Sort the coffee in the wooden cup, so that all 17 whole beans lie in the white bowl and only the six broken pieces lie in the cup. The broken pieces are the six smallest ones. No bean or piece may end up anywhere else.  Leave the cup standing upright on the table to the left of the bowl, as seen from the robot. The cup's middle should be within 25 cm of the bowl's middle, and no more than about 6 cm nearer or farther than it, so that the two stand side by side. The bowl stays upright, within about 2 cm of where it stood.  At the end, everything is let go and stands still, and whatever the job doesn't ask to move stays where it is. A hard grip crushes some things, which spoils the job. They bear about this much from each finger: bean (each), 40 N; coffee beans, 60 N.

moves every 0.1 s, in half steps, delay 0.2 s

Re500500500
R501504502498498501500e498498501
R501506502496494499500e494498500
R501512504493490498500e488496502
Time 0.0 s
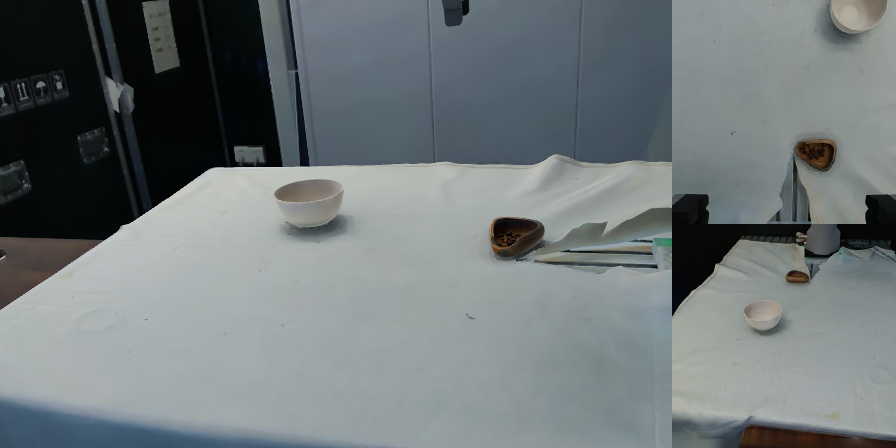C522 R536517437504600502527497596078e645429403

R502518506490486497500e482492502
R503526508486484496500e475490502
R503534509482482496500e467486503
R504542511480478496500e459484504
R505546513478476497500e454482507
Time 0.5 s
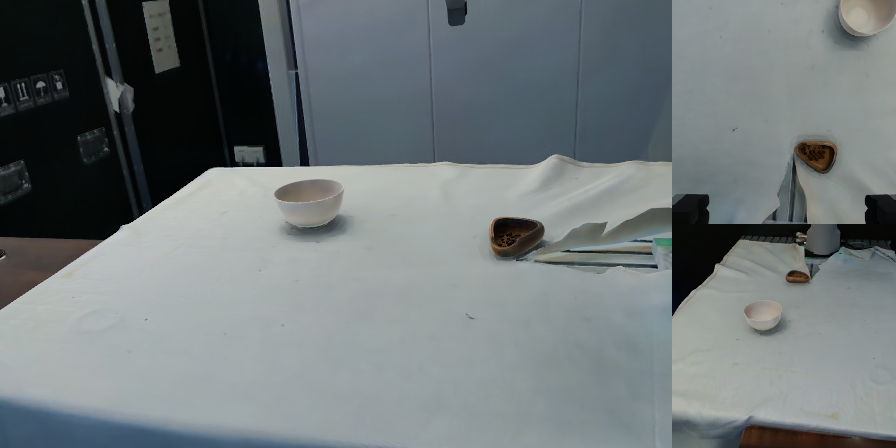C522 R537518438504600498519501598078e643429403

R503550514476474498500e448482509
R503552516477472500500e445482512
R504556518475470502500e441480514
R504558518474468505500e440482516
R505560520473468507500e436482518
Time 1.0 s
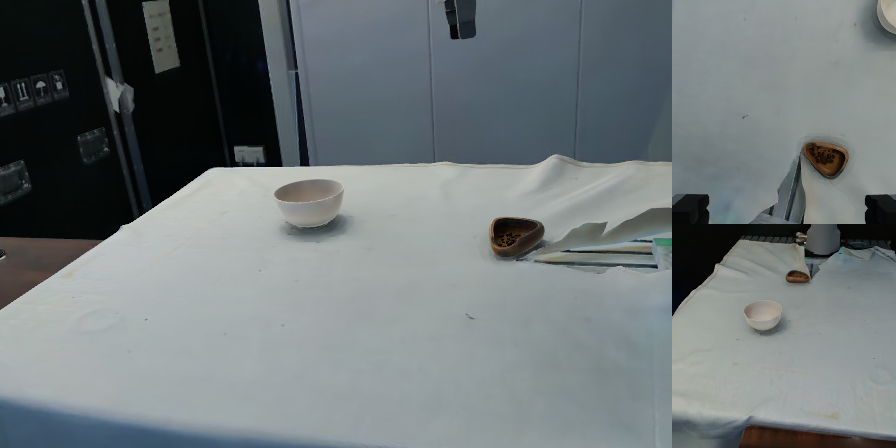C522 R538524440506599487502513599078e638427404

R507560521472468510500e436482522
R508562523472468512500e434484525
R510562524473468514500e433486527
R510564524474468515500e432486530
R513566525474468517500e431488532
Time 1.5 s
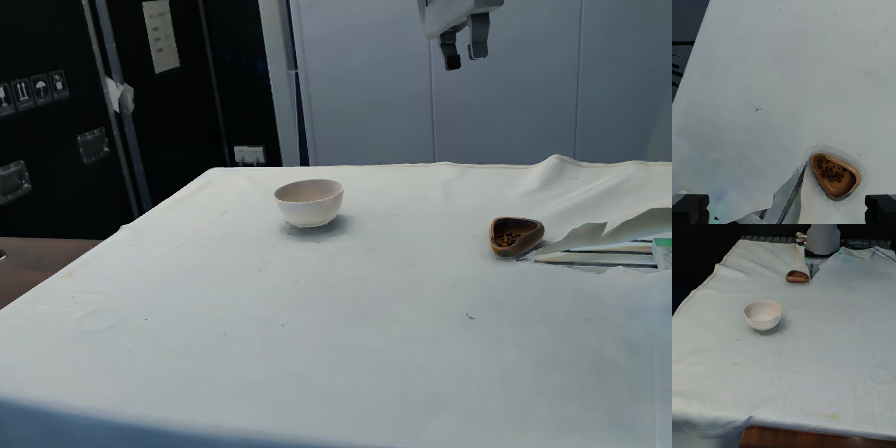C522 R540532443504596472480528594078e629424407

R515566525475470519500e432490536
R517566526476470523500e433492538
R517566526477472525500e434494542
R520566527480472528500e436496543
R522566526483474529500e437498545
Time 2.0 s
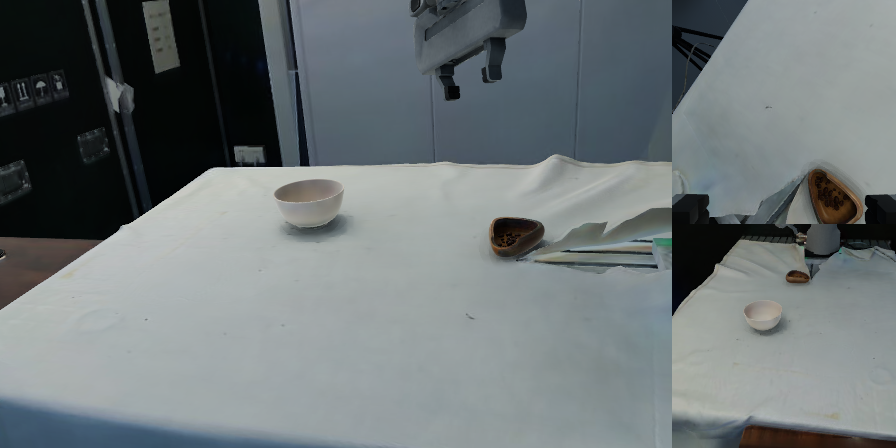C522 R543541448499591458458537583078e620423411

R524566526483476529500e440500546
R526566525485476530500e440502548
R528566526488478532500e443504551
R530564526491480530500e445506550
R532562525493482530500e450508551
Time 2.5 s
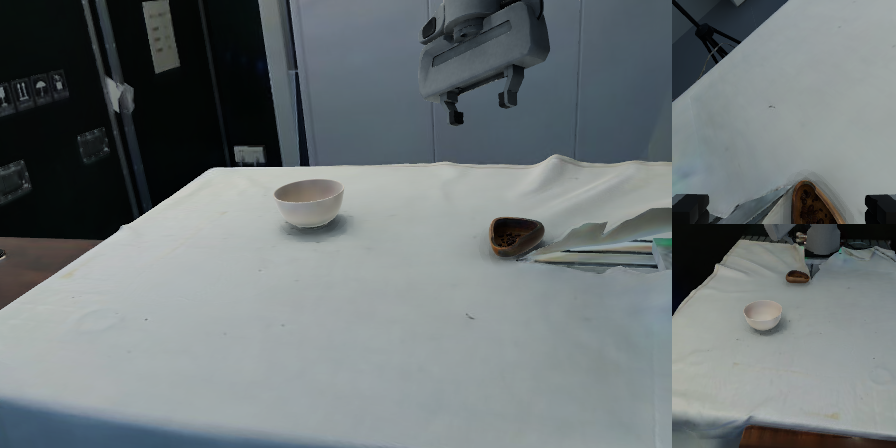C522 R547551452489585448438534570078e612423418

R533562522495484529500e454510550
R532560521497484528500e456512551
R534558518499486528500e460512550
R533556516501486527500e462514549
R532554514502488525500e465514546
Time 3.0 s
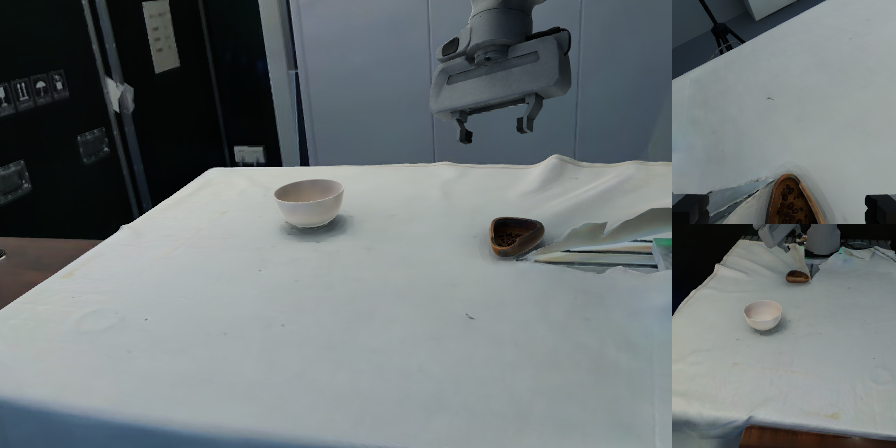C522 R552559457479581445425523562078e605424425

R532550512503488522500e469514545
R532548512503490522500e470514542
R530544509505492520500e474514541
R528542507504492518500e477514538
R527538505503494514500e478514535
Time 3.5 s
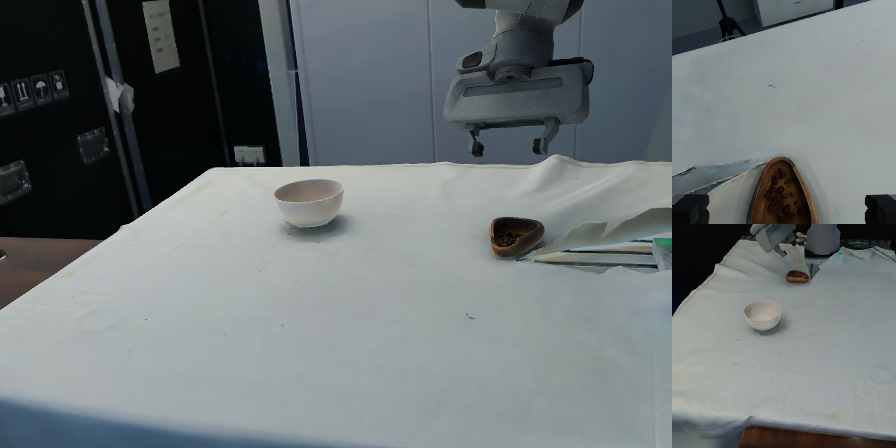C522 R557566460471578444418509556078e601426431

R522534503504494511500e481512532
R518530502503496509500e482512527
R515526499503498508500e484510522
R510522499502498506500e488508519
R508518497e488506515
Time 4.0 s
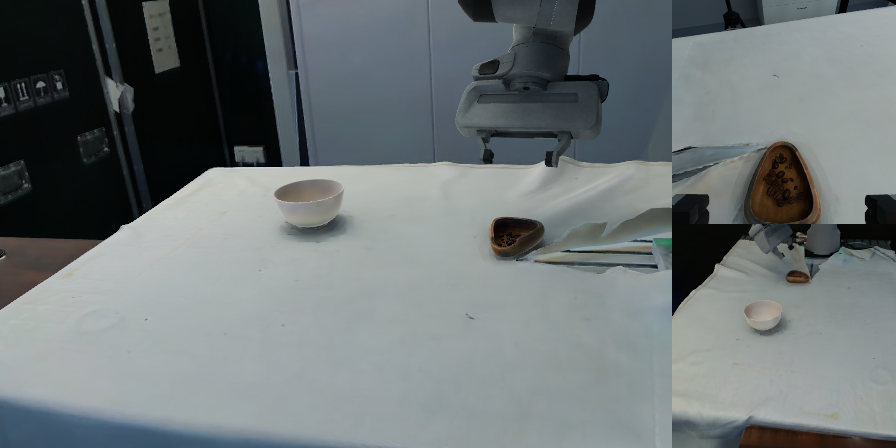C522 R561570461467577445415502553078e599427435

R508516497
R505514496
R505514496
R505514496
R505514496
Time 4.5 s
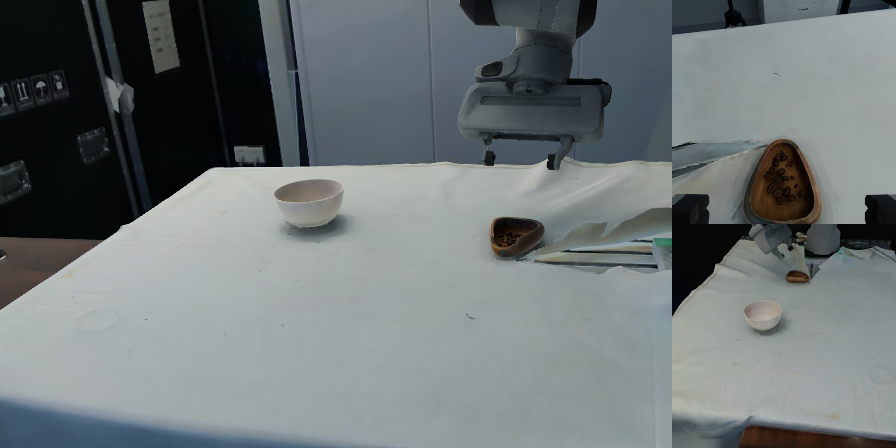C522 R561570462466577445415500553078e598427436

R505510496
R504506499
hold
hold
R497496503
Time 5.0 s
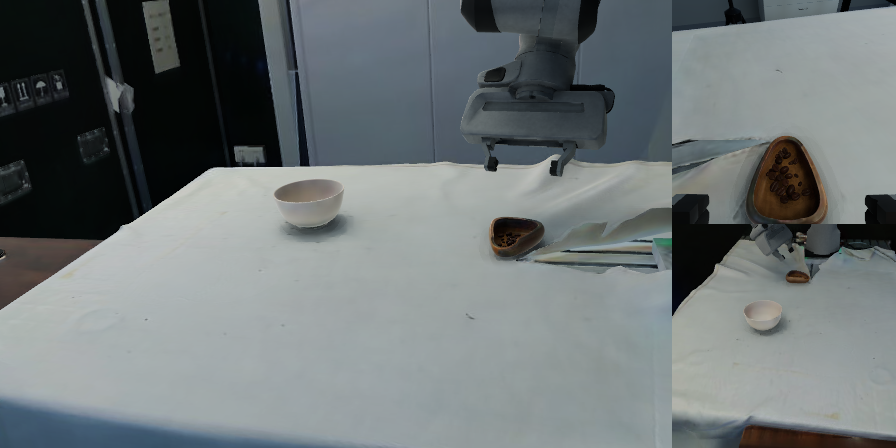C522 R562573461466576445415500553078e597428437

R497496503
R497496503
R497496503
R497496503
R497496503
R499496503
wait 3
R489512480
R476526462
R468540443500502500500
R465554428
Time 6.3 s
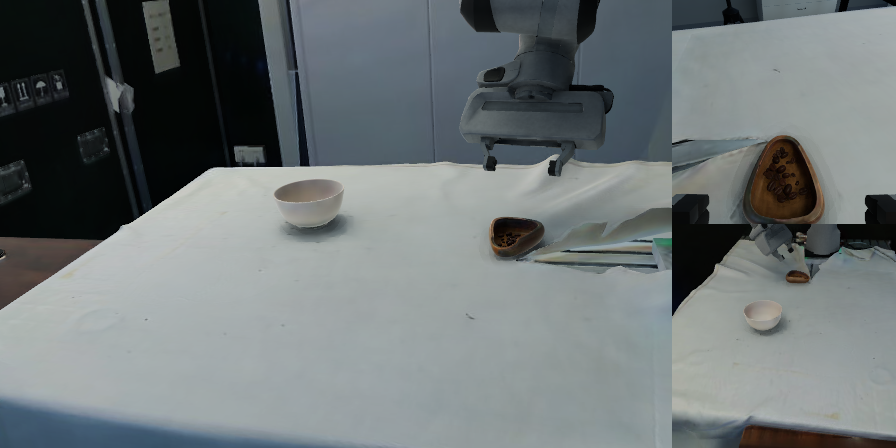C522 R561572461464576446416498554078e596428438

R468566424498496494500
R474570431497496492500
R484560448497496492500
R493560467500496494500
R494556483501496496500
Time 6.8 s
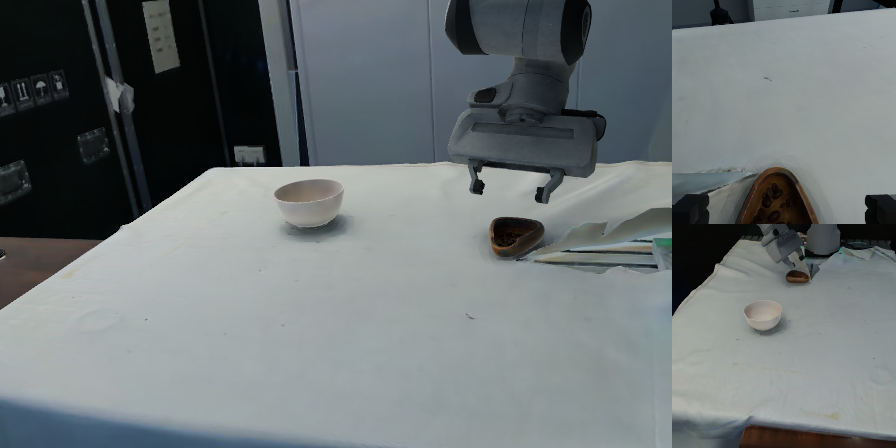C522 R554580450462576447417498556078e589431439

R493554492
R494552494
R494548494499496496500
R496544493499496496500
R496540495499496496500
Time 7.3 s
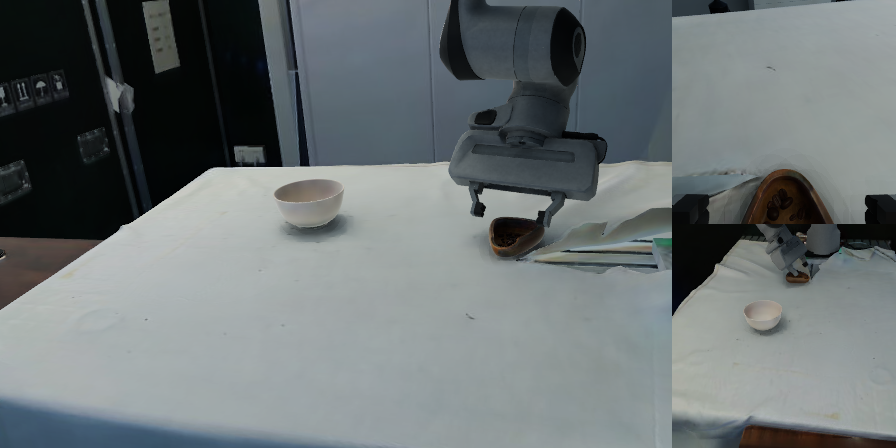C522 R554586448463576447417498556078e583435444

R497536497
R497534497
R496532495
R498528494
R497524492
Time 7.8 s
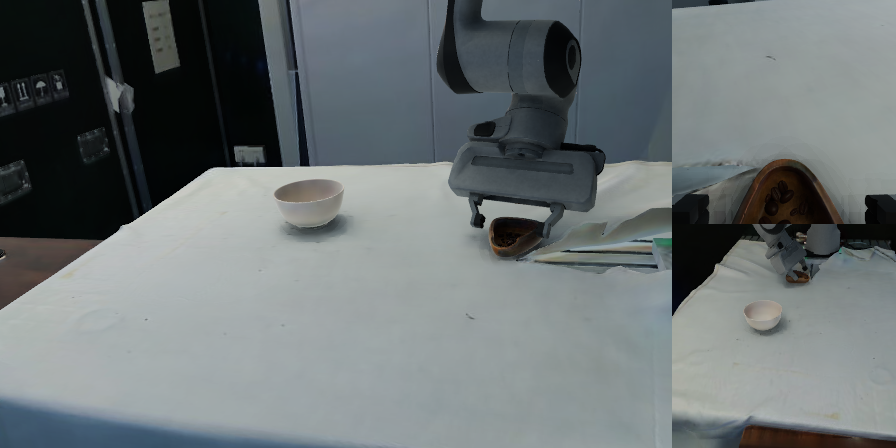C522 R554590449463576447417499556078e580438447

R497520492
R496518493
R496516495
R496516495
R498516494
R499514496
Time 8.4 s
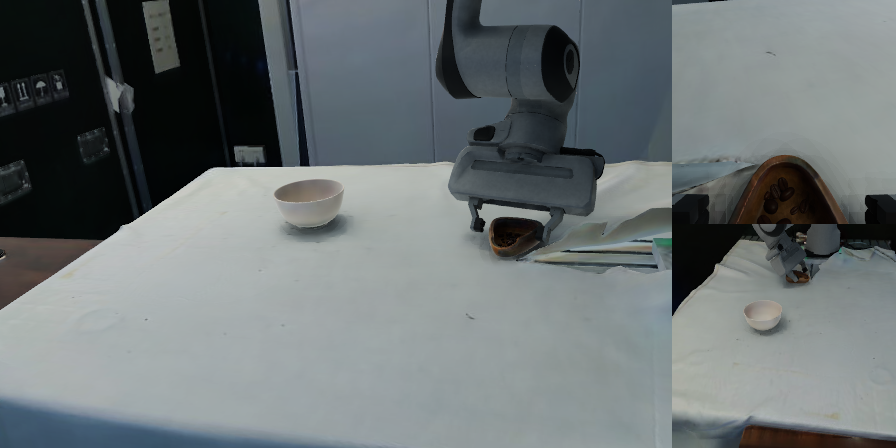C522 R554591448464576446417499555078e579439448

R499508498
hold
hold
R501496502
R500494500
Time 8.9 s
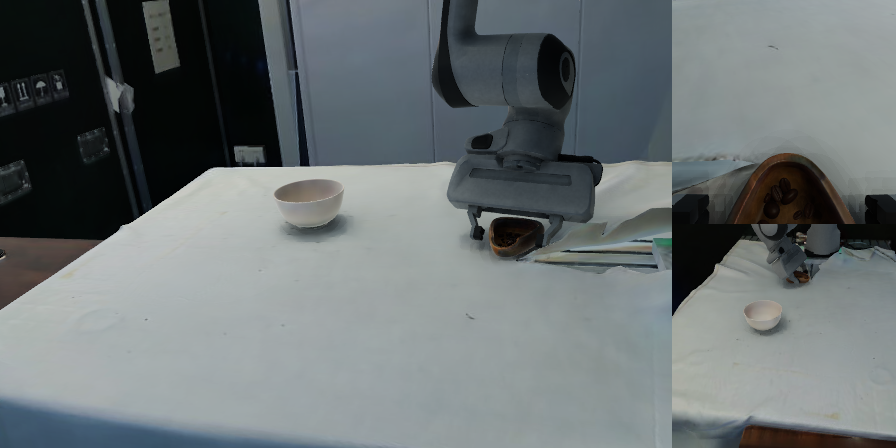C522 R554593448465576446416500554078e577441449

R500494500
R500494500
R500494500
R500494500
R500494500
R500494500
R500494500
R500494500
R500494500
R502496499
R502496499
R503498497
R505498496
R505500496500500500494
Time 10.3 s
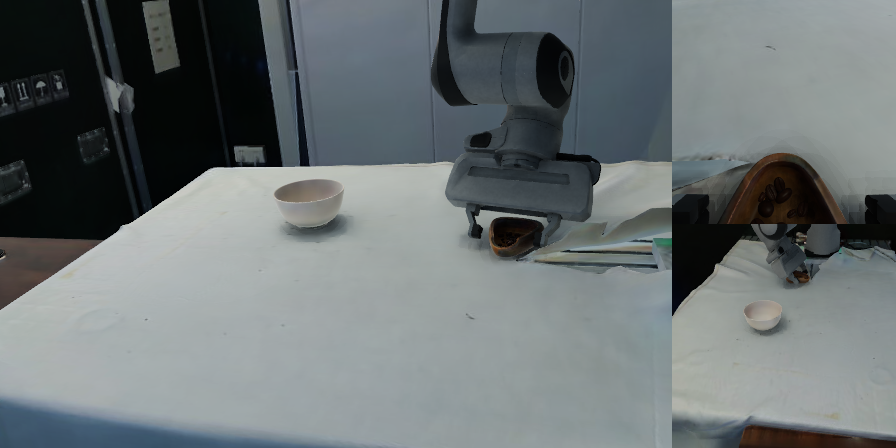C522 R553593448465576446416500554078e577441449

R503500497500500500494
R502500499500500500487
R500500500500500500487
R499500503500500500494
R499500503500500500487
R501500502500500500494
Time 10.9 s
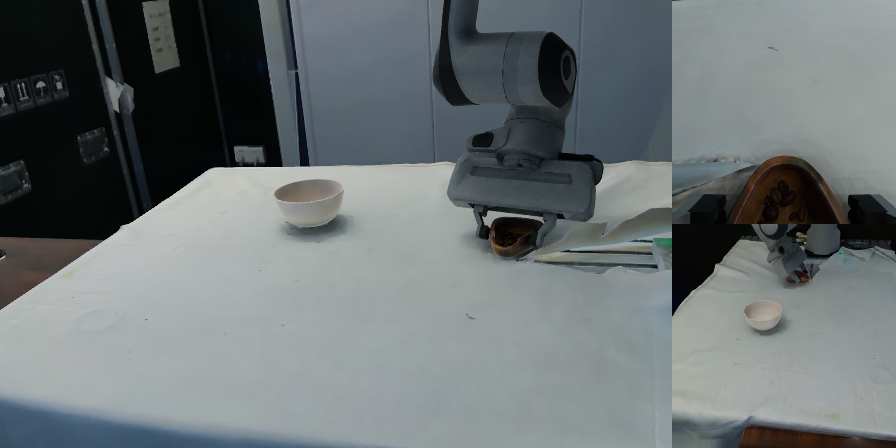C522 R554593448465576446416500555061e577440449

R501500502500500500494
R501500502500500500494
R499500503500500500504
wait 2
R494458500500496500500
R489418498500492500500
R463410490500484500500
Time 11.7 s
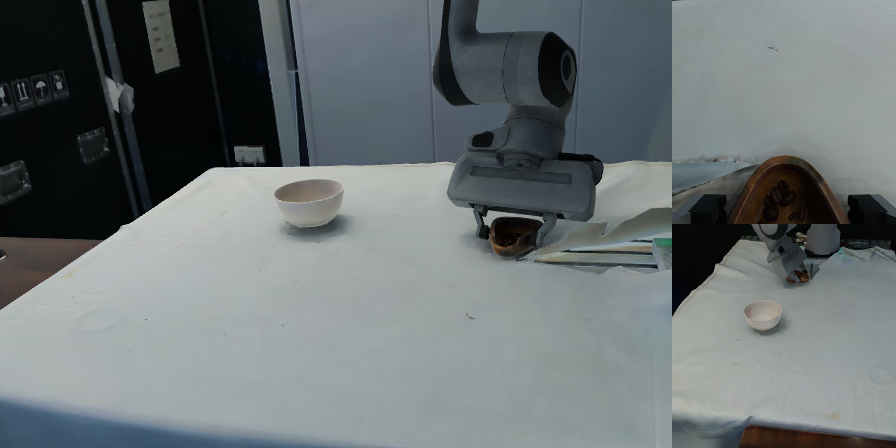C522 R554592448464576446416500555061e579439447

R440412480499480498500
R426430470499476498500
R417458463498474494500
R413480462499472492500
R420496470499474492500
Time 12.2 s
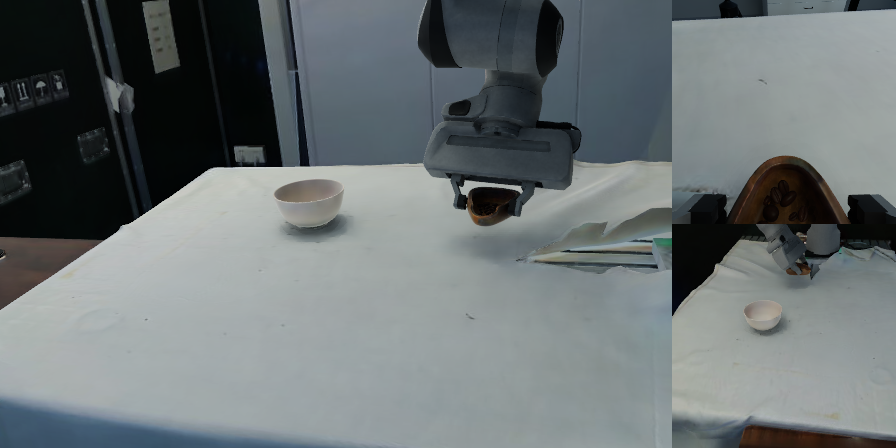C522 R544579447468577445411496546061e584432438

R427504478514478485500
R435510484527482480500
R440514485538482476500
R438512479543482477500
R433508477545488478500
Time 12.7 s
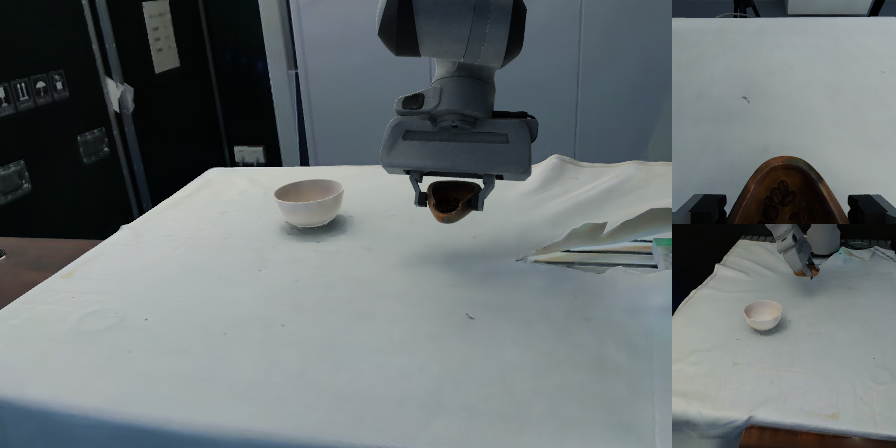C522 R531577444479585451406497534061e582431432

R431506477548492479500
R431506477549496481500
R431508477549498483500
R432512479549500483500
R435518482549500483500
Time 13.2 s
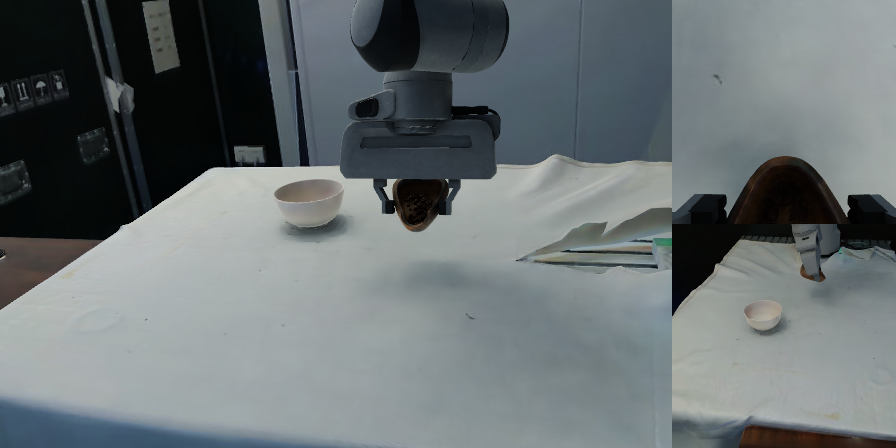C522 R520576440493597479404499528061e578431423

R435526484551502483500
R432532487551502483500
R446534495540502486500
R449540499537500485500
R458542506537500485500
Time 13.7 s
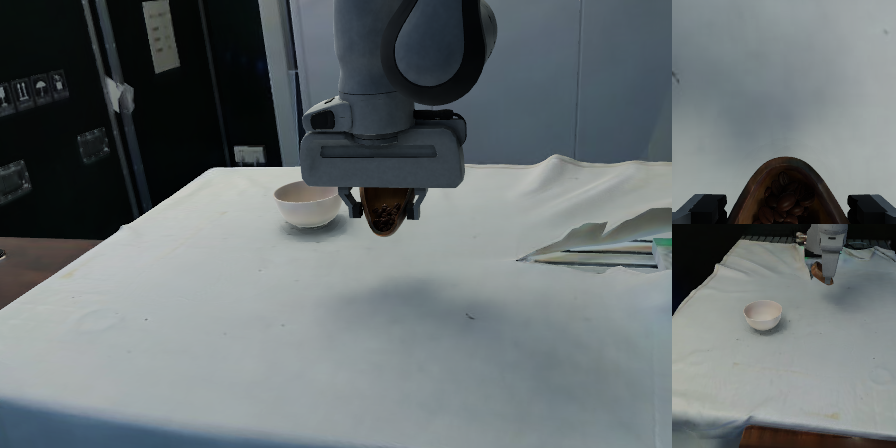C522 R509575434500600507404498529061e574433412

R460540512537500485500
R466536512532500487500
R474536509530500488500
R480536511528500488500
R486536513528500488500
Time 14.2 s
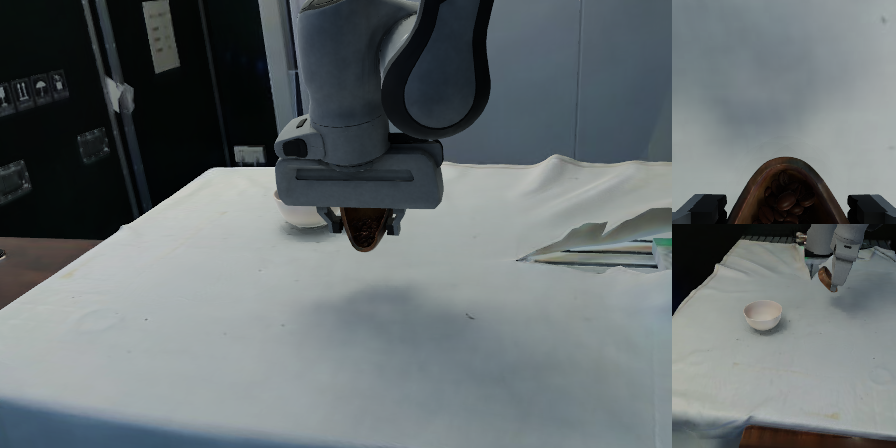C522 R504579432505597522404499528061e568438400

R487536513528500488500
R487536513528500490500
R487536513528498490500
R487530513523498492500
R488524515519498494500
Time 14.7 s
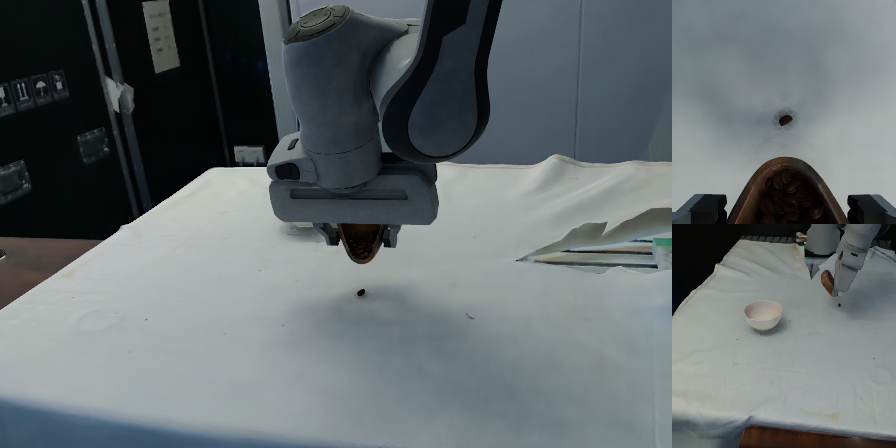C522 R504582432509595531404500529061e564442394

R489518517515500495500
R491512518513500495500
R493510517511500496500
R493510515511500496500
R493512511509500497500
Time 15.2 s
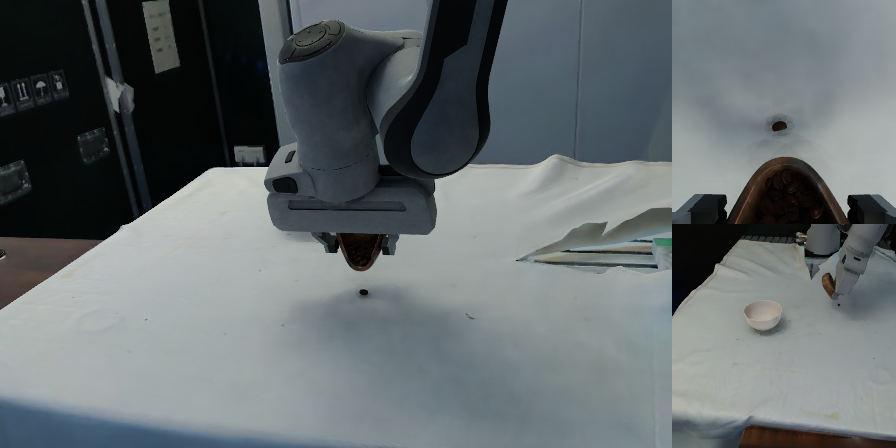C522 R503584432510593535404500528061e562445390

R494512506508500497500
R497510503
R498504501
hold
R502496499
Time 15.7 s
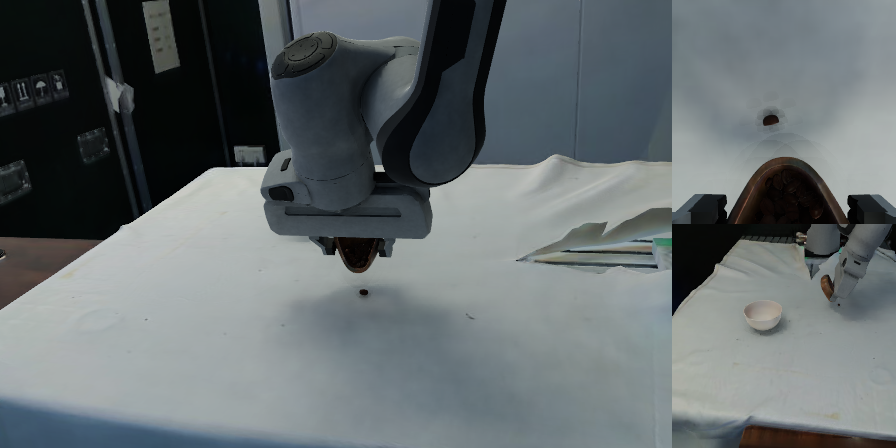C522 R502586434512591539404500528061e561447388

R502494499
R502494499
R503494497
R503494497
R503496497
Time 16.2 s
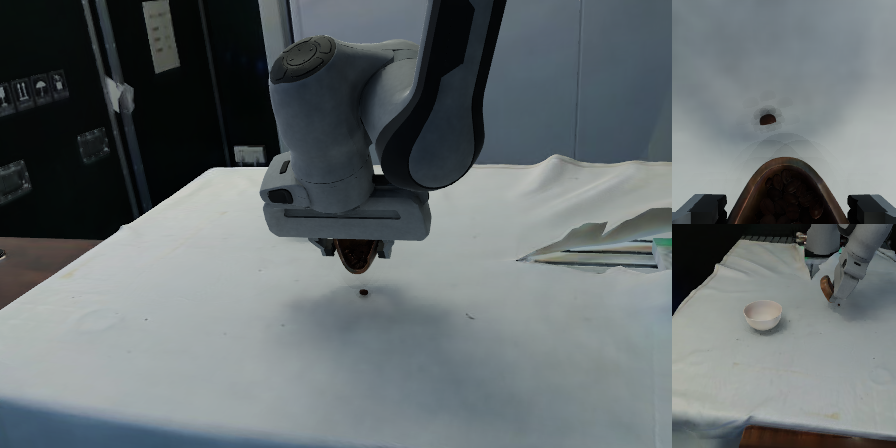C522 R502586434512591540404500528061e560448388

R503496497
R503496497
R503496497
R503496497
R504498499
R506498498
R506500500
R504502501
R484502503515498495500
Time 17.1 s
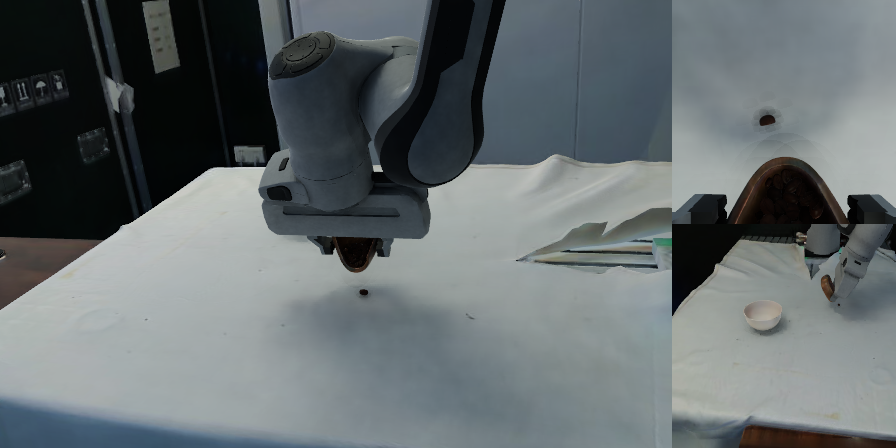C522 R502585434512591539404500529061e561447388

R463500504530498490500
R443500507537500490500
R425504509540500493500
R416514514535498497500
R415520525529498498500
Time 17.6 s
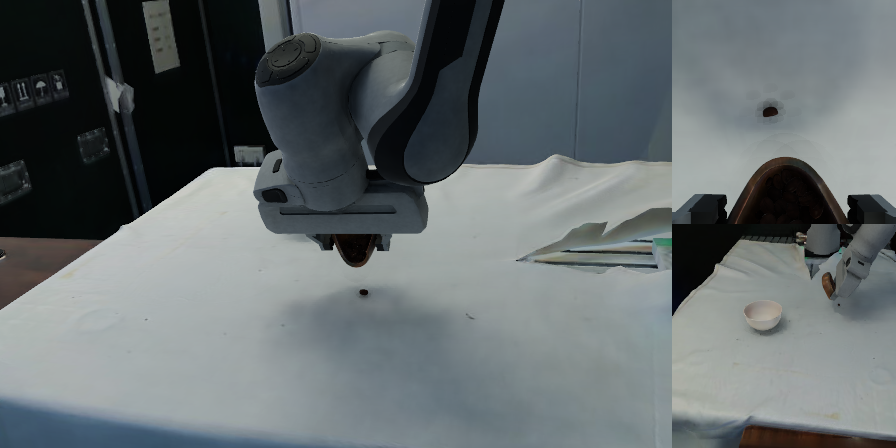C522 R499582433517587547404503529061e561449385

R419522530525498498500
R420520532521498499500
R421520527518500498500
R420518525516500499500
R419520523515498499500
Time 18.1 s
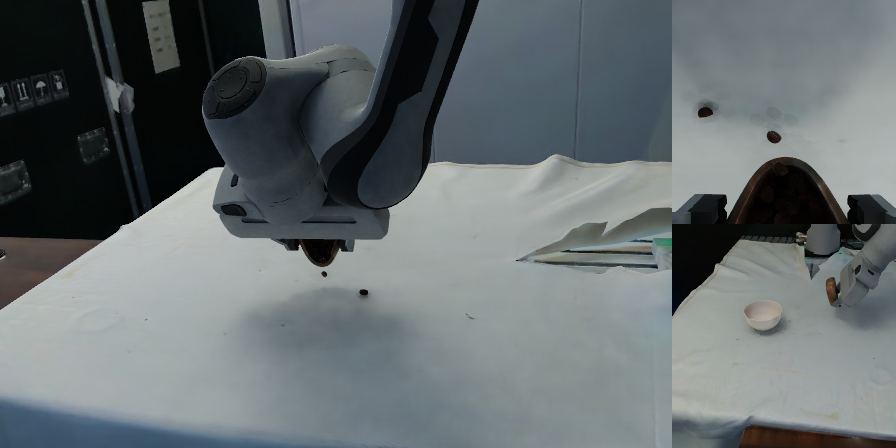C522 R488583436518581556404501529060e556457380

R420522521514498497500
R422524520513498495500
R422526518511498496500
R421528516511496496500
R420530515509496495500
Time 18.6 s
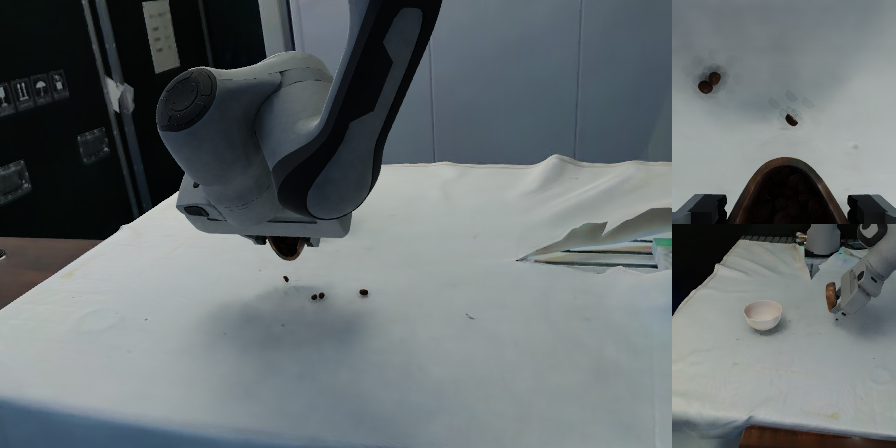C522 R477581440519577561405499530060e551463380

R422532512509496495500
R422534512509496495500
R423534509509496495500
R423534509508496493500
R423536509508496493500
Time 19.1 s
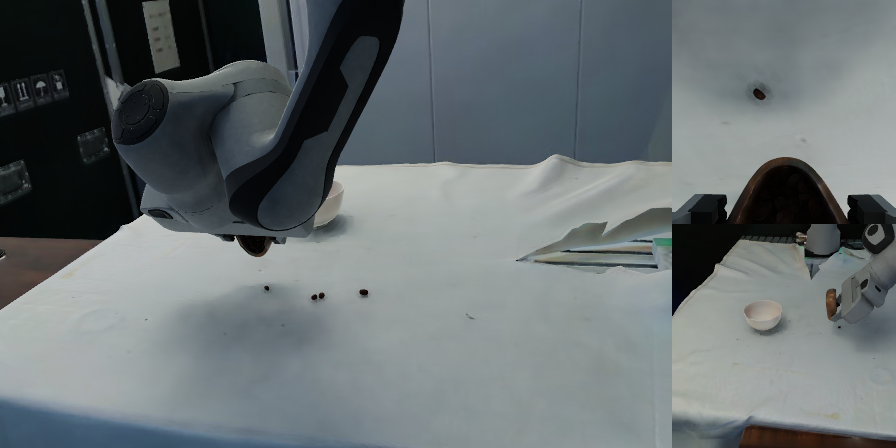C522 R466581444519573565405498530060e546471381

R422536508506496494500
R422538508506496494500
R424540505506496494500
R425540504506496494500
R425542503504496494500
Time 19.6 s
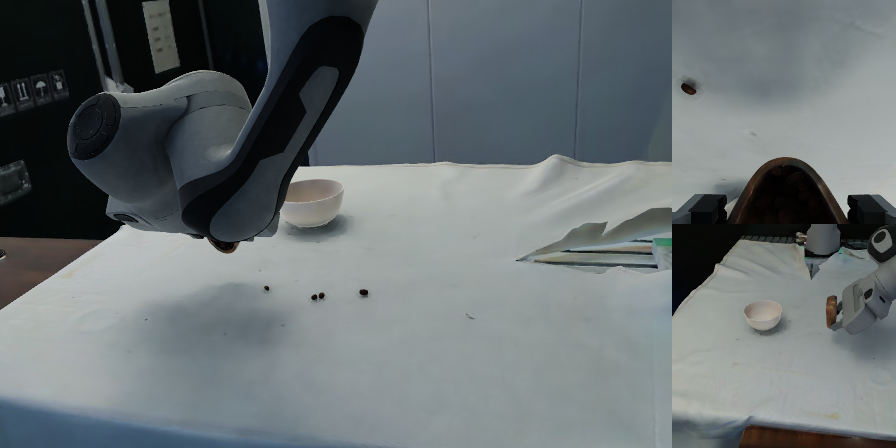C522 R455580447521569569405499530060e542479384

R426544494502496495500
R427544485501496496500
R435546465498496494500
R446546447496496495500
R460548431496496495500
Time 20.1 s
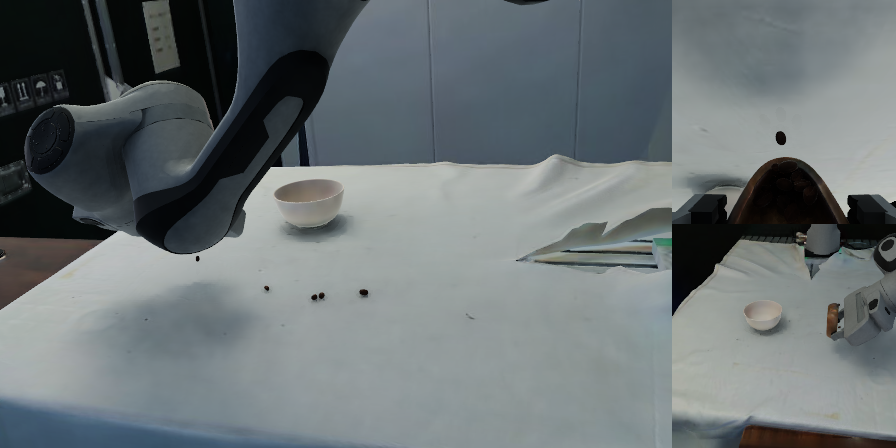C522 R445579450521565572405498530060e538488388

R471548421494496496500
R493548424496496495500
R513546428499496496500
R534546440501498496500
R551544446503500497500
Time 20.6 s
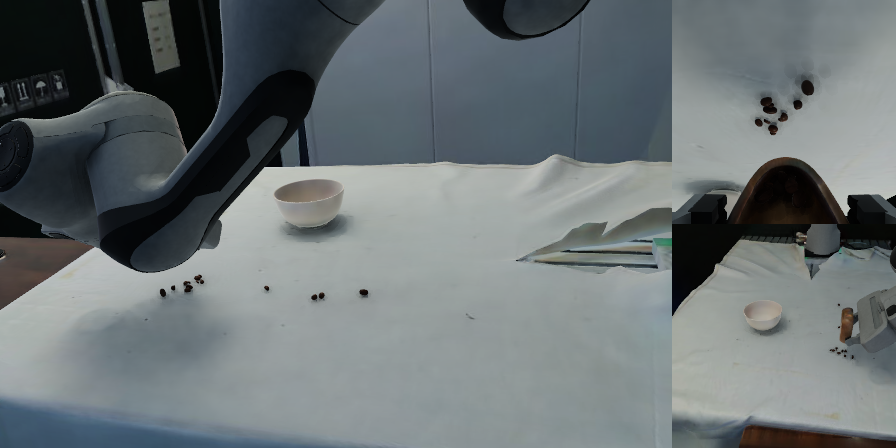C522 R440580441521565573404499528060e537493388

R563538455505500496500
R569530461505500496500
R570524463504500499500
R571518465504498499500
R569516466504498501500
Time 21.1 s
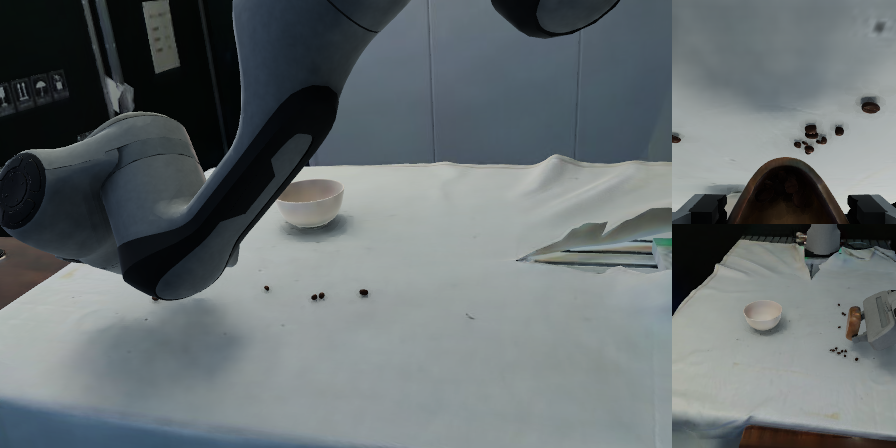C522 R449583435524560576404501529060e540492381

R569516466506498500500
R569516468506496500500
R567516468506496500500
R566516471506496500500
R566514471508496499500
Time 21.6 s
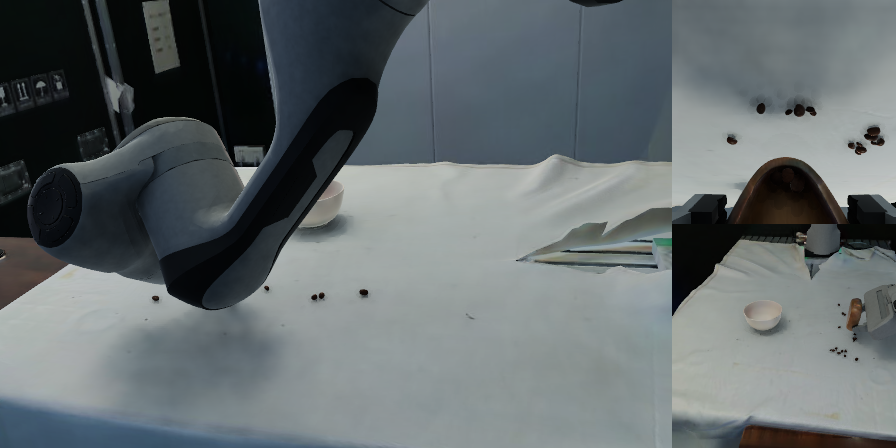C522 R460583431525557578405501530060e545486373

R564512472508496499500
R564512472508496499500
R562512472507494502500
R562512472507494502500
R563510474507494502500
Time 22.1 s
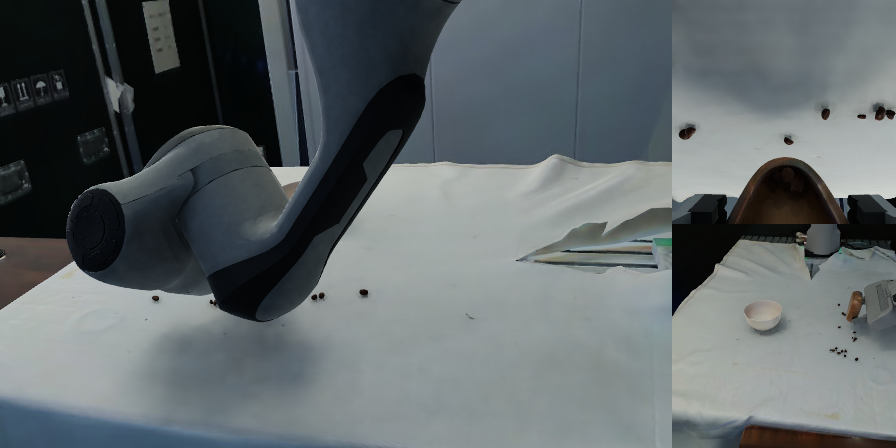C522 R471584427527553581405502530060e550483367

R563510474507496502500
R561508475507496502500
R561508475507496502500
R559508475507496502500
R559508475509496501500
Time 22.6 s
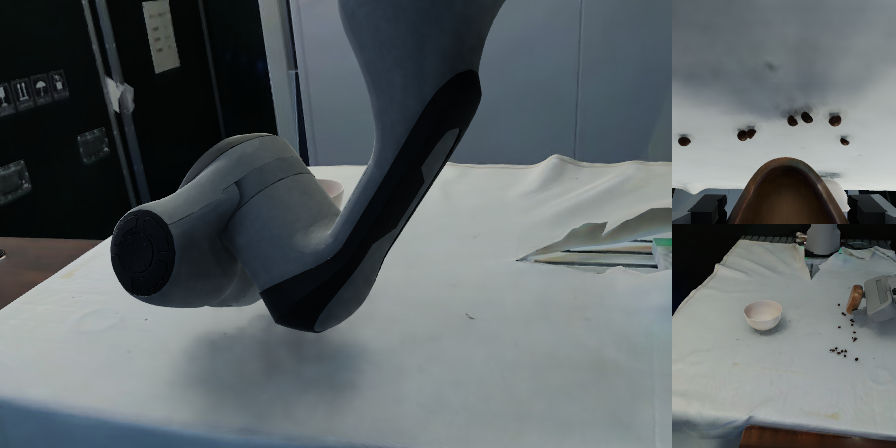C522 R482584424527548583405502530060e555480361

R555508475515494499500
R549508477518494498500
R543506479522496497500
R528508484516496499500
R521510487516496499500
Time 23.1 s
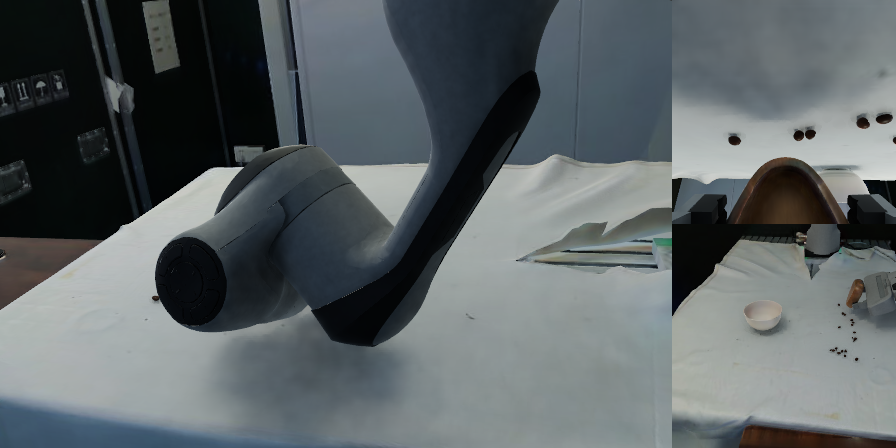C522 R491584420528541587404502530060e560478357

R516514490516496499500
R516516492518498498500
R516518492518496498500
R516522490518496498500
R515522488518494498500
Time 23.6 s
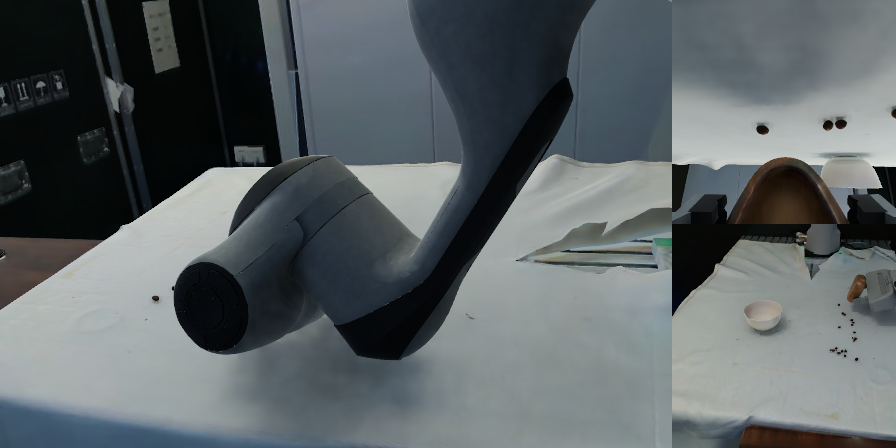C522 R496583418529535589405502530060e563479354

R509522490515494499500
R504522492513494500500
R498520494509496501500
R497520497509496501500
R496518495507496502500
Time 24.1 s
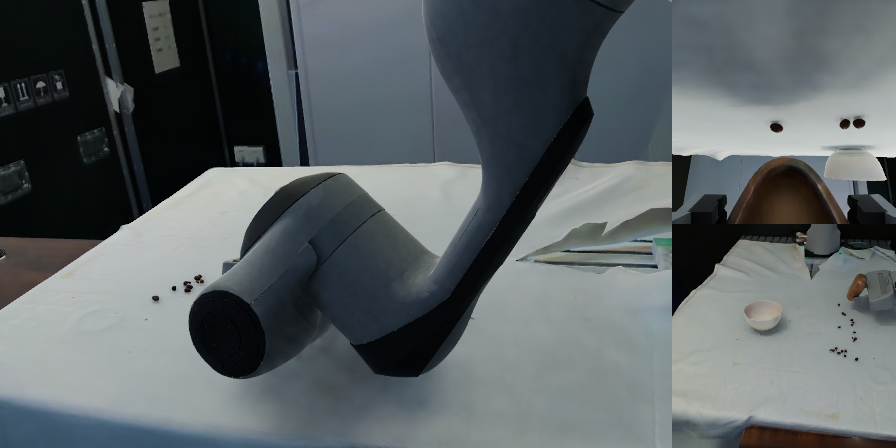C522 R498583417529530591405502530060e564481352

R496520495507496502500
R494518496506496500500
R494516496
R494512496
R497506497
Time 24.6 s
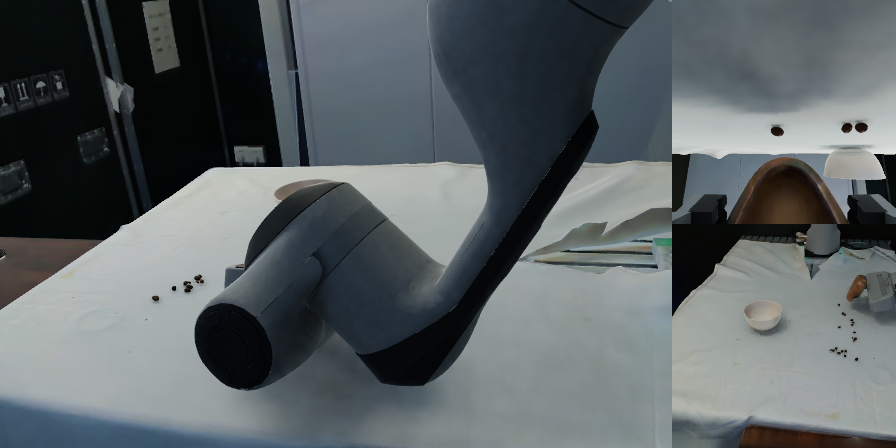C522 R498585417527528592404501528060e565483351

hold
R501496497
R502494499
R502494499
R503496501
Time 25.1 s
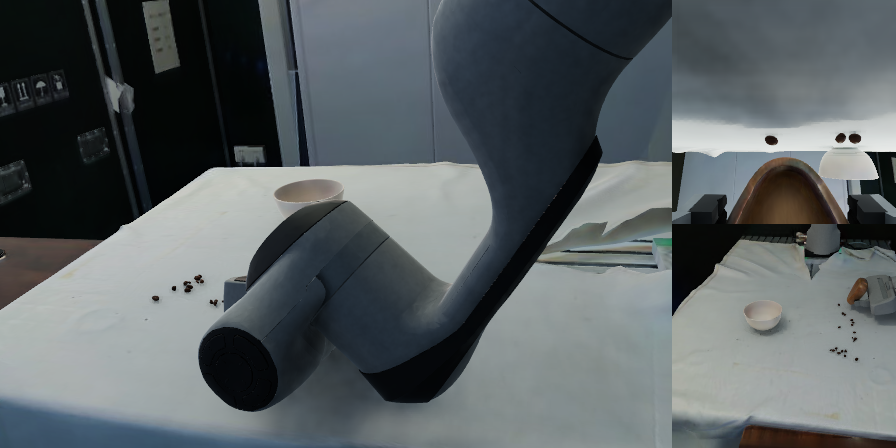C522 R497586417526526593404500527060e565486350

R503496501
R496490512481502506500
R489484523465502510500
R484478535450502513500
R487474542441504514500
R490472546434504512500
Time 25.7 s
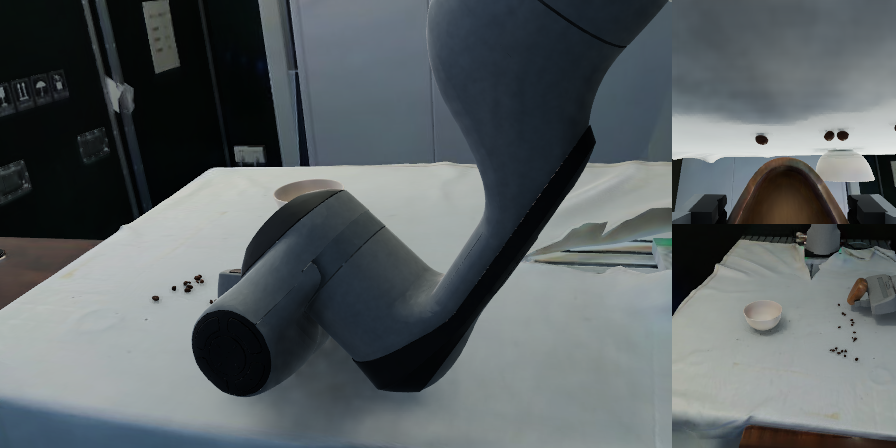C522 R494585419524534591404498526060e564481353

R493474542434502512500
R496478537434500512500
R496480533437500513500
R496490531437498513500
R493496530437498513500
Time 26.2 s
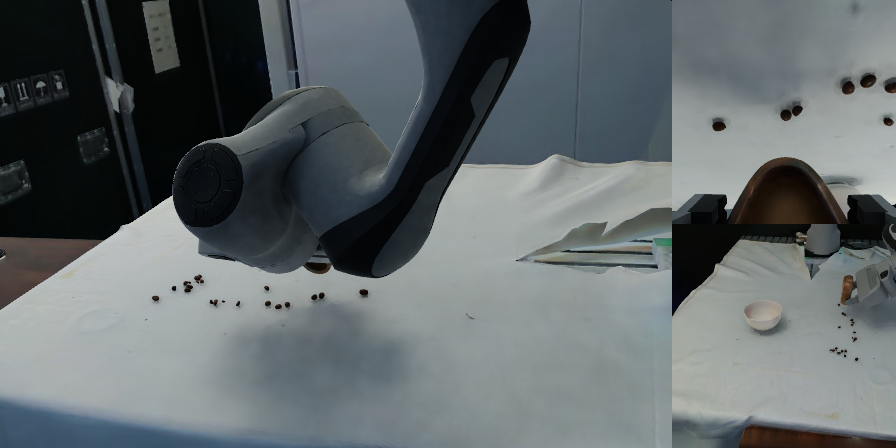C522 R489580428521565573404498529060e560465366

R493504528438496515500
R490508527438496515500
R488510525439496514500
R488508525440496516500
R485508524441496518500
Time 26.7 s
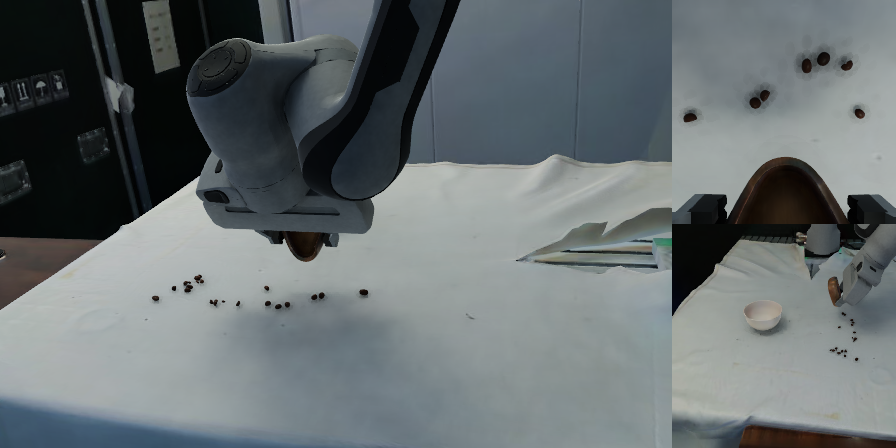C522 R485580436514588545405500530060e557454385

R483506525441494518500
R483506525443494519500
R479504526443494519500
R476504527446496521500
R470506529446496521500
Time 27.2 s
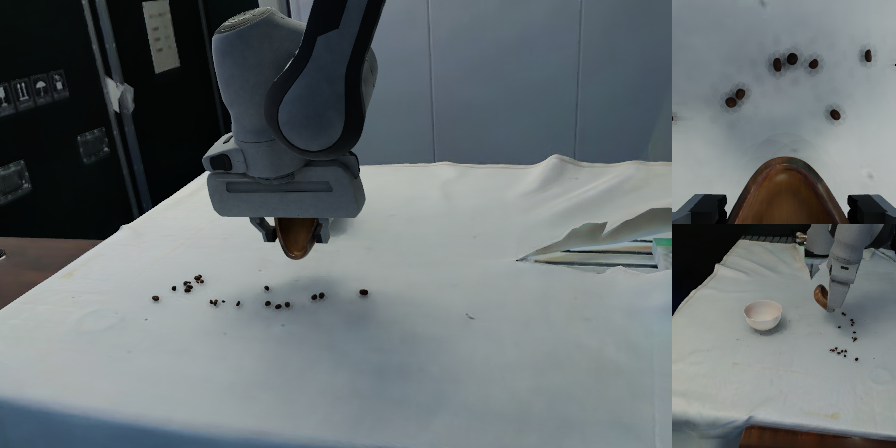C522 R482582443505599511405502530060e554449407

R468508530448496520500
R469512527447496518500
R467516526447496518500
R464522525447496518500
R460530526447496518500
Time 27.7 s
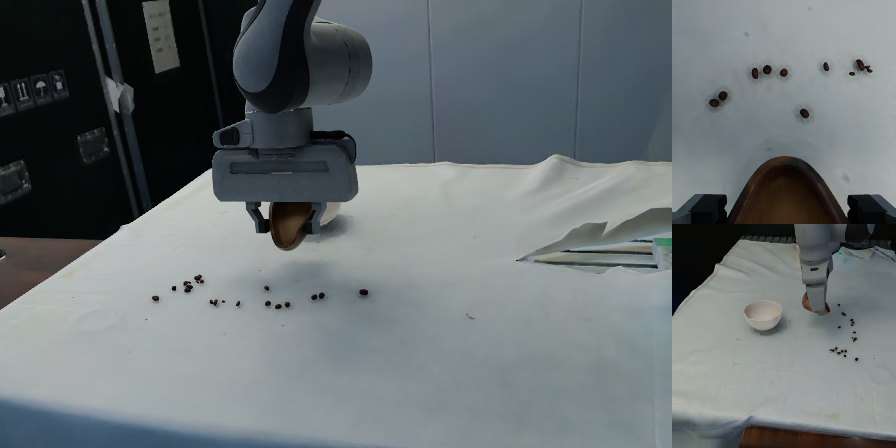C522 R478581449494597476405501530060e555450428

R458534527448496520500
R457536528448496520500
R456536526448498520500
R463534517463498515500
R471540508479498512500
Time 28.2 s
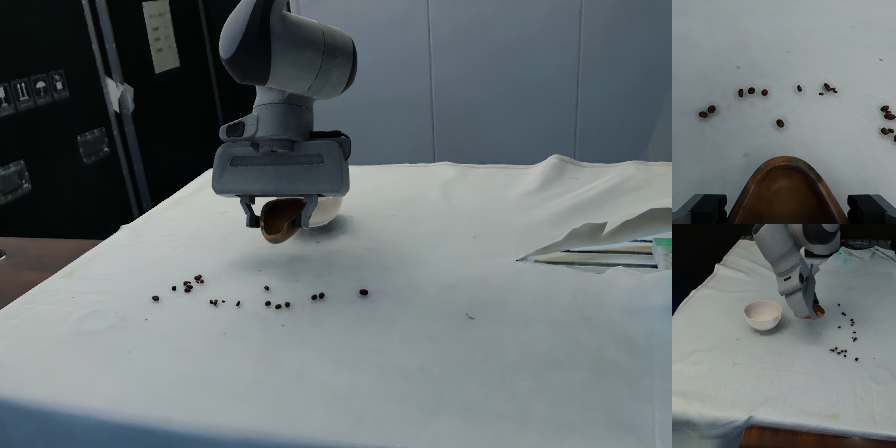C522 R473582455485583446404502529060e555455443

R478544497490498508500
R483542487496498506500
R487536486496498506500
R490534491498498505500
R492536494
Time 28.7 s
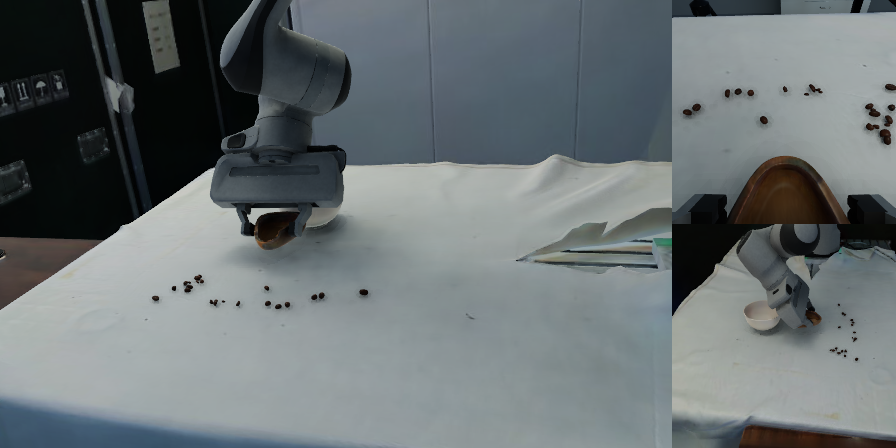C522 R471587456483577439404502529060e554462450

R492536496
R492536496
R490536497
R490532497
R491528499
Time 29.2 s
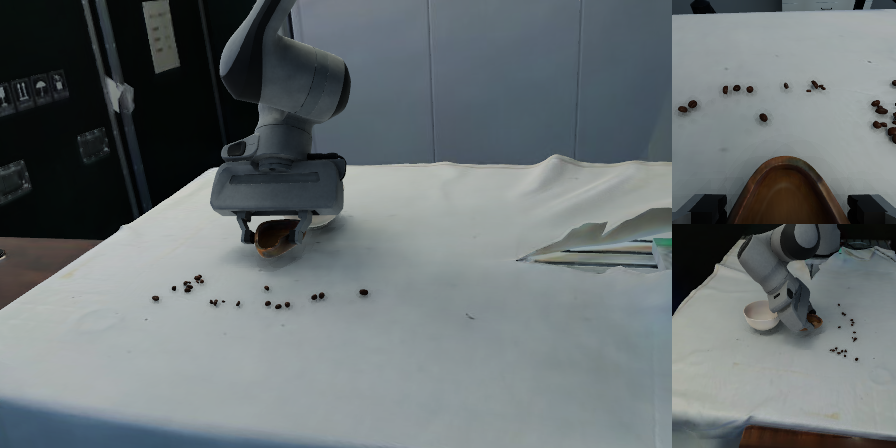C522 R471589456483577438404502529060e553464450

R491524499
R493522498
R493520498
R495516498
R497508497
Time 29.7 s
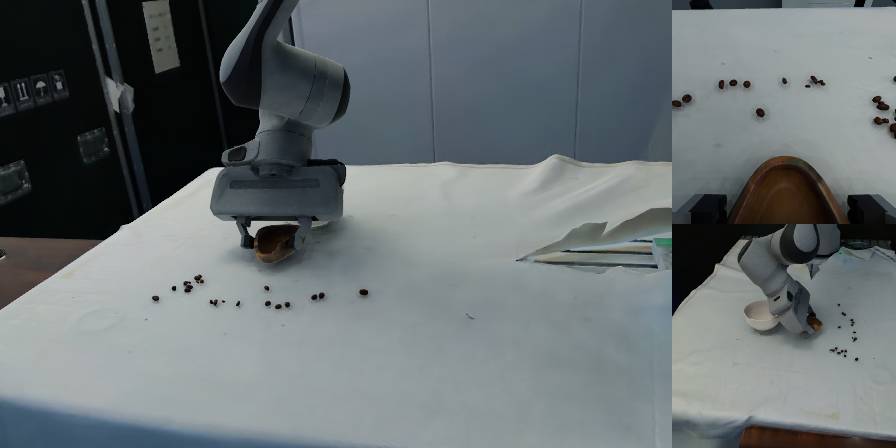C522 R470592456482576438404501528060e552466451

hold
hold
hold
R503500501500500500518
R503500501500500500518
R503500501500500500515
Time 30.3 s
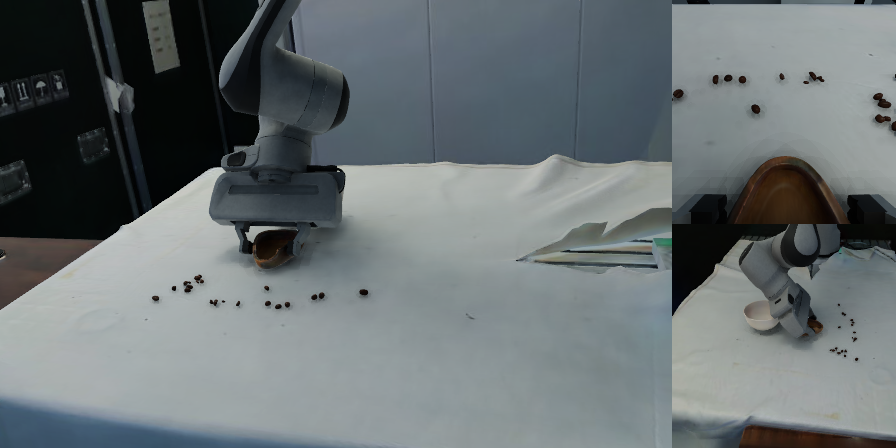C522 R470593456482576438404500528063e552467451

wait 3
R499468498
R501438496
R501394496
R504354494
R513328494
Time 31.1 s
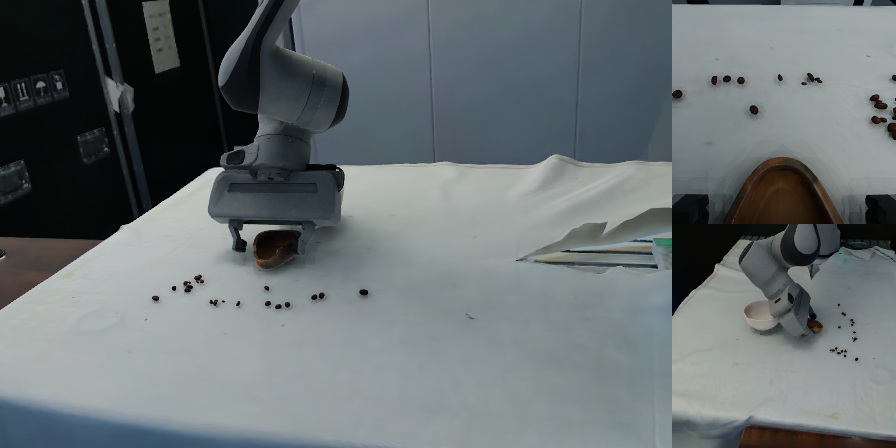C522 R468590456481576438404498528079e553464450

R521318493500502494500
R529366492501502491500
R535420492501500491500
R540468493502500489500
R538498493502498487500
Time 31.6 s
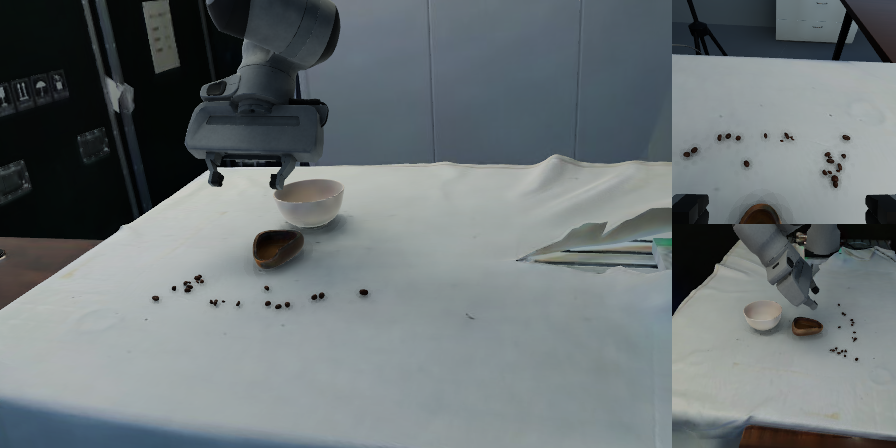C522 R465563456477575438404495529079e560453446

R532504495500498487500
R527500497501498489500
R521496499501498491500
R513492500502500493500
R508490497
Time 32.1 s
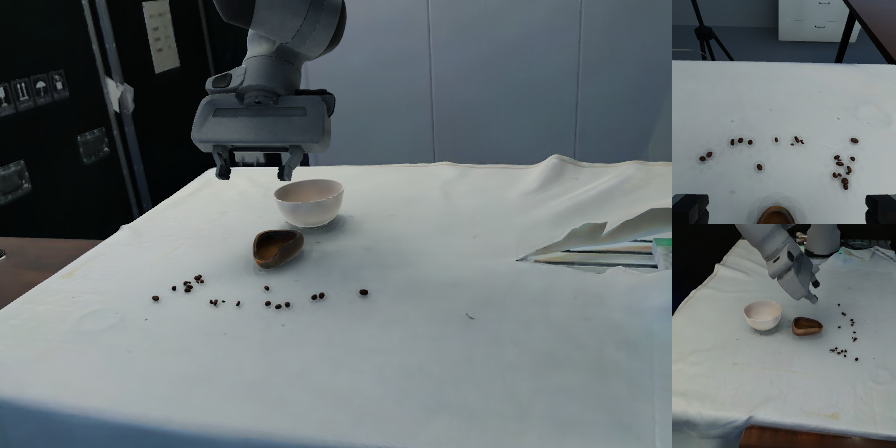C522 R469564455480575437404499529079e562450445

R503490497
R501492497
R501498497
hold
R499504498
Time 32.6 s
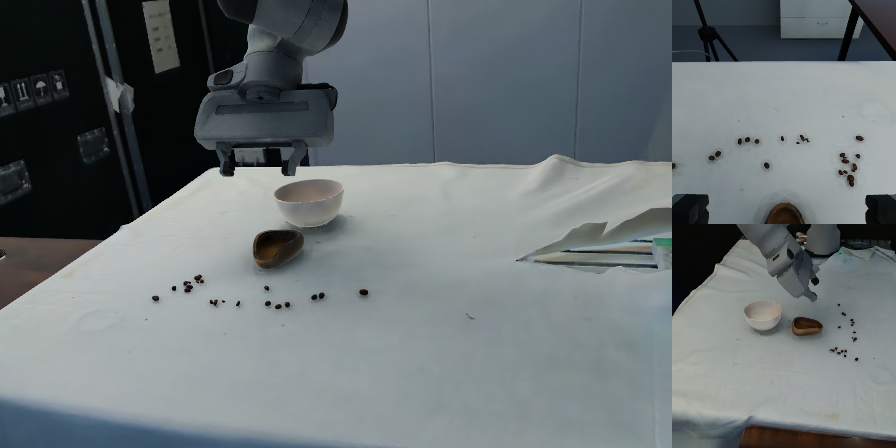C522 R470562455481576438404500529079e562449444

R498504501
R496502501
R496502501
R496502501
R496502501
R496502501
R496502501
R496502501
R496502501
R496502501
R496502501
R496502499505494502500e497502497
R495504491515480506500e494500487
R492506482529458509500e487498475
R486504471543432515500e483494457
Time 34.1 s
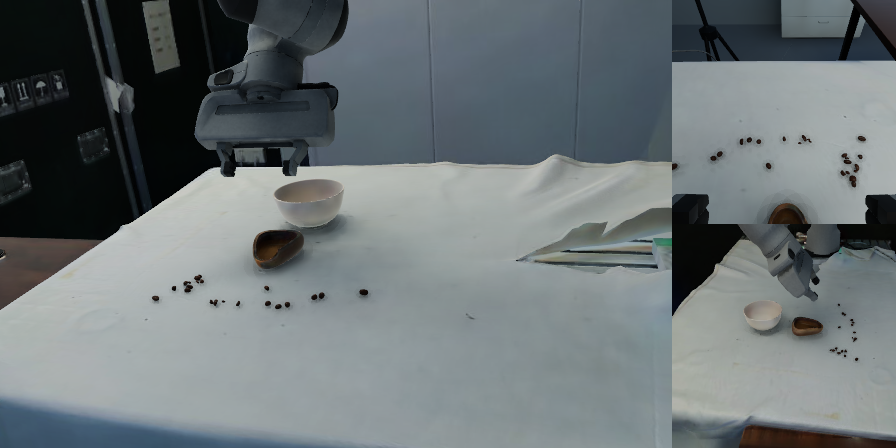C522 R470563455483577439404500527079e562449443

R476498462555412519500e481492443
R467488454561396524500e483488432
R458476451564384527500e487484426
R453466450562380525500e491482425
R452458453556384523500e497482429
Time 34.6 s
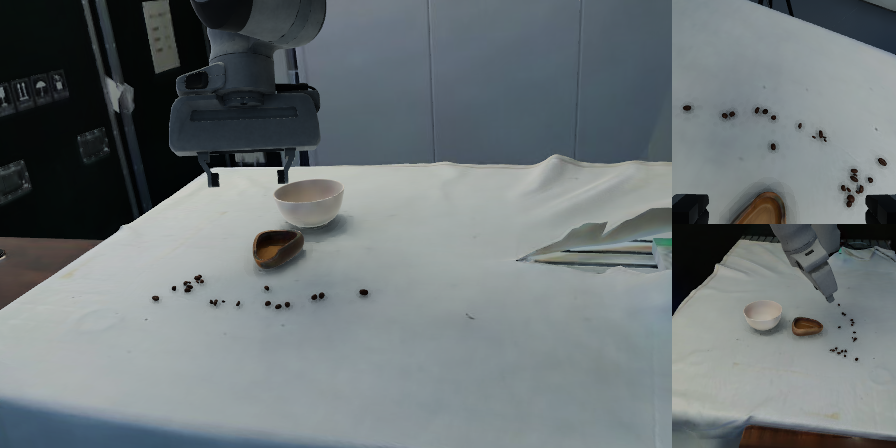C522 R466564448501593464404490472079e559448435

R455456456549394519500e500484439
R463462466541412515500e505486452
R476472481529436509500e504490469
R490484497516462505500e506492485
R501492510507480502500
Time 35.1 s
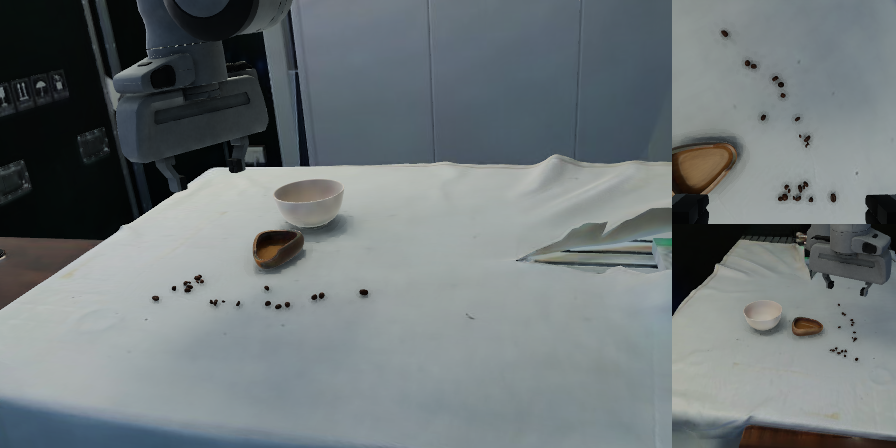C522 R456557437501600497440498420079e557446424

R504496518503488501500
R506496517502492499500
R506496513502494499500
R505496509
R504496505
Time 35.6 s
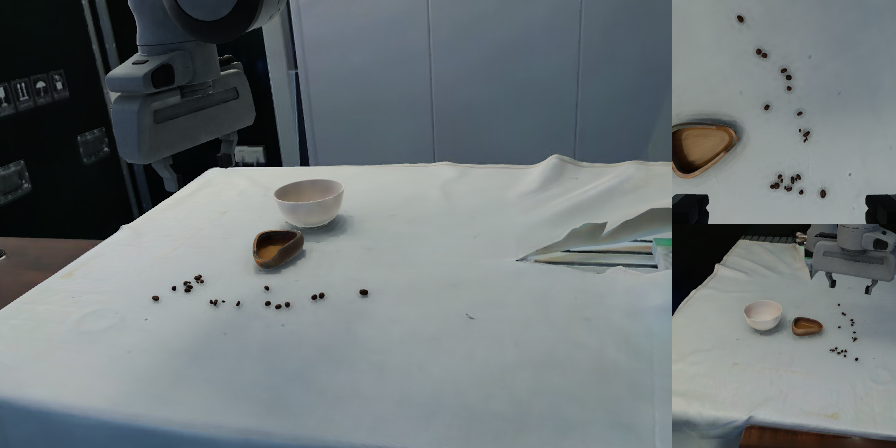C522 R456556438500600500446500416079e557446422

R504498505
R505498502
R505498502
R504500501
R504500499
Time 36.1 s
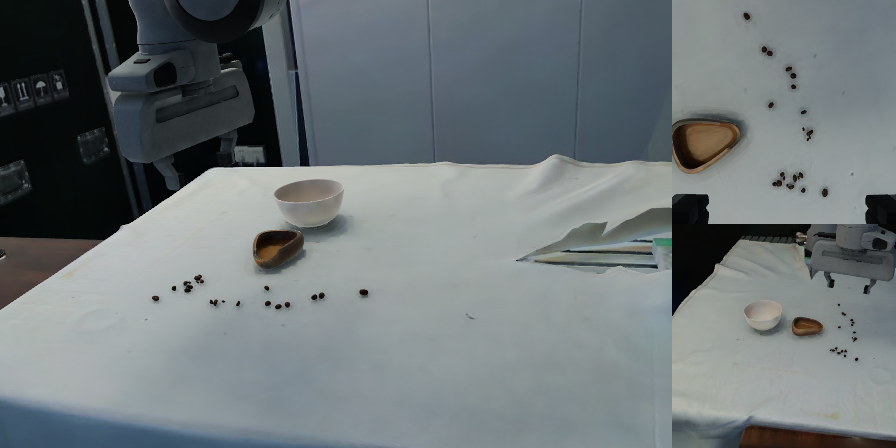C522 R456556439500600500448500415079e557446422

R505500496
R505500496
R505500496
R503500497
R503500497
hold
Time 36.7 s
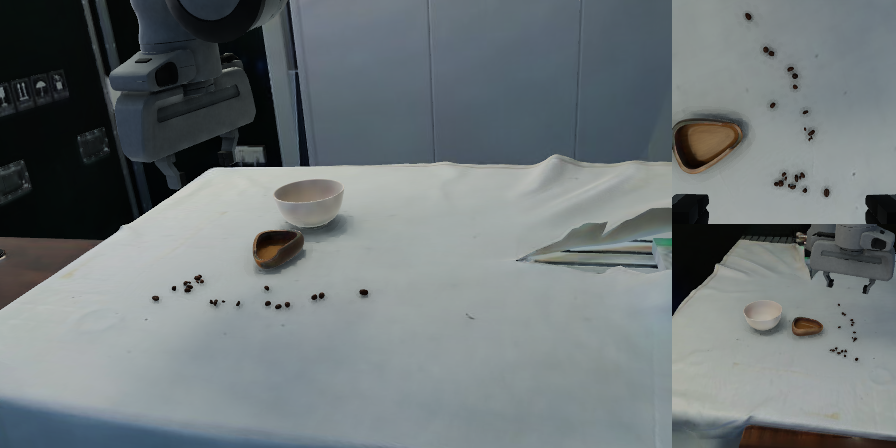C522 R456556439501600500448501415079e558445422

hold
hold
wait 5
R476520498500502500460
R454540497500504500460
R437558494500506500460
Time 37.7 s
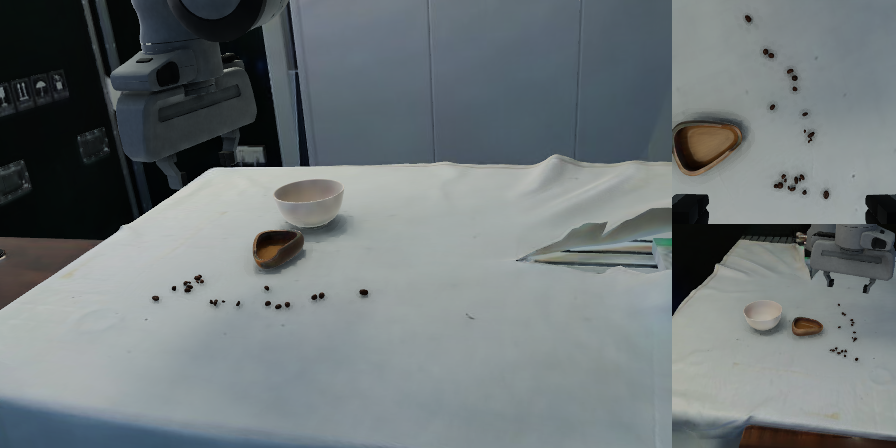C522 R457556439501600500448500415063e557446422

R416578495501508502481
R403590495501510504500
R399594495501510504500
R398596493502510506500
R400594492502510506500
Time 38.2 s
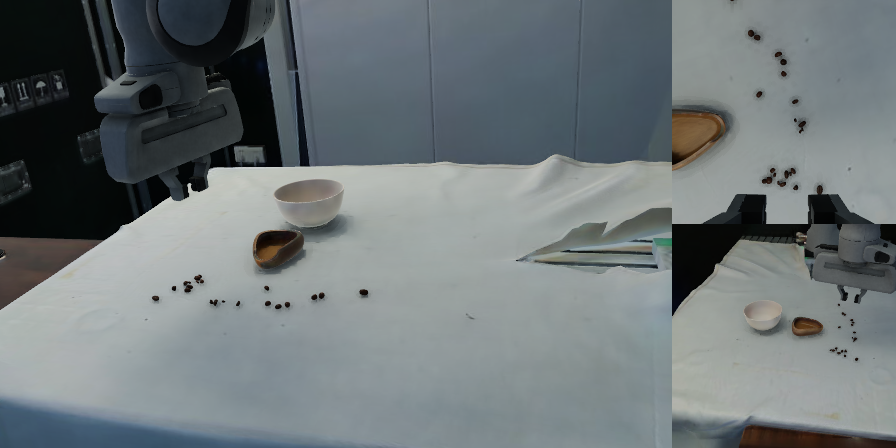C522 R449564438500600499446500416021e551454423

R406588492503510508500
R422570493502508506500
R434564493502508506500
R443556494502508506500
R451552493502508506500
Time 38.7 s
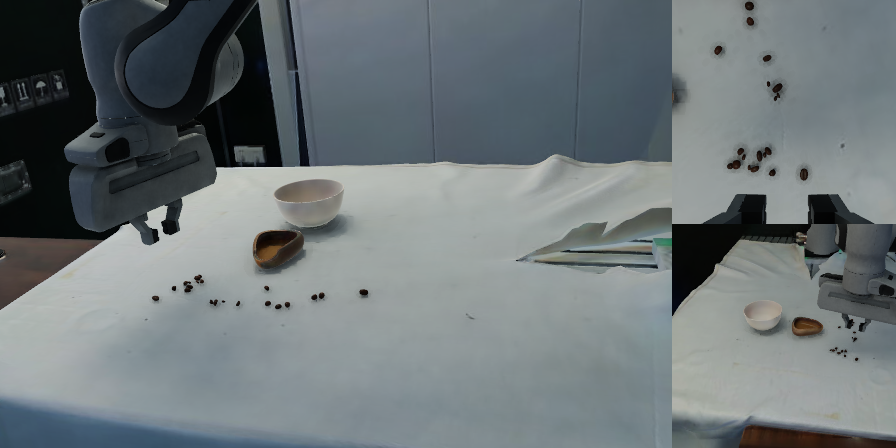C522 R438577437499600499443499418021e542467424

R455548492502506506500
R459546491502506506500
R463542491502506506500
R463540491502506506500
R465538491502506506500
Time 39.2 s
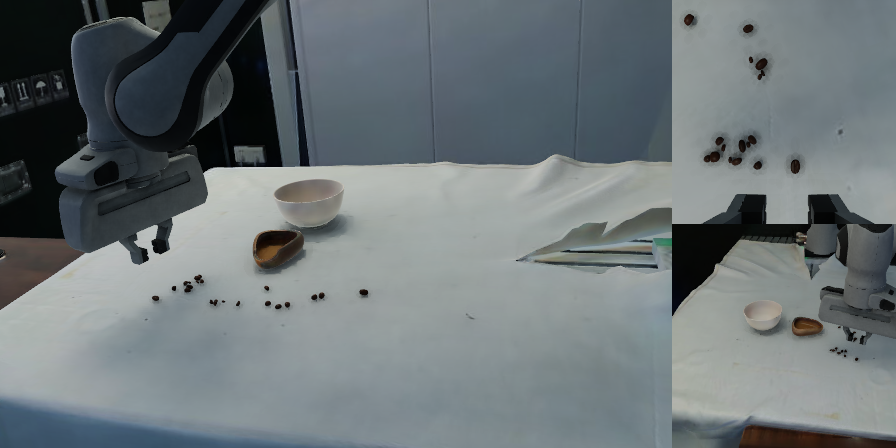C522 R434583437498600499442498419021e538474424

R465536491502504506500
R467536490502504506500
R470530491502504506500
R474526492501504504500
R476522491501504504500
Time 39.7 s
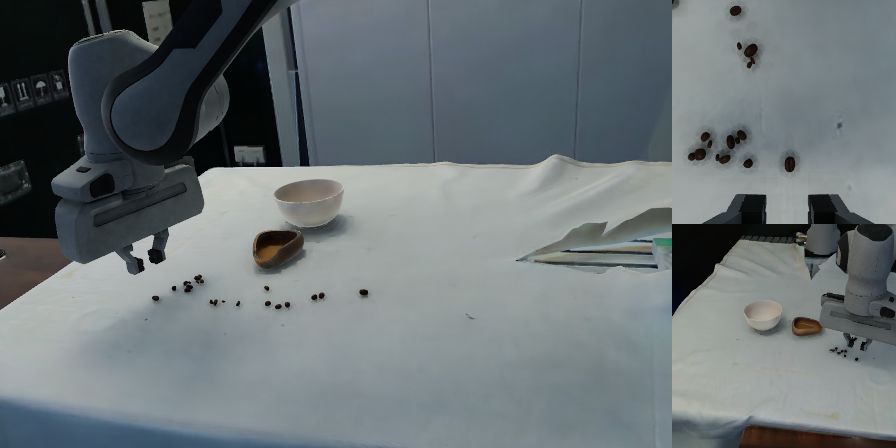C522 R432586437497600499441498419021e537478424

R478520491501504504500
R478518491
R480518490
R482518491
R486516496
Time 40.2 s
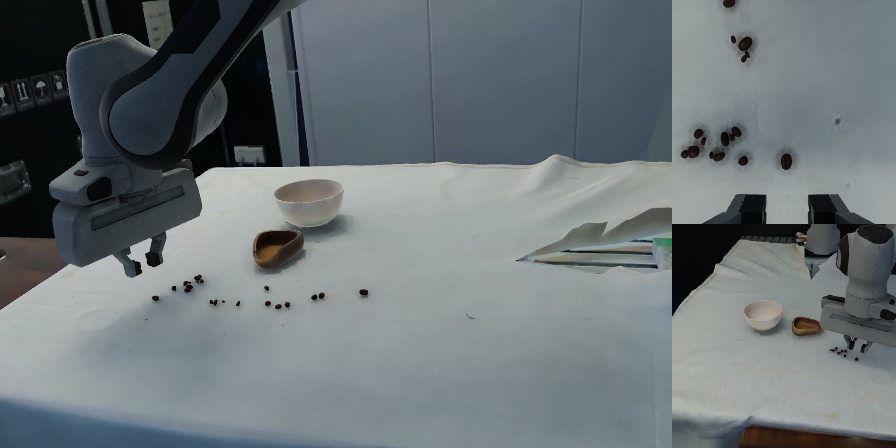C522 R431586437497600500440498420021e536480424

R491510499
R494502502
R499496503
R501492502
R503492501
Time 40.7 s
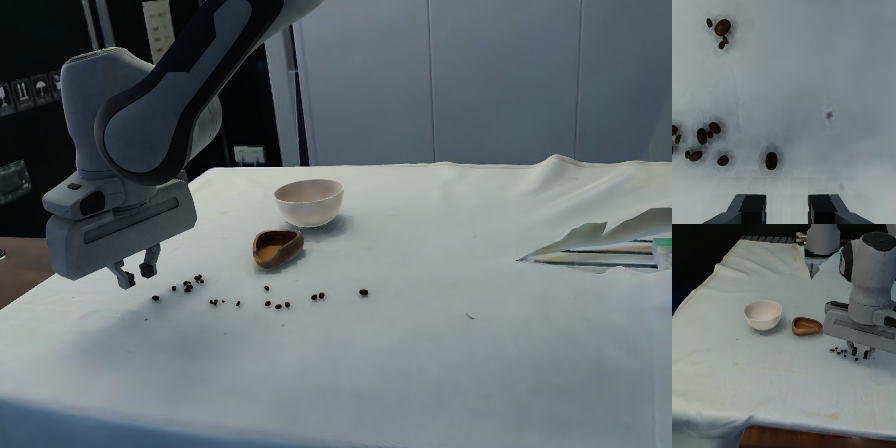C522 R428589436496600501440498420021e535483423

R504494501
R506496500
R506496500
R506496500
R506496500
R506496500
R506496500
R506496500
R506498500
R506498498
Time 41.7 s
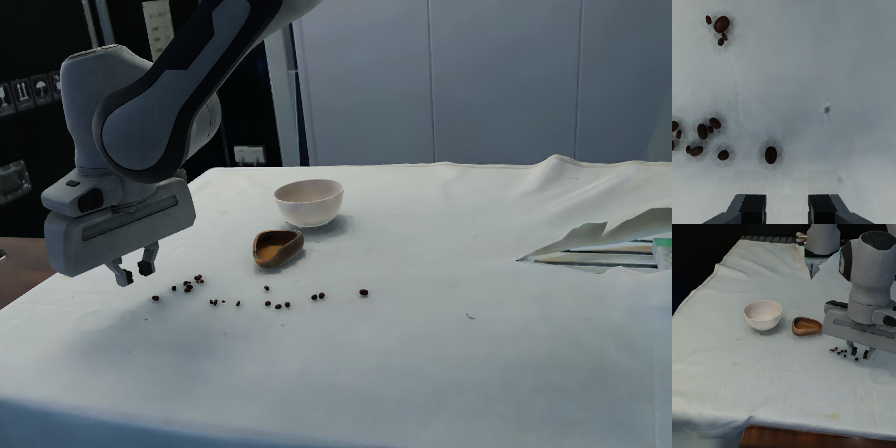C522 R428589436495600500439497421021e535483423

R504500499
hold
hold
hold
hold
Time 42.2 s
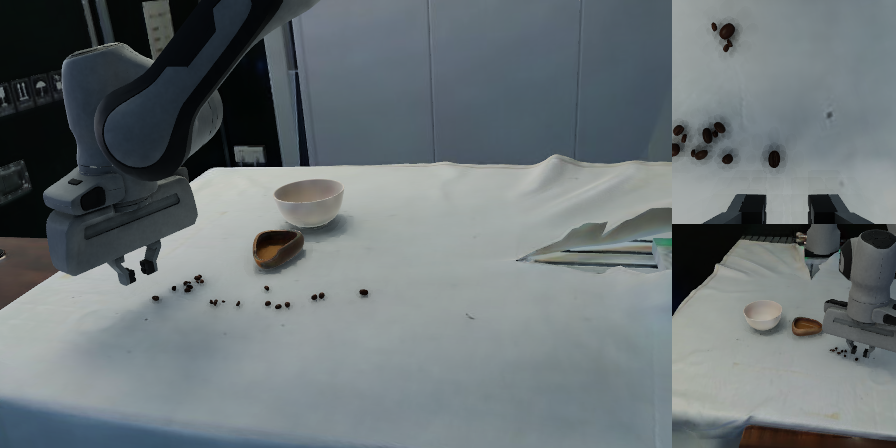C522 R429588436496600500440498420021e536482423

R504516501
R510528499499500498500
R515536499501500496500
R510530499
R504530501
R500528500499500498500
R500530500
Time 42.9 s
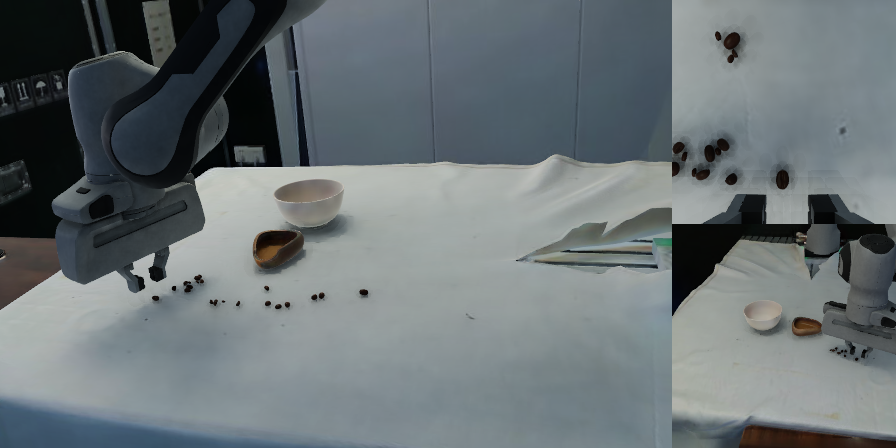C522 R432591436498600500440499420021e536482423

R500530500
R500532500
R498530501499500498500
R496528501
R496524499
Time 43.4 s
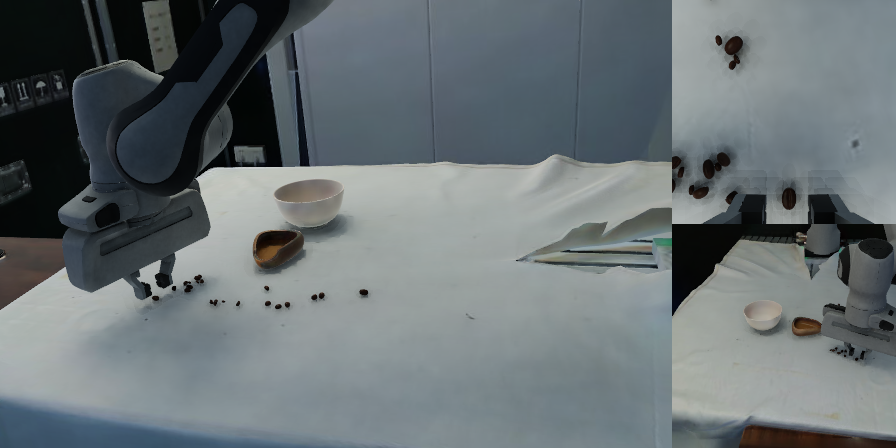C522 R434594436500600500440500420021e535483423

R494520500
R492518501
R492516501
R490516501
R490516501
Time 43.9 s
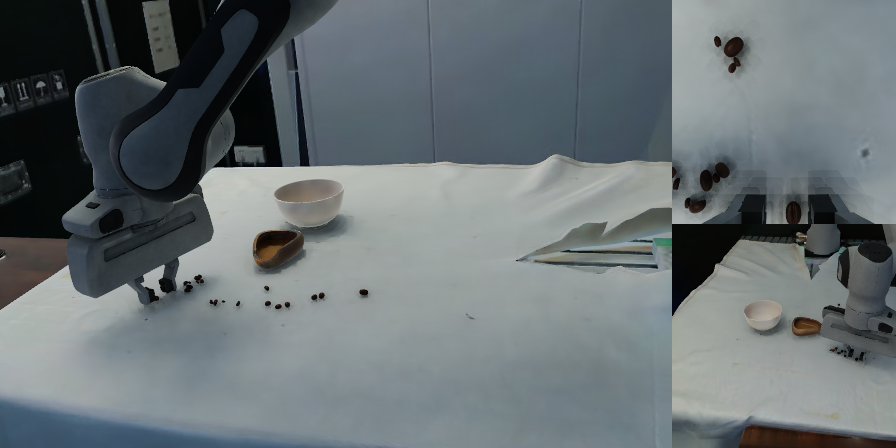C522 R434596436501600500440500420021e535484423

R490516501
R490514501
R488510502
R488506502
R492504501
R500500500
hold
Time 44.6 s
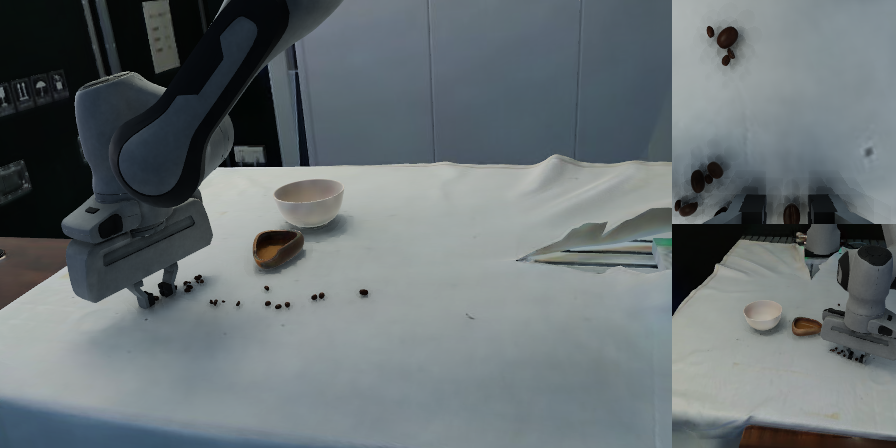C522 R434597436500600500440500420021e535485423

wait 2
R500500500500500500479
R500500500500500500479
R503502501500500500492
R503500501500500500494
R503500501500500500494
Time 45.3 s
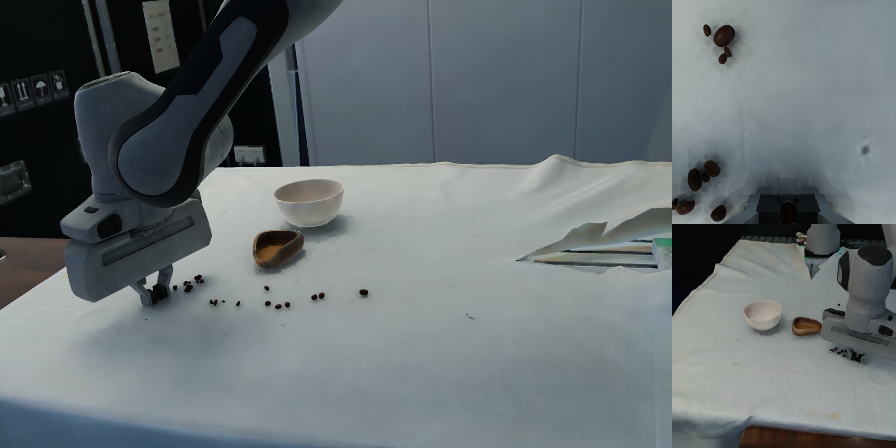C522 R433597436500600499440500420007e535485423

R503500501500500500494
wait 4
R490472501501500504494
R475444502501500508494
R473436503501500508494
R477434501502500506494
R487448498
R495466498
R501478497
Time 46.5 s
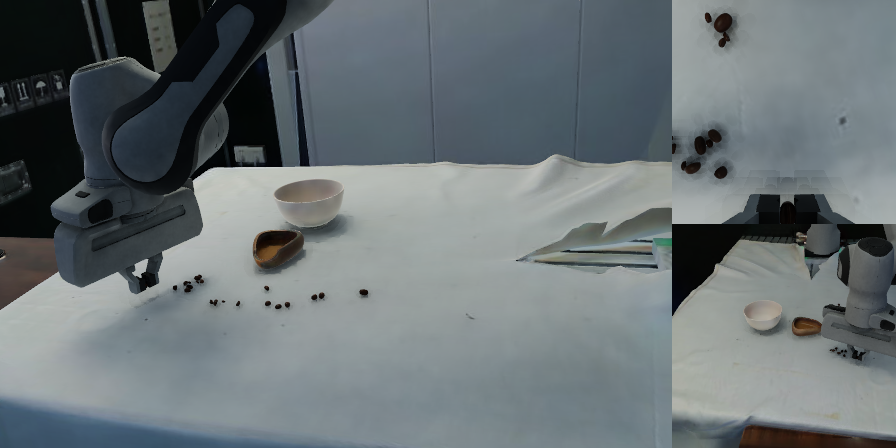C522 R429591437495600500440497420007e535484423

R503484497
R503484497
R503484497
R503484497
R503484497
R503488497
R503494497
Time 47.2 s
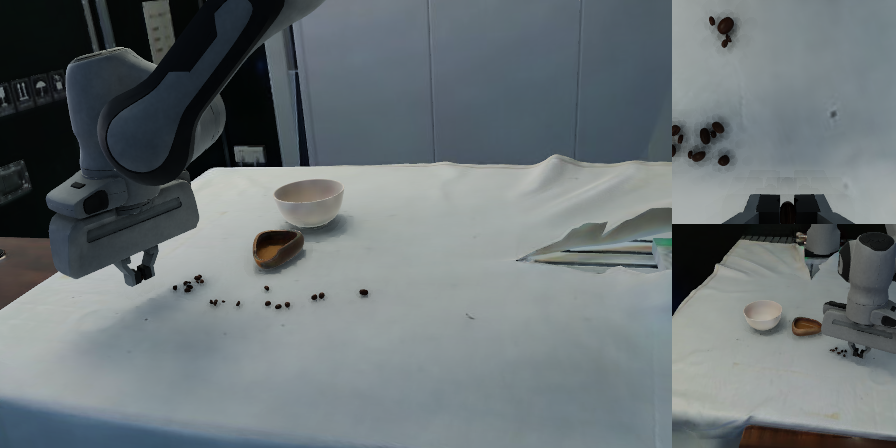C522 R429589437495600500440497420007e536482423

hold
R504504499
R504506499
R503504501
R501504502
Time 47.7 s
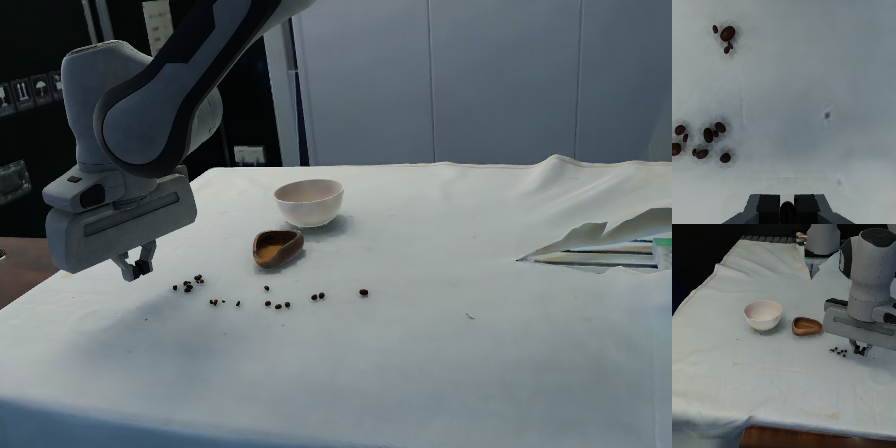C522 R429588436496600500440497420007e536481423

R501502502
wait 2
R510458516
R520418527501500497494
R547402556
R571402579498500494494
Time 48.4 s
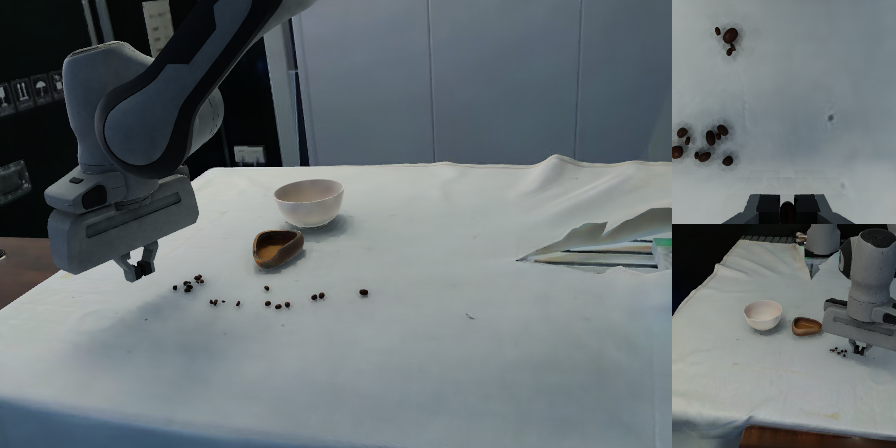C522 R430586437496600501440498420007e537478423

R598428600497500492494
R612458612495498491494
R619482612495498491494
R617496608496498495494
R611500602
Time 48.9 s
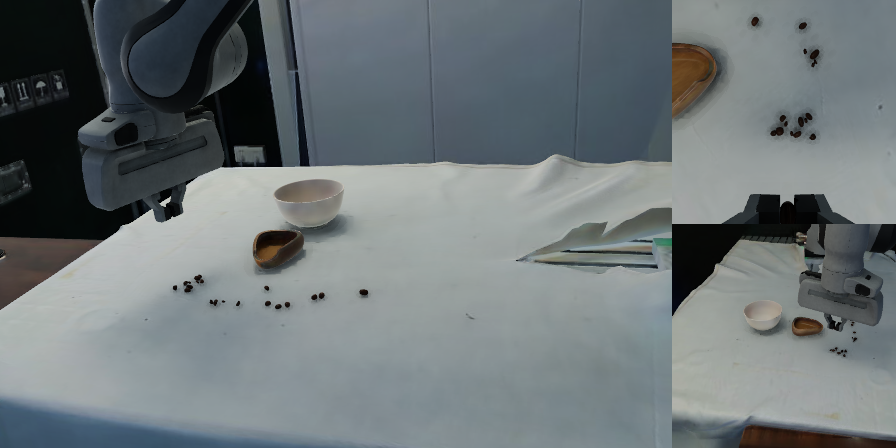C522 R443573456500600501438501421007e544465428

R607498597
R608496594
R610494591497498503494
R611496591495498504494
R613500588496498506494
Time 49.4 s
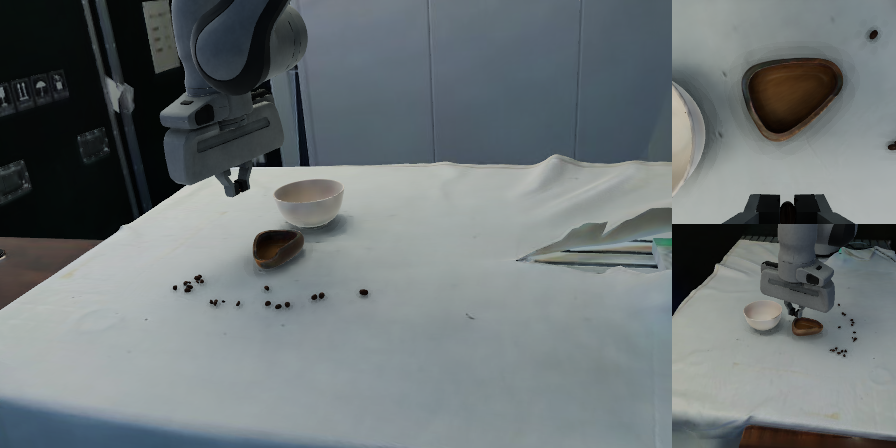C522 R464574476502600502438503422007e552457436

R602526577496498506494
R593550568496498506494
R557572537496498506494
R526584514498498505494
R498576501
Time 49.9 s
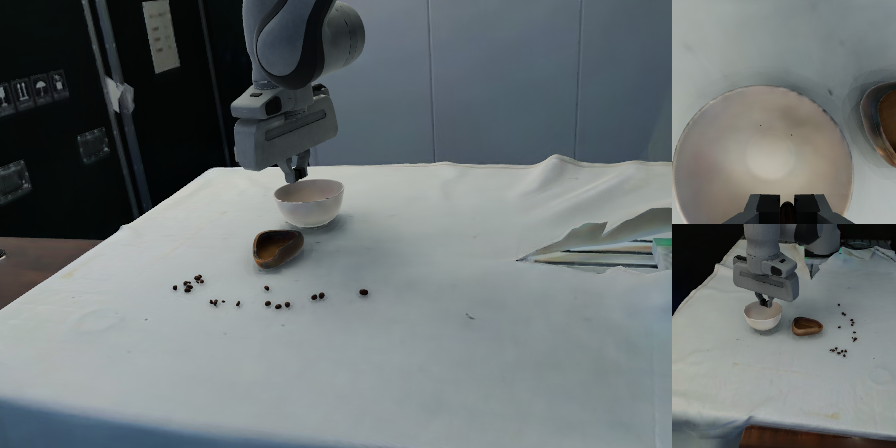C522 R484579493502600501438502422007e557453443

R483566493
R478546497496500506494
R475528500496500506494
R473514503496500506514
R472506503498500505514
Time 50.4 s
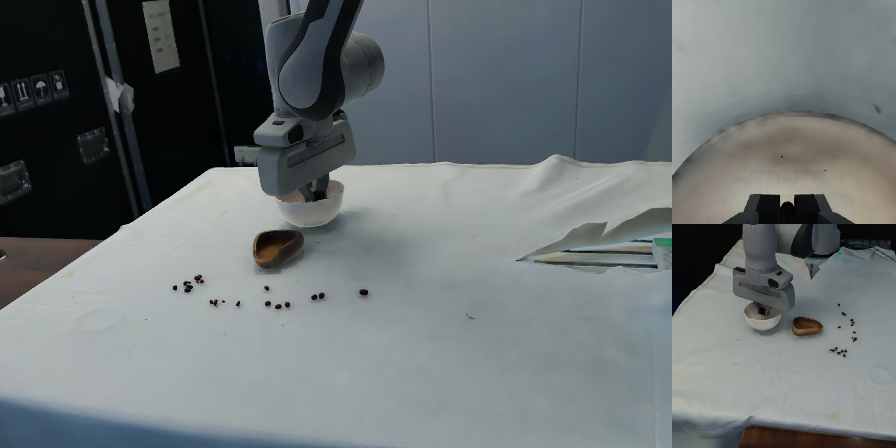C522 R487589492503600501438503422007e556457446

R473460503498500505514
R475416502498500505500
R472394474
R472382442
R467412397
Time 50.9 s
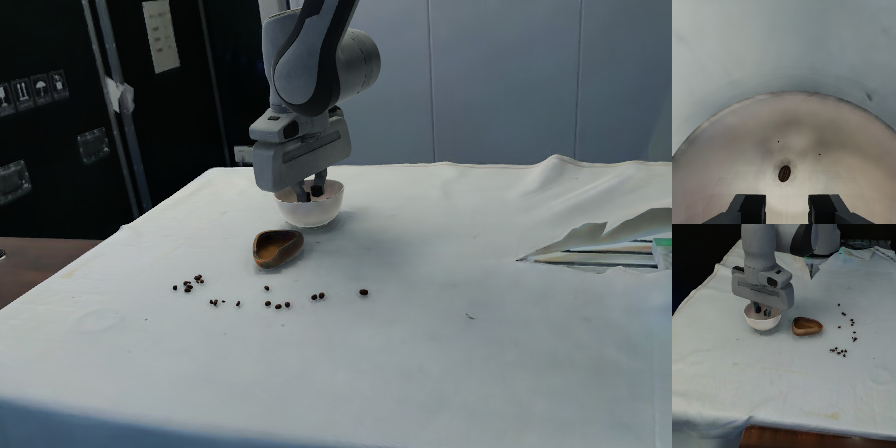C522 R484583493501600502438502422021e556455444

R466450364
R466488347
R468512344
R466522351
R465524360
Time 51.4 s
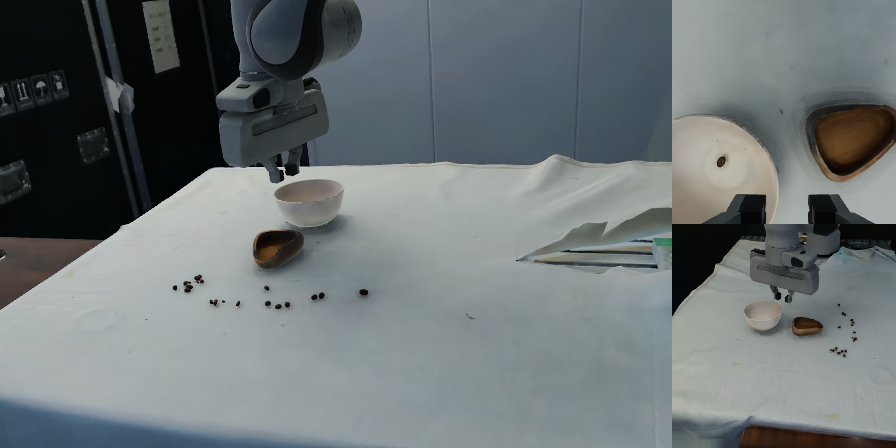C522 R476573472500600500439501421021e559448435

R461528368
R460536370
R462552390501504504500
R465564410502504506500
R472570442501504508500
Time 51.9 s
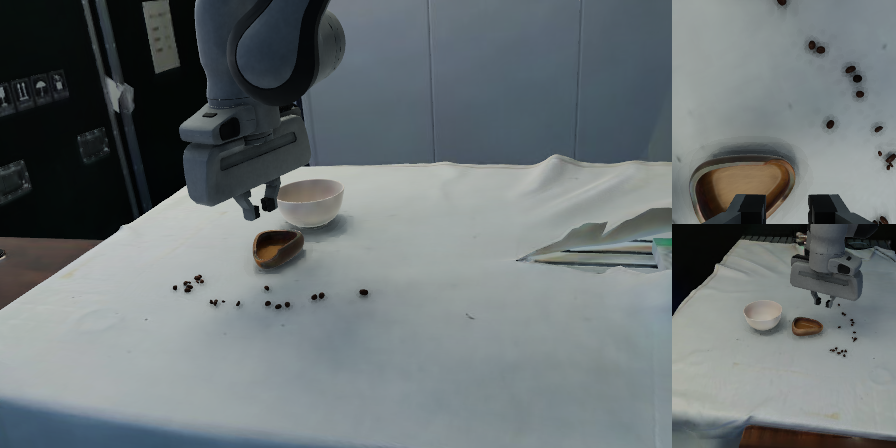C522 R469576445501600500439500421021e555449426

R478568467501504508500
R482556485501504508500
R483542493501506508500
R482524496501504508500
R484512495500504506500
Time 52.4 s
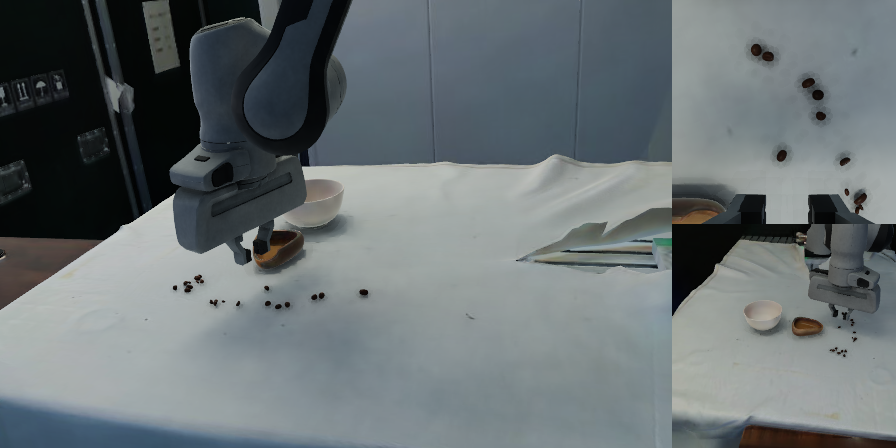C522 R468587437497600500439498421021e550454422

R485506494
R487506494
R487506494
R487506494
R490506495
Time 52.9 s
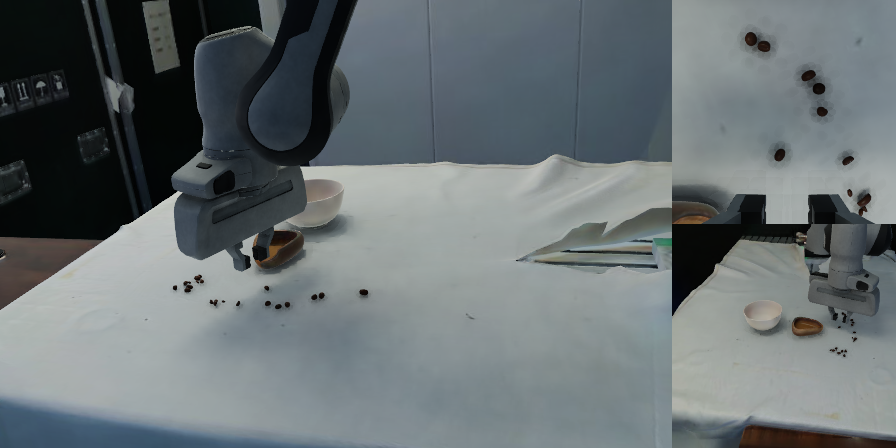C522 R467587437495600501438497421021e549455423

R490506497
R494506500
R494506502
R497504503
hold
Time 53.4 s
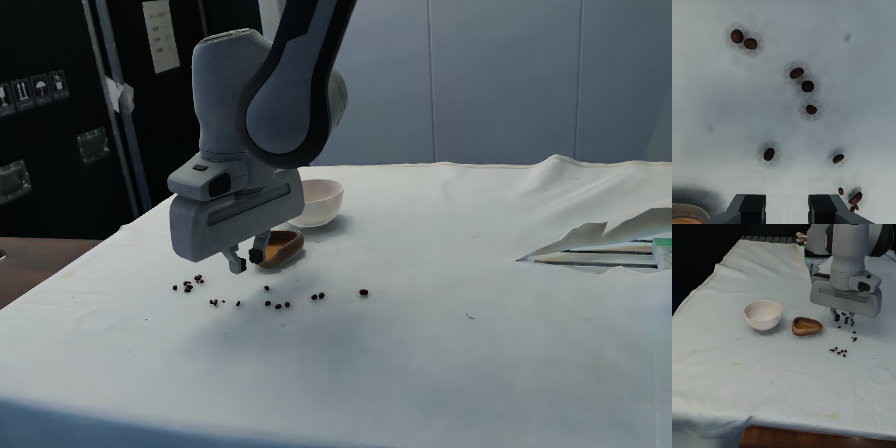C522 R465588436494600500437496422021e549456423

hold
R503496501
R503496503
R503496503
R503496501
R503496501
R502496499
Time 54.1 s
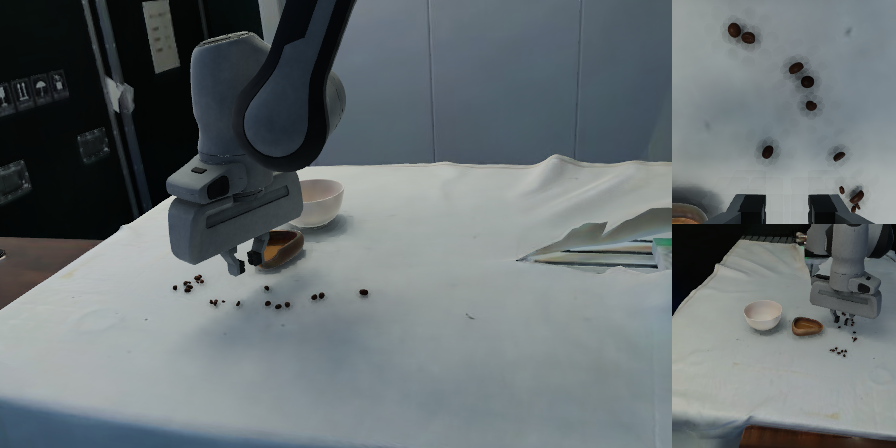C522 R465589437494600500437496422021e548456423

R502496499
R502496499
R502496499
R502496499
R502496499
R502496499
R502496499e502496499
Re502498499
Re502498499
Re502498499
R504500499
R504500501
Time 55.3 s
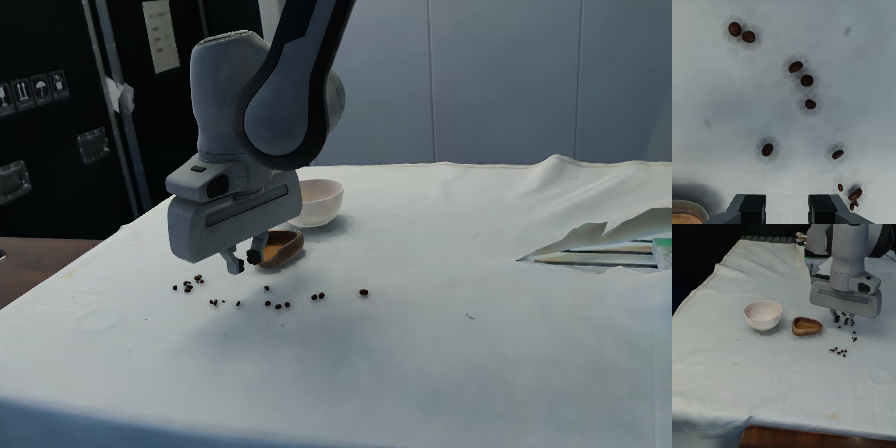C522 R465588437494600500437496422021e548456423

R504500501
R504500501
R504500499
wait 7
R508516499501500496500
R516528499500500494500
R518536498499500492500
R512532498
R508534499
R504534501
R504536501501500497500
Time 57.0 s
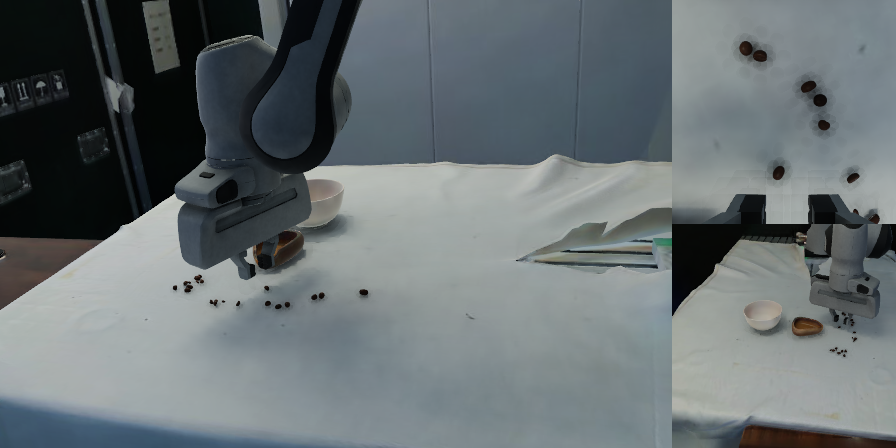C522 R469590436497600500437498422021e548456423

R501536502
R500536500501500497500
R498534501
R496532501
R496530501499502498500
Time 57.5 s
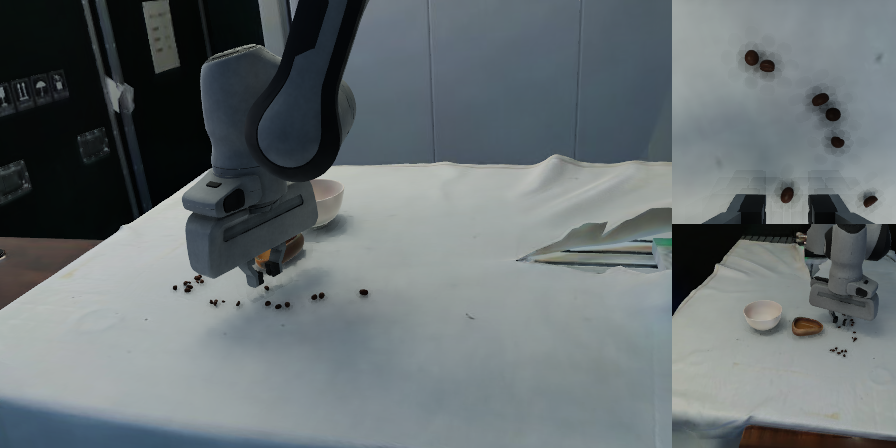C522 R471593436500600500437500422021e548457423

R494526502
R492524503
R491520503
R490520501
R488518502
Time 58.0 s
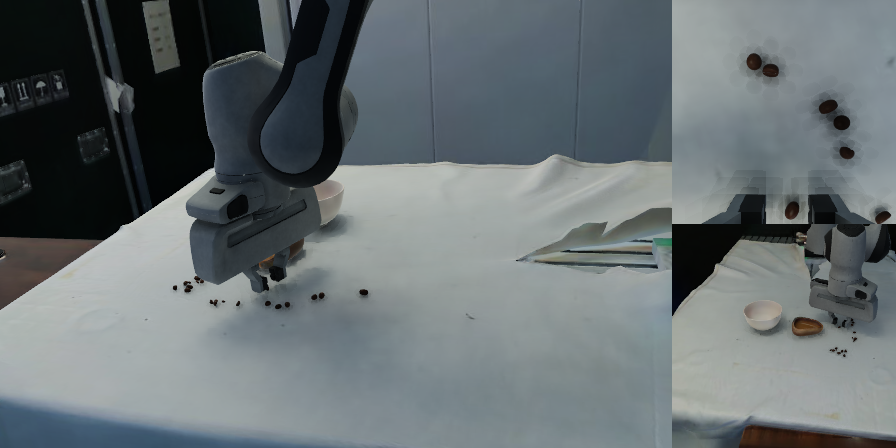C522 R472595436501600500437500422021e547458423

R488518502
R488518502
R488514502
R488510502
R492504503
R500500500
hold
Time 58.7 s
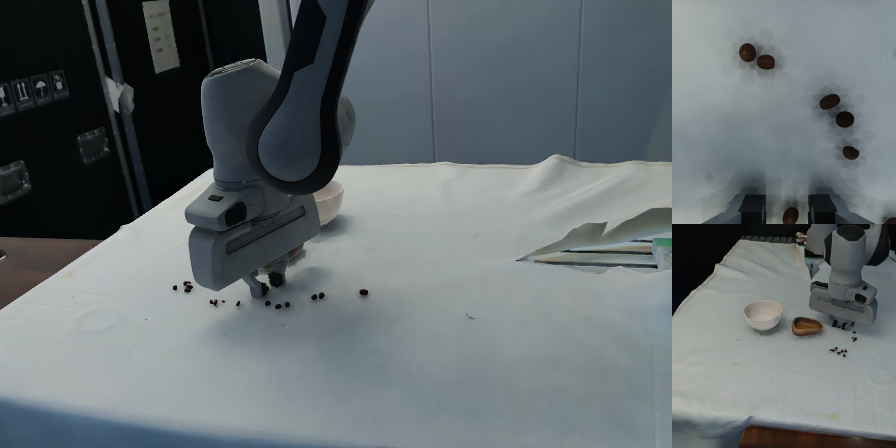C522 R471597436501600499437500422021e546460423

R502498499
hold
R504496499
R504494499
R506492500
R506490500
R508488499
R510488499
R510488499
R510488499500500500479
R510488499500500500479
R510488499500500500494
R510488499500500500495
R510488499500500500495
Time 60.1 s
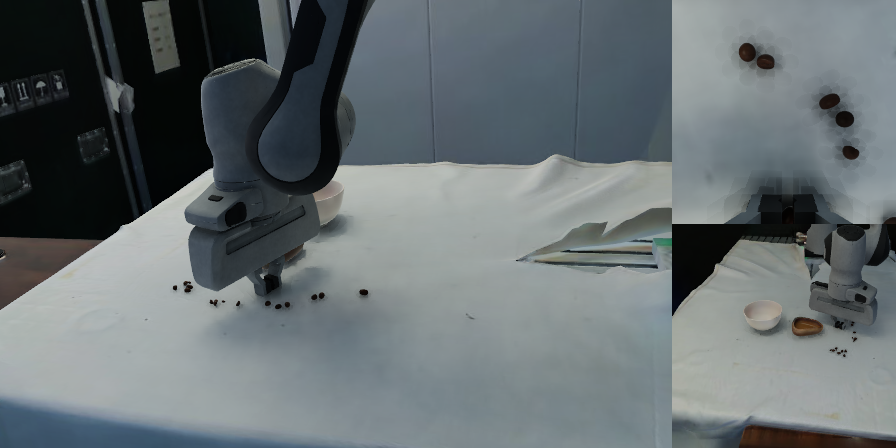C522 R471597436501600499437500422005e546460423

R508488499500500500495
R508488499
R504490499
R502496499
hold
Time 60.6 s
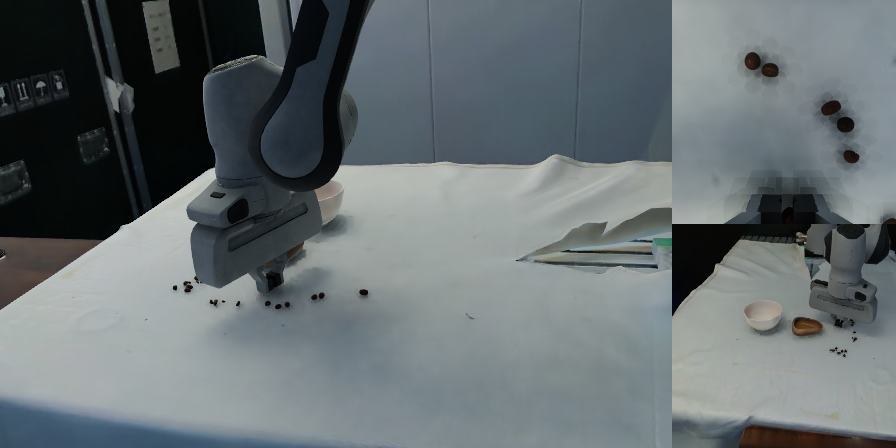C522 R473595435501600499437500422005e547458423

hold
R498504501
R498504501
R498504501
R498504501
R498504501
R498504501
R498504501
R498504501
R498504501
R498504501
R498504501
R498504501
R498504501
R496502501
R496502501
R496500501
R496500501
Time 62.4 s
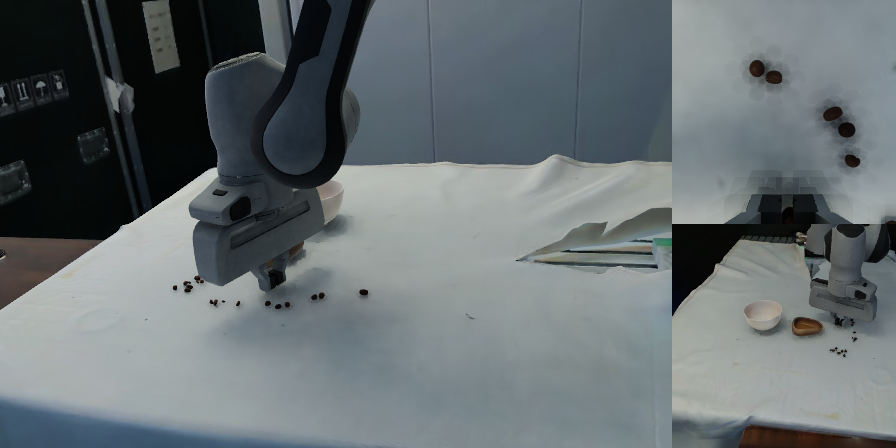C522 R473595435501600499437500422005e547458423

R496500501
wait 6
R480464503500500506495
R458428506503500514495
R473388514501500510495
R503356520
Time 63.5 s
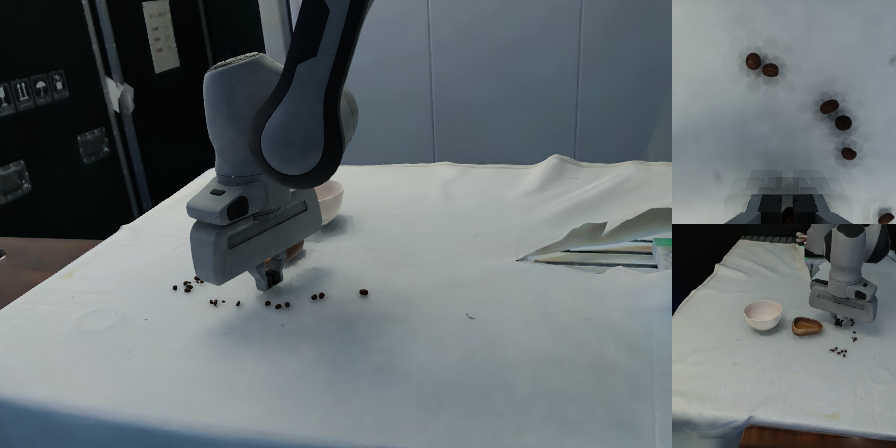C522 R470594436499600500437499422005e548456423

R555360538499502496495
R597374554499502492495
R631414574499500490495
R647450585499498490495
R628476602499498492495
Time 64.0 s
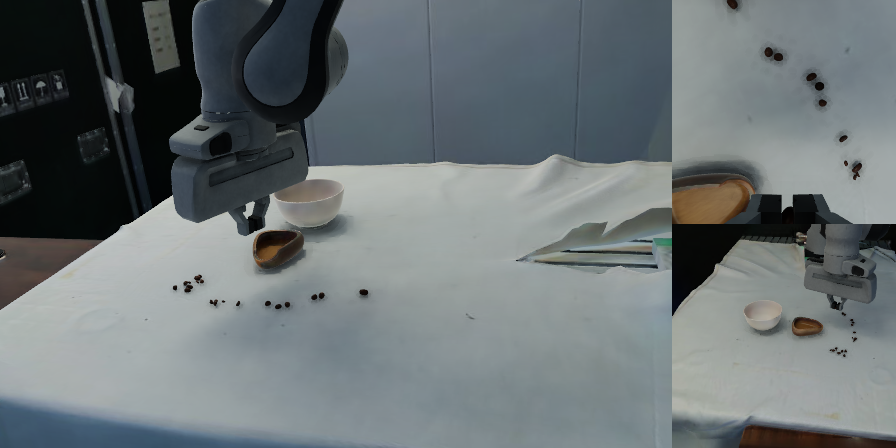C522 R472574444496600500435498424005e557447425

R598488614498498494495
R555490625
R526490631
R504496634497498499495
R489504635
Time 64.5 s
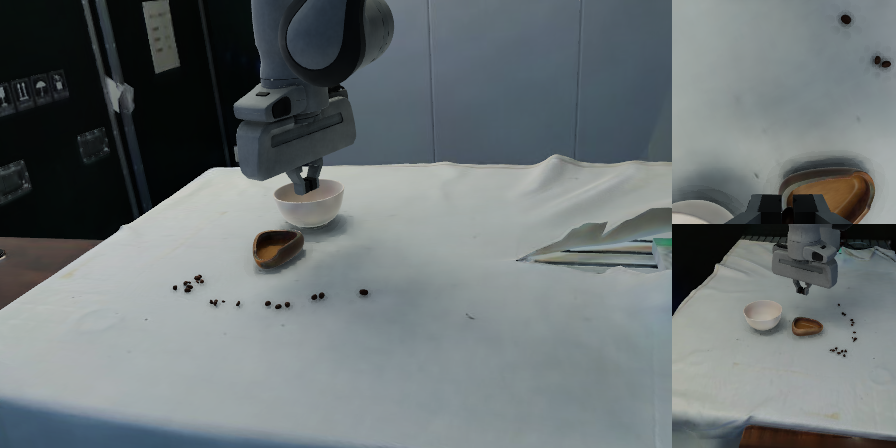C522 R487572468499600501434500425005e564442432

R479536624495500498495
R477566612
R480590570
R484602533495500498495
R487584505
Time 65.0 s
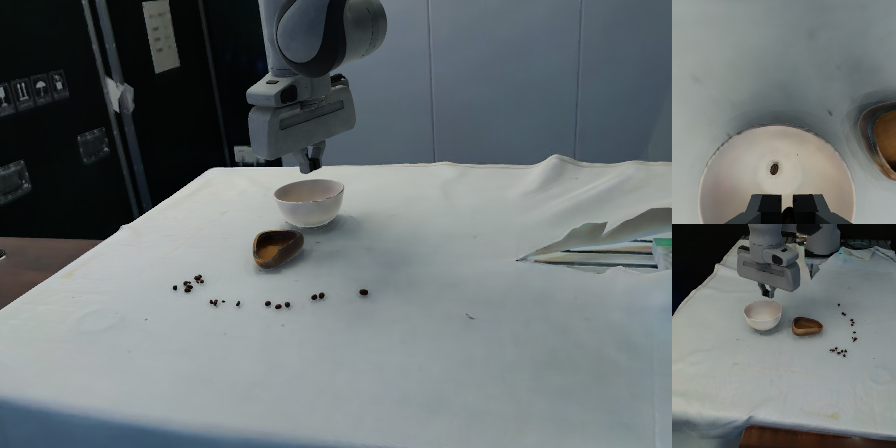C522 R487576492500600502433501426005e561449442

R487562492
R486530490
R489508491
R489494491498500505521
R490488491498500505521
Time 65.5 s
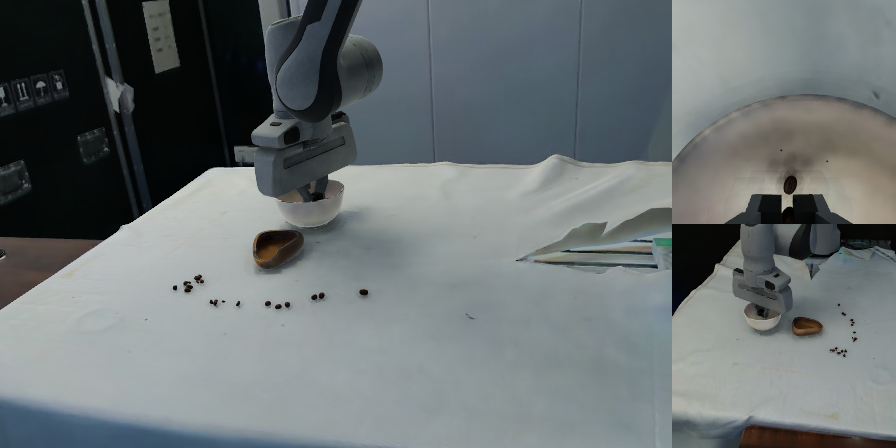C522 R486590494502600501433502426005e555458446

R492444490497500503519
R494398489
R487376462
R484364434
R476398392
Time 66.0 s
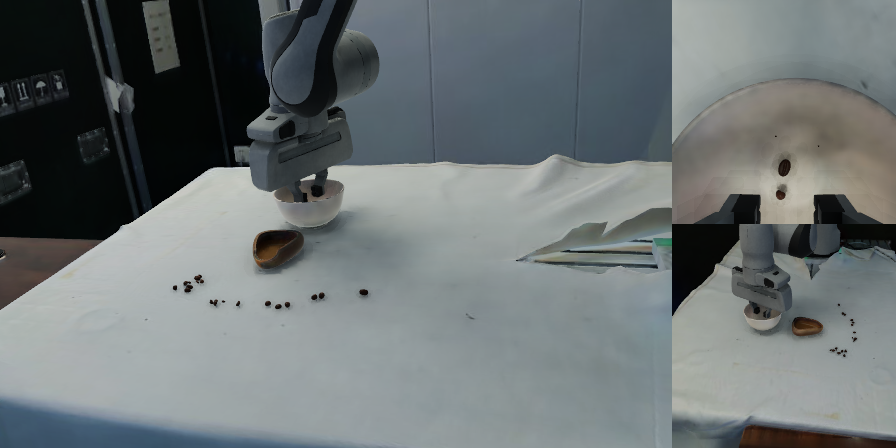C522 R483583494500600501432501426025e556455444

R474440361497504499500
R472480343497506497500
R471504341499506496500
R469512348499504496500
R468512357
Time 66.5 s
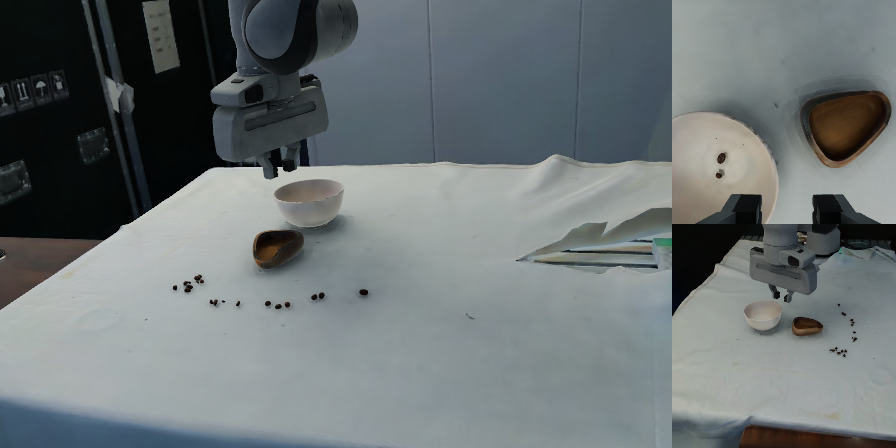C522 R474571473499600500433499426025e559448435

R464514364500504500500
R461520368
R457528369502506499500
R453536370502506499500
R454546391
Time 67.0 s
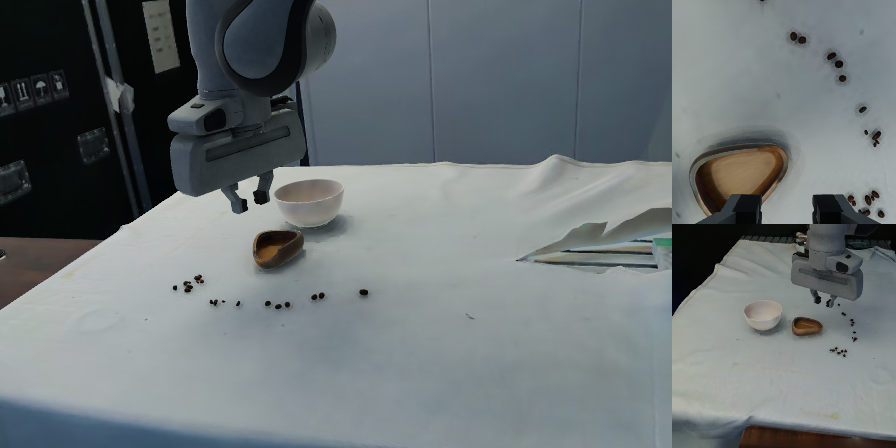C522 R466573446500600499432499427025e555449425

R456556409503504503500
R468560443504504505500
R478560467503504508500
R487548486503504508500
R491534492503504508500
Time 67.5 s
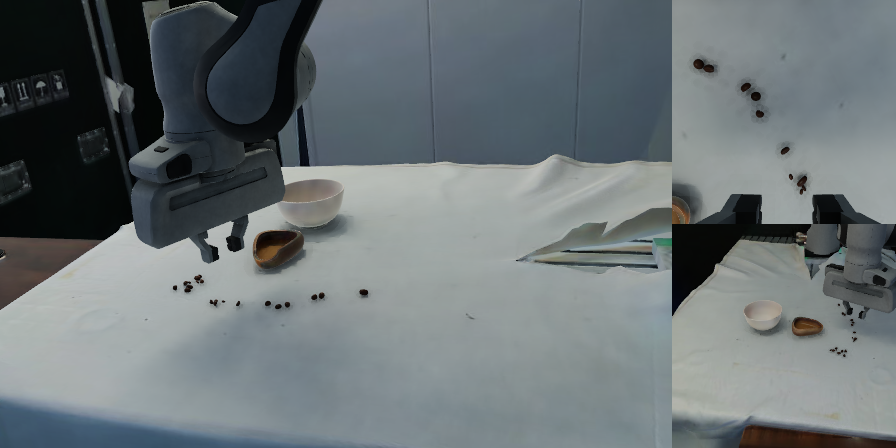C522 R459582428498600499431498428025e549455419

R492516496502504506500
R494504494
R496496493
R498496494
R498496494
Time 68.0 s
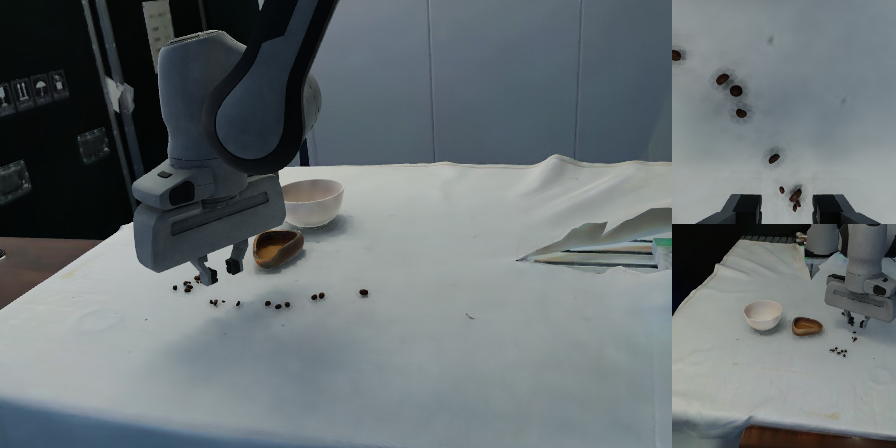C522 R459587428495600500430496429025e546458418

R500498494
R500498494
R501498496
hold
hold
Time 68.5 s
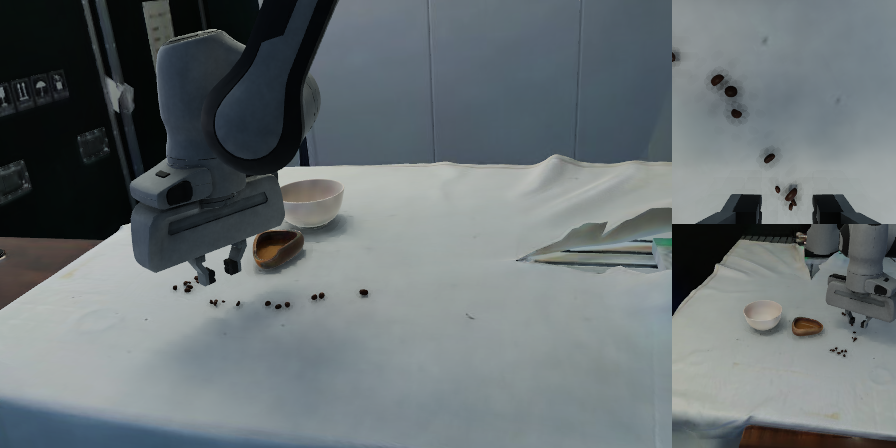C522 R458587427494600500429496430025e546458418

R501498504
R501498504
R501498504
R501498504
R501498504
R501498504
R501498504
R501498504
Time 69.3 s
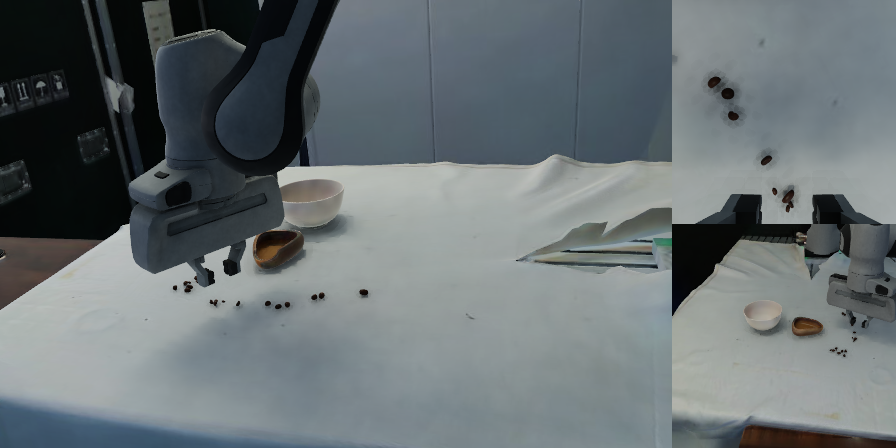C522 R458587427494600500429496429025e546458418

hold
R498502501e498502501
R494508500e494508500
R492512501e492512501
R492512501e492512501
R492512501
R492512501
R494512500
R494512500
R496510499
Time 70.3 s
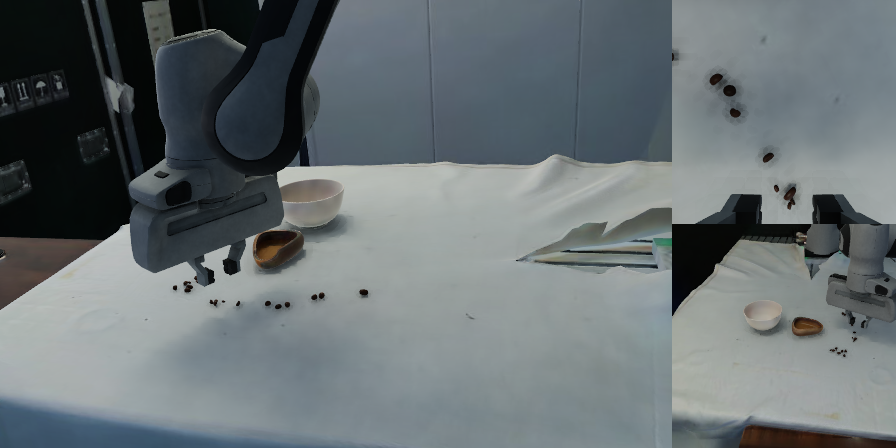C522 R458587427494600500429496429025e546459418

R496506499
hold
hold
R500496500
R502496499
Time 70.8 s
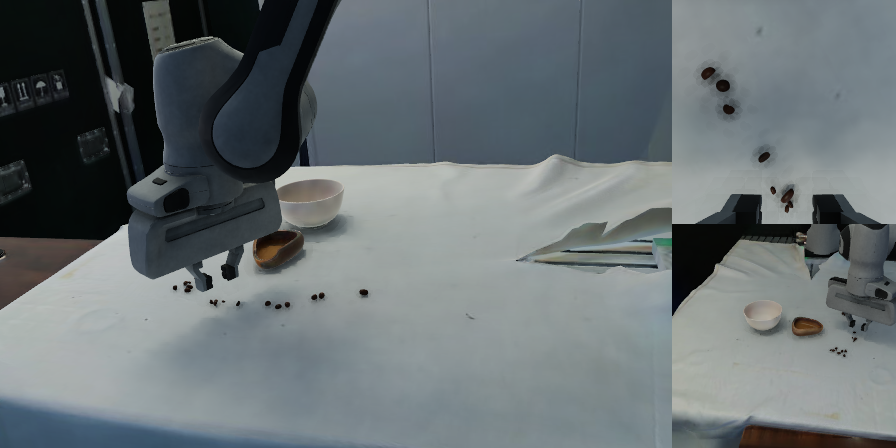C522 R457588427494600500429496429025e545460418

R504496499
R504498499
R504496499
R504498499
R504498499
R504498499
R504498499
R504498499
R504498499
R504498499
R504498499
R504498499
R504498499
R504496499
R502496499
R502496499
R502496499
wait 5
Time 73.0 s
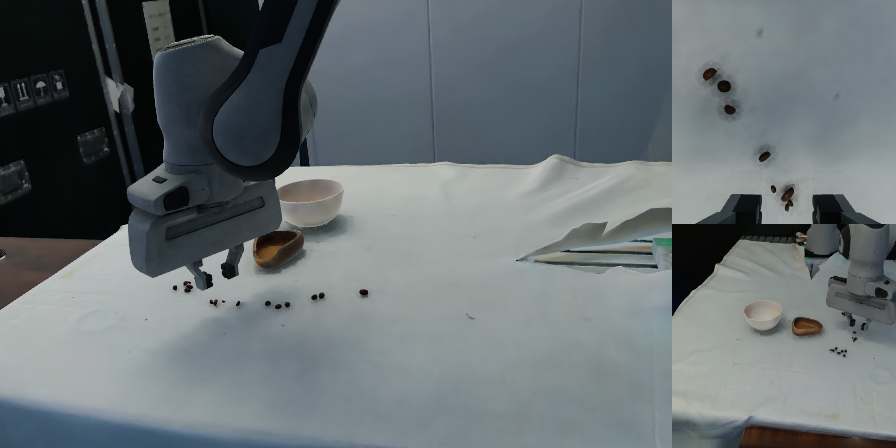C522 R457588427494600500429496429025e545459418

hold
R508516499499500496500
R515526499500500494500
R516534499500500494500
R515536499500500494500
R510538499
R506538500
R502534499501500496500
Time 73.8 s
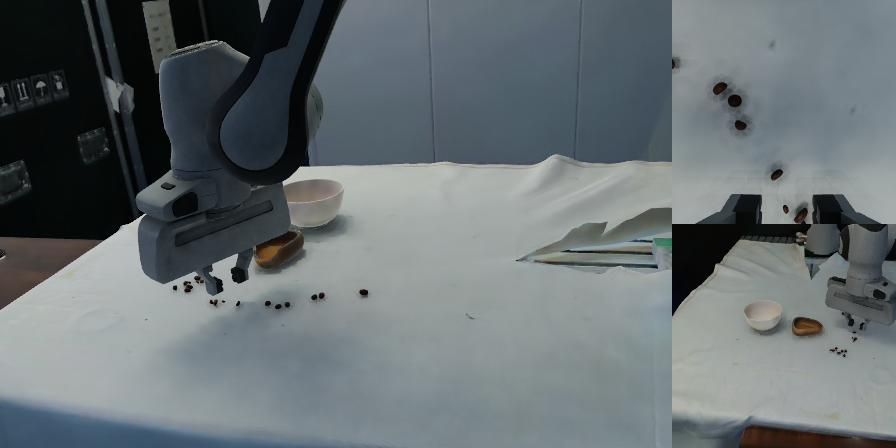C522 R461591427498600500429498429025e545460418

R500534500
R498532501
R498530501
R496528501
R494524500
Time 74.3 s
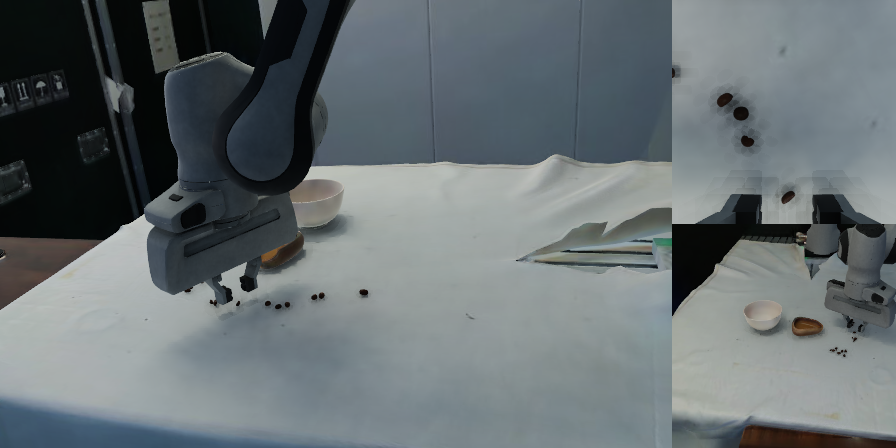C522 R463594427500600500429500429025e545461418

R492522501
R492520501
R492518501
R490518501
R490518501
R490516501
R490514501
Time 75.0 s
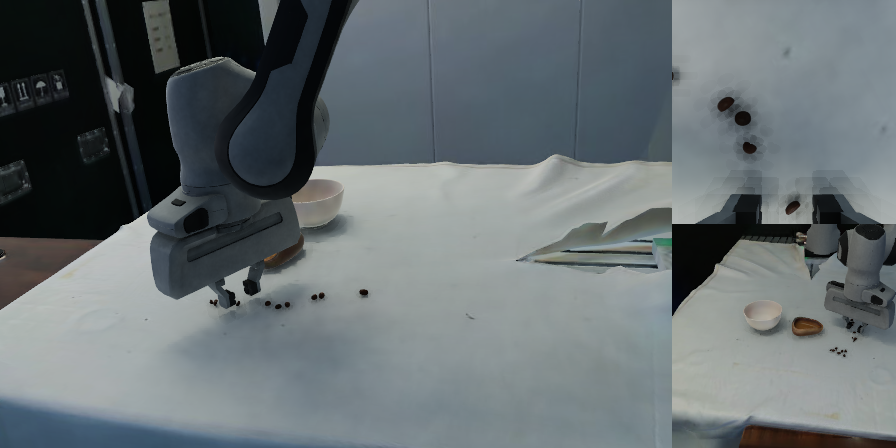C522 R464595427501600500429500429025e544462418

R488508502
R490504501
R492500501
R496498499
hold
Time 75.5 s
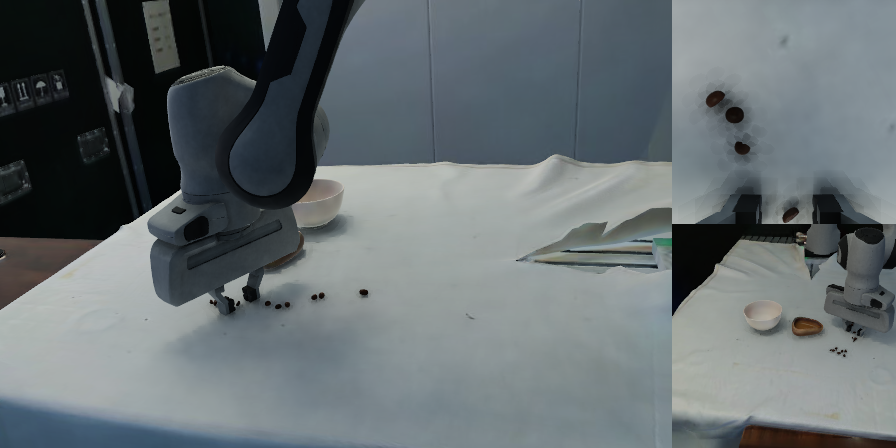C522 R462597427499600500429500429025e543463418

hold
hold
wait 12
R503498501499500498475
R503498501499500498475
R499498498499500498489
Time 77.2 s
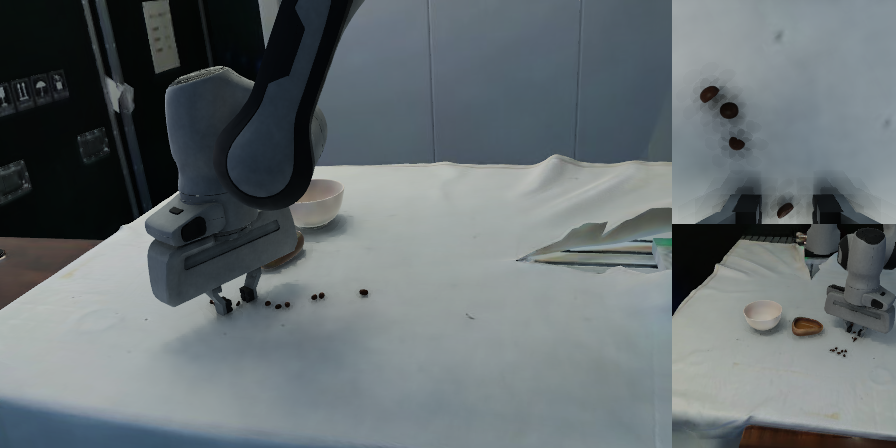C522 R462597427500600500429500430011e543464418

R499498496
R499498496
hold
hold
hold
hold
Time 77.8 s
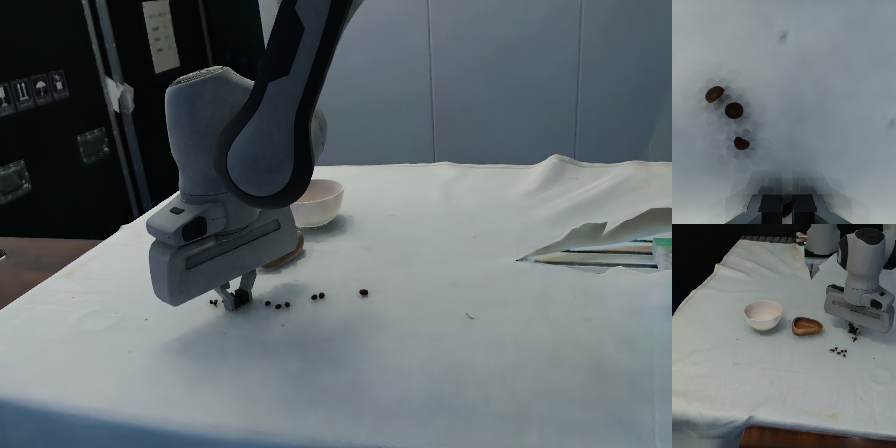C522 R463597427500600500429500430005e543464418

hold
hold
hold
hold
hold
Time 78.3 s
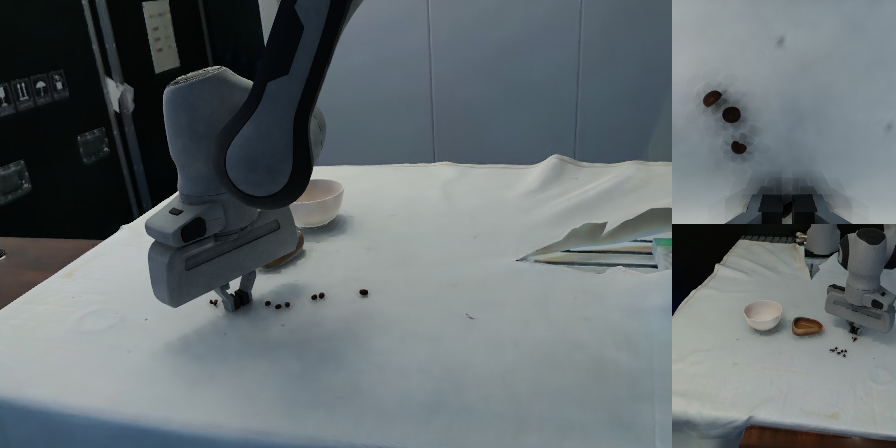C522 R462597427501600500429501429005e544463417

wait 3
R480464505498500507496
R460428505501500515496
R462388519499498511496
R474362534
R490374571499496498496
R500396606500494494496
R502438635499492492496
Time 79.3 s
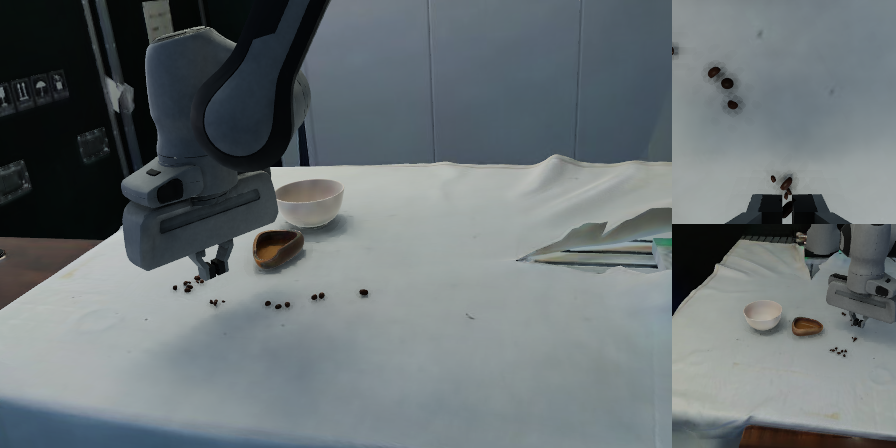C522 R456580430496600500428497430005e547458419

R499474652499492492496
R498500655500490494496
R496514654501490497496
R513522642502490499496
R533524633500490500496
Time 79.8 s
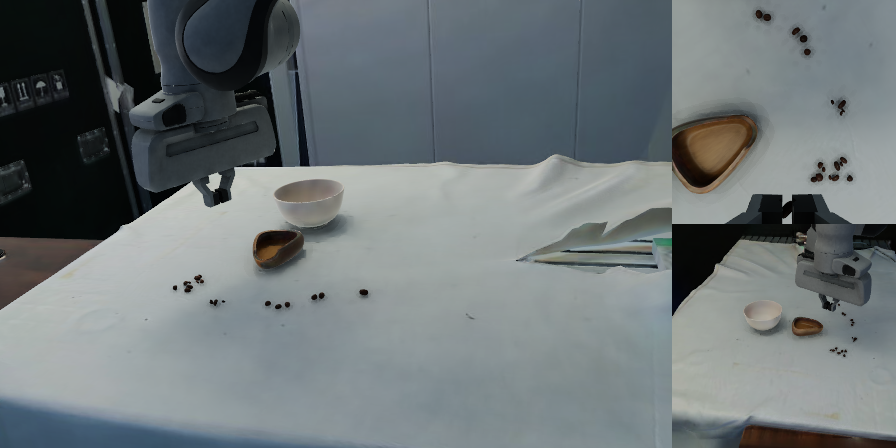C522 R457569456500600499429500429005e552453428

R562524618499488498496
R584520609500488500496
R601520598500490500496
R614518592501490502496
R611536578501490502496
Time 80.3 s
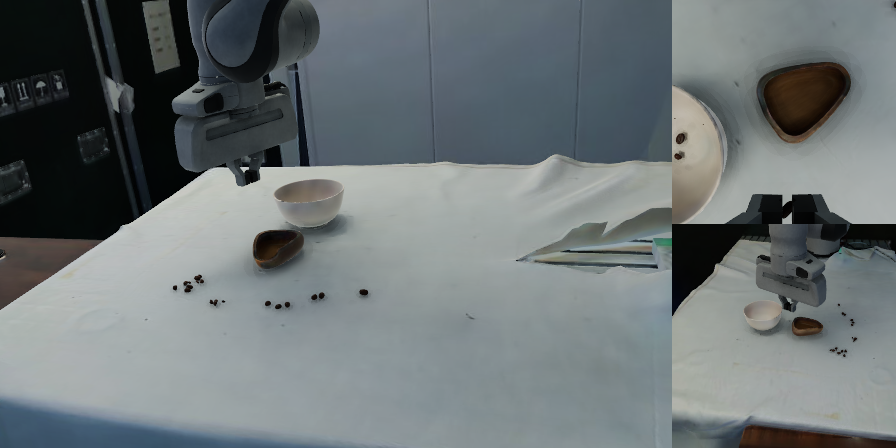C522 R467573480501600500431501427005e554455438

R606552567499490504496
R573570541499490504496
R542582517499492504496
R515574499499492504496
R497566492499492504496
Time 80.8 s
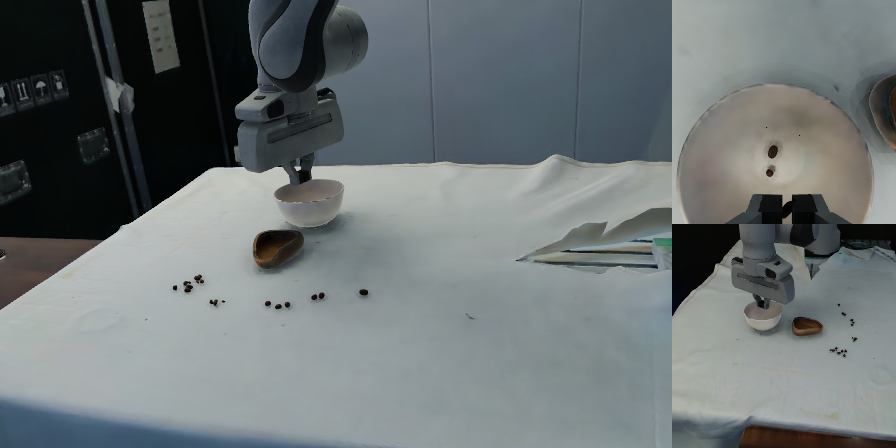C522 R484581494502600500433501426005e557454444

R493548492499492504496
R491532499499492504496
R491516503500494506518
R489508506500494506518
R489462504500494506517
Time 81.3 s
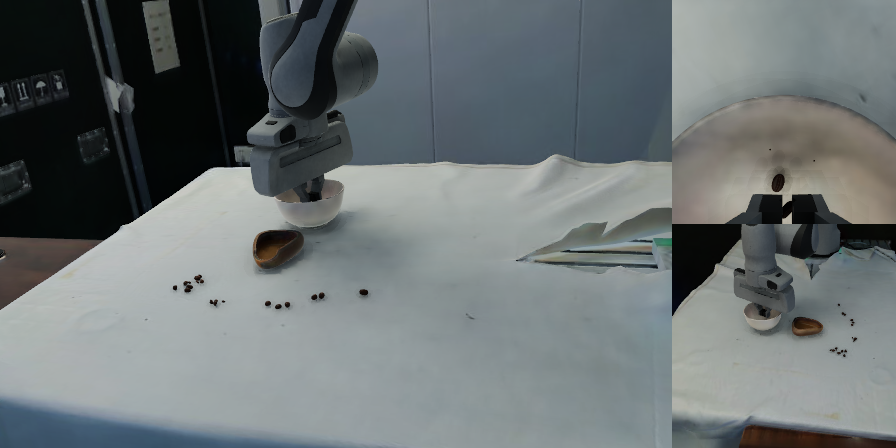C522 R485588492503600500434501425005e555457446

R491418503499494504500
R487394475499494504500
R488382445499492503500
R483414402499492503500
R484452368498492501500
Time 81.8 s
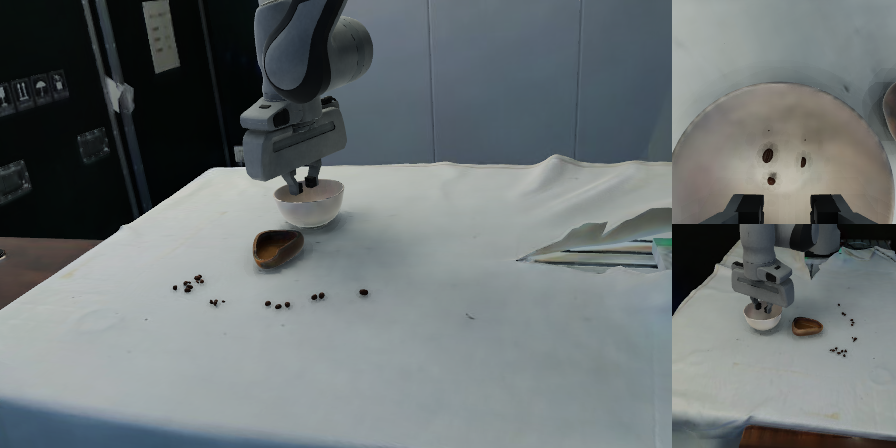C522 R481577492501600500435500424023e557453443

R484490349
R485514345
R483522352502496499500
R480522361
R477520366503494503500
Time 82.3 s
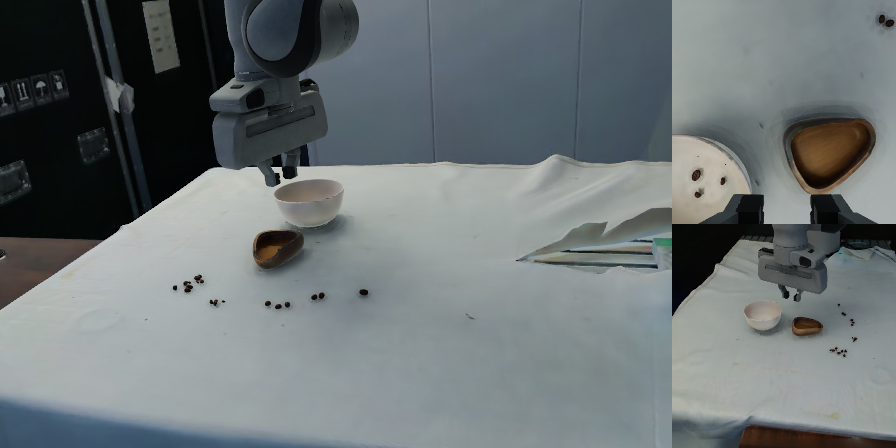C522 R475572466501600498438499422023e559447433

R476522369503494503500
R475528371503494503500
R474536374505494502500
R476552392506494504500
R478566410504494507500
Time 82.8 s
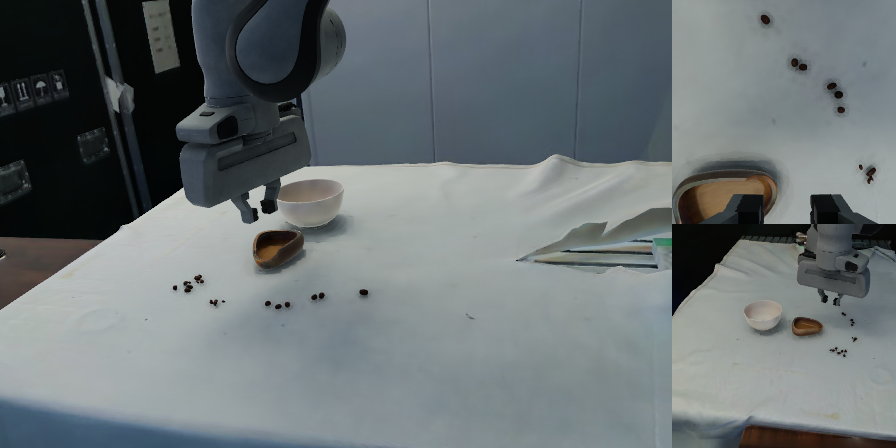C522 R470574440501600498439499421023e556448424

R482572443505494509500
R487574468506494511500
R490560489506494511500
R490548497504496511500
R491530499505496509500
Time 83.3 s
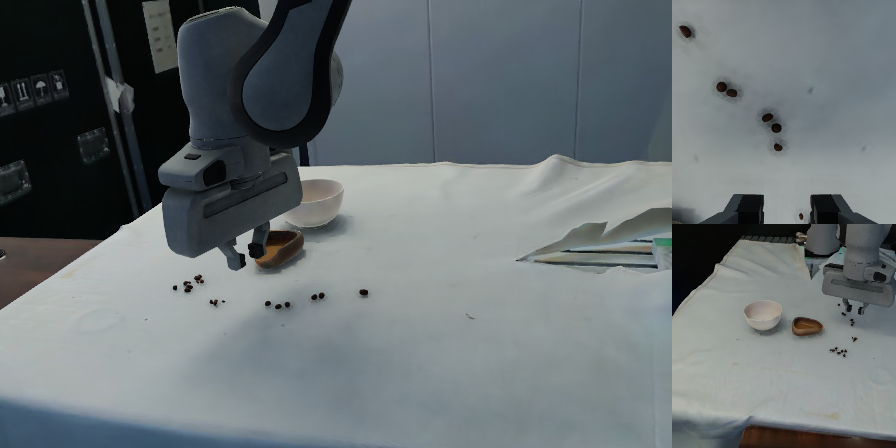C522 R468584426498600499441498419023e552451419

R494518500504496505500
R496512499503496503500
R496510499
R496510499
R496510499
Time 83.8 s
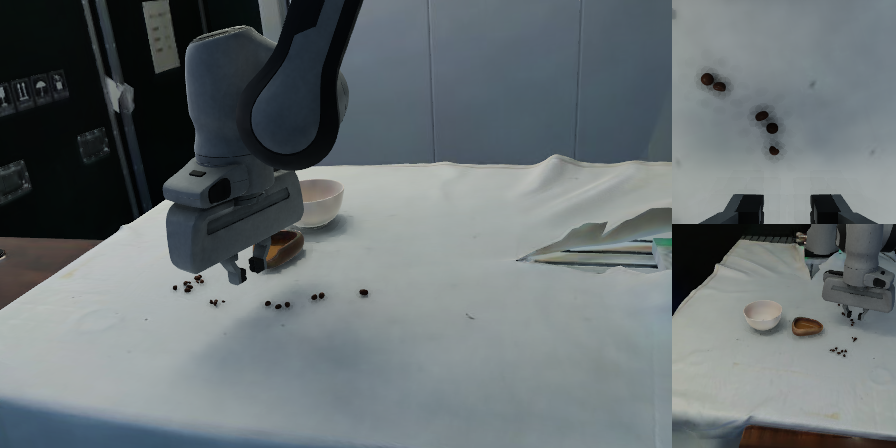C522 R467587426496600499442497419023e550454419

R496510499
R497510499
R497508499
R497504499
hold
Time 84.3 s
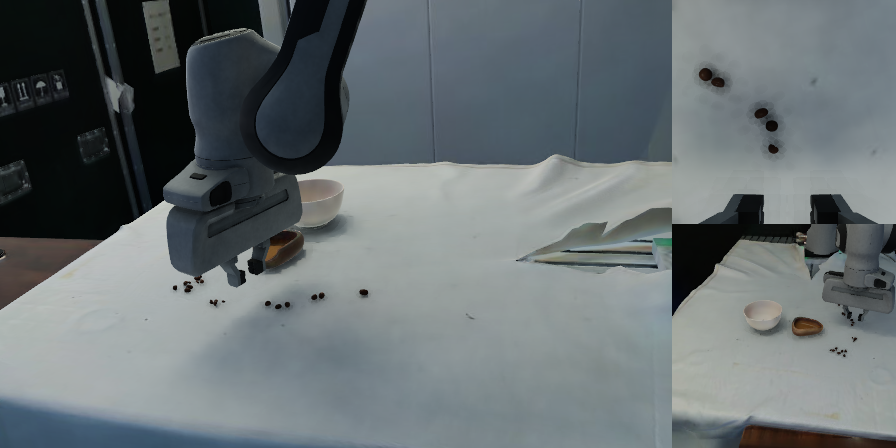C522 R467588426495600500443497418023e549454419

R496498501
R496496501
hold
hold
hold
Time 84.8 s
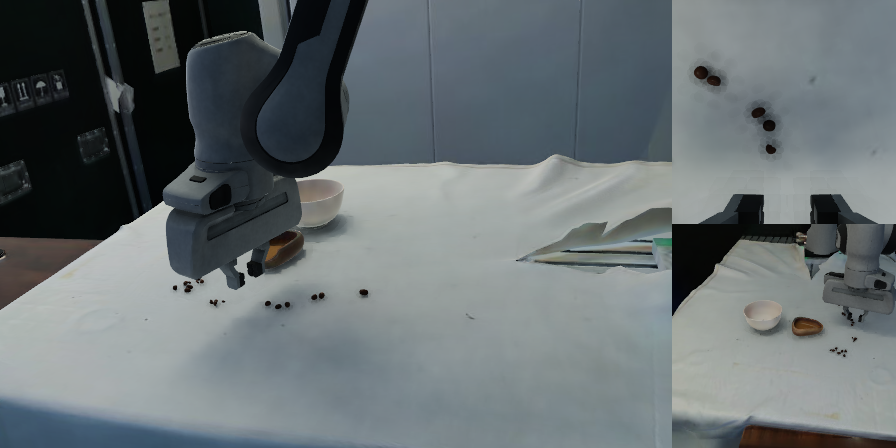C522 R466588426494600500443497418023e549455419

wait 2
R511516501
R517528500501500496500
R523536499500500494500
R519532500
R517528500501500496500
R515520499
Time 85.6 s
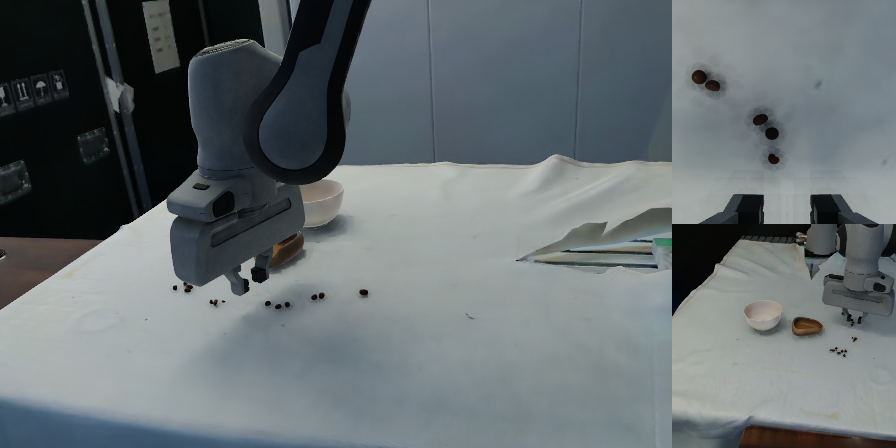C522 R468592426497600500443498418023e548456419

R513516500499500498500
R511514501
R511514501499500498500
R511516501
R511514501
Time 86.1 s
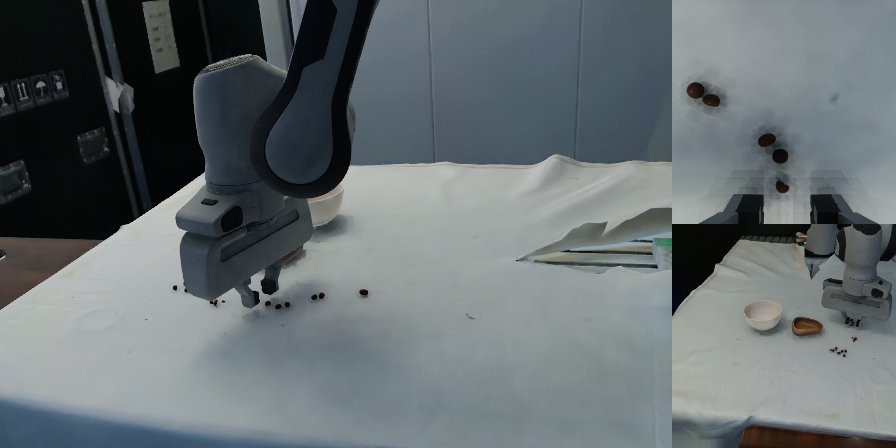C522 R471595426499600500443499418023e547458419

R509512501499500498500
R506508500
R504504501
hold
hold
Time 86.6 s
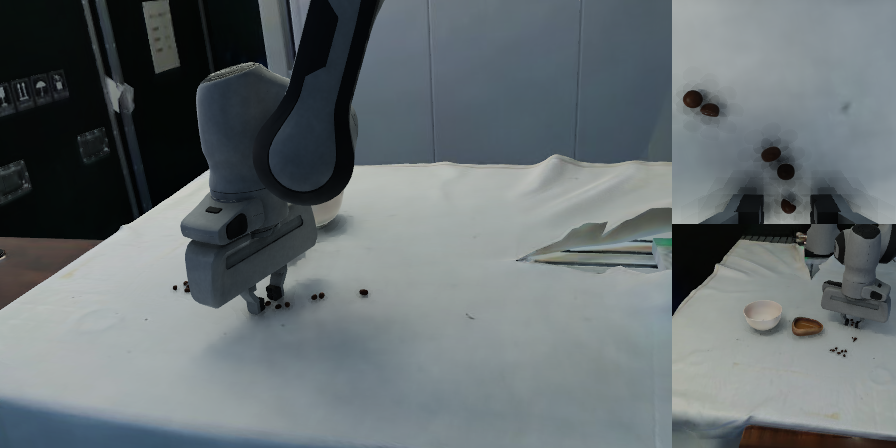C522 R472597426500600500443500418023e546459419

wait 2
R503500501500500500477
R503500501500500500477
R503500501500500500492
R503500501500500500495
R503500501500500500495
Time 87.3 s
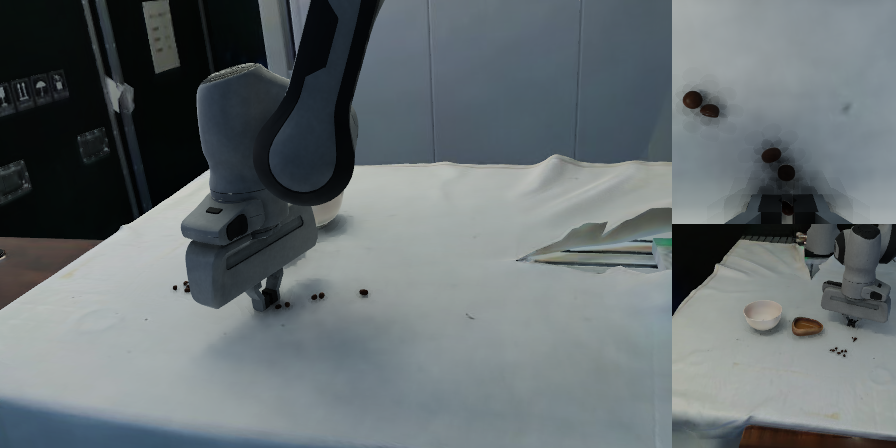C522 R472597426500600500443500418005e546459419

R503500501500500500495
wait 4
R480464503501500508495
R457428504501500515495
R470386519501496510495
R492352532501492504495
R535358566501488496495
R574376593499484492495
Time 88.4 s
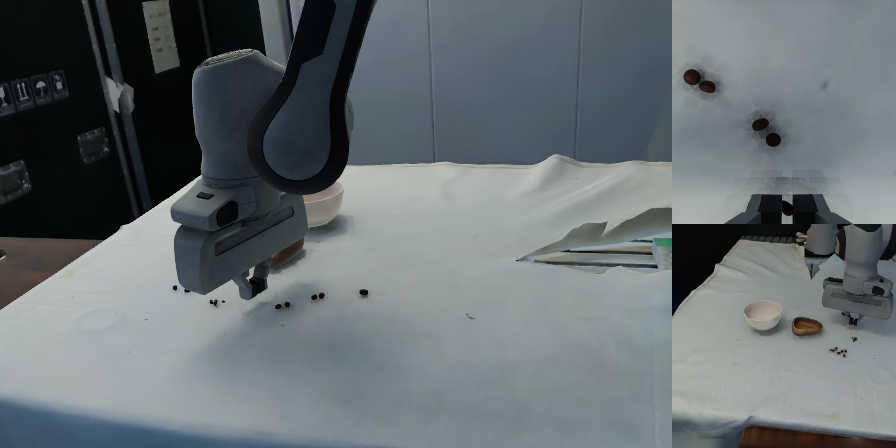C522 R467588427495600500443497418005e550455420

R602418617499482490495
R616454627499482490495
R605478633499482492495
R586490633498482494495
R556490637499482496495
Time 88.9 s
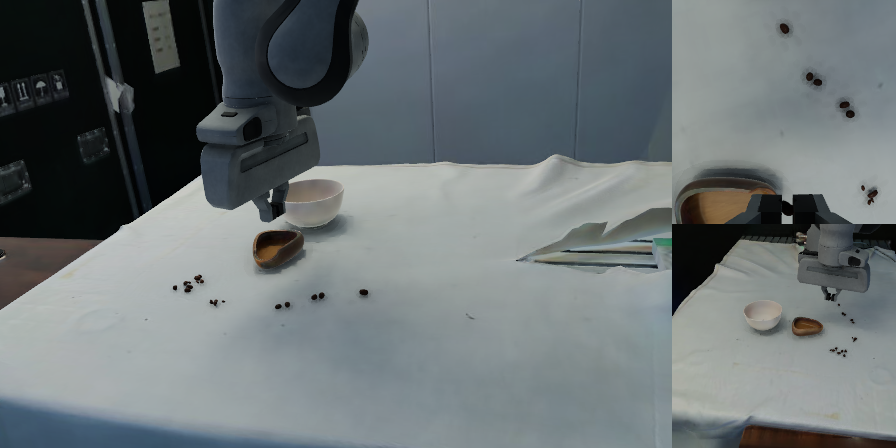C522 R479574449499600500449500414005e561444427

R530490644499482498495
R506492646499482498495
R485498649499482498495
R472530641497482499495
R466564630497482497495
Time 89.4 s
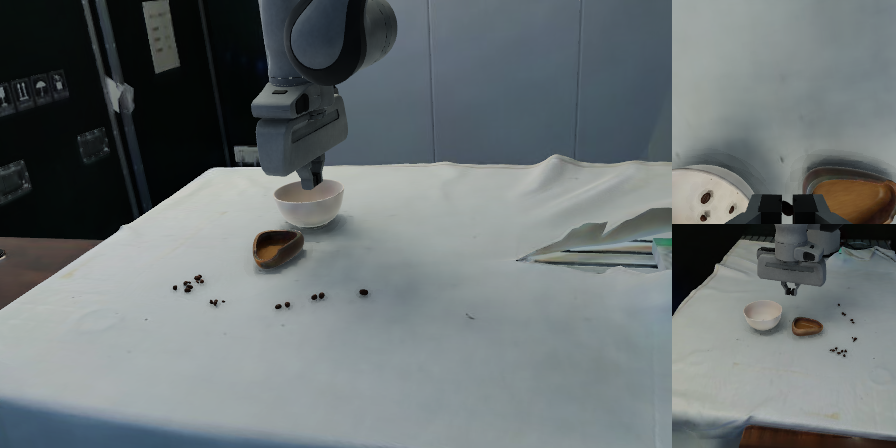C522 R488573476499600501456500410005e564445437

R470590586497480497495
R474604547497480497495
R475588515497480497495
R475564500498480501495
R477532500498484501495
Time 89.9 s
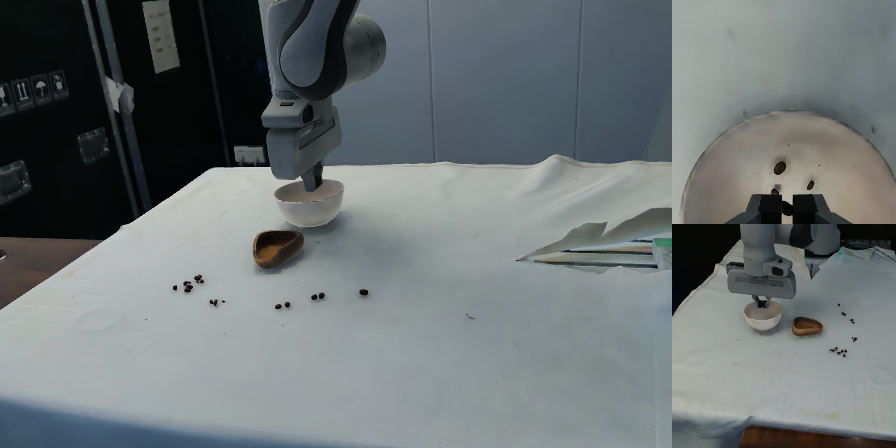C522 R487586493501600500464500407005e559454447

R480510503499488503495
R482494504501492502521e509506520
R485490505501494502521e511500520
R487444505499496503519
R489400504
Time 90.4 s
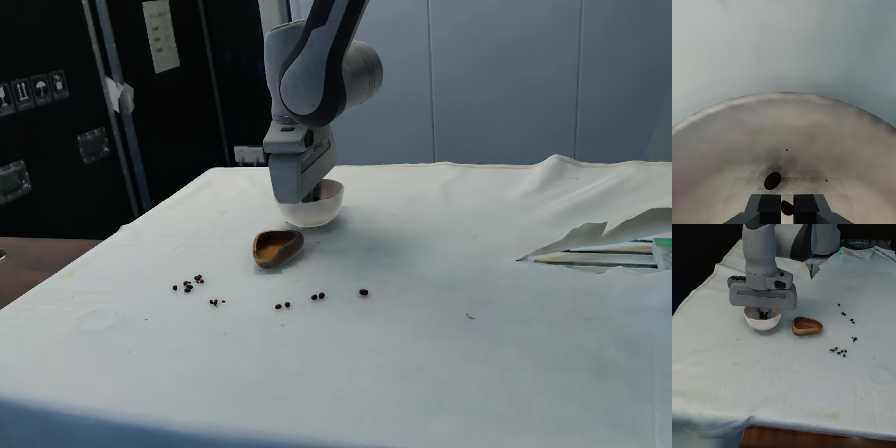C522 R485591492501600501470501405025e557458449

R471376483498496501500
R456366458497490499500
R432398424499488498510
R414438403499486498510
R401478390501486496507
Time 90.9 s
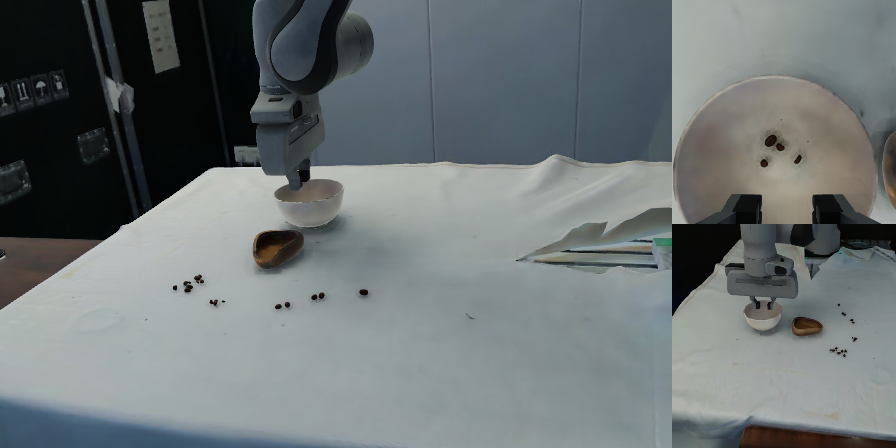C522 R479575490499600500473500404028e559453447

R394502388501486496500
R390516394501486496500
R386522402499486496500
R383526407499486496500
R382528409499486496500
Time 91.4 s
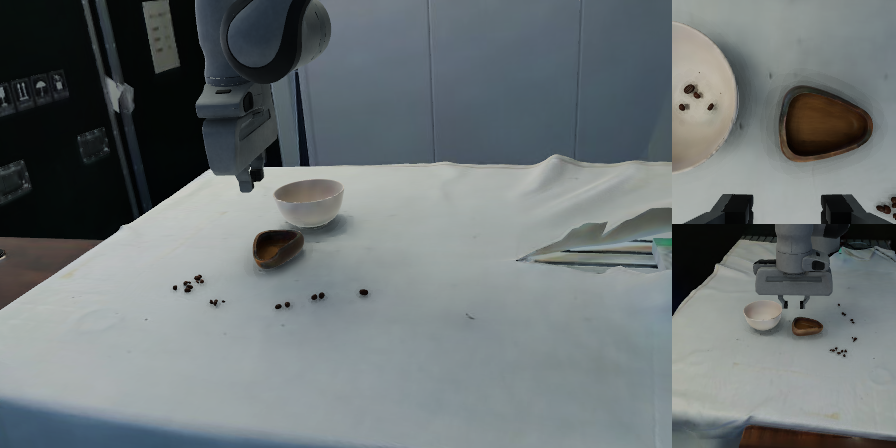C522 R462572468499600500482500402034e555455439

R382532407501488497500
R381534405501488497500
R394544418502488499500
R406552431501486502500
R429554454501486504500
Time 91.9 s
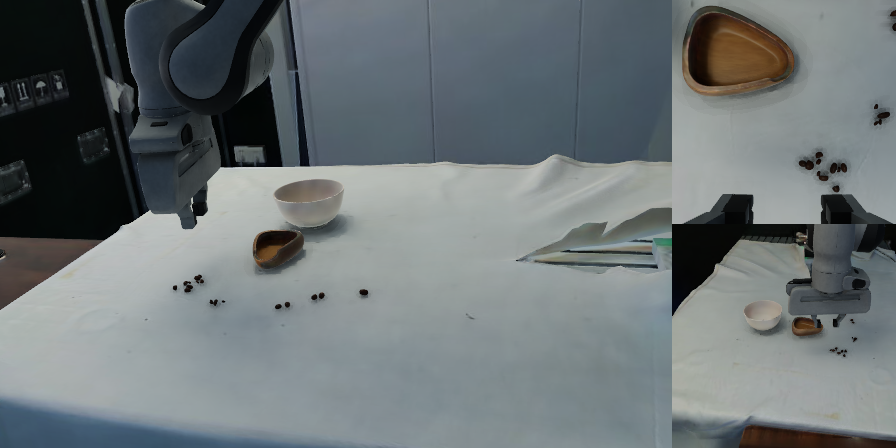C522 R443578450499600500490500400034e545466434

R449554475501488504500
R464540489501486504500
R470526493502486506500
R475510494502486506500
R478498493501490504500
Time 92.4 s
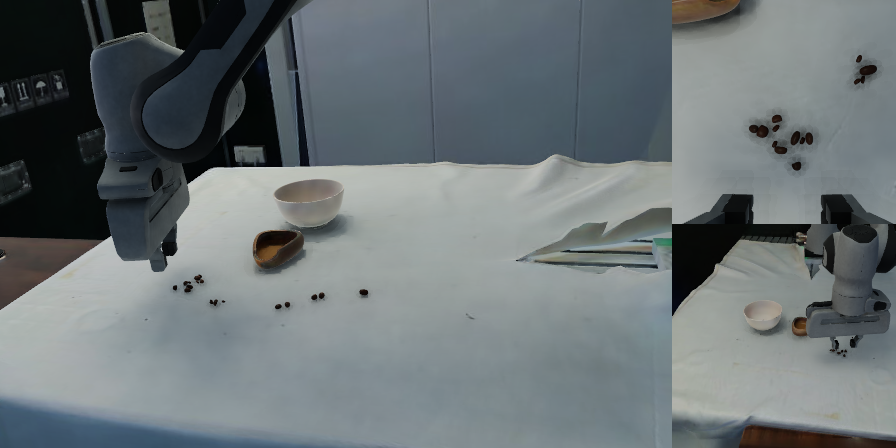C522 R436588444497600501496501400034e539477432

R483492493499492503500
R485490493499492503500
R485492493499492503500
R487494492499492503500
R487494494
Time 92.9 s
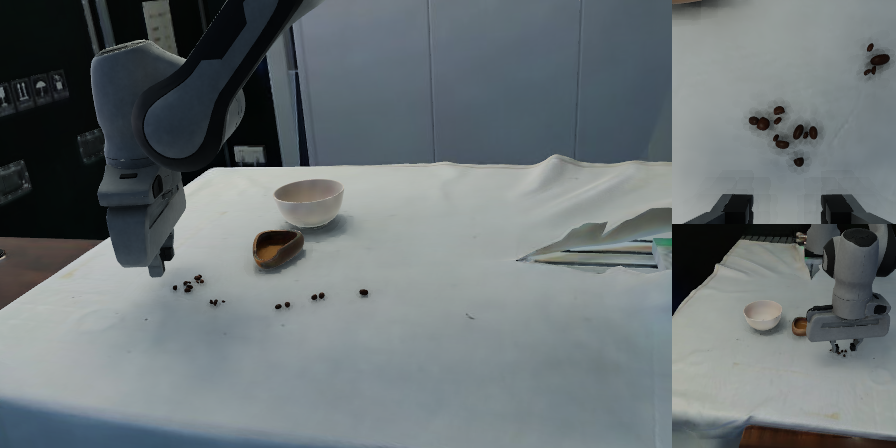C522 R435589444496600501499501400034e538478432

R492498496
hold
R501504502
R501504502
hold
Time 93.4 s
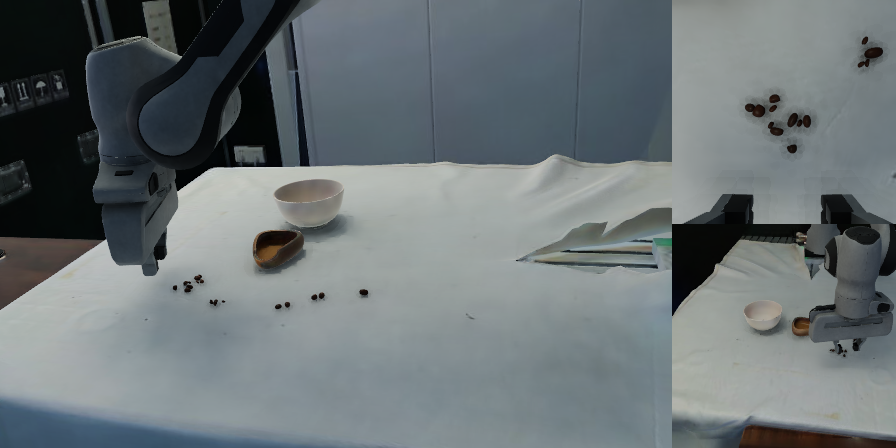C522 R433588443495600501501501400034e538479432

hold
hold
R503496501
hold
hold
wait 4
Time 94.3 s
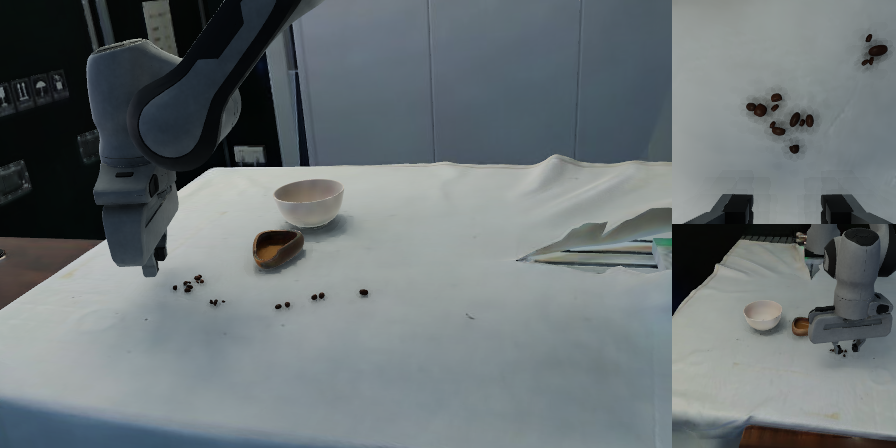C522 R433588444495600501501501400034e538479432

hold
R508512499501500496500
R514524497
R516532497500500494500
R511530496
R511532496
R509528497499500498500
R509526497
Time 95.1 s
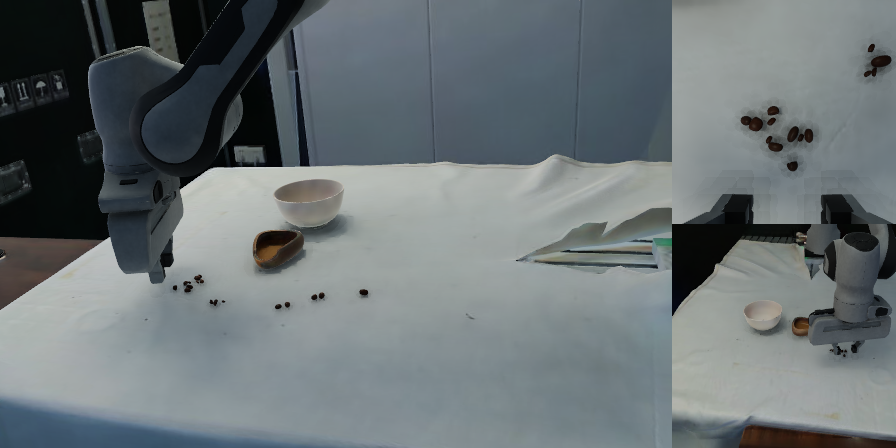C522 R435591443498600500501500400034e538480432

R508524497499502498500
R508522497
R508522497
R506520498
R506518498500500500500
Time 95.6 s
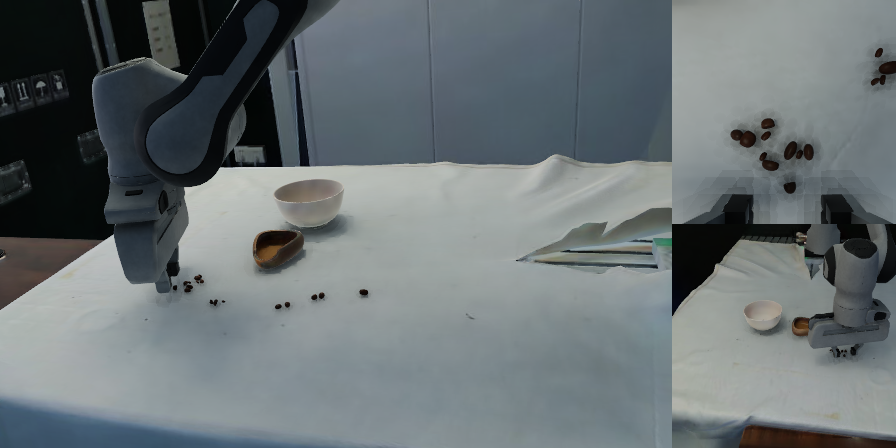C522 R437595443500600500501500400034e537482432

R504514499
R502512499
R502510499
R502510499
R500508500
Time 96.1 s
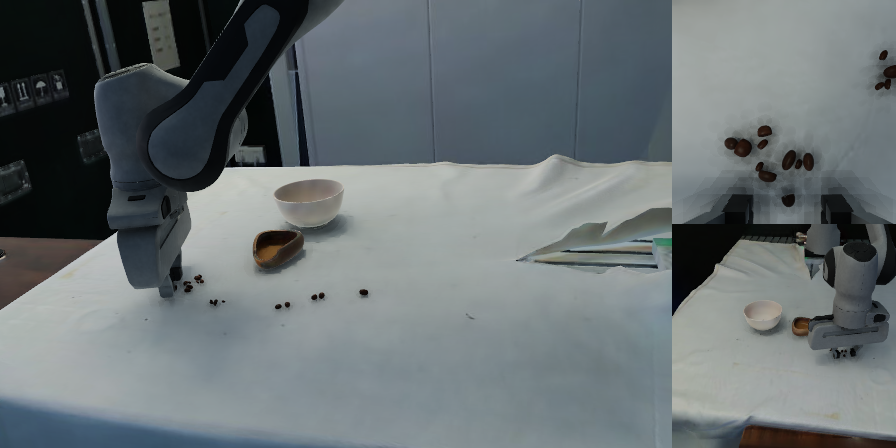C522 R437596443501600500501500400034e537482432

R500506500
R498504501
hold
hold
hold
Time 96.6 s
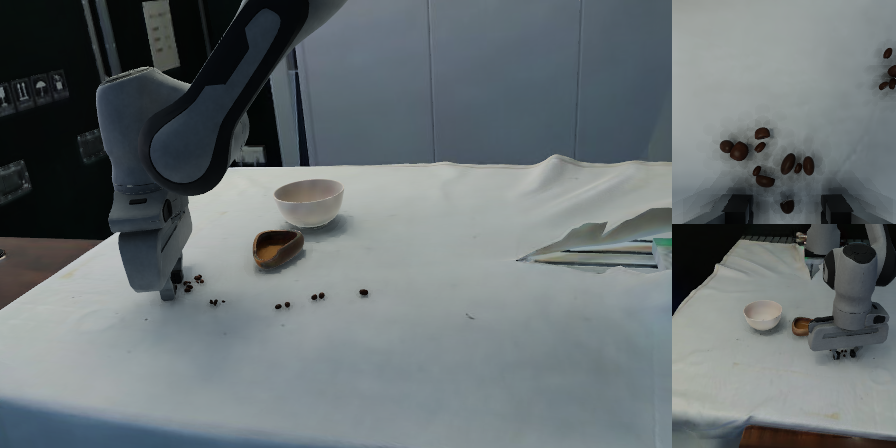C522 R437597442500600500501500400034e537483432

R501500502500500500466
R501500502500500500466
R501500502500502500481
R501500502500502500495
R501500502500502500495
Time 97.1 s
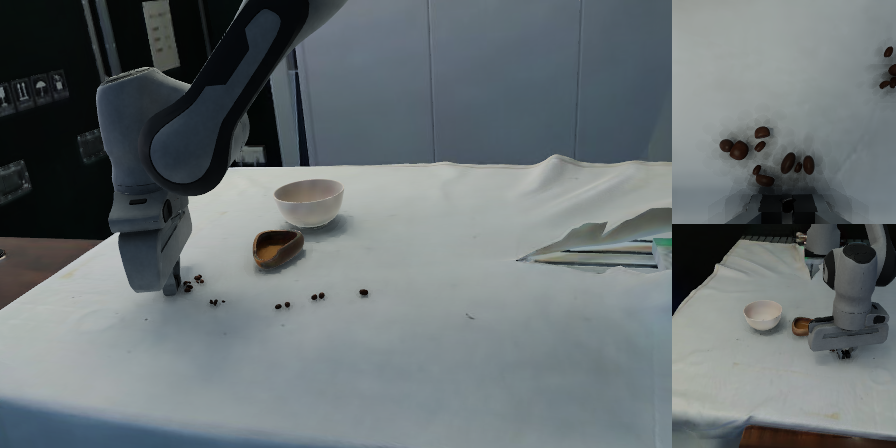C522 R437597442500600500502500400005e537482432

R502500499500502500495
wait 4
R484464503501500504495
R467428509503500509495
R482386521503500508495
R500352532503500501495
R543362559
R582384580497498491495
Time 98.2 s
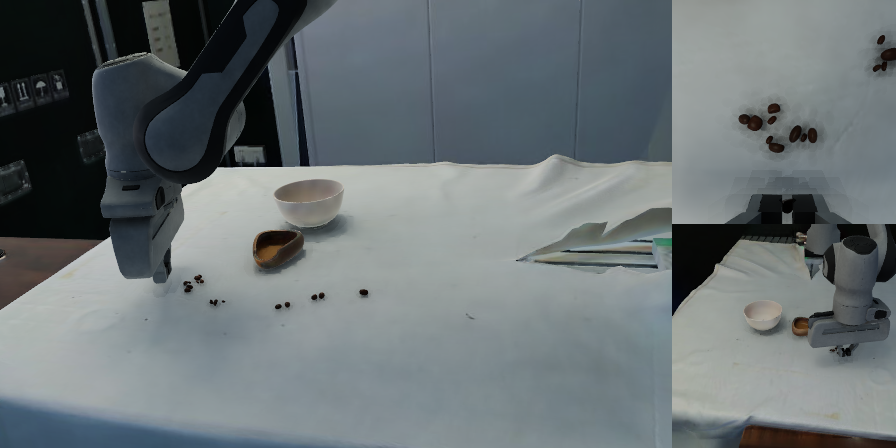C522 R433588445495600501501501400005e539478433

R614426598496498489495
R630458608494498487495
R635480604492498490495
R630488597492496494495
R626490590493496498495
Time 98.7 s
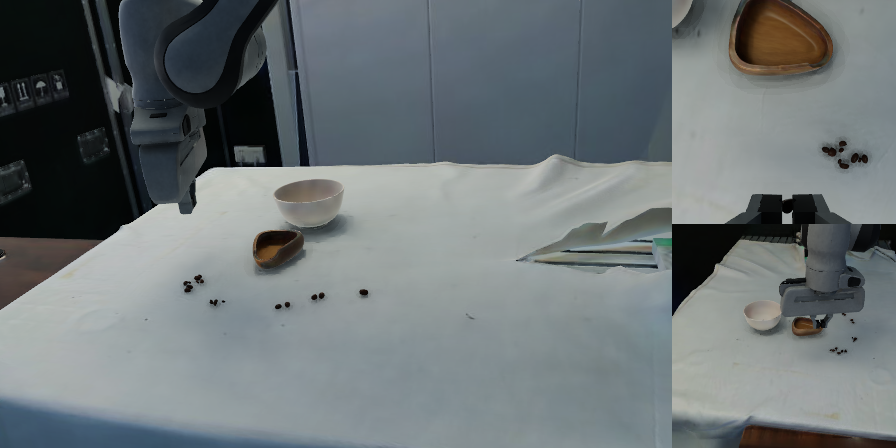C522 R448574464500600503501503400005e548464439

R625488586494496500495
R626488584e577444552
R626488584e579450553
R616512574
R606538567
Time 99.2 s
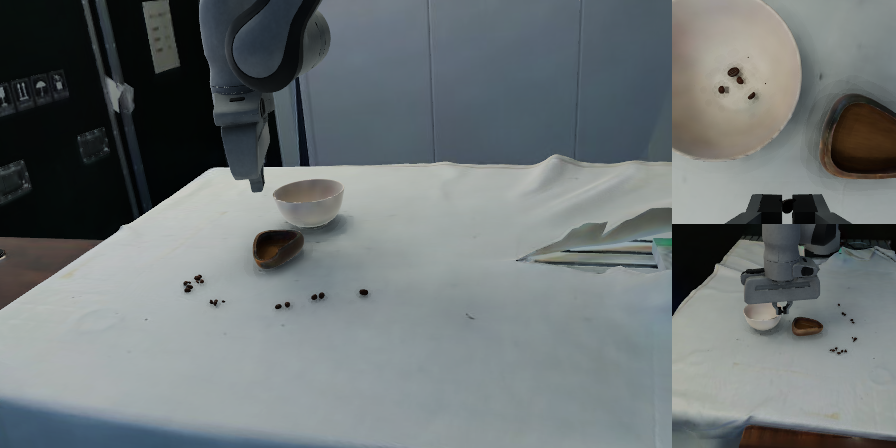C522 R471576484501600500500500400005e557456448

R568560538501494502495
R534572512500492500495e509536552
R505564496500492500495e502542548
R489554491
R484534497
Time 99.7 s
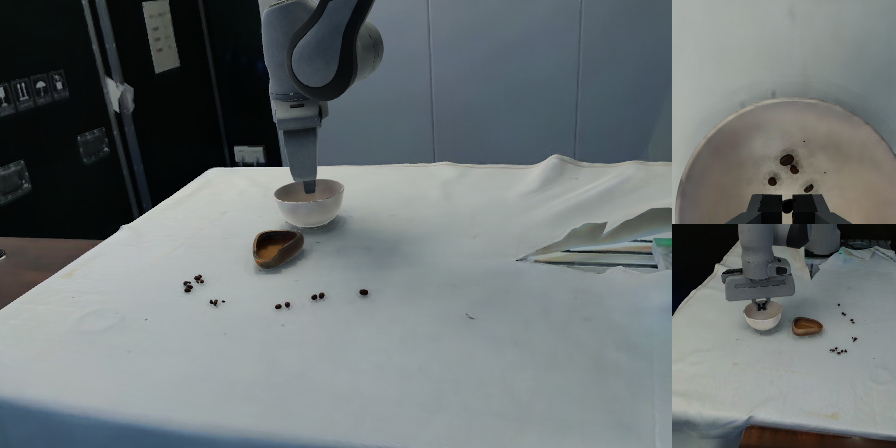C522 R486585493502600500503500400005e564456456

R482518504
R482504508501500502516e512520530
R482496508503500501516e517516532
R482448510501502502515
R487406511
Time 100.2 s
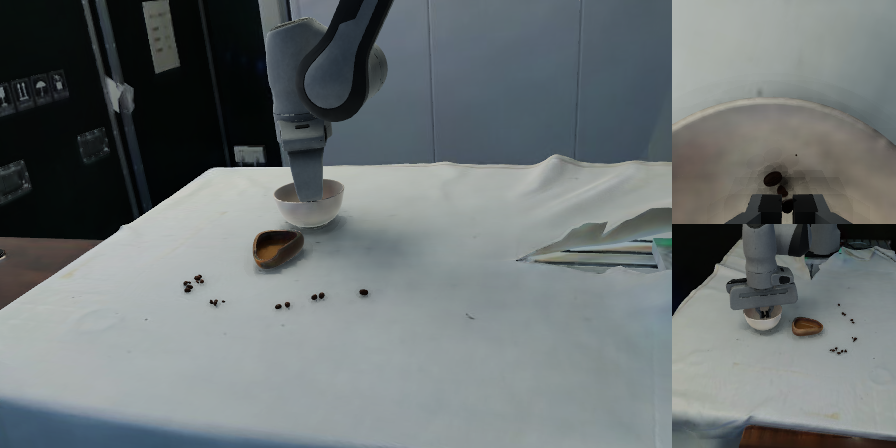C522 R485590491501600500504500400021e564458459

R495384487
R507374459
R521404414
R534440378e539428448
R544472358e529440448
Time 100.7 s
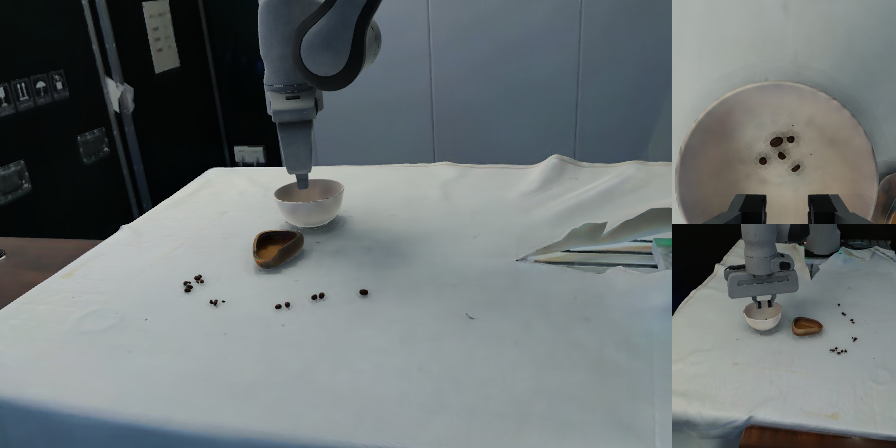C522 R482576489498600500504500400021e570453459

R545492354
R544500362501500497500
R541502367
R538504371506498498500
R536504369506498500500
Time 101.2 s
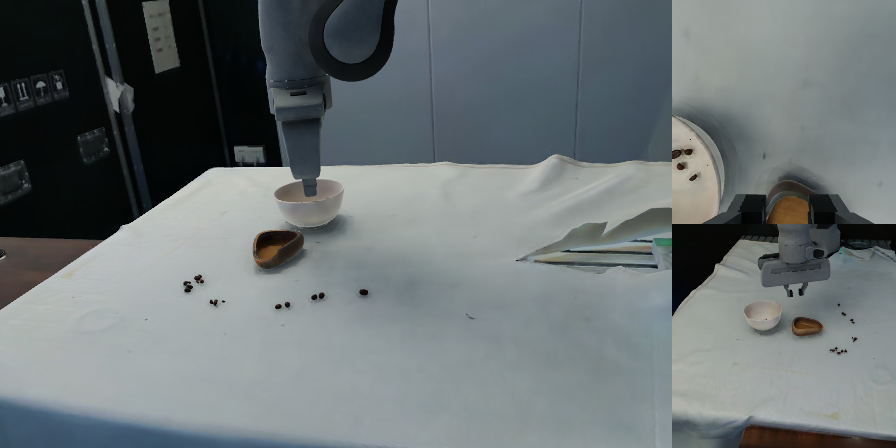C522 R488575462500600497504497400021e572445450

R534508372506498500500
R532512373506498500500
R529524393507500502500
R523534414508500506500
R515540446509500508500
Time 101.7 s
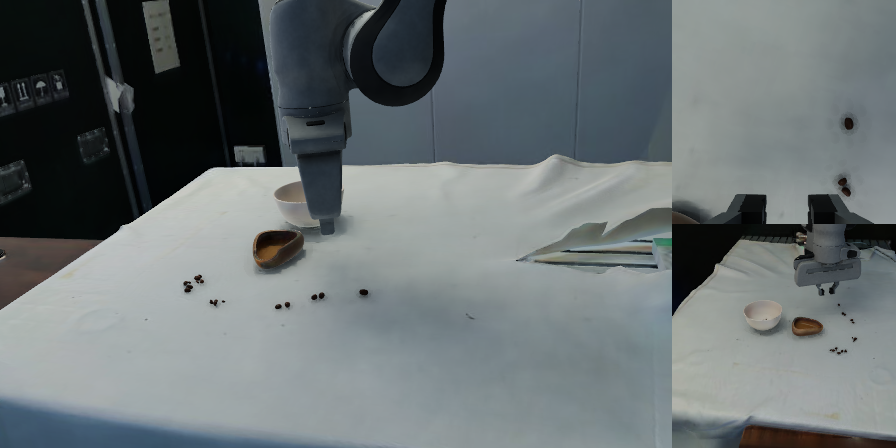C522 R494580436500600497505497400021e569443443

R509544470508500510500
R502538487506500511500
R496534495505500509500
R493524498504500505500
R492514501
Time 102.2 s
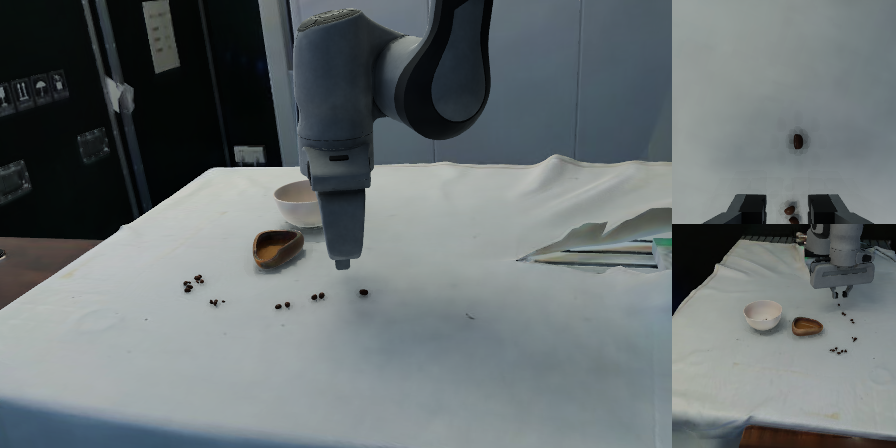C522 R497586428494600501506501400021e564444437

R490506501
R488502502
R489502504
R489502504
R489502504
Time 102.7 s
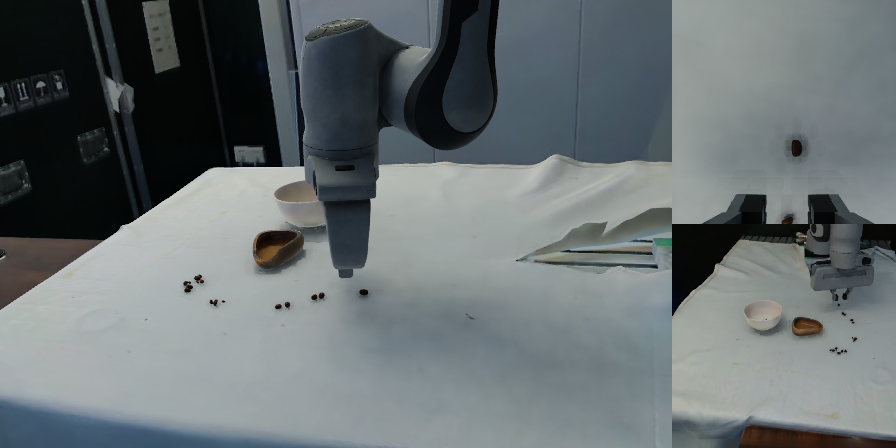C522 R498588428493600501506501400021e562445437

R488502502
R492504501
R496504499
R500506500
R501504502
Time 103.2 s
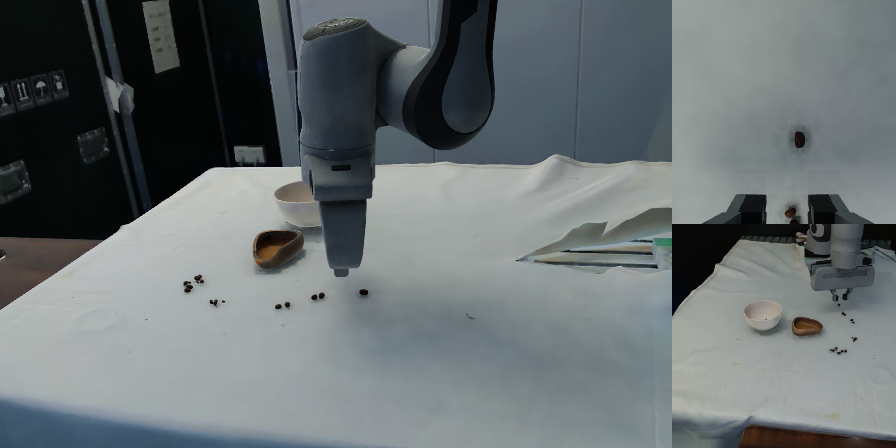C522 R496588428492600502505502400021e562445436

hold
hold
hold
hold
hold
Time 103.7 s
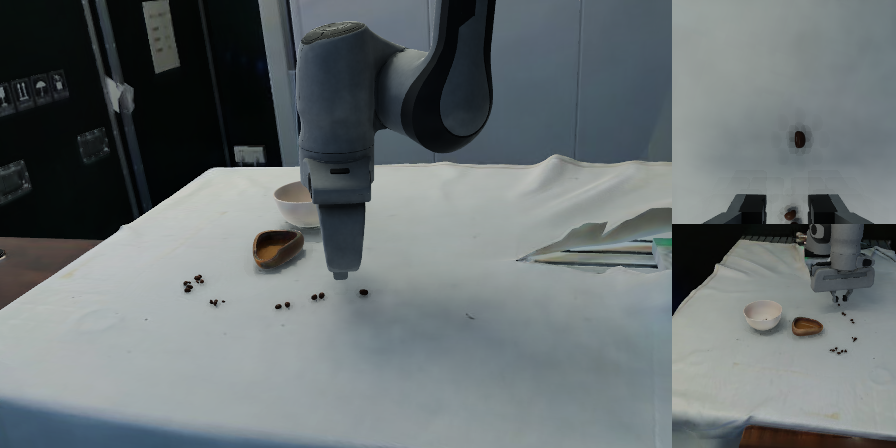C522 R496588428493600502505502400021e561446437

R511512496499500496500
R521524493
R526532491497500492500
R523528492498500494500
R520526491496500495500
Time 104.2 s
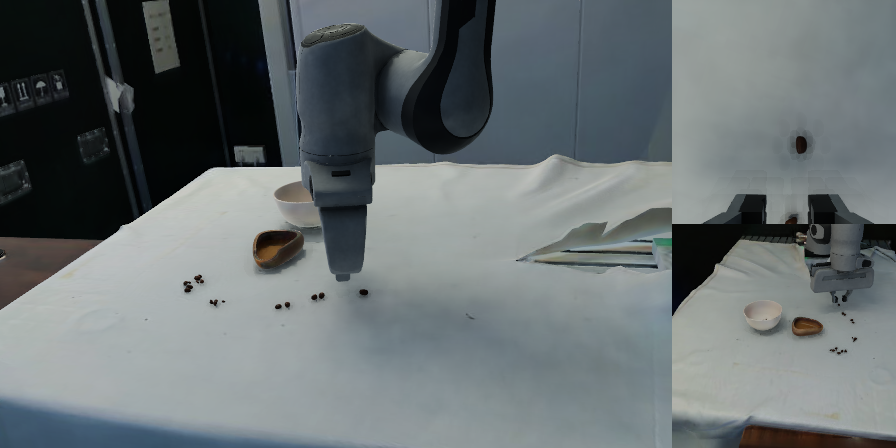C522 R497590428495600502506502400021e561447437

R517522494
R515518495499500496500
R515516495
R513516494499500496500
R514516493
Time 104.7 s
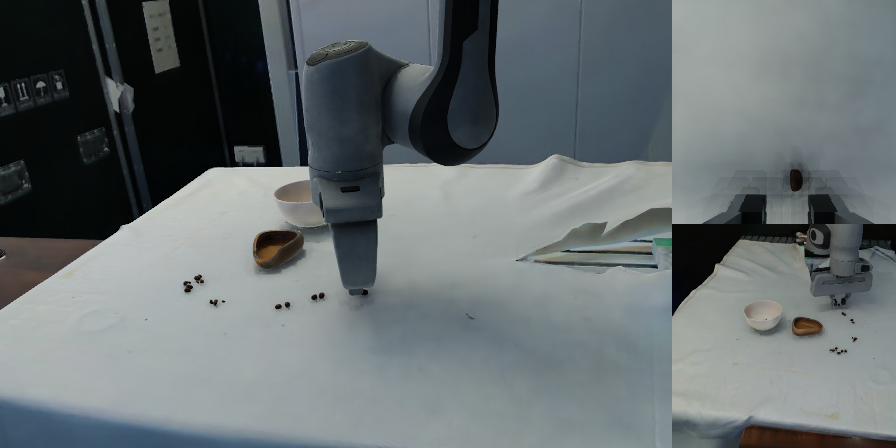C522 R501594428498600501506501400021e559449438

R511512494
R509510495
R507508496497502499500
R505506496
R505504496
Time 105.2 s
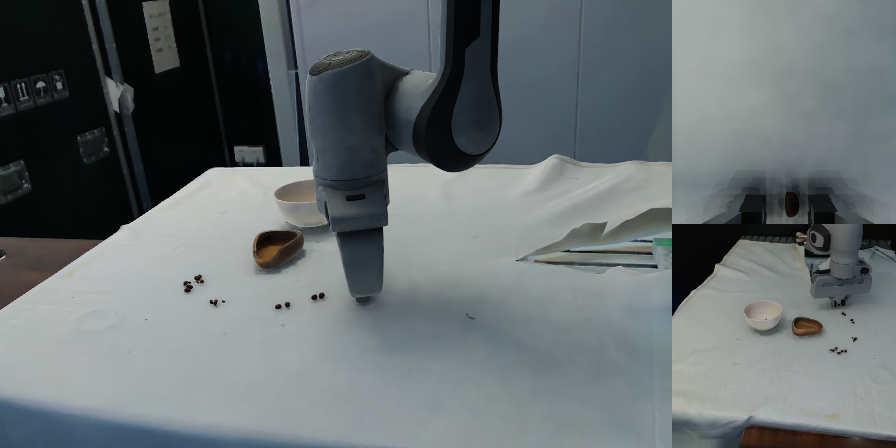C522 R502596427500600501506501400021e558450438

R503504497
R503502497
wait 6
R501500497
R499498498
R499498498498502501480
R499498498498502501480
R499498498498500501494
R499498498498500501494
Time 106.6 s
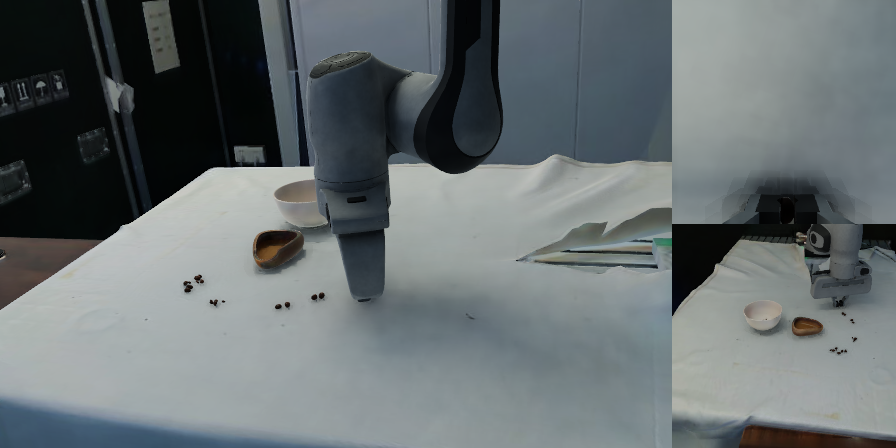C522 R503597427500600501506501400007e558450438

R499498498498500501494
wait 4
R473462514503500509494
R448426528508500518494
R451390542506500513494
R464360550506500504494
R480370579502498495494
R492390606501496491494
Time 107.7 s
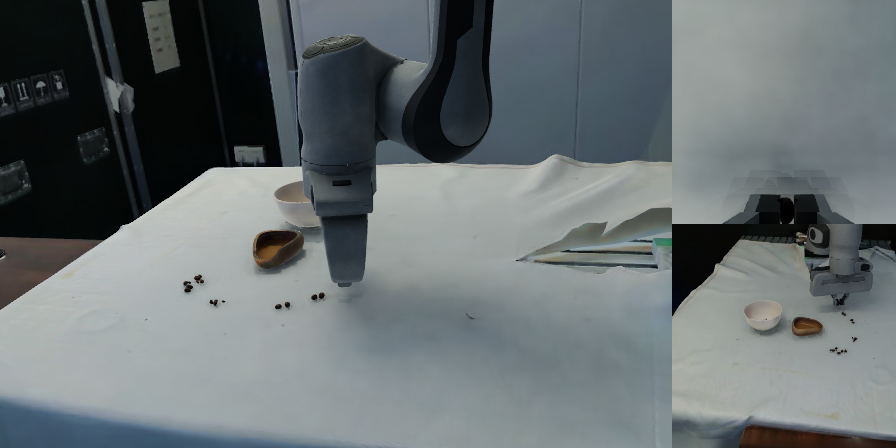C522 R495588430494600501504501400007e562447439

R497428628501496489494
R494460635498496488494
R487484634497496491494
R476496629496496493494
R471508624496496495494
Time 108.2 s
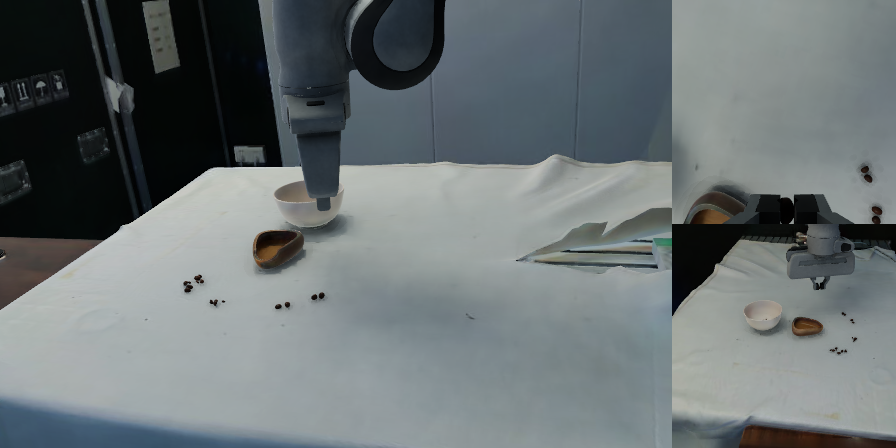C522 R492572454498600502505502400007e574440445

R466516624494496496494
R465524626494496496494
R464530631494496496494
R467550626497496497494
R468566617497496497494
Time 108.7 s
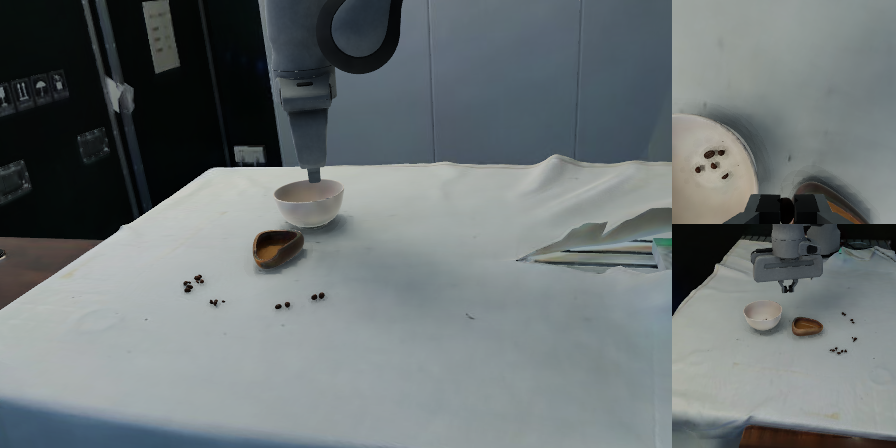C522 R488572478499600501506501400007e574446454

R475584576497496497494
R482596540497494497494e468584553
R486584513499494496494e474570543
R489566504501492497494
R489538504
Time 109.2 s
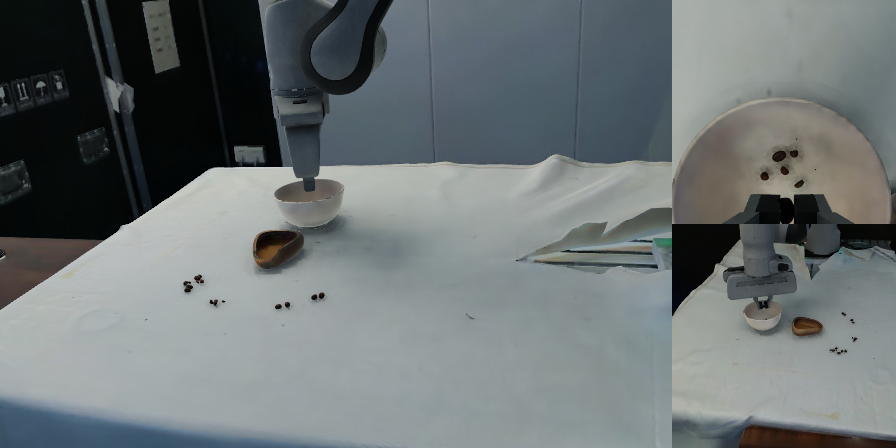C522 R485585492500600498506498400007e570457464

R489518506
R491502505506498500514
R493496504506500498511
R494450502506500498511e523476500
R496406501e541450490
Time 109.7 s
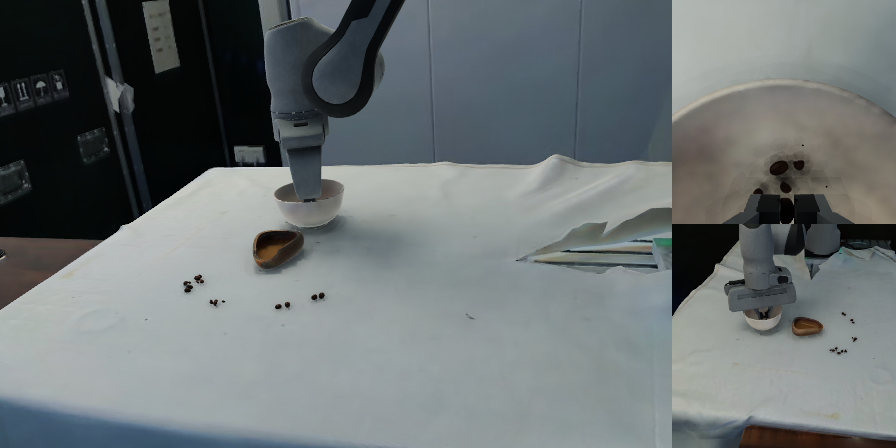C522 R484590493500600498507498400018e569462467

R496384476
R499376454507498496500
R499410410507496496500
R498448372506498494500
R499482350504498492500
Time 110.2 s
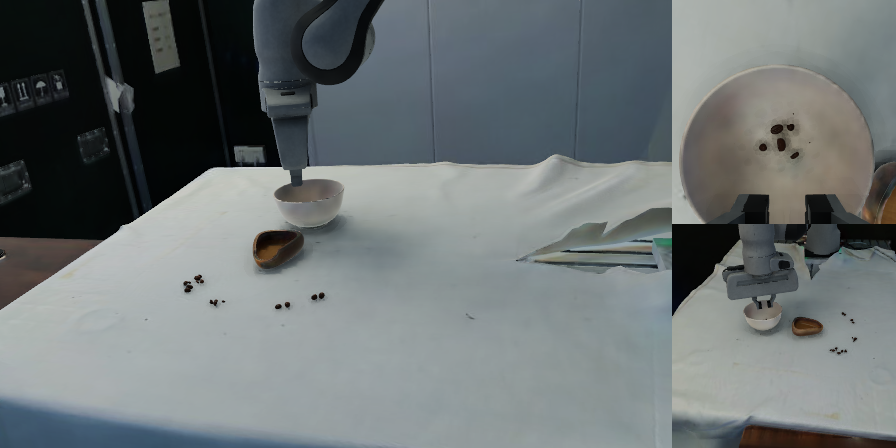C522 R479574489497600498508498400018e572457465

R498502346504498492500
R493510350504498494500
R489512358507498496500
R489512362508500497500
R488514367510498499500
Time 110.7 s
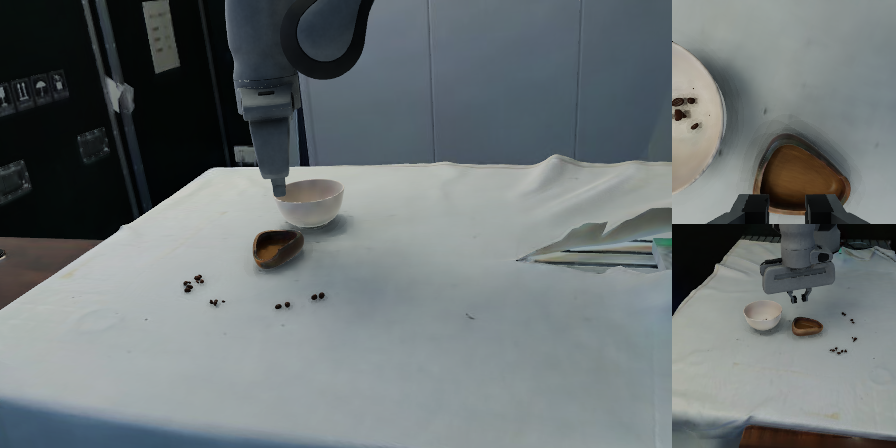C522 R475574461500600496509496400018e569452457

R487520369510498499500
R486528372508498499500
R488542390510498503500
R489556411510498505500
R493566441511498507500
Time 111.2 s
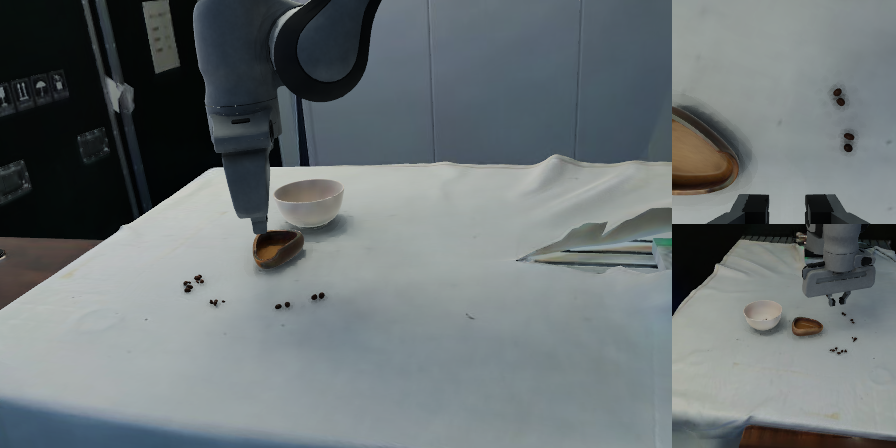C522 R471576435500600497509497400018e561453449

R497568465511498507500
R497556486509498508500
R496542495509498508500
R496526501508498506500e482508479
R494514502508498504500
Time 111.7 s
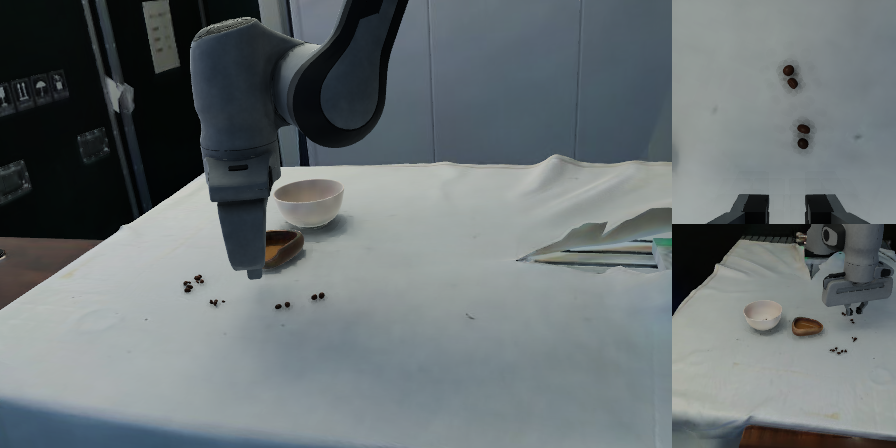C522 R470586426496600500509500400018e555456445

R494506502508498504500
R496502499507498502500
R496502501507498502500
R497502503507500502500
R497500503507500502500
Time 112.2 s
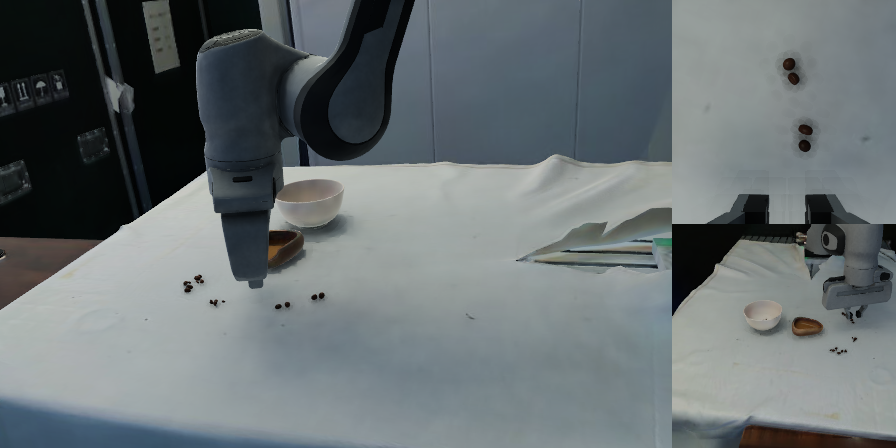C522 R470588426495600500510501400018e554458443

hold
hold
R501496502
R503496503
R503496503
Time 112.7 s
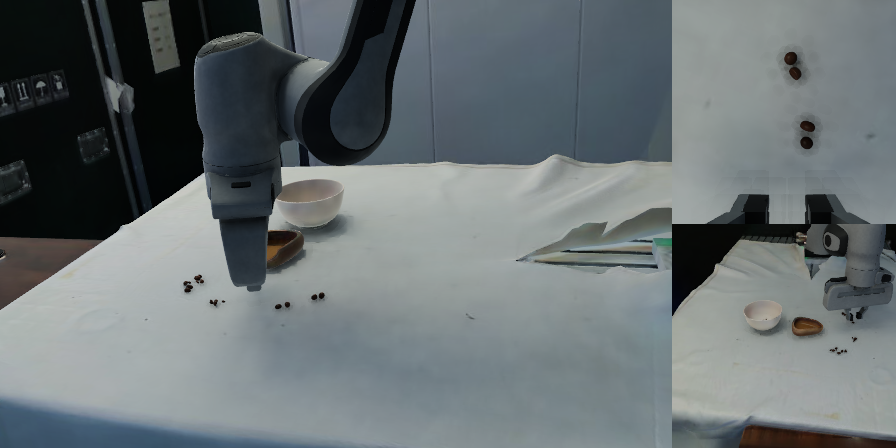C522 R469588426494600503510504401018e553458442

R503496501
R504496501
R504498499
R506498498
R506500498
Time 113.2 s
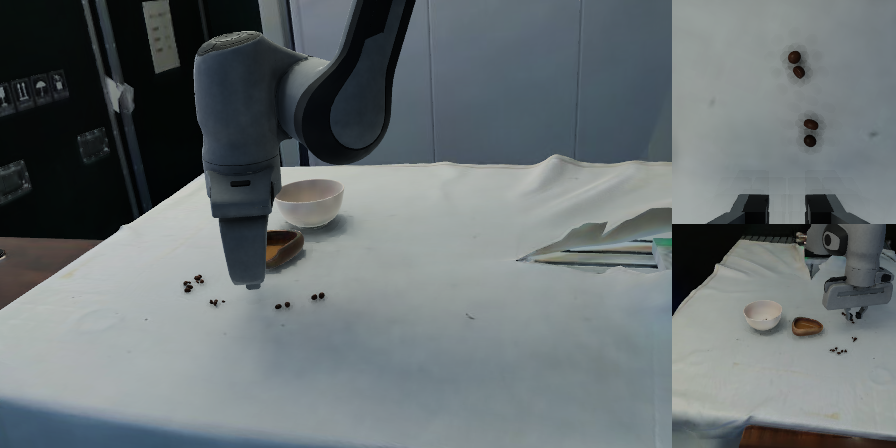C522 R469588426494600504510504401018e553457442

R506500498
R506500498
R504500499
hold
hold
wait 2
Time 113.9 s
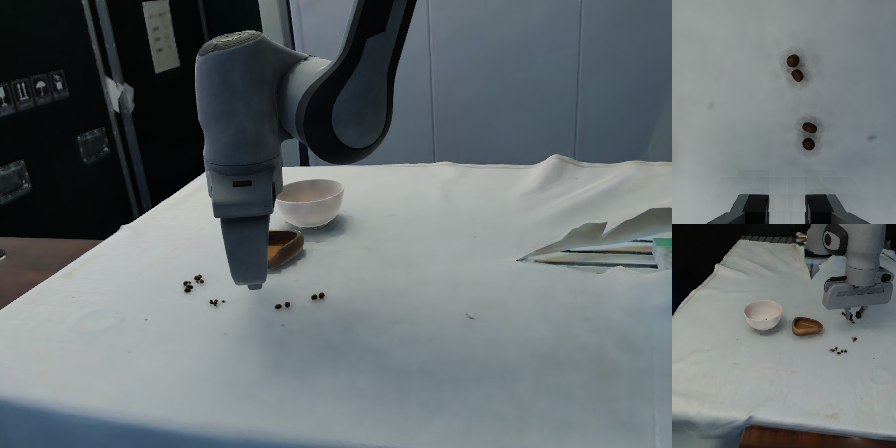C522 R469588426494600504510504401018e553457442

R509514495497500497500
R516526490496500495500
R520534489496500493500
R514532491496500495500
R510534492496500495500
R506534494494500496500
R504536492494500496500
R502536493494500496500
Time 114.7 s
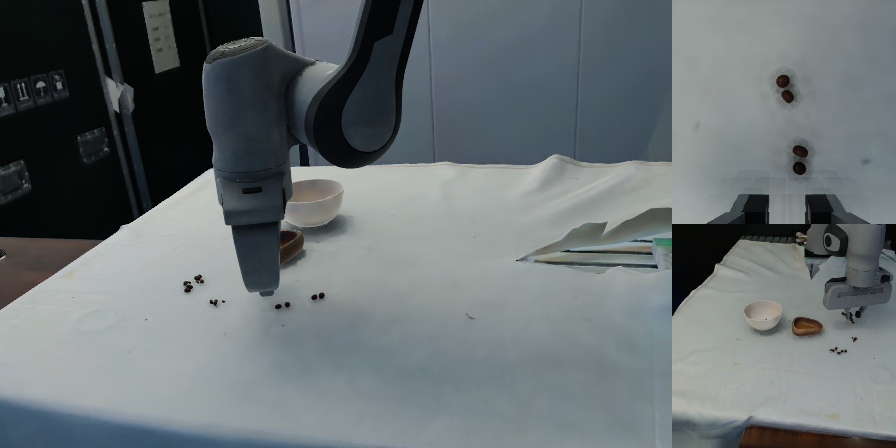C522 R473590425497600503510503401018e553458442

R502536493494500496500
R502536493494500496500
R500534494494500496500
R498530494
R497526497
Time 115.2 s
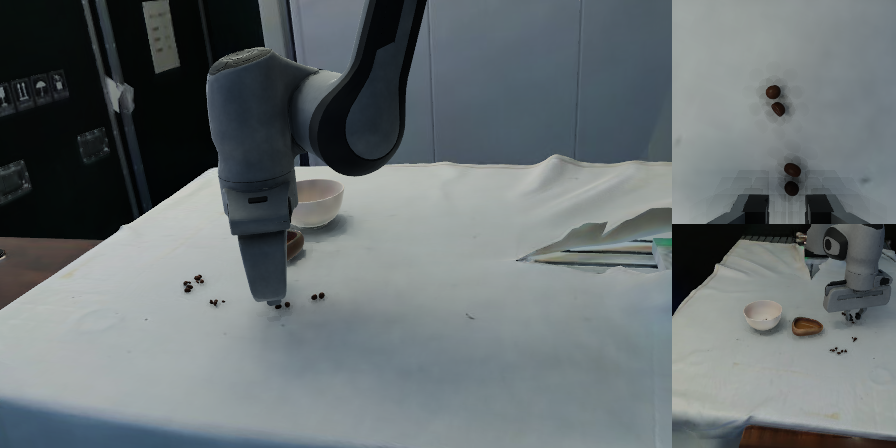C522 R475593424499600502511502401018e552459442

R493524498
R493522498
R491520499
R491520499
R491518499
R489514499
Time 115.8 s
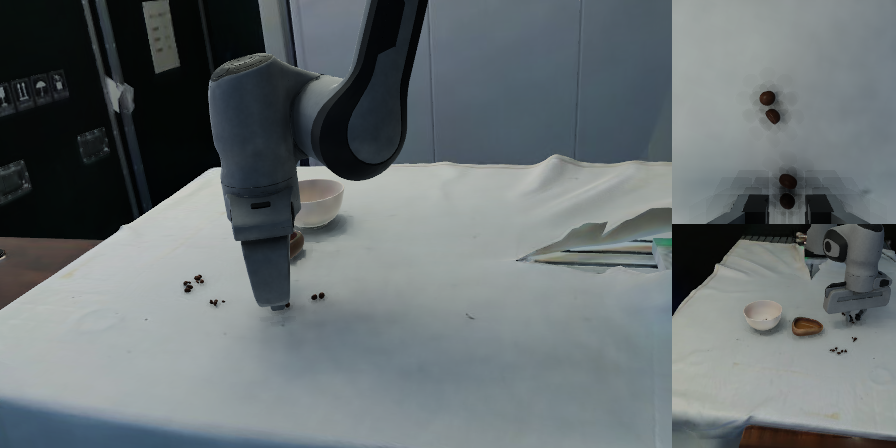C522 R476595423500600501510501401018e552460443

R490510501
R492504501
R496500501
R496500501
R496500501500500500482
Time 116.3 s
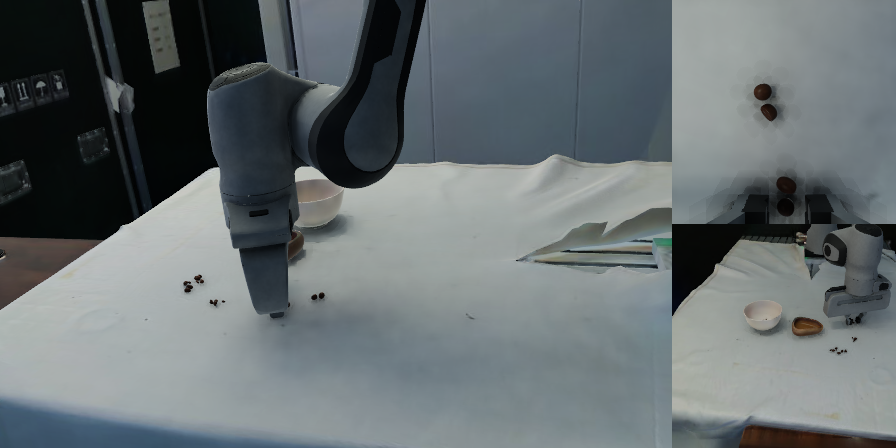C522 R475597423501600500510500400018e551462443

R498500501500500500482
R499500503500500500494
R502500499500500500494
R504500499500500500494
R504500499
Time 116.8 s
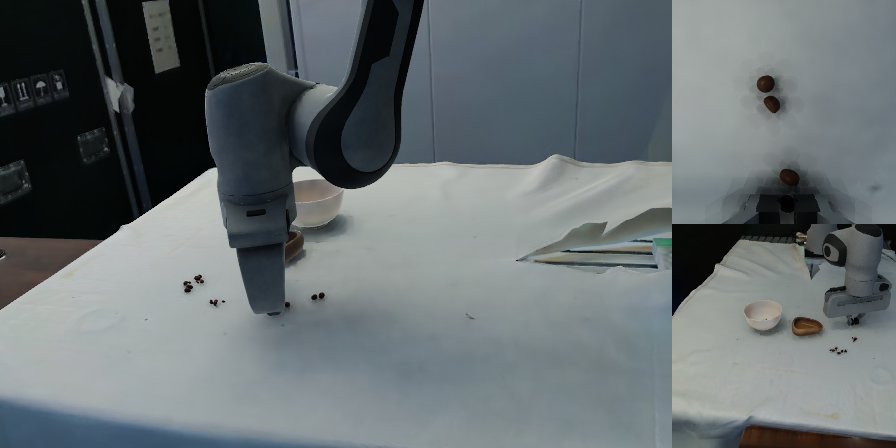C522 R474597423500600500510500400007e551462443

R504500499
R504500499
R504500499
R504500499
R504500499
R504500499
R504500499
R486470509504498505494
R471442520508498510494
R467436522508500510494
R470432523510500509494
R481446517508500506494
R491462511505500502494
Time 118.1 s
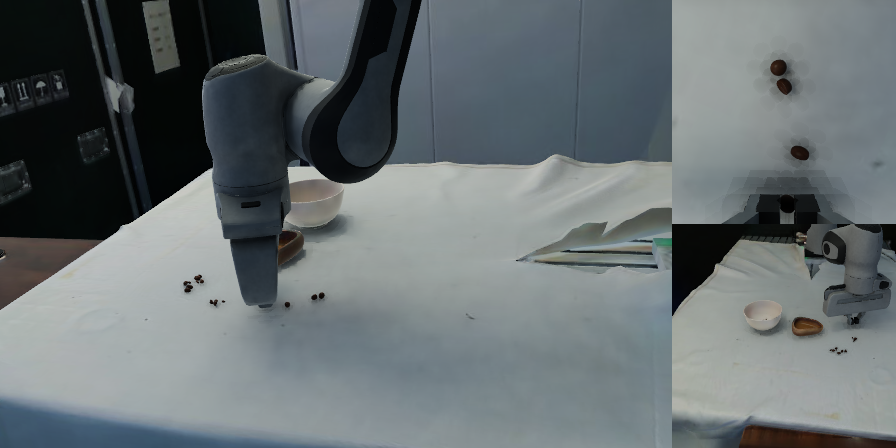C522 R470593425496600501510502401007e551461443

R499474504
R503480503
R503482503
R503482503
R503482503
R503482503
R504486501
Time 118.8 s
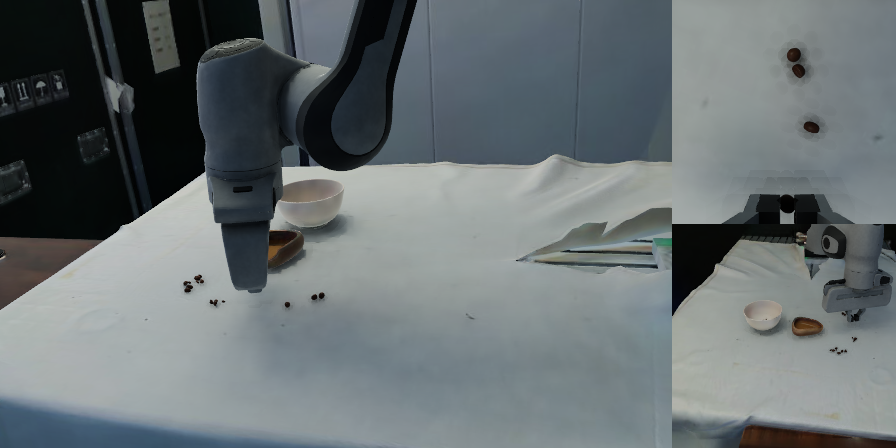C522 R469590427494600503510503401007e553458442

R506492498
R507498496
R505502496
R504504499
hold
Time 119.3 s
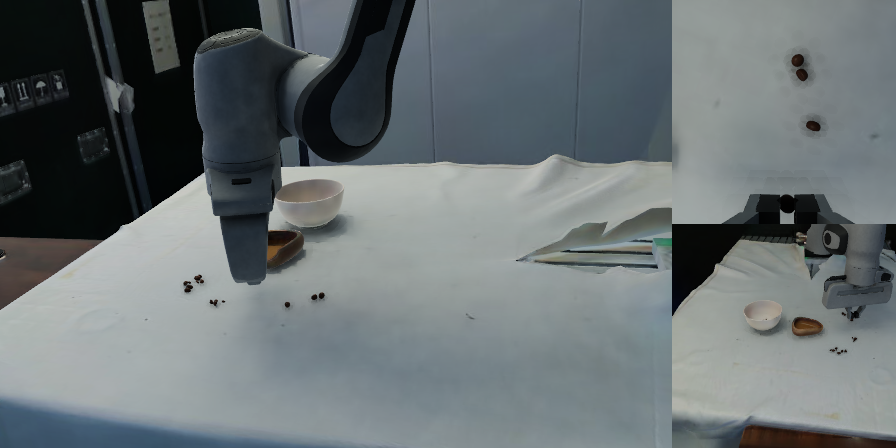C522 R469587426494600504511505401007e553457442

hold
hold
hold
R497502499
R497502499
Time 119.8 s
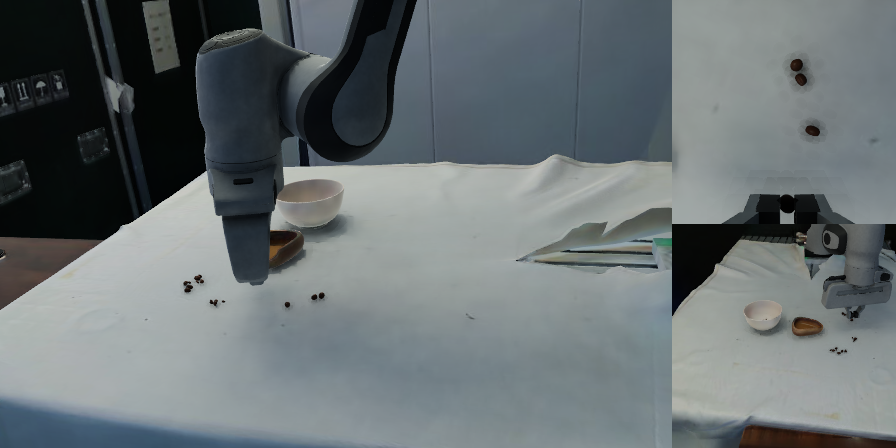C522 R470588427495600504510504401007e554456442

R497502499
R497502499
R497502499
R497502499
R497502499
R497502499
R507460514499500498494
R516416528497500497494
R540400567498500494494
R564398601499498492494
R588426626501498491494
R601458635501498491494
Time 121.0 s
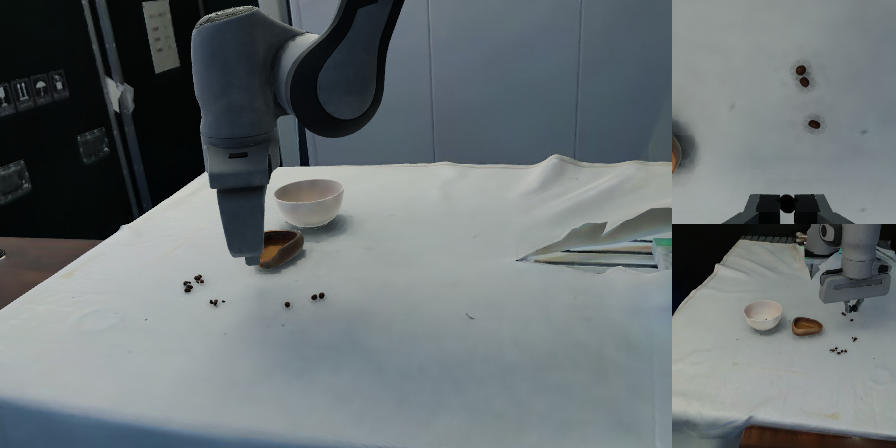C522 R471578432496600500510500400007e560452445

R592482638502500493494
R577494639
R548498640
R526498643
R504500647
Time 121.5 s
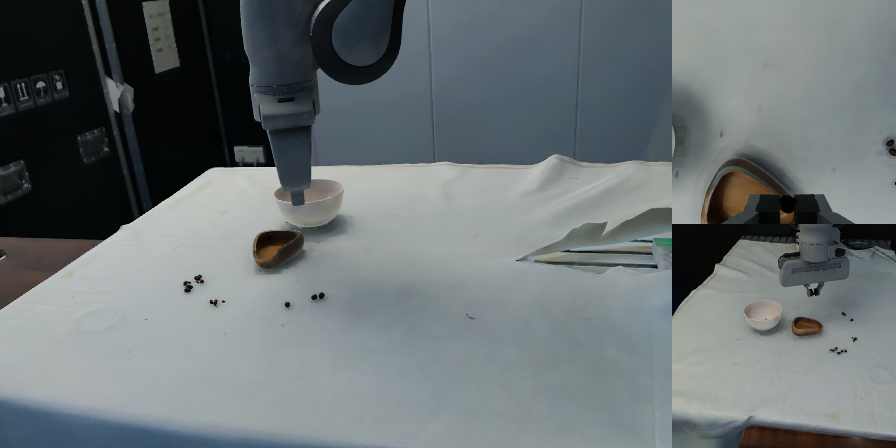C522 R485573460500600499510499400007e572446453

R484506651
R472538641
R466570630
R473598588
R477612550
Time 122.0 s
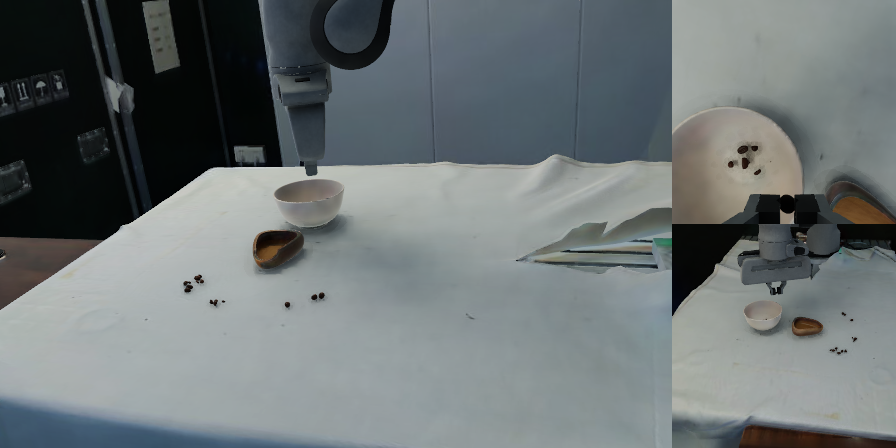C522 R486573487499600501509501400007e575450460

R482598521
R480576509
R480546509506494500494e481542519
R483524512508496499494e490528514
R486508515508498499515
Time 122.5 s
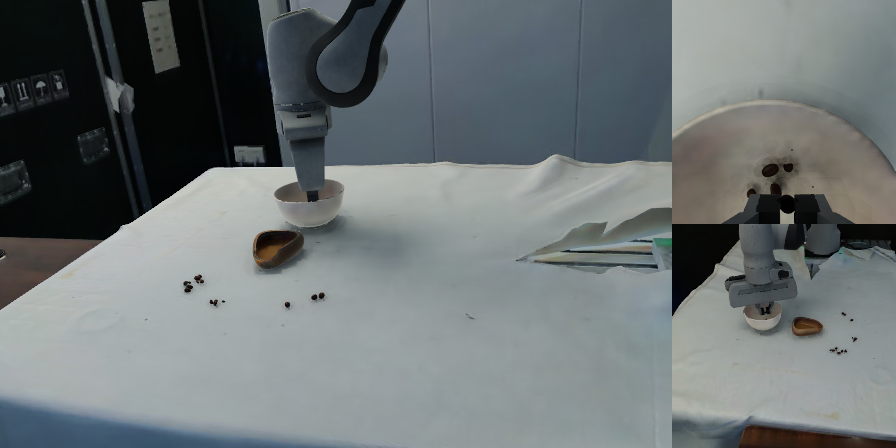C522 R485589491500600496509496400007e571461468

R488502515508500499515
R492456513508500499515
R494412513508500499500
R493390486508500497500
R495380461508500497500e538426464
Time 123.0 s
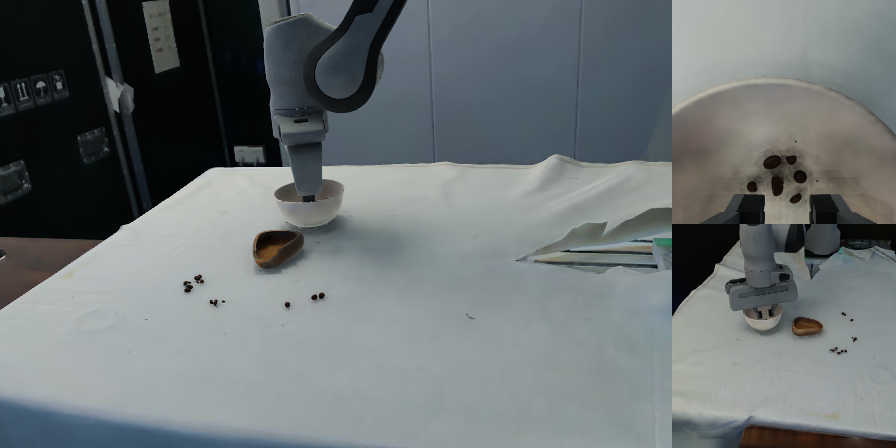C522 R483587491499600496510496401022e571461468

R497412417507502496500e522432454
R500450382504504494500
R502486364504504494500
R502506358506502494500
R497514362507502496500
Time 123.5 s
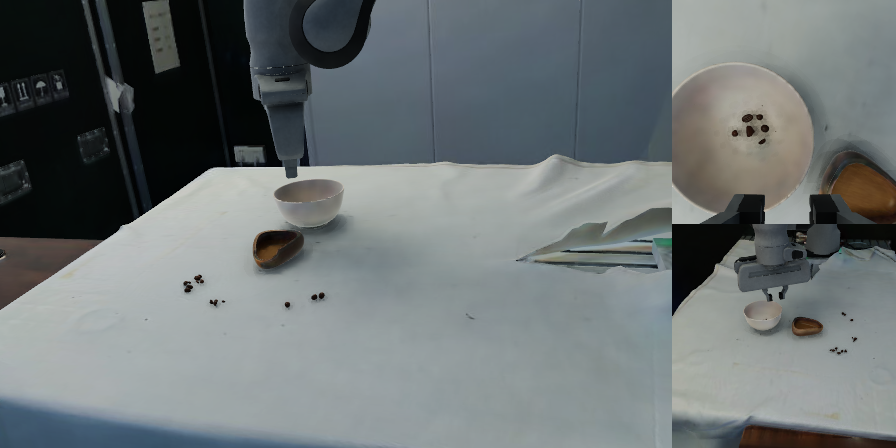C522 R479571478499600497511497401022e574453463

R490514366508502499500
R488514371511502501500
R487514376511502501500
R488520379513502500500
R487526382511502502500
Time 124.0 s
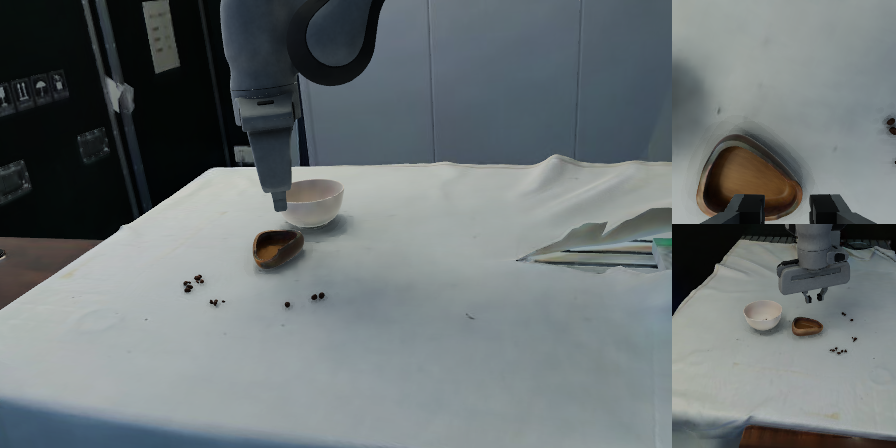C522 R476575450501600495511495401022e568452456

R487540399513502506500
R487554418513502508500e446516449
R490562446513502508500e450522458
R492566469514502510500
R492556488512502511500
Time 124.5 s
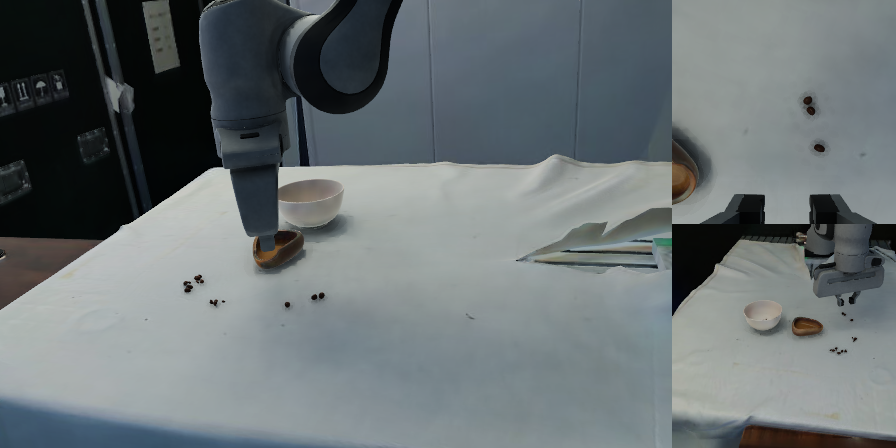C522 R474580429500600498511498401022e561453448

R490544497510502511500
R492530503510502509500
R491518505509500508500
R491512505508500506500
R491508505506500504500
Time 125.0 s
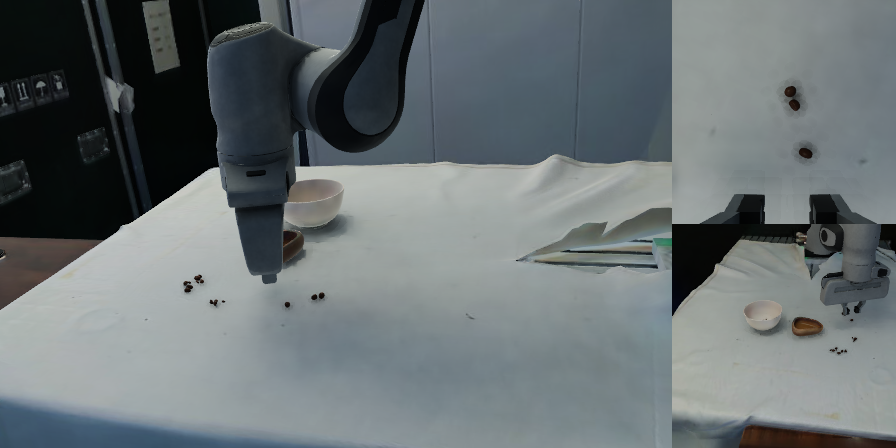C522 R474587427496600501510502401022e556455445

R493508504506502504500
R493508504506502504500
R492508503506500504500
R494506500
R494504500
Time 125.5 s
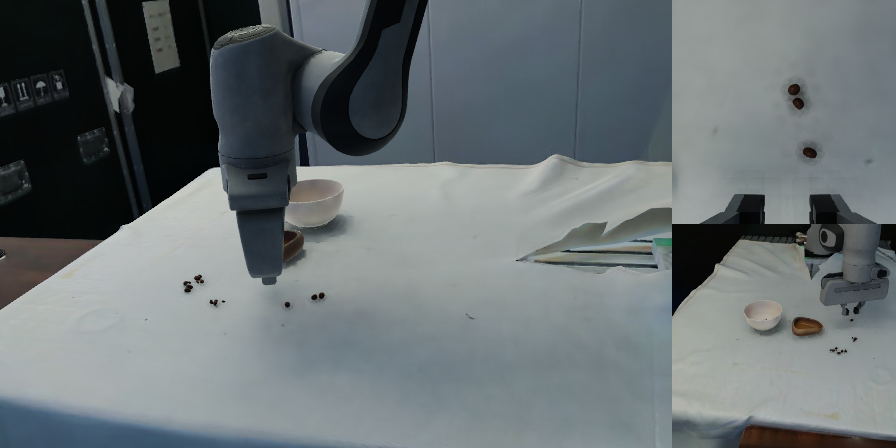C522 R474587427495600503510504401022e556456444

R494502500
R496502501
hold
hold
hold
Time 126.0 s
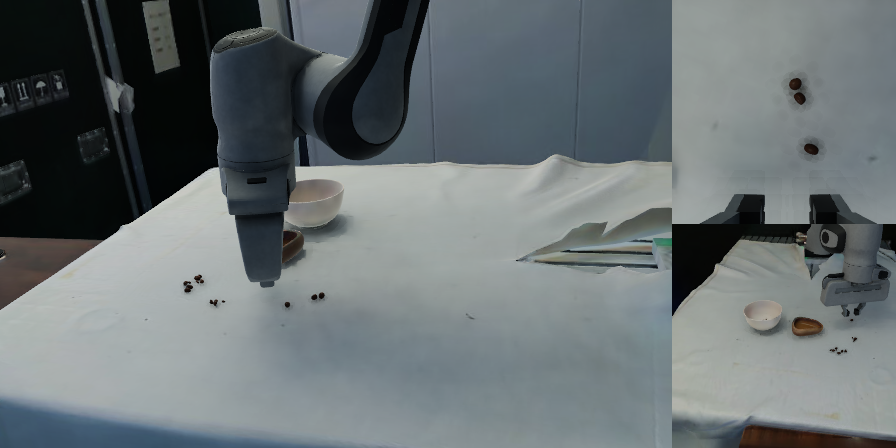C522 R473588427494600504510505401022e555456444

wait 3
R509512495497500497500
R516524490496500495500
R521534487496500493500
R518528490496500493500
R516526490496500493500
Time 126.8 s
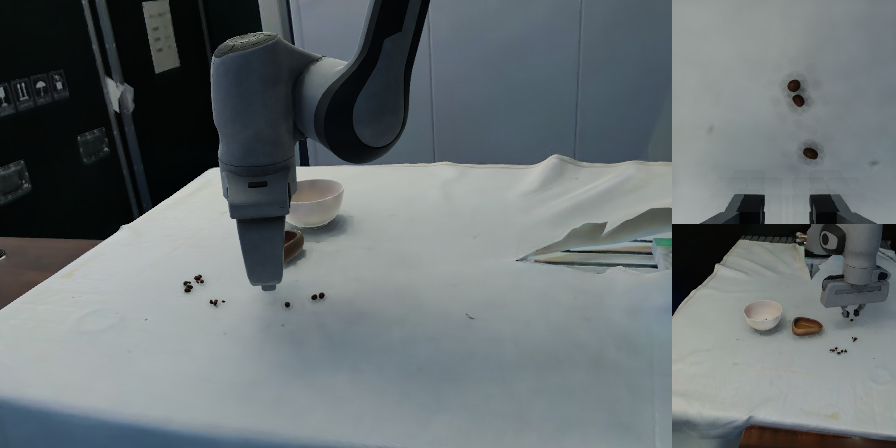C522 R474590426495600503510504401022e555457444

R513520494
R511516494
R511514494499500496500
R511514494499500496500
R511514494499500496500
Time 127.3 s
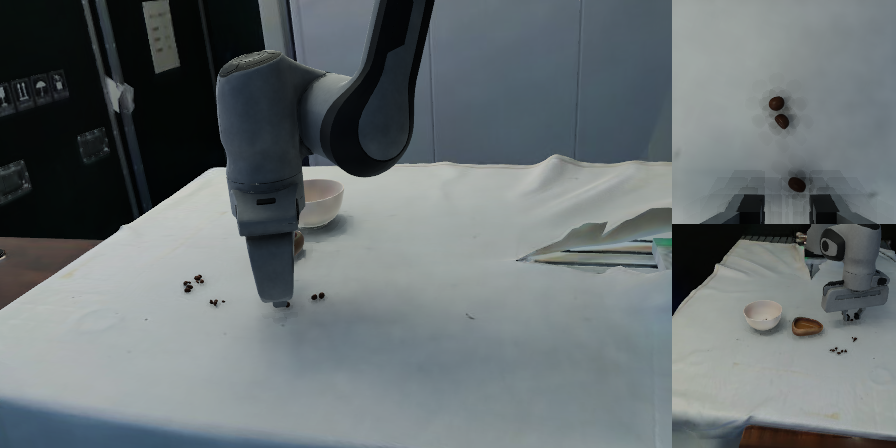C522 R477594424498600501510501401022e553460445

R509512495
R509510495499500496500
R505508496
R503504497
hold
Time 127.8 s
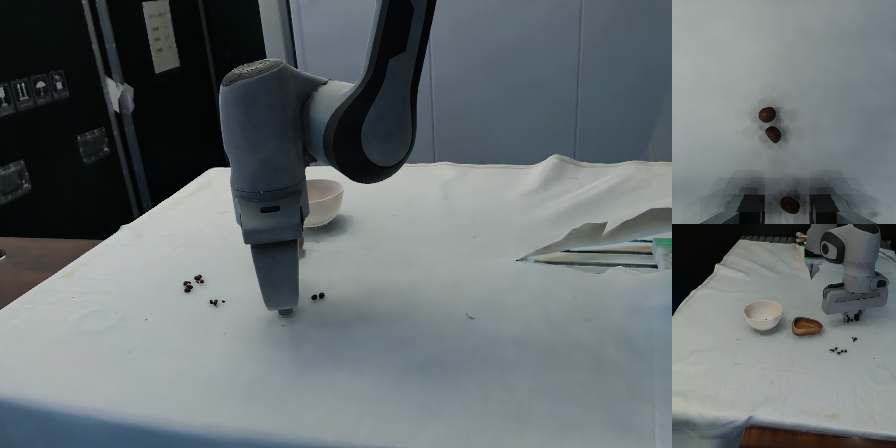C522 R478597424500600500510500401022e553461446

hold
hold
hold
R502500499499500498478
R502500499499500498478
R502500499499500498492
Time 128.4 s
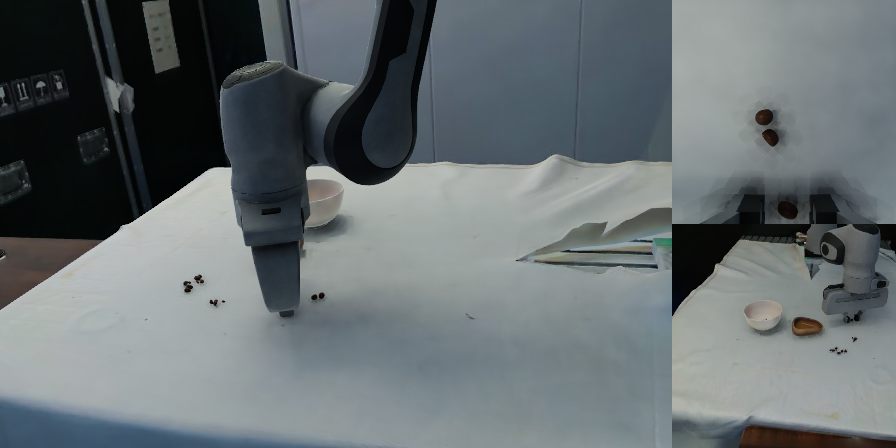C522 R478597423500600500510500401008e552461446

R502500499499500498493
R502500499499500498493
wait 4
R480464515504500507493
R458428531509500514493
R469386545508500512493
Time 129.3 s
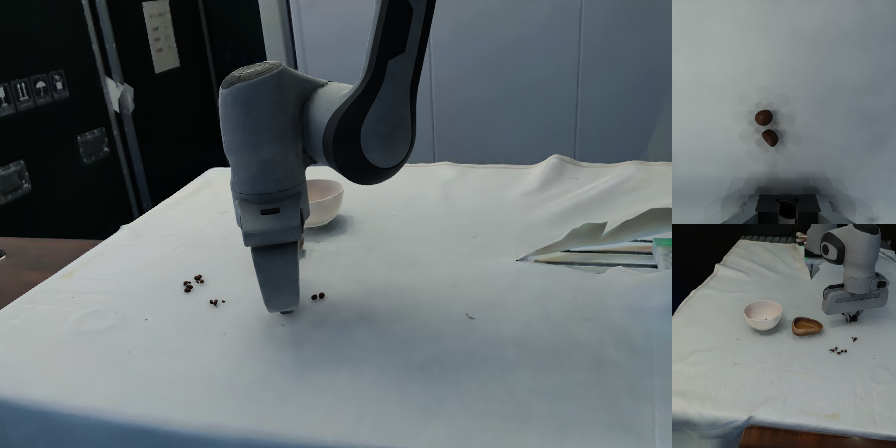C522 R478597424500600500510500400008e553460446

R488354553504498507493
R527358578502498499493
R560378602498498494493
R585420625497498492493
R595458636497500492493
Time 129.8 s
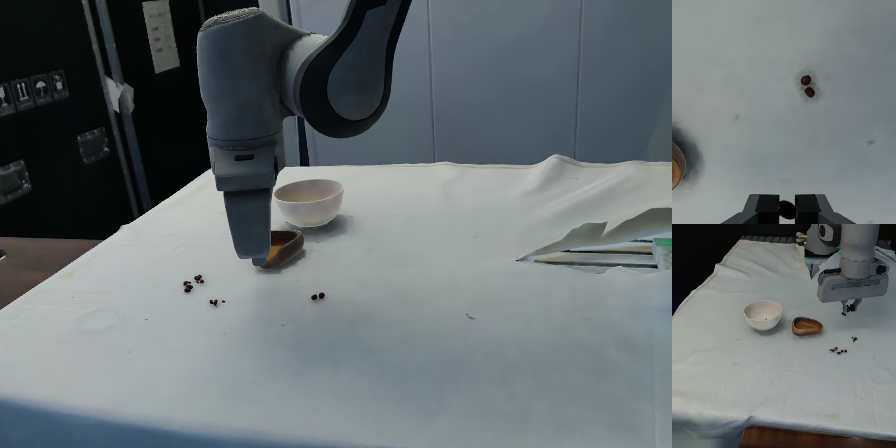C522 R472578433497600501509502400008e560453447

R586482640
R571492639
R547494638
R529492640
R507496644e515518537
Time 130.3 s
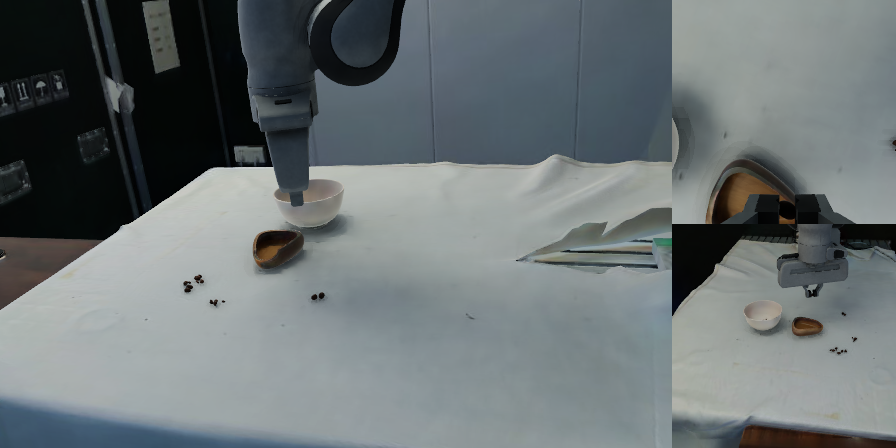C522 R485574461501600500508500400008e572447454

R489504646e503534546
R478536634
R476564622
R482590582
R486602547496500501493
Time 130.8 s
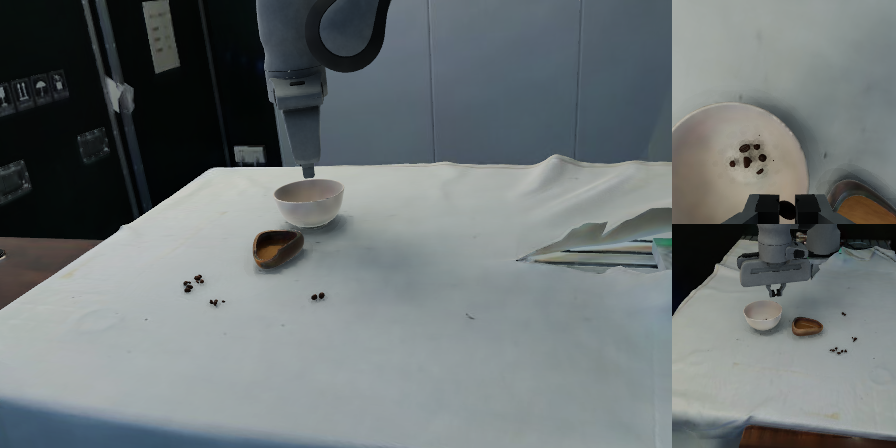C522 R485574487501600501508501400008e574452461

R488586521
R486564509
R486534509506496504493
R487512513508496504493e500518513
R491498516510498505519e508508510
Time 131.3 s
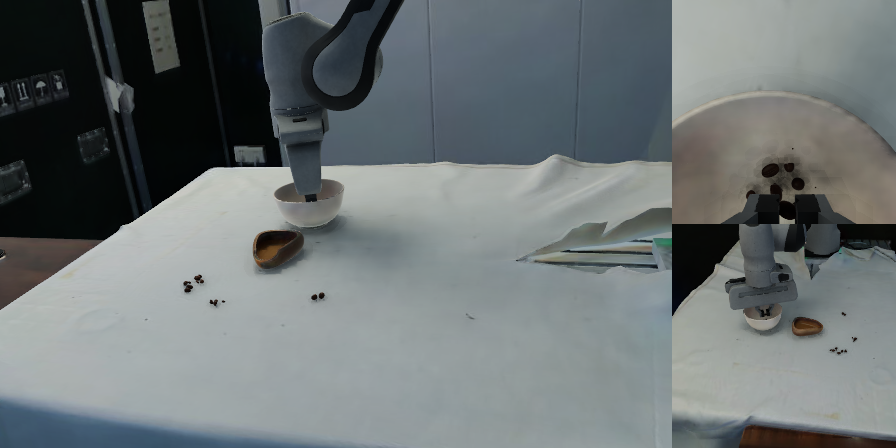C522 R485590491502600496507495400008e570463468

R493492515510498505519
R496446512508500504518
R497402510506500504500
R502380480
R511370452
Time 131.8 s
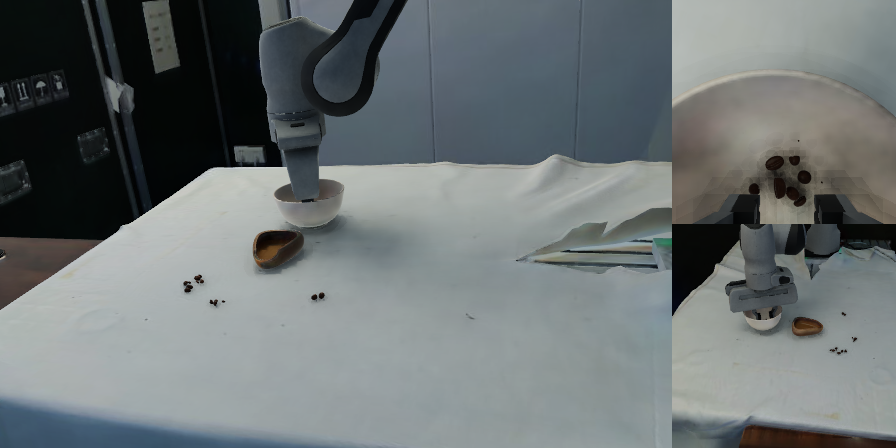C522 R482588492500600497508497400027e571462468

R521406406506502498514
R531444367503504497514
R536480346502504495509
R535502342
R530510346
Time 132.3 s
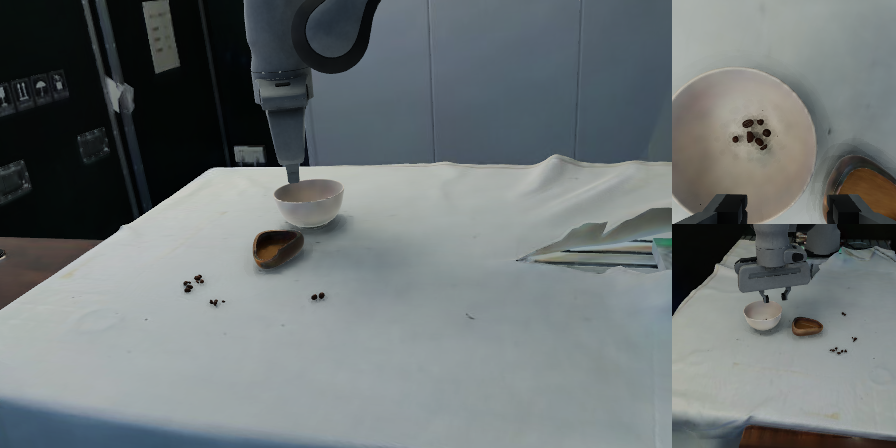C522 R481573478500600499509499400040e573453463

R528512353
R526516360505504502500
R525520364507502502500
R523530388510502505500
R522540410513502508500
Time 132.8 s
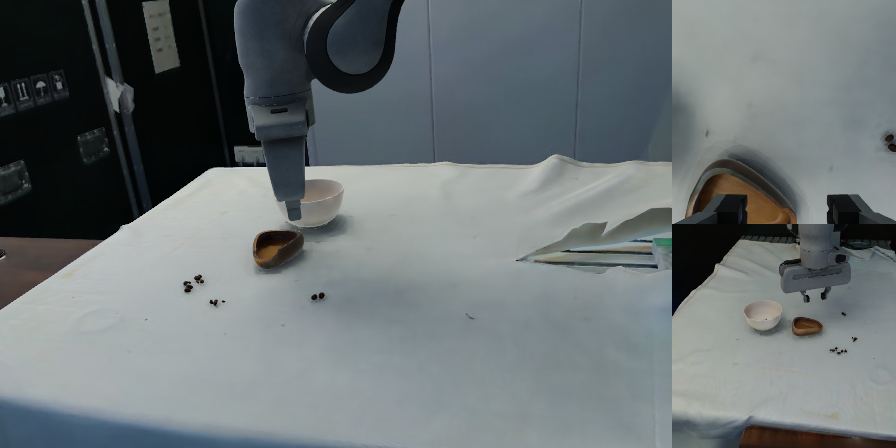C522 R482578448501600496507496400040e569450454

R519544445514502510500
R517546469512502511500
R514536487510502511500
R509530495508502512500
R508520499505500509500
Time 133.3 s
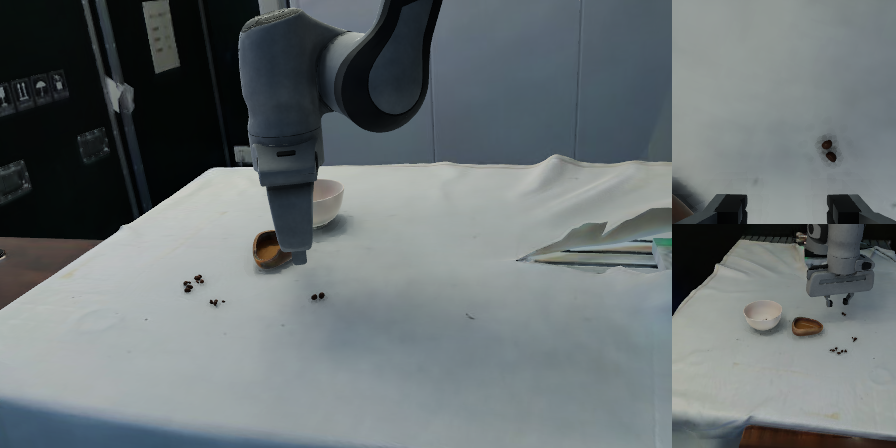C522 R484585434498600502507503400040e563451448

R508510499504500507500
R508504499
R506500500
R506500500
R506500500
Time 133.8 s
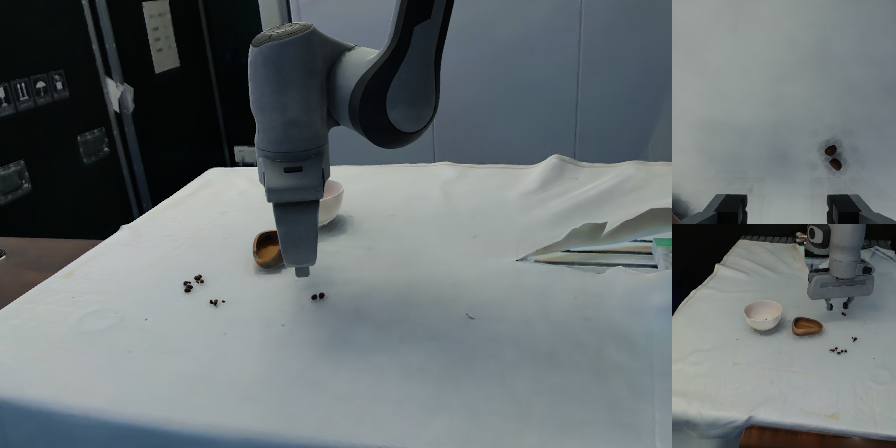C522 R484588434496600504506505400040e560452446

R508500499
R508498499
R506496500
R503494501
R501494502
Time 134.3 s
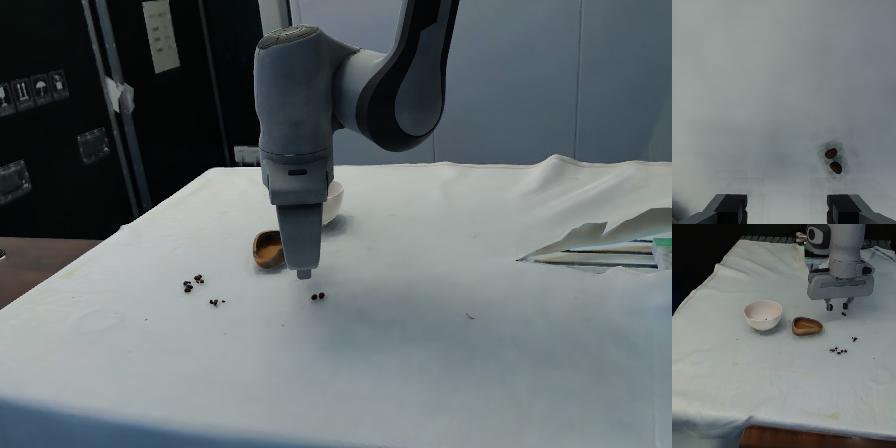C522 R485589434494600505506505400040e560452446

R501492502
R501494502
R501494502
R503496501
hold
hold
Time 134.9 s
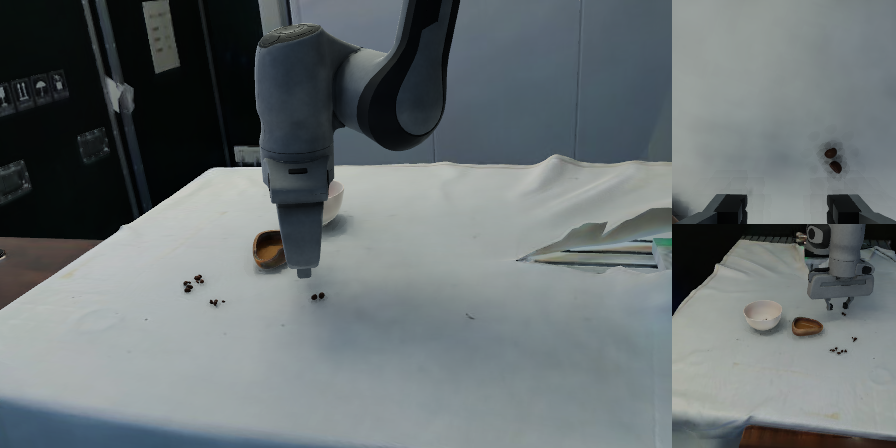C522 R484588434493600505506506400040e561452446

hold
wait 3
R508514493497500497500
R514526487496500493500
R519536483493500492500
R514532485494500494500
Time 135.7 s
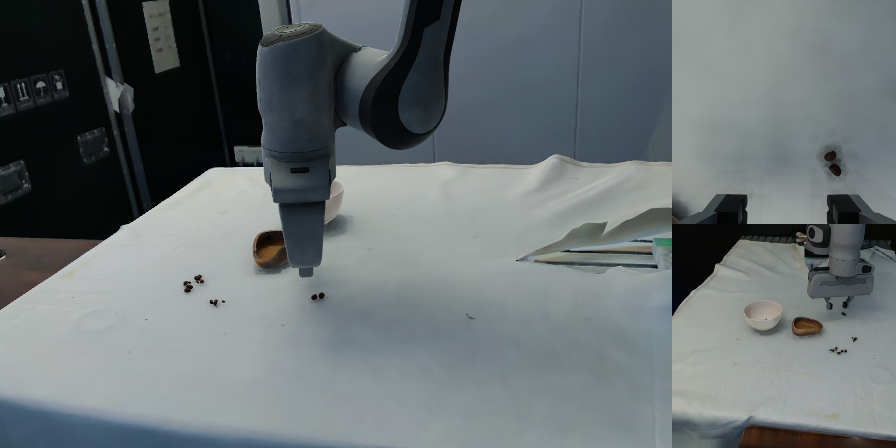C522 R486588434494600505506506400040e561451446

R510536486494502494500
R506536487494502494500
R506536485494502494500
R504534486492500494500
R504534486492500494500
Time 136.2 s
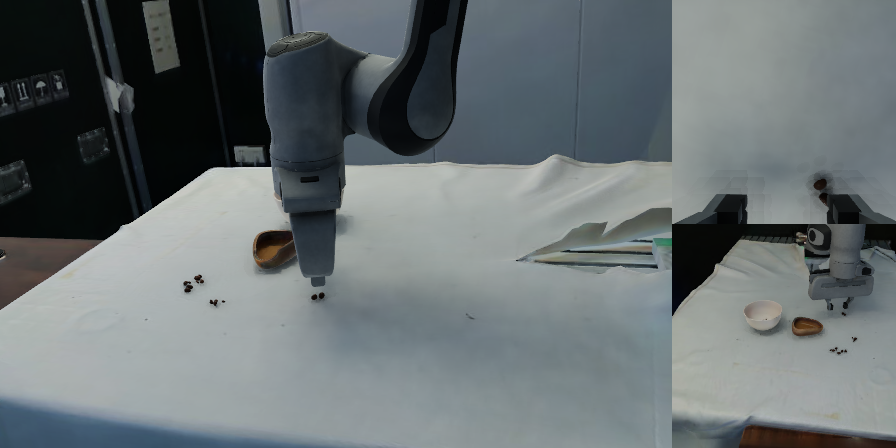C522 R489591432497600504507504400040e560452446

R504534486492502494500
R501528489494502496500
R499526490494502496500
R497524491495502498500
R496522493495500498500
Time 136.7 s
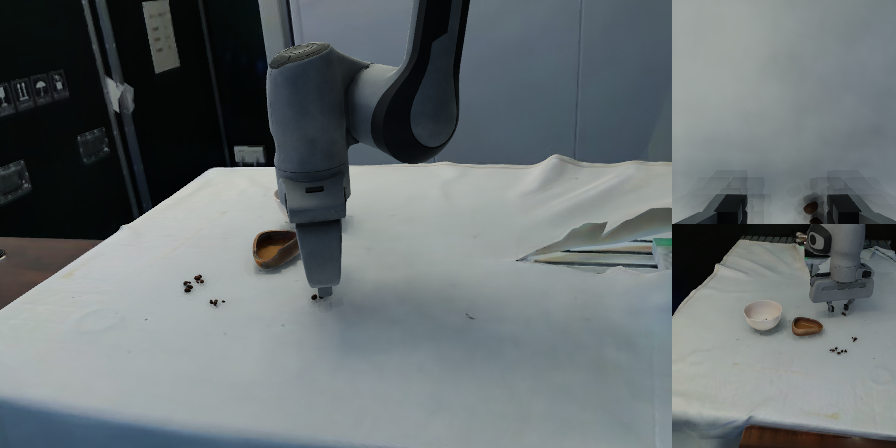C522 R491594431499600502507502400040e559454447

R496520493
R496520493
R494518494
R494518494
R494518494
R494516494
R490514497
R489508499
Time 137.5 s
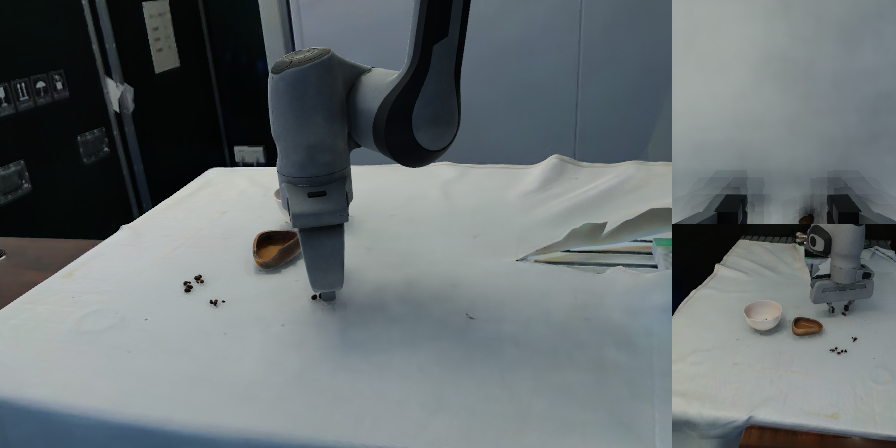C522 R492596430500600501507501400040e558455447

R489502499
R494498500
R494498500
R492498501
R492496501
R492496501498500501460
R492498501498500501460
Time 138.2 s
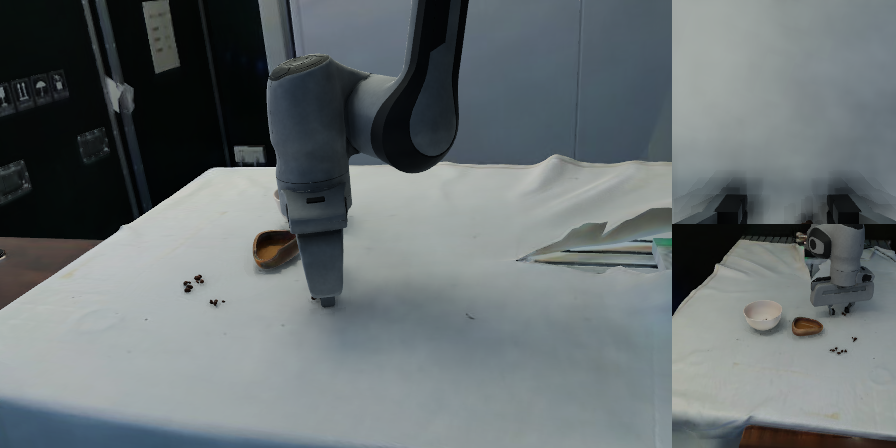C522 R491597430500600501506501400040e558456448

R496498499498500501477
R499498498497500499494
R503498497499500498494
R504498499499500498494
R504498501
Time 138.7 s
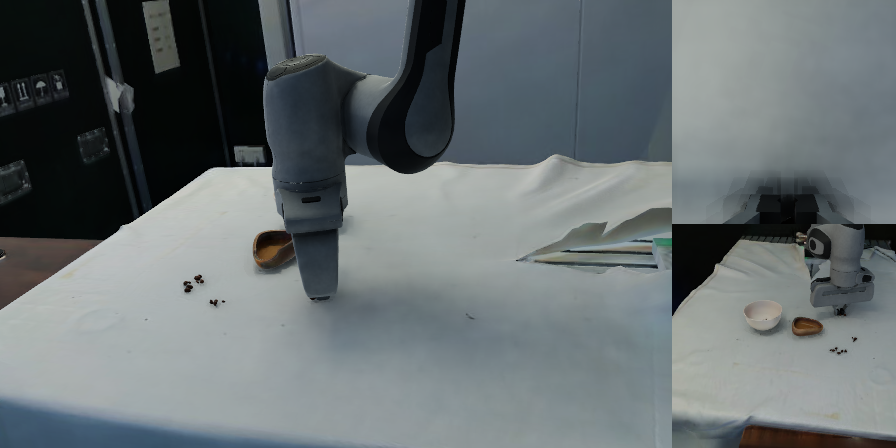C522 R490597430500600500506500400006e557457448

R504498501
R504498501
R505498502
R505498502
R503498503
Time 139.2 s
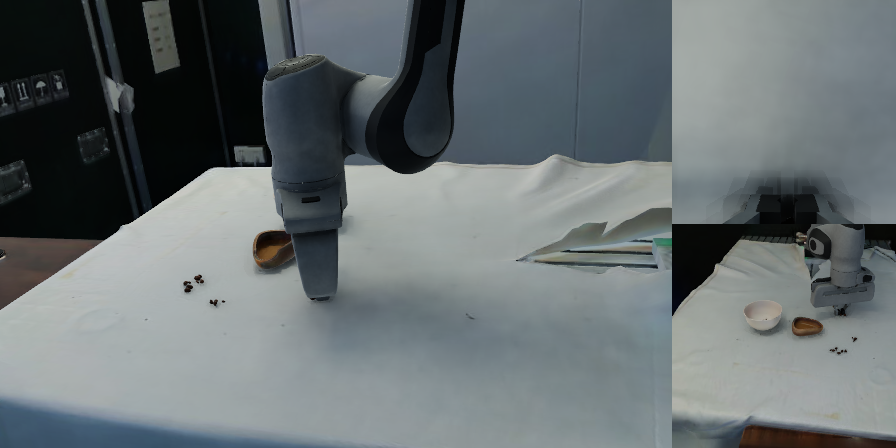C522 R490597429500600500506500400006e557457448

R503498501
R503498501
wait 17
R479462520507500508494
R456426538512500515494
R459384552509500514494
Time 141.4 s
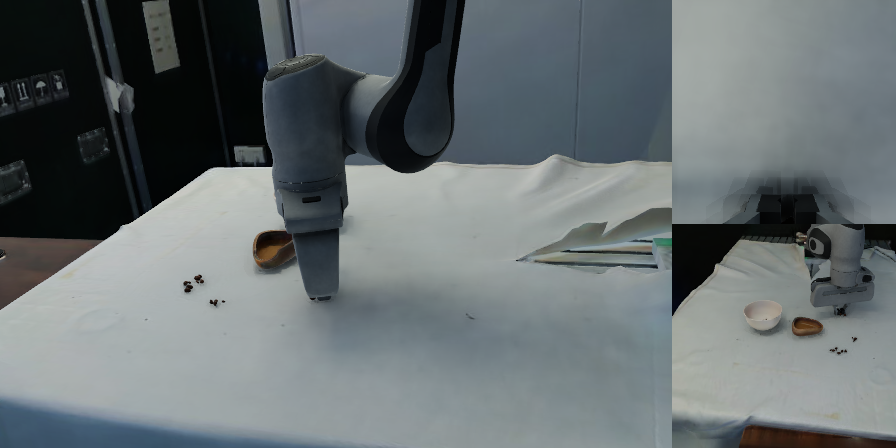C522 R490597430500600500506500400006e559455448

R472356560504500507494
R496370586500500500494
R515396611498498494494
R521442636497500492494
R517478648494500494494
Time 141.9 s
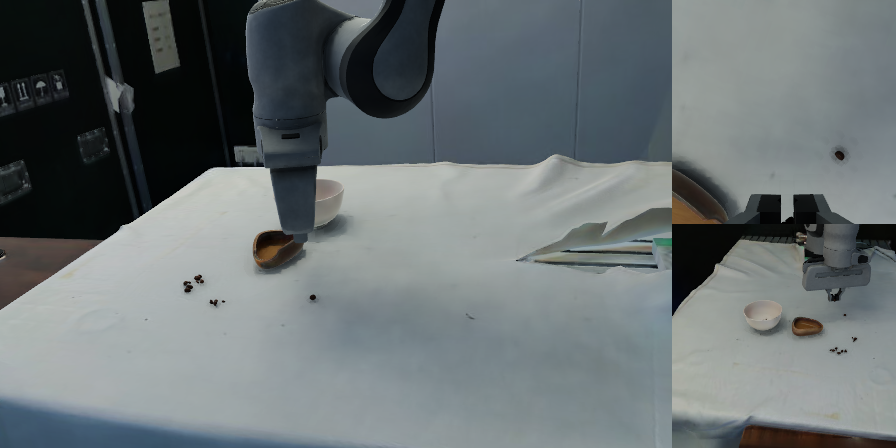C522 R485575442497600502506503400006e569446449

R503500651494500496494
R484510651e503538558
R465516650e489552561
R454524649
R450554638
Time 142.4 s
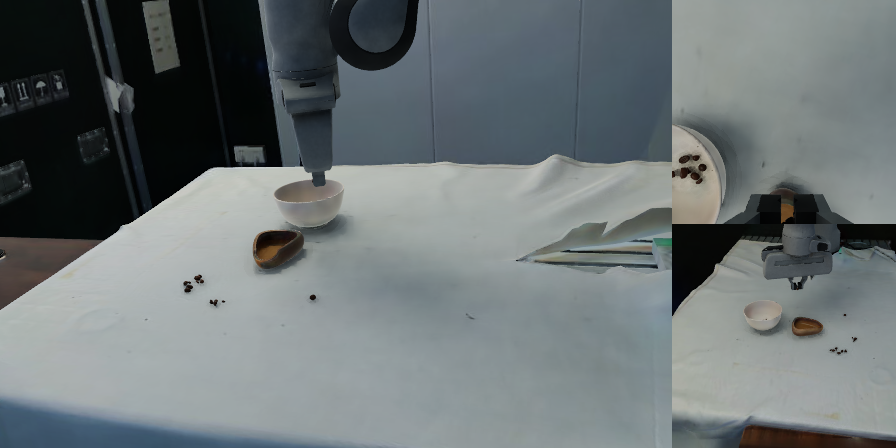C522 R490570471501600502507502400006e577445455

R451582629
R458606588
R463618553
R469606526
R468584513
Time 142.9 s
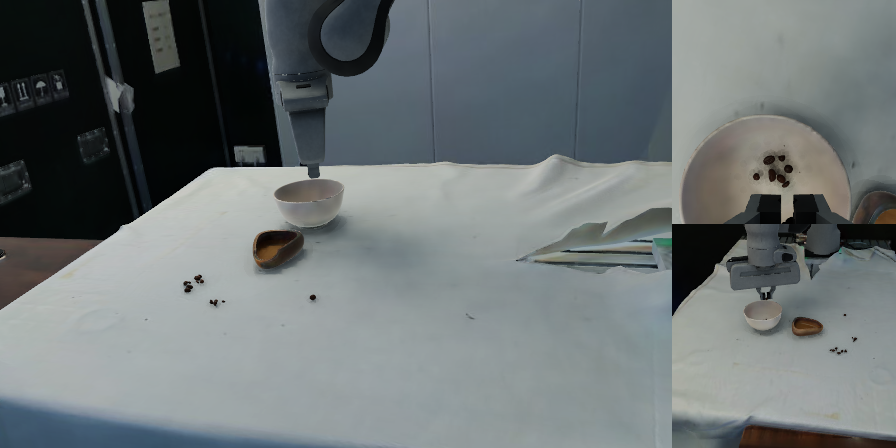C522 R488579491501600499506499400006e575454464

R468556511505498502494
R471534514508498504494e482540517
R472520518510498503516e488530515
R474514517510500503516
R477468514507502502515
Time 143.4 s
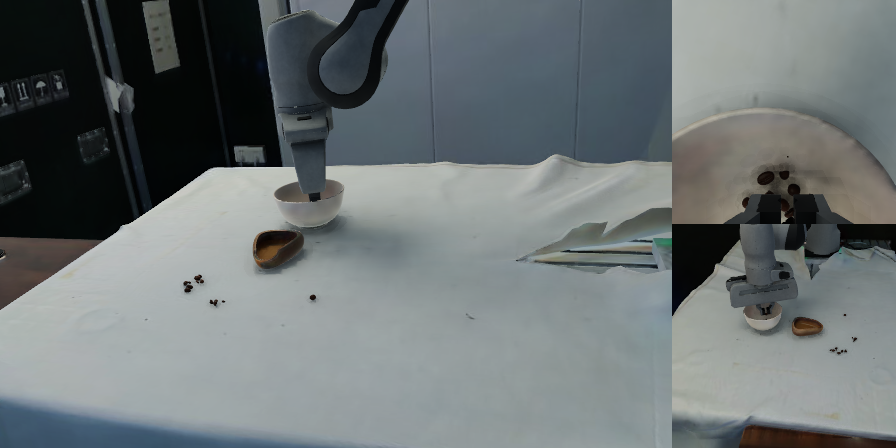C522 R487588491502600497508497400006e572461468

R479424512505504502500
R482402483505504502500
R488390453506504500500
R495422405506504498500
R501460367504504499500
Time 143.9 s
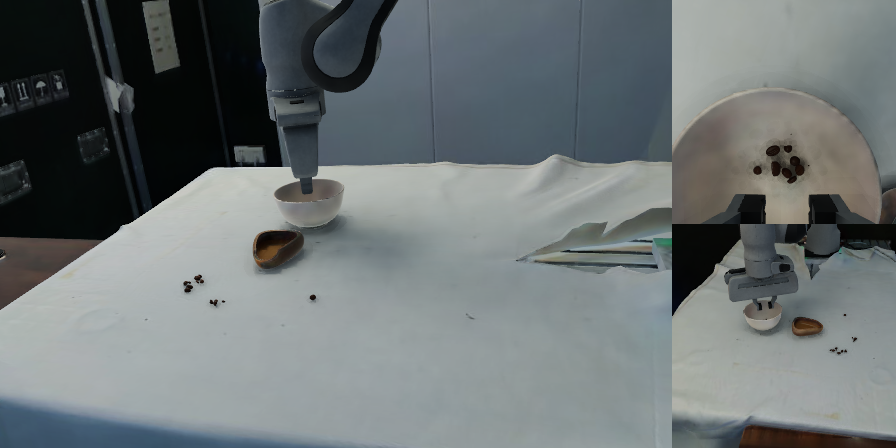C522 R483577490499600498509498400021e574457466

R504494346504506499500
R502514341504506499500
R498522346504506501500
R491524351505506502500
R489528358506504504500
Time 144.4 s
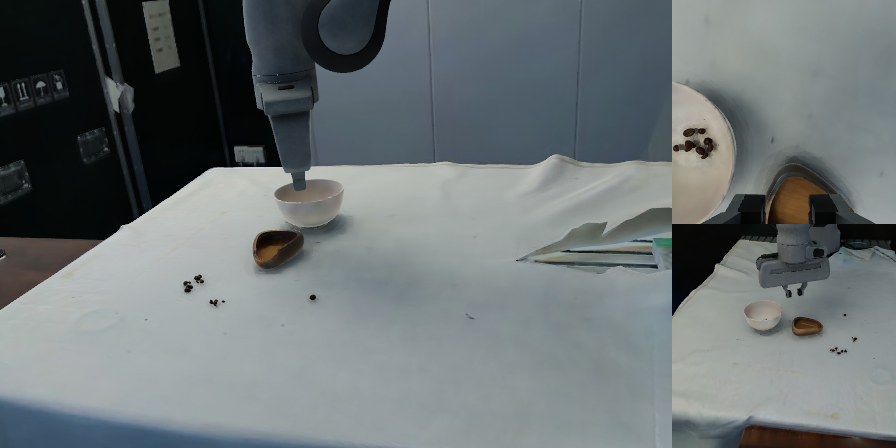C522 R483573462502600497509497400021e573449457

R488532360508504504500
R488542386511504507500
R486552410512504511500
R485558444513504513500
R485562469511504513500
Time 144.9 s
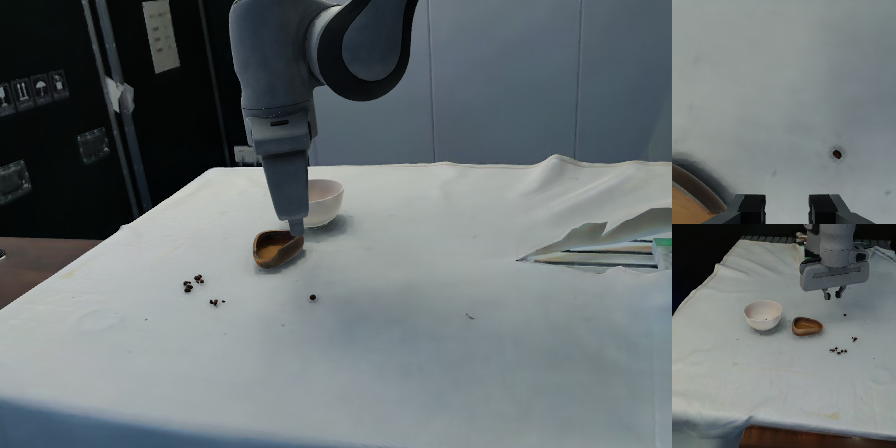C522 R483579435502600498509498400021e567448450

R485556486509502514500
R483550493509502514500e459528480
R482538496506502511500e467522484
R482526496505502509500
R482518496503502508500
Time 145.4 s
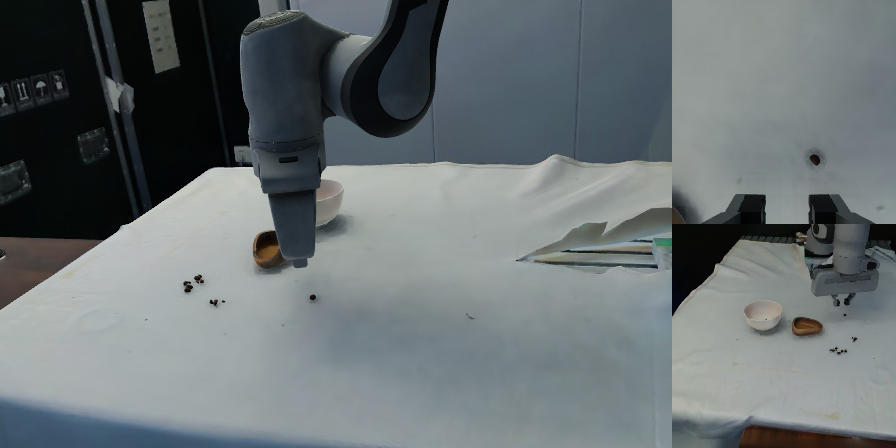C522 R484586432497600504508504400021e562450445

R482514496503502508500
R483514500503502508500
R483514500502502506500
R485514499
R486512496
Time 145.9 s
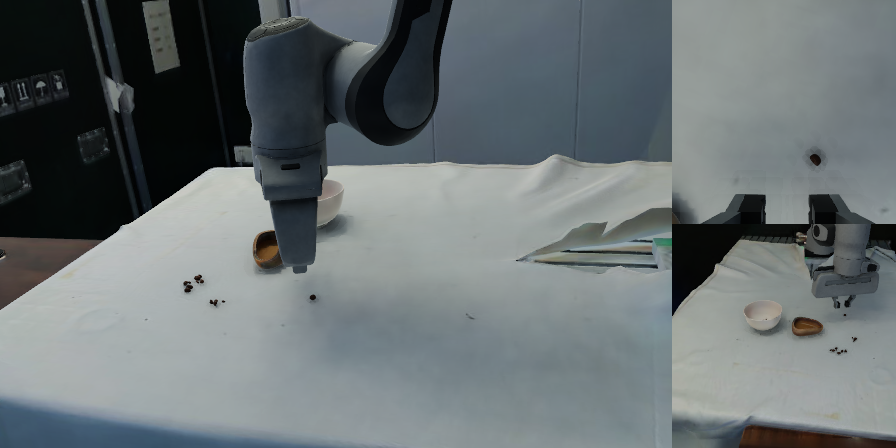C522 R483586431495600504508505400021e560451444

R487510498
R489506499
R492502503
R497500503
hold
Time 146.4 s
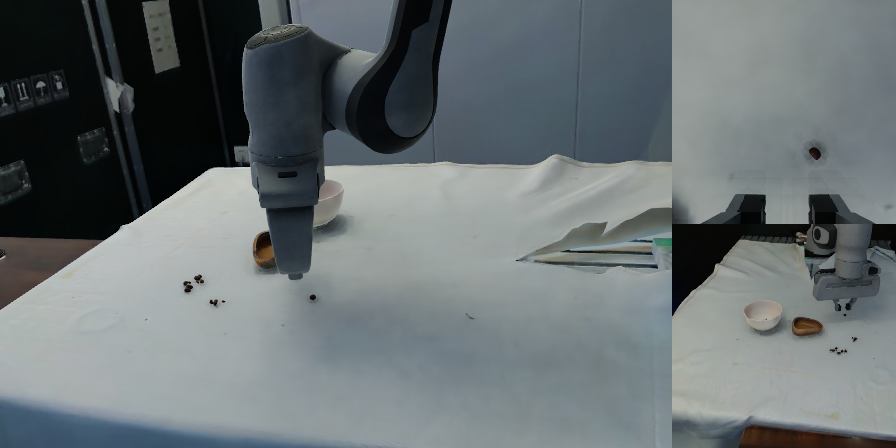C522 R481588431494600505507505400021e559452444

R503496501
R504496501
R504496501
R504498501
R504498501
R504496501
R504496501
R504498501
R504498501
R504498501
R504498501
R504498501
R513512494499500496500
R519522487496500495500
R522530484496500493500
R519534483496502493500
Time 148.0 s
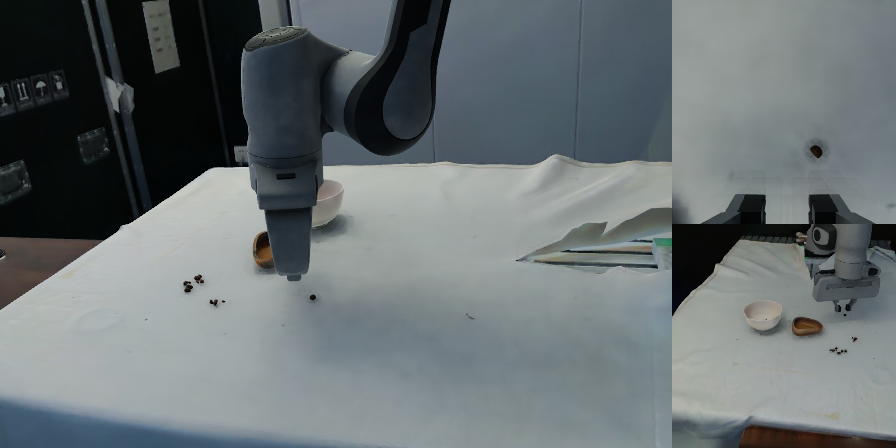C522 R482589430495600504508505400021e558453444

R516534484494502494500
R510532486494502496500
R506530487494502496500
R505528490494502496500
R505526490494502496500
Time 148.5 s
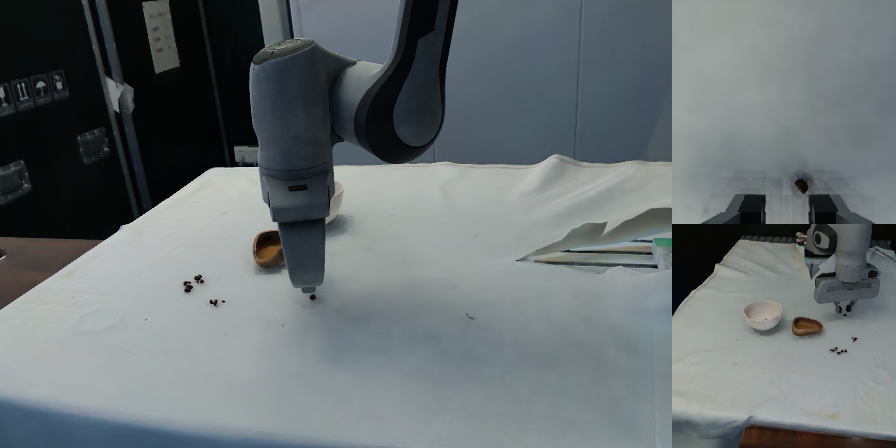C522 R486593428498600502508502400021e558454445

R501522491
R499520492
R498518494
R498516494
R496516495
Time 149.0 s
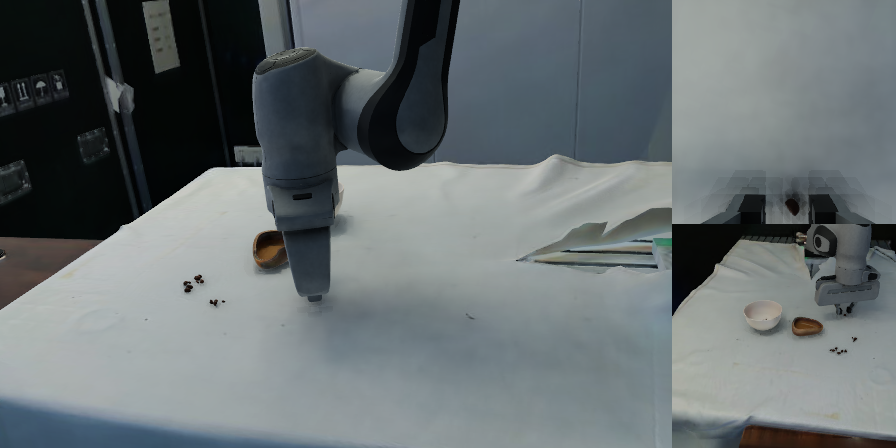C522 R487595427500600501508501400021e557455445

R496514495
R496514495
R494512496
R494512496
R494512496
R493510498
R491506499
R490502501
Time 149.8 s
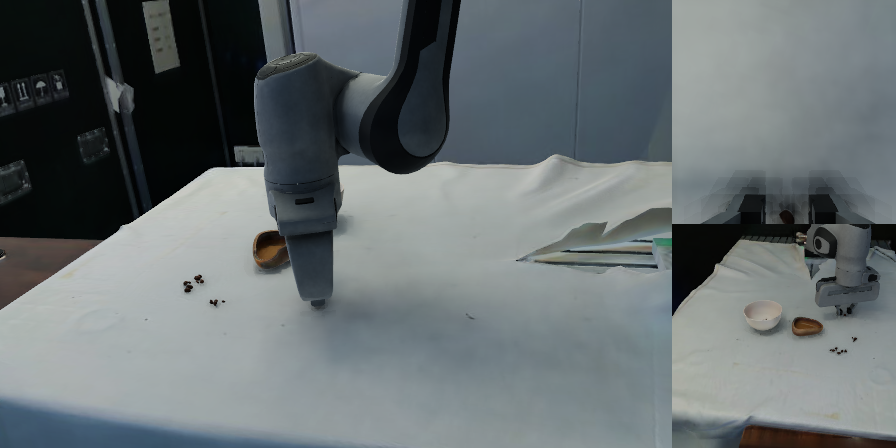C522 R488596426501600500508500400021e556456446

R494500500
hold
hold
hold
R502498499500500500479
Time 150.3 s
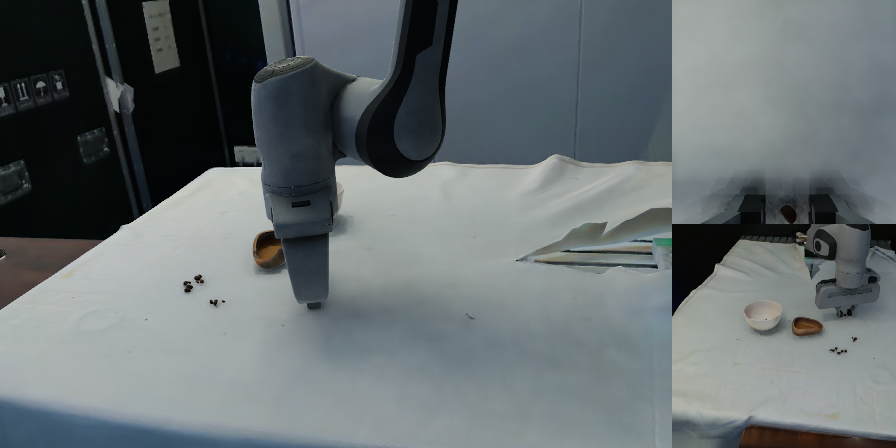C522 R487597427500600500507500400021e556457446

R502498499500500500479
R502498499500500500493
R502498499500500500494
R502498499500500500494
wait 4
R481462517506500506494
R459426533511500513494
R463388546510502509494
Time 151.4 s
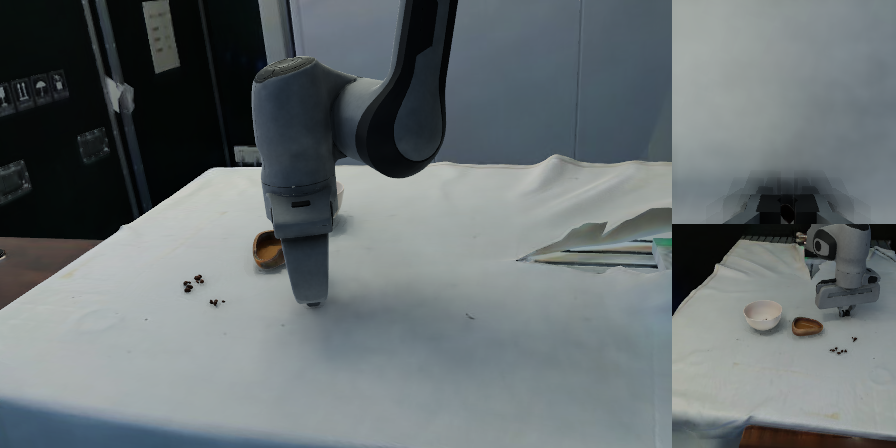C522 R486597426499600500507500400006e557456446

R478358554506504504494
R505364576503502497494
R530382600499500492494
R549426625498500488494
R556460637494500487494
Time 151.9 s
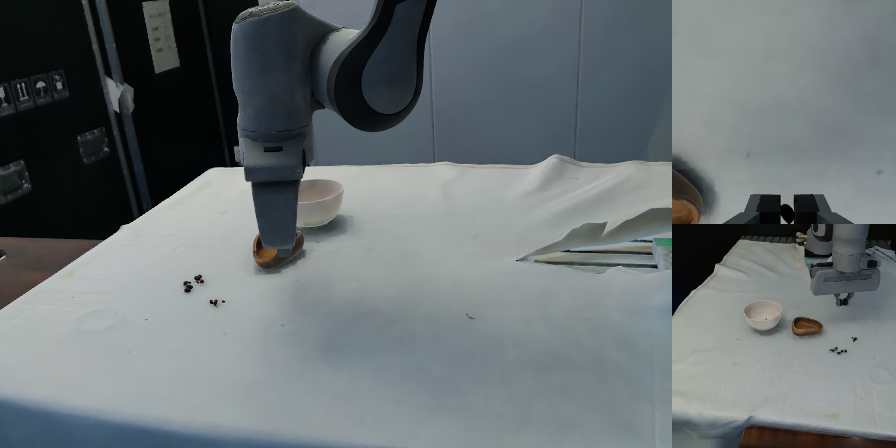C522 R479577436495600502503502400006e564448446

R548486640495500491494
R536498636496500493494
R516500634496500495494
R499502633496500495494
R483508637495502498494e496538550
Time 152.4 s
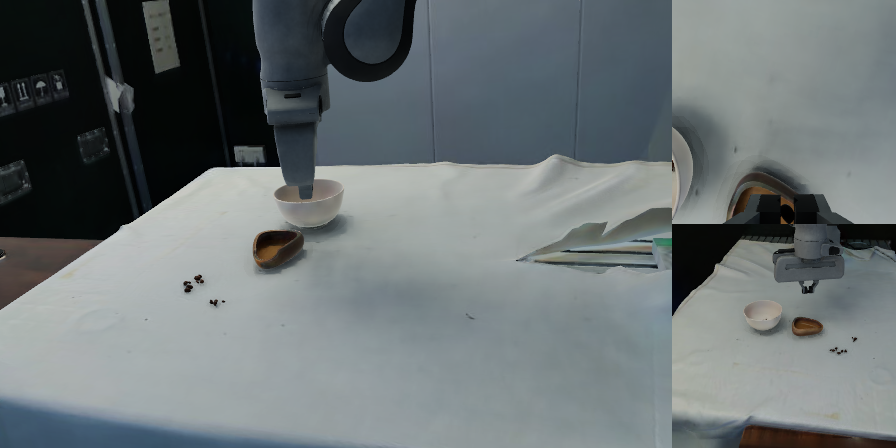C522 R487572463499600502499502400006e574445452

R476518639e489550554
R475546629495500498494
R474572617495500498494
R479592575494502496494
R482604540494500496494
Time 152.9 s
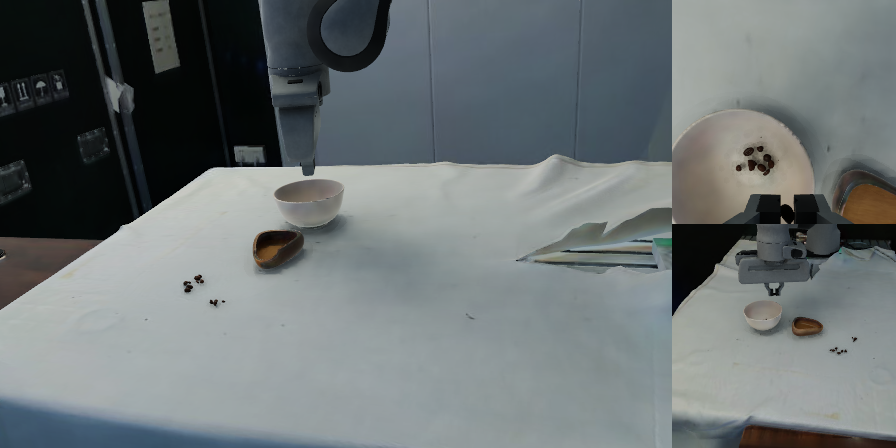C522 R486574488499600502495502400006e574450459

R484590516497500497494
R485568505
R486540507
R489518512
R491504516506498500514
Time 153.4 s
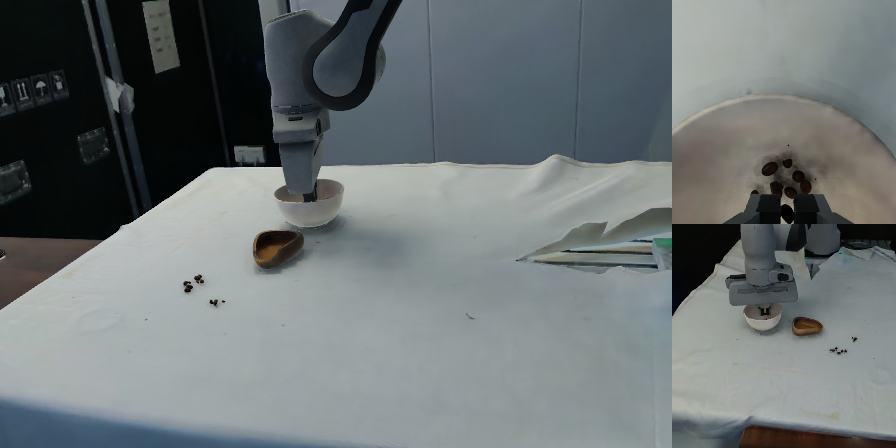C522 R485589491500600497492497400006e569460466

R493498515506498500512
R494454515506498500511
R497410510
R482386485
R469374458501502497500
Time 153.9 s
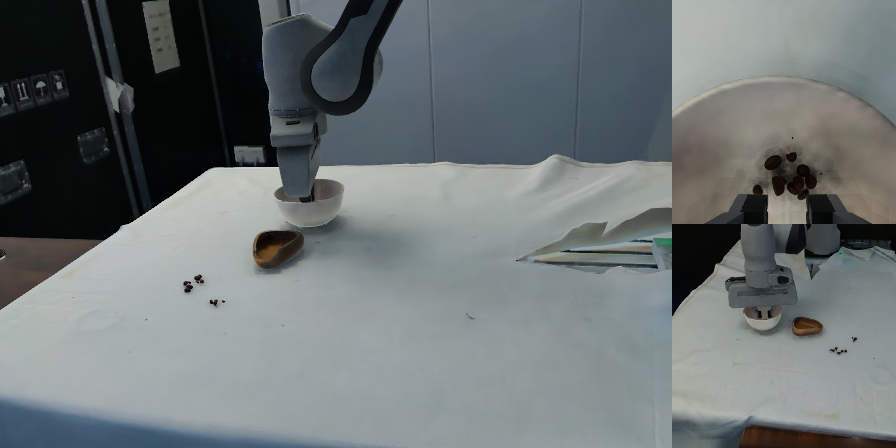C522 R483587492499600499493499400017e568460465

R449406425499504496500
R435446397496506495500
R424486384496508495500
R415510381496508495500
R408522386496508495500
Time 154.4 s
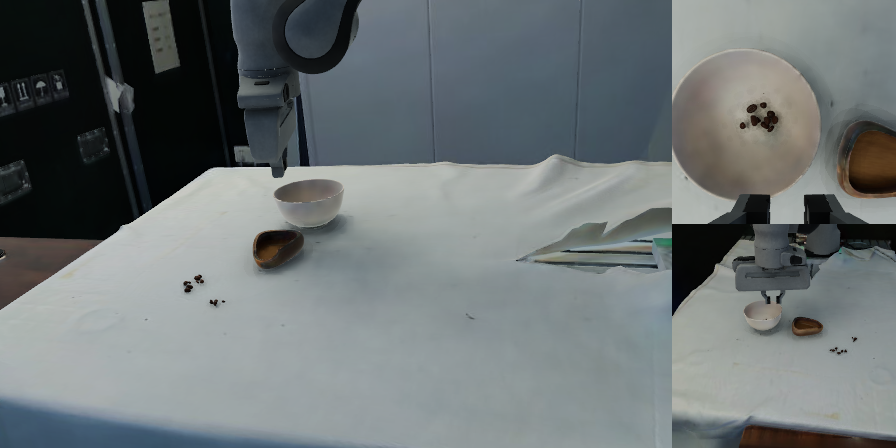C522 R472571481498600502491502400017e567455458

R403532396496508495500
R401542403496508495500
R401548409497508497500
R413558424497508499500
R427566441500508500500
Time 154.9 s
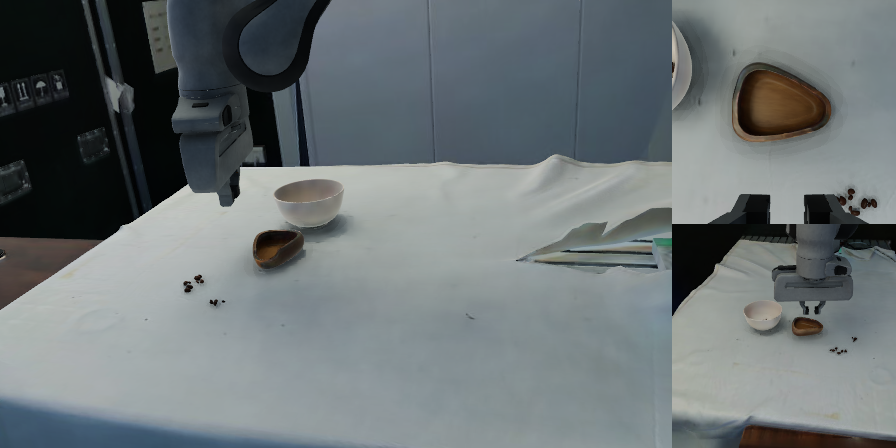C522 R455574457499600501487501401017e556461451

R448566467503508501500e449566475
R464564487503506503500e460556482
R475548500506506504500
R480534505504506505500
R486518507504506505500
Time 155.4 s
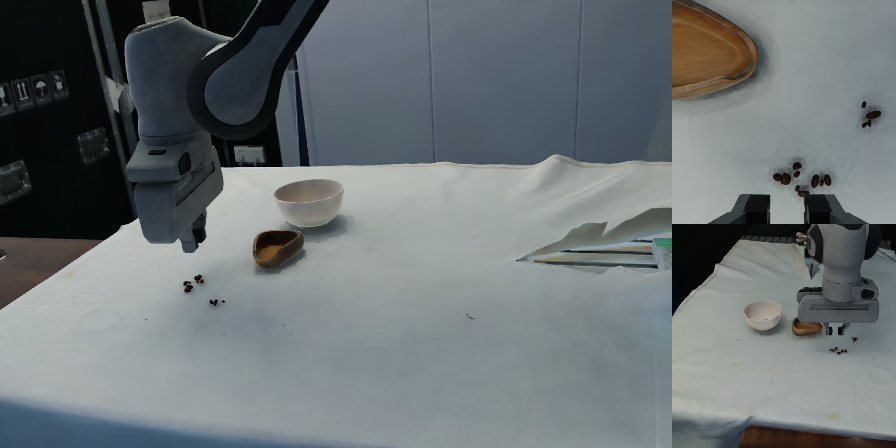C522 R446585448498600502484501401017e547470446

R489508506
R492502507
R494502506
R494502508
R494502508
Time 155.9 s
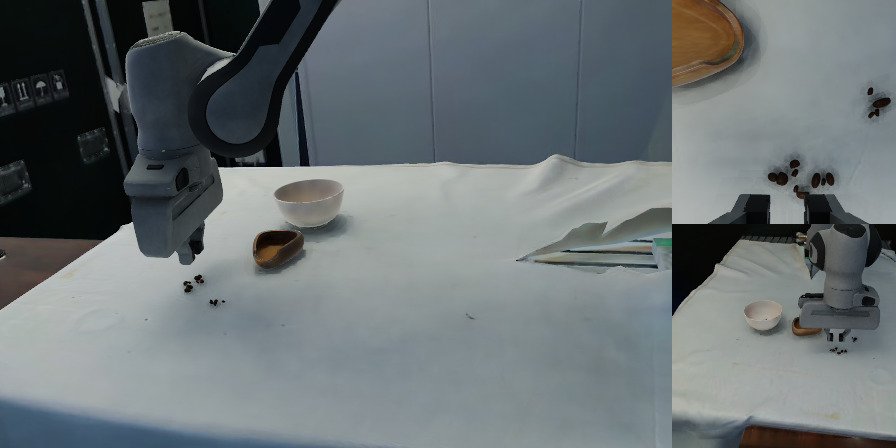C522 R445587447496600503481502402017e545472444

R496502508
R498504505
R499504503
R498504501
hold
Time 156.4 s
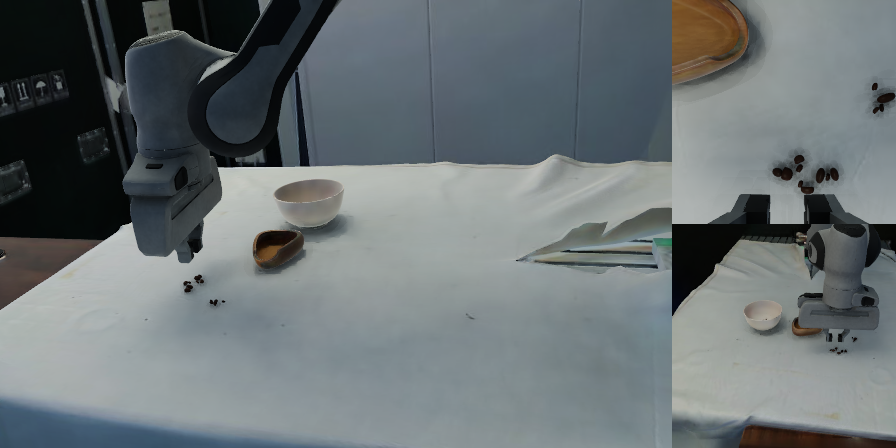C522 R444587448495600504481503402017e545472445

hold
hold
hold
hold
R508512493497500497500
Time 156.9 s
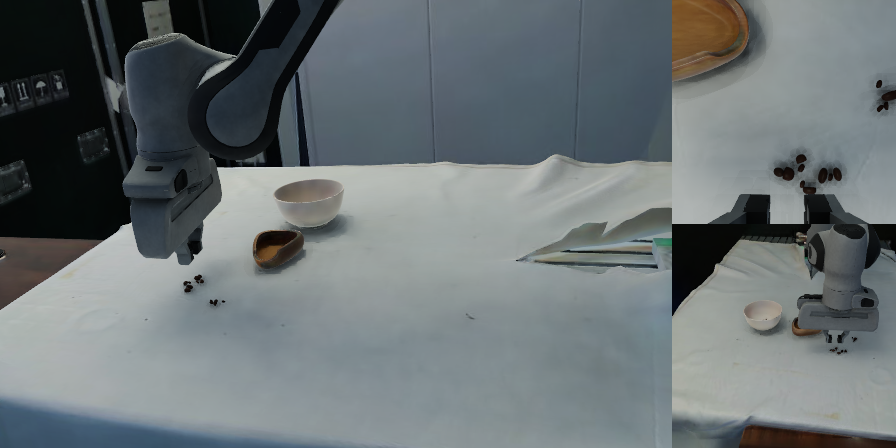C522 R444588449495600504481503402017e545473445

R513524489496500495500
R517534488496500493500
R515528488496500495500
R513524489496500495500
R511518490
R509516490497500497500
R508514491
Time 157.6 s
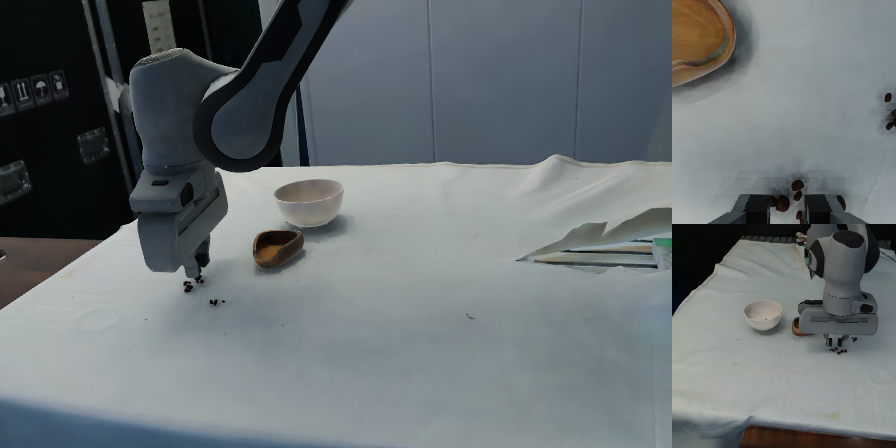C522 R446593447498600502481502402017e544475445

R509514490497500497500
R509514490
R508512491
R506508492497500497500
R504506494
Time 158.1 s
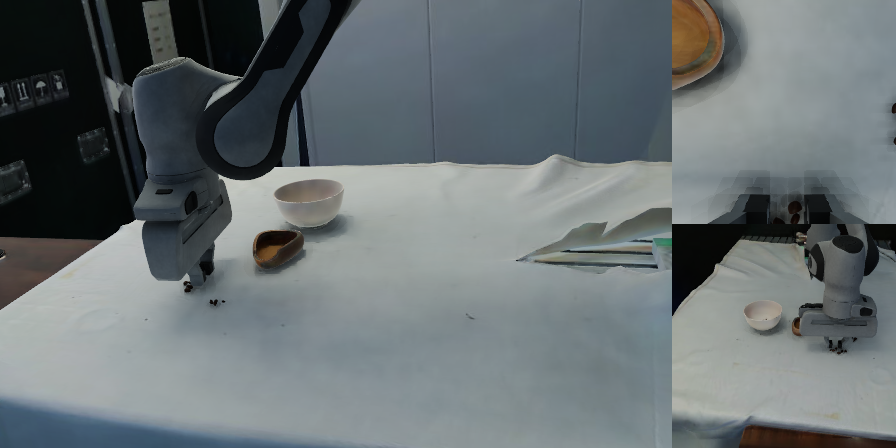C522 R448596446500600501481501402017e544477445

R504502494
R502500495
R502500495
R502500495
R502500495
R503500497
hold
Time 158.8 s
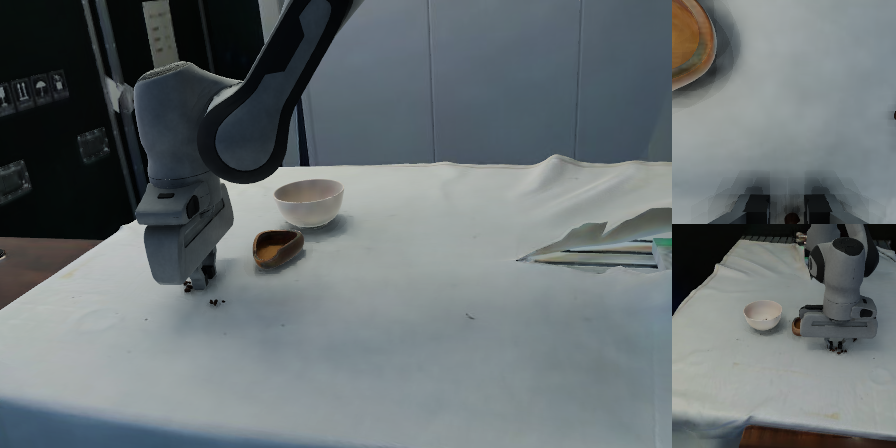C522 R448597446500600501481501402017e544477445

R502500499497500499483
R502498499498500501483
R500498500498500501495
R500498500498500501495
R500498500498500501495
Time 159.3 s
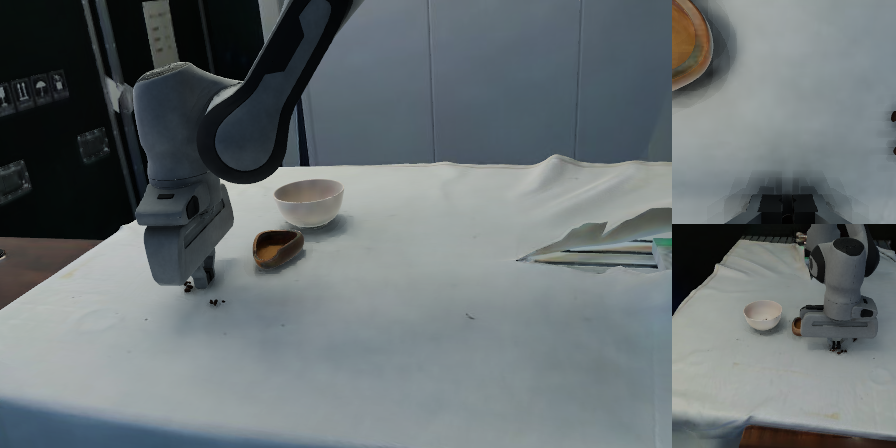C522 R448597445500600500481500402005e544477446

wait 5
R488472508501498504495
R474442515505498509495
R472436518505498509495
R476438517507498508495
R489458510506498504495
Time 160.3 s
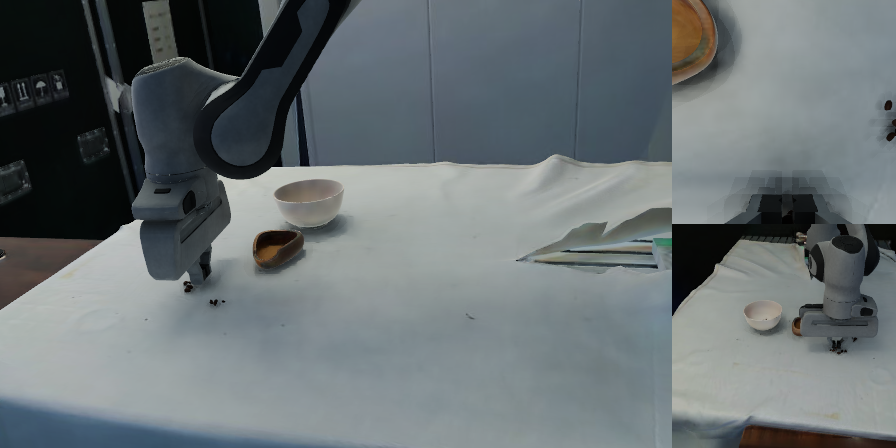C522 R445593447498600500480500402005e544476446

R498476505
R504490501
R506494500
R506494500
R506494500
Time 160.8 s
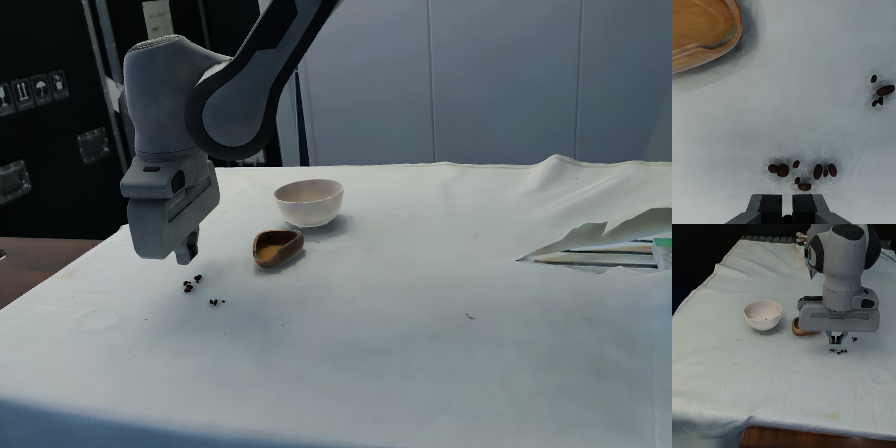C522 R443588448495600502481501402005e545474445

R506494500
R506494500
R506494500
R506496500
R504496501
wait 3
R499504503
hold
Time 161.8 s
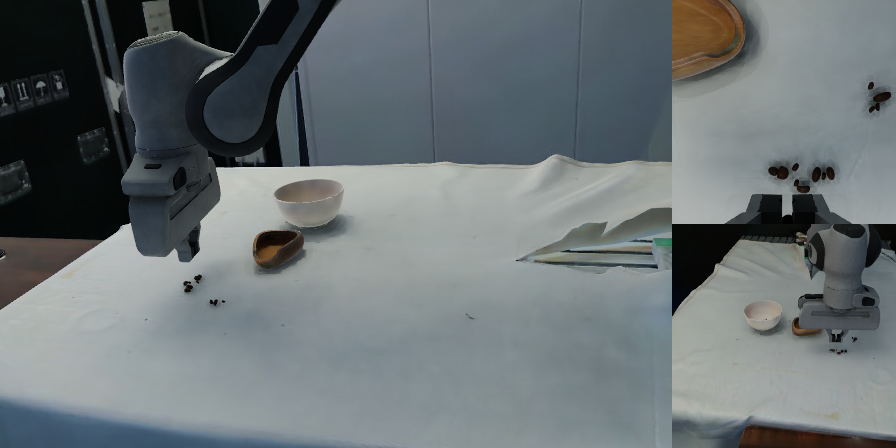C522 R444587448496600502481501402005e545473445

hold
hold
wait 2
R508456516497500499495
R517410530497498497495
R542396566496496495495
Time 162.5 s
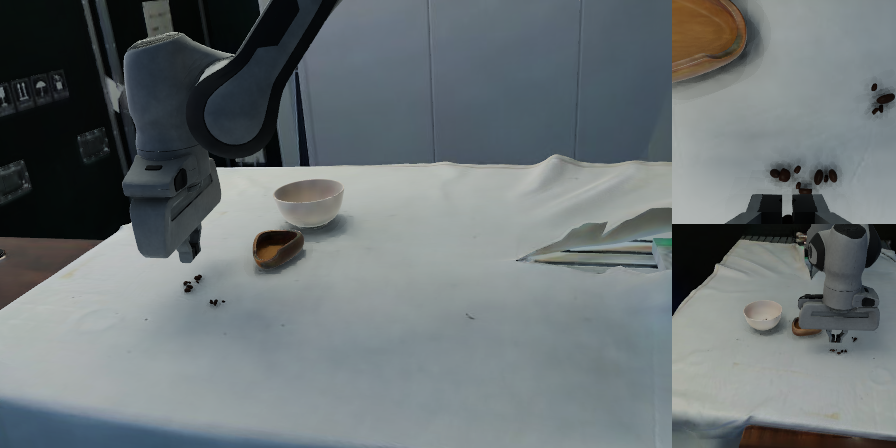C522 R444587448496600503482502402005e547471445

R565396592494494494495
R591430612491494492495
R608468617489494493495
R619494612488494496495
R621508600489494498495
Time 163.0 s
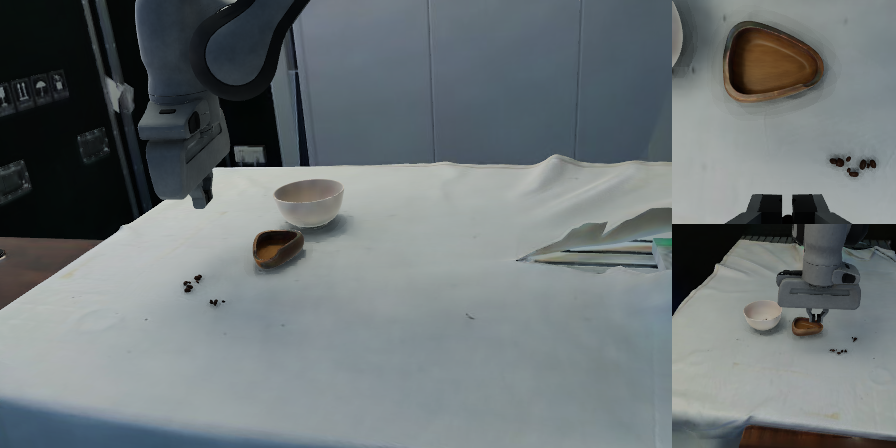C522 R453572467499600505484505401005e555462450

R622510589490494501495
R621508583491494503495
R613528571491492505495
R604548564493492504495e543490534
R567568534493492504495e516514528
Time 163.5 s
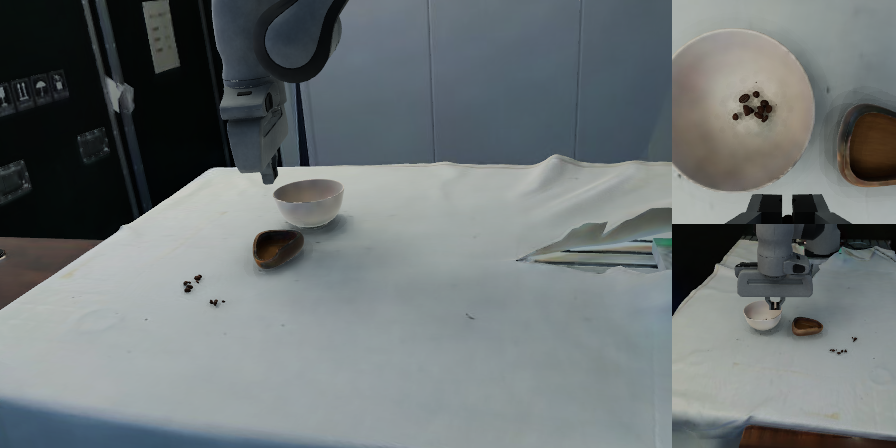C522 R475575488502600502488503401005e565457459

R536582511495494504495
R506572492495494504495
R487562487496492506495
R482544489498492505495
R482530498499494504495
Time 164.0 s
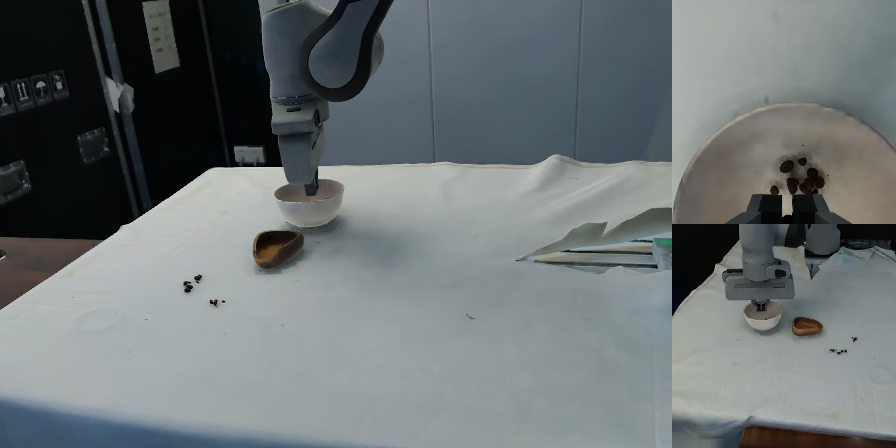C522 R486586493502600500490500400005e568458462

R482518504499496504521
R484510508501496504521
R484464508501496504520
R484418508
R473394484499494504500
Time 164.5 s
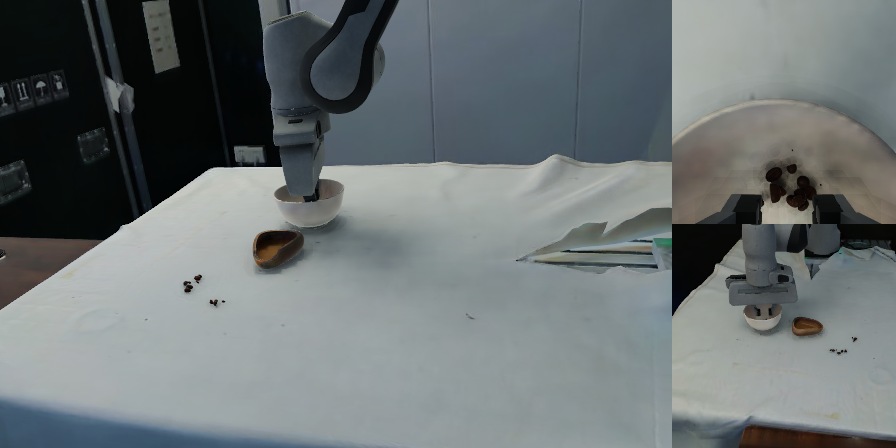C522 R485588492502600500492500400026e567458462

R468382456499494503500
R459412417496494501516
R453452387494494500516
R449490369494494500511
R444512363493498498500
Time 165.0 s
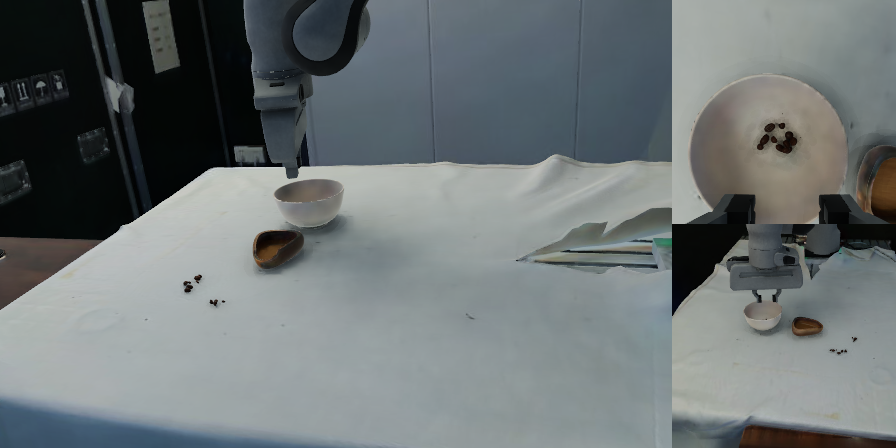C522 R478571486500600502496502400043e569452457

R441520366496498499500
R437522371
R434528377496498499500
R430534382
R425540386496498501500
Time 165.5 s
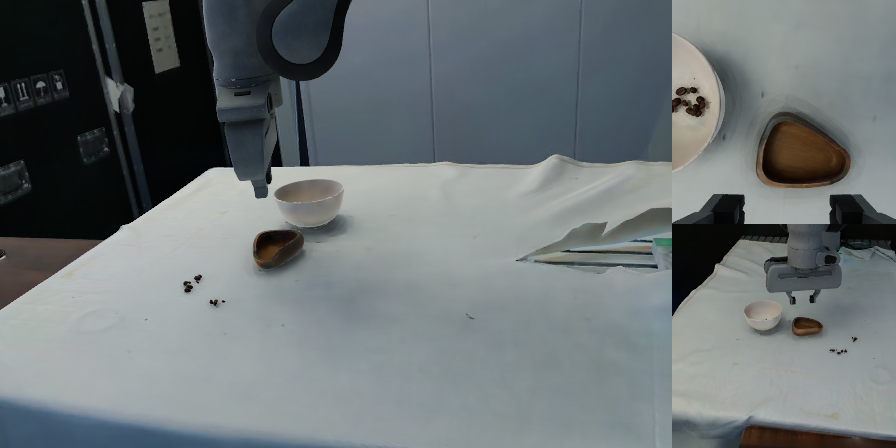C522 R469572460500600501500501400043e563452449

R420546390498498501500
R428558406499498503500
R433568421501498504500
R447574450504498505500
R457574473504498507500
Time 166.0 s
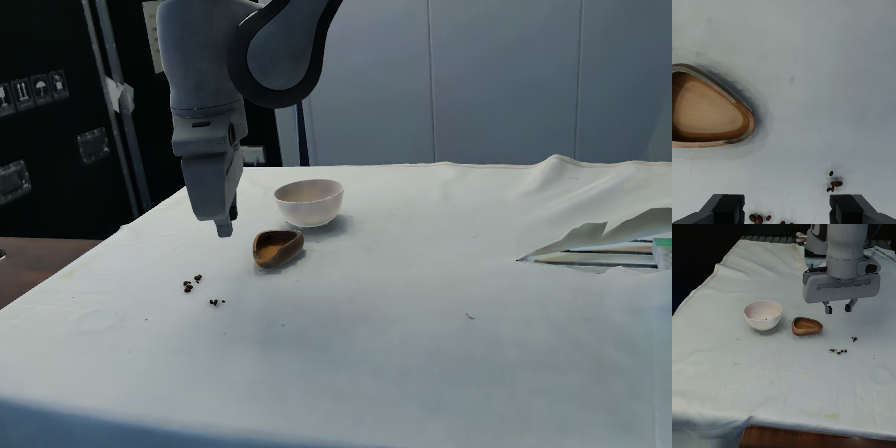C522 R459577439500600500504500400043e555457443

R464562489503496509500
R472548497504496511500
R475532500503498509500
R477520501503502508500
R478512499
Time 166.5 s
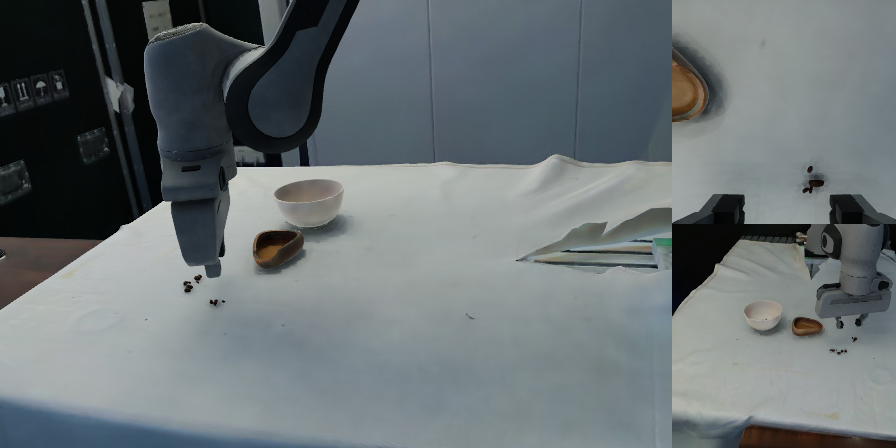C522 R456586435497600503508503400043e549463441

R480510498
R480510498
R482512498
R485512499
R489512498
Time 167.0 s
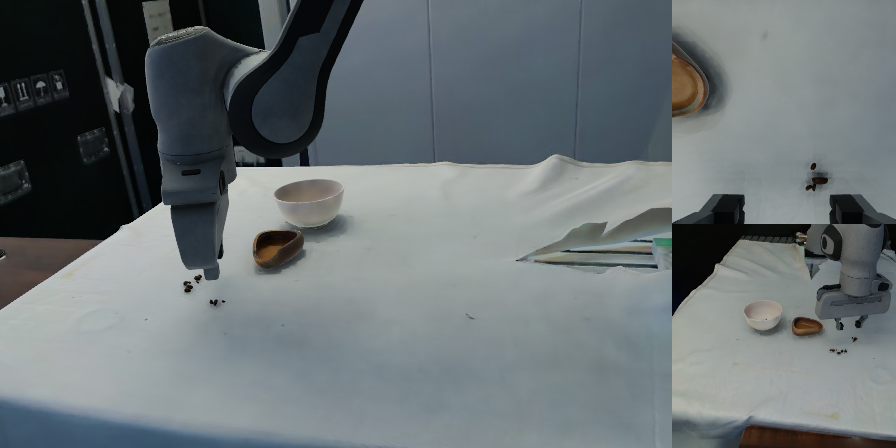C522 R455586435496600504507504400043e548464441

R493510498
R496504499
hold
R500496500
R502494499
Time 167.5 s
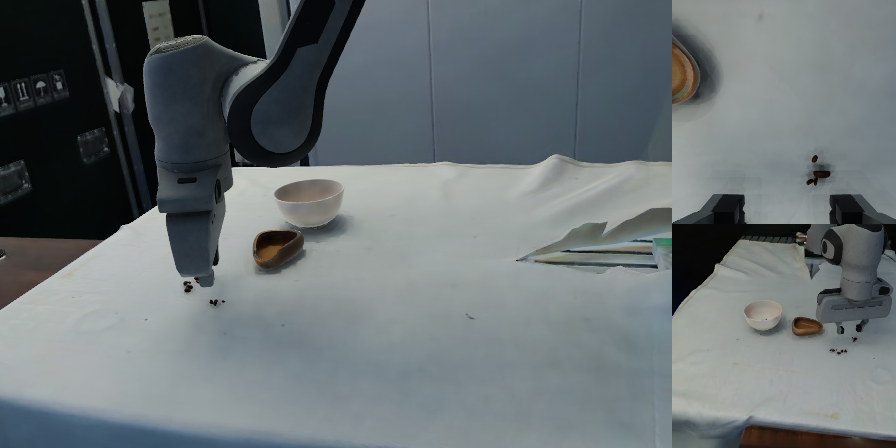C522 R453588435495600504506504400043e547466441

R504496499
R504496499
R504496499
R504496499
R504496499
R504496499
R504496499
R504496499
R504496501
R504496501
R504496501
R504496501
R514512497497498497500
R521524493496498495500
R525532492496498493500
R519528494496500495500
R513530495496500495500
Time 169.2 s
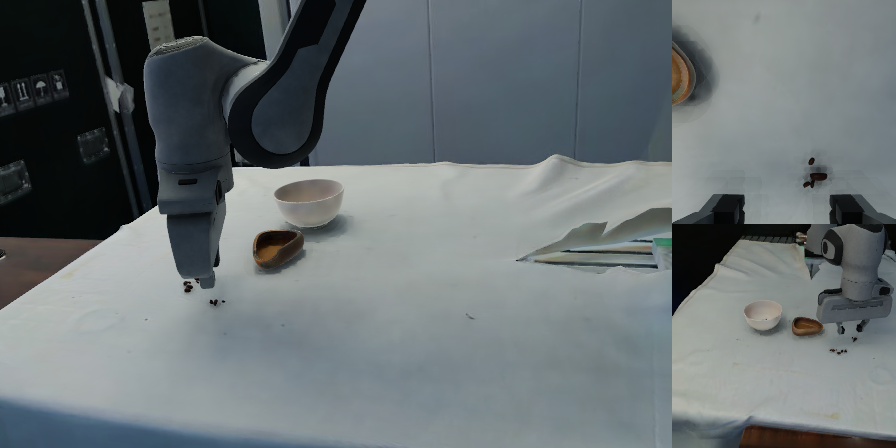C522 R455589434496600503507503400043e547466441

R510530499494500496500
R508532497494500496500
R506532498494502496500
R506534498494502496500
R506534498494502496500
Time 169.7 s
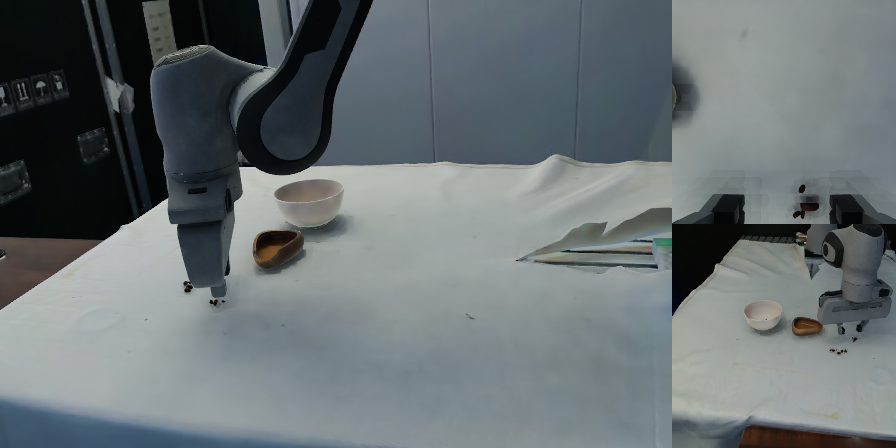C522 R457592432498600502507503400043e547466441

R504530499495502498500
R502528499
R500524500
R499520503
R497520503
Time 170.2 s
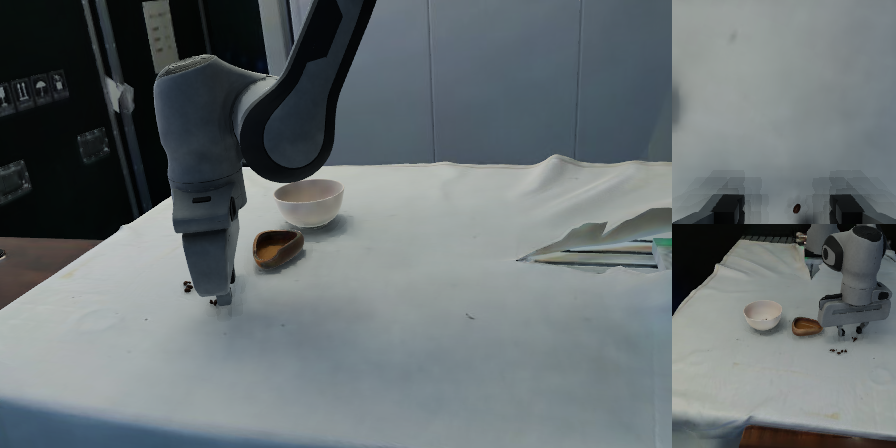C522 R459594432500600502507502400043e547467442

R497518503
R496518501
R494514502
R492508501
R490502501
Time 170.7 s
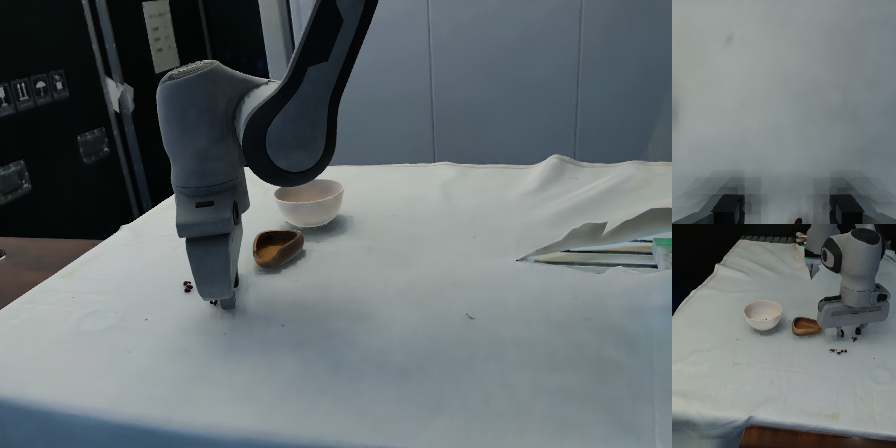C522 R460596432501600501507501400043e546468442

R491498499
R493498498
R497500497
hold
R501500496
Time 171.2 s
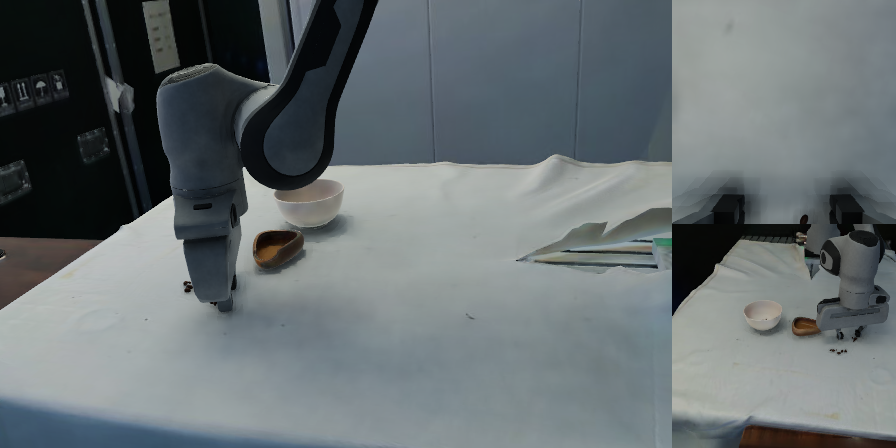C522 R458597433499600500506500400043e546469443

R501498496
R501498496
R501498496
R501498496
R501498496499498498460
R501498496499498498460
R501498496499498498473
R501498497499498498494
hold
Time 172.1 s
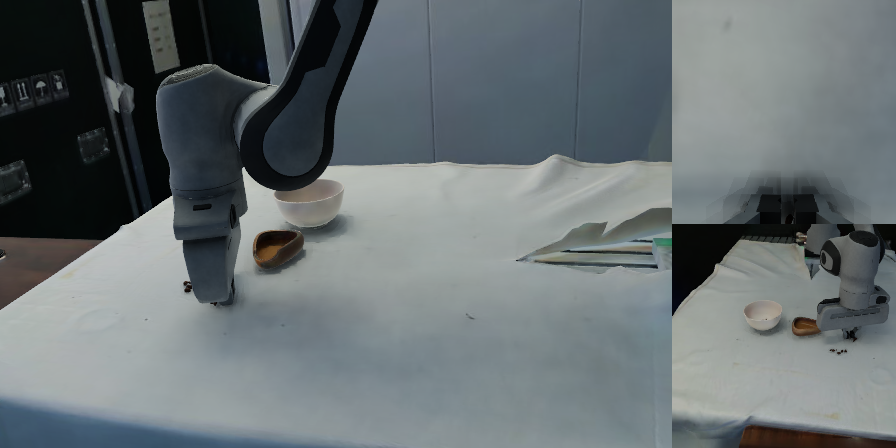C522 R458597432499600500506500400002e546470443

hold
hold
hold
hold
hold
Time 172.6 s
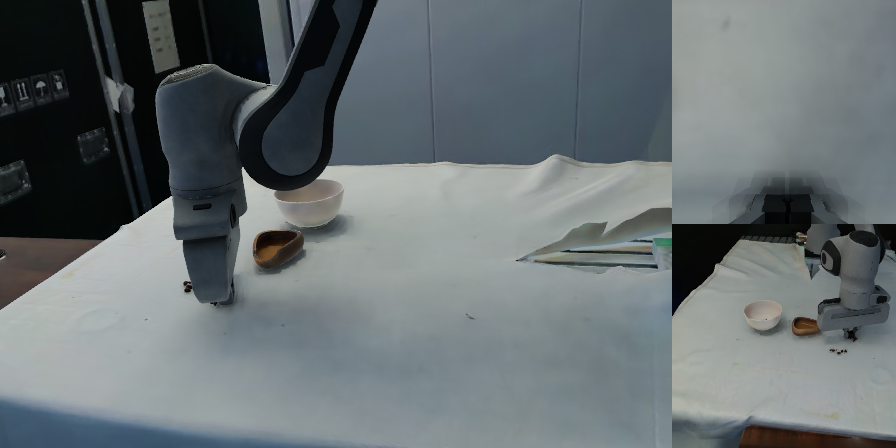C522 R458597432500600500507500400002e546470443

hold
R480462511504500505498
R463426521506500513498
R485404549505506509498
R519390574503510503498
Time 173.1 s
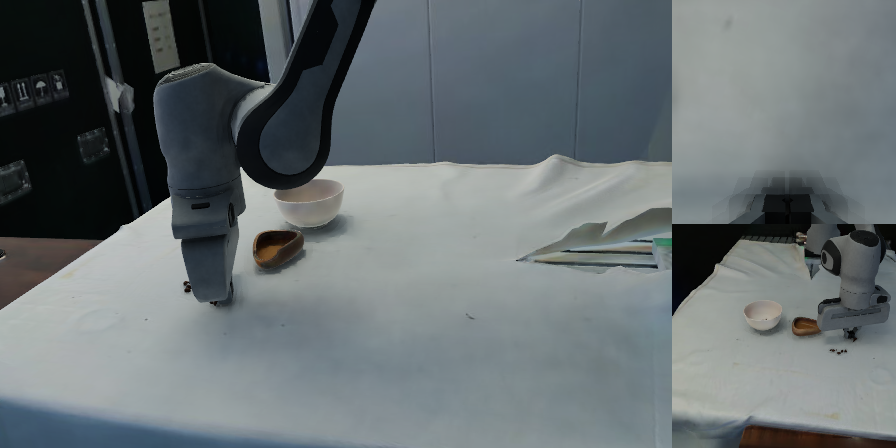C522 R456595432498600500507500400002e547468443

R560412602501514497498
R592440621498516494498
R611476627497518492498
R616500623496518493498
R596524590496518495498
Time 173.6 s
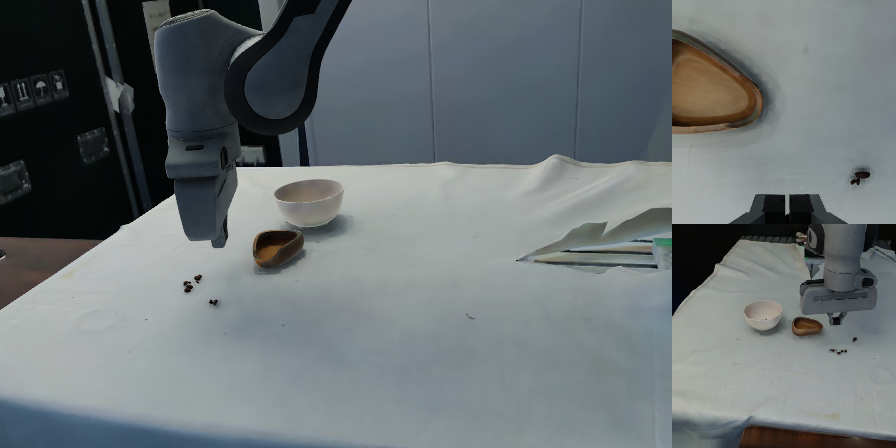C522 R460582450498600501498501400002e553461447

R571538560497518499498
R544538525499518503498
R525538504501518504498
R513528494501516504498
R506520494501512504498
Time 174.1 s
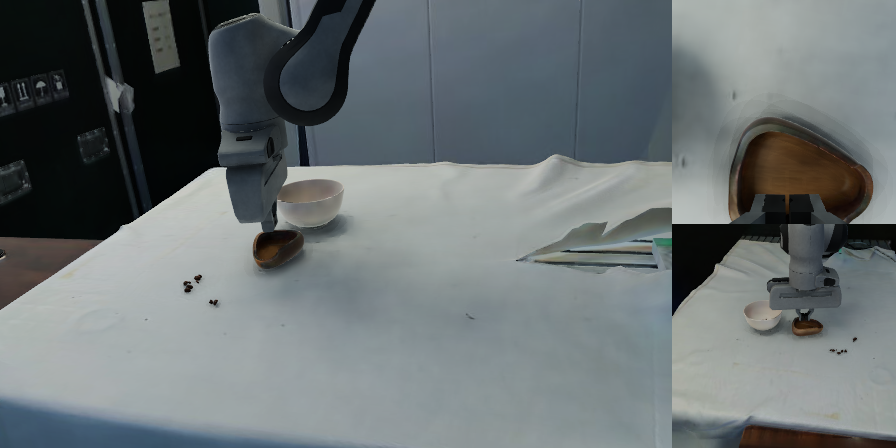C522 R472587464502600499489499401002e558459453

R505510496501510504514
R504504501503508503510
R505456502503508503509
R505410502503506503500
R486412471503510503500
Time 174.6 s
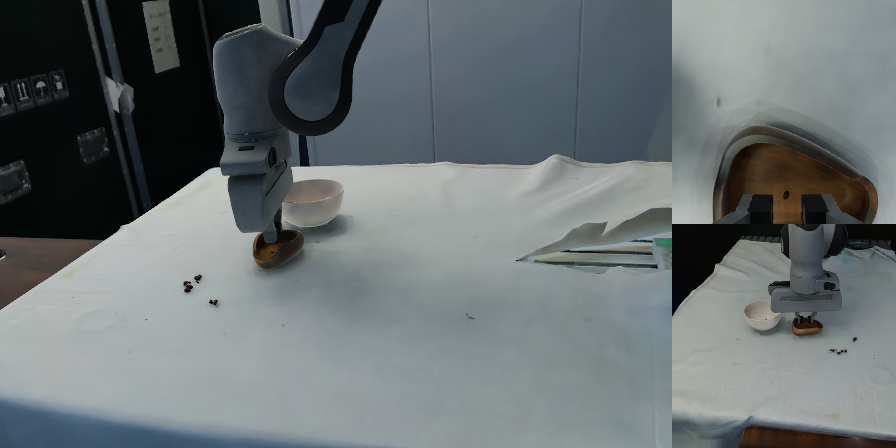C522 R472589463502600499486499401013e558460453

R473428440503514501500
R465462410502516499509
R460496395501520497509e466500444
R453516394501520497506e453518444
R445524402503520497500
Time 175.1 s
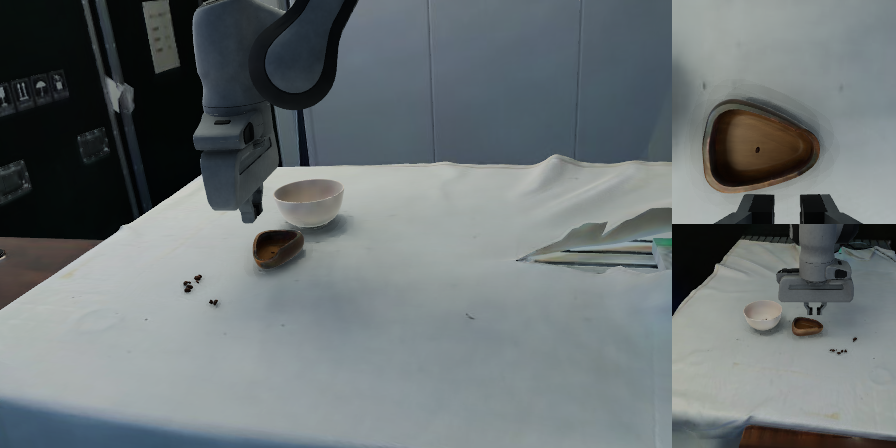C522 R465579452499600499479498402017e557456447

R442532416504522499500
R441538425504522501500
R450542447503522503500
R460542465504522505500
R471536484504522507500
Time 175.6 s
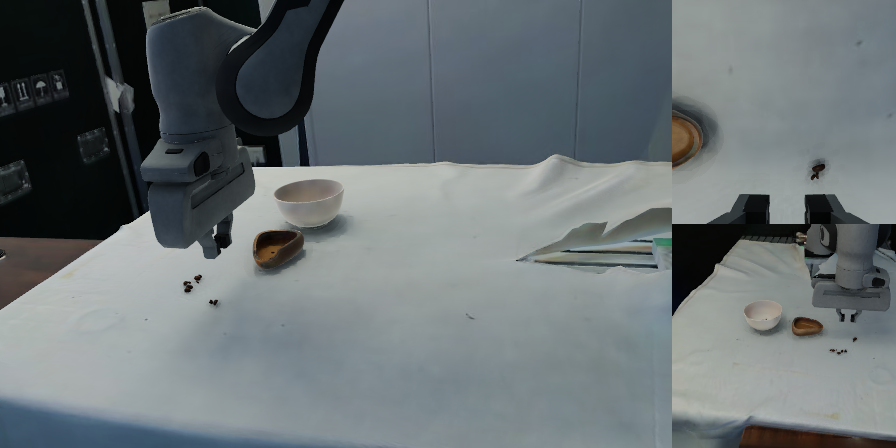C522 R455583433499600500468499405017e550460438

R477528495505522509500
R485518505504516507500
R490510508504510507500
R492504509504506505500
R492502509504504505500
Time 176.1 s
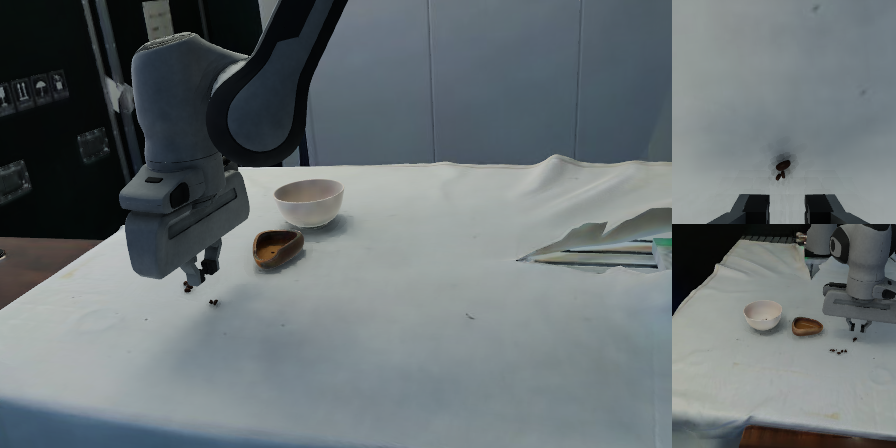C522 R452587429497600501459499409017e546464435

R494502508503504503500
R494502506
R496502506
R497502503
R499504503
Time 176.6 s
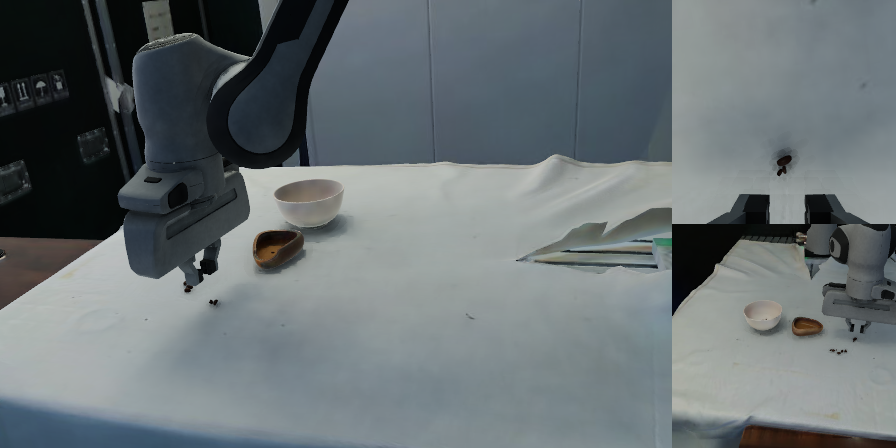C522 R452587430496600501457499410017e546464435

hold
hold
hold
hold
hold
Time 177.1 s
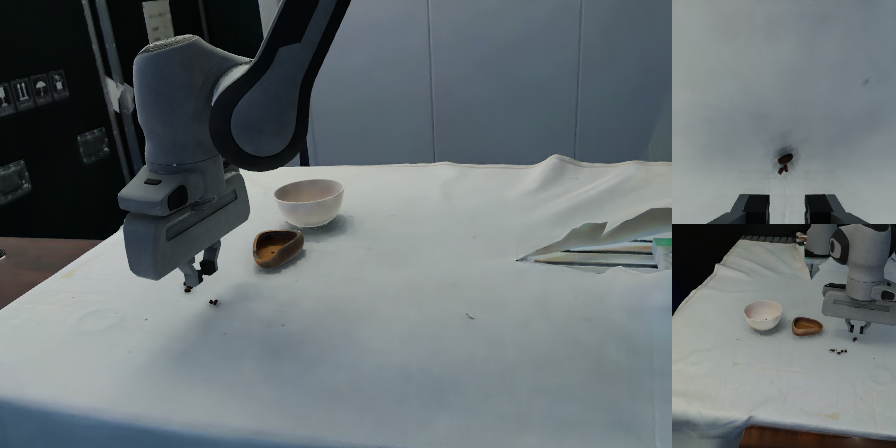C522 R452588430495600502457500410017e545465435

hold
R508512497499500498500
R513524495499500496500
R516534492498500494500
R514528493
R514526493498500494500
R511518494
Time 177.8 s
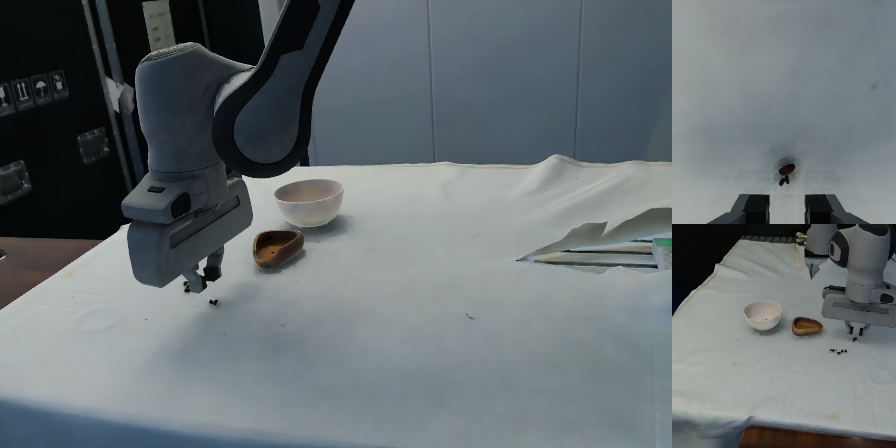C522 R453591430497600502457500410017e545466435

R509516495
R507512496499500498500
R509514495499500496500
R509514495
R507512496
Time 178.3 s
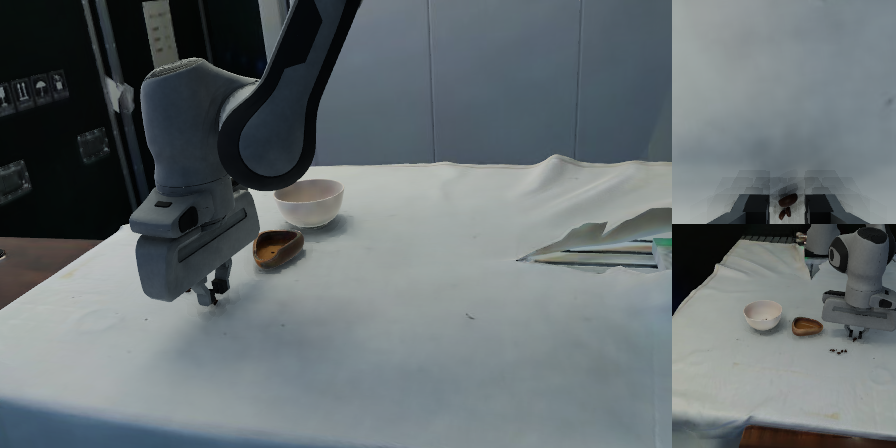C522 R455595429499600501457500410017e544468435

R507510496
R503506497
R503502497
R502500499
hold
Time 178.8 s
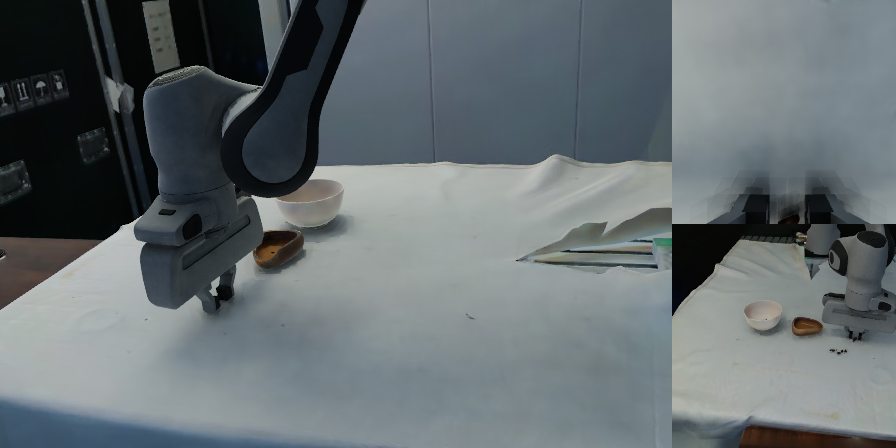C522 R456597429500600500457500410017e543469435

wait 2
R501500497500500500483
R501500497500500500483
R502500499499500498493
R502500499497500499493
R502500499497500499493
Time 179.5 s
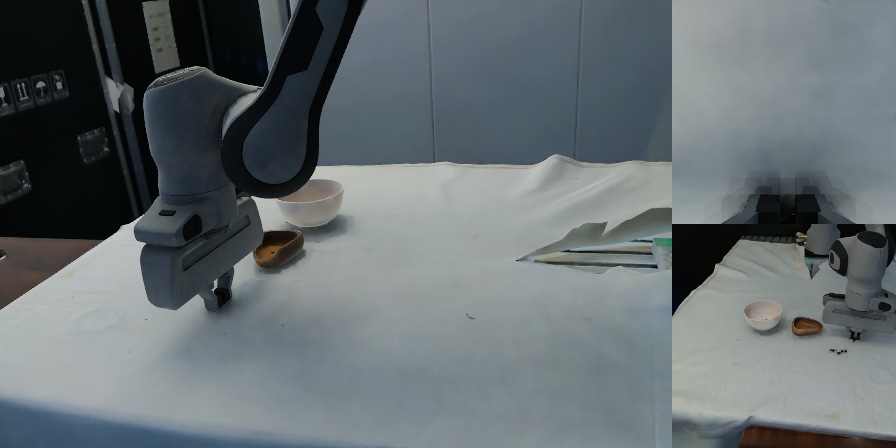C522 R456597428500600500457500410007e544469435

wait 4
R486470507501500504493
R470442512503500509493
R468436513503500509493
R474436511503500509493
R489452506
R501470502
R506482500
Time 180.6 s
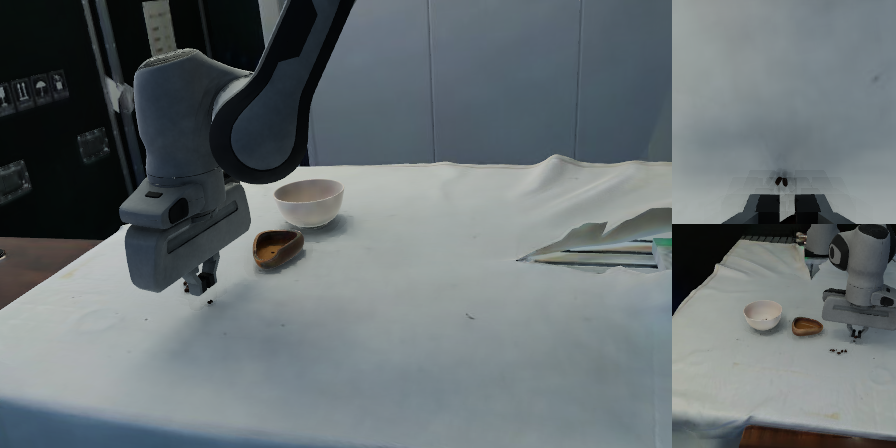C522 R451590430495600502457500410007e544467435

R510488499
R510488499
R510488499
R510488499
R508490499
R506492498
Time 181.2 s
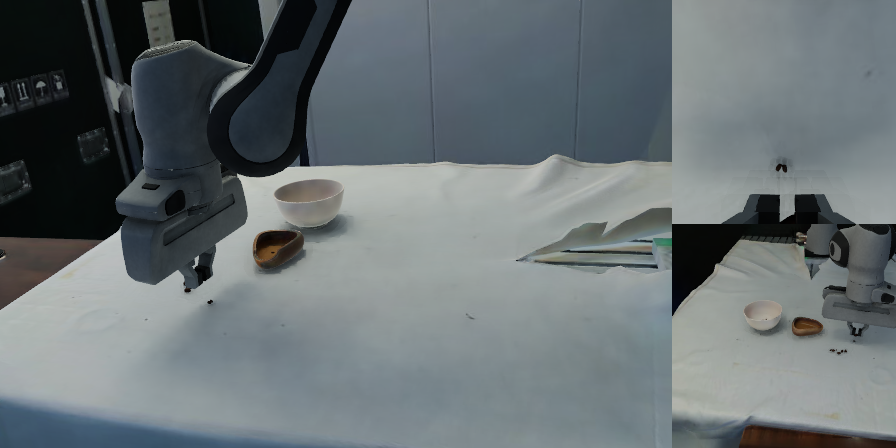C522 R451589431495600502457500410007e545466435

R504496499
hold
hold
R498504501
R496504501
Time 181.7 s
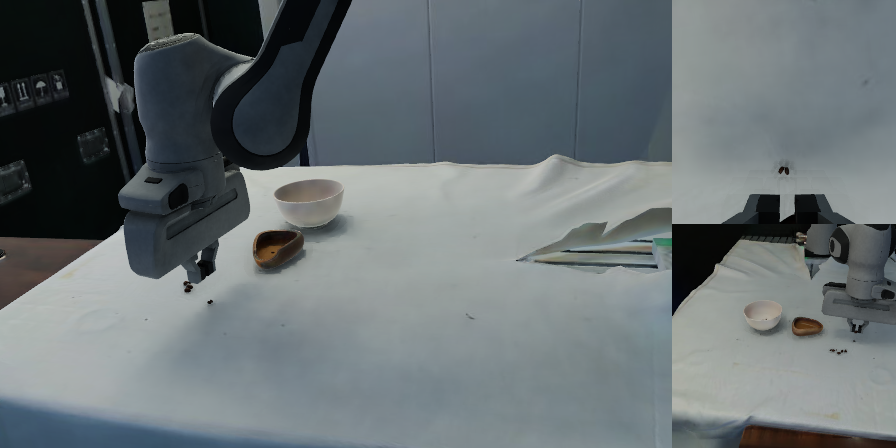C522 R452587430495600502457500410007e546464435

R496502499
R496502499
R496502499
R496502499
R496502499
R496502499
R496502499
R496502499
R496502501
R496504501
R496504501
R498504501
R498504501
R500460519497508499493
R504414537496518495493
R510400579496526495493
R519396616498528494493
R528422645500528494493
R537454657497528492493
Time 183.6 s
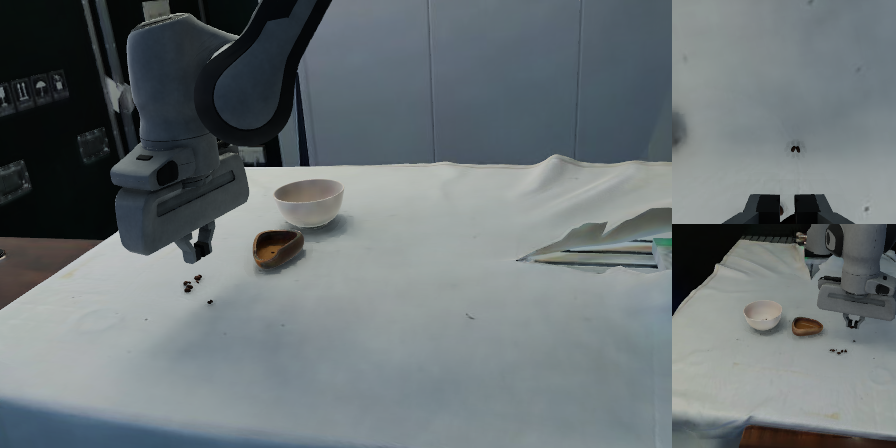C522 R451578439497600500447499415007e549461438

R551482654498528494493
R559496649499528498493
R576502637502528499493
R592500627502528499493
R612502612502528499493
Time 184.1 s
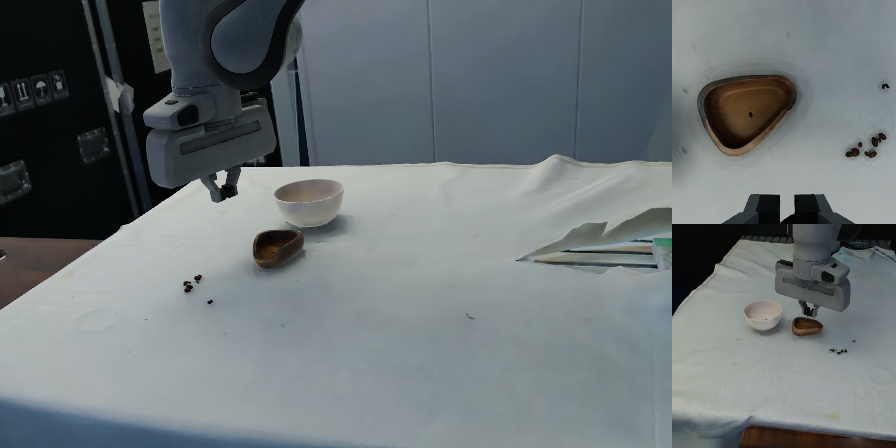C522 R458573469500600499432500427007e556458447

R628500602503528501493
R629520587503530503493
R626538577503530503493
R591558545503530503493
R556568517503530501493e487512498
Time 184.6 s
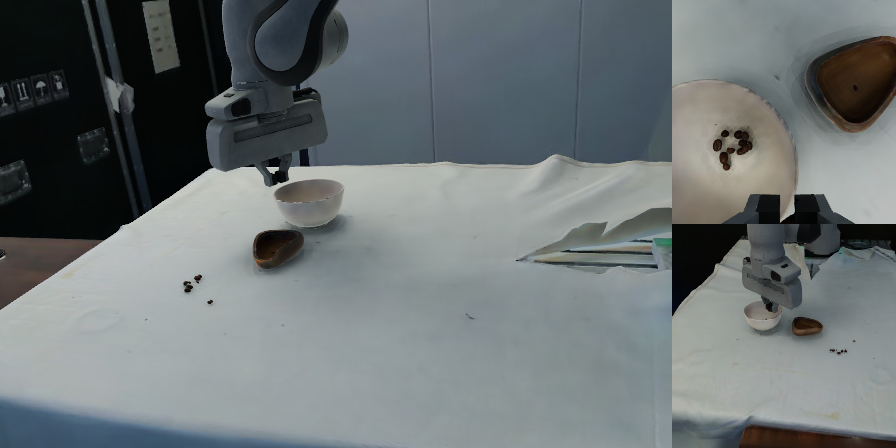C522 R477578491501600498419500441007e561457454

R526560495503532501493e475516488
R504550488505534502493
R499530490507526502493
R499514496507516502493
R501500502507510502519
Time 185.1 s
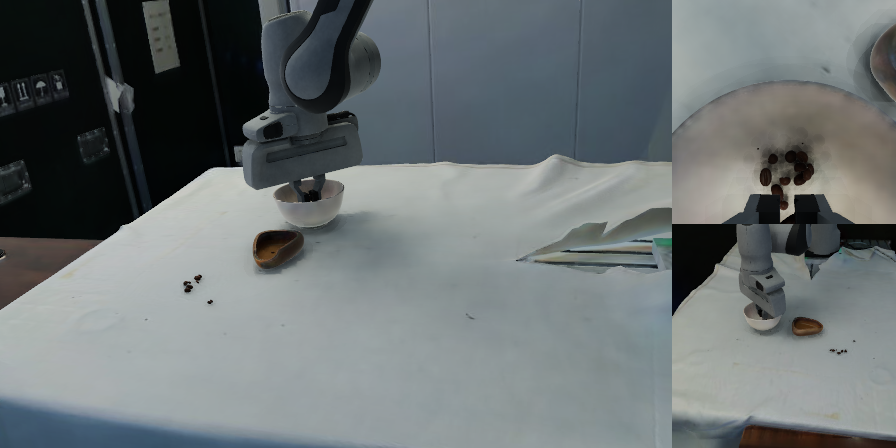C522 R484589492501600497410500456007e561459456

R501494508505508502519
R501446508505506502518
R500400506505506502500
R484378484504514501500
R471368459504522499500
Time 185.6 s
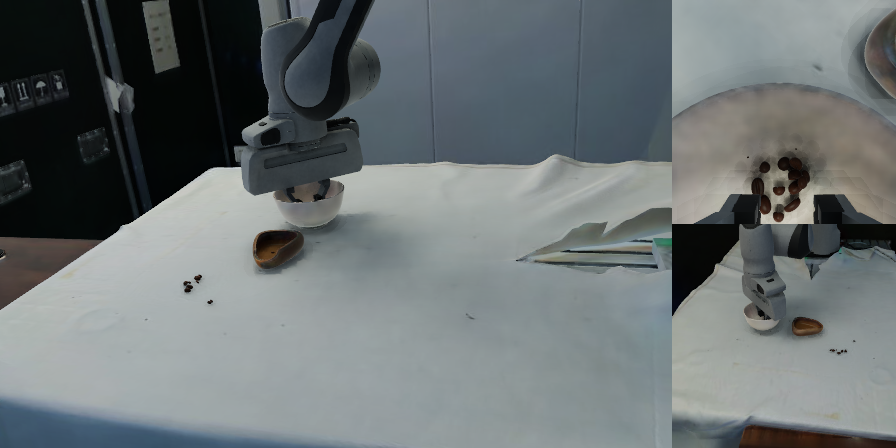C522 R483588493500600498409499458026e560458453

R451402424503528497518
R433444396501530497518
R421484386501530497511
R416510389501530497500
R413522401501532497500
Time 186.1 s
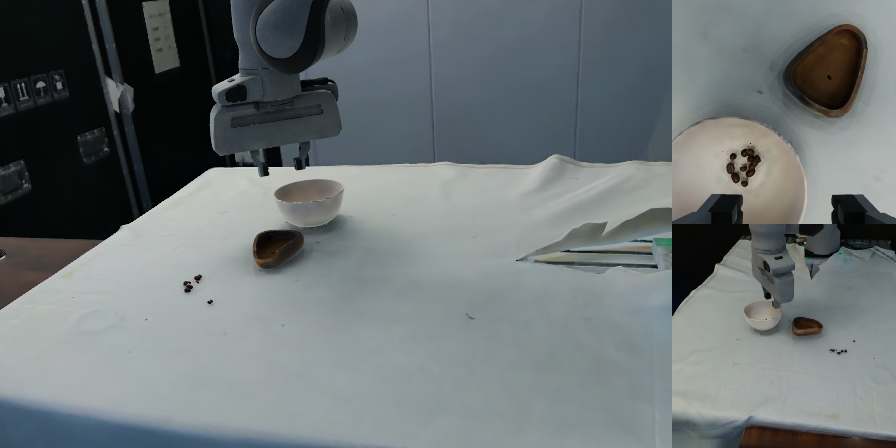C522 R472571481499600499404499472044e560452446

R408530411501534497500
R406538416501534497500
R403544419501534497500
R413554431502532499500
R424560444503532501500
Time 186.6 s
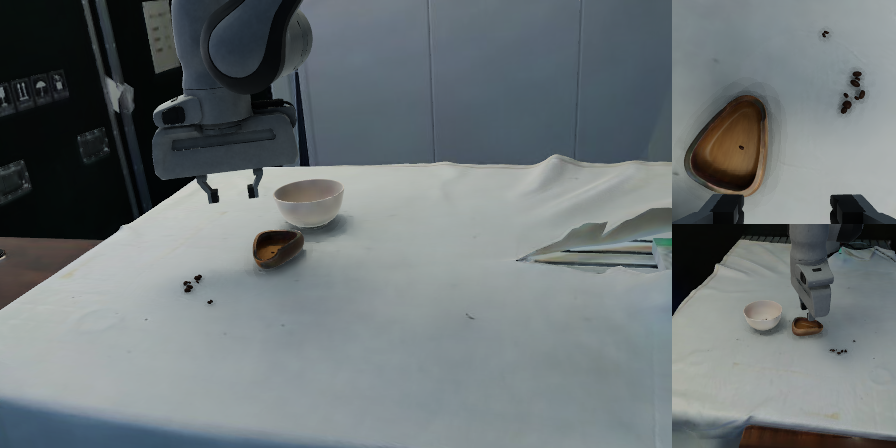C522 R456575460499600498400499491043e551458438

R446562466503532503500
R463558483504534505500
R474544498504534507500
R480530505505534509500
R487514506504524507500
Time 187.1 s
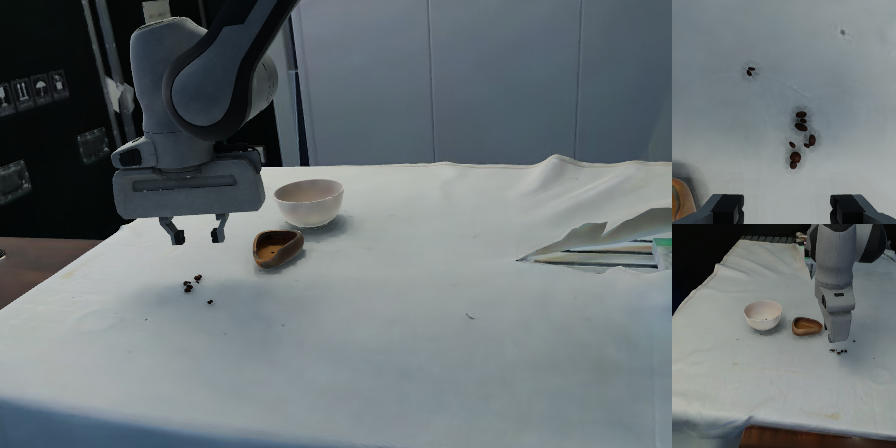C522 R446586451498600499401498511043e543468433

R489504506506516504500
R493498504505508502500
R493496504503506503500
R493496504
R495498504
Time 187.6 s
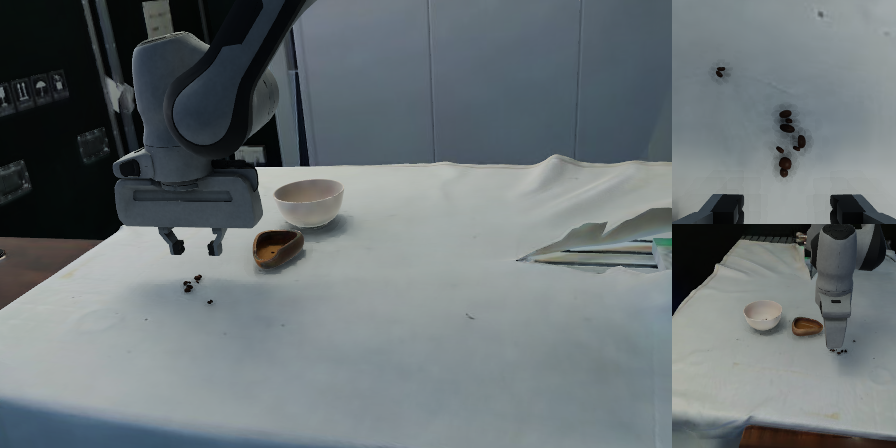C522 R445588451496600500402496520043e542470432

R497498503
hold
hold
hold
hold
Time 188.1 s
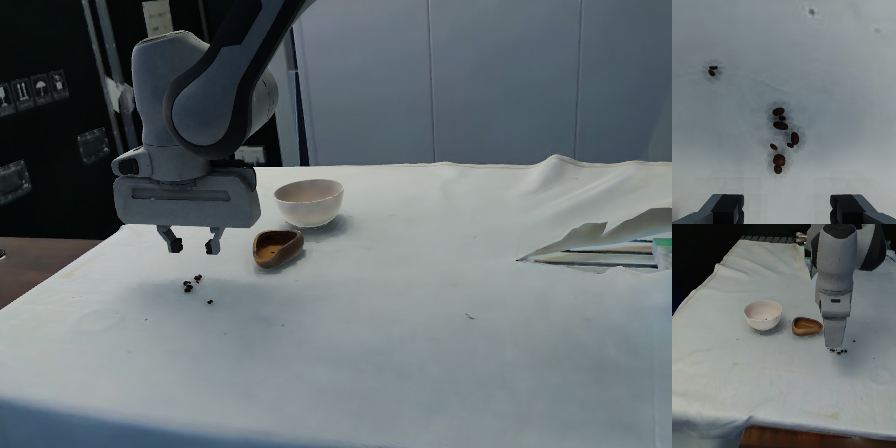C522 R444588452495600501402495521043e542470432

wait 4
R508516499499498498500
R514528497499498496500
R518536498498498494500
R516532499
R515528499
R510520499499498496500
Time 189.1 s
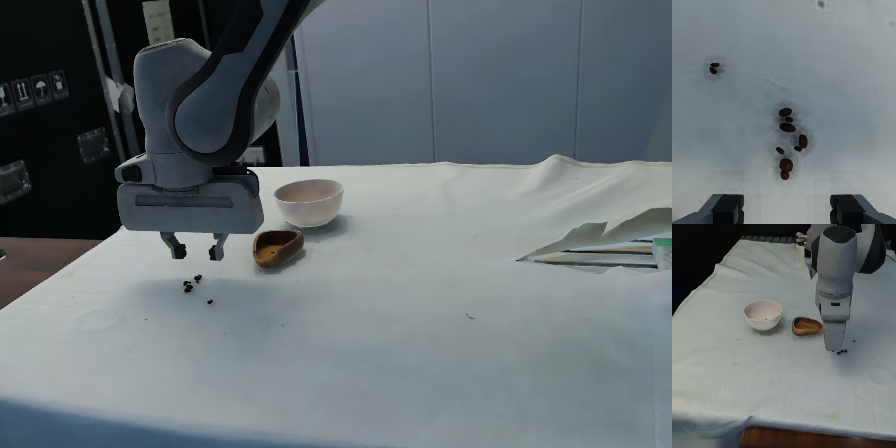C522 R446591451497600501402497522043e541471432

R510516499
R508514499
R508514499
R510514499499498496500
R508514499
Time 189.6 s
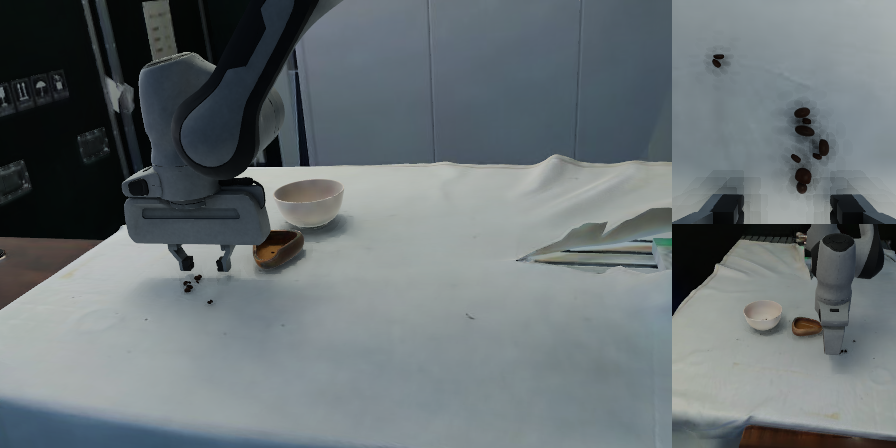C522 R448595451499600500402499522043e540473432

R508512499
R506508500
R504504501
hold
hold
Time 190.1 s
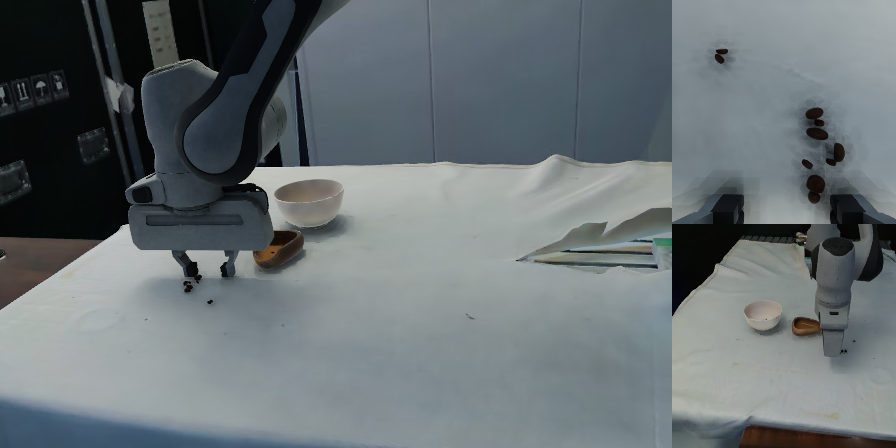C522 R449597451500600500402500522043e540474432

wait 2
R502500499500498500460
R502500499500498500460
R502500499500498500472
R502500499500498500494
hold
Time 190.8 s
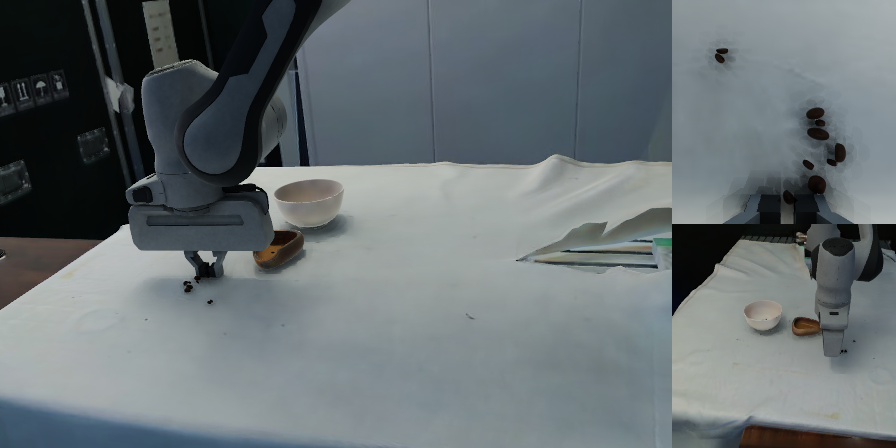C522 R449597451500600500402500521004e540474432

hold
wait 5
R487472505501500504496
R473442507503500508496
R471436508503500509496
R473436507503500508496
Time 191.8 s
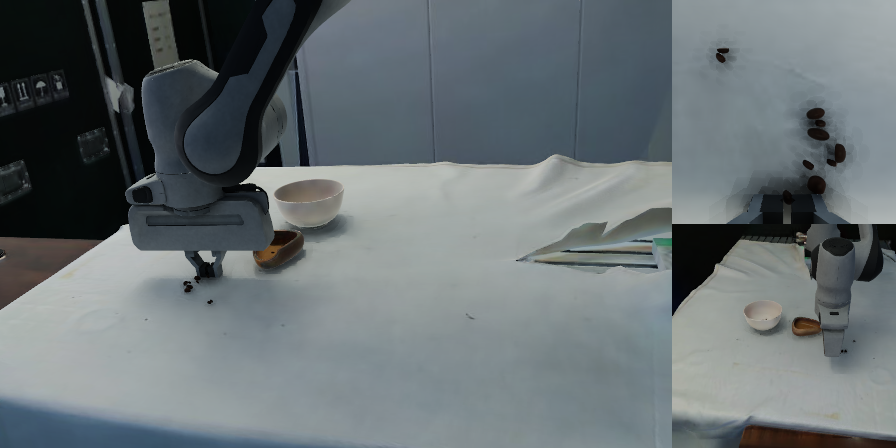C522 R448596451499600500402499521004e540473432

R481452506
R491472503
R498486501
R501492502
R500492500
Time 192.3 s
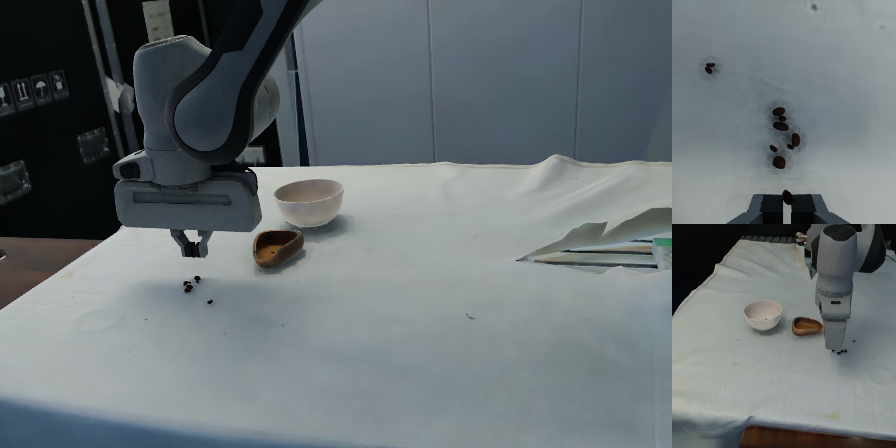C522 R444589452495600501402495521004e541471431

R501492502
R501492502
R500492500
R500492500
R500496500
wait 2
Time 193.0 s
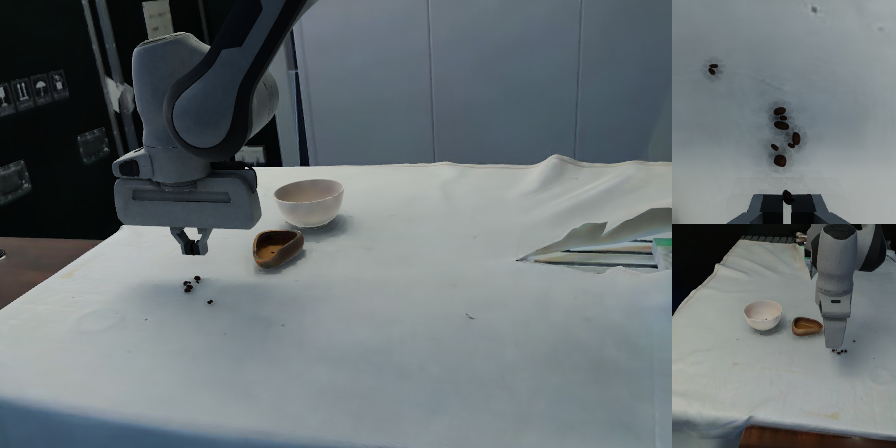C522 R445588452495600501402495521004e542469432

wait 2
R509460514
R520416527499500496496
R543400557
R566396583498500494496
R592430602498500494496
R609464609496500493496
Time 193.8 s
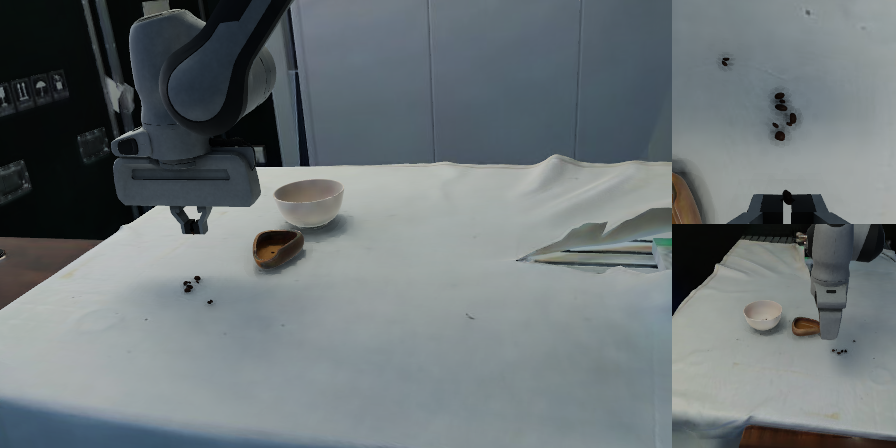C522 R447577458497600501402497521004e546464434

R619494605496500495496
R622508598
R622512589
R618510586
R608530575
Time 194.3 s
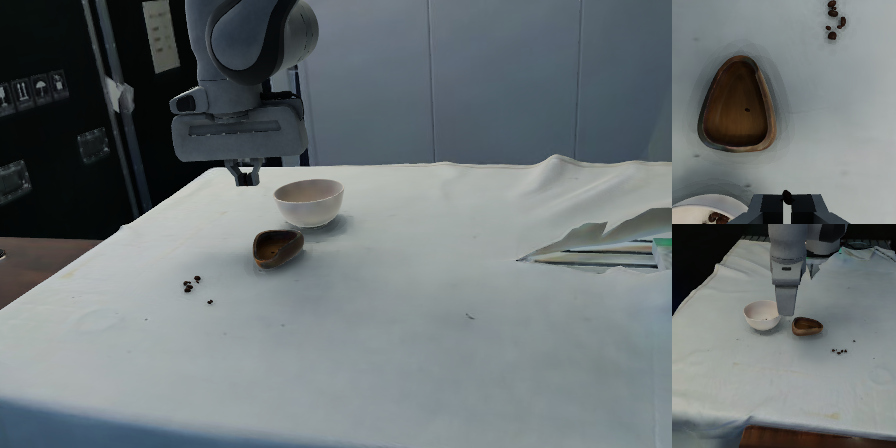C522 R467573480502600500402502520004e555455441

R599552567
R564572539
R533584516
R504576501
R488568496
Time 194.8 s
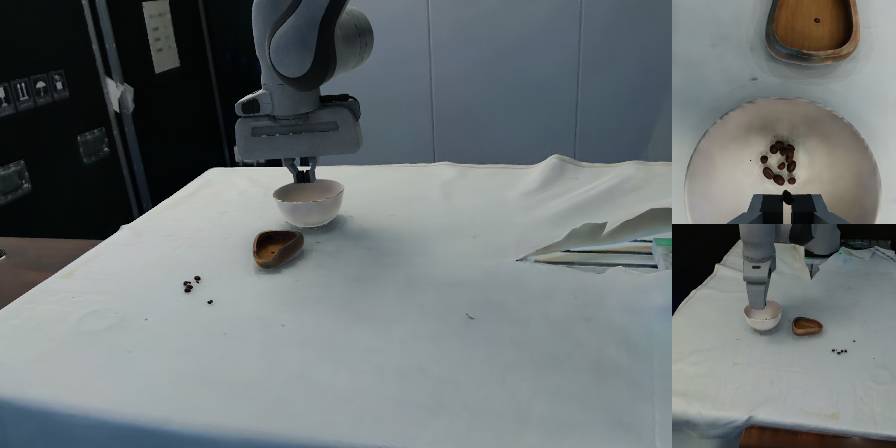C522 R485581493502600500402502520004e560454448

R484548497
R481530500
R480516503500502506517
R478508503502502506517
R478460503502502506516
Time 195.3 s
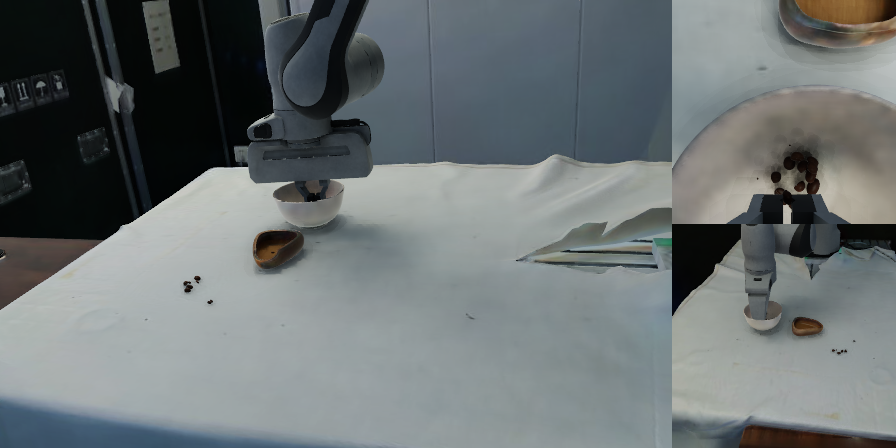C522 R486589492502600499402503520005e558457449

R482416502
R468394481
R460382457
R438410424
R419448399
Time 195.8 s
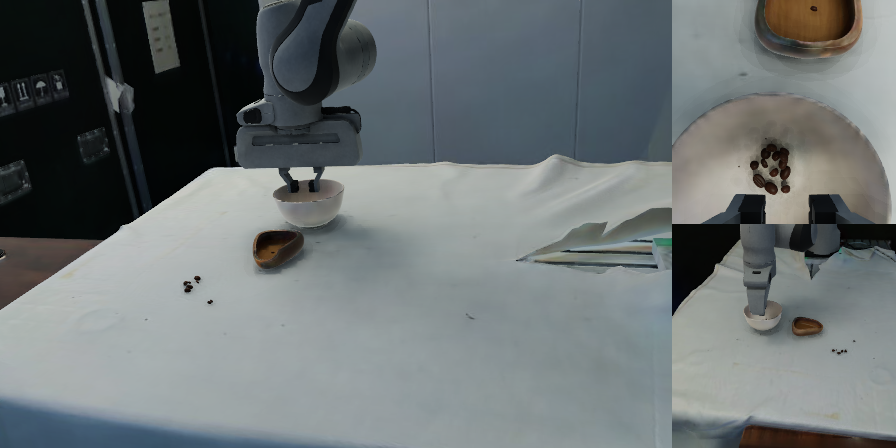C522 R481578492499600501402499520021e558454446

R406488386
R400514386497504497500
R398530393497504497500
R395538403497506497500e432564462
R392546408499506496500e430576463
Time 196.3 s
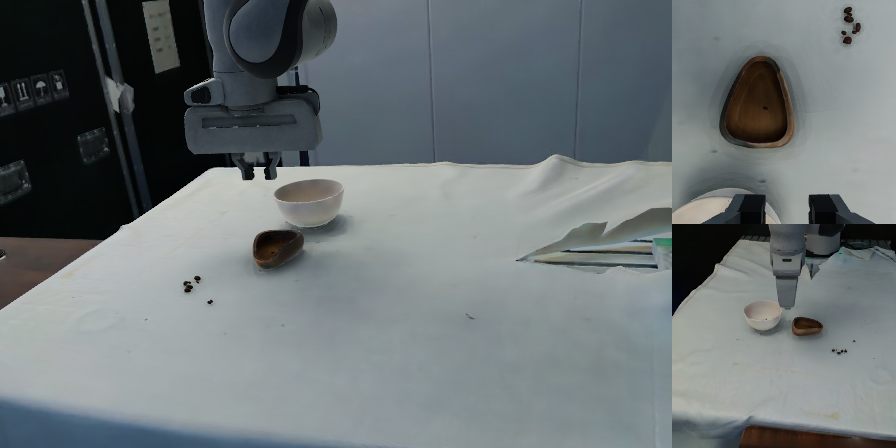C522 R464571471499600500402499518021e555453437

R389550411499506496500
R403558426502506499500
R417566442503508501500
R442566467503508503500
R461564486503508503500
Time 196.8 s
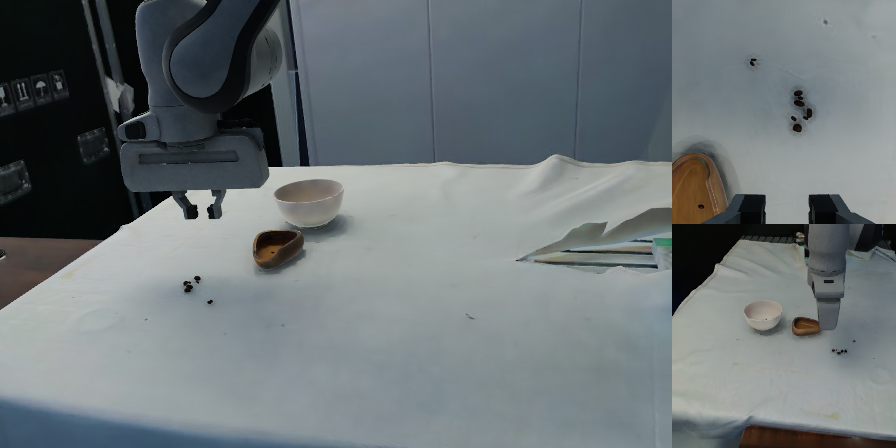C522 R446579453498600499401498517021e545464432

R473550501504508505500
R481536506504506507500
R486520507504506505500
R489508506503506503500
R491502505503506501500
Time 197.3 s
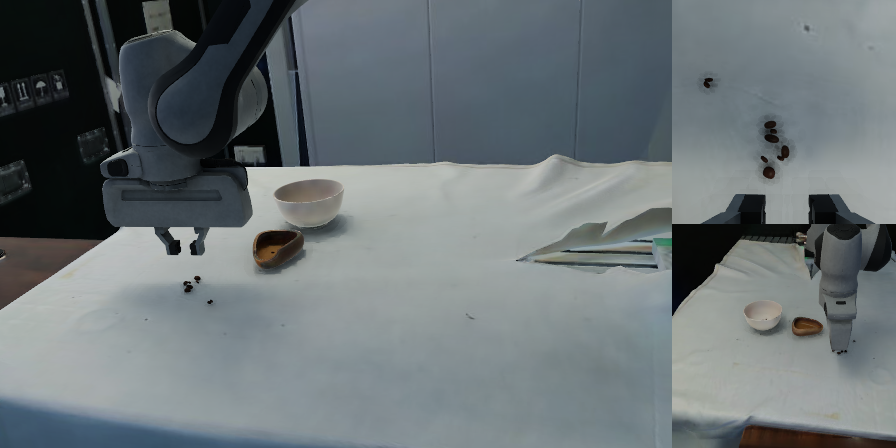C522 R442588450496600500402496518021e541472430

R493500504503506501500
R495502504503506501500
R495504504503506501500
R497504503
R497504503
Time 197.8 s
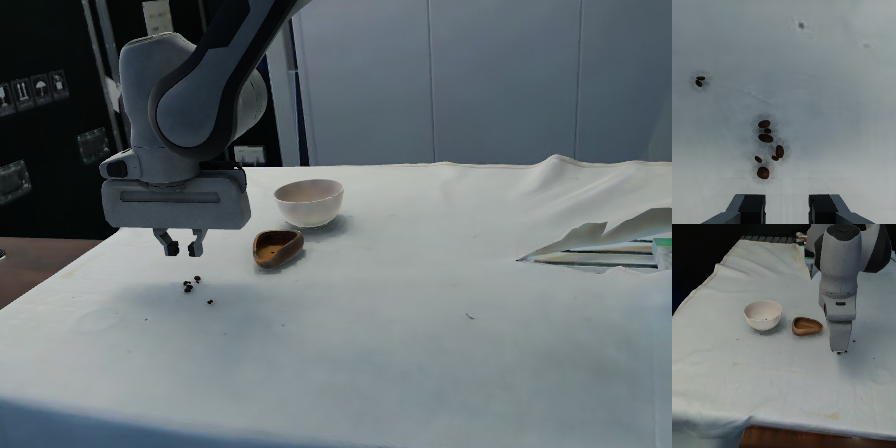C522 R441588450495600500402496519021e540472430

R496504501
R498502501
hold
hold
hold
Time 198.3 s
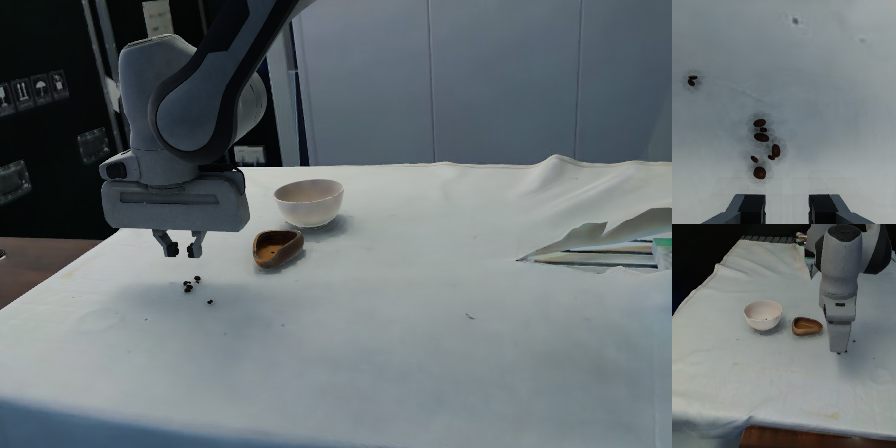C522 R441588450495600501402495520021e540473430

hold
R508514499499500498500
R514526497499500496500
R518534496498500494500
R516528497
R514524497
R509518497499500496500
R509516497
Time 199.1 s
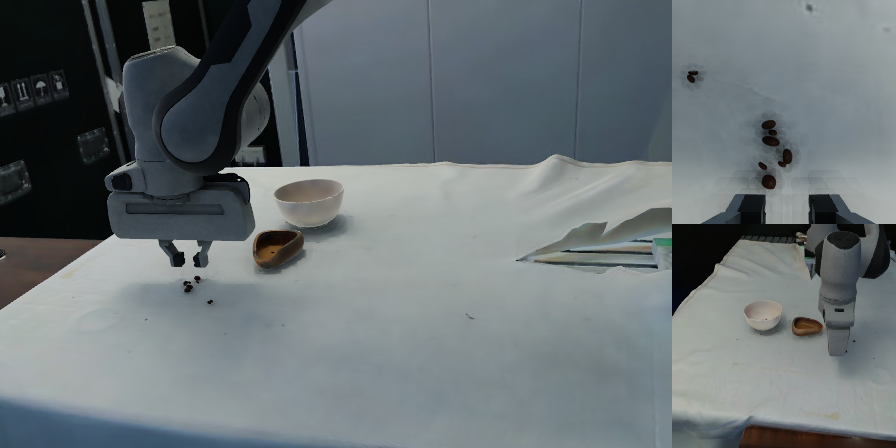C522 R443593450497600501402497520021e539475430

R509514497
R509514497
R509514497499500496500
R509512497
R508510497
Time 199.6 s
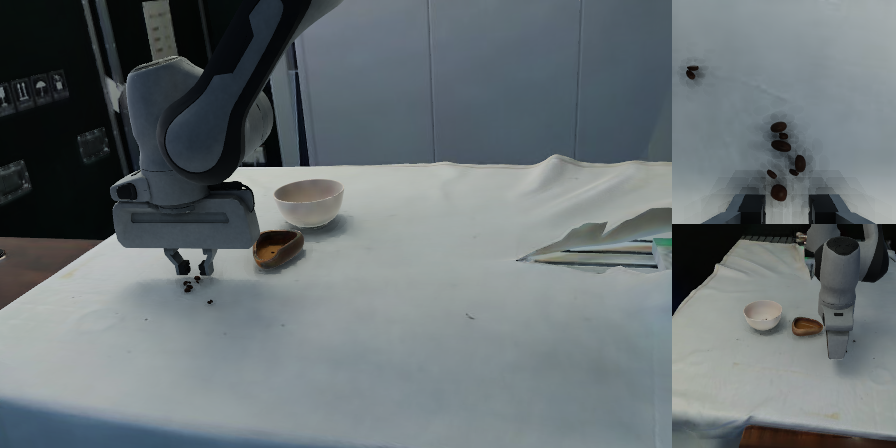C522 R444596450499600500402499520021e539476430

R506506498
R504504499
hold
hold
hold
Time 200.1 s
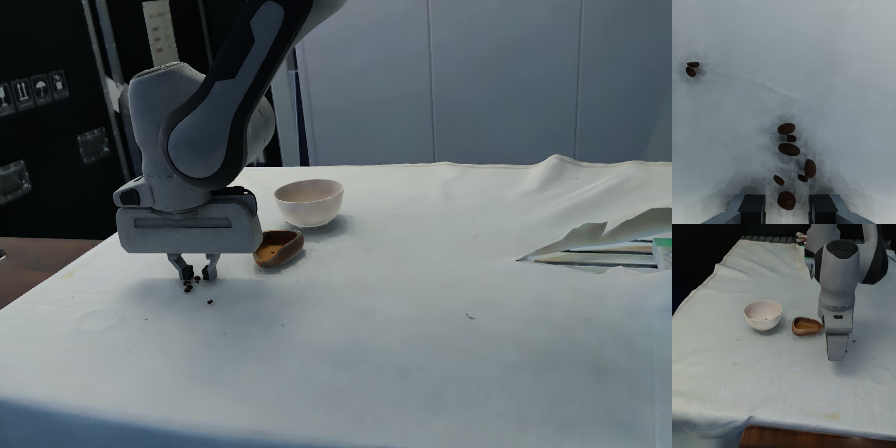C522 R445597449500600500402499520021e538477430

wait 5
R502500499
R502498499
R502498499499500498479
R502498499499500498479
R502498499499500498494
R502498499499500498494
R502498499499500498494
hold
hold
hold
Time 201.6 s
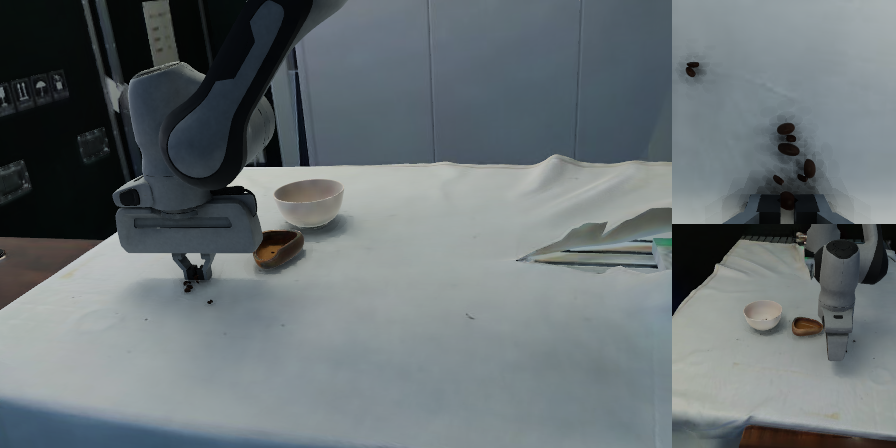C522 R445597449500600500402500520007e538477430

hold
hold
hold
R484464503500500506494
R467428507502500512494
R481386519501508510494
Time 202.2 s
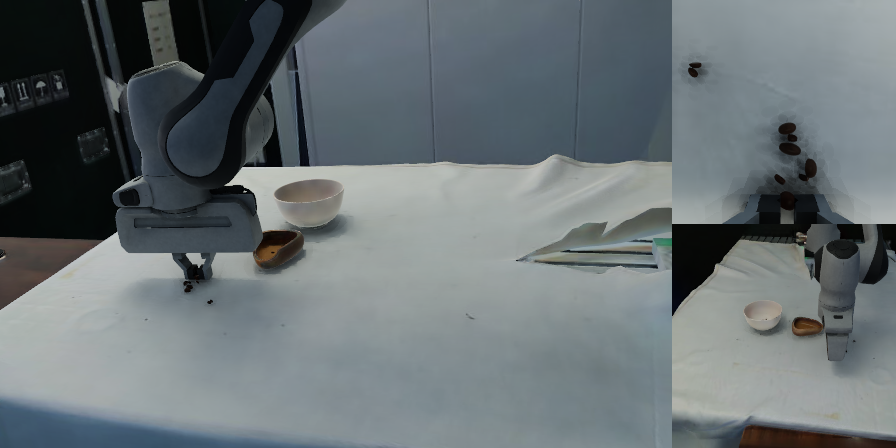C522 R445597450500600500402500520007e539475430

R504354530499514504494
R550366559497520499494
R587388582496524495494
R622434602496526493494
R639470611495526491494
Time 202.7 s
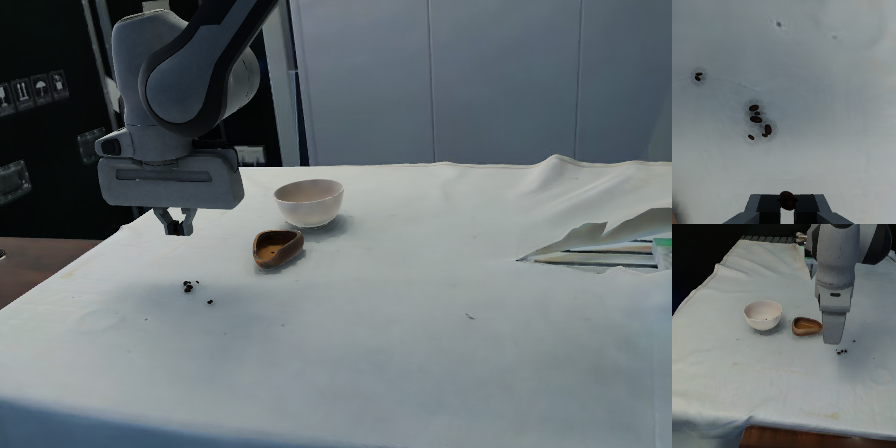C522 R442576457496600501404496528007e543468431

R647492608496526493494
R644500601497524497494
R642502593498522501494
R640500587498522505494
R632524577498520505494
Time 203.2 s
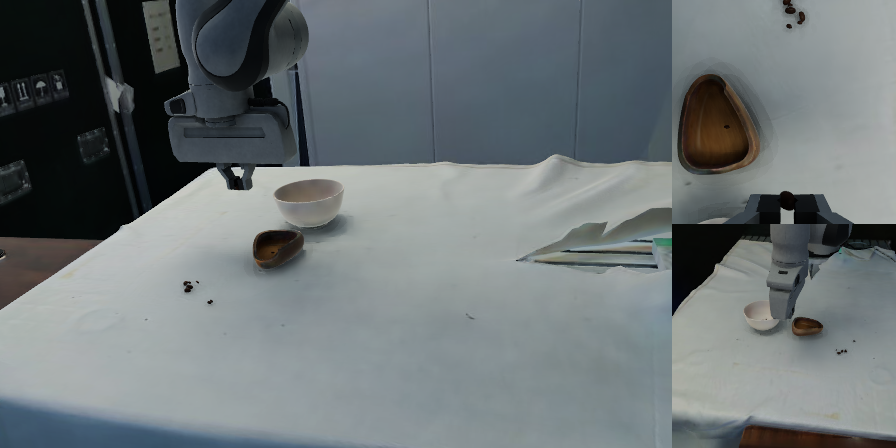C522 R464574480502600501411502545006e551457438

R623546568498520505494
R586566540499520504494
R551578514499520504494
R521570495499520504494
R504560488501522504494
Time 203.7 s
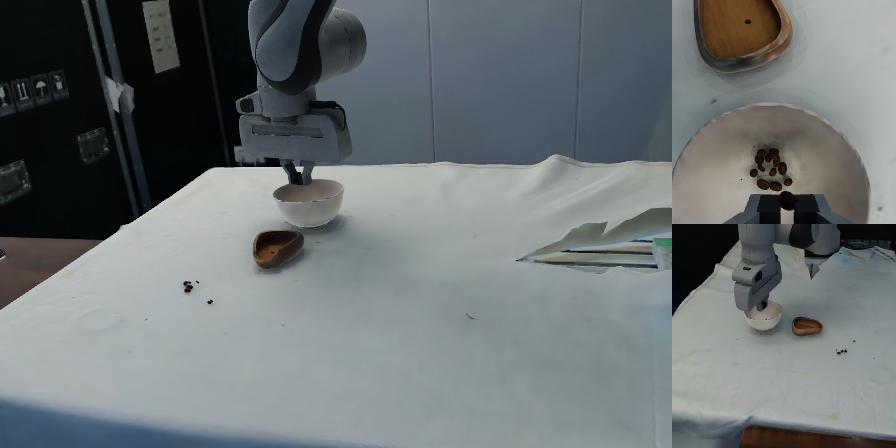C522 R483582494502600499419502559006e556455443

R499542490501516504494
R496524495501508504494
R496508499501504504520
R494500502503502503520e495502491
R496452501503502503519
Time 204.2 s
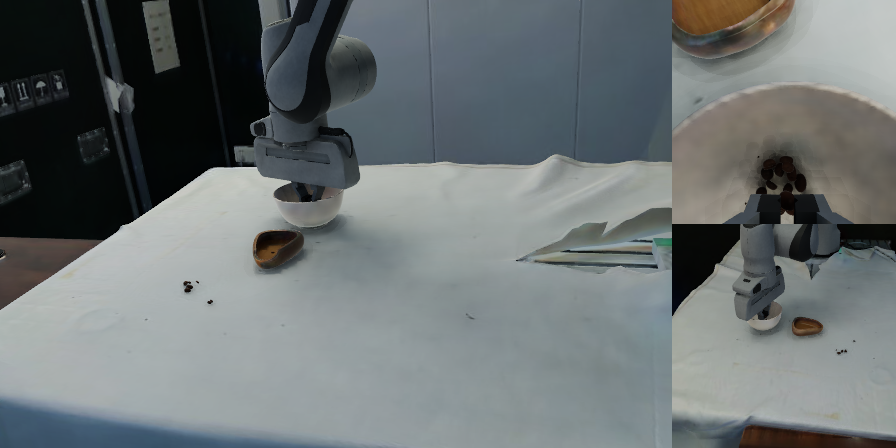C522 R484590492502600499424502565007e554458444

R498408501
R478386474501508502500
R462374445499516503500
R440408411499520503516
R421450387500522500516
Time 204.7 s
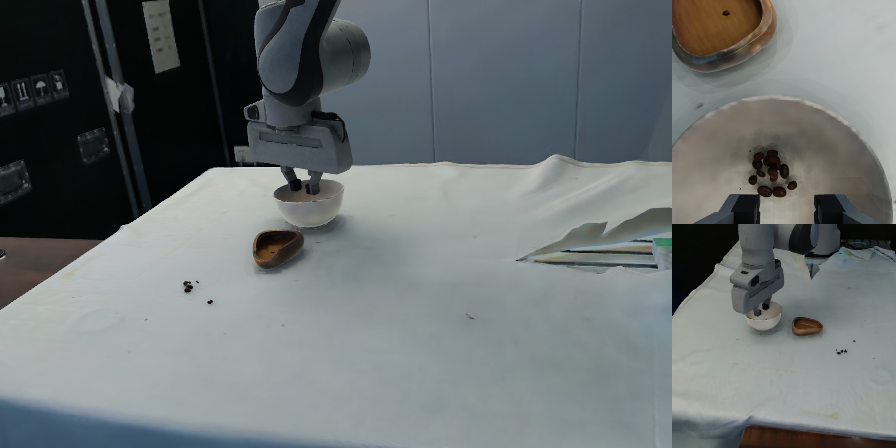C522 R480578492500600500427500568027e554455440

R414490377500524500511
R408518379499524498500
R404532387501524497500
R399538397501526497500
R397546402502526499500
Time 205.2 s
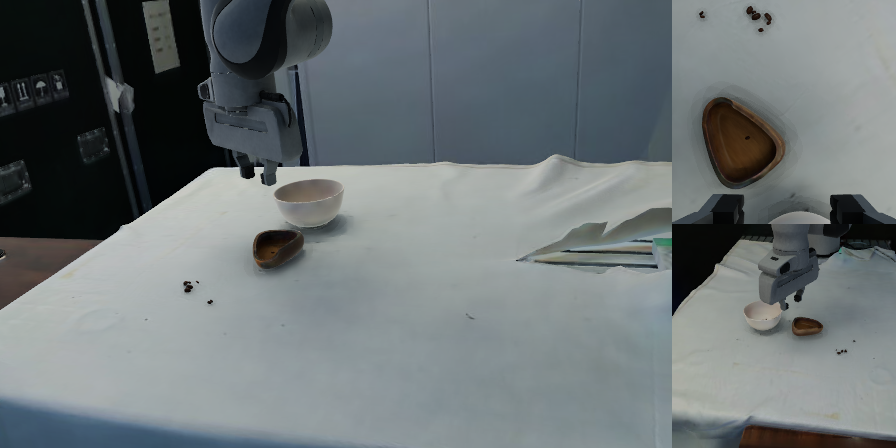C522 R464571469500600499438500578043e552453430

R394550405500526500500
R408558422501526502500
R422566438501526504500
R445566464502526506500
R463564483500526506500
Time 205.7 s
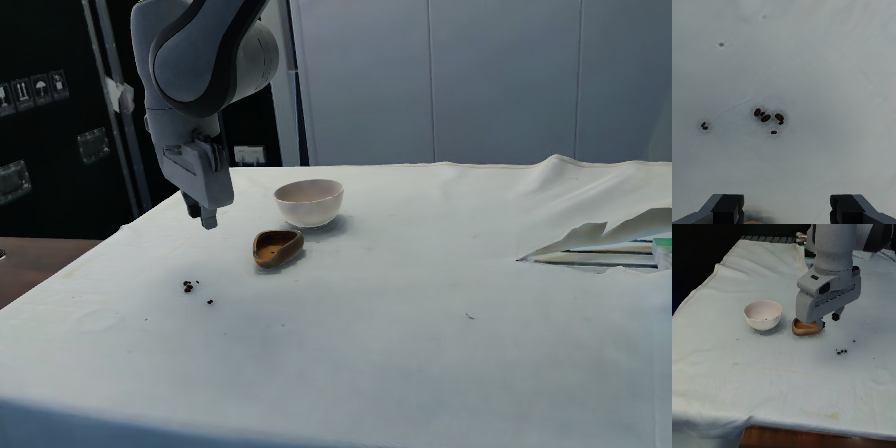C522 R446579449499600499451500587043e544463423

R476550498501526508500
R483536506501526510500
R488520508501518508500
R492508507502510506500
R493502504502504506500
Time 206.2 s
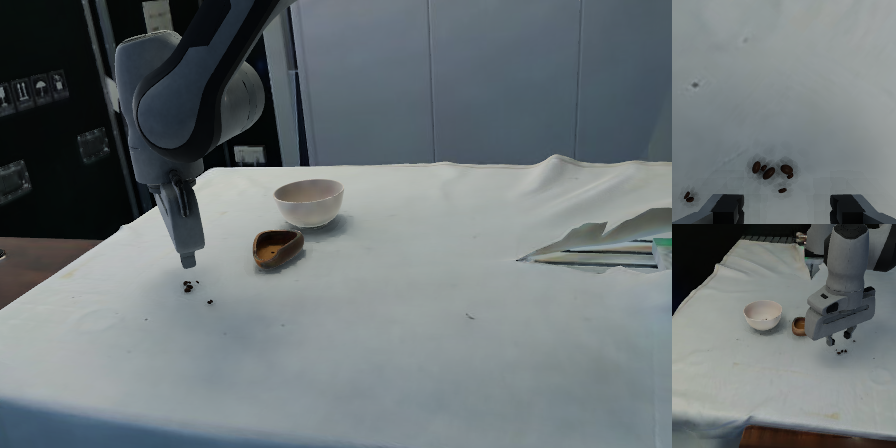C522 R442588446497600499465500594043e539471420

R493502504502504506500
R495502504
R495504504
R499504503
R501506502
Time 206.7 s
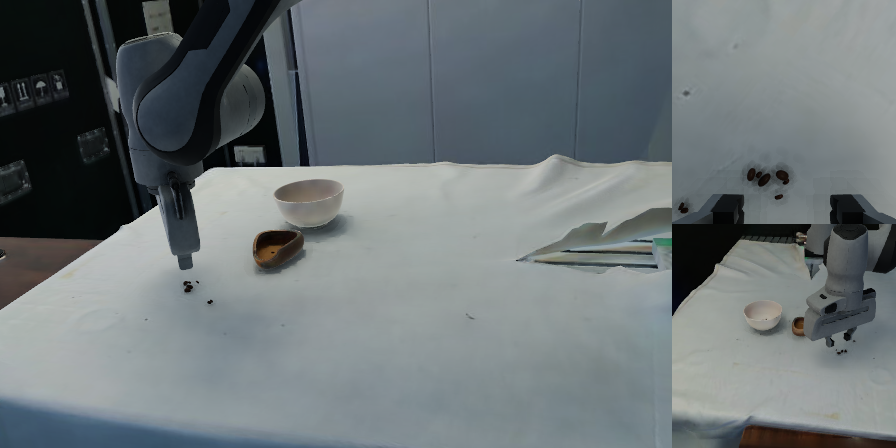C522 R441587446495600500467499594043e539472420

R503504501
R503504501
hold
hold
hold
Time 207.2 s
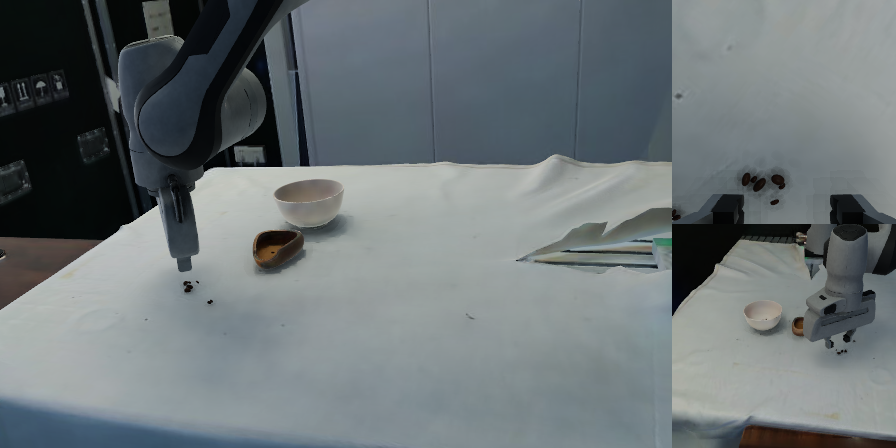C522 R441588446494600500468498595043e539472420

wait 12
R508510499499498496500
R514522497500498494500
R518530498500498494500
R518534498500498494500
R514532497500498494500
R508530499
R504526499
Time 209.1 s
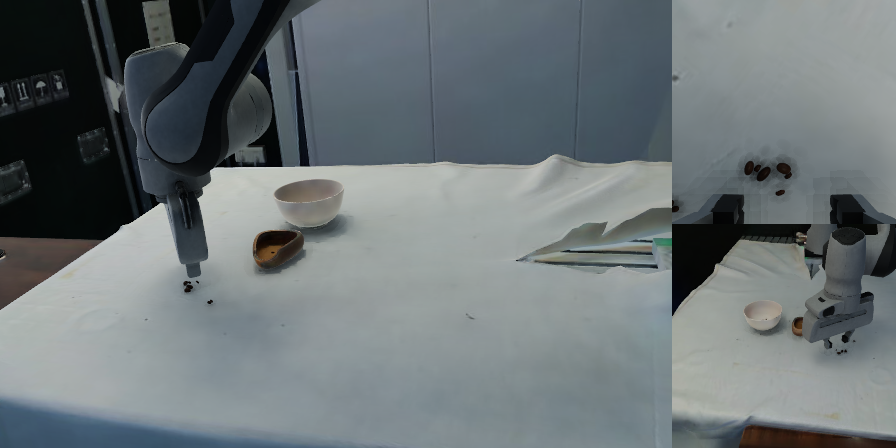C522 R445592446497600500468499595043e539473420

R502526499501498496500
R502526499
R500524500
R499522498
R497518499
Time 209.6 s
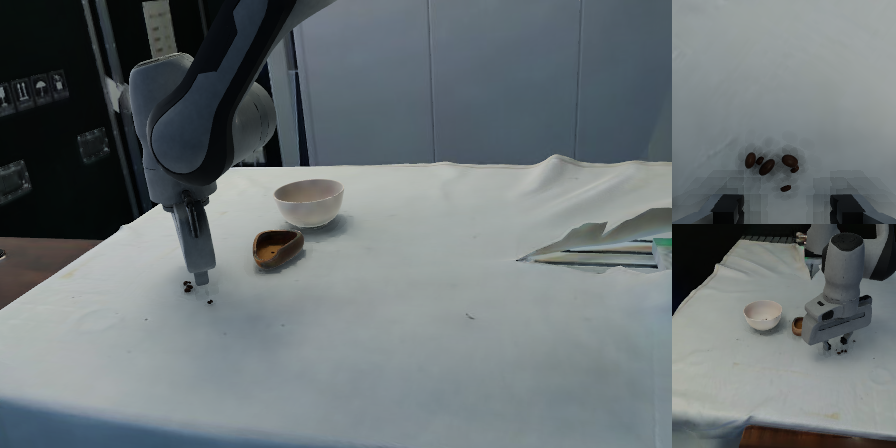C522 R446594446499600500468500595043e538474420

R496514499
R494512500
R494510500
R494510500
R494508500
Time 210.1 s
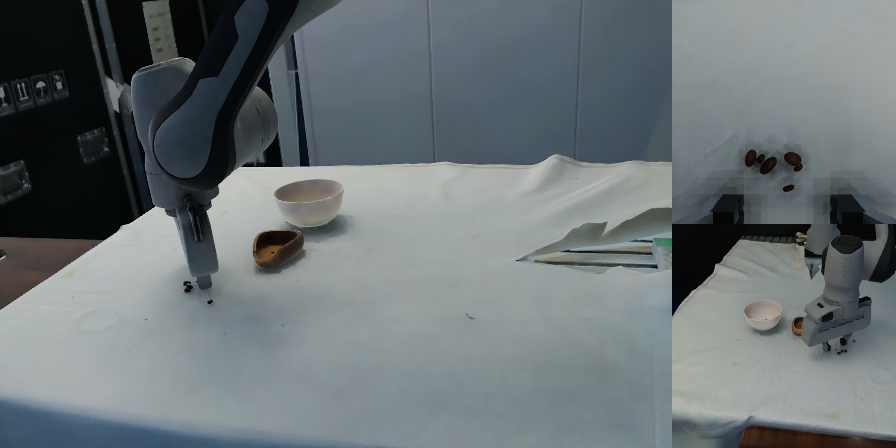C522 R447596446500600500468500595043e538475420

R492506501
R492502501
R492500503
R496500501
hold
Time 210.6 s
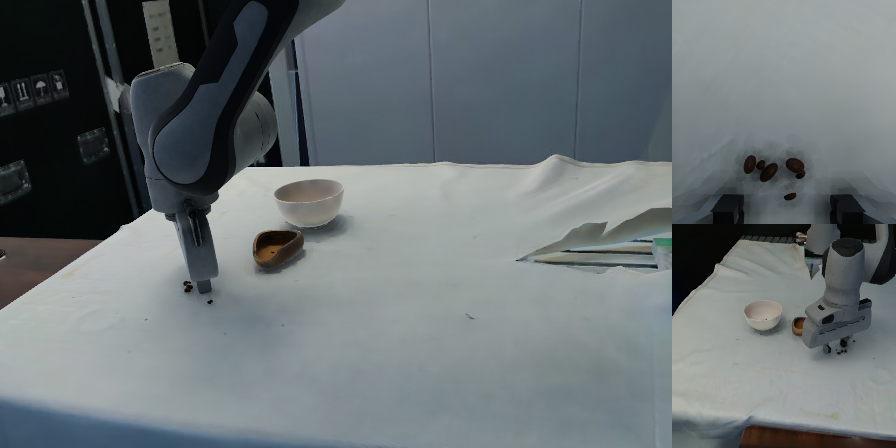C522 R446597446500600500468500595043e537476420

hold
hold
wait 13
R501498502500500500460
R501498502500500500460
R501498502500500500472
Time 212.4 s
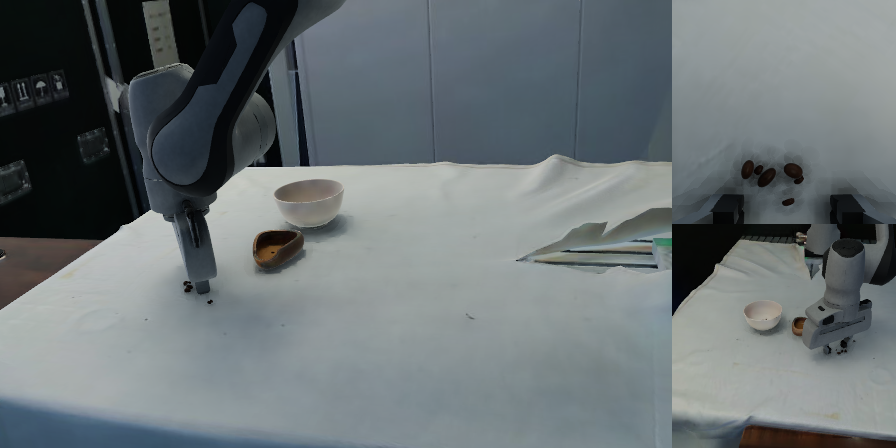C522 R446597446500600500467500594028e537476420

R501498502500500500494
hold
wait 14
R480462498500500506497
R464426500500500513497
R495404516501486508497
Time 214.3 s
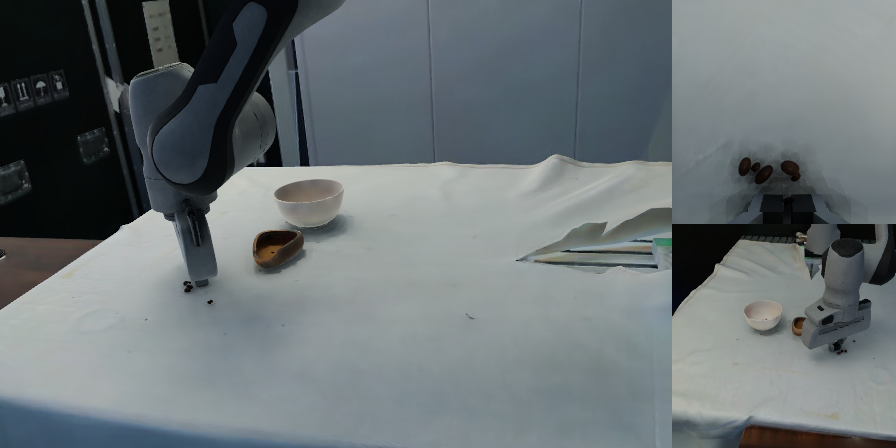C522 R446596446500600500467500594004e538474420

R537396534501474504497
R592426553501464497497
R635456568500460494497
R657488575499458492497
R661508574497456492497
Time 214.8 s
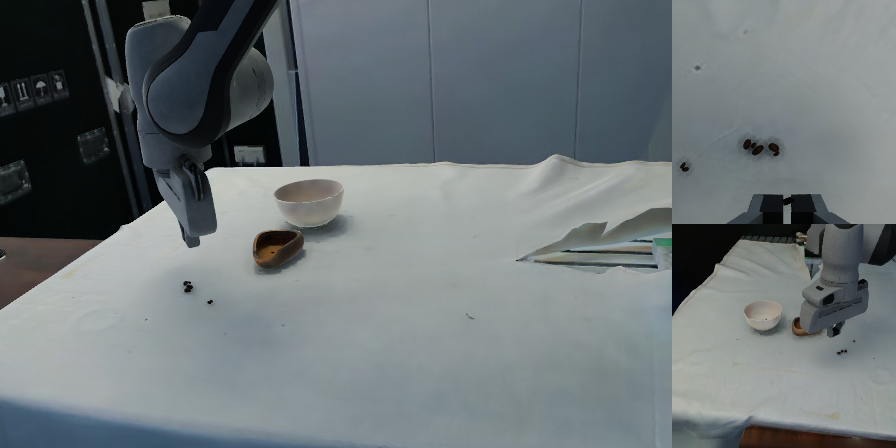C522 R449581452497600501452498588004e543465422

R628530551499456496497
R593546531498456501497
R550546510499456503497
R523544499499456504497
R506532498499470504497
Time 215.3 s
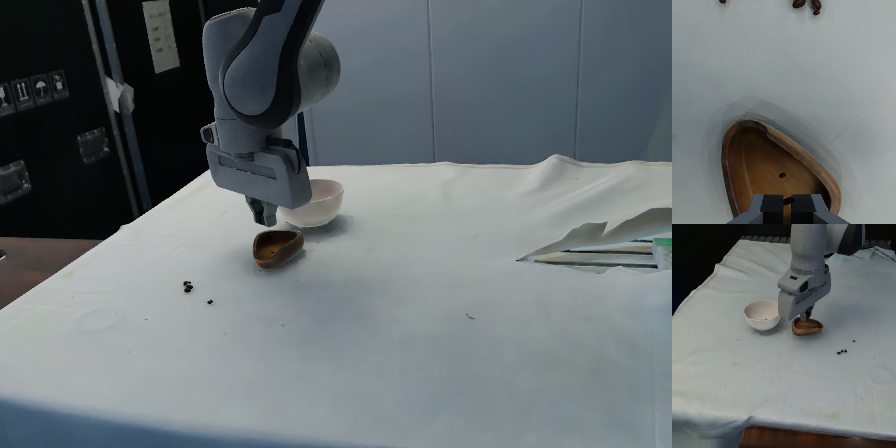C522 R471586463502600500429501570004e550456429

R498524501501482504497
R496520508501494504514
R497516510501498504510
R497470510501500504509
R497424510
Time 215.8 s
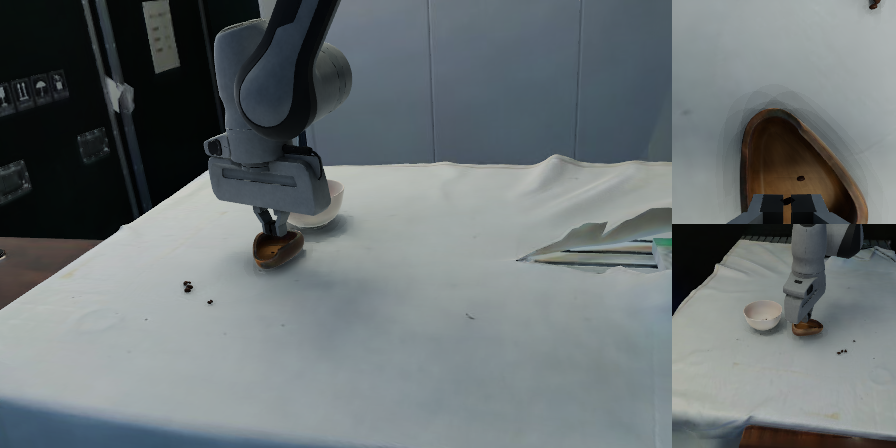C522 R472587461501600499420501560015e551455430

R478424493501488502500
R462438477500474500500
R450470460500464500532
R437502452500458500532
R432524449500458500520
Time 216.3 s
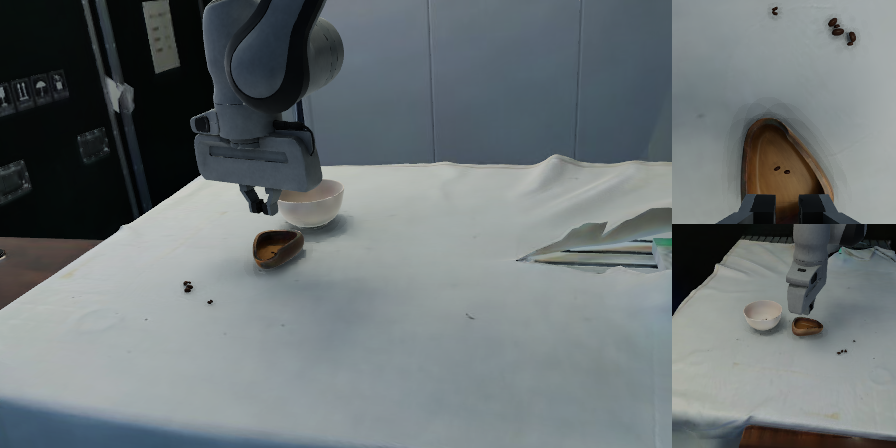C522 R468577459500600500414500550024e553452429

R425536454499456498500
R421542460499456498500
R417546461499456498500
R412550460501456502500
R409552455501456504500
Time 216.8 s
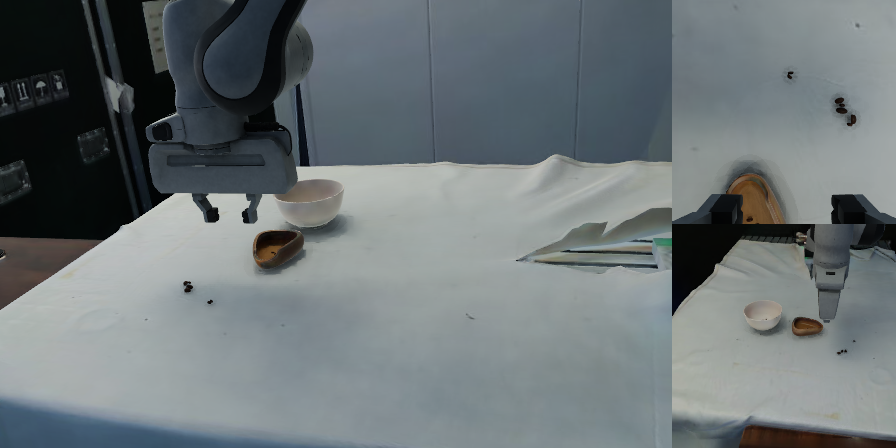C522 R457578448500600500403500523044e549456428

R421554461502456506500
R433556470504456505500
R450550483504456505500
R462544494504456505500
R473532501502470506500
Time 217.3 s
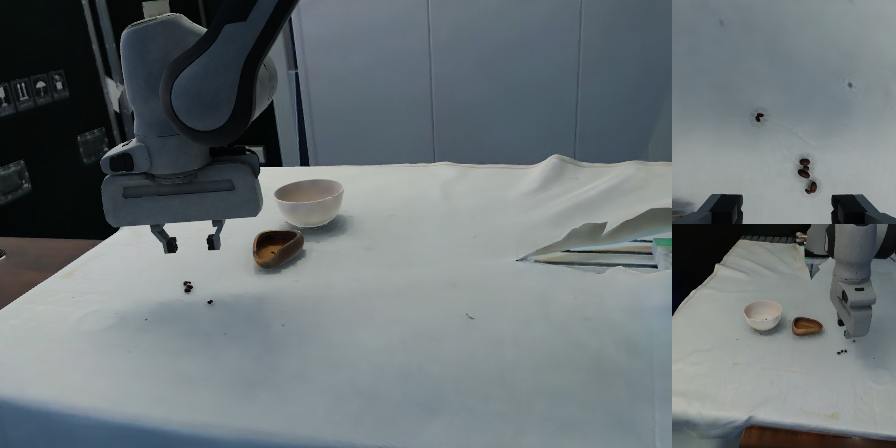C522 R446584440498600501400498494044e544465427

R479524505500484506500
R483518506499494504500
R486516507
R486518507
R487518506
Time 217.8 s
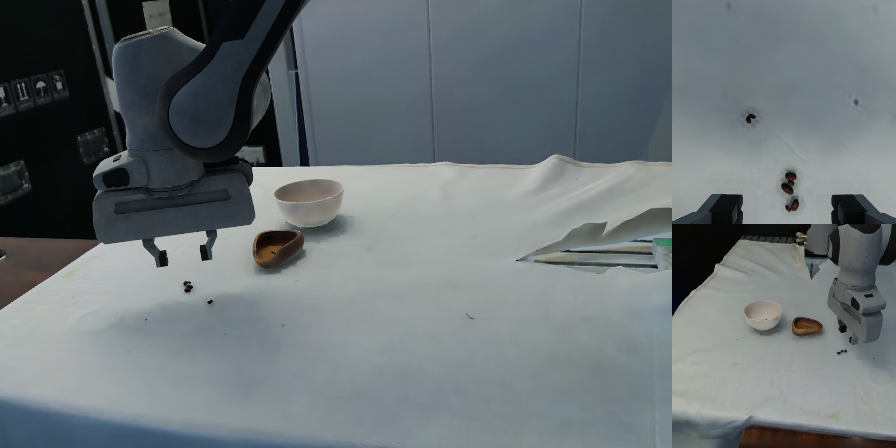C522 R444585439497600502402497480044e542468427

R487518506
R491516505
R494510502
R496502501
R499496498
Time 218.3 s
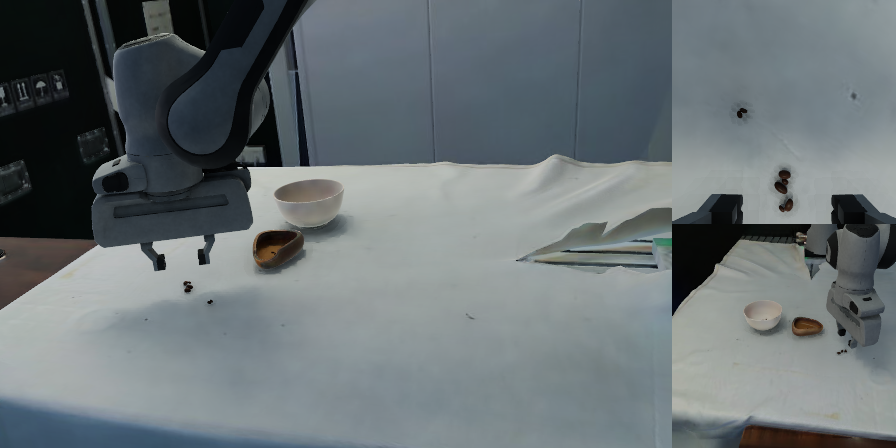C522 R443588440495600501402496481044e541470428

R501494497
R501494497
R504496499
R504496501
R504496501
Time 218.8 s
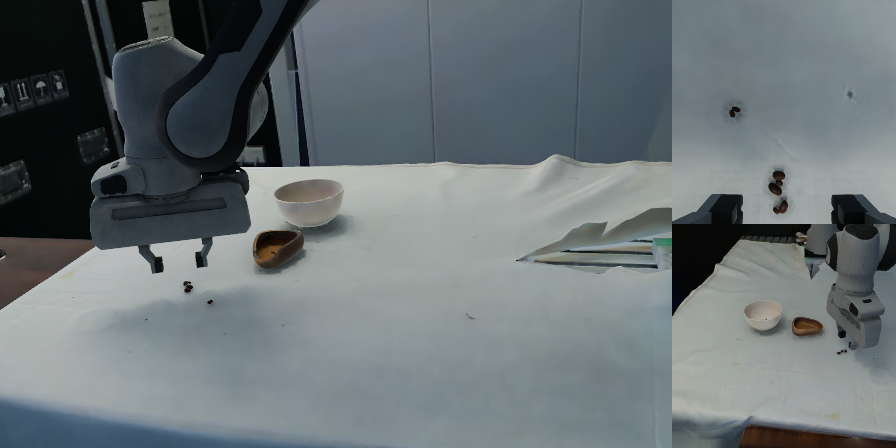C522 R442588440495600501402495481044e541471428

R504496501
R504496501
R504496501
R504496501
R504496501
R504496501
R504496501
R506498500
R506498500
R506500500
R506500500
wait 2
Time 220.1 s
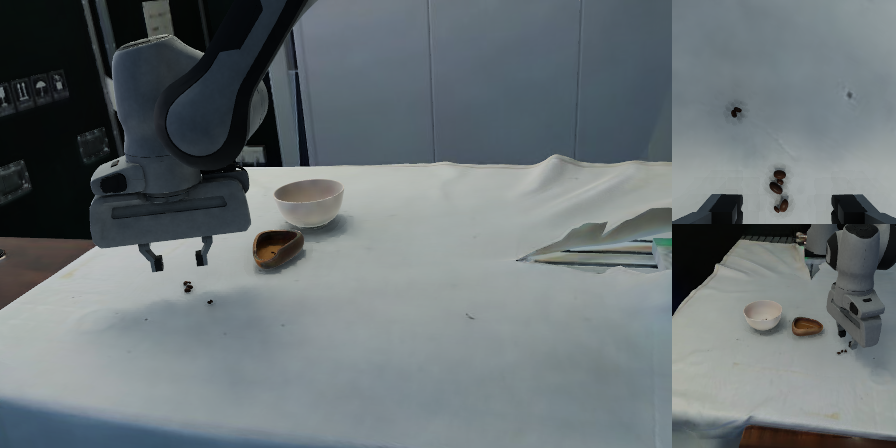C522 R442588440495600501402495481044e541470428

hold
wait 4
R503516497499500498500
R507528496
R511538494498500494500
R506534494
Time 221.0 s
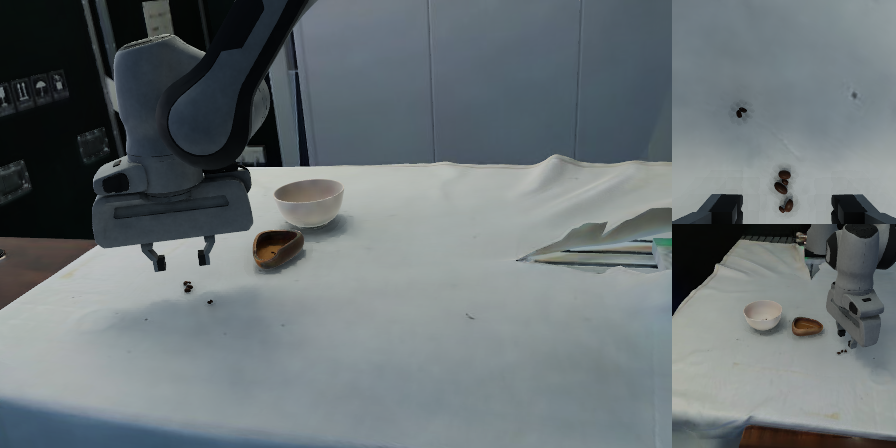C522 R443588440496600501402496481044e541470428

R502536495
R501534496
R501534496499500498500
R499532496
R497532497
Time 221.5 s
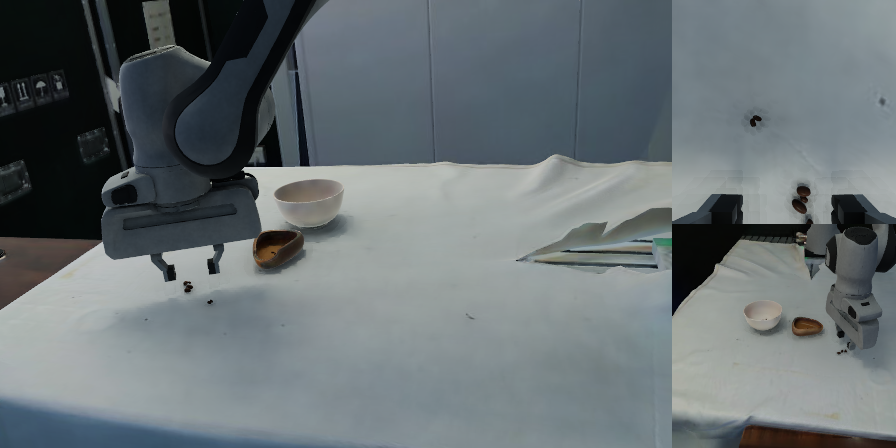C522 R446592440499600500402499481044e541471428

R497532497499500498500
R495530498
R495526498
R493524498
R491520499
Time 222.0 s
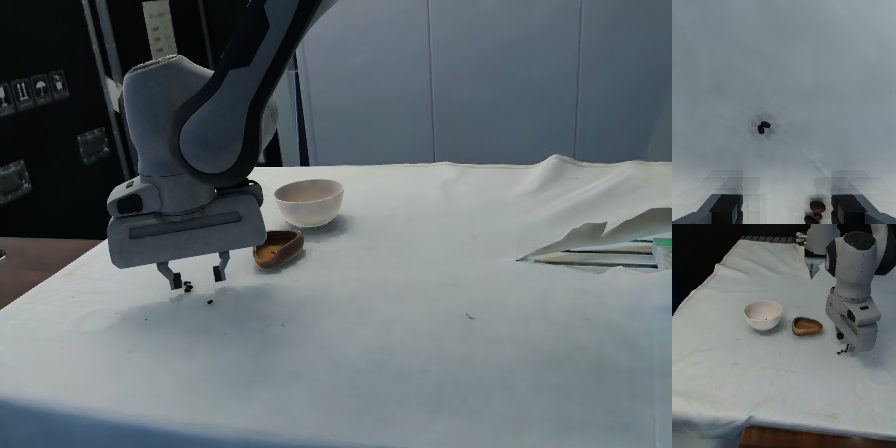C522 R448594439500600500402500480044e540472429

R491518499
R489518498
R489516499
R489516498
R487512500
R487508500
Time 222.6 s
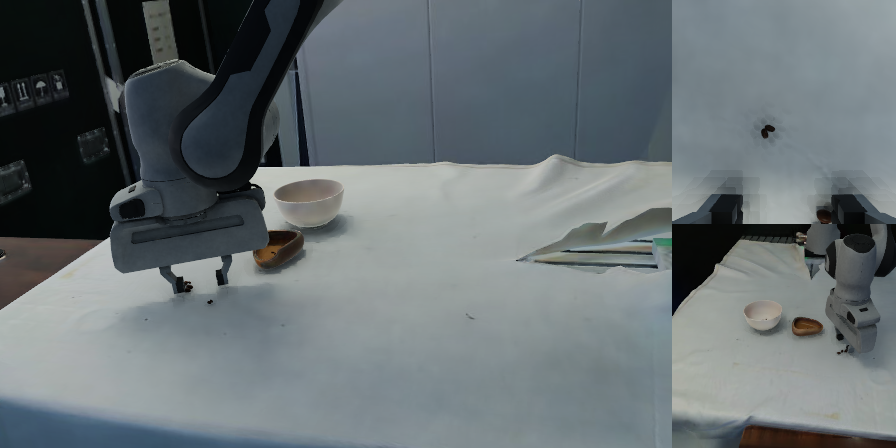C522 R448596439501600500402501480044e540473428

R492508501
R494506502
hold
hold
R500498500500500500460
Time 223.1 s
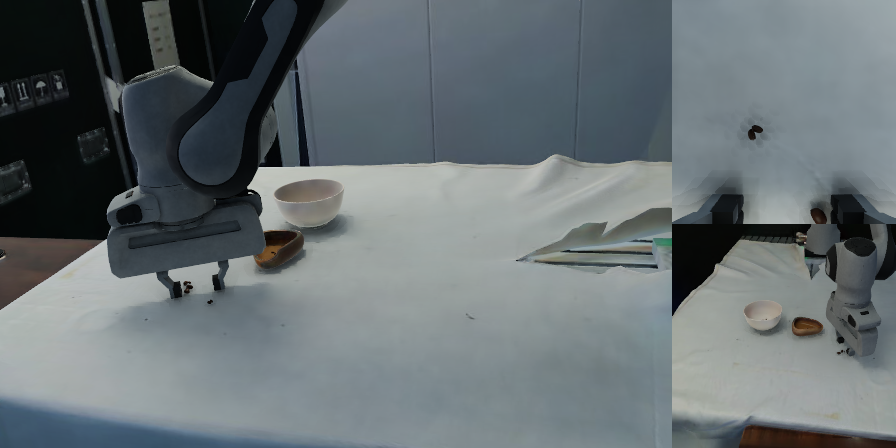C522 R447597439500600500402500480044e539474428

R500498500500500500460
R502498499500500500471
R504500499499500498493
R504500499499500498495
R504500499499500498495
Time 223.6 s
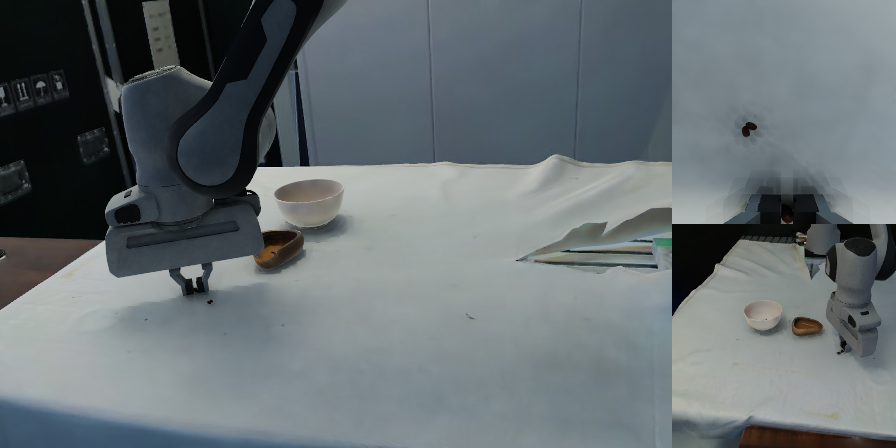C522 R446597439500600500402500480006e539475428

R504500499499500498495
R504500499
R504500499
R504500499
R504500499
R504500499
R504500499
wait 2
R488470502499500504495
R474442505501500510495
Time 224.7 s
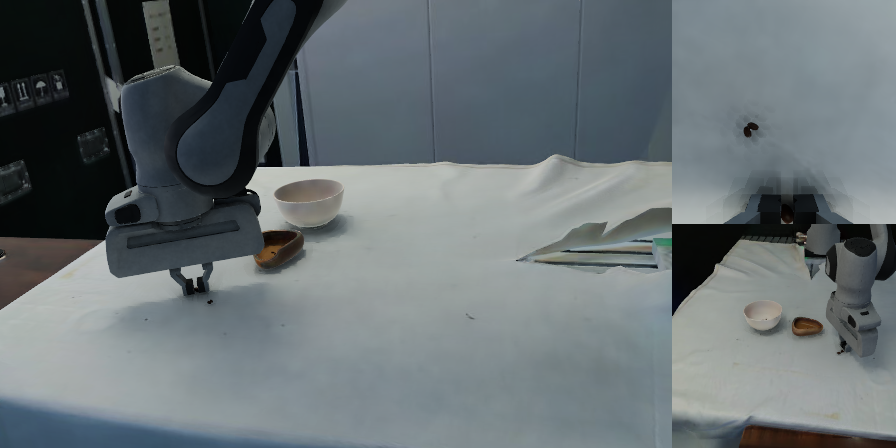C522 R446597439500600500402500480006e539474428

R469434515501500510495
R467432522501500510495
R477448520501500508495
R489466517
R495478510
R498484507
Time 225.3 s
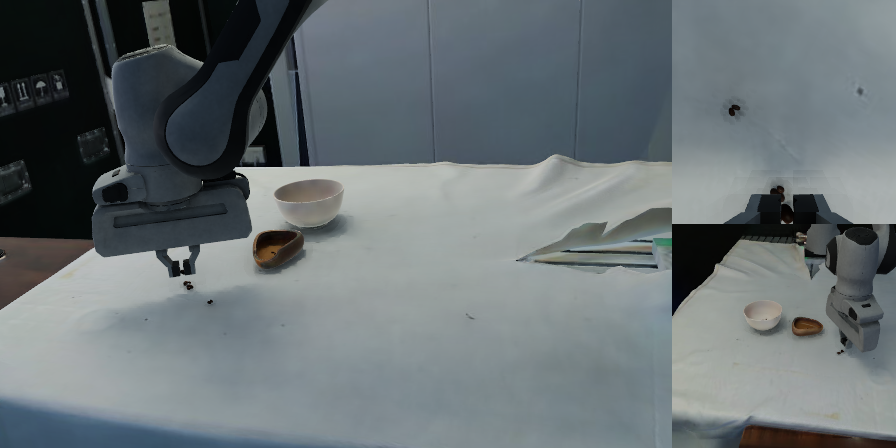C522 R442590441496600501402497481006e540472428

R498484505
R498484505
R498484505
R499486503
R500490500
R501496497
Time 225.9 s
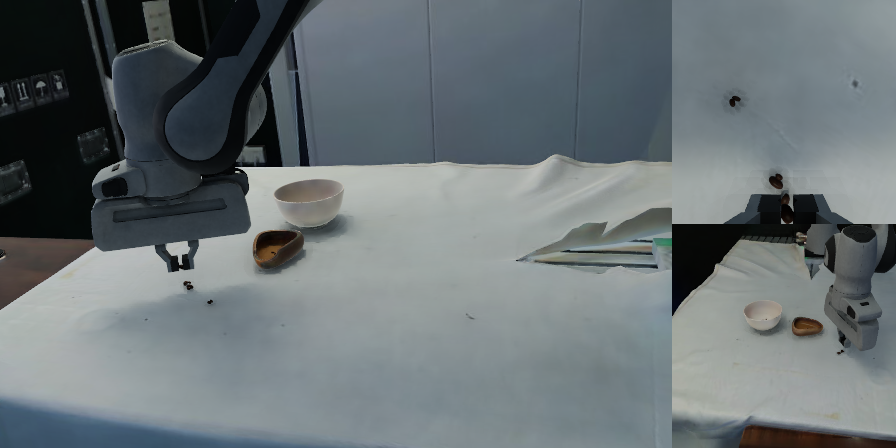C522 R441588442495600501402496480006e540472429

R504500494
R504502494
R504502494
R503502497
hold
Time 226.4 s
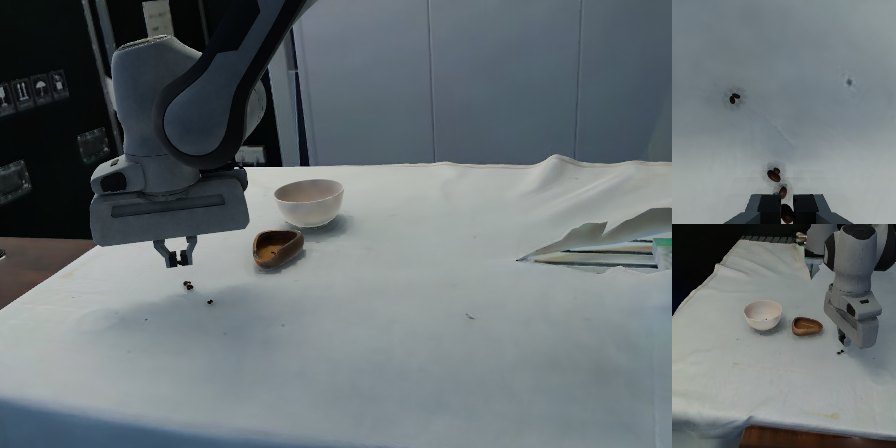C522 R442588442495600501402496480006e541471429

hold
hold
hold
hold
hold
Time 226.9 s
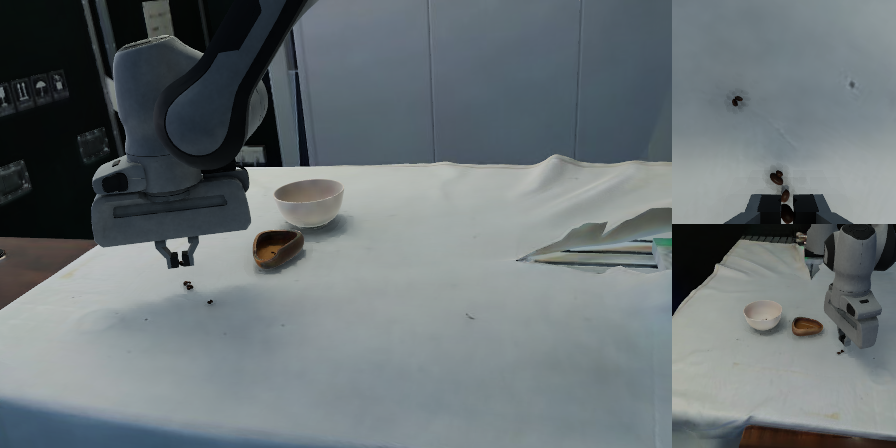C522 R442588442495600501402495480006e541470429

R506458513499504498495
R515416526499508496495
R535402560498512494495
R557400586499514490495
R576430609499514490495
R586464621498514488495
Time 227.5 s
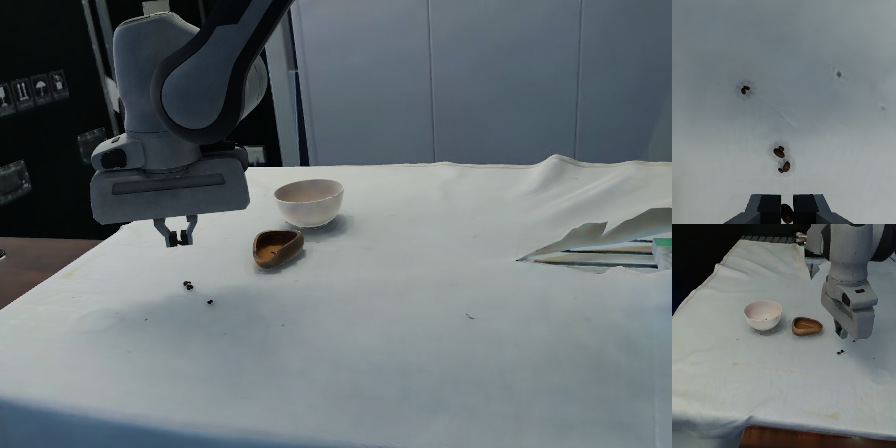C522 R443577448495600501401495485006e545465431

R595492622497514491495
R597506617497512492495
R601510609501512496495
R603506602501512497495
R607504597502514499495
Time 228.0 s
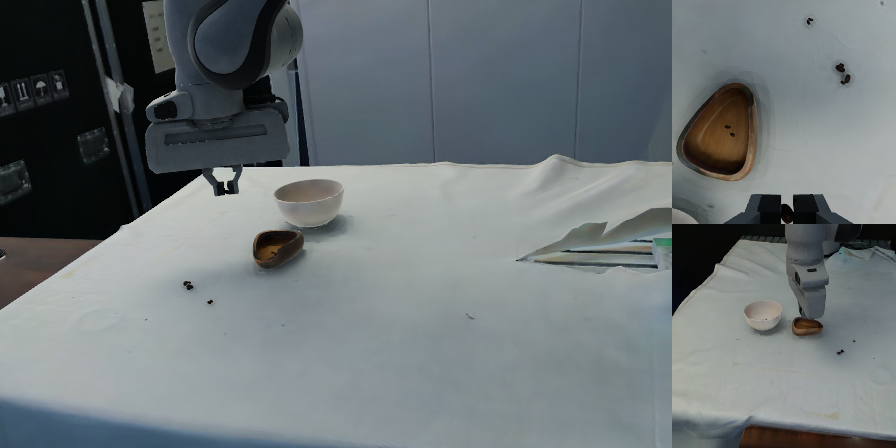C522 R460573472500600499400500493006e553456439

R611504591500514500495
R604526583500514500495
R595550573502512499495
R562572546502512499495
R529584524502512499495
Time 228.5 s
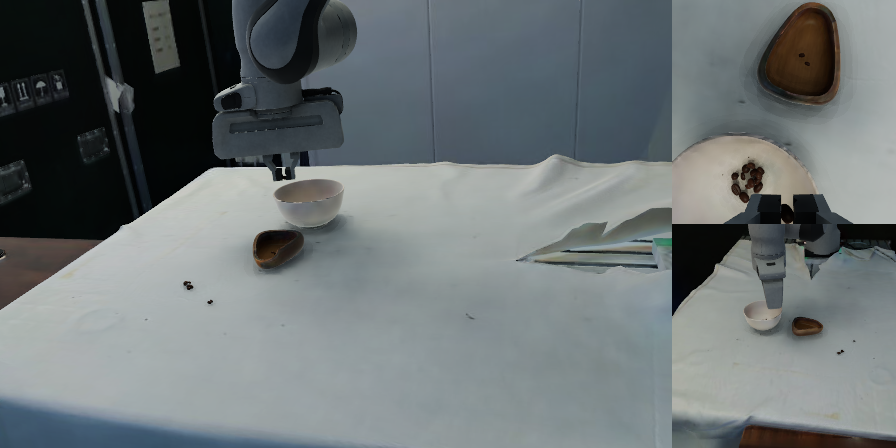C522 R480576490500600499400500501006e559453445

R503578508500512500495
R486568503502514499495
R482550504502512499495
R479532507504510499495
R476518510504508499521
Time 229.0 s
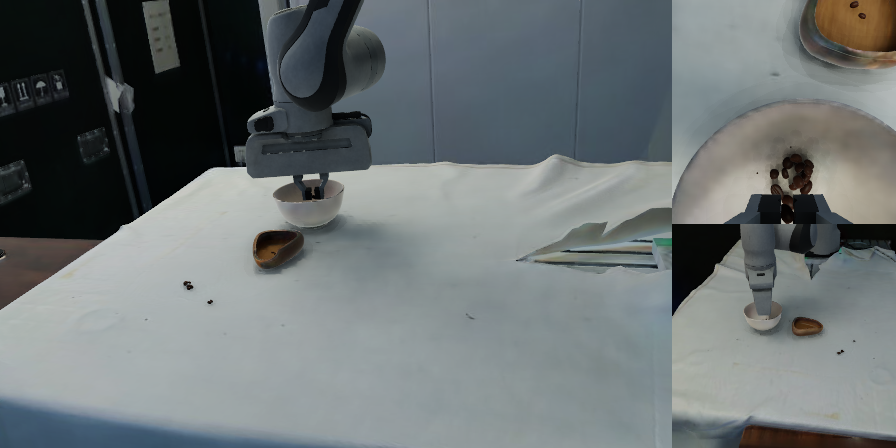C522 R486588491500600498400500507006e558455448

R477510512504506499521
R477464512504506499519
R479418512504506499500
R463396485502508499500
R450382460501512497500
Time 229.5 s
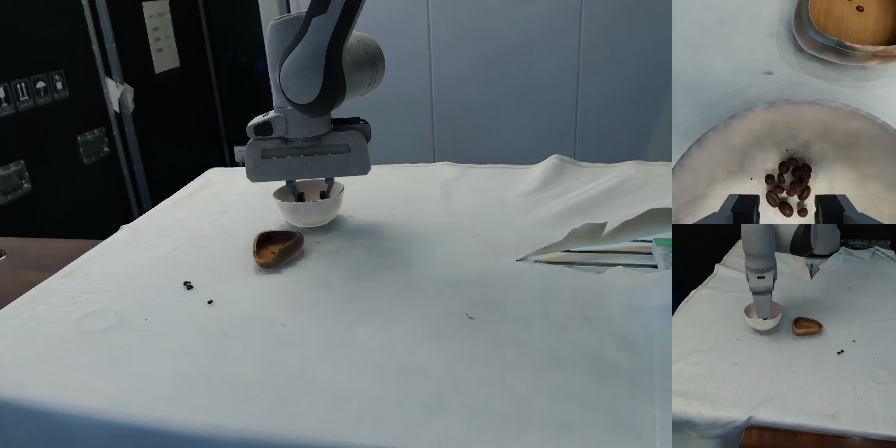C522 R484586492499600499400499508027e558455447

R427412423501514497518
R410450398501516496518
R400492386501516496511
R395518386501516496500
R392532395501516496500
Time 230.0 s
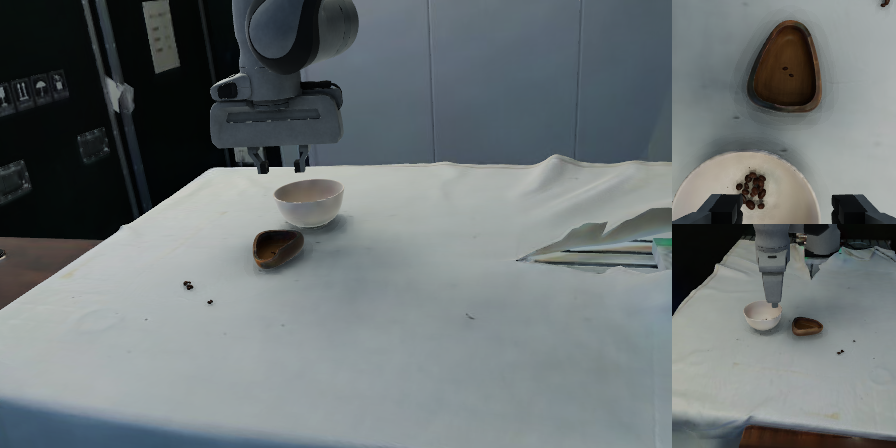C522 R472570479498600499401498515044e558451440

R389540403501516496500
R386548408501516496500e422582453
R382552409501516496500e422592453
R396562426503516497500
R410568440504516499500
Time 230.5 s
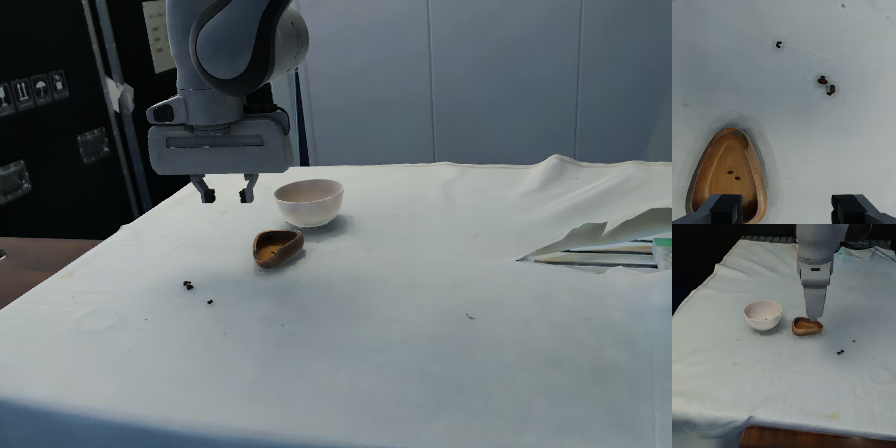C522 R454574456498600498403499523044e550457432

R435570465504516501500
R452566485503516503500
R466552501504516505500
R472538505504516507500
R479522507504512505500
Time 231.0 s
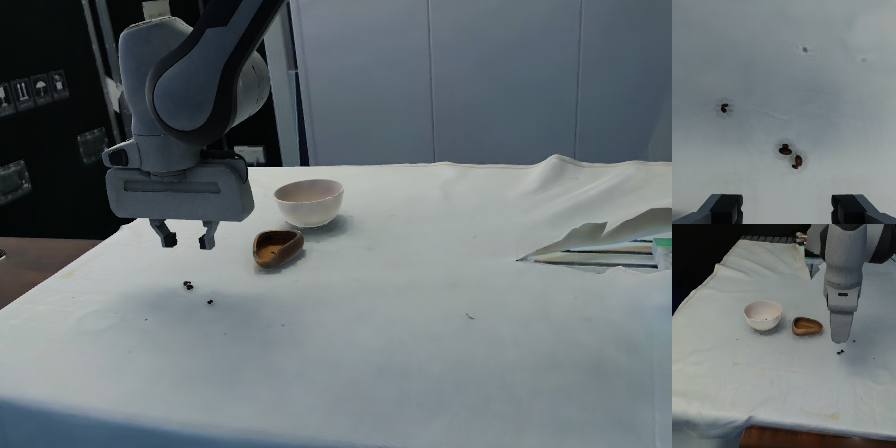C522 R444585446497600499405497530044e542468427

R480512505503510503500
R482506504504506501500
R484506503504504501500
R486506503
R486508503
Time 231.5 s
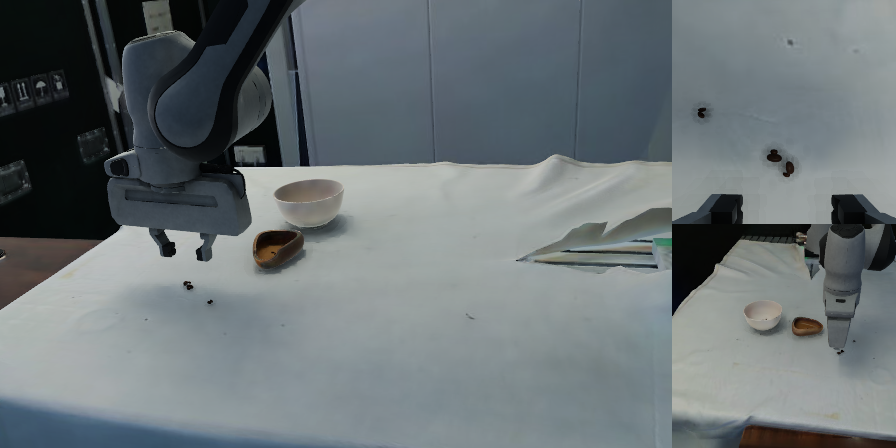C522 R443587447495600499406495534044e540470426

R488508502
R491508503
R496506501
hold
hold
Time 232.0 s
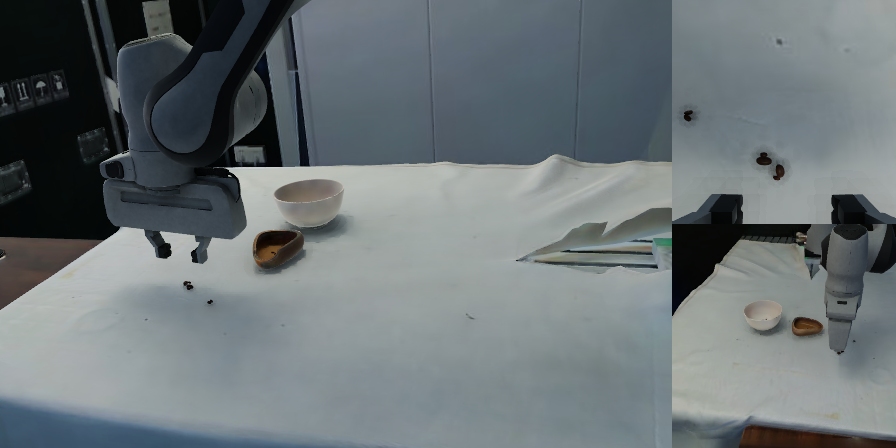C522 R441588447494600501407494535044e540472425

R503496501
R503496501
R504496499
R504496499
R504496499
R504496499
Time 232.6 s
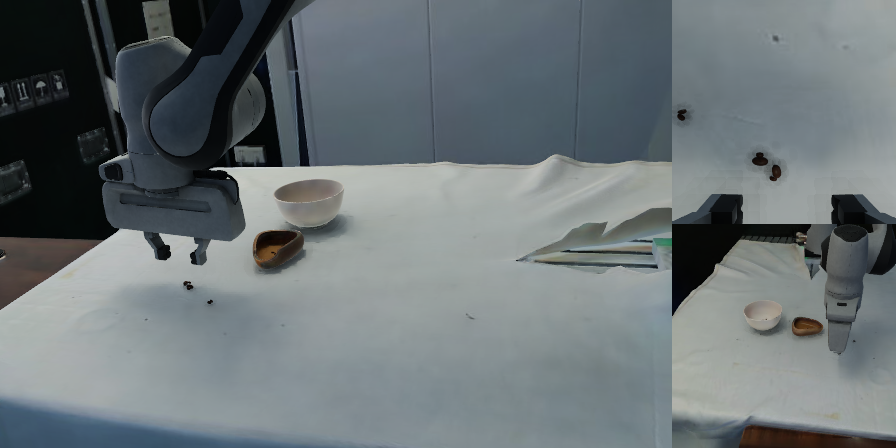C522 R441588447495600501407495535044e539473425

R502496499
R502496499
R502496499
R502496499
R502496499
R502496499
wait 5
R512516498499500498500
R518528498499500496500
R522534497498500494500
R516530499
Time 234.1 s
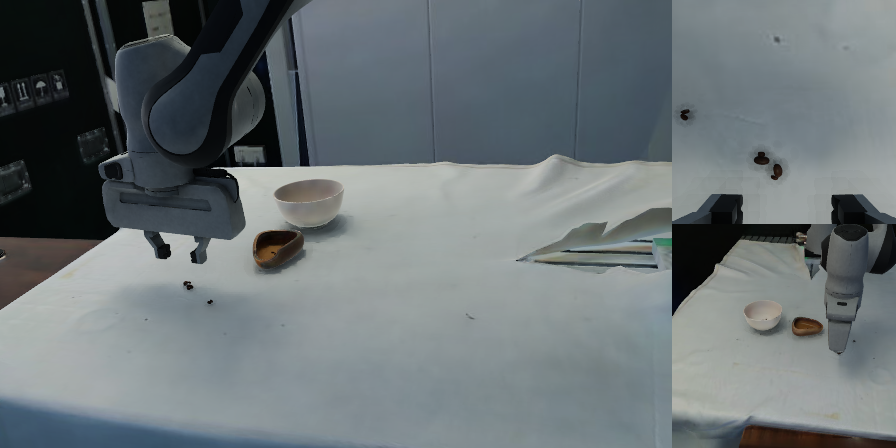C522 R441589447496600501407496535044e539472425

R510530499
R506530500499500498500
R504532499
R504532499
R502532499499500498500
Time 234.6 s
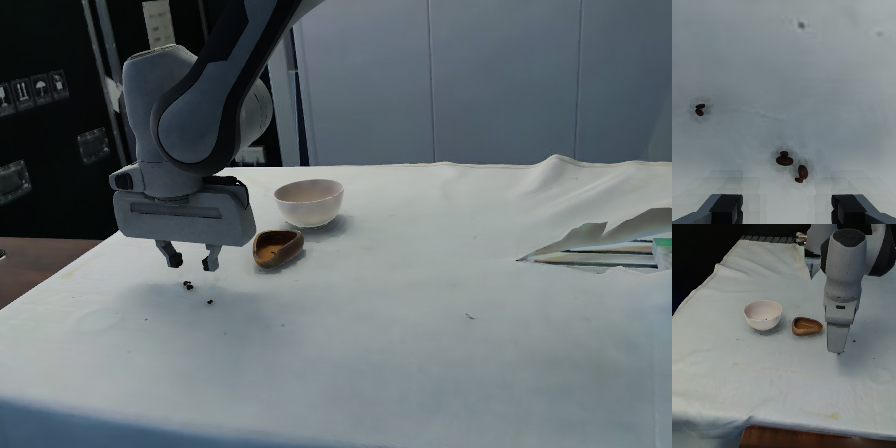C522 R445592446499600500406499535044e539473425

R502530499
R500528500
R498526501
R497522499
R496520499
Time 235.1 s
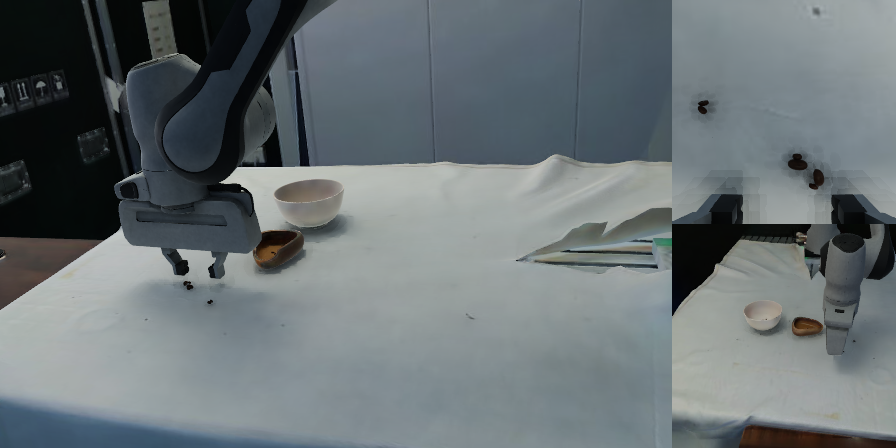C522 R446595446500600500406500535044e539474425

R494518500
R494516500
R494516500
R494516500
R494514500
R492512501
R492508501
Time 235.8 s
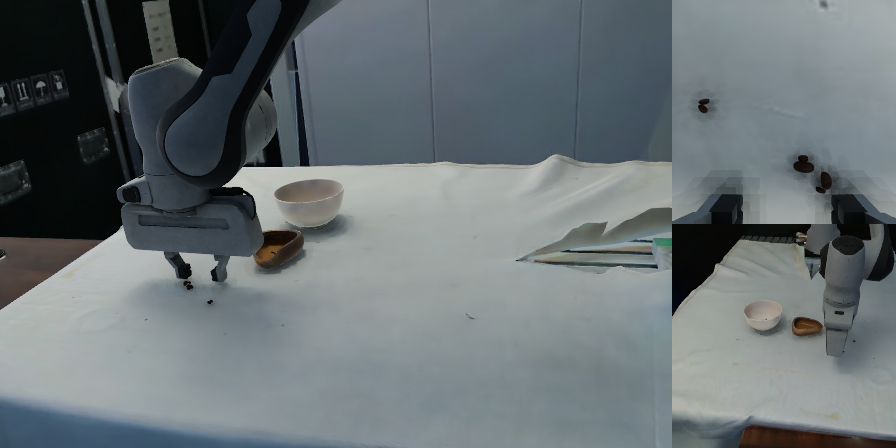C522 R447596446501600500406501535044e539474425

R492502501
R492500501
R494500502
R496500501
hold
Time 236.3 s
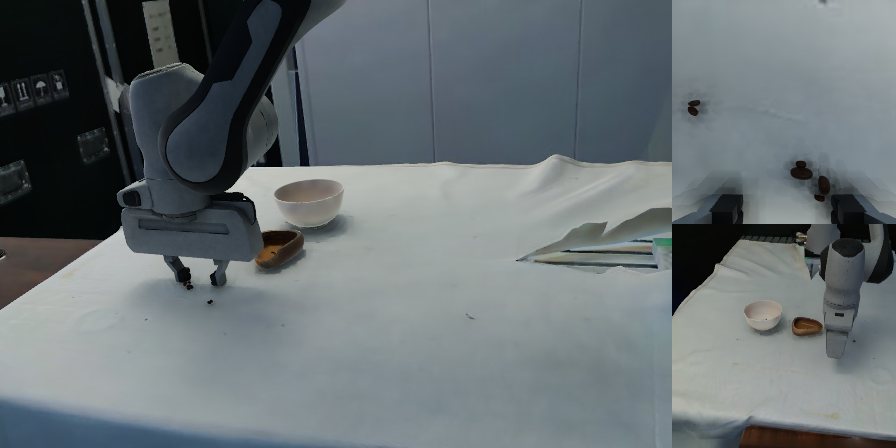C522 R446597446500600500406499535044e538475426

hold
hold
R500500500499500498460
R500500500499500498460
R500500500499500498472
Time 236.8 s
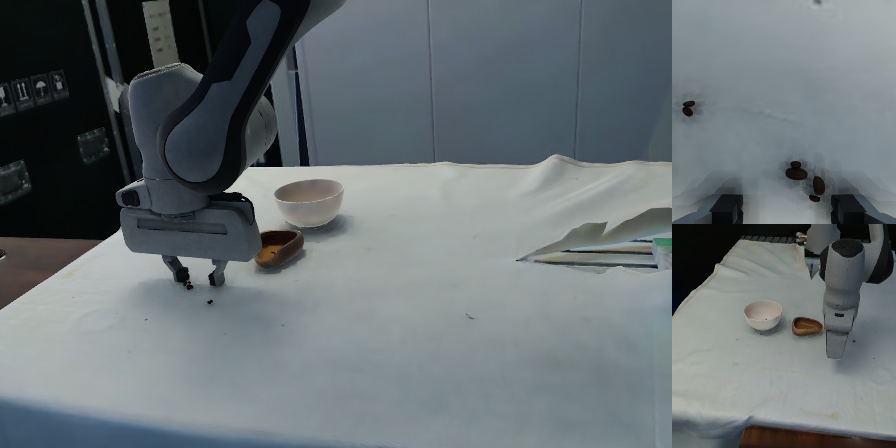C522 R446597446500600500406500535029e538476426

R503500501499500498493
hold
hold
hold
hold
hold
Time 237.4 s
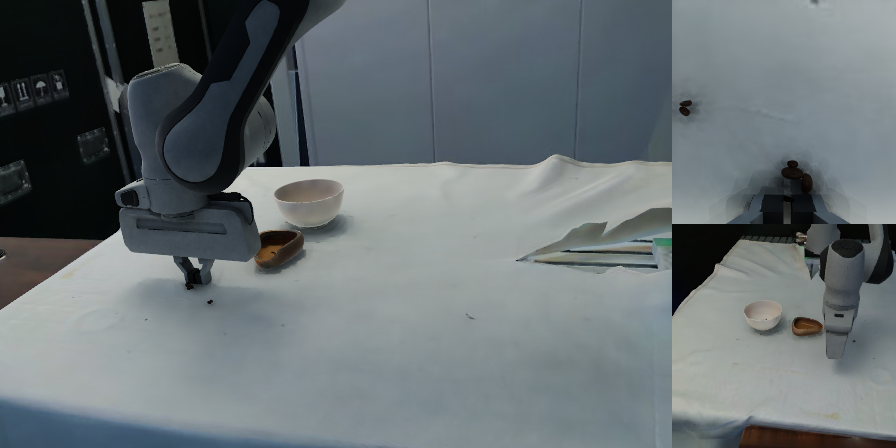C522 R445597446500600500407500535004e538476426

hold
hold
R487472500499500504497
R472442503501500510497
R470436504501500510497
R473436503501500510497
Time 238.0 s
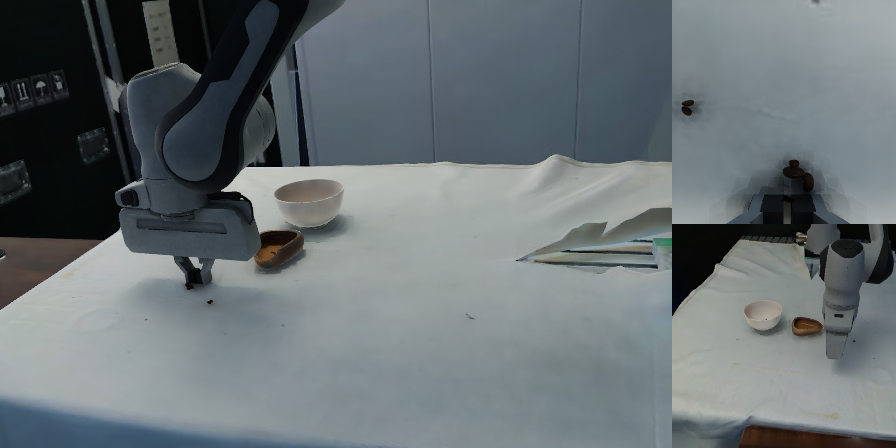C522 R445596446499600500407499536004e538475426

R488452502500500506497
R498468501
R504480499
R506486498
R506486498
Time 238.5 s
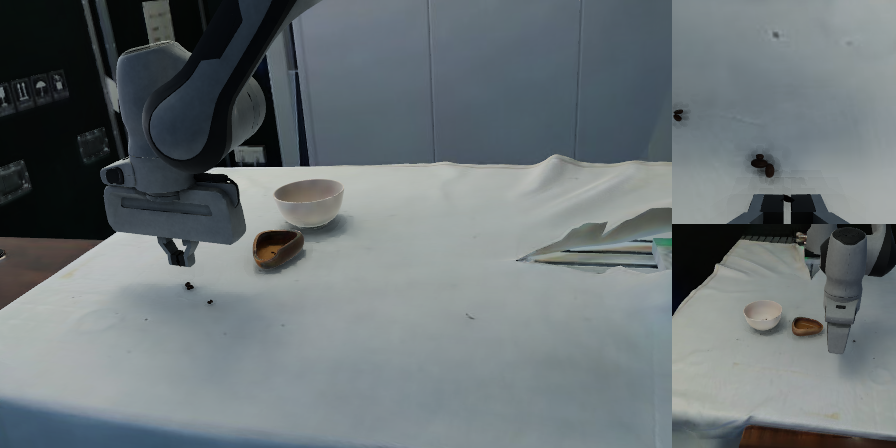C522 R441590447495600500407495536004e539473426

R506486498
R506486498
R506486498
R508490497
R508494497
R506498498
hold
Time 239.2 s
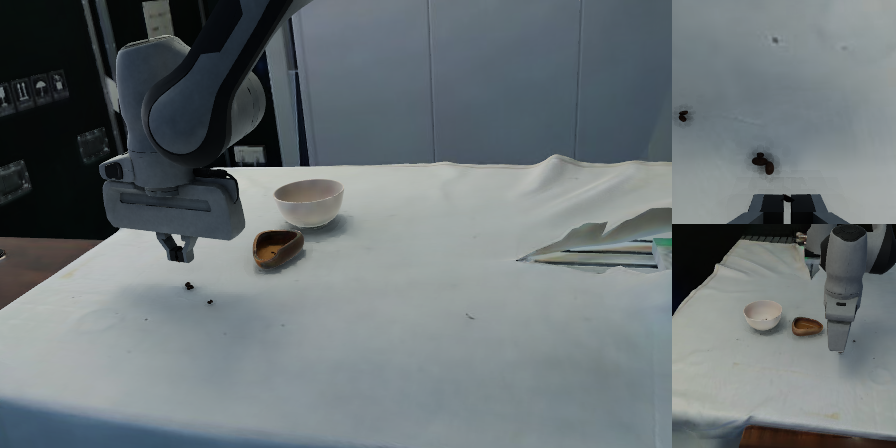C522 R441588447495600500407495536003e540472426

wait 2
R496502501
R496502501
R496502501
R496502501
R496502501
R496502501
R496502501
R496502501
R496502501
R496502501
R496502501
R527476516502492499497
R558450533501486497497
R600448550501480496497
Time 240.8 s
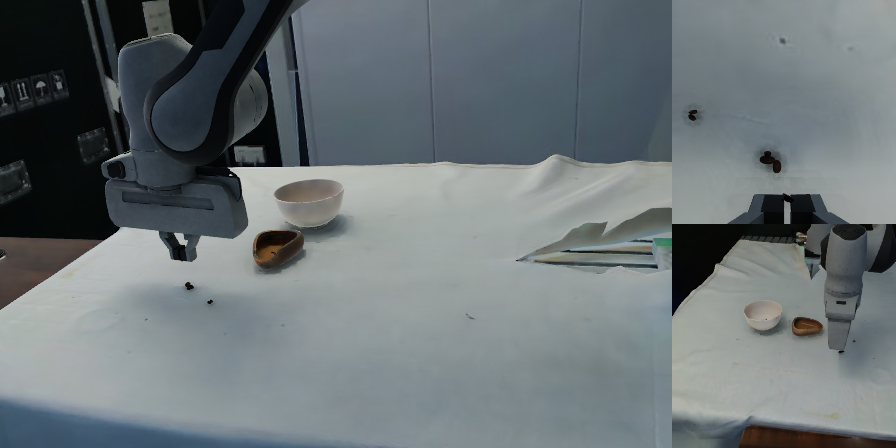C522 R442588447495600500406495535003e541470426

R634452564502478493497
R657470564501476491497
R667488561501474491497
R636514540500474494497
R605534523501474496497
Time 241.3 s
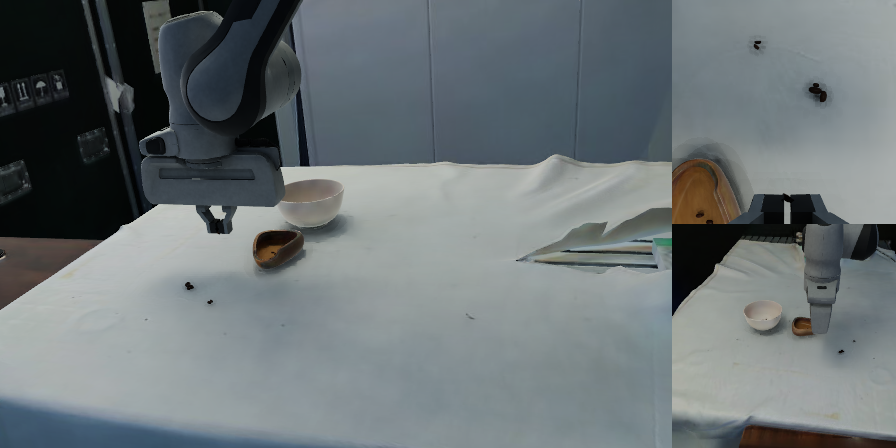C522 R459583460498600499402498522003e547461431

R563538504501472497497
R534538495504472499497
R514524491504478499497
R506518494504486499497
R504510499504492499514
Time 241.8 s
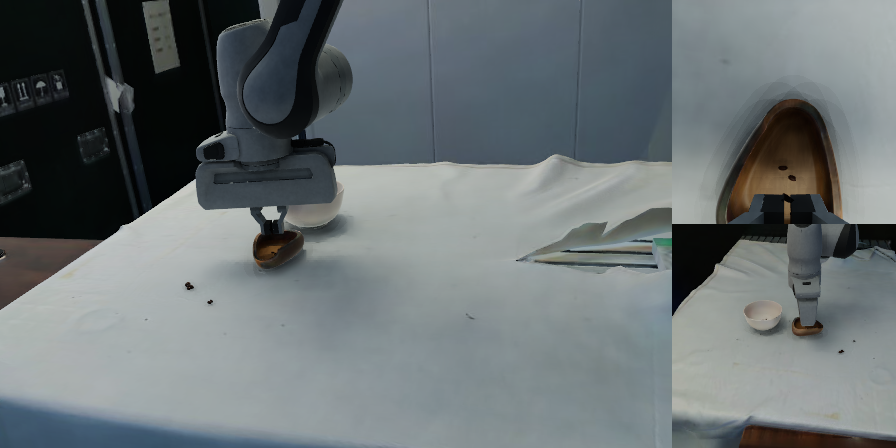C522 R472588463499600498400499507003e551457435

R505506502506494498510
R504460505506496498509
R504414505506496498500
R470416487506490498500
R441432469505482496500
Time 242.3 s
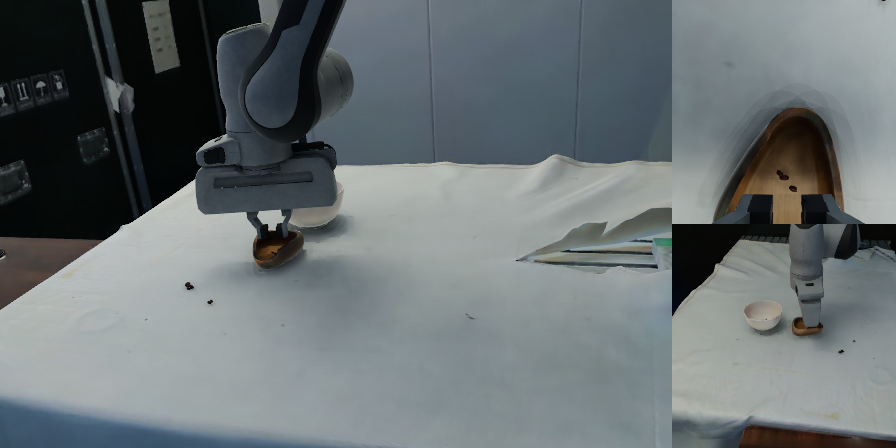C522 R471587462498600498400499505010e551457434

R414468451504476494535
R394504443504474494535
R384530445504472494522
R378546451506472494500
R383554460507472496500
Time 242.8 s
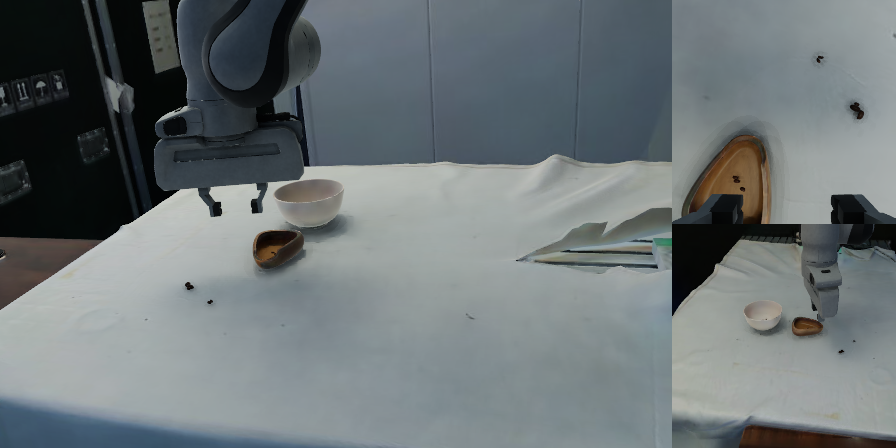C522 R457576453497600497400497494046e550457432

R388554469508472499500
R410552478509472501500
R430548486511472501500
R452540495511474501500
R468530498511474501500
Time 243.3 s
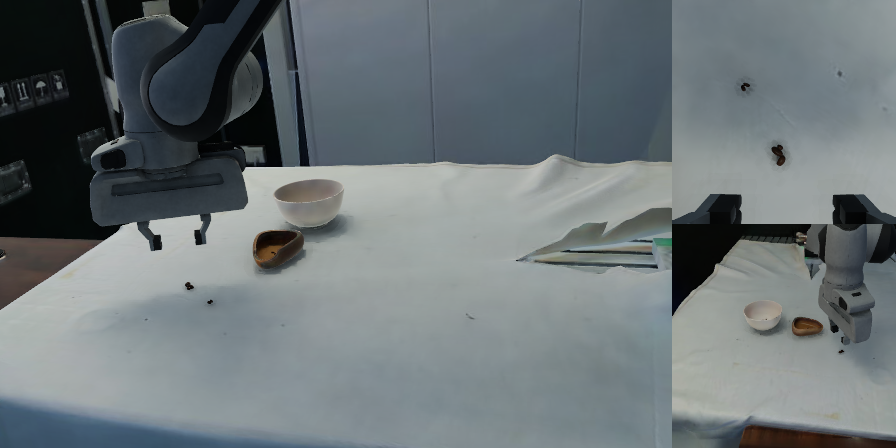C522 R439584445496600497403495477046e541470430

R480520503511480501500
R486510503508486499500
R491506503508492499500
R492504503508494499500
R495506504508496497500
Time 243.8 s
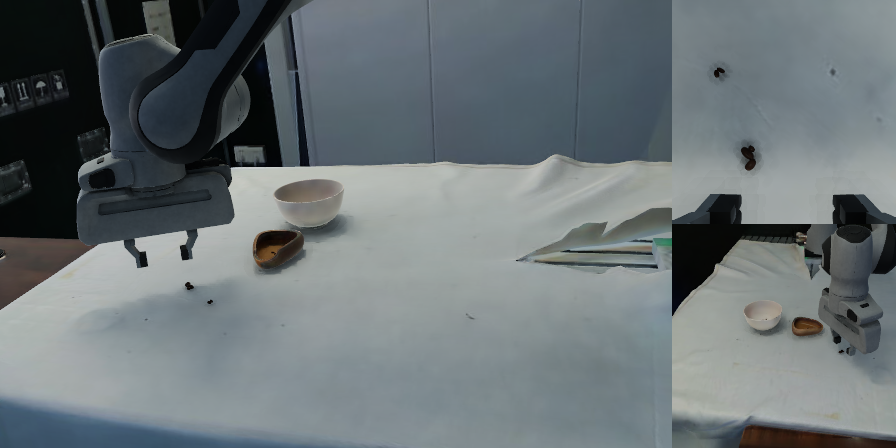C522 R435587445495600498406494468046e539476430

R497508503508496497500
R496508501506498498500
R498506501
R498504501
hold
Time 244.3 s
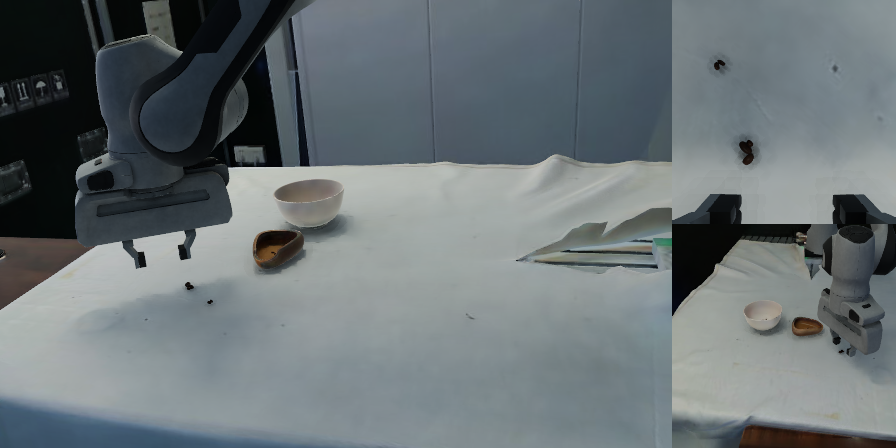C522 R435588445495600500407495464046e539477430

hold
hold
hold
hold
hold
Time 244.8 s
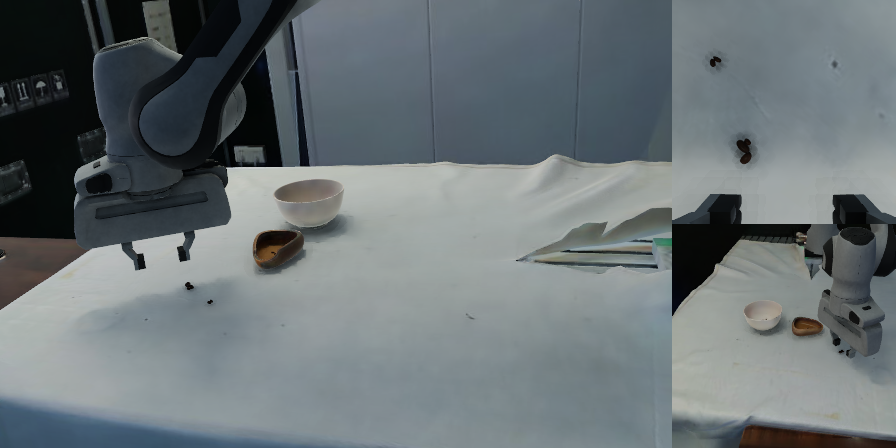C522 R435588445495600501406496466046e538478430

hold
R509514497499500498500
R514526497499500496500
R518534496
R516530497499500496500
R514526497
R512522498499500498500
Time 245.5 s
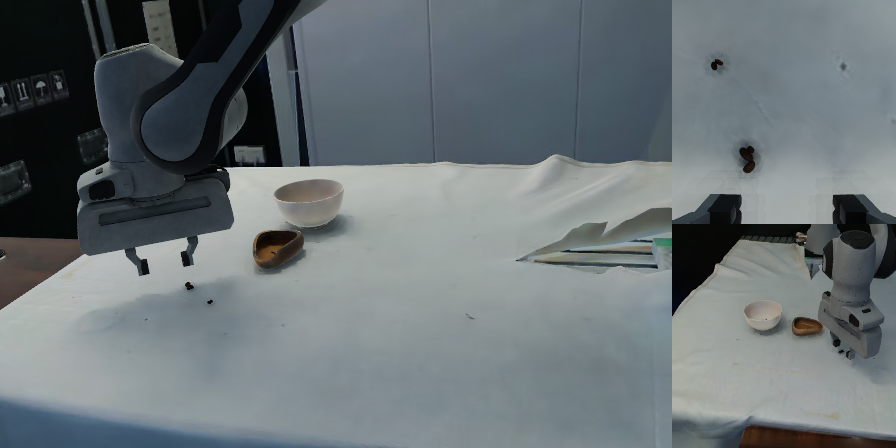C522 R436591445497600500406498466046e538479430

R510518499
R510516499499500498500
R510516499
R510516499
R510514499499500498500
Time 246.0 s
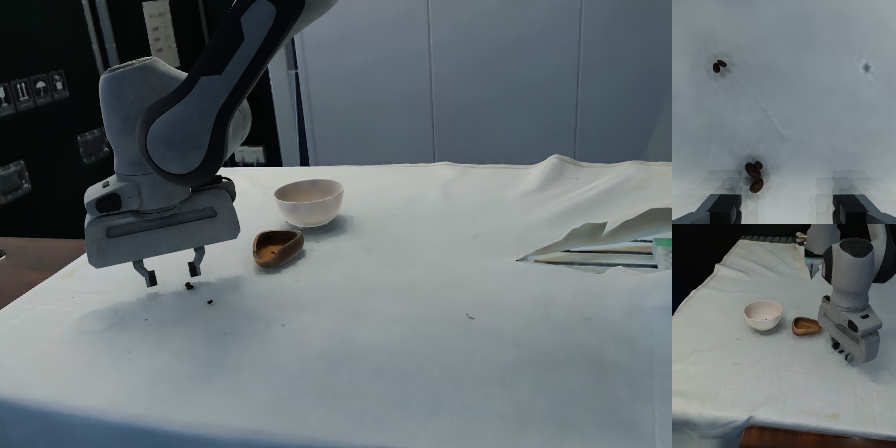C522 R438595444499600500406499466046e537480430

R508514499
R506510500
R504506499
R504504499
hold
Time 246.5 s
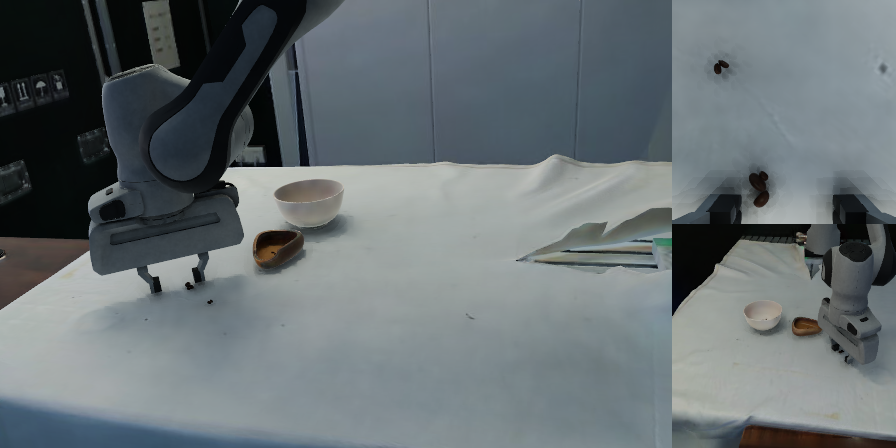C522 R439597444500600500406500466046e537481430

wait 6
R503502501
hold
hold
hold
hold
hold
R503502501500500500460
R503502501500500500460
R503502501500500500470
R500496500500500500492
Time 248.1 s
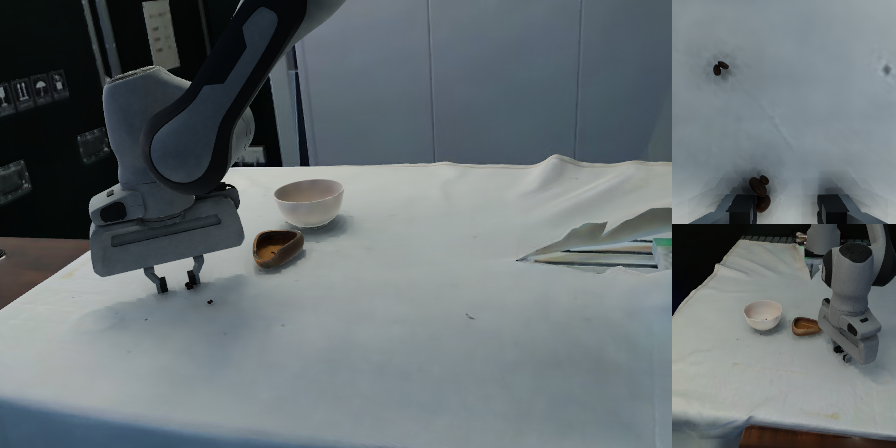C522 R439597444500600500406500466009e537481430

R501496502499500498495
R501496502499500498495
R501496502499500498495
R501496502
R501496502
R501496502
R501496502
R501496502
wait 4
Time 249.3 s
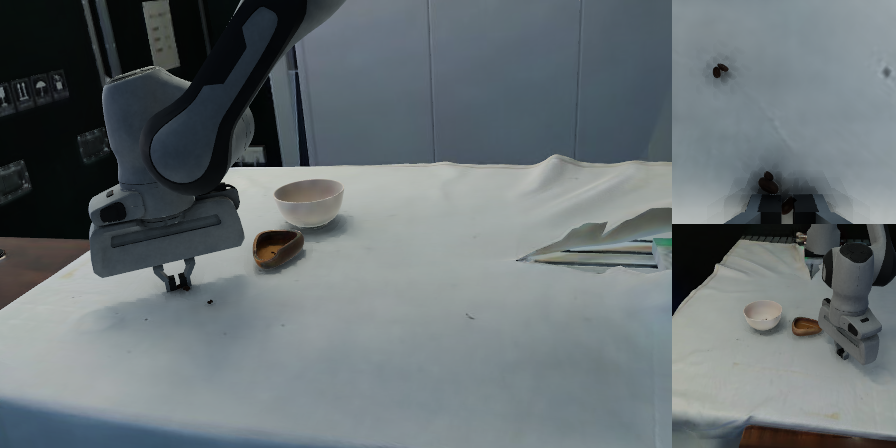C522 R439597444501600499406501466006e537481430

R498498501
hold
R484470503502500506495
R470440506503500509495
R470436506503500509495
R477442506503500509495
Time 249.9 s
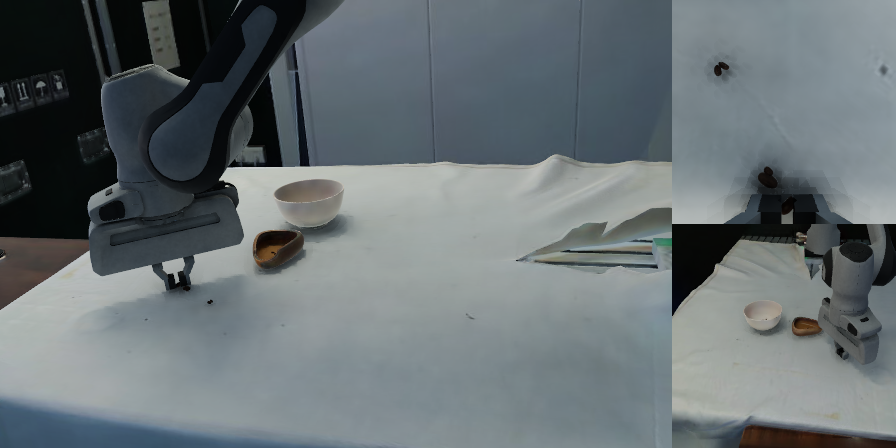C522 R438595444500600500406499466006e537480430

R490466501
R500488500
R506504498
R508508497
R508506497
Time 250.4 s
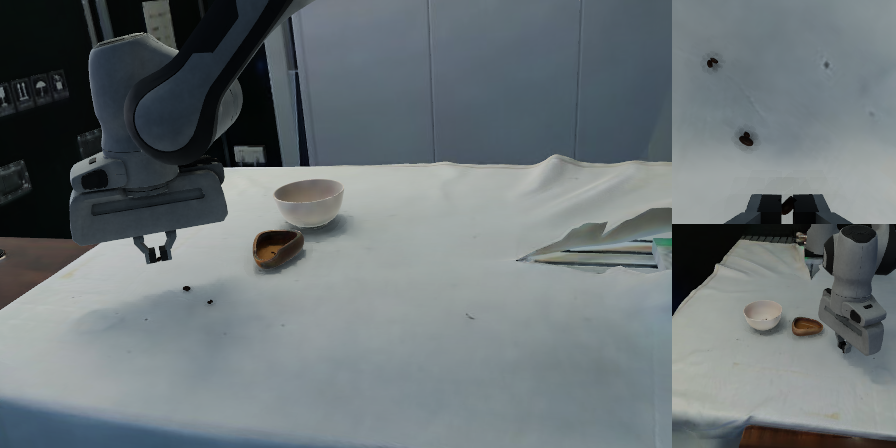C522 R434587445495600501406496466006e538477430

R504504499
hold
hold
hold
hold
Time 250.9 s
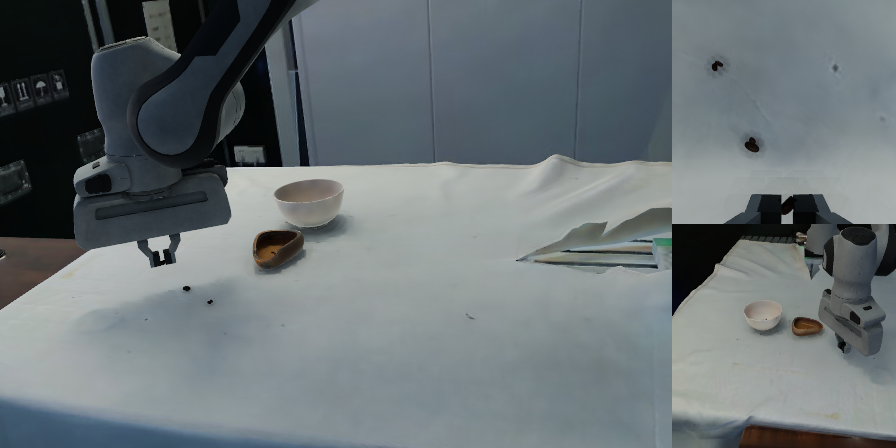C522 R435588445496600501406497466006e538477430

hold
hold
hold
R512456511499500498495
R522412522499500496495
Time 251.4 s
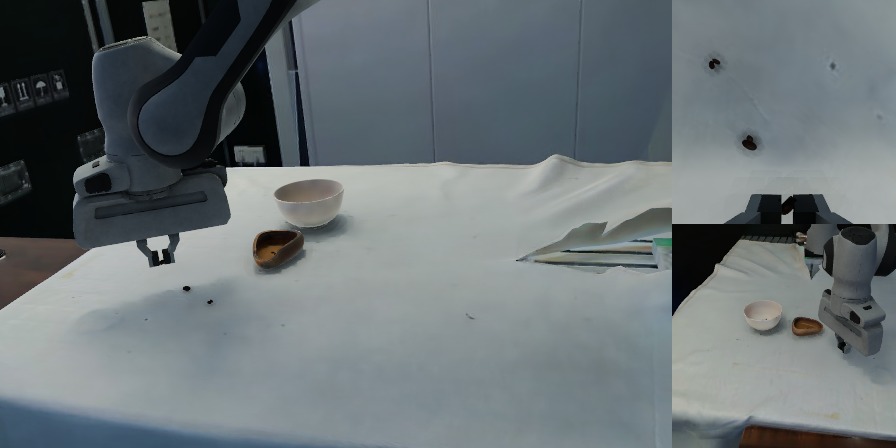C522 R435588445495600501406496466006e539476430

R551398550498500494495
R578398575497500491495
R605428597496498489495
R620460609494496489495
R625488607493494492495
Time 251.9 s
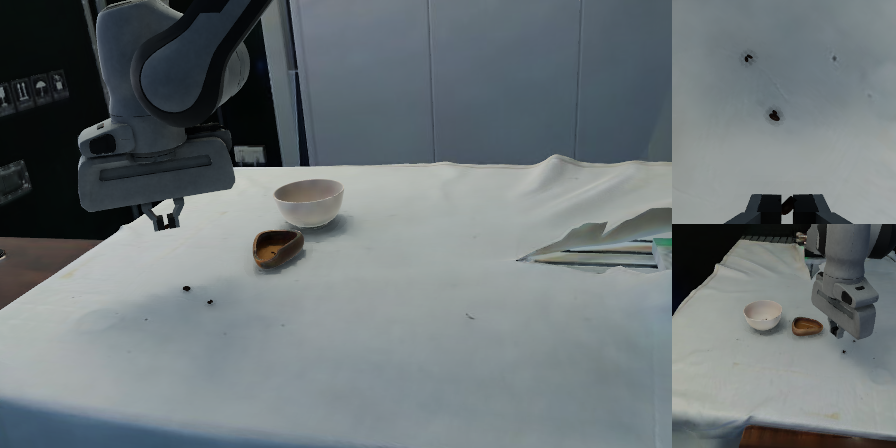C522 R440574454497600503405498468006e544467433

R624502601494494494495
R619504595493494498495
R616502591494494500495
R615502588494494502495
R616502587494496502495
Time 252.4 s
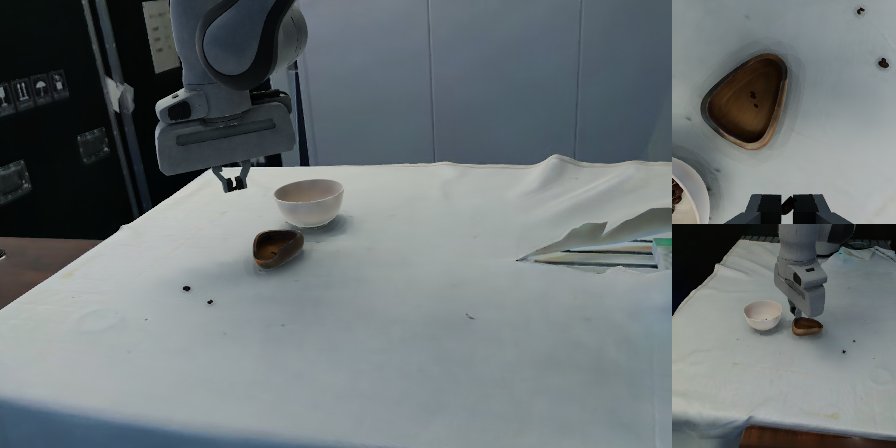C522 R463573476501600502405502468006e554456441

R607526578495496504495
R595550569495496504495
R560572541495496504495
R529584516494496502495
R500576500494496502495
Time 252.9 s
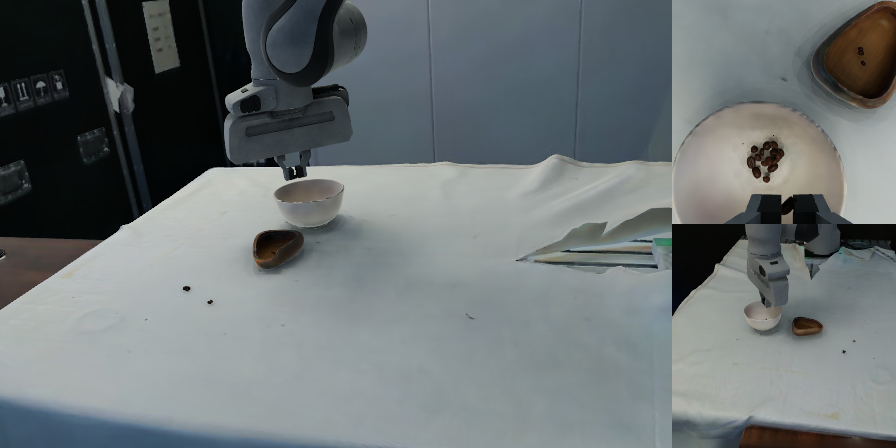C522 R483578492501600502405502467006e560453447

R484568495494494502495
R478548499495494504495
R476532504497494503495
R475518507497496503521
R474510509497496503521
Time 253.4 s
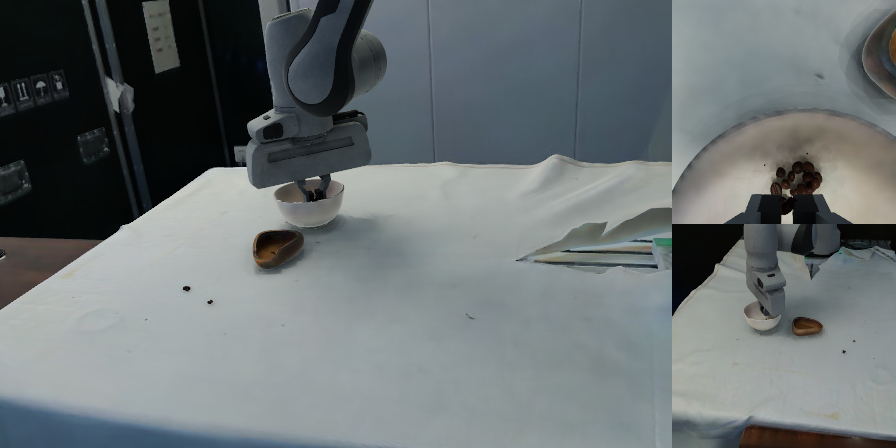C522 R487588491502600501406502467006e559456449

R475462508497496503519
R477418506497496503500
R461396479
R447382450494498500500
R425412411494498500529
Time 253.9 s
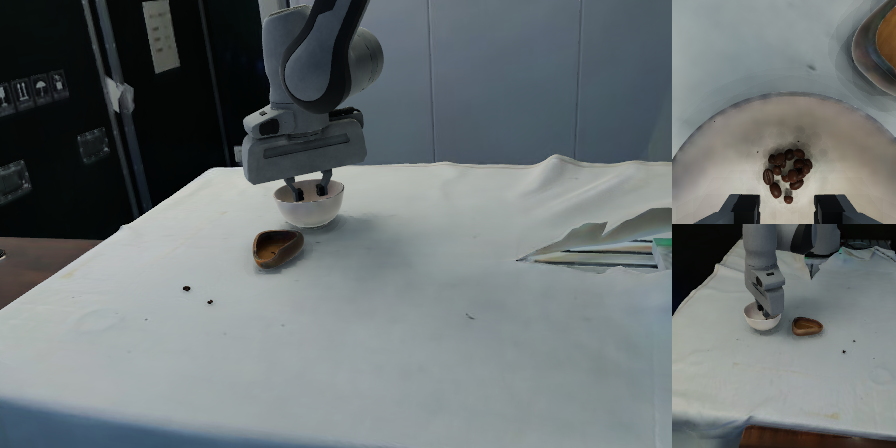C522 R484582493500600503406501466026e559454448

R406450386493500498528
R397490372493502498517
R393516372493502498500
R390532381495504498500
R386540389495504498500e428566461
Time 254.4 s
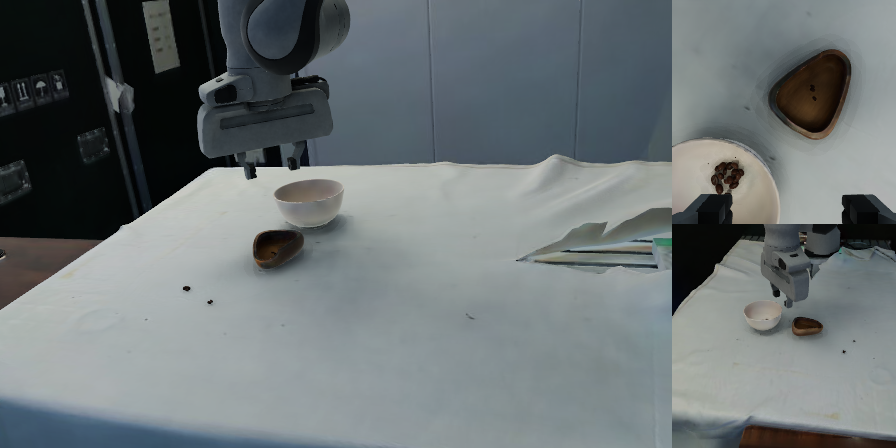C522 R469570474499600502407500463055e558451440

R383546394495504498500
R382550397495504498500
R397560415496504499500
R411566431496504501500
R435568459499504503500
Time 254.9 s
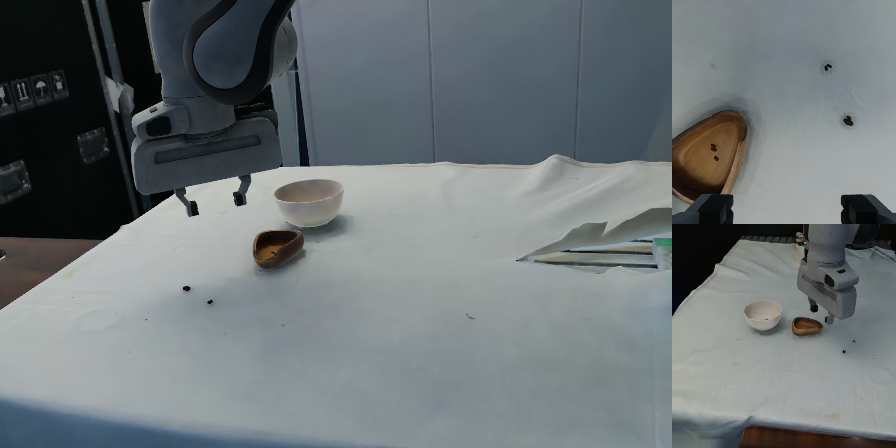C522 R451575452499600501407499463054e549459432

R452566478499506503500
R466552493499506504500
R472540499500504506500
R477524501500504506500
R482512502
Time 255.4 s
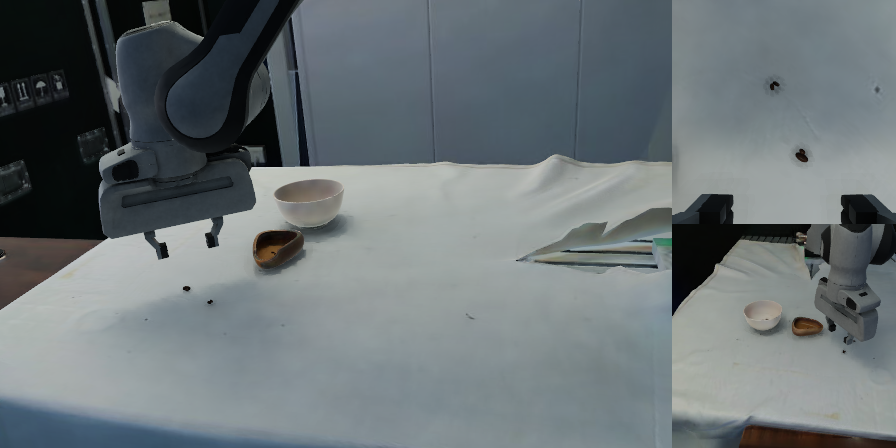C522 R444586445497600502407498463054e542468429

R484506501
R485504501
R487506500
R487506500
R489508499
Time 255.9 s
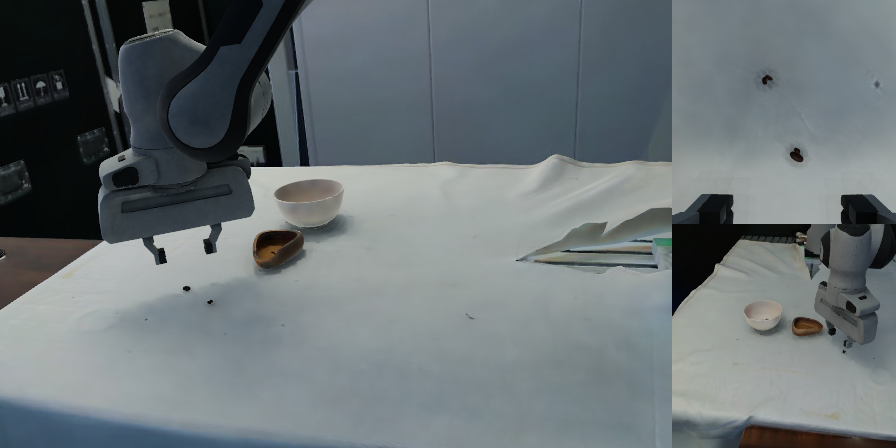C522 R443586445495600502407496463054e541470429

R491508499
R494506500
R498504501
hold
hold
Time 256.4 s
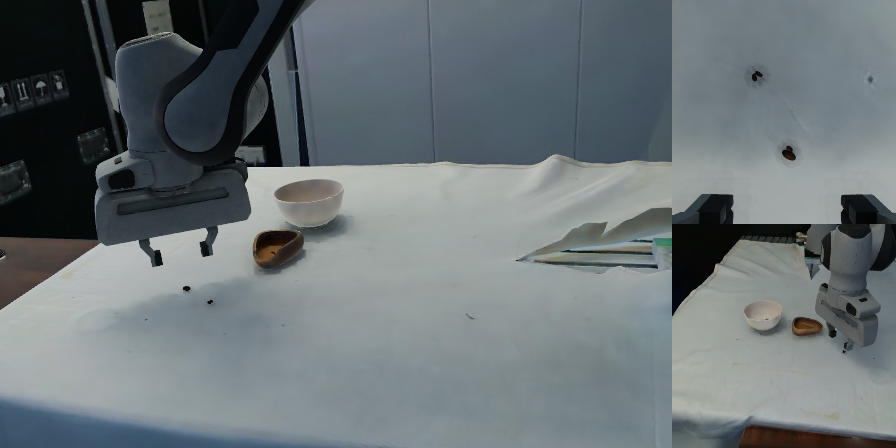C522 R441588445495600502407496465054e541471429

R502496499
R502496499
R502496499
R502498499
R504498499
R504498499
R504498499
R504498499
R504498499
R504498499
R504498499
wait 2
R509512497499500496500
R513522495
R517532494498500494500
R513530495
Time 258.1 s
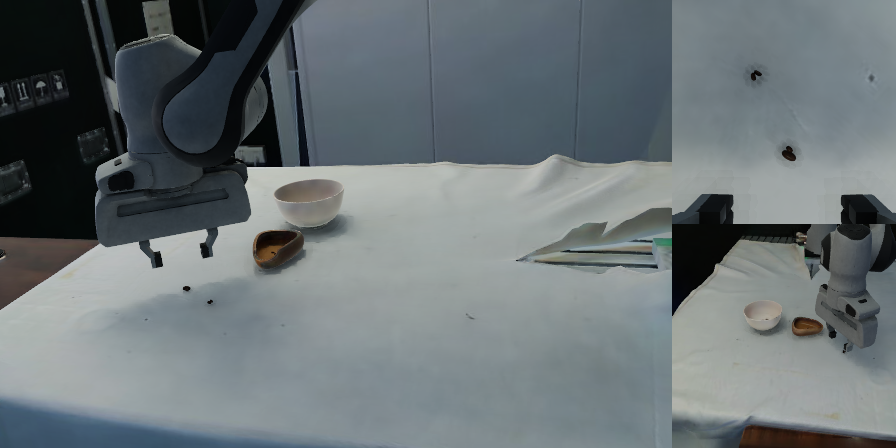C522 R442588445496600502406497465054e541471429

R511532496
R508530497497500499500
R508530497497500499500
R506528498
R506526498497498499500
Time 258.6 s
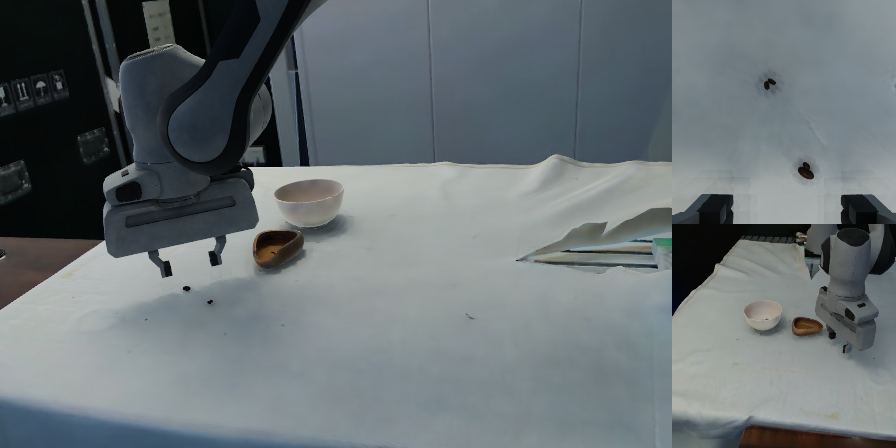C522 R445592444499600501406499465054e540472429

R504526499
R504524499
R502522499
R502518499
R500516500498500501500
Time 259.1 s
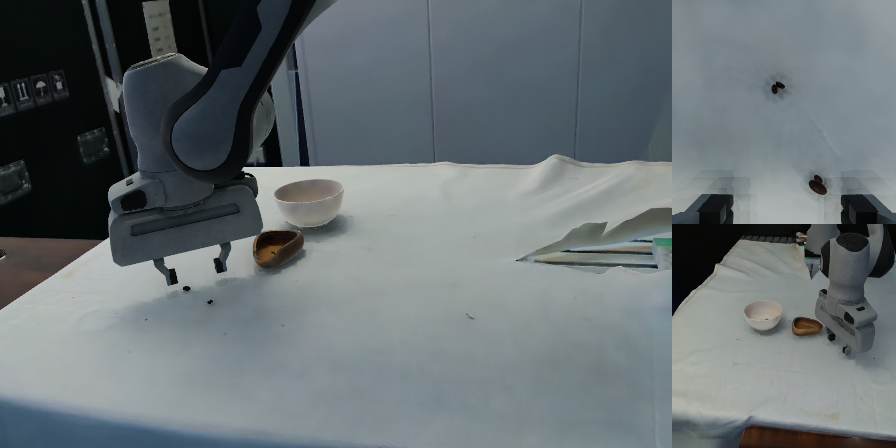C522 R446594444500600500407500465054e540473429

R498514501
R498514501
R498512501
R498512501
R496512501
R496508501
R494506502
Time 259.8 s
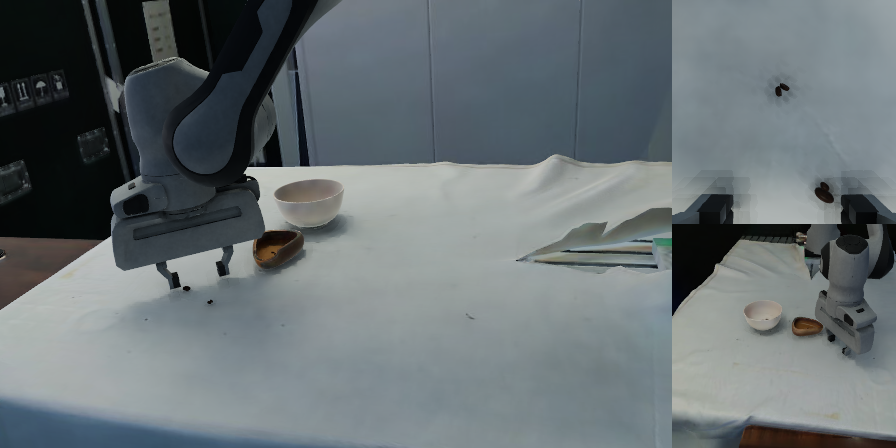C522 R447596444501600500407501465054e540474429

R492502503
R492500503
R494498500
R496498499
hold
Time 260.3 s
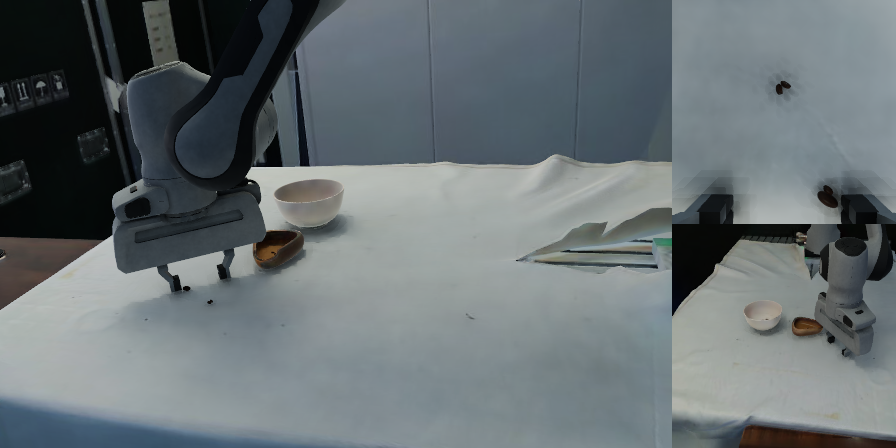C522 R446596444500600500406500465054e539475430

hold
hold
R487472505501500504500
R473444507503500509500
R471438508503500509500
R479440505503500508500
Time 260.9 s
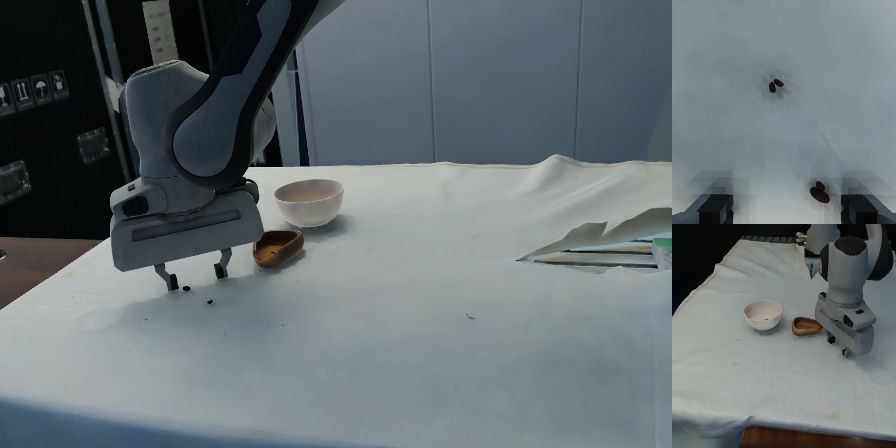C522 R444595444498600500406498465054e539474430

R494456502
R504472501
R510482499
R512488498
R512488498
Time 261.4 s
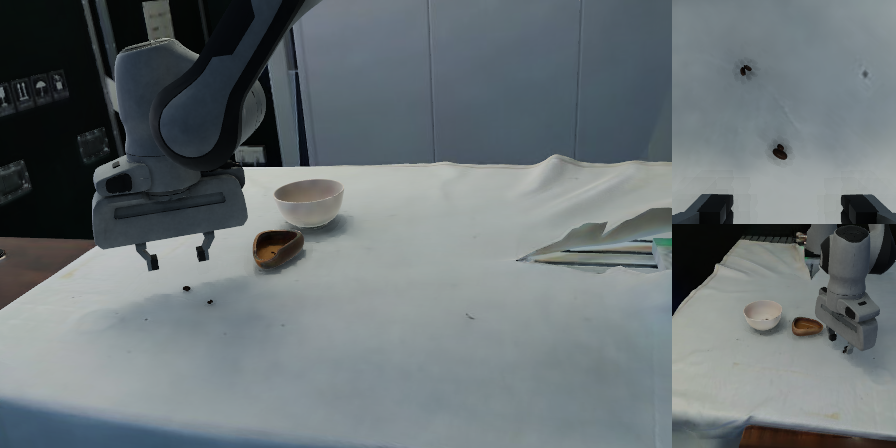C522 R440589445494600501407494465054e540473430

R512488498
R512488498
R514488497
R514490497
R512492498
R508496499
hold
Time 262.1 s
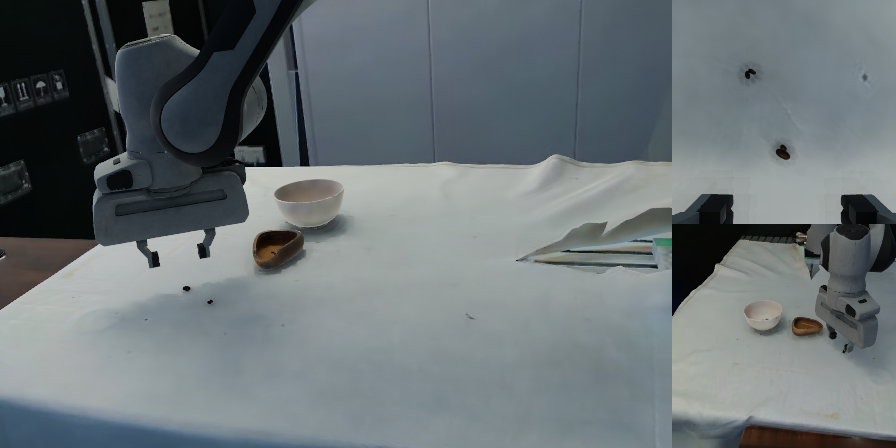C522 R441587445494600501407495465054e541471430

hold
R498504501
R496504501
R496502501
R496502501
R496502501
R496502501
R496502501
R496502501
R496502501
R496502501
R496502501
R496502501
R491502499500514500463
R486504496500528500463
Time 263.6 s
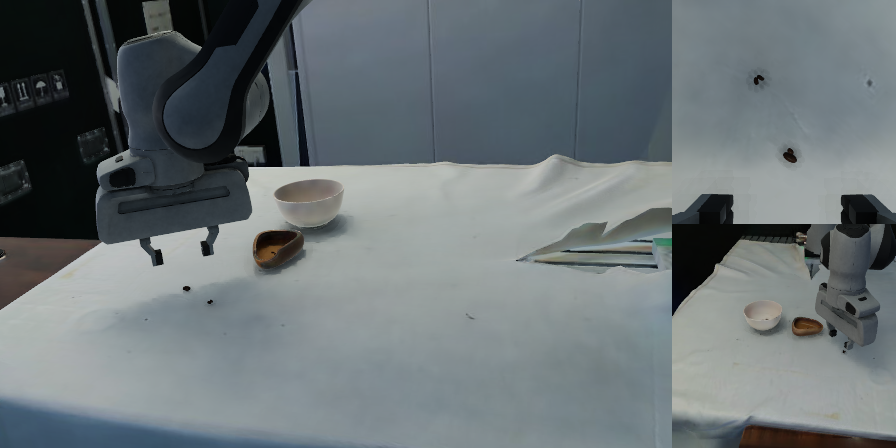C522 R442587445495600500407496464054e541470429

R481504494498538501478
R478506491497544499500
R477508489497546499510
R475508488497548499500
R480508490500536500500
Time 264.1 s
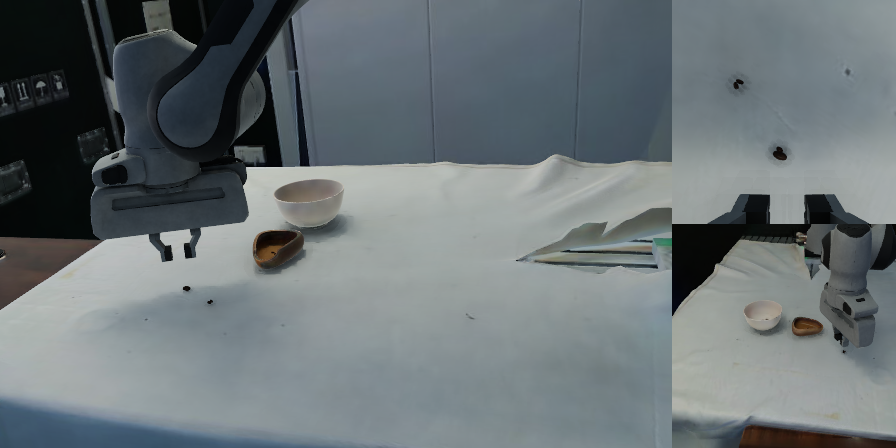C522 R440586445495600500402495483017e540471428

R485508493500522500500
R490506495500512500500
R495506498500508500500
R496504499500506500500
R496504499
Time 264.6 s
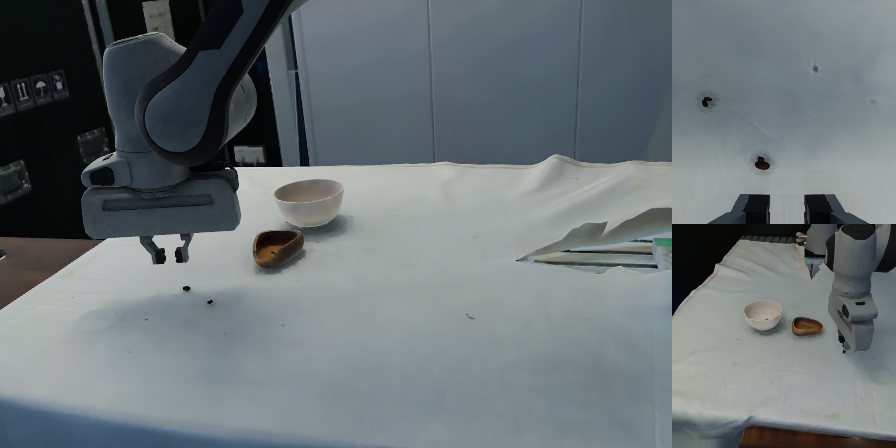C522 R438587443495600500400495496017e539473426

R495504498
R497504497
R497504497
hold
hold
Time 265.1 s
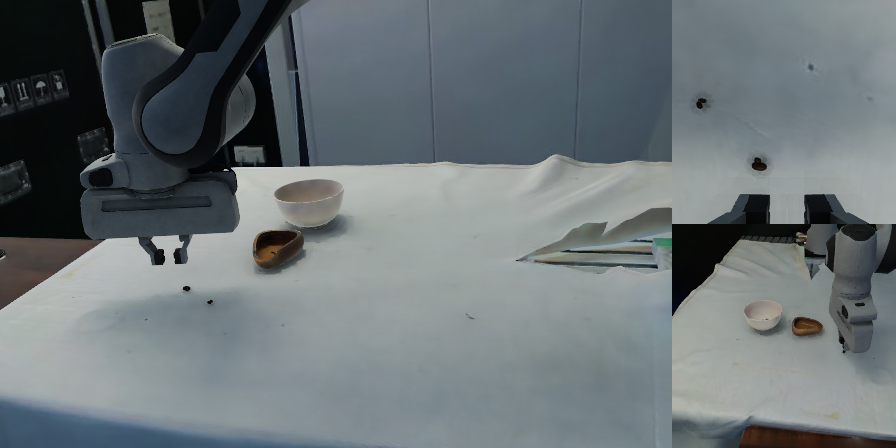C522 R438587443495600501400495499017e539474426

hold
hold
hold
hold
hold
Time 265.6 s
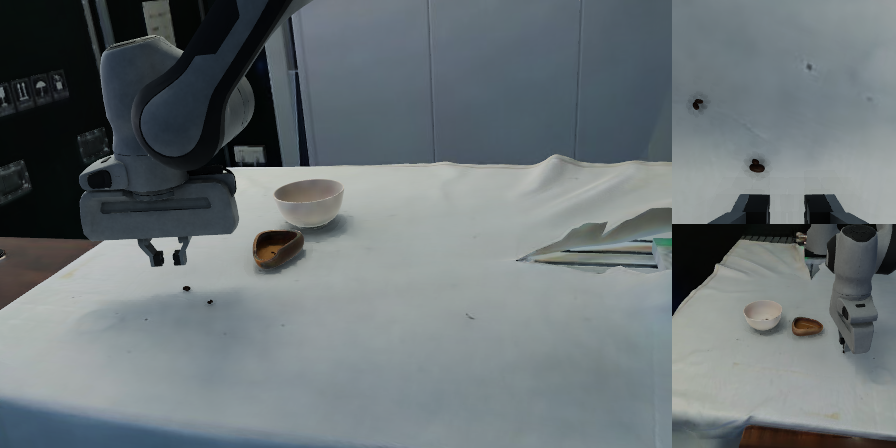C522 R437588443495600501400495499017e539474426

R508514499499500496500
R514526497
R516534499498500494500
R512530498
R512528498
R510522499
R508518499499500498500
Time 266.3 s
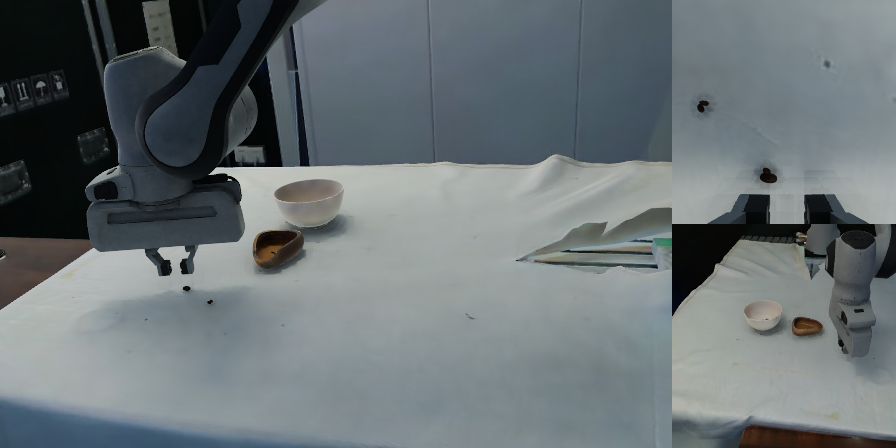C522 R440592443498600500400498499017e538476426

R506516500
R506516500
R506516500
R506514500499500498500
R504512501
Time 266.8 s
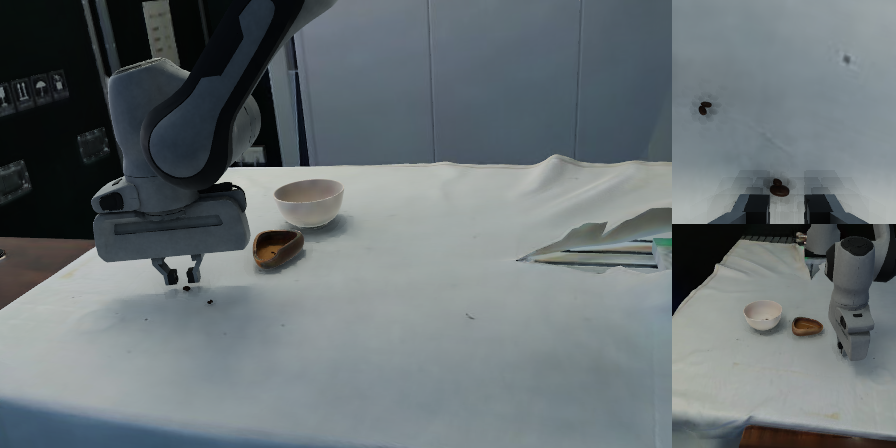C522 R441595443500600500400500499017e538477426

R502508499
R502506499
hold
hold
hold
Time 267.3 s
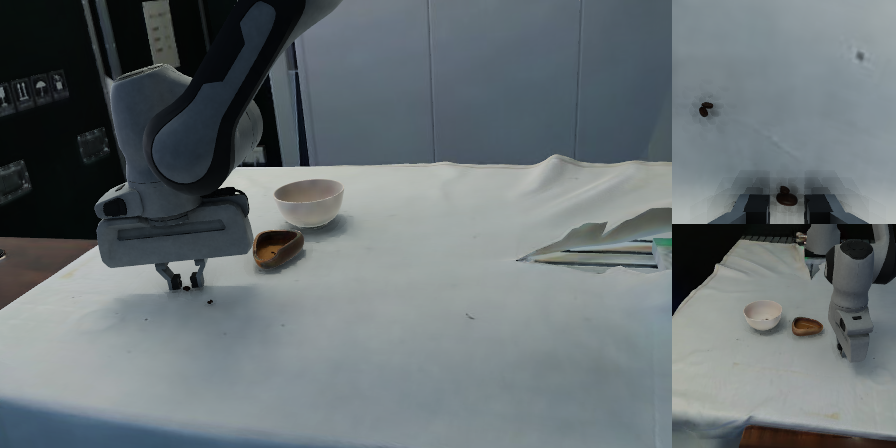C522 R442597442501600500400501499017e537478426

hold
hold
hold
R500502500
R500504500
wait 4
R498498501
R496496501
R496496501501500502483
R496496501501500502483
R498498501501500502491
R498498501501500502491
R498498501501500502491
hold
hold
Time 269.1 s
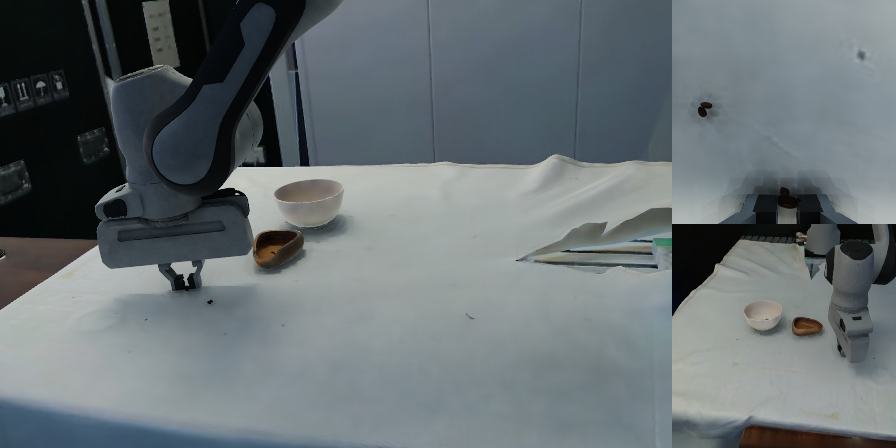C522 R442597443500600500400500499009e537478426

hold
hold
R488470502501500504491
R474442505501500508491
R472436505501500508491
R478438503500500506491
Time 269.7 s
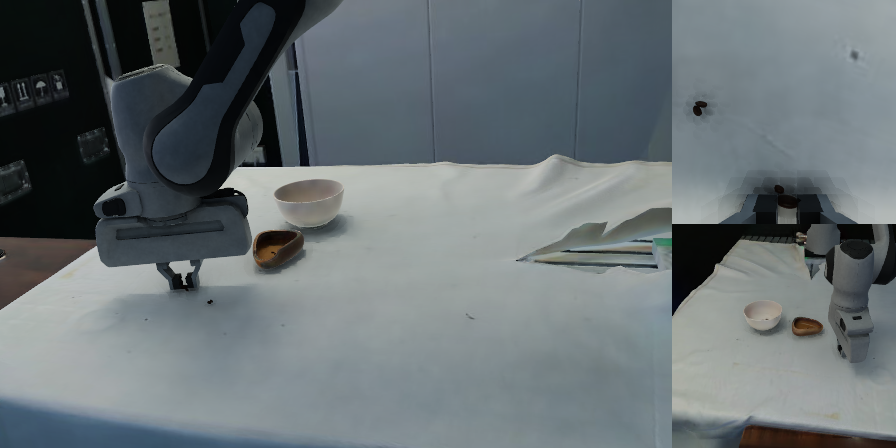C522 R440595443498600500400498499009e537478426

R492456501
R502474499
R508486499
R510492499
R510492499
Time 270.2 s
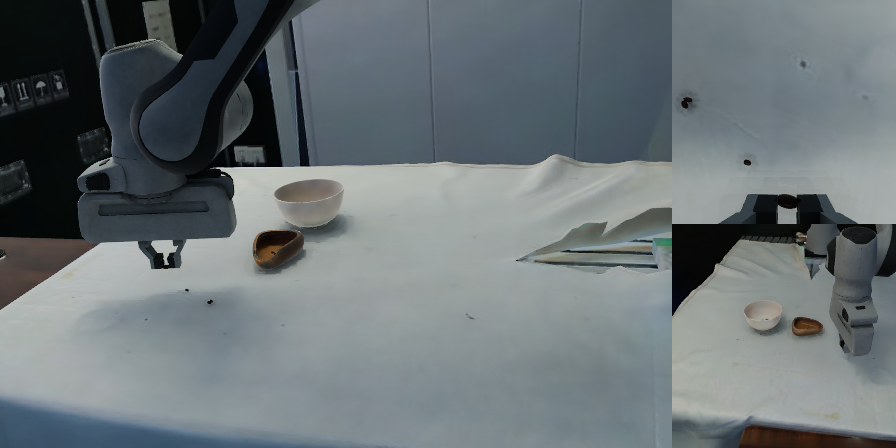C522 R436589443494600501400494499009e538475426

R510492499
R510492499
R510492499
R508492499
R508492497
R506496498
R503498497
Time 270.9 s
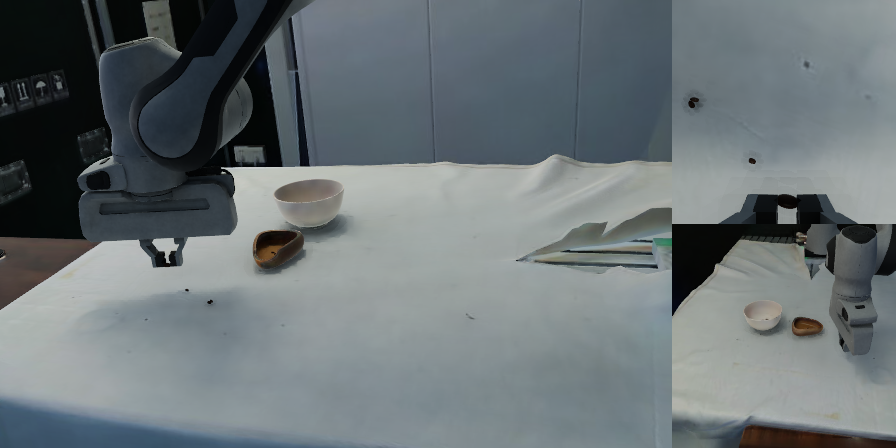C522 R437588444495600501400495499009e538475426

hold
hold
hold
hold
hold
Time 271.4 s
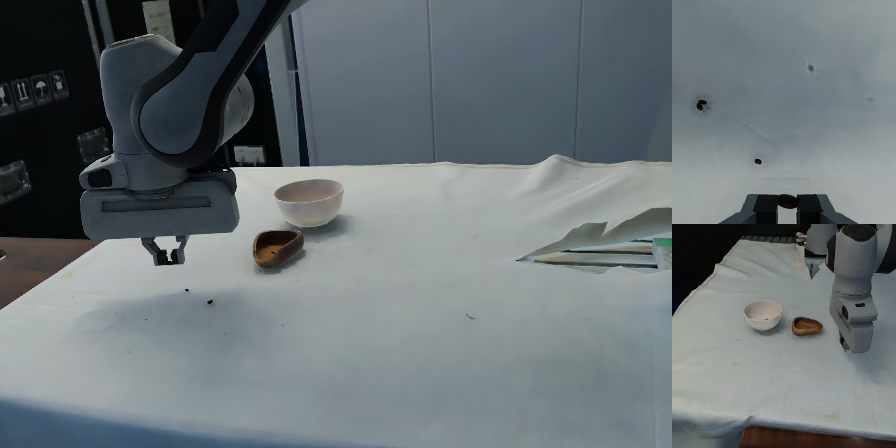C522 R438587443496600500400496499009e540472426

hold
R509460514500496500491
R517418526501490497491
R543402557501486496491
R566400583500482494491
R589430605499482492491
R603462615499480492491
R610490612500480494491
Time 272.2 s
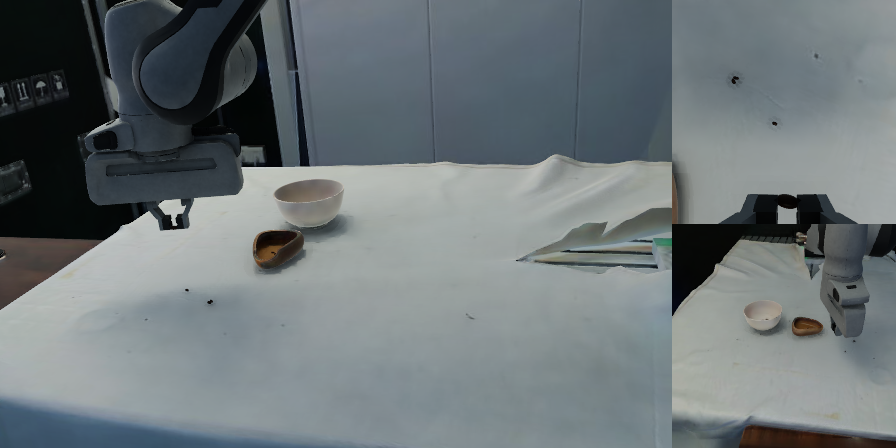C522 R443573454497600500400497494009e544465430

R611504608501480496491
R608508600502480499491
R607506597503480501491
R610504593503480501491
R613504590503480501491
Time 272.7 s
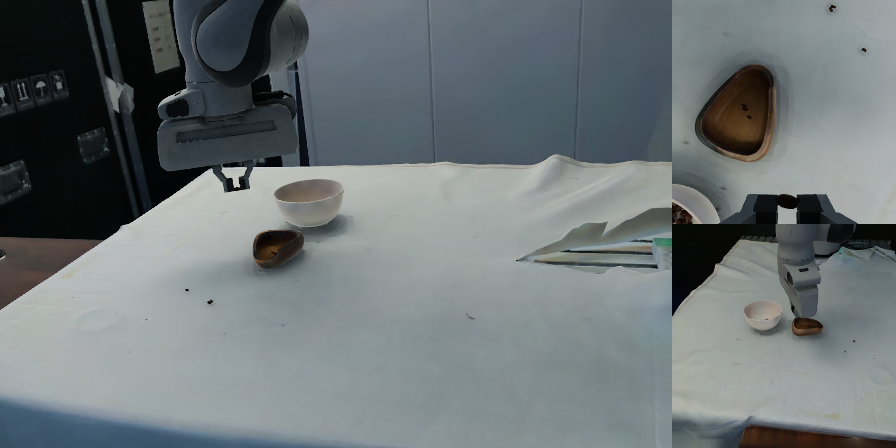C522 R463573476501600498401501484009e553456438

R604528583503480503491
R595552573503480503491
R560572547503480503491
R531584521503480503491
R502578506503478503491
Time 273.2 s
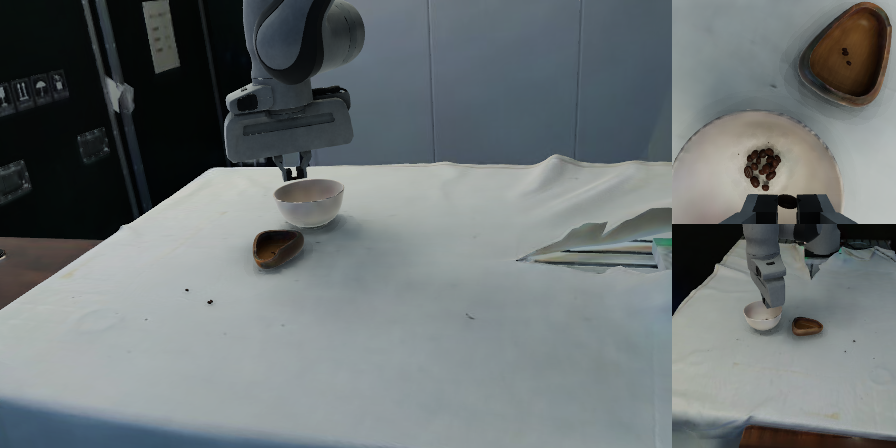C522 R483578491501600498403500475009e559453445

R486568503505478502491
R483550506504482501491
R484532514506486500491
R483518518506490500514
R482510521507492502509
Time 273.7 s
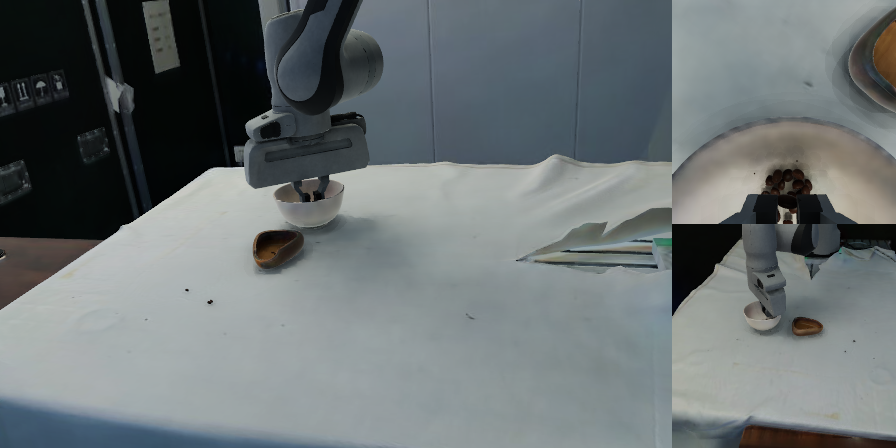C522 R486588490501600497405500468009e558456448

R484464520507492502509
R486418520507492502500
R471396495504490501500
R462382469502486499500
R439412434501484497500
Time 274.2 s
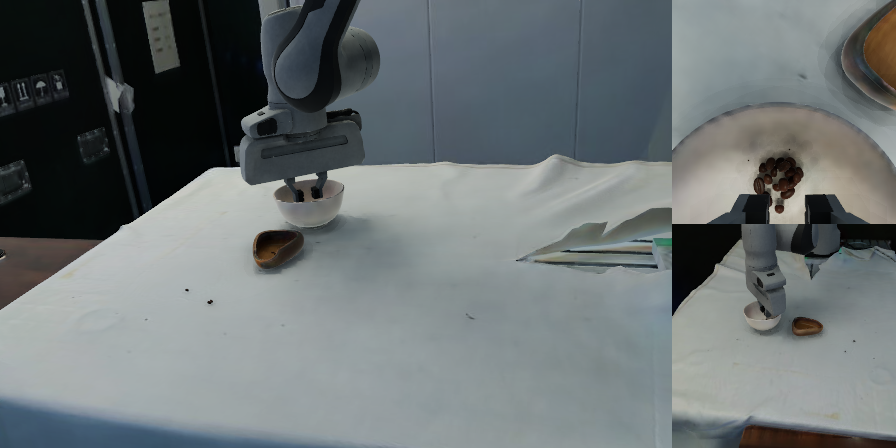C522 R483582491499600499406499466017e558455447

R425448410503482497500
R412488397503482497500
R407512395505484496500
R404526398505486496500
R400532405505486496500
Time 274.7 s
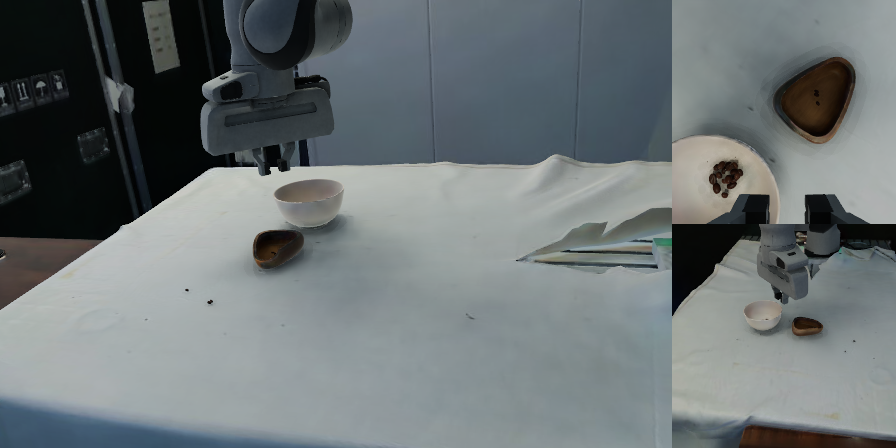C522 R470570475498600498411497455017e559450440

R395538409505488496500
R394540412505488496500
R392544412505488496500
R391548410505488496500
R404558423506488498500
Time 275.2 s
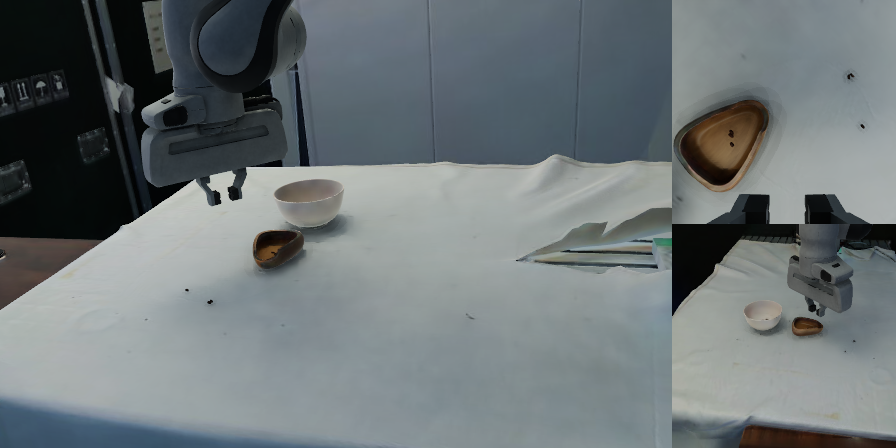C522 R454573455499600498415498447017e551457434

R415566436506488500500
R436570461507488502500
R453570480508488504500
R466556495506486506500
R473542501507486508500
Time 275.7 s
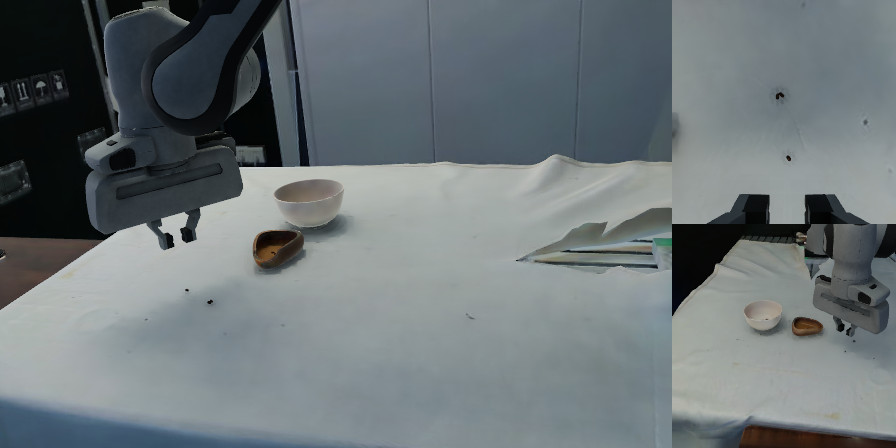C522 R442582441499600498420498439017e543468430

R477526501506488506500e486526490
R482514502506490504500e490518489
R484508501505492502500
R484508503505494502500
R486508503505496502500
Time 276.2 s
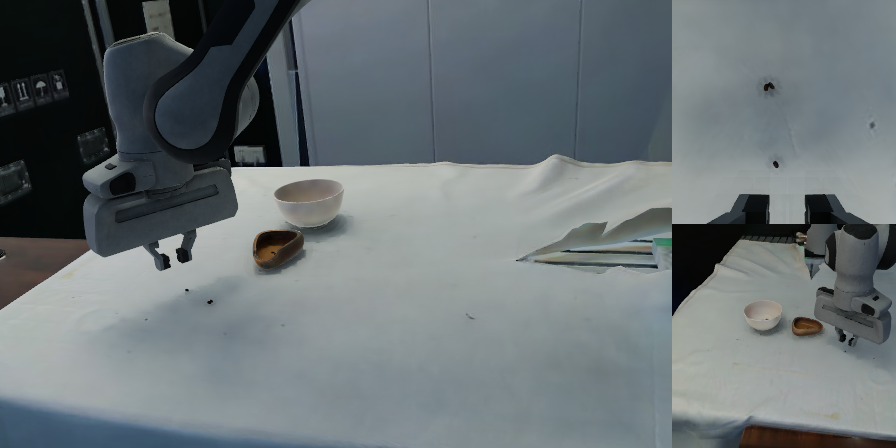C522 R440587441496600499423497436017e540472430

R488510502
R488510502
R492510501
R494508500
R496504501
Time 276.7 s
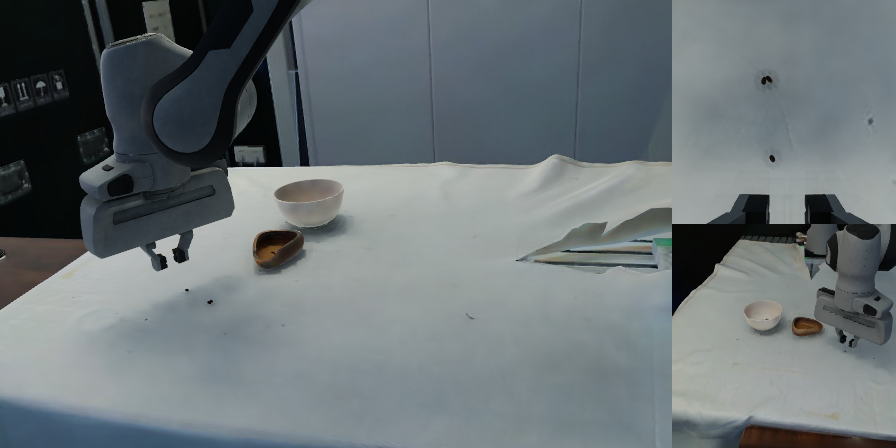C522 R438587441495600501425497434017e540473429

hold
R501496502
R503496501
R504496499
R504496499
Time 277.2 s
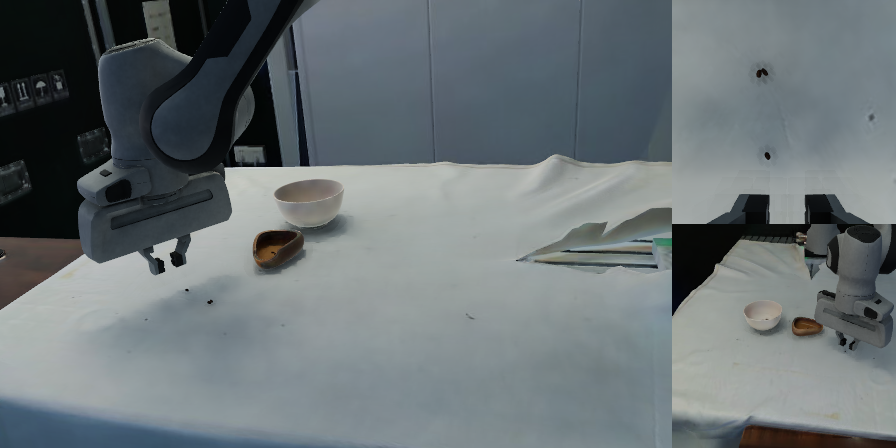C522 R438588441495600502425497434017e539474429

R504496499
R504496499
R504496499
R504496499
R504496499
R504496499
R504496499
R504496499
R504496499
R504498501
R504498501
R506500498
R506500498
R503500497
hold
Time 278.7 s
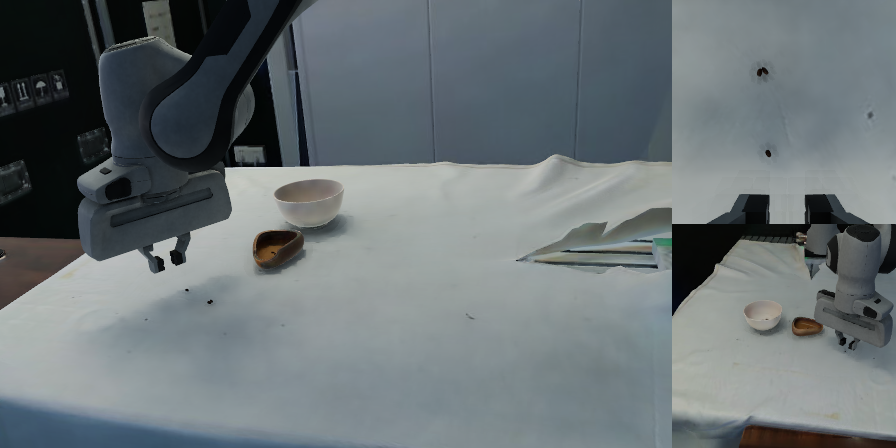C522 R438588442495600502425497434017e539474429

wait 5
R508516499499500496500
R512528498
R516536497498500494500
R509534497
R505534496
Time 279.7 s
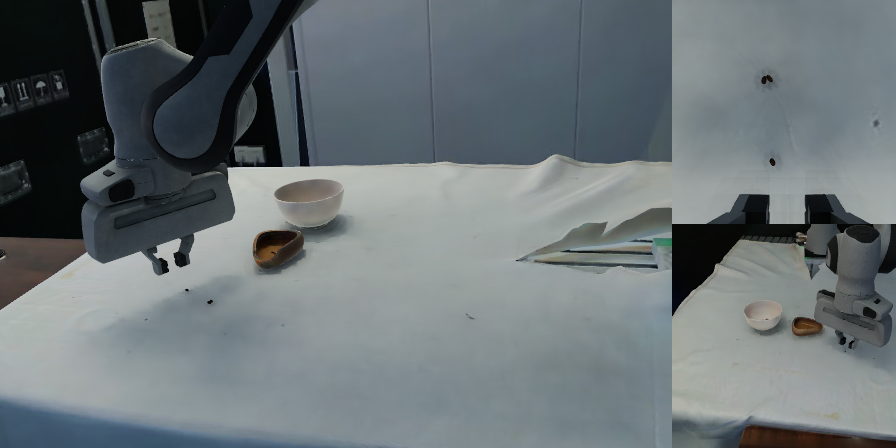C522 R440589441497600501425498434017e539474429

R501532497499500498500
R501532497
R499532498499500498500
R499532498
R497532499
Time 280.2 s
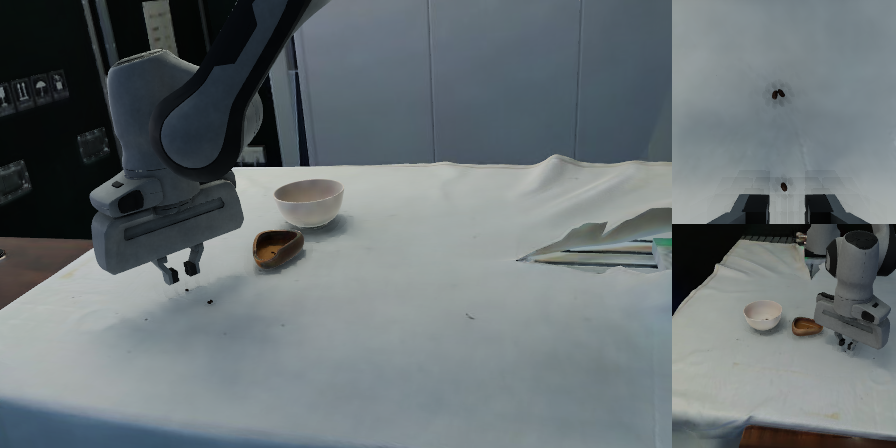C522 R442592440499600500425500434017e539474429

R496528499
R496526499500500500500
R494522500
R492520501
R492518501
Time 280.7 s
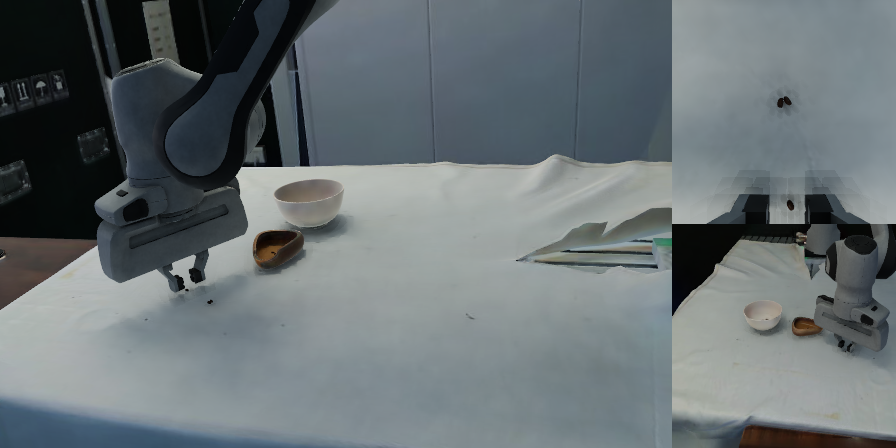C522 R444595440501600500425500434017e539475429

R490516501
R490516501
R490516501
R490516501
R488512502
R488508502
R488504502
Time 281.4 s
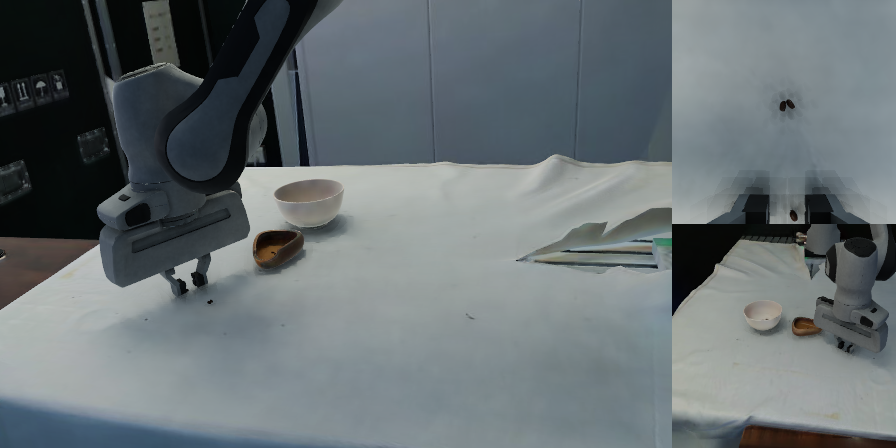C522 R444597440501600500425501434017e539476429

R492500501
hold
hold
hold
hold
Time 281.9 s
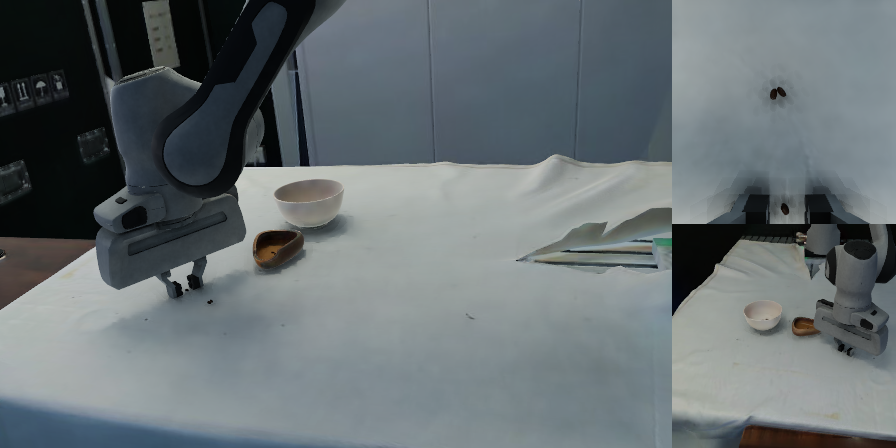C522 R442597440500600500425500434017e538478429

R502500499500500500483
R502500499500500500483
R506496500500500500495
R506496500
R506496500
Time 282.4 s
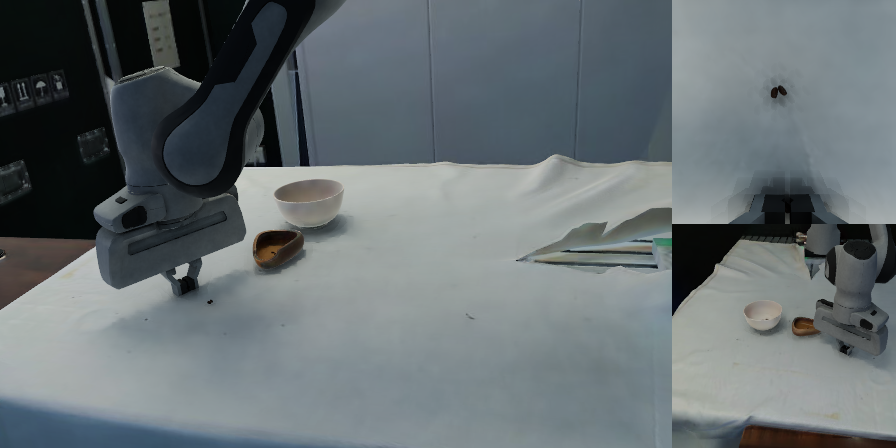C522 R442597440500600500425500434002e538478429

R506496500
R506496500
R506496500
R506496500
R506496500
R506496500
R506496500
R506496500
R506496500
R506496500
R504496501
R503496501
hold
R498496501
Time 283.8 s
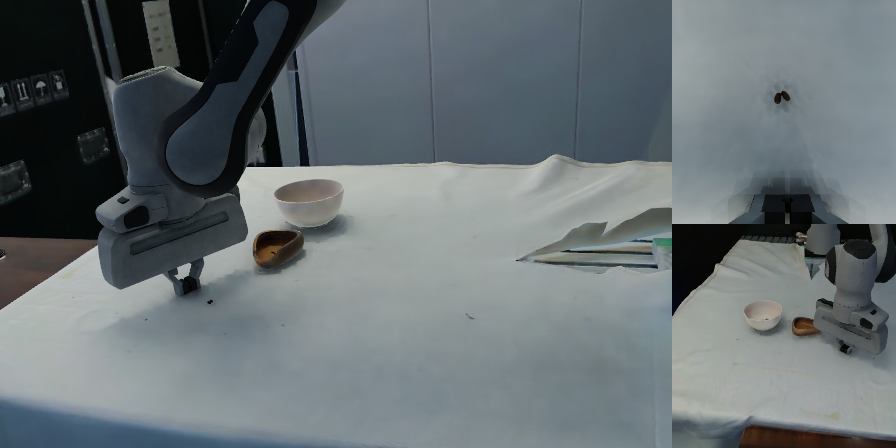C522 R443597440500600500425500434002e538477429

hold
hold
hold
hold
hold
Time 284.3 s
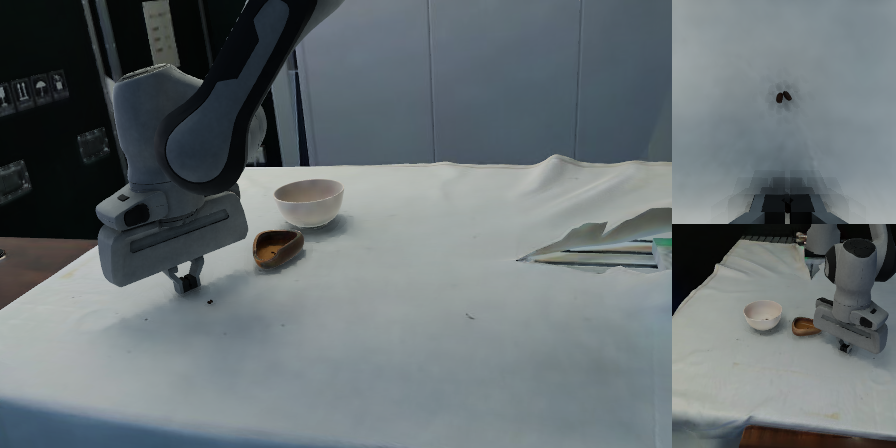C522 R443596440500600500425500434002e539476429

R480466505501500504498
R463430509503500509498
R489408523503512508498
R521398535501524504498
R569424553499536496498
R606452563497544492498
R627478569499548490498
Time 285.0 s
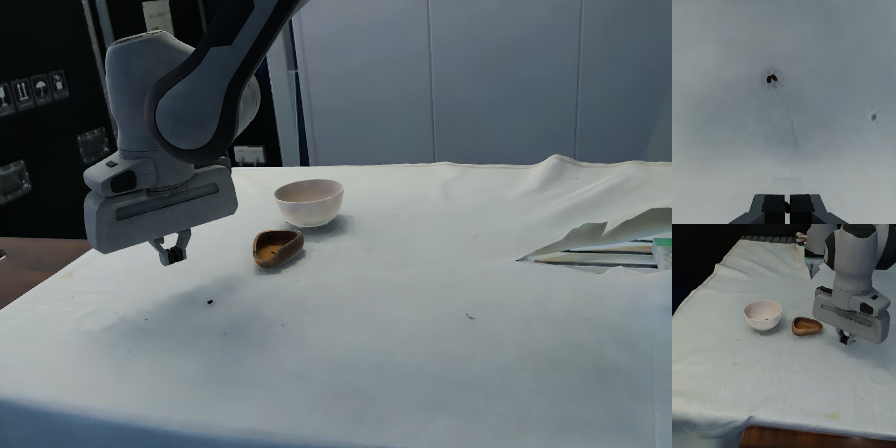C522 R441583444495600500421496439002e542469430

R631494569499548490498
R628504564500548494498
R623510562501548497498
R597526547502548499498
R572538532500548500498
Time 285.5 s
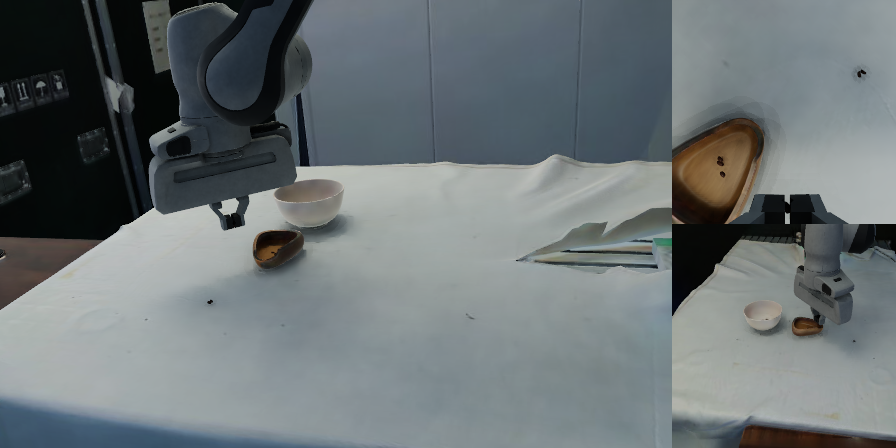C522 R463582458500600499407500463002e550458433

R539540514500548500498
R514540504500548500498
R497528499503534501498
R487524500503522501498
R485518501504512501514
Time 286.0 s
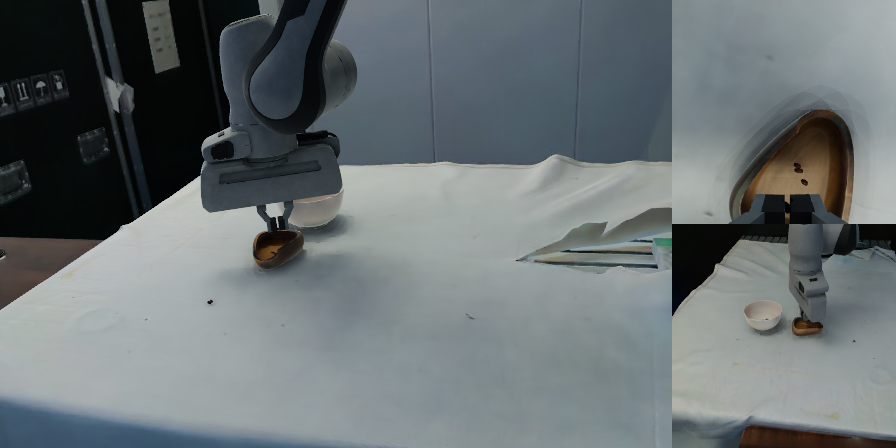C522 R474587462500600498401500488002e552455434

R485514501504508501510
R485466501504508501509
R485420501504506501500
R464424470504518499500
R446438436501530497500
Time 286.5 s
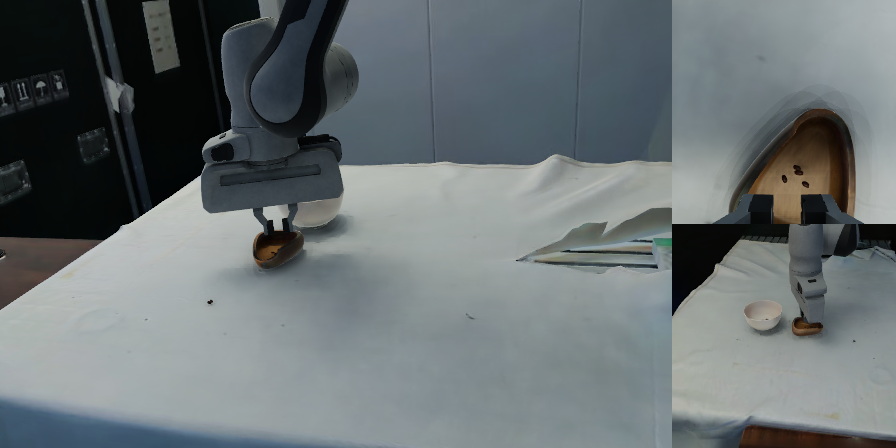C522 R473586463499600499400499491010e552454433

R432472407501540497508
R419504393501544497508
R412528393502546495506
R409540400502546495500
R409548415503546497500
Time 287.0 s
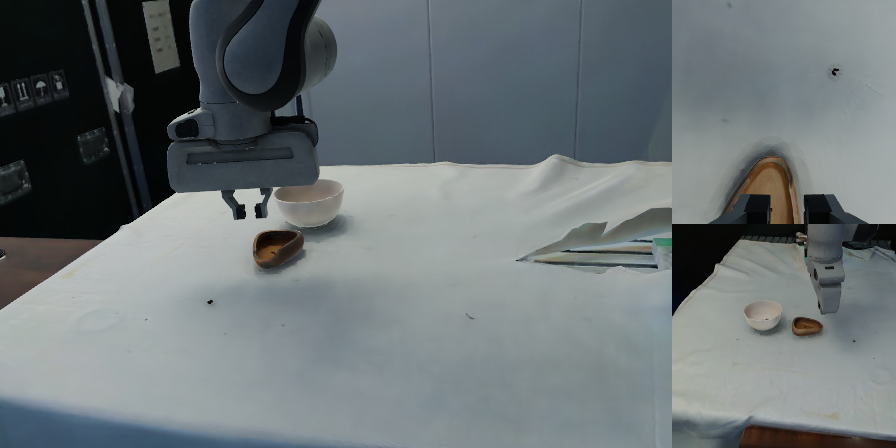C522 R464577447498600498401498511016e552452426

R411552425503546501500
R424552446503546501500
R436552463501548504500
R450544479502548506500
R458536489502546506500
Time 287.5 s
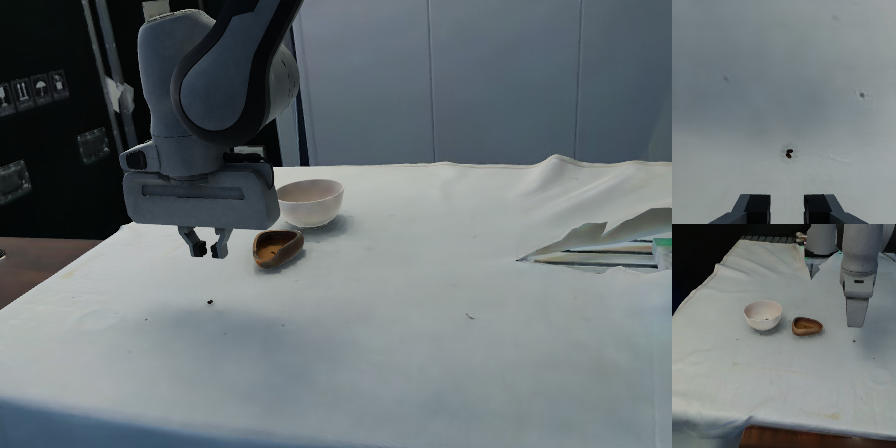C522 R453583431498600498407499537016e546459418

R467526496504534505500
R472518499503522503500
R474512498503512503500
R477512500503508501500
R477512500504506501500
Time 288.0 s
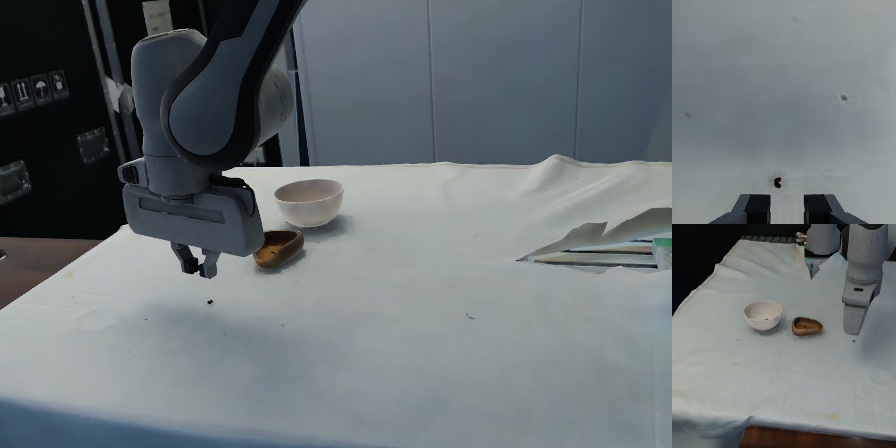C522 R451586430495600498415497553016e543463415

R477512500504506501500
R480512498
R486512496
R493508498
hold
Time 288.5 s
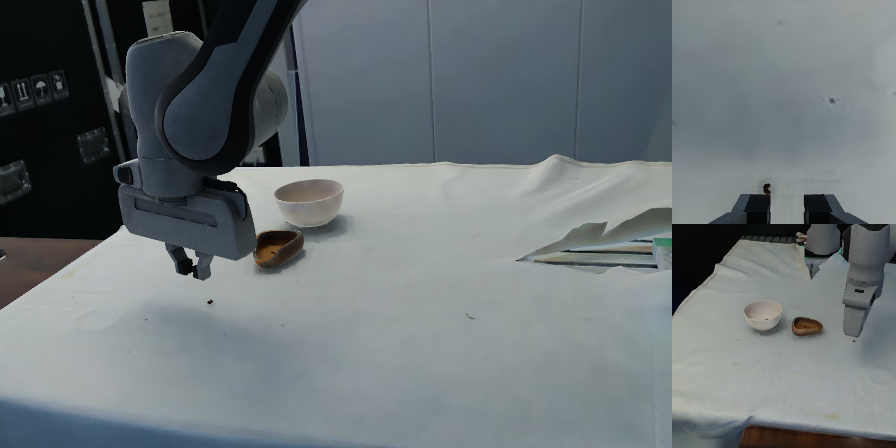C522 R448587430494600500416495555016e542464414

R501498504
R503494503
R504494501
R506494498
R506494498
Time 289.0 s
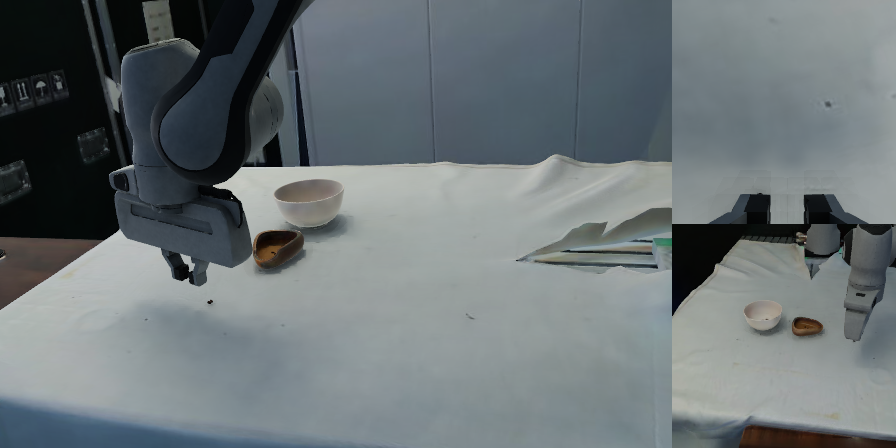C522 R447588430494600500417495555016e541466414

R504494499
R504494499
R504494499
R504494499
R504494499
R504496499
R504498499
R506500498
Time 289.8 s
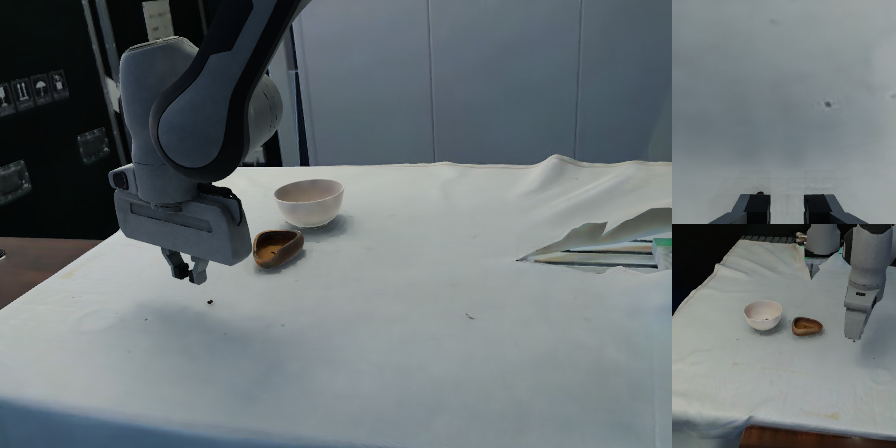C522 R447587430495600500417496555016e542466414

R506502500
R506502498
hold
hold
hold
hold
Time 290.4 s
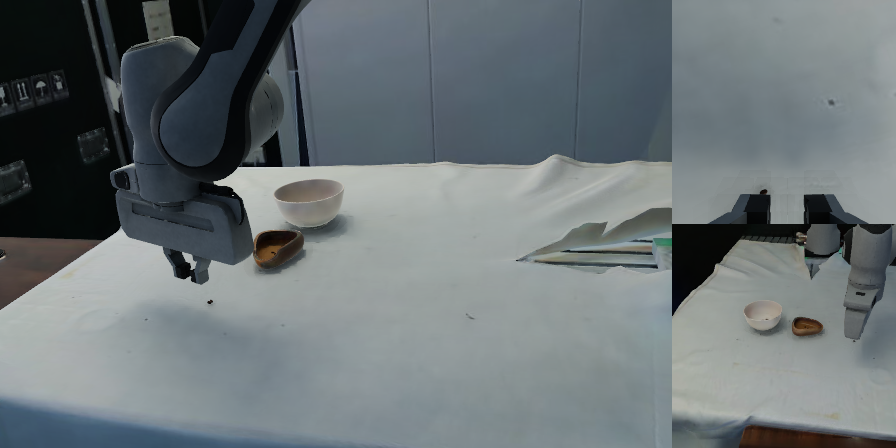C522 R448588430495600500417496555017e542465414

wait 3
R505516502
R511530502499500498500
R515538501501500496500
R511536502
R505536502
R501536502501498497500
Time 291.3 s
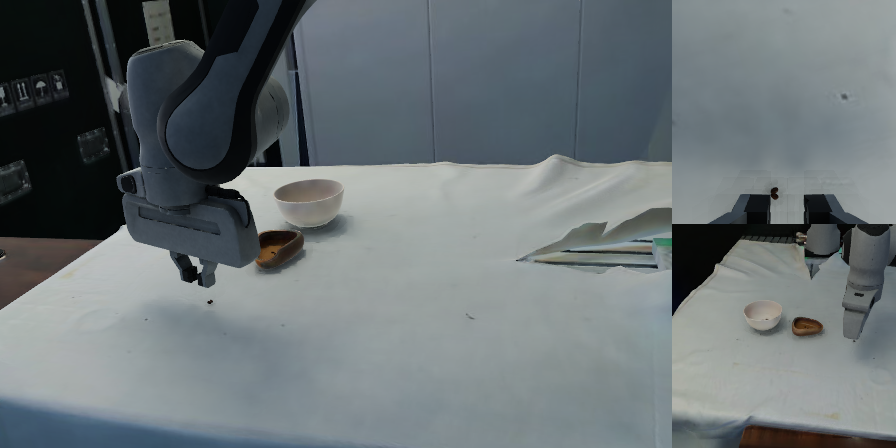C522 R451590430497600499417498556017e542465414

R501536502
R499534503
R499532503501498497500
R499532504
R497528503
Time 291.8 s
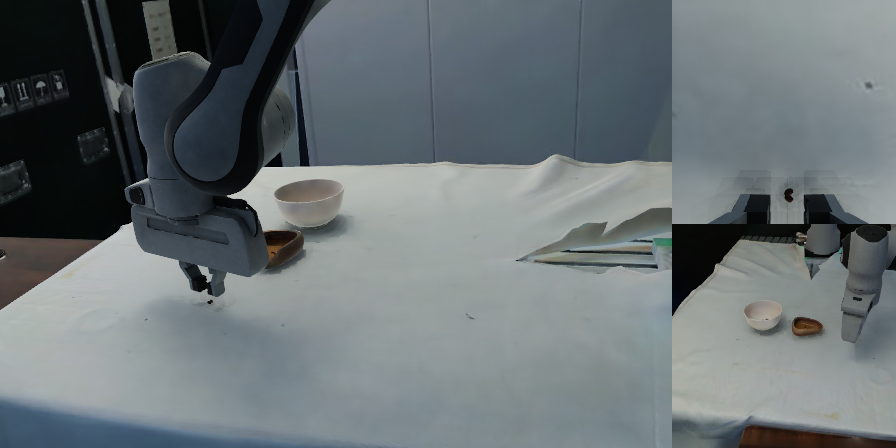C522 R453593430499600499417500555017e541466414

R497526503
R495524504
R493522504
R492520503
R491518503
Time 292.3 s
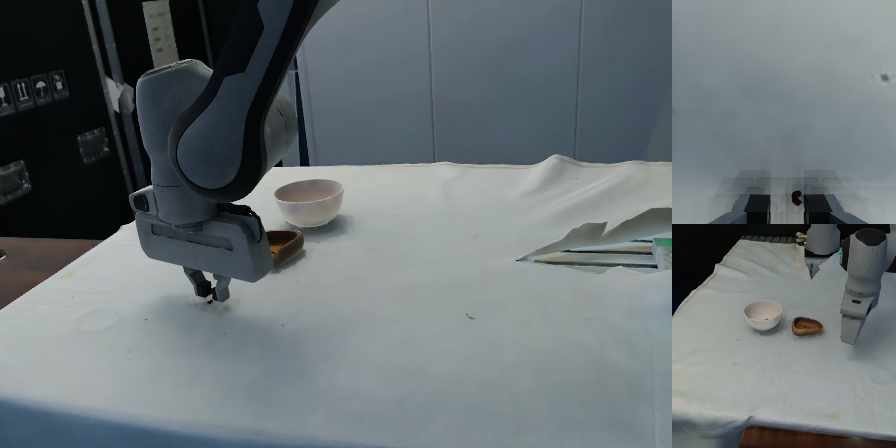C522 R454595430500600499417500556017e541467414

R491518503
R491518503
R491516503
R491512503
R490506501
R490502501
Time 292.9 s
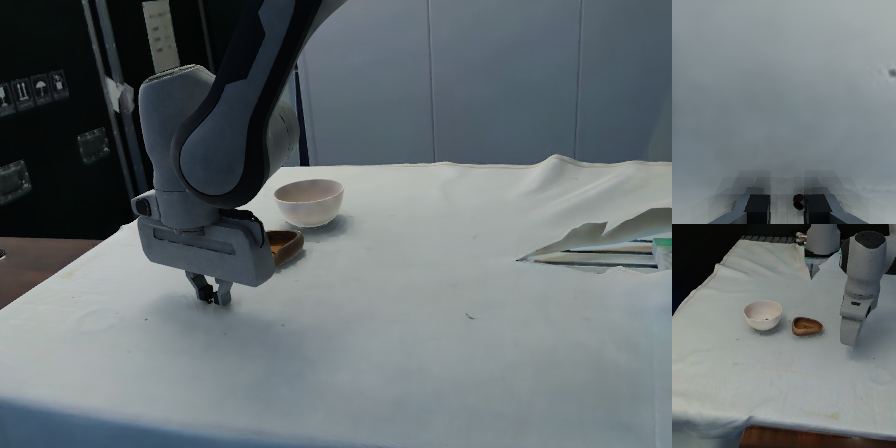C522 R454597430500600500417500555017e540468414

R492500501
hold
hold
hold
R503500501499500498483
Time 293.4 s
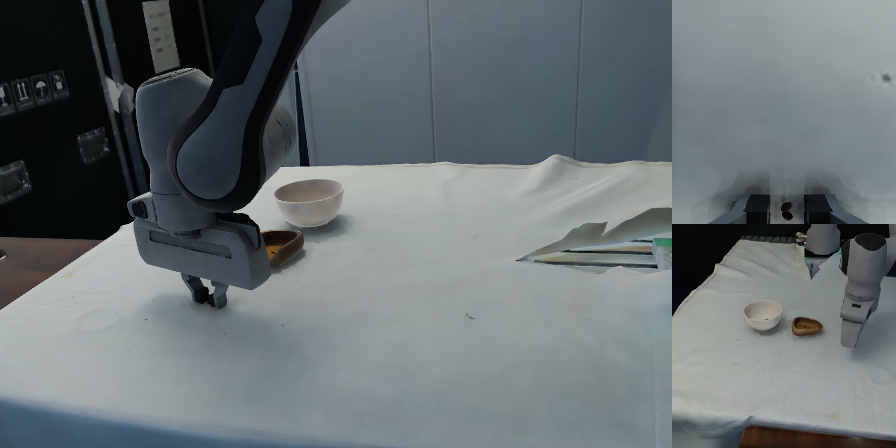C522 R452597430499600500416499555017e540470414

R503500501499500498483
R501500502499500498494
hold
hold
hold
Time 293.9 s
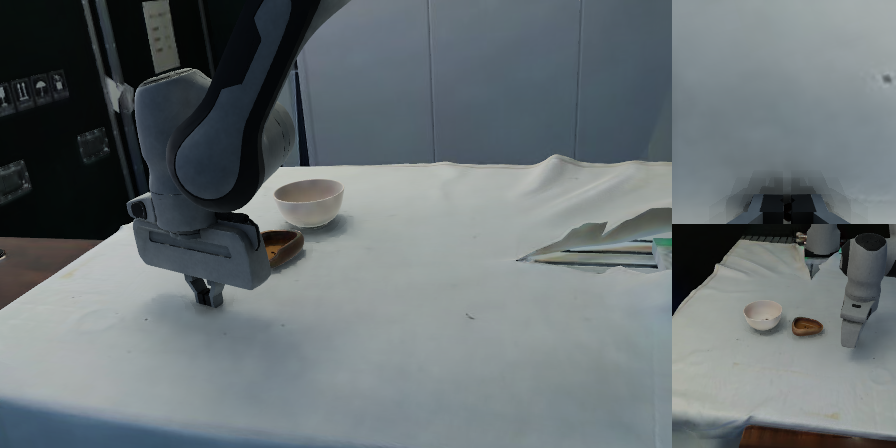C522 R452597430499600500416500555004e540470414

hold
hold
hold
hold
R487472500501500504497
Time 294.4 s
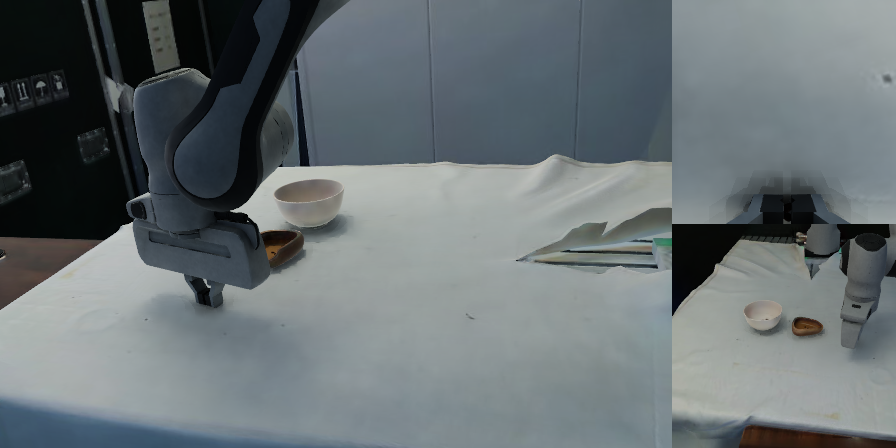C522 R452597430500600499416500555004e540469414

R472442499501500510497
R475436508501500510497
R484436516501500510497
R498450513500500506497
R507466508
R513478502
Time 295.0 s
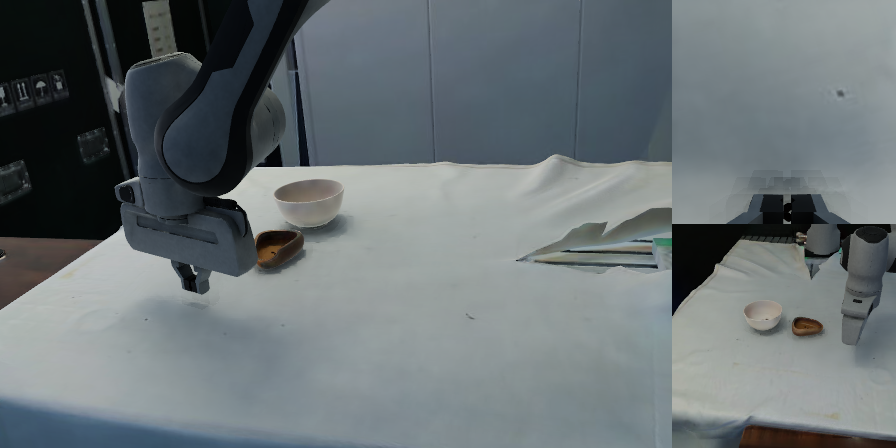C522 R448591432496600500416496555004e540468415

R515482495
R514484491
R514484491
R510484492
R506488492
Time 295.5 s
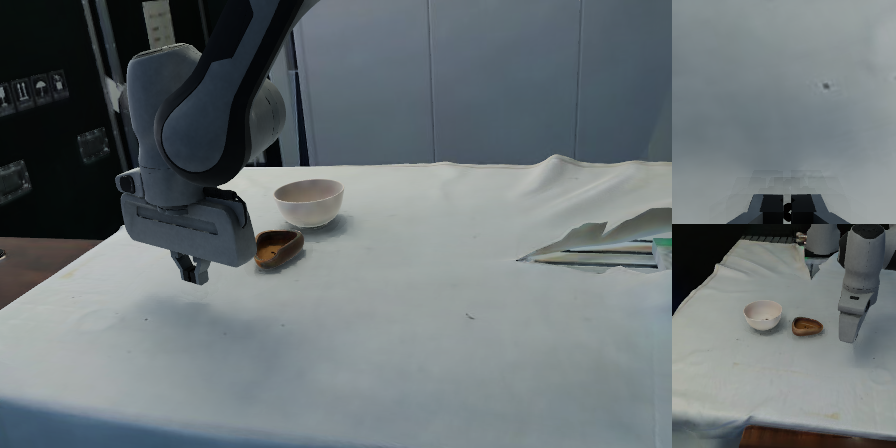C522 R448589433495600500416496555004e541467415

R502494495
hold
R498506501
R496508501
R496506501
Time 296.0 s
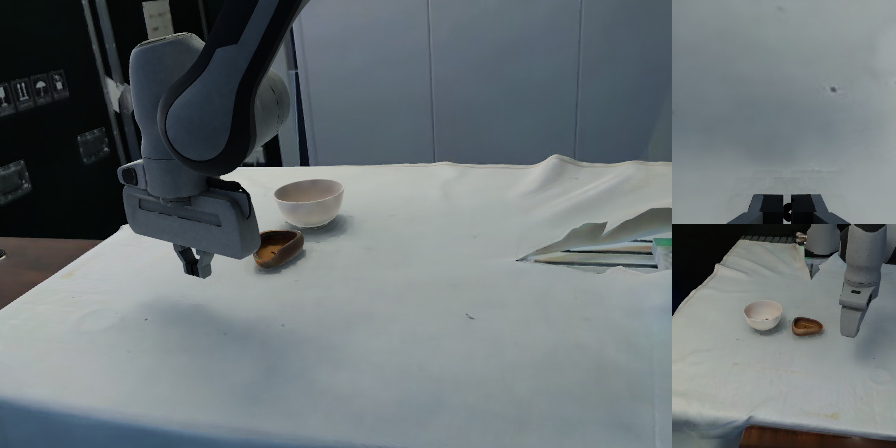C522 R450587432495600499416496554004e543464415

R494506502
R494504502
R494504502
R494504502
R494506502
R494506502
R494504502
R494504502
R494502502
R494502502
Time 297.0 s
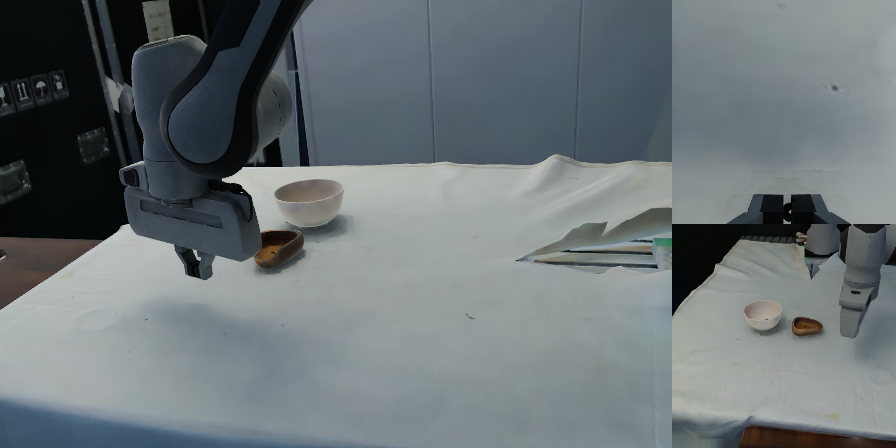C522 R450588432495600500416496555004e542464415

R496500501
hold
hold
hold
hold
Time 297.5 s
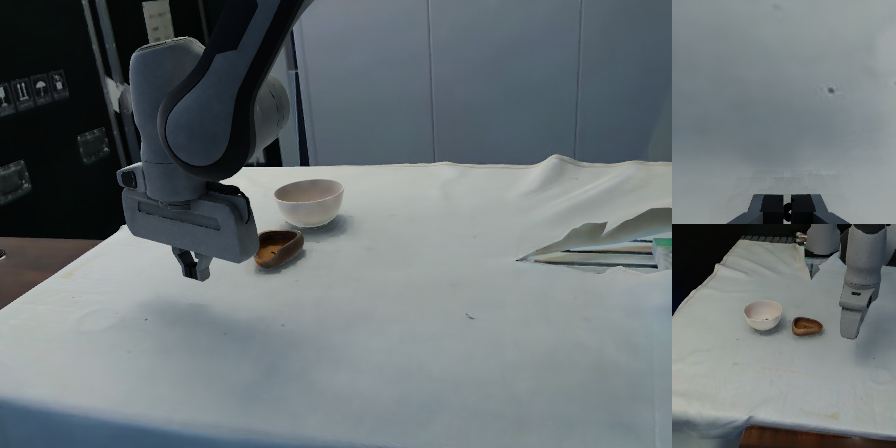C522 R449588432494600500416496554004e542464416

R518474521
R533448541501502496497
R556446570500502494497
R579446589499500492497
R599458597499498490497
R608470598498498488497
R610484593499498490497
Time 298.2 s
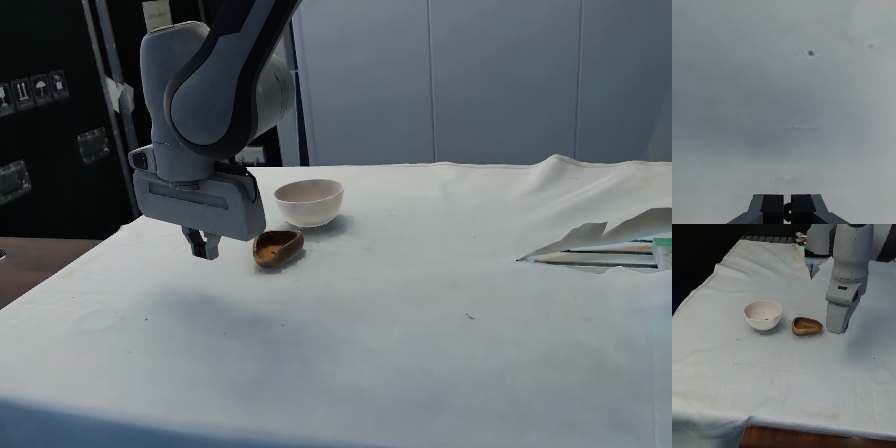C522 R454584445496600500417496556004e545461419

R606494586500498494497
R588512565
R570528544
R546532518
R529532498
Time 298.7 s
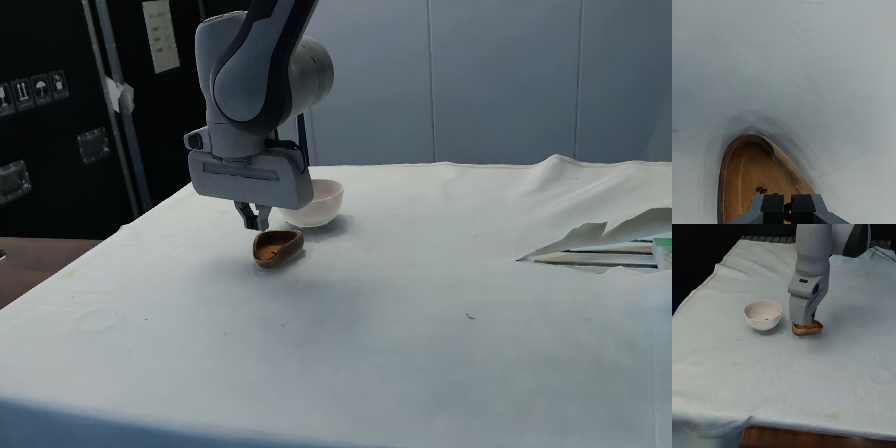C522 R469585463500600500417500556004e548457426

R514524491
R509516489
R508506491498498501514
R506500494498498501510
R504450494498498501509
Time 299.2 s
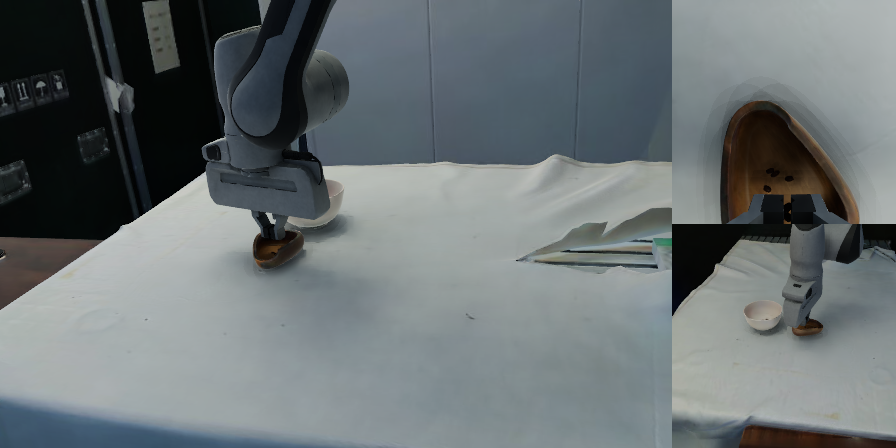C522 R471590463501600501417500556004e548458428

R504404494
R513378508
R527362524
R550380553499498498540
R570404573501498496540
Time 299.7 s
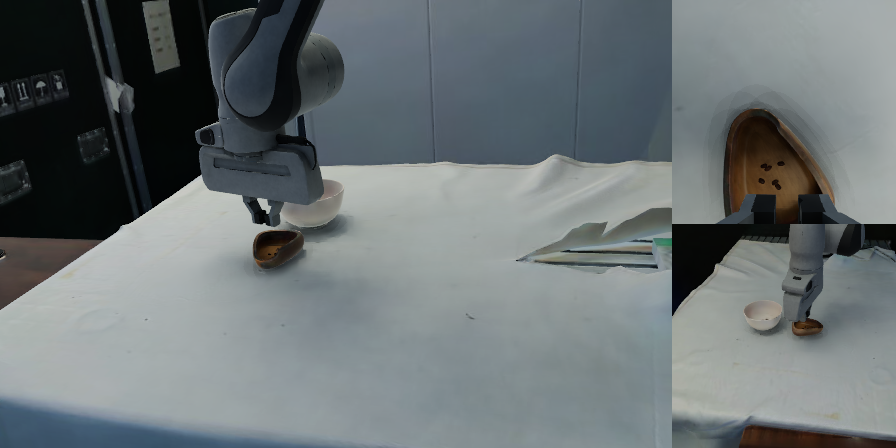C522 R469579464499600500417499556011e551454428

R579432583501498496535
R580448585501498496514
R568460568501496496506
R557466550500496494500
R546472529500496494500
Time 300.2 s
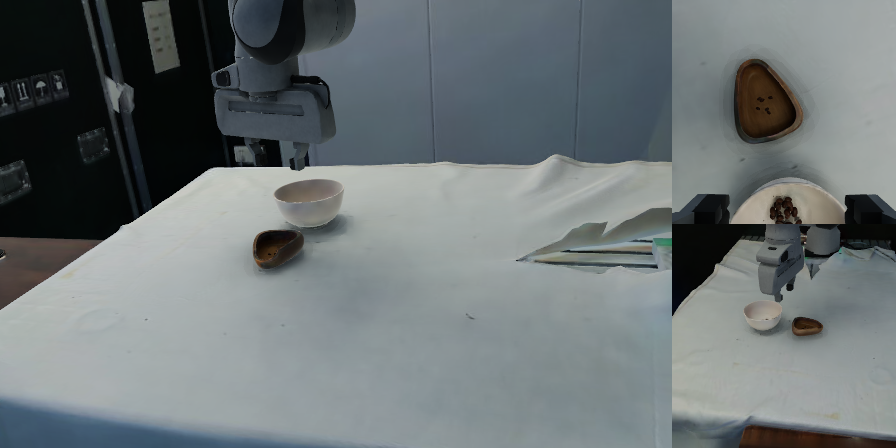C522 R477566481497600499417498556058e559446431

R536476513502496493500
R528480503502496495500
R527484497502496495500
R526484495502496495500
R526486495502496495500
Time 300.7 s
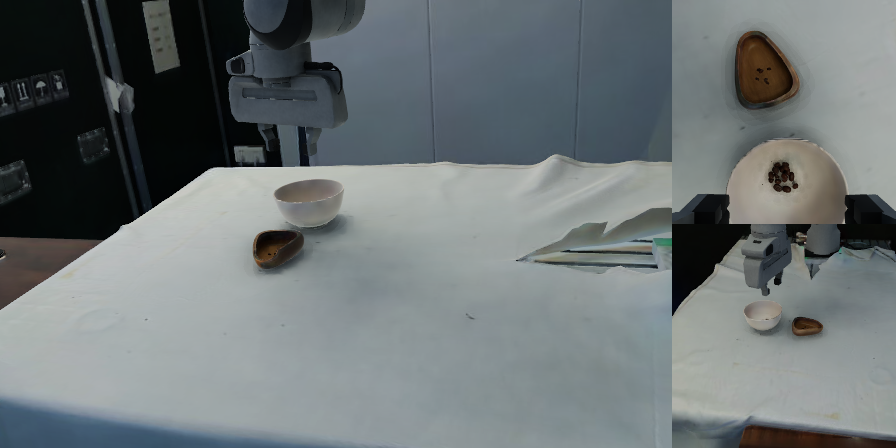C522 R480564485498600499417499556058e562444433

R526486495502496495500
R526486495502498495500
R523486494
R518488496
R509492497
R503498497
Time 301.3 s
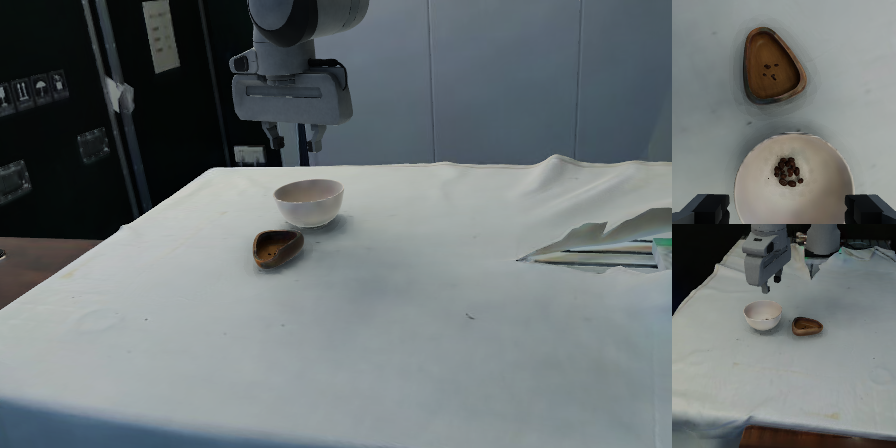C522 R483562485499600500416500555058e563443432

R497502499
R496506499
R494506500
R494506500
R494506502
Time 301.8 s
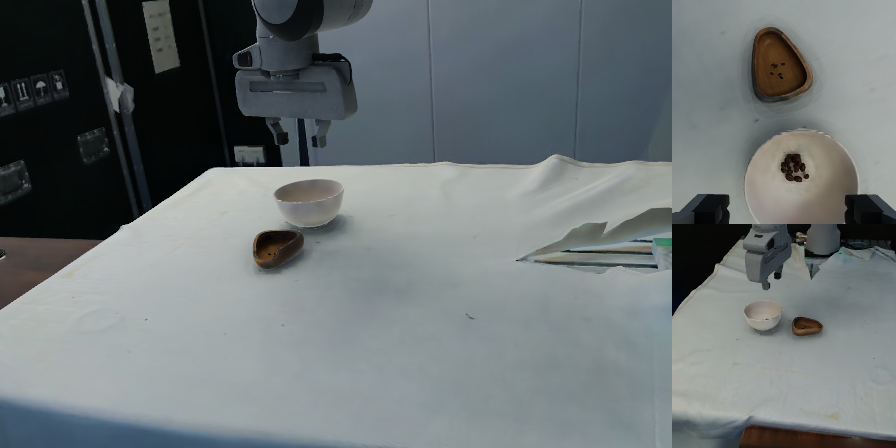C522 R484561484500600500416500555058e564442432

R495506504
R497506503
R498506505
R495506504
R495504504
R494502502
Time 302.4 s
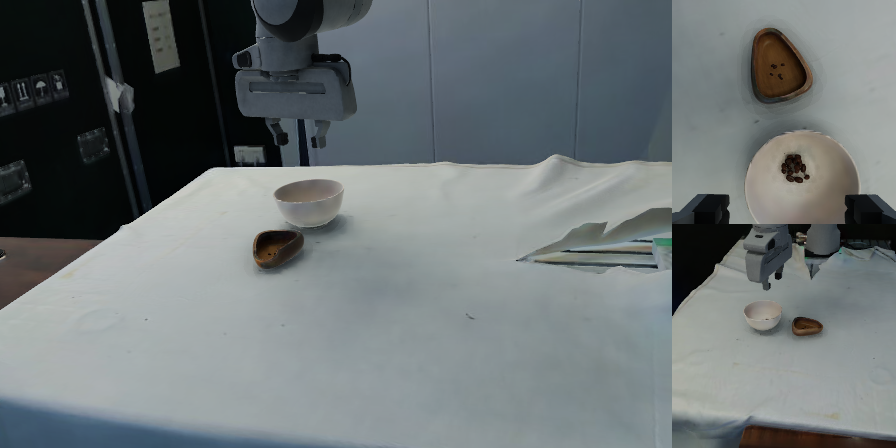C522 R484562484500600500417500555058e564442432

R492500503
R492498503
R494498502
hold
hold
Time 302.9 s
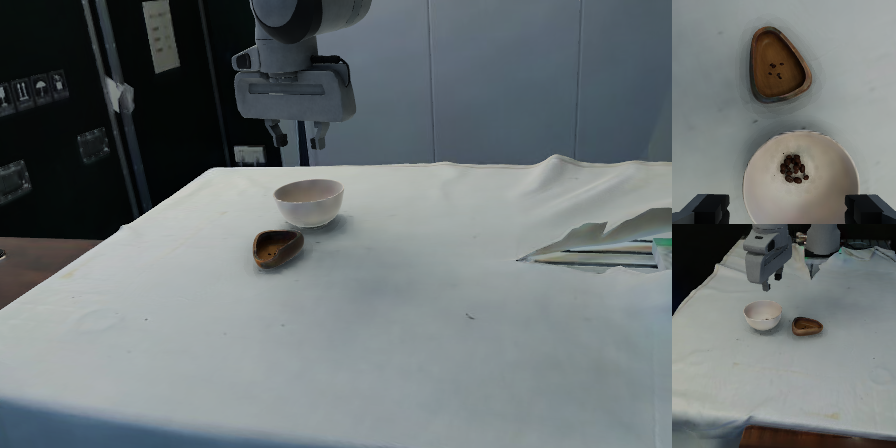C522 R483562485500600500417500555058e564442432

hold
hold
hold
hold
hold
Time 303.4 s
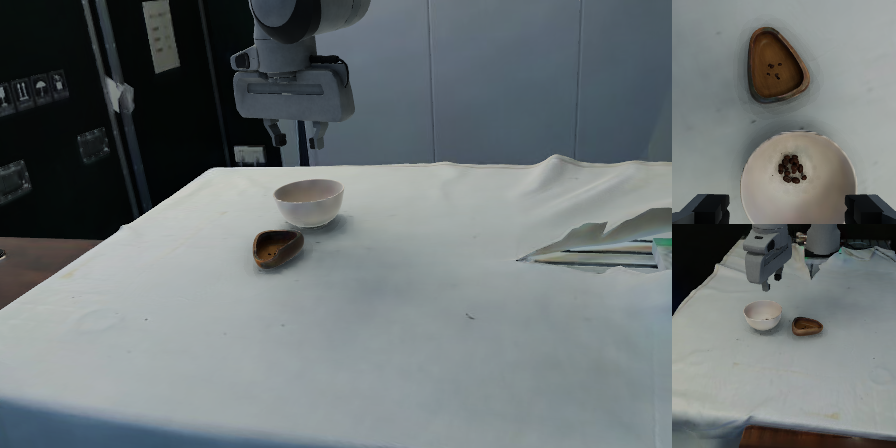C522 R483562485500600500417500555058e563443432

hold
hold
hold
hold
hold
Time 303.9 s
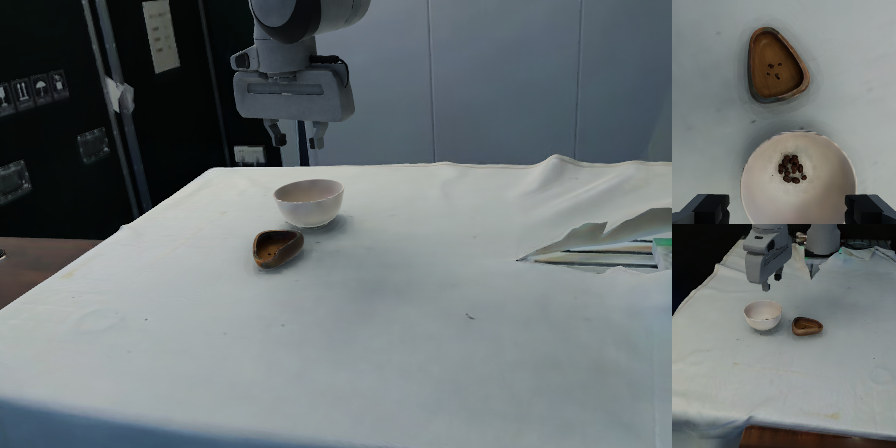C522 R483562485500600500417500555058e563443432

hold
hold
hold
hold
hold
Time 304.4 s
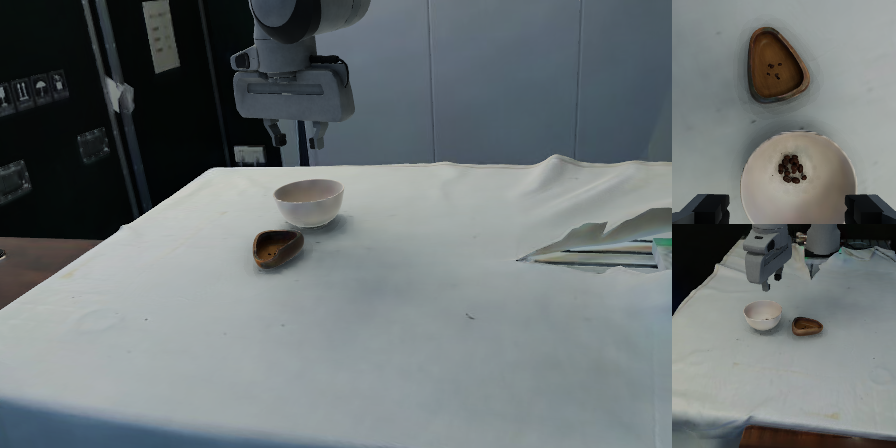C522 R483562485500600500417500555058e563443432

done
